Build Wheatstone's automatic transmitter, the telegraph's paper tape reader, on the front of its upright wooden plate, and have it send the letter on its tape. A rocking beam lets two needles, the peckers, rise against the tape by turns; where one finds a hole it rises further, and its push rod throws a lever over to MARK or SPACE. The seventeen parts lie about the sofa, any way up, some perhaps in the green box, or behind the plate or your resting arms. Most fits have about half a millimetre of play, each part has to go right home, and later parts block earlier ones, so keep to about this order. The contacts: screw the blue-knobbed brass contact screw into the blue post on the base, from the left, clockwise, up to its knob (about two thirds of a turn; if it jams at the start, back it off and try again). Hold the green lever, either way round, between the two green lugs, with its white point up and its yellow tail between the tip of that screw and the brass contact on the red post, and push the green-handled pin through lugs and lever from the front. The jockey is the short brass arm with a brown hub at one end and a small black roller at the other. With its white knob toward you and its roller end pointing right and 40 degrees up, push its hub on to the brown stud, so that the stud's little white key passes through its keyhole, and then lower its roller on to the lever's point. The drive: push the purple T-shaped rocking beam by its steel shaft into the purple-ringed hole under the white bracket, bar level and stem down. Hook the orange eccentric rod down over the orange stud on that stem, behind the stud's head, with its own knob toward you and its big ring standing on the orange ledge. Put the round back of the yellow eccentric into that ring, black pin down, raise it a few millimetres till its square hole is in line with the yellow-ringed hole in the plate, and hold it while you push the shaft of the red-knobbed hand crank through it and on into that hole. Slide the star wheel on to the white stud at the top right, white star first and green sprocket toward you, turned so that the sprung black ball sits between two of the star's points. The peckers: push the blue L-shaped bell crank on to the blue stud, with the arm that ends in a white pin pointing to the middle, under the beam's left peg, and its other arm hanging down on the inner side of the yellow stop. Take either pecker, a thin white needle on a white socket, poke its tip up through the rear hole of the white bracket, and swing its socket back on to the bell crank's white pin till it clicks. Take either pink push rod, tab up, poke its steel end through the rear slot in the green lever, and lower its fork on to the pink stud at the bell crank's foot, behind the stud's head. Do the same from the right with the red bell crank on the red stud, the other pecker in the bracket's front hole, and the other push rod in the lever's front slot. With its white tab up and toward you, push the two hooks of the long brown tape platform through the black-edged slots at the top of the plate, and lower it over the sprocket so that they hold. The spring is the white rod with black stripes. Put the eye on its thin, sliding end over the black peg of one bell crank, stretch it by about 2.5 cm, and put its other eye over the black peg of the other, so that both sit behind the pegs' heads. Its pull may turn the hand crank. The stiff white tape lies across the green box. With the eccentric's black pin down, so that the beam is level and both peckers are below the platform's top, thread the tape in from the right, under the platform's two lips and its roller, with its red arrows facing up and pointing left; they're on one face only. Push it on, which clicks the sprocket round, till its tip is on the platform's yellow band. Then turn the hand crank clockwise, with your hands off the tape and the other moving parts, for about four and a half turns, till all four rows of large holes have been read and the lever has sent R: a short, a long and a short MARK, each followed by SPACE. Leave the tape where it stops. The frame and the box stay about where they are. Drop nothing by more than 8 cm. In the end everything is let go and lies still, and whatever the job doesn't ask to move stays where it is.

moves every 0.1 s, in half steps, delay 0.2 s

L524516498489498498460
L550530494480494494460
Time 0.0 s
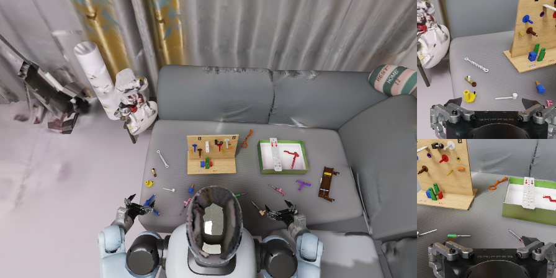C556 R589803357481559579598505520104e576766210 L429804363523558578596501471104e434769218

L570528500481496490460e373430503
L572532501483496488460e327402516
L572552491479498489472e356428534
L574550493483498488484
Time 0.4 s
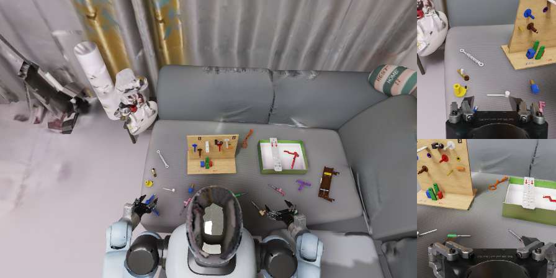C556 R589803357481559579598505520104e576766210 L438809364522566572597492478051e422764220

L567540505488496484500
L566538511491496481500e477528540
L561540514491496481500e485532541
L561540514491496481500
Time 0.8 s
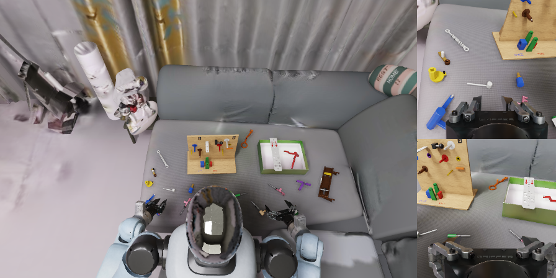C556 R589803357481559579598505520104e576766210 L451817364527570566596481481035e408760226

L559538517494496483500
L562540518495496481500e491530539
L556538520498498482500e473514543
L543536517499502488500
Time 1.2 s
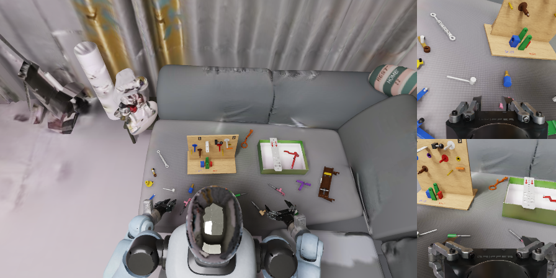C556 R589803357481559579598505520104e576766210 L463825367534569564594468486035e408768233

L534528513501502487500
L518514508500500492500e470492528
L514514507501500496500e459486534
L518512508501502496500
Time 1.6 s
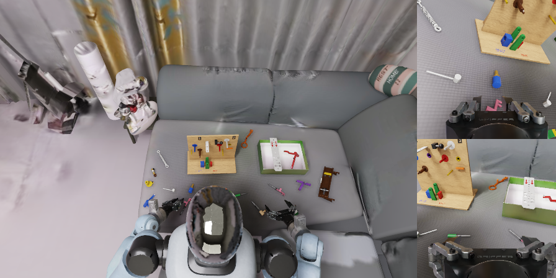C556 R589803357481559579598505520104e576766210 L471831370540566564590458486035e405770239

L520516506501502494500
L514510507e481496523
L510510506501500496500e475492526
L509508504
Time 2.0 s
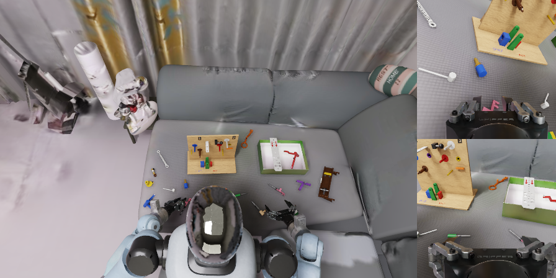C556 R589803357481559579598505520104e576766210 L474833371543564564588455485035e400769244

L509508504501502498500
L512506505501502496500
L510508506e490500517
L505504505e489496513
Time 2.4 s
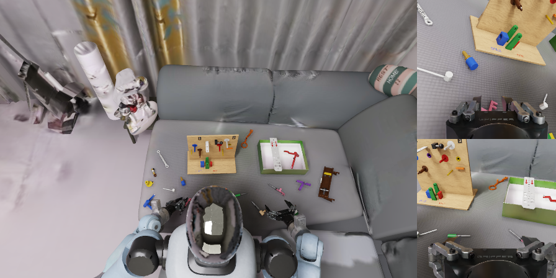C556 R589803357481559579598505520104e576766210 L476835372545562564587453484035e397769247

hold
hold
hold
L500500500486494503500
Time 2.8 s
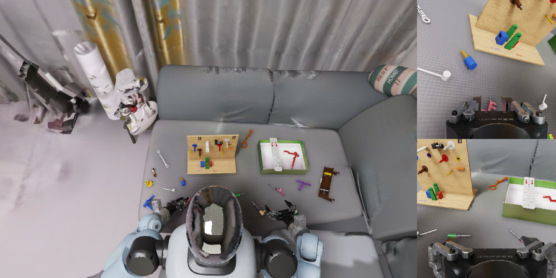C556 R589803357481559579598505520104e576766210 L477835372546562564586452484035e397770249

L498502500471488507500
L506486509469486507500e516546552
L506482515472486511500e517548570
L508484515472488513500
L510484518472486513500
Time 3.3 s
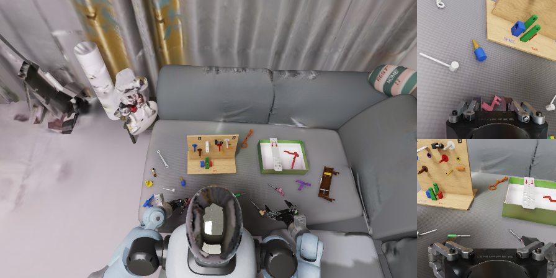C556 R589803357481559579598505520104e576766210 L475837371534579551591458505035e402778257

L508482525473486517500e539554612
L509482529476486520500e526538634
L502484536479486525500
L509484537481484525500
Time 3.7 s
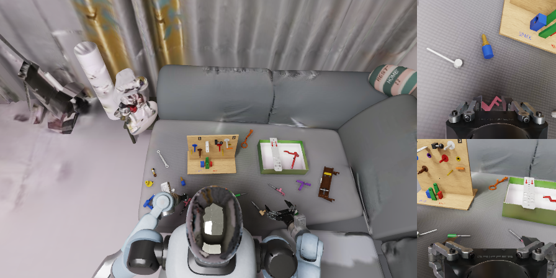C556 R589803357481559579598505520104e576766210 L476835373521591537593470521035e407786275

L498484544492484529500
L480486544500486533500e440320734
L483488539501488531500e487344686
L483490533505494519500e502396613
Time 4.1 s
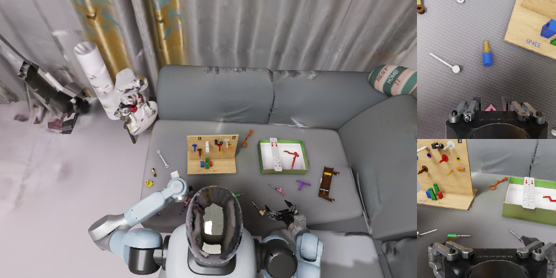C556 R589803357481559579598505520104e576766210 L479833378504596527593486534035e398773312

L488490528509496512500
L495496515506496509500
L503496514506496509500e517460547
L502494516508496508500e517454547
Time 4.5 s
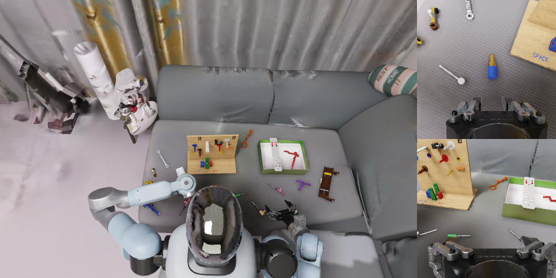C556 R589803357481559579598505520104e576766210 L476832384490595530592497540035e397754335

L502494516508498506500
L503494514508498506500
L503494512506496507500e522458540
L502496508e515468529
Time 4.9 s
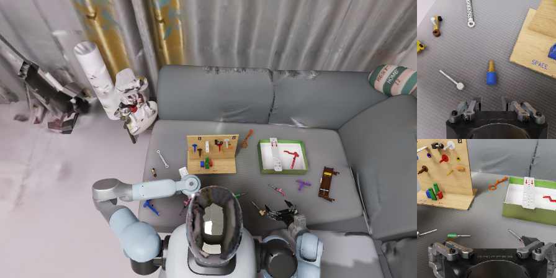C556 R589803357481559579598505520104e576766210 L476831386484593534590500543035e401748342

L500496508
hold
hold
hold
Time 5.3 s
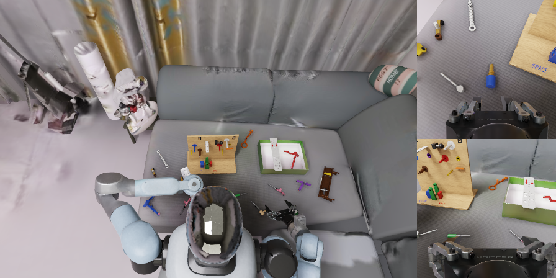C556 R589803357481559579598505520104e576766210 L476830387481592535590501544035e403743347

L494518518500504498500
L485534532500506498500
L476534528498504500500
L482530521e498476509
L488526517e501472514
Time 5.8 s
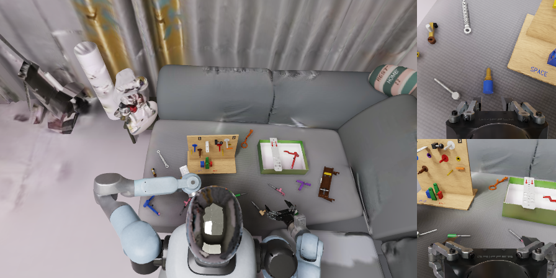C556 R589803357481559579598505520104e576766210 L475834392484592536591500540035e402743346

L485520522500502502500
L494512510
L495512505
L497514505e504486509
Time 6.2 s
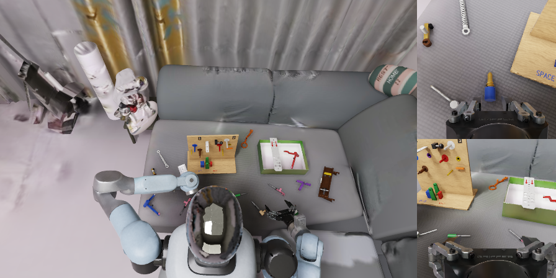C556 R589803357481559579598505520104e576766210 L473838395484592536592500540035e402740347

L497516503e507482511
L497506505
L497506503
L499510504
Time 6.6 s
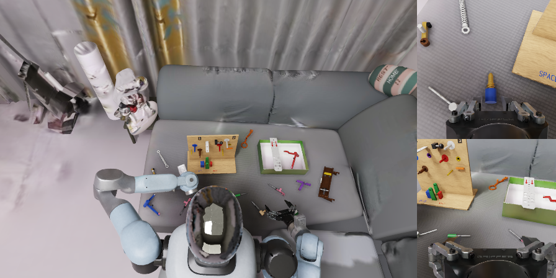C556 R589803357481559579598505520104e576766210 L472841396484592535592500540035e403738348

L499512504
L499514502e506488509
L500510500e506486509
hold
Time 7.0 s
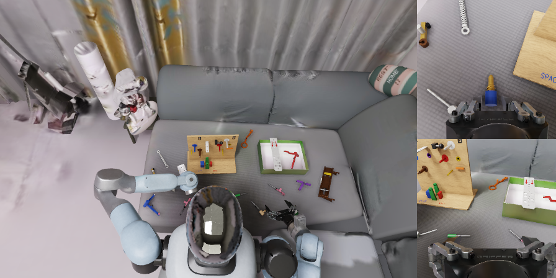C556 R589803357481559579598505520104e576766210 L472843397484592535592500540035e403738349

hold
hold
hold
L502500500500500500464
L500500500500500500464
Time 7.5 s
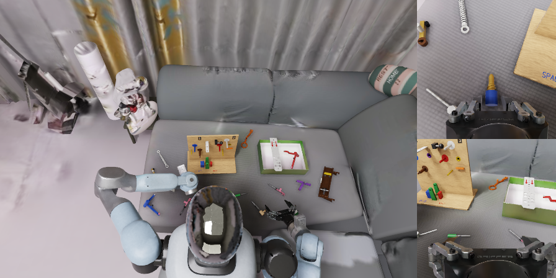C556 R589803357481559579598505520104e576766210 L472843397484592535592501540035e404737350

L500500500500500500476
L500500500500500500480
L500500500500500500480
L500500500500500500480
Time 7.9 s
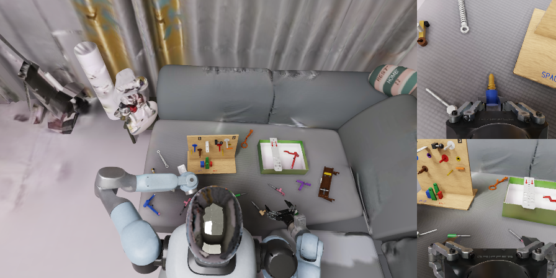C556 R589803357481559579598505520104e576766210 L472843397484592536592500540021e404737350

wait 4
L500478500
L500458500
L501436506502506500490
L501428506502510500490
L503454514504522501490
L507482519507534503490
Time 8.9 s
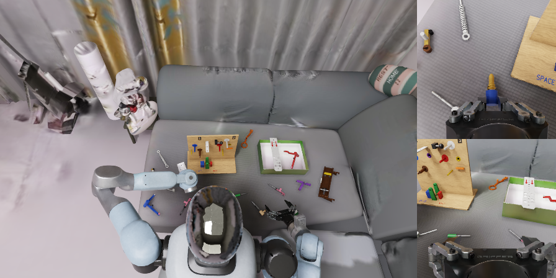C556 R589803357481559579598505520104e576766210 L472835397485592536593501537021e402733350

L501502514506536507490e486476493
L499502515508536506490e486478493
L500502516507538504490
L497502515505536505490
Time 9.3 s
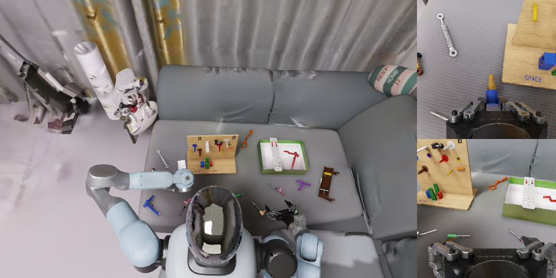C556 R589803357481559579598505520104e576766210 L473831401492590543599502515021e399728348

L500502516505536505490
L500502516507536504490
L496502517508536506490
L498502517506536507490
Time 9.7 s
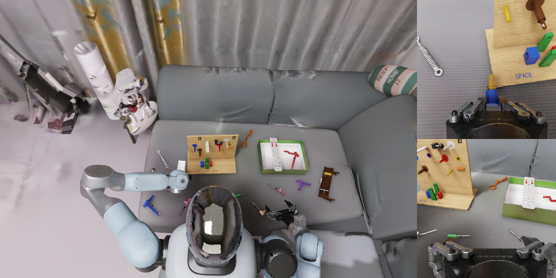C556 R589803357481559579598505520104e576766210 L475831405502588548599505487021e396725346

L498502519506536507490e481500480
L496502519508536506490e478502478
L498504517507534504490
L497506515505534505490
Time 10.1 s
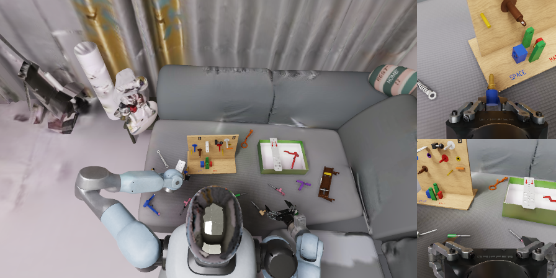C556 R589803357481559579598505520104e576766210 L476832408512585551591510461021e393722343

L494504520505534505490
L495502522507534504490
L495502522508536506490
L494504520506536507490
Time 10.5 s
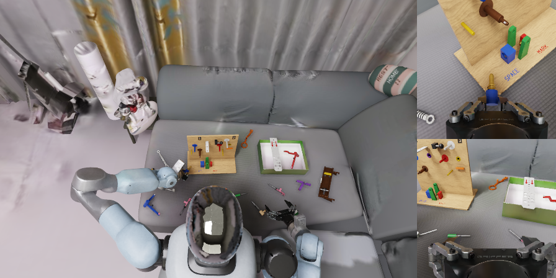C556 R589803357481559579598505520104e576766210 L477832411523583550578515439021e391720341

L493502522506534507490
L497500523508534506490
L499502523508536506490
L499502521507536504490
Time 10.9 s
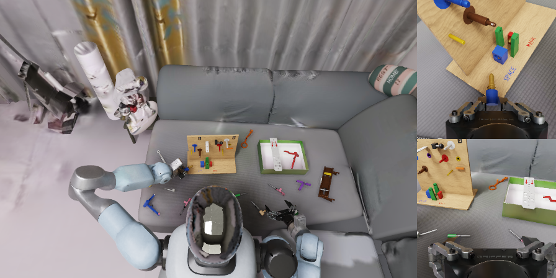C556 R589803357481559579598505520104e576766210 L477833415533582546558521421020e391717341

L497502523507536504490e505498505
L495502524508536506490e508502506
L499502523507534504490
L501502522507536504490
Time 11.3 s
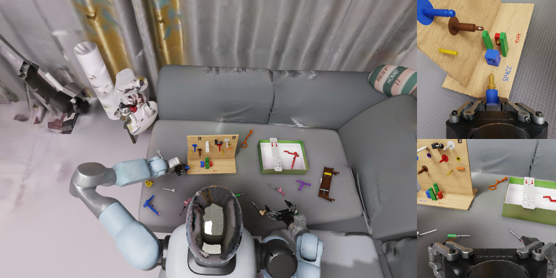C556 R589803357481559579598505520104e576766210 L478833418542582540533527410020e393715343

L500506525508532506490
L502508526508528506490
L509510520503516503490
L508512517
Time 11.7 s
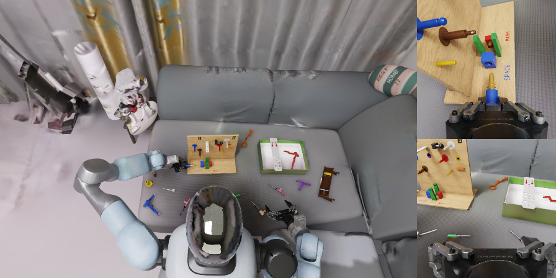C556 R589803357481559579598505520104e576766210 L479834422549581532509532406020e396715347

L510512508e508516506
L512508505e503516503
L512506505
L512506505
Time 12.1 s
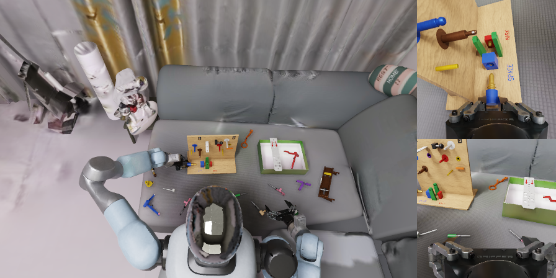C556 R589803357481559579598505520104e576766210 L481836425549582531505533406020e399716350

L510506506
L508506506
L505504503
L504502501
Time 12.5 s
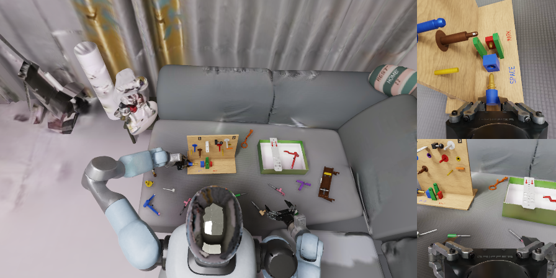C556 R589803357481559579598505520104e576766210 L483837426549582531505533406020e401718351

hold
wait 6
L506500499
L512500499500500502490
L514500497
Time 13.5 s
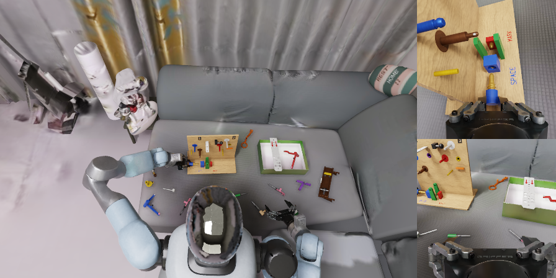C556 R589803357481559579598505520104e576766210 L483837426549581531505533406020e401718351

L514498497500500502490
L510498500
L512496499
L510496500
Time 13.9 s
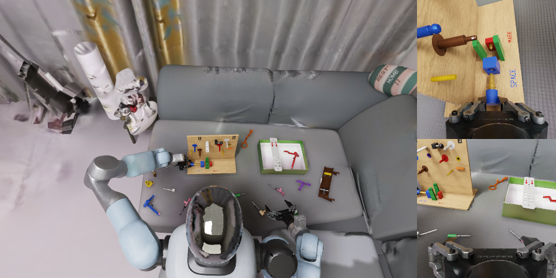C556 R589803357481559579598505520104e576766210 L485838426548582531505533406020e402718352

L508498500
L510498500
L506498501
L504498499
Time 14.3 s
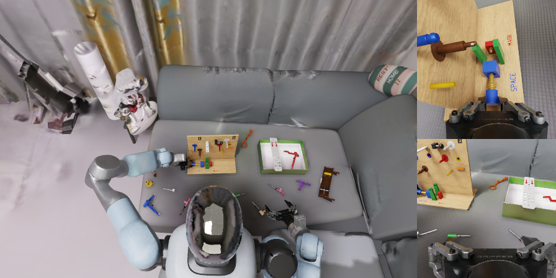C556 R589803357481559579598505520104e576766210 L487838426548582531505533406020e403718353

hold
hold
L510498500
L516498500
L518498500
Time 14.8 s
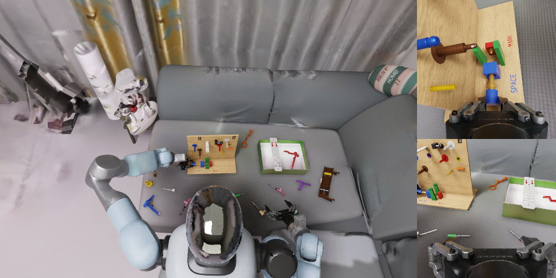C556 R589803357481559579598505520104e576766210 L488838426548582531505533406020e403718353

L514500499
L512502499
L512502499
L508500500
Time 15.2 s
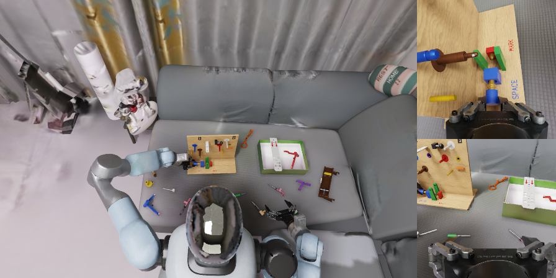C556 R589803357481559579598505520104e576766210 L491837426548582531505533406020e405718354

L508500500
L512500499
L512500499
L510500500
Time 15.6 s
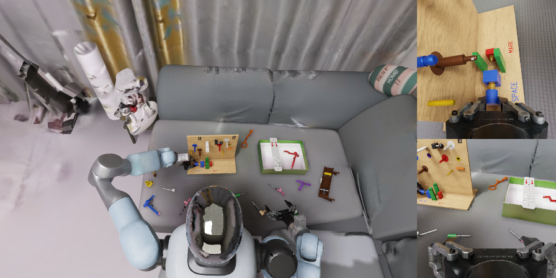C556 R589803357481559579598505520104e576766210 L491837426547582531505533406021e405719354

L510498500
L504498499
hold
hold
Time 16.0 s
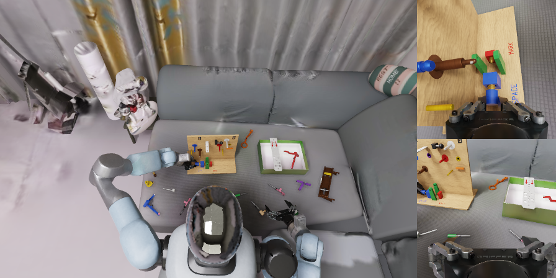C556 R589803357481559579598505520104e576766210 L493838426547582531505533406021e406719355

hold
hold
L504498501
L504500501
L504500501
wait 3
L501500498504502501490
L503502493510500500490
L503504493520500499490
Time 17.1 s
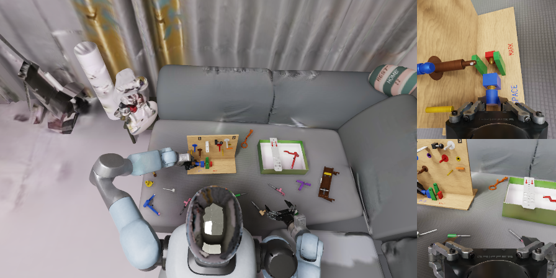C556 R589803357481559579598505520104e576766210 L493838426548582531504534406021e406719355

L502504491527500500490
L502504491531500501490
L502506491533500500490
L503506493533502500490
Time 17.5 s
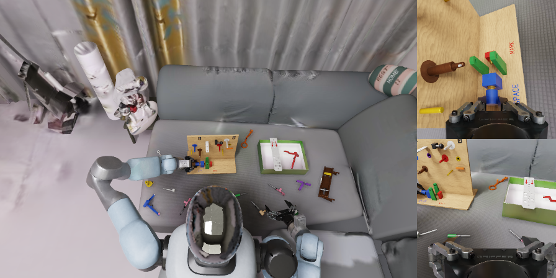C556 R589803357481559579598505520104e576766210 L493837427547575547505551414021e403721352

L503506493533502502490
L503506493533500502490e490548484
L503508493533500500490e492554483
L503508493533500498490
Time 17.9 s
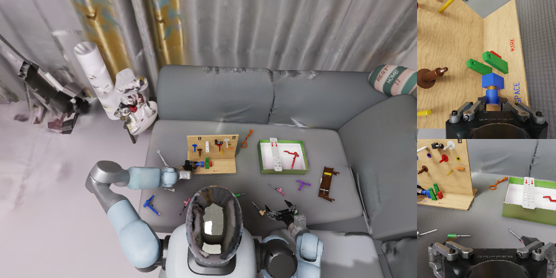C556 R589803357481559579598505520104e576766210 L493837427547562563504569428021e402726351

L503506495533500500490
L503506495529500501490
L503504497525500502490
L501502498519502502490
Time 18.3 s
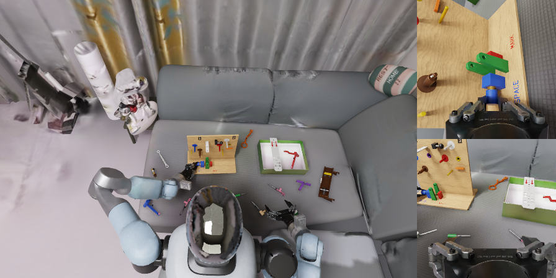C556 R589803357481559579598505520104e576766210 L493837427546545577505585447021e402735348

L502500500515502503490
L502500500509502502490
Le496510493
Le496508493
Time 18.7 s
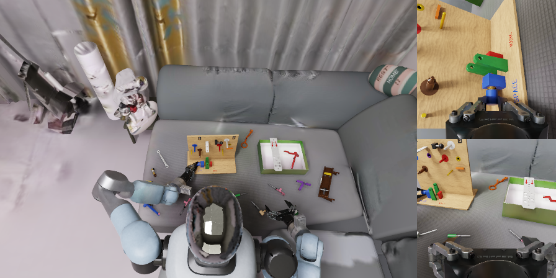C556 R589803357481559579598505520104e576766210 L493836427546535582504591459021e403740348

hold
hold
hold
L500498502494502499514
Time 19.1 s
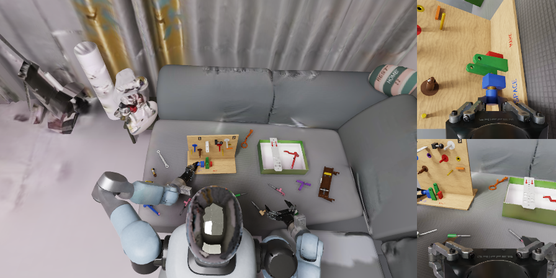C556 R589803357481559579598505520104e576766210 L493836427546534582504591460021e403741347

L500494502489502498511
L499494502479504499509
L493496504473504498500
L490492509469506497500
L491496504466506496500
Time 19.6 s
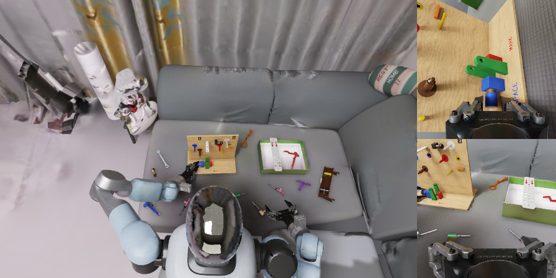C556 R589803357481559579598505520104e576766210 L494836427549545575504584447030e401736347

L489494507466504496500e482470492
L489498507466504496500e486480493
L488496509466504494500
L486498511466504494500
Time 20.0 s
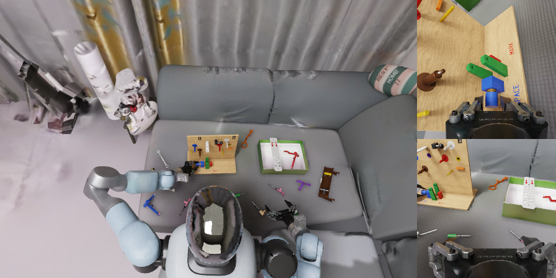C556 R589803357481559579598505520104e576766210 L495837426554559560504569428030e398730347

L484498512466502496500
L488500511466502496500
L490498511468502493500
L488502511466502494500
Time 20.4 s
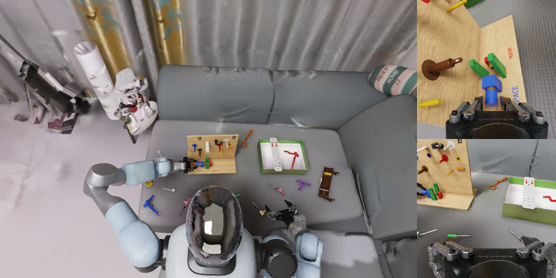C556 R589803357481559579598505520104e576766210 L494837426559570540504547412030e399727348

L486504510466500496500
L488502511466500496500e526524516
L487504507470500495500e524528513
L487506507472498494500
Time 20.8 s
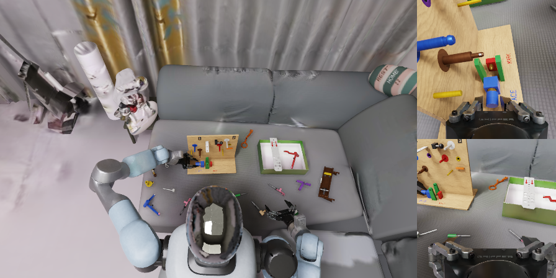C556 R589803357481559579598505520104e576766210 L494836426564575517503519402030e405728353

L488506501479498497500
L490504500484498500500
L491506498492500500500
L494506501
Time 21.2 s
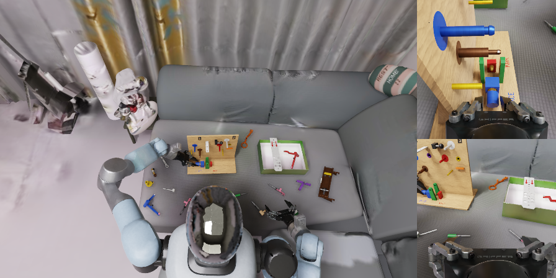C556 R589803357481559579598505520104e576766210 L494836426567574506504504400030e409731355

L492506500
L494504499
L494504499
L494504499
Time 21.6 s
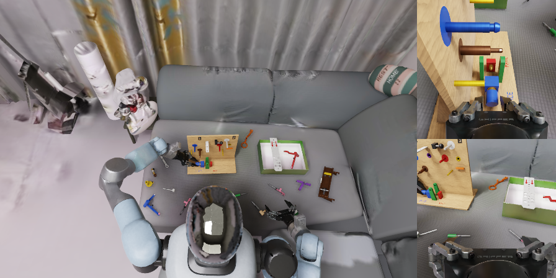C556 R589803357481559579598505520104e576766210 L493836426568574504504502400030e410732355

L494504499
L494504499
L496504499
L496504499
L496502499
L498502499
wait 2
L499502496504500501469
L498504492511500502469
L500502490521500501478
L500502490529500501478
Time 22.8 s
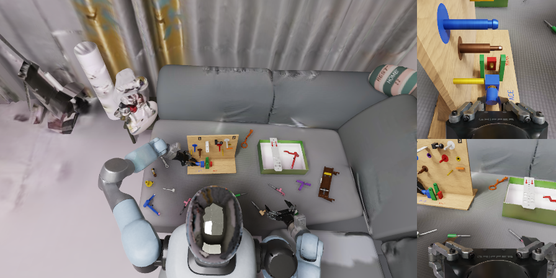C556 R589803357481559579598505520104e576766210 L493837426567574507505505400022e408731354

L502502489533500500478
L502504489535500502490
L502504489537500501490
L502506489537502499490e469520466
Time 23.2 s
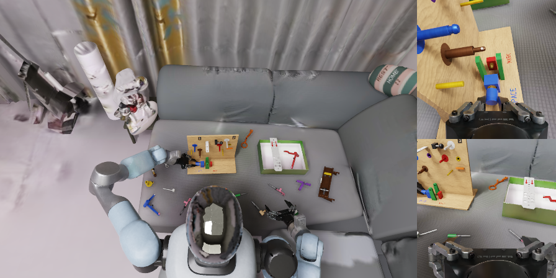C556 R589803357481559579598505520104e576766210 L493837426566571524505527404022e401730349

L502506489535502500490e474526467
L502506491535500500490
L502508491535498500490
L502508491535498500490
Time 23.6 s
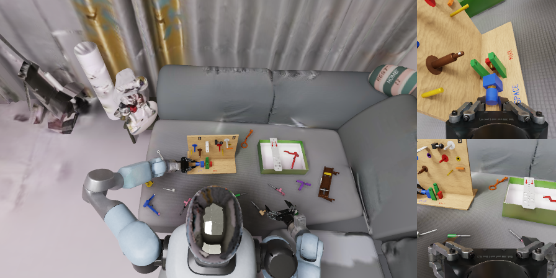C556 R589803357481559579598505520104e576766210 L493836426566562543504554416022e396733344

L503508493535500502490
L501508494535500502490
L501508496531500501490e501538485
L501506496529500501490e503538485
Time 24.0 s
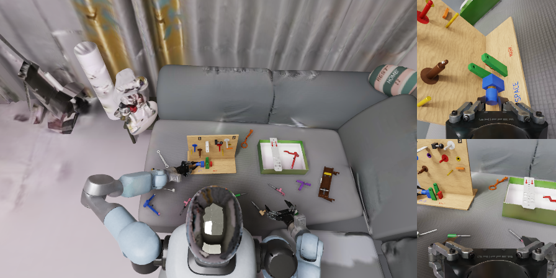C556 R589803357481559579598505520104e576766210 L493836426566547559505575434022e394738341

L500504498521500501490
L500502500515500501490
L500502500508500500490
hold
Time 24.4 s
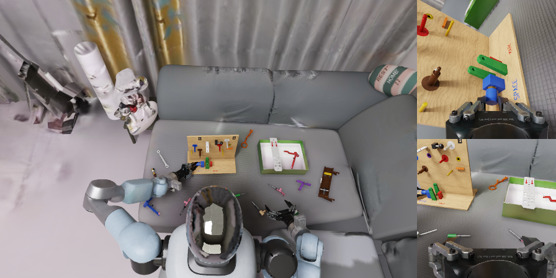C556 R589803357481559579598505520104e576766210 L493836426565536567504586450022e395743339

hold
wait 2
L499500502494500501514
L499496504488500501509
L499494504477500499508
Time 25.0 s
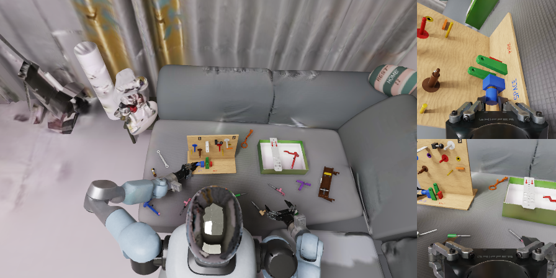C556 R589803357481559579598505520104e576766210 L493836426565535567504587451022e395744339

L501488506471500499500
L502486508467500498500
L502486508465500498500
L500488510465500498500
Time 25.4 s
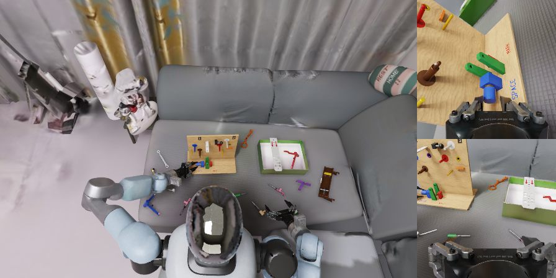C556 R589803357481559579598505520104e576766210 L493837426565547560504576435031e394740339

L499488513465500498500e504490507
L501490512465500498500e509496510
L503490512465500498500
L502494510465500500500
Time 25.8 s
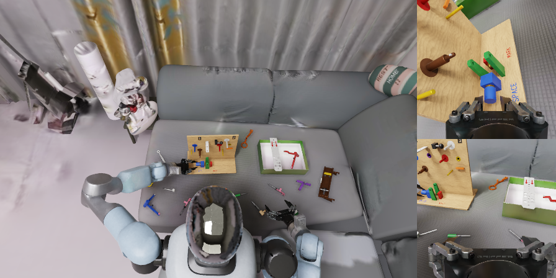C556 R589803357481559579598505520104e576766210 L493837426566561544504555417031e394736341

L499492515465500500500
L498494511465500498500
L497494513465498498500
L496496511467498500500
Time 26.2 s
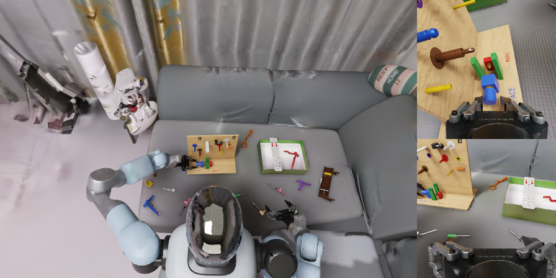C556 R589803357481559579598505520104e576766210 L494837425567570525504530405031e399735346

L498496511471500501500
L497496507480500501500e526514514
L497496505485498499500e516514507
L498498500491498498500
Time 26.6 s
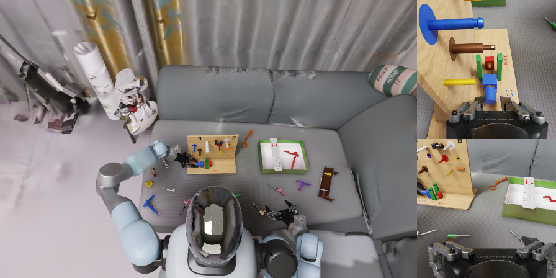C556 R589803357481559579598505520104e576766210 L493837425567574508504507400031e406736352

hold
L502496501
L504496501
L504496501
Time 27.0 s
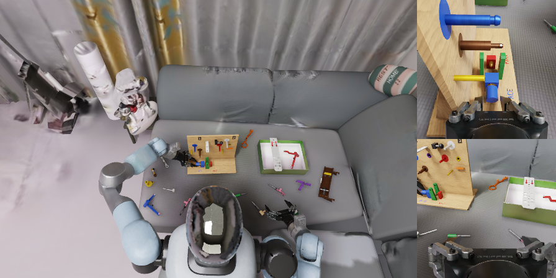C556 R589803357481559579598505520104e576766210 L492837426567574504505502400031e408737352

L504498501
hold
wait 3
L501498498506500501469
L501498494513500501469
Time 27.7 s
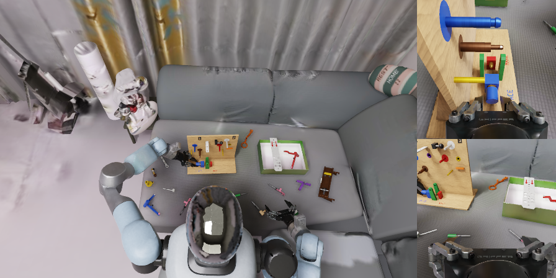C556 R589803357481559579598505520104e576766210 L493837426567574504505502400031e407737352

L500500490521500501478
L502500489529502501478
L502500489535502500478
L502502489537500499490
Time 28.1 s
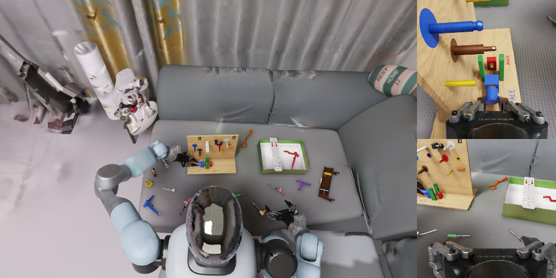C556 R589803357481559579598505520104e576766210 L493837426566573516505517402022e402737348

L502502489537500499490
L502502489535502500490
L500504490535502502490e473522463
L500504490537500501490e477528464
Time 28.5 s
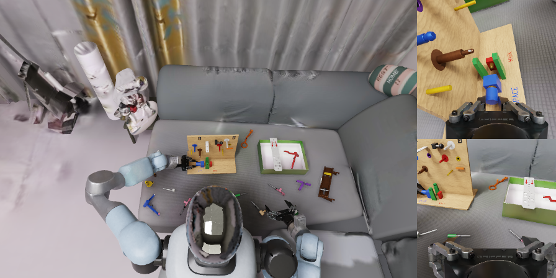C556 R589803357481559579598505520104e576766210 L493837426566567534505541409022e396737343

L500506490537498499490
L500506492537500499490
L500506492535500500490
L500506492535500502490
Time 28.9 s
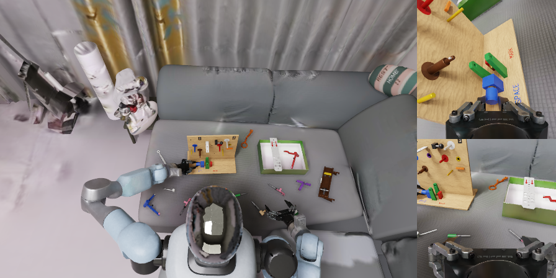C556 R589803357481559579598505520104e576766210 L494836427565555552505565424022e393741337

L501506494533500500490
L501504496529500501490e503532485
L500502498521500501490e503526487
L500500498515500501490
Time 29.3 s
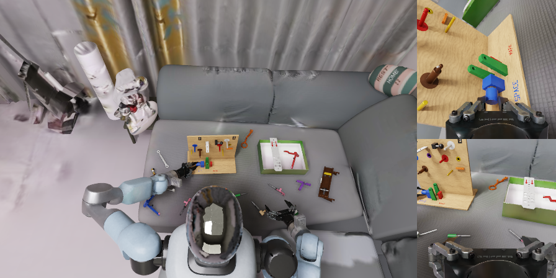C556 R589803357481559579598505520104e576766210 L494836427565540564505583444022e393746335

L500500498508500500490
hold
hold
hold
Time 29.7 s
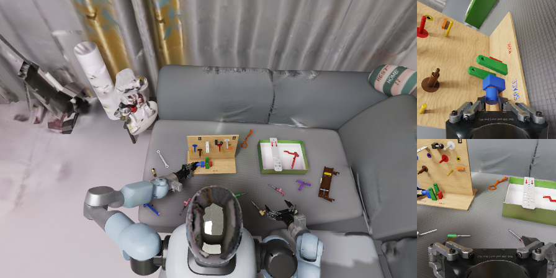C556 R589803357481559579598505520104e576766210 L494836427565534568505587452022e393749333

hold
L500498500494502499514
L499496502488502501509
L499494504480500501508
L500490508473500498500
L502488508467500498500
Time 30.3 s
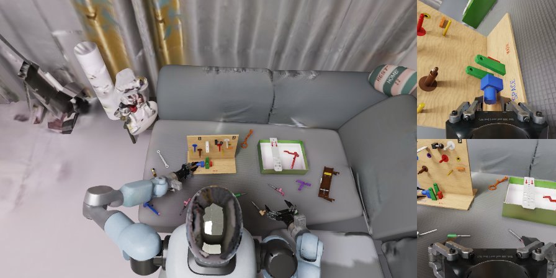C556 R589803357481559579598505520104e576766210 L493837426565539565504584445030e393748334

L498488511465500498500
L500488510465500498500
L498490511463500501500
L502492510463500501500e512496516
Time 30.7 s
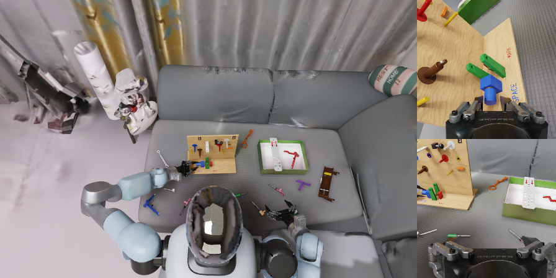C556 R589803357481559579598505520104e576766210 L494837426566554553505567426030e392743336

L501490512465500500500e517502519
L499494513465500498500
L498496511463500499500
L497494515463498501500
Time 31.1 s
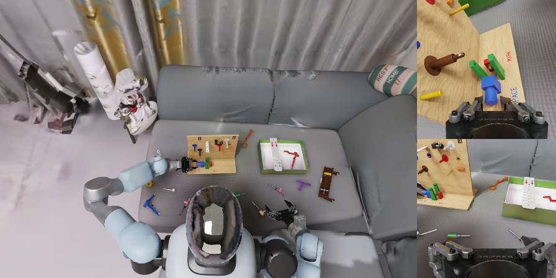C556 R589803357481559579598505520104e576766210 L494837425566566535504543410030e395742339

L497496513465498500500
L496496511469498499500
L494498508471498501500
L495498505477498499500
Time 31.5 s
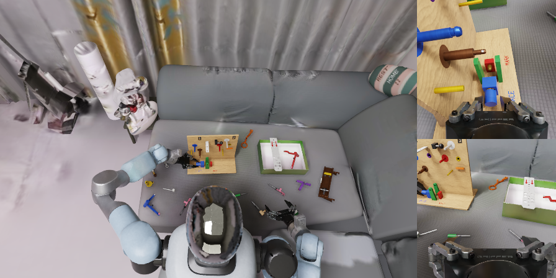C556 R589803357481559579598505520104e576766210 L494837425567573515504517402030e401741346

L497496505484500500500e524510513
L497498503492500500500
L501496504
hold
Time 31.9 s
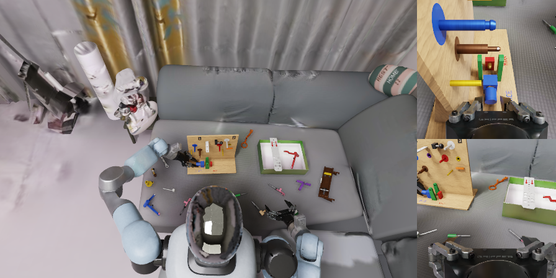C556 R589803357481559579598505520104e576766210 L494837425567574504504502400030e407742350

hold
hold
L501498498504500501469
L503498495510500500469
L502500491523500501480
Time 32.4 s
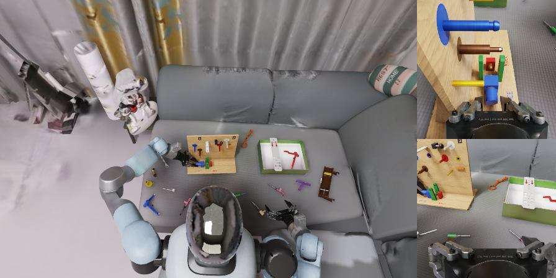C556 R589803357481559579598505520104e576766210 L494837426567574505504503400025e406743349

L502502489531500499480
L502502489535500500480
L502502489535502500490
L502502489537502501490
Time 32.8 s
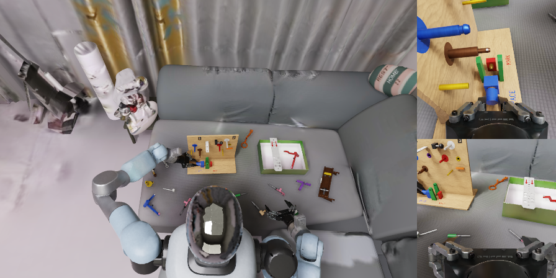C556 R589803357481559579598505520104e576766210 L494837426566572519505521402020e400743344

L502504491537500501490
L502504491537500499490e476522460
L502506491535500500490e481526463
L502506491535500500490
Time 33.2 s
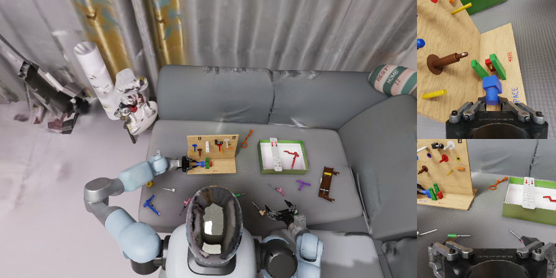C556 R589803357481559579598505520104e576766210 L494837426566565539505548412020e394744338

L502506491537500501490
L501506494537500501490
L501506494535500500490
L501506496531500501490
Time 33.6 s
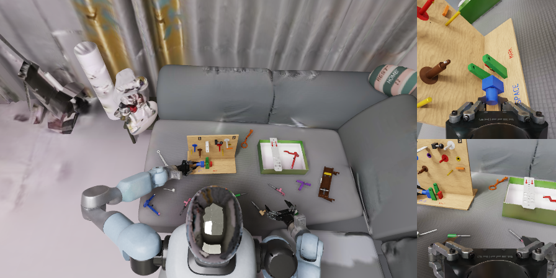C556 R589803357481559579598505520104e576766210 L494836426565552555504570429020e391748332

L501504498529500501490
L501502498523500501490e505526485
L500500500516500500490e503522487
L500500500508500500490
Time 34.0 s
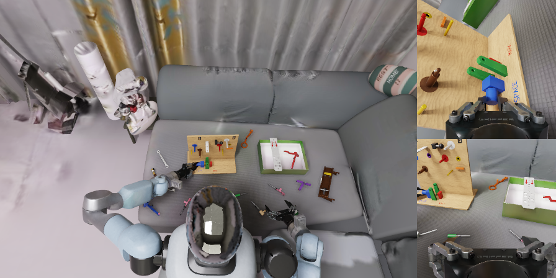C556 R589803357481559579598505520104e576766210 L494836426565538566504585447020e392752329

hold
hold
hold
L500498502494500499514
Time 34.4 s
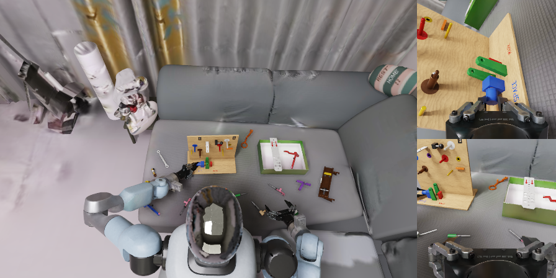C556 R589803357481559579598505520104e576766210 L494836426565534568504588452020e392754328

L501496504487500499511
L499494504477500499509
L499488506471500499500
L500486508469500499500
L502488508465502498500
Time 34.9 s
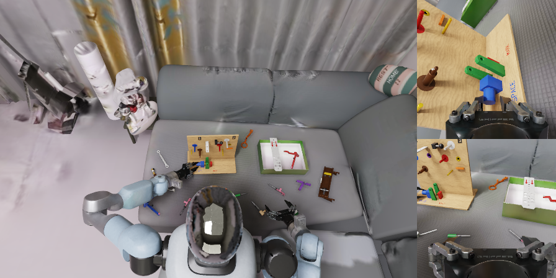C556 R589803357481559579598505520104e576766210 L494837426565545561504578438030e392752329

L500490508463502499500
L497490513465500500500
L500494510465500500500e515498519
L500494510465500498500e520502522
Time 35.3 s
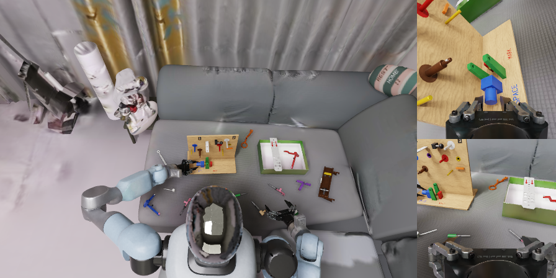C556 R589803357481559579598505520104e576766210 L494837426566558548504561421030e392748332

L499494513465498498500
L496498511463498501500
L496494511463500501500
L496496511463500501500
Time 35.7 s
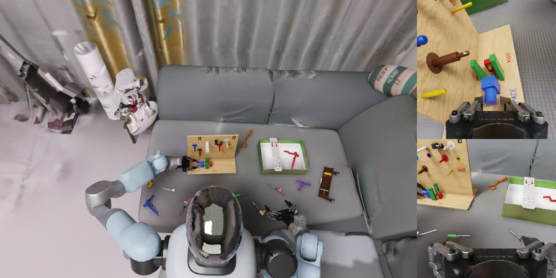C556 R589803357481559579598505520104e576766210 L494837426566568530504537407030e396748338

L495496512467498500500
L496498509471498501500e537508528
L493498504478498501500e527508518
L499498502483498498500
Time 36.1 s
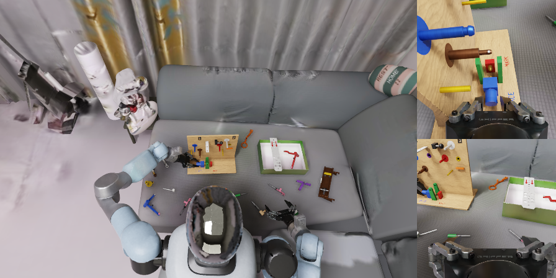C556 R589803357481559579598505520104e576766210 L494837426567574511504511401030e403747345

L498500500492498500500
L499498504
L500494502
L499496502
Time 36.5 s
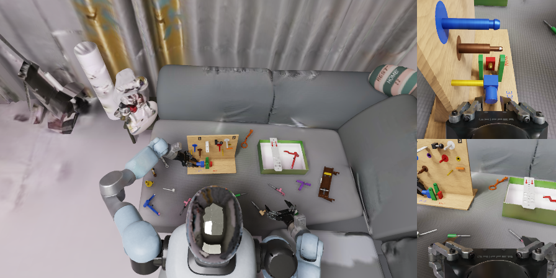C556 R589803357481559579598505520104e576766210 L494837425566575504505501400030e407749347

L499496502
L499498502
L499498502
L499498502
L499498502
L499498502
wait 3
L500500498506500499470
L501500494512500499470
L502502489520500499479
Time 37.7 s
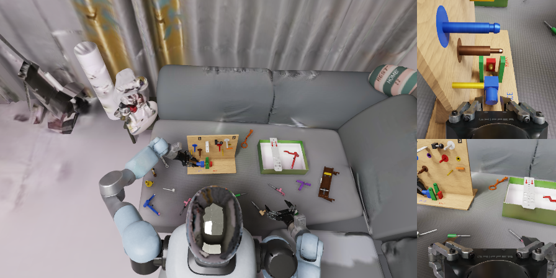C556 R589803357481559579598505520104e576766210 L494837426567574505505503400026e406748347

L504502489529502501479
L504502489533502500479
L504504489537502499490
L504506489537500499490
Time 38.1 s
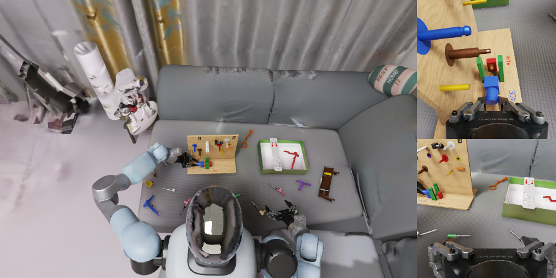C556 R589803357481559579598505520104e576766210 L494837426566573519505521402022e400748341

L504506489537500501490
L502506489537500501490
L502506491535500500490e483524461
L502508491535500500490e487528462
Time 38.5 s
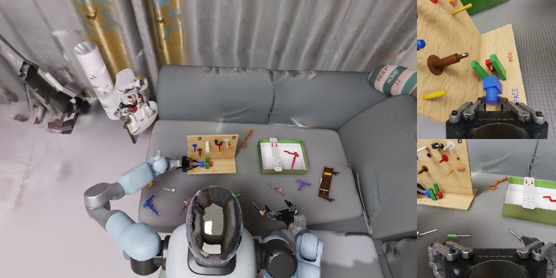C556 R589803357481559579598505520104e576766210 L494836426566564539505548412022e394750334

L502508491535500500490
L503508493535500502490
L503508493537500501490
L501506496533500500490
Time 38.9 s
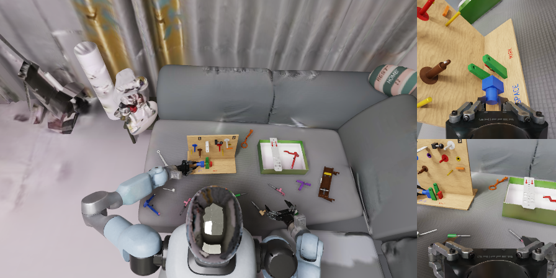C556 R589803357481559579598505520104e576766210 L494836426566550557504573431022e391754327

L501506498527500500490
L500502500521500501490
L500500500516498500490e505520488
L500500500508498500490e504516489
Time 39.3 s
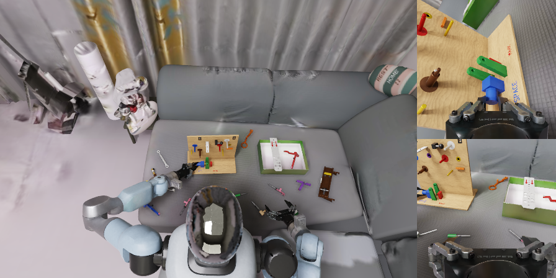C556 R589803357481559579598505520104e576766210 L494836426566538565504585447021e392757324

hold
hold
hold
hold
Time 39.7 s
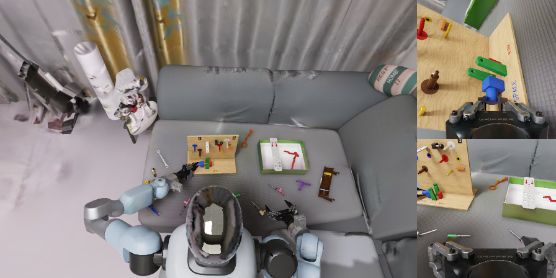C556 R589803357481559579598505520104e576766210 L494836426565534568504588452021e392759323

L502500500500500500514
L502500500500500500508
L500500500500500500506
hold
hold
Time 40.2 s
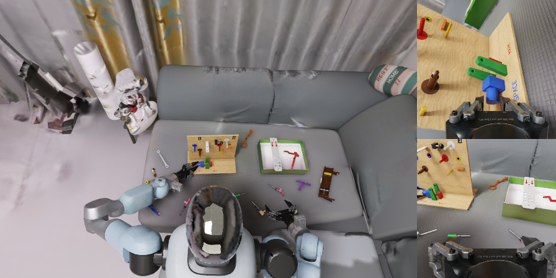C556 R589803357481559579598505520104e576766210 L494836426565534568504588452028e392759323

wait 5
L491496490
L481492480
L469484464500504502500
L464480451503506503500
L476484450506514509500
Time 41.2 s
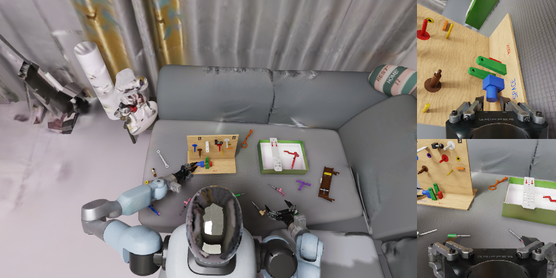C556 R589803357481559579598505520104e576766210 L491834423565534567503588452028e389757320

L495490452509520512500
L510492463512526516500
L513494466514528517500
L515494470514530517500
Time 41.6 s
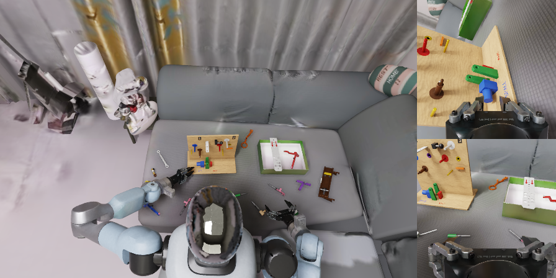C556 R589803357481559579598505520104e576766210 L488832414570536562492590457028e384752317

L513496468515530519500
L513496470515530519500e496492499
L515496468515530519500e498494499
L514494472514528517500
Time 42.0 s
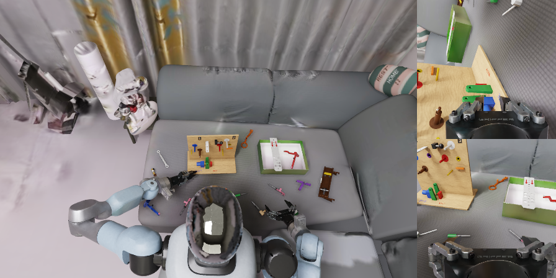C556 R589803357481559579598505520104e576766210 L492831407578540549472591471028e383748318

L514494472514528517500
L515494470517530519500
L517496467517530519500
L515494470515530519500
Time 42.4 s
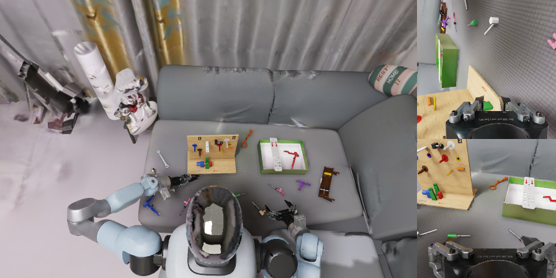C556 R589803357481559579598505520104e576766210 L495831401581546537455589489028e383747318

L515494468515530519500
L517492469514530517500
L519496467514530517500
L519496469517530519500
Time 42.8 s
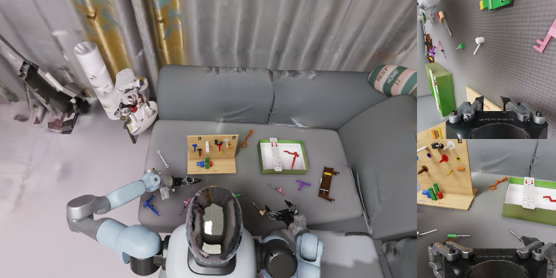C556 R589803357481559579598505520104e576766210 L498831394581554524443582509028e383744321

L521494466515530519500
L521492466514530517500
L521492468516532517500
L519494467514532517500
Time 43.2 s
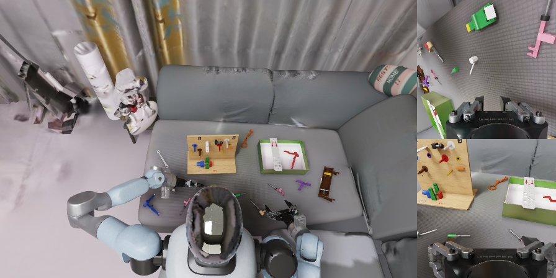C556 R589803357481559579598505520104e576766210 L501831387577563513437571530028e384742324

L521492466514530517500
L519494469517530519500
L521494466517532519500
L521494466514532517500e518468543
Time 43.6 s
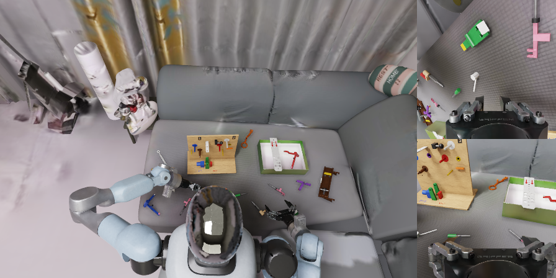C556 R589803357481559579598505520104e576766210 L503830381570572504437558551028e385740328

L520494464514530517500e521460546
L517494467517530519500
L518494465515532519500
L520494464515532519500
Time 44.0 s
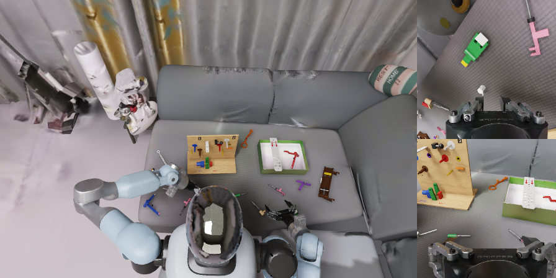C556 R589803357481559579598505520104e576766210 L507830374560580499443544570028e389735336

L519494467517532519500e537456553
L518494465514532517500e544446557
L515494468515532519500
L513496468517532519500
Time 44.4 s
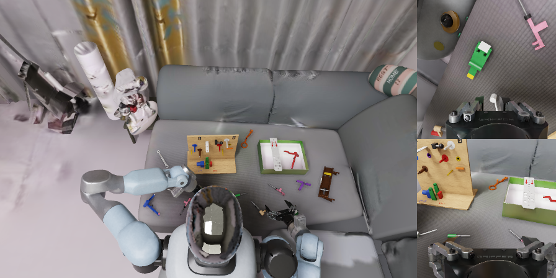C556 R589803357481559579598505520104e576766210 L510829367548588495456529585028e396730344

L518496465517532519500
L509498477509520512500e551440543
L508496480507518511500e550444536
L503500485509518512500
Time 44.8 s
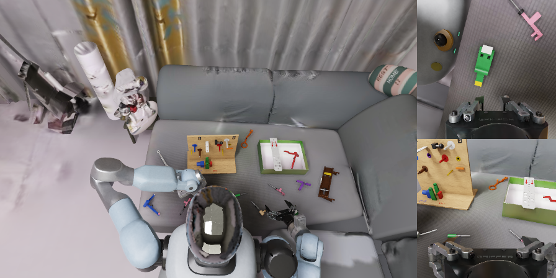C556 R589803357481559579598505520104e576766210 L514829361536593496472515595028e406722354

L509498479511520512500
L504498489506510507500e542456521
L504498489503510505500e544448520
L499498494506510507500
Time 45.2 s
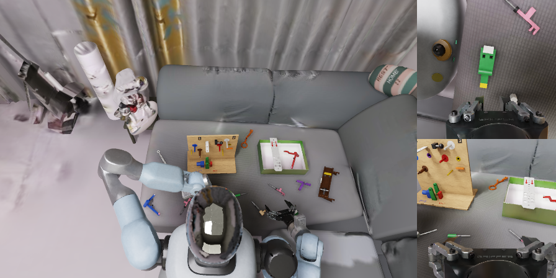C556 R589803357481559579598505520104e576766210 L515828357529596498482508598028e415714360

L504498489506512507500
L503500487506510507500e551454517
L504500491506510507500e561442516
L499498494506512509500
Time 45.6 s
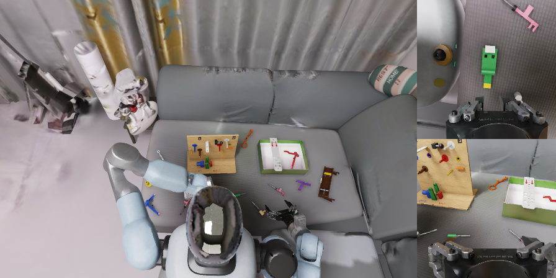C556 R589803357481559579598505520104e576766210 L516828355525597499488504599028e422708363

L500498498503506505500
Le513486501
Le508488500
hold
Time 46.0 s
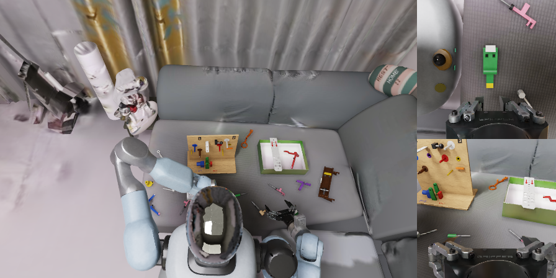C556 R589803357481559579598505520104e576766210 L517828354521598500494501600028e430701365

hold
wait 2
L491526498
L485546497
L480552494e527502508
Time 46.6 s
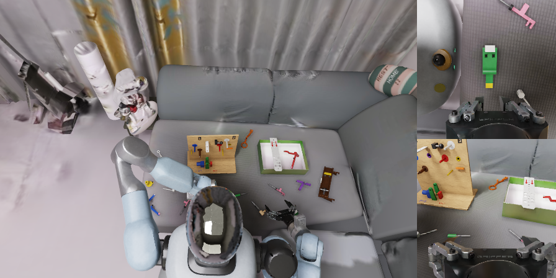C556 R589803357481559579598505520104e576766210 L516828354521598501494501600028e431700366

L485542497e535488508
L486522503
L495520503
L503520503
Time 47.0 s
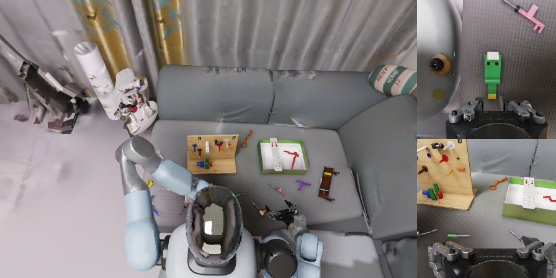C556 R589803357481559579598505520104e576766210 L514837353521598500494501600028e435701367

L502522501e524502505
L500514502e521494503
L499512504
L501512504
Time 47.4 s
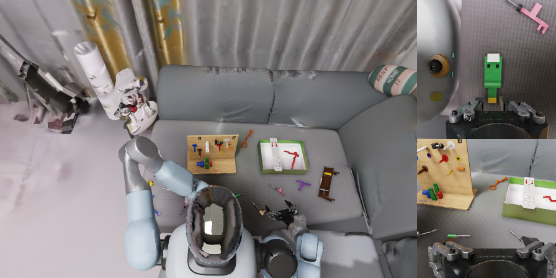C556 R589803357481559579598505520104e576766210 L514840353521598500494501600028e438702368

L502514501
L502514501
L502514501
L500510502
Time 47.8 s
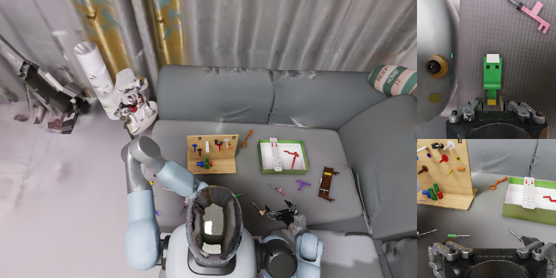C556 R589803357481559579598505520104e576766210 L514842353521598500494501600028e440703368

L500506502
hold
hold
hold
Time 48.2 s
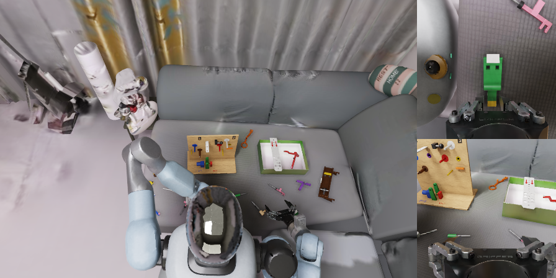C556 R589803357481559579598505520104e576766210 L514844353521598500494501600028e440704368

L500502502500500500472
L500502502500500500472
L500502502500500500482
L500502500500500500486
L500502500500500500486
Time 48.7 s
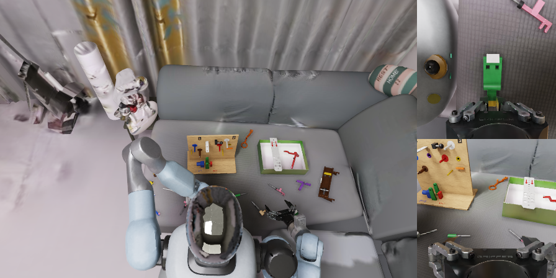C556 R589803357481559579598505520104e576766210 L515844353521598500494501600015e440704368

L500502502500500500486
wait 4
R500500500500500500460 L500480500
R500500500500500500460 L500458500
R500500500500500500460e532472488 L497436503501494498490
R500500500500500500460e543462484 L491426506503490497490
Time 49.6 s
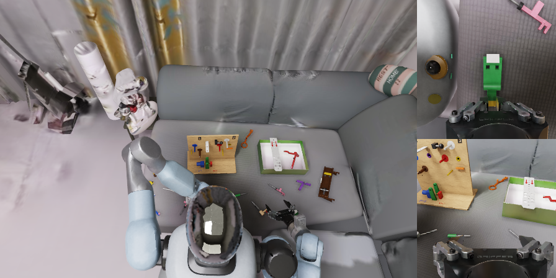C556 R589803357481559579598505520086e577766209 L514842353520598500494502600015e439702368

R497506495498498499460 L493442504501492498490
R497504497498500500467 L488454509503482493490e473456480
R498500500500500500482e527474492 L476458518504468491490e457460475
R474506512495492512493e565484513 L471460525504464491490
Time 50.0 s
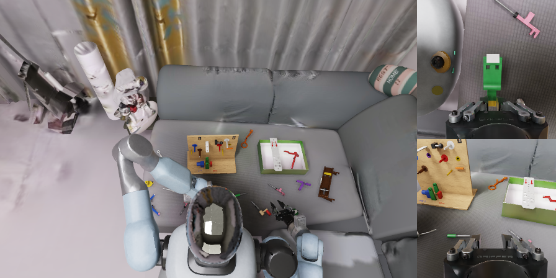C556 R589803357481559579598505520026e584761208 L513829354523597503484501599015e432693364

R447516521487482522500 L479464524499464488490
R439514529486480528500 L486466526499464486490
R438510531488482529500e584514558 L491466531501464485490
R437510529488488529500e574508552 L495466532499464486490
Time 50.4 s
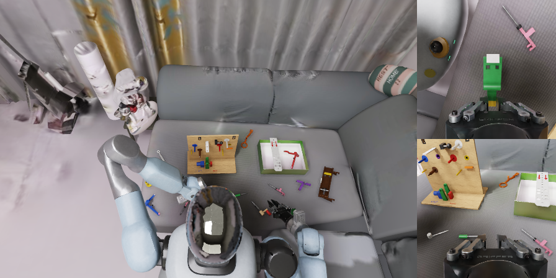C556 R582804360469560573595517526020e594761212 L508823359528596509462502592015e423689360

R436514523486490528500 L497468531498464484490
R431510522488494529500 L500468535498464484490
R433506522489496531500 L500470533498464484490
R430506517489498531500e547498542 L503470538498464484490
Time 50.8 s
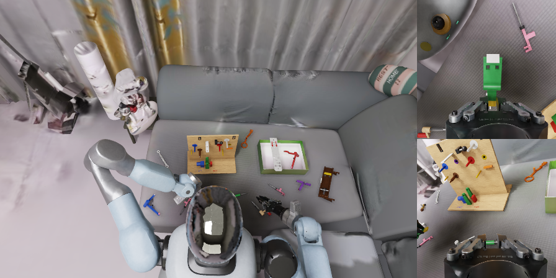C556 R568805365450557565586539532020e607764223 L507817365534592517440508579015e412690354

R432506516488500529500e534504539 L504472536496464484490
R429504513488502528500 L506472535496464484490e465526482
R429500513488504529500 L505474538496464484490e465530484
R425494512491506531500e492524520 L507474537496464482490
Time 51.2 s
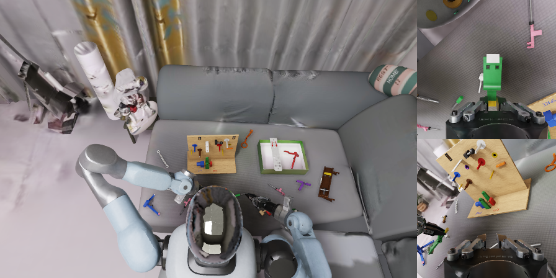C556 R554806368438550561575560528020e613765230 L507811372539589524422518561015e405692350

R426496509490506529500e495518515 L509474539496464484490
R427494503492508527500 L509476539494464485490
R427490503492510527500 L512476540494466485490
R452490499496506517500e507498504 L505486528498480490490
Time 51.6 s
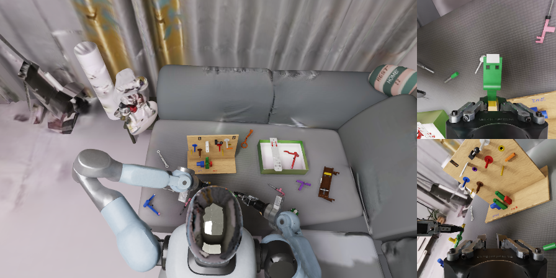C556 R539805370431540560562576520020e611770233 L509806380541585532412529538015e401696348

R461488499499506515500e524486507 L506488523498482490490e491520498
R457494494497508513500 L508488525495478489490
R448492490498508517500 L508486527496478491490
R470492495500504510500e520490506 L504492516497488495490
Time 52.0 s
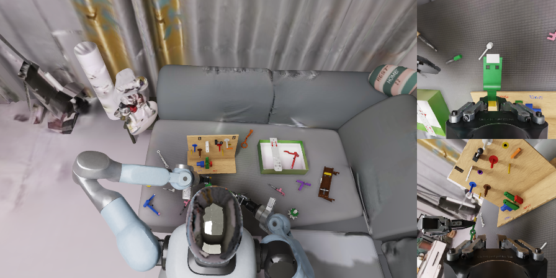C556 R530803371431533564553584514020e610772234 L510803385542583536410537522015e400699348

R478496493499504506500e533482511 L505494511499490496490
R480498492499504506500 L505494513497488495490
R473492492500504508500 L507492513497490495490
R480494494501504506500 L505494513499492496490
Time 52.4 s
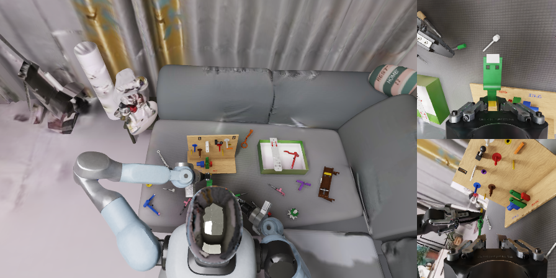C556 R524801370431528567547587512020e610771233 L511802388542582539409541511015e400701348

R485494495501504506500e499498496 L504496509500492498490
R486496495e501498498 L503496505500494498490
R486498493501502504500 L504494507499494496490e496512499
R488498495 L502496508497494497490e496514499
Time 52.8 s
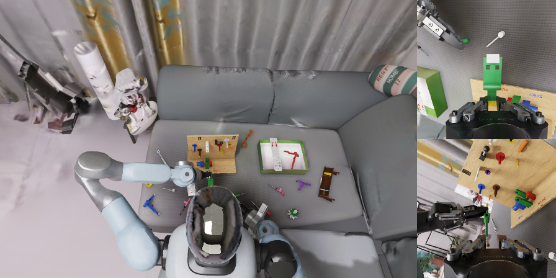C556 R521800370432525569544589511019e608772232 L512801391542581541410543505015e400701349

R486498495499504504500 L500496508497494497490
R493498497 L499498506
R495500497
hold
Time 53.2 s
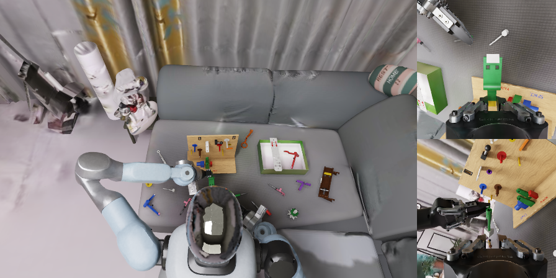C556 R518799369433523571542590511019e606773231 L513800392542581541411545502015e400703349

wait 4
R490500525
R482500545
R482494545
R484498537
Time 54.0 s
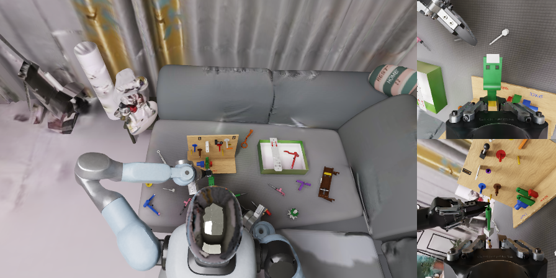C556 R517800372433523571542590510019e605775232 L513800392542581541411545502015e400703349

R485500530
R486500528500500498500
R487502522e503514528
R487500515e506510525
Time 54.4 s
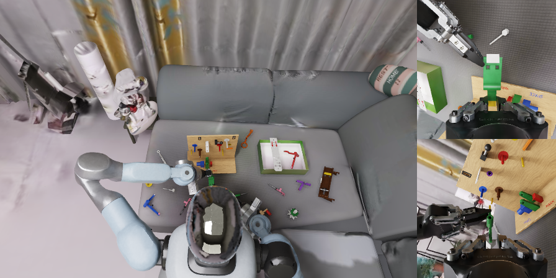C556 R514800379434524571543590510019e602782240 L513800392542581541411545502015e400703349

R490502511
R496500507
R496500507
R494502508
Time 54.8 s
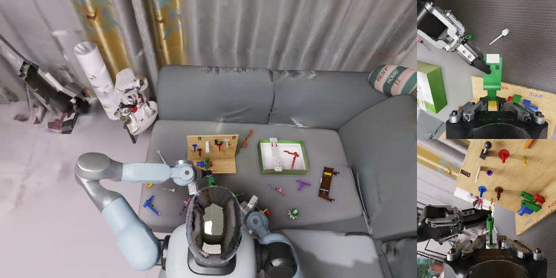C556 R512800381434524571543590510019e602784243 L513800392542581541411545502015e400703349

R492502510
R492502510
R494500508e508502515
R497500503e511500510
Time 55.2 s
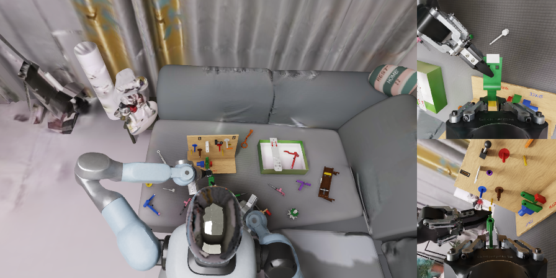C556 R511801383434524571543590510019e601785245 L513800392542581541411545502015e400703349

hold
hold
hold
R500500502500498500480
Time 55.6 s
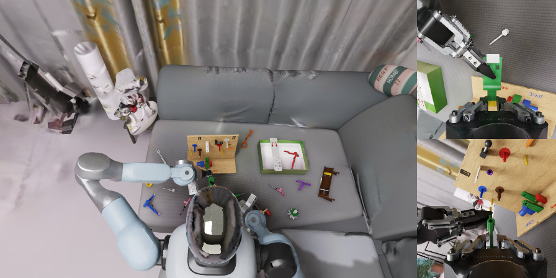C556 R510801383434524571543590510019e601785246 L513800392542581541411545502015e400703349

R500500502500498500480
R500498502500500500489
R502500500
R502500500500500500496
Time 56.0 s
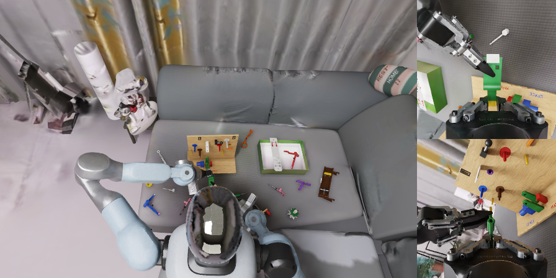C556 R510801384433523570542590510005e602785246 L513800392542581541411545502015e400703349

R502500500500500500496
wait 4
L500500500500500500514
L500500500500500500512
L500500500500500500510
hold
hold
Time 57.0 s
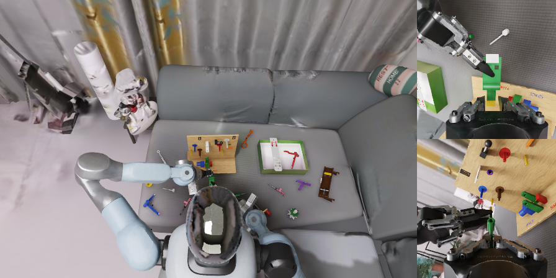C556 R510801384433524570542590510005e602785246 L513800392542581541411545502025e400703349

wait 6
R512500499491506506496
R522500499484508510496
R524498498486508510496
R519498504493506504496
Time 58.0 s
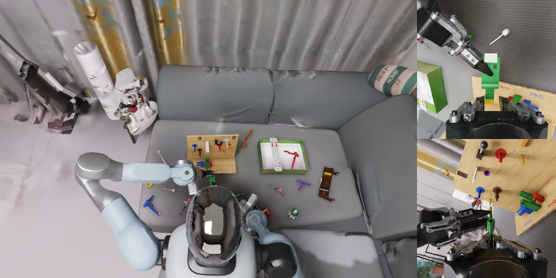C556 R511801383434525571540592505005e602785245 L513800392542581541411546502026e400703349

R512498499493504504496
R513498501493506506496
R515498501493506506496
R512500499493504506496e510494498
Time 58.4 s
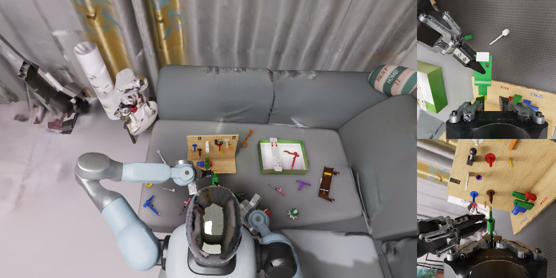C556 R515801383436527571536593497005e601784243 L513800392542581541411545502026e400703349

R513498501493504504496e512492499
R514500499493504504496
R510496500495504503496
R506500501
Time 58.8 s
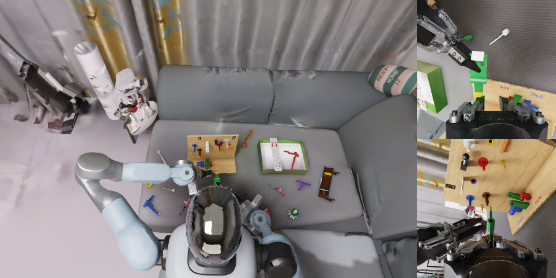C556 R517801383437529572532594491005e601783242 L513800392542581541411545502026e400703349

hold
hold
hold
R502500501e500500500
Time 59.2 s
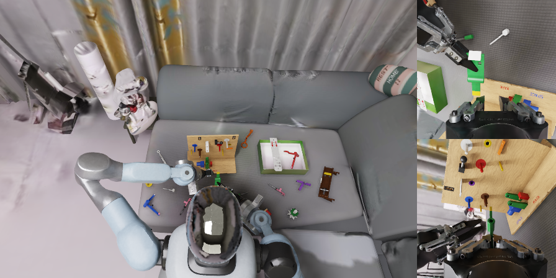C556 R518801383437530572532594489005e602783242 L513800392542581541411545502026e400703349

R504502501501500498496e502498500
R507506503504500493495e504498501
R509508502505500488495e509496502
R511512502505498486495e513494503
R513514501507496484495e515494505
R517514504509498479495e516492507
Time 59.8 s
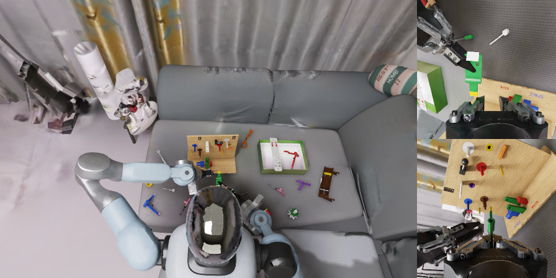C556 R520802384440531573538592492005e603782242 L513800392542581541411545502026e400703349

R522514507511498477495e518492506
R522512507510496475495e520490508
R527512508513496470495e523490509
R529510510515496468495e525488510
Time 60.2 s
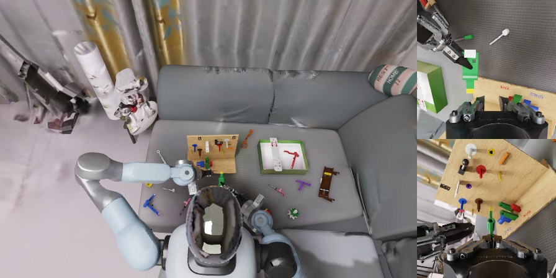C556 R524805385443535574550587498005e606781243 L513800392542581541411545502026e400703349

R529508510517494467495e527486510
R531506511518494465495e528484512
R534504513520494462495e529482512
R532502513519492460495e530482513
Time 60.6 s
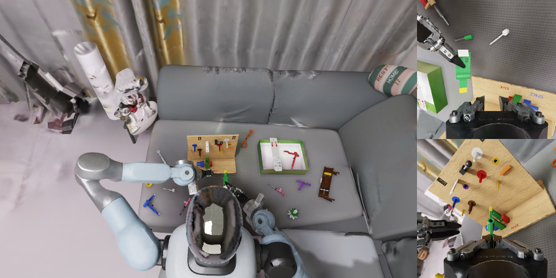C556 R530807387450539577569572508005e610778245 L513800392542581541411545502026e400703349

R532496513521490460495e530480513
R532492515523490458495e532478513
R534490514524490455495e532476515
R532486515526488455495e534474514
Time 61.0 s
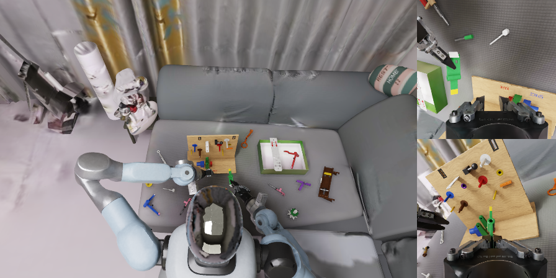C556 R538807389457541581586547522005e616775247 L513800392542581541411545502026e400703349

R528482514528486454495e535472516
R526480514528484452495e533472517
R524480513527484450495e533472517
R522476513529484450495e533468519
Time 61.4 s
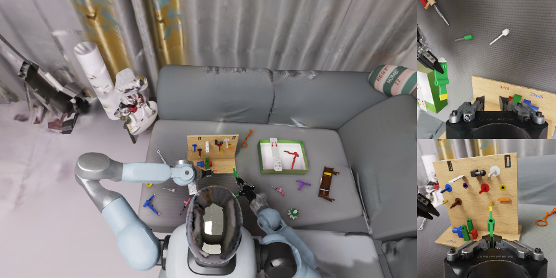C556 R544804392464538585593510535005e623769250 L513800392542581541411545502026e400703349

R515472511529482450495e533466519
R510472508529480450495e531466519
R505470505531478448495e531464519
R503472503531478448495e531462519
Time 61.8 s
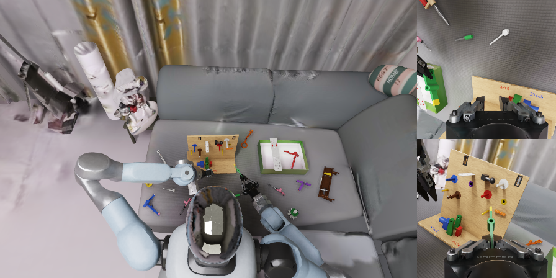C556 R549799395466532589584468544005e629763253 L513800392542581541411545502026e400703349

R498474500529476448495e530462522
R493476497529476448495e528460522
R491476496530474446495e528460522
R488480493530474446495e525458521
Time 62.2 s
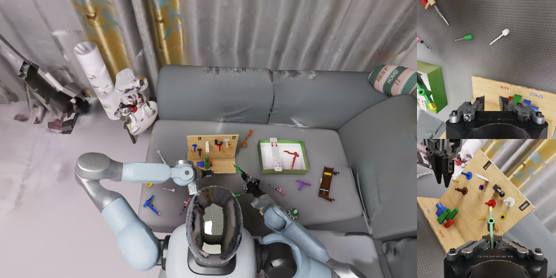C556 R549794395463526589557431544005e635755257 L513800392542581541411545502026e400703349

R489484490531474448495e524458521
R487488487529472448495e524456521
R489494486528472446495e522456522
R488498484528472446495e520456522
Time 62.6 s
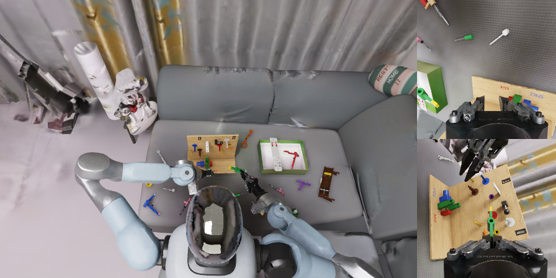C556 R547790393455522587517407532005e640747261 L513800392542581541411545502026e400703349

R488502482528472446495e518454523
R490506482528470446495e518454523
R491508481527470448495e515454521
R498512482527472448495e513454520
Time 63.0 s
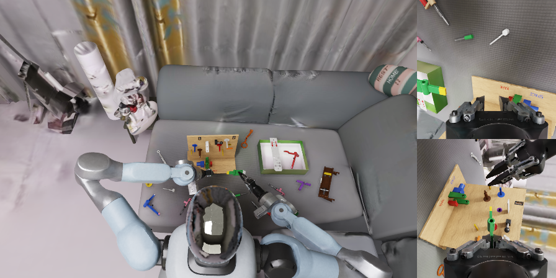C556 R544789390446523581474404510005e644738265 L513800392542581541411545502026e400703349

R502516481525472449495e511454520
R504518481525472449495e510454518
R506516482525472451495e509456519
R508518484524474453495e507456519
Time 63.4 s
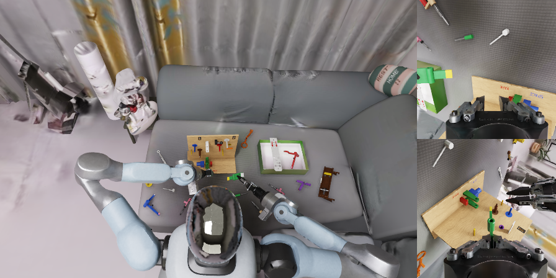C556 R544792386440529574441421484005e647729269 L513800392542581541411545502026e400703349

R511520485524474453495e507456519
R513520485524474453495e504458518
R516518488522474456495e504458516
R518516490521474458495e502460516
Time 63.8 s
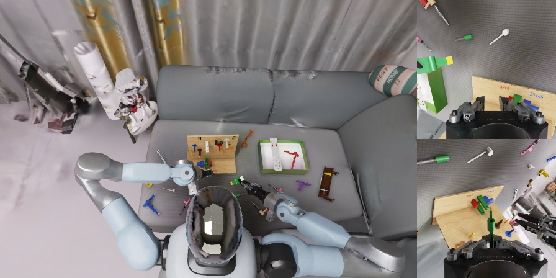C556 R545796382437538568424450458005e648720273 L513800392542581541411545502026e400703349

R521514493521476460495e501460514
R523512494522478462495e499462513
R523514493520478462495e499462515
R521512493518478465495e497464515
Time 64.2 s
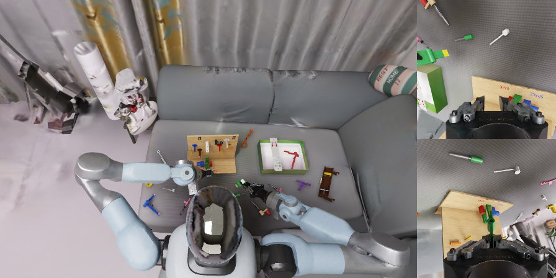C556 R550799380438547563424486436005e648712276 L513800392542581541411545502026e400703349

R520510497517480467495e497468513
R520510499515482470496e496472511
R520508497514482472496e496472509
R520506497514482474495e496474509
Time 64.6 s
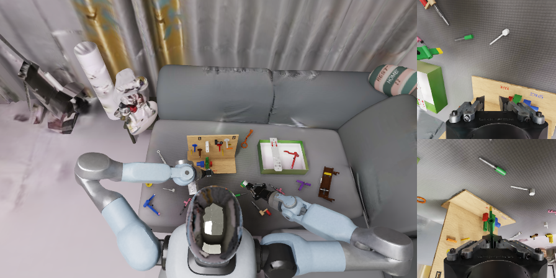C556 R553801380441553561433509426005e648706279 L513800392542581541411545502026e400703349

R518504500513484476496e496476509
R517502502511486479496e496478507
R515500503510488481495e497482507
R513500503509490486495e497484505
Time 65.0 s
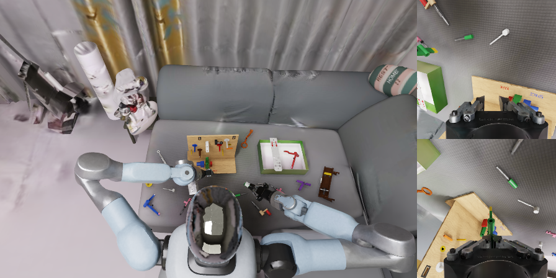C556 R557802379443558559446527421005e648701280 L513800392542581541411545502026e400703349

R511500502509492488495e497486505
R509502502508494490496e497488505
R506502499503494493495e499492502
R504500499501496496496e499494502
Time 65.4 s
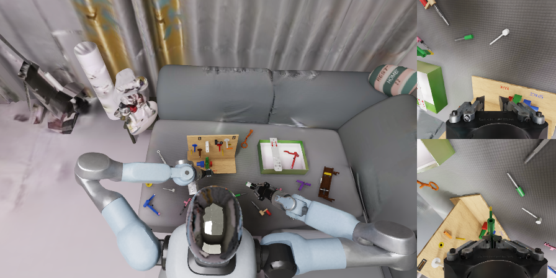C556 R559802380445560559454538419005e647698281 L513800392542581541411545502026e400703349

R505498503e500496500
R503500503
hold
hold
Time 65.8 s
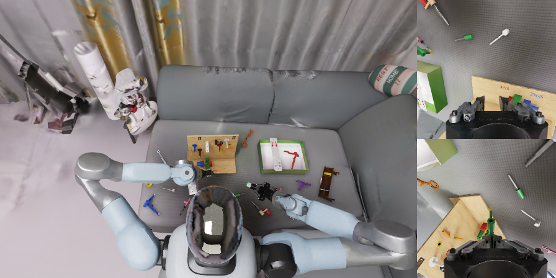C556 R559803379445561558457539419005e647697282 L513800392542581541411545502026e400703349

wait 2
R518500500489506507496
R534500496478512513496
R547500499477514514496
R545500500475514514496
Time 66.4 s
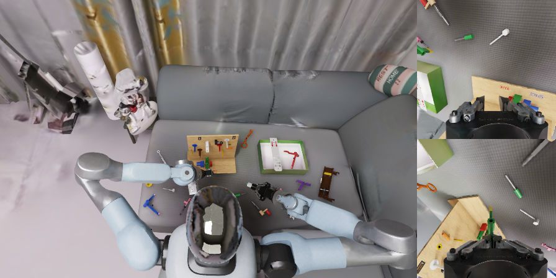C556 R561803379445562556453533418005e646695282 L513800392542581541411545502026e400703349

R543502500476514512495
R537500501482512510495
R531500501486510510495
R519500502493506504495
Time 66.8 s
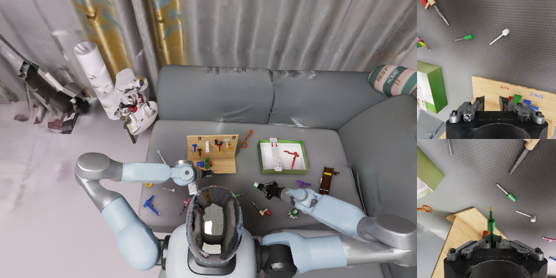C556 R569803378443565550443513419005e644688283 L513800392542581541411545502026e400703349

R515500503493504504495
R514500499491504504495
R519498502493506504495
R515498501493504504495
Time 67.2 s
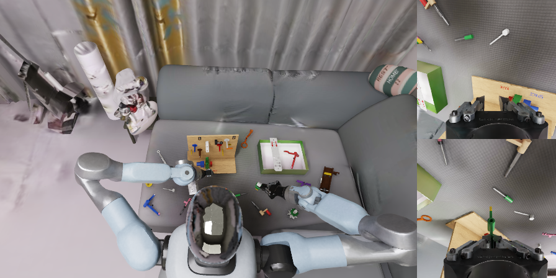C556 R572803377442566548439504421005e644686283 L513800392542581541411545502026e400703349

R515502501493504504495
R517500502493506504495
R513500501495504503495
R508500500
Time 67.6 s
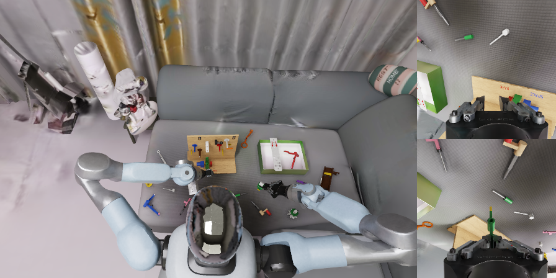C556 R575803377441567546437498423005e644685283 L513800392542581541411545502026e400703349

hold
hold
hold
L494488493
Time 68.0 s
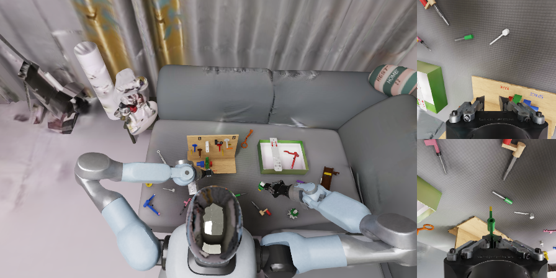C556 R576803377441567545436496423005e643685283 L513800392542581541411545502026e399703348

L489476488
L478450474
L469428464500498498500
L486456468492490492500
L509494477484484485500e486524491
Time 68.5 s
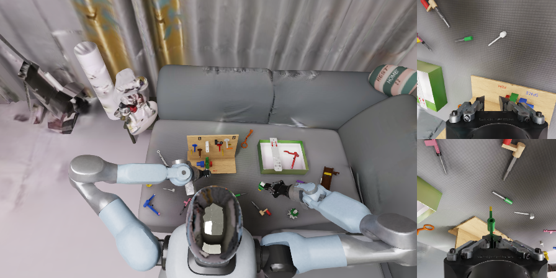C556 R576803377441567545436496423005e643685283 L509794389541581541411545500026e396702345

L519524485477480483500e497540507
L520534491475476483500
L521536493475476483500
L524536490475478481500
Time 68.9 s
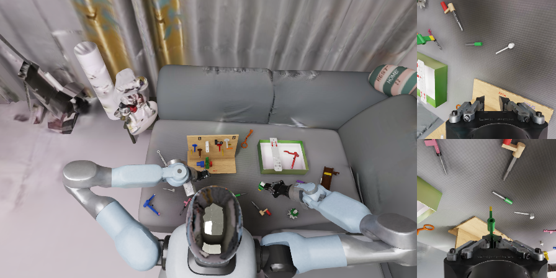C556 R576803377441567545436496423005e643685283 L510793385545582536417553483026e392704341

L523538493475478481500
L521538493475476483500
L523536493475476483500
L524536490475478483500
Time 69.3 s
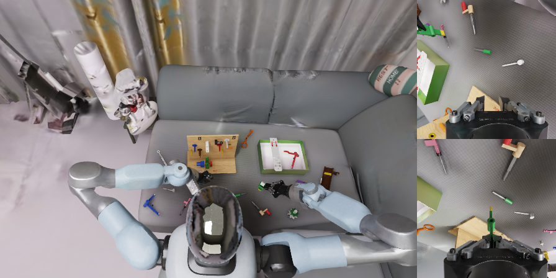C556 R576803377441567545436496423005e643685283 L514801383550582529431558457026e392713343

L522538491475478483500e500556498
L523538493475476481500e499558494
L523538493475476481500
L519538493475476483500
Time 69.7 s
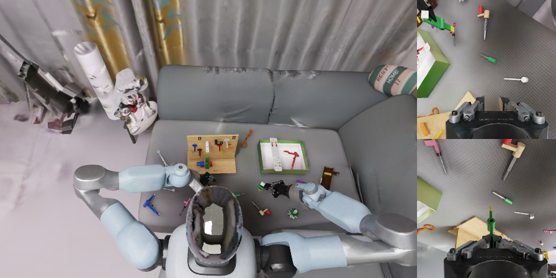C556 R576803377441567545436496423005e643685283 L519808381556579523447556437026e393722343

L520536491475476483500
L522536491475476481500
L522538491475476481500
L522538491475478483500
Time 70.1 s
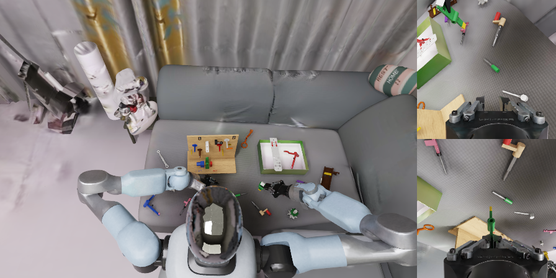C556 R576803377441567545436496423005e643685283 L522814380562576520464550421026e393730342

L524538490475478483500
L525536492477476481500e504556483
L522538491475476481500e505558478
L522538489473476482500
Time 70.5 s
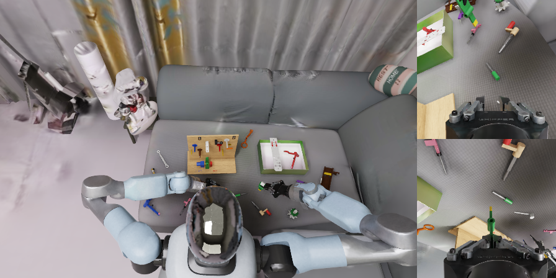C556 R576803377441567545436496423005e643685283 L527822378568571519484539409026e394739340

L523536493475478481500
L522536491477478483500
L520536491478478485500
L520530491480482486500
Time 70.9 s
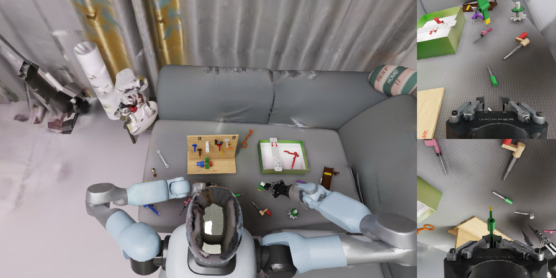C556 R576803377441567545436496423005e643685283 L531829377574565519504523403026e395748336

L515524494485486489500
L508512498492492494500
L508508498492494494500
L510508500492492494500
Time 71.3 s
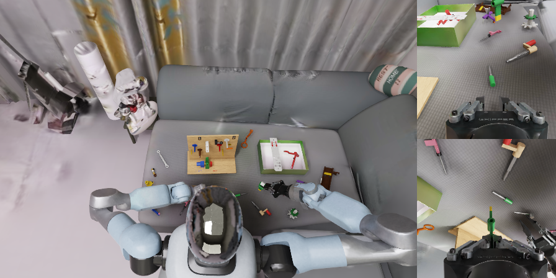C556 R576803377441567545436496423005e643685283 L534835375577561520518509402026e397755333

L510512498492492494500
L511510495492494494500
L510510498492492494500
L510508498492492494500e505522486
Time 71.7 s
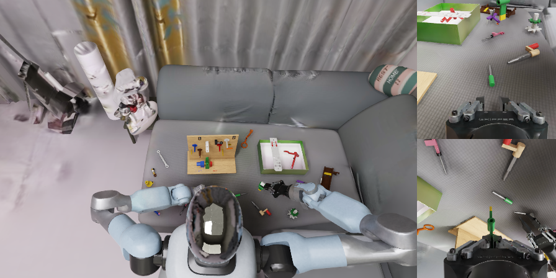C556 R576803377441567545436496423005e643685283 L535837375578559520523503403026e397758332

L507506496495496495500
L506502499
L504500499
L504498499
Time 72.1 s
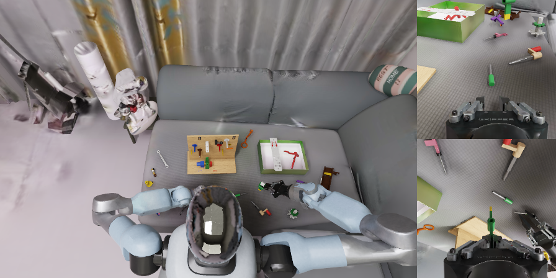C556 R576803377441567545436496423005e643685283 L536838375579557521526499404026e398760330

L504498499
L504498499
L504498499
hold
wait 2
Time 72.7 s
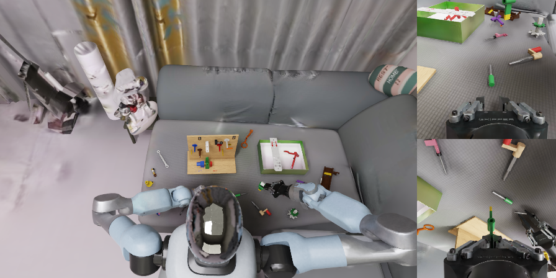C556 R576803377441567545436496423005e643685283 L536838375579557521526499404026e399761330

L528504506500498500500
L549508509500496500500
L547506507
L533510509500498500500
L528512512
L526510506500498498500e522524499
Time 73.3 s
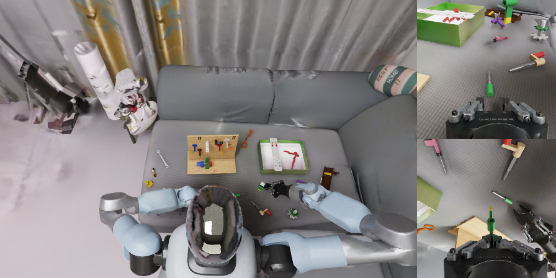C556 R576803377441567545436496423005e643685283 L544839376579557522528499404026e404765333

L512508505e511516495
L509510504
L512510505
L511508504
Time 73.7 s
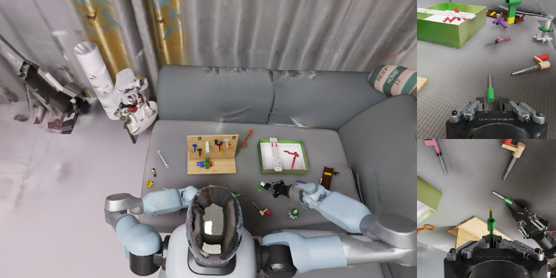C556 R576803377441567545436496423005e643685283 L548841377580556523529498404026e408768333

L505506503
L504506501
L507508503
L509510502
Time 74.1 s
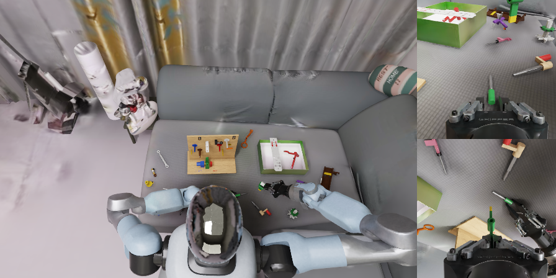C556 R576803377441567545436496423005e643685283 L550842378580556523529498404026e410769334

L509510502
L506508501
L500504500
hold
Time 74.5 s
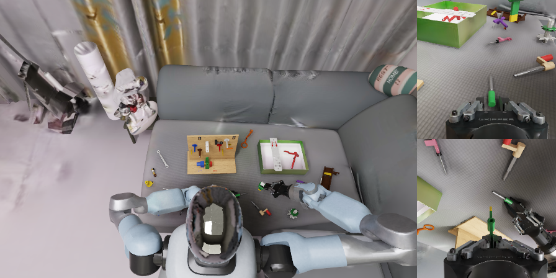C556 R576803377441567545436496423005e643685283 L552843378580556523529498404026e411770335

hold
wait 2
L498502499500500502474
L498502500500500502474
L500502500500500500483
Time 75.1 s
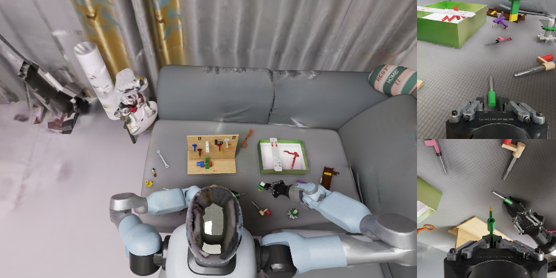C556 R576803377441567545436496423005e643685283 L552843378579556523529498404017e412770335

L500502500500500500489
L500500500500500500489
L500500500500500500489
hold
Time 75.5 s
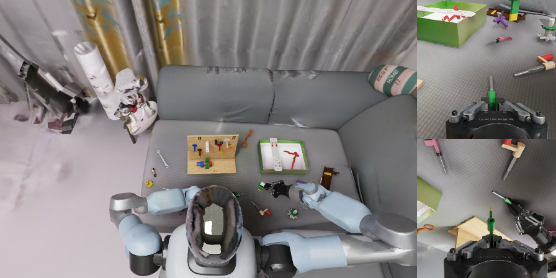C556 R576803377441567545436496423005e644686282 L552843378579556523529498404011e411770335

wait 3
R475502514500510500495 L500480500
R449506528500518500495 L500456500
R426504528500518502495 L493432506497496497490
R427502530500520502495 L488420509496492491490
R427500532501520504495 L471446509491484481490e461504456
R428498534501522506495 L461474509486478475490e459516438
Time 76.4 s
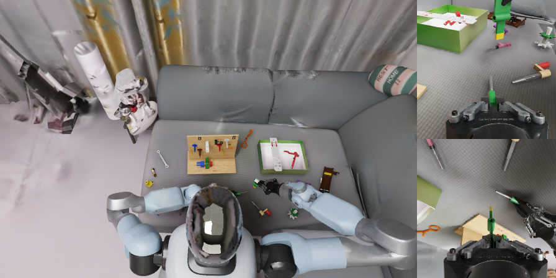C556 R568805383449568552427497432005e646702280 L551835378579556524531496405011e408768333

R420488544504522507495 L450500504479474474490
R421488541505518503495e457628545 L451498510481474474490
R429496537502518501495e457600560 L451496510484474475490
R428500534500518502495 L450498508484474475490
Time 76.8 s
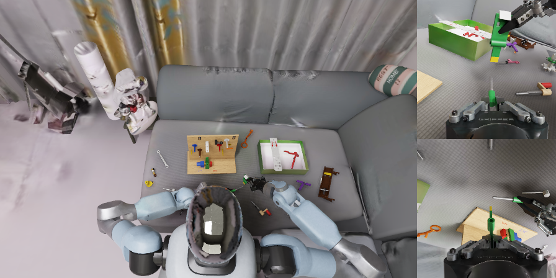C556 R554806391459568561415496447005e641749275 L542829380584543533545478413011e400769322

R428500534500520502495 L451498510482474476490
R430500533502520500495e455556587 L452498507481476474490
R430500533502518500495 L451496510483476473490e483510444
R430504533500518502495 L447500511482474476490e486510442
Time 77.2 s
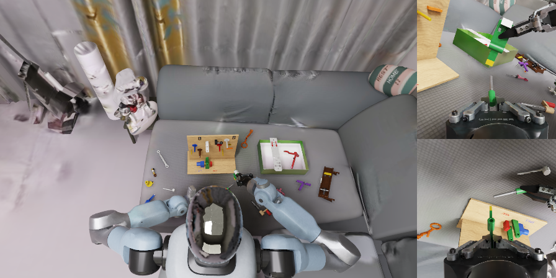C556 R543807397468568566409496459005e633764287 L534829382585533542553461425011e395770313

R432506533500520502495 L447498511482474476490
R434506534500520500495e421548576 L449496510484474475490
R432506533498520500495e425530582 L451498510484474475490
R437504538500520500495 L450500508482474476490
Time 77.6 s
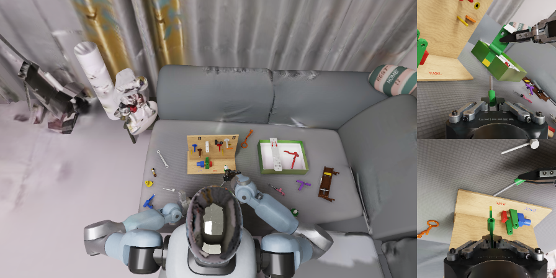C556 R530808404478567571404496473005e617778301 L524827384581523554556442441011e392771303

R432508535500520502495 L449498510481474474490
R436510536500520500495e418512569 L451496510483476473490
R439508537500520500495e426496577 L451498510484476475490
R444504542501520498495 L449498510484474475490e501508452
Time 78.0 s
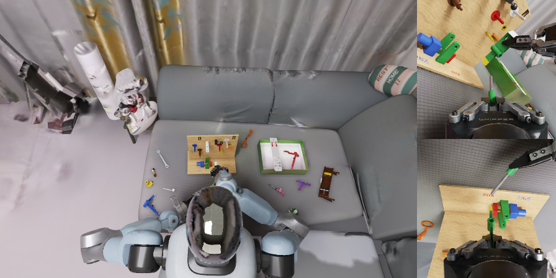C556 R518809410488567573401495488005e600784315 L514827385574516566552425459011e391772295

R460508547500512498495 L448496508484474475490e502510448
R479510552e479474550 L452494507483474473490
R501504537e508466543 L472494505490486484490
R503500532 L479494505493488487490
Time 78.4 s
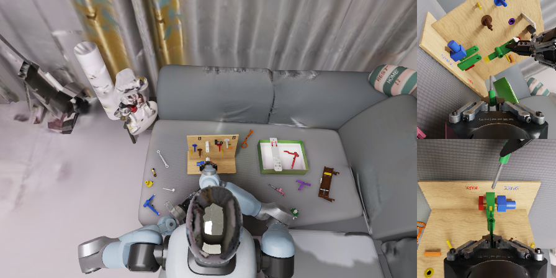C556 R508810418496567574400495499005e587784326 L504827387563512577543412478011e391773287

R499502531 L473492508490486484490
R500502533 L473496506490486484490
R497500523e507472529 L484494504495490489490e510510471
R500500510e512472526 L486494503496490491490e512510471
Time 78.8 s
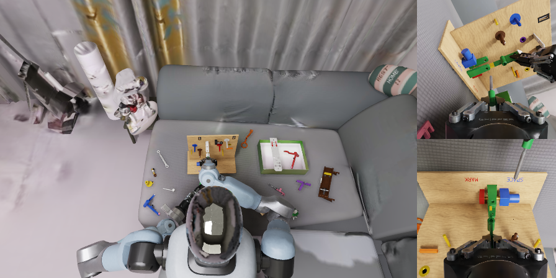C556 R508811425497567574400496499005e588779332 L498826388557512582535407489011e391774283

R503496505 L484496504494490491490
L485496506496492493490
L489494505496494493490
Re507484513 L488496503496494493490
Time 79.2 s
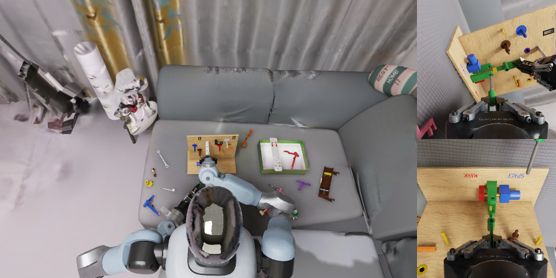C556 R508811427497567574400496499005e589775336 L495826389552511585530405495011e392775279

Re508480517 L489494505496494493490e509506477
R503498503 L487496505496492493490e510508475
L491496504499494494490
L496496501
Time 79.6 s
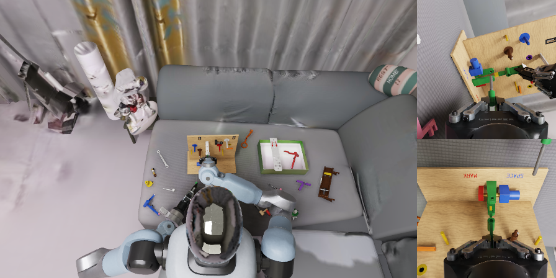C556 R508811427497567574400496499005e590773337 L493826389549512587525403499011e393775276

L499496502
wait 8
R496506501502502501495
R495512503
R496522499
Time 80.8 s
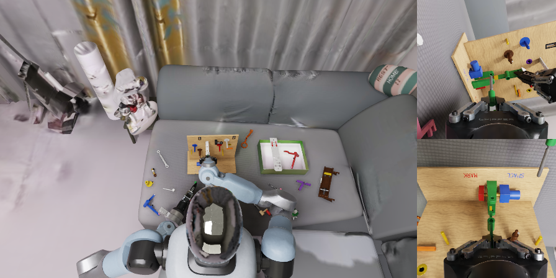C556 R508811428497566575400496500005e590773337 L492825389547511587523403500011e394776274

R498524499
R499522496
R500514498
R500512498
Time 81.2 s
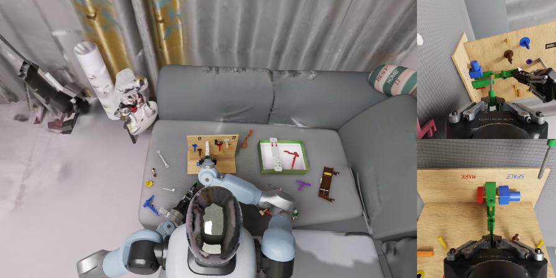C556 R507814428497566575400495500005e590774337 L492825389547511587523403500011e394776274

R500512498
R499516496
R500516498e503496503
R500514498e503494503
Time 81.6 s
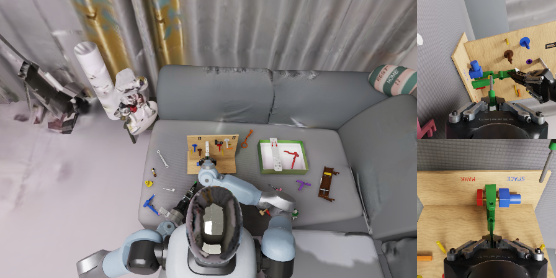C556 R507816428497566575400495500005e590774337 L492825389547511587523403500011e394776274

R500506500
hold
hold
hold
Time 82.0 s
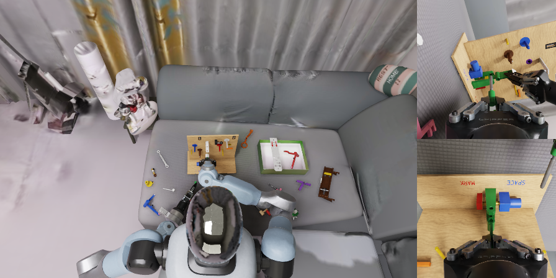C556 R507818428497566575400495500005e590774337 L492825389547511587523403500011e394776274

R500504500
R500508498
R500510498
R501510498
R501512498
R501512498
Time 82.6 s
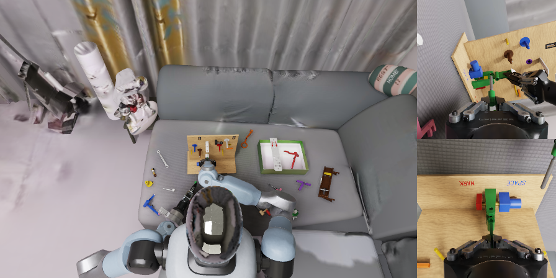C556 R507819428497566575400495500005e590774337 L492825389547511587523403500011e394776274

R501510498
R501508498
R501508498
R501508498
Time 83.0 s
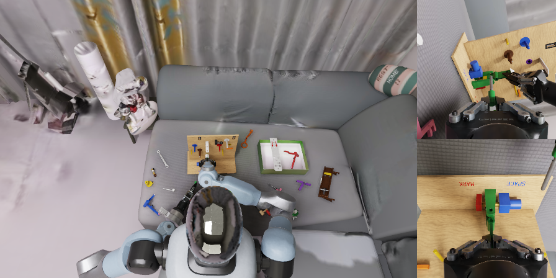C556 R507819428497566575400495500005e590774337 L492825389547511587523403500011e394776274

R501508498
R501508498
R501508498
R501508498
R501508498
R501508498
R501508498
R501508498
R501508498
R501498498
R501488498
R500490498
R498492500
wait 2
R500502498
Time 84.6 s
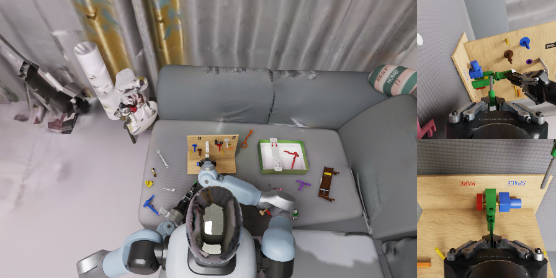C556 R507818428497566575400495500005e590774337 L492825389547511587523403500011e394776274

R500506498496498501495
R500508498
R502508501
R502508501
R502510500
R502508500
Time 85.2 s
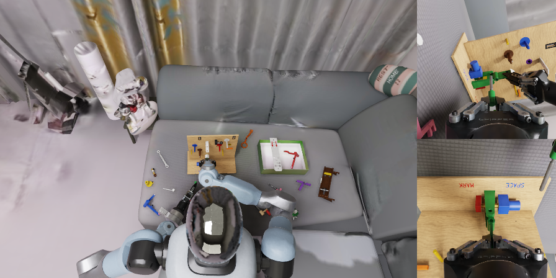C556 R507819428496567574400495499005e590774337 L492825389547511587523403500011e394776274

R501508498
R501506498
R501506498
R501506498
R501506498
R501504498
hold
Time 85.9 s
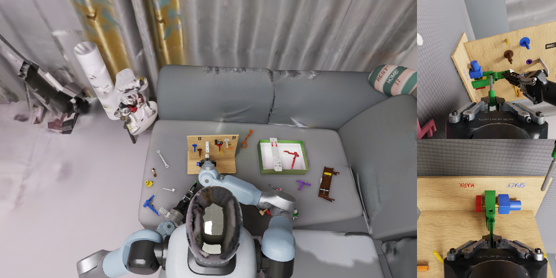C556 R507820428496567574400495499005e590774337 L492825389547511587523403500011e394776274

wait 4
R500508498
R500512498
R500512498
R500512498
R500514498
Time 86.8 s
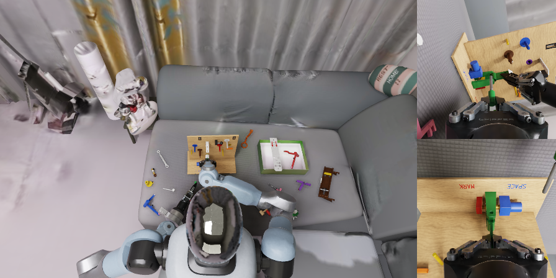C556 R507821428496567574400495500005e591774336 L492825389547511587523403500011e394776274

R500514498
R500510498
R500506498
R500504498
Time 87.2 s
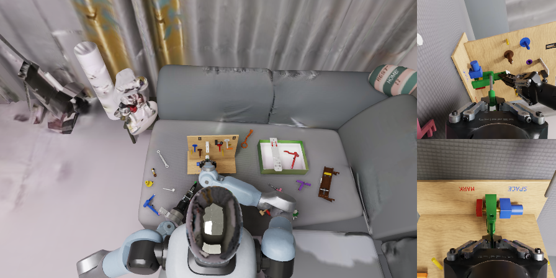C556 R507823428496567574400495500005e591775336 L492825389547511587523403500011e394776274

hold
hold
hold
hold
R498502499
R498502499
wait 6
L522504513
L541508527
L551508535
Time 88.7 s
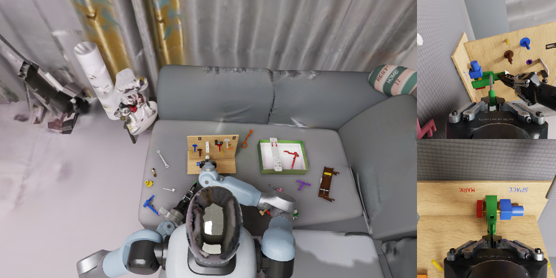C556 R508823428496567574400495500005e590775336 L492825390547511587523403500011e394776275

L545510533
L527508520e530526503
L523508517e527522500
L519510518
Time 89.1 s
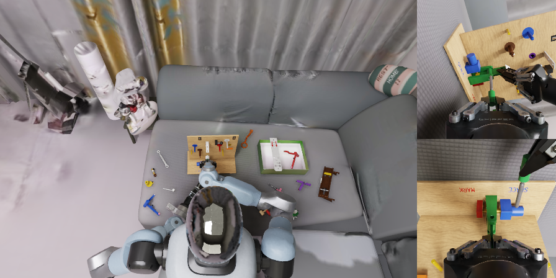C556 R508823428496567574400495500005e590775336 L502826396548510587523403499011e402783279

L521506518
L516504515
L513506511
L512506509
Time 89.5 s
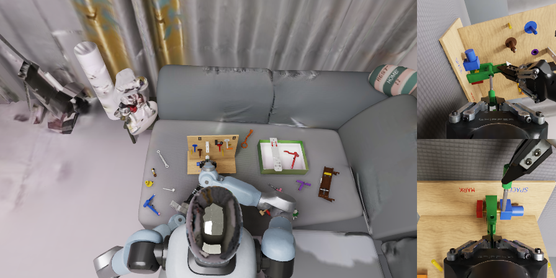C556 R508823428496567574400495500005e590775336 L506827399547511588523403499011e406787280

L512506507
L510504506
L510504506
L510504508
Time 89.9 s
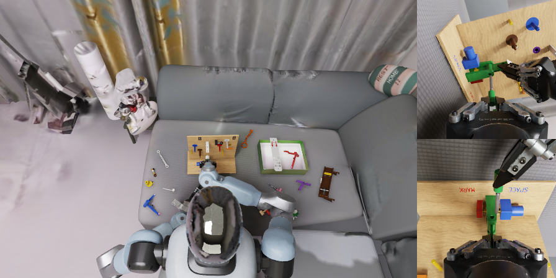C556 R508823428496567574400495500005e590775336 L508827401547511588523403499011e408788281

L510504506
L504504501e509506496
L502504500
L498506499
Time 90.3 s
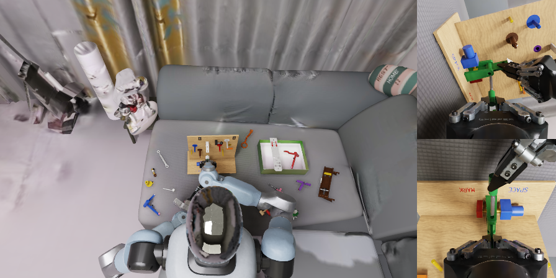C556 R508823428496567574400495500005e590775336 L509827402547511587523403499011e409789282

L498504500
L498504499
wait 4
L497504505501502504490
L494504510501502506490
L495502512501502506490
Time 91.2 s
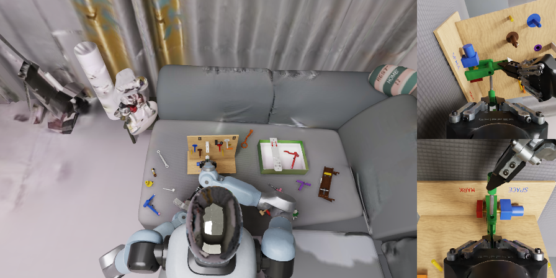C556 R508823428496567574400495500005e590775336 L510828402548511587524403499011e410789282

L498500509
L498500509
L498502509
L498500511
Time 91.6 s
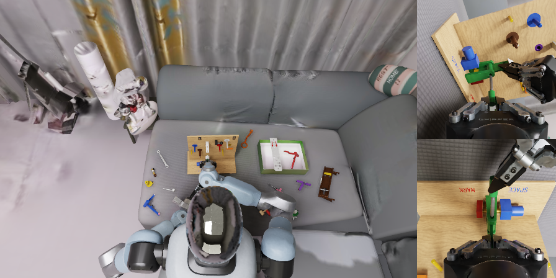C556 R508823428496567574400495500005e590775336 L509828404548512587526403498011e409789283

L498500511
L498498511
L499500506
L501498504
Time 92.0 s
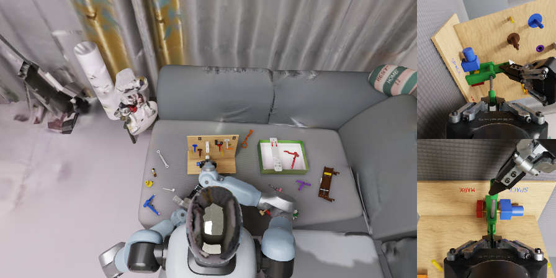C556 R508823428496567574400495500005e590775336 L509828405548512587526404498011e409789284

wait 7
L499500506
L500500510
L500500510
L500500510
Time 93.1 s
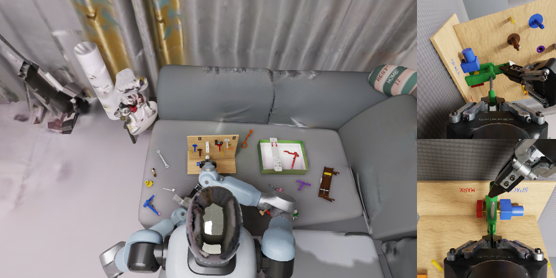C556 R508823428496567574400495500005e590775336 L509828406548512587526404499011e409789284

L499500506
hold
hold
hold
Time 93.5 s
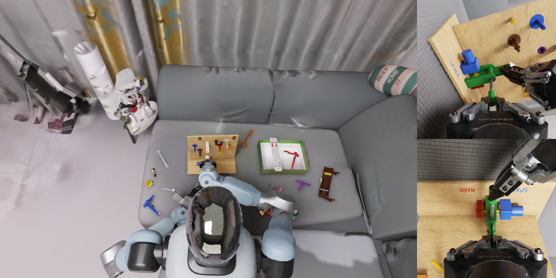C556 R507823428496567574400495500005e590775336 L509828408548512587526404498011e410789286

L501500512
L499500523
L500498527
L499498523
L499500515
L499500515
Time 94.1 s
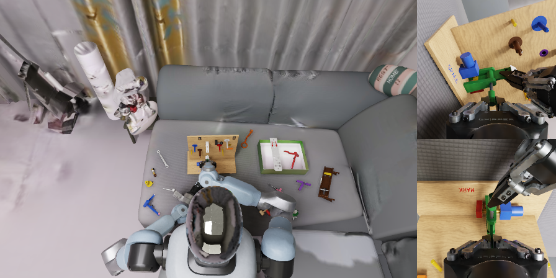C556 R507824428496567574400495500005e590775336 L509828412548512587526404498011e411790288

L500500516
L499500513
L498500511
L499500513
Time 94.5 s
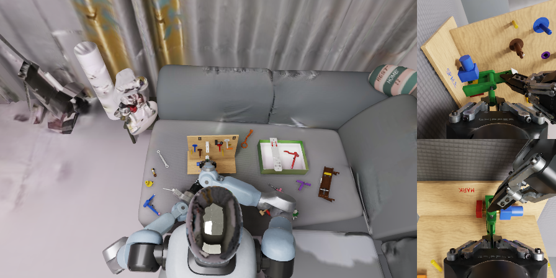C556 R507824428496567574400495500005e590775336 L509828414548512587526403498011e412790289

L500500510
L500500510
L498500511
L500500508
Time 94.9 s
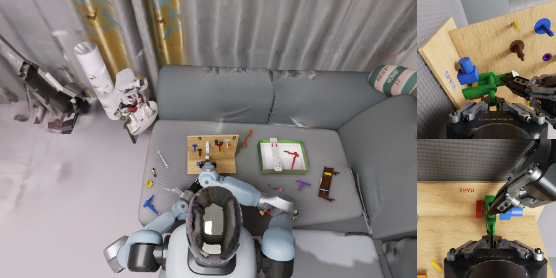C556 R507824428496567574400495500005e590775336 L509828416548512587526403498011e412790290

hold
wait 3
R500500500502500500514 L500500502500500502514
R500500500502500500509 L500500502500500502509
R500498502502500500507 L500500500500500500507
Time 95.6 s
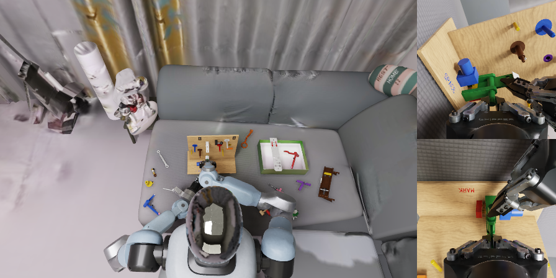C556 R507824427496567574400495499006e590775336 L509828417548512587526404498012e413791291

R502490510
R503488512
R505488511 L501502496
R505488511 L501502496
R503488512 L501502498
R503488512
R505488511
R505488511
R505488511
R505488511
R505488511
R502490510
R501494506
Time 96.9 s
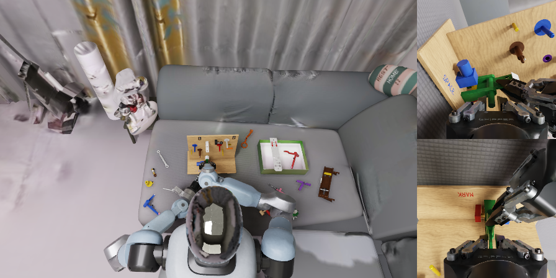C556 R507825426496568574400495499014e590775335 L508828418548512587526404498020e413791291

R501496504
R501498504
R503498503
R503498503
R501498504
R501498504
R503498503
R502496501
R500496502
R501498504
R503498503
R503498503
R503488493 L493500487
R502478483 L486498475
R502462465499500504500 L473496465501500504500
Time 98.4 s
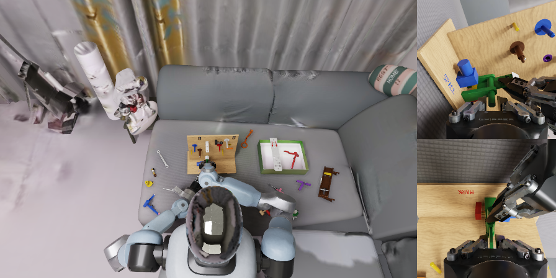C556 R507824427496567574400495499014e591775335 L509828417548512587526404498020e412790291

R505452453499500506500 L468492460501502504500
R504454458 L471492466
R512452464496502517500 L461494476502508510500
R525448467490504529500 L450494481504512518500
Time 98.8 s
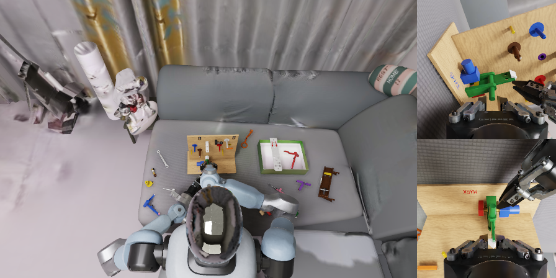C556 R508816420495567574400493500014e594775333 L504827410549513586528404498020e406787287

R540438476492506535500 L437496492506518525500e439448496
R535438473494504536500 L442496497505522528500e443446503
R525460484497504521500 L454494507504510518500
R524462482498504519500 L459492510504510518500
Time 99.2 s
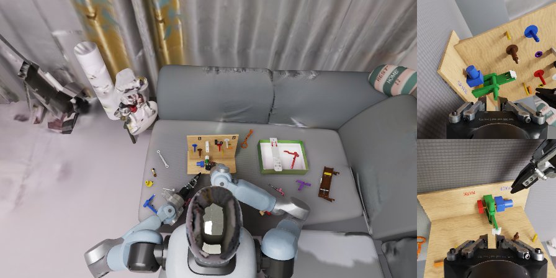C556 R513807414483569570404474503014e604773328 L495828406557518580540409492020e397779285

R531456474498506527500 L458496504505518521500
R533462484501506520500 L455496509505514519500
R528462479501506520500e549476464 L453496509505514519500
R532456472502508524500e560470449 L448496504506520525500
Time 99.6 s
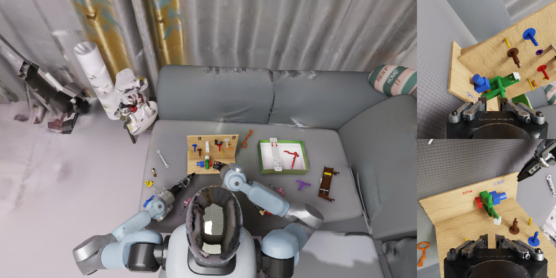C556 R519798410475567570409458507014e615771319 L487827406562524575550415486020e388770287

R547446472506508523500 L431496510507522531500
R542450468506506523500 L432496510505522530500
R546452469509508520500 L432498510505520530500e475454508
R544452469510508518500 L432498510507520531500e479460507
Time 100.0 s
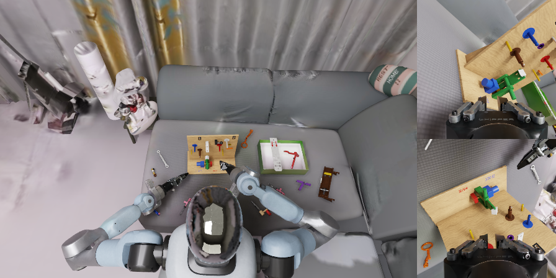C556 R525789405467561572418444510014e626765309 L477827406567533566562425475020e382761290

R543454465512506516500 L431494510507522529500
R546454467513504513500 L429494513507522529500
R545460465512502509500 L429496513507520529500
R546460467514502507500 L434498507505522530500
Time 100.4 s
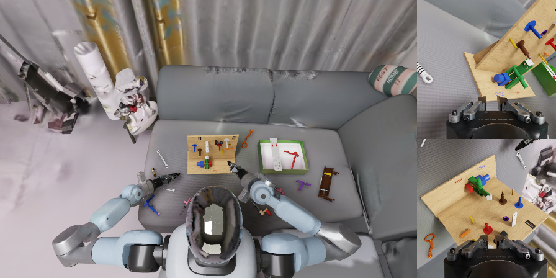C556 R534779399463550579427432509014e637754293 L465828406569546556570441461020e377752292

R547460464515498505500 L432496510505522530500
R547464462517496502500 L431494512507520529500
R549468464518492498500 L431496510507520529500
R548472462516488496500 L432496510507522529500
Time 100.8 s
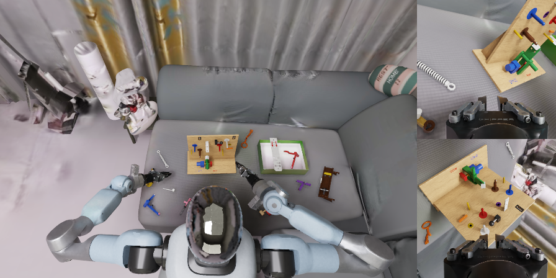C556 R544768393460536585431427498014e646722278 L450828407566560545573460445020e375745296

R555474462515486492500 L432494510507522529500
R555476462517484492500 L431494510505520530500
R560474467517482494500 L432494510505520530500
R562474469517478494500 L433494512507522529500
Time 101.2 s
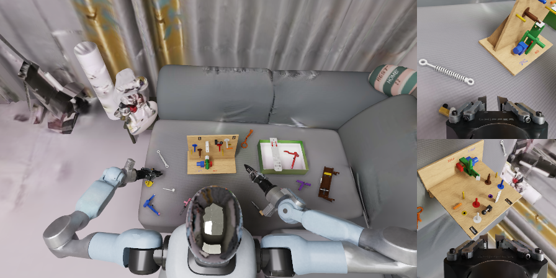C556 R552760385451525583431430481014e641682273 L438828407559572537570477432020e374741298

R563476471517474492500 L432494510507522529500
R561480473514474490500 L436494509506520527500
R544490487509484494500 L459494508504512516500
R537492491507486494500e498502484 L465494508503510514500
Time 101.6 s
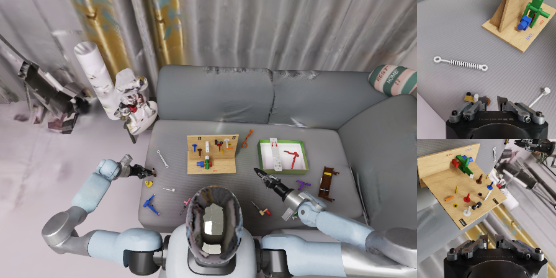C556 R561755378437518576435435462014e635668268 L427828408550581531562492422020e374738300

R529490485505480497500e503506487 L460498505504512518500
R535490490507482496500 L465494506504512516500
R525496494505490497500 L474494504502508510500
R521498495504490499500 L485494506
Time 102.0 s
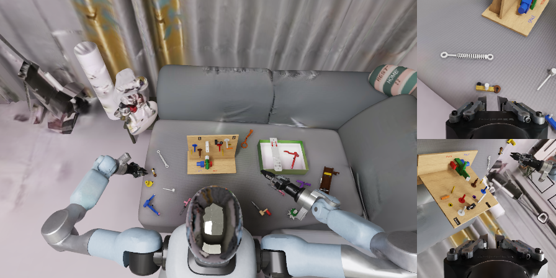C556 R566753374428517567439439450014e633667265 L419828408543586528555500416020e374737302

R517496492502488500500 L493496504
R519498495503490497500 L495498503
R513498495503492497500 L497498503
R511498495502492500500 L497498503
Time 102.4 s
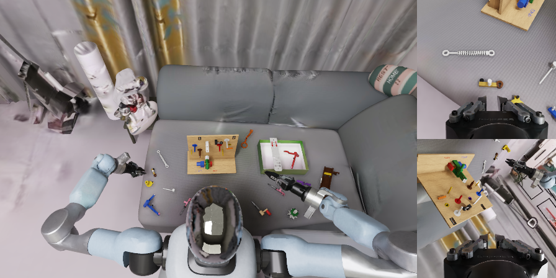C556 R570752372423516562443440444014e634668266 L417828409542587528553502415020e374737302

R511498495502492500500 L497496503
R514498497501492498500 L497496503
R512500497501494498500 L497496503
R506500501 L499498502
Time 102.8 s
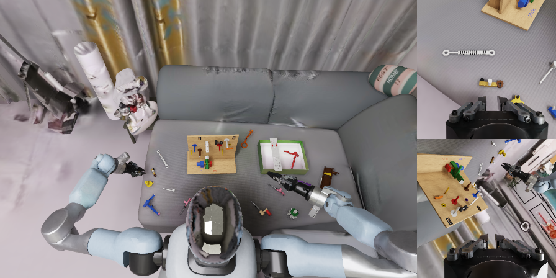C556 R572751371419515557446442439014e635669266 L417828409542587528553502415020e374737302

L498498500
hold
hold
hold
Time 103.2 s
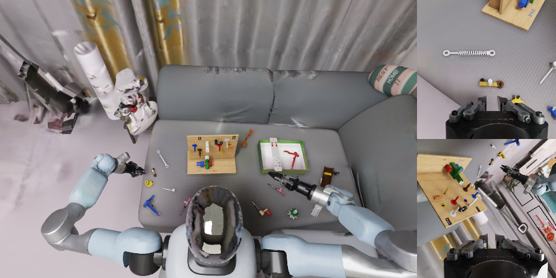C556 R573751371418515556447442438014e635669266 L417828409541587528553502415020e374737303

hold
L517516512
L534528521
L538528520
L525524517
L518522516500498502500
L519522512
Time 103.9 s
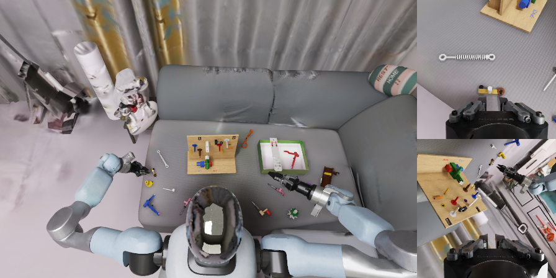C556 R573751371418515556447442438014e635669266 L422832412541586528553502415020e376741306

L516518508
L510516508
L505514505
L503508503
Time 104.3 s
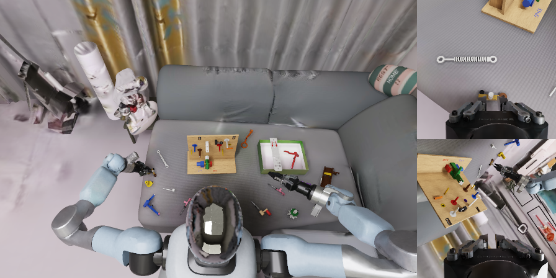C556 R573751371418516556447442438014e635669266 L425836414541587529553503415020e377744308

L503508503
L505510505
L507512504
L507512504
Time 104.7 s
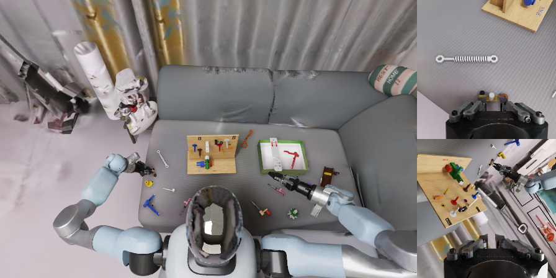C556 R573751371418516556447442438014e635669266 L426838415541587529553503415020e378745309

L505508503
L502504501
hold
hold
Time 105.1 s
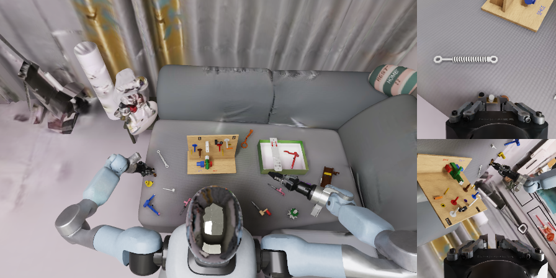C556 R573751371418516556447442438014e635669266 L427839415541587529553503415020e379746310

hold
L500502500500500500480
L500502500500500500480
L502500500500500500488
L502500500500500500492
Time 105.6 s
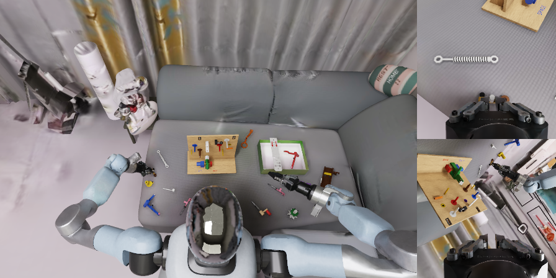C556 R573751371418516556447442438014e635669266 L427839415541587529553503415009e379746310

L500500500500500500492
L502500500500500500492
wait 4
L501478498
L500456498
L505432503505504503492
L514420505510508506492
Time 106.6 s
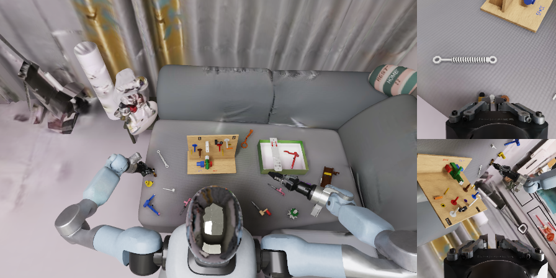C556 R573751371418516556447442438014e635669266 L427837414540587528553502415009e378745309

L537442501518514514492
L551466498524520521492
L565482489525524521492
L560486486525522521492
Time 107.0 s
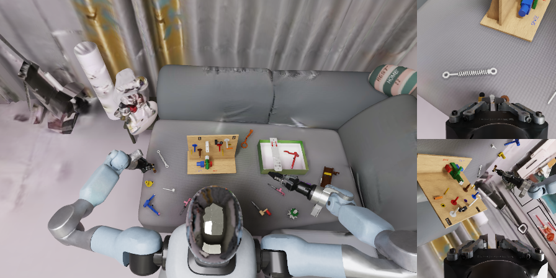C556 R573751371418516556447442438014e635669266 L432825416534587535545518412009e376740307

L558486484524522521492
L562486485524524521492
L561486488524522521492
L561486488524522521492
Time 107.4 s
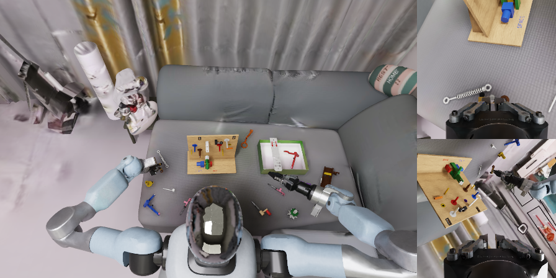C556 R573751371418516556447442438014e635669266 L443823414526585546527540412009e375740306

L565486487524524521492
L563486489524522521492
L563484489525522519492
L565484489525522519492
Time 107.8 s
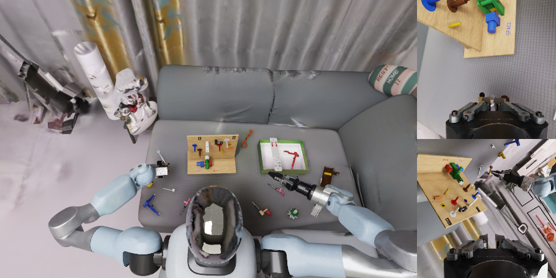C556 R573751371418516556447442438014e635669266 L452821413521580556508556417009e376741307

L561486488524522521492e515530511
L563484489524524521492e517536512
L561486488524522521492
L561488488524520521492
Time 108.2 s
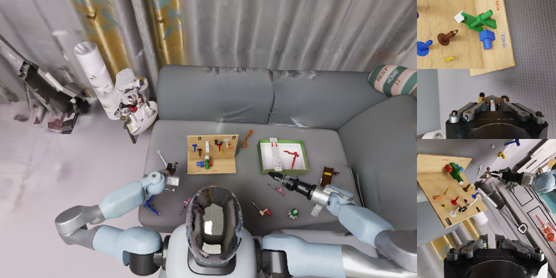C556 R573751371418516556447442438014e635669266 L465817412518570569483571432009e379746310

L563490487523522519492
L559488490524522521492e521536509
L555490489524520521492e524544505
L558492486521520520492
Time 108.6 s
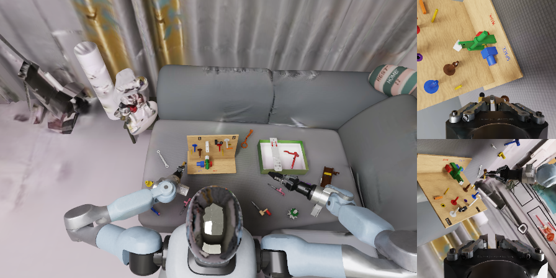C556 R573751371418516556447442438014e635669266 L477814411518560578461577450009e383751314

L556492487522522522492
L557488491524522521492e525540502
L558488492524522521492e527548494
L553494489522518522492
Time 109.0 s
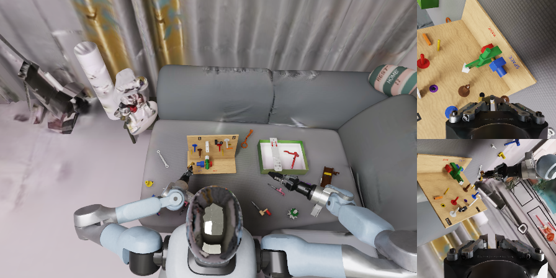C556 R573751371418516556447442438014e635669266 L487811409522550584445577469009e387757316

L548494495524518521492
L550494496521520520492e525536492
L527498500511510512492e517538475
L511502514506504507492
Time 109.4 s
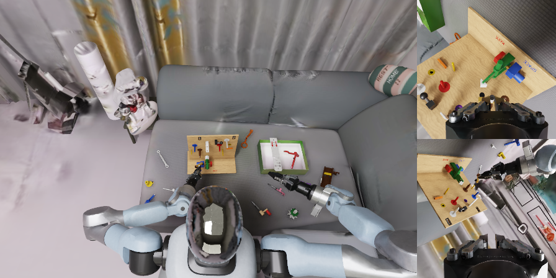C556 R573751371418516556447442438014e635669266 L500808408529537588429570495009e392765316

L510498526508504506492
L508494525507504504492e512520491
L503498520e510522483
L494502520
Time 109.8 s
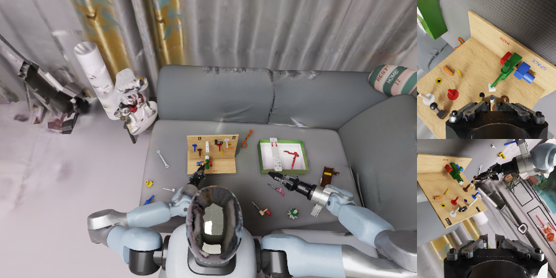C556 R573751371418516556447442438014e635669266 L503807411531534589426567501009e395769314

L495500522
L496498519
L496496519e510516489
L496496517e511518487
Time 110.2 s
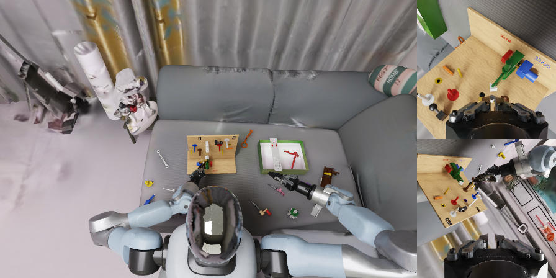C556 R573751371418516556447442438014e635669266 L503808413531534589426567500009e397772313

L495500514
L495500514
L498500509
L497498507
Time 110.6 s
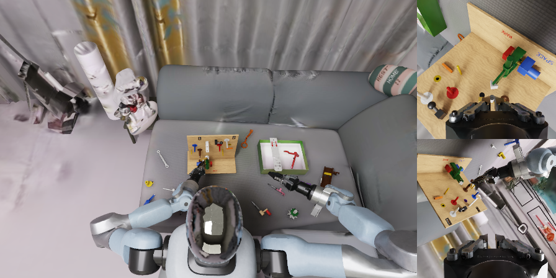C556 R573751371418516556447442438014e635669266 L503808416531534589426567500009e398774312

L499496504
L499496504
L499496504
L497498505
L497498505
L497498503
hold
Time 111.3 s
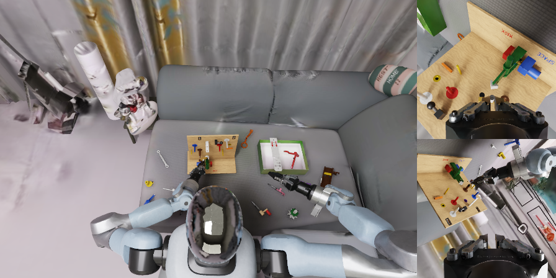C556 R573751371418516556447442438014e635669266 L503808416531534589426567500009e398774312

hold
L498496509499500502492
L497496513
L497494513
L498498509
L498498511
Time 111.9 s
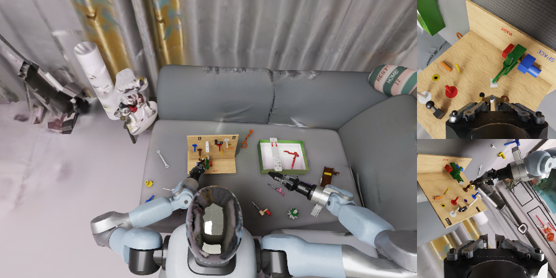C556 R573751371418516556447442438014e635669266 L502807418531535589425566500009e398773313

L499498513
L498498511
L500498510
L498498511e505508497
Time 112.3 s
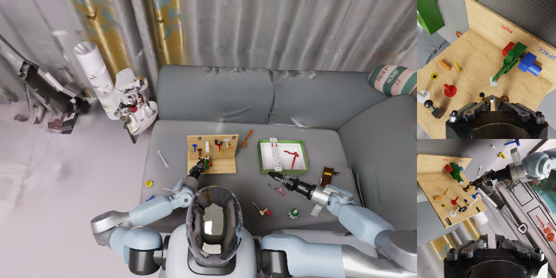C556 R573751371418516556447442438014e635669266 L502807420531535588425566500009e398773314

L498498509e505508495
L499498504
hold
hold
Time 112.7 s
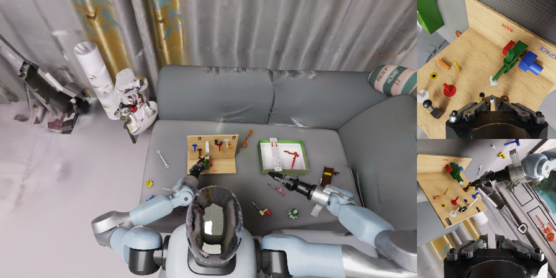C556 R573751371418516556447442438014e635669266 L502807421531535588425566500009e399774313

hold
L499498506
L498500511
L498500511
L500500508
L500498508
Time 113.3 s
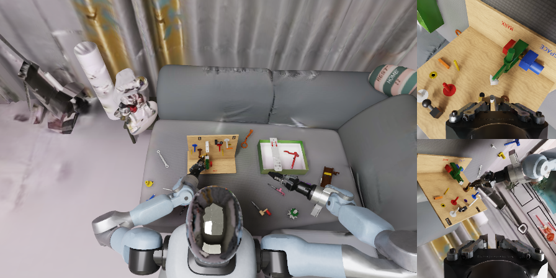C556 R573751371418516556447442438014e635669266 L502807422531535589425566500009e399774314

L499500506
hold
hold
hold
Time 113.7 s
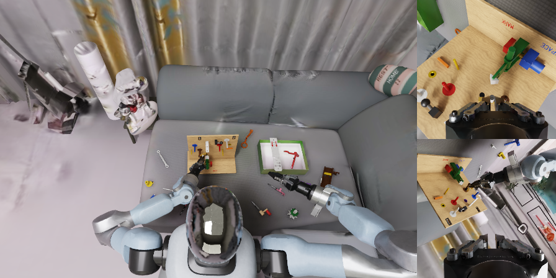C556 R573751371418516556447442438014e635669266 L502807423531535589425566500009e400774315

L500502502499500515492
L502504501501500529492
L502504501500500533492
L502506501499500531492
L502506501499498531492
L502506501500498533492
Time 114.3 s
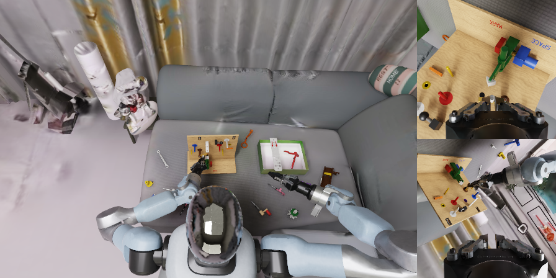C556 R573751371418516556447442438014e635669266 L503808423524541588414551500009e403774320

L502506501500500533492
L502506501500500533492
L500506502500500533492
L500506502500500533492e538512520
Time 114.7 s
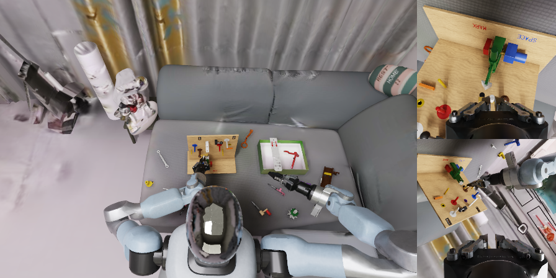C556 R573751371418516556447442438014e635669266 L503810423511546588404527498009e410775327

L500504500500500518492e524512507
hold
hold
hold
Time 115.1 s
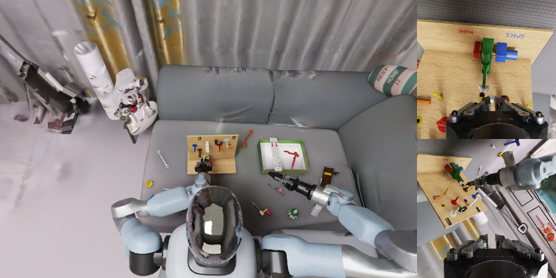C556 R573751371418516556447442438014e635669266 L503811423505547588401513498009e415776330

L500500502500500500514
L500500500500500500510
L500500500500500500508
hold
hold
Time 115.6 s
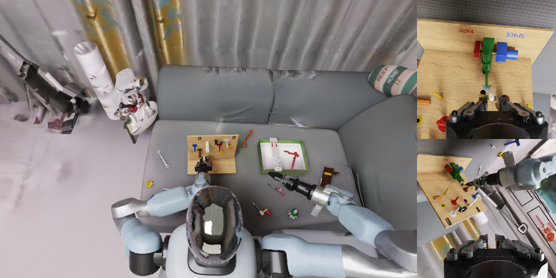C556 R573751371418516556447442438014e635669266 L503811423505547588401513498017e415776330

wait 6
R522522505497508495508 L498492484
R542542511496516491508 L497484470
R552552510493520487507 L497476451501500498500
R551552508493520487500 L494472440501498496500e487516464
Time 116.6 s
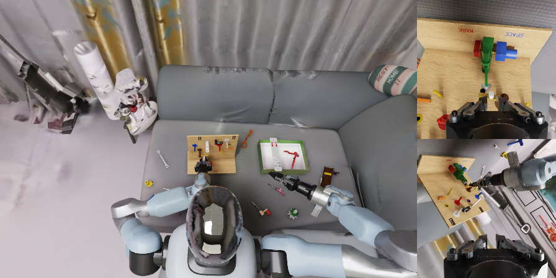C556 R575753372421518558443443440017e635669266 L503809422505547588401513498018e414777329

R549552509493520487500 L486472440500496484500e477520448
R549554507493520487500 L477474446502494473500
R547552507493520487500 L465476455503490469500
R547552509493520487500 L467478456504490464500
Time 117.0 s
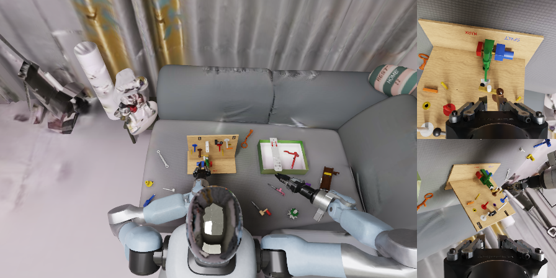C556 R588765375434528570429447454022e634668268 L500803410506545589403524495018e409778320

R547552507493518487500 L464476459506490464500e451496423
R547552507491518488500 L459478458504490464500e450490417
R547552509491520490500 L455476457506492464500
R547550509493520489500e510518500 L453472458508492463500
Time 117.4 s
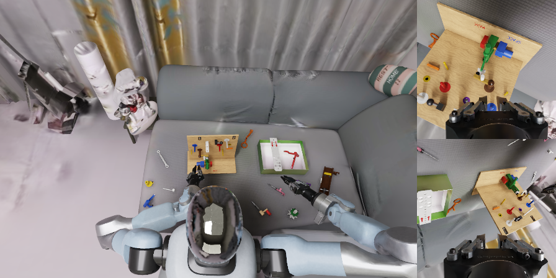C556 R597774377446536576420452465022e634668269 L494798404510540591411545490018e400777309

R547552509493518487500e514522499 L453472456508494465500
R548548511495518487500 L453468456509494467500
R548548511495520489500 L449466457510496471500e454450408
R547550509493520489500 L451466458510498475500e459448407
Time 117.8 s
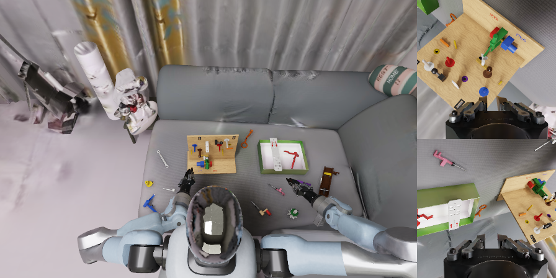C556 R608785379460545580412458480022e636671270 L484792396515530594427568490018e389769294

R547550509493518487500 L445470460511496477500
R548548511493518487500 L448466461512498481500
R546550512493518489500e518538500 L448466463513502487500e490446379
R546550512495518489500e520544499 L444466464514504490500e492434387
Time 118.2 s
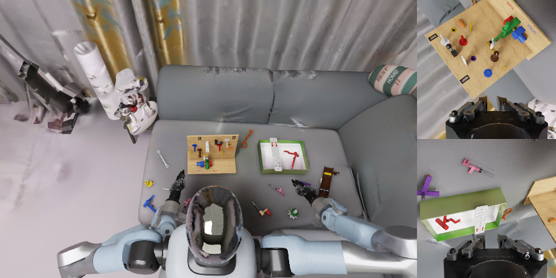C556 R618795381477551583406466495022e639675272 L475783388518518597441581496018e380758277

R548546513495520489500 L443466466514506497500
R550546513493520487500 L446462470515510501500
R548548511493518487500 L450458473515516505500e481384455
R548550511495518489500 L449460475514518509500e501398434
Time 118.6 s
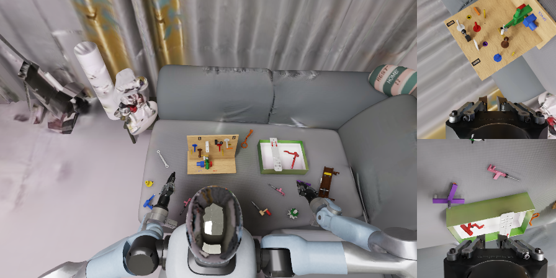C556 R629806384493556582404474510022e643684273 L465775382523505597447585508018e378743258

R548550511495520489500 L452464480512522516500
R550550511493520487500 L451464485513526520500
R548548513493518487500 L457466492511528522500e533464431
R546544512495518489500 L460474497509526520500e526480453
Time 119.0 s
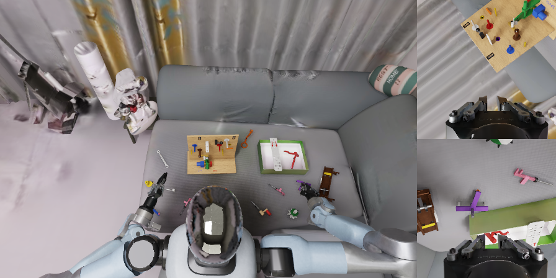C556 R641817386512560579405485526022e646695274 L457764376542496591445578529018e378724245

R530528507497512495500 L472480503508516515500
R511510504 L474482502506518515500
R505500503 L479476499506526517500
L476482504505516513500
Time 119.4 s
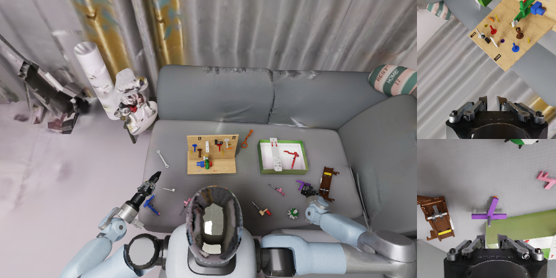C556 R647823387521562576407490534022e648704275 L452760376555497583442571541018e381720238

L483488508501518514500
L493486506498528519500
L488488509501518514500
L488488509501514512500
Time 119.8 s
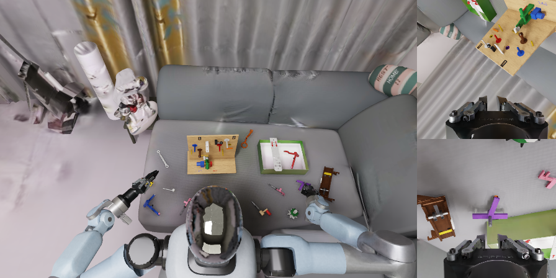C556 R647823387521562576407490534022e648704275 L450757376568502573443564551018e381719239

L495492505499520513500
L492486508501520512500
L491492506499510506500
L493492506499510506500
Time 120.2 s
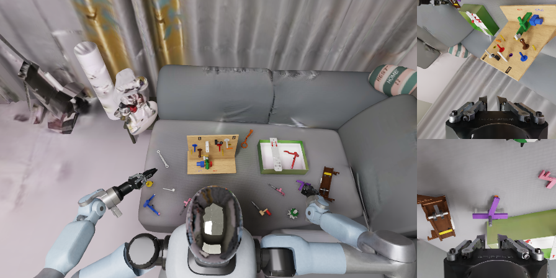C556 R647823387521562576407490534022e648704275 L448755377577509563445559559018e378718244

L497490505500514508500
L494488508501516512500
L494488508501516512500
L496490507501508506500
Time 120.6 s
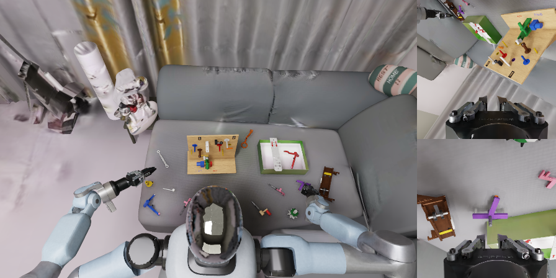C556 R647823387521562576407490534022e648704275 L448753377583515554448556564018e376718249

L495494505
hold
hold
hold
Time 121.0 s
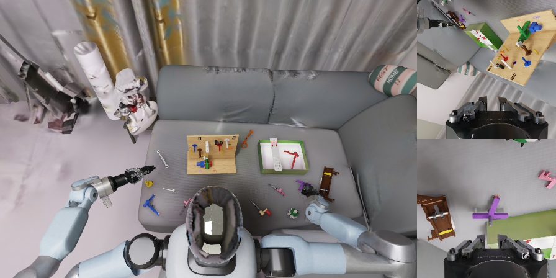C556 R647823387521562576407490534022e648705275 L447752378584517551449554567018e374718252

hold
R503524512
R505544521
R507540519
R512528518
R510524518
R506524517
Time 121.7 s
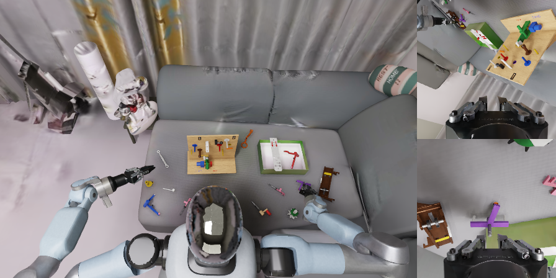C556 R647830390521562576407490534022e648713275 L447752378584517551449554566018e375718252

R506514517
R506510515
R505506513
R502504508
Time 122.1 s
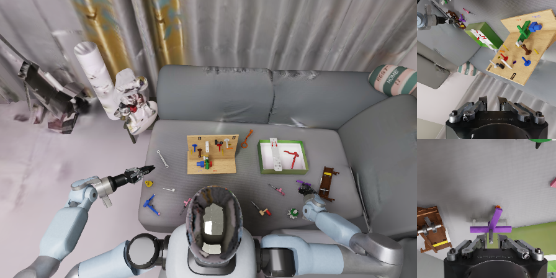C556 R648835393522562576407490535022e648720276 L447752378584517551449554566018e375718252

R502502508
R502504510
R503506512
R503506512
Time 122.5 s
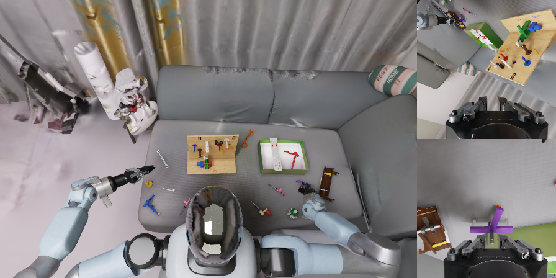C556 R649836395522562576407490535022e648722276 L447752378584517551449554566018e375718252

R502504508
hold
hold
hold
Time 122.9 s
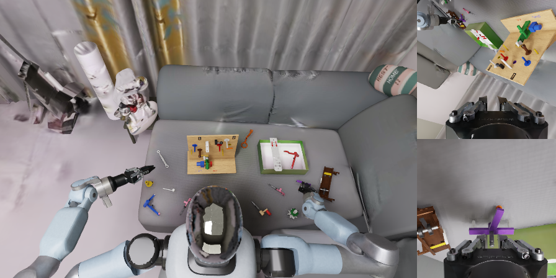C556 R650837396522562576407490535022e648724277 L447752378584517551449554566018e375718252

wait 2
R500498500500498500478
R500498500500498500478
R502500500500500498486
R501500498500500498493
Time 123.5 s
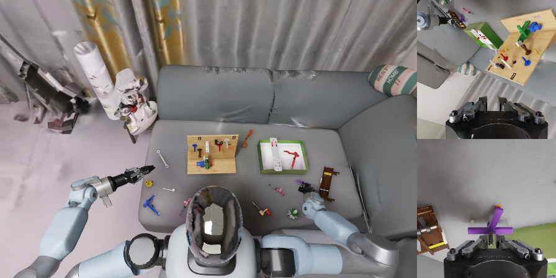C556 R649837397521562576406490534008e648724277 L447752378584517551449554566018e375718252

R500500498500500500493
R500500498500500500493
hold
hold
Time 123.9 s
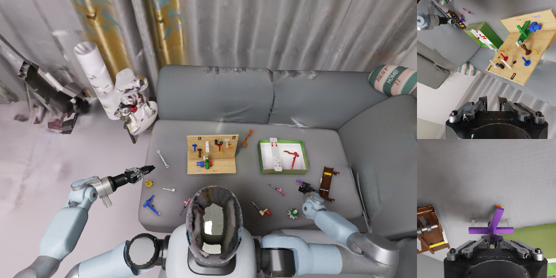C556 R649837397521562576406490534008e648724276 L447752378584517551449554566018e374718252

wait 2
R501480498 L512508499486500495508
R502460500 L526514498473500492508
R490440500501498504493 L534518496467500491506
R475430500504496509493 L534518494469500491500
R478450501504496507493 L523514494480502494500
R462472497503492514493 L526514496478502495500
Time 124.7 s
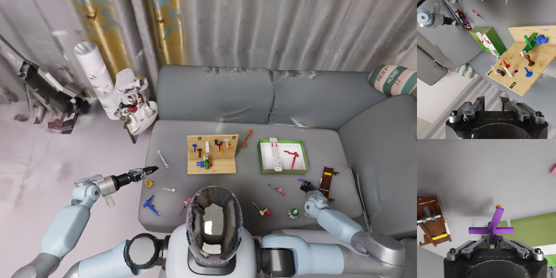C556 R649829396520562576407488534008e648716276 L451754378585521549452569554025e374718255

R442478491503490522493 L528516497471500492500
R440476488504488524493 L523512494482500494500
R433482485504486526493 L509506496e496482509
R434484483504488526493 L503504497e497480507
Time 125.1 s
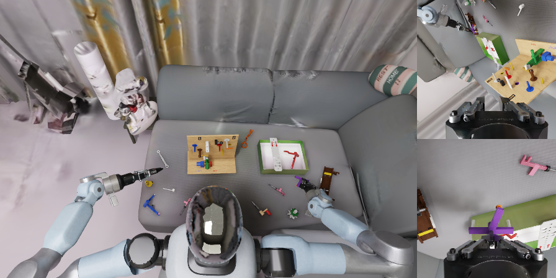C556 R638820395505561579407474526008e648706275 L455756378586524545456579542025e372716258

R434484483504488526493 L503504497
R435482485506488525493 L504504499
R437482484506488525493 L504502499
R435484485505488528493 L504502499
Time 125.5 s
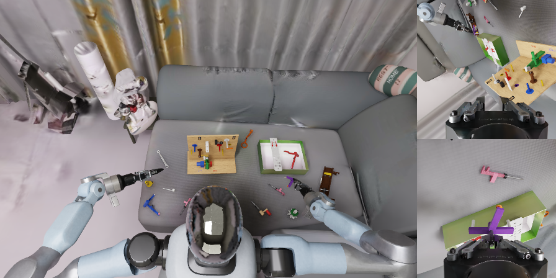C556 R626817393489557581411458518008e647702274 L455757377586524545456580541025e372715259

R437484484504488526493
R437482484504488526493
R435482487504488526493
R435482487504488526493
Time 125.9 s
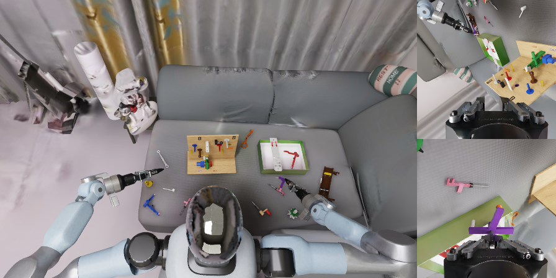C556 R610812390469549582421439507008e647700274 L456757377586524545456580541025e372714259

R435482487505488528493
R435482487505488528493
R437484486505488528493
R437482486505488528493
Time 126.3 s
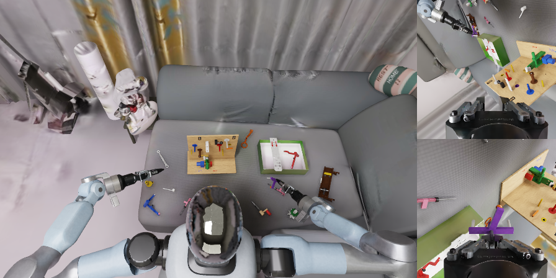C556 R597808388455540580432427499008e648702274 L456757377586524545456580541025e372714259

R438484488504490526493
R438482488504490526493
R435482485505488528493
R437482486505488528493
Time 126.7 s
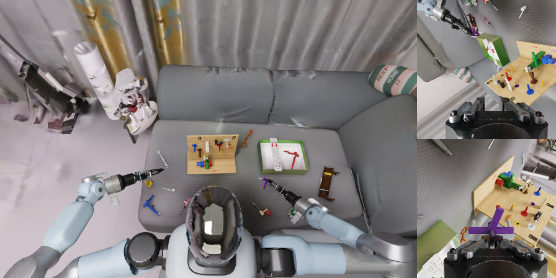C556 R584803386442527577448415490008e648708275 L456757377586524545456580541025e372714259

R437484486505488528493
R435482487506488527493
R435482487506488525493
R438482488504488526493
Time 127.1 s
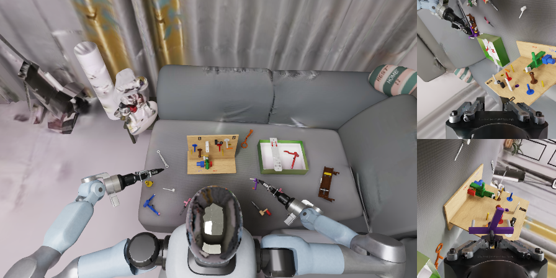C556 R570798383432511572467407483008e648717276 L456757377586524545456580541025e372714259

R438480488505488528493
R436480490506488527493
R436480489506488527493
R442480491506490523493
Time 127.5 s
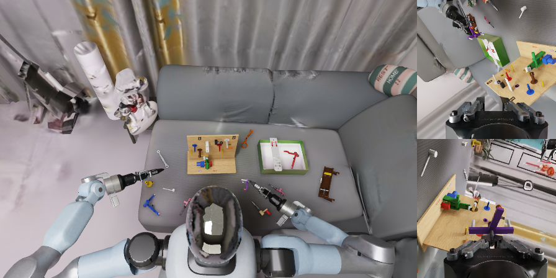C556 R555793380424493565490403477008e647731277 L456757377586524545456580541025e372714259

R451484493503490520493
R461486493504492518493e485552497
R479494497502496510493e488534493
R485496497500498508493
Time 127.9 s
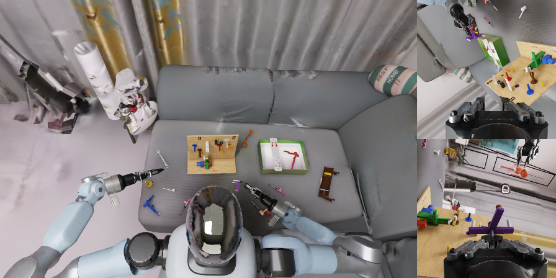C556 R545790378422480559504404474008e645740278 L456757377586524545456580541025e372714259

R483494498502496508493
R478494495502496508493
R485494497502498508493
R487494497501498506493
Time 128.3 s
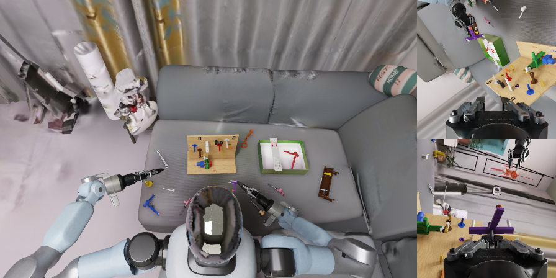C556 R541788377422475557511404473008e643746278 L456757377586524545456580541025e372714259

R487498499501498506493
R487496499
R487496499501496504493
R489496498501496504493
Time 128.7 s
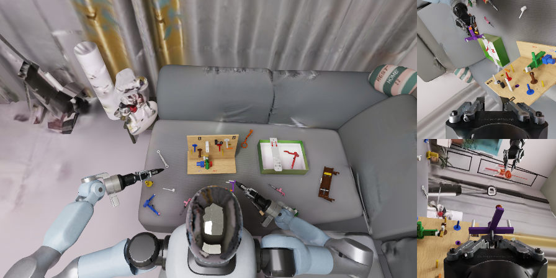C556 R538787376422471556515405472008e641749278 L456757377586524545456580541025e372714259

R494498499
hold
hold
hold
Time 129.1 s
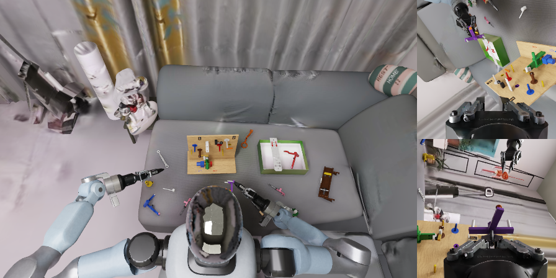C556 R537787376422470555517406472008e641751279 L456757377586524545456580541025e372715259

L499500502e500502500
L494498510498496499500e500506498
L485498522497488495500e501510496
L477496534495482489500e503516493
L467500543492476485500e502522491
L460502549488472484500e504528491
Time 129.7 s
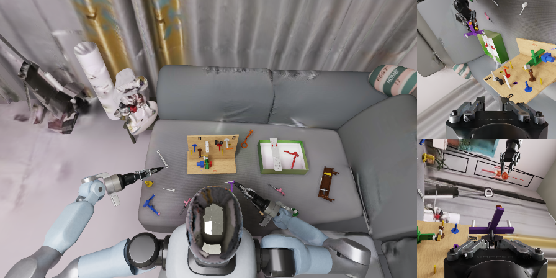C556 R537787376422469555517406472008e641751279 L454757381584522550457583536025e372717259

L455508552485470481500e504534493
L453514554482468476500e503540497
L453524554477468473500e504546499
L459534551475468471500e505550503
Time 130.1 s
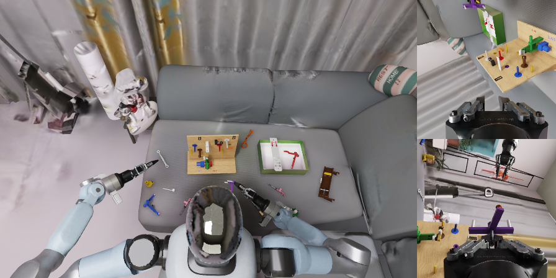C556 R537787376422469555517406472008e641751279 L446759392574517565463591518025e373723258

L466544549470470470500e506552507
L481554540465476467500e507556513
L496560534463480464500e509558519
L514568525458484463500e507558523
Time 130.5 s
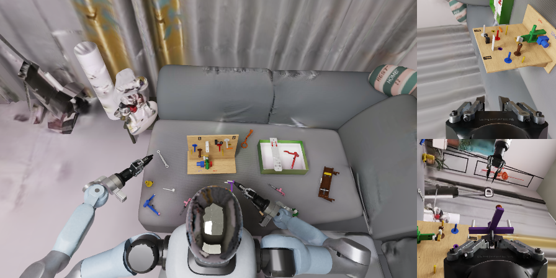C556 R537787376422469555517406472008e641751279 L440767400564518574480598493025e374731259

L539570516456492461500e509556529
L561566504454498462500e509556537
L579560494454504462500e510552541
L599548483454512462500e509548547
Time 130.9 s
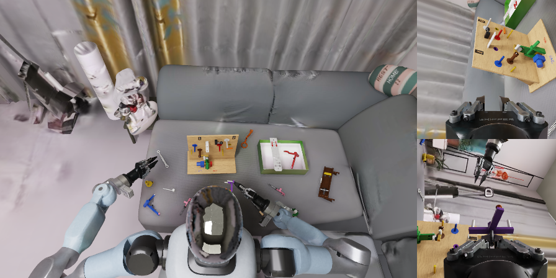C556 R537787376422469555517406472008e641751279 L445781404563525573508592462025e375742264

L610538472454518464500e511544553
L615522465457524467500e509540557
L617508454460528468500e509534557
L611494449464530471500e509528557
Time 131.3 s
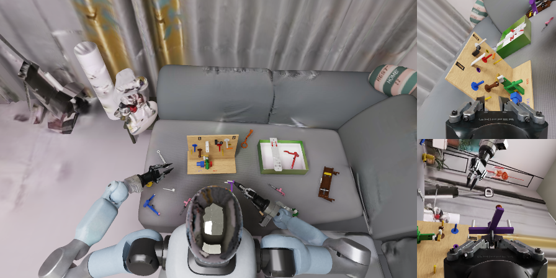C556 R537787376422469555517406472008e641751279 L465791398577529557525568431025e377751273

L602486443467530475500e509522555
L589478444470530476500e509516553
L577472445475530479500e508512552
L564470450477528483500e507508546
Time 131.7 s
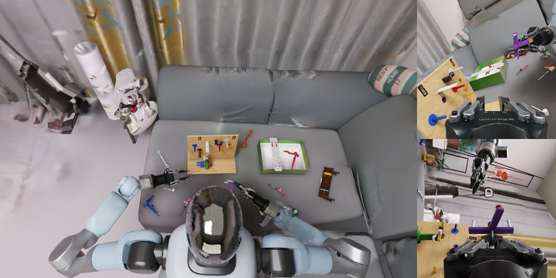C556 R537787376422469555517406472008e641751279 L487790386592524531519542411025e379756284

L549472455482524486500e507504539
L537476465487518489500e505502530
L525482476490514492500e503502522
L515488486495508497500e503502514
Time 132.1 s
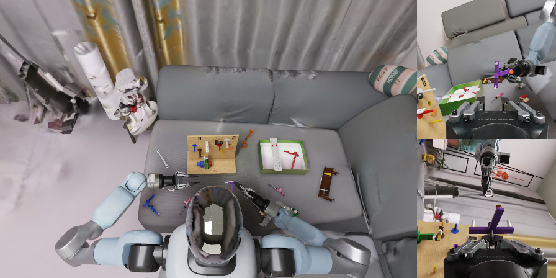C556 R537787376422469555517406472008e641751279 L499784376598516510506526404025e380757292

L506494499e501502506
L502496500
hold
hold
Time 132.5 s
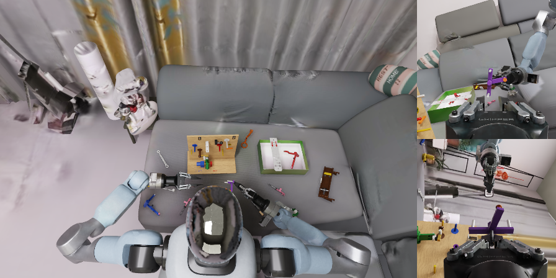C556 R537787376422469555517406472008e641751279 L501783373599514505501522403025e381758295

hold
L513504501486500495500
L524510498473498490500
L530518497467498489500
L530520497467498489500
L531518499467498489500
L531518499467498489500
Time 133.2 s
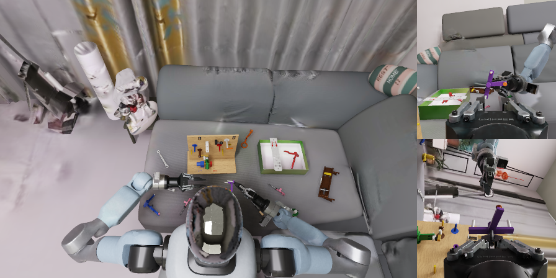C556 R537787376422469555517406472008e641751279 L507785373600508503503501400025e384763296

L531518499467500489500
L531520499467500489500
L527518500469498491500
L522516499473498492500
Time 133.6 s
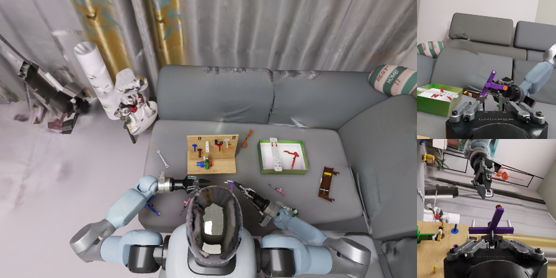C556 R537787376422469555517406472008e641751279 L512788372600502503503480402025e388768297

L520514497478498493500
L512510499489500496500
L508508500491500498500
L509508502489498496500
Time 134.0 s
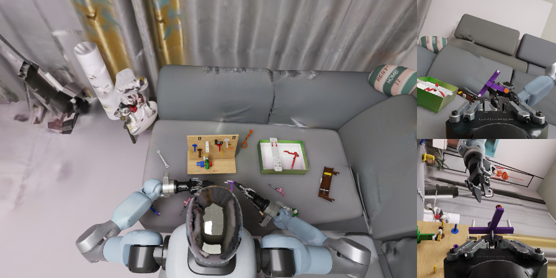C556 R537787376422469555517406472008e641751279 L516790372600497504503464407025e391772297

L513508501487498497500
L512510499487500497500
L512508499487500497500
L510508500489500496500
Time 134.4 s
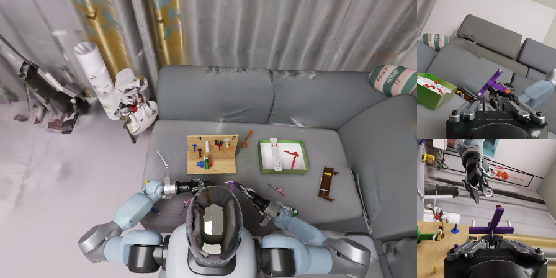C556 R537787376422469555517406472008e641751279 L518791372600496505502457410025e392773297

L506504499
L502504500
hold
hold
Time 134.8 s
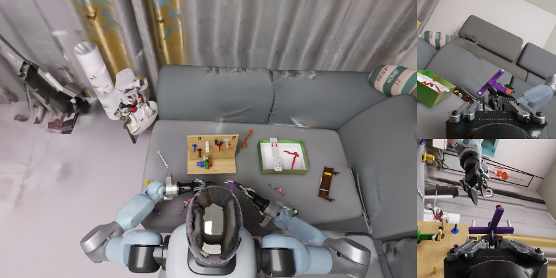C556 R537787376422469555517406472008e641751279 L519792372600494505501452412025e394775298

L526490504
L545482510
L545476508
L534482506
L530486505
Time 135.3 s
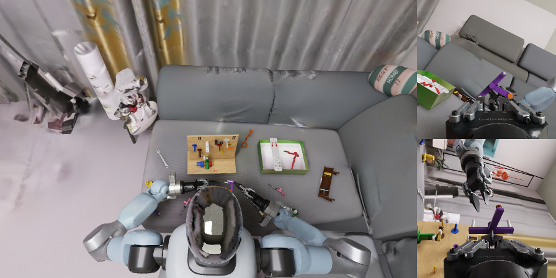C556 R537787376422469555517406472008e641751279 L525790373600494505502451413025e396777299

L530486503502500500500
L517492502
L515496501
L516500500
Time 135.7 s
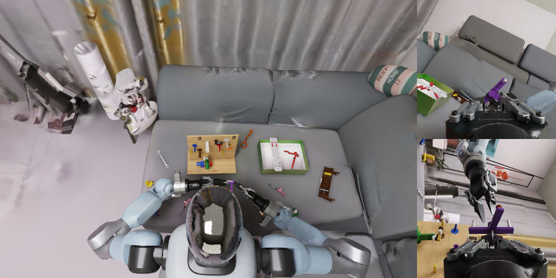C556 R537787376422469555517406472008e641751279 L530787374600494505502452412025e399779301

L518498500
L510498500
L508498500
L511500502
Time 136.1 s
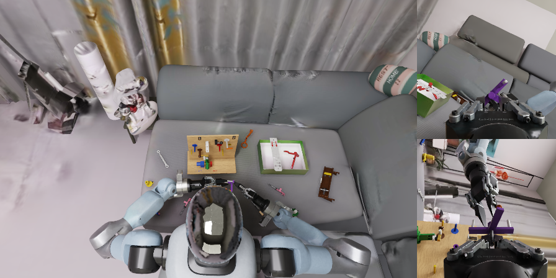C556 R537787376422469555517406472008e641751279 L533787374600494505502452412025e400780302

L515498501
L515498501
L508500500
L504500501
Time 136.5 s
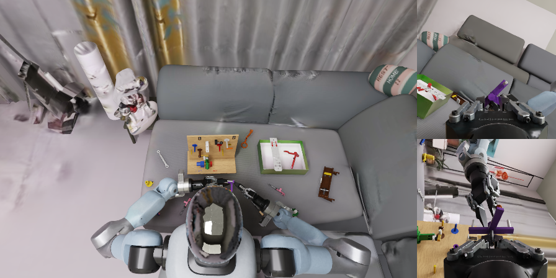C556 R537787376422469554517406472008e641751279 L535787374600494505502452412025e401780303

hold
hold
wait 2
L502500500500498500475
L500500500500498500475
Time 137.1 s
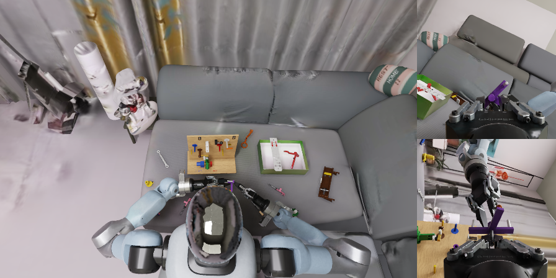C556 R537787376422469554517406472008e641751279 L535787374600494505501452412025e402781303

L500498498500500498484
L500500498500500500489
L500500500500500500489
L500498500500500500489
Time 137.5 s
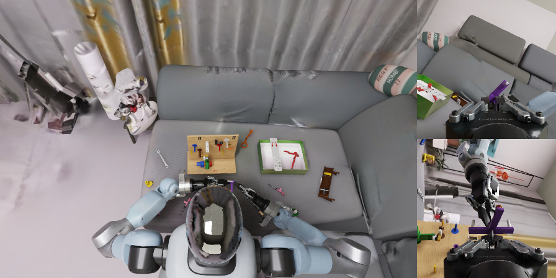C556 R537787376422469554517406472008e641751279 L535787374600494506502452412011e402781303

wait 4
R500498500500500500514
R500500500500500500512
R500500500500500500510
hold
hold
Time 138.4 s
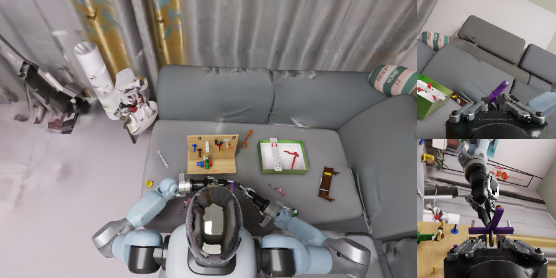C556 R536787376422469554518406472018e641751279 L536787374600494505502452412011e402781303

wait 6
R513504493 L491504512510488506490
R523508484 L483508525520478514490
R539516472 L481508525523474517490
R549522464500502498500 L481504525522474515490
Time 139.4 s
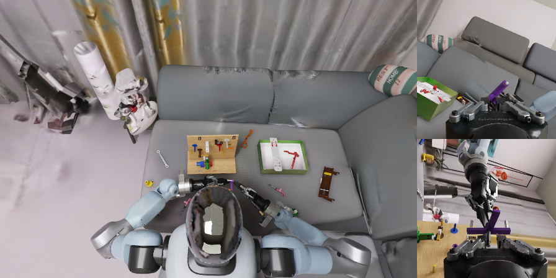C556 R538787375422469554518406472019e641750279 L534788377599497511509456410012e401780301

R545520456501508494500 L482502521522476515490
R536514454502514489500 L483504523522476515490
R519500450501520485500 L483502523522474515490
R508492449502524483500 L483504523522474515490
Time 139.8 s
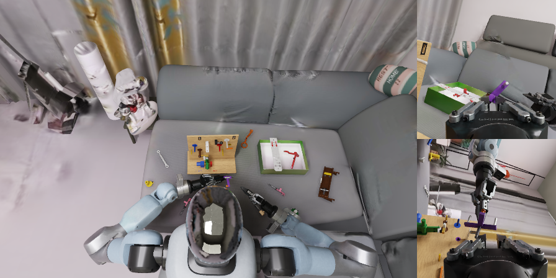C556 R548790368424471559512406469019e644742275 L530789384594506533533476409012e396777295

R499486445502526483500 L483504523522476515490
R498486447502528483500 L483504525520476516490
R500482449499530486500 L483504525520474516490
R505482452497530488500 L485506522522474515490
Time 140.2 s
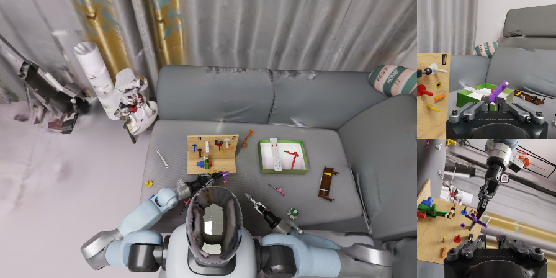C556 R551789361433478571494406465019e647731272 L526790389586510549550494414012e395777291

R512482454496532493500 L488508519522476513490
R517482457497534497500 L486508520520476514490
R534480463495540503500e457514317 L485508522520474516490
R557480462491548506500e441502304 L487508522520474516490
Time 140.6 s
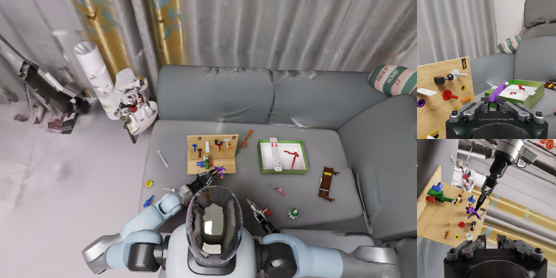C556 R552786353446483582481407468019e647725267 L522792395574510567565514426012e397779288

R575482470486546511500e441484329 L489508521520474516490
R572484481484536518500e449472379 L487510524520474516490
R554486502485522524500 L485512524520476516490
R545488510486514528500 L483514525520476516490
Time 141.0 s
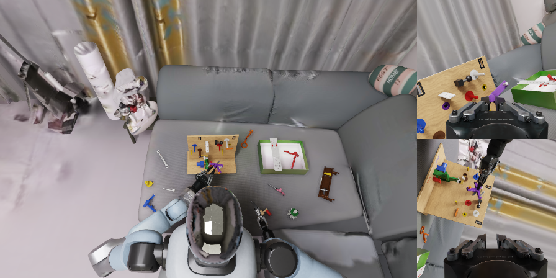C556 R561783348470485594481404479019e639727241 L518792401558505581576534444012e402783286

R543490517485508530500e479472462 L484516526520474516490
R540494519483506531500e478468460 L486516526520474516490
R543494525482504529500 L486516526520474516490
R537494526480500529500 L484514528520474516490
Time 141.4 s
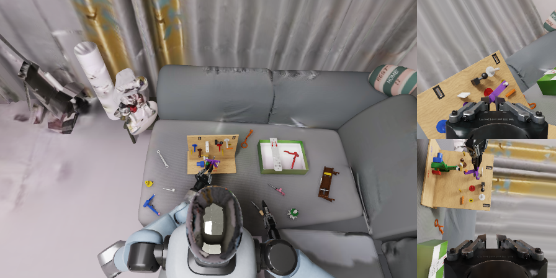C556 R571782351481492598500400492019e635721232 L513793407542497591579550465012e409789285

R534496529480496529500 L484514528520474516490
R532496529480496529500 L484514528521474518490
R532498531480494527500 L487514532518476516490
R530498532482494527500 L488512536515480513490
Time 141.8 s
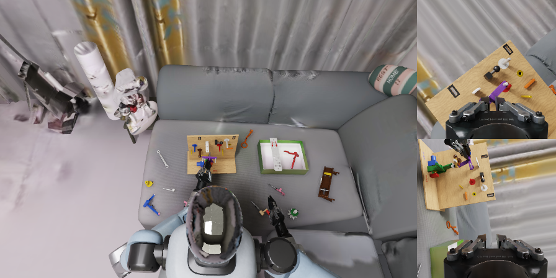C556 R579782356483503598523403507019e634713231 L509794412524486596577562490012e419794286

R533498533482492527500e484492475 L495508547508490506490
R533500533480492527500e481500474 L499506556
R538496538481492525500 L499498537
R532498540481490523500 L499498515
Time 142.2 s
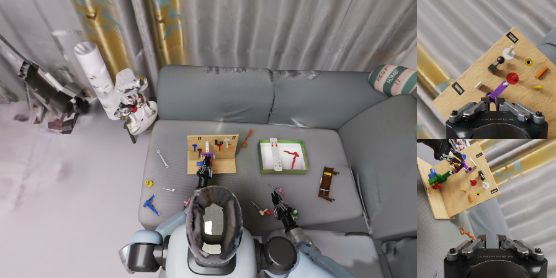C556 R586783363475515596545414525019e633709230 L508796421515479597573568503012e426797291

R532504538479488524500e509508512
R530504538479486524500e512516516
R532498538482488521500
R528498532486490518500
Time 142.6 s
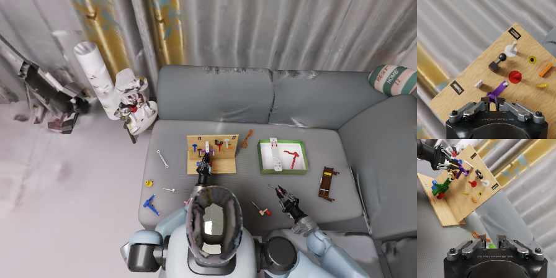C556 R590784369465523591556428541019e634709231 L507796423515479597573568504012e427797293

R522504526489492513500
R515506513493496506500e506516507
R511504510493498506500e502518501
R511500512494498508500
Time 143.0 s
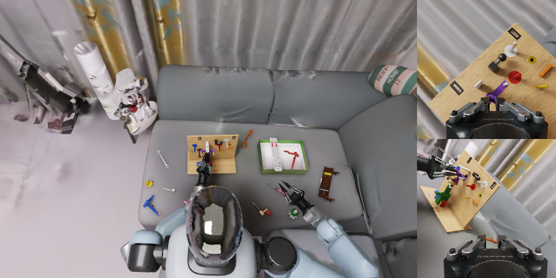C556 R595784375455528585561440552019e638711237 L507796423515479597573568504012e427797293

R510500514494496508500
R509500512496496507500
R509502510495496505500
R509502510495496505500
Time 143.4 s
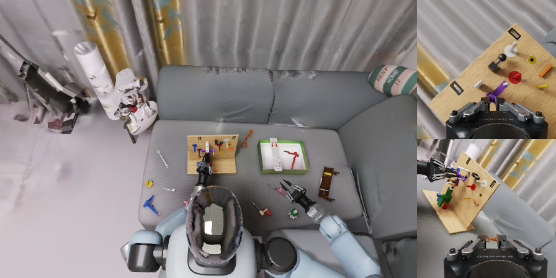C556 R596784377452529583564446555019e639713239 L507796423515479597573568504012e427797293

R507500511495496505500e504512509
R506502507e500514502
R505500505
hold
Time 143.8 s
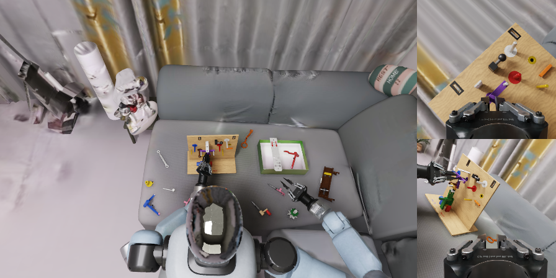C556 R597784379449530581564450559019e640713241 L507796423515479597573568504012e427797293

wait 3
L499500504
L498500509502498500490
L496500511
L496500511
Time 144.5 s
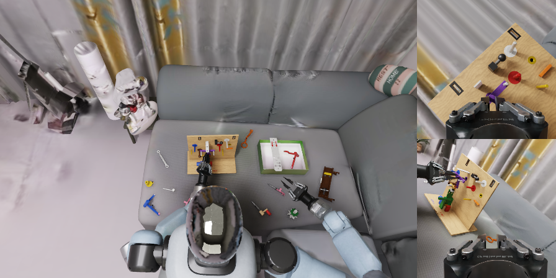C556 R598784379449530581564450559019e640714241 L508796423515478597573568504012e428797293

L496498509
L496498509
L497500507
L497500505
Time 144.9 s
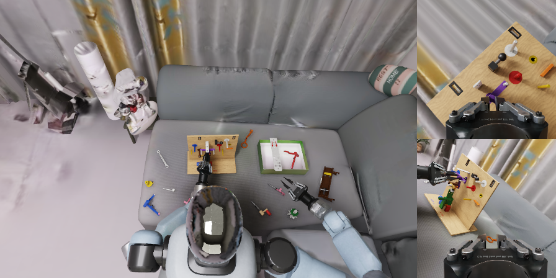C556 R598784379449530581564450559019e640714241 L508796425514478596573568505012e429797294

hold
hold
L499500513
L499500521
L498500519
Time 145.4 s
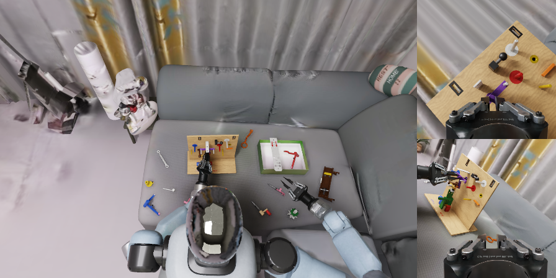C556 R598784379449530581564450559019e640714241 L507795426514478596573568505012e429797295

L497500515
L499500515
L499500515
L499498513
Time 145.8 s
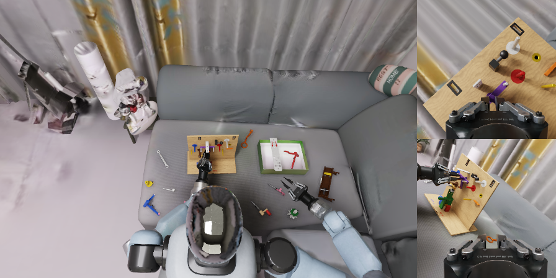C556 R598784379449530581564450559019e640714241 L507795429514478596573568505012e430797297

L498500509
L498500509
L498500511e495496515
L500500508e495496514
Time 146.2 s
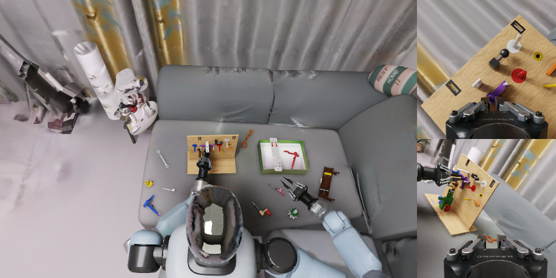C556 R598784379449530581564450559019e640714241 L507795431514478596573568505012e430797298

hold
hold
hold
L500500500500500502514
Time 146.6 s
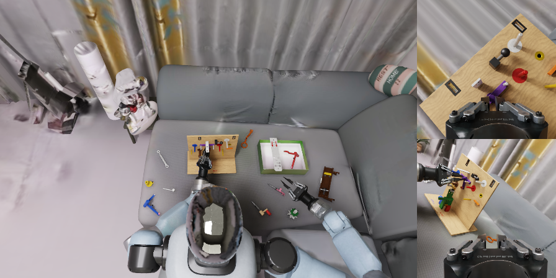C556 R598784379449530581564450559019e640714241 L507795432514478596574568505012e430797300

L500500500500500500510
L498500500500500500508
hold
hold
hold
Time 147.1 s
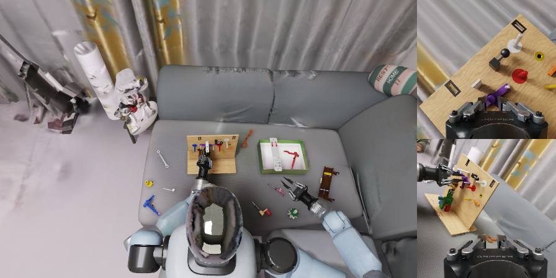C556 R598784379449530581564450559019e640714241 L507795432514478596573568505021e430797300

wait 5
R495506503507514504500 L497504486
R489514505514528507500 L496506474
R477522497517530510500 L489510453
R478518501519530510500 L486512440496502501500
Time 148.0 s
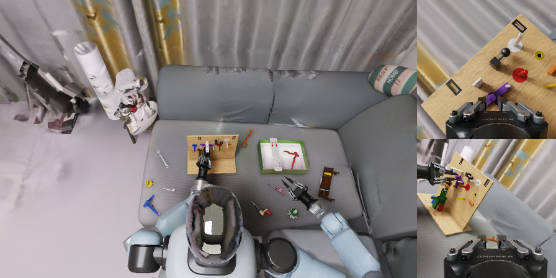C556 R598785380455525586569449551019e640715242 L507795431514478596573568505021e429797299

R474526510517530510500e516538543 L477514438490502500500
R470528520519530510500e530542583 L472508441487502499500
R465532535520520508500 L460500446483502498500
R464538546517512502500 L450498452479504497500
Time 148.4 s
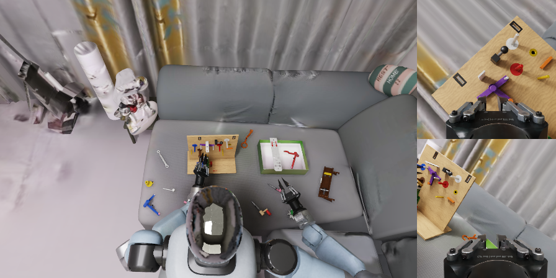C556 R596789383479508597583448522019e642724247 L502798419515483597573568501021e420794290

R474536562519506493500e463650490 L447490457476504495500
R469534569519500493500e449658483 L447488457476502495500
R480526571517494486500 L449486457478502495500
R485526565516488480500 L447490457478502495500
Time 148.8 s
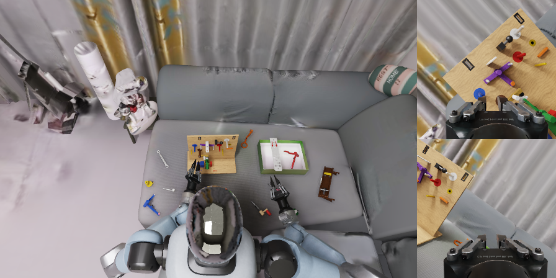C556 R589796391483498598583446514019e641740255 L492799412516498599574566489021e409789282

R488526562512484474500 L445490458478502493500
R490528562510482471500 L445490458477502491500
R493520557509482467500 L445490460479502491500
R494520553509482467500 L446490461482502492500
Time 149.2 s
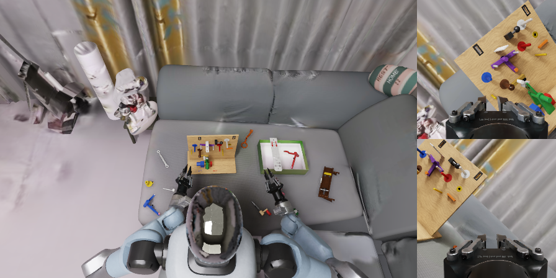C556 R584801403471492596572432516019e635758259 L481799403518514597577560477021e396778274

R493516549507482468500 L446490461482502492500
R495518548506484466500 L445492460481504490500
R495514547506484466500 L445490460483504490500
R494514545504484466500 L444492462483504490500
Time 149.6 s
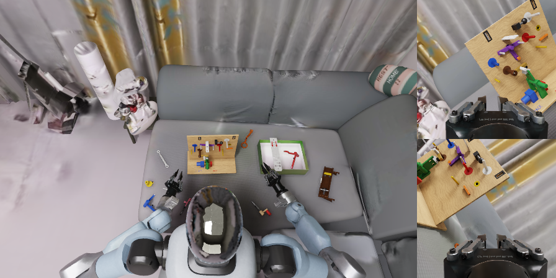C556 R581806413457496590551416521019e634762269 L469798395521527594581550468021e384762269

R494512543504484466500 L444494462483506490500
R494510543504484466500 L442496462485508489500
R494510543502484467500 L444498462485508489500
R494508543502484467500 L443502458485510487500e527466370
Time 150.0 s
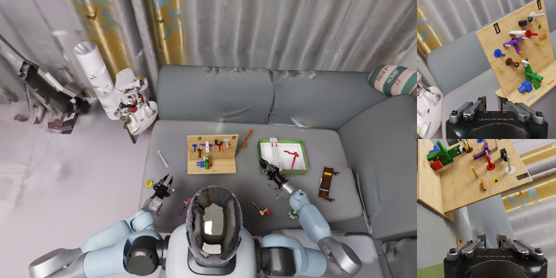C556 R579809421446506584526406523019e634763278 L458796388527536590584538460021e373736267

R494508543504484464500 L424498456484508485500e546490337
R493508541504484464500e504486552 L412498465489506488500
R493506541504484466500e505482554 L424494473491510488500
R495508538504484464500 L424498473489510488500
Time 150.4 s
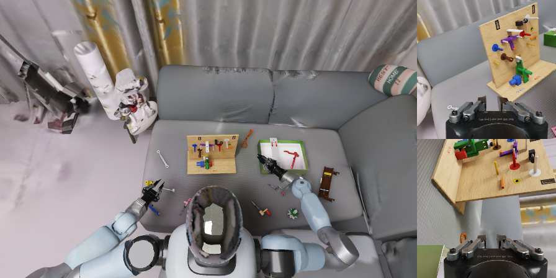C556 R577813430439521577495403522019e634762289 L447795379540541582583522448021e376724249

R495508540502486465500 L422496475489512486500
R491506539502486467500 L422496475488516482500
R491504539504486466500 L442500489494508491500
R493506539504486464500e496476554 L467504502e505508495
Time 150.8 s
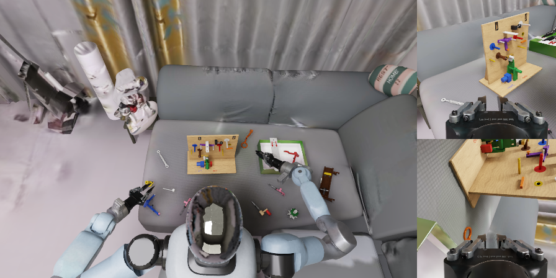C556 R576815436438534571471406520019e634760298 L437794374553542574578509439021e381722240

R493506539502486465500e497472558 L498502499e505508495
R495506540504484464500
R493506541504484464500
R493508539502486465500
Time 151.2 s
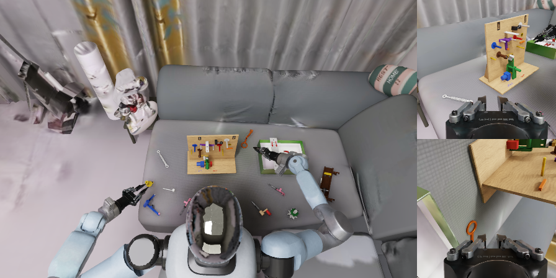C556 R575818444442548565446417513019e632756308 L431794373555542572577507437021e381722239

R493504539502486465500e487468559
R493504539502484467500e488460560
R495504540504482464500
R495506540504484464500
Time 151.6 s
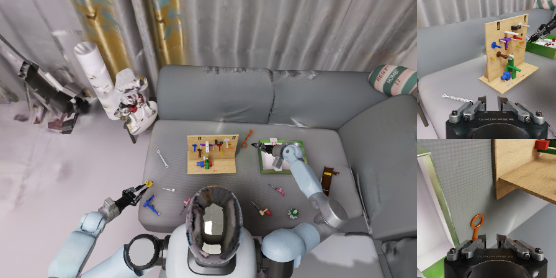C556 R574820451449562560426433505019e629753319 L431794373555542572577507437021e381722239

R493506541502484467500
R495506540502484465500e473458560
R495504540502484465500e471450560
R499504541504484464500
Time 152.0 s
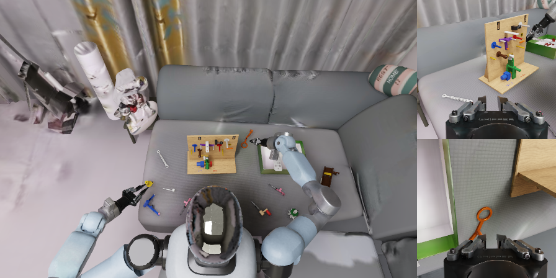C556 R574822459459572556411454494019e624748331 L431794373555542572578507437021e381722239

R496506536503484469500
R499506529502486473500
R498502525501490477500e474462537
R499502515501496487500e486462526
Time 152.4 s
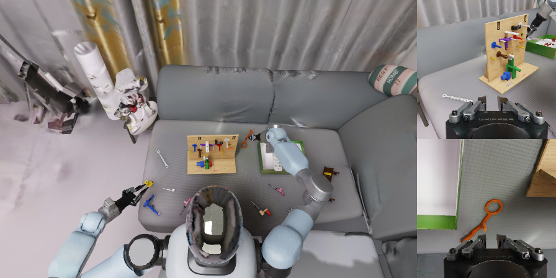C556 R573823466471580553404477483019e617740341 L431794373555542572578507437021e381722239

R503500514502496489500
R505504511501494487500
R497502513501494487500
R496502511500494490500e482474521
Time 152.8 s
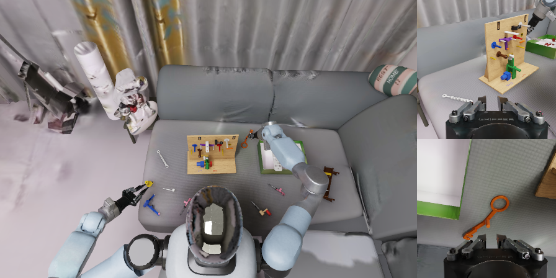C556 R574824469477582553403487479019e613735346 L431794373555542572578507437021e381722239

R498502511500494490500e480468521
R503500514501496487500
R500500510502496491500
R499502504
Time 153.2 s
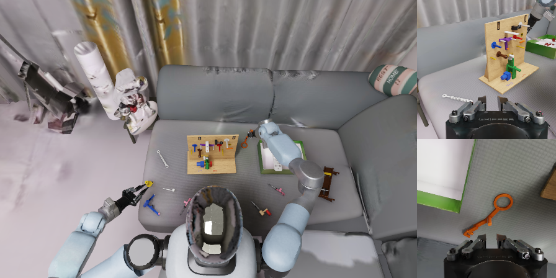C556 R573824472482583552403494475019e610731350 L431794373555542572578507437021e381722239

Re497488505
Re497490505
hold
hold
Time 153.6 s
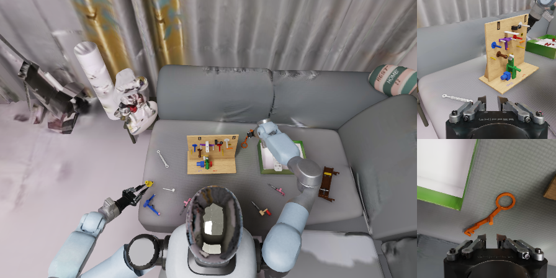C556 R574824472483583552404497474019e608730351 L431794373555542572578507437021e381722239

hold
R495526503
R495550505
R498556500
R504546501
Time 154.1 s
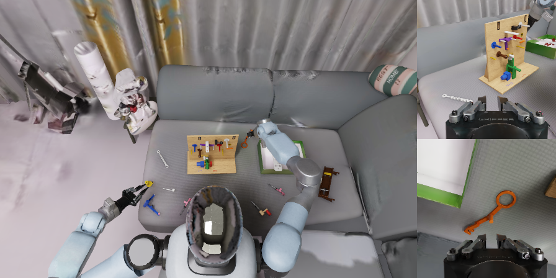C556 R572828474482583553404497473019e607731352 L431794373555542572578507437021e381722239

R503536505
R501536504
R502524501500502500500e485498508
R503516503e486494510
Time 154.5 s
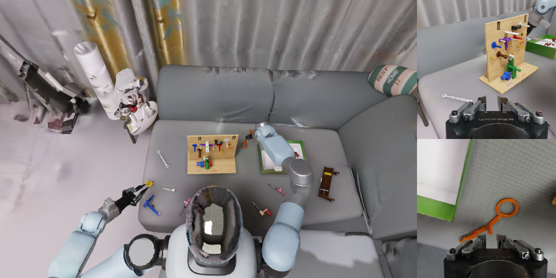C556 R572834475483583553404497473019e603734354 L431794373555542572578507437021e381722239

R504512507
R498512509
R501510504
R502514500
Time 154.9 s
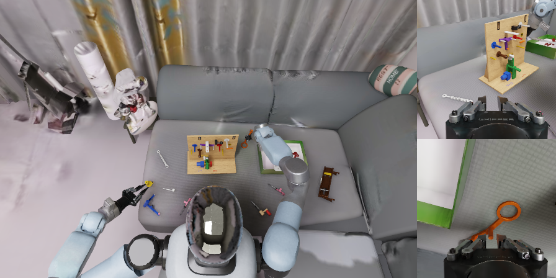C556 R572837476483583553404497474019e599734355 L431794373555542572578507437021e381722239

R500512502
R497516503
R501516504
R502512501e485498508
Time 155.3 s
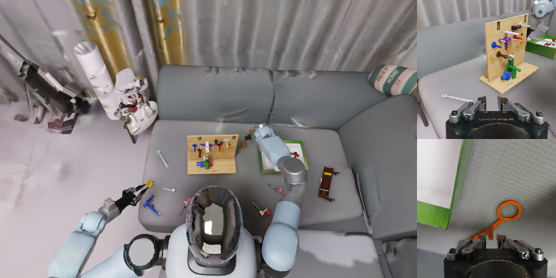C556 R572839477483583553404497474019e597735356 L431794373555542572578507437021e381722239

R502508500e493494506
hold
hold
hold
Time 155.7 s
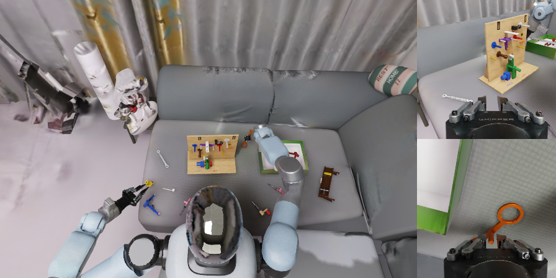C556 R572841477483583553403497474019e595736357 L431794373555542572578507437021e381722239

hold
R500498500500500500481
R500498500500500500481
R500500500500500500489
R500502500500500500491
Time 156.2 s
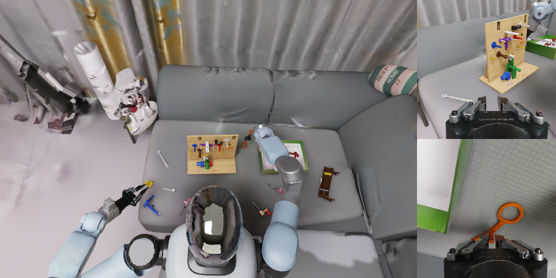C556 R572841477483583553404497474011e595736357 L431794373555542572578507437021e381722239

R500502500500500500491
R500502498500500500491
hold
hold
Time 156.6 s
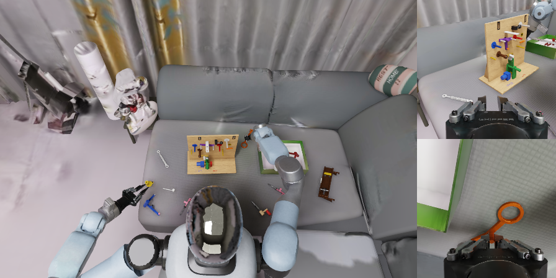C556 R572841477483583553404497474009e595735357 L431794373555542572578507437021e381722239

hold
R504502499
hold
hold
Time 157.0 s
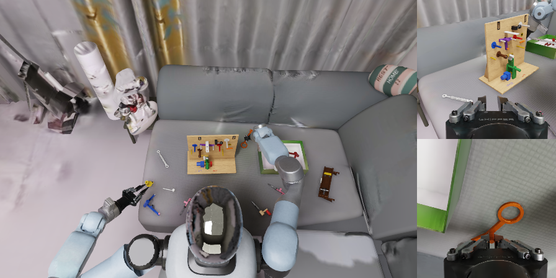C556 R571841477483583553404497474009e595735357 L431794373555542572578507437021e381722239

hold
R502480500
R502460500
R498436490499498504491
R492428475496494507491
R493452452493490512491
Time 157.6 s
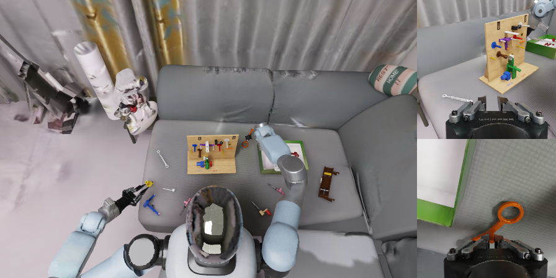C556 R572835476483583552404496474010e600732356 L431794373555542572578507437021e381722239

R488474439490486517491
R491496426488484517491
R494496430490484517491
R491498428492484516491e541474474
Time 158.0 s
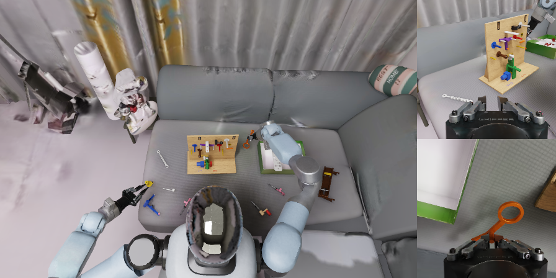C556 R571828466472584546406486468010e609726351 L431794373555542572578507437021e381722239

R491498428492484516491e535474475
R487498427493482514491
R486498431495482514491
R477498429495482515491
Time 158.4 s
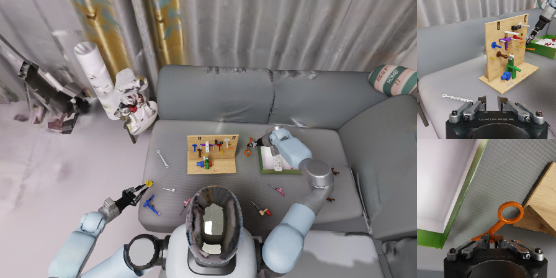C556 R569828452457582537413472459010e617722346 L431794373555542572578507437021e381722239

R478500431497480515491
R476500432499480513491
R473502430499480513491
R467502430501478512491
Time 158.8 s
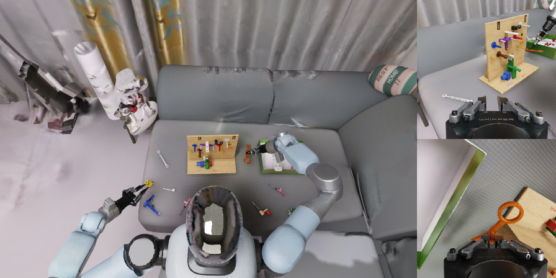C556 R565828438444578528423463448010e623721341 L431794373555542572578507437021e381722239

R465502432500478510491
R463504431500478510491
R462504433502478510491
R460506434504476509491
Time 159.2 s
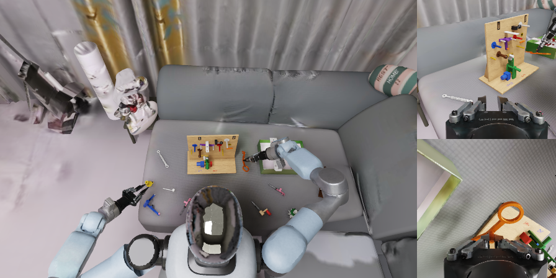C556 R559827425434573520435458437010e627720337 L431794373555542572578507437021e381722239

R456504436506476509491
R453504439508476506491
R451504440507476504491
R445504443509474504491
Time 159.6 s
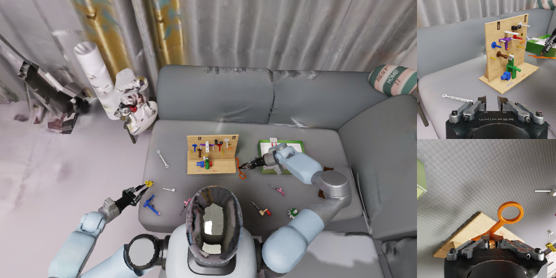C556 R550828412427567511450458424010e629721334 L431794373555542572578507437021e381722239

R444504445509474504491e501514498
R440506448511474502491e497514503
R436502454510474500491
R435500458512472497491
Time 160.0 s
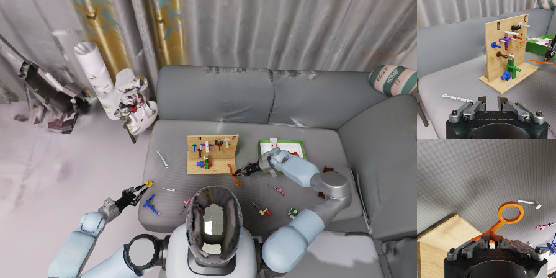C556 R541828403425566503463462415010e629722334 L431794373555542572578507437021e381722239

R433500460514472497491
R432500467515472494491
R431502467515472492491
R428500474515472492491e470506530
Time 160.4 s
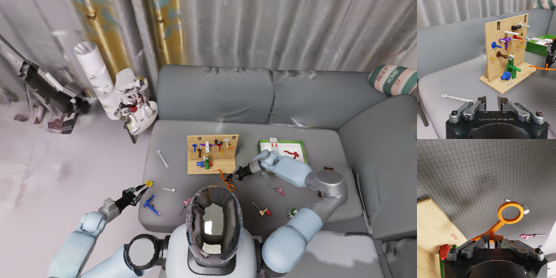C556 R529829395427568495480471406010e626722338 L431794373555542572578507437021e381722239

R429502476514472490491e467506533
R426502483514474489491
R426502485515472486491
R429502494517474484491
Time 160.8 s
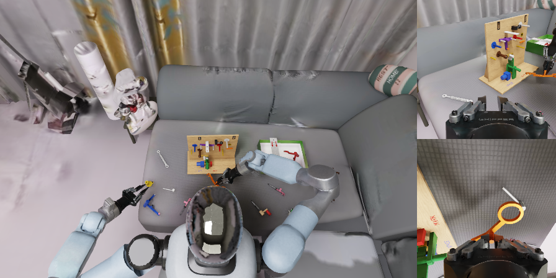C556 R515830390433573489496482402010e619722344 L431794373555542572578507437021e381722239

R431504496516476482491
R440512498513478485491
R451518499511482487491e446508531
R478518503506492492491e473512515
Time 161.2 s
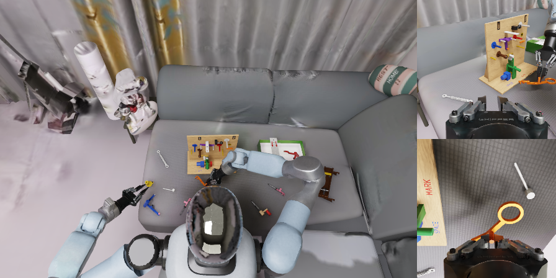C556 R501832389444582486513492401010e608720353 L431794373555542572578507437021e381722239

R487522499
R498530500501500498491
R497532497
R497520497
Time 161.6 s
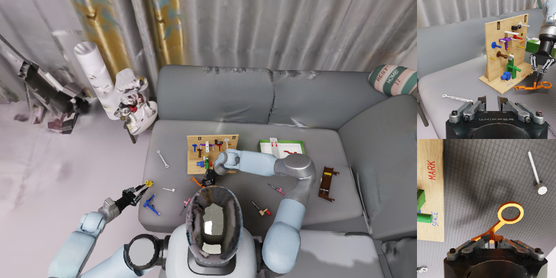C556 R497835389449585487518496402010e601722357 L431794373555542572578507437021e381722239

R500518500
R500518500
R500518498
R500514498
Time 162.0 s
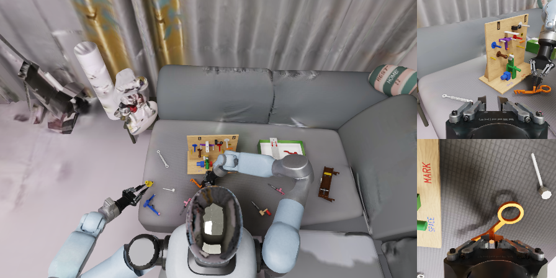C556 R496839389449585487518496402010e600724357 L431794373555542572578507437021e381722239

R500512500
R500514500
R500514498
R500510498
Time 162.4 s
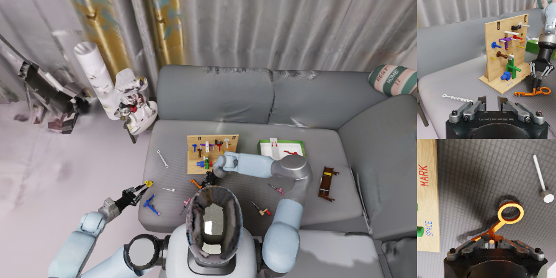C556 R497842389449585487518496402010e599725357 L431794373555542572578507437021e381722239

R500506498
hold
hold
hold
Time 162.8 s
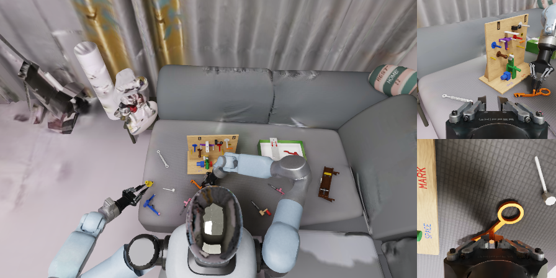C556 R497843389449585487518496402010e599726357 L431794373555542572578507437021e381722239

hold
R498502499500498500514
R498500500500498500514
R500500500500500500512
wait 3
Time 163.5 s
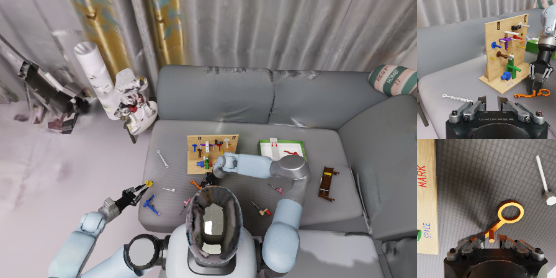C556 R496843389449585487519496402022e598726358 L431794373555542572578507437021e381722239

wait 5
R507488503 L513510478504506491500
R515474503 L528520454508510480500
R526452504499498504500 L529534450506512482500
R531436503497498507500 L532534460507514486500
R528444506499500506500 L527524473506514490500
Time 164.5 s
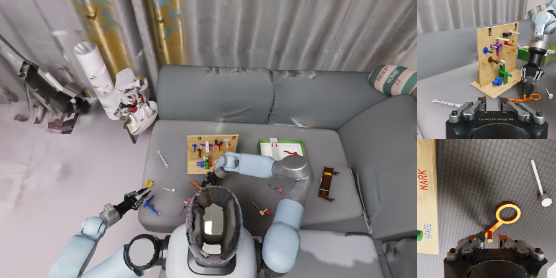C556 R499841389449585486519495402022e601724356 L435796367562534571574503433021e381723239

R520454489494498518500 L533530474507518494500
R520460471488494529500 L545534475510524498500e490538529
R531468468487496534500 L555542481509528502500e488546538
R527468465486496536500e555536454 L554538493512528505500
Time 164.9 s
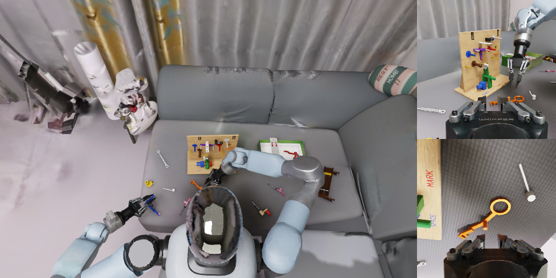C556 R504830387441579482521494403022e609721352 L442801361572526564566503425021e379726244

R529468466486498536500e550538451 L556536503511532512500
R528468471488500536500 L553538508508532515500e484536563
R530468470490502535500 L552532519507532519500e490540560
R530466470490504535500 L549530525507530519500
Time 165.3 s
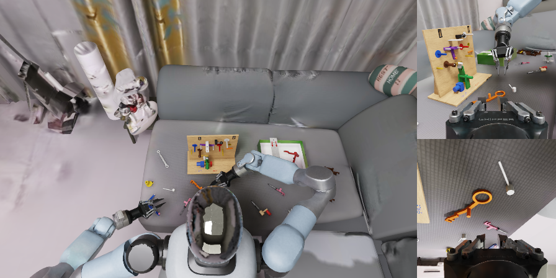C556 R509823379424559473527491404022e620727343 L454809359583527549547512413021e375733255

R534466469492506537500 L546522530507530521500
R534464471494506536500 L544526531504528524500
R538462468494510536500 L543522535504528524500
R538460470496512536500e538538427 L542518539504528524500
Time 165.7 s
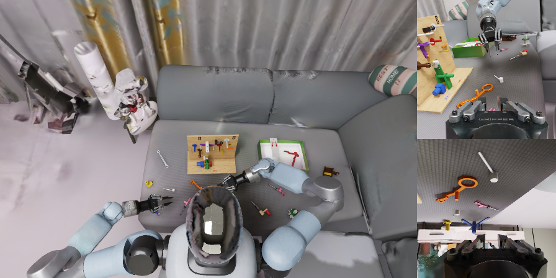C556 R514814372410535472527492404022e628732333 L464816363587538531525520405021e374740268

R541458466500516533500e542536416 L539516544502526524500
R538454468500520533500 L540514548501526522500
R537452467501520529500 L538514548501526522500
R537454467504520524500 L537514551500526525500
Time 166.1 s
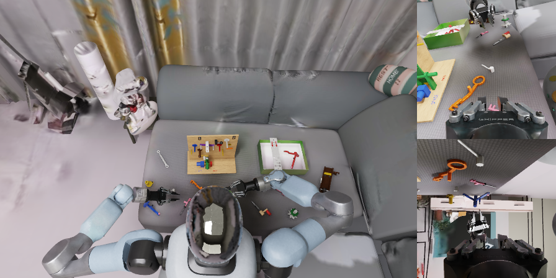C556 R523804366402508484516497401022e636739316 L473822370582556511499522402021e378754283

R540450470507524519500e535530370 L535512551500526525500
R542448469506526517500 L535510553500524525500
R543446471507528511500 L533512554496524526500
R543446471510528506500 L531512554496524526500e548500624
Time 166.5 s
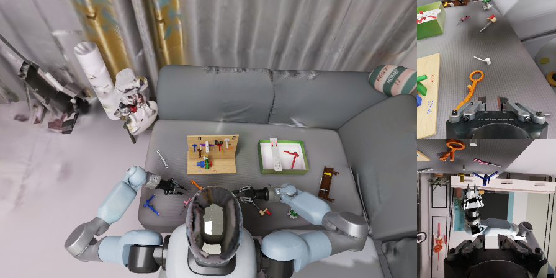C556 R531796361400496498502501400022e642741298 L479825377573568498479519404021e386764299

R543444471510528500500 L527510553496522526500e545480621
R545444471511530493500e503458366 L520514549494520526500
R535456475508522492500e499458400 L517508537496514517500
R540454476507522486500e497434400 L517508537496514517500e540468581
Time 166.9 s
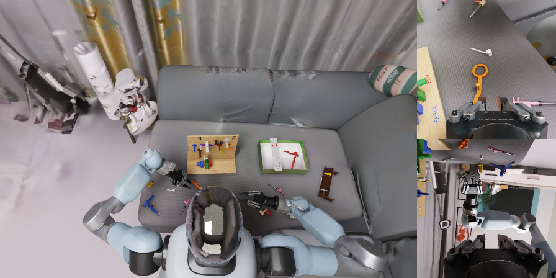C556 R539786357402493517483508402022e645739273 L485828386558580484460510409021e396765322

R546448477507524478500 L514514542493518524500e554454598
R533462482506516482500e467490387 L514508534496514519500
R537458483507516476500e444518367 L502504518500504508500
R542452488508516471500 L491504504
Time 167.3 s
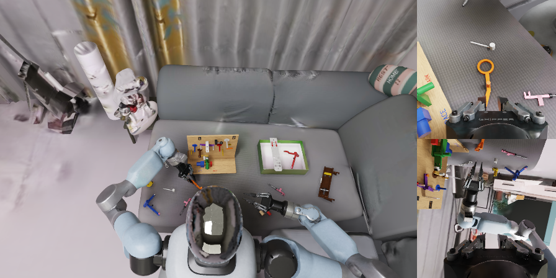C556 R548778354405502531469515406022e642731251 L491830394543587474448500414021e406760338

R527460494506510482500 L496502501e484464512
R522468497504506483500 L496502501e481456515
R524472496503506477500e469510456 L486502503
R524468498505506476500e470512460 L492502502
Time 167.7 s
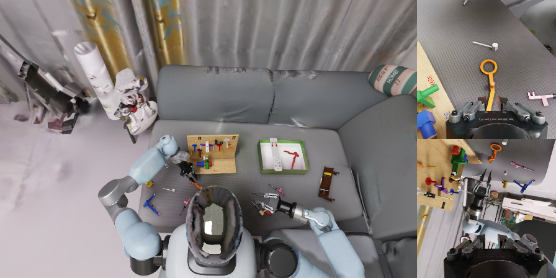C556 R554772353409515539465522409022e634733234 L491830394543587474449500414021e407757342

R514478499503504487500 L496500501
R512484499502502489500 L496500501e488466511
R512488499501502487500 Le487458515
R513486501503502487500 L488502503
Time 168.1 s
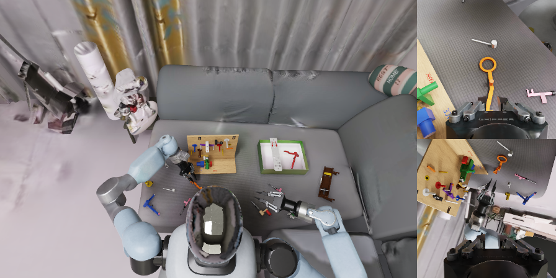C556 R558767352413526542465528411022e630734228 L491830395542587474449500414021e406754343

R510488500502500491500 L494502501
R510490500500500492500
R510490500500502492500 Le494472510
R508490500502502491500 Le493466512
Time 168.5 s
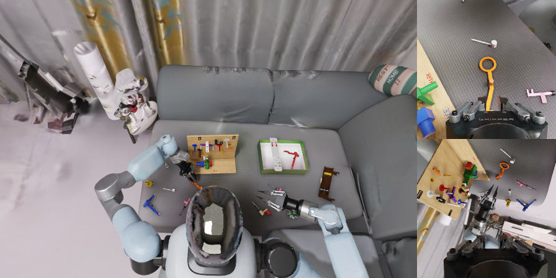C556 R561765352416533543467531411022e629734227 L490831395542587474448499414021e404749345

R508492498500502492500 L488500503
R506494499 L492500502
R502496500
Le497488503
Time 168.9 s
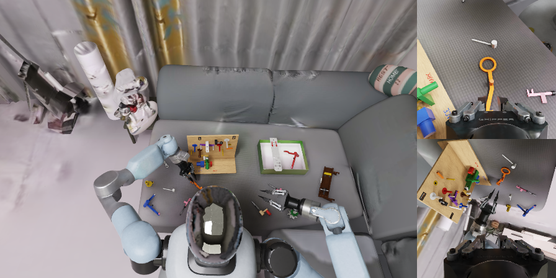C556 R562764352418537544467533411022e628734226 L490830395542587474448500414021e404745346

Le497488503
L494500501
hold
hold
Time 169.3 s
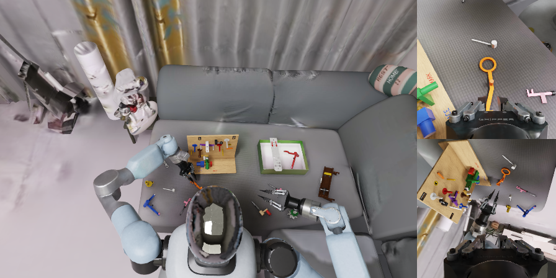C556 R562763352418537544467533411022e628734226 L490830395542587474448500414021e404744347

hold
L516516488
L532530478500500498500
L532532472
L523528476
L521524483e508498506
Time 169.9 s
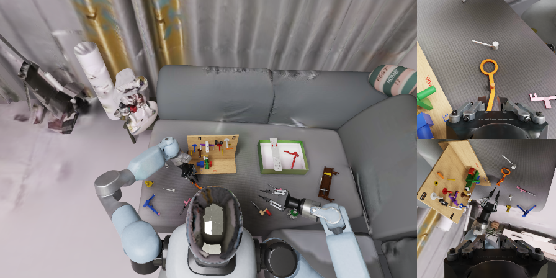C556 R562763352418537544467533411022e628734226 L494834392543587474449500414021e404745347

L521522483e508496508
L510512489
L507510496
L507512496
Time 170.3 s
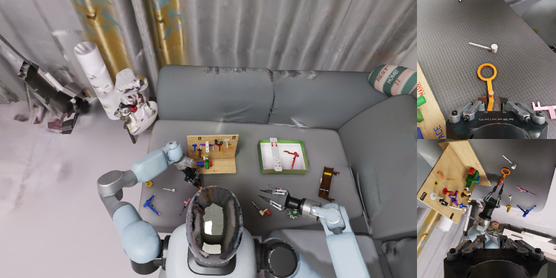C556 R562763352418537544467533411022e628734226 L497838389543587474449500414021e406746347

L507516494
L503512495
L503510495
L505510497e506494507
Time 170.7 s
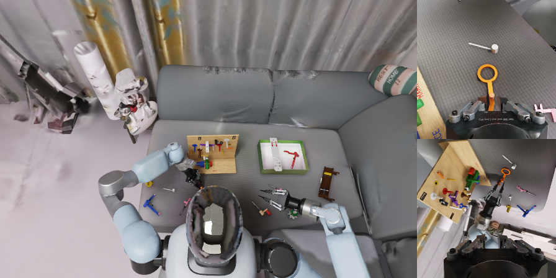C556 R562763352418537544467533411022e628734226 L498840389543587474449500414021e406747348

L507514494e506494507
L505512497
L504506499
L502504500
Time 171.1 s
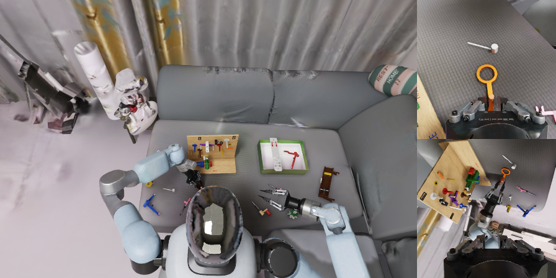C556 R562763352418537544467533411022e628734226 L499842388543587474449500414021e407746348

hold
hold
L501502498498500499479
L501502498498500499479
L500502498500500500488
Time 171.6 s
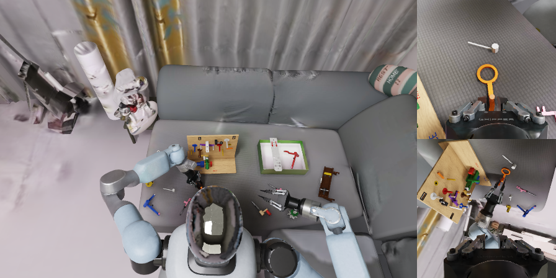C556 R562763352418537544467533411022e628734226 L499842388543587474449500414017e407746349

L500502498500500500491
L500502500500500500491
L498502500500500500491
hold
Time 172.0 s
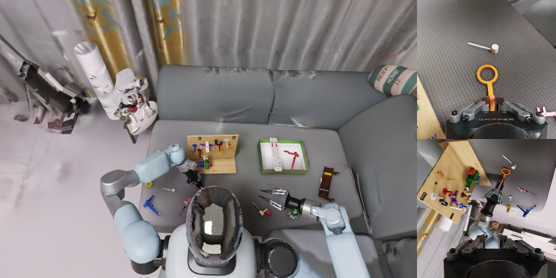C556 R562763352418537544467533411022e628734226 L500842388543586474448500414009e407746349

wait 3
L498480499
L498458499
L505432503506498499491
L511418504511496495491
L518436498522494491491
L526460496532492488491
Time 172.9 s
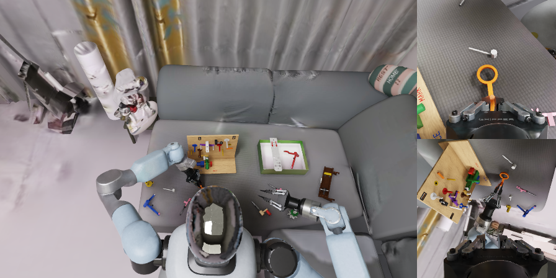C556 R562763352418537544467533411022e628734226 L499832388544587477450502413009e402743346

L526474490535490490491
L528474489534490488491
L528472495534492488491
L526474498534492488491
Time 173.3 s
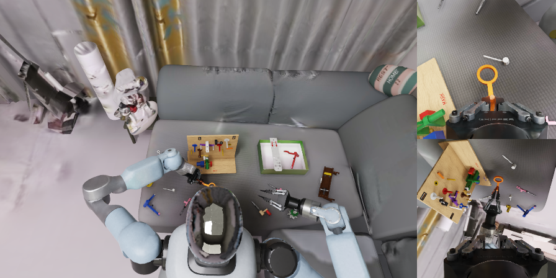C556 R562763352418537544467533411022e628734226 L503827390550587500458525413009e394741339

L530472503534490488491
L528474504532490488491
L529474508534490488491
L526476512534490488491
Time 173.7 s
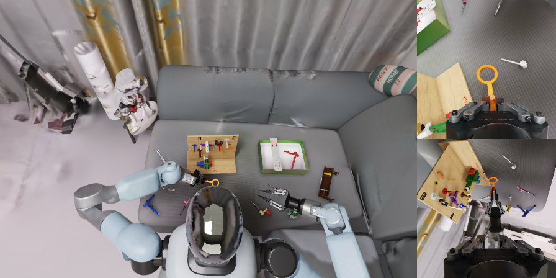C556 R562763352418537544467533411022e628734226 L507822392556579526467549419009e388742331

L525480510532490488491
L524482513532490488491
L525482517532490488491
L527482518532490488491
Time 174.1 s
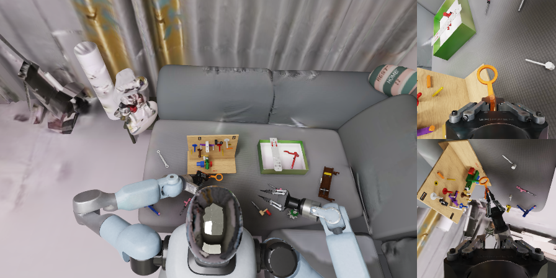C556 R562763352418537544467533411022e628734226 L512817397559564550479571433009e387746327

L528480522532490488492
L526484525533488490492
L524486531533488490492e530562489
L524486531532490488492e536566485
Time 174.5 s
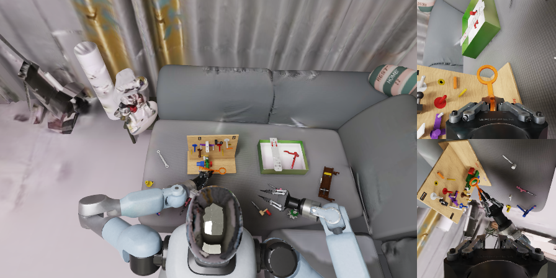C556 R562763352418537544467533411022e628734226 L517811404558541571491589455009e391755325

L518484543534486488492
L519484545535486490492
L522484548533488490492
L519486555533488490492e561566488
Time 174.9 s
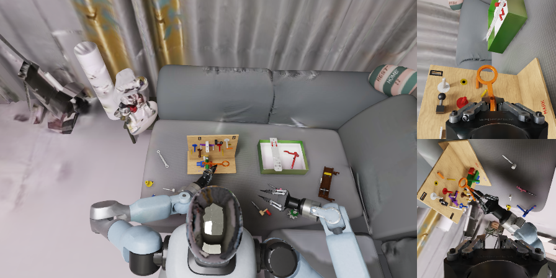C556 R562763352418537544467533411022e628734226 L522807410555520581501597476009e397765323

L511494538519492493492e541550482
L504502534511492495492
L505490538513494495492
L509488537513496495492
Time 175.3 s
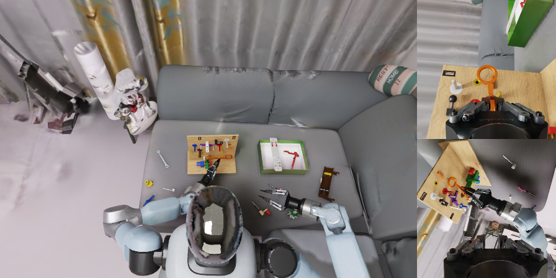C556 R562763352418537544467533411022e628734226 L525804418550501587507600495009e407776322

L502496526508496498492e524524488
L501498522e517522484
L499500521
L497496521
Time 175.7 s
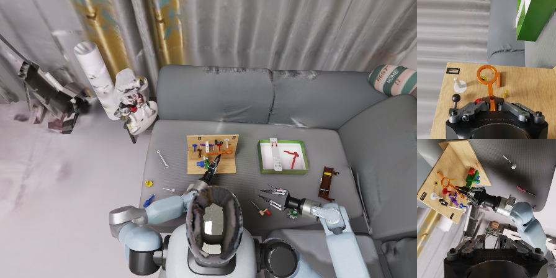C556 R562763352418537544467533411022e628734226 L527803424548494588509600502009e412780322

L500496516
L502494516e510512491
L502494516502500500492e512514489
L497496515
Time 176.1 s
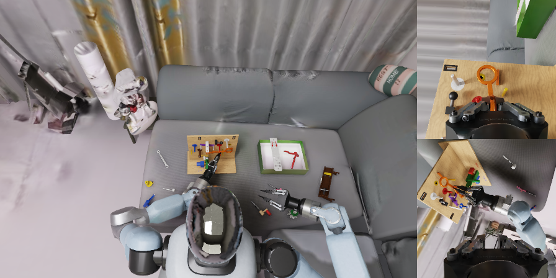C556 R562763352418537544467533411022e628734226 L526803427547494588509600502009e413781321

L497498515
L500496510
L501494506e507506496
L501494504e505506495
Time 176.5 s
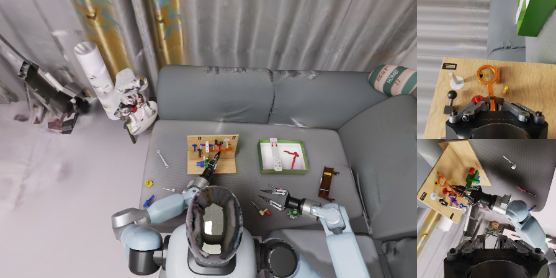C556 R562763352418537544467533411022e628734226 L526803429547493588509600502009e414783320

hold
hold
L502496501
hold
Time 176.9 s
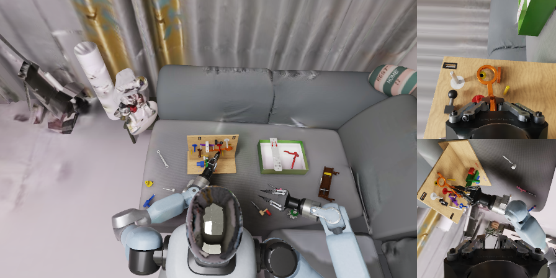C556 R562763352418537544467533411022e628734226 L526803429547493588510600503009e415783319

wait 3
L501498504504500501491
L502496508507500503491
L500498510
L500500510
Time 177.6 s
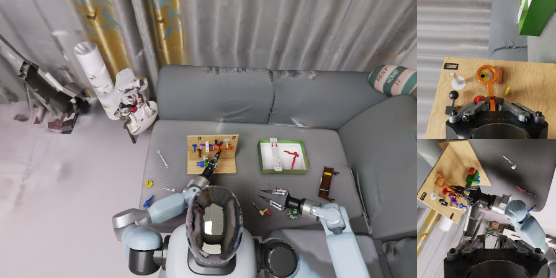C556 R562763352418537544467533411022e628734226 L526802430547492588509599504009e416784320

L500500508e508510490
L500502508501500498491e513514485
L498506509499500494491
L497508507
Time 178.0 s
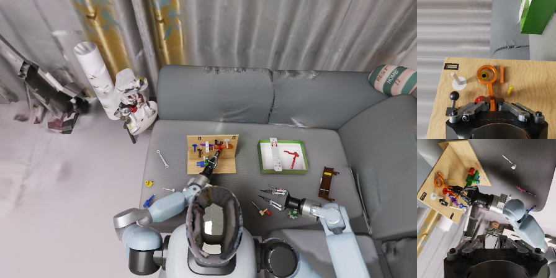C556 R562763352418537544467533411022e628734226 L527801432548490587509599506009e417784320

L497502505
hold
hold
hold
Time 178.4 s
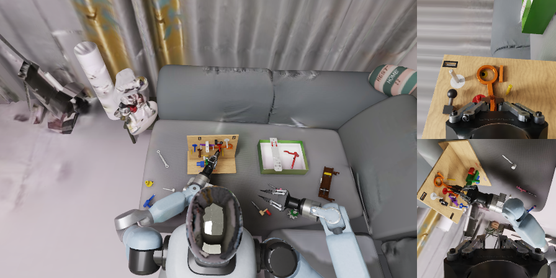C556 R562763352418537544467533411022e628734226 L527802433548490587511599505009e418785319

L500502500501500496491
L500504500500500492491
L500510498500500490491
L500510498500500490491
L500510500
L498506500
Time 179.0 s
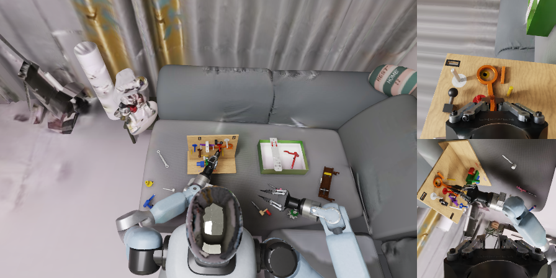C556 R562763352418537544467533411022e628734226 L527802433547487587517598506009e420787318

hold
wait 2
L500506498499500496491
L500510498501500494491
L500510500
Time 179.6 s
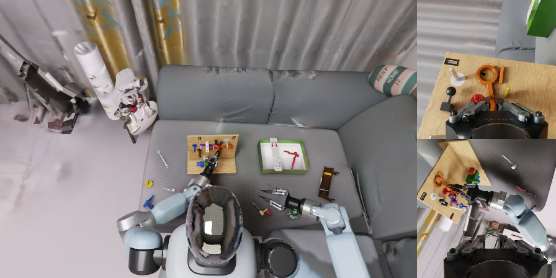C556 R562763352418537544467533411022e628734226 L527803433547486587519598506009e421787317

L500508500
hold
hold
hold
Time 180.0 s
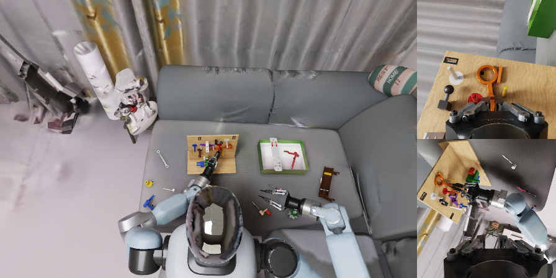C556 R562763352418537544467533411022e628734226 L527804433547485587521598506009e422788317

hold
L500500500500500500514
L500500500500500500510
L500500500500500500508
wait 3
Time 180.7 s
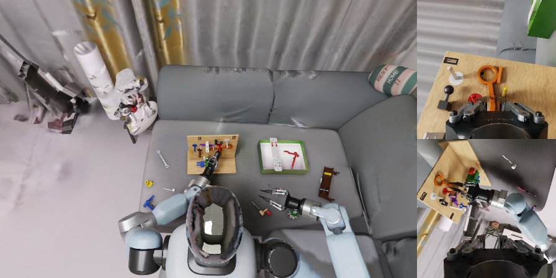C556 R562763352418537544467533411022e628734226 L527804433547485587521598506018e421788316

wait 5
L493502489
L486504477
L473508457498498499500
L467510446
L459512442494496493500
L454512445491494490500
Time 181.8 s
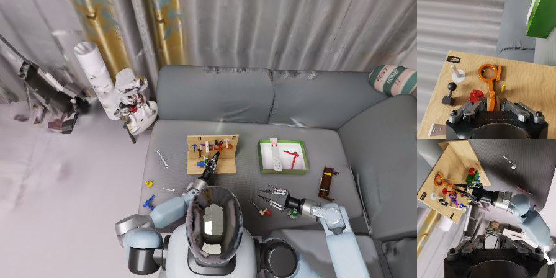C556 R562763352418537544467533411022e628734226 L523805427546485588522597506018e418788313

L451512448487492487500
L446512453484488485500
L444510456483488481500e481504430
L446510455483488481500e483502428
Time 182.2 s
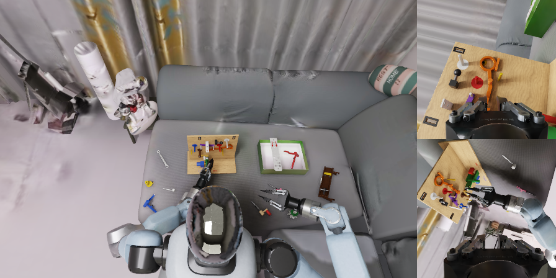C556 R562763352418537544467533411022e628734226 L514808417540488591529596500018e411788302

L439512459483486481500
L439512461483486481500
L440512463483486479500
L440512463483486479500
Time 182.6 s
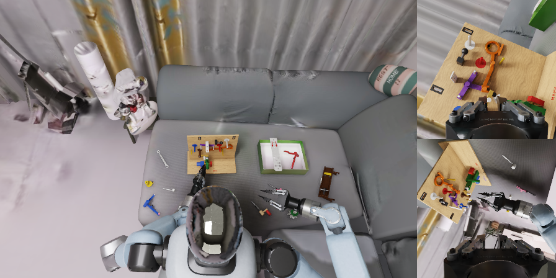C556 R562763352418537544467533411022e628734226 L502811409530495595542591492018e407787290

L440510463483486481500
L438510465481486482500
L436510466481486480500
L437510468483486479500e484480442
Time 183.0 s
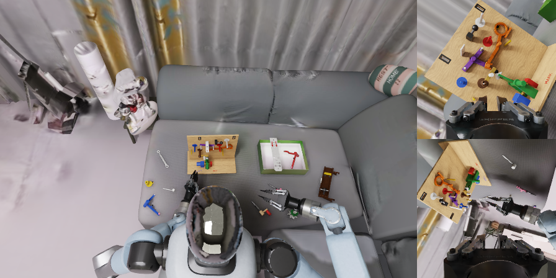C556 R562763352418537544467533411022e628734226 L490814402520504598555582485018e403785279

L437512468483486479500e487478444
L435514470481484480500
L436510472483484479500
L438508472483486479500
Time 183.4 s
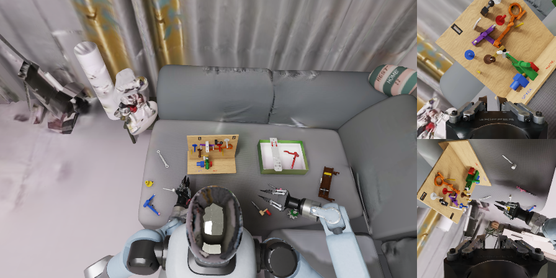C556 R562763352418537544467533411022e628734226 L477817395511515598568570481018e400780269

L436510472481486480500
L435508476481486480500
L435510478483486479500
L435510478483484479500
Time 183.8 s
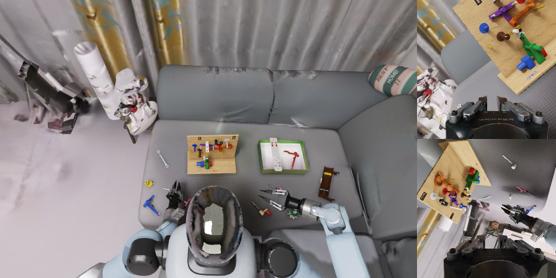C556 R562763352418537544467533411022e628734226 L464820390503528596580556481018e396774261

L435512478481484480500
L436508480480486478500
L433508485483486479500
L431508486483484479500
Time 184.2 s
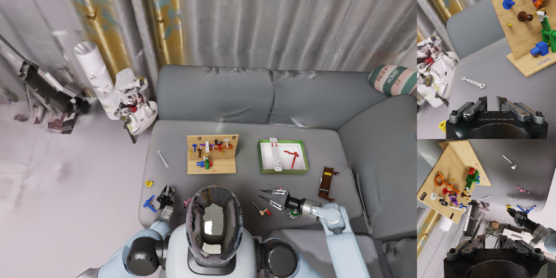C556 R562763352418537544467533411022e628734226 L451824385498542591590540484018e391767255

L431510488481484480500
L432508489481484480500
L437508494483486481500
L446506496486488485500
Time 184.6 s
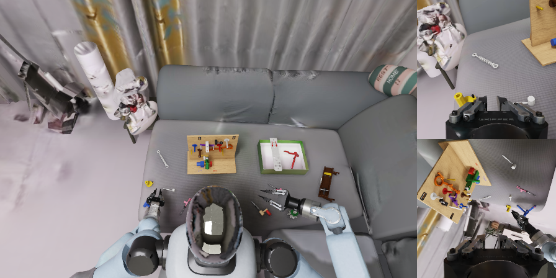C556 R562763352418537544467533411022e628734226 L437827382495555584597523490018e387759252

L454504498489490488500
L473502500492496494500
L478504501495496495500
L478504501494496493500
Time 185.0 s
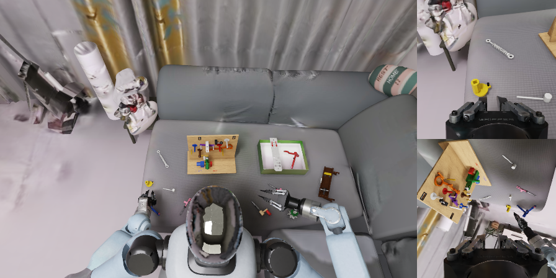C556 R562763352418537544467533411022e628734226 L428829381496563577599511497018e385754249

L475506500494496493500
L480504501495496495500
L484504500495496497500
L486500501495498497500e488486511
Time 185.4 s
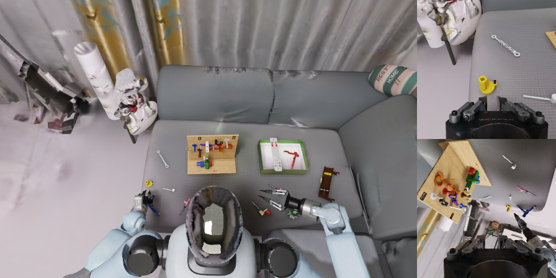C556 R562763352418537544467533411022e628734226 L423830381496567574600506500018e385752249

L488500501497498497500e486484511
L486500503498498499500
L490504500497498497500
L492500502
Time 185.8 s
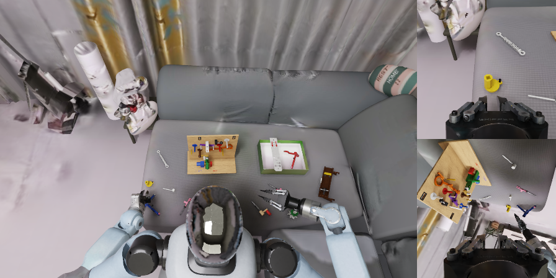C556 R562763352418537544467533411022e628734226 L421830381497569573600504501018e383751250

hold
hold
hold
hold
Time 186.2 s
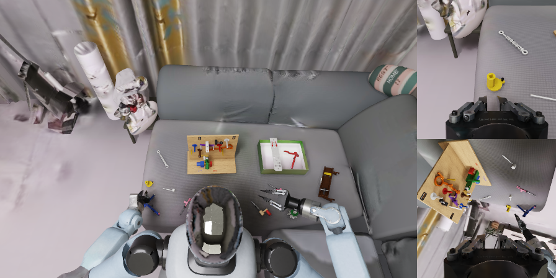C556 R562763352418537544467533411022e628734226 L420831381497569572600502502018e383751250

L500510527500500500514
L501516547500500500514
L499514548500500502510
L501512537e491514541
L501514531e491508539
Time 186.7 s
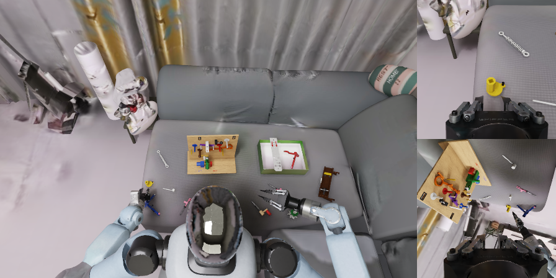C556 R562763352418537544467533411022e628734226 L420833386497569572600502502030e383754255

L500512527
L499512521
L500512516
L501512512
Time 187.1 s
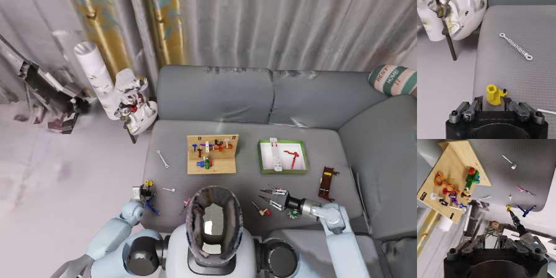C556 R562763352418537544467533411022e628734226 L420835392497569572600503502031e382756261

L501508506e493494516
L501506506e492492516
L502508508
L502508510
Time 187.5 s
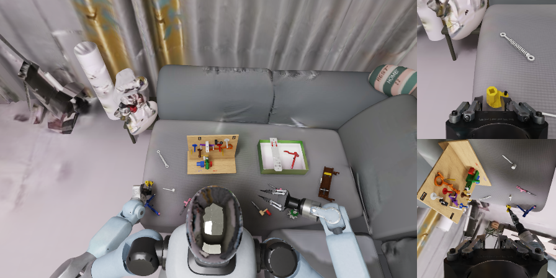C556 R562763352418537544467533411022e628734226 L420837394497569572600503502031e382758263

L500508510
L501506506
L502504501
hold
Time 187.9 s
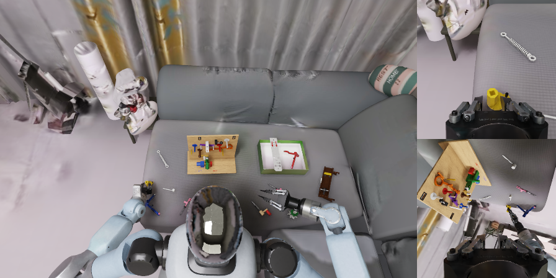C556 R562763352418537544467533411022e628734226 L420838396496569572600503502031e382758265

hold
hold
L502500500500500500468
L500500500500500500468
L500500500500500500479
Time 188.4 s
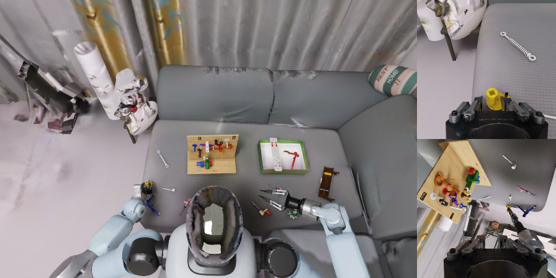C556 R562763352418537544467533411022e628734226 L420838396497569572600503502026e382758265

L500500500500500500483
L500500500500500500483
L500500500500500500483
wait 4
R510526498494506499510 L500478500
R522552497485514499510 L500456500
R525564494482516500507 L496432501503504503490
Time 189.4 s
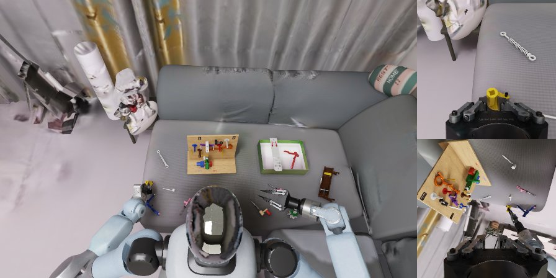C556 R563764352419537544467533412023e628734225 L420838396497570572600503502018e382757265

R523560494484516500500 L495424497503508505490e463424507
R518542496487512499500 L497442497503508505490e467430510
R518546496487512499500 L490454492509518510490
R523558494485514499500 L483460481510528516490
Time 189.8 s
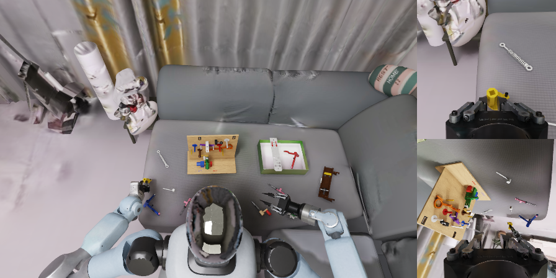C556 R567775352424543548458524412031e626732222 L419826396497569573600505499018e377748265

R527568492482516500500 L474460477511532520490
R527568494480518501500 L476460475510532518490
R525566494479518499500 L478466476513530520490
R525566492481518498500 L485468481515528521490
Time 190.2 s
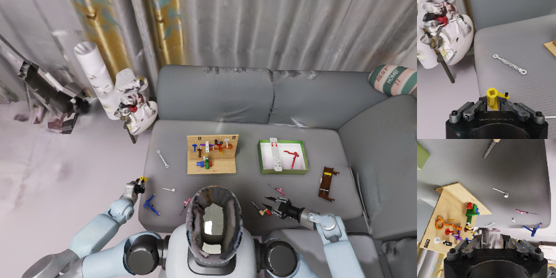C556 R572786351429548551449515415031e625731221 L416817393505563578597516480018e374734262

R525566492481516498500 L490472482515526519490
R527568492482516500500 L490470482515526519490
R527568494481518498500 L492472483517526521490
R527568492481518498500 L495474487519526520490
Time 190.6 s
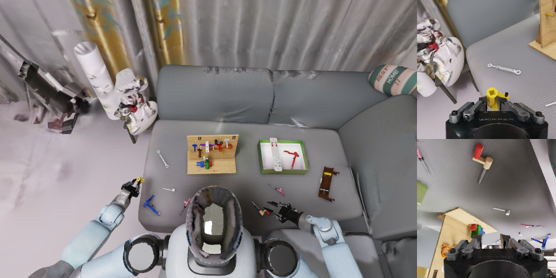C556 R577799350436555553439504421031e625729221 L414810390514555582587533463018e376729252

R525566492482516500500 L499478486519526518490
R527568494482516500500 L497478486517526519490
R526566496481516498500 L501480487517526521490
R526564496481518498500 L504480489520524522490
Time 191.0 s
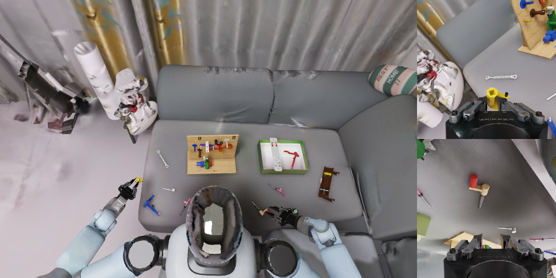C556 R583813348443563553429495430031e627729223 L415805387524546586572550453018e378726246

R526564496484518500500 L507482488521524520490e507504486
R525564494484516500500 L508482490521524520490
R516540496489510498500e515500519 L510484491521524520490
R504512501 L515486492521522520490
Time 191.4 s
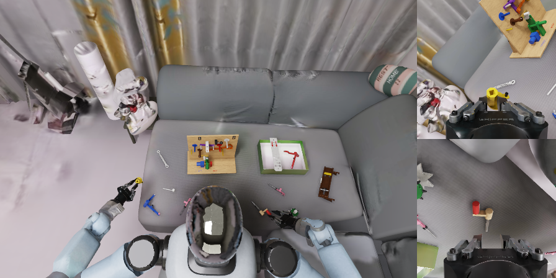C556 R588826347450570551421487440031e629730226 L416800385534538586554568449018e379726243

L517490494522522522490
L519488493522522522490
L523490494522522522490
L528492497522522522490
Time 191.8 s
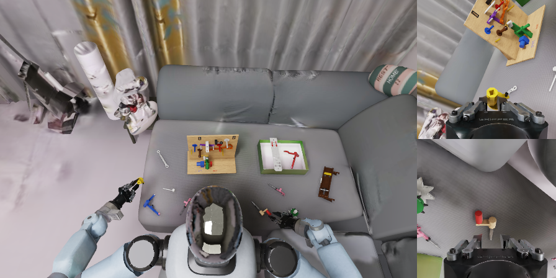C556 R590829347452572551419486443031e631730228 L420797383544530585530584455018e379727243

L532494497522522522490
L533494498522522522490
L536496498522520524490
L541498499522520524490
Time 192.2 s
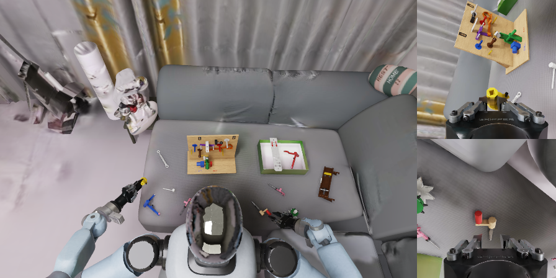C556 R590829347452572551419486443031e631730228 L426796382552525582512593464018e379729245

L547500499522518524490
L550502503522518526490
L554506502520516524490
L550506503517514521490
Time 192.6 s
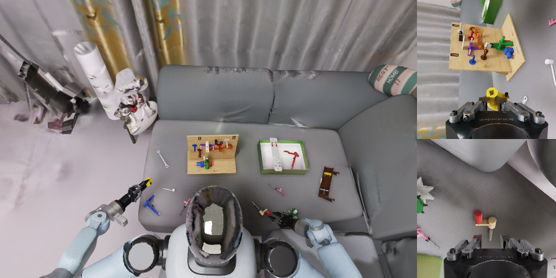C556 R589829347452572551419486443031e631730228 L433797381558523578490597479018e378731247

L544504502514512515490
L535504502511508512490
L529504501508506508490
L527502500508506506490
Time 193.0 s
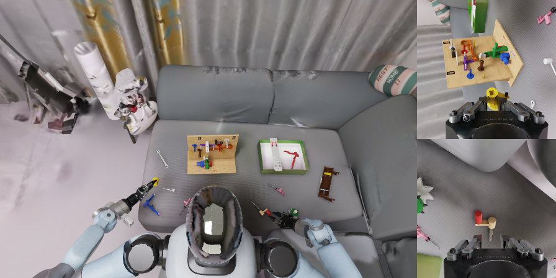C556 R589829347452572551419486443031e631730228 L442799382562523575474596492018e377732251

L521500501506504507490
L518502500503504505490
L516500500505504505490
L515500501505504505490
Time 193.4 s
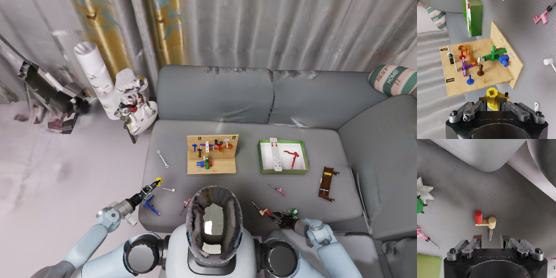C556 R589829347452572551419486443031e631730228 L446800382562523575469595497018e376733254

L515500501503504505490
L515500501503504503490
L511500502
L506500501
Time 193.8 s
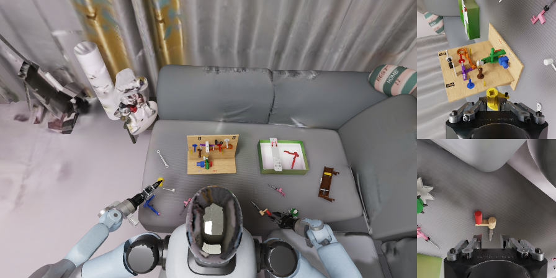C556 R589829347452572551419486443031e631730228 L448800382563523574465594500018e375733255

hold
hold
hold
R491526504
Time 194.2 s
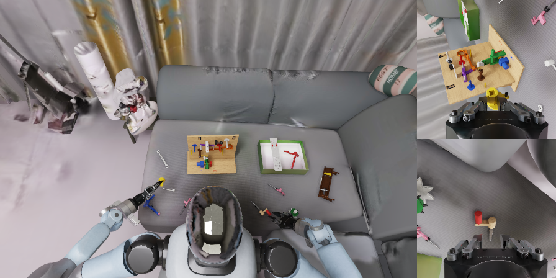C556 R589829347452572551419486443031e631730229 L449800382564523574465594501018e375733256

R481544509498502499500
R483542508
R486532510
R490528511501502498500
R492524510
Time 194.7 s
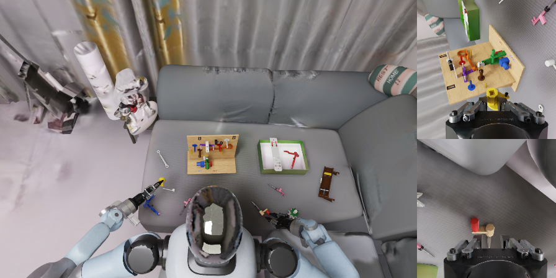C556 R586836348453573550418486444031e633733233 L449800382564523573465594501018e375733256

R490518511
R495514512
R496510511
R500506508
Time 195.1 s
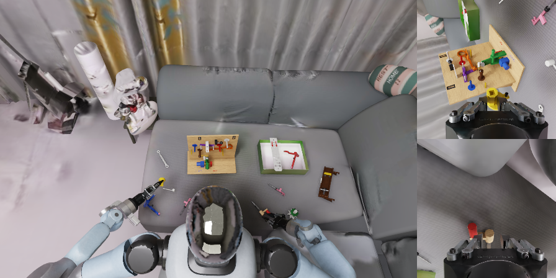C556 R584841350454573551418486445031e634735235 L449800382564523573465594501018e375733256

R500506508
R498508509
R496508509
R498508509
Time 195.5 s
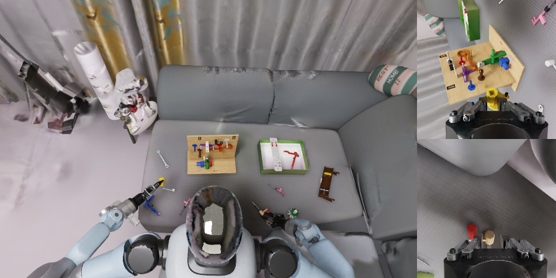C556 R583843351454573551418486445031e635737237 L449800382564523573465594501018e375733256

R500504508
R503502505
R503500503
hold
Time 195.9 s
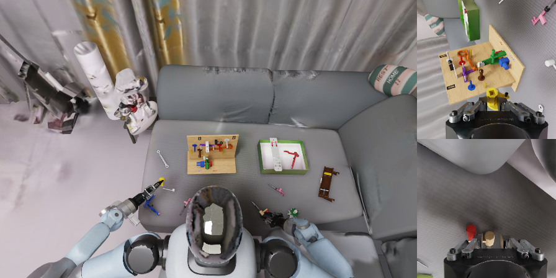C556 R582844352454573551418486445031e635738238 L449800382564523573465594501018e375733256

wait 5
R500500502500500500469
R500500500500500500469
R500500500498500500479
R500500500498500500483
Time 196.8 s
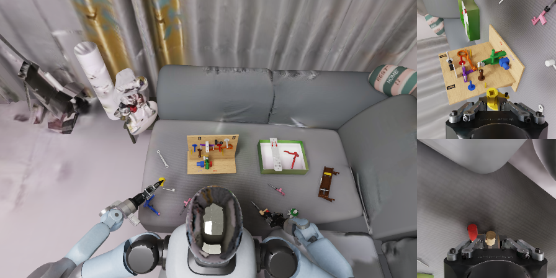C556 R583844352454573551418487444018e635738239 L449800382564523573465594501018e375733256

R500500500500500500483
R500502498500500500483
R500502498
hold
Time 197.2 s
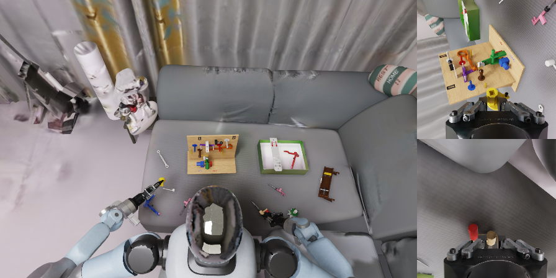C556 R583844352454573551418487444018e635737238 L449800382564523573465594501018e375733258

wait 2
R501478498 L527498510
R501456498 L554498520
R494434508499502506490 L571494522
R488426511498504511490 L569496523
R492446510500502508490 L547496516
R486466518496506517490 L549494515
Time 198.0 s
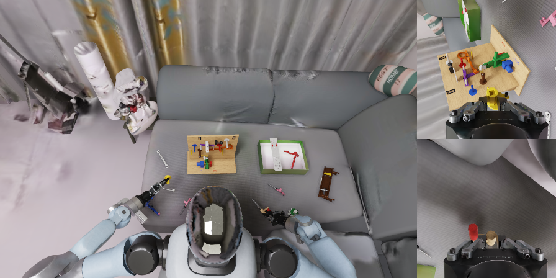C556 R582833353452572550417483446018e635736237 L460801387563524574464593501018e374736263

R477474526491510531490 L558498521
R478472538492512535490 L574492526
R480474538492512535490 L572490528
R478472536492512535490 L572490528
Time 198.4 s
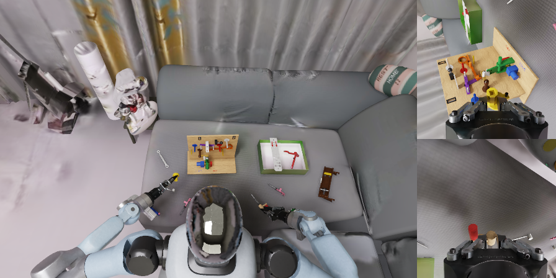C556 R578828356444566550419468451018e635737237 L469801390563524573464593500018e375744267

R480472536490512535490 L572492526
R478472536490512535490 L574490526
R480474538492512535490 L574492526
R478472538492512537490e507518531 L574492526
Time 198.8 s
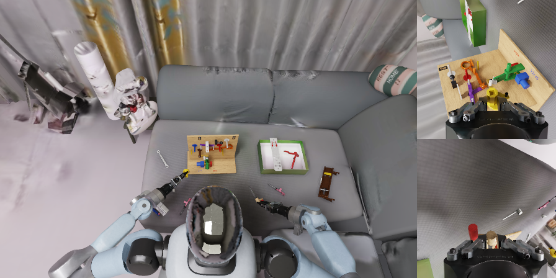C556 R573822363433553551427444462018e635743242 L482801395563524574464593500018e382759271

R478474536490512537490e508514533 L572494526
R477474534489510533490 L570494527
R477474534490512535490 L570494527
R476470539492512537490 L570496527
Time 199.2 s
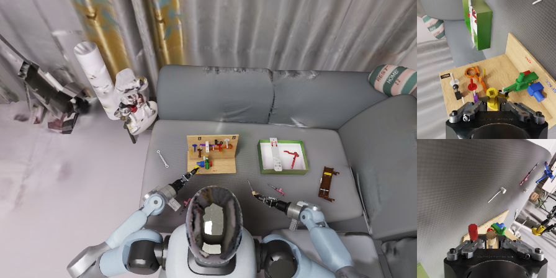C556 R567816370424537554443422474018e636748248 L498800401564523574464593501018e392774278

R476472537490512537490e498522525 L568496527e546542547
R476470539490512537490e503514528 L568498527e546538549
R477476534489512533490 L570496527
R477474534490512535490 L570498527
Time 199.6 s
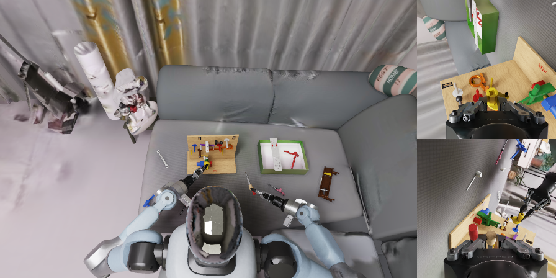C556 R561809378422520559465408484018e633755251 L511800407564523574465594501018e402783286

R475470535492512537490e488530517 L570496527
R478470536492512537490e493522522 L568498527
R477474532490510535490 L570498527
R475474535490512535490 L569500529
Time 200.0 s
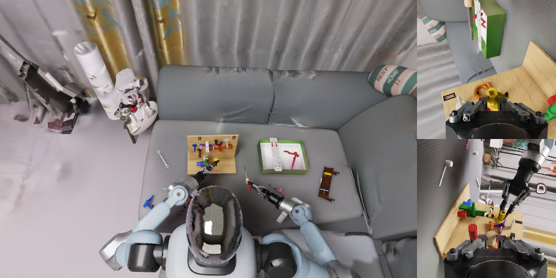C556 R557804384424506564486401492018e631761254 L523799411564523573465594501018e411789293

R477472532491512533490 L564500528
R484480520495506522490e500506516 L539500517
R494490508500502508490e519486520 L524500523
R501496504 L520500532
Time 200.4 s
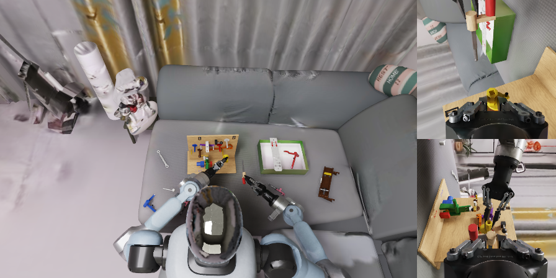C556 R553799390429493570509400499018e627767256 L536799416564523573465594501018e422794301

L522496532
R500496502 L513500520
Re512486509 L506502515
R502496501e515482513 L504500516
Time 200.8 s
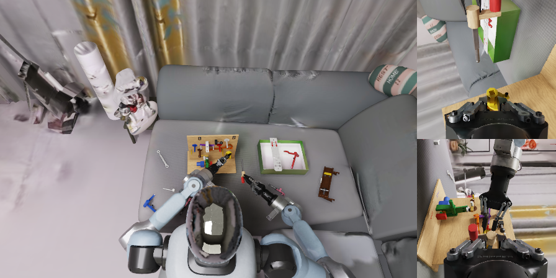C556 R552799391429492570511401499018e629766258 L539799422564523574465594501018e426794305

R500496502 L502496518
R500496502 L502496516
R500496502 L501498514
R502496501 L501498512
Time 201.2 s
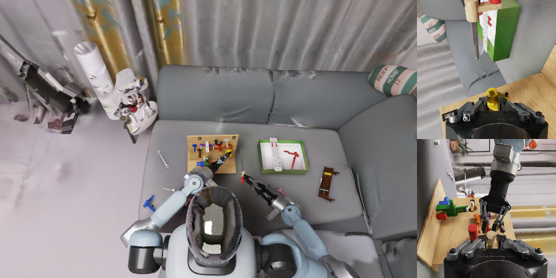C556 R552799391429492570511401499018e631764260 L539799424564523573465594501018e427794308

R502496501e510488508 L501496514e499494515
R502496501e512486509 L501496514e499494515
L502498508
hold
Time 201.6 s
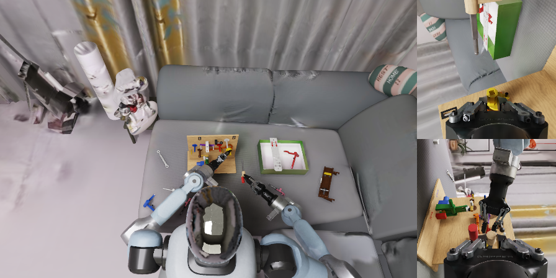C556 R552799391430492571511401499018e632763260 L540799427564523573465594501018e427794309

hold
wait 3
L500500502490500502490
L499498506481500505490
L501484512484500504490
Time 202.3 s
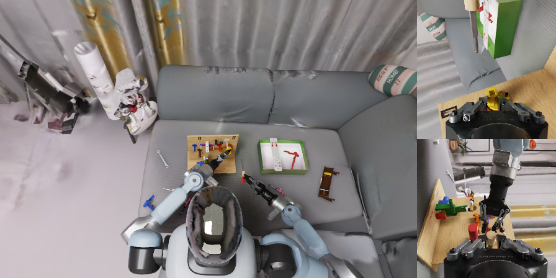C556 R552799391430492570511401499018e632762261 L540800428564525573464593499018e428793311

L499482515490500502490
L500492510
L498492509
L499496504
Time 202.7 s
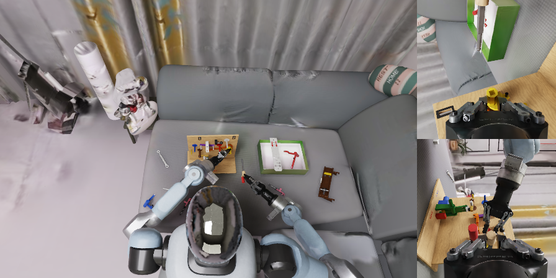C556 R552799391430492570511401499018e632762261 L540799429563534570462592490018e429792315

L499494504
L499496504504500499490e491494504
L499496504510500500490e488496501
L497502505513500501490
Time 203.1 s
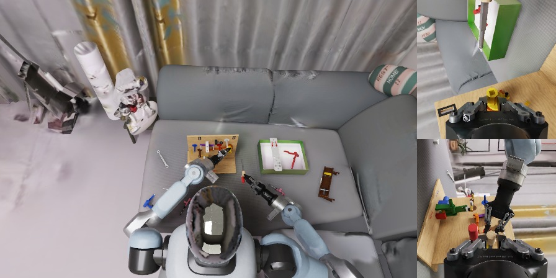C556 R552799391430492570511401499018e632762261 L540798430563534570462592490018e429792316

L499504502513500501490
L498508499506500501490
L498506499
hold
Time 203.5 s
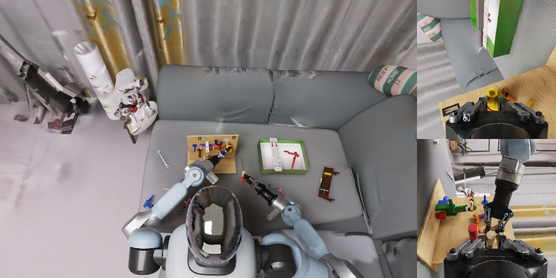C556 R552799391430492570511401499018e632762261 L540797431564528572462592498018e428791316

hold
hold
hold
L499500502504500499490
L501500504508500498490
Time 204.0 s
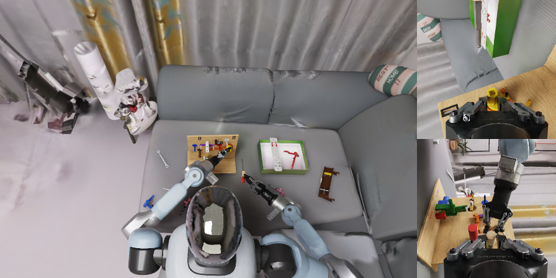C556 R552799391430492570511401499018e632762261 L540798431564528572462592498018e428791315

L502502501
L504504499
hold
hold
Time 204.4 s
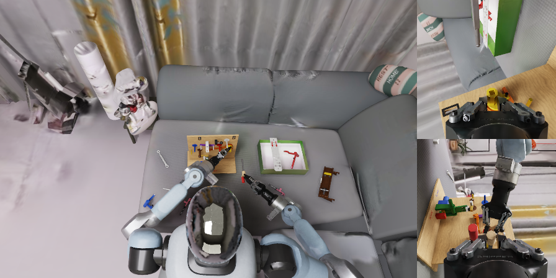C556 R552798391430492570511401499018e632762261 L540797431564525573463593501018e427792315

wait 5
R477500514
R457500527
R463498519
R471498515
R469502518
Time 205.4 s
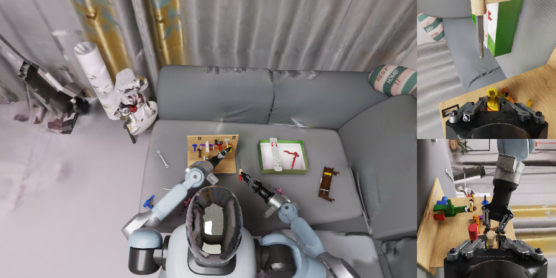C556 R548798394430492571511401499018e630766263 L540798431564525573463593501018e428792315

R467500516
R476500512
R480502509
R481504509
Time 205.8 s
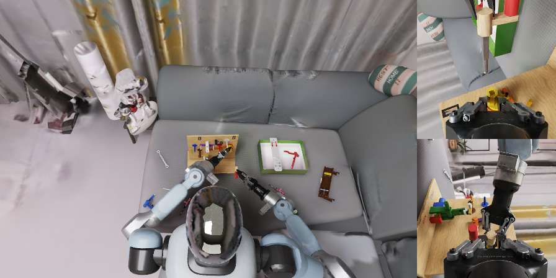C556 R542798398430491571511401499018e628770265 L540797431564525573463593501018e428792315

R483504506
R487504505
R487504505
R487504505
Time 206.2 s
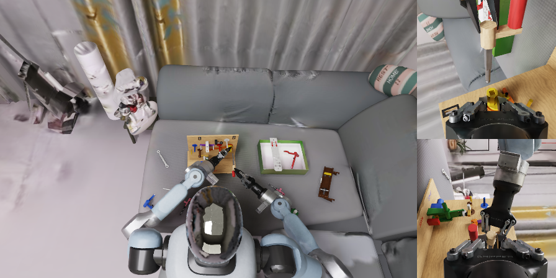C556 R540798399430491571511401499018e626772267 L540797431564525573463593501018e428792315

R487504505
R488504503
R494504501
R496504499
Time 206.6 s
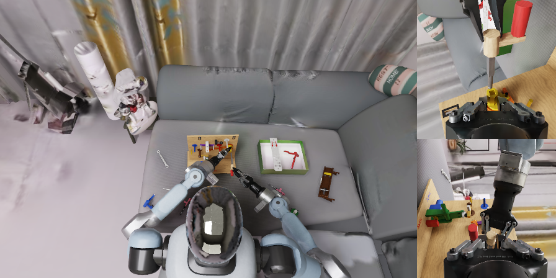C556 R538797400430491571511401499018e625773268 L540797431564525573463593501018e428792315

R498504499
R498504499
R498504499
R498504499
R498504499
R498504499
R498502499
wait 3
R497502505
R496504509502502501490
R498502511
R500502510
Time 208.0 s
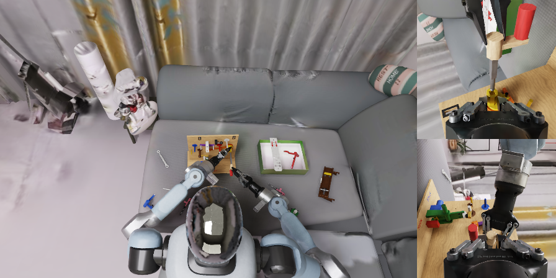C556 R537798401430491571511401499018e624774268 L540797431564525573463593501018e428792315

R502498510
R500500510
R500500510
R500500508
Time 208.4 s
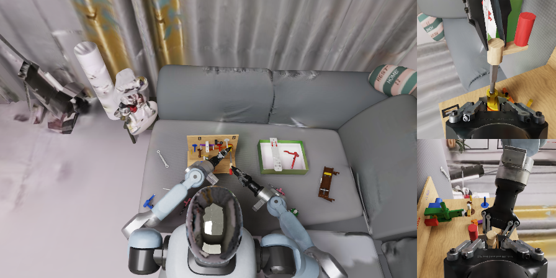C556 R537798403430490571511401498018e623776269 L540797431564525573463593501018e428792315

hold
hold
hold
R501500512499502496490
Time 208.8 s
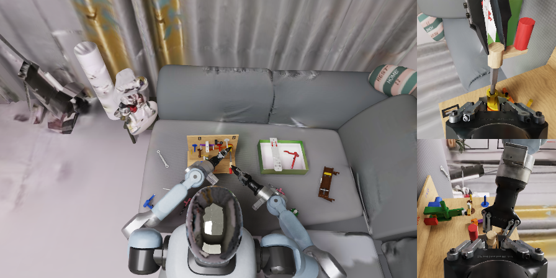C556 R536798404430490571511401498018e623776270 L540797431564525573463593501018e428792315

R499498523499502494490
R501496520
R500498518501500496490
R500500516
R500498516501500496490
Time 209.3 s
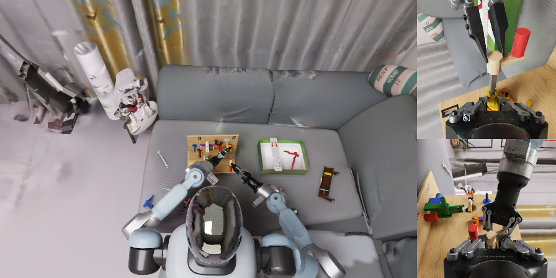C556 R536798407431493572508400498018e623777272 L540798431564525573463593501018e428792315

R499500513499500496490
R500498510501500496490
R500498510
R500500510
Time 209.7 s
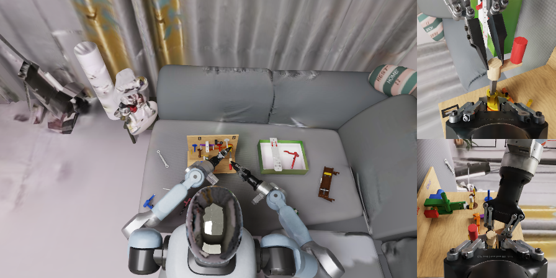C556 R536798410430495572505400498018e622777275 L540798431564525573463593501018e428792315

R499500506499500506490
R500500502498500511490
R500500502498500511490
R500500502500500510490
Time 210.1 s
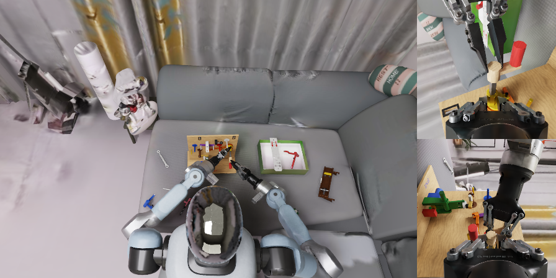C556 R536798411430493571507400498018e622778276 L540797431564525573463593501018e428792315

R500500502501500512490
R500502502499500513490
R502502501499500504490
R502500501500500498490
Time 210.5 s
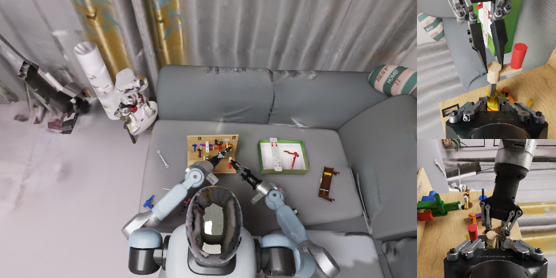C556 R536798412431488571516401498018e620780276 L540797431564525573463593501018e428792315

R500500502500500492490
R500500502501502487490e520482506
R500500502500500492490e515484505
hold
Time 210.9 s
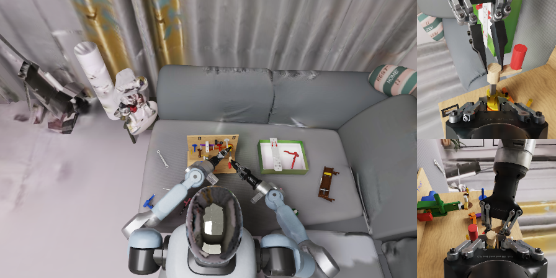C556 R536798412431490572513401498018e620779276 L540798431564525573463593501018e428792315

hold
hold
hold
L500498500500500500514
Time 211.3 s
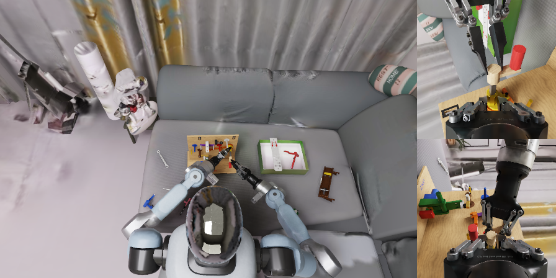C556 R536798412431491572512401499018e621778277 L540798431564525573463593501018e428792315

L500498500500500500510
L500500500500500500508
hold
hold
hold
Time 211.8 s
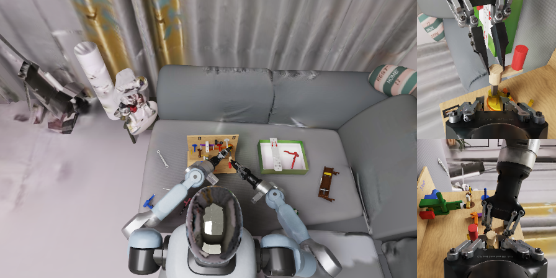C556 R536798412431491571512401499018e621778277 L540797431564525573463593501026e428792315

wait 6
R500498502
R501498504
R501498506500498502490
R502502508
R502502510
R498502509
R498500509
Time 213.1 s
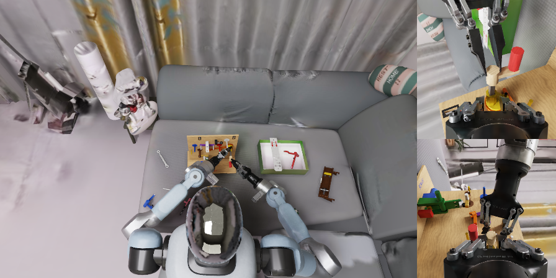C556 R537798413430490571512401498018e621778278 L540797431564525573463593501026e428792315

R499500506e504496507
Re505494505
hold
hold
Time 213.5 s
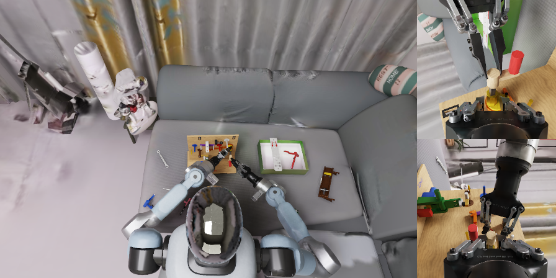C556 R536798415430490571512401499018e621778279 L540797431564525573463593501026e428792315

hold
R500500508 L492496492
R500500516 L483492481
R500500516 L473488472
R499500513 L472488468
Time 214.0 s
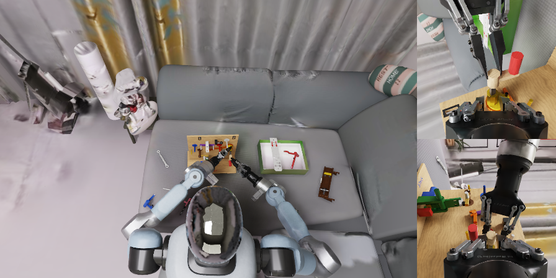C556 R536798416430490571512401499018e621778280 L540797430564525573463593501026e427792314

R500500508 L475488471
R499500506 L480490476
R499500506 L483492481
R499500506 L486494485
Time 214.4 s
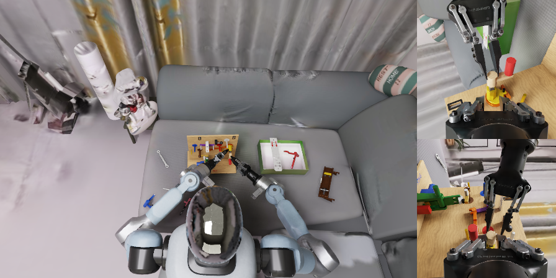C556 R536798418430490571512401498018e621779282 L535795425564525573463593501026e422791310

Re508492506 L491496490
R499500506e507492511 L495498495
R500500510
R499500513
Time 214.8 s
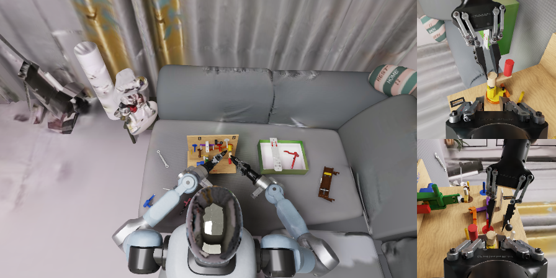C556 R536797419430490571513401499018e621779283 L533794422564525573463593501026e419791308

R498500509
R500500508
R498500511
R500500510
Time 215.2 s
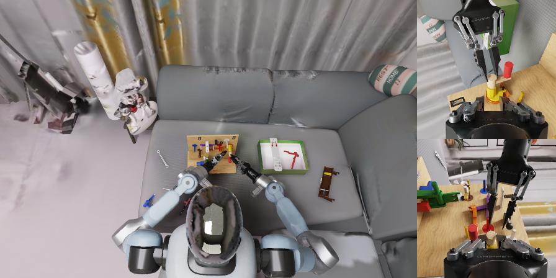C556 R536798420430490571512401499018e621778285 L532794422564525573463593501026e419791307

R499500504
hold
hold
hold
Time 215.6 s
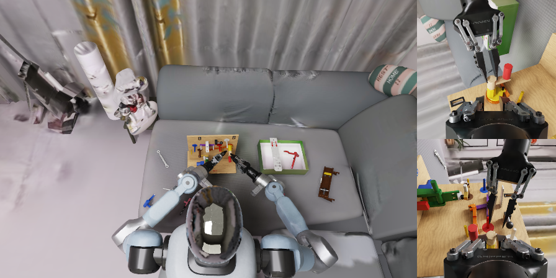C556 R536797421430490571512401499018e620779286 L532794422564525573463593501026e419791307

R500500502500502500514
R500500502500502500510
R500500500500500500508
R502504501
R502504501
R502504501
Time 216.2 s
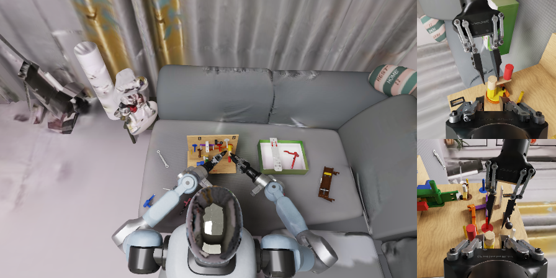C556 R536797421430490571513401498026e620779286 L532794422564525573463593501026e419790307

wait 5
R510504491 L474500488486496493500
R520504481 L451500475474492488500
R537506465498502500500 L437494470472490486500
R544506451496504501500 L439494467472490484500
R549512445492510502500 L435492470474490484500
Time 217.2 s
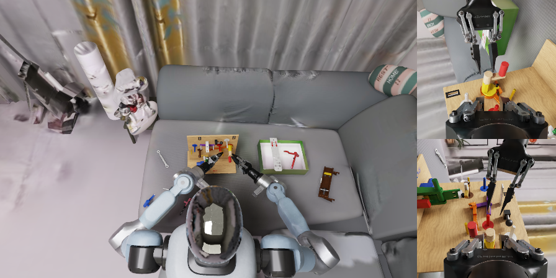C556 R540798419431490571512401498026e623776282 L525795418563531571470594485026e415790302

R547512446489514505500 L436494472476490485500
R544514444483520506500 L436494472476488485500
R545514446479526507500 L436496472478488485500
R540512443478526509500 L436494472480490486500
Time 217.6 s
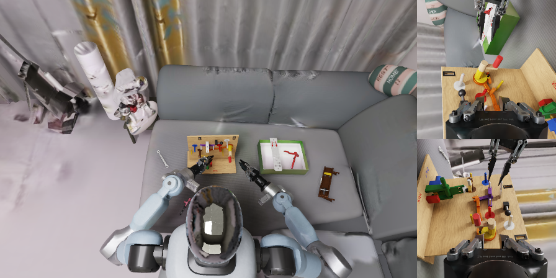C556 R551800411438494578514401503026e628771272 L513794413562537570481593468026e409788295

R538512444478524511500 L434496473478488487500e461476458
R539512446476524510500 L432494473480488486500
R539514448474524510500 L434496473483490488500
R537510446476522512500 L432498475483488488500
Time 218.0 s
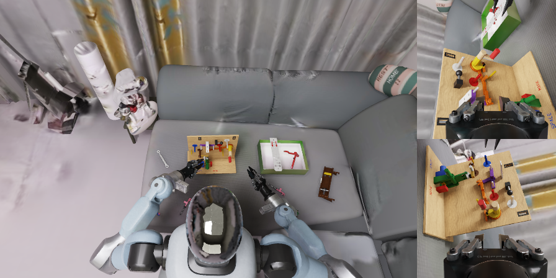C556 R562804402456504590522404515026e632761259 L500793407560541568495588452026e403784286

R539512448477522514500 L432496475483488488500
R541512447475520514500e520434471 L434496474485488487500
R541512447473520515500e521432475 L432498475485488487500
R539512450473520515500 L432498475485488487500
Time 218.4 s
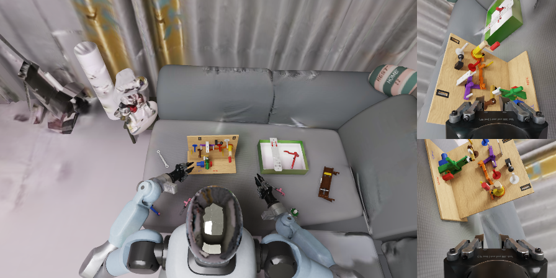C556 R573807393472518594534410527026e635751251 L487792402559544567507581441026e397779276

R539514448473518517500 L430496475487488487500
R541512449475518516500 L430496475489490488500
R543514449475518516500 L431498477489490488500
R543514449476516518500 L429498478489488488500
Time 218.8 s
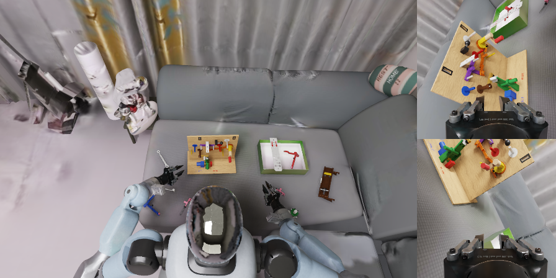C556 R583811384484534593549421537026e638739245 L474791396559545567520573434026e395775265

R546512450476516520500 L429500478489488488500
R546512450476516522500 L429500478490488486500
R546512452476516522500 L427498480492488485500
R548512452478514522500 L427498480495488487500e511484452
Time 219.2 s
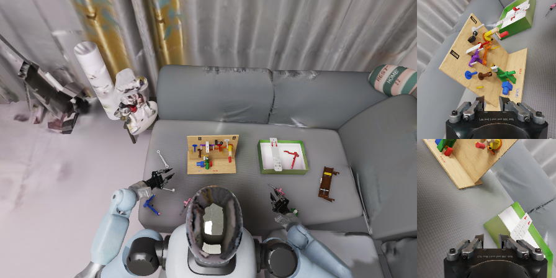C556 R593814374490548587564436543026e636730236 L461790391558544568531565431026e396771255

R549510454480514521500 L427498480495488487500e510484456
R552514453480514521500 L426500481495490487500
R552514453481512523500 L426500481497490486500
R554514452483510523500 L424498483499490486500
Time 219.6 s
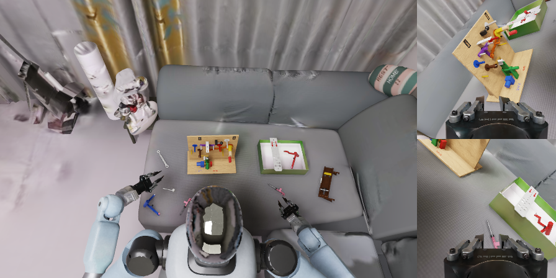C556 R603817364490560579578455544026e630726226 L448788387558541570542559431026e398769246

R555514454485510522500 L426498483501490485500
R557516454485510522500e480494478 L425498485503490487500
R556516452487510522500e483498481 L426498483503490487500
R537508473493506512500 L453502491502494491500
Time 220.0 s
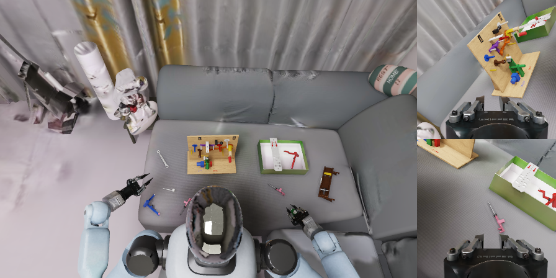C556 R614821353483568571588478543026e626723221 L433787383558534574553554434026e402768240

R531508476495504512500 L479504497
R527508473493504516500
R536512469493506514500
R520506481496502507500
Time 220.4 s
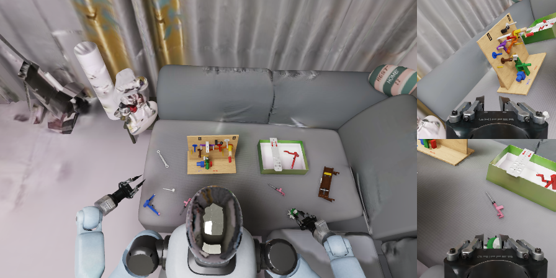C556 R620822348478570569591488540026e624722219 L427787382557531576556552436026e404769238

R517506486497502507500
R513504487498502509500
R515506486496502507500
R512502489497500505500
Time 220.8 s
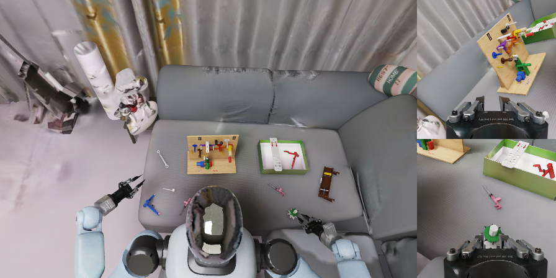C556 R625824344475570567592496538026e624722219 L427787382557531576557552436026e404769238

R508502492499500504500
R508502490
R506502492499500504500
R504502493497500505500
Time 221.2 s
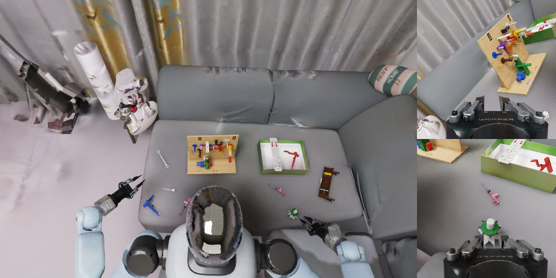C556 R628824342473570566593500537026e625722219 L427787382557531576557552436026e404769238

R506502492497500505500
R501502496
hold
R496500501
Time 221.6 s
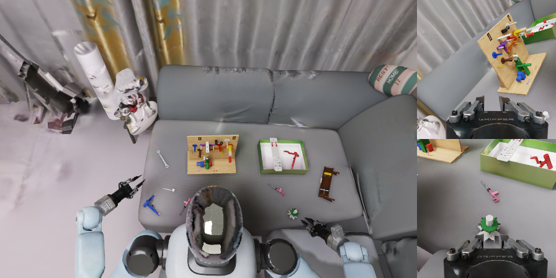C556 R629825340472570565593504537026e625722220 L427787382557531576557552436026e404769238

R496500501
R496500501
R494498501
R494498499
R494500499
R496500499
R496500501
hold
R496500499
R496500499
R485508522
R475514541
R471510544502496501500
R475510533
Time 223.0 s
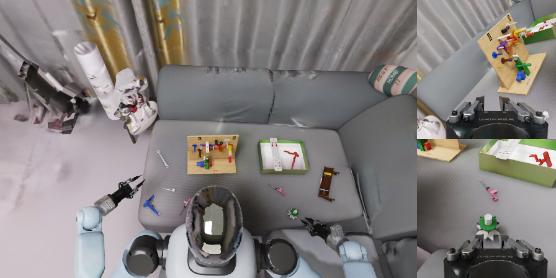C556 R628827344472571565593504536026e627723222 L427787382557531576557552436026e404769238

R482512527
R483510525
R488510519
R489510515
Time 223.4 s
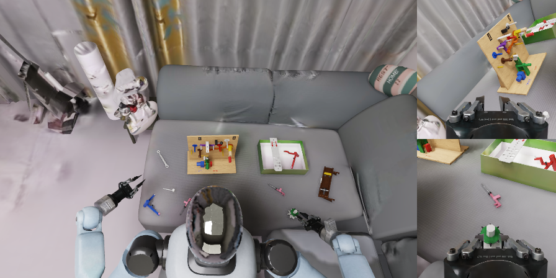C556 R625829349471570565593504538026e630725226 L427787382557531576557552436026e404769238

R493510512
R494506508e500512502
R495506505e498510500
R496506507
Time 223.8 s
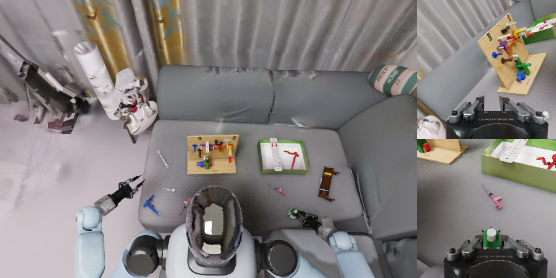C556 R623831352470570565592504538026e632726228 L427787382557531576557552436026e404769238

R496508507
R494506510
R495504505
R497502503
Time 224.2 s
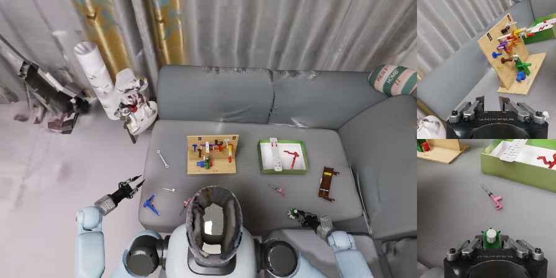C556 R622832353471570565593504538026e632728229 L427787382557531576557552436026e404769238

hold
hold
R499498502
R499498502
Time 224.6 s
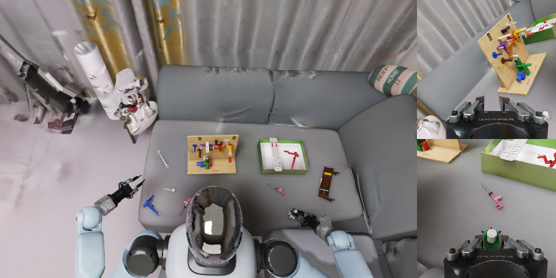C556 R622833353470570565592504538026e632728230 L427787382557531576557552436026e404769238

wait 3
R499498502502500500473
R498498500502500500473
R498500499500500500483
R498502499500500500485
R500502498500500500485
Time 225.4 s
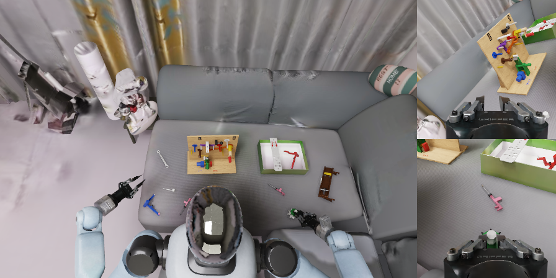C556 R622832354471570566592503538016e632728229 L427787382557531576557552436026e404769238

R500502498500500500485
R500500498
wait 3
R500480498
R500458500
R486438503503498497490
R472428505509496494490
R448444508516490488490
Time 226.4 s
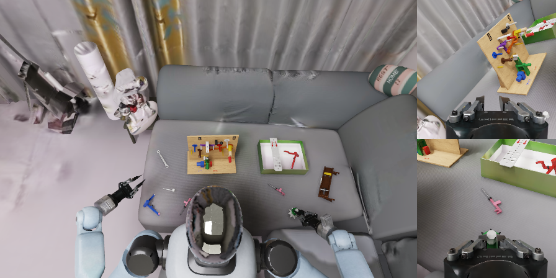C556 R622827354471570566593503538016e631727227 L427787382557531576557552436026e404769238

R437466511519488483490
R425478512520486481490e476512477
R423480512520484481490e478516478
R424476518520484481490
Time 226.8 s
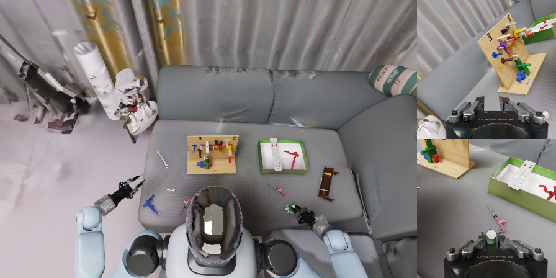C556 R614817356474565571589488543016e626726221 L427787382557531576557552436026e404769238

R427476521522484478490
R425478522521482476490
R425478522519482477490
R426476526519482475490
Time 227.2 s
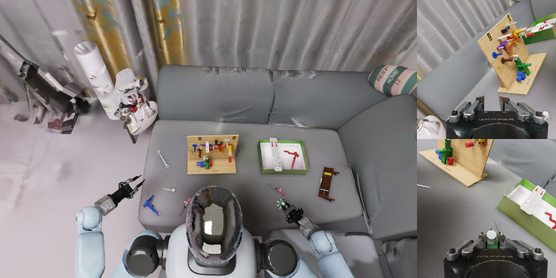C556 R600814359476558578580467549016e624728219 L427787382557531576557552436026e404769238

R428476525519480475490
R428476525519480475490
R432478526518480473490
R432478526516480474490
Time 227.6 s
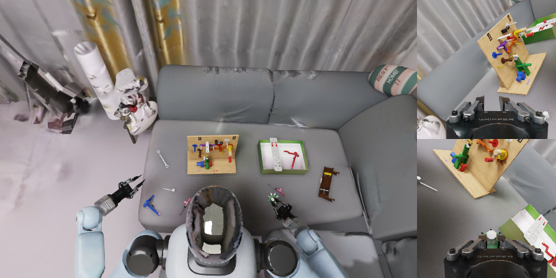C556 R586809365477551583563443553016e627729223 L427787382557531576557552436026e404769238

R435478528516480474490e526518541
R437478529516478474490e528518547
R439478529516478474490
R441478530516480474490
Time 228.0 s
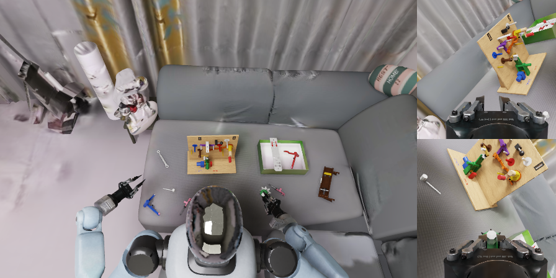C556 R575806370475547585544428553016e632731230 L427787382557531576557552436026e404769238

R441478530516480472490
R443478530516478472490
R443478530514476472490
R448480531514476472490
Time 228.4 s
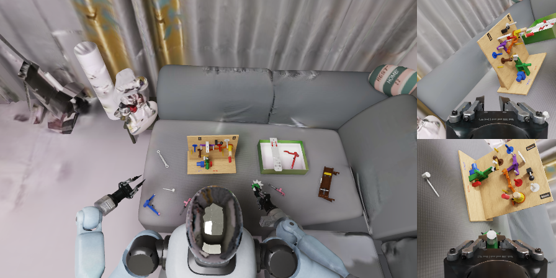C556 R564802376472543586520415549016e639733244 L427787382557531576557552436026e404769238

R448478533514476472490
R453480534514478472490
R453476536514478474490e496548536
R455476535514478474490
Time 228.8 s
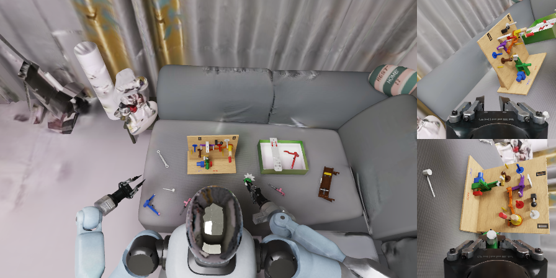C556 R554799382467541585493409542016e644734259 L427787382557531576557552436026e404769238

R457478537514478474490
R459480536514476472490
R460480538512476472490
R464478539512476474490
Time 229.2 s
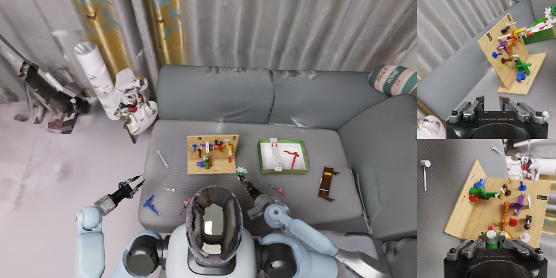C556 R545795388461541583469410530016e643744266 L427787382557531576557552436026e404769238

R465478541512476474490
R469482542512476474490
R469480542512474474490
R477484540509478477490
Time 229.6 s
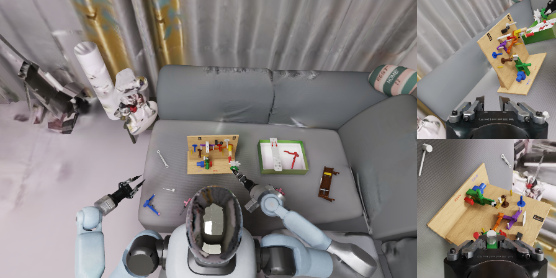C556 R536791396453542577446417512016e640753276 L427787382557531576557552436026e404769238

R482484537508484484490
R487490530507488488490
R493496524503494493490
R497498523
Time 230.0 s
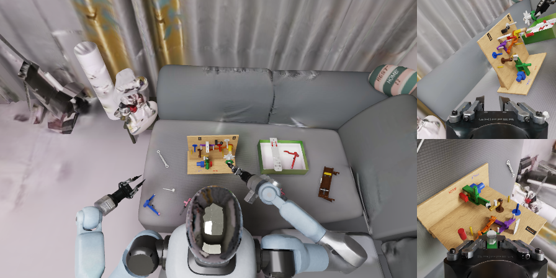C556 R533789402449544574435424501016e637757284 L427787382557531576557552436026e404769238

R498498519500498498490
R499500515
R499500515
R499502513
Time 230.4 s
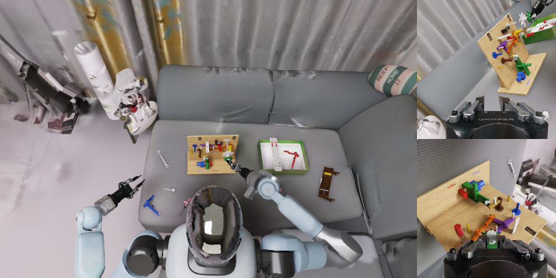C556 R532788407448545573433426498016e636760288 L427787382557531576557552436026e404769238

R499500513
R499500513
R499500506
hold
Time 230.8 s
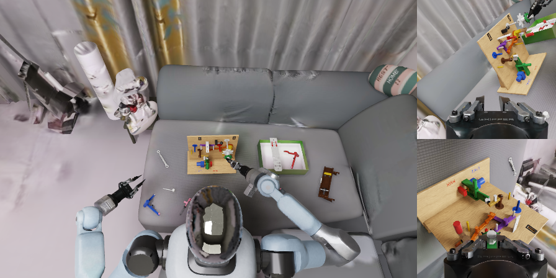C556 R532788409448545573433426498016e635761290 L427787382557531576557552436026e404769238

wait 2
R501502504502500500490
R502504508504498501490
R502504508
R504506507
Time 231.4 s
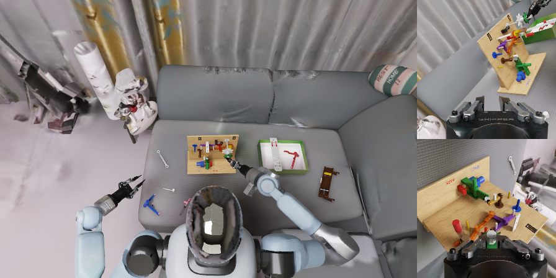C556 R531787410448544573433426497016e634761291 L427787382557531576557552436026e404769238

R502502508
R500500508
R499500504
hold
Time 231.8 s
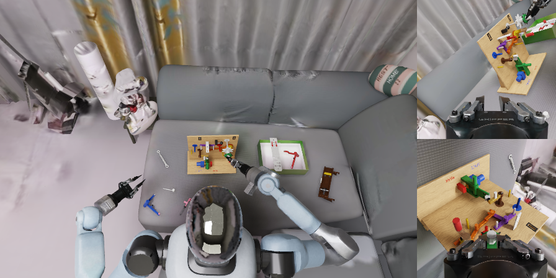C556 R532788411448544573433426497016e634761291 L427787382557531576557552436026e404769238

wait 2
R499500515
R499498529
R501498537
R500498533
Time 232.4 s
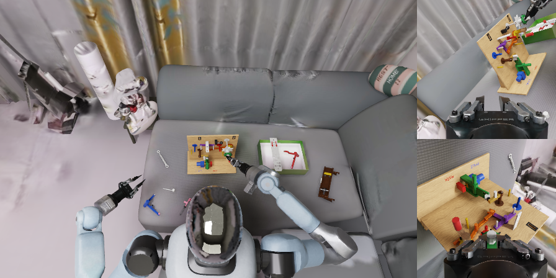C556 R532788413447544573433426496016e633762292 L427787382557531576557552436026e404769238

R499500523
R500500516
R499500515
R499498515
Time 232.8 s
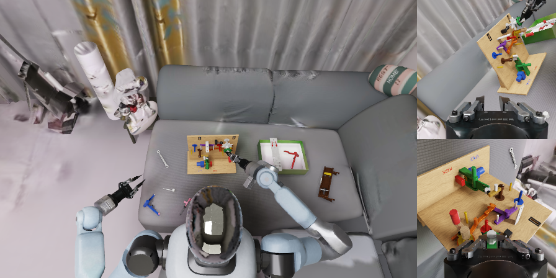C556 R531788419448544573433426497016e631764296 L427787382557531576557552436026e404769238

R499498515
R499500513
R499500513
R499500513
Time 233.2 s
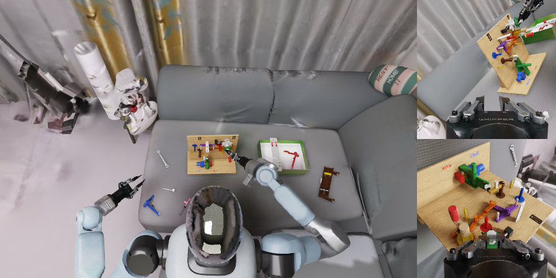C556 R531788422448544573433426497016e630765298 L427787382557531576557552436026e404769238

R500500508
hold
hold
hold
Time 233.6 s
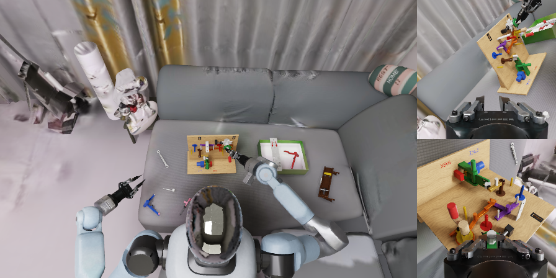C556 R531788423448544573433426497016e629766300 L427787382557531576557552436026e404769238

hold
R500500500500500498514
R500500500500500498510
R498500500500500500508
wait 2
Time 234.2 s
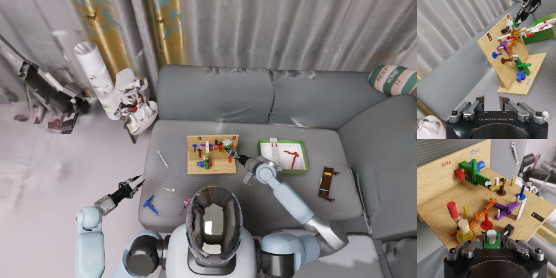C556 R531788423448544573433426497024e629766300 L427787382557531576557552436026e404769238

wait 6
R508494490 L502520491494510510505
R516486480 L502540483489520521505
R529476464499502502500 L501550479485524524500
R536472454497502505500 L501552477483522525500
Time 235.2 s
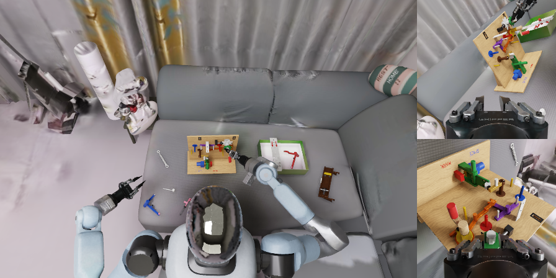C556 R532787422448544573433426497025e630765299 L427789381559535573551553432029e402767239

R542478453494506510500 L497552478481520525500
R546482458492508516500 L496550476481518525500
R547494462487510524500 L494550477479516524500
R554502467484514526500 L494548475475514524500
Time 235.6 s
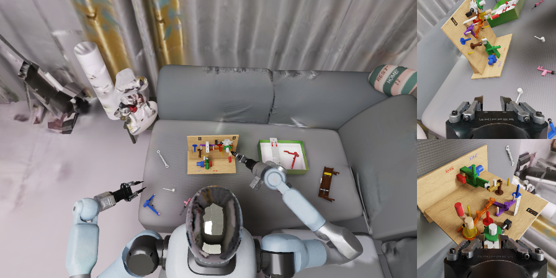C556 R539783414447543573438422502025e637757290 L427799376561554558531552420031e392760244

R554506469482516529500 L490546476475510526500
R554506469482516529500 L492544475475508524500
R552508469482516527500 L492540475473504523500
R552508469482514527500 L488538476471502523500
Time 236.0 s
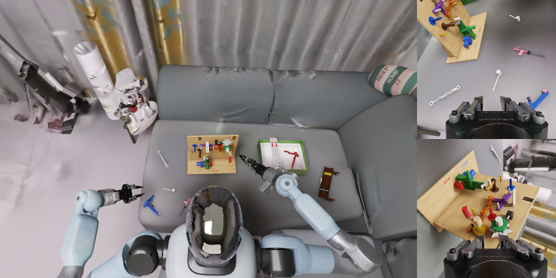C556 R549782408446540574457411516025e643744278 L425809372554573543516541410031e384753251

R552508467482514529500 L488534476470498521500
R556512468482516527500 L486532477472496519500
R554516467479514525500 L483526479471492517500
R555524462479512524500e481368540 L479522482471488515500e467438559
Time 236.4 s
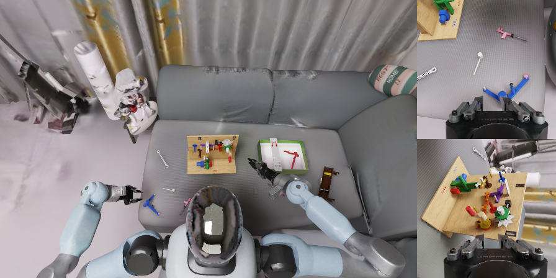C556 R559781402445536575481407530025e648721274 L422816367541587526512524404031e377744259

R556516466480516527500 L478514487469484509500e471436560
R555506471482516529500 L474512486468482505500
R553504471482514529500 L482508492482488504500
R557508470482516527500 L490504500
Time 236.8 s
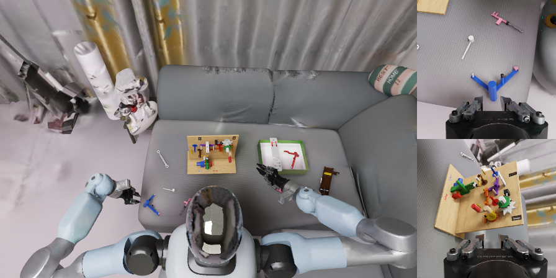C556 R569783395445535576504410544025e645692282 L418820364532594510521504402031e372734270

R557504472484516528500
R555504471482514529500
R555506473482516529500 Le497486505
R555504473484516528500 Le497484505
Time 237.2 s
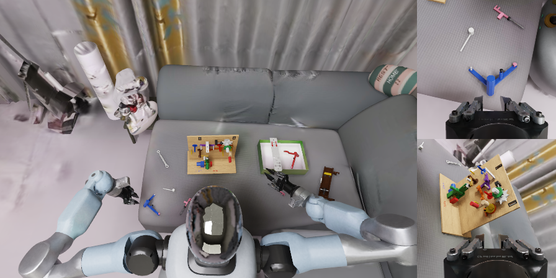C556 R579784389446533577528420553025e643684283 L416821363531595507524499403031e371730273

R533504482490508517500
R532502486491508512500
R531500484490510517500
R535506482488510517500e499498488
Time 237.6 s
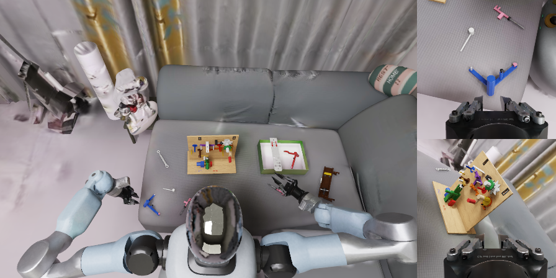C556 R588784384447531579546432557025e642681283 L416821363530595507524499403031e370729274

R520504489492504510500e504506481
R517498494497504507500
R517496494496506509500
R517500492494506510500
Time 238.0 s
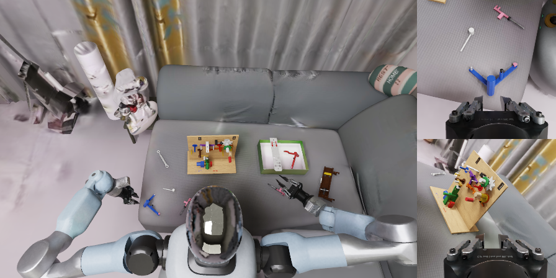C556 R593785381448531579555441559025e641680282 L416821363530595507524499403031e370729274

R513500493496504507500e503504485
R513502493496502507500e505510476 Le499488502
R512496497497502507500 Le499486502
R512496497499504504500
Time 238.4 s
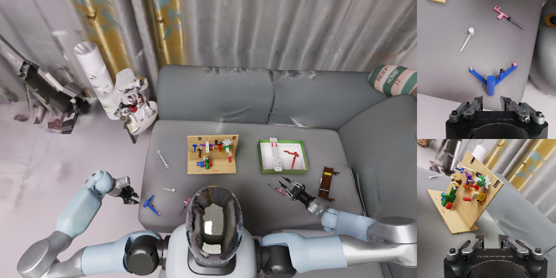C556 R595785380449531580560447559025e642680280 L416821363531595507524499403031e370729274

R511496495497504507500
R505496497499502504500e505516468
R503492503
R501496504
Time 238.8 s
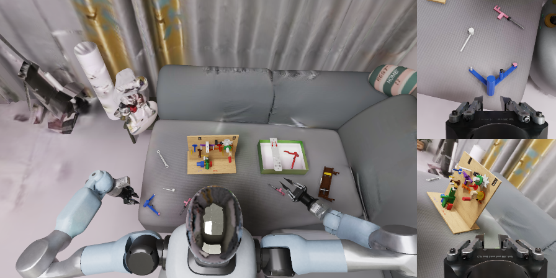C556 R597785378449531580563450559025e642683275 L416821363530595507524499403031e370727274

hold
hold
hold
hold
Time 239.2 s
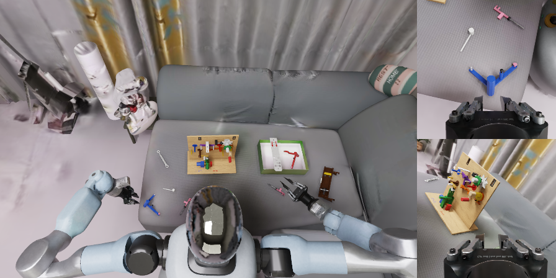C556 R598785379449530581564450559025e643684273 L416821363530595507524499403031e370726275

L519520502
L534536504
L530534497
L520530497
L516528500
L514526499
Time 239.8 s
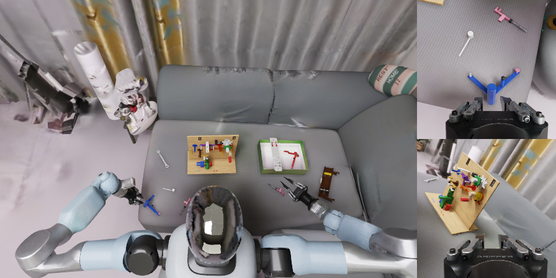C556 R598785379449530581564450559025e643684273 L422827365531595508524500403031e369720282

L503516497e502466534
L499516494
L500514500
L500516498
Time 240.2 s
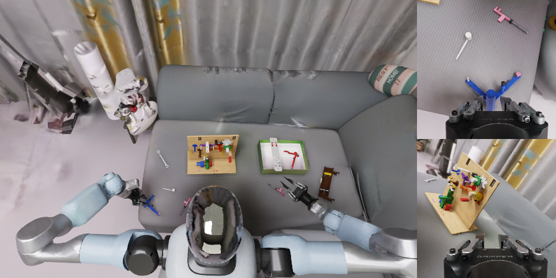C556 R598785379449530581564450559025e643684273 L425830365531595507524499403031e369713289

L499514494
L498510499e500502510
L500510500e500502510
L500512500
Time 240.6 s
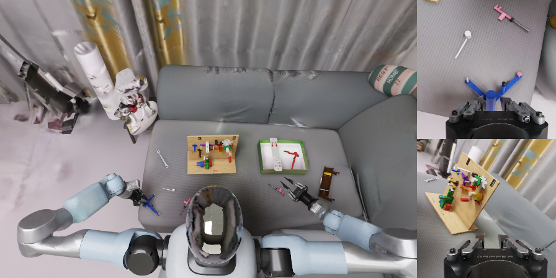C556 R598785379449530581564450559025e643684273 L425832365531595507524499403031e370708294

L502514500
L500508500
L498504499
hold
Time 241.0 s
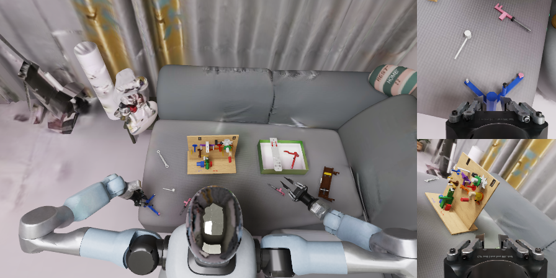C556 R598785379449530581564450559025e643684273 L426834365531595507524499403031e370708296

hold
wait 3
L498500500498500500469
L498500500498500500469
L500500500500500500479
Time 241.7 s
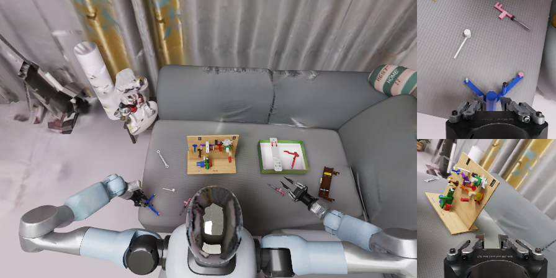C556 R598785379449530581564450559025e643684273 L426834365530595506524499403021e370707297

L501500498500500498483
L500500498500500498483
L500500498500500500483
hold
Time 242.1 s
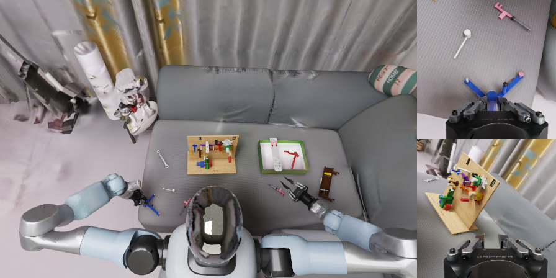C556 R598785379449530581564450559025e643684273 L426834365531595506524499403018e370707298

hold
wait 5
L500480500
L500458500
L505438511504504501490
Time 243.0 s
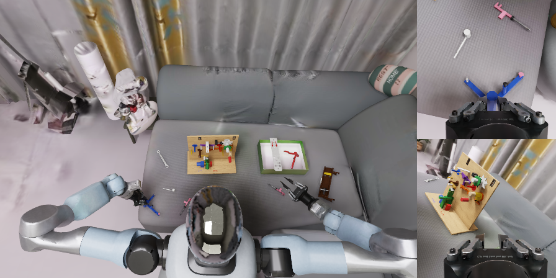C556 R598785379449530581564450559025e643684273 L425834365530595506524498403018e370708296

L509432519509508502490
L514456532516518508490
L516482539522526513490
L518496531520530516490
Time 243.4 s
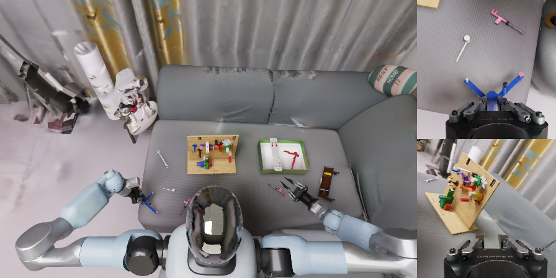C556 R598785379449530581564450559025e643684273 L425824366528596508519502402018e369716286

L526498525518530514490
L532496523520530514490
L535494527522532513490
L541492525522530513490
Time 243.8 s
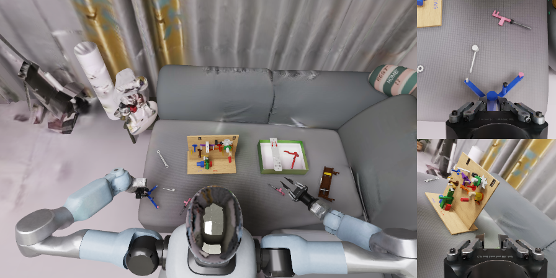C556 R598785379449530581564450559025e643684273 L429822374520596518498519402018e370706295

L543490527522530513490
L549490525523530511490
L549488525523530511490
L553486524523530511490
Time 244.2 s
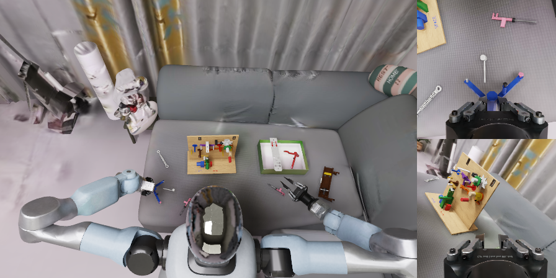C556 R598785379449530581564450559025e643684273 L438819382516593533473536411018e373699304

L555484526523530511490
L557486525523530509490
L560484527523530509490
L562482526525528509490
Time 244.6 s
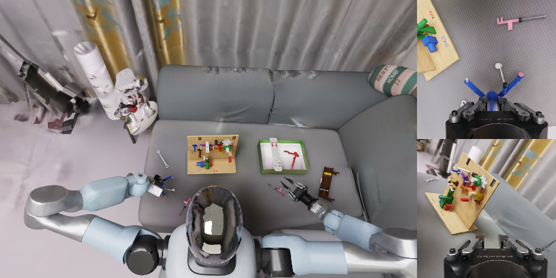C556 R598785379449530581564450559025e643684273 L447816387517588544455547424018e376695312

L564480526525528509490
L565482522523528509490
L565480524525526509490
L567480523525526509490
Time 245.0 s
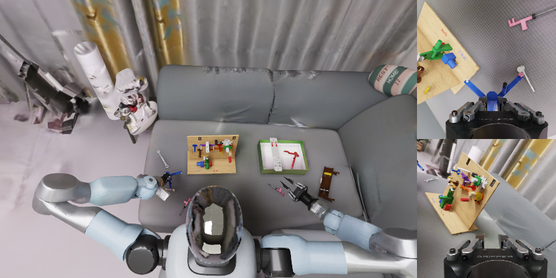C556 R598785379449530581564450559025e643684273 L458812394521580556438555444018e382692322

L567482521523526509490
L567480523522524507490
L567478521522522507490
L567478521522522507490
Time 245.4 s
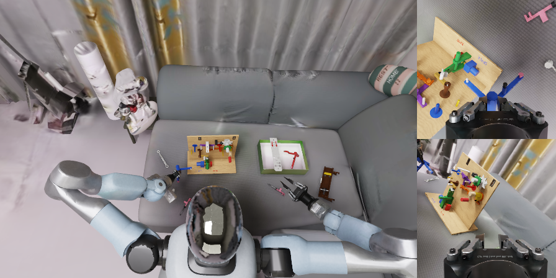C556 R598785379449530581564450559025e643684273 L471807399527570566426559467018e389690333

L565480522522520505490e528516539
L538490514513512503490e506524517
L531492511509508502490
L533488517511508502490
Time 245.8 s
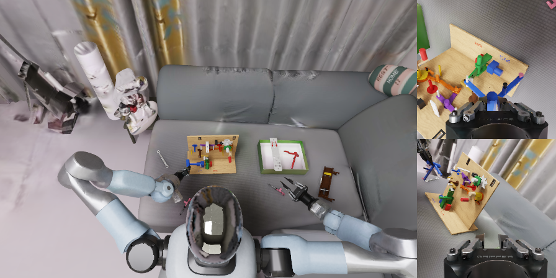C556 R598785379449530581564450559025e643684273 L484803404534561572420559488018e396691342

L535488518511510504490e496532507
L524494513509506502490
L514496515
L506500517
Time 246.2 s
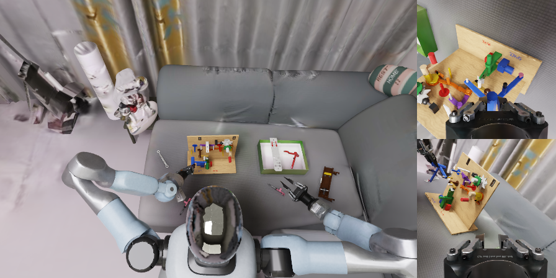C556 R598785379449530581564450559025e643684273 L489800406537556574419558497018e396695344

L505498519e483524490
L504500516e478532487
L499500515500500498490
L501500514
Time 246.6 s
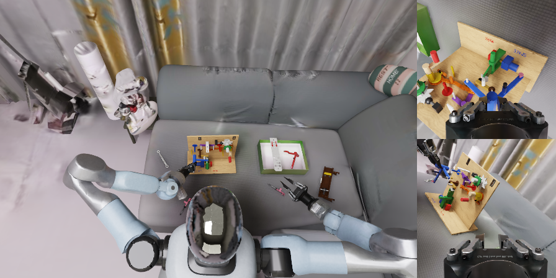C556 R598785379449530581564450559025e643684273 L491800409538555574419558498018e395698343

L502498516502500500490
L503498514e486528491
L503500505e486528491
hold
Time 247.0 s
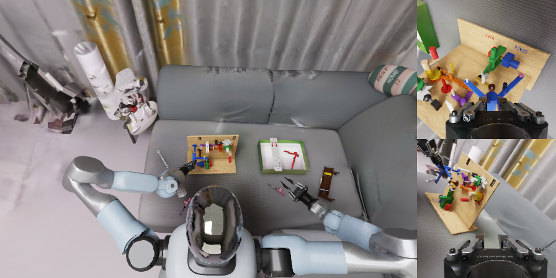C556 R598785379449530581564450559025e643684273 L491799412539555574419558499018e393701342

hold
hold
L501500506
L500500510502500501490
L501500512
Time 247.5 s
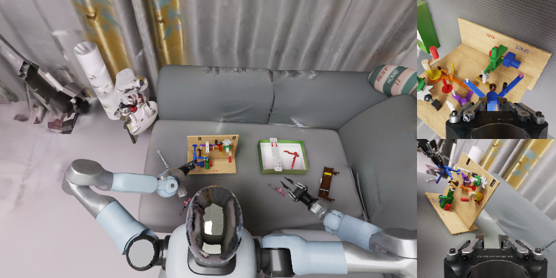C556 R598785379449530581564450559025e643684273 L491799412539555574419559499018e392704341

L502502508e488526493
L502502508e485532487
L498502509
L499500506
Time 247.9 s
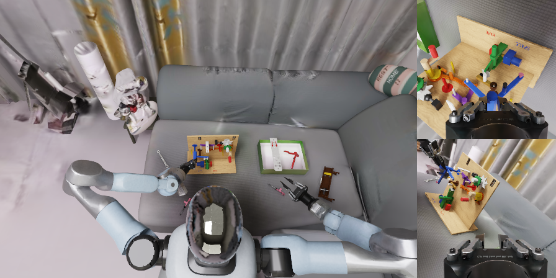C556 R598785379449530581564450559025e643684273 L491799414538554575418558500018e391706341

hold
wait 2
L501498514
L500498525
L499498531
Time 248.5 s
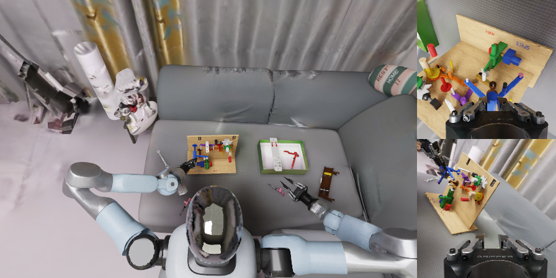C556 R598785379449530581564450559025e643684273 L491800415538554575419558499018e390708340

L501498529e498516499
L501500520e495520495
L500500516
L499500515
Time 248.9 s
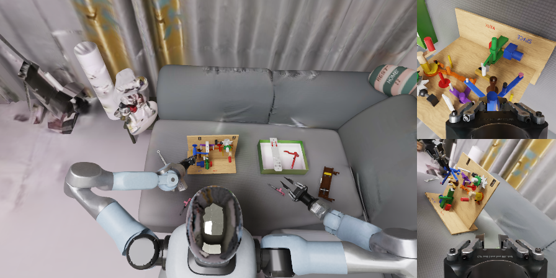C556 R598785379449530581564450559025e643684273 L491799420538554575419558499018e390709341

L499500513
L501500512
L500500510e495514495
L500500510e495516495
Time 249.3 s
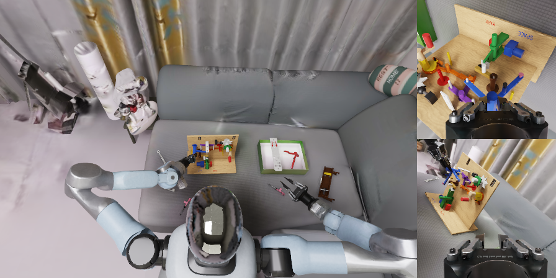C556 R598785379449530581564450559025e643684273 L491799423538554575419558499018e390711340

L500500510
L499500506
hold
hold
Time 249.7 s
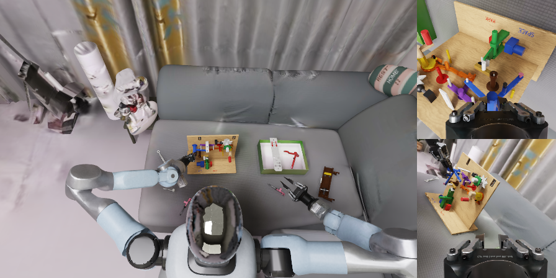C556 R598785379449530581564450559025e643684273 L491799424538554575419558499018e390712340

hold
L500500502500500500514
L500500502500500500510
L500500502500500500508
L503500497
L503500497
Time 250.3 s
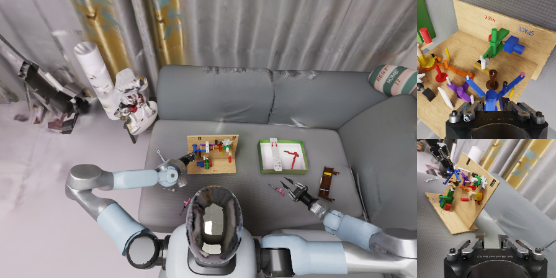C556 R598785379449530581564450559025e643684273 L491799425538554575419558499026e390712340

L503500497
L503500497
L503500497
L503500497
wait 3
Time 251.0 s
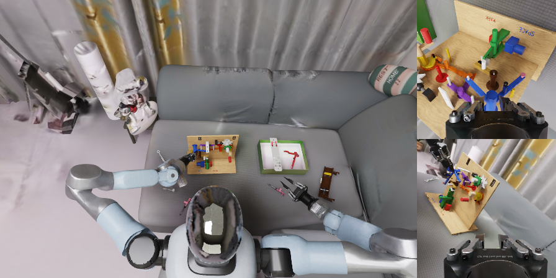C556 R598785379449530581564450559025e643684273 L491799425538554575419558499027e390712340

hold
R475514500494490491500 L493492489
R449530500488480482500 L489486480
R435530503487476480500 L477476464500500498500
R434532501487474480500 L470470454497498497500
R434532501487474480500e511534495 L462472453493494489500
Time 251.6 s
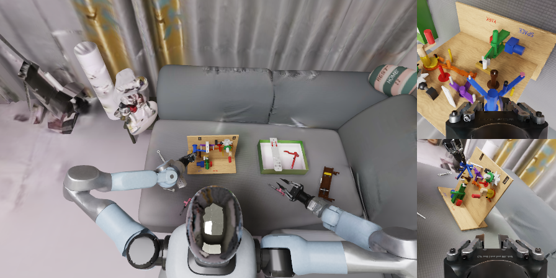C556 R590790378445542572551449569025e643685273 L489796421539554575419559499027e386711336

R435530503489476480500e514544497 L463478457491492481500
R433526505490476482500 L455488465488488474500
R433526504490474482500 L454494470487488470500
R435528505489474480500 L451496475486486468500
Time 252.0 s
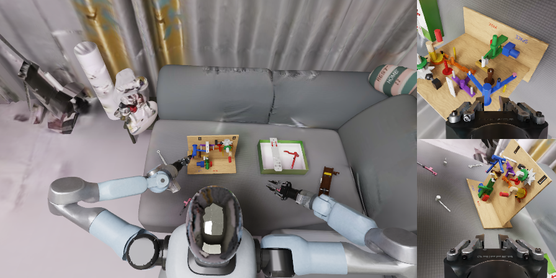C556 R580798378441556559532450580025e645692273 L483792414541554574425566493027e379711324

R435530503487476480500 L450498473484484469500
R433526505490476482500 L451496475485486471500
R434524507490476482500 L451496475485486471500
R434522509490476482500 L449498477486484468500
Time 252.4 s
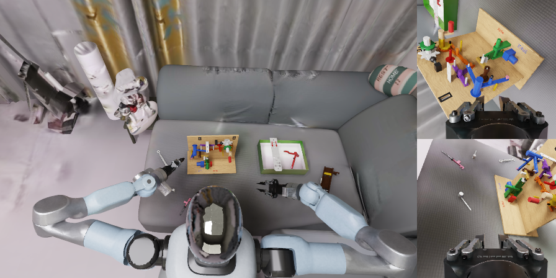C556 R568806376442570541509456589025e648710276 L474791408546552572443579479027e372714307

R435522511490476482500 L449498477486484468500
R435524511490476482500 L447500476485484471500
R434526509490476482500 L445500476485484471500
R436528509489476480500 L446500474484484469500
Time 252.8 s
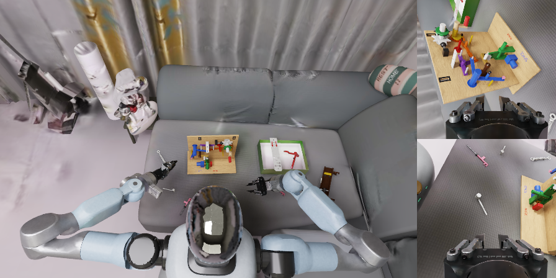C556 R556813376447582523487465593025e645739284 L465790403550549571465587465027e369715291

R436530507489476480500 L445502474484484469500
R435530505487476480500 L447502476485484471500
R437532505487476480500 L445502476485484471500
R440532506487476480500e442506610 L446502474485486471500
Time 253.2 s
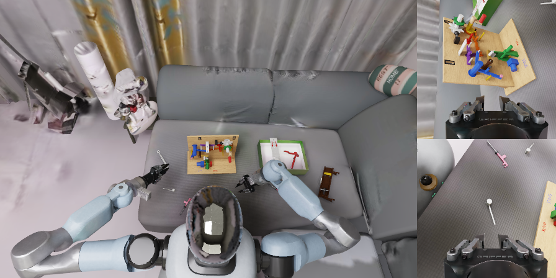C556 R542821376459591505464479591025e633756306 L454789397554544571492587452027e369716275

R441534504487476478500e438490611 L445504474485484471500
R446534505486476477500 L445504474483484471500
R442536506487474478500 L446504474482484469500e515514441
R466522506493486487500 L445502476485484471500e516516445
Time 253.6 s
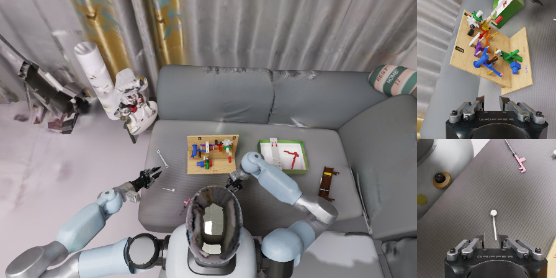C556 R531827376472596492448492585025e622758324 L446788392556540572513582444027e371717265

R493508506499496494500e495464532 L445500476485484471500
R507500504e514458517 L449500477485486473500
R507500504 L457502482489488478500
R502500501 L463502484491490481500
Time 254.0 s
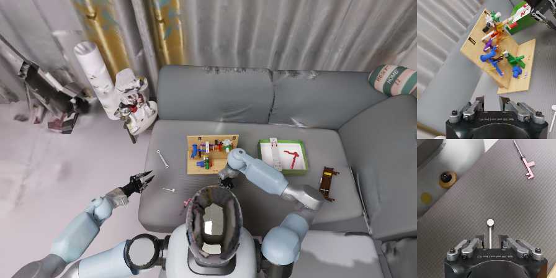C556 R525831376480597485440500580025e613756336 L437787387558536573536569438027e374719255

Re509468512 L477502489494494491500
Re512458516 L479506491494494493500
R507500504 L482500492496494491500
R504500501 L479504491496494491500
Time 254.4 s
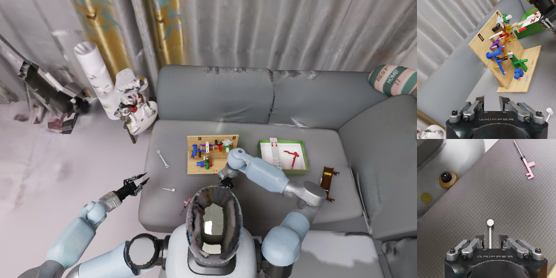C556 R525831376480597485440500580025e615751338 L432787385558534575547561436027e375719251

Re507468511 L482506492494496493500
Re508460515 L484506492494496493500
R507500504 L484502492496496493500e508512484
L484504492496496493500e508514482
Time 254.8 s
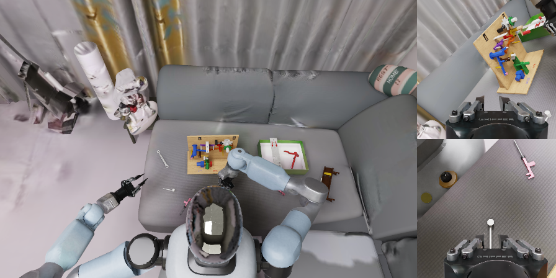C556 R525831376480597485440500580025e616746340 L429787383558532575552556436027e376719249

Re504474507 L486502495497496495500
Re504474507 L491502498
R505498503 L494502499
L496502499
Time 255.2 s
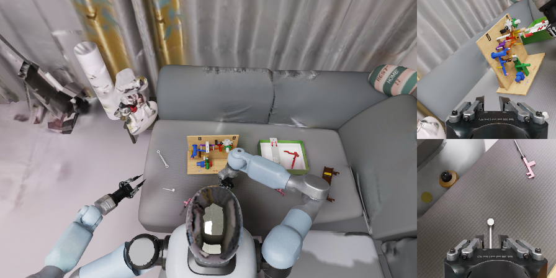C556 R525831376480597485440500580025e616742341 L427787382558531575556552435027e377720247

L496502499
L496502499
L496502499
L496502499
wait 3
R486522491
R475540481
R476540475
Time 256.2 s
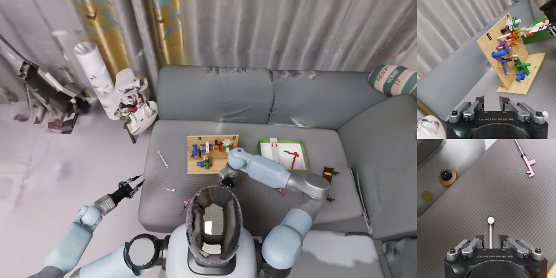C556 R526831376480597486441500580025e616741342 L427787382557531576556552436027e377720247

R483534479
R485530487e492498508
R489530486e492496508
R497516495
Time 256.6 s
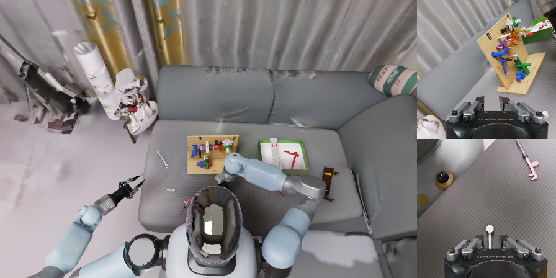C556 R521838373480597486441500580025e614744343 L427787382557532576556552436027e377720247

R496512499
R495514497
R497518495
R497512497
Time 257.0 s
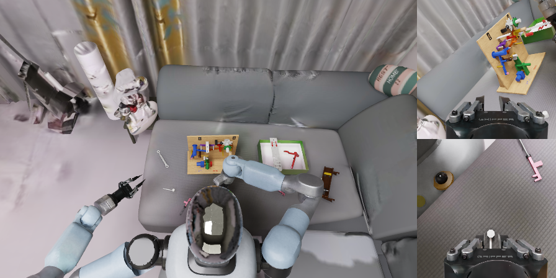C556 R520841372480597486440500580025e613743344 L427787382557532576556552436027e377720247

R497510497
R497512497e497494505
R497516495e497494505
R498512499
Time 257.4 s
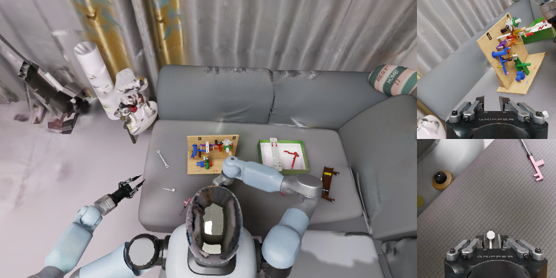C556 R520843371480597486441500580025e612744344 L427787382557532576556552436027e377720247

R496508501
R498504500
hold
hold
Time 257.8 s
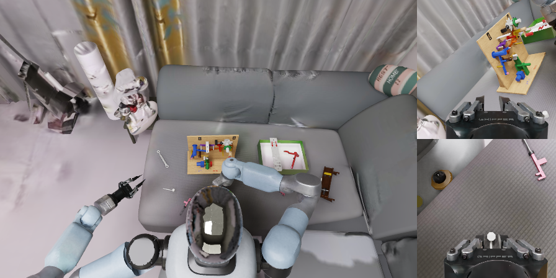C556 R519845371480597486441500580025e611744345 L427787382557532576556552436027e377720247

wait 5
R500500498500500500475
R500500500500500500475
R500500500500500500484
R500500500500500500487
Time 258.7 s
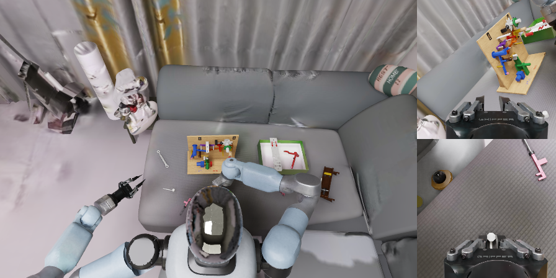C556 R519845371480597485440500580015e611744345 L427787382557532576556552436027e377720247

R500500500500500500487
R500500500500500500487
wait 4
R500478500
R500456500
R496432509506498501490
R496420517512496497490
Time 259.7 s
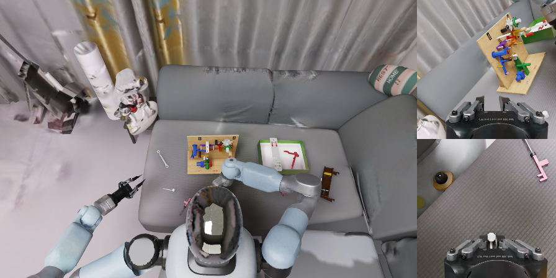C556 R519843370481597485440501580014e612743345 L427787382557532576556552436027e377720247

R490438527523488493490
R486462538530482489490
R485476532532480486490
R488476536532482486490
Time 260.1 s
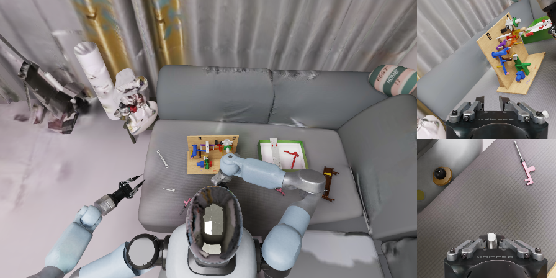C556 R518831376486599498435493575014e611736347 L427787382557532576556552436027e377720247

R486474534532480486490
R486474536534480486490e470456528
R486474534534480486490e468456528
R488474536532480486490
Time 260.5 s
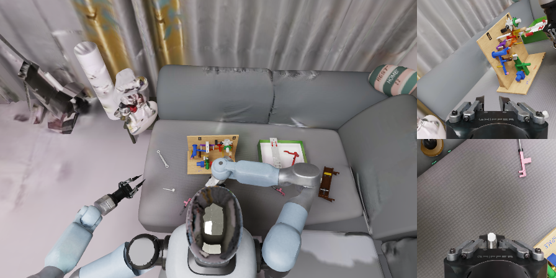C556 R516827384495598520424484563014e606730353 L427787382557532576556552436027e377720247

R487476534532482486490
R488476536534482486490
R487478534532480486490
R490476535531480484490
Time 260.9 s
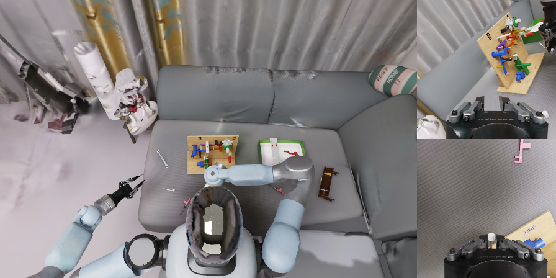C556 R514823392500592540416478550014e600724357 L427787382557532576556552436027e377720247

R490476535531482484490
R487476534532482486490e470496511
R492478535532482486490e475508508
R490484529530482487490
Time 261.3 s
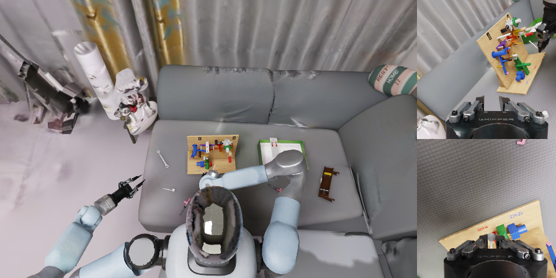C556 R512818400502580561408478532014e592719361 L427787382557532576556552436027e377720247

R488482529531482484490
R490478535531482484490e479516505
R490478537532482486490e492532500
R495486532530486487490
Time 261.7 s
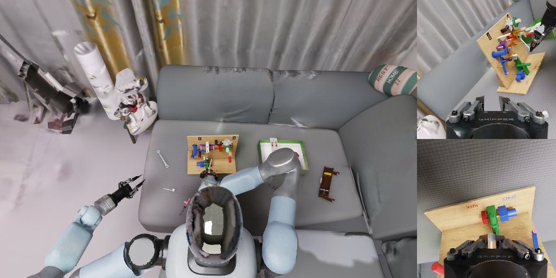C556 R509813408500563578403482514014e586718363 L427787382557532576556552436027e377720247

R493486532526486488490
R494488534520488491490e511534493
R502488533515494492490e530548487
R507502521
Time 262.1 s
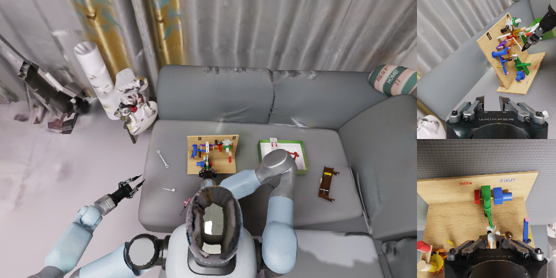C556 R506808416494546589401489499014e583722364 L427787382557532576556552436027e377720247

R501496520
R501494520e525532486
R502496518e531540482
R505502511
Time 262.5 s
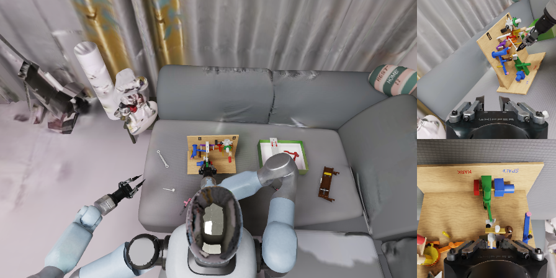C556 R506807421494542591400492497014e587729362 L427787382557532576556552436027e377720247

R501498512
R501496514e514518490
R503496514e516522488
R504500507
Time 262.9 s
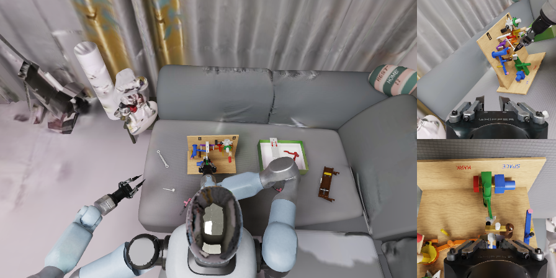C556 R506807423494542591400492497014e590733360 L427787382557532576556552436027e377720247

R501498504
hold
hold
hold
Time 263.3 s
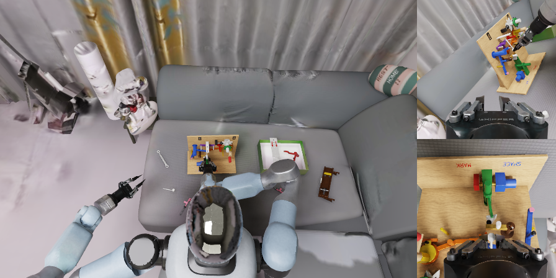C556 R506807424495542591400492498014e591735359 L427787382557532576556552436027e377720247

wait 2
R503496503502498501490
R501490506
R503490503
R498490500e511508493
R500490502e512512491
R500494498
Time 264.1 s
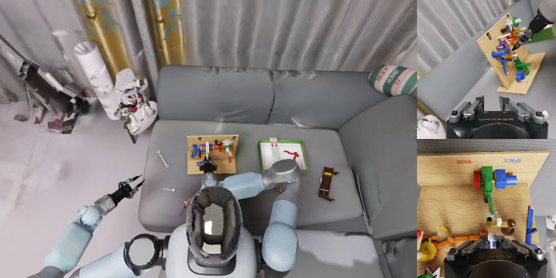C556 R507805425493541591400491497014e592735358 L427787382557532576556552436027e377720247

R500496498
hold
hold
hold
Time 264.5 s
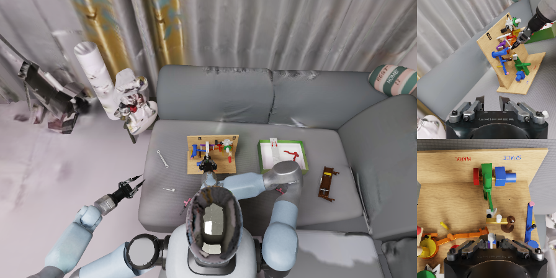C556 R507804425493541591400491497014e594736357 L427787382557532576556552436027e377720247

R500496502502500501490
R500492502504500501490
R500496502506500501490
R500502502506500501490
R500506502506500501490
R500504502506500499490e504528491
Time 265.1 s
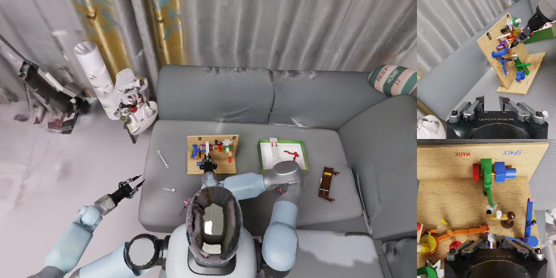C556 R507803426493537593401490496014e594737357 L427787382557532576556552436027e377720247

R500504502506500499490e505532488
R500506502506500501490
R501506504506500501490
R501506504506502501490
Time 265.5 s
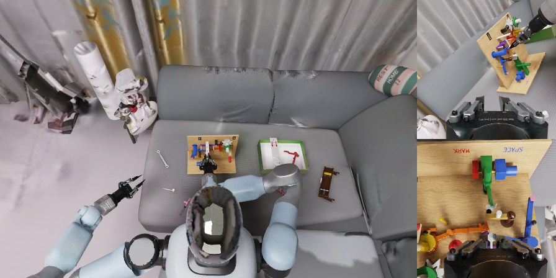C556 R506802426493533594401490496014e594741356 L427787382557532576556552436027e377720247

R503506503e502524489
R503506503e506520490
R502504501
hold
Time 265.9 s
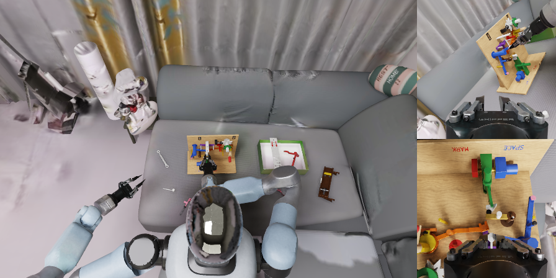C556 R507803427493529595401490496014e594744355 L427787382557532576556552436027e377720247

hold
R499502504506500501490
R500502508510500500490
R500504508510500500490
R500502508511500502490e505544478
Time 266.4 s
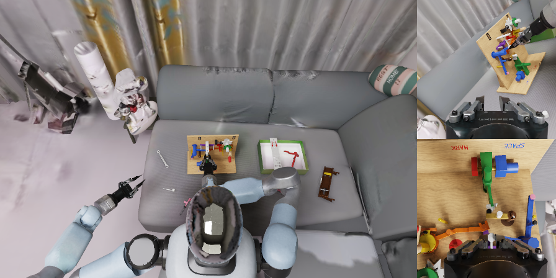C556 R507803427493527596401490495014e594746354 L427787382557532576556552436027e377720247

R500502510513500501490e507556470
R500504508511502502490
R499502506506502501490
R499500504e501512494
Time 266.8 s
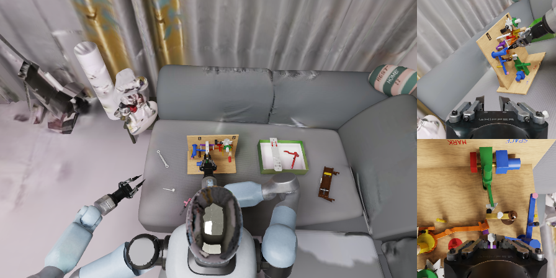C556 R506803429493518598401490494014e594752351 L427787382557532576556552436027e377720247

Re503508493
hold
hold
hold
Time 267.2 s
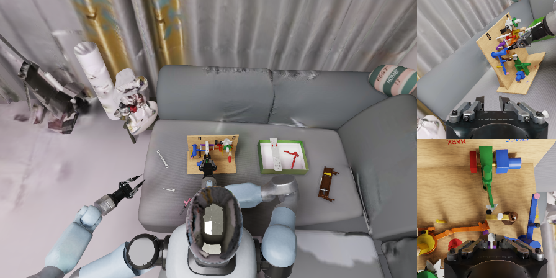C556 R506803429493517598401490495014e594755350 L427787382557532576556552436027e377720247

R500500502500500500514
R500500502500500500508
R500500500500500500506
hold
hold
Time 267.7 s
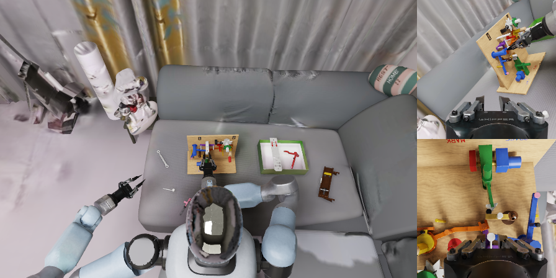C556 R506803430493517598401490495022e594755350 L427787382557532576556552436027e377720247

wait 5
R501498485
R502494473
R505494452499500502500e521536468
R511494436497502505500e528552452
R528506438491510512500
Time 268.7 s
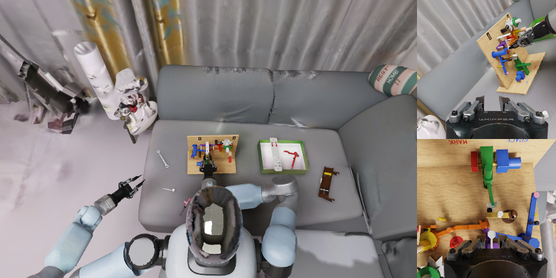C556 R507801426494516599401490495022e595756349 L427787382557532576556552436027e377720247

R536506452488514519500
R550508470487520524500e531548439
R560514476486522526500e534558426
R566522476484524528500
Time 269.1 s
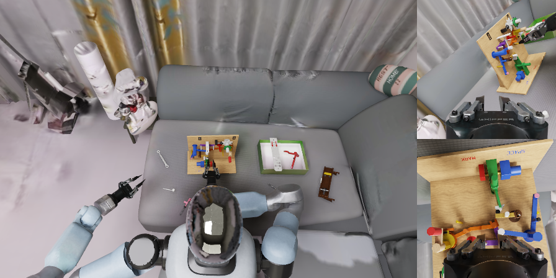C556 R515802415501522598402479506022e601764339 L427787382557532576556552436027e377720247

R564518477484524528500
R560514477484522528500e527536432
R563516479484524528500e525538424
R566518476484524528500
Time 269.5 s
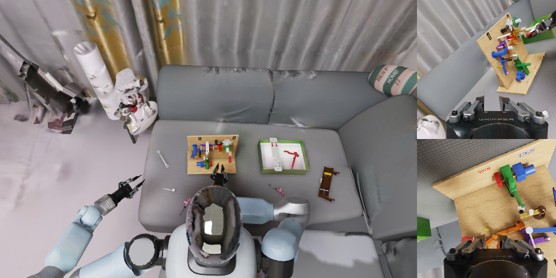C556 R528806411511534593411463524022e608771327 L427787382557532576556552436027e377720247

R565516478486524528500
R565514480486524528500e521522433
R563514479486524526500e515530423
R566518476484524528500
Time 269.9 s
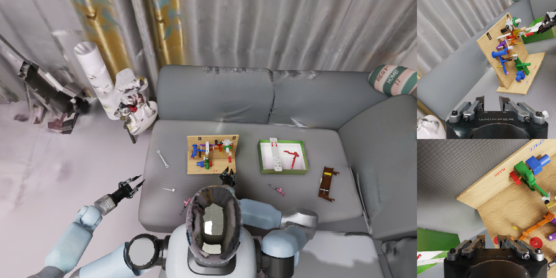C556 R541810406518547586425450543022e613775315 L427787382557532576556552436027e377720247

R565514478486524528500
R566510482488524526500e514514437
R563512481486524526500e504522429
R566518476484524528500
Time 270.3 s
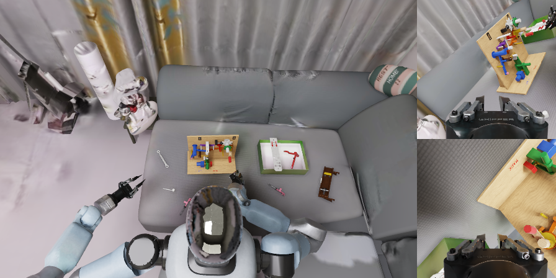C556 R554814402522560577444443560022e617777303 L427787382557532576556552436027e377720247

R567512480486524528500
R570510481488526526500e508504447
R568512484488526526500e499512443
R565518480486524526500
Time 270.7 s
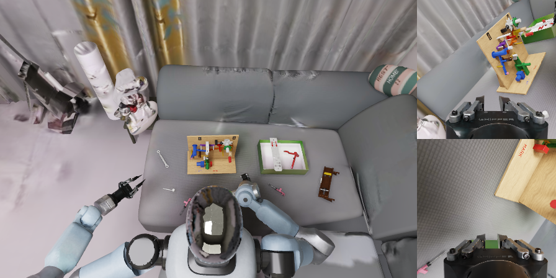C556 R565817397521571567464442573022e620778293 L427787382557532576556552436027e377720247

R570514481486524526500
R572514481486526526500
R574514482485526524500e505496460
R574516482485526524500e503498462
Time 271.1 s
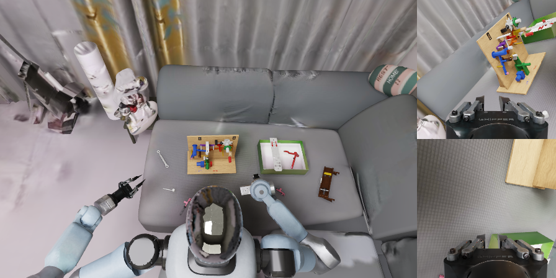C556 R578821392515583554491447584022e622777283 L427787382557532576556552436027e377720247

R572516481486526526500
R573516481486526526500
R574516482485526524500
R573518481485526524500e522474478
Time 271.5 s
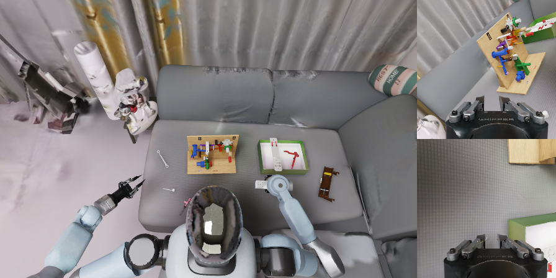C556 R589824388508590544512456589022e623776277 L427787382557532576556552436027e377720247

R573518479486526526500e530466480
R579518479485526524500
R575520480483526525500
R546512487489516515500e525470494
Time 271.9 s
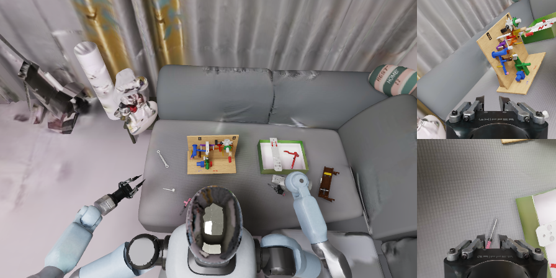C556 R601826384497594534534469589022e627772273 L427787382557532576556552436027e377720247

R541510490493514512500e531460493
R543512484491514514500
R548516485489516515500
R531508493494510510500e524466498
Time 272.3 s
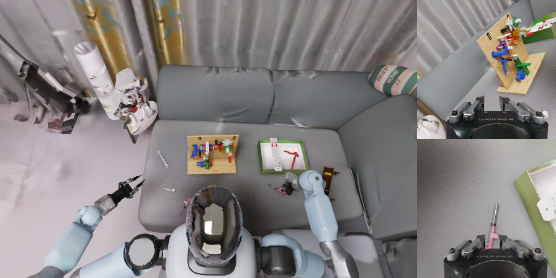C556 R610828381488596527547481586022e631767272 L427787382557532576556552436027e377720247

R524506496496508507500e530456497
R526508490493508506500
R522512489494510508500
R519506493496508507500e518472498
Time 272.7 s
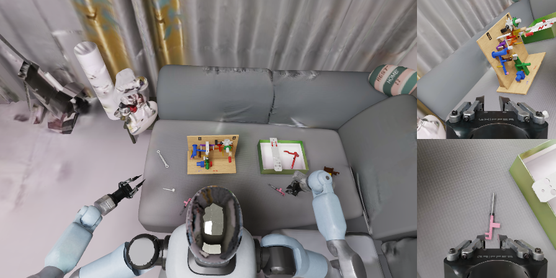C556 R616830380483596524554489583022e635762272 L427787382557532576556552436027e377720247

R516504496497506505500e522462499
R521506493497504503500
R513508493497504505500
R515506494497506505500
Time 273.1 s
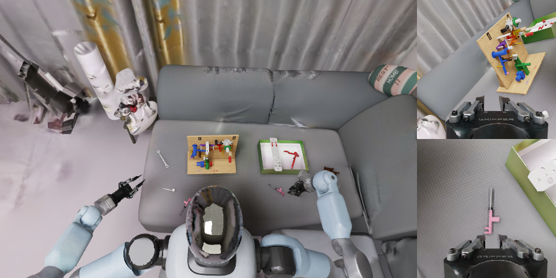C556 R619830379479595522558494581022e637757272 L427787382557532576556552436027e377720247

R512502497497506505500e517468502
R508502498e517468502
R511504495
R501506496
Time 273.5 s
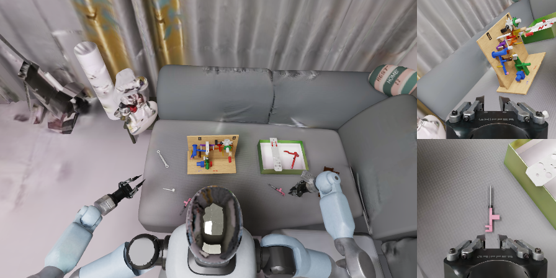C556 R620831378476595522561497579022e639755271 L427787382557532576556552436027e377720247

hold
hold
hold
hold
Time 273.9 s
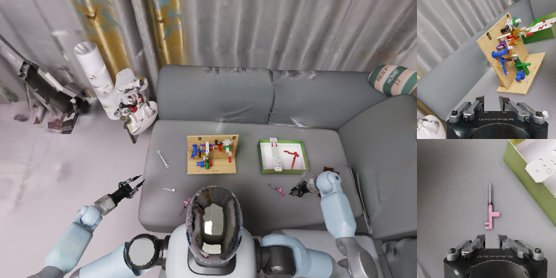C556 R621831378477595521561497579022e639753272 L427787382557532576556552436027e377720247

R484520512
R472536521
R470534520
R480526519e499506521
R486522518500498500500e500500518
R488522511
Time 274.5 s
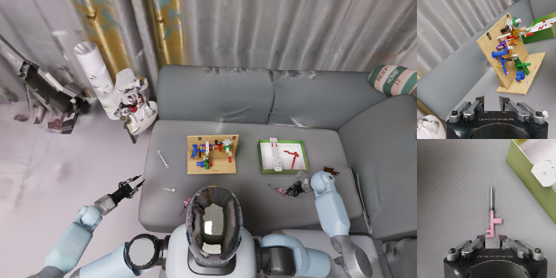C556 R617837381477595521561498579022e638757274 L427787382557532576556552436027e377720247

R494512510
R495512505
R497512505
R495514505
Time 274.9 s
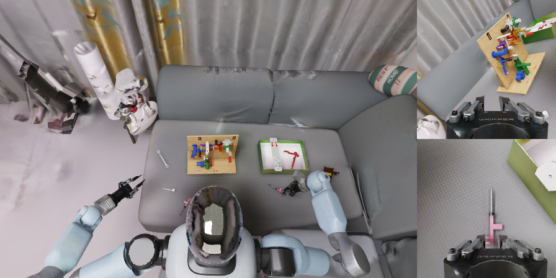C556 R614841382476595520560498580022e637758277 L427787382557532576556552436027e377720247

R497508505
R499506504e505492503
R499508504e505492503
R501510504
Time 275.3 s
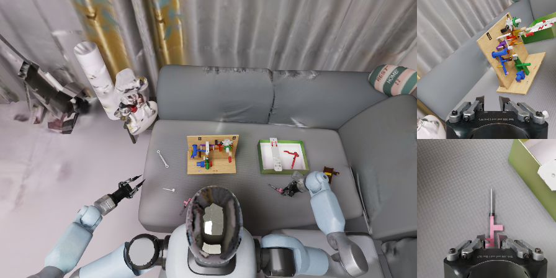C556 R614843383476595520561498580022e636759278 L427787382557532576556552436027e377720247

R497508505
R497506505
R499502502
hold
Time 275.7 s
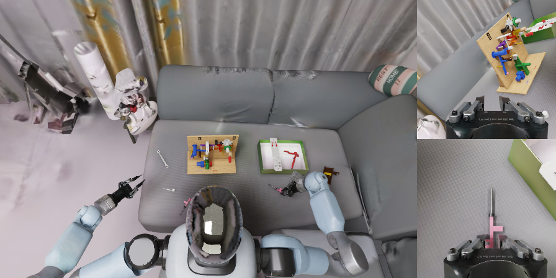C556 R613845383476595520561498580022e637759278 L427787382557532576556552436027e377720247

hold
hold
R500502500500500500478
R500502500500500500478
R500502500500500500487
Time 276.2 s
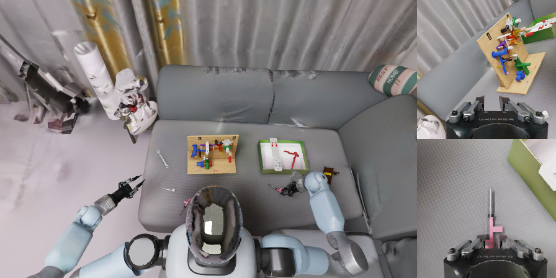C556 R613845384477595521561498580017e637759279 L427787382557532576556552436027e377720247

R500500500500500500495
R500500500500500500495
R500500500500500500495
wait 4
R500478500 L528504495503506493493
R500456500 L555510491505510488493
R495434503506496499495 L569516488507514486495
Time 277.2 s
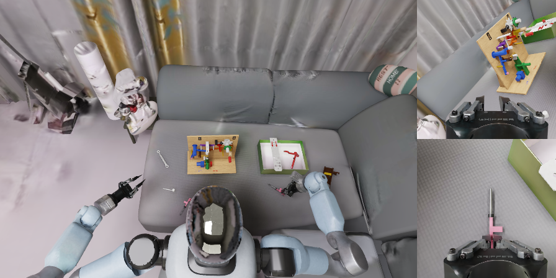C556 R613845383477595520561498580006e637758278 L428787382558531575556552436026e377720247

R488426503510492498495 L571514485505514485500e489524531
R487452499508492498495 L543510492502508491500e497526513
R477474499516486496495 L544506494504508491500
R462484497523478493495 L557508491507512486500
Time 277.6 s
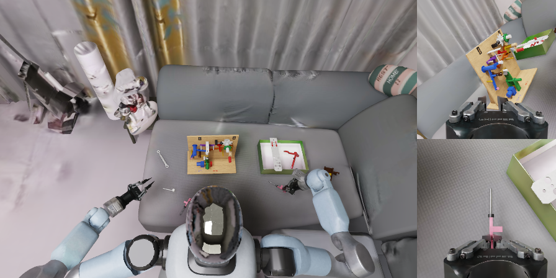C556 R612834384477594523558494581006e639754276 L440789379566522571556549433020e374722254

R453482495527472492495 L572516485505516485500
R453480495529470491495 L571516487505514486500e491530549
R453482493528472489495 L571514487505514486500e497544538
R453482493526472490495 L568510490507514484500
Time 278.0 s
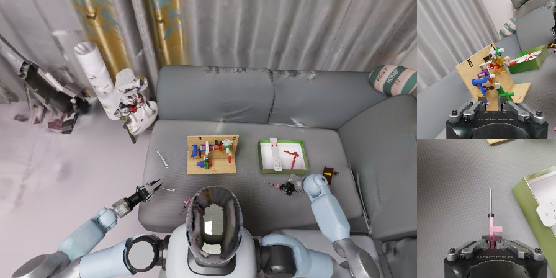C556 R606830384477591535544477587006e640751269 L451791377574513566554547431020e372725262

R451482493527472492495 L568510490507514486500
R453482495527474492495 L568512490507514486500e528602489
R451484493527472492495e498486466 L570510492507514484500e545620471
R452482495527472492495 L567506496508512484500
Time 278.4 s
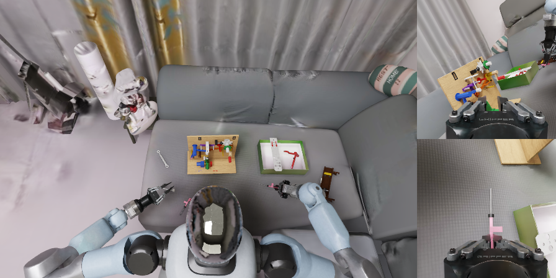C556 R596826384475583550522455586006e639749260 L467794374582501558551544426020e374739267

R453484493527472492495 L539502499506506490500
R453482495529472491495 L511500504e526542479
R453484493527474492495 Le518524481
R453482493527474492495 L497498503
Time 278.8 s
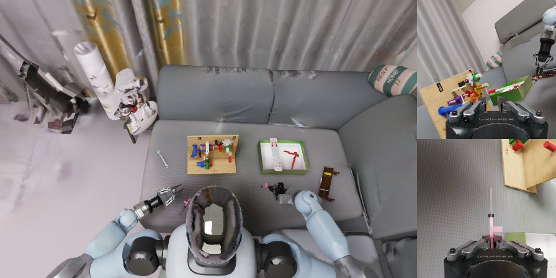C556 R587823384469573561501436577006e638747254 L476795373585494553550543425020e381755262

R452482495527472492495
R453484495527474492495 Le517518484
R453486495527474492495 Le522524480
R451486493527472492495
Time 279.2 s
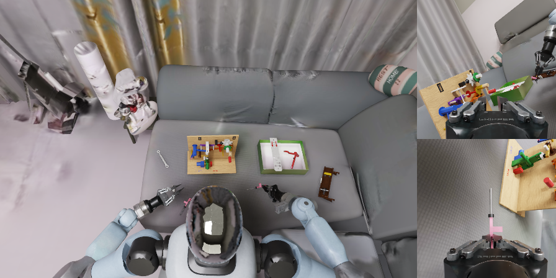C556 R579819384462562568483423561006e637747250 L476795373585494553550543425020e384758260

R453484495527472492495
R455486494525474494495
R457488494525474492495 Le523524482
R458488496527474492495 Le530530479
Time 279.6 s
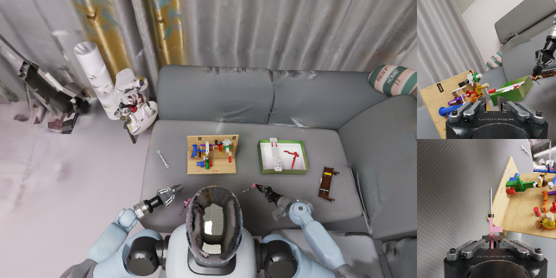C556 R570816383453552571469415542006e636748249 L476795373584493553550543425020e386761257

R456482498529474491495 L497498503
R456484498527474492495 L499498502
R456482498527474492495
R459484499527474492495 Le525524486
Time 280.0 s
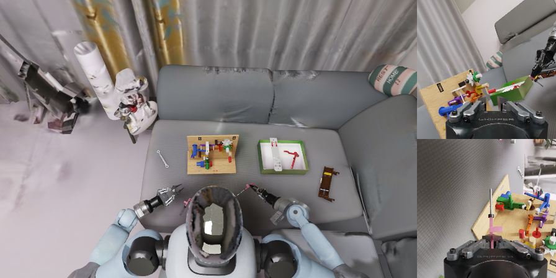C556 R560813382441541570456411514006e636749250 L476795373584493553551543425020e390765254

R458484498527474492495 Le531530482
R459484499529474491495 L497496503
R459484499529472491495 L497496503
R459482501527474492495 Le520518491
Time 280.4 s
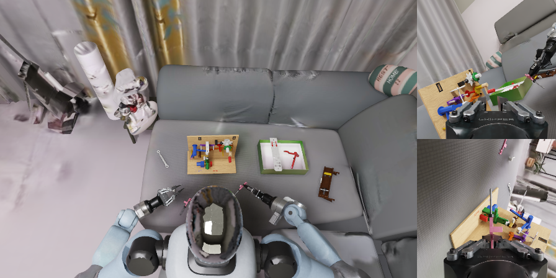C556 R552810381431532565451414491006e636751253 L476795373584493553550543425020e393768252

R460482503527474492495 Le528524487
R459482501529474491495 L499496502
R459482501529474491495 L499496502
R459482499529474491495
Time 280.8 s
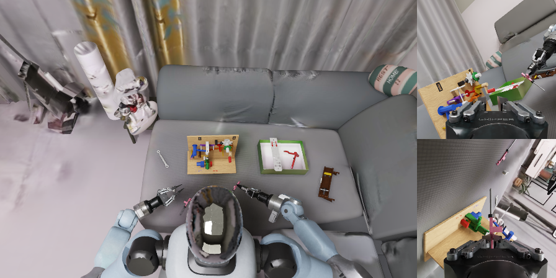C556 R543807380421525556450422464006e636754259 L476795373584494553550543425020e397770250

R459480501529474491495 Le527522492
R459480501529474491495 Le535528490
R458480504529474491495 L499496504
R457480502529474491495 L499496504
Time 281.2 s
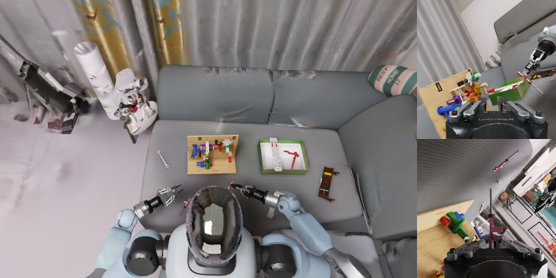C556 R534804379413520544454435439006e636758266 L476796373585494553550543425020e399772249

R459480501529474491495
R459480501529474493495 Le527520494
R457480502529474493495 Le533524492
R457480502529474491495 L499498502
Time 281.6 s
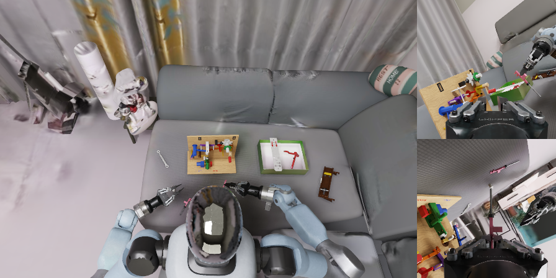C556 R524800378406519529466455418006e634763275 L476795373585494553550543425020e402774248

R459478501529474491495
R459478501529474491495
R457480502529474491495 Le526520498
R457480500529472491495 Le534524496
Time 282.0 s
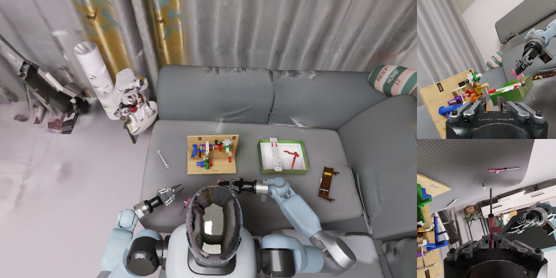C556 R517797377403520516478472406006e631767284 L476795373584493553551543425020e406777247

R457480500529472491495 L497496505
R459478501529474491495 L497498505
R459478499529474491495
R457480500529472491495 Le524516498
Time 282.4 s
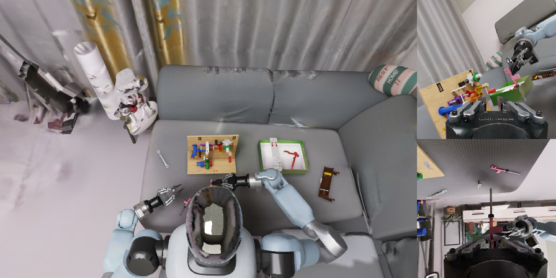C556 R508795377403525501497493400006e627769296 L476795373584493553551543425020e410780246

R457480500529472493495 Le530520497
R459480501529474493495
R459480499529474491495e488472571
R457480500529474491495e491460576
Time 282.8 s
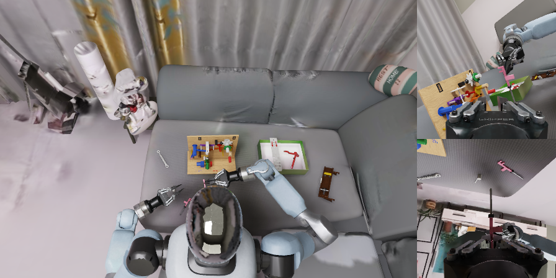C556 R499791376406533489516513402006e622770308 L476795373584493553551543425020e413782246

R463482501527476492495 Le525516500
R469486499523478493495 Le531518499
R475488500519482493495e494462551
R486490501510490498495e509454537
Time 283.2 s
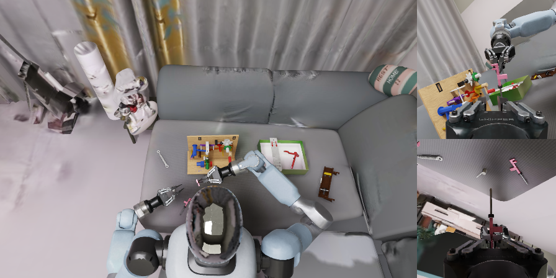C556 R490788375412542478537531412006e620764321 L476795373585493553550543425020e416783246

R492494502507494496495
R490498502509494496495 Le523512501
R486492501510492498495 Le529516501
R487492499508492498495e503460530
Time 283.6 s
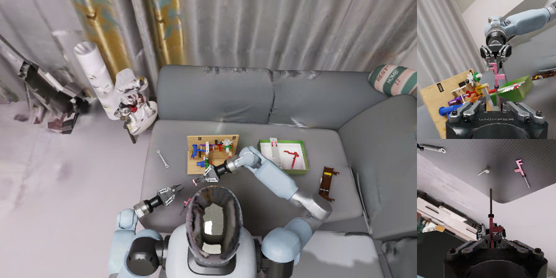C556 R488787375415546476543536417006e619758328 L476795373585494553550543425020e418784246

R490494500508492498495e507452531
R494496501509492496495
R492494502507494496495 Le521510501
R494494501504496499495 Le521510501
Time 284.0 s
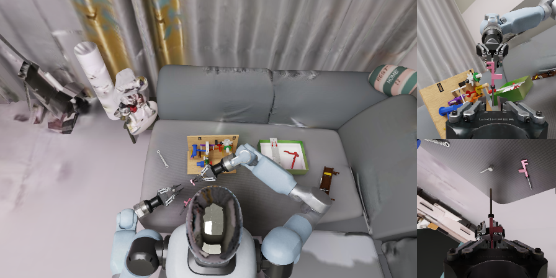C556 R485786374416548474547539421006e618754332 L476795373584493553551543425020e421786246

Re504484507
Re505484505
hold
hold
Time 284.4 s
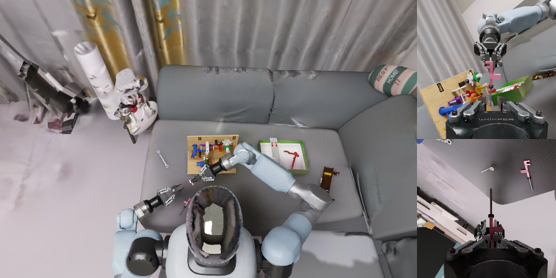C556 R484786374418550473550541423006e618752335 L476795373584493553551543425020e424787246

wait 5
L524488507
L542478513
L548468511
L539474509
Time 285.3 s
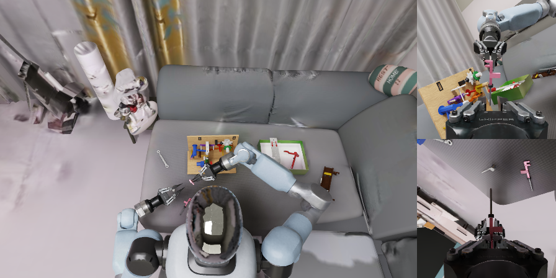C556 R484786375417550473550541423006e618751335 L478795374584494554551543425020e425788246

L524486505
L520490506
L519494510
L523492509
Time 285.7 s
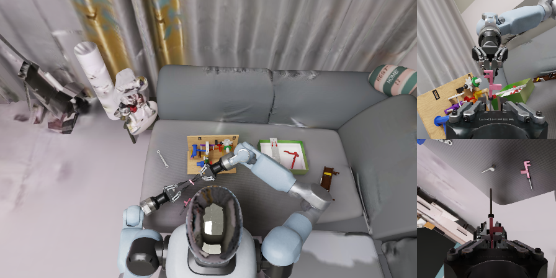C556 R484786375417550473550541423006e618751335 L484791376584494554551543425020e427790248

L516494507
L514496505
L512496505
L514496505e490500509
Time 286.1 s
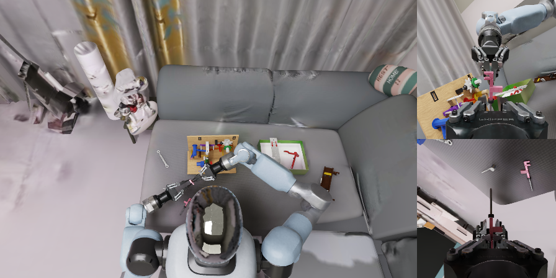C556 R484786375417550473550541423006e618751335 L487790378584494553551543425020e428791249

L514496505e488498509
L515498503
L511498504
L506498501
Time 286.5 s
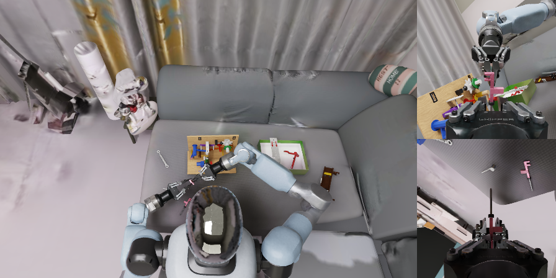C556 R484786375417550473550541423006e618751335 L489790379584494554551543425020e428791250

L502498500
hold
hold
L502500500502502500479
L502500500502502500479
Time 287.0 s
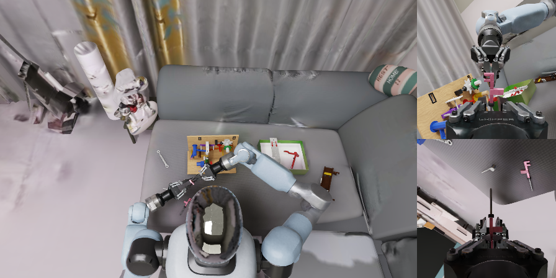C556 R484786375417550473550541423006e618751335 L490790379584494553551543425020e428791250

L502500500500500500488
L501500498500500500495
L501500498500500500495
L501500498500500500495
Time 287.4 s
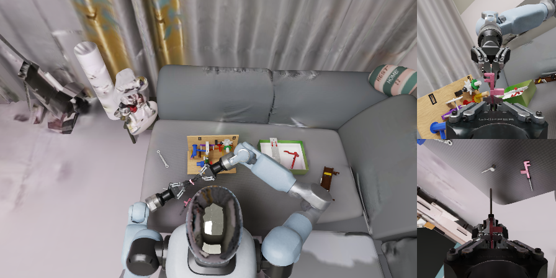C556 R484786375417550473550541423006e618751335 L490790380584493553551544425005e428791251

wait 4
R500500500500500500514
R500500500500500500512
R500500500500500500510
hold
hold
hold
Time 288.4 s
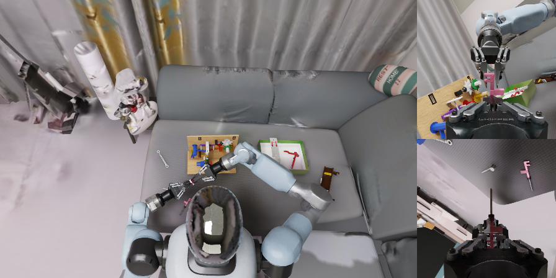C556 R484786375417550473550541423016e618751335 L490790379584493553550544425005e427791250

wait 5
R511494502 L492496473497510495495
R522488505 L481490447493518489495
R543482518 L474490434493520487495
R554472518e536460485 L473496437491520488495
R560476512501506506500e545462471 L473496437491520488495
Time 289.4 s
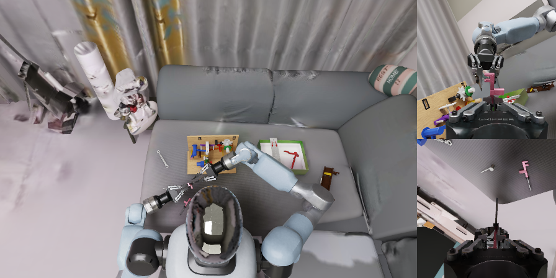C556 R488784375418550473550541423017e621749333 L488787370589488544545538419005e422788249

R563488506502508508500 L473496437491520490495
R563508489497510515500 L472496435489520488495
R559514482499514521500 L471496437487520487495
R562526475497516521500 L471496437484520485495
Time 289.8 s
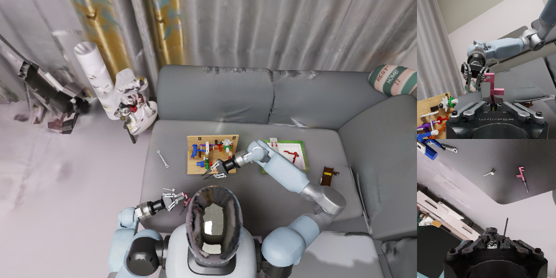C556 R499780377414545477544544422017e628744326 L484785358593482532537530412005e414783247

R559522472495516524500 L473498437482520484495e439452496
R559520472495520524500 L475500438477518483495e436446497
R563518471495520522500 L475504436473520482495
R561512469497520521500 L477504446471516480495
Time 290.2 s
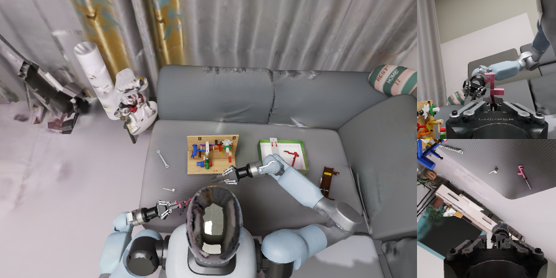C556 R511782374405530487527549417017e638743309 L478783346594473522527516405005e406776245

R561510471497522521500 L477506456469512483495
R562508467494524518500e514510394 L482508465468510485495e457454500
R562506467493524516500 L483510471466508486495e458452504
R564498468493526514500 L487512480464504486495
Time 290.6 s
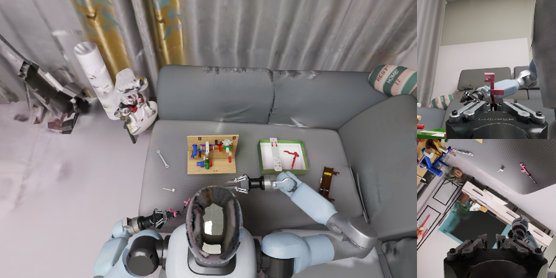C556 R526784369401513504503550414017e643741289 L474782335591463518516491402005e399768243

R571496469493530514500e474546346 L489514488462502486495
R572490466492530508500e481506359 L492516502462500488495e474468504
R572486466491532506500e488468373 L494518510463496490495e471466509
R564478466489528498500 L498522519463494492495
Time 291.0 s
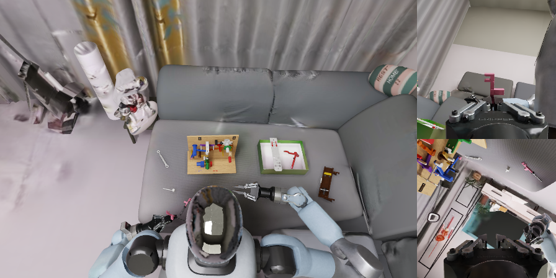C556 R536782365402506518487547413017e642746269 L471784332588459526512467406005e394762243

R553476465486522495500 L502520524465494490495
R548468468488520491500e455492387 L504520536467490491495
R548466470487520489500e437518381 L506522544465488492495e494490501
R545452475488516484500 L508522552467486491495e497496503
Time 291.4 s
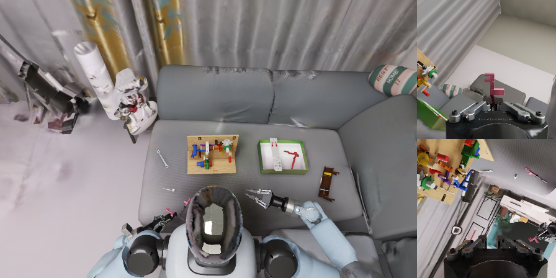C556 R549778360407510536471541414017e639737247 L471788337583462540514444418005e391757243

R542450476487512480500 L511524555467486491495
R535442475486508477500 L511522557471484492495
R531438474485506473500 L513518556475484491495
R517454484491502480500 L509510539484490493495
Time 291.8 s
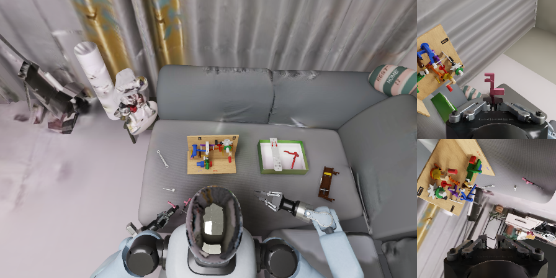C556 R559770355414525544466535413017e630737229 L472793348576469558518425436005e391757242

R504480493498500492500 L510512543486490493495
L512520559480486494495
L516520566480484492495
L516516566482484492495
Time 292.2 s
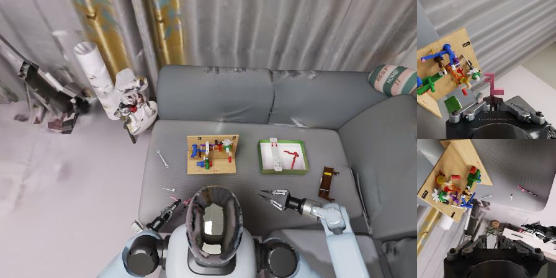C556 R562763353418536544468534412017e628735226 L475798360567477570521415452005e395762242

L516518568481482490495
L516516568483484490495
L518516566486484491495
L516516568486484493495
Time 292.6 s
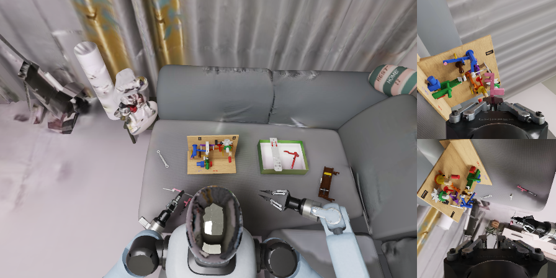C556 R562763352418536544468534412017e628735226 L477802371558483580521408465005e400769243

L516514568488482491495
L516514568489482490495
L516518566489484490495
L514518569490484492495
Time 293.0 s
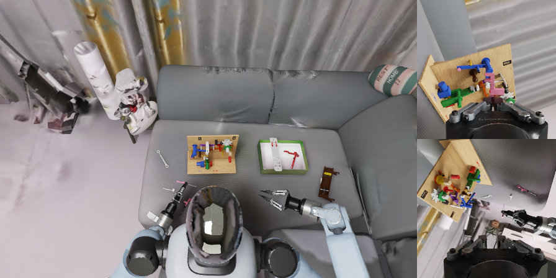C556 R562763352418536544468534412017e628735226 L480806385546488588519404478005e409778245

L514518569492482492495
L518518568492482492495
L518522568490484492495
L517518570492484492495
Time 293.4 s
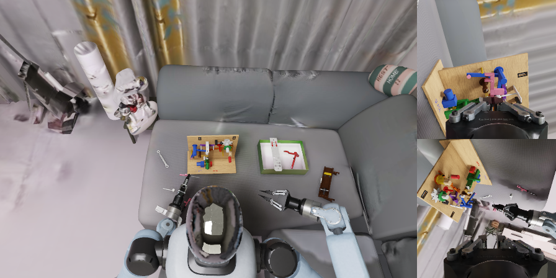C556 R562763352418536544468534412017e628735226 L484811400533493594514402488005e422789252

L515518571492482492495
L514518567492484492495
L510510541495492497495e508516543
L505508538496494499495e494510545
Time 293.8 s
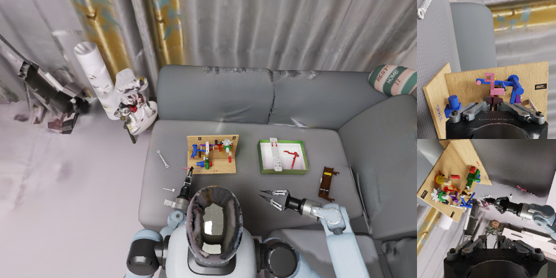C556 R562763352418536544468534412017e628735226 L486814411522497597510401495005e431795259

L505510540496494499495
L508506541497494497495
L505506530e498506535
L500504525e484502535
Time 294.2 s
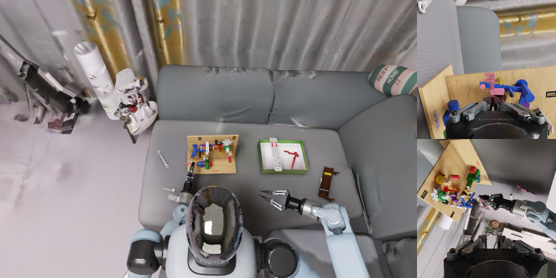C556 R562763352418536544468534412017e628735226 L488816420517500599508400499006e434798267

L499502523
L498500519
L499502515
L499502515e485498524
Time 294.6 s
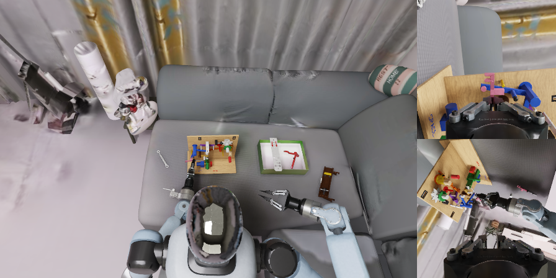C556 R562763352418536544468534412017e628735226 L488816424516500599507400499006e434799272

L499502515e482498527
L499498515
L499498515
L498500509
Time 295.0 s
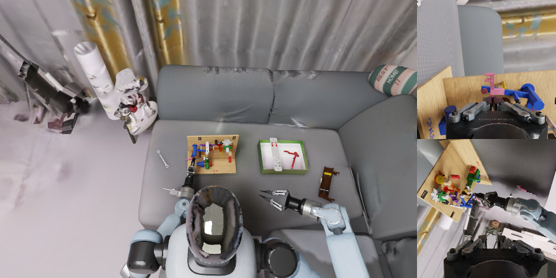C556 R562763352418536544468534412017e628735226 L488817427516500599507400499006e432799276

L499502504
hold
hold
hold
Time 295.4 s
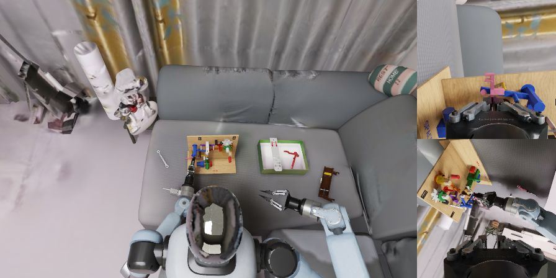C556 R562763352418536544468534412017e628735226 L488816428516500599507400499006e432799277

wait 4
L504502501500498500495
L510502500500498502495
L514500499500498502495
L510500500
L511500502e495500512
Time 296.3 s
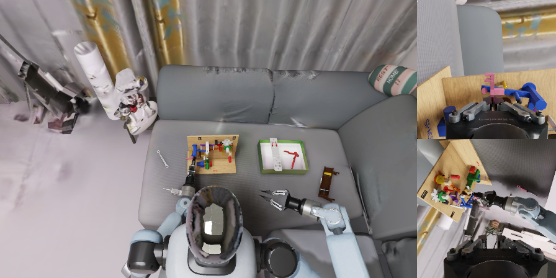C556 R562763352418536544468534412017e628735226 L489817428515500599508400499006e433799278

L511502502e491498514
L511500502
L506500501
hold
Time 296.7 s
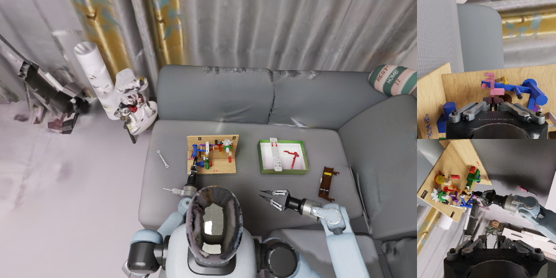C556 R562763352418536544468534412017e628735226 L492817428515500599508400499006e433799279

hold
hold
L508498500499500506495
L513496501498500509495
L513498501497500507495
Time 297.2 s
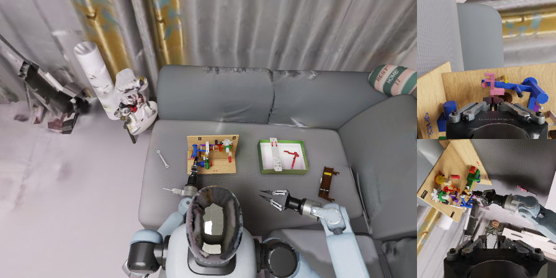C556 R562763352418536544468534412017e628735226 L492817428515501599509400499006e433799280

L511498502499502504495
L511500504499504504495
L511500502499504504495
L505500503499508504495
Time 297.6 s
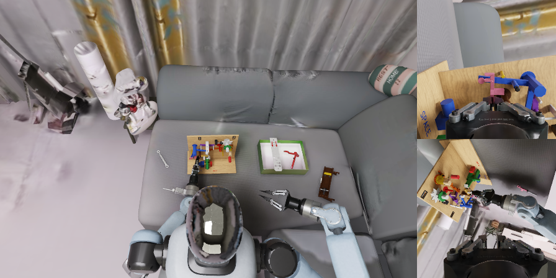C556 R562763352418536544468534412017e628735226 L494817429515502599514401500006e433799281

L501500506499514502495
L497500507500512500495
L499502506501510498495
L501504504501506498495
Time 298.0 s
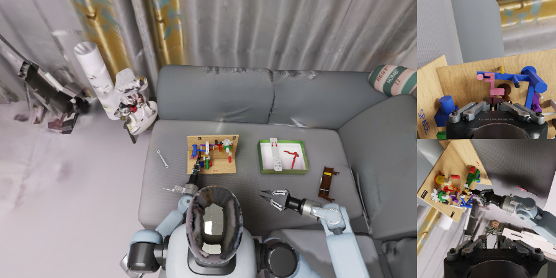C556 R562763352418536544468534412017e628735226 L496817429522503597515401500006e430799283

L493502504
L494500501
L494500501
L496500501
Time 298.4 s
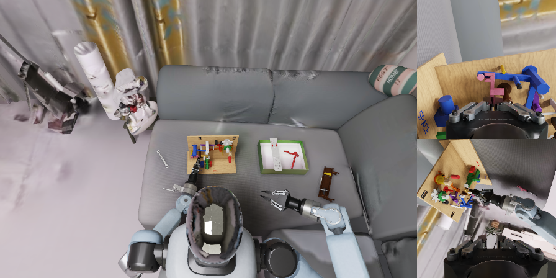C556 R562763352418536544468534412017e628735226 L497817430526502597514401498006e428798284

L496500501
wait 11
L498504500498500490495
L498508499498500482495
L498506499499500488495
L501506498
hold
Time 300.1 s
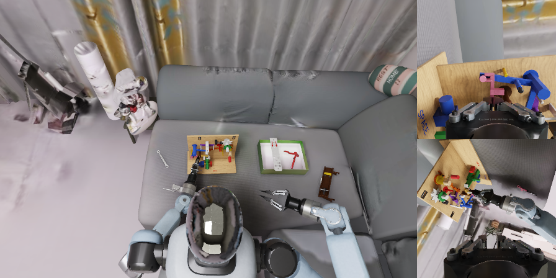C556 R562763352418536544468534412017e628735226 L496817430526501597507400499006e429798283

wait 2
L502504500500500492495
L500506500501500485495
L498508500500500490495
L498504500
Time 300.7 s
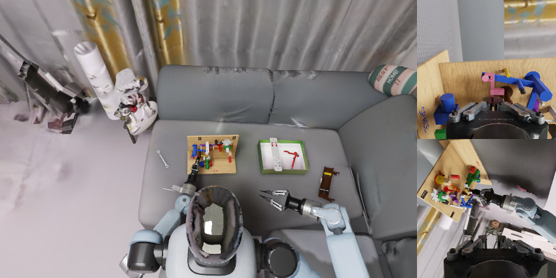C556 R562763352418536544468534412017e628735226 L496818430526500597503400499006e430799283

hold
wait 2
L502500500500500500514
L502500500500500500507
L502500500500500500505
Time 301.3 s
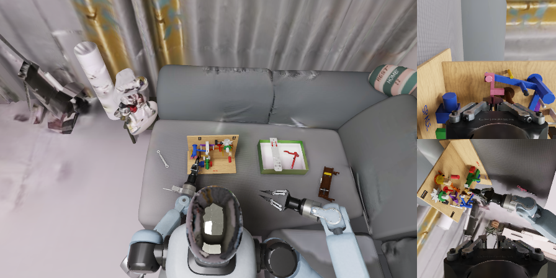C556 R562763352418536544468534412017e628735226 L496818430526499597500400499006e431799282

hold
hold
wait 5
R511512514500496490515 L497500486
R523522527499492480515 L494502475
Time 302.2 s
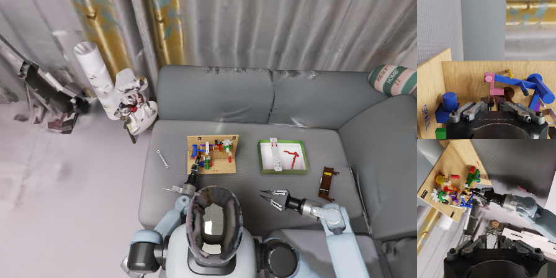C556 R562763352418536544468534412017e628735226 L496818430526499597500400499013e431799282

R531524536500490475511 L485500454500502502500
R533524537502490475500 L478498443501502504500
R533524537502490475500 L471494439500504510500
R531524536503490477500 L468490442501508514500
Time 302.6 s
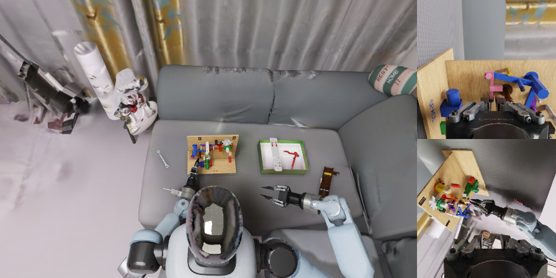C556 R566767357421547539478538410031e634732234 L494819424526499596500400499013e427797277

R520514522501494487500 L459482448503512520500
R509504510 L455478451502516526500
L452474454503516528500
L454474453503516528500
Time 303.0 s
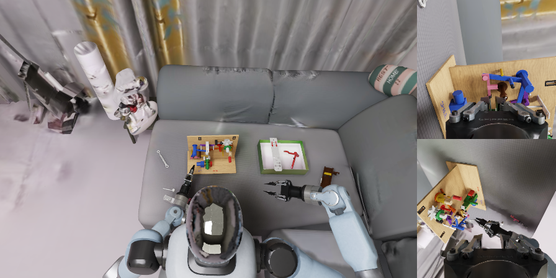C556 R571771362425556535488541409031e639729242 L487817412533502594512401498013e415791269

L456476453503516528500
L456476453503518528500
L456476453503518528500
L454476453503516528500
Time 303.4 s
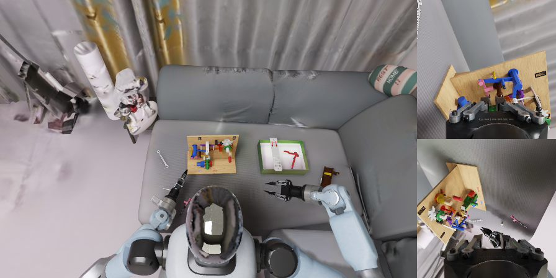C556 R571771362425556535488540409031e640729243 L478813403542508590532405494013e397777266

L456476453503516528500
L456476453503518528500
L456476453503518528500e432368526
L456478453501518529500
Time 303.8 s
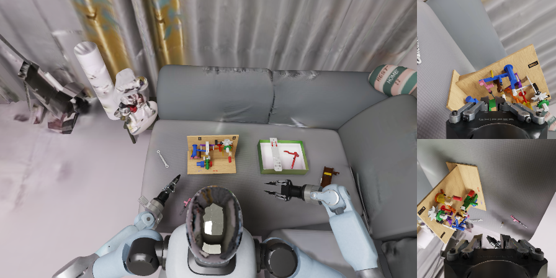C556 R571771362425556535488541409031e640729243 L468809394550516585549414488013e382756266

L460480452501518531500
L460480452501518531500
L463484447501518529500
L471494437498524535500e542306679
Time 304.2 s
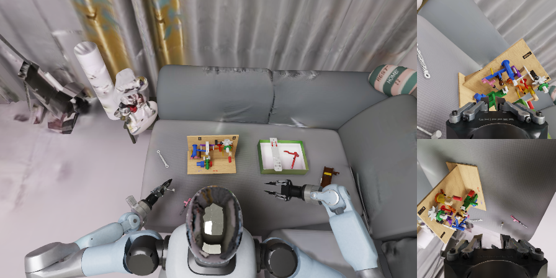C556 R571771362425556535488541409031e640729243 L458803386554525580563425481013e371726277

L460498434496524536500e546362573
L449480450501516529500
L455478459502514526500
L463486464499512523500e527432494
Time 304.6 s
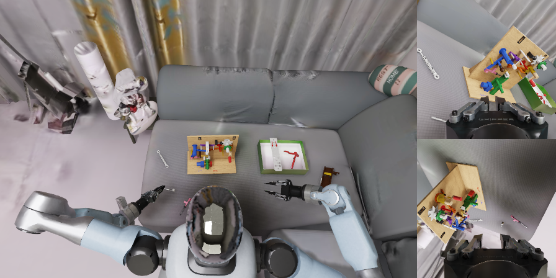C556 R571771362425556535488541409031e640729243 L449800374558538572575442469013e377689307

L471486474500510518500e518450479
L481490488502506510500
L485492489502504508500
L485494487500504510500
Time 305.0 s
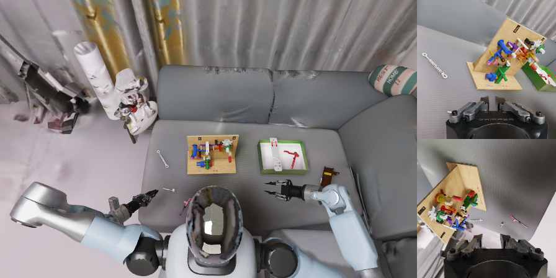C556 R571771362425556535488541409031e640729243 L443798368558545568579451464013e381677307

L485492487500504510500e502478465
L489494488500504508500e492488450
Re501490498 L489490496501502504500
Re501488498 L491492496501502504500
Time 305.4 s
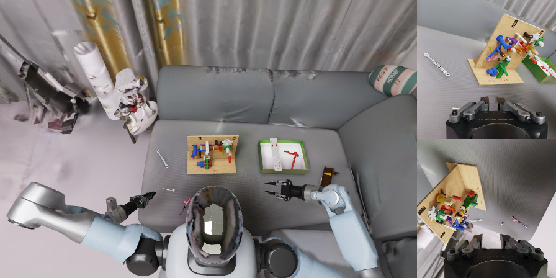C556 R571771362425556535488541409031e640729243 L441797365558548566581456461013e383673305

L490496494501502506500e497492468
L490496494501504506500e494494458
L491492498
L494494499
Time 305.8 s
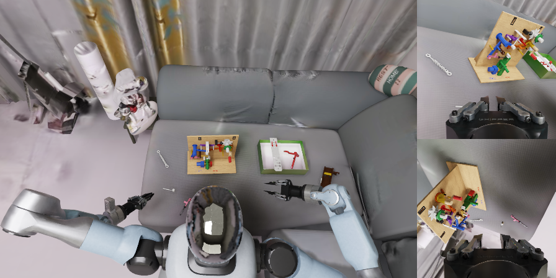C556 R571771362425556535488541409031e640727243 L439796364557550565582459459013e382671299

L496498501e499498488
Le499498488
hold
hold
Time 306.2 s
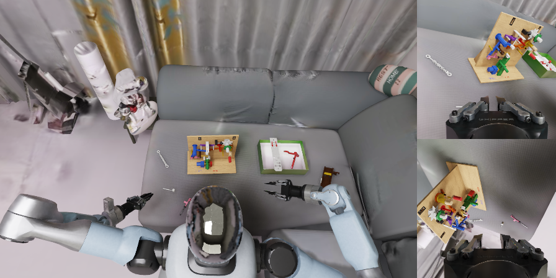C556 R571771362425556535488541409031e640727243 L438795363558550564582460458013e382671296

hold
R500498498e500500498
R496496499500500502500e500502498
R491492498499500504500e500504500
R485486497498500509500e500506500
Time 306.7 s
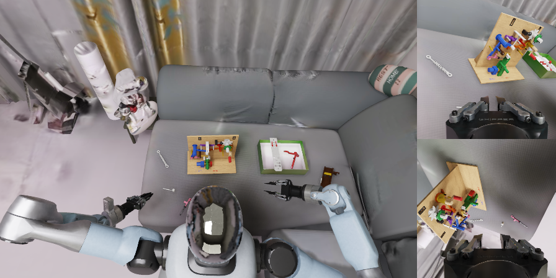C556 R571771362425556535488541409031e640727243 L438795363558550565582460458013e382671295

R483482498499500513500e500508500
R479478499497500515500e499508502
R479472499498500517500e499510502
R475468500498498519500e499512504
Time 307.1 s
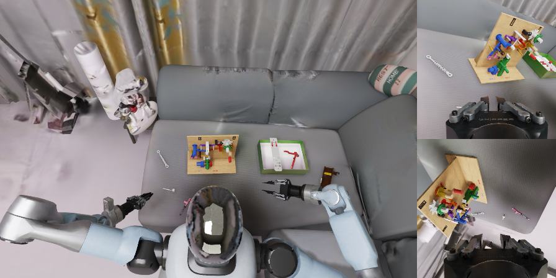C556 R568768362421551535485539409031e640728243 L438795363558550565582460458013e382671295

R473462498497498523500e499512504
R473456498498498525500e499512504
R473450498498498527500e499514504
R473444500497498530500e499516506
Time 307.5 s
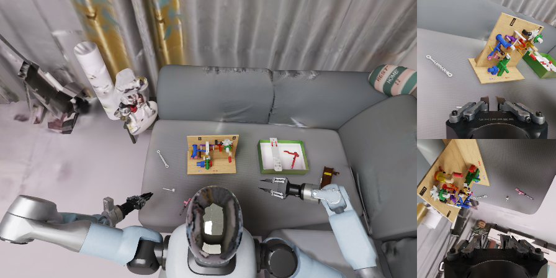C556 R562760362414539533480534408031e640730244 L438795363558550565582460458013e382671295

R475438500495498532500e499516506
R480432501496498534500e499518506
R484428500497498538500e500518508
R488422501497496540500e498520509
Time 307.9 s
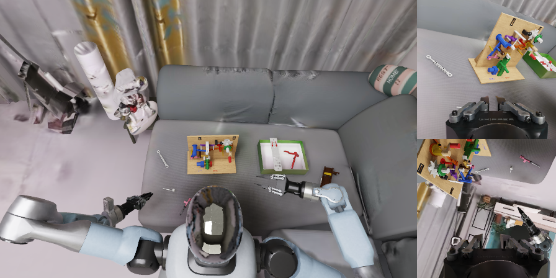C556 R556747361407519531475527407031e640733246 L438795363558550565582460458013e382671295

R494418501497496540500e498520511
R500412502497496540500e499520513
R507408503498496544500e499520513
R515406505497496546500e499520515
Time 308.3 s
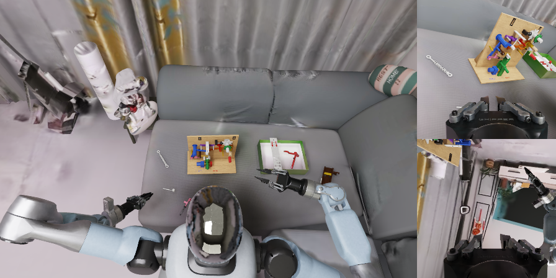C556 R554730362404492528471516406031e640736248 L438795363558550565582460458013e382671295

R524406505497494546500e500520516
R534406506497494546500e500522518
R545406508497494548500e498522519
R556408509497494550500e498522519
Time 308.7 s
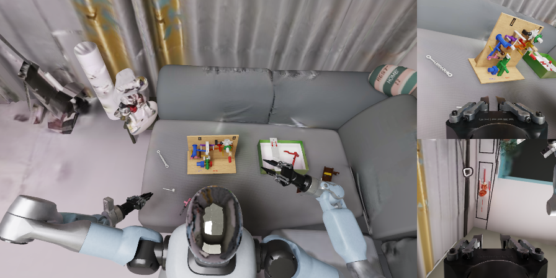C556 R558709362412461526471503404031e640740251 L438795363558550565582460458013e382671295

R564412511496494552500e499520521
R575420515496494552500e499520521
R584428517496494552500e500520525
R593434521496494552500e500520527
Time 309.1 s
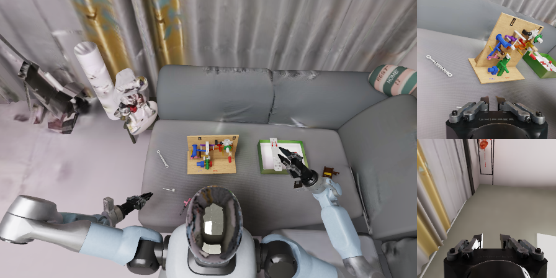C556 R571689365431432524476490403031e640744255 L438795363558550565582460458013e382671295

R600442524496492552500e501518529
R605454528496492554500e501518531
R611466533494492555500e499516531
R612480537494494553500e499516529
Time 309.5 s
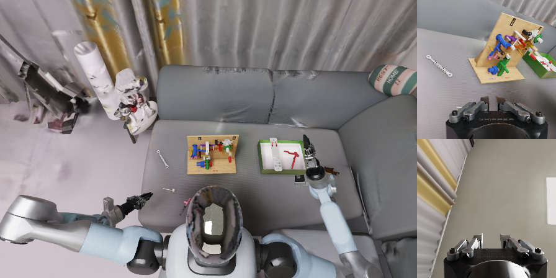C556 R595674370466409525489478403031e640748260 L438795363558550565582460458013e382671295

R616492540494494555500e499514531
R615504545493494555500e499512531
R612518549492492553500e499512531
R609530552492492553500e500510533
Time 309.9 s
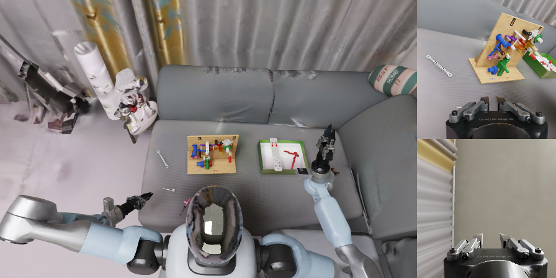C556 R617671378498404528502472404031e640750266 L438795363558550565582460458013e382671295

R606544555490494554500e500508533
R598554557490494552500e500508533
R590566561490494552500e500506535
R583578563488494552500e501504537
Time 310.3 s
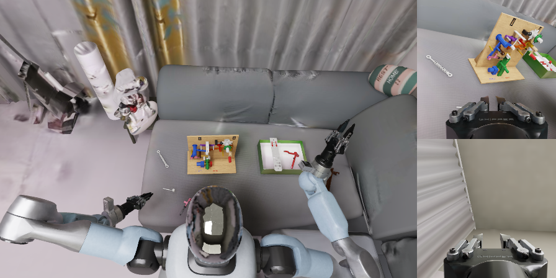C556 R641679389534413536519468407031e640752272 L438795363558550565582460458013e382671295

R571586563487494550500e500502535
R560592562487494548500e500502535
R552598562485494549500e500500535
R541604560484494547500e500498535
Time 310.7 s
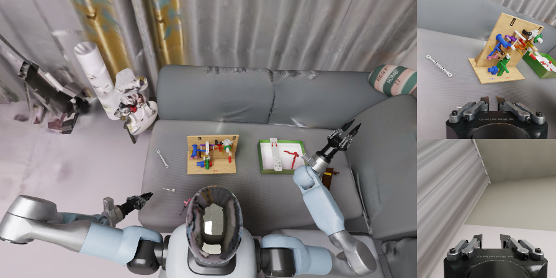C556 R659697402562436546534470411031e640752279 L438795363558550565582460458013e382671295

R528608557484496545500e499496537
R519612555484496545500e499496537
R508610552483496543500e500494535
R498610546483496541500e500492533
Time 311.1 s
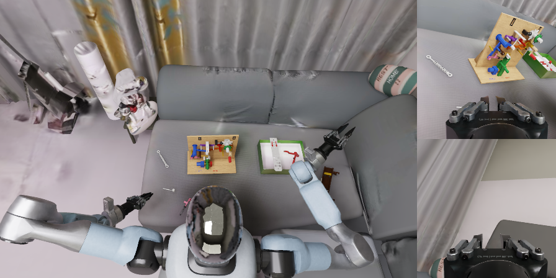C556 R668723416578471555549474417031e640751286 L438795363558550565582460458013e382671295

R487608542481496541500e500490533
R480608536481496540500e499490531
R474600531482496537500e499488529
R469602524482496537500e501488529
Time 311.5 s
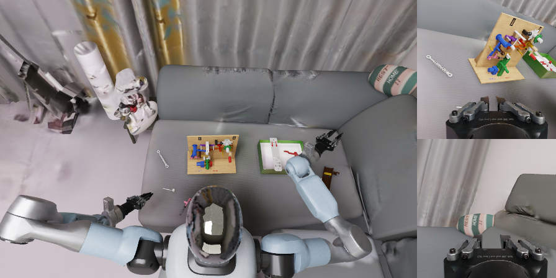C556 R668745424581500559558479421031e640749292 L438795363558550565582460458013e382671295

R463594519482496535500e501486529
R458590514481498533500e499484529
R455582509481498531500e499484529
R452578505480498529500e498484527
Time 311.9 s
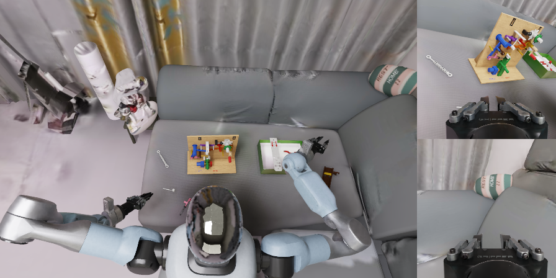C556 R661768428575531559565485425031e640747297 L438795363558550565582460458013e382671295

R451572499480498529500e500484525
R448566496482498527500e500484525
R449558494481498525500e499484523
R448556490481498525500e499484521
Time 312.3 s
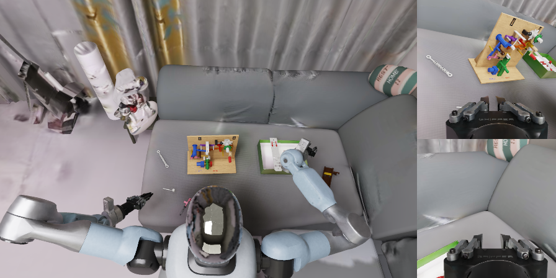C556 R650787427563558552569489428031e640743303 L438795363558550565582460458013e382671295

R450546487483500525500e499482521
R451542485485500522500e498482519
R453536484486500520500e498484517
R455532482486500520500e498484517
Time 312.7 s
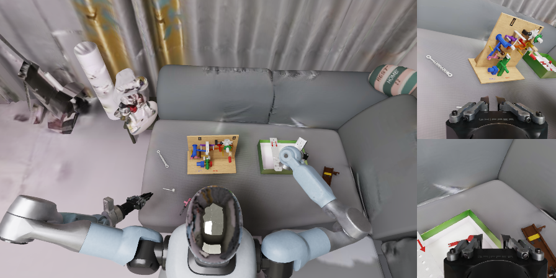C556 R640798424552573545571493430031e640740306 L438795363558550565582460458013e382671295

R455528484486500518500e498484517
R459522485487500515500e498486517
R461520484487500515500e499486513
R465516484489500515500e498486511
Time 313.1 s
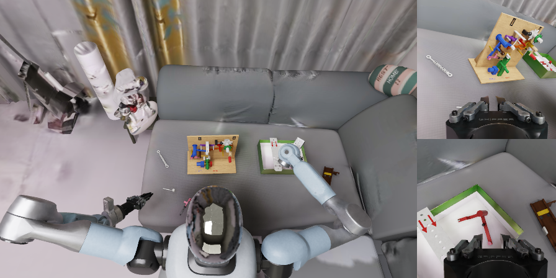C556 R630805420540584536572495431031e640737309 L438795363558550565582460458013e382671295

R468512485491500512500e498488511
R472510486490500511500e498490509
R476506487492500508500e498490509
R479506491494500508500e499492506
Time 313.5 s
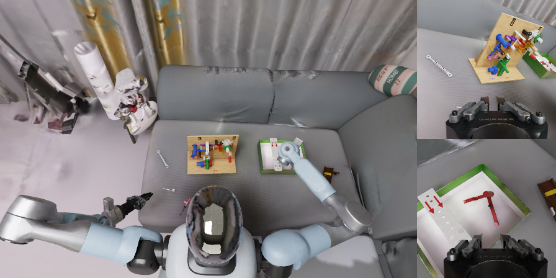C556 R623810416531591529572497431031e640735311 L438795363558550565582460458013e382671295

R482504492496500507500e499492506
R486502495497500505500e499494504
R489500496497500503500e499496504
R495500497e499498504
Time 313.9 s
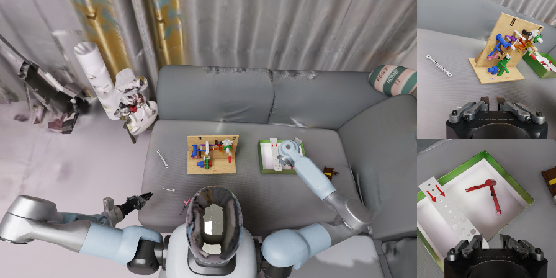C556 R619811414526593524572498431031e640733312 L438795363558550565582460458013e382671295

Re499498502
hold
hold
hold
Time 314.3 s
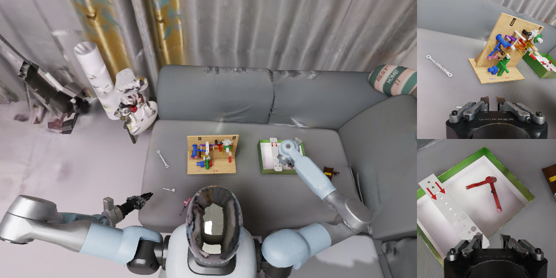C556 R618811413525594523572498431031e640733312 L438795363558550565582460458013e382671295

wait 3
R512512518501496487500
R527524535501490477500
R532534538500488473500
R538532538501488471500e482498537
R535534537499488471500e481496540
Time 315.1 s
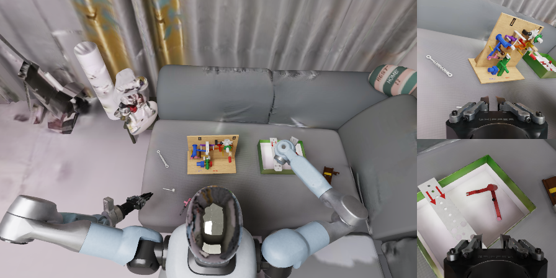C556 R623814419536590526575489435031e637734317 L438795363558550565582460458013e382671295

R538530538499488471500
R524518523500494484500
R521518518501496485500
R524518523500494482500
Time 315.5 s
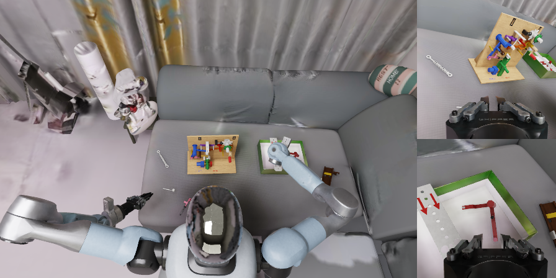C556 R628819426548583530577477440031e634735323 L438795363558550565582460458013e382671295

R519526520498492482500e484496526
R515516511500496490500e492488518
R517506512502496491500
R514504515502496489500
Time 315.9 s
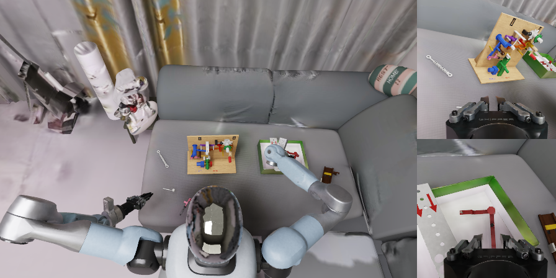C556 R632823430556577532576468444031e631736327 L438795363558550565582460458013e382671295

R511510510500496490500
R508510508498498492500
R510510506499498494500
R508510506501498494500
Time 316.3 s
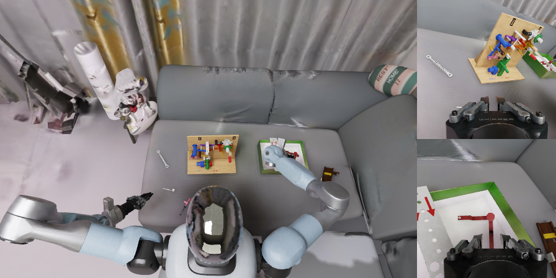C556 R634824432559573534576464445031e630736329 L438795363558550565582460458013e382671295

R509510504501498494500e495492512
R507512504499498494500e493490512
R508502506
R503500505
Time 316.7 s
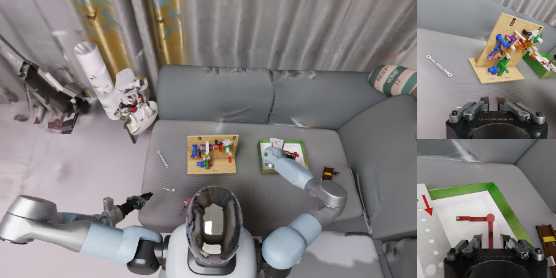C556 R636826433562571535575461447031e629736331 L438795363558550565582460458013e382671295

hold
hold
hold
hold
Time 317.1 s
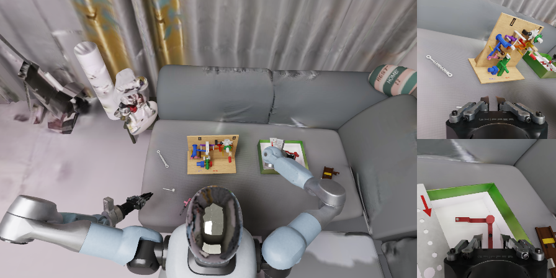C556 R636826434562570534575460447031e628735332 L438795363558550565582460458013e382671295

R517510519
R531520534
R536518529
R533518519
R526520516
R524518513
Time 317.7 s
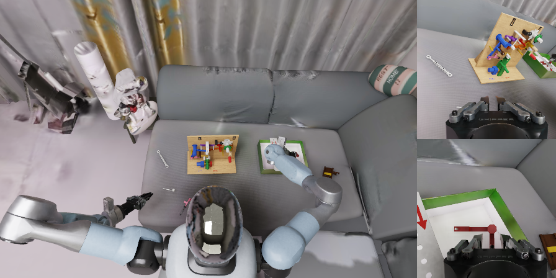C556 R640828440562570535575460447031e625736334 L438795363558550565582460458013e382671295

R514512505
R513512501
R511514504
R511514502
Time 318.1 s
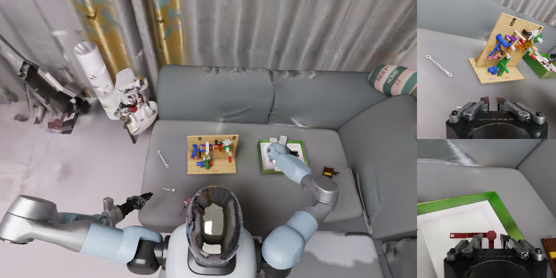C556 R644831443562570535575460447031e623737336 L438795363558550565582460458013e382671295

R506510501
R506510499
R508512500
R510514500
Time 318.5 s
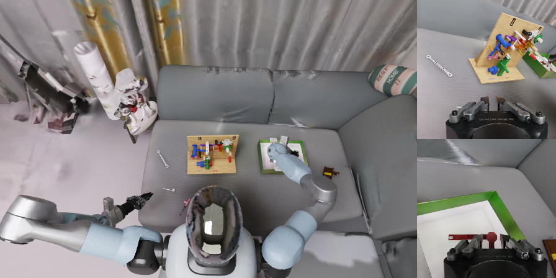C556 R645832444562570535575460447031e623738337 L438795363558550565582460458013e382671295

R508512500
R506508501e497494505
R504506499e499492504
hold
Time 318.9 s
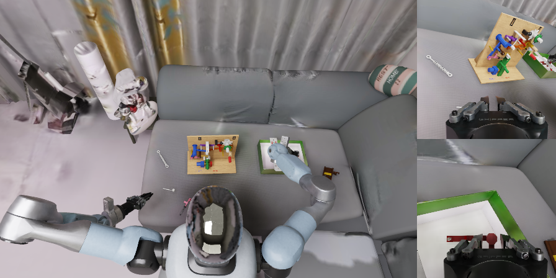C556 R647834444562570535575460447031e622739337 L438795363558550565582460458013e382671295

hold
hold
hold
R498500500500500502469
R498500500500500502469
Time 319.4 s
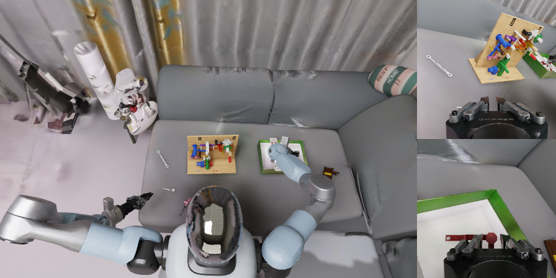C556 R647835444562570535575460447031e622738338 L438795363558550565582460458013e382671295

R500500500500500500478
R500500498500500500483
R501500498500500500482
R500500498500500500482
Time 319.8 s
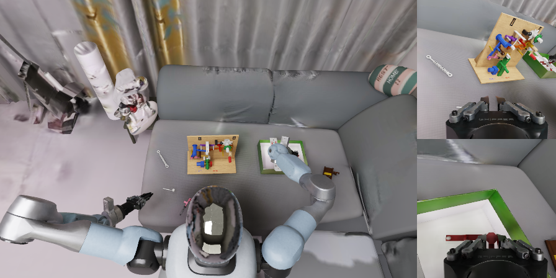C556 R647835444562570535575460447018e622738338 L438795363558550565582460458012e382671295

hold
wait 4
R502478500
R502454500
R499416504
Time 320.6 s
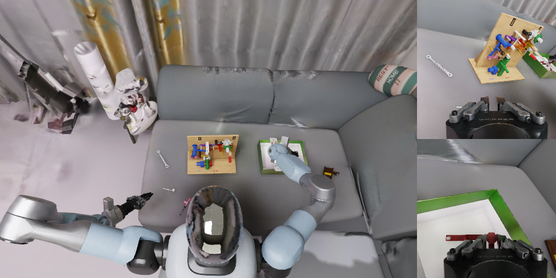C556 R647834444562570535575460447018e622737337 L438795363558550565582460458012e382671295

R495396505
R484392500501494498490
R471398492501490496490
R452428479499486494490
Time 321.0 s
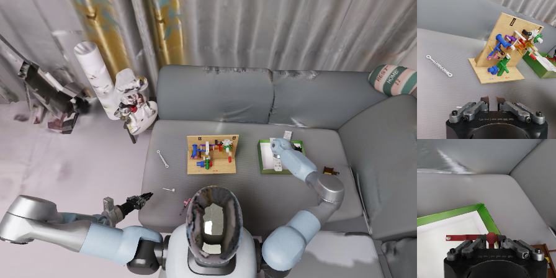C556 R648818443563570534574459447018e627731335 L438795363558550565582460458012e382671295

R443448475498482490490e519458483
R437468468496478491490e515458486
R438468465497478488490
R440472463497480488490
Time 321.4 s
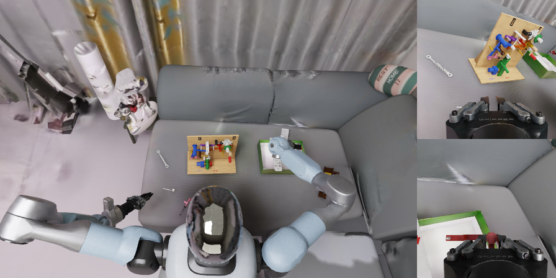C556 R640805439563567539577454455018e632723330 L438795363558550565582460458012e382671295

R432478465498478490490
R432480467500478492490e508472490
R432482467503478493490e506468492
R432480467503478493490
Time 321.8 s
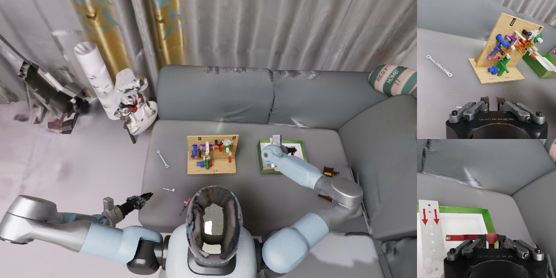C556 R628799432562563547578448466018e634719327 L438795363558550565582460458012e382671295

R434482466503478493490
R431484467505478497490
R431486467506478499490e504480491
R429488470506478499490e503478495
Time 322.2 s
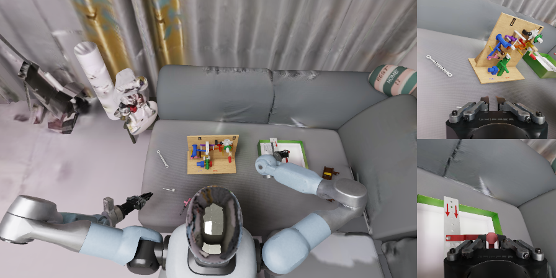C556 R615795425557558558580445476018e636715325 L438795363558550565582460458012e382671295

R430486471506476499490
R429488470506478501490
R429490470509478502490
R428492472511478504490
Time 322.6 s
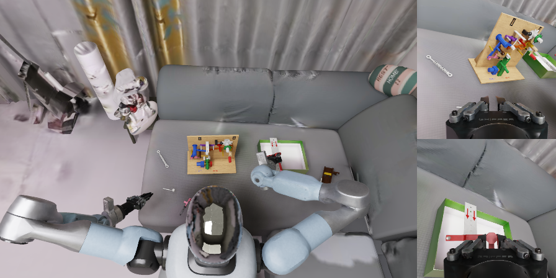C556 R601792420548555568582445486018e637713323 L438795363558550565582460458012e382671295

R429500470510480506490
R427500470510480508490
R426500472510480508490
R428502472512482509490
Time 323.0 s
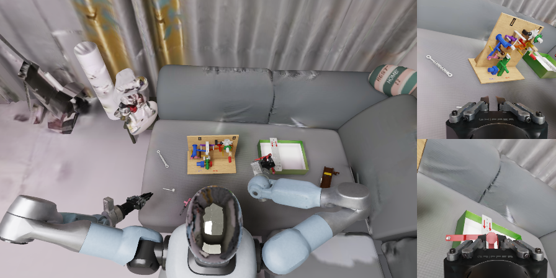C556 R587789415536549579585448493018e638714322 L438795363558550565582460458012e382671295

R426502474515482511490
R425508477515482511490
R425508479515482511490
R426512481517484512490
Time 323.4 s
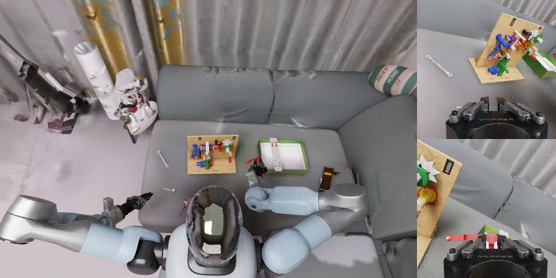C556 R570788411520540589590456500018e636718323 L438795363558550565582460458012e382671295

R428512482520484514490
R428518484520486514490
R431518488522488513490e475578514
R428520490524488513490e471594507
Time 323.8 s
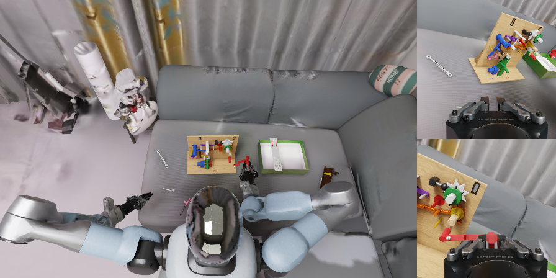C556 R557788408508529595593463503018e633725328 L438795363558550565582460458012e382671295

R433524493526490514490
R430526498528492516490
R434530501530494513490e460626470
R442536508532496513490
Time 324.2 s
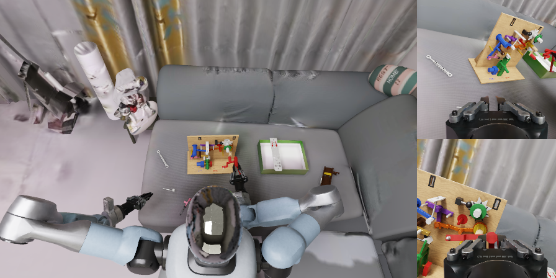C556 R539789407496506600596474506018e625745330 L438795363558550565582460458012e382671295

R449538512532498513490
R474528510518500506490e463576466
R482526512514502505490e468562469
R479516515518502508490
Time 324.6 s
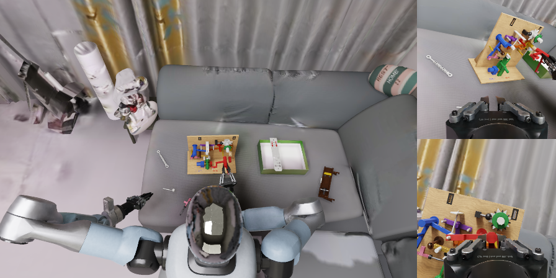C556 R529792408493487599598481505018e617763326 L438795363558550565582460458012e382671295

R473520515518500506490
R486514510511500502490e476540475
R495508514e489534463
R502508516
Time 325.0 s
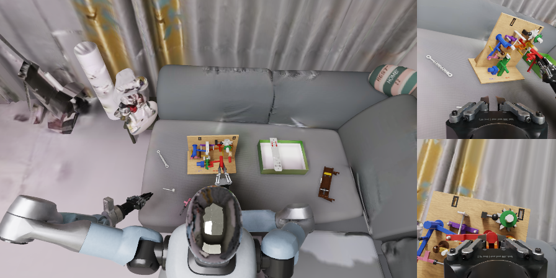C556 R524795410494475597599485503018e610773323 L438795363558550565582460458012e382671295

R502502518
R497502515502500500490e492522475
R497498513e492528465
R502506510
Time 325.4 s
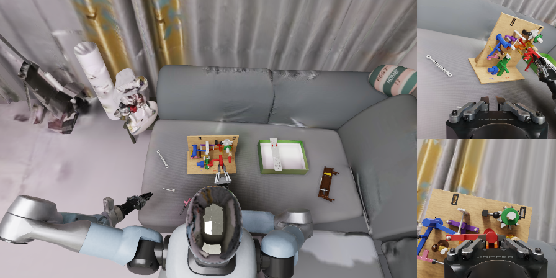C556 R524796413494474596599485503018e609776319 L438795363558550565582460458012e382671295

R498504511
R496502511502500501490e488520476
R497500507e492520473
R504506501
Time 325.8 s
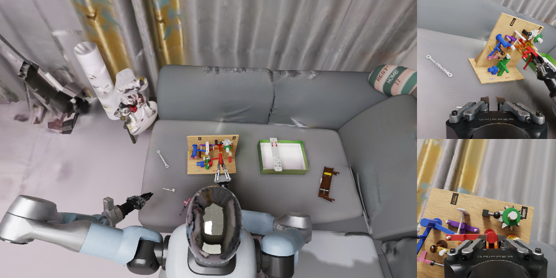C556 R523795415493473596599485503018e608780314 L438795363558550565582460458012e382671295

hold
hold
hold
R497500505
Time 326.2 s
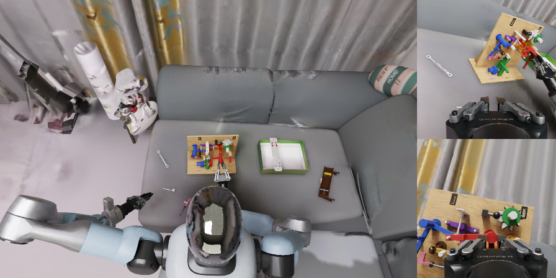C556 R524796416494473596599486502018e607782312 L438795363558550565582460458012e382671295

R496500511
R497500513e488516482
R499498513e488520476
R504504507
R502502508
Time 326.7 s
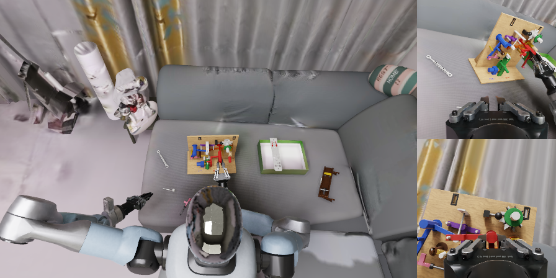C556 R523796418494472596599486502018e606783311 L438795363558550565582460458012e382671295

R498500511
R499500506e489510490
R501500504e493510489
hold
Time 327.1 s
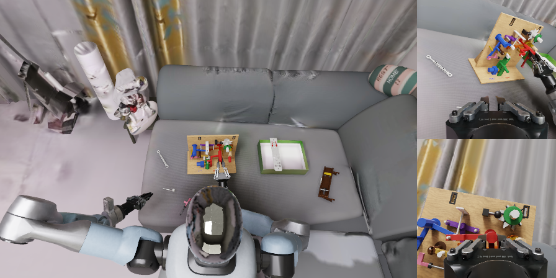C556 R523796419494473596599486502018e605784309 L438795363558550565582460458012e382671295

hold
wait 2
R499500513
R499500523
R499500531
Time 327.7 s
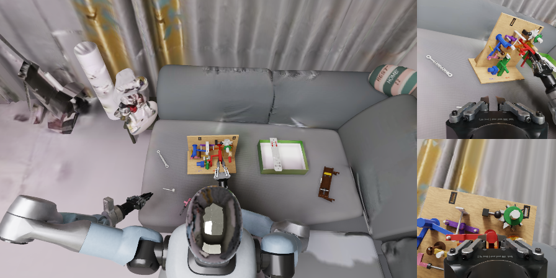C556 R523796419494473596599486502018e605785308 L438795363558550565582460458012e382671295

R500500527
R501500520e487508499
R500500516e489508496
R501500514
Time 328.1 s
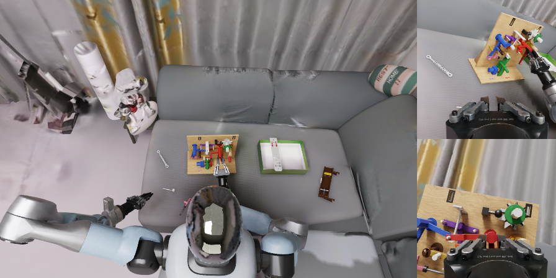C556 R523795424494473596599486502018e603785310 L438795363558550565582460458012e382671295

R501500512
R501500514
R500500510
R500500510
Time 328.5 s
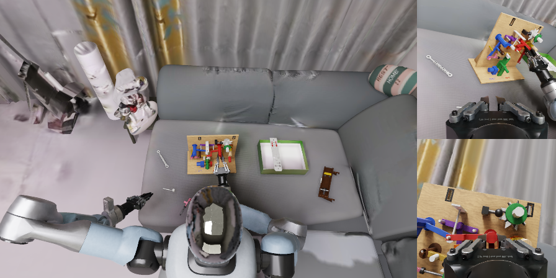C556 R523795427494473596599486502018e602786310 L438795363558550565582460458012e382671295

R501500512
R500500510
R501500504
hold
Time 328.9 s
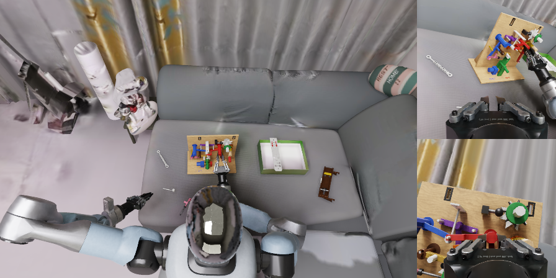C556 R523795428494473596599486502018e601786310 L438795363558550565582460458012e382671295

hold
R501500504
R499500504
R499500504
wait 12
R501500504500502500514
R501500504500502500510
R501500504500500500508
R500498502
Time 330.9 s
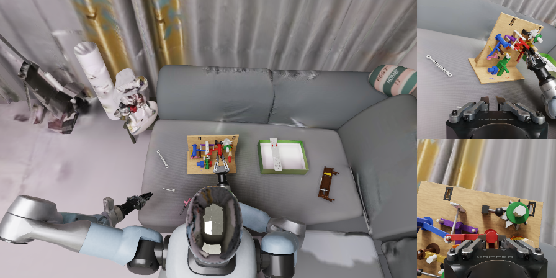C556 R523795429495473596599486502022e601786311 L438795363558550565582460458012e382671295

hold
R500496502
R500496502
hold
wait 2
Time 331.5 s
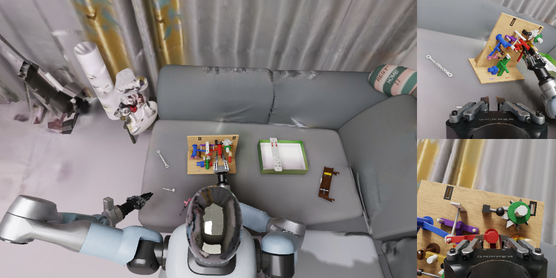C556 R523795429495473596599486502027e601786311 L438795363558550565582460458012e381671296

hold
R503504485 L506526509503510512515
R503508470 L513554520505520519515
R504516448499498502500 L517564527507524521512e464570486
R507520433497496505500 L513564528507524521500e461576476
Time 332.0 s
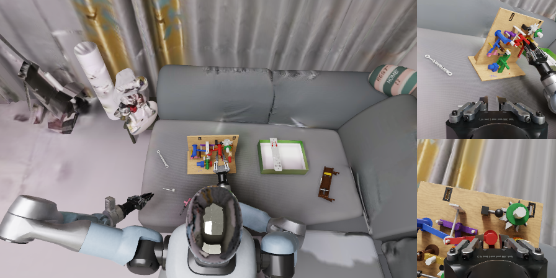C556 R523795428495472596599486501027e602786310 L439799364558553562581465454020e380674296

R514510431497492513500 L512558534509522520500
R519500434497488521500 L513558536509524520500
R526488438494482528500 L514560532507524521500
R529484440493478530500 L512560532507522521500
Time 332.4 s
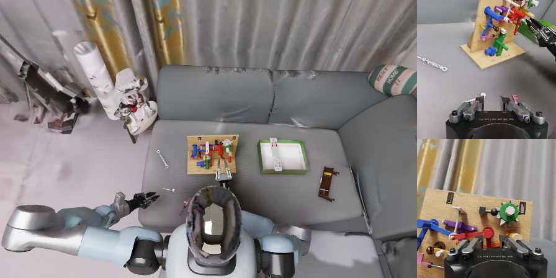C556 R526797416493473596600493505027e608785304 L442812369560559554576479438027e374689293

R535478440492478529500 L514560532507522519500
R535480440492478529500 L514562532509522519500
R538480444491478525500e566444456 L512560534509522520500
R540482445491478521500e556454423 L512560534507522521500
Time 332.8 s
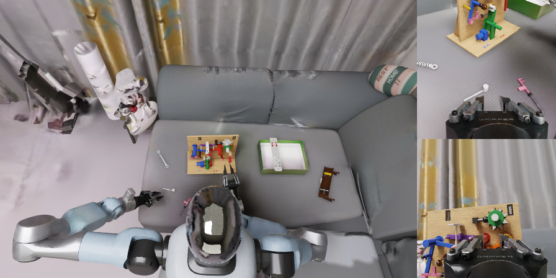C556 R533793405484475595597514520027e620777295 L446826373559567545565493425027e370708289

R547482446490480519500 L507528529507512511500
R551484447492482516500 L500502518
R560486449491484512500e508472350 L496496507
R565490452492484508500 L499498502
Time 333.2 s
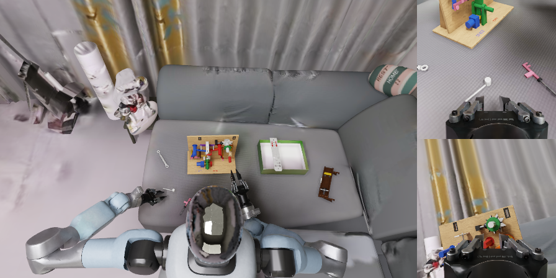C556 R541789394472478593589530534027e630768279 L448835378557571541556503417027e370728284

R563490452493484504500
R559492453492484502500e525430439
R560494457491484498500e526424453
R562498459492484494500
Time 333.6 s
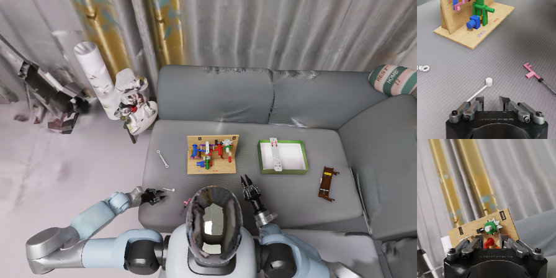C556 R552786385461481590582537543027e634758258 L448835378557571541556503417027e370728284

R563500462493486489500
R564504464492488485500e525412484
R566508466491488480500e522410487
R567510470490488476500
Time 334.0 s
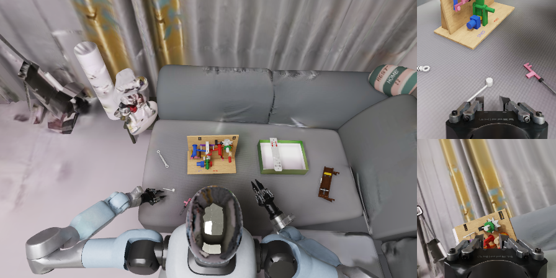C556 R564785377451487586578536551027e640740253 L448835378557571541556503417027e370728284

R568514474489490470500
R566518476488490466500e483454436
R543516484493496479500e472504424
R548508495495502479500
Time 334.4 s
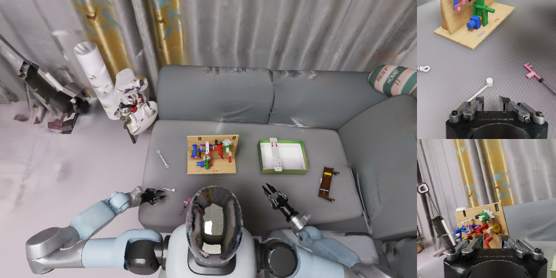C556 R576786372442502581579525556027e644723251 L448835378557571541556503417027e370728284

R542512494489496472500
R536504498493498479500e480498458
R528506497493500479500e481502463
R527508500491502478500
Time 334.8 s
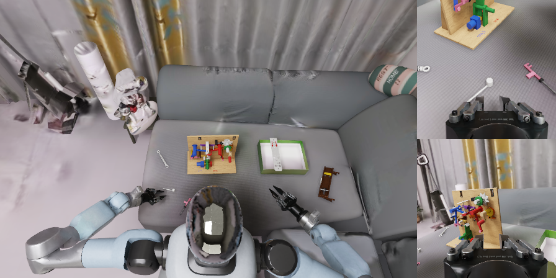C556 R585789370442517579581514556027e639721240 L448835378557571541556503417027e370728284

R527504502493502477500
R514506499495500487500
R512504499496500491500
R514508499495500489500
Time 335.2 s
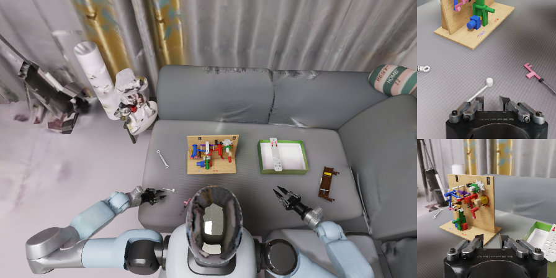C556 R590791370446530578583506556027e636721234 L448835378557571541556503417027e370728284

R515506501495500489500
R512506499495502489500
R512506499495502489500
R512506497495500489500
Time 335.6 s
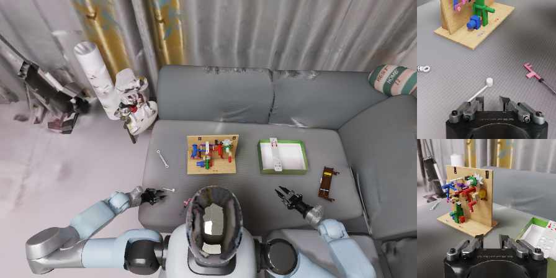C556 R592792370448536577583501556027e636720234 L448835378557571541556503417027e370728284

R512506499496500491500
R508504498
R503504497
R501504498
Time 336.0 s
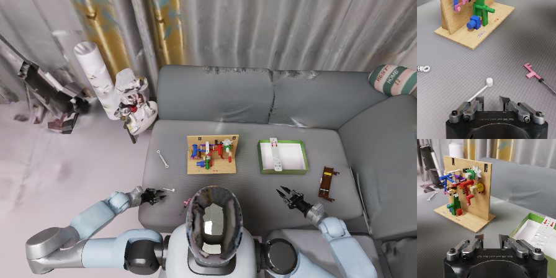C556 R594793371451542576583497555027e635719233 L448835378557571541556503417027e370728284

R501504498
R501504498
R501504498
R501504498
R501502498
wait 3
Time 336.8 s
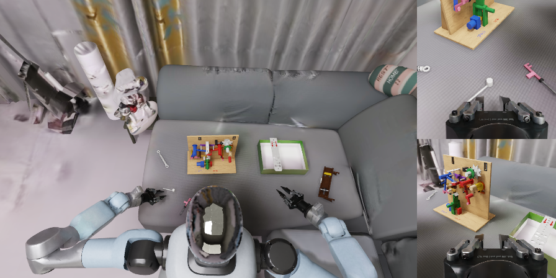C556 R594793370451542576583497555027e635719233 L448835378557571541556503417027e370729284

L520510516
L537518528
L539514528
L528514522499500496500
L523518517
L522516513
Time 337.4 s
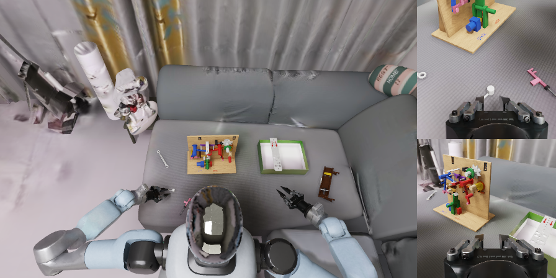C556 R594793370451542576583497555027e635719233 L453837383557571541556504417027e372739284

L512510507
L511510504
L509514504
L511514502
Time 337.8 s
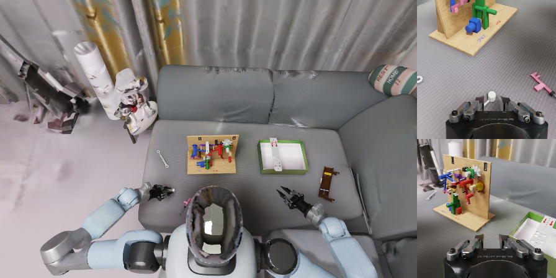C556 R594793370451542576583497555027e635719233 L457840385558571541556503417027e374745284

L506510501
L506510501
L508512500
L509512502
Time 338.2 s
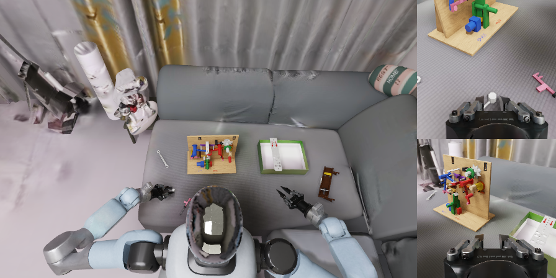C556 R594793370451542576583497555027e635719233 L458841386558571541556503417027e375748285

L509512502
L506508501
L503506497
L501504498
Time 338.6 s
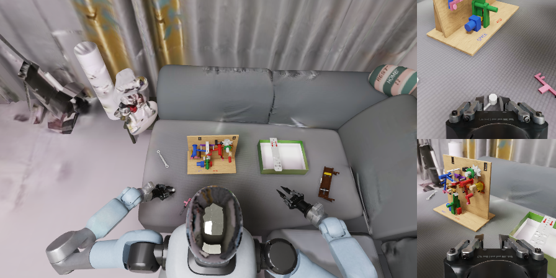C556 R594793370451542576583497555027e635719233 L459843387558571541556503417027e376750285

L501504496
L501502498
hold
hold
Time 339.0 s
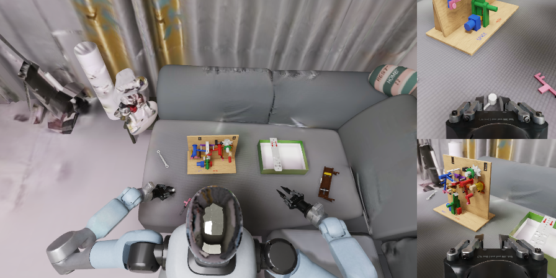C556 R594793370451542576583497555027e635719233 L459843387558571541556503417027e376750285

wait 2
L501502498500500500472
L501502498500500500472
L502500500500500500482
L500500500500500500487
L500502500500500500487
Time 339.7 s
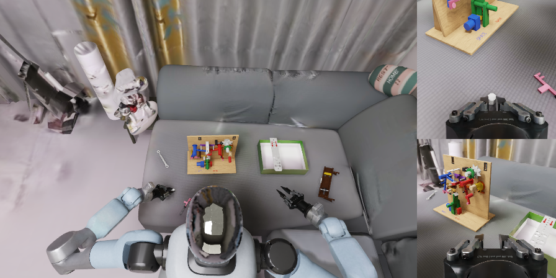C556 R594793370451542576583497555027e635719233 L459843387558571541556503417013e376750286

L500500500500500500487
L500500498
L500500498
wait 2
L500480500
L500460500
L503436505505502503490
L510424506507506504490
L525440510515514511490
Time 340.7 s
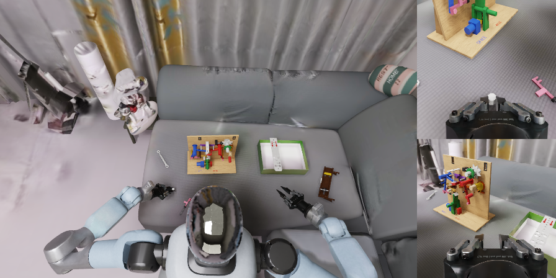C556 R594793370451542576583497555027e635719233 L459838387557571541556503417013e375747286

L537464516523520517490
L545476516525524517490
L547478516523524517490
L543476518523522517490
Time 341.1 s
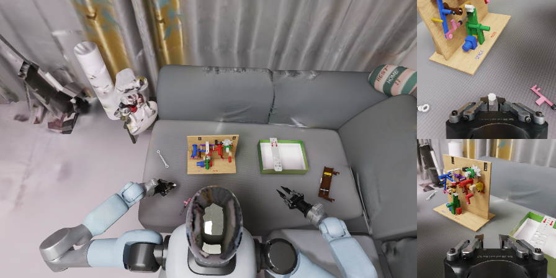C556 R594793370451542576583497555027e635719233 L464829389555572543545518413013e374744287

L545474516525522517490
L543478517525524517490
L547478516523524517490
L545476516525522517490
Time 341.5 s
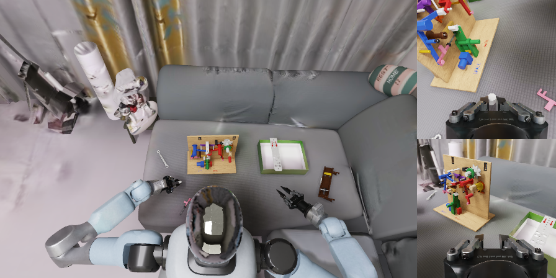C556 R594793370451542576583497555027e635719233 L471825392552572547527538411013e376748291

L545476516525524517490
L543478515523524517490
L543476518523522517490
L545478516525522517490
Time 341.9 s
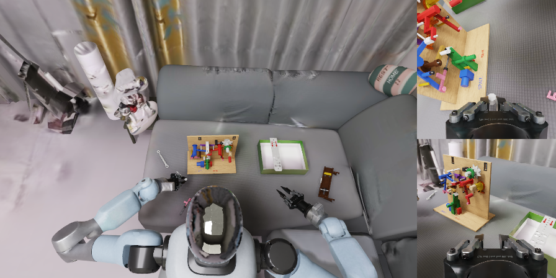C556 R594793370451542576583497555027e635719233 L480821396550570550504557418013e378752297

L545478516525524517490
L544478514523524517490
L543476517523522519490
L545478516525524519490
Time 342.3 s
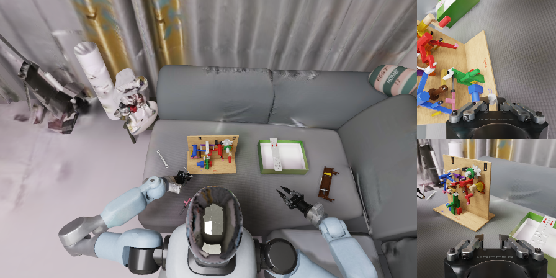C556 R594793370451542576583497555027e635719233 L488818400549568554482569430013e381755303

L544478514525524517490
L543480515523522517490
L543480515523522519490
L543478517523524519490
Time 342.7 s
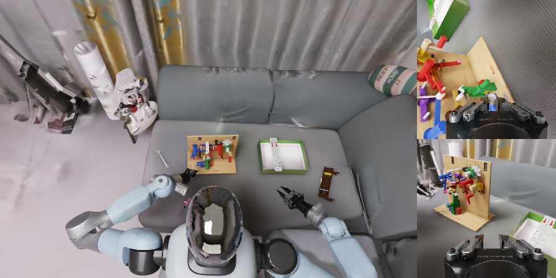C556 R594793370451542576583497555027e635719233 L495814402549565557465575445013e384757308

L543478517523524517490
L539478517525522517490
L539482516523522519490
L534484521518520516490
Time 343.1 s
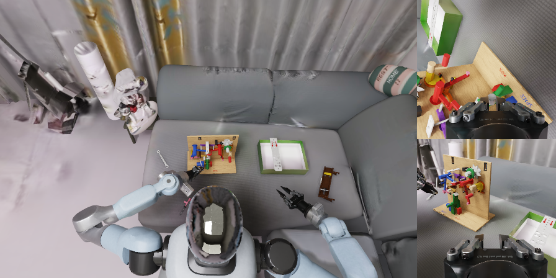C556 R594793370451542576583497555027e635719233 L504810406550562561445577468013e388759316

L527484527515514511490
L512490524510508508490
L507496519503504503490
L501496520
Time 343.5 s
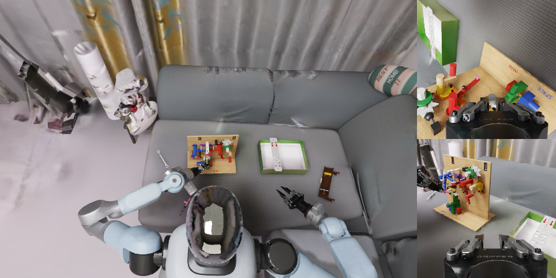C556 R594793370451542576583497555027e635719233 L509807409551560562436574482013e391759321

L501496520
L500494518e507508503
L500494516
L499496515
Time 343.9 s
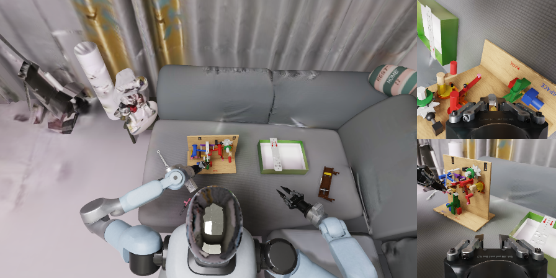C556 R594793370451542576583497555027e635719233 L509807412552560561435574483013e392759323

L499498515
L501496514
L500496510
L501496504
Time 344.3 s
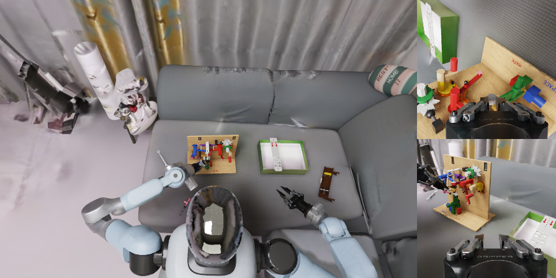C556 R594793370451542576583497555027e635719233 L509807415551560561434574483013e393760323

L500496502
L500496502
L501496504
L501496504
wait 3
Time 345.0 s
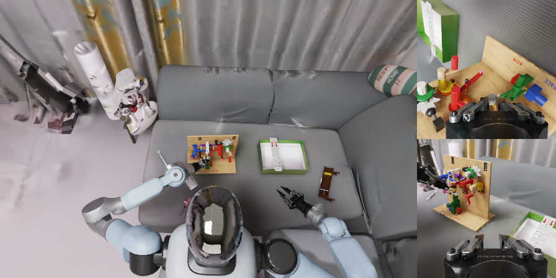C556 R594793370451542576583497555027e635719233 L509806416551560561435574483013e393760324

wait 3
L500496500502500501490
L500492498503500503490
L501490498
L502492500
L502492500
L500492500
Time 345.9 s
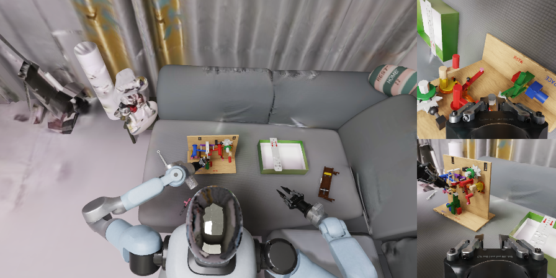C556 R594793370451542576583497555027e635719233 L509805416550560562434573484013e393760324

L502494500
hold
hold
hold
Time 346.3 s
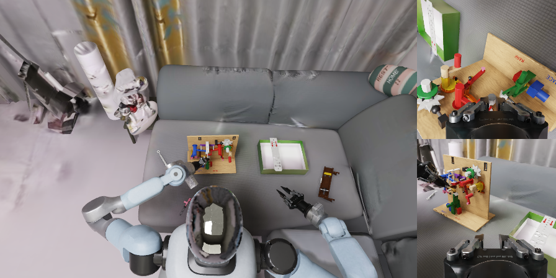C556 R594793370451542576583497555027e635719233 L509804416550560562434573484013e393760324

L501504498
L501508498
L501514498
L501514496
L499510496
L500504498
L500504498
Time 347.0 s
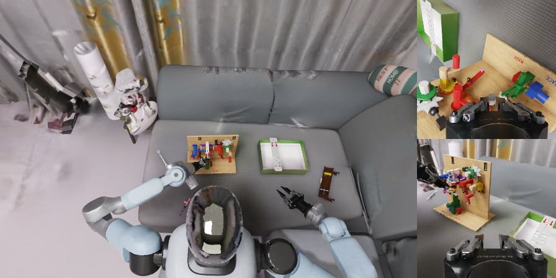C556 R594793370451542576583497555027e635719233 L509805416551560562434573484014e393760324

L500504498
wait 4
L500498502
L500494502
L500492502
L501488504
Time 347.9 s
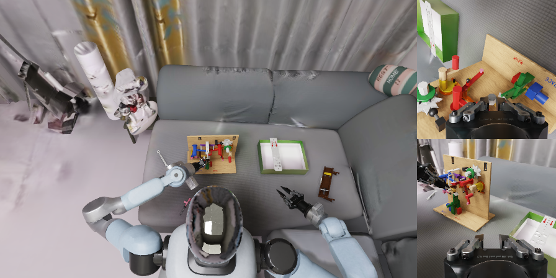C556 R594793370451542576583497555027e635719233 L509805416551560562434573484014e393760324

L501486504
L501486504
L500490502
L500494502
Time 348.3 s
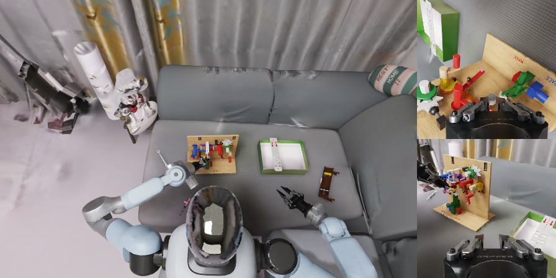C556 R594793370451542576583497555027e635719233 L509804416550560562433573484014e393760324

L500496500
L500496500
L500496500
L500496500
L500496500
L500496502
L502496501
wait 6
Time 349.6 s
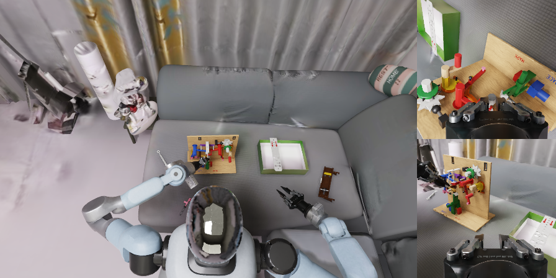C556 R594793370451542576583497555027e635719233 L509803416550560562433573484014e393760325

L500498500502500500490
L499496502504500499490
L499496502506500499490
L499500502506500501490
L499504502506500501490
L498506500506500501490
L498506500506500501490
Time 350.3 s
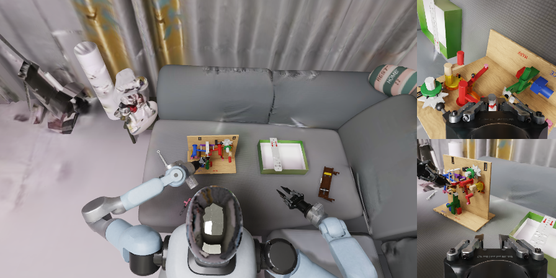C556 R594793370451542576583497555027e635719233 L509802417551557565434574487014e393760324

L500506502506500501490
L499506502508500500490
L499506504508498500490
L499504502
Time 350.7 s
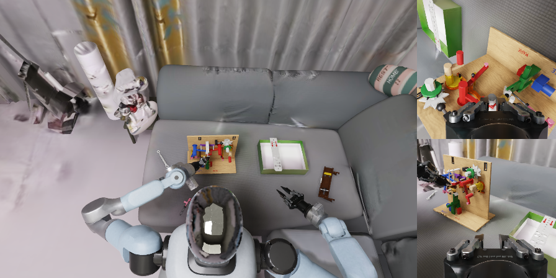C556 R594793370451542576583497555027e635719233 L509802418551554567434574491014e393760323

hold
L500504498
L500504498
L500504498
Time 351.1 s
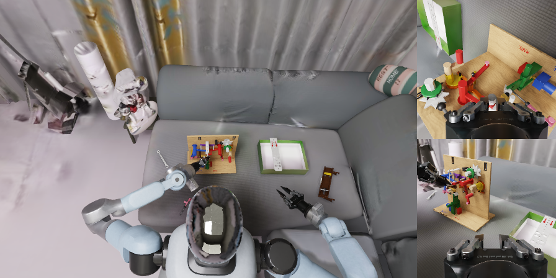C556 R594793370451542576583497555027e635719233 L509802418550552569434574492014e393761323

L500504498
L500504498
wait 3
L499502504504500501490
L499500506510500500490
L499504506512500499490
L499504506511500502490
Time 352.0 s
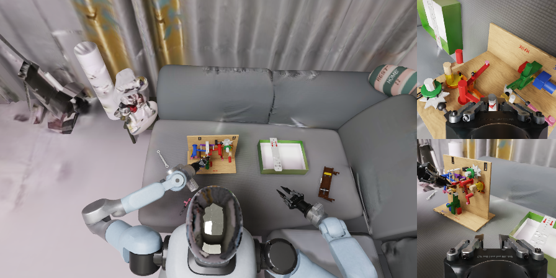C556 R594793370451542576583497555027e635719233 L509802419550550571434575494014e393761322

L500502508511500502490
L500500508513500501490
L501504504506500501490
L500504500
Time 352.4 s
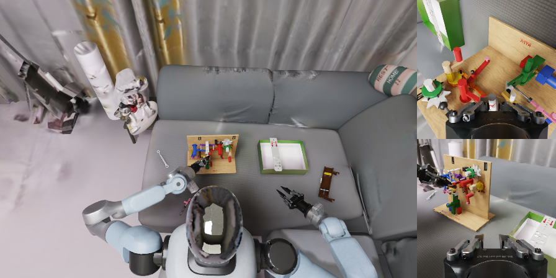C556 R594793370451542576583497555027e635719233 L509802420550544575433574501014e393762321

hold
hold
L499500502500500500514
L499500502500500500508
L499500502500500500506
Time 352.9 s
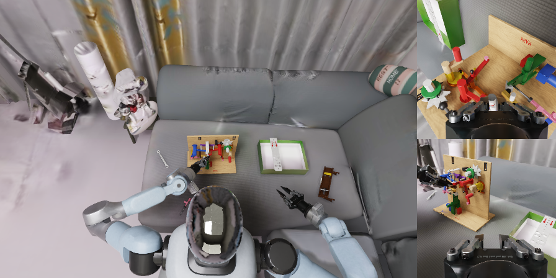C556 R594793370451542576583497555027e635719233 L509803420550543576433574502014e393763321

hold
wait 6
L493494489
L487488478
L477482462498500500500
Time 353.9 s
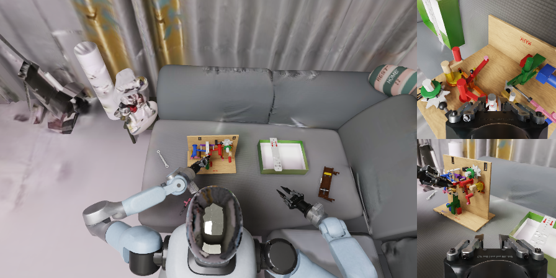C556 R594793370451542576583497555027e635719233 L509803420550543575433574502021e392762320

L470480450494498499500
L465488449488494501500
L468500450482494500500
L471512457474492502500
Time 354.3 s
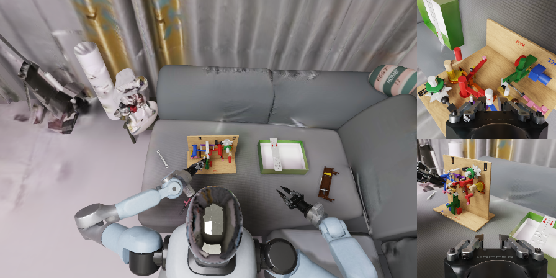C556 R594793370451542576583497555027e635719233 L503800413548545575433574499021e388758316

L468522462470488503500
L473520465470488503500
L470522468468486503500
L470520470470486503500
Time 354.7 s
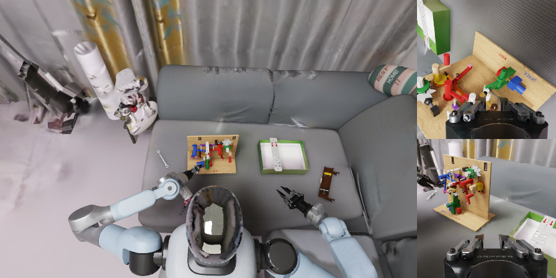C556 R594793370451542576583497555027e635719233 L496805403541563566433570476021e385755314

L470520470469488501500
L470524468467488502500
L465524473468486503500
L467524473468486503500
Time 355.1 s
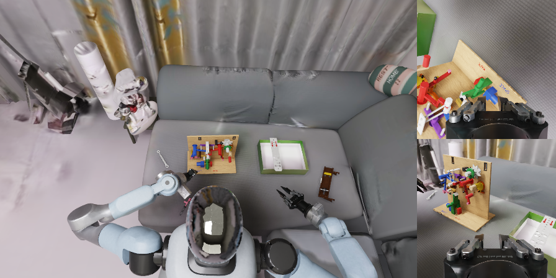C556 R594793370451542576583497555027e635719233 L490810396535578552435560454021e384754315

L469524472470486503500
L469526472470486503500
L468528471468486503500
L468526471468486503500
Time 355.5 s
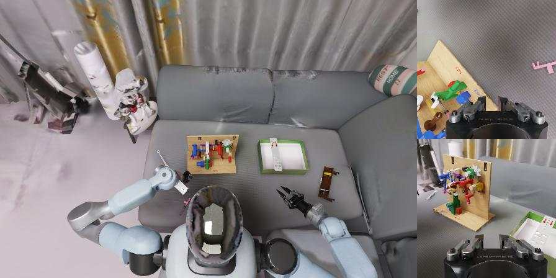C556 R594793370451542576583497555027e635719233 L483816389529589536439545435021e385753317

L468526471468486503500
L468528471468486503500
L467528473468486503500e500482518
L480516486480492503500e496474517
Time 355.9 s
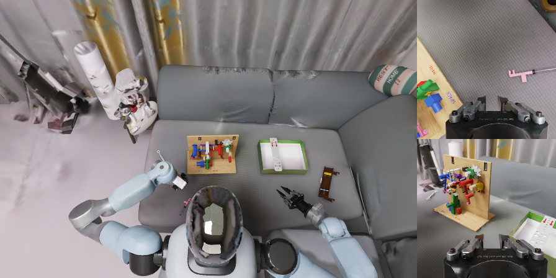C556 R594793370451542576583497555027e635719233 L478821383524595518444529422021e386753319

L475516490484492504500
L476518479480492503500
L475520479478490503500
L487512489488494501500e495476514
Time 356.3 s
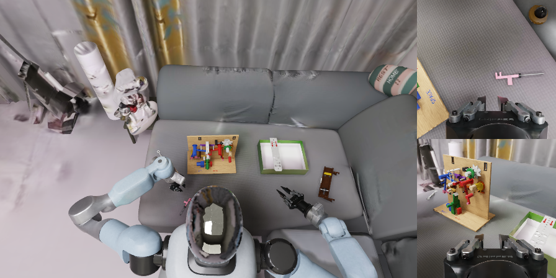C556 R594793370451542576583497555027e635719233 L474824379523597504449516415021e386750322

L492510492490496500500e493470516
L483510490491496504500
L485512489491496504500
L491510488490498502500
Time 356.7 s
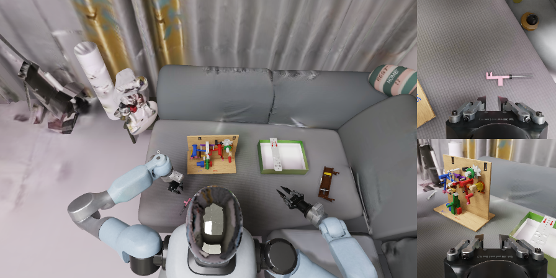C556 R594793370451542576583497555027e635719233 L471827377522597496453507412021e385747323

L491508490490498500500e499478513
L492508492492496500500e497472513
L485508495493496504500
L490508494495498503500
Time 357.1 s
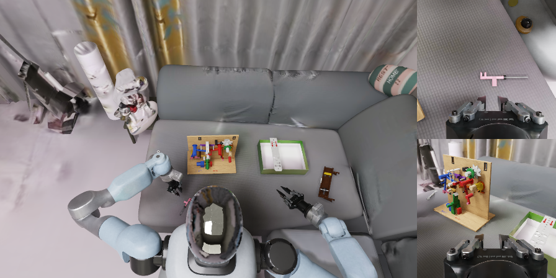C556 R594793370451542576583497555027e635719233 L469828374522597489455500411021e385745325

L497504495
L499502496e499490504
L499502496e499490504
hold
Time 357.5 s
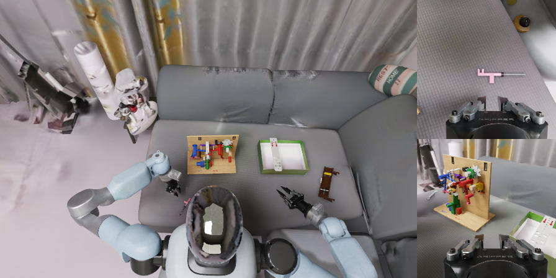C556 R594793370451542576583497555027e635719233 L469829374521597487456498410021e385743326

hold
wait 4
L516522490498500499500
L529538483
L528540479
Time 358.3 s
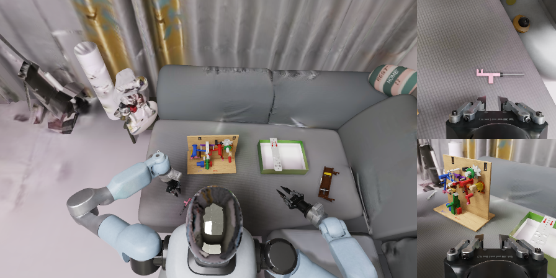C556 R594793370451542576583497555027e635719233 L468830374521597487456498410021e385743326

L521532483
L518530488e507498511
L517528486e505496513
L507516494
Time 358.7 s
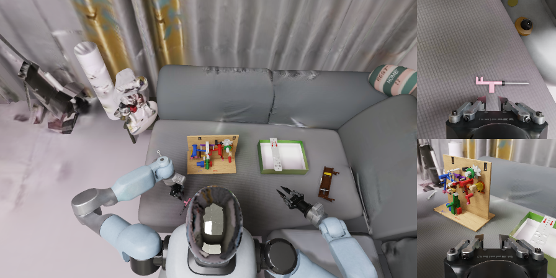C556 R594793370451542576583497555027e635719233 L473836371521597487456497410021e387746327

L505514497
L506514499
L505516495
L503512497
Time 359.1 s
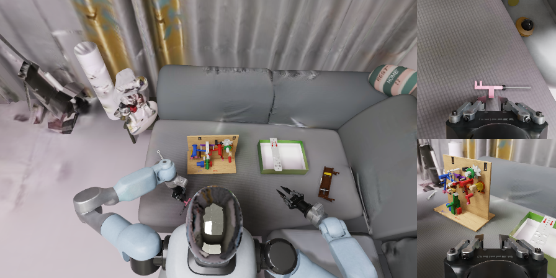C556 R594793370451542576583497555027e635719233 L475840369521597486456497410021e388745329

L503512497
L503512497e501494506
L503514495e501494506
L502512500
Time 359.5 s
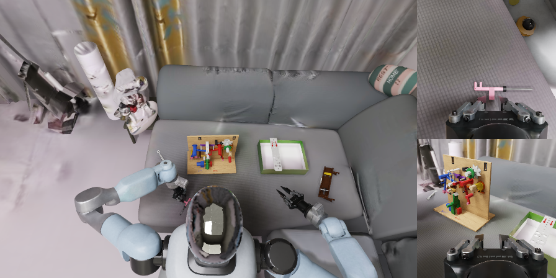C556 R594793370451542576583497555027e635719233 L476842369521597486456497410021e389746329

L504508499
L504504499
L501504498
L501504498
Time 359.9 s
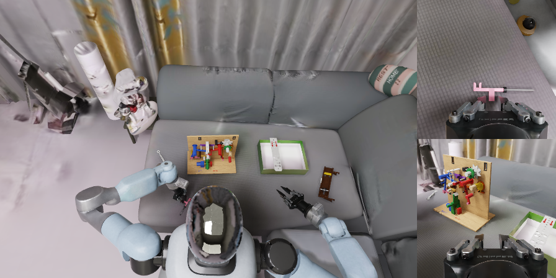C556 R594793370451542576583497555027e635719233 L476844369521597486456497410021e389746330

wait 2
L502502500500498500479
L502502500500498500479
L502500500500500500487
L502500500500500498491
L502500500500500498491
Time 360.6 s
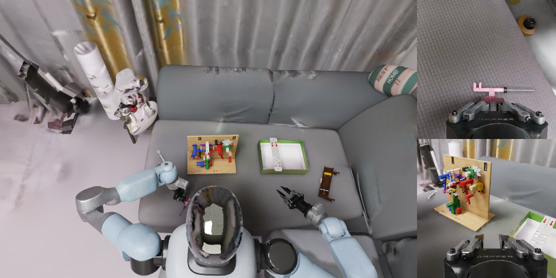C556 R594793370451542576583497555027e635719233 L476844369521597487457497410009e389746330

L500500500500500500491
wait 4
L500480500
L500460500
L505442503504504499491
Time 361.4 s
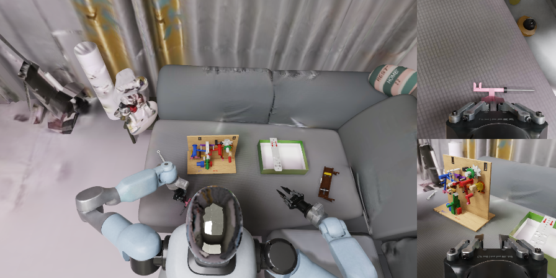C556 R594793370451542576583497555027e635719233 L476844368521597486456497410009e389745330

L507436503508506498491
L512464499516514498491
L516494498522520499491
L525510494525522500491
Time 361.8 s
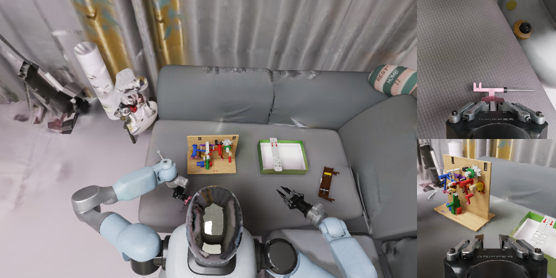C556 R594793370451542576583497555027e635719233 L476834369521597492452502412009e387742329

L528510497526522504491
L533504502528520506491
L539500507528520506491
L540496511530518505491
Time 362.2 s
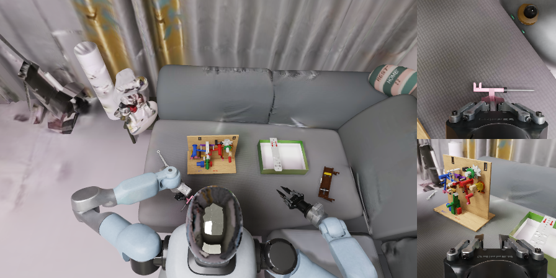C556 R594793370451542576583497555027e635719233 L481836371517598509440517422009e387742330

L540494513530518505491
L542494513529516508491
L541492519529516510491
L543490518529516510491
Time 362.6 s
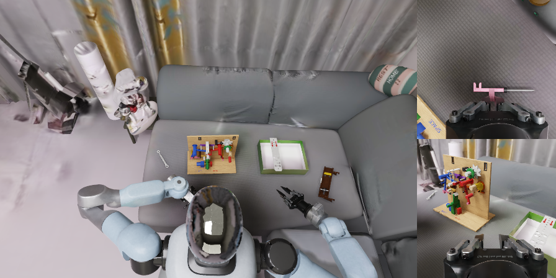C556 R594793370451542576583497555027e635719233 L487835375514595526431529433009e391744333

L542490521531516509491e536534520
L542490521529514510491e539542516
L543492517527512510491
L545488524529514512491
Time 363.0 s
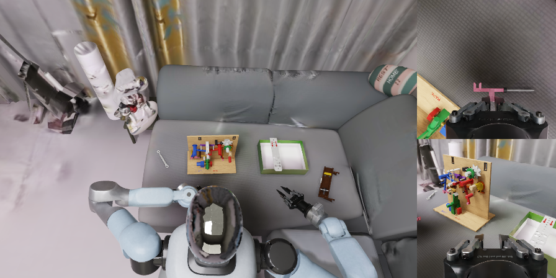C556 R594793370451542576583497555027e635719233 L494832381511588547422537449009e398748340

L541488527530514513491e550536519
L540486532530512513491e549546509
L541490525526510512491
L544486531528510514491
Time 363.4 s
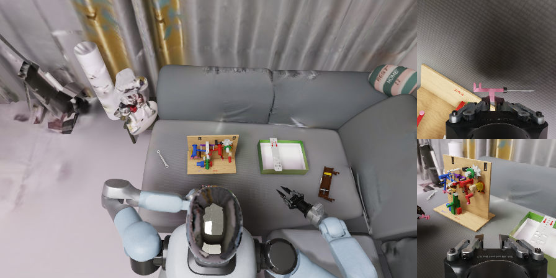C556 R594793370451542576583497555027e635719233 L504828388509574567414540467009e409755345

L543484535530512515491e550540505
L544482537530512515491e545550491
L536490532526508516491
L542484537526508516491
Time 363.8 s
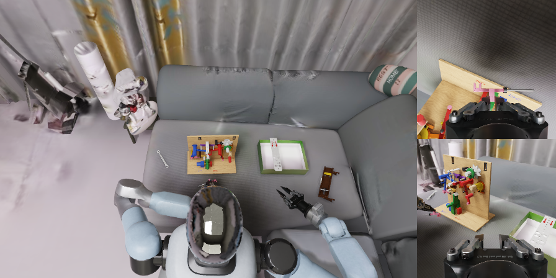C556 R594793370451542576583497555027e635719233 L512824395508558581408536483009e420762348

L543482541529510518491e543538492
L544476545529510520491e539544481
L540484540525508519491
L542478546526508516491
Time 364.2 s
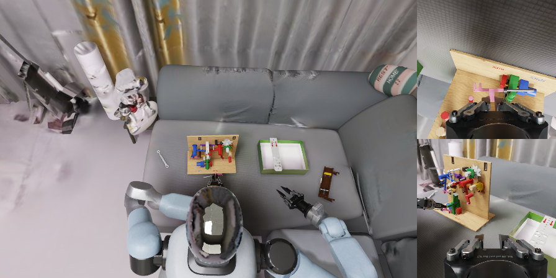C556 R594793370451542576583497555027e635719233 L521819403508542590404528495009e428767347

L537478545525508517491e532528486
L523488529515504513491e516538472
L510500524508500506491
L511496530507502504491
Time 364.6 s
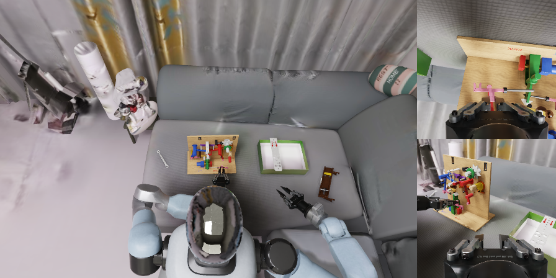C556 R594793370451542576583497555027e635719233 L529814411510527596402517505009e435772346

L510492533507502504491e506520482
L507492521505500503491e501528471
L499504515
L502502516
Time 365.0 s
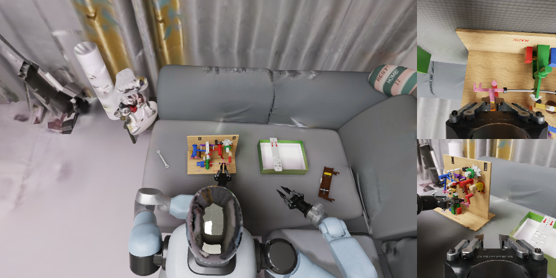C556 R594793370451542576583497555027e635719233 L531813416510521597401513507009e436776343

L500500518e498516482
L500498516e498520476
L496504511
L497502513
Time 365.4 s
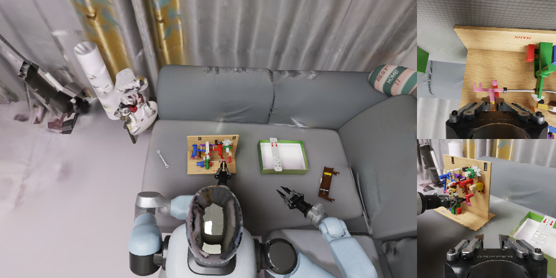C556 R594793370451542576583497555027e635719233 L531813419510521597401513507009e436779340

L499502513
L499500513e500516482
L500498508e499516480
L498504500
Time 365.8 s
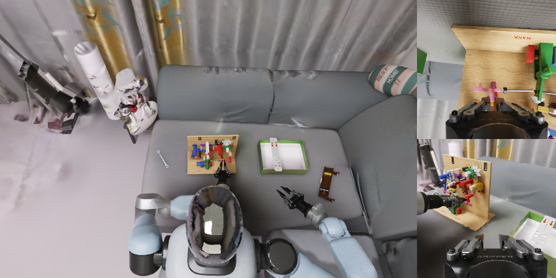C556 R594793370451542576583497555027e635719233 L531813421510521597401513507009e436780338

hold
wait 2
L496500499504502501491
L491500498508504500491
L485504499506502501491
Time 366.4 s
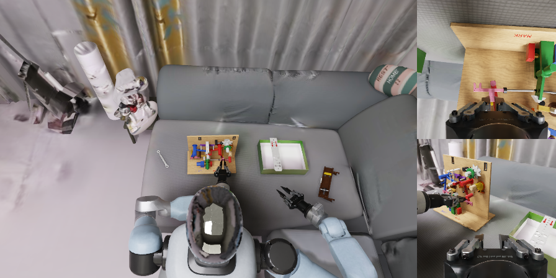C556 R594793370451542576583497555027e635719233 L531813422510521597401513507009e436782336

L485506499e487512478
L488504501e488514476
L484506500
L486502501
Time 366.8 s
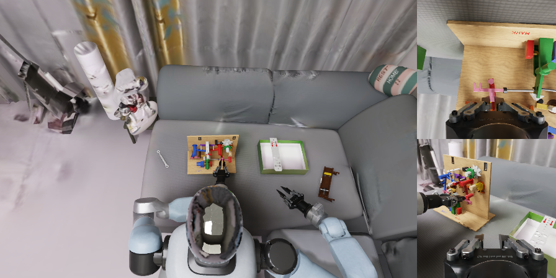C556 R594793370451542576583497555027e635719233 L529813422511518598401512509009e434783334

L494500499
hold
hold
hold
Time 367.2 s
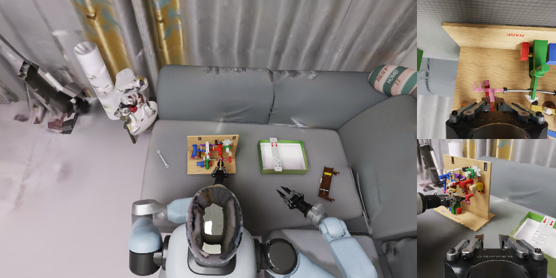C556 R594793370451542576583497555027e635719233 L527813422511518598401512509009e432784332

L490498500499500494491
L482496502500500492491
L484498502501500494491
L490498500499500494491
L488498503499498494491
L486498503499496494491e495512481
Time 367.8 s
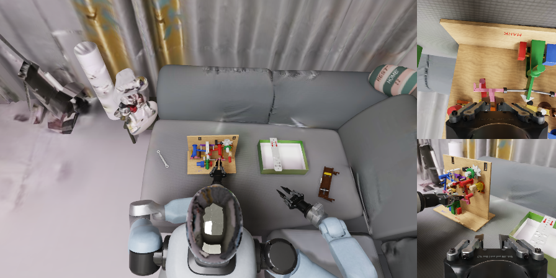C556 R594793370451542576583497555027e635719233 L525813422512517598402517509009e430784331

L493500504499490496491e516520480
L496502507500486498491
L502502508500486502491
L496504507499488504491
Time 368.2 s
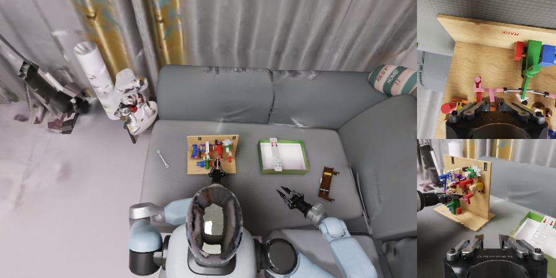C556 R594793370451542576583497555027e635719233 L523812423508517598402520504009e431785329

L497502505499494502491e520514487
Le507512486
hold
hold
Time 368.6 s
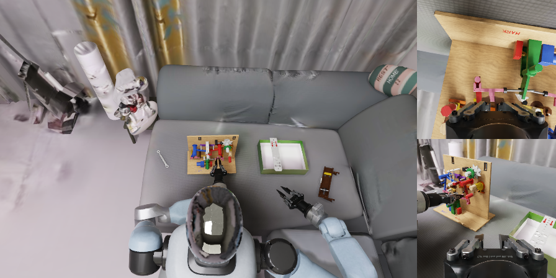C556 R594793370451542576583497555027e635719233 L523813424501518598402518498009e436788328

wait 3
L502502500501500504491
L504504501500498508491
L504506501498498511491
L504504501500500510491e514510489
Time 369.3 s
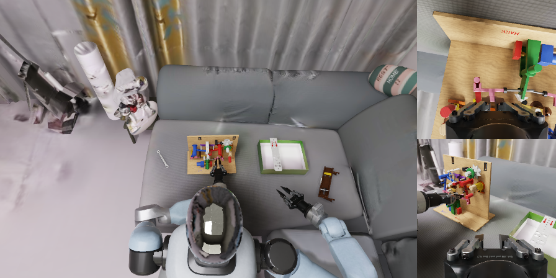C556 R594793370451542576583497555027e635719233 L523813424500518598401516497009e437788327

L500502500502500508491e507510486
L500504498
hold
hold
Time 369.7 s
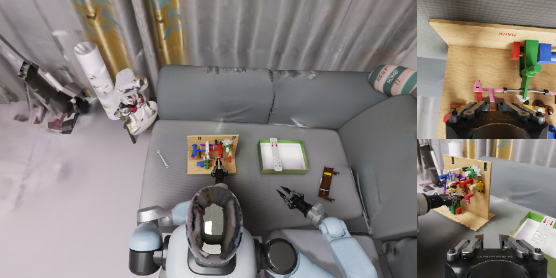C556 R594793370451542576583497555027e635719233 L524814424499518598401511497009e439790326

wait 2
L500504500497500507491
L502508501497500515491
L502504501500500510491
Le504506493
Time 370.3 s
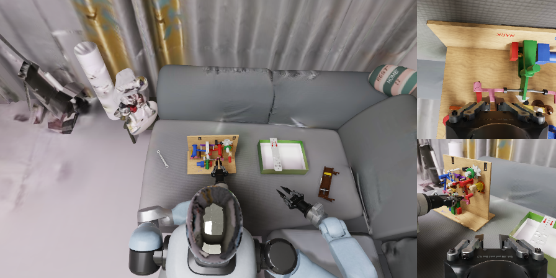C556 R594793370451542576583497555027e635719233 L524815424498519598400507497009e439790326

Le502506491
hold
hold
hold
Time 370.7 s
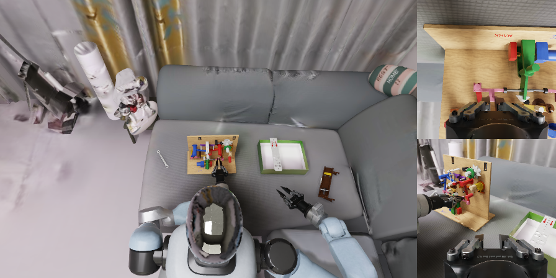C556 R594793370451542576583497555027e635719233 L524815424498518598400504497009e440790325

L502500500500500498514
L502500500500500498507
L500500500500500500505
hold
hold
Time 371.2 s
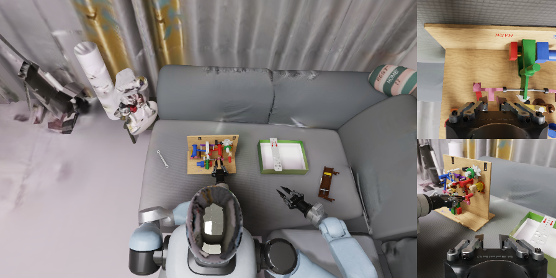C556 R594793370451542576583497555027e635719233 L524815424498518598400505497017e440790325

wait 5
R519516504501514504492 L501498485
R539530507502528510492 L501496471
R546540503501534512494 L503486450496502499500
R547538507498534511500 L500476438493504497500e481518455
R547538509498532511500 L494454450486508491500e467514454
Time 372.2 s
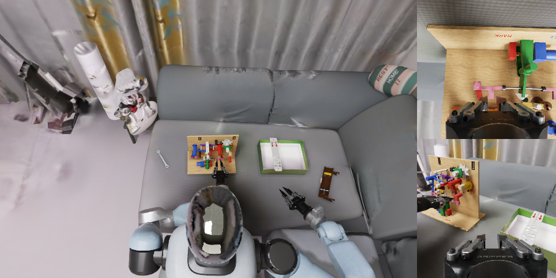C556 R601798372462539584591501541020e635720232 L524814419498519598400504497016e438791323

R550538511498532511500 L483442465478510487500
R549538509496530507500e493528496 L476420485478510485500
R545532510496528507500e493528496 L477418491477512483500
R535522508497522505500 L479428499484510485500e474498486
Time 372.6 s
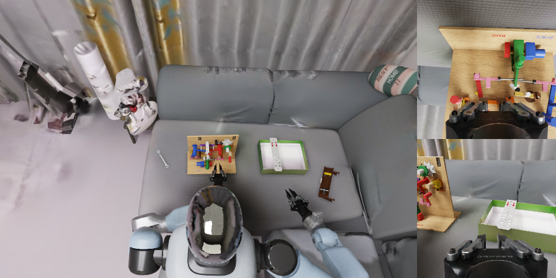C556 R610805374477539589597507522020e634723231 L522807411504531595400508502016e433792318

R532524507497518503500 L473430498485508487500e478502478
R537524510495520505500 L467440489480508484500
R535524510495520505500 L462430495484506483500
R533522511495518503500 L459432493486506485500
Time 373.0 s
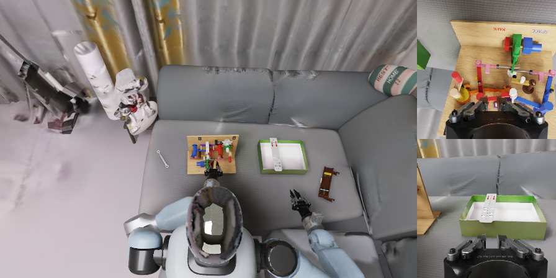C556 R619810375491540591599511505020e634727231 L518795409515545588402518508016e427791316

R535524510494518501500 L456430490488508484500
R538524512494518501500 L450428489490506484500
R520514508496510501500 L467450498495502489500
R525516509494510501500 L466454496497504488500
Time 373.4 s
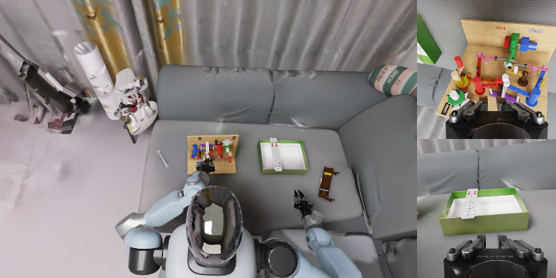C556 R627815377503544590599513491020e634730233 L510784407526553581405530510016e420788316

R540524511490518502500 L457454485495508487500e423454498
R536520514492516500500 L455452490497504488500e420448500
R539522516491514498500 L455450492500504490500
R551530517487518499500 L453450484499506486500
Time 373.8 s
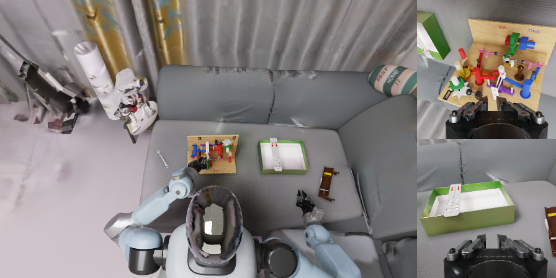C556 R633819379512549587597513480020e636732237 L503775404534555577409539513016e410782314

R558530519485520497500 L441450483503506487500e404434441
R558528521482518494500 L440456479505508486500e395420422
R559528523482516492500 L435460476507510488500
R559526525481516490500e517512556 L435464476507510488500
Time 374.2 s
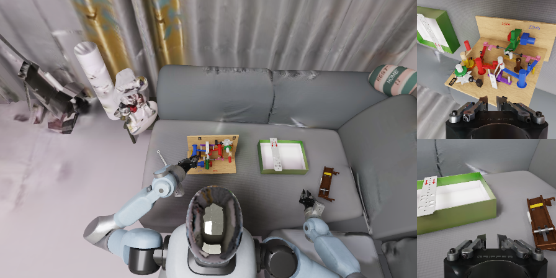C556 R644825382523557579594509466020e638734243 L494766401543551574414548518016e394771307

R561526523480514486500e518512557 L434470474508512490500
R562522526480512484500 L434474473508512492500
R562520528479508480500 L430482471508514492500e484456372
R562516528478506476500 L428484474508516492500e515502379
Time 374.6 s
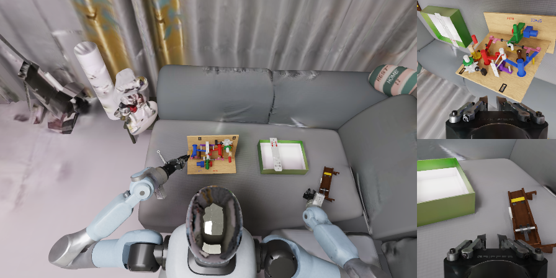C556 R656832385536565567589496455020e642737254 L483758396555541572421554529016e378755285

R558512527478504474500 L422488475508514492500
R554508530479502474500 L425484477510514489500
R531504519489500486500 L427486476512516489500e522502429
R512500509 L425490477512516491500e505472443
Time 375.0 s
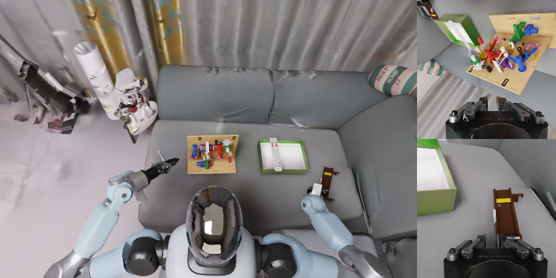C556 R668836390550568554585473455020e643742265 L471754389568533566430556544016e380753263

L450504487503508497500
L454504488503508497500
Re506488509 L460498481507514494500e489462480
Re506486509 L450502487505508495500e485448481
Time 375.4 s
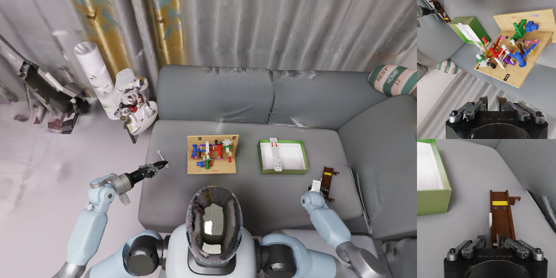C556 R670836391552568552584469456020e642745268 L460752384576525560438556555016e383752253

L471508492
L478504493502504500500
L481498490504508499500e485458497
L474500494502506500500e481448498
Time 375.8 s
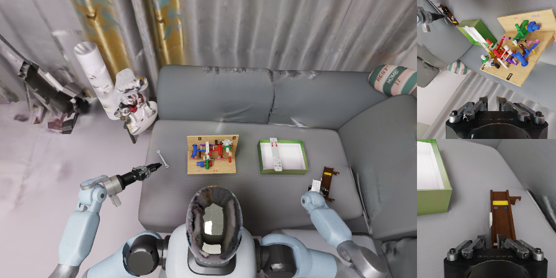C556 R670836391552568552584469456020e643744269 L454752381580520556444556561016e381746250

L480506492500504500500
L484504493502504500500
L488500495e492472500
L487500497502502500500e490466500
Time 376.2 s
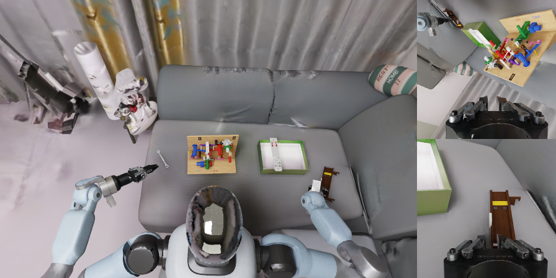C556 R670836391552568552584469456020e643744269 L450752379583519552447555564016e379739250

L488502495502504500500
L486502495
L491500498
Re503492505 Le495482503
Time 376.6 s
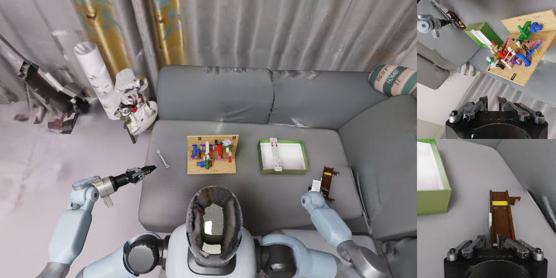C556 R670836391552568552584469456020e643743269 L448752378584517551449554566016e378735250

Re503492505 Le495484503
hold
hold
hold
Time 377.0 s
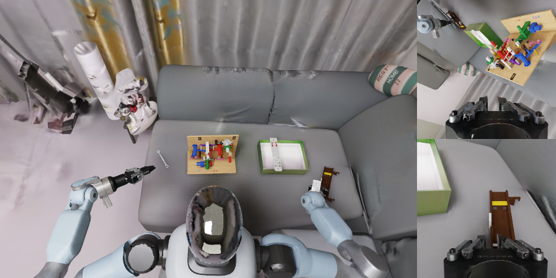C556 R670836392552568552584469456020e643743269 L447752378584517551449554566016e378734250

R513510522
R524518542
R525516537
R523514529500502498500
R520514524
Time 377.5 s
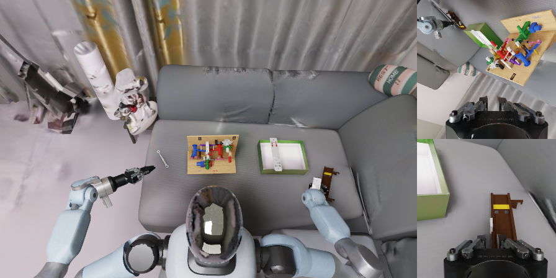C556 R673838396552568552584469456020e642748272 L447752378584517551449554566016e378734250

R513516522e498510525
R511508512e503496520
R509508510
R509510510
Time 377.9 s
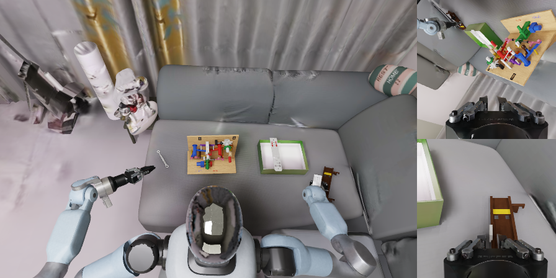C556 R677840401553568551584468456020e640752276 L447752378584517551449554566016e377733250

R506512509
R503510503
R503508503
R503510505e502496510
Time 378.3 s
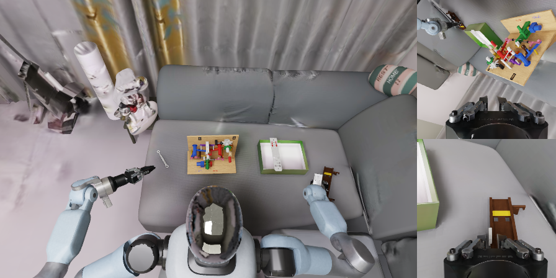C556 R678842403553567551584468456020e640752278 L447752378584517551449554567016e377733250

R503510505e503496512
R506508507
R505506505
R500504502
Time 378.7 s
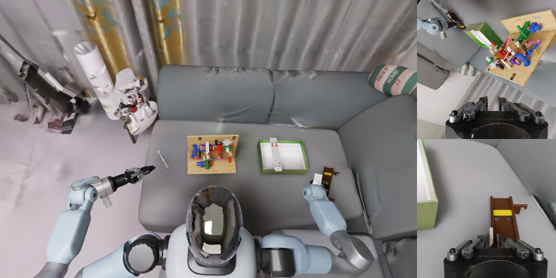C556 R679843404553568551584468456020e640752280 L447752378584517551449554567016e377733250

hold
hold
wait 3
R498502500500500500480
R498500500500500500480
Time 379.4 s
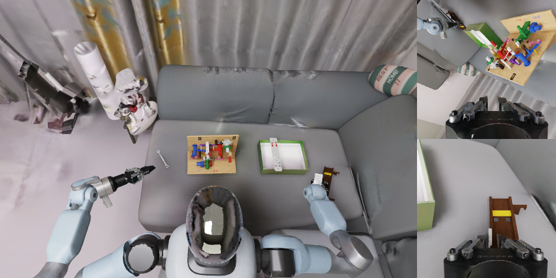C556 R680844404553568551584468456020e640753280 L447752378584517551449554567016e377733250

R500500500500500500488
R500498500500500500495
R500498500500500500495
R500500500500500500495
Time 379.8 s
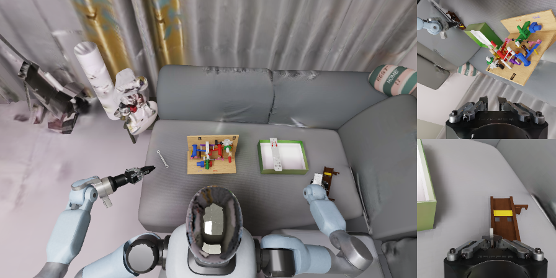C556 R679844404553568551584468456006e640752280 L447752378584517551449554567016e377733250

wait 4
R502478500
R502458500
R497428503502496501495
R486414503504494507495
R467422502508488515495
R449438502509482522495e529388483
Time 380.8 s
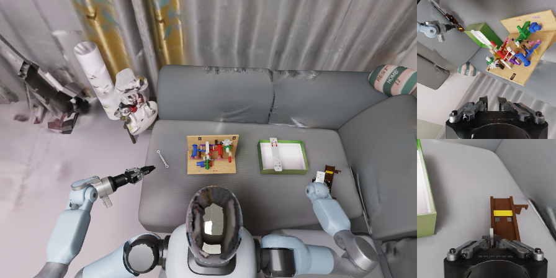C556 R679835404551569552585470456006e643745278 L447752378584517551449554567016e377733250

R443452495508480525495e524378490
R447452494508480525495
R445456493508480525495
R445456493509480522495
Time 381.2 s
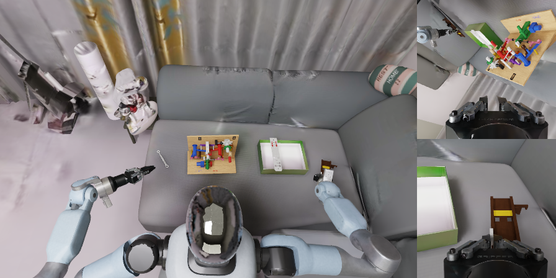C556 R668823404532572562593488465006e648724275 L447752378584517551449554567016e377733250

R445460493509480520495
R442464491509480520495
R441462493510480518495
R441462493510480518495
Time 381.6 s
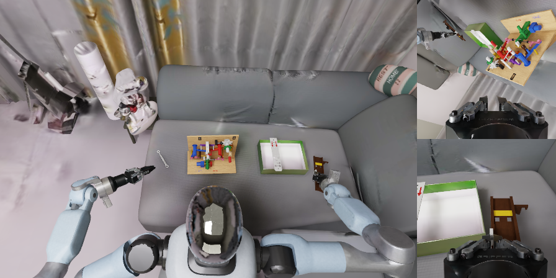C556 R656813404510571570598507479006e648704277 L447752378584517551449554567016e377733250

R439462496510480518495
R442460499512480518495
R440460500514480515495
R442462499514480515495
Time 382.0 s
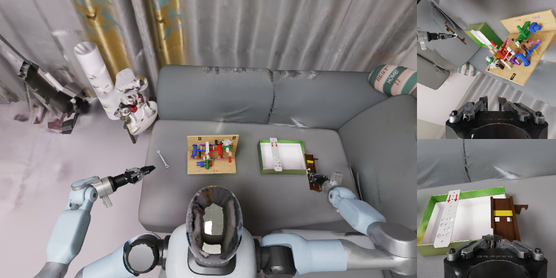C556 R643806402489565575597522495006e646695278 L447752378584517551449554567016e377733250

R438462500513480513495
R441462502513480513495
R436462501513478511495
R438464500515478511495
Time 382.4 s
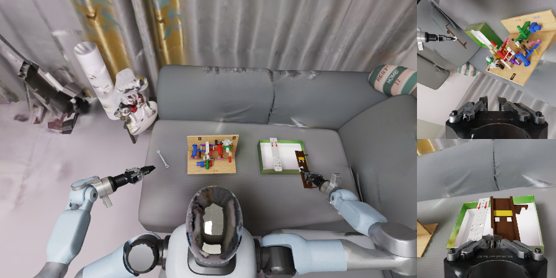C556 R629798402471556578594532512006e646693277 L447752378584517551449554567016e377733250

R437464503515480511495
R437466503514480509495
R435464503514478509495
R433464504514478507495
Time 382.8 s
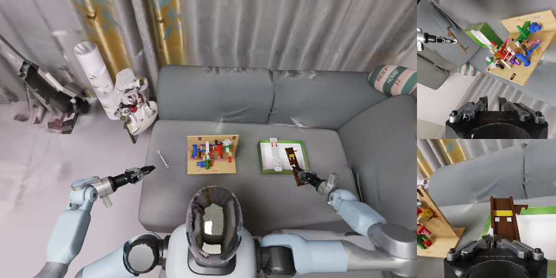C556 R616792401455546577588537529006e646696277 L447752378584517551449554567016e377733250

R435466505515478505495
R433464505515478505495e506542492
R432466506515478505495
R433464505515478503495
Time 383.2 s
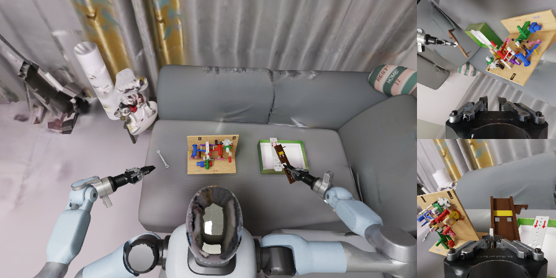C556 R602786401441537572580537547006e648701276 L447752378584517551449554567016e377733250

R433468505515478501495
R432468506515478501495
R431468504514478499495
R432468506514478497495
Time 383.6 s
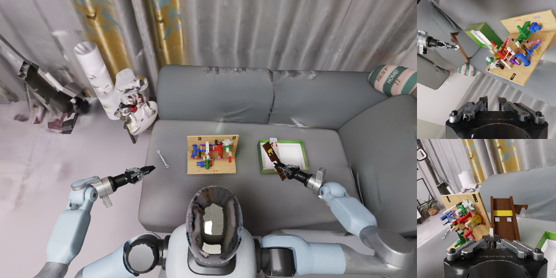C556 R588781400430530564571533562006e648711275 L447752378584517551449554567016e377733250

R430468506514476497495
R427470505513476495495
R430470508513478493495
R430468506513476493495
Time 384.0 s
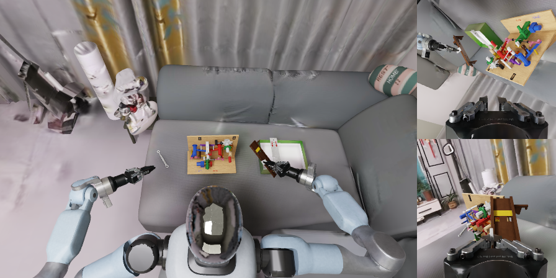C556 R574777400420528554560525576006e648723277 L447752378584517551449554567016e377733250

R428470507510476491495
R430472508510478489495
R428474507511476487495
R425478503509476486495
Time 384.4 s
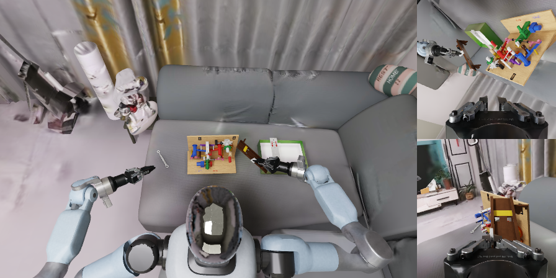C556 R560774400415531542548516586006e646735283 L447752378584517551449554567016e377733250

R425478505507476484495e482530564
R425480505508476482495
R425482505508476480495
R425486503505476478495
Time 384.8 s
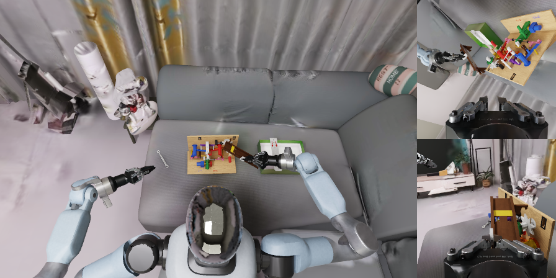C556 R545772400413540528534507594006e642743294 L447752378584517551449554567016e377733250

R425488505503476477495
R428492507502478473495
R428494509501480471495
R434494507500480473495e464460593
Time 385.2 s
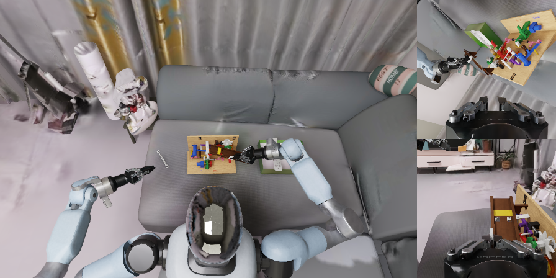C556 R529773401419558513517500599006e635745313 L447752378584517551449554567016e377733250

R458494506500486484495e480456562
R475500514501492487495
R476504518499492488495
R471502517499492488495
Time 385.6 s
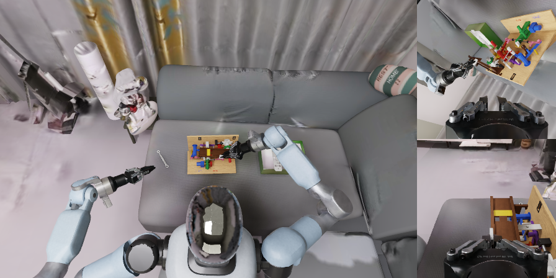C556 R520773402427568506507499600006e629741327 L447752378584517551449554567016e377733250

R485500522501496494495e487464532
R494500520e498466517
R503502520
R502500516
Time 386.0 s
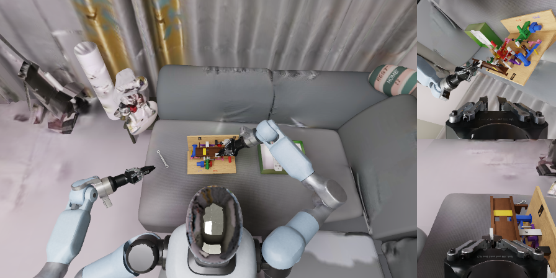C556 R516774404431572502502499600006e625737334 L447752378584517551449554567016e377733250

R497500513
R499500513e500478508
R499500513e500474508
R503500514
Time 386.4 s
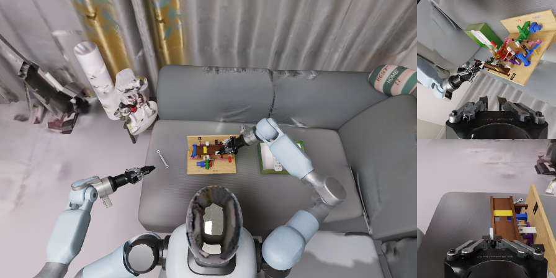C556 R516775407431572502502499600006e624735336 L447752378584517551449554567016e377733250

R502498510
R499496504
R498496500
R498496500
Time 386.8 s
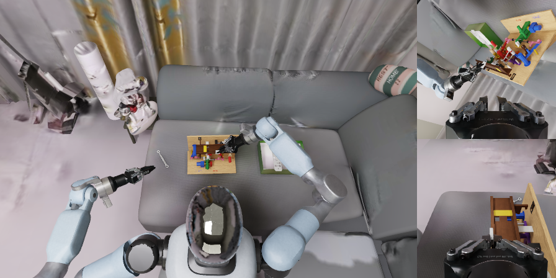C556 R516775409431573502502499600006e624732337 L447752378584517551449554567016e377733250

R498496500
R498496500
R498496500
R498498500
R498498499
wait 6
R499504506
R499506513500502498495
R500506510
R500504510
R501506512e499482504
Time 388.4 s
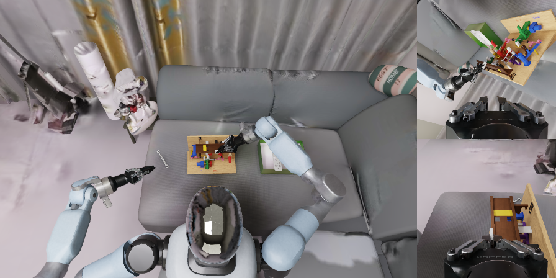C556 R516775410431573503503499600006e624731338 L447752378584517551449554567016e377733250

R500506510e501480504
R502502510
R502500510
R500500510
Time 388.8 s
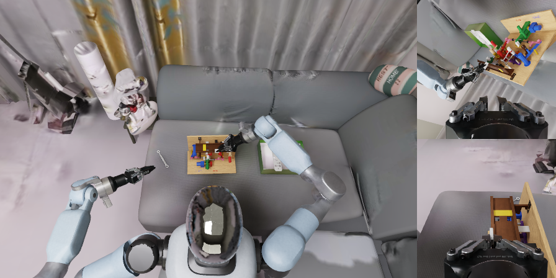C556 R516776412432573503503499600006e623729339 L447752378584517551449554567016e377733250

R500500510
R499500506
Re502488500
Re504490499
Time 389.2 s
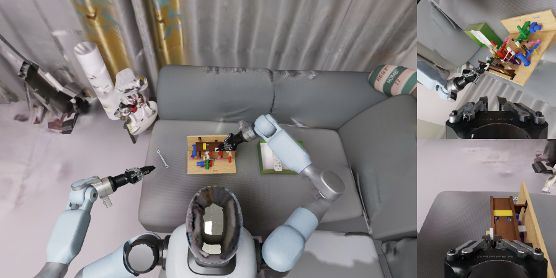C556 R516776414431573503503499600006e622729340 L447752378584517551449554567016e377733250

hold
hold
hold
R501500506
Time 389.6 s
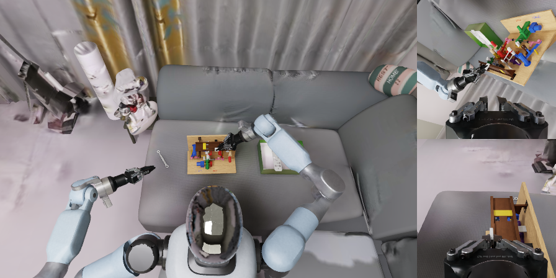C556 R515776414432573503503499600006e622728340 L447752378584517551449554567016e377733250

R501498512
R499500515
R499500513
R499506506
R499508502
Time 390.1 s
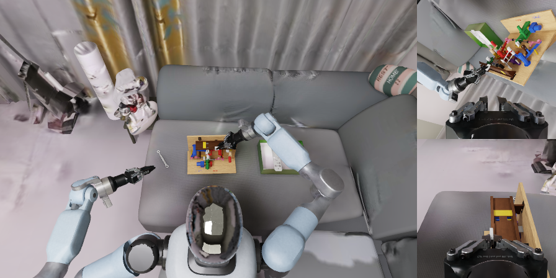C556 R515776416431573503503499600006e622728341 L447752378584517551449554567016e377733250

R499512502e502488500
R498516500e502488500
R500514502
R500510500
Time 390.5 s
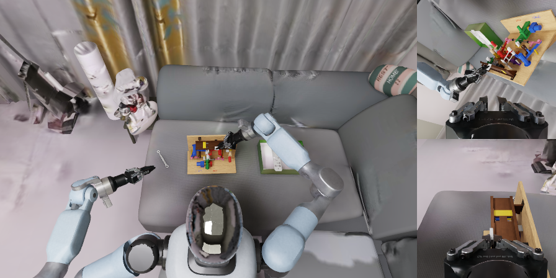C556 R515777416431573503503499600006e621727341 L447752378584517551449554567016e377733250

R500508500
R500506500
R500506500
R500506500
R500506500
R500506500
R500504500
hold
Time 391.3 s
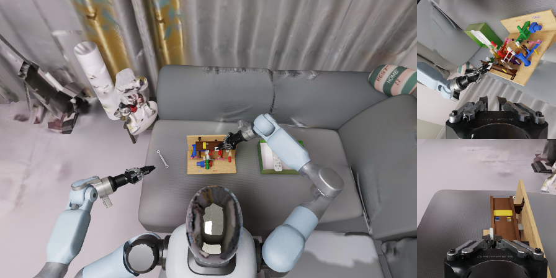C556 R515778416431573503503499600006e621726341 L447752378584517551449554567016e377733250

hold
hold
R500500500502500500514
R500500500502500500510
R500498500500500500508
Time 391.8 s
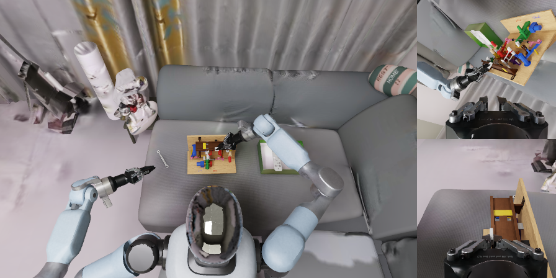C556 R515779416432573503503499600006e621727341 L447752378584517551449554567016e377733250

hold
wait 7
R510490500 L497516515496488493509
R520480499 L495532530493474487509
R536462498503500503500 L497542531490470484506
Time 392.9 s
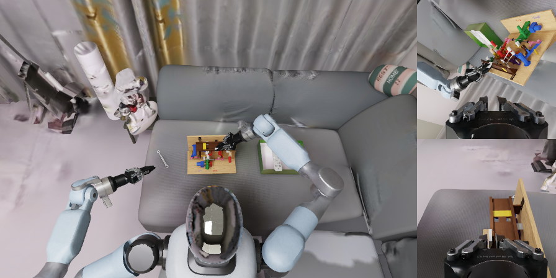C556 R516779416432573503503499600015e622726340 L446753380583516554447555564018e378734249

R545452491504500507500 L501538529490470484500
R534472478507498519500 L501540531488472484500
R512496464509496529500 L501542531486472485500
R503524450505496532500e541534437 L500544535484474485500
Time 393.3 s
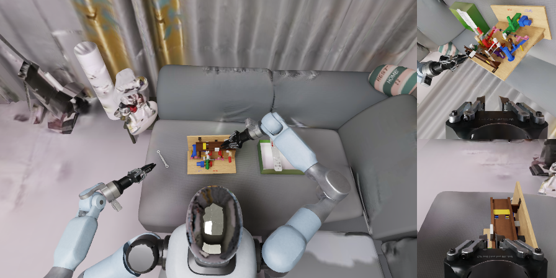C556 R522771415428569504503497600015e626725336 L445760386572513568442564549024e380736246

R497526445506498535500e537534438 L500544535482476484500
R499528445508498535500 L501548537478478485500
R503532444506498535500 L501550539476480485500
R508526447507498537500 L501550541475484490500
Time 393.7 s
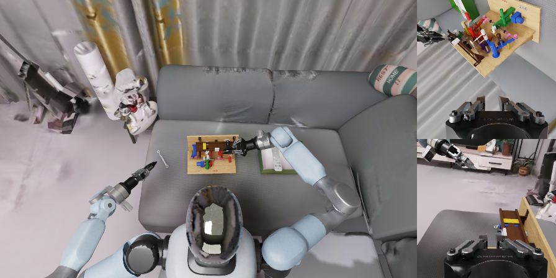C556 R523773405412547507502490599015e634732323 L443770395557516581442577526024e379738250

R514528447507500537500 L498552542473486492500
R521530448504504536500 L496552544472488494500
R522530447502506536500 L496552544469490497500
R529530448502508536500 L494552545467494502500
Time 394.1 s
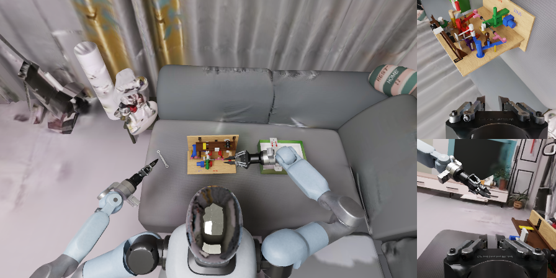C556 R525776396403524509505485599015e638738313 L443780402550526582446584506024e375736259

R536532450501510537500 L494552545468496503500
R544532451498514533500 L490554545469498507500
R546534450495516530500 L490554544468500512500
R551532455491520525500e501544419 L486554544469502518500
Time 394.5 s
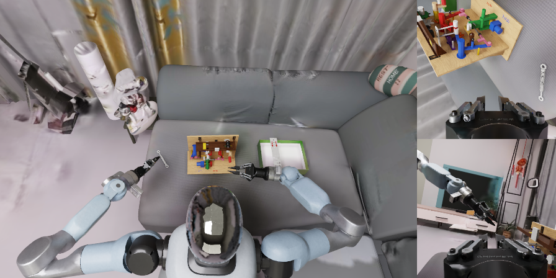C556 R531779387401497515515485598015e640744303 L443790411547545576446583484024e370723280

R553532457489522523500e491566391 L487558542470504521500e550380649
R561524461488526519500 L488558538471502523500e557416628
R561522463487526515500 L489552540473502525500
R564516468485526508500 L491546539475502524500
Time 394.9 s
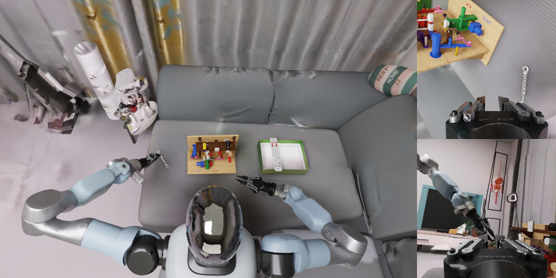C556 R541784379406481529531494595015e640751288 L441801420541566563438571467024e375696310

R565516470482528504500 L491544539475502526500
R563514471481526498500 L490542537478502530500
R563514473480526494500 L492540537480502529500
R565512478480526486500e519416442 L494540534482500529500
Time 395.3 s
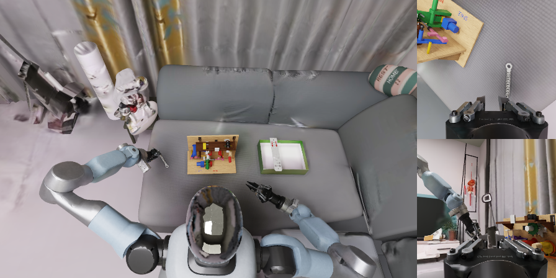C556 R555788374415481549549505587015e641749270 L439810427528583549426551456024e388688331

R562512477479524482500 L492538537483498531500
R561508479479522480500 L494538534483496533500
R559510482478520478500e505406460 L494536536485496532500
R556508485480518476500e478460407 L494536534487494532500
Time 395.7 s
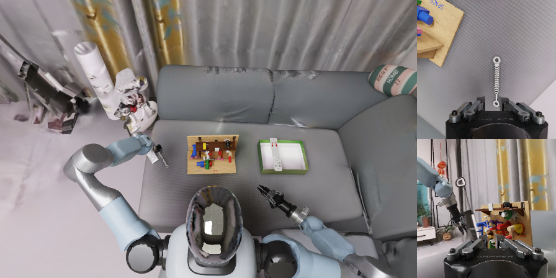C556 R570790372426497567566511574015e644733258 L438818433508593537418527450024e404686347

R561504490481518474500 L491536533487494532500
R538496497490512484500 L497522521492498520500
R529492501492508485500e475502446 L500508510
R534502498490508482500e473502449 L494500501
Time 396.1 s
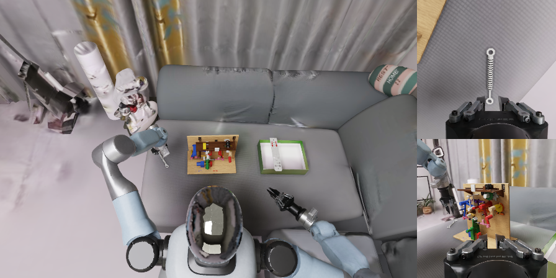C556 R582793370436518574576508564015e641723245 L437825439486595528416504446024e421690359

R537494501491510481500
R519496502495504489500
R513496501496504493500
R516502498494504491500
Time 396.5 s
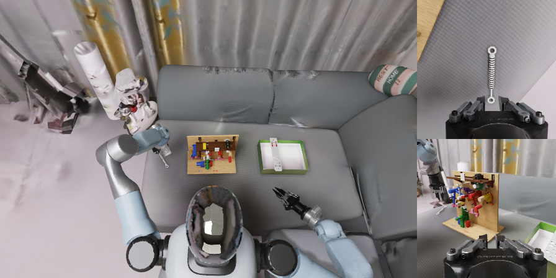C556 R589793370443530576581503559015e637723236 L437825440485595527416502446024e423691360

R518500498496504491500
R514500499496504491500
R512500499496504493500
R508498500497502495500
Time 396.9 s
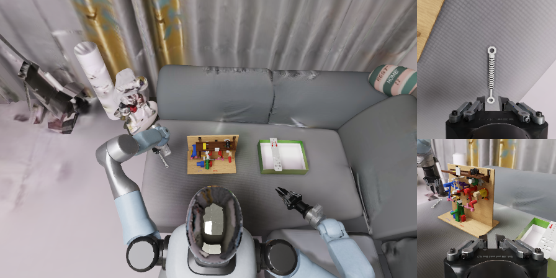C556 R592793371447536577582500557015e636722234 L437825440485595527416502446024e423691360

R510500500497502495500
R510500500497502495500
R508502498
hold
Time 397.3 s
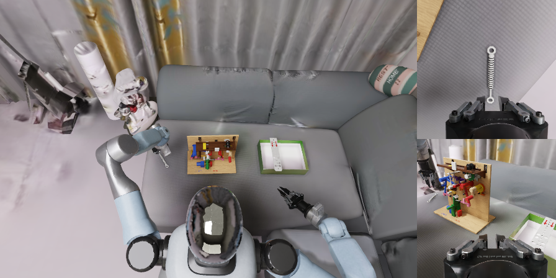C556 R594793371450541577583498555015e635721232 L437825440485595527416502446024e423691360

hold
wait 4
L503526495498500499500
L506546492495500497500
L510552489493500497500
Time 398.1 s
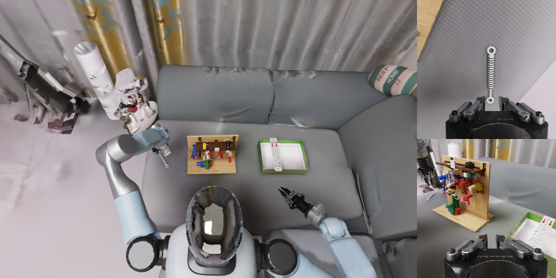C556 R595793371451541577584497555015e635721232 L436826440485595527416502446024e423692361

L511538495
L508520500498500499500
L505516503
L504516509
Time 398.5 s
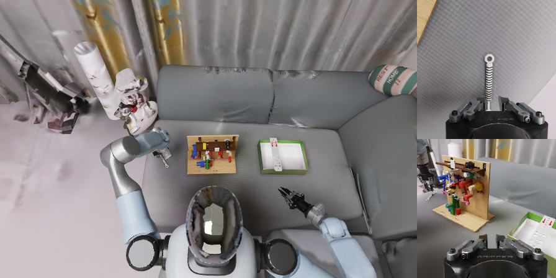C556 R595793371451541577584497555015e635721232 L437835438486596523416501445024e424697363

L505518505
L507512504
L507508504
L508508506
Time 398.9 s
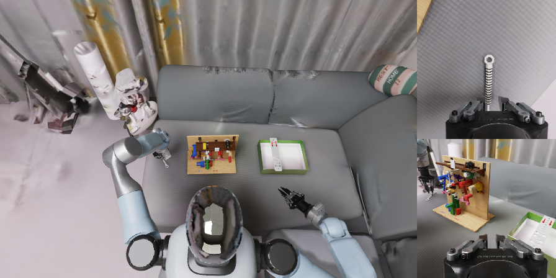C556 R595793371451541577584497555015e635721232 L436838438486596523417501445024e425700364

L505510505
L505512505
L505512505
L507506504
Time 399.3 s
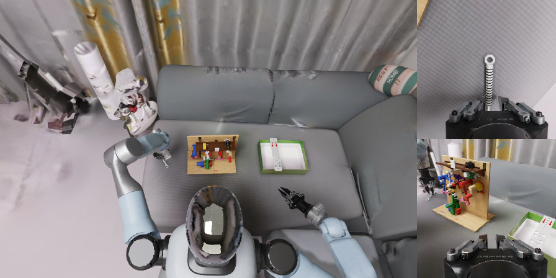C556 R595793371451541577584497555015e635721232 L436840439486596523417501445024e425702364

L507500504
L507498504
L509500502
L509500502
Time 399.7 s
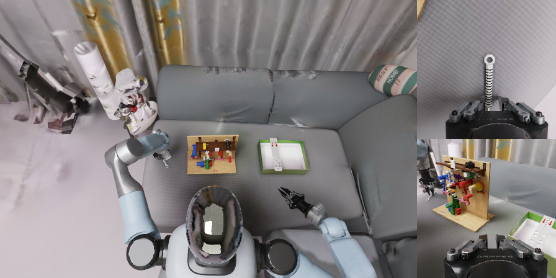C556 R595793371451541577584497555015e635721232 L436841439486596523416501445024e426703364

L509500502
L509498502
L509498502
L509498504
L509498502
L507498503
L507498503
L507498503
L507498503
L507498503500500500476
L507498503500500500476
L504500501500500500485
L502500501500500500491
L502500501500500500491
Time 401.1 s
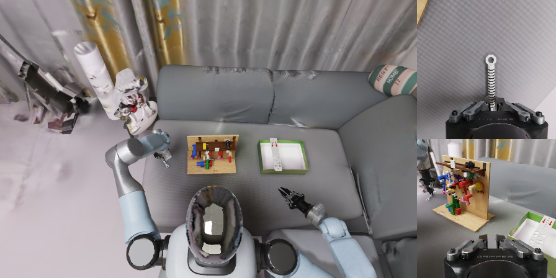C556 R595793371451541577584497555015e635721232 L436841439486596523416501445010e426703364

L502500500500500500491
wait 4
R472500505504498509510 L500478500
R443502511507496519510 L500458500
R433504514507492521507 L503438493501498496491
R439504512507492519500 L503432479501498494491
R457504510504494516500 L505442476
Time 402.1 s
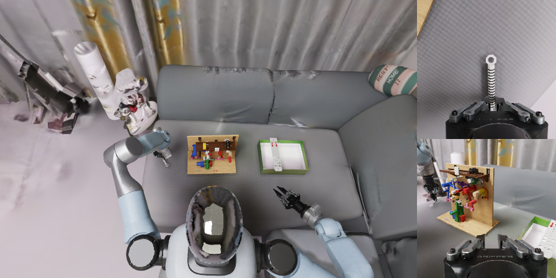C556 R588794372446535577583502556023e637722236 L437836439486596523416501445010e425699363

R451504510506490515500 L507458461502498491491
R440504514509488519500e526516566 L509468442501496487491
R431506514507484519500e528516584 L506472431499494486491
R431506514509484519500 L514470431501494485491
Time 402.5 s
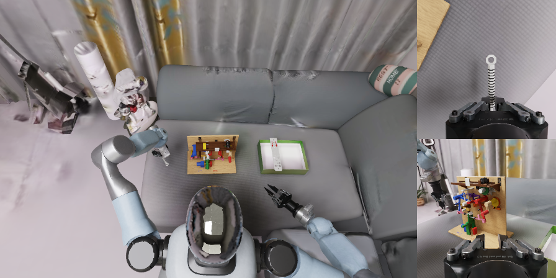C556 R577794374438524575578510562024e642723246 L438826433491597524418506444010e418690358

R432504516510482514500 L512470431501494487491
R433510514507480513500e487594513 L512472429501496485491
R432502518509478512500e465634475 L512472431501496485491
R436496523511480512500 L510472430499494486491e454474445
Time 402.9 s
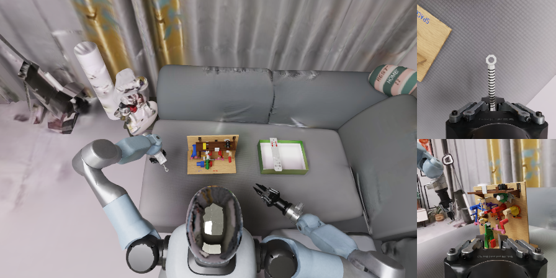C556 R563795375427512567568515571024e646728262 L440820420499597524421514440010e407683348

R438494525512478507500 L514470431501496485491
R435500522510478506500 L512470431501496487491
R435502522509478504500 L514472431499494486491
R435500520509476502500 L517470432498494484491
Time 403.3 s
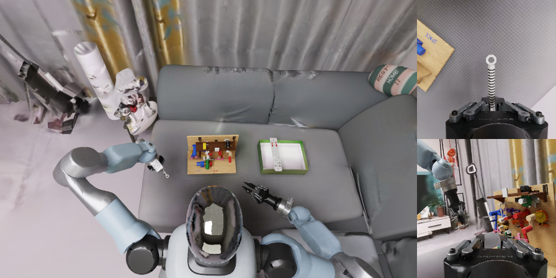C556 R549796377416503555554515583024e639751262 L442814407507597525425522437010e398679337

R435500520510476498500 L515470433500494484491
R435500520511476495500 L517472432501496485491
R435502520509476496500 L519472432498496484491
R435502520509476494500 L521470433498496484491
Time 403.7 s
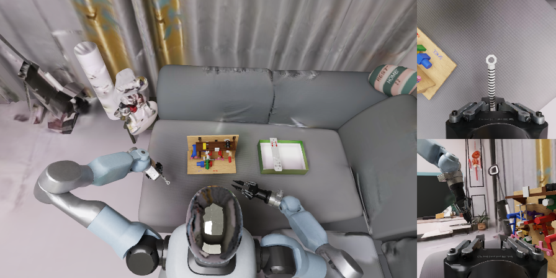C556 R534797379408500539539510592024e632765271 L445808393517595525430529434010e388678323

R462500513507486496500e488516546 L522470435498496482491
R490494509e501498520 L524470435498496482491
R505500503 L522472437498494482491
R503498503 L526470436498496482491
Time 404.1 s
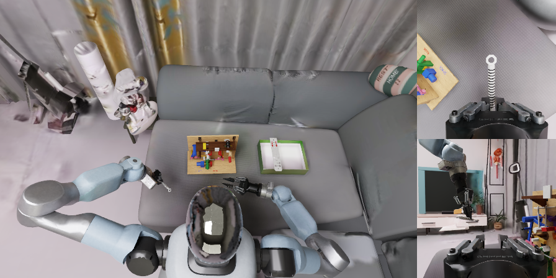C556 R524798381404501527527504596024e627772281 L449803380527593524436536432010e379682307

R503498503 L528470438498496482491
R502496501 L531470439497496480491
R500496502 L529470440495496481491
R500496502 L525472439493496481491
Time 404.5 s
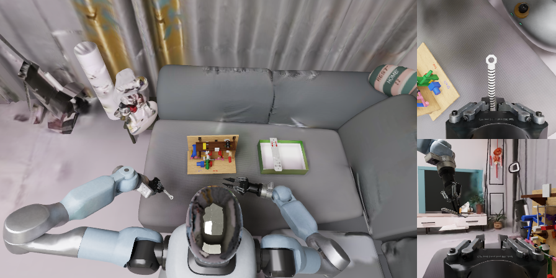C556 R524798381404501527527504596024e628771282 L454797367538590523444542429010e374686291

R500496502 L526474438493496481491
R500496502 L528476438493496481491
R500496502 L535478440493496479491
L540478443491496478491
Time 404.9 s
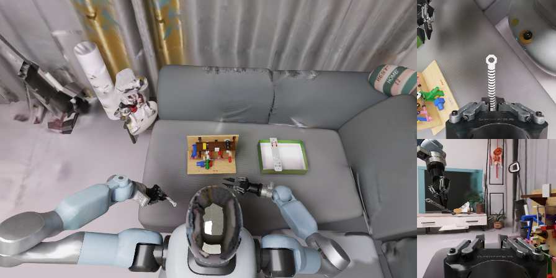C556 R524798382404501527527504596024e628771282 L460792355550584521452546426010e378676282

L545480446486496475491
L548480452486496475491e497506488
L555486462484498475491e484530502
L565488470481498472491
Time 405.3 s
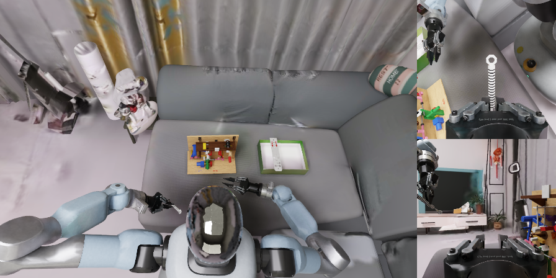C556 R524798382404501527527504596024e628771282 L469787343564575515463547420010e380673279

L569496490477498473491
L569504506476498477491
L564510528479500480491
L557516540480500484491
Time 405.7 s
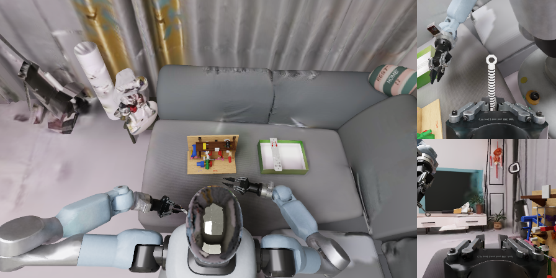C556 R524798382404501527527504596024e628771282 L483786340577564505472540413010e374690283

L552518554480498486491
L551516558483496488491
L546516565483496490491
L542516566484498492491
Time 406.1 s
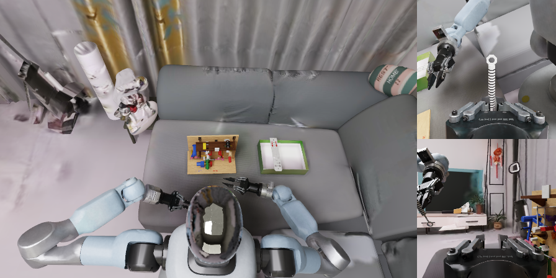C556 R524798382404501527527504596024e628771282 L492790346581558496474529408010e370723288

L537520567486498495491
L532524566487498497491
L528526565485498499491
L528528567485500499491
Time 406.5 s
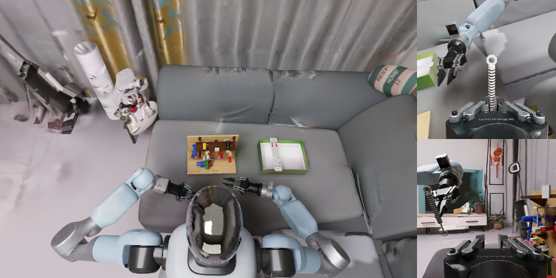C556 R524798382404501527527504596024e628771282 L500794357584554490476520405010e379754297

L526528568488500501491
L524528568488498501491
L521526563488498501491
L519524553490498502491
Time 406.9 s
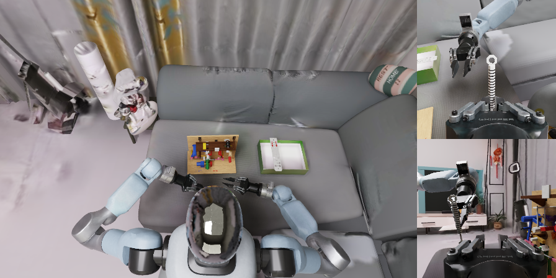C556 R524798382404501527527504596024e628771282 L506799369584552485476510403010e389765309

L514520544492500502491e522496548
L508510525e505486532
L505510521496500501491
L507510521
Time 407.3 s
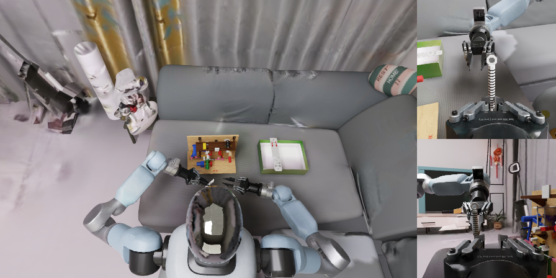C556 R524798382404501527527504596024e628771282 L510803379583552482476504403010e396767319

L509510520496500501491
L506508517e505488521
L505506513496500501491e501484520
L503508514
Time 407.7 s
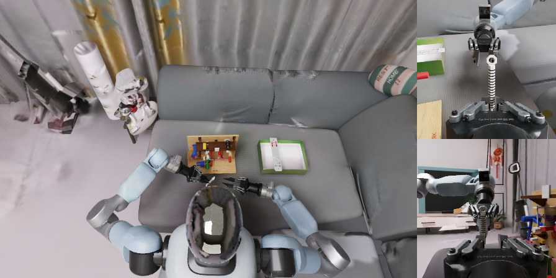C556 R524798382404501527527504596024e628771282 L511805382583552481476501403010e398767323

L503508514
L507506511
L505506511498500500491
L503504505e499488513
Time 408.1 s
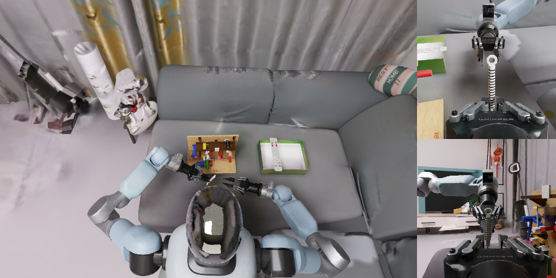C556 R524798382404501527527504596024e628771282 L512806385583552480477500403010e398765326

Le494486508
hold
hold
hold
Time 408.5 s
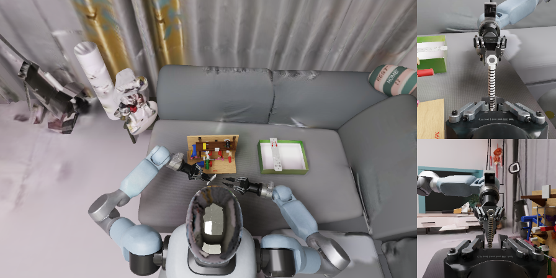C556 R524798382404501527527504596024e628771282 L512806385583552479476499403010e399764328

hold
R479490505499498502500
R459482510499498504500
R453476511500498508500
R461482507499498506500
R479490505
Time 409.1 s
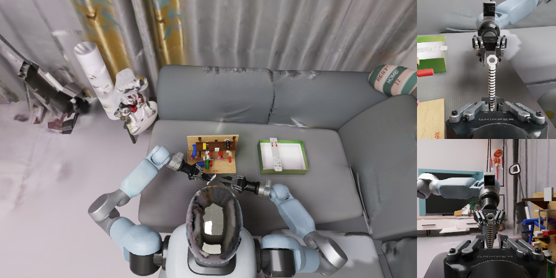C556 R520795383404499526526505596024e626773284 L512806385583552479476499403010e399764328

R482496504
R479500505
R476498504
R486500501
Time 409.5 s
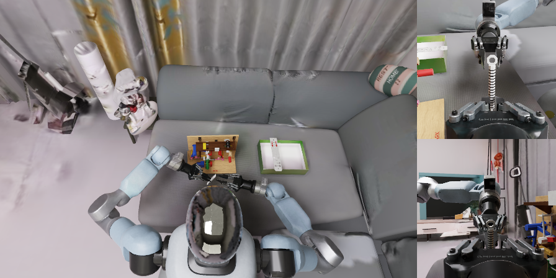C556 R515793384403497526526506596024e624775285 L512806385583552479476499403010e399764328

R490500502
R488500503
R486500503
R484500502
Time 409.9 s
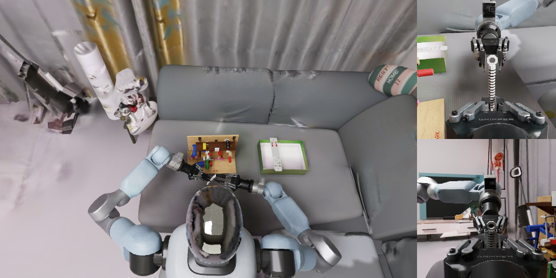C556 R513793385403497526526506597024e623776286 L512806385583552479476499403010e399764328

R484500502
R490500500
R496500501e504496507
Re504496507
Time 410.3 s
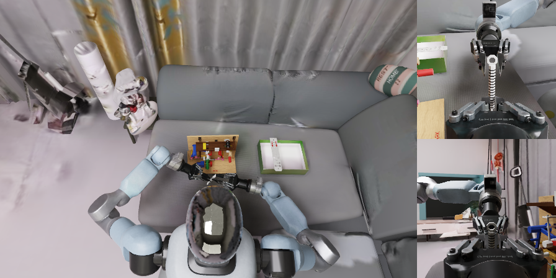C556 R510793385403497526526506597024e622777287 L512806385583552479476499403010e399764328

hold
hold
hold
R498502500500500500476
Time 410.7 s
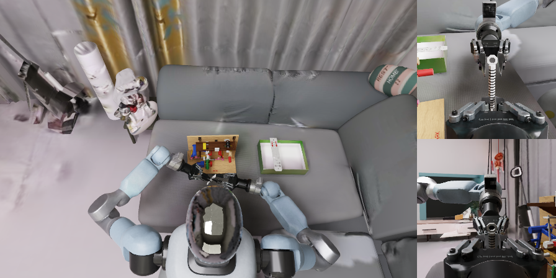C556 R510793385403497526525506597024e622777288 L512806385583552479476499403010e399764328

R498502500500500500476
R500500500500500500485
R500500500500500500490
R500500500500500500490
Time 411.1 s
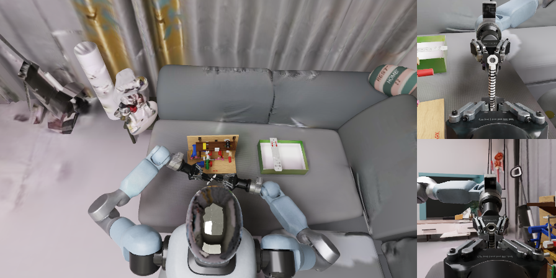C556 R510793385403497526525506597011e622777288 L512806385583552479476499403010e399764328

R500500500500500500490
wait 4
L500500500500500500514
L500500500500500500512
L500500500500500500510
hold
hold
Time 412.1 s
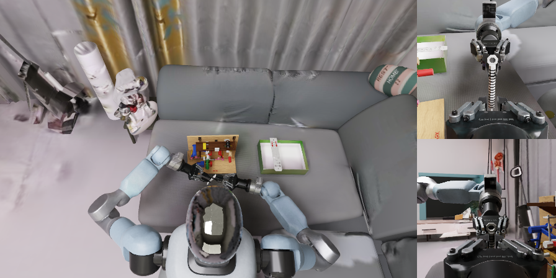C556 R510793385403497526525506597011e622777288 L512806385583552479476499403020e399764328

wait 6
R506482515493504514490 L488492503
R513464530486508528490 L477486507
R515464538481512533490 L458472512
R517466539479514532490 L445466511500498498500
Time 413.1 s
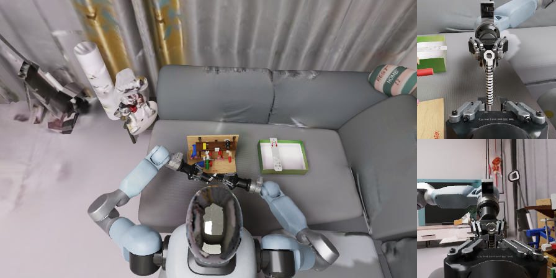C556 R510790387404491527526511596010e621778288 L511806386583552479476499403021e398763327

R518472541478514530490 L441466504503494493500e452460472
R515478538478512530490 L448466496505490488500e447460457
R507486529476512530490 L454468480508486484500
R507490529474512529490 L462468470509482477500
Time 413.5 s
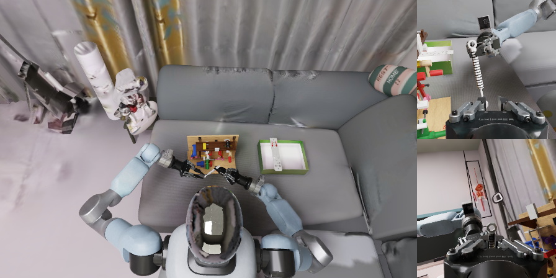C556 R514782395411474537529531591011e616782286 L501799388586549483480501402022e391758323

R506492525474512529490e482514484 L464472459509478475500
R504492524474512529490e482514484 L466472459509478475500
R498500519473510527490 L465474455508478473500
R496504517471510525490 L464476459508478473500
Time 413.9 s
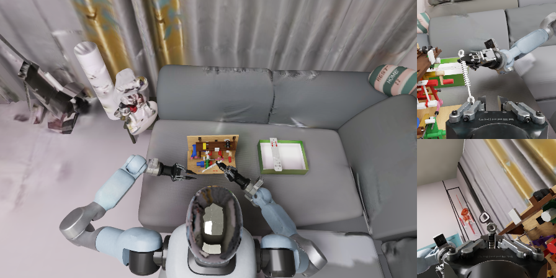C556 R516779402422464551528553580011e611786283 L492791384594534500496511401022e380750307

R498508519471512525490 L457482459504478474500
R498506517473512525490 L456480461504478474500
R495512515471512525490 L454484462503476477500
R497514515471514525490 L452486464503474477500
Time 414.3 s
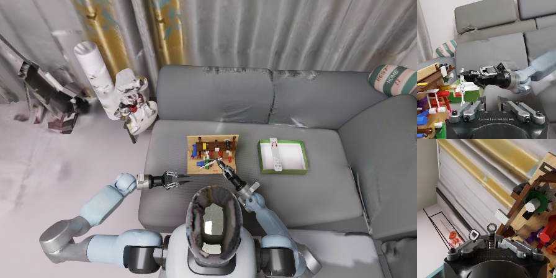C556 R516780407433463564523572565011e606790279 L484785378597514518515517403022e373739292

R495520514471514523490 L450490464500474475500
R493524512470514521490 L449494465496474476500
R492526510470514521490 L438490472495468479500
R490528509470516521490 L419490472494460477500e531550336
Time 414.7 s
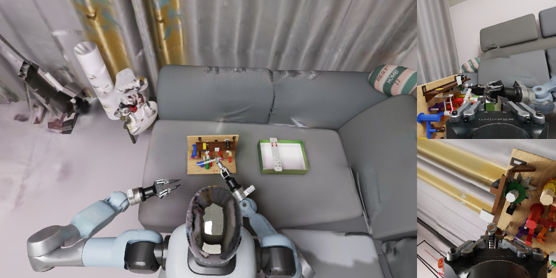C556 R516784411446468578515587546011e599793273 L475781372594498534534516407022e370729283

R489536507470516520490 L403496472490456482500e538528333
R487540505470516520490e460512481 L402502476485458487500e544510348
R484550502469518518490e462512486 L418506484483466496500
R479556499471520517490 L430508492482472502500
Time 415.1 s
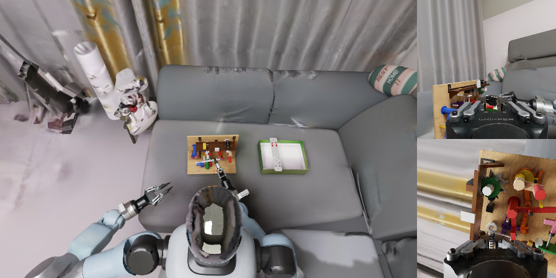C556 R516791414460480590506597525011e590797267 L461780368582488556557505418022e375736259

R478554503475516514490 L434514499478474509500e548492406
R480552511476514510490e470510513 L437518503477476516500e551498412
R491530531485508506490e495506540 L443516509480482519500
R488506546 L451520512479488524500
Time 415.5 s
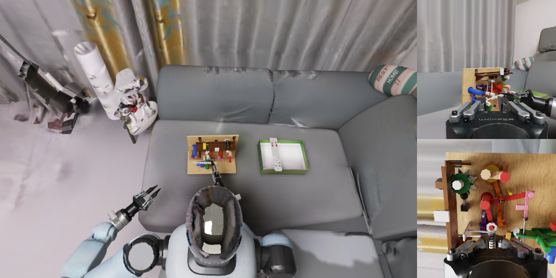C556 R513804416476497597497600502011e581799267 L445784367567504574574496433022e383733239

R498498535 L473512506487494515500
R499502513 L481512507491498514500
Re519496518 L478522509488498519500
Re521496520 L478518513488500519500
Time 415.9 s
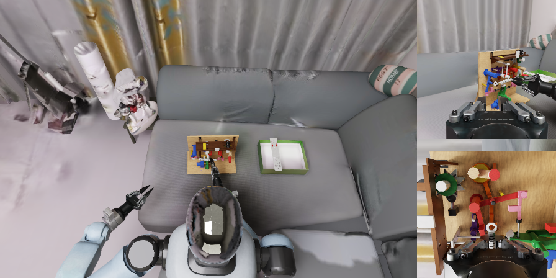C556 R512805421476498597496600501011e581800273 L437788369561520576578498437022e385728234

L491508506492500510500
L493508506494500510500
L491510504494500510500
L491508506494502510500
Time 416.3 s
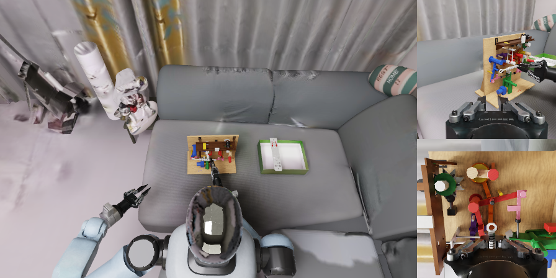C556 R512805421476498597495600501011e583799274 L434791371559531575578502438022e384726235

L493508504494500508500
Re511498512 L495506503496500507500e499502502
Re511498512 L495508503496500507500
L493506506496500507500
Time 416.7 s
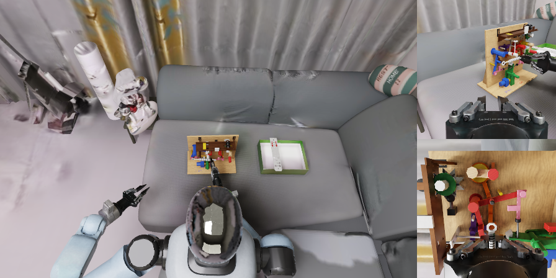C556 R512805421476498597495600501011e583799275 L432793372557538573578504438022e383725236

L495504505497502507500
hold
hold
hold
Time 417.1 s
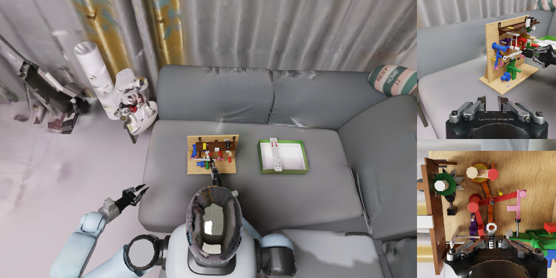C556 R512805421476498597496600501011e585799276 L431794373555542572578506437022e383725237

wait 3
R501502504498498500490
R502504508496496501490
R502500510
R504496509
R502498508
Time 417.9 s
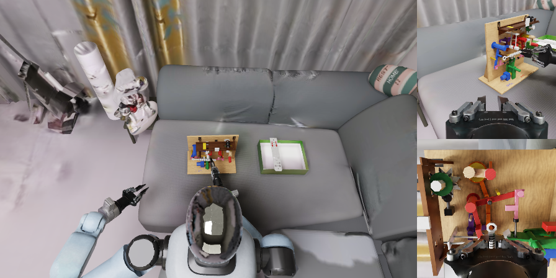C556 R512806422475500597495600499011e585799276 L431794373555542572577506437022e382725237

R500500510
R500500510e508498517
R500498510e508498517
R499498504
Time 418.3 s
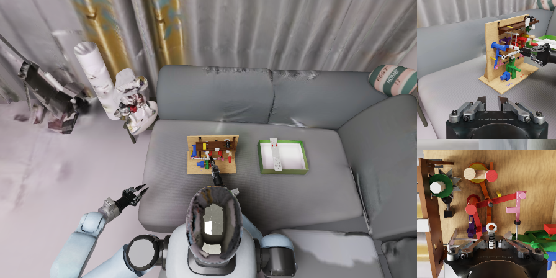C556 R512805424474500597495600499011e586799278 L431794373555542572577506437022e382725237

hold
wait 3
R510502500
R518502500
R524500498
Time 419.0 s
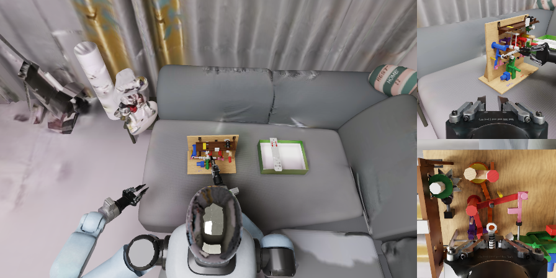C556 R512805425474500597495600499010e587799279 L431794373555542572577506437022e382725237

R524498498
R516498498
R514498499
R516500498
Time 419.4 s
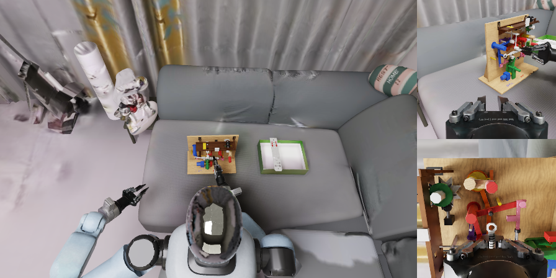C556 R516805425474500597495600499010e589798279 L431794373555542572577506437022e382725237

R520500499
R514500499
R512500499
R515500501
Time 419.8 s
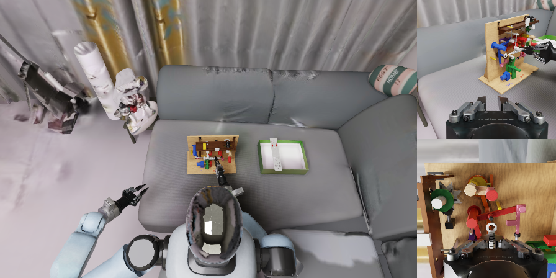C556 R518805424474500597495600499010e591797278 L431794373555542572577506437022e382725237

R516500500
R516500500
R512500499
R508500500
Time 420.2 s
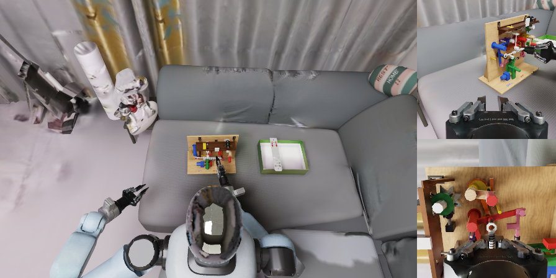C556 R520805424474500597495600499010e592797277 L431794373555542572577506437022e382725237

R506500501
R506500501
R506500501
hold
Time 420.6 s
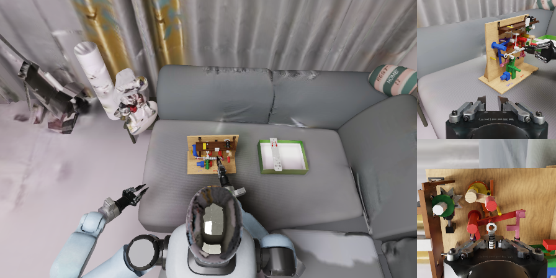C556 R520805424474500597495600499010e592797277 L431794373555542572577506437022e382725237

hold
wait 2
R501500504500498500490
R501500506500496498490
R502500508500494498490
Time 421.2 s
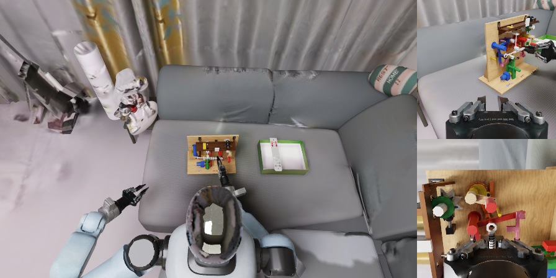C556 R521805424474500597495600499010e593796277 L431794373555542572577506437022e382725237

R500500510500492500490
R498498511500492500490
R498498511500492498490
R500498508
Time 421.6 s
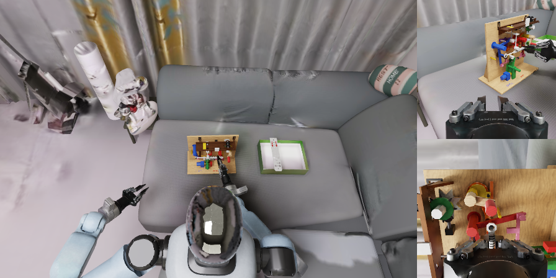C556 R521805426469500595495600498011e595796278 L431794373555542572577506437022e382725237

R501500504
hold
hold
R494500501
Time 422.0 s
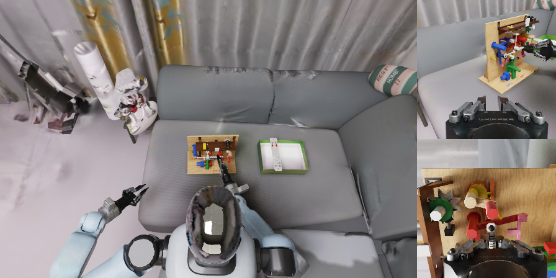C556 R521805426467501594496600498011e596795279 L431794373555542572577506437022e382725237

R490500502
R490500502
R490500502
R488500501
R488500501
R492500500
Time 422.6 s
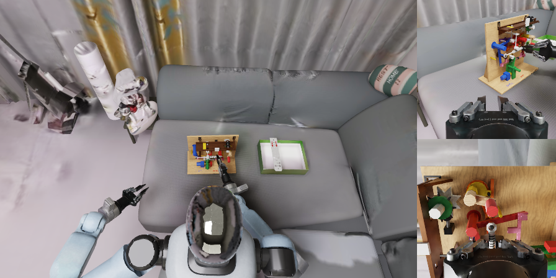C556 R520805427467501594496600498011e595795280 L431794373555542572577506437022e382725237

R496500501
hold
hold
R496498499
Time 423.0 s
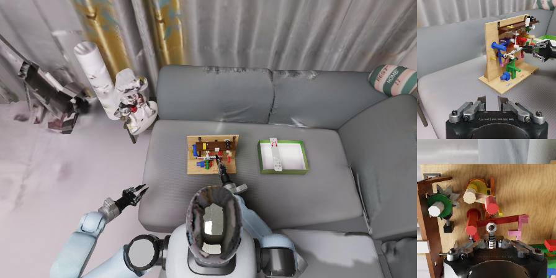C556 R519805427467501594496600498011e595796280 L431794373555542572577506437022e382725237

R496498499
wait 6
R498500500502500501514
R500500500502500501508
R500502500500500500506
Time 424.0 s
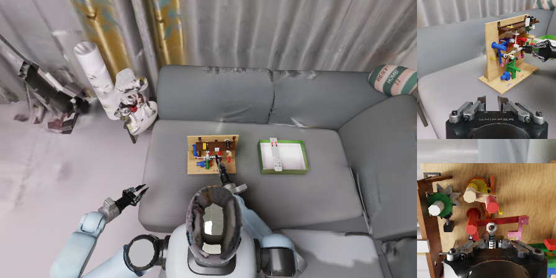C556 R519805427467500594496600498011e595796280 L431794373555542572577506437022e382725237

hold
hold
hold
hold
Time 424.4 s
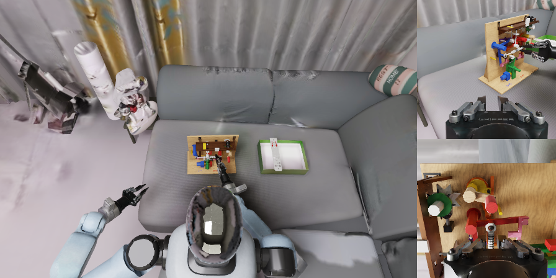C556 R519805427467500595496600499019e595796280 L431794373555542572577506437022e382725237

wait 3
R503500487
R508500473
R518502455500500498500
R527500442499500496500
R536494442498500490500
R541486449498498484500
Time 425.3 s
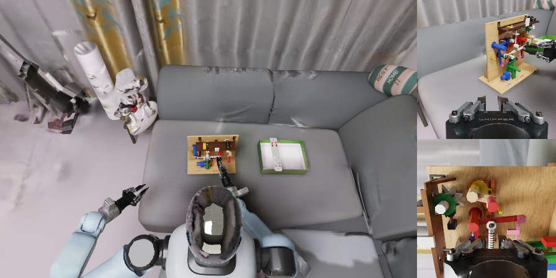C556 R521805421467500594497600499019e599794276 L431794373555542572577506437022e382725237

R550478461499498478500
R558478468497498472500
R562476475497498470500
R563478479497498468500
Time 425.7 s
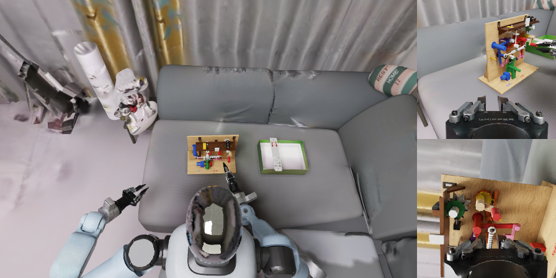C556 R532803411467508594514599496019e612784269 L431794373555542572577506437022e382725237

R564484483498496467500
R567488486498496467500
R569498490496498466500
R566498493496496466500e560422510
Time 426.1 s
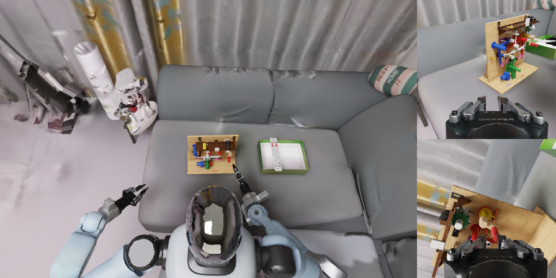C556 R544800408468517593534594495019e625773268 L431794373555542572577506437022e382725237

R567502496496496466500e555422514
R568502500496498466500
R566504503498498466500
R567506507498496466500
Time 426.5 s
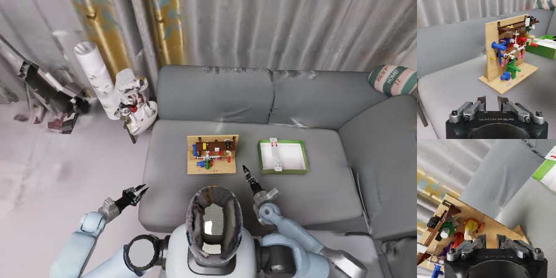C556 R560801407472529592559581493019e637757269 L431794373555542572577506437022e382725237

R568514511496496466500
R571514514496498466500
R569516514497498468500
R570518516497498468500
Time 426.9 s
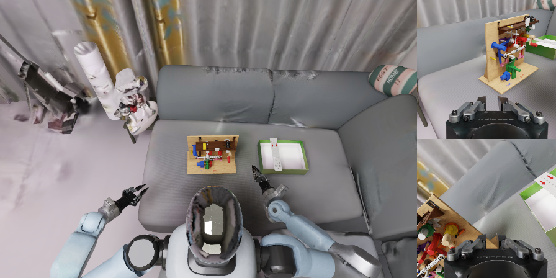C556 R571803408477536590575566493019e642746271 L431794373555542572577506437022e382725237

R571522520497498468500
R569524521497498470500
R567528523497500470500
R565530524497500470500
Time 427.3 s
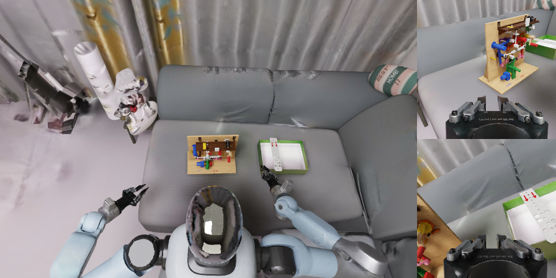C556 R584807411484542589588547494019e644741273 L431794373555542572577506437022e382725237

R562530526497498472500
R560534529498498474500
R537522518499500486500
R530522515497500488500e499506513
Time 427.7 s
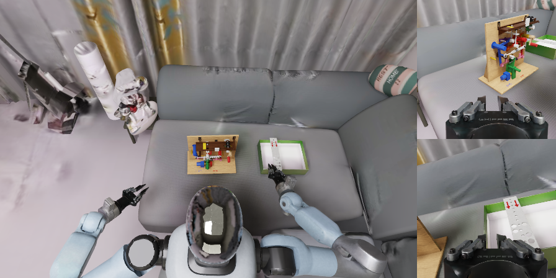C556 R596813416492546588596527494019e644741275 L431794373555542572577506437022e382725237

R531522519498500484500
R536522520498500484500
R519516512498500492500
R517512510499500494500
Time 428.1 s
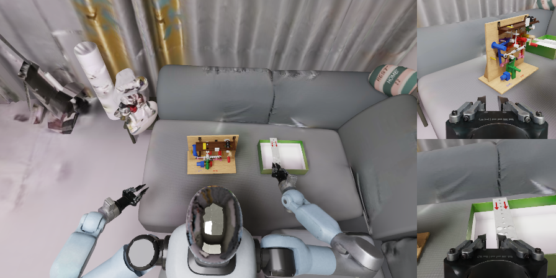C556 R604817420497548588599515495019e644743277 L431794373555542572577506437022e382725237

R515514511499500494500
R517514510499500494500
R514512507499500494500
R512510505
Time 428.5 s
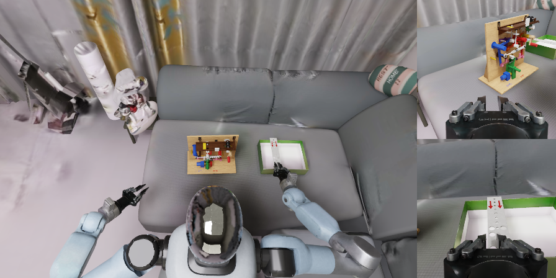C556 R607819422499549587599511495019e643745278 L431794373555542572577506437022e382725237

R510510506499500496500
R508508506
R508508506499500496500
R507508504
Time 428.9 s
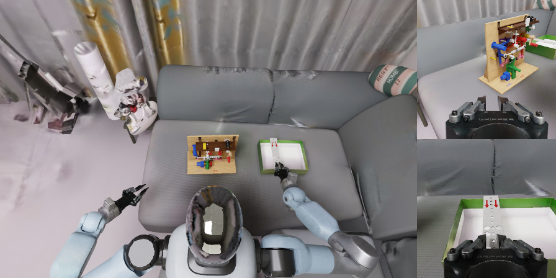C556 R609821423501549587600508495019e643746279 L431794373555542572577506437022e382725237

R505506503
R502504501
hold
hold
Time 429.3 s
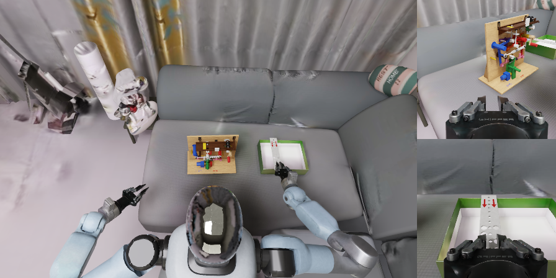C556 R610822424502549587600506495019e642747280 L431794373555542572577506437022e382725237

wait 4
R500502516500500498539
R498502533500500498539
R499500541502500500529
R504500542502500500510
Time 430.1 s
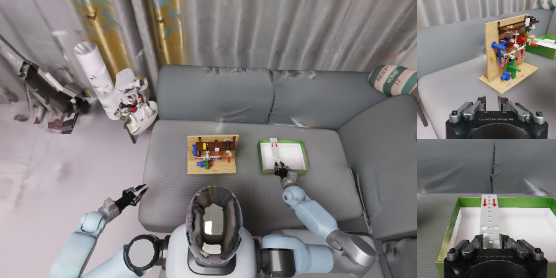C556 R610822427502550587600506495047e641750281 L431794373555542572577506437022e382725237

R505504538
R502502534
R503504522
R502506516
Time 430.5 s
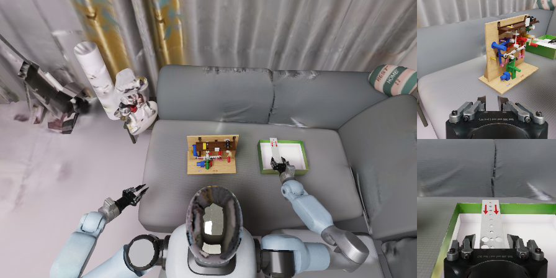C556 R610823434501549587600505495056e639754285 L431794373555542572577506437022e382725237

R504508516
R501508514
R504504507
R501504506
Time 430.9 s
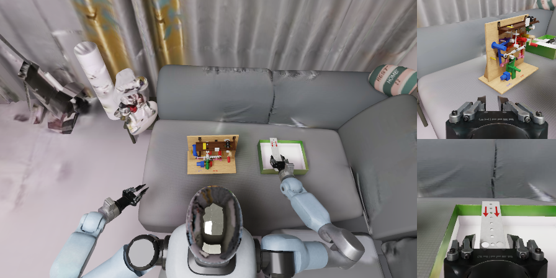C556 R610824438501549587600505495056e637757288 L431794373555542572577506437022e382725237

R500504510
R501506512
R500506510
R502506508
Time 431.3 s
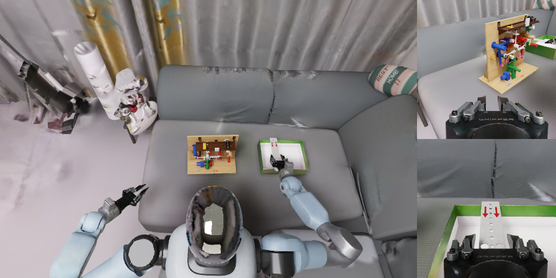C556 R610825439502549587600505495056e636758289 L431794373555542572577506437022e382725237

R501502504
hold
hold
hold
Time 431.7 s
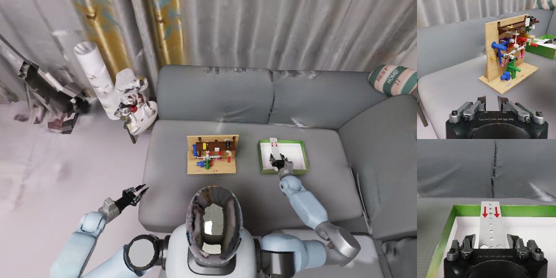C556 R610826441502549587600505495056e636759290 L431794373555542572577506437022e382725237

R500500500498500500460
R500500500498500500460
R500498500500500502460
R500498500502500501460
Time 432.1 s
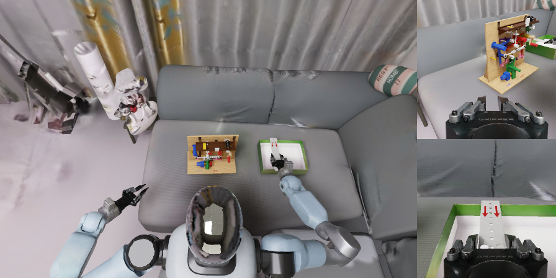C556 R610826440502550587600505495045e636759290 L431794373555542572577506437022e382725237

R502498500500500500460
R504502499500500500460
hold
hold
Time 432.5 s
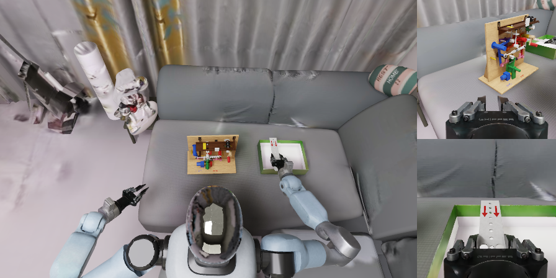C556 R609826441501550587600506495044e636759290 L431794373555542572577506437022e382725237

hold
hold
R501478498 L520498497496500484494
R500458498 L541496492493500469494
R493436496506498499490 L549500490492500465495
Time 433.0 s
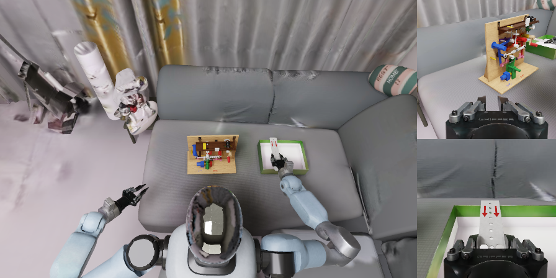C556 R610825441501550587600506495044e636759290 L432794373556541572578504437021e382725238

R481428488510496500490 L547500491492500467500
R483450488506496501490 L532500495493500479500
R469472474515492503490 L532500495493500479500
R457480459525488502490 L544496494493500469500
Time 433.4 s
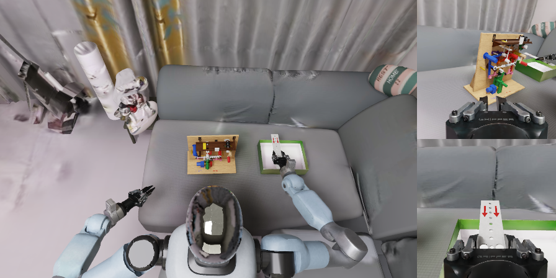C556 R608813439500546589600506497044e639754286 L441793371564531570576482438016e381727241

R448494445527484502490 L551500490492500465500e495526515
R444492445527484502490 L549502490492500465500e497530515
R446494445527486500490 L550498492491500463500
R446490447527486500490 L552498492492500465500
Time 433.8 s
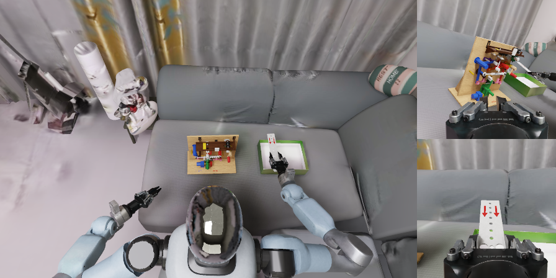C556 R601807432492528596600507507044e640752281 L449792370570521569571464439016e380730244

R445492449525486500490e499504486 L551498490492500465500
R445492451523486501490e495510489 L551498490491500463500
R445494451522486499490 L552500492492500465500
R446494453522488499490 L550498492492500465500
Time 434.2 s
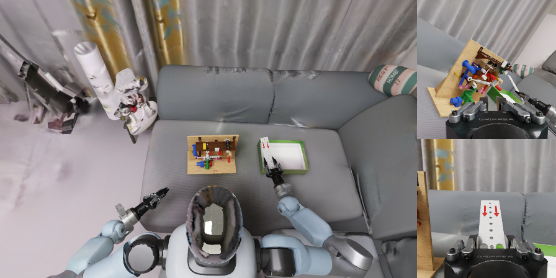C556 R589803422482508598598503518044e640753277 L459792368573506568559444442016e379736247

R446494455520488497490 L550496492491500463500
R445492458520488497490 L550496492491500463500
R445490460520488497490e478538474 L550496494491500463500
R445494458518488496490e472542470 L550496494491500463500
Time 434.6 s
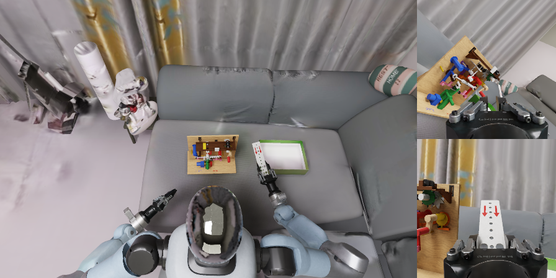C556 R578800413472492596596497528044e638757274 L469791366573492568542427446016e383747248

R449490459518490496490 L530498497495500479500
R448488461518490496490 L512500499499498494500
R444488464518490496490
R445488466518488496490
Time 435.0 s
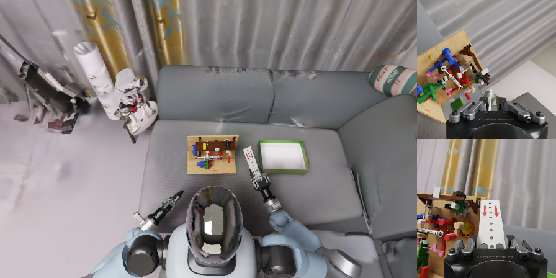C556 R565797404463480591593489536044e632764269 L477791365570482569528418450016e388757247

R445488466515488494490
R453488466515492494490e410572423
R447486467513492495490e406564434
R450488471511492495490
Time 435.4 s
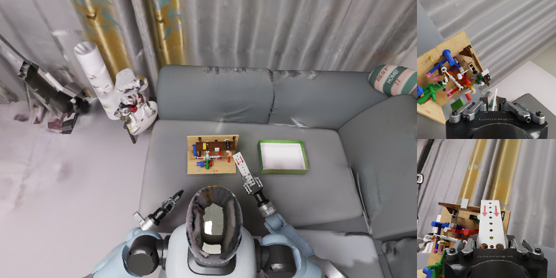C556 R552795396453472583588480543044e622774261 L477791365570482569528418450016e389757247

R446484472511490493490
R446482472511490493490
R442484471509490494490
R441484475509490494490e446522482
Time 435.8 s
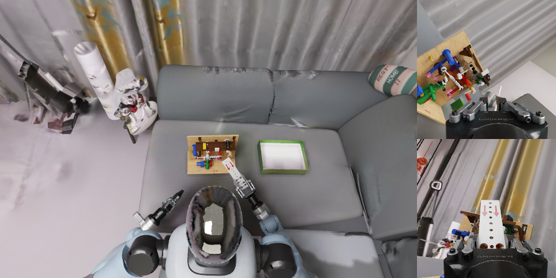C556 R539793389444468577583472548044e605785251 L477791365570482569528418450016e389757246

R437484476506488492490e467514491
R437484478504488491490
R433486477502486491490
R430486475502486491490
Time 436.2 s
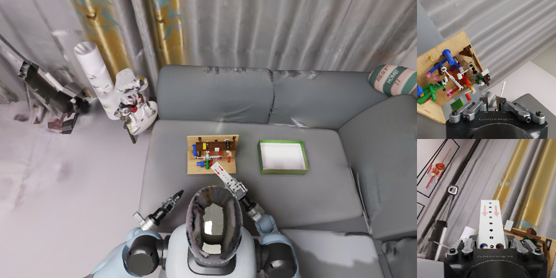C556 R525790383435469570576463554044e596789247 L477791365570482569528418450016e389757246

R429488480498486492490
R428484484494486491490e518498516
R427484486492486492490e525496521
R427484486492486492490
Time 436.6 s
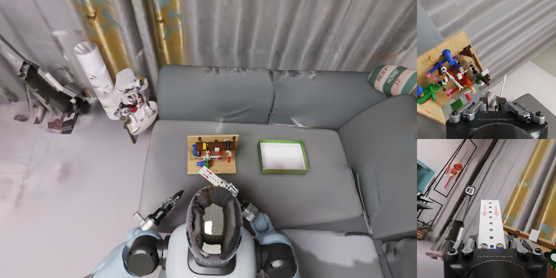C556 R511790379427476564568460562044e596789249 L477791365570482569528418450016e389757246

R430488492488486491490
R441488495486488493490
R454486498488492495490
R473490498493496497490e512500518
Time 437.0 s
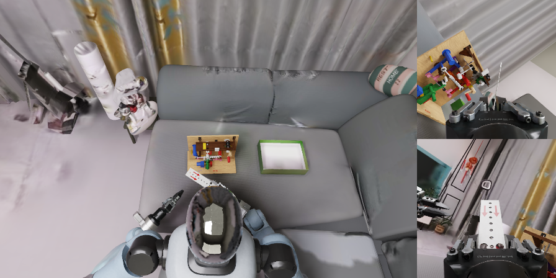C556 R499789377421486559560462570044e599789252 L477791365570482569528418450016e389757246

R478490501494496499490e513500520
R476498502491494498490
R476494502491494498490
R482492502493496497490
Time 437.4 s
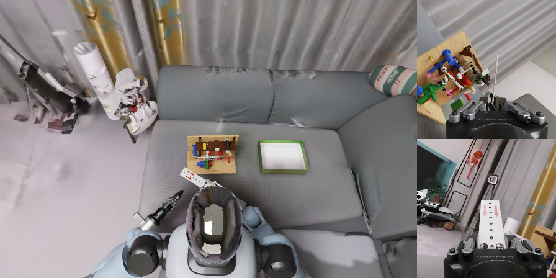C556 R493789377418493557556466576044e600790256 L477791365570482569528418450016e389757246

R484492502496498499490
R484494500496498499490
R485494499496498499490
R486492501496498499490
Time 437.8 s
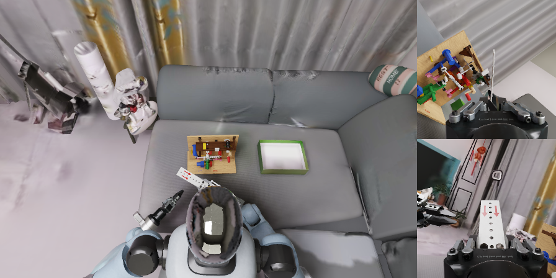C556 R490789378417496556554468578044e600790258 L477791365570482569528418450016e389757246

R486494501496498499490
R490492500
R496492501
R498494500
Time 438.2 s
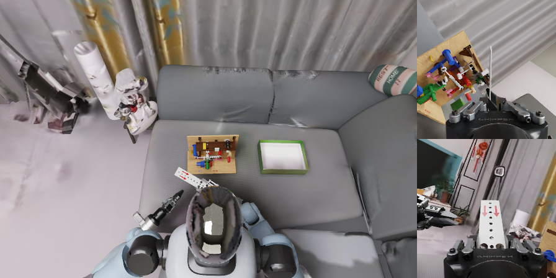C556 R488789378416500555552470580044e600791259 L477791365570482569528418450016e389757246

R498496500
R498496500
R498496500
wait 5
L509488522
L517478539
L518468543
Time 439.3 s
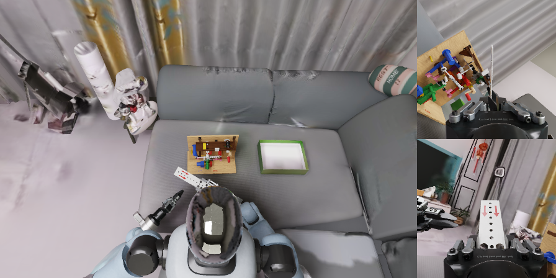C556 R487788378416499555552470580044e600791260 L477791367570483570528418451016e389758247

L515476536
L515484527
L515488521
L516490517
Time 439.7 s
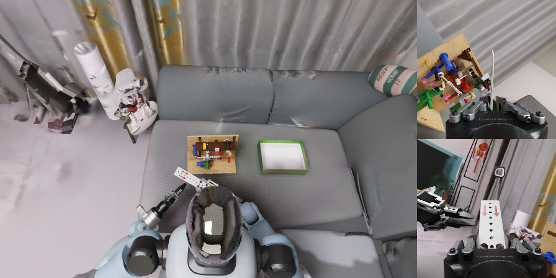C556 R487788378416499555552470580044e600791260 L480787373570482569528418450016e389761250

L511492512
L508494508
L508496508
L511496510
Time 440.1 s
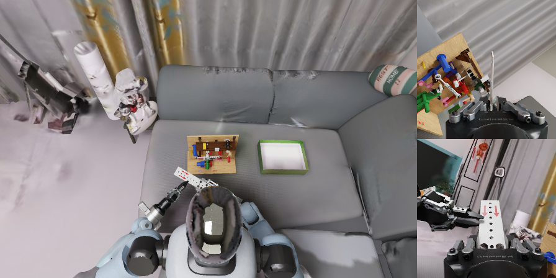C556 R487788378416499555552470580044e600791260 L483785376570482569528418450016e390763252

L509496510
L509496510
L506496507
L503498503
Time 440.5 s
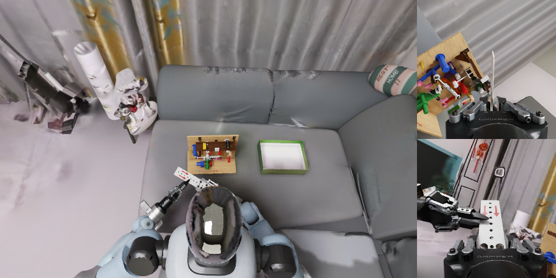C556 R487788378416499555552470580044e600791260 L484785378570482569528418450016e391765253

hold
hold
hold
L500500500500500500484
L500500500500500500484
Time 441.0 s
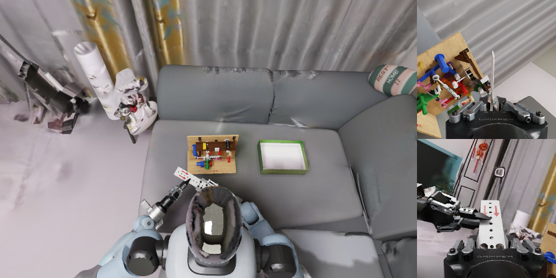C556 R487788378416499555552470580044e600791260 L485785378570482569528418450016e391766254

L500500500500500500491
hold
hold
hold
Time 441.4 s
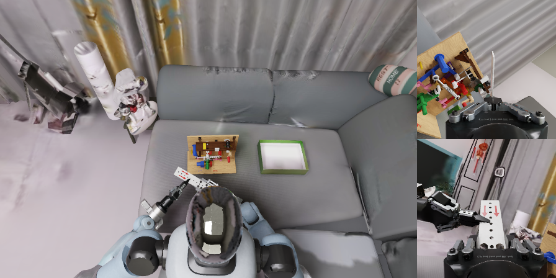C556 R487788378416499555552470580044e600791260 L485785378570482569528418450002e391766254

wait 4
R500500500500500500514
R500500500500500500512
R500500500500500500511
hold
hold
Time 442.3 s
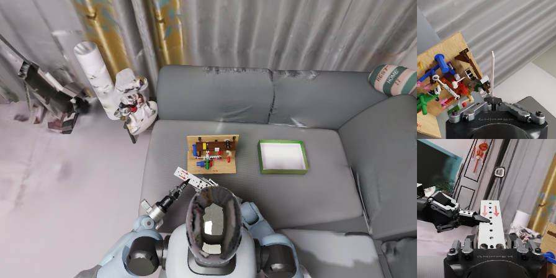C556 R487788378416499555552470580053e600791260 L485785378570482569528418450002e391766254

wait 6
R513500493 L500504500505504513498
R523502484 L502508500512508526498
R545506473 L499506502516510533498
R557506464 L499506502516510533498
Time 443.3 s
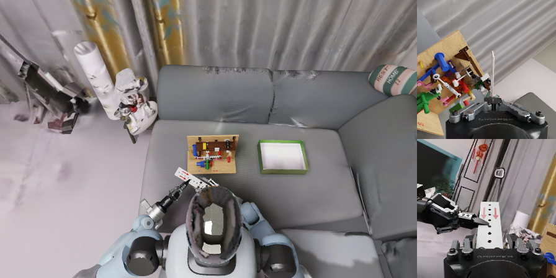C556 R489788377416499555552470580055e601790259 L485786378572484567532421448002e390764255

R552504469506500499500 L499504502518510533498
R542502476514498497500e541466484 L500504502518510533498
R524500490526498496500e526484504 L499504504516510531498
R510502500534496494500 L499504502516510531498
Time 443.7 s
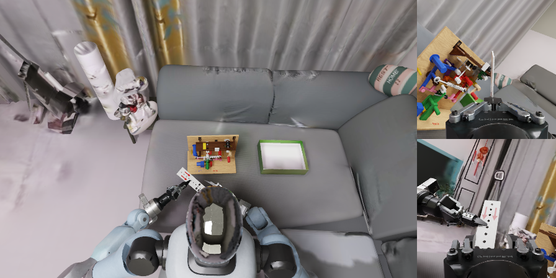C556 R498787371416497554552468579055e607785253 L486788378579495561544437437002e384759260

R501500504536496496500 L500504502516510533498
R502498508536496496500 L500504502516510533498
R504498507535496494500 L500502502518512531498
R504498509535498494500e497510531 L500504502518512531498
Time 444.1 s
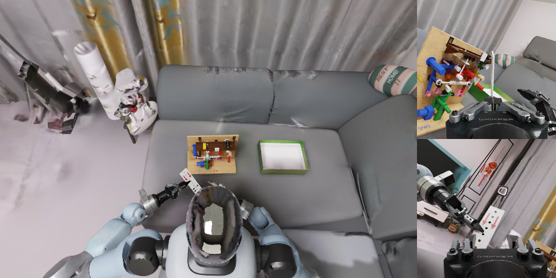C556 R500786370414486549549448570055e609784255 L485790378583508555552455427002e379752265

R505496511536498496500e500510535 L500506502516510533498
R501500506538496495500 L502504501516510533498
R502498508538496495500 L502502501518512531498
R500502502535494492500 L500502502518512531498
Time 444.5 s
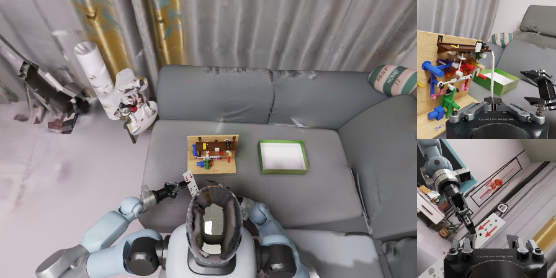C556 R500784371413476543546429554055e609786262 L485792378584522550554477419002e375746270

R499502502535494492500 L500504502516510531498e485460530
R499500502535494494500e531472577 L502504501516510531498
R501500506537494493500e518482568 L503506497516512533498
R502500508537496493500 L504504499516512531498
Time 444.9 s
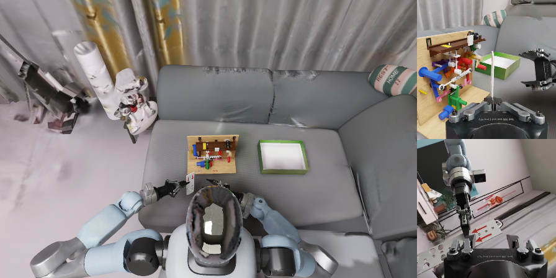C556 R500783371411469532542416534055e620780279 L485794378581535547551498414002e373739275

R502500508538498495500 L504504499516512531498
R502496510536498496500e502490551 L504504499516512531498
R505494511536496496500e513476563 L504498499510506518498
R504498507539496493500 L504494499505502505498
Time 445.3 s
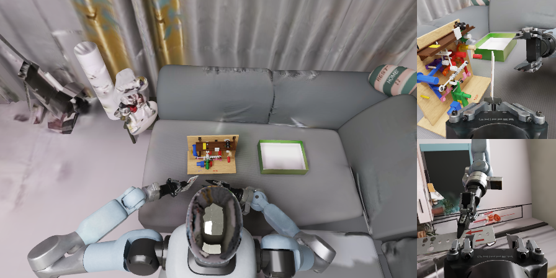C556 R500781372409464519538408507055e620778290 L485797378573551545540521411002e371735279

R502500508537496493500
R502496508536496496500e505474556
R503494512538498495500e510466561
R504500507539496493500
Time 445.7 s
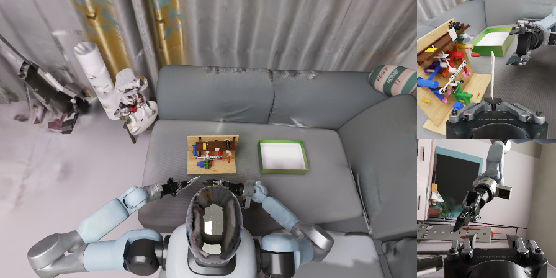C556 R500780372407464507535408486055e621776299 L486796378573551546539524411002e371734280

R504498507537496493500
R502496508535496494500
R502494508538496495500e499476541
R500494508538498495500e499474541
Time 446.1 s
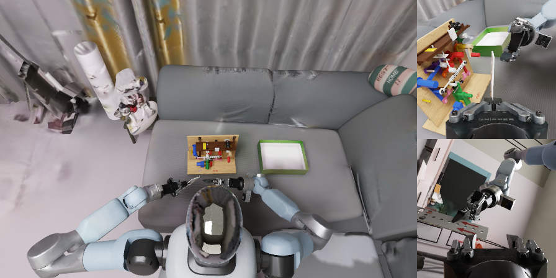C556 R500779373406467495532414462055e621771308 L486796378573551546539524411002e371734280

R500496508538496495500
R503496505538496495500
R502494510538498495500
R502494508538496495500
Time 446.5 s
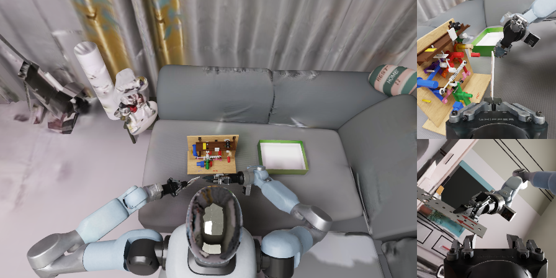C556 R500778374405473484532426440055e621767315 L486796378573551546539524411002e371734280

R502492508538496495500
R502490510538498495500e505468530
R502490510538498495500e507464529
R501494506539496493500
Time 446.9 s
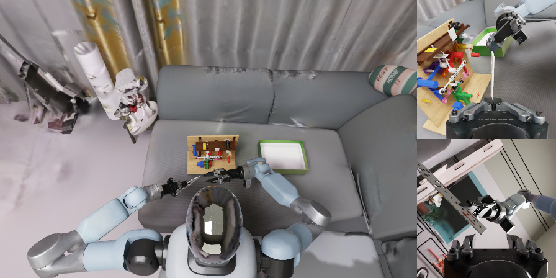C556 R500777375405481475531444423055e620764320 L486796378573551546539524411002e371734280

R501494504538494495500
R503492505538496495500
R502492508538496495500e509466519
R502490508540496497500e511460520
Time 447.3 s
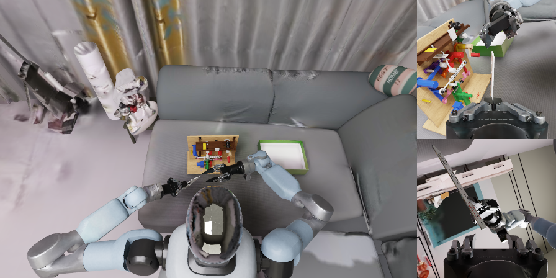C556 R500776376405493468532466412055e621759325 L486796378573551546539524411002e371734280

R503494505540496495500
R503494505538496495500
R501492506538496495500
R502490508538496495500
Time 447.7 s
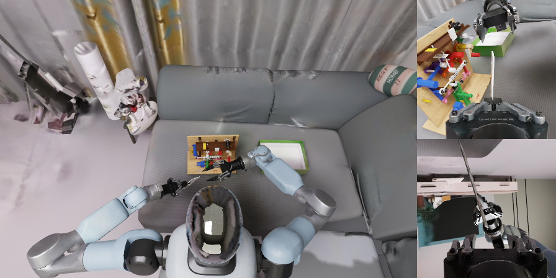C556 R500775377406505465535491407055e623753328 L486796378573551546539524411002e371734280

R501488506538496495500e516460508
R501488506538498497500e518456506
R502496501524498496500
R502500500506498499500
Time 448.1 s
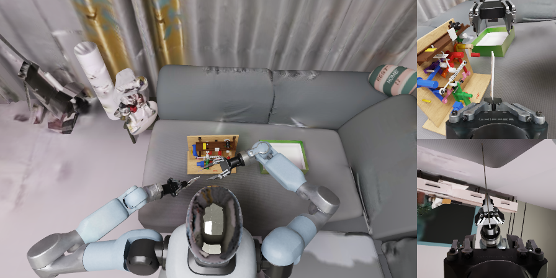C556 R500774379408517466537515408055e624748330 L486796378573551546539524411002e371734280

hold
hold
hold
hold
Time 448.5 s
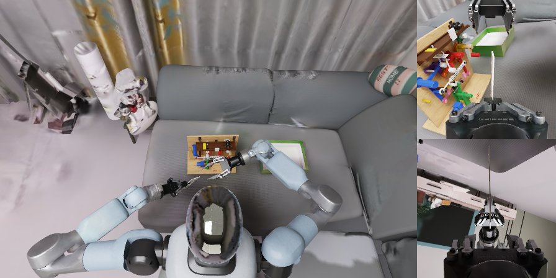C556 R500773379408520466538521410055e625745330 L486796378573551546539524411002e371734280

R487510497500500500460
R474518496502500500460
R465526492502500500470
R465526492500500500489
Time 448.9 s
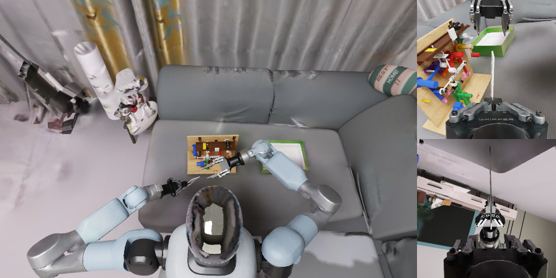C556 R499774379408521466538521410036e625746331 L486796378573551546539524411002e371734280

R467524489e487502513
R471520492e489498513
R483512496
R485506495
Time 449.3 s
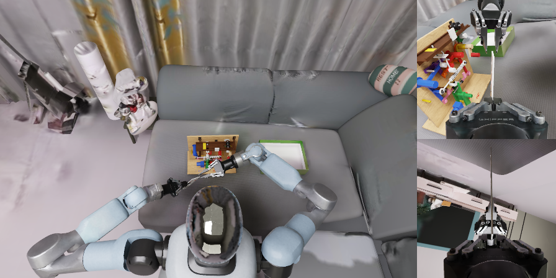C556 R492779377408521466538521410016e622747333 L486796378573551546539524411002e371734280

R485506495
R484506493
R490504494
R493504496
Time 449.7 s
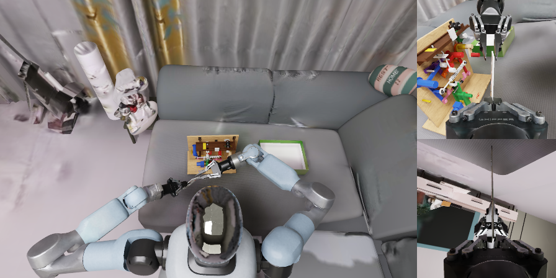C556 R489780377408521466538522410016e621748334 L486796378573551546539524411002e371734280

R490506494
R488506495
R488506493
R490506494
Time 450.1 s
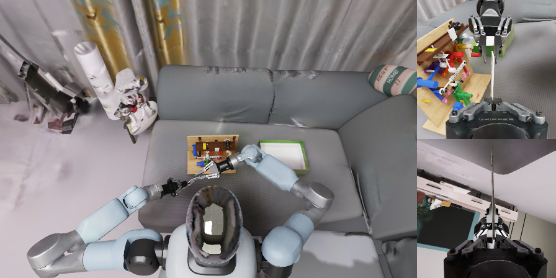C556 R487780376408521466538522410016e620748335 L486796378573551546539524411002e371734280

R495506495
R498504499
hold
hold
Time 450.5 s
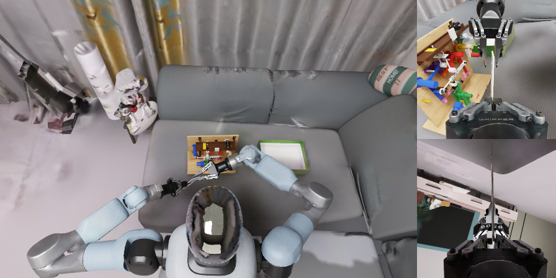C556 R486781375408521466538522410016e619748335 L486796378573551546539524411002e371734280

hold
hold
R500502500500500498484
R500502500500500498484
R500500498500500500491
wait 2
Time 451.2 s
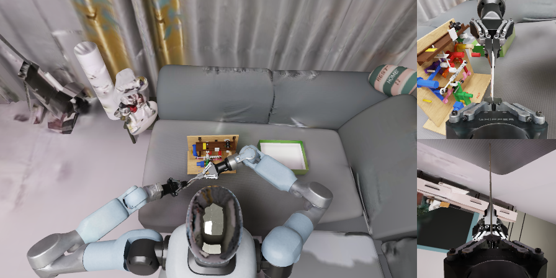C556 R486781375408521466538521410003e619749335 L486796378573551546539524411002e371734280

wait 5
L500500500500500498514
L500500500500500498512
L500502500498500500510
hold
L499498504
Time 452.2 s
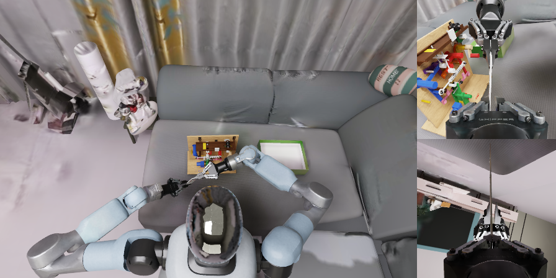C556 R485781375408521467538521410003e619749335 L486796378573551545539524411012e371734280

hold
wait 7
L491494496
L481488490
L470482476
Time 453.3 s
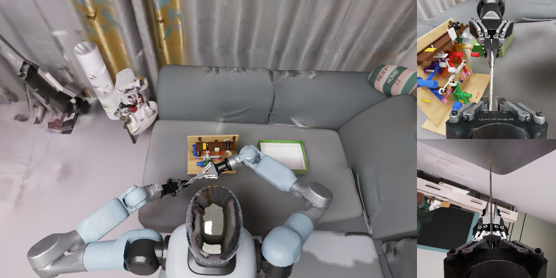C556 R486781375408521466538521410003e619749335 L485795378573551546539523411013e371734279

L463480466500502500500
L463478466502498491500e528556382
L472490461504500491500e529538405
L503504462505502485500
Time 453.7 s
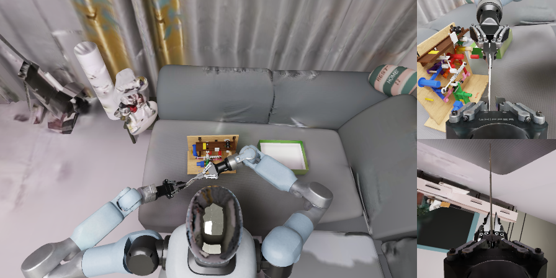C556 R486781375408521466538521410003e619749335 L480791374574550545539524411013e372733270

L519514467505502485500
L522522470503502485500
L512514481500502492500
L512514489499500494500
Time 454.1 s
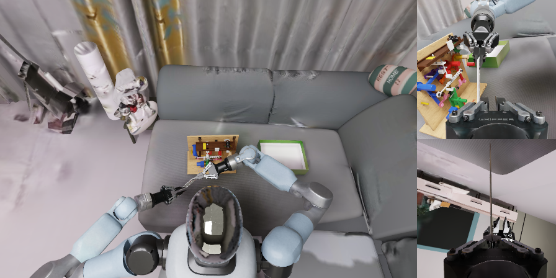C556 R486781375408521466538521410003e619749335 L481791367579540546540523411013e376738258

L515510494498498492500
L517512494498498490500
L513508495498500492500
L511508495499500494500
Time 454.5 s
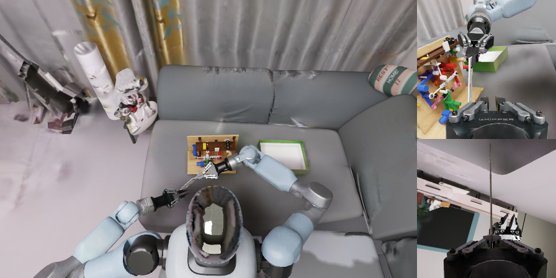C556 R486781375408521466538521410003e619749335 L484794365581536546541520411013e376740258

L509506496499500494500
L509506496499500494500
L510508498499500494500
L508506498
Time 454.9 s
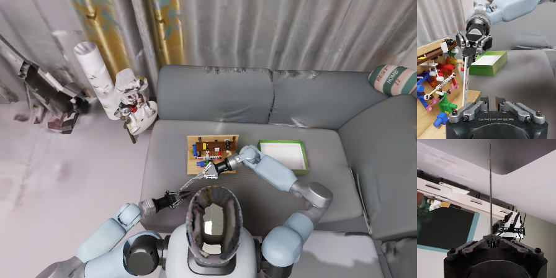C556 R486781375408521466538521410003e619749335 L486795364583532546542517411013e377743258

L502504500e507510494
Le504508493
hold
hold
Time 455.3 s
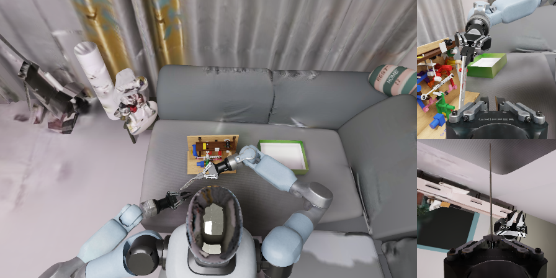C556 R486781375408521466538521410003e619749335 L488796363584531546543516411013e378744258

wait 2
L504498501500498498500e502504500
L511496504498498492500e501508506
L524492507497496486500e501516514
L534490514495494481500e502522524
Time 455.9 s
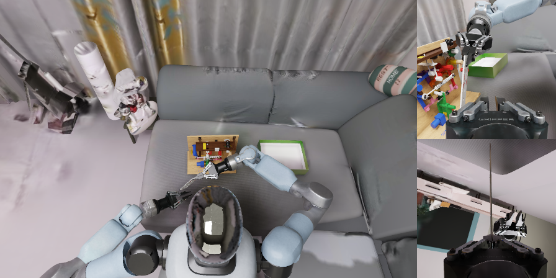C556 R486781375408521466538521410003e619749335 L488795364583530546544516411013e378745258

L543488515492492475500e502526533
L545492516490492474500e501528539
L547498518487492472500e502528545
L545504518485490473500e502528551
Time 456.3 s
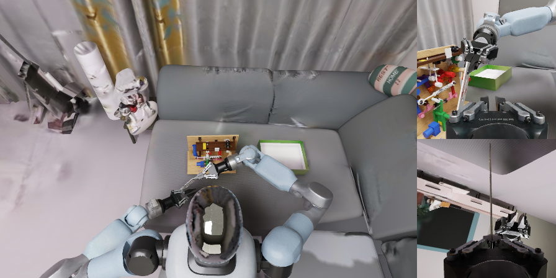C556 R486781375408521466538521410003e619749335 L495793367585519550550505413013e378749263

L543510517482490476500e502524553
L540518513481492480500e502520553
L536524512482492484500e502518553
L529530508483492488500e504512550
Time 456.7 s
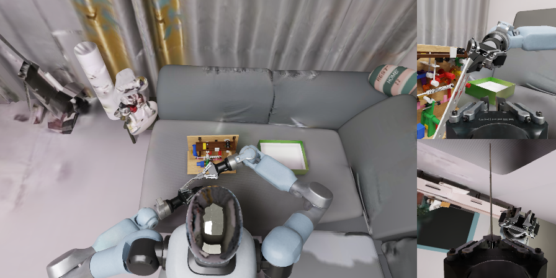C556 R486781375408521466538521410003e619749335 L503794371583510555555486418013e379754272

L524532505483494490500e502508545
L517530502486496493500e501506539
L511526502489496496500e501502529
L506516501494498499500e500500518
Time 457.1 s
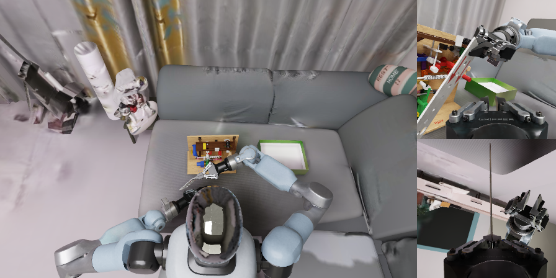C556 R486781375408521466538521410003e619749335 L509800373581509558558470424013e379757282

L504508499e500500508
hold
hold
hold
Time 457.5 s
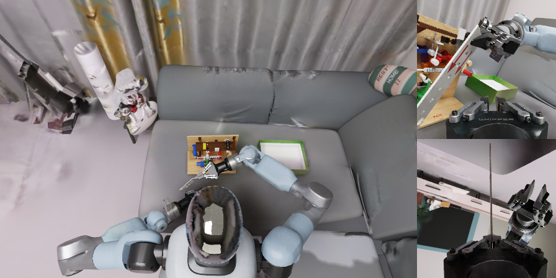C556 R486781375408521466538521410003e619749335 L509802373580510559558468425013e380758285

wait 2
L514502517489490490500
L531504534479482480500
L544504537476480475500
L540504540476480477500
L541504542476480477500
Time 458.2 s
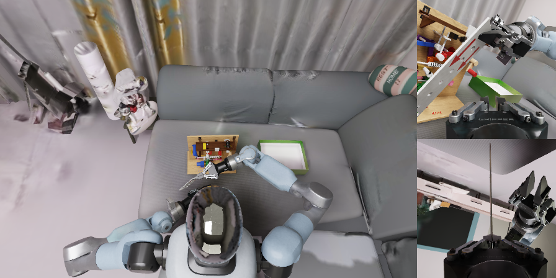C556 R486781375408521466538521410003e619749335 L513802378576510564561456434013e384764285

L539502544476480477500
L537502545476478479500
L534500547477476481500
L534496549477476481500
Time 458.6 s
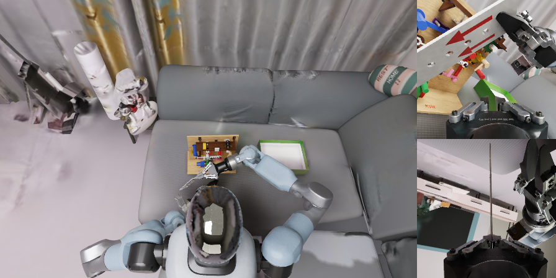C556 R486781375408521466538521410003e619749335 L521804386567510574561435454013e396778285

L533496552479476480500
L528494549481478482500
L522496542482480484500
L517496535485484487500
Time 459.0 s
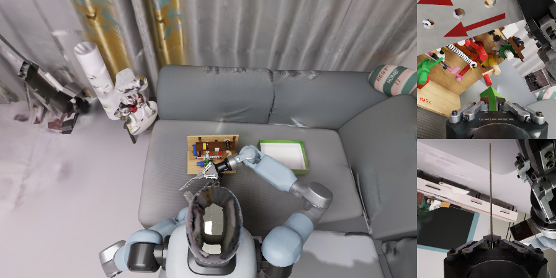C556 R486781375408521466538521410003e619749335 L528804396555515582557421476013e410789286

L509496520492492494500
L504496518495492495500
L505500519493490496500
L510496518494492493500
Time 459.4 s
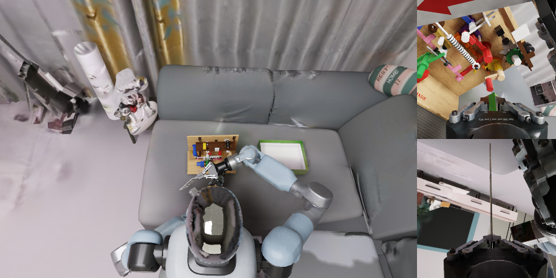C556 R486781375408521466538521410003e619749335 L531804401549519585553416489013e420794287

L506498515495494495500
L503500514495494497500
L505496513495494497500
L505496513495494495500
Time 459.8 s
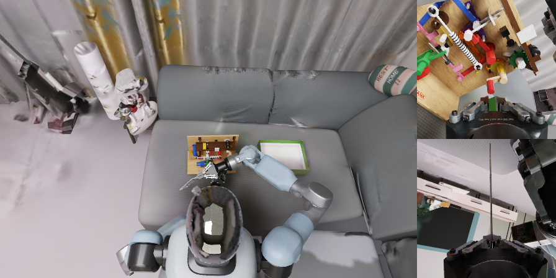C556 R486781375408521466538521410003e619749335 L533804404545522587550414496013e425797288

L503496514497494495500
L500500510
L499500504
hold
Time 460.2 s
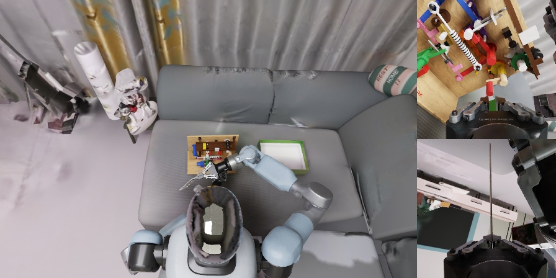C556 R486781375408521466538521410003e620749335 L534804406542523588548412500013e429798289

L499498502
hold
L499498502
L499498502
L499498502
L498498500
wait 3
R522482505503504512498
R544464510503510522498
R559464515500514525498
R556464511498514527498
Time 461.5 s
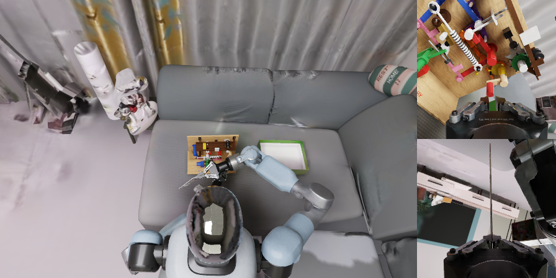C556 R488778376407516468535524410003e621749333 L534804406542523588548412500013e429798289

R558468511496514526498
R559470513491514525498
R559474517487512524498e516526453
R562480520485512524498e510532455
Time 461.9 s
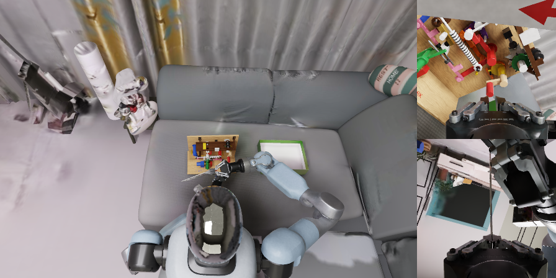C556 R501768379402495479519528406003e628751322 L534804406542523588548412500013e429798289

R565484524481514523498
R567486523478512522498
R567488523478510520498
R566490526476510520498e504522464
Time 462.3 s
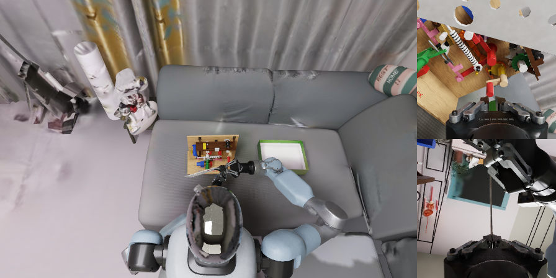C556 R512764383403478487509519402003e630754315 L534804406542523588548412500013e429798289

R566494526474510519498e503522462
R566496526472510519498
R566498526471510517498
R568500527471510515498
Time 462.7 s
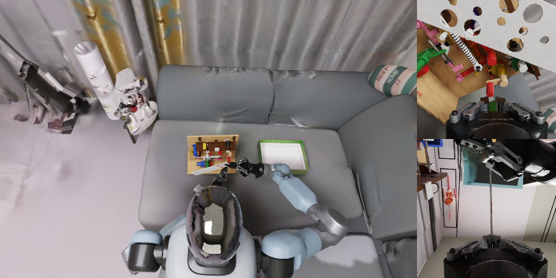C556 R525760388407462498501502400003e632757308 L534804406542523588548412500013e429798289

R566500526468508514498
R566502526468508514498
R566504526468508514498e510498471
R566506527468508514498e510496471
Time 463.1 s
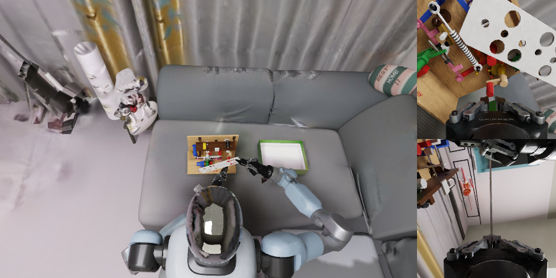C556 R539759394413453514495480402003e634757303 L534804406542523588548412500013e429798289

R566506527466508514498
R564508528466508512498
R562512526466506512498
R562510526466506512498
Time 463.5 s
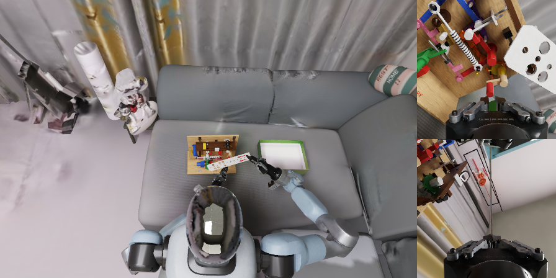C556 R554760400420449532493454411003e637754297 L534804406542523588548412500013e429798289

R562514528465508510498
R562514528467508510498
R560514527466506512498
R560514527465508510498
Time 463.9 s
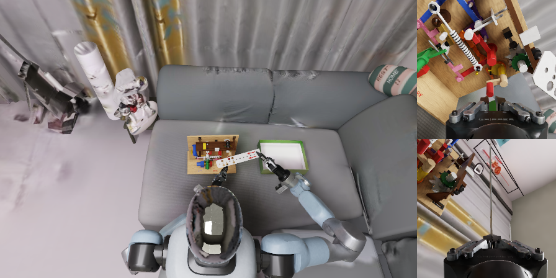C556 R566761406426452546494436424003e640750293 L534804406542523588548412500013e429798289

R560516527465508508498
R559516525465506510498
R558520527467508510498
R558522527467510508498
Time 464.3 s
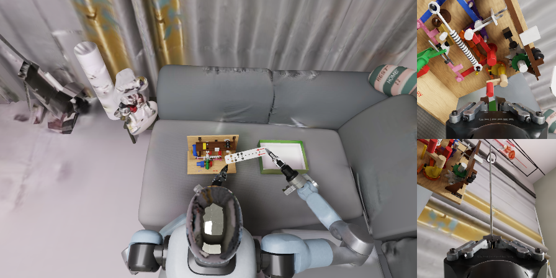C556 R578764412432460562496418442003e643745289 L534804406542523588548412500013e429798289

R555522526465510508498
R554524526465508508498
R550526527467508508498
R552524529467510508498
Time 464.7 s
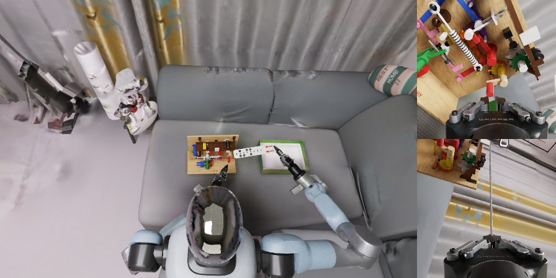C556 R591769418440472575499406465003e645739286 L534804406542523588548412500013e429798289

R548520528469510507498
R537516524473510506498
R520510516484506504498
R503508512488502501498
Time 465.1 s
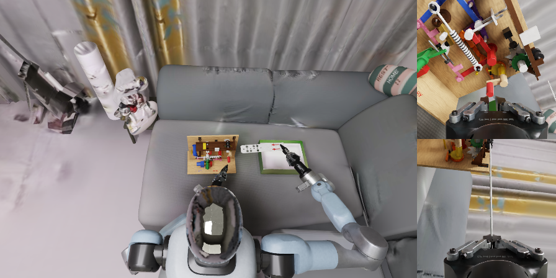C556 R602776425448490585504401490003e646734284 L534804406542523588548412500013e429798289

R494514518488504503498
R493504512494502501498
R485502506
R482502504
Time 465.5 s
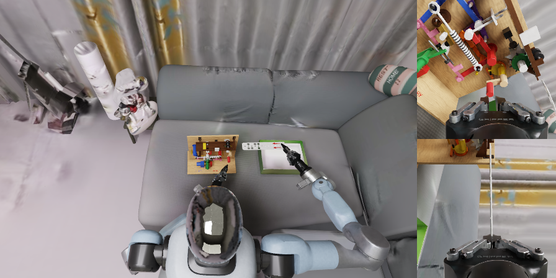C556 R603778427450495587504400497003e647733284 L534804406542523588548412500013e429798289

R481502505
R482502504
R486502503
R484502504
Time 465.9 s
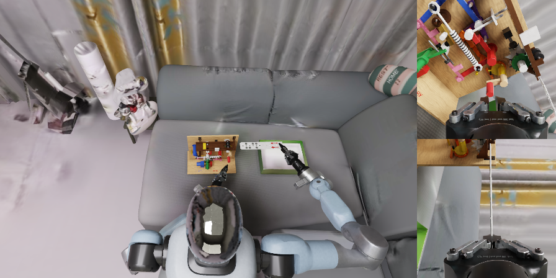C556 R600779428450496587505400498003e646734285 L534804406542523588548412500013e429798289

R486502503
R486502503
R492502502
R494500499
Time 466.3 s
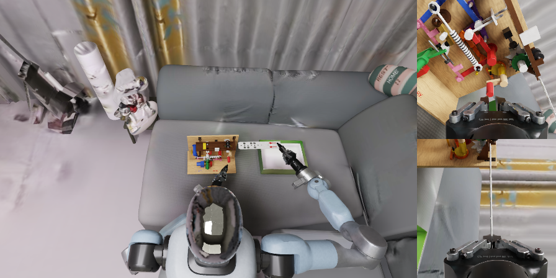C556 R598779429450495587505400497003e646735285 L534804406542523588548412500013e429798289

hold
hold
hold
hold
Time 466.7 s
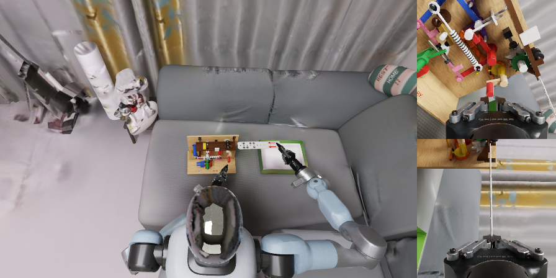C556 R597779429450495586505400497003e646735286 L534804406542523588548412500013e429798289

L506504517500500500516
L511506530500500500516
L511504530500500500511
L510504524
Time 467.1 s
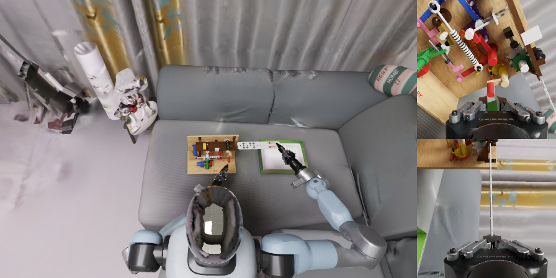C556 R597779429450495586505400497003e646735286 L535804409542523588548412500026e430798290

L511504522
L511502520e503498530
L508502515e499496529
L507502511
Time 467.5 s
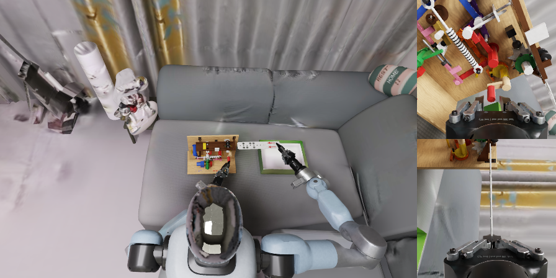C556 R597779429450495586505400497003e646735286 L536805413542523588548412500028e432799294

L507506511
L509504510
L511502510
L509502510e499496523
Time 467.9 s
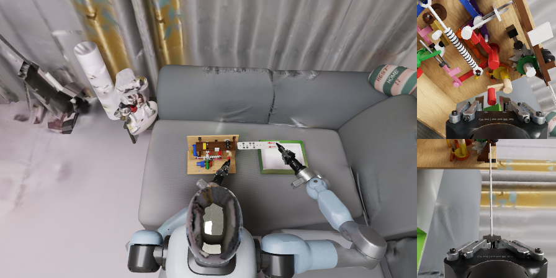C556 R597779429450495586505400497003e646735286 L537806415542523588548412500028e432798297

L506500507e496496519
L505500503
hold
hold
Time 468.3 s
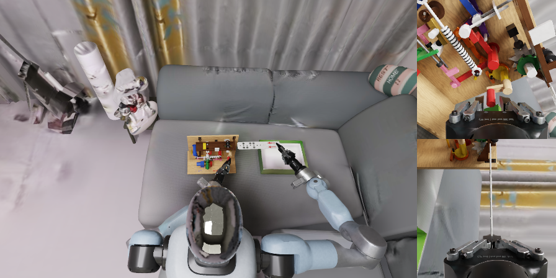C556 R597779429450495586505400497003e646735286 L538806417542523588548412500028e432798300

hold
hold
hold
L502500500500500500472
L500500500500500500472
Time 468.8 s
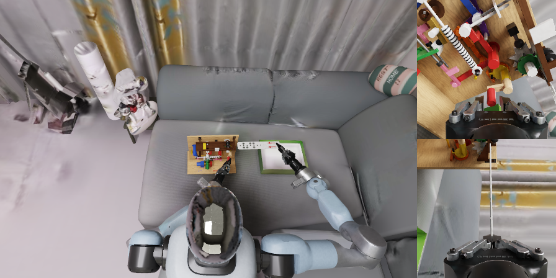C556 R597779429450495586505400497003e646735286 L538806417542523588548412500028e432798300

L500500500500500500481
L500498500500500500486
L500498500500500500486
L500500500500500500486
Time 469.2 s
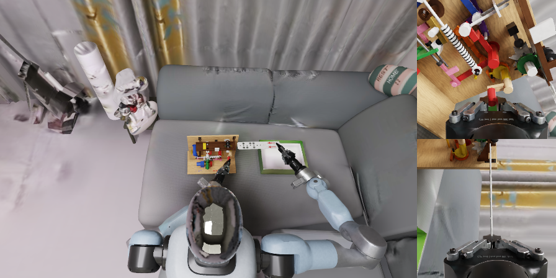C556 R597779429450495586505400497003e646735286 L538806417542523588548412500015e433798300

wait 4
L508500500
L515502501
L517502502
L509502502
L509500502e496494519
L511498502e495494524
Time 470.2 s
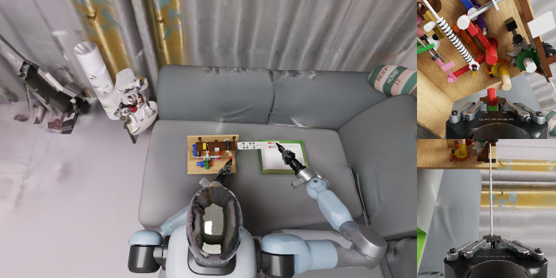C556 R597779429450495586505400497003e646735286 L541806417542523588548412500015e434798301

L511496502
L510496500
L508498500
L504498501
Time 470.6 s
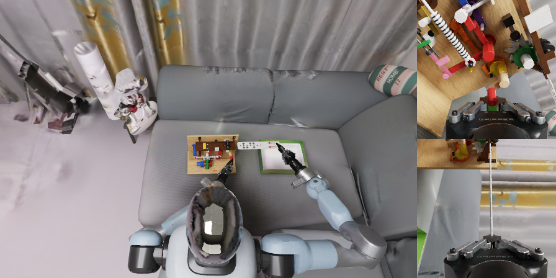C556 R597779429450495586505400497003e646735286 L542806417542523588548412500015e434797304

L500500502e494496510
Le494496510
hold
hold
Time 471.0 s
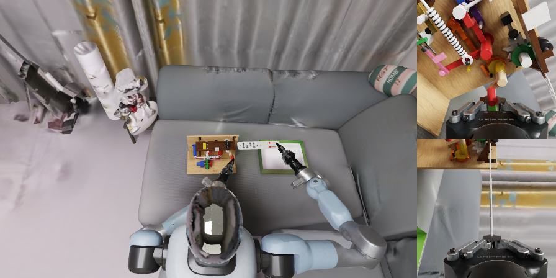C556 R597779429450495586505400497003e646735286 L544805417542523588548412500015e435797305

hold
R492498502
R482496502502500500498
R478496501
R478498501
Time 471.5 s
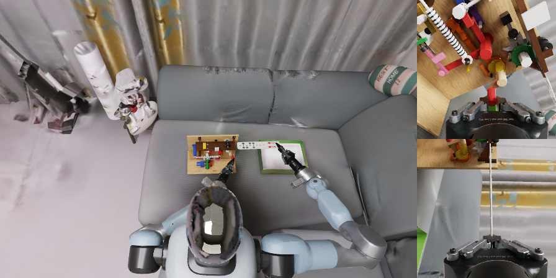C556 R596779429450495587504400497003e646735286 L543805417542523588548412500015e435797305

R484504500
R488508501
R487508499
R485506499
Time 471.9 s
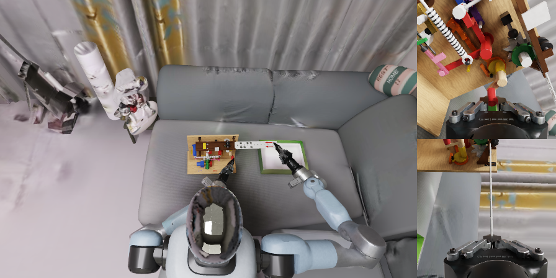C556 R593779429450495586504400496003e646736286 L543805417542523588548412500015e435797305

R485504499
R483504498
R487504497
R485506497
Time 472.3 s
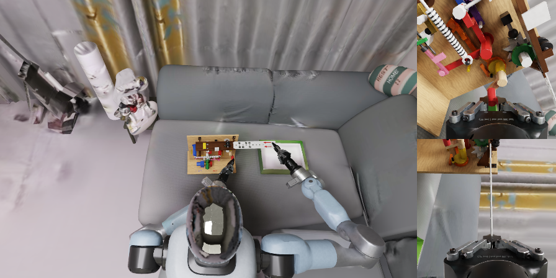C556 R591779430450495587504400496003e645737286 L543805417542523588548412500015e435797305

R487504499
R489504498
R494506499
R498506499
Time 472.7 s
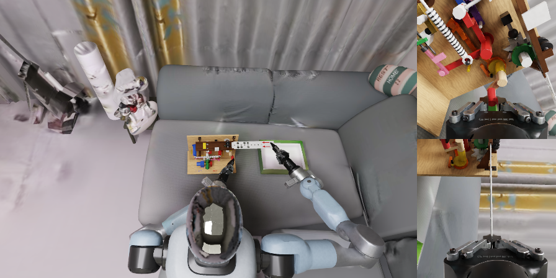C556 R589779429450495586504400496003e645737286 L543805417542523588548412500015e435797305

R498504499
R500504498
R500504498
R500504498
R500504498
R500504498
R500504498
hold
R485502499
R473502500
R463500499
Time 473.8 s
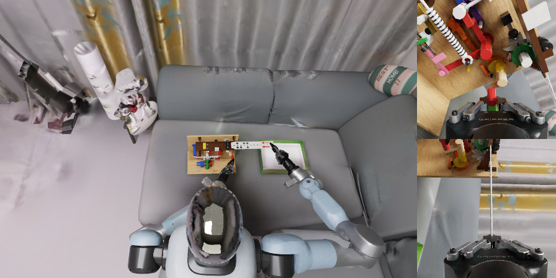C556 R588779429450495586504400496003e645737286 L543805417542523588548412500015e435797305

R463500499
R475500498
R477500499
R477500499
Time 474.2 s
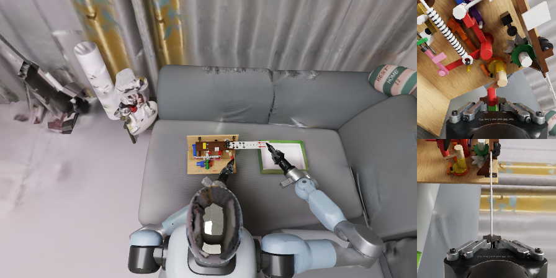C556 R583779429450495587504400496003e645738287 L543805417542523588548412500015e435797305

R477500499
R484498500
R485498499
R484500500
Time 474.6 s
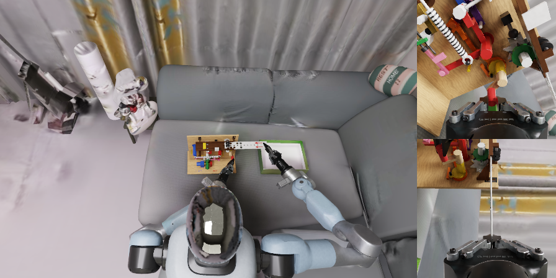C556 R579779429450495587504400496003e645739287 L543806417542523588548412500015e435797305

R482500500
R481500498500498502498
R487498499
R494498499
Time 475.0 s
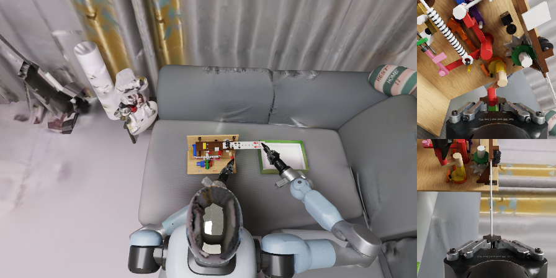C556 R577779429450495586504400496003e645739288 L543806417542523588548412500015e435797305

hold
hold
hold
hold
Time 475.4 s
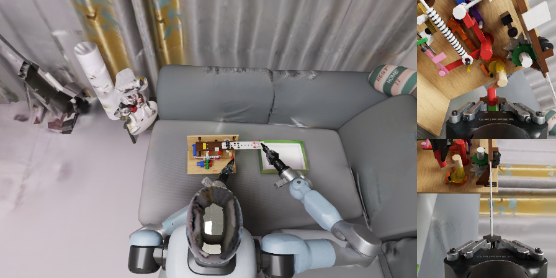C556 R576779429450495586505400496003e644740288 L543806417542523588548412500015e435797305

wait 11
R485500499
R473500500
R465500500
R463500499
R465500498
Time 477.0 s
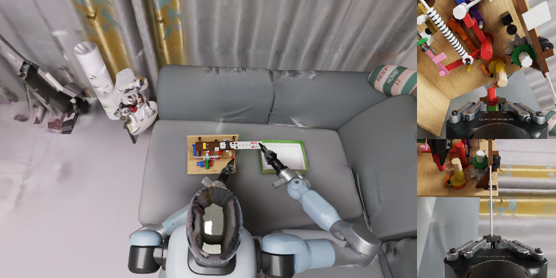C556 R572779429450494586505400496003e644741288 L543806417542523588548412500015e435797305

R465500498
R463500499
R465500498
R463500499
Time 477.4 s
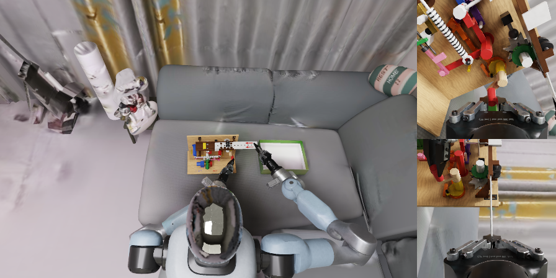C556 R566779429450494586505400496003e643743290 L543806417542523588548412500015e435797305

R465500498
R477500499
R479500499
R481500498
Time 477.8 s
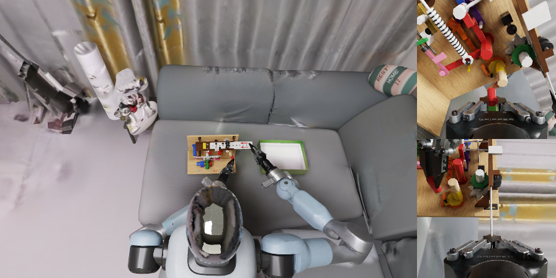C556 R560779429450494586505400496003e642746291 L543806417542523588548412500015e435797305

R481500498
R485500499
R484500500
R485500497
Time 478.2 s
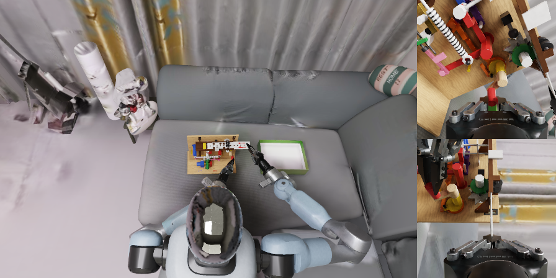C556 R557779429450494586505400496003e641747292 L543806417542523588548412500015e435797305

R485500497
R485500499
R489500498
hold
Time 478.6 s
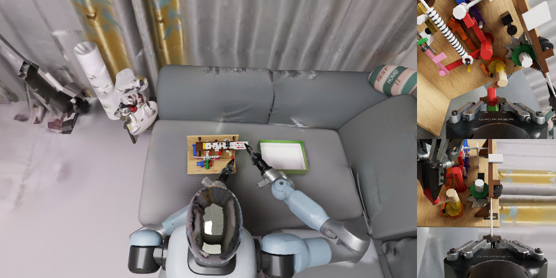C556 R554779428450494586505400496003e641748292 L543806417542523588548412500015e435797305

hold
hold
hold
hold
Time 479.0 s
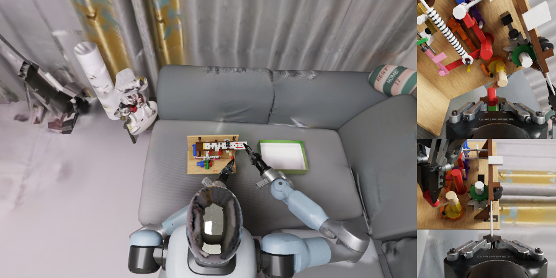C556 R553779428450494586505400496003e641748293 L543806417542523588548412500015e435797305

R500500500500500500514
R500500500500500500512
R502500501500500500510
R505502503
R507502503
R507502504
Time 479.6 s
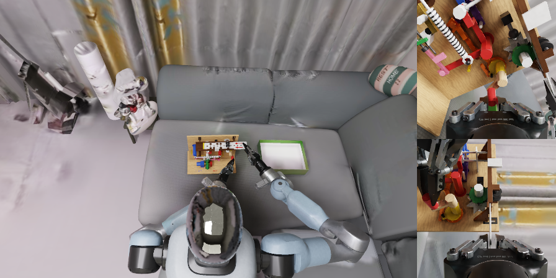C556 R552779428449494586505400496013e641748293 L543806417542523588548412500015e435797305

R507502504
R507502504
R507502504
R507502504
R505502503
R503500503
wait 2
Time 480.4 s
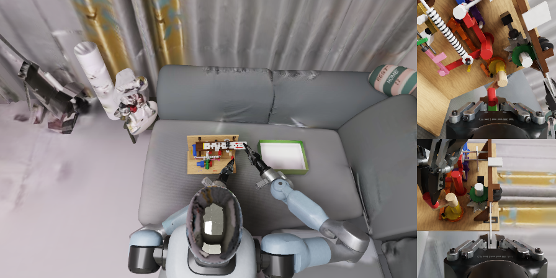C556 R553779428449494586505400496013e641748292 L543806417542523588548412500015e435797305

R510502489
R517502477
R529504456500502500500
R532502445502504500500
R528496452507512496500
R518490465513520495500
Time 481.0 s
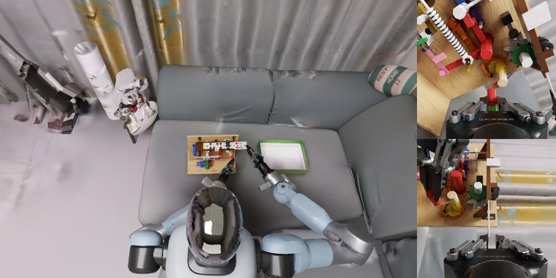C556 R557779423450493586505400495013e643744289 L543806417542523588548412500015e435797305

R506484474517524494500
R504484483517526494500
R499480486519528493500
R501480487519528493500
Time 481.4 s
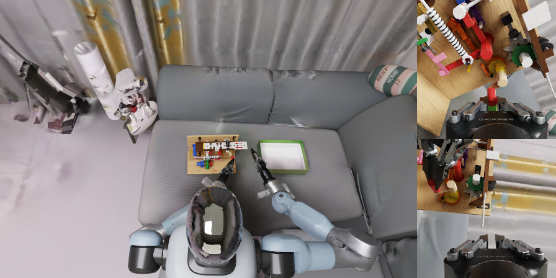C556 R563775418464486592498401484013e644743285 L543806417542523588548412500015e435797305

R505480485520528497500
R510478483520528497500
R515482476520528499500
R533482474520532506500e390648384
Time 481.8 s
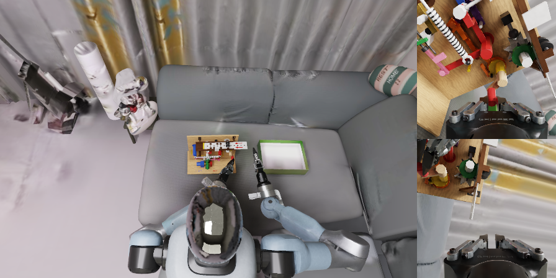C556 R564770416483472594489405470013e638754283 L543806417542523588548412500015e435797305

R546490470517532512500e387620395
R551488465518530514500
R554490458513520520500
R553496455506512525500e442526427
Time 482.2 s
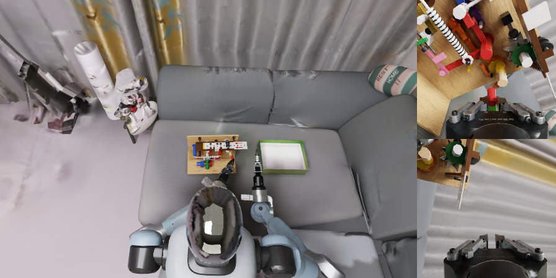C556 R569764410503458591485410458013e620777266 L543806417542523588548412500015e435797305

R549502454499500529500e459504415
R548506452493492532500
R543508457488486529500
R532510464486484526500e512452429
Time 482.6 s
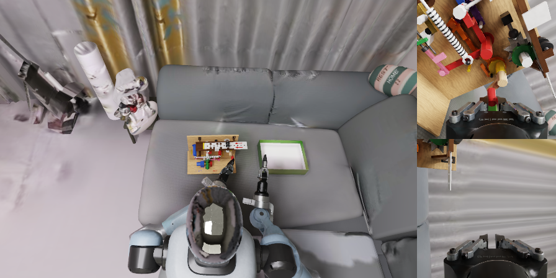C556 R579764402515457589501410457013e610782252 L543806417542523588548412500015e435797305

R529512466483482525500e515446435
R529514468481482525500
R524514472479480524500
R521514475479480524500
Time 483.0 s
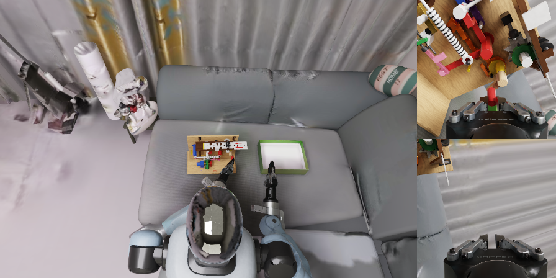C556 R586768395511473596527408471013e615770238 L543806417542523588548412500015e435797305

R521514475480480521500
R519516477478478520500
R520518479477478518500e538410479
R520516479477480518500
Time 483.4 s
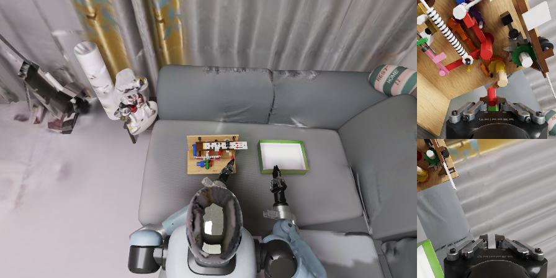C556 R590771391501487599544411488013e621757232 L543806417542523588548412500015e435797305

R518520479476480518500
R518518479476480518500
R519520483475480516500
R519522483475478516500
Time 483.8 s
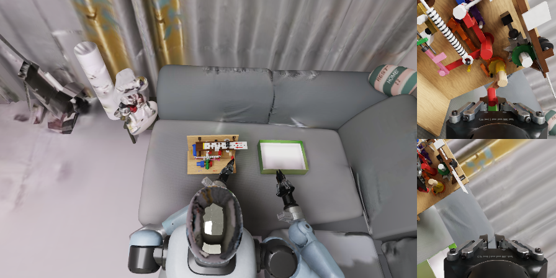C556 R592775386486503599557419510013e627742228 L543806417542523588548412500015e435797305

R519522485477478516500
R521524485477480514500
R520522487476482512500
R518518490480484511500
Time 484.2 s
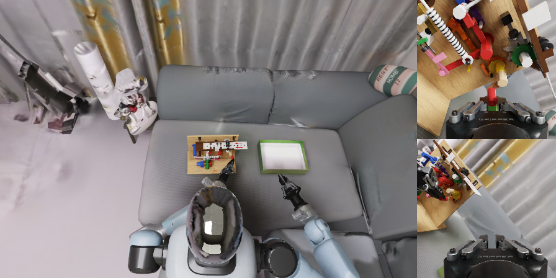C556 R594779383469516594564431533013e630732228 L543806417542523588548412500015e435797305

R517514492486488510500
R511510495491494504500
R509508496493494504500
R505510495491492506500
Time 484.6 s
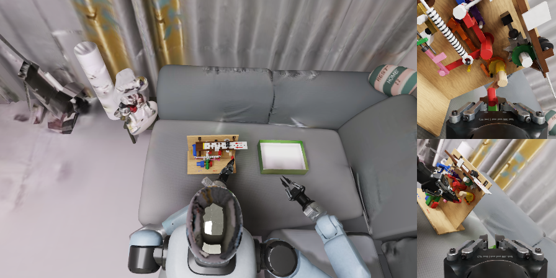C556 R597782381458525587565441548013e634727232 L543806417542523588548412500015e435797305

R511512493489492507500
R509512494489492507500
R509510494489492505500
R505506497494496501500
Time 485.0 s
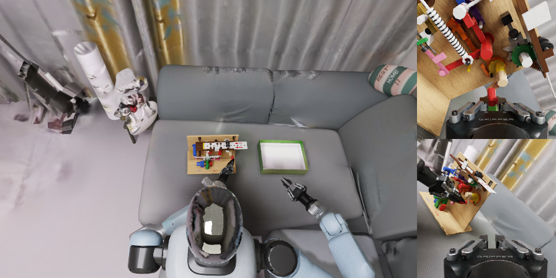C556 R597783379452528583564447555013e635725234 L543806417542523588548412500015e435797305

R506502501
hold
hold
hold
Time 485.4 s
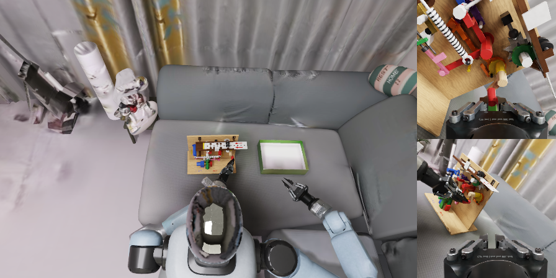C556 R598784379449530581564450559013e637724236 L543806417542523588548412500015e434797305

hold
L486504501
L472506503
L461502501
L459494501
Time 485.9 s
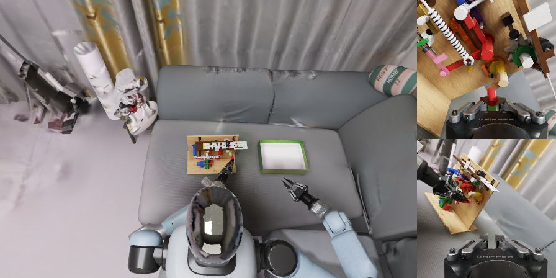C556 R598784379449530581564450559013e637724236 L542806417543523587548412500015e432797305

L463484501
L467478502
L473472500
L478466501
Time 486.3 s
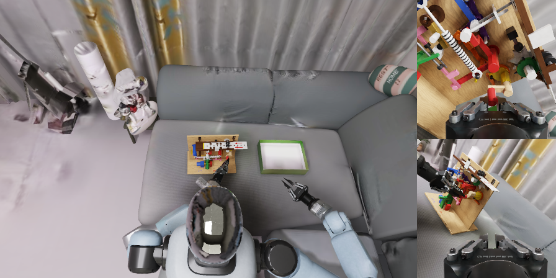C556 R598784379449530581564450559013e637724236 L536805417543523587548412500015e428795303

L486462501
L494460501
L502460501
L511460502
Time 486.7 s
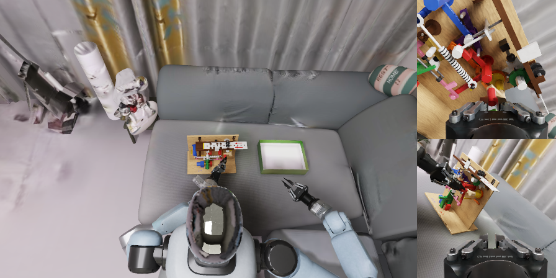C556 R598784379449530581564450559013e637724236 L533799416542524587548412500015e425794304

L519464502
L527466502
L531476503
L534484504
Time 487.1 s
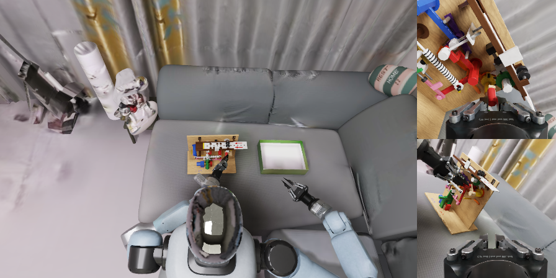C556 R598784379449530581564450559013e637724236 L535793416542524588548412500015e427794306

L536494504
L536502504e524498525
L530510505e518496524
L530516503
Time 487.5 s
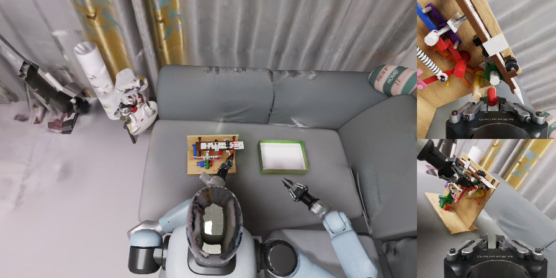C556 R598784379449530581564450559013e637724236 L542791416542523588548412500015e433795309

L524522505
L519528504
L511532504
L505536503e497498507
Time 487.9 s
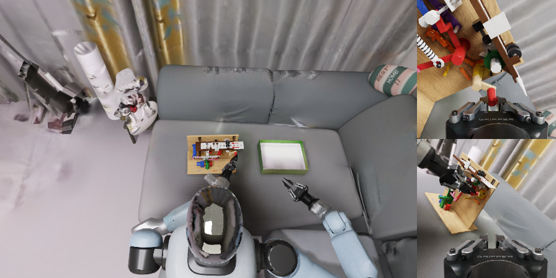C556 R598784379449530581564450559013e637724236 L547794417542523588548412500015e436795312

L497538503e491496506
L490540502
L480540503
L472544503
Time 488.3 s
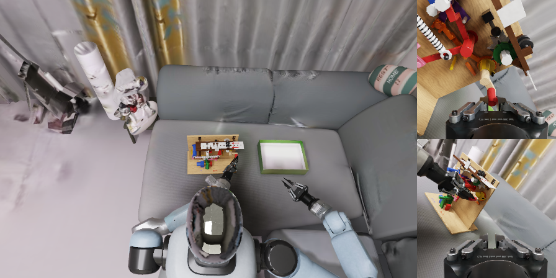C556 R598784379449530581564450559013e637724236 L548799417543522588547412499015e436795312

L464530502
L461518501
L459508501
L461500501
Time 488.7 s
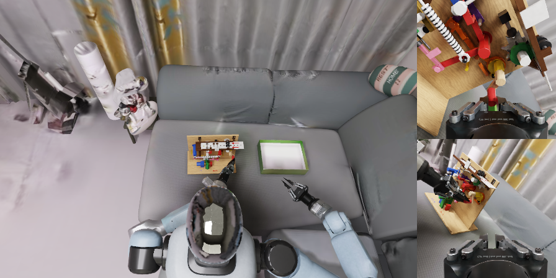C556 R598784379449530581564450559013e637724236 L543806417543523588548412499015e432795310

L461490501
L463484501
L469476501
L476470502
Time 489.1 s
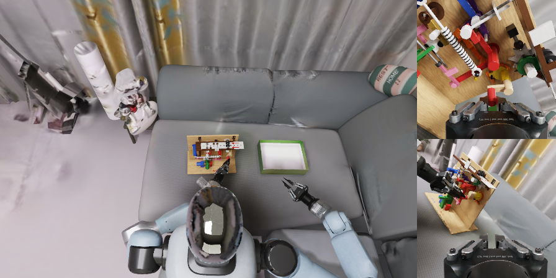C556 R598784379449530581564450559013e637724236 L536805417543523587548412500015e426794308

L484466502
L490462500
L494474501
L497486503
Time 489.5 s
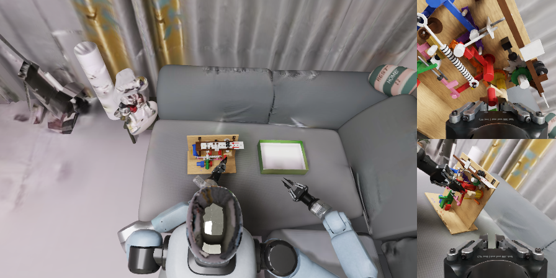C556 R598784379449530581564450559013e637724236 L533800417542524588548412500015e422792308

L497496503
L497496503e505504495
L499496502e505504495
L499498502
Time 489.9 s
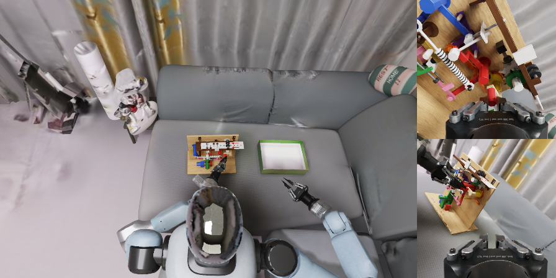C556 R598784379449530581564450559013e637724236 L533798417542523587548412500015e422792308

L499498502
L499498502
L499498502
L499498502
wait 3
L502484501
L506470501
L515462501
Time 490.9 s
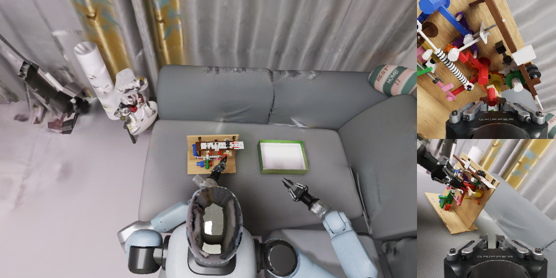C556 R598784379449530581564450559013e637724236 L533798417542524588548412500015e423792308

L523464501
L531472501
L535478502
L535490502
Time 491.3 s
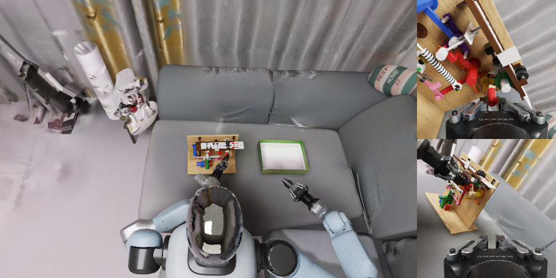C556 R598784379449530581564450559013e637724236 L536792416542524588548412501015e426793310

L537498501
L535508502
L535516502
L529524501
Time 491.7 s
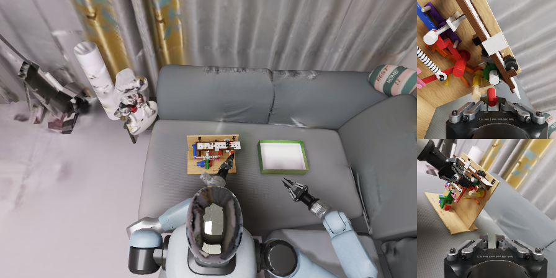C556 R598784379449530581564450559013e637724236 L542791417542523588548412500015e432794312

L523528503
L515534503e506498507
L510540500e501498504
L502542500
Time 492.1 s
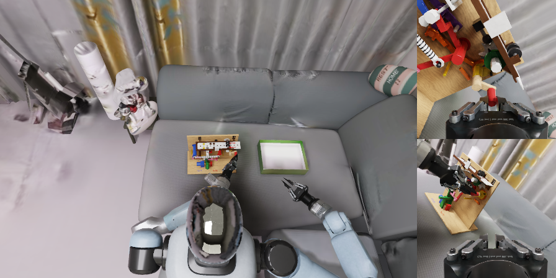C556 R598784379449530581564450559013e637724236 L547795417542522588547412500015e436795313

L494544499
L481546498
L473546498
L467534498
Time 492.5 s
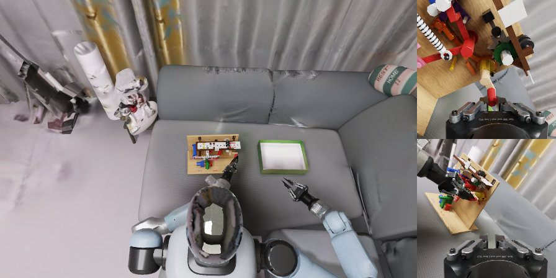C556 R598784379449530581564450559013e637724236 L548800417543522588547412499015e435795312

L465522498
L465510498
L464502496
L464492496
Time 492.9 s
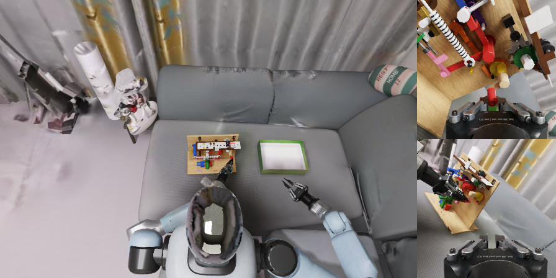C556 R598784379449530581564450559013e637724236 L541806417542523588548412500015e430794310

L467486498e475496481
L472478496e482498484
L475472498
L485468497
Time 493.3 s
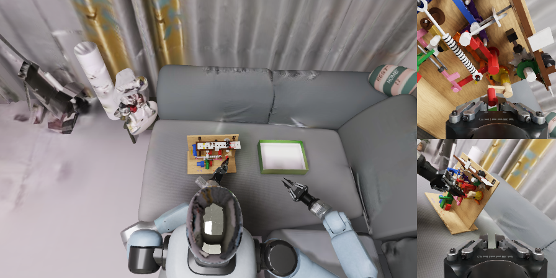C556 R598784379449530581564450559013e637724236 L535804417542523588548412500015e425793307

L493464497
L497478497
L500492498
hold
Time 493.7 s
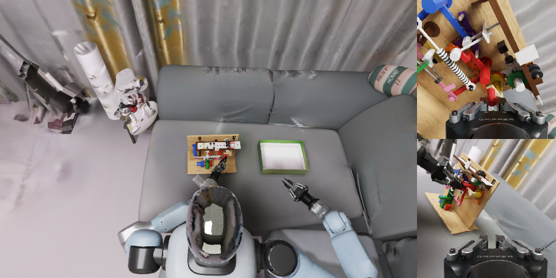C556 R598784379449530581564450559013e637724236 L532798417542523588548412500015e423792307

hold
L504488499
L508474500498498500490
L519466502
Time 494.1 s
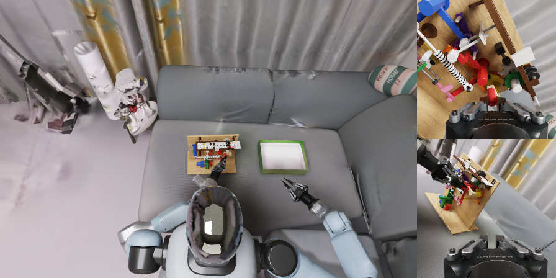C556 R598784379449530581564450559013e637724236 L532797417542523588548412500015e424792308

L525464502
L531472501
L535480500
L537492501
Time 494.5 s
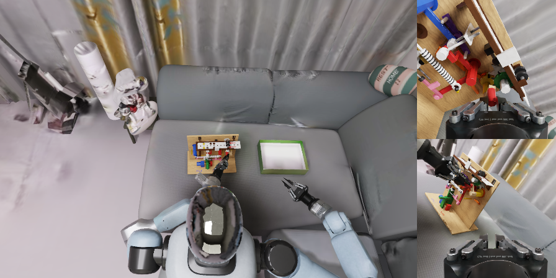C556 R598784379449530581564450559013e637724236 L536792417541524588548412502015e427793310

L541498501
L537508501
L535516502
L529524501
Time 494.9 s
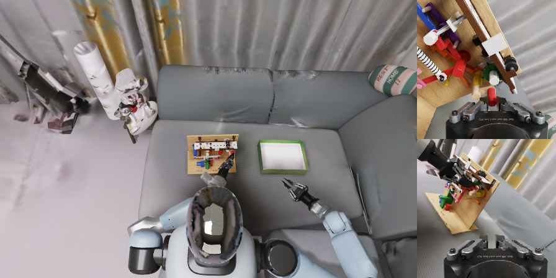C556 R598784379449530581564450559013e637724236 L543791417541524588548412501015e432794313

L525528500e511500510
L516534500e504498507
L511538502
L502542501
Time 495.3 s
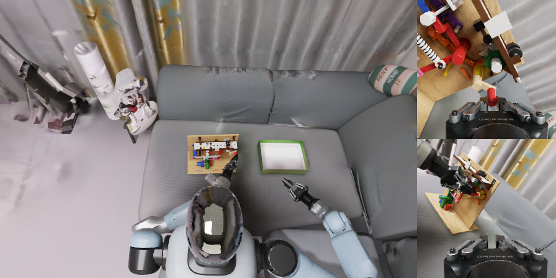C556 R598784379449530581564450559013e637724236 L547795418541523588547412501015e436795314

L494546499
L484546500
L473544500
L467532498
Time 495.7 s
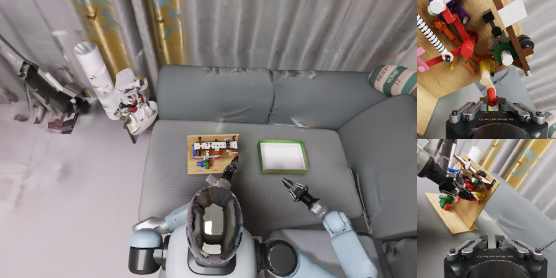C556 R598784379449530581564450559013e637724236 L548800418542522588547412500015e436795313

L465520498
L463508499
L463502499
L465492498e474498477
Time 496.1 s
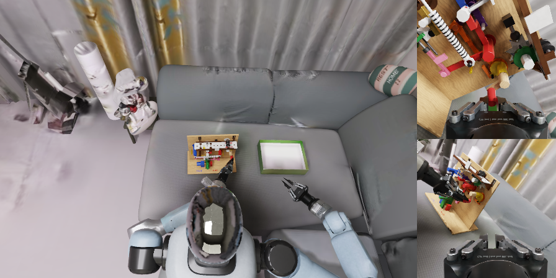C556 R598784379449530581564450559013e637724236 L542806418541523588548412501015e431795310

L467486498e476498479
L469478497
L475472498
L485468497
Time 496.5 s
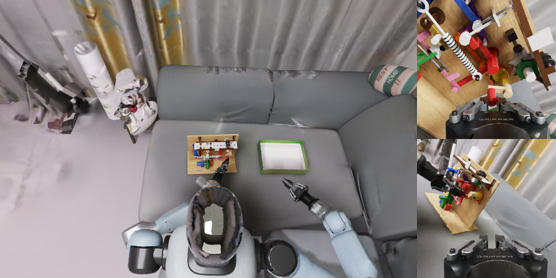C556 R598784379449530581564450559013e637724236 L535804418541523588548412501015e426794307

L491466498
L496478499
L498492499
hold
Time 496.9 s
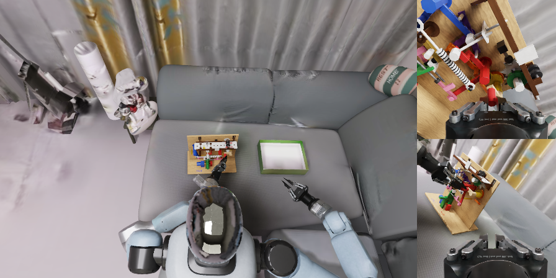C556 R598784379449530581564450559013e637724236 L533798417541523588548412501015e424793308

hold
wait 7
L504488501
L509474502
L521464503
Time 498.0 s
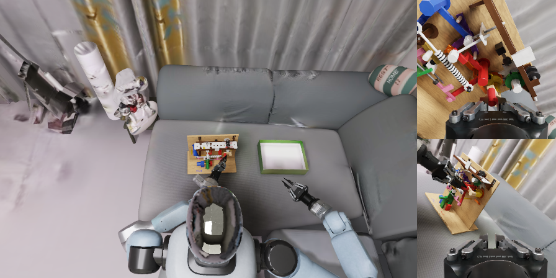C556 R598784379449530581564450559013e637724236 L532797417541524588548412501015e423792308

L530458503
L537464501
L543470500
L543488500
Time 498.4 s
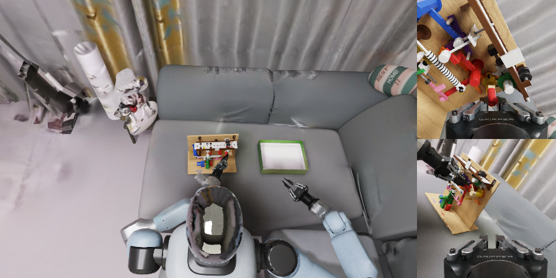C556 R598784379449530581564450559013e637724236 L535793417540525588548412502015e426793310

L544496502
L542506502
L537514501
L531522503
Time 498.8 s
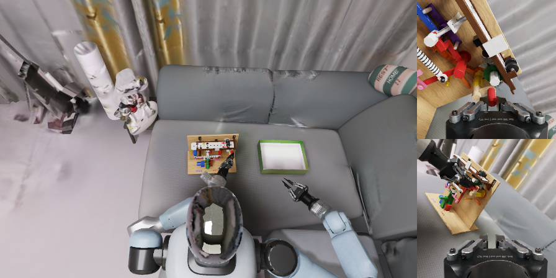C556 R598784379449530581564450559013e637724236 L542791418541524588548412501015e432794313

L529528501
L519534502
L513536501e505500503
L502538501e498500500
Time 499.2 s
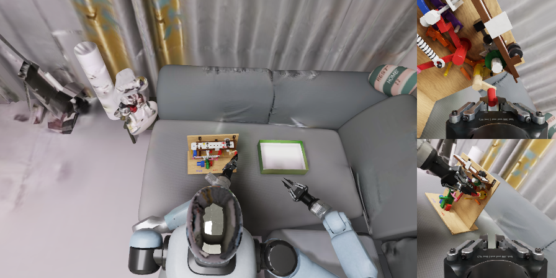C556 R598784379449530581564450559013e637724236 L548796418541523588548412501015e436795314

L496538501
L486534501
L480532501
L471524501
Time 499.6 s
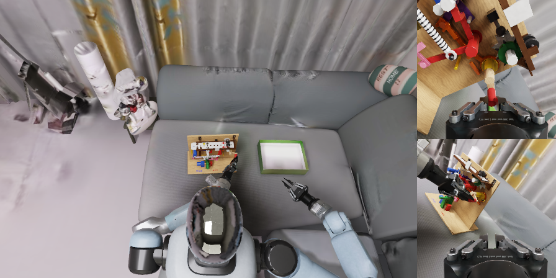C556 R598784379449530581564450559013e637724236 L547802418541523588548412501015e436795313

L467518500
L465508500
L467500500
L467492500
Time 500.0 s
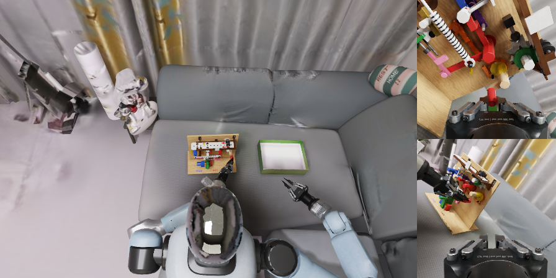C556 R598784379449530581564450559013e637724236 L542806418541523588548412501015e431794310

L467486500e479498480
L473476498e484500483
L477470499
L485466499
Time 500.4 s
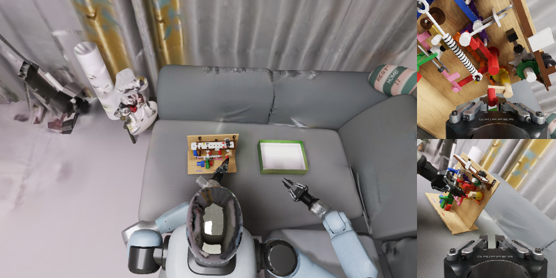C556 R598784379449530581564450559013e637724236 L535804418541523588548412501015e426793308

L492464500
L500464500
L506462501
L517462502
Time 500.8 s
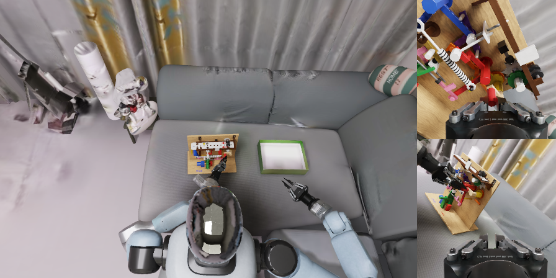C556 R598784379449530581564450559013e637724236 L533798417541524588548412501015e424793308

L525462502
L533468500
L535470502
L529484501
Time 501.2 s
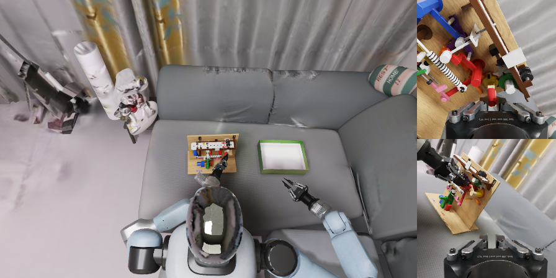C556 R598784379449530581564450559013e637724236 L535793418540525588548413502015e426793310

L518492500
L518496500
L519496502
L521498501
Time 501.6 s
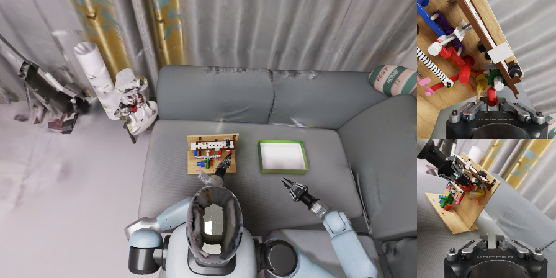C556 R598784379449530581564450559013e637724236 L538791418541524588548412502015e429793312

L518500500
L516500500
L516500500e508496515
L513500501e503496514
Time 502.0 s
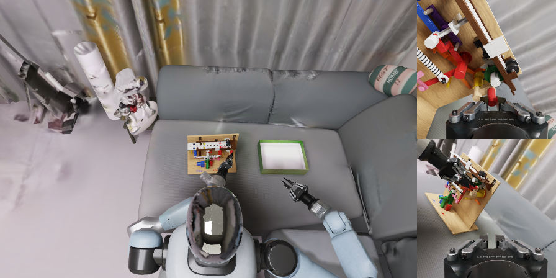C556 R598784379449530581564450559013e637724236 L541790418541524588548412501015e432794313

L508500500
L504500501
L504500501
L504498501
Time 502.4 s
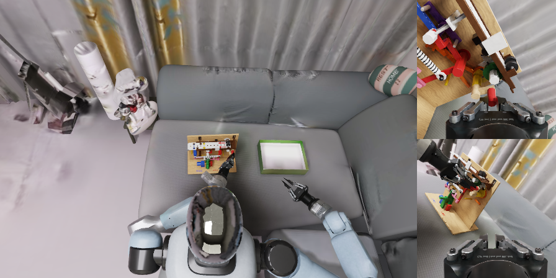C556 R598784379449530581564450559013e637724236 L542791418541524588548412501015e432793314

L504498501
L504500501
L504500501
L504498501
L504498501
L504498501
L504498501
L504500501
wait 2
L502498500502500500514
L502498500502500500514
L504500499500500500512
L505500497
L505498497
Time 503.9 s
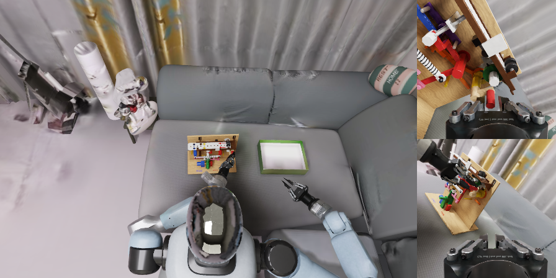C556 R598784379449530581564450559013e637724236 L542791418540523589548412501026e432793314

L507498496
L507498496
L507498496
L507498496
L507498496
L507498496
L505498497
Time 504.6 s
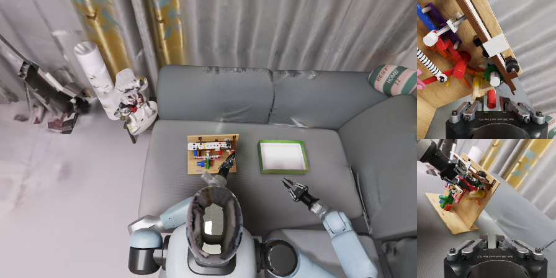C556 R598784379449530581564450559013e637724236 L542791418540523588548412501028e432793314

L504500499
hold
L497496486
L492494473
L480490451
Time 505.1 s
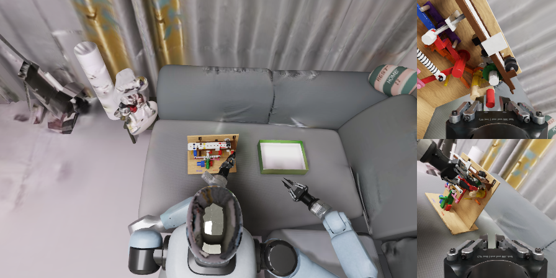C556 R598784379449530581564450559013e637724236 L542790418541523588548412501028e431793313

L475490438
L477486436
L488492460
L490494467
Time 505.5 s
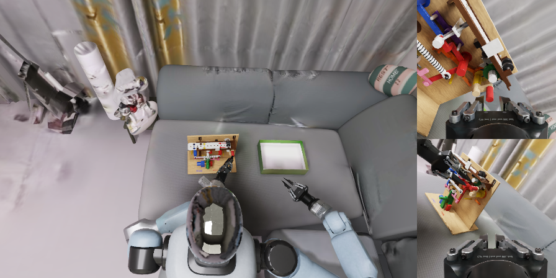C556 R598784379449530581564450559013e637724236 L538788408540523588548412501028e427793309

L486494466e488504468
L487496464e487506464
L487496472
L489496478
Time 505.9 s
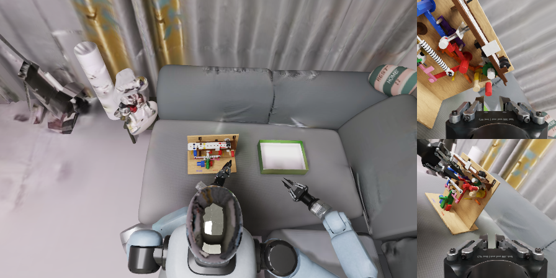C556 R598784379449530581564450559013e637724236 L536786402541523588548412501028e424794305

L491496481
L494500485
L494500485
L494500485e497504480
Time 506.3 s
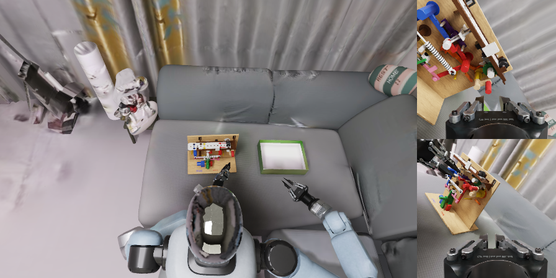C556 R598784379449530581564450559013e637724236 L534785399541523588548412501028e422794302

L494500485e499504478
L495498489
L499496494
hold
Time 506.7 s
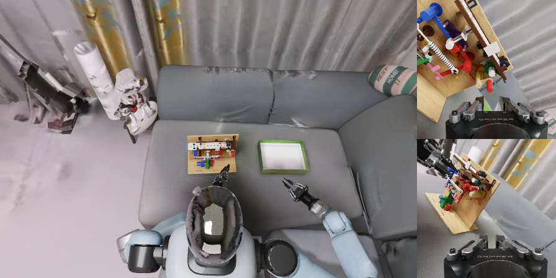C556 R598784379449530581564450559013e637724236 L533785396541523588548412501028e422794299

hold
hold
hold
hold
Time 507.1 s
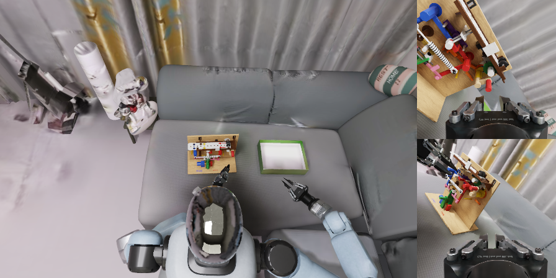C556 R598784379449530581564450559013e637724236 L533785396541523588548412501028e422794299

hold
hold
hold
hold
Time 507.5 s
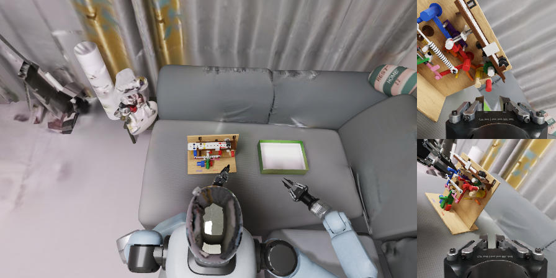C556 R598784379449530581564450559013e637724236 L533785396541523588548412501028e422794299

hold
hold
hold
hold
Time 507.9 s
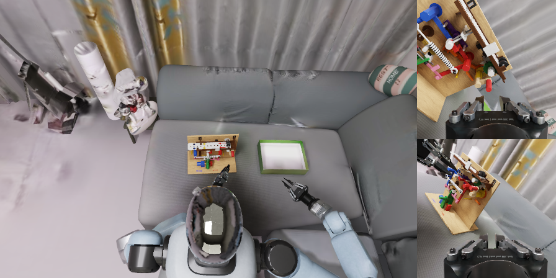C556 R598784379449530581564450559013e637724236 L533785396541523588548412501028e422794299

hold
hold
hold
hold
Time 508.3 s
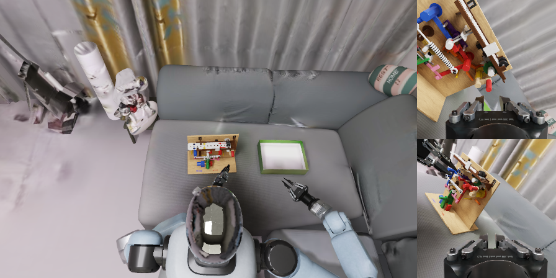C556 R598784379449530581564450559013e637724236 L533785396541523588548412501028e422794299

done
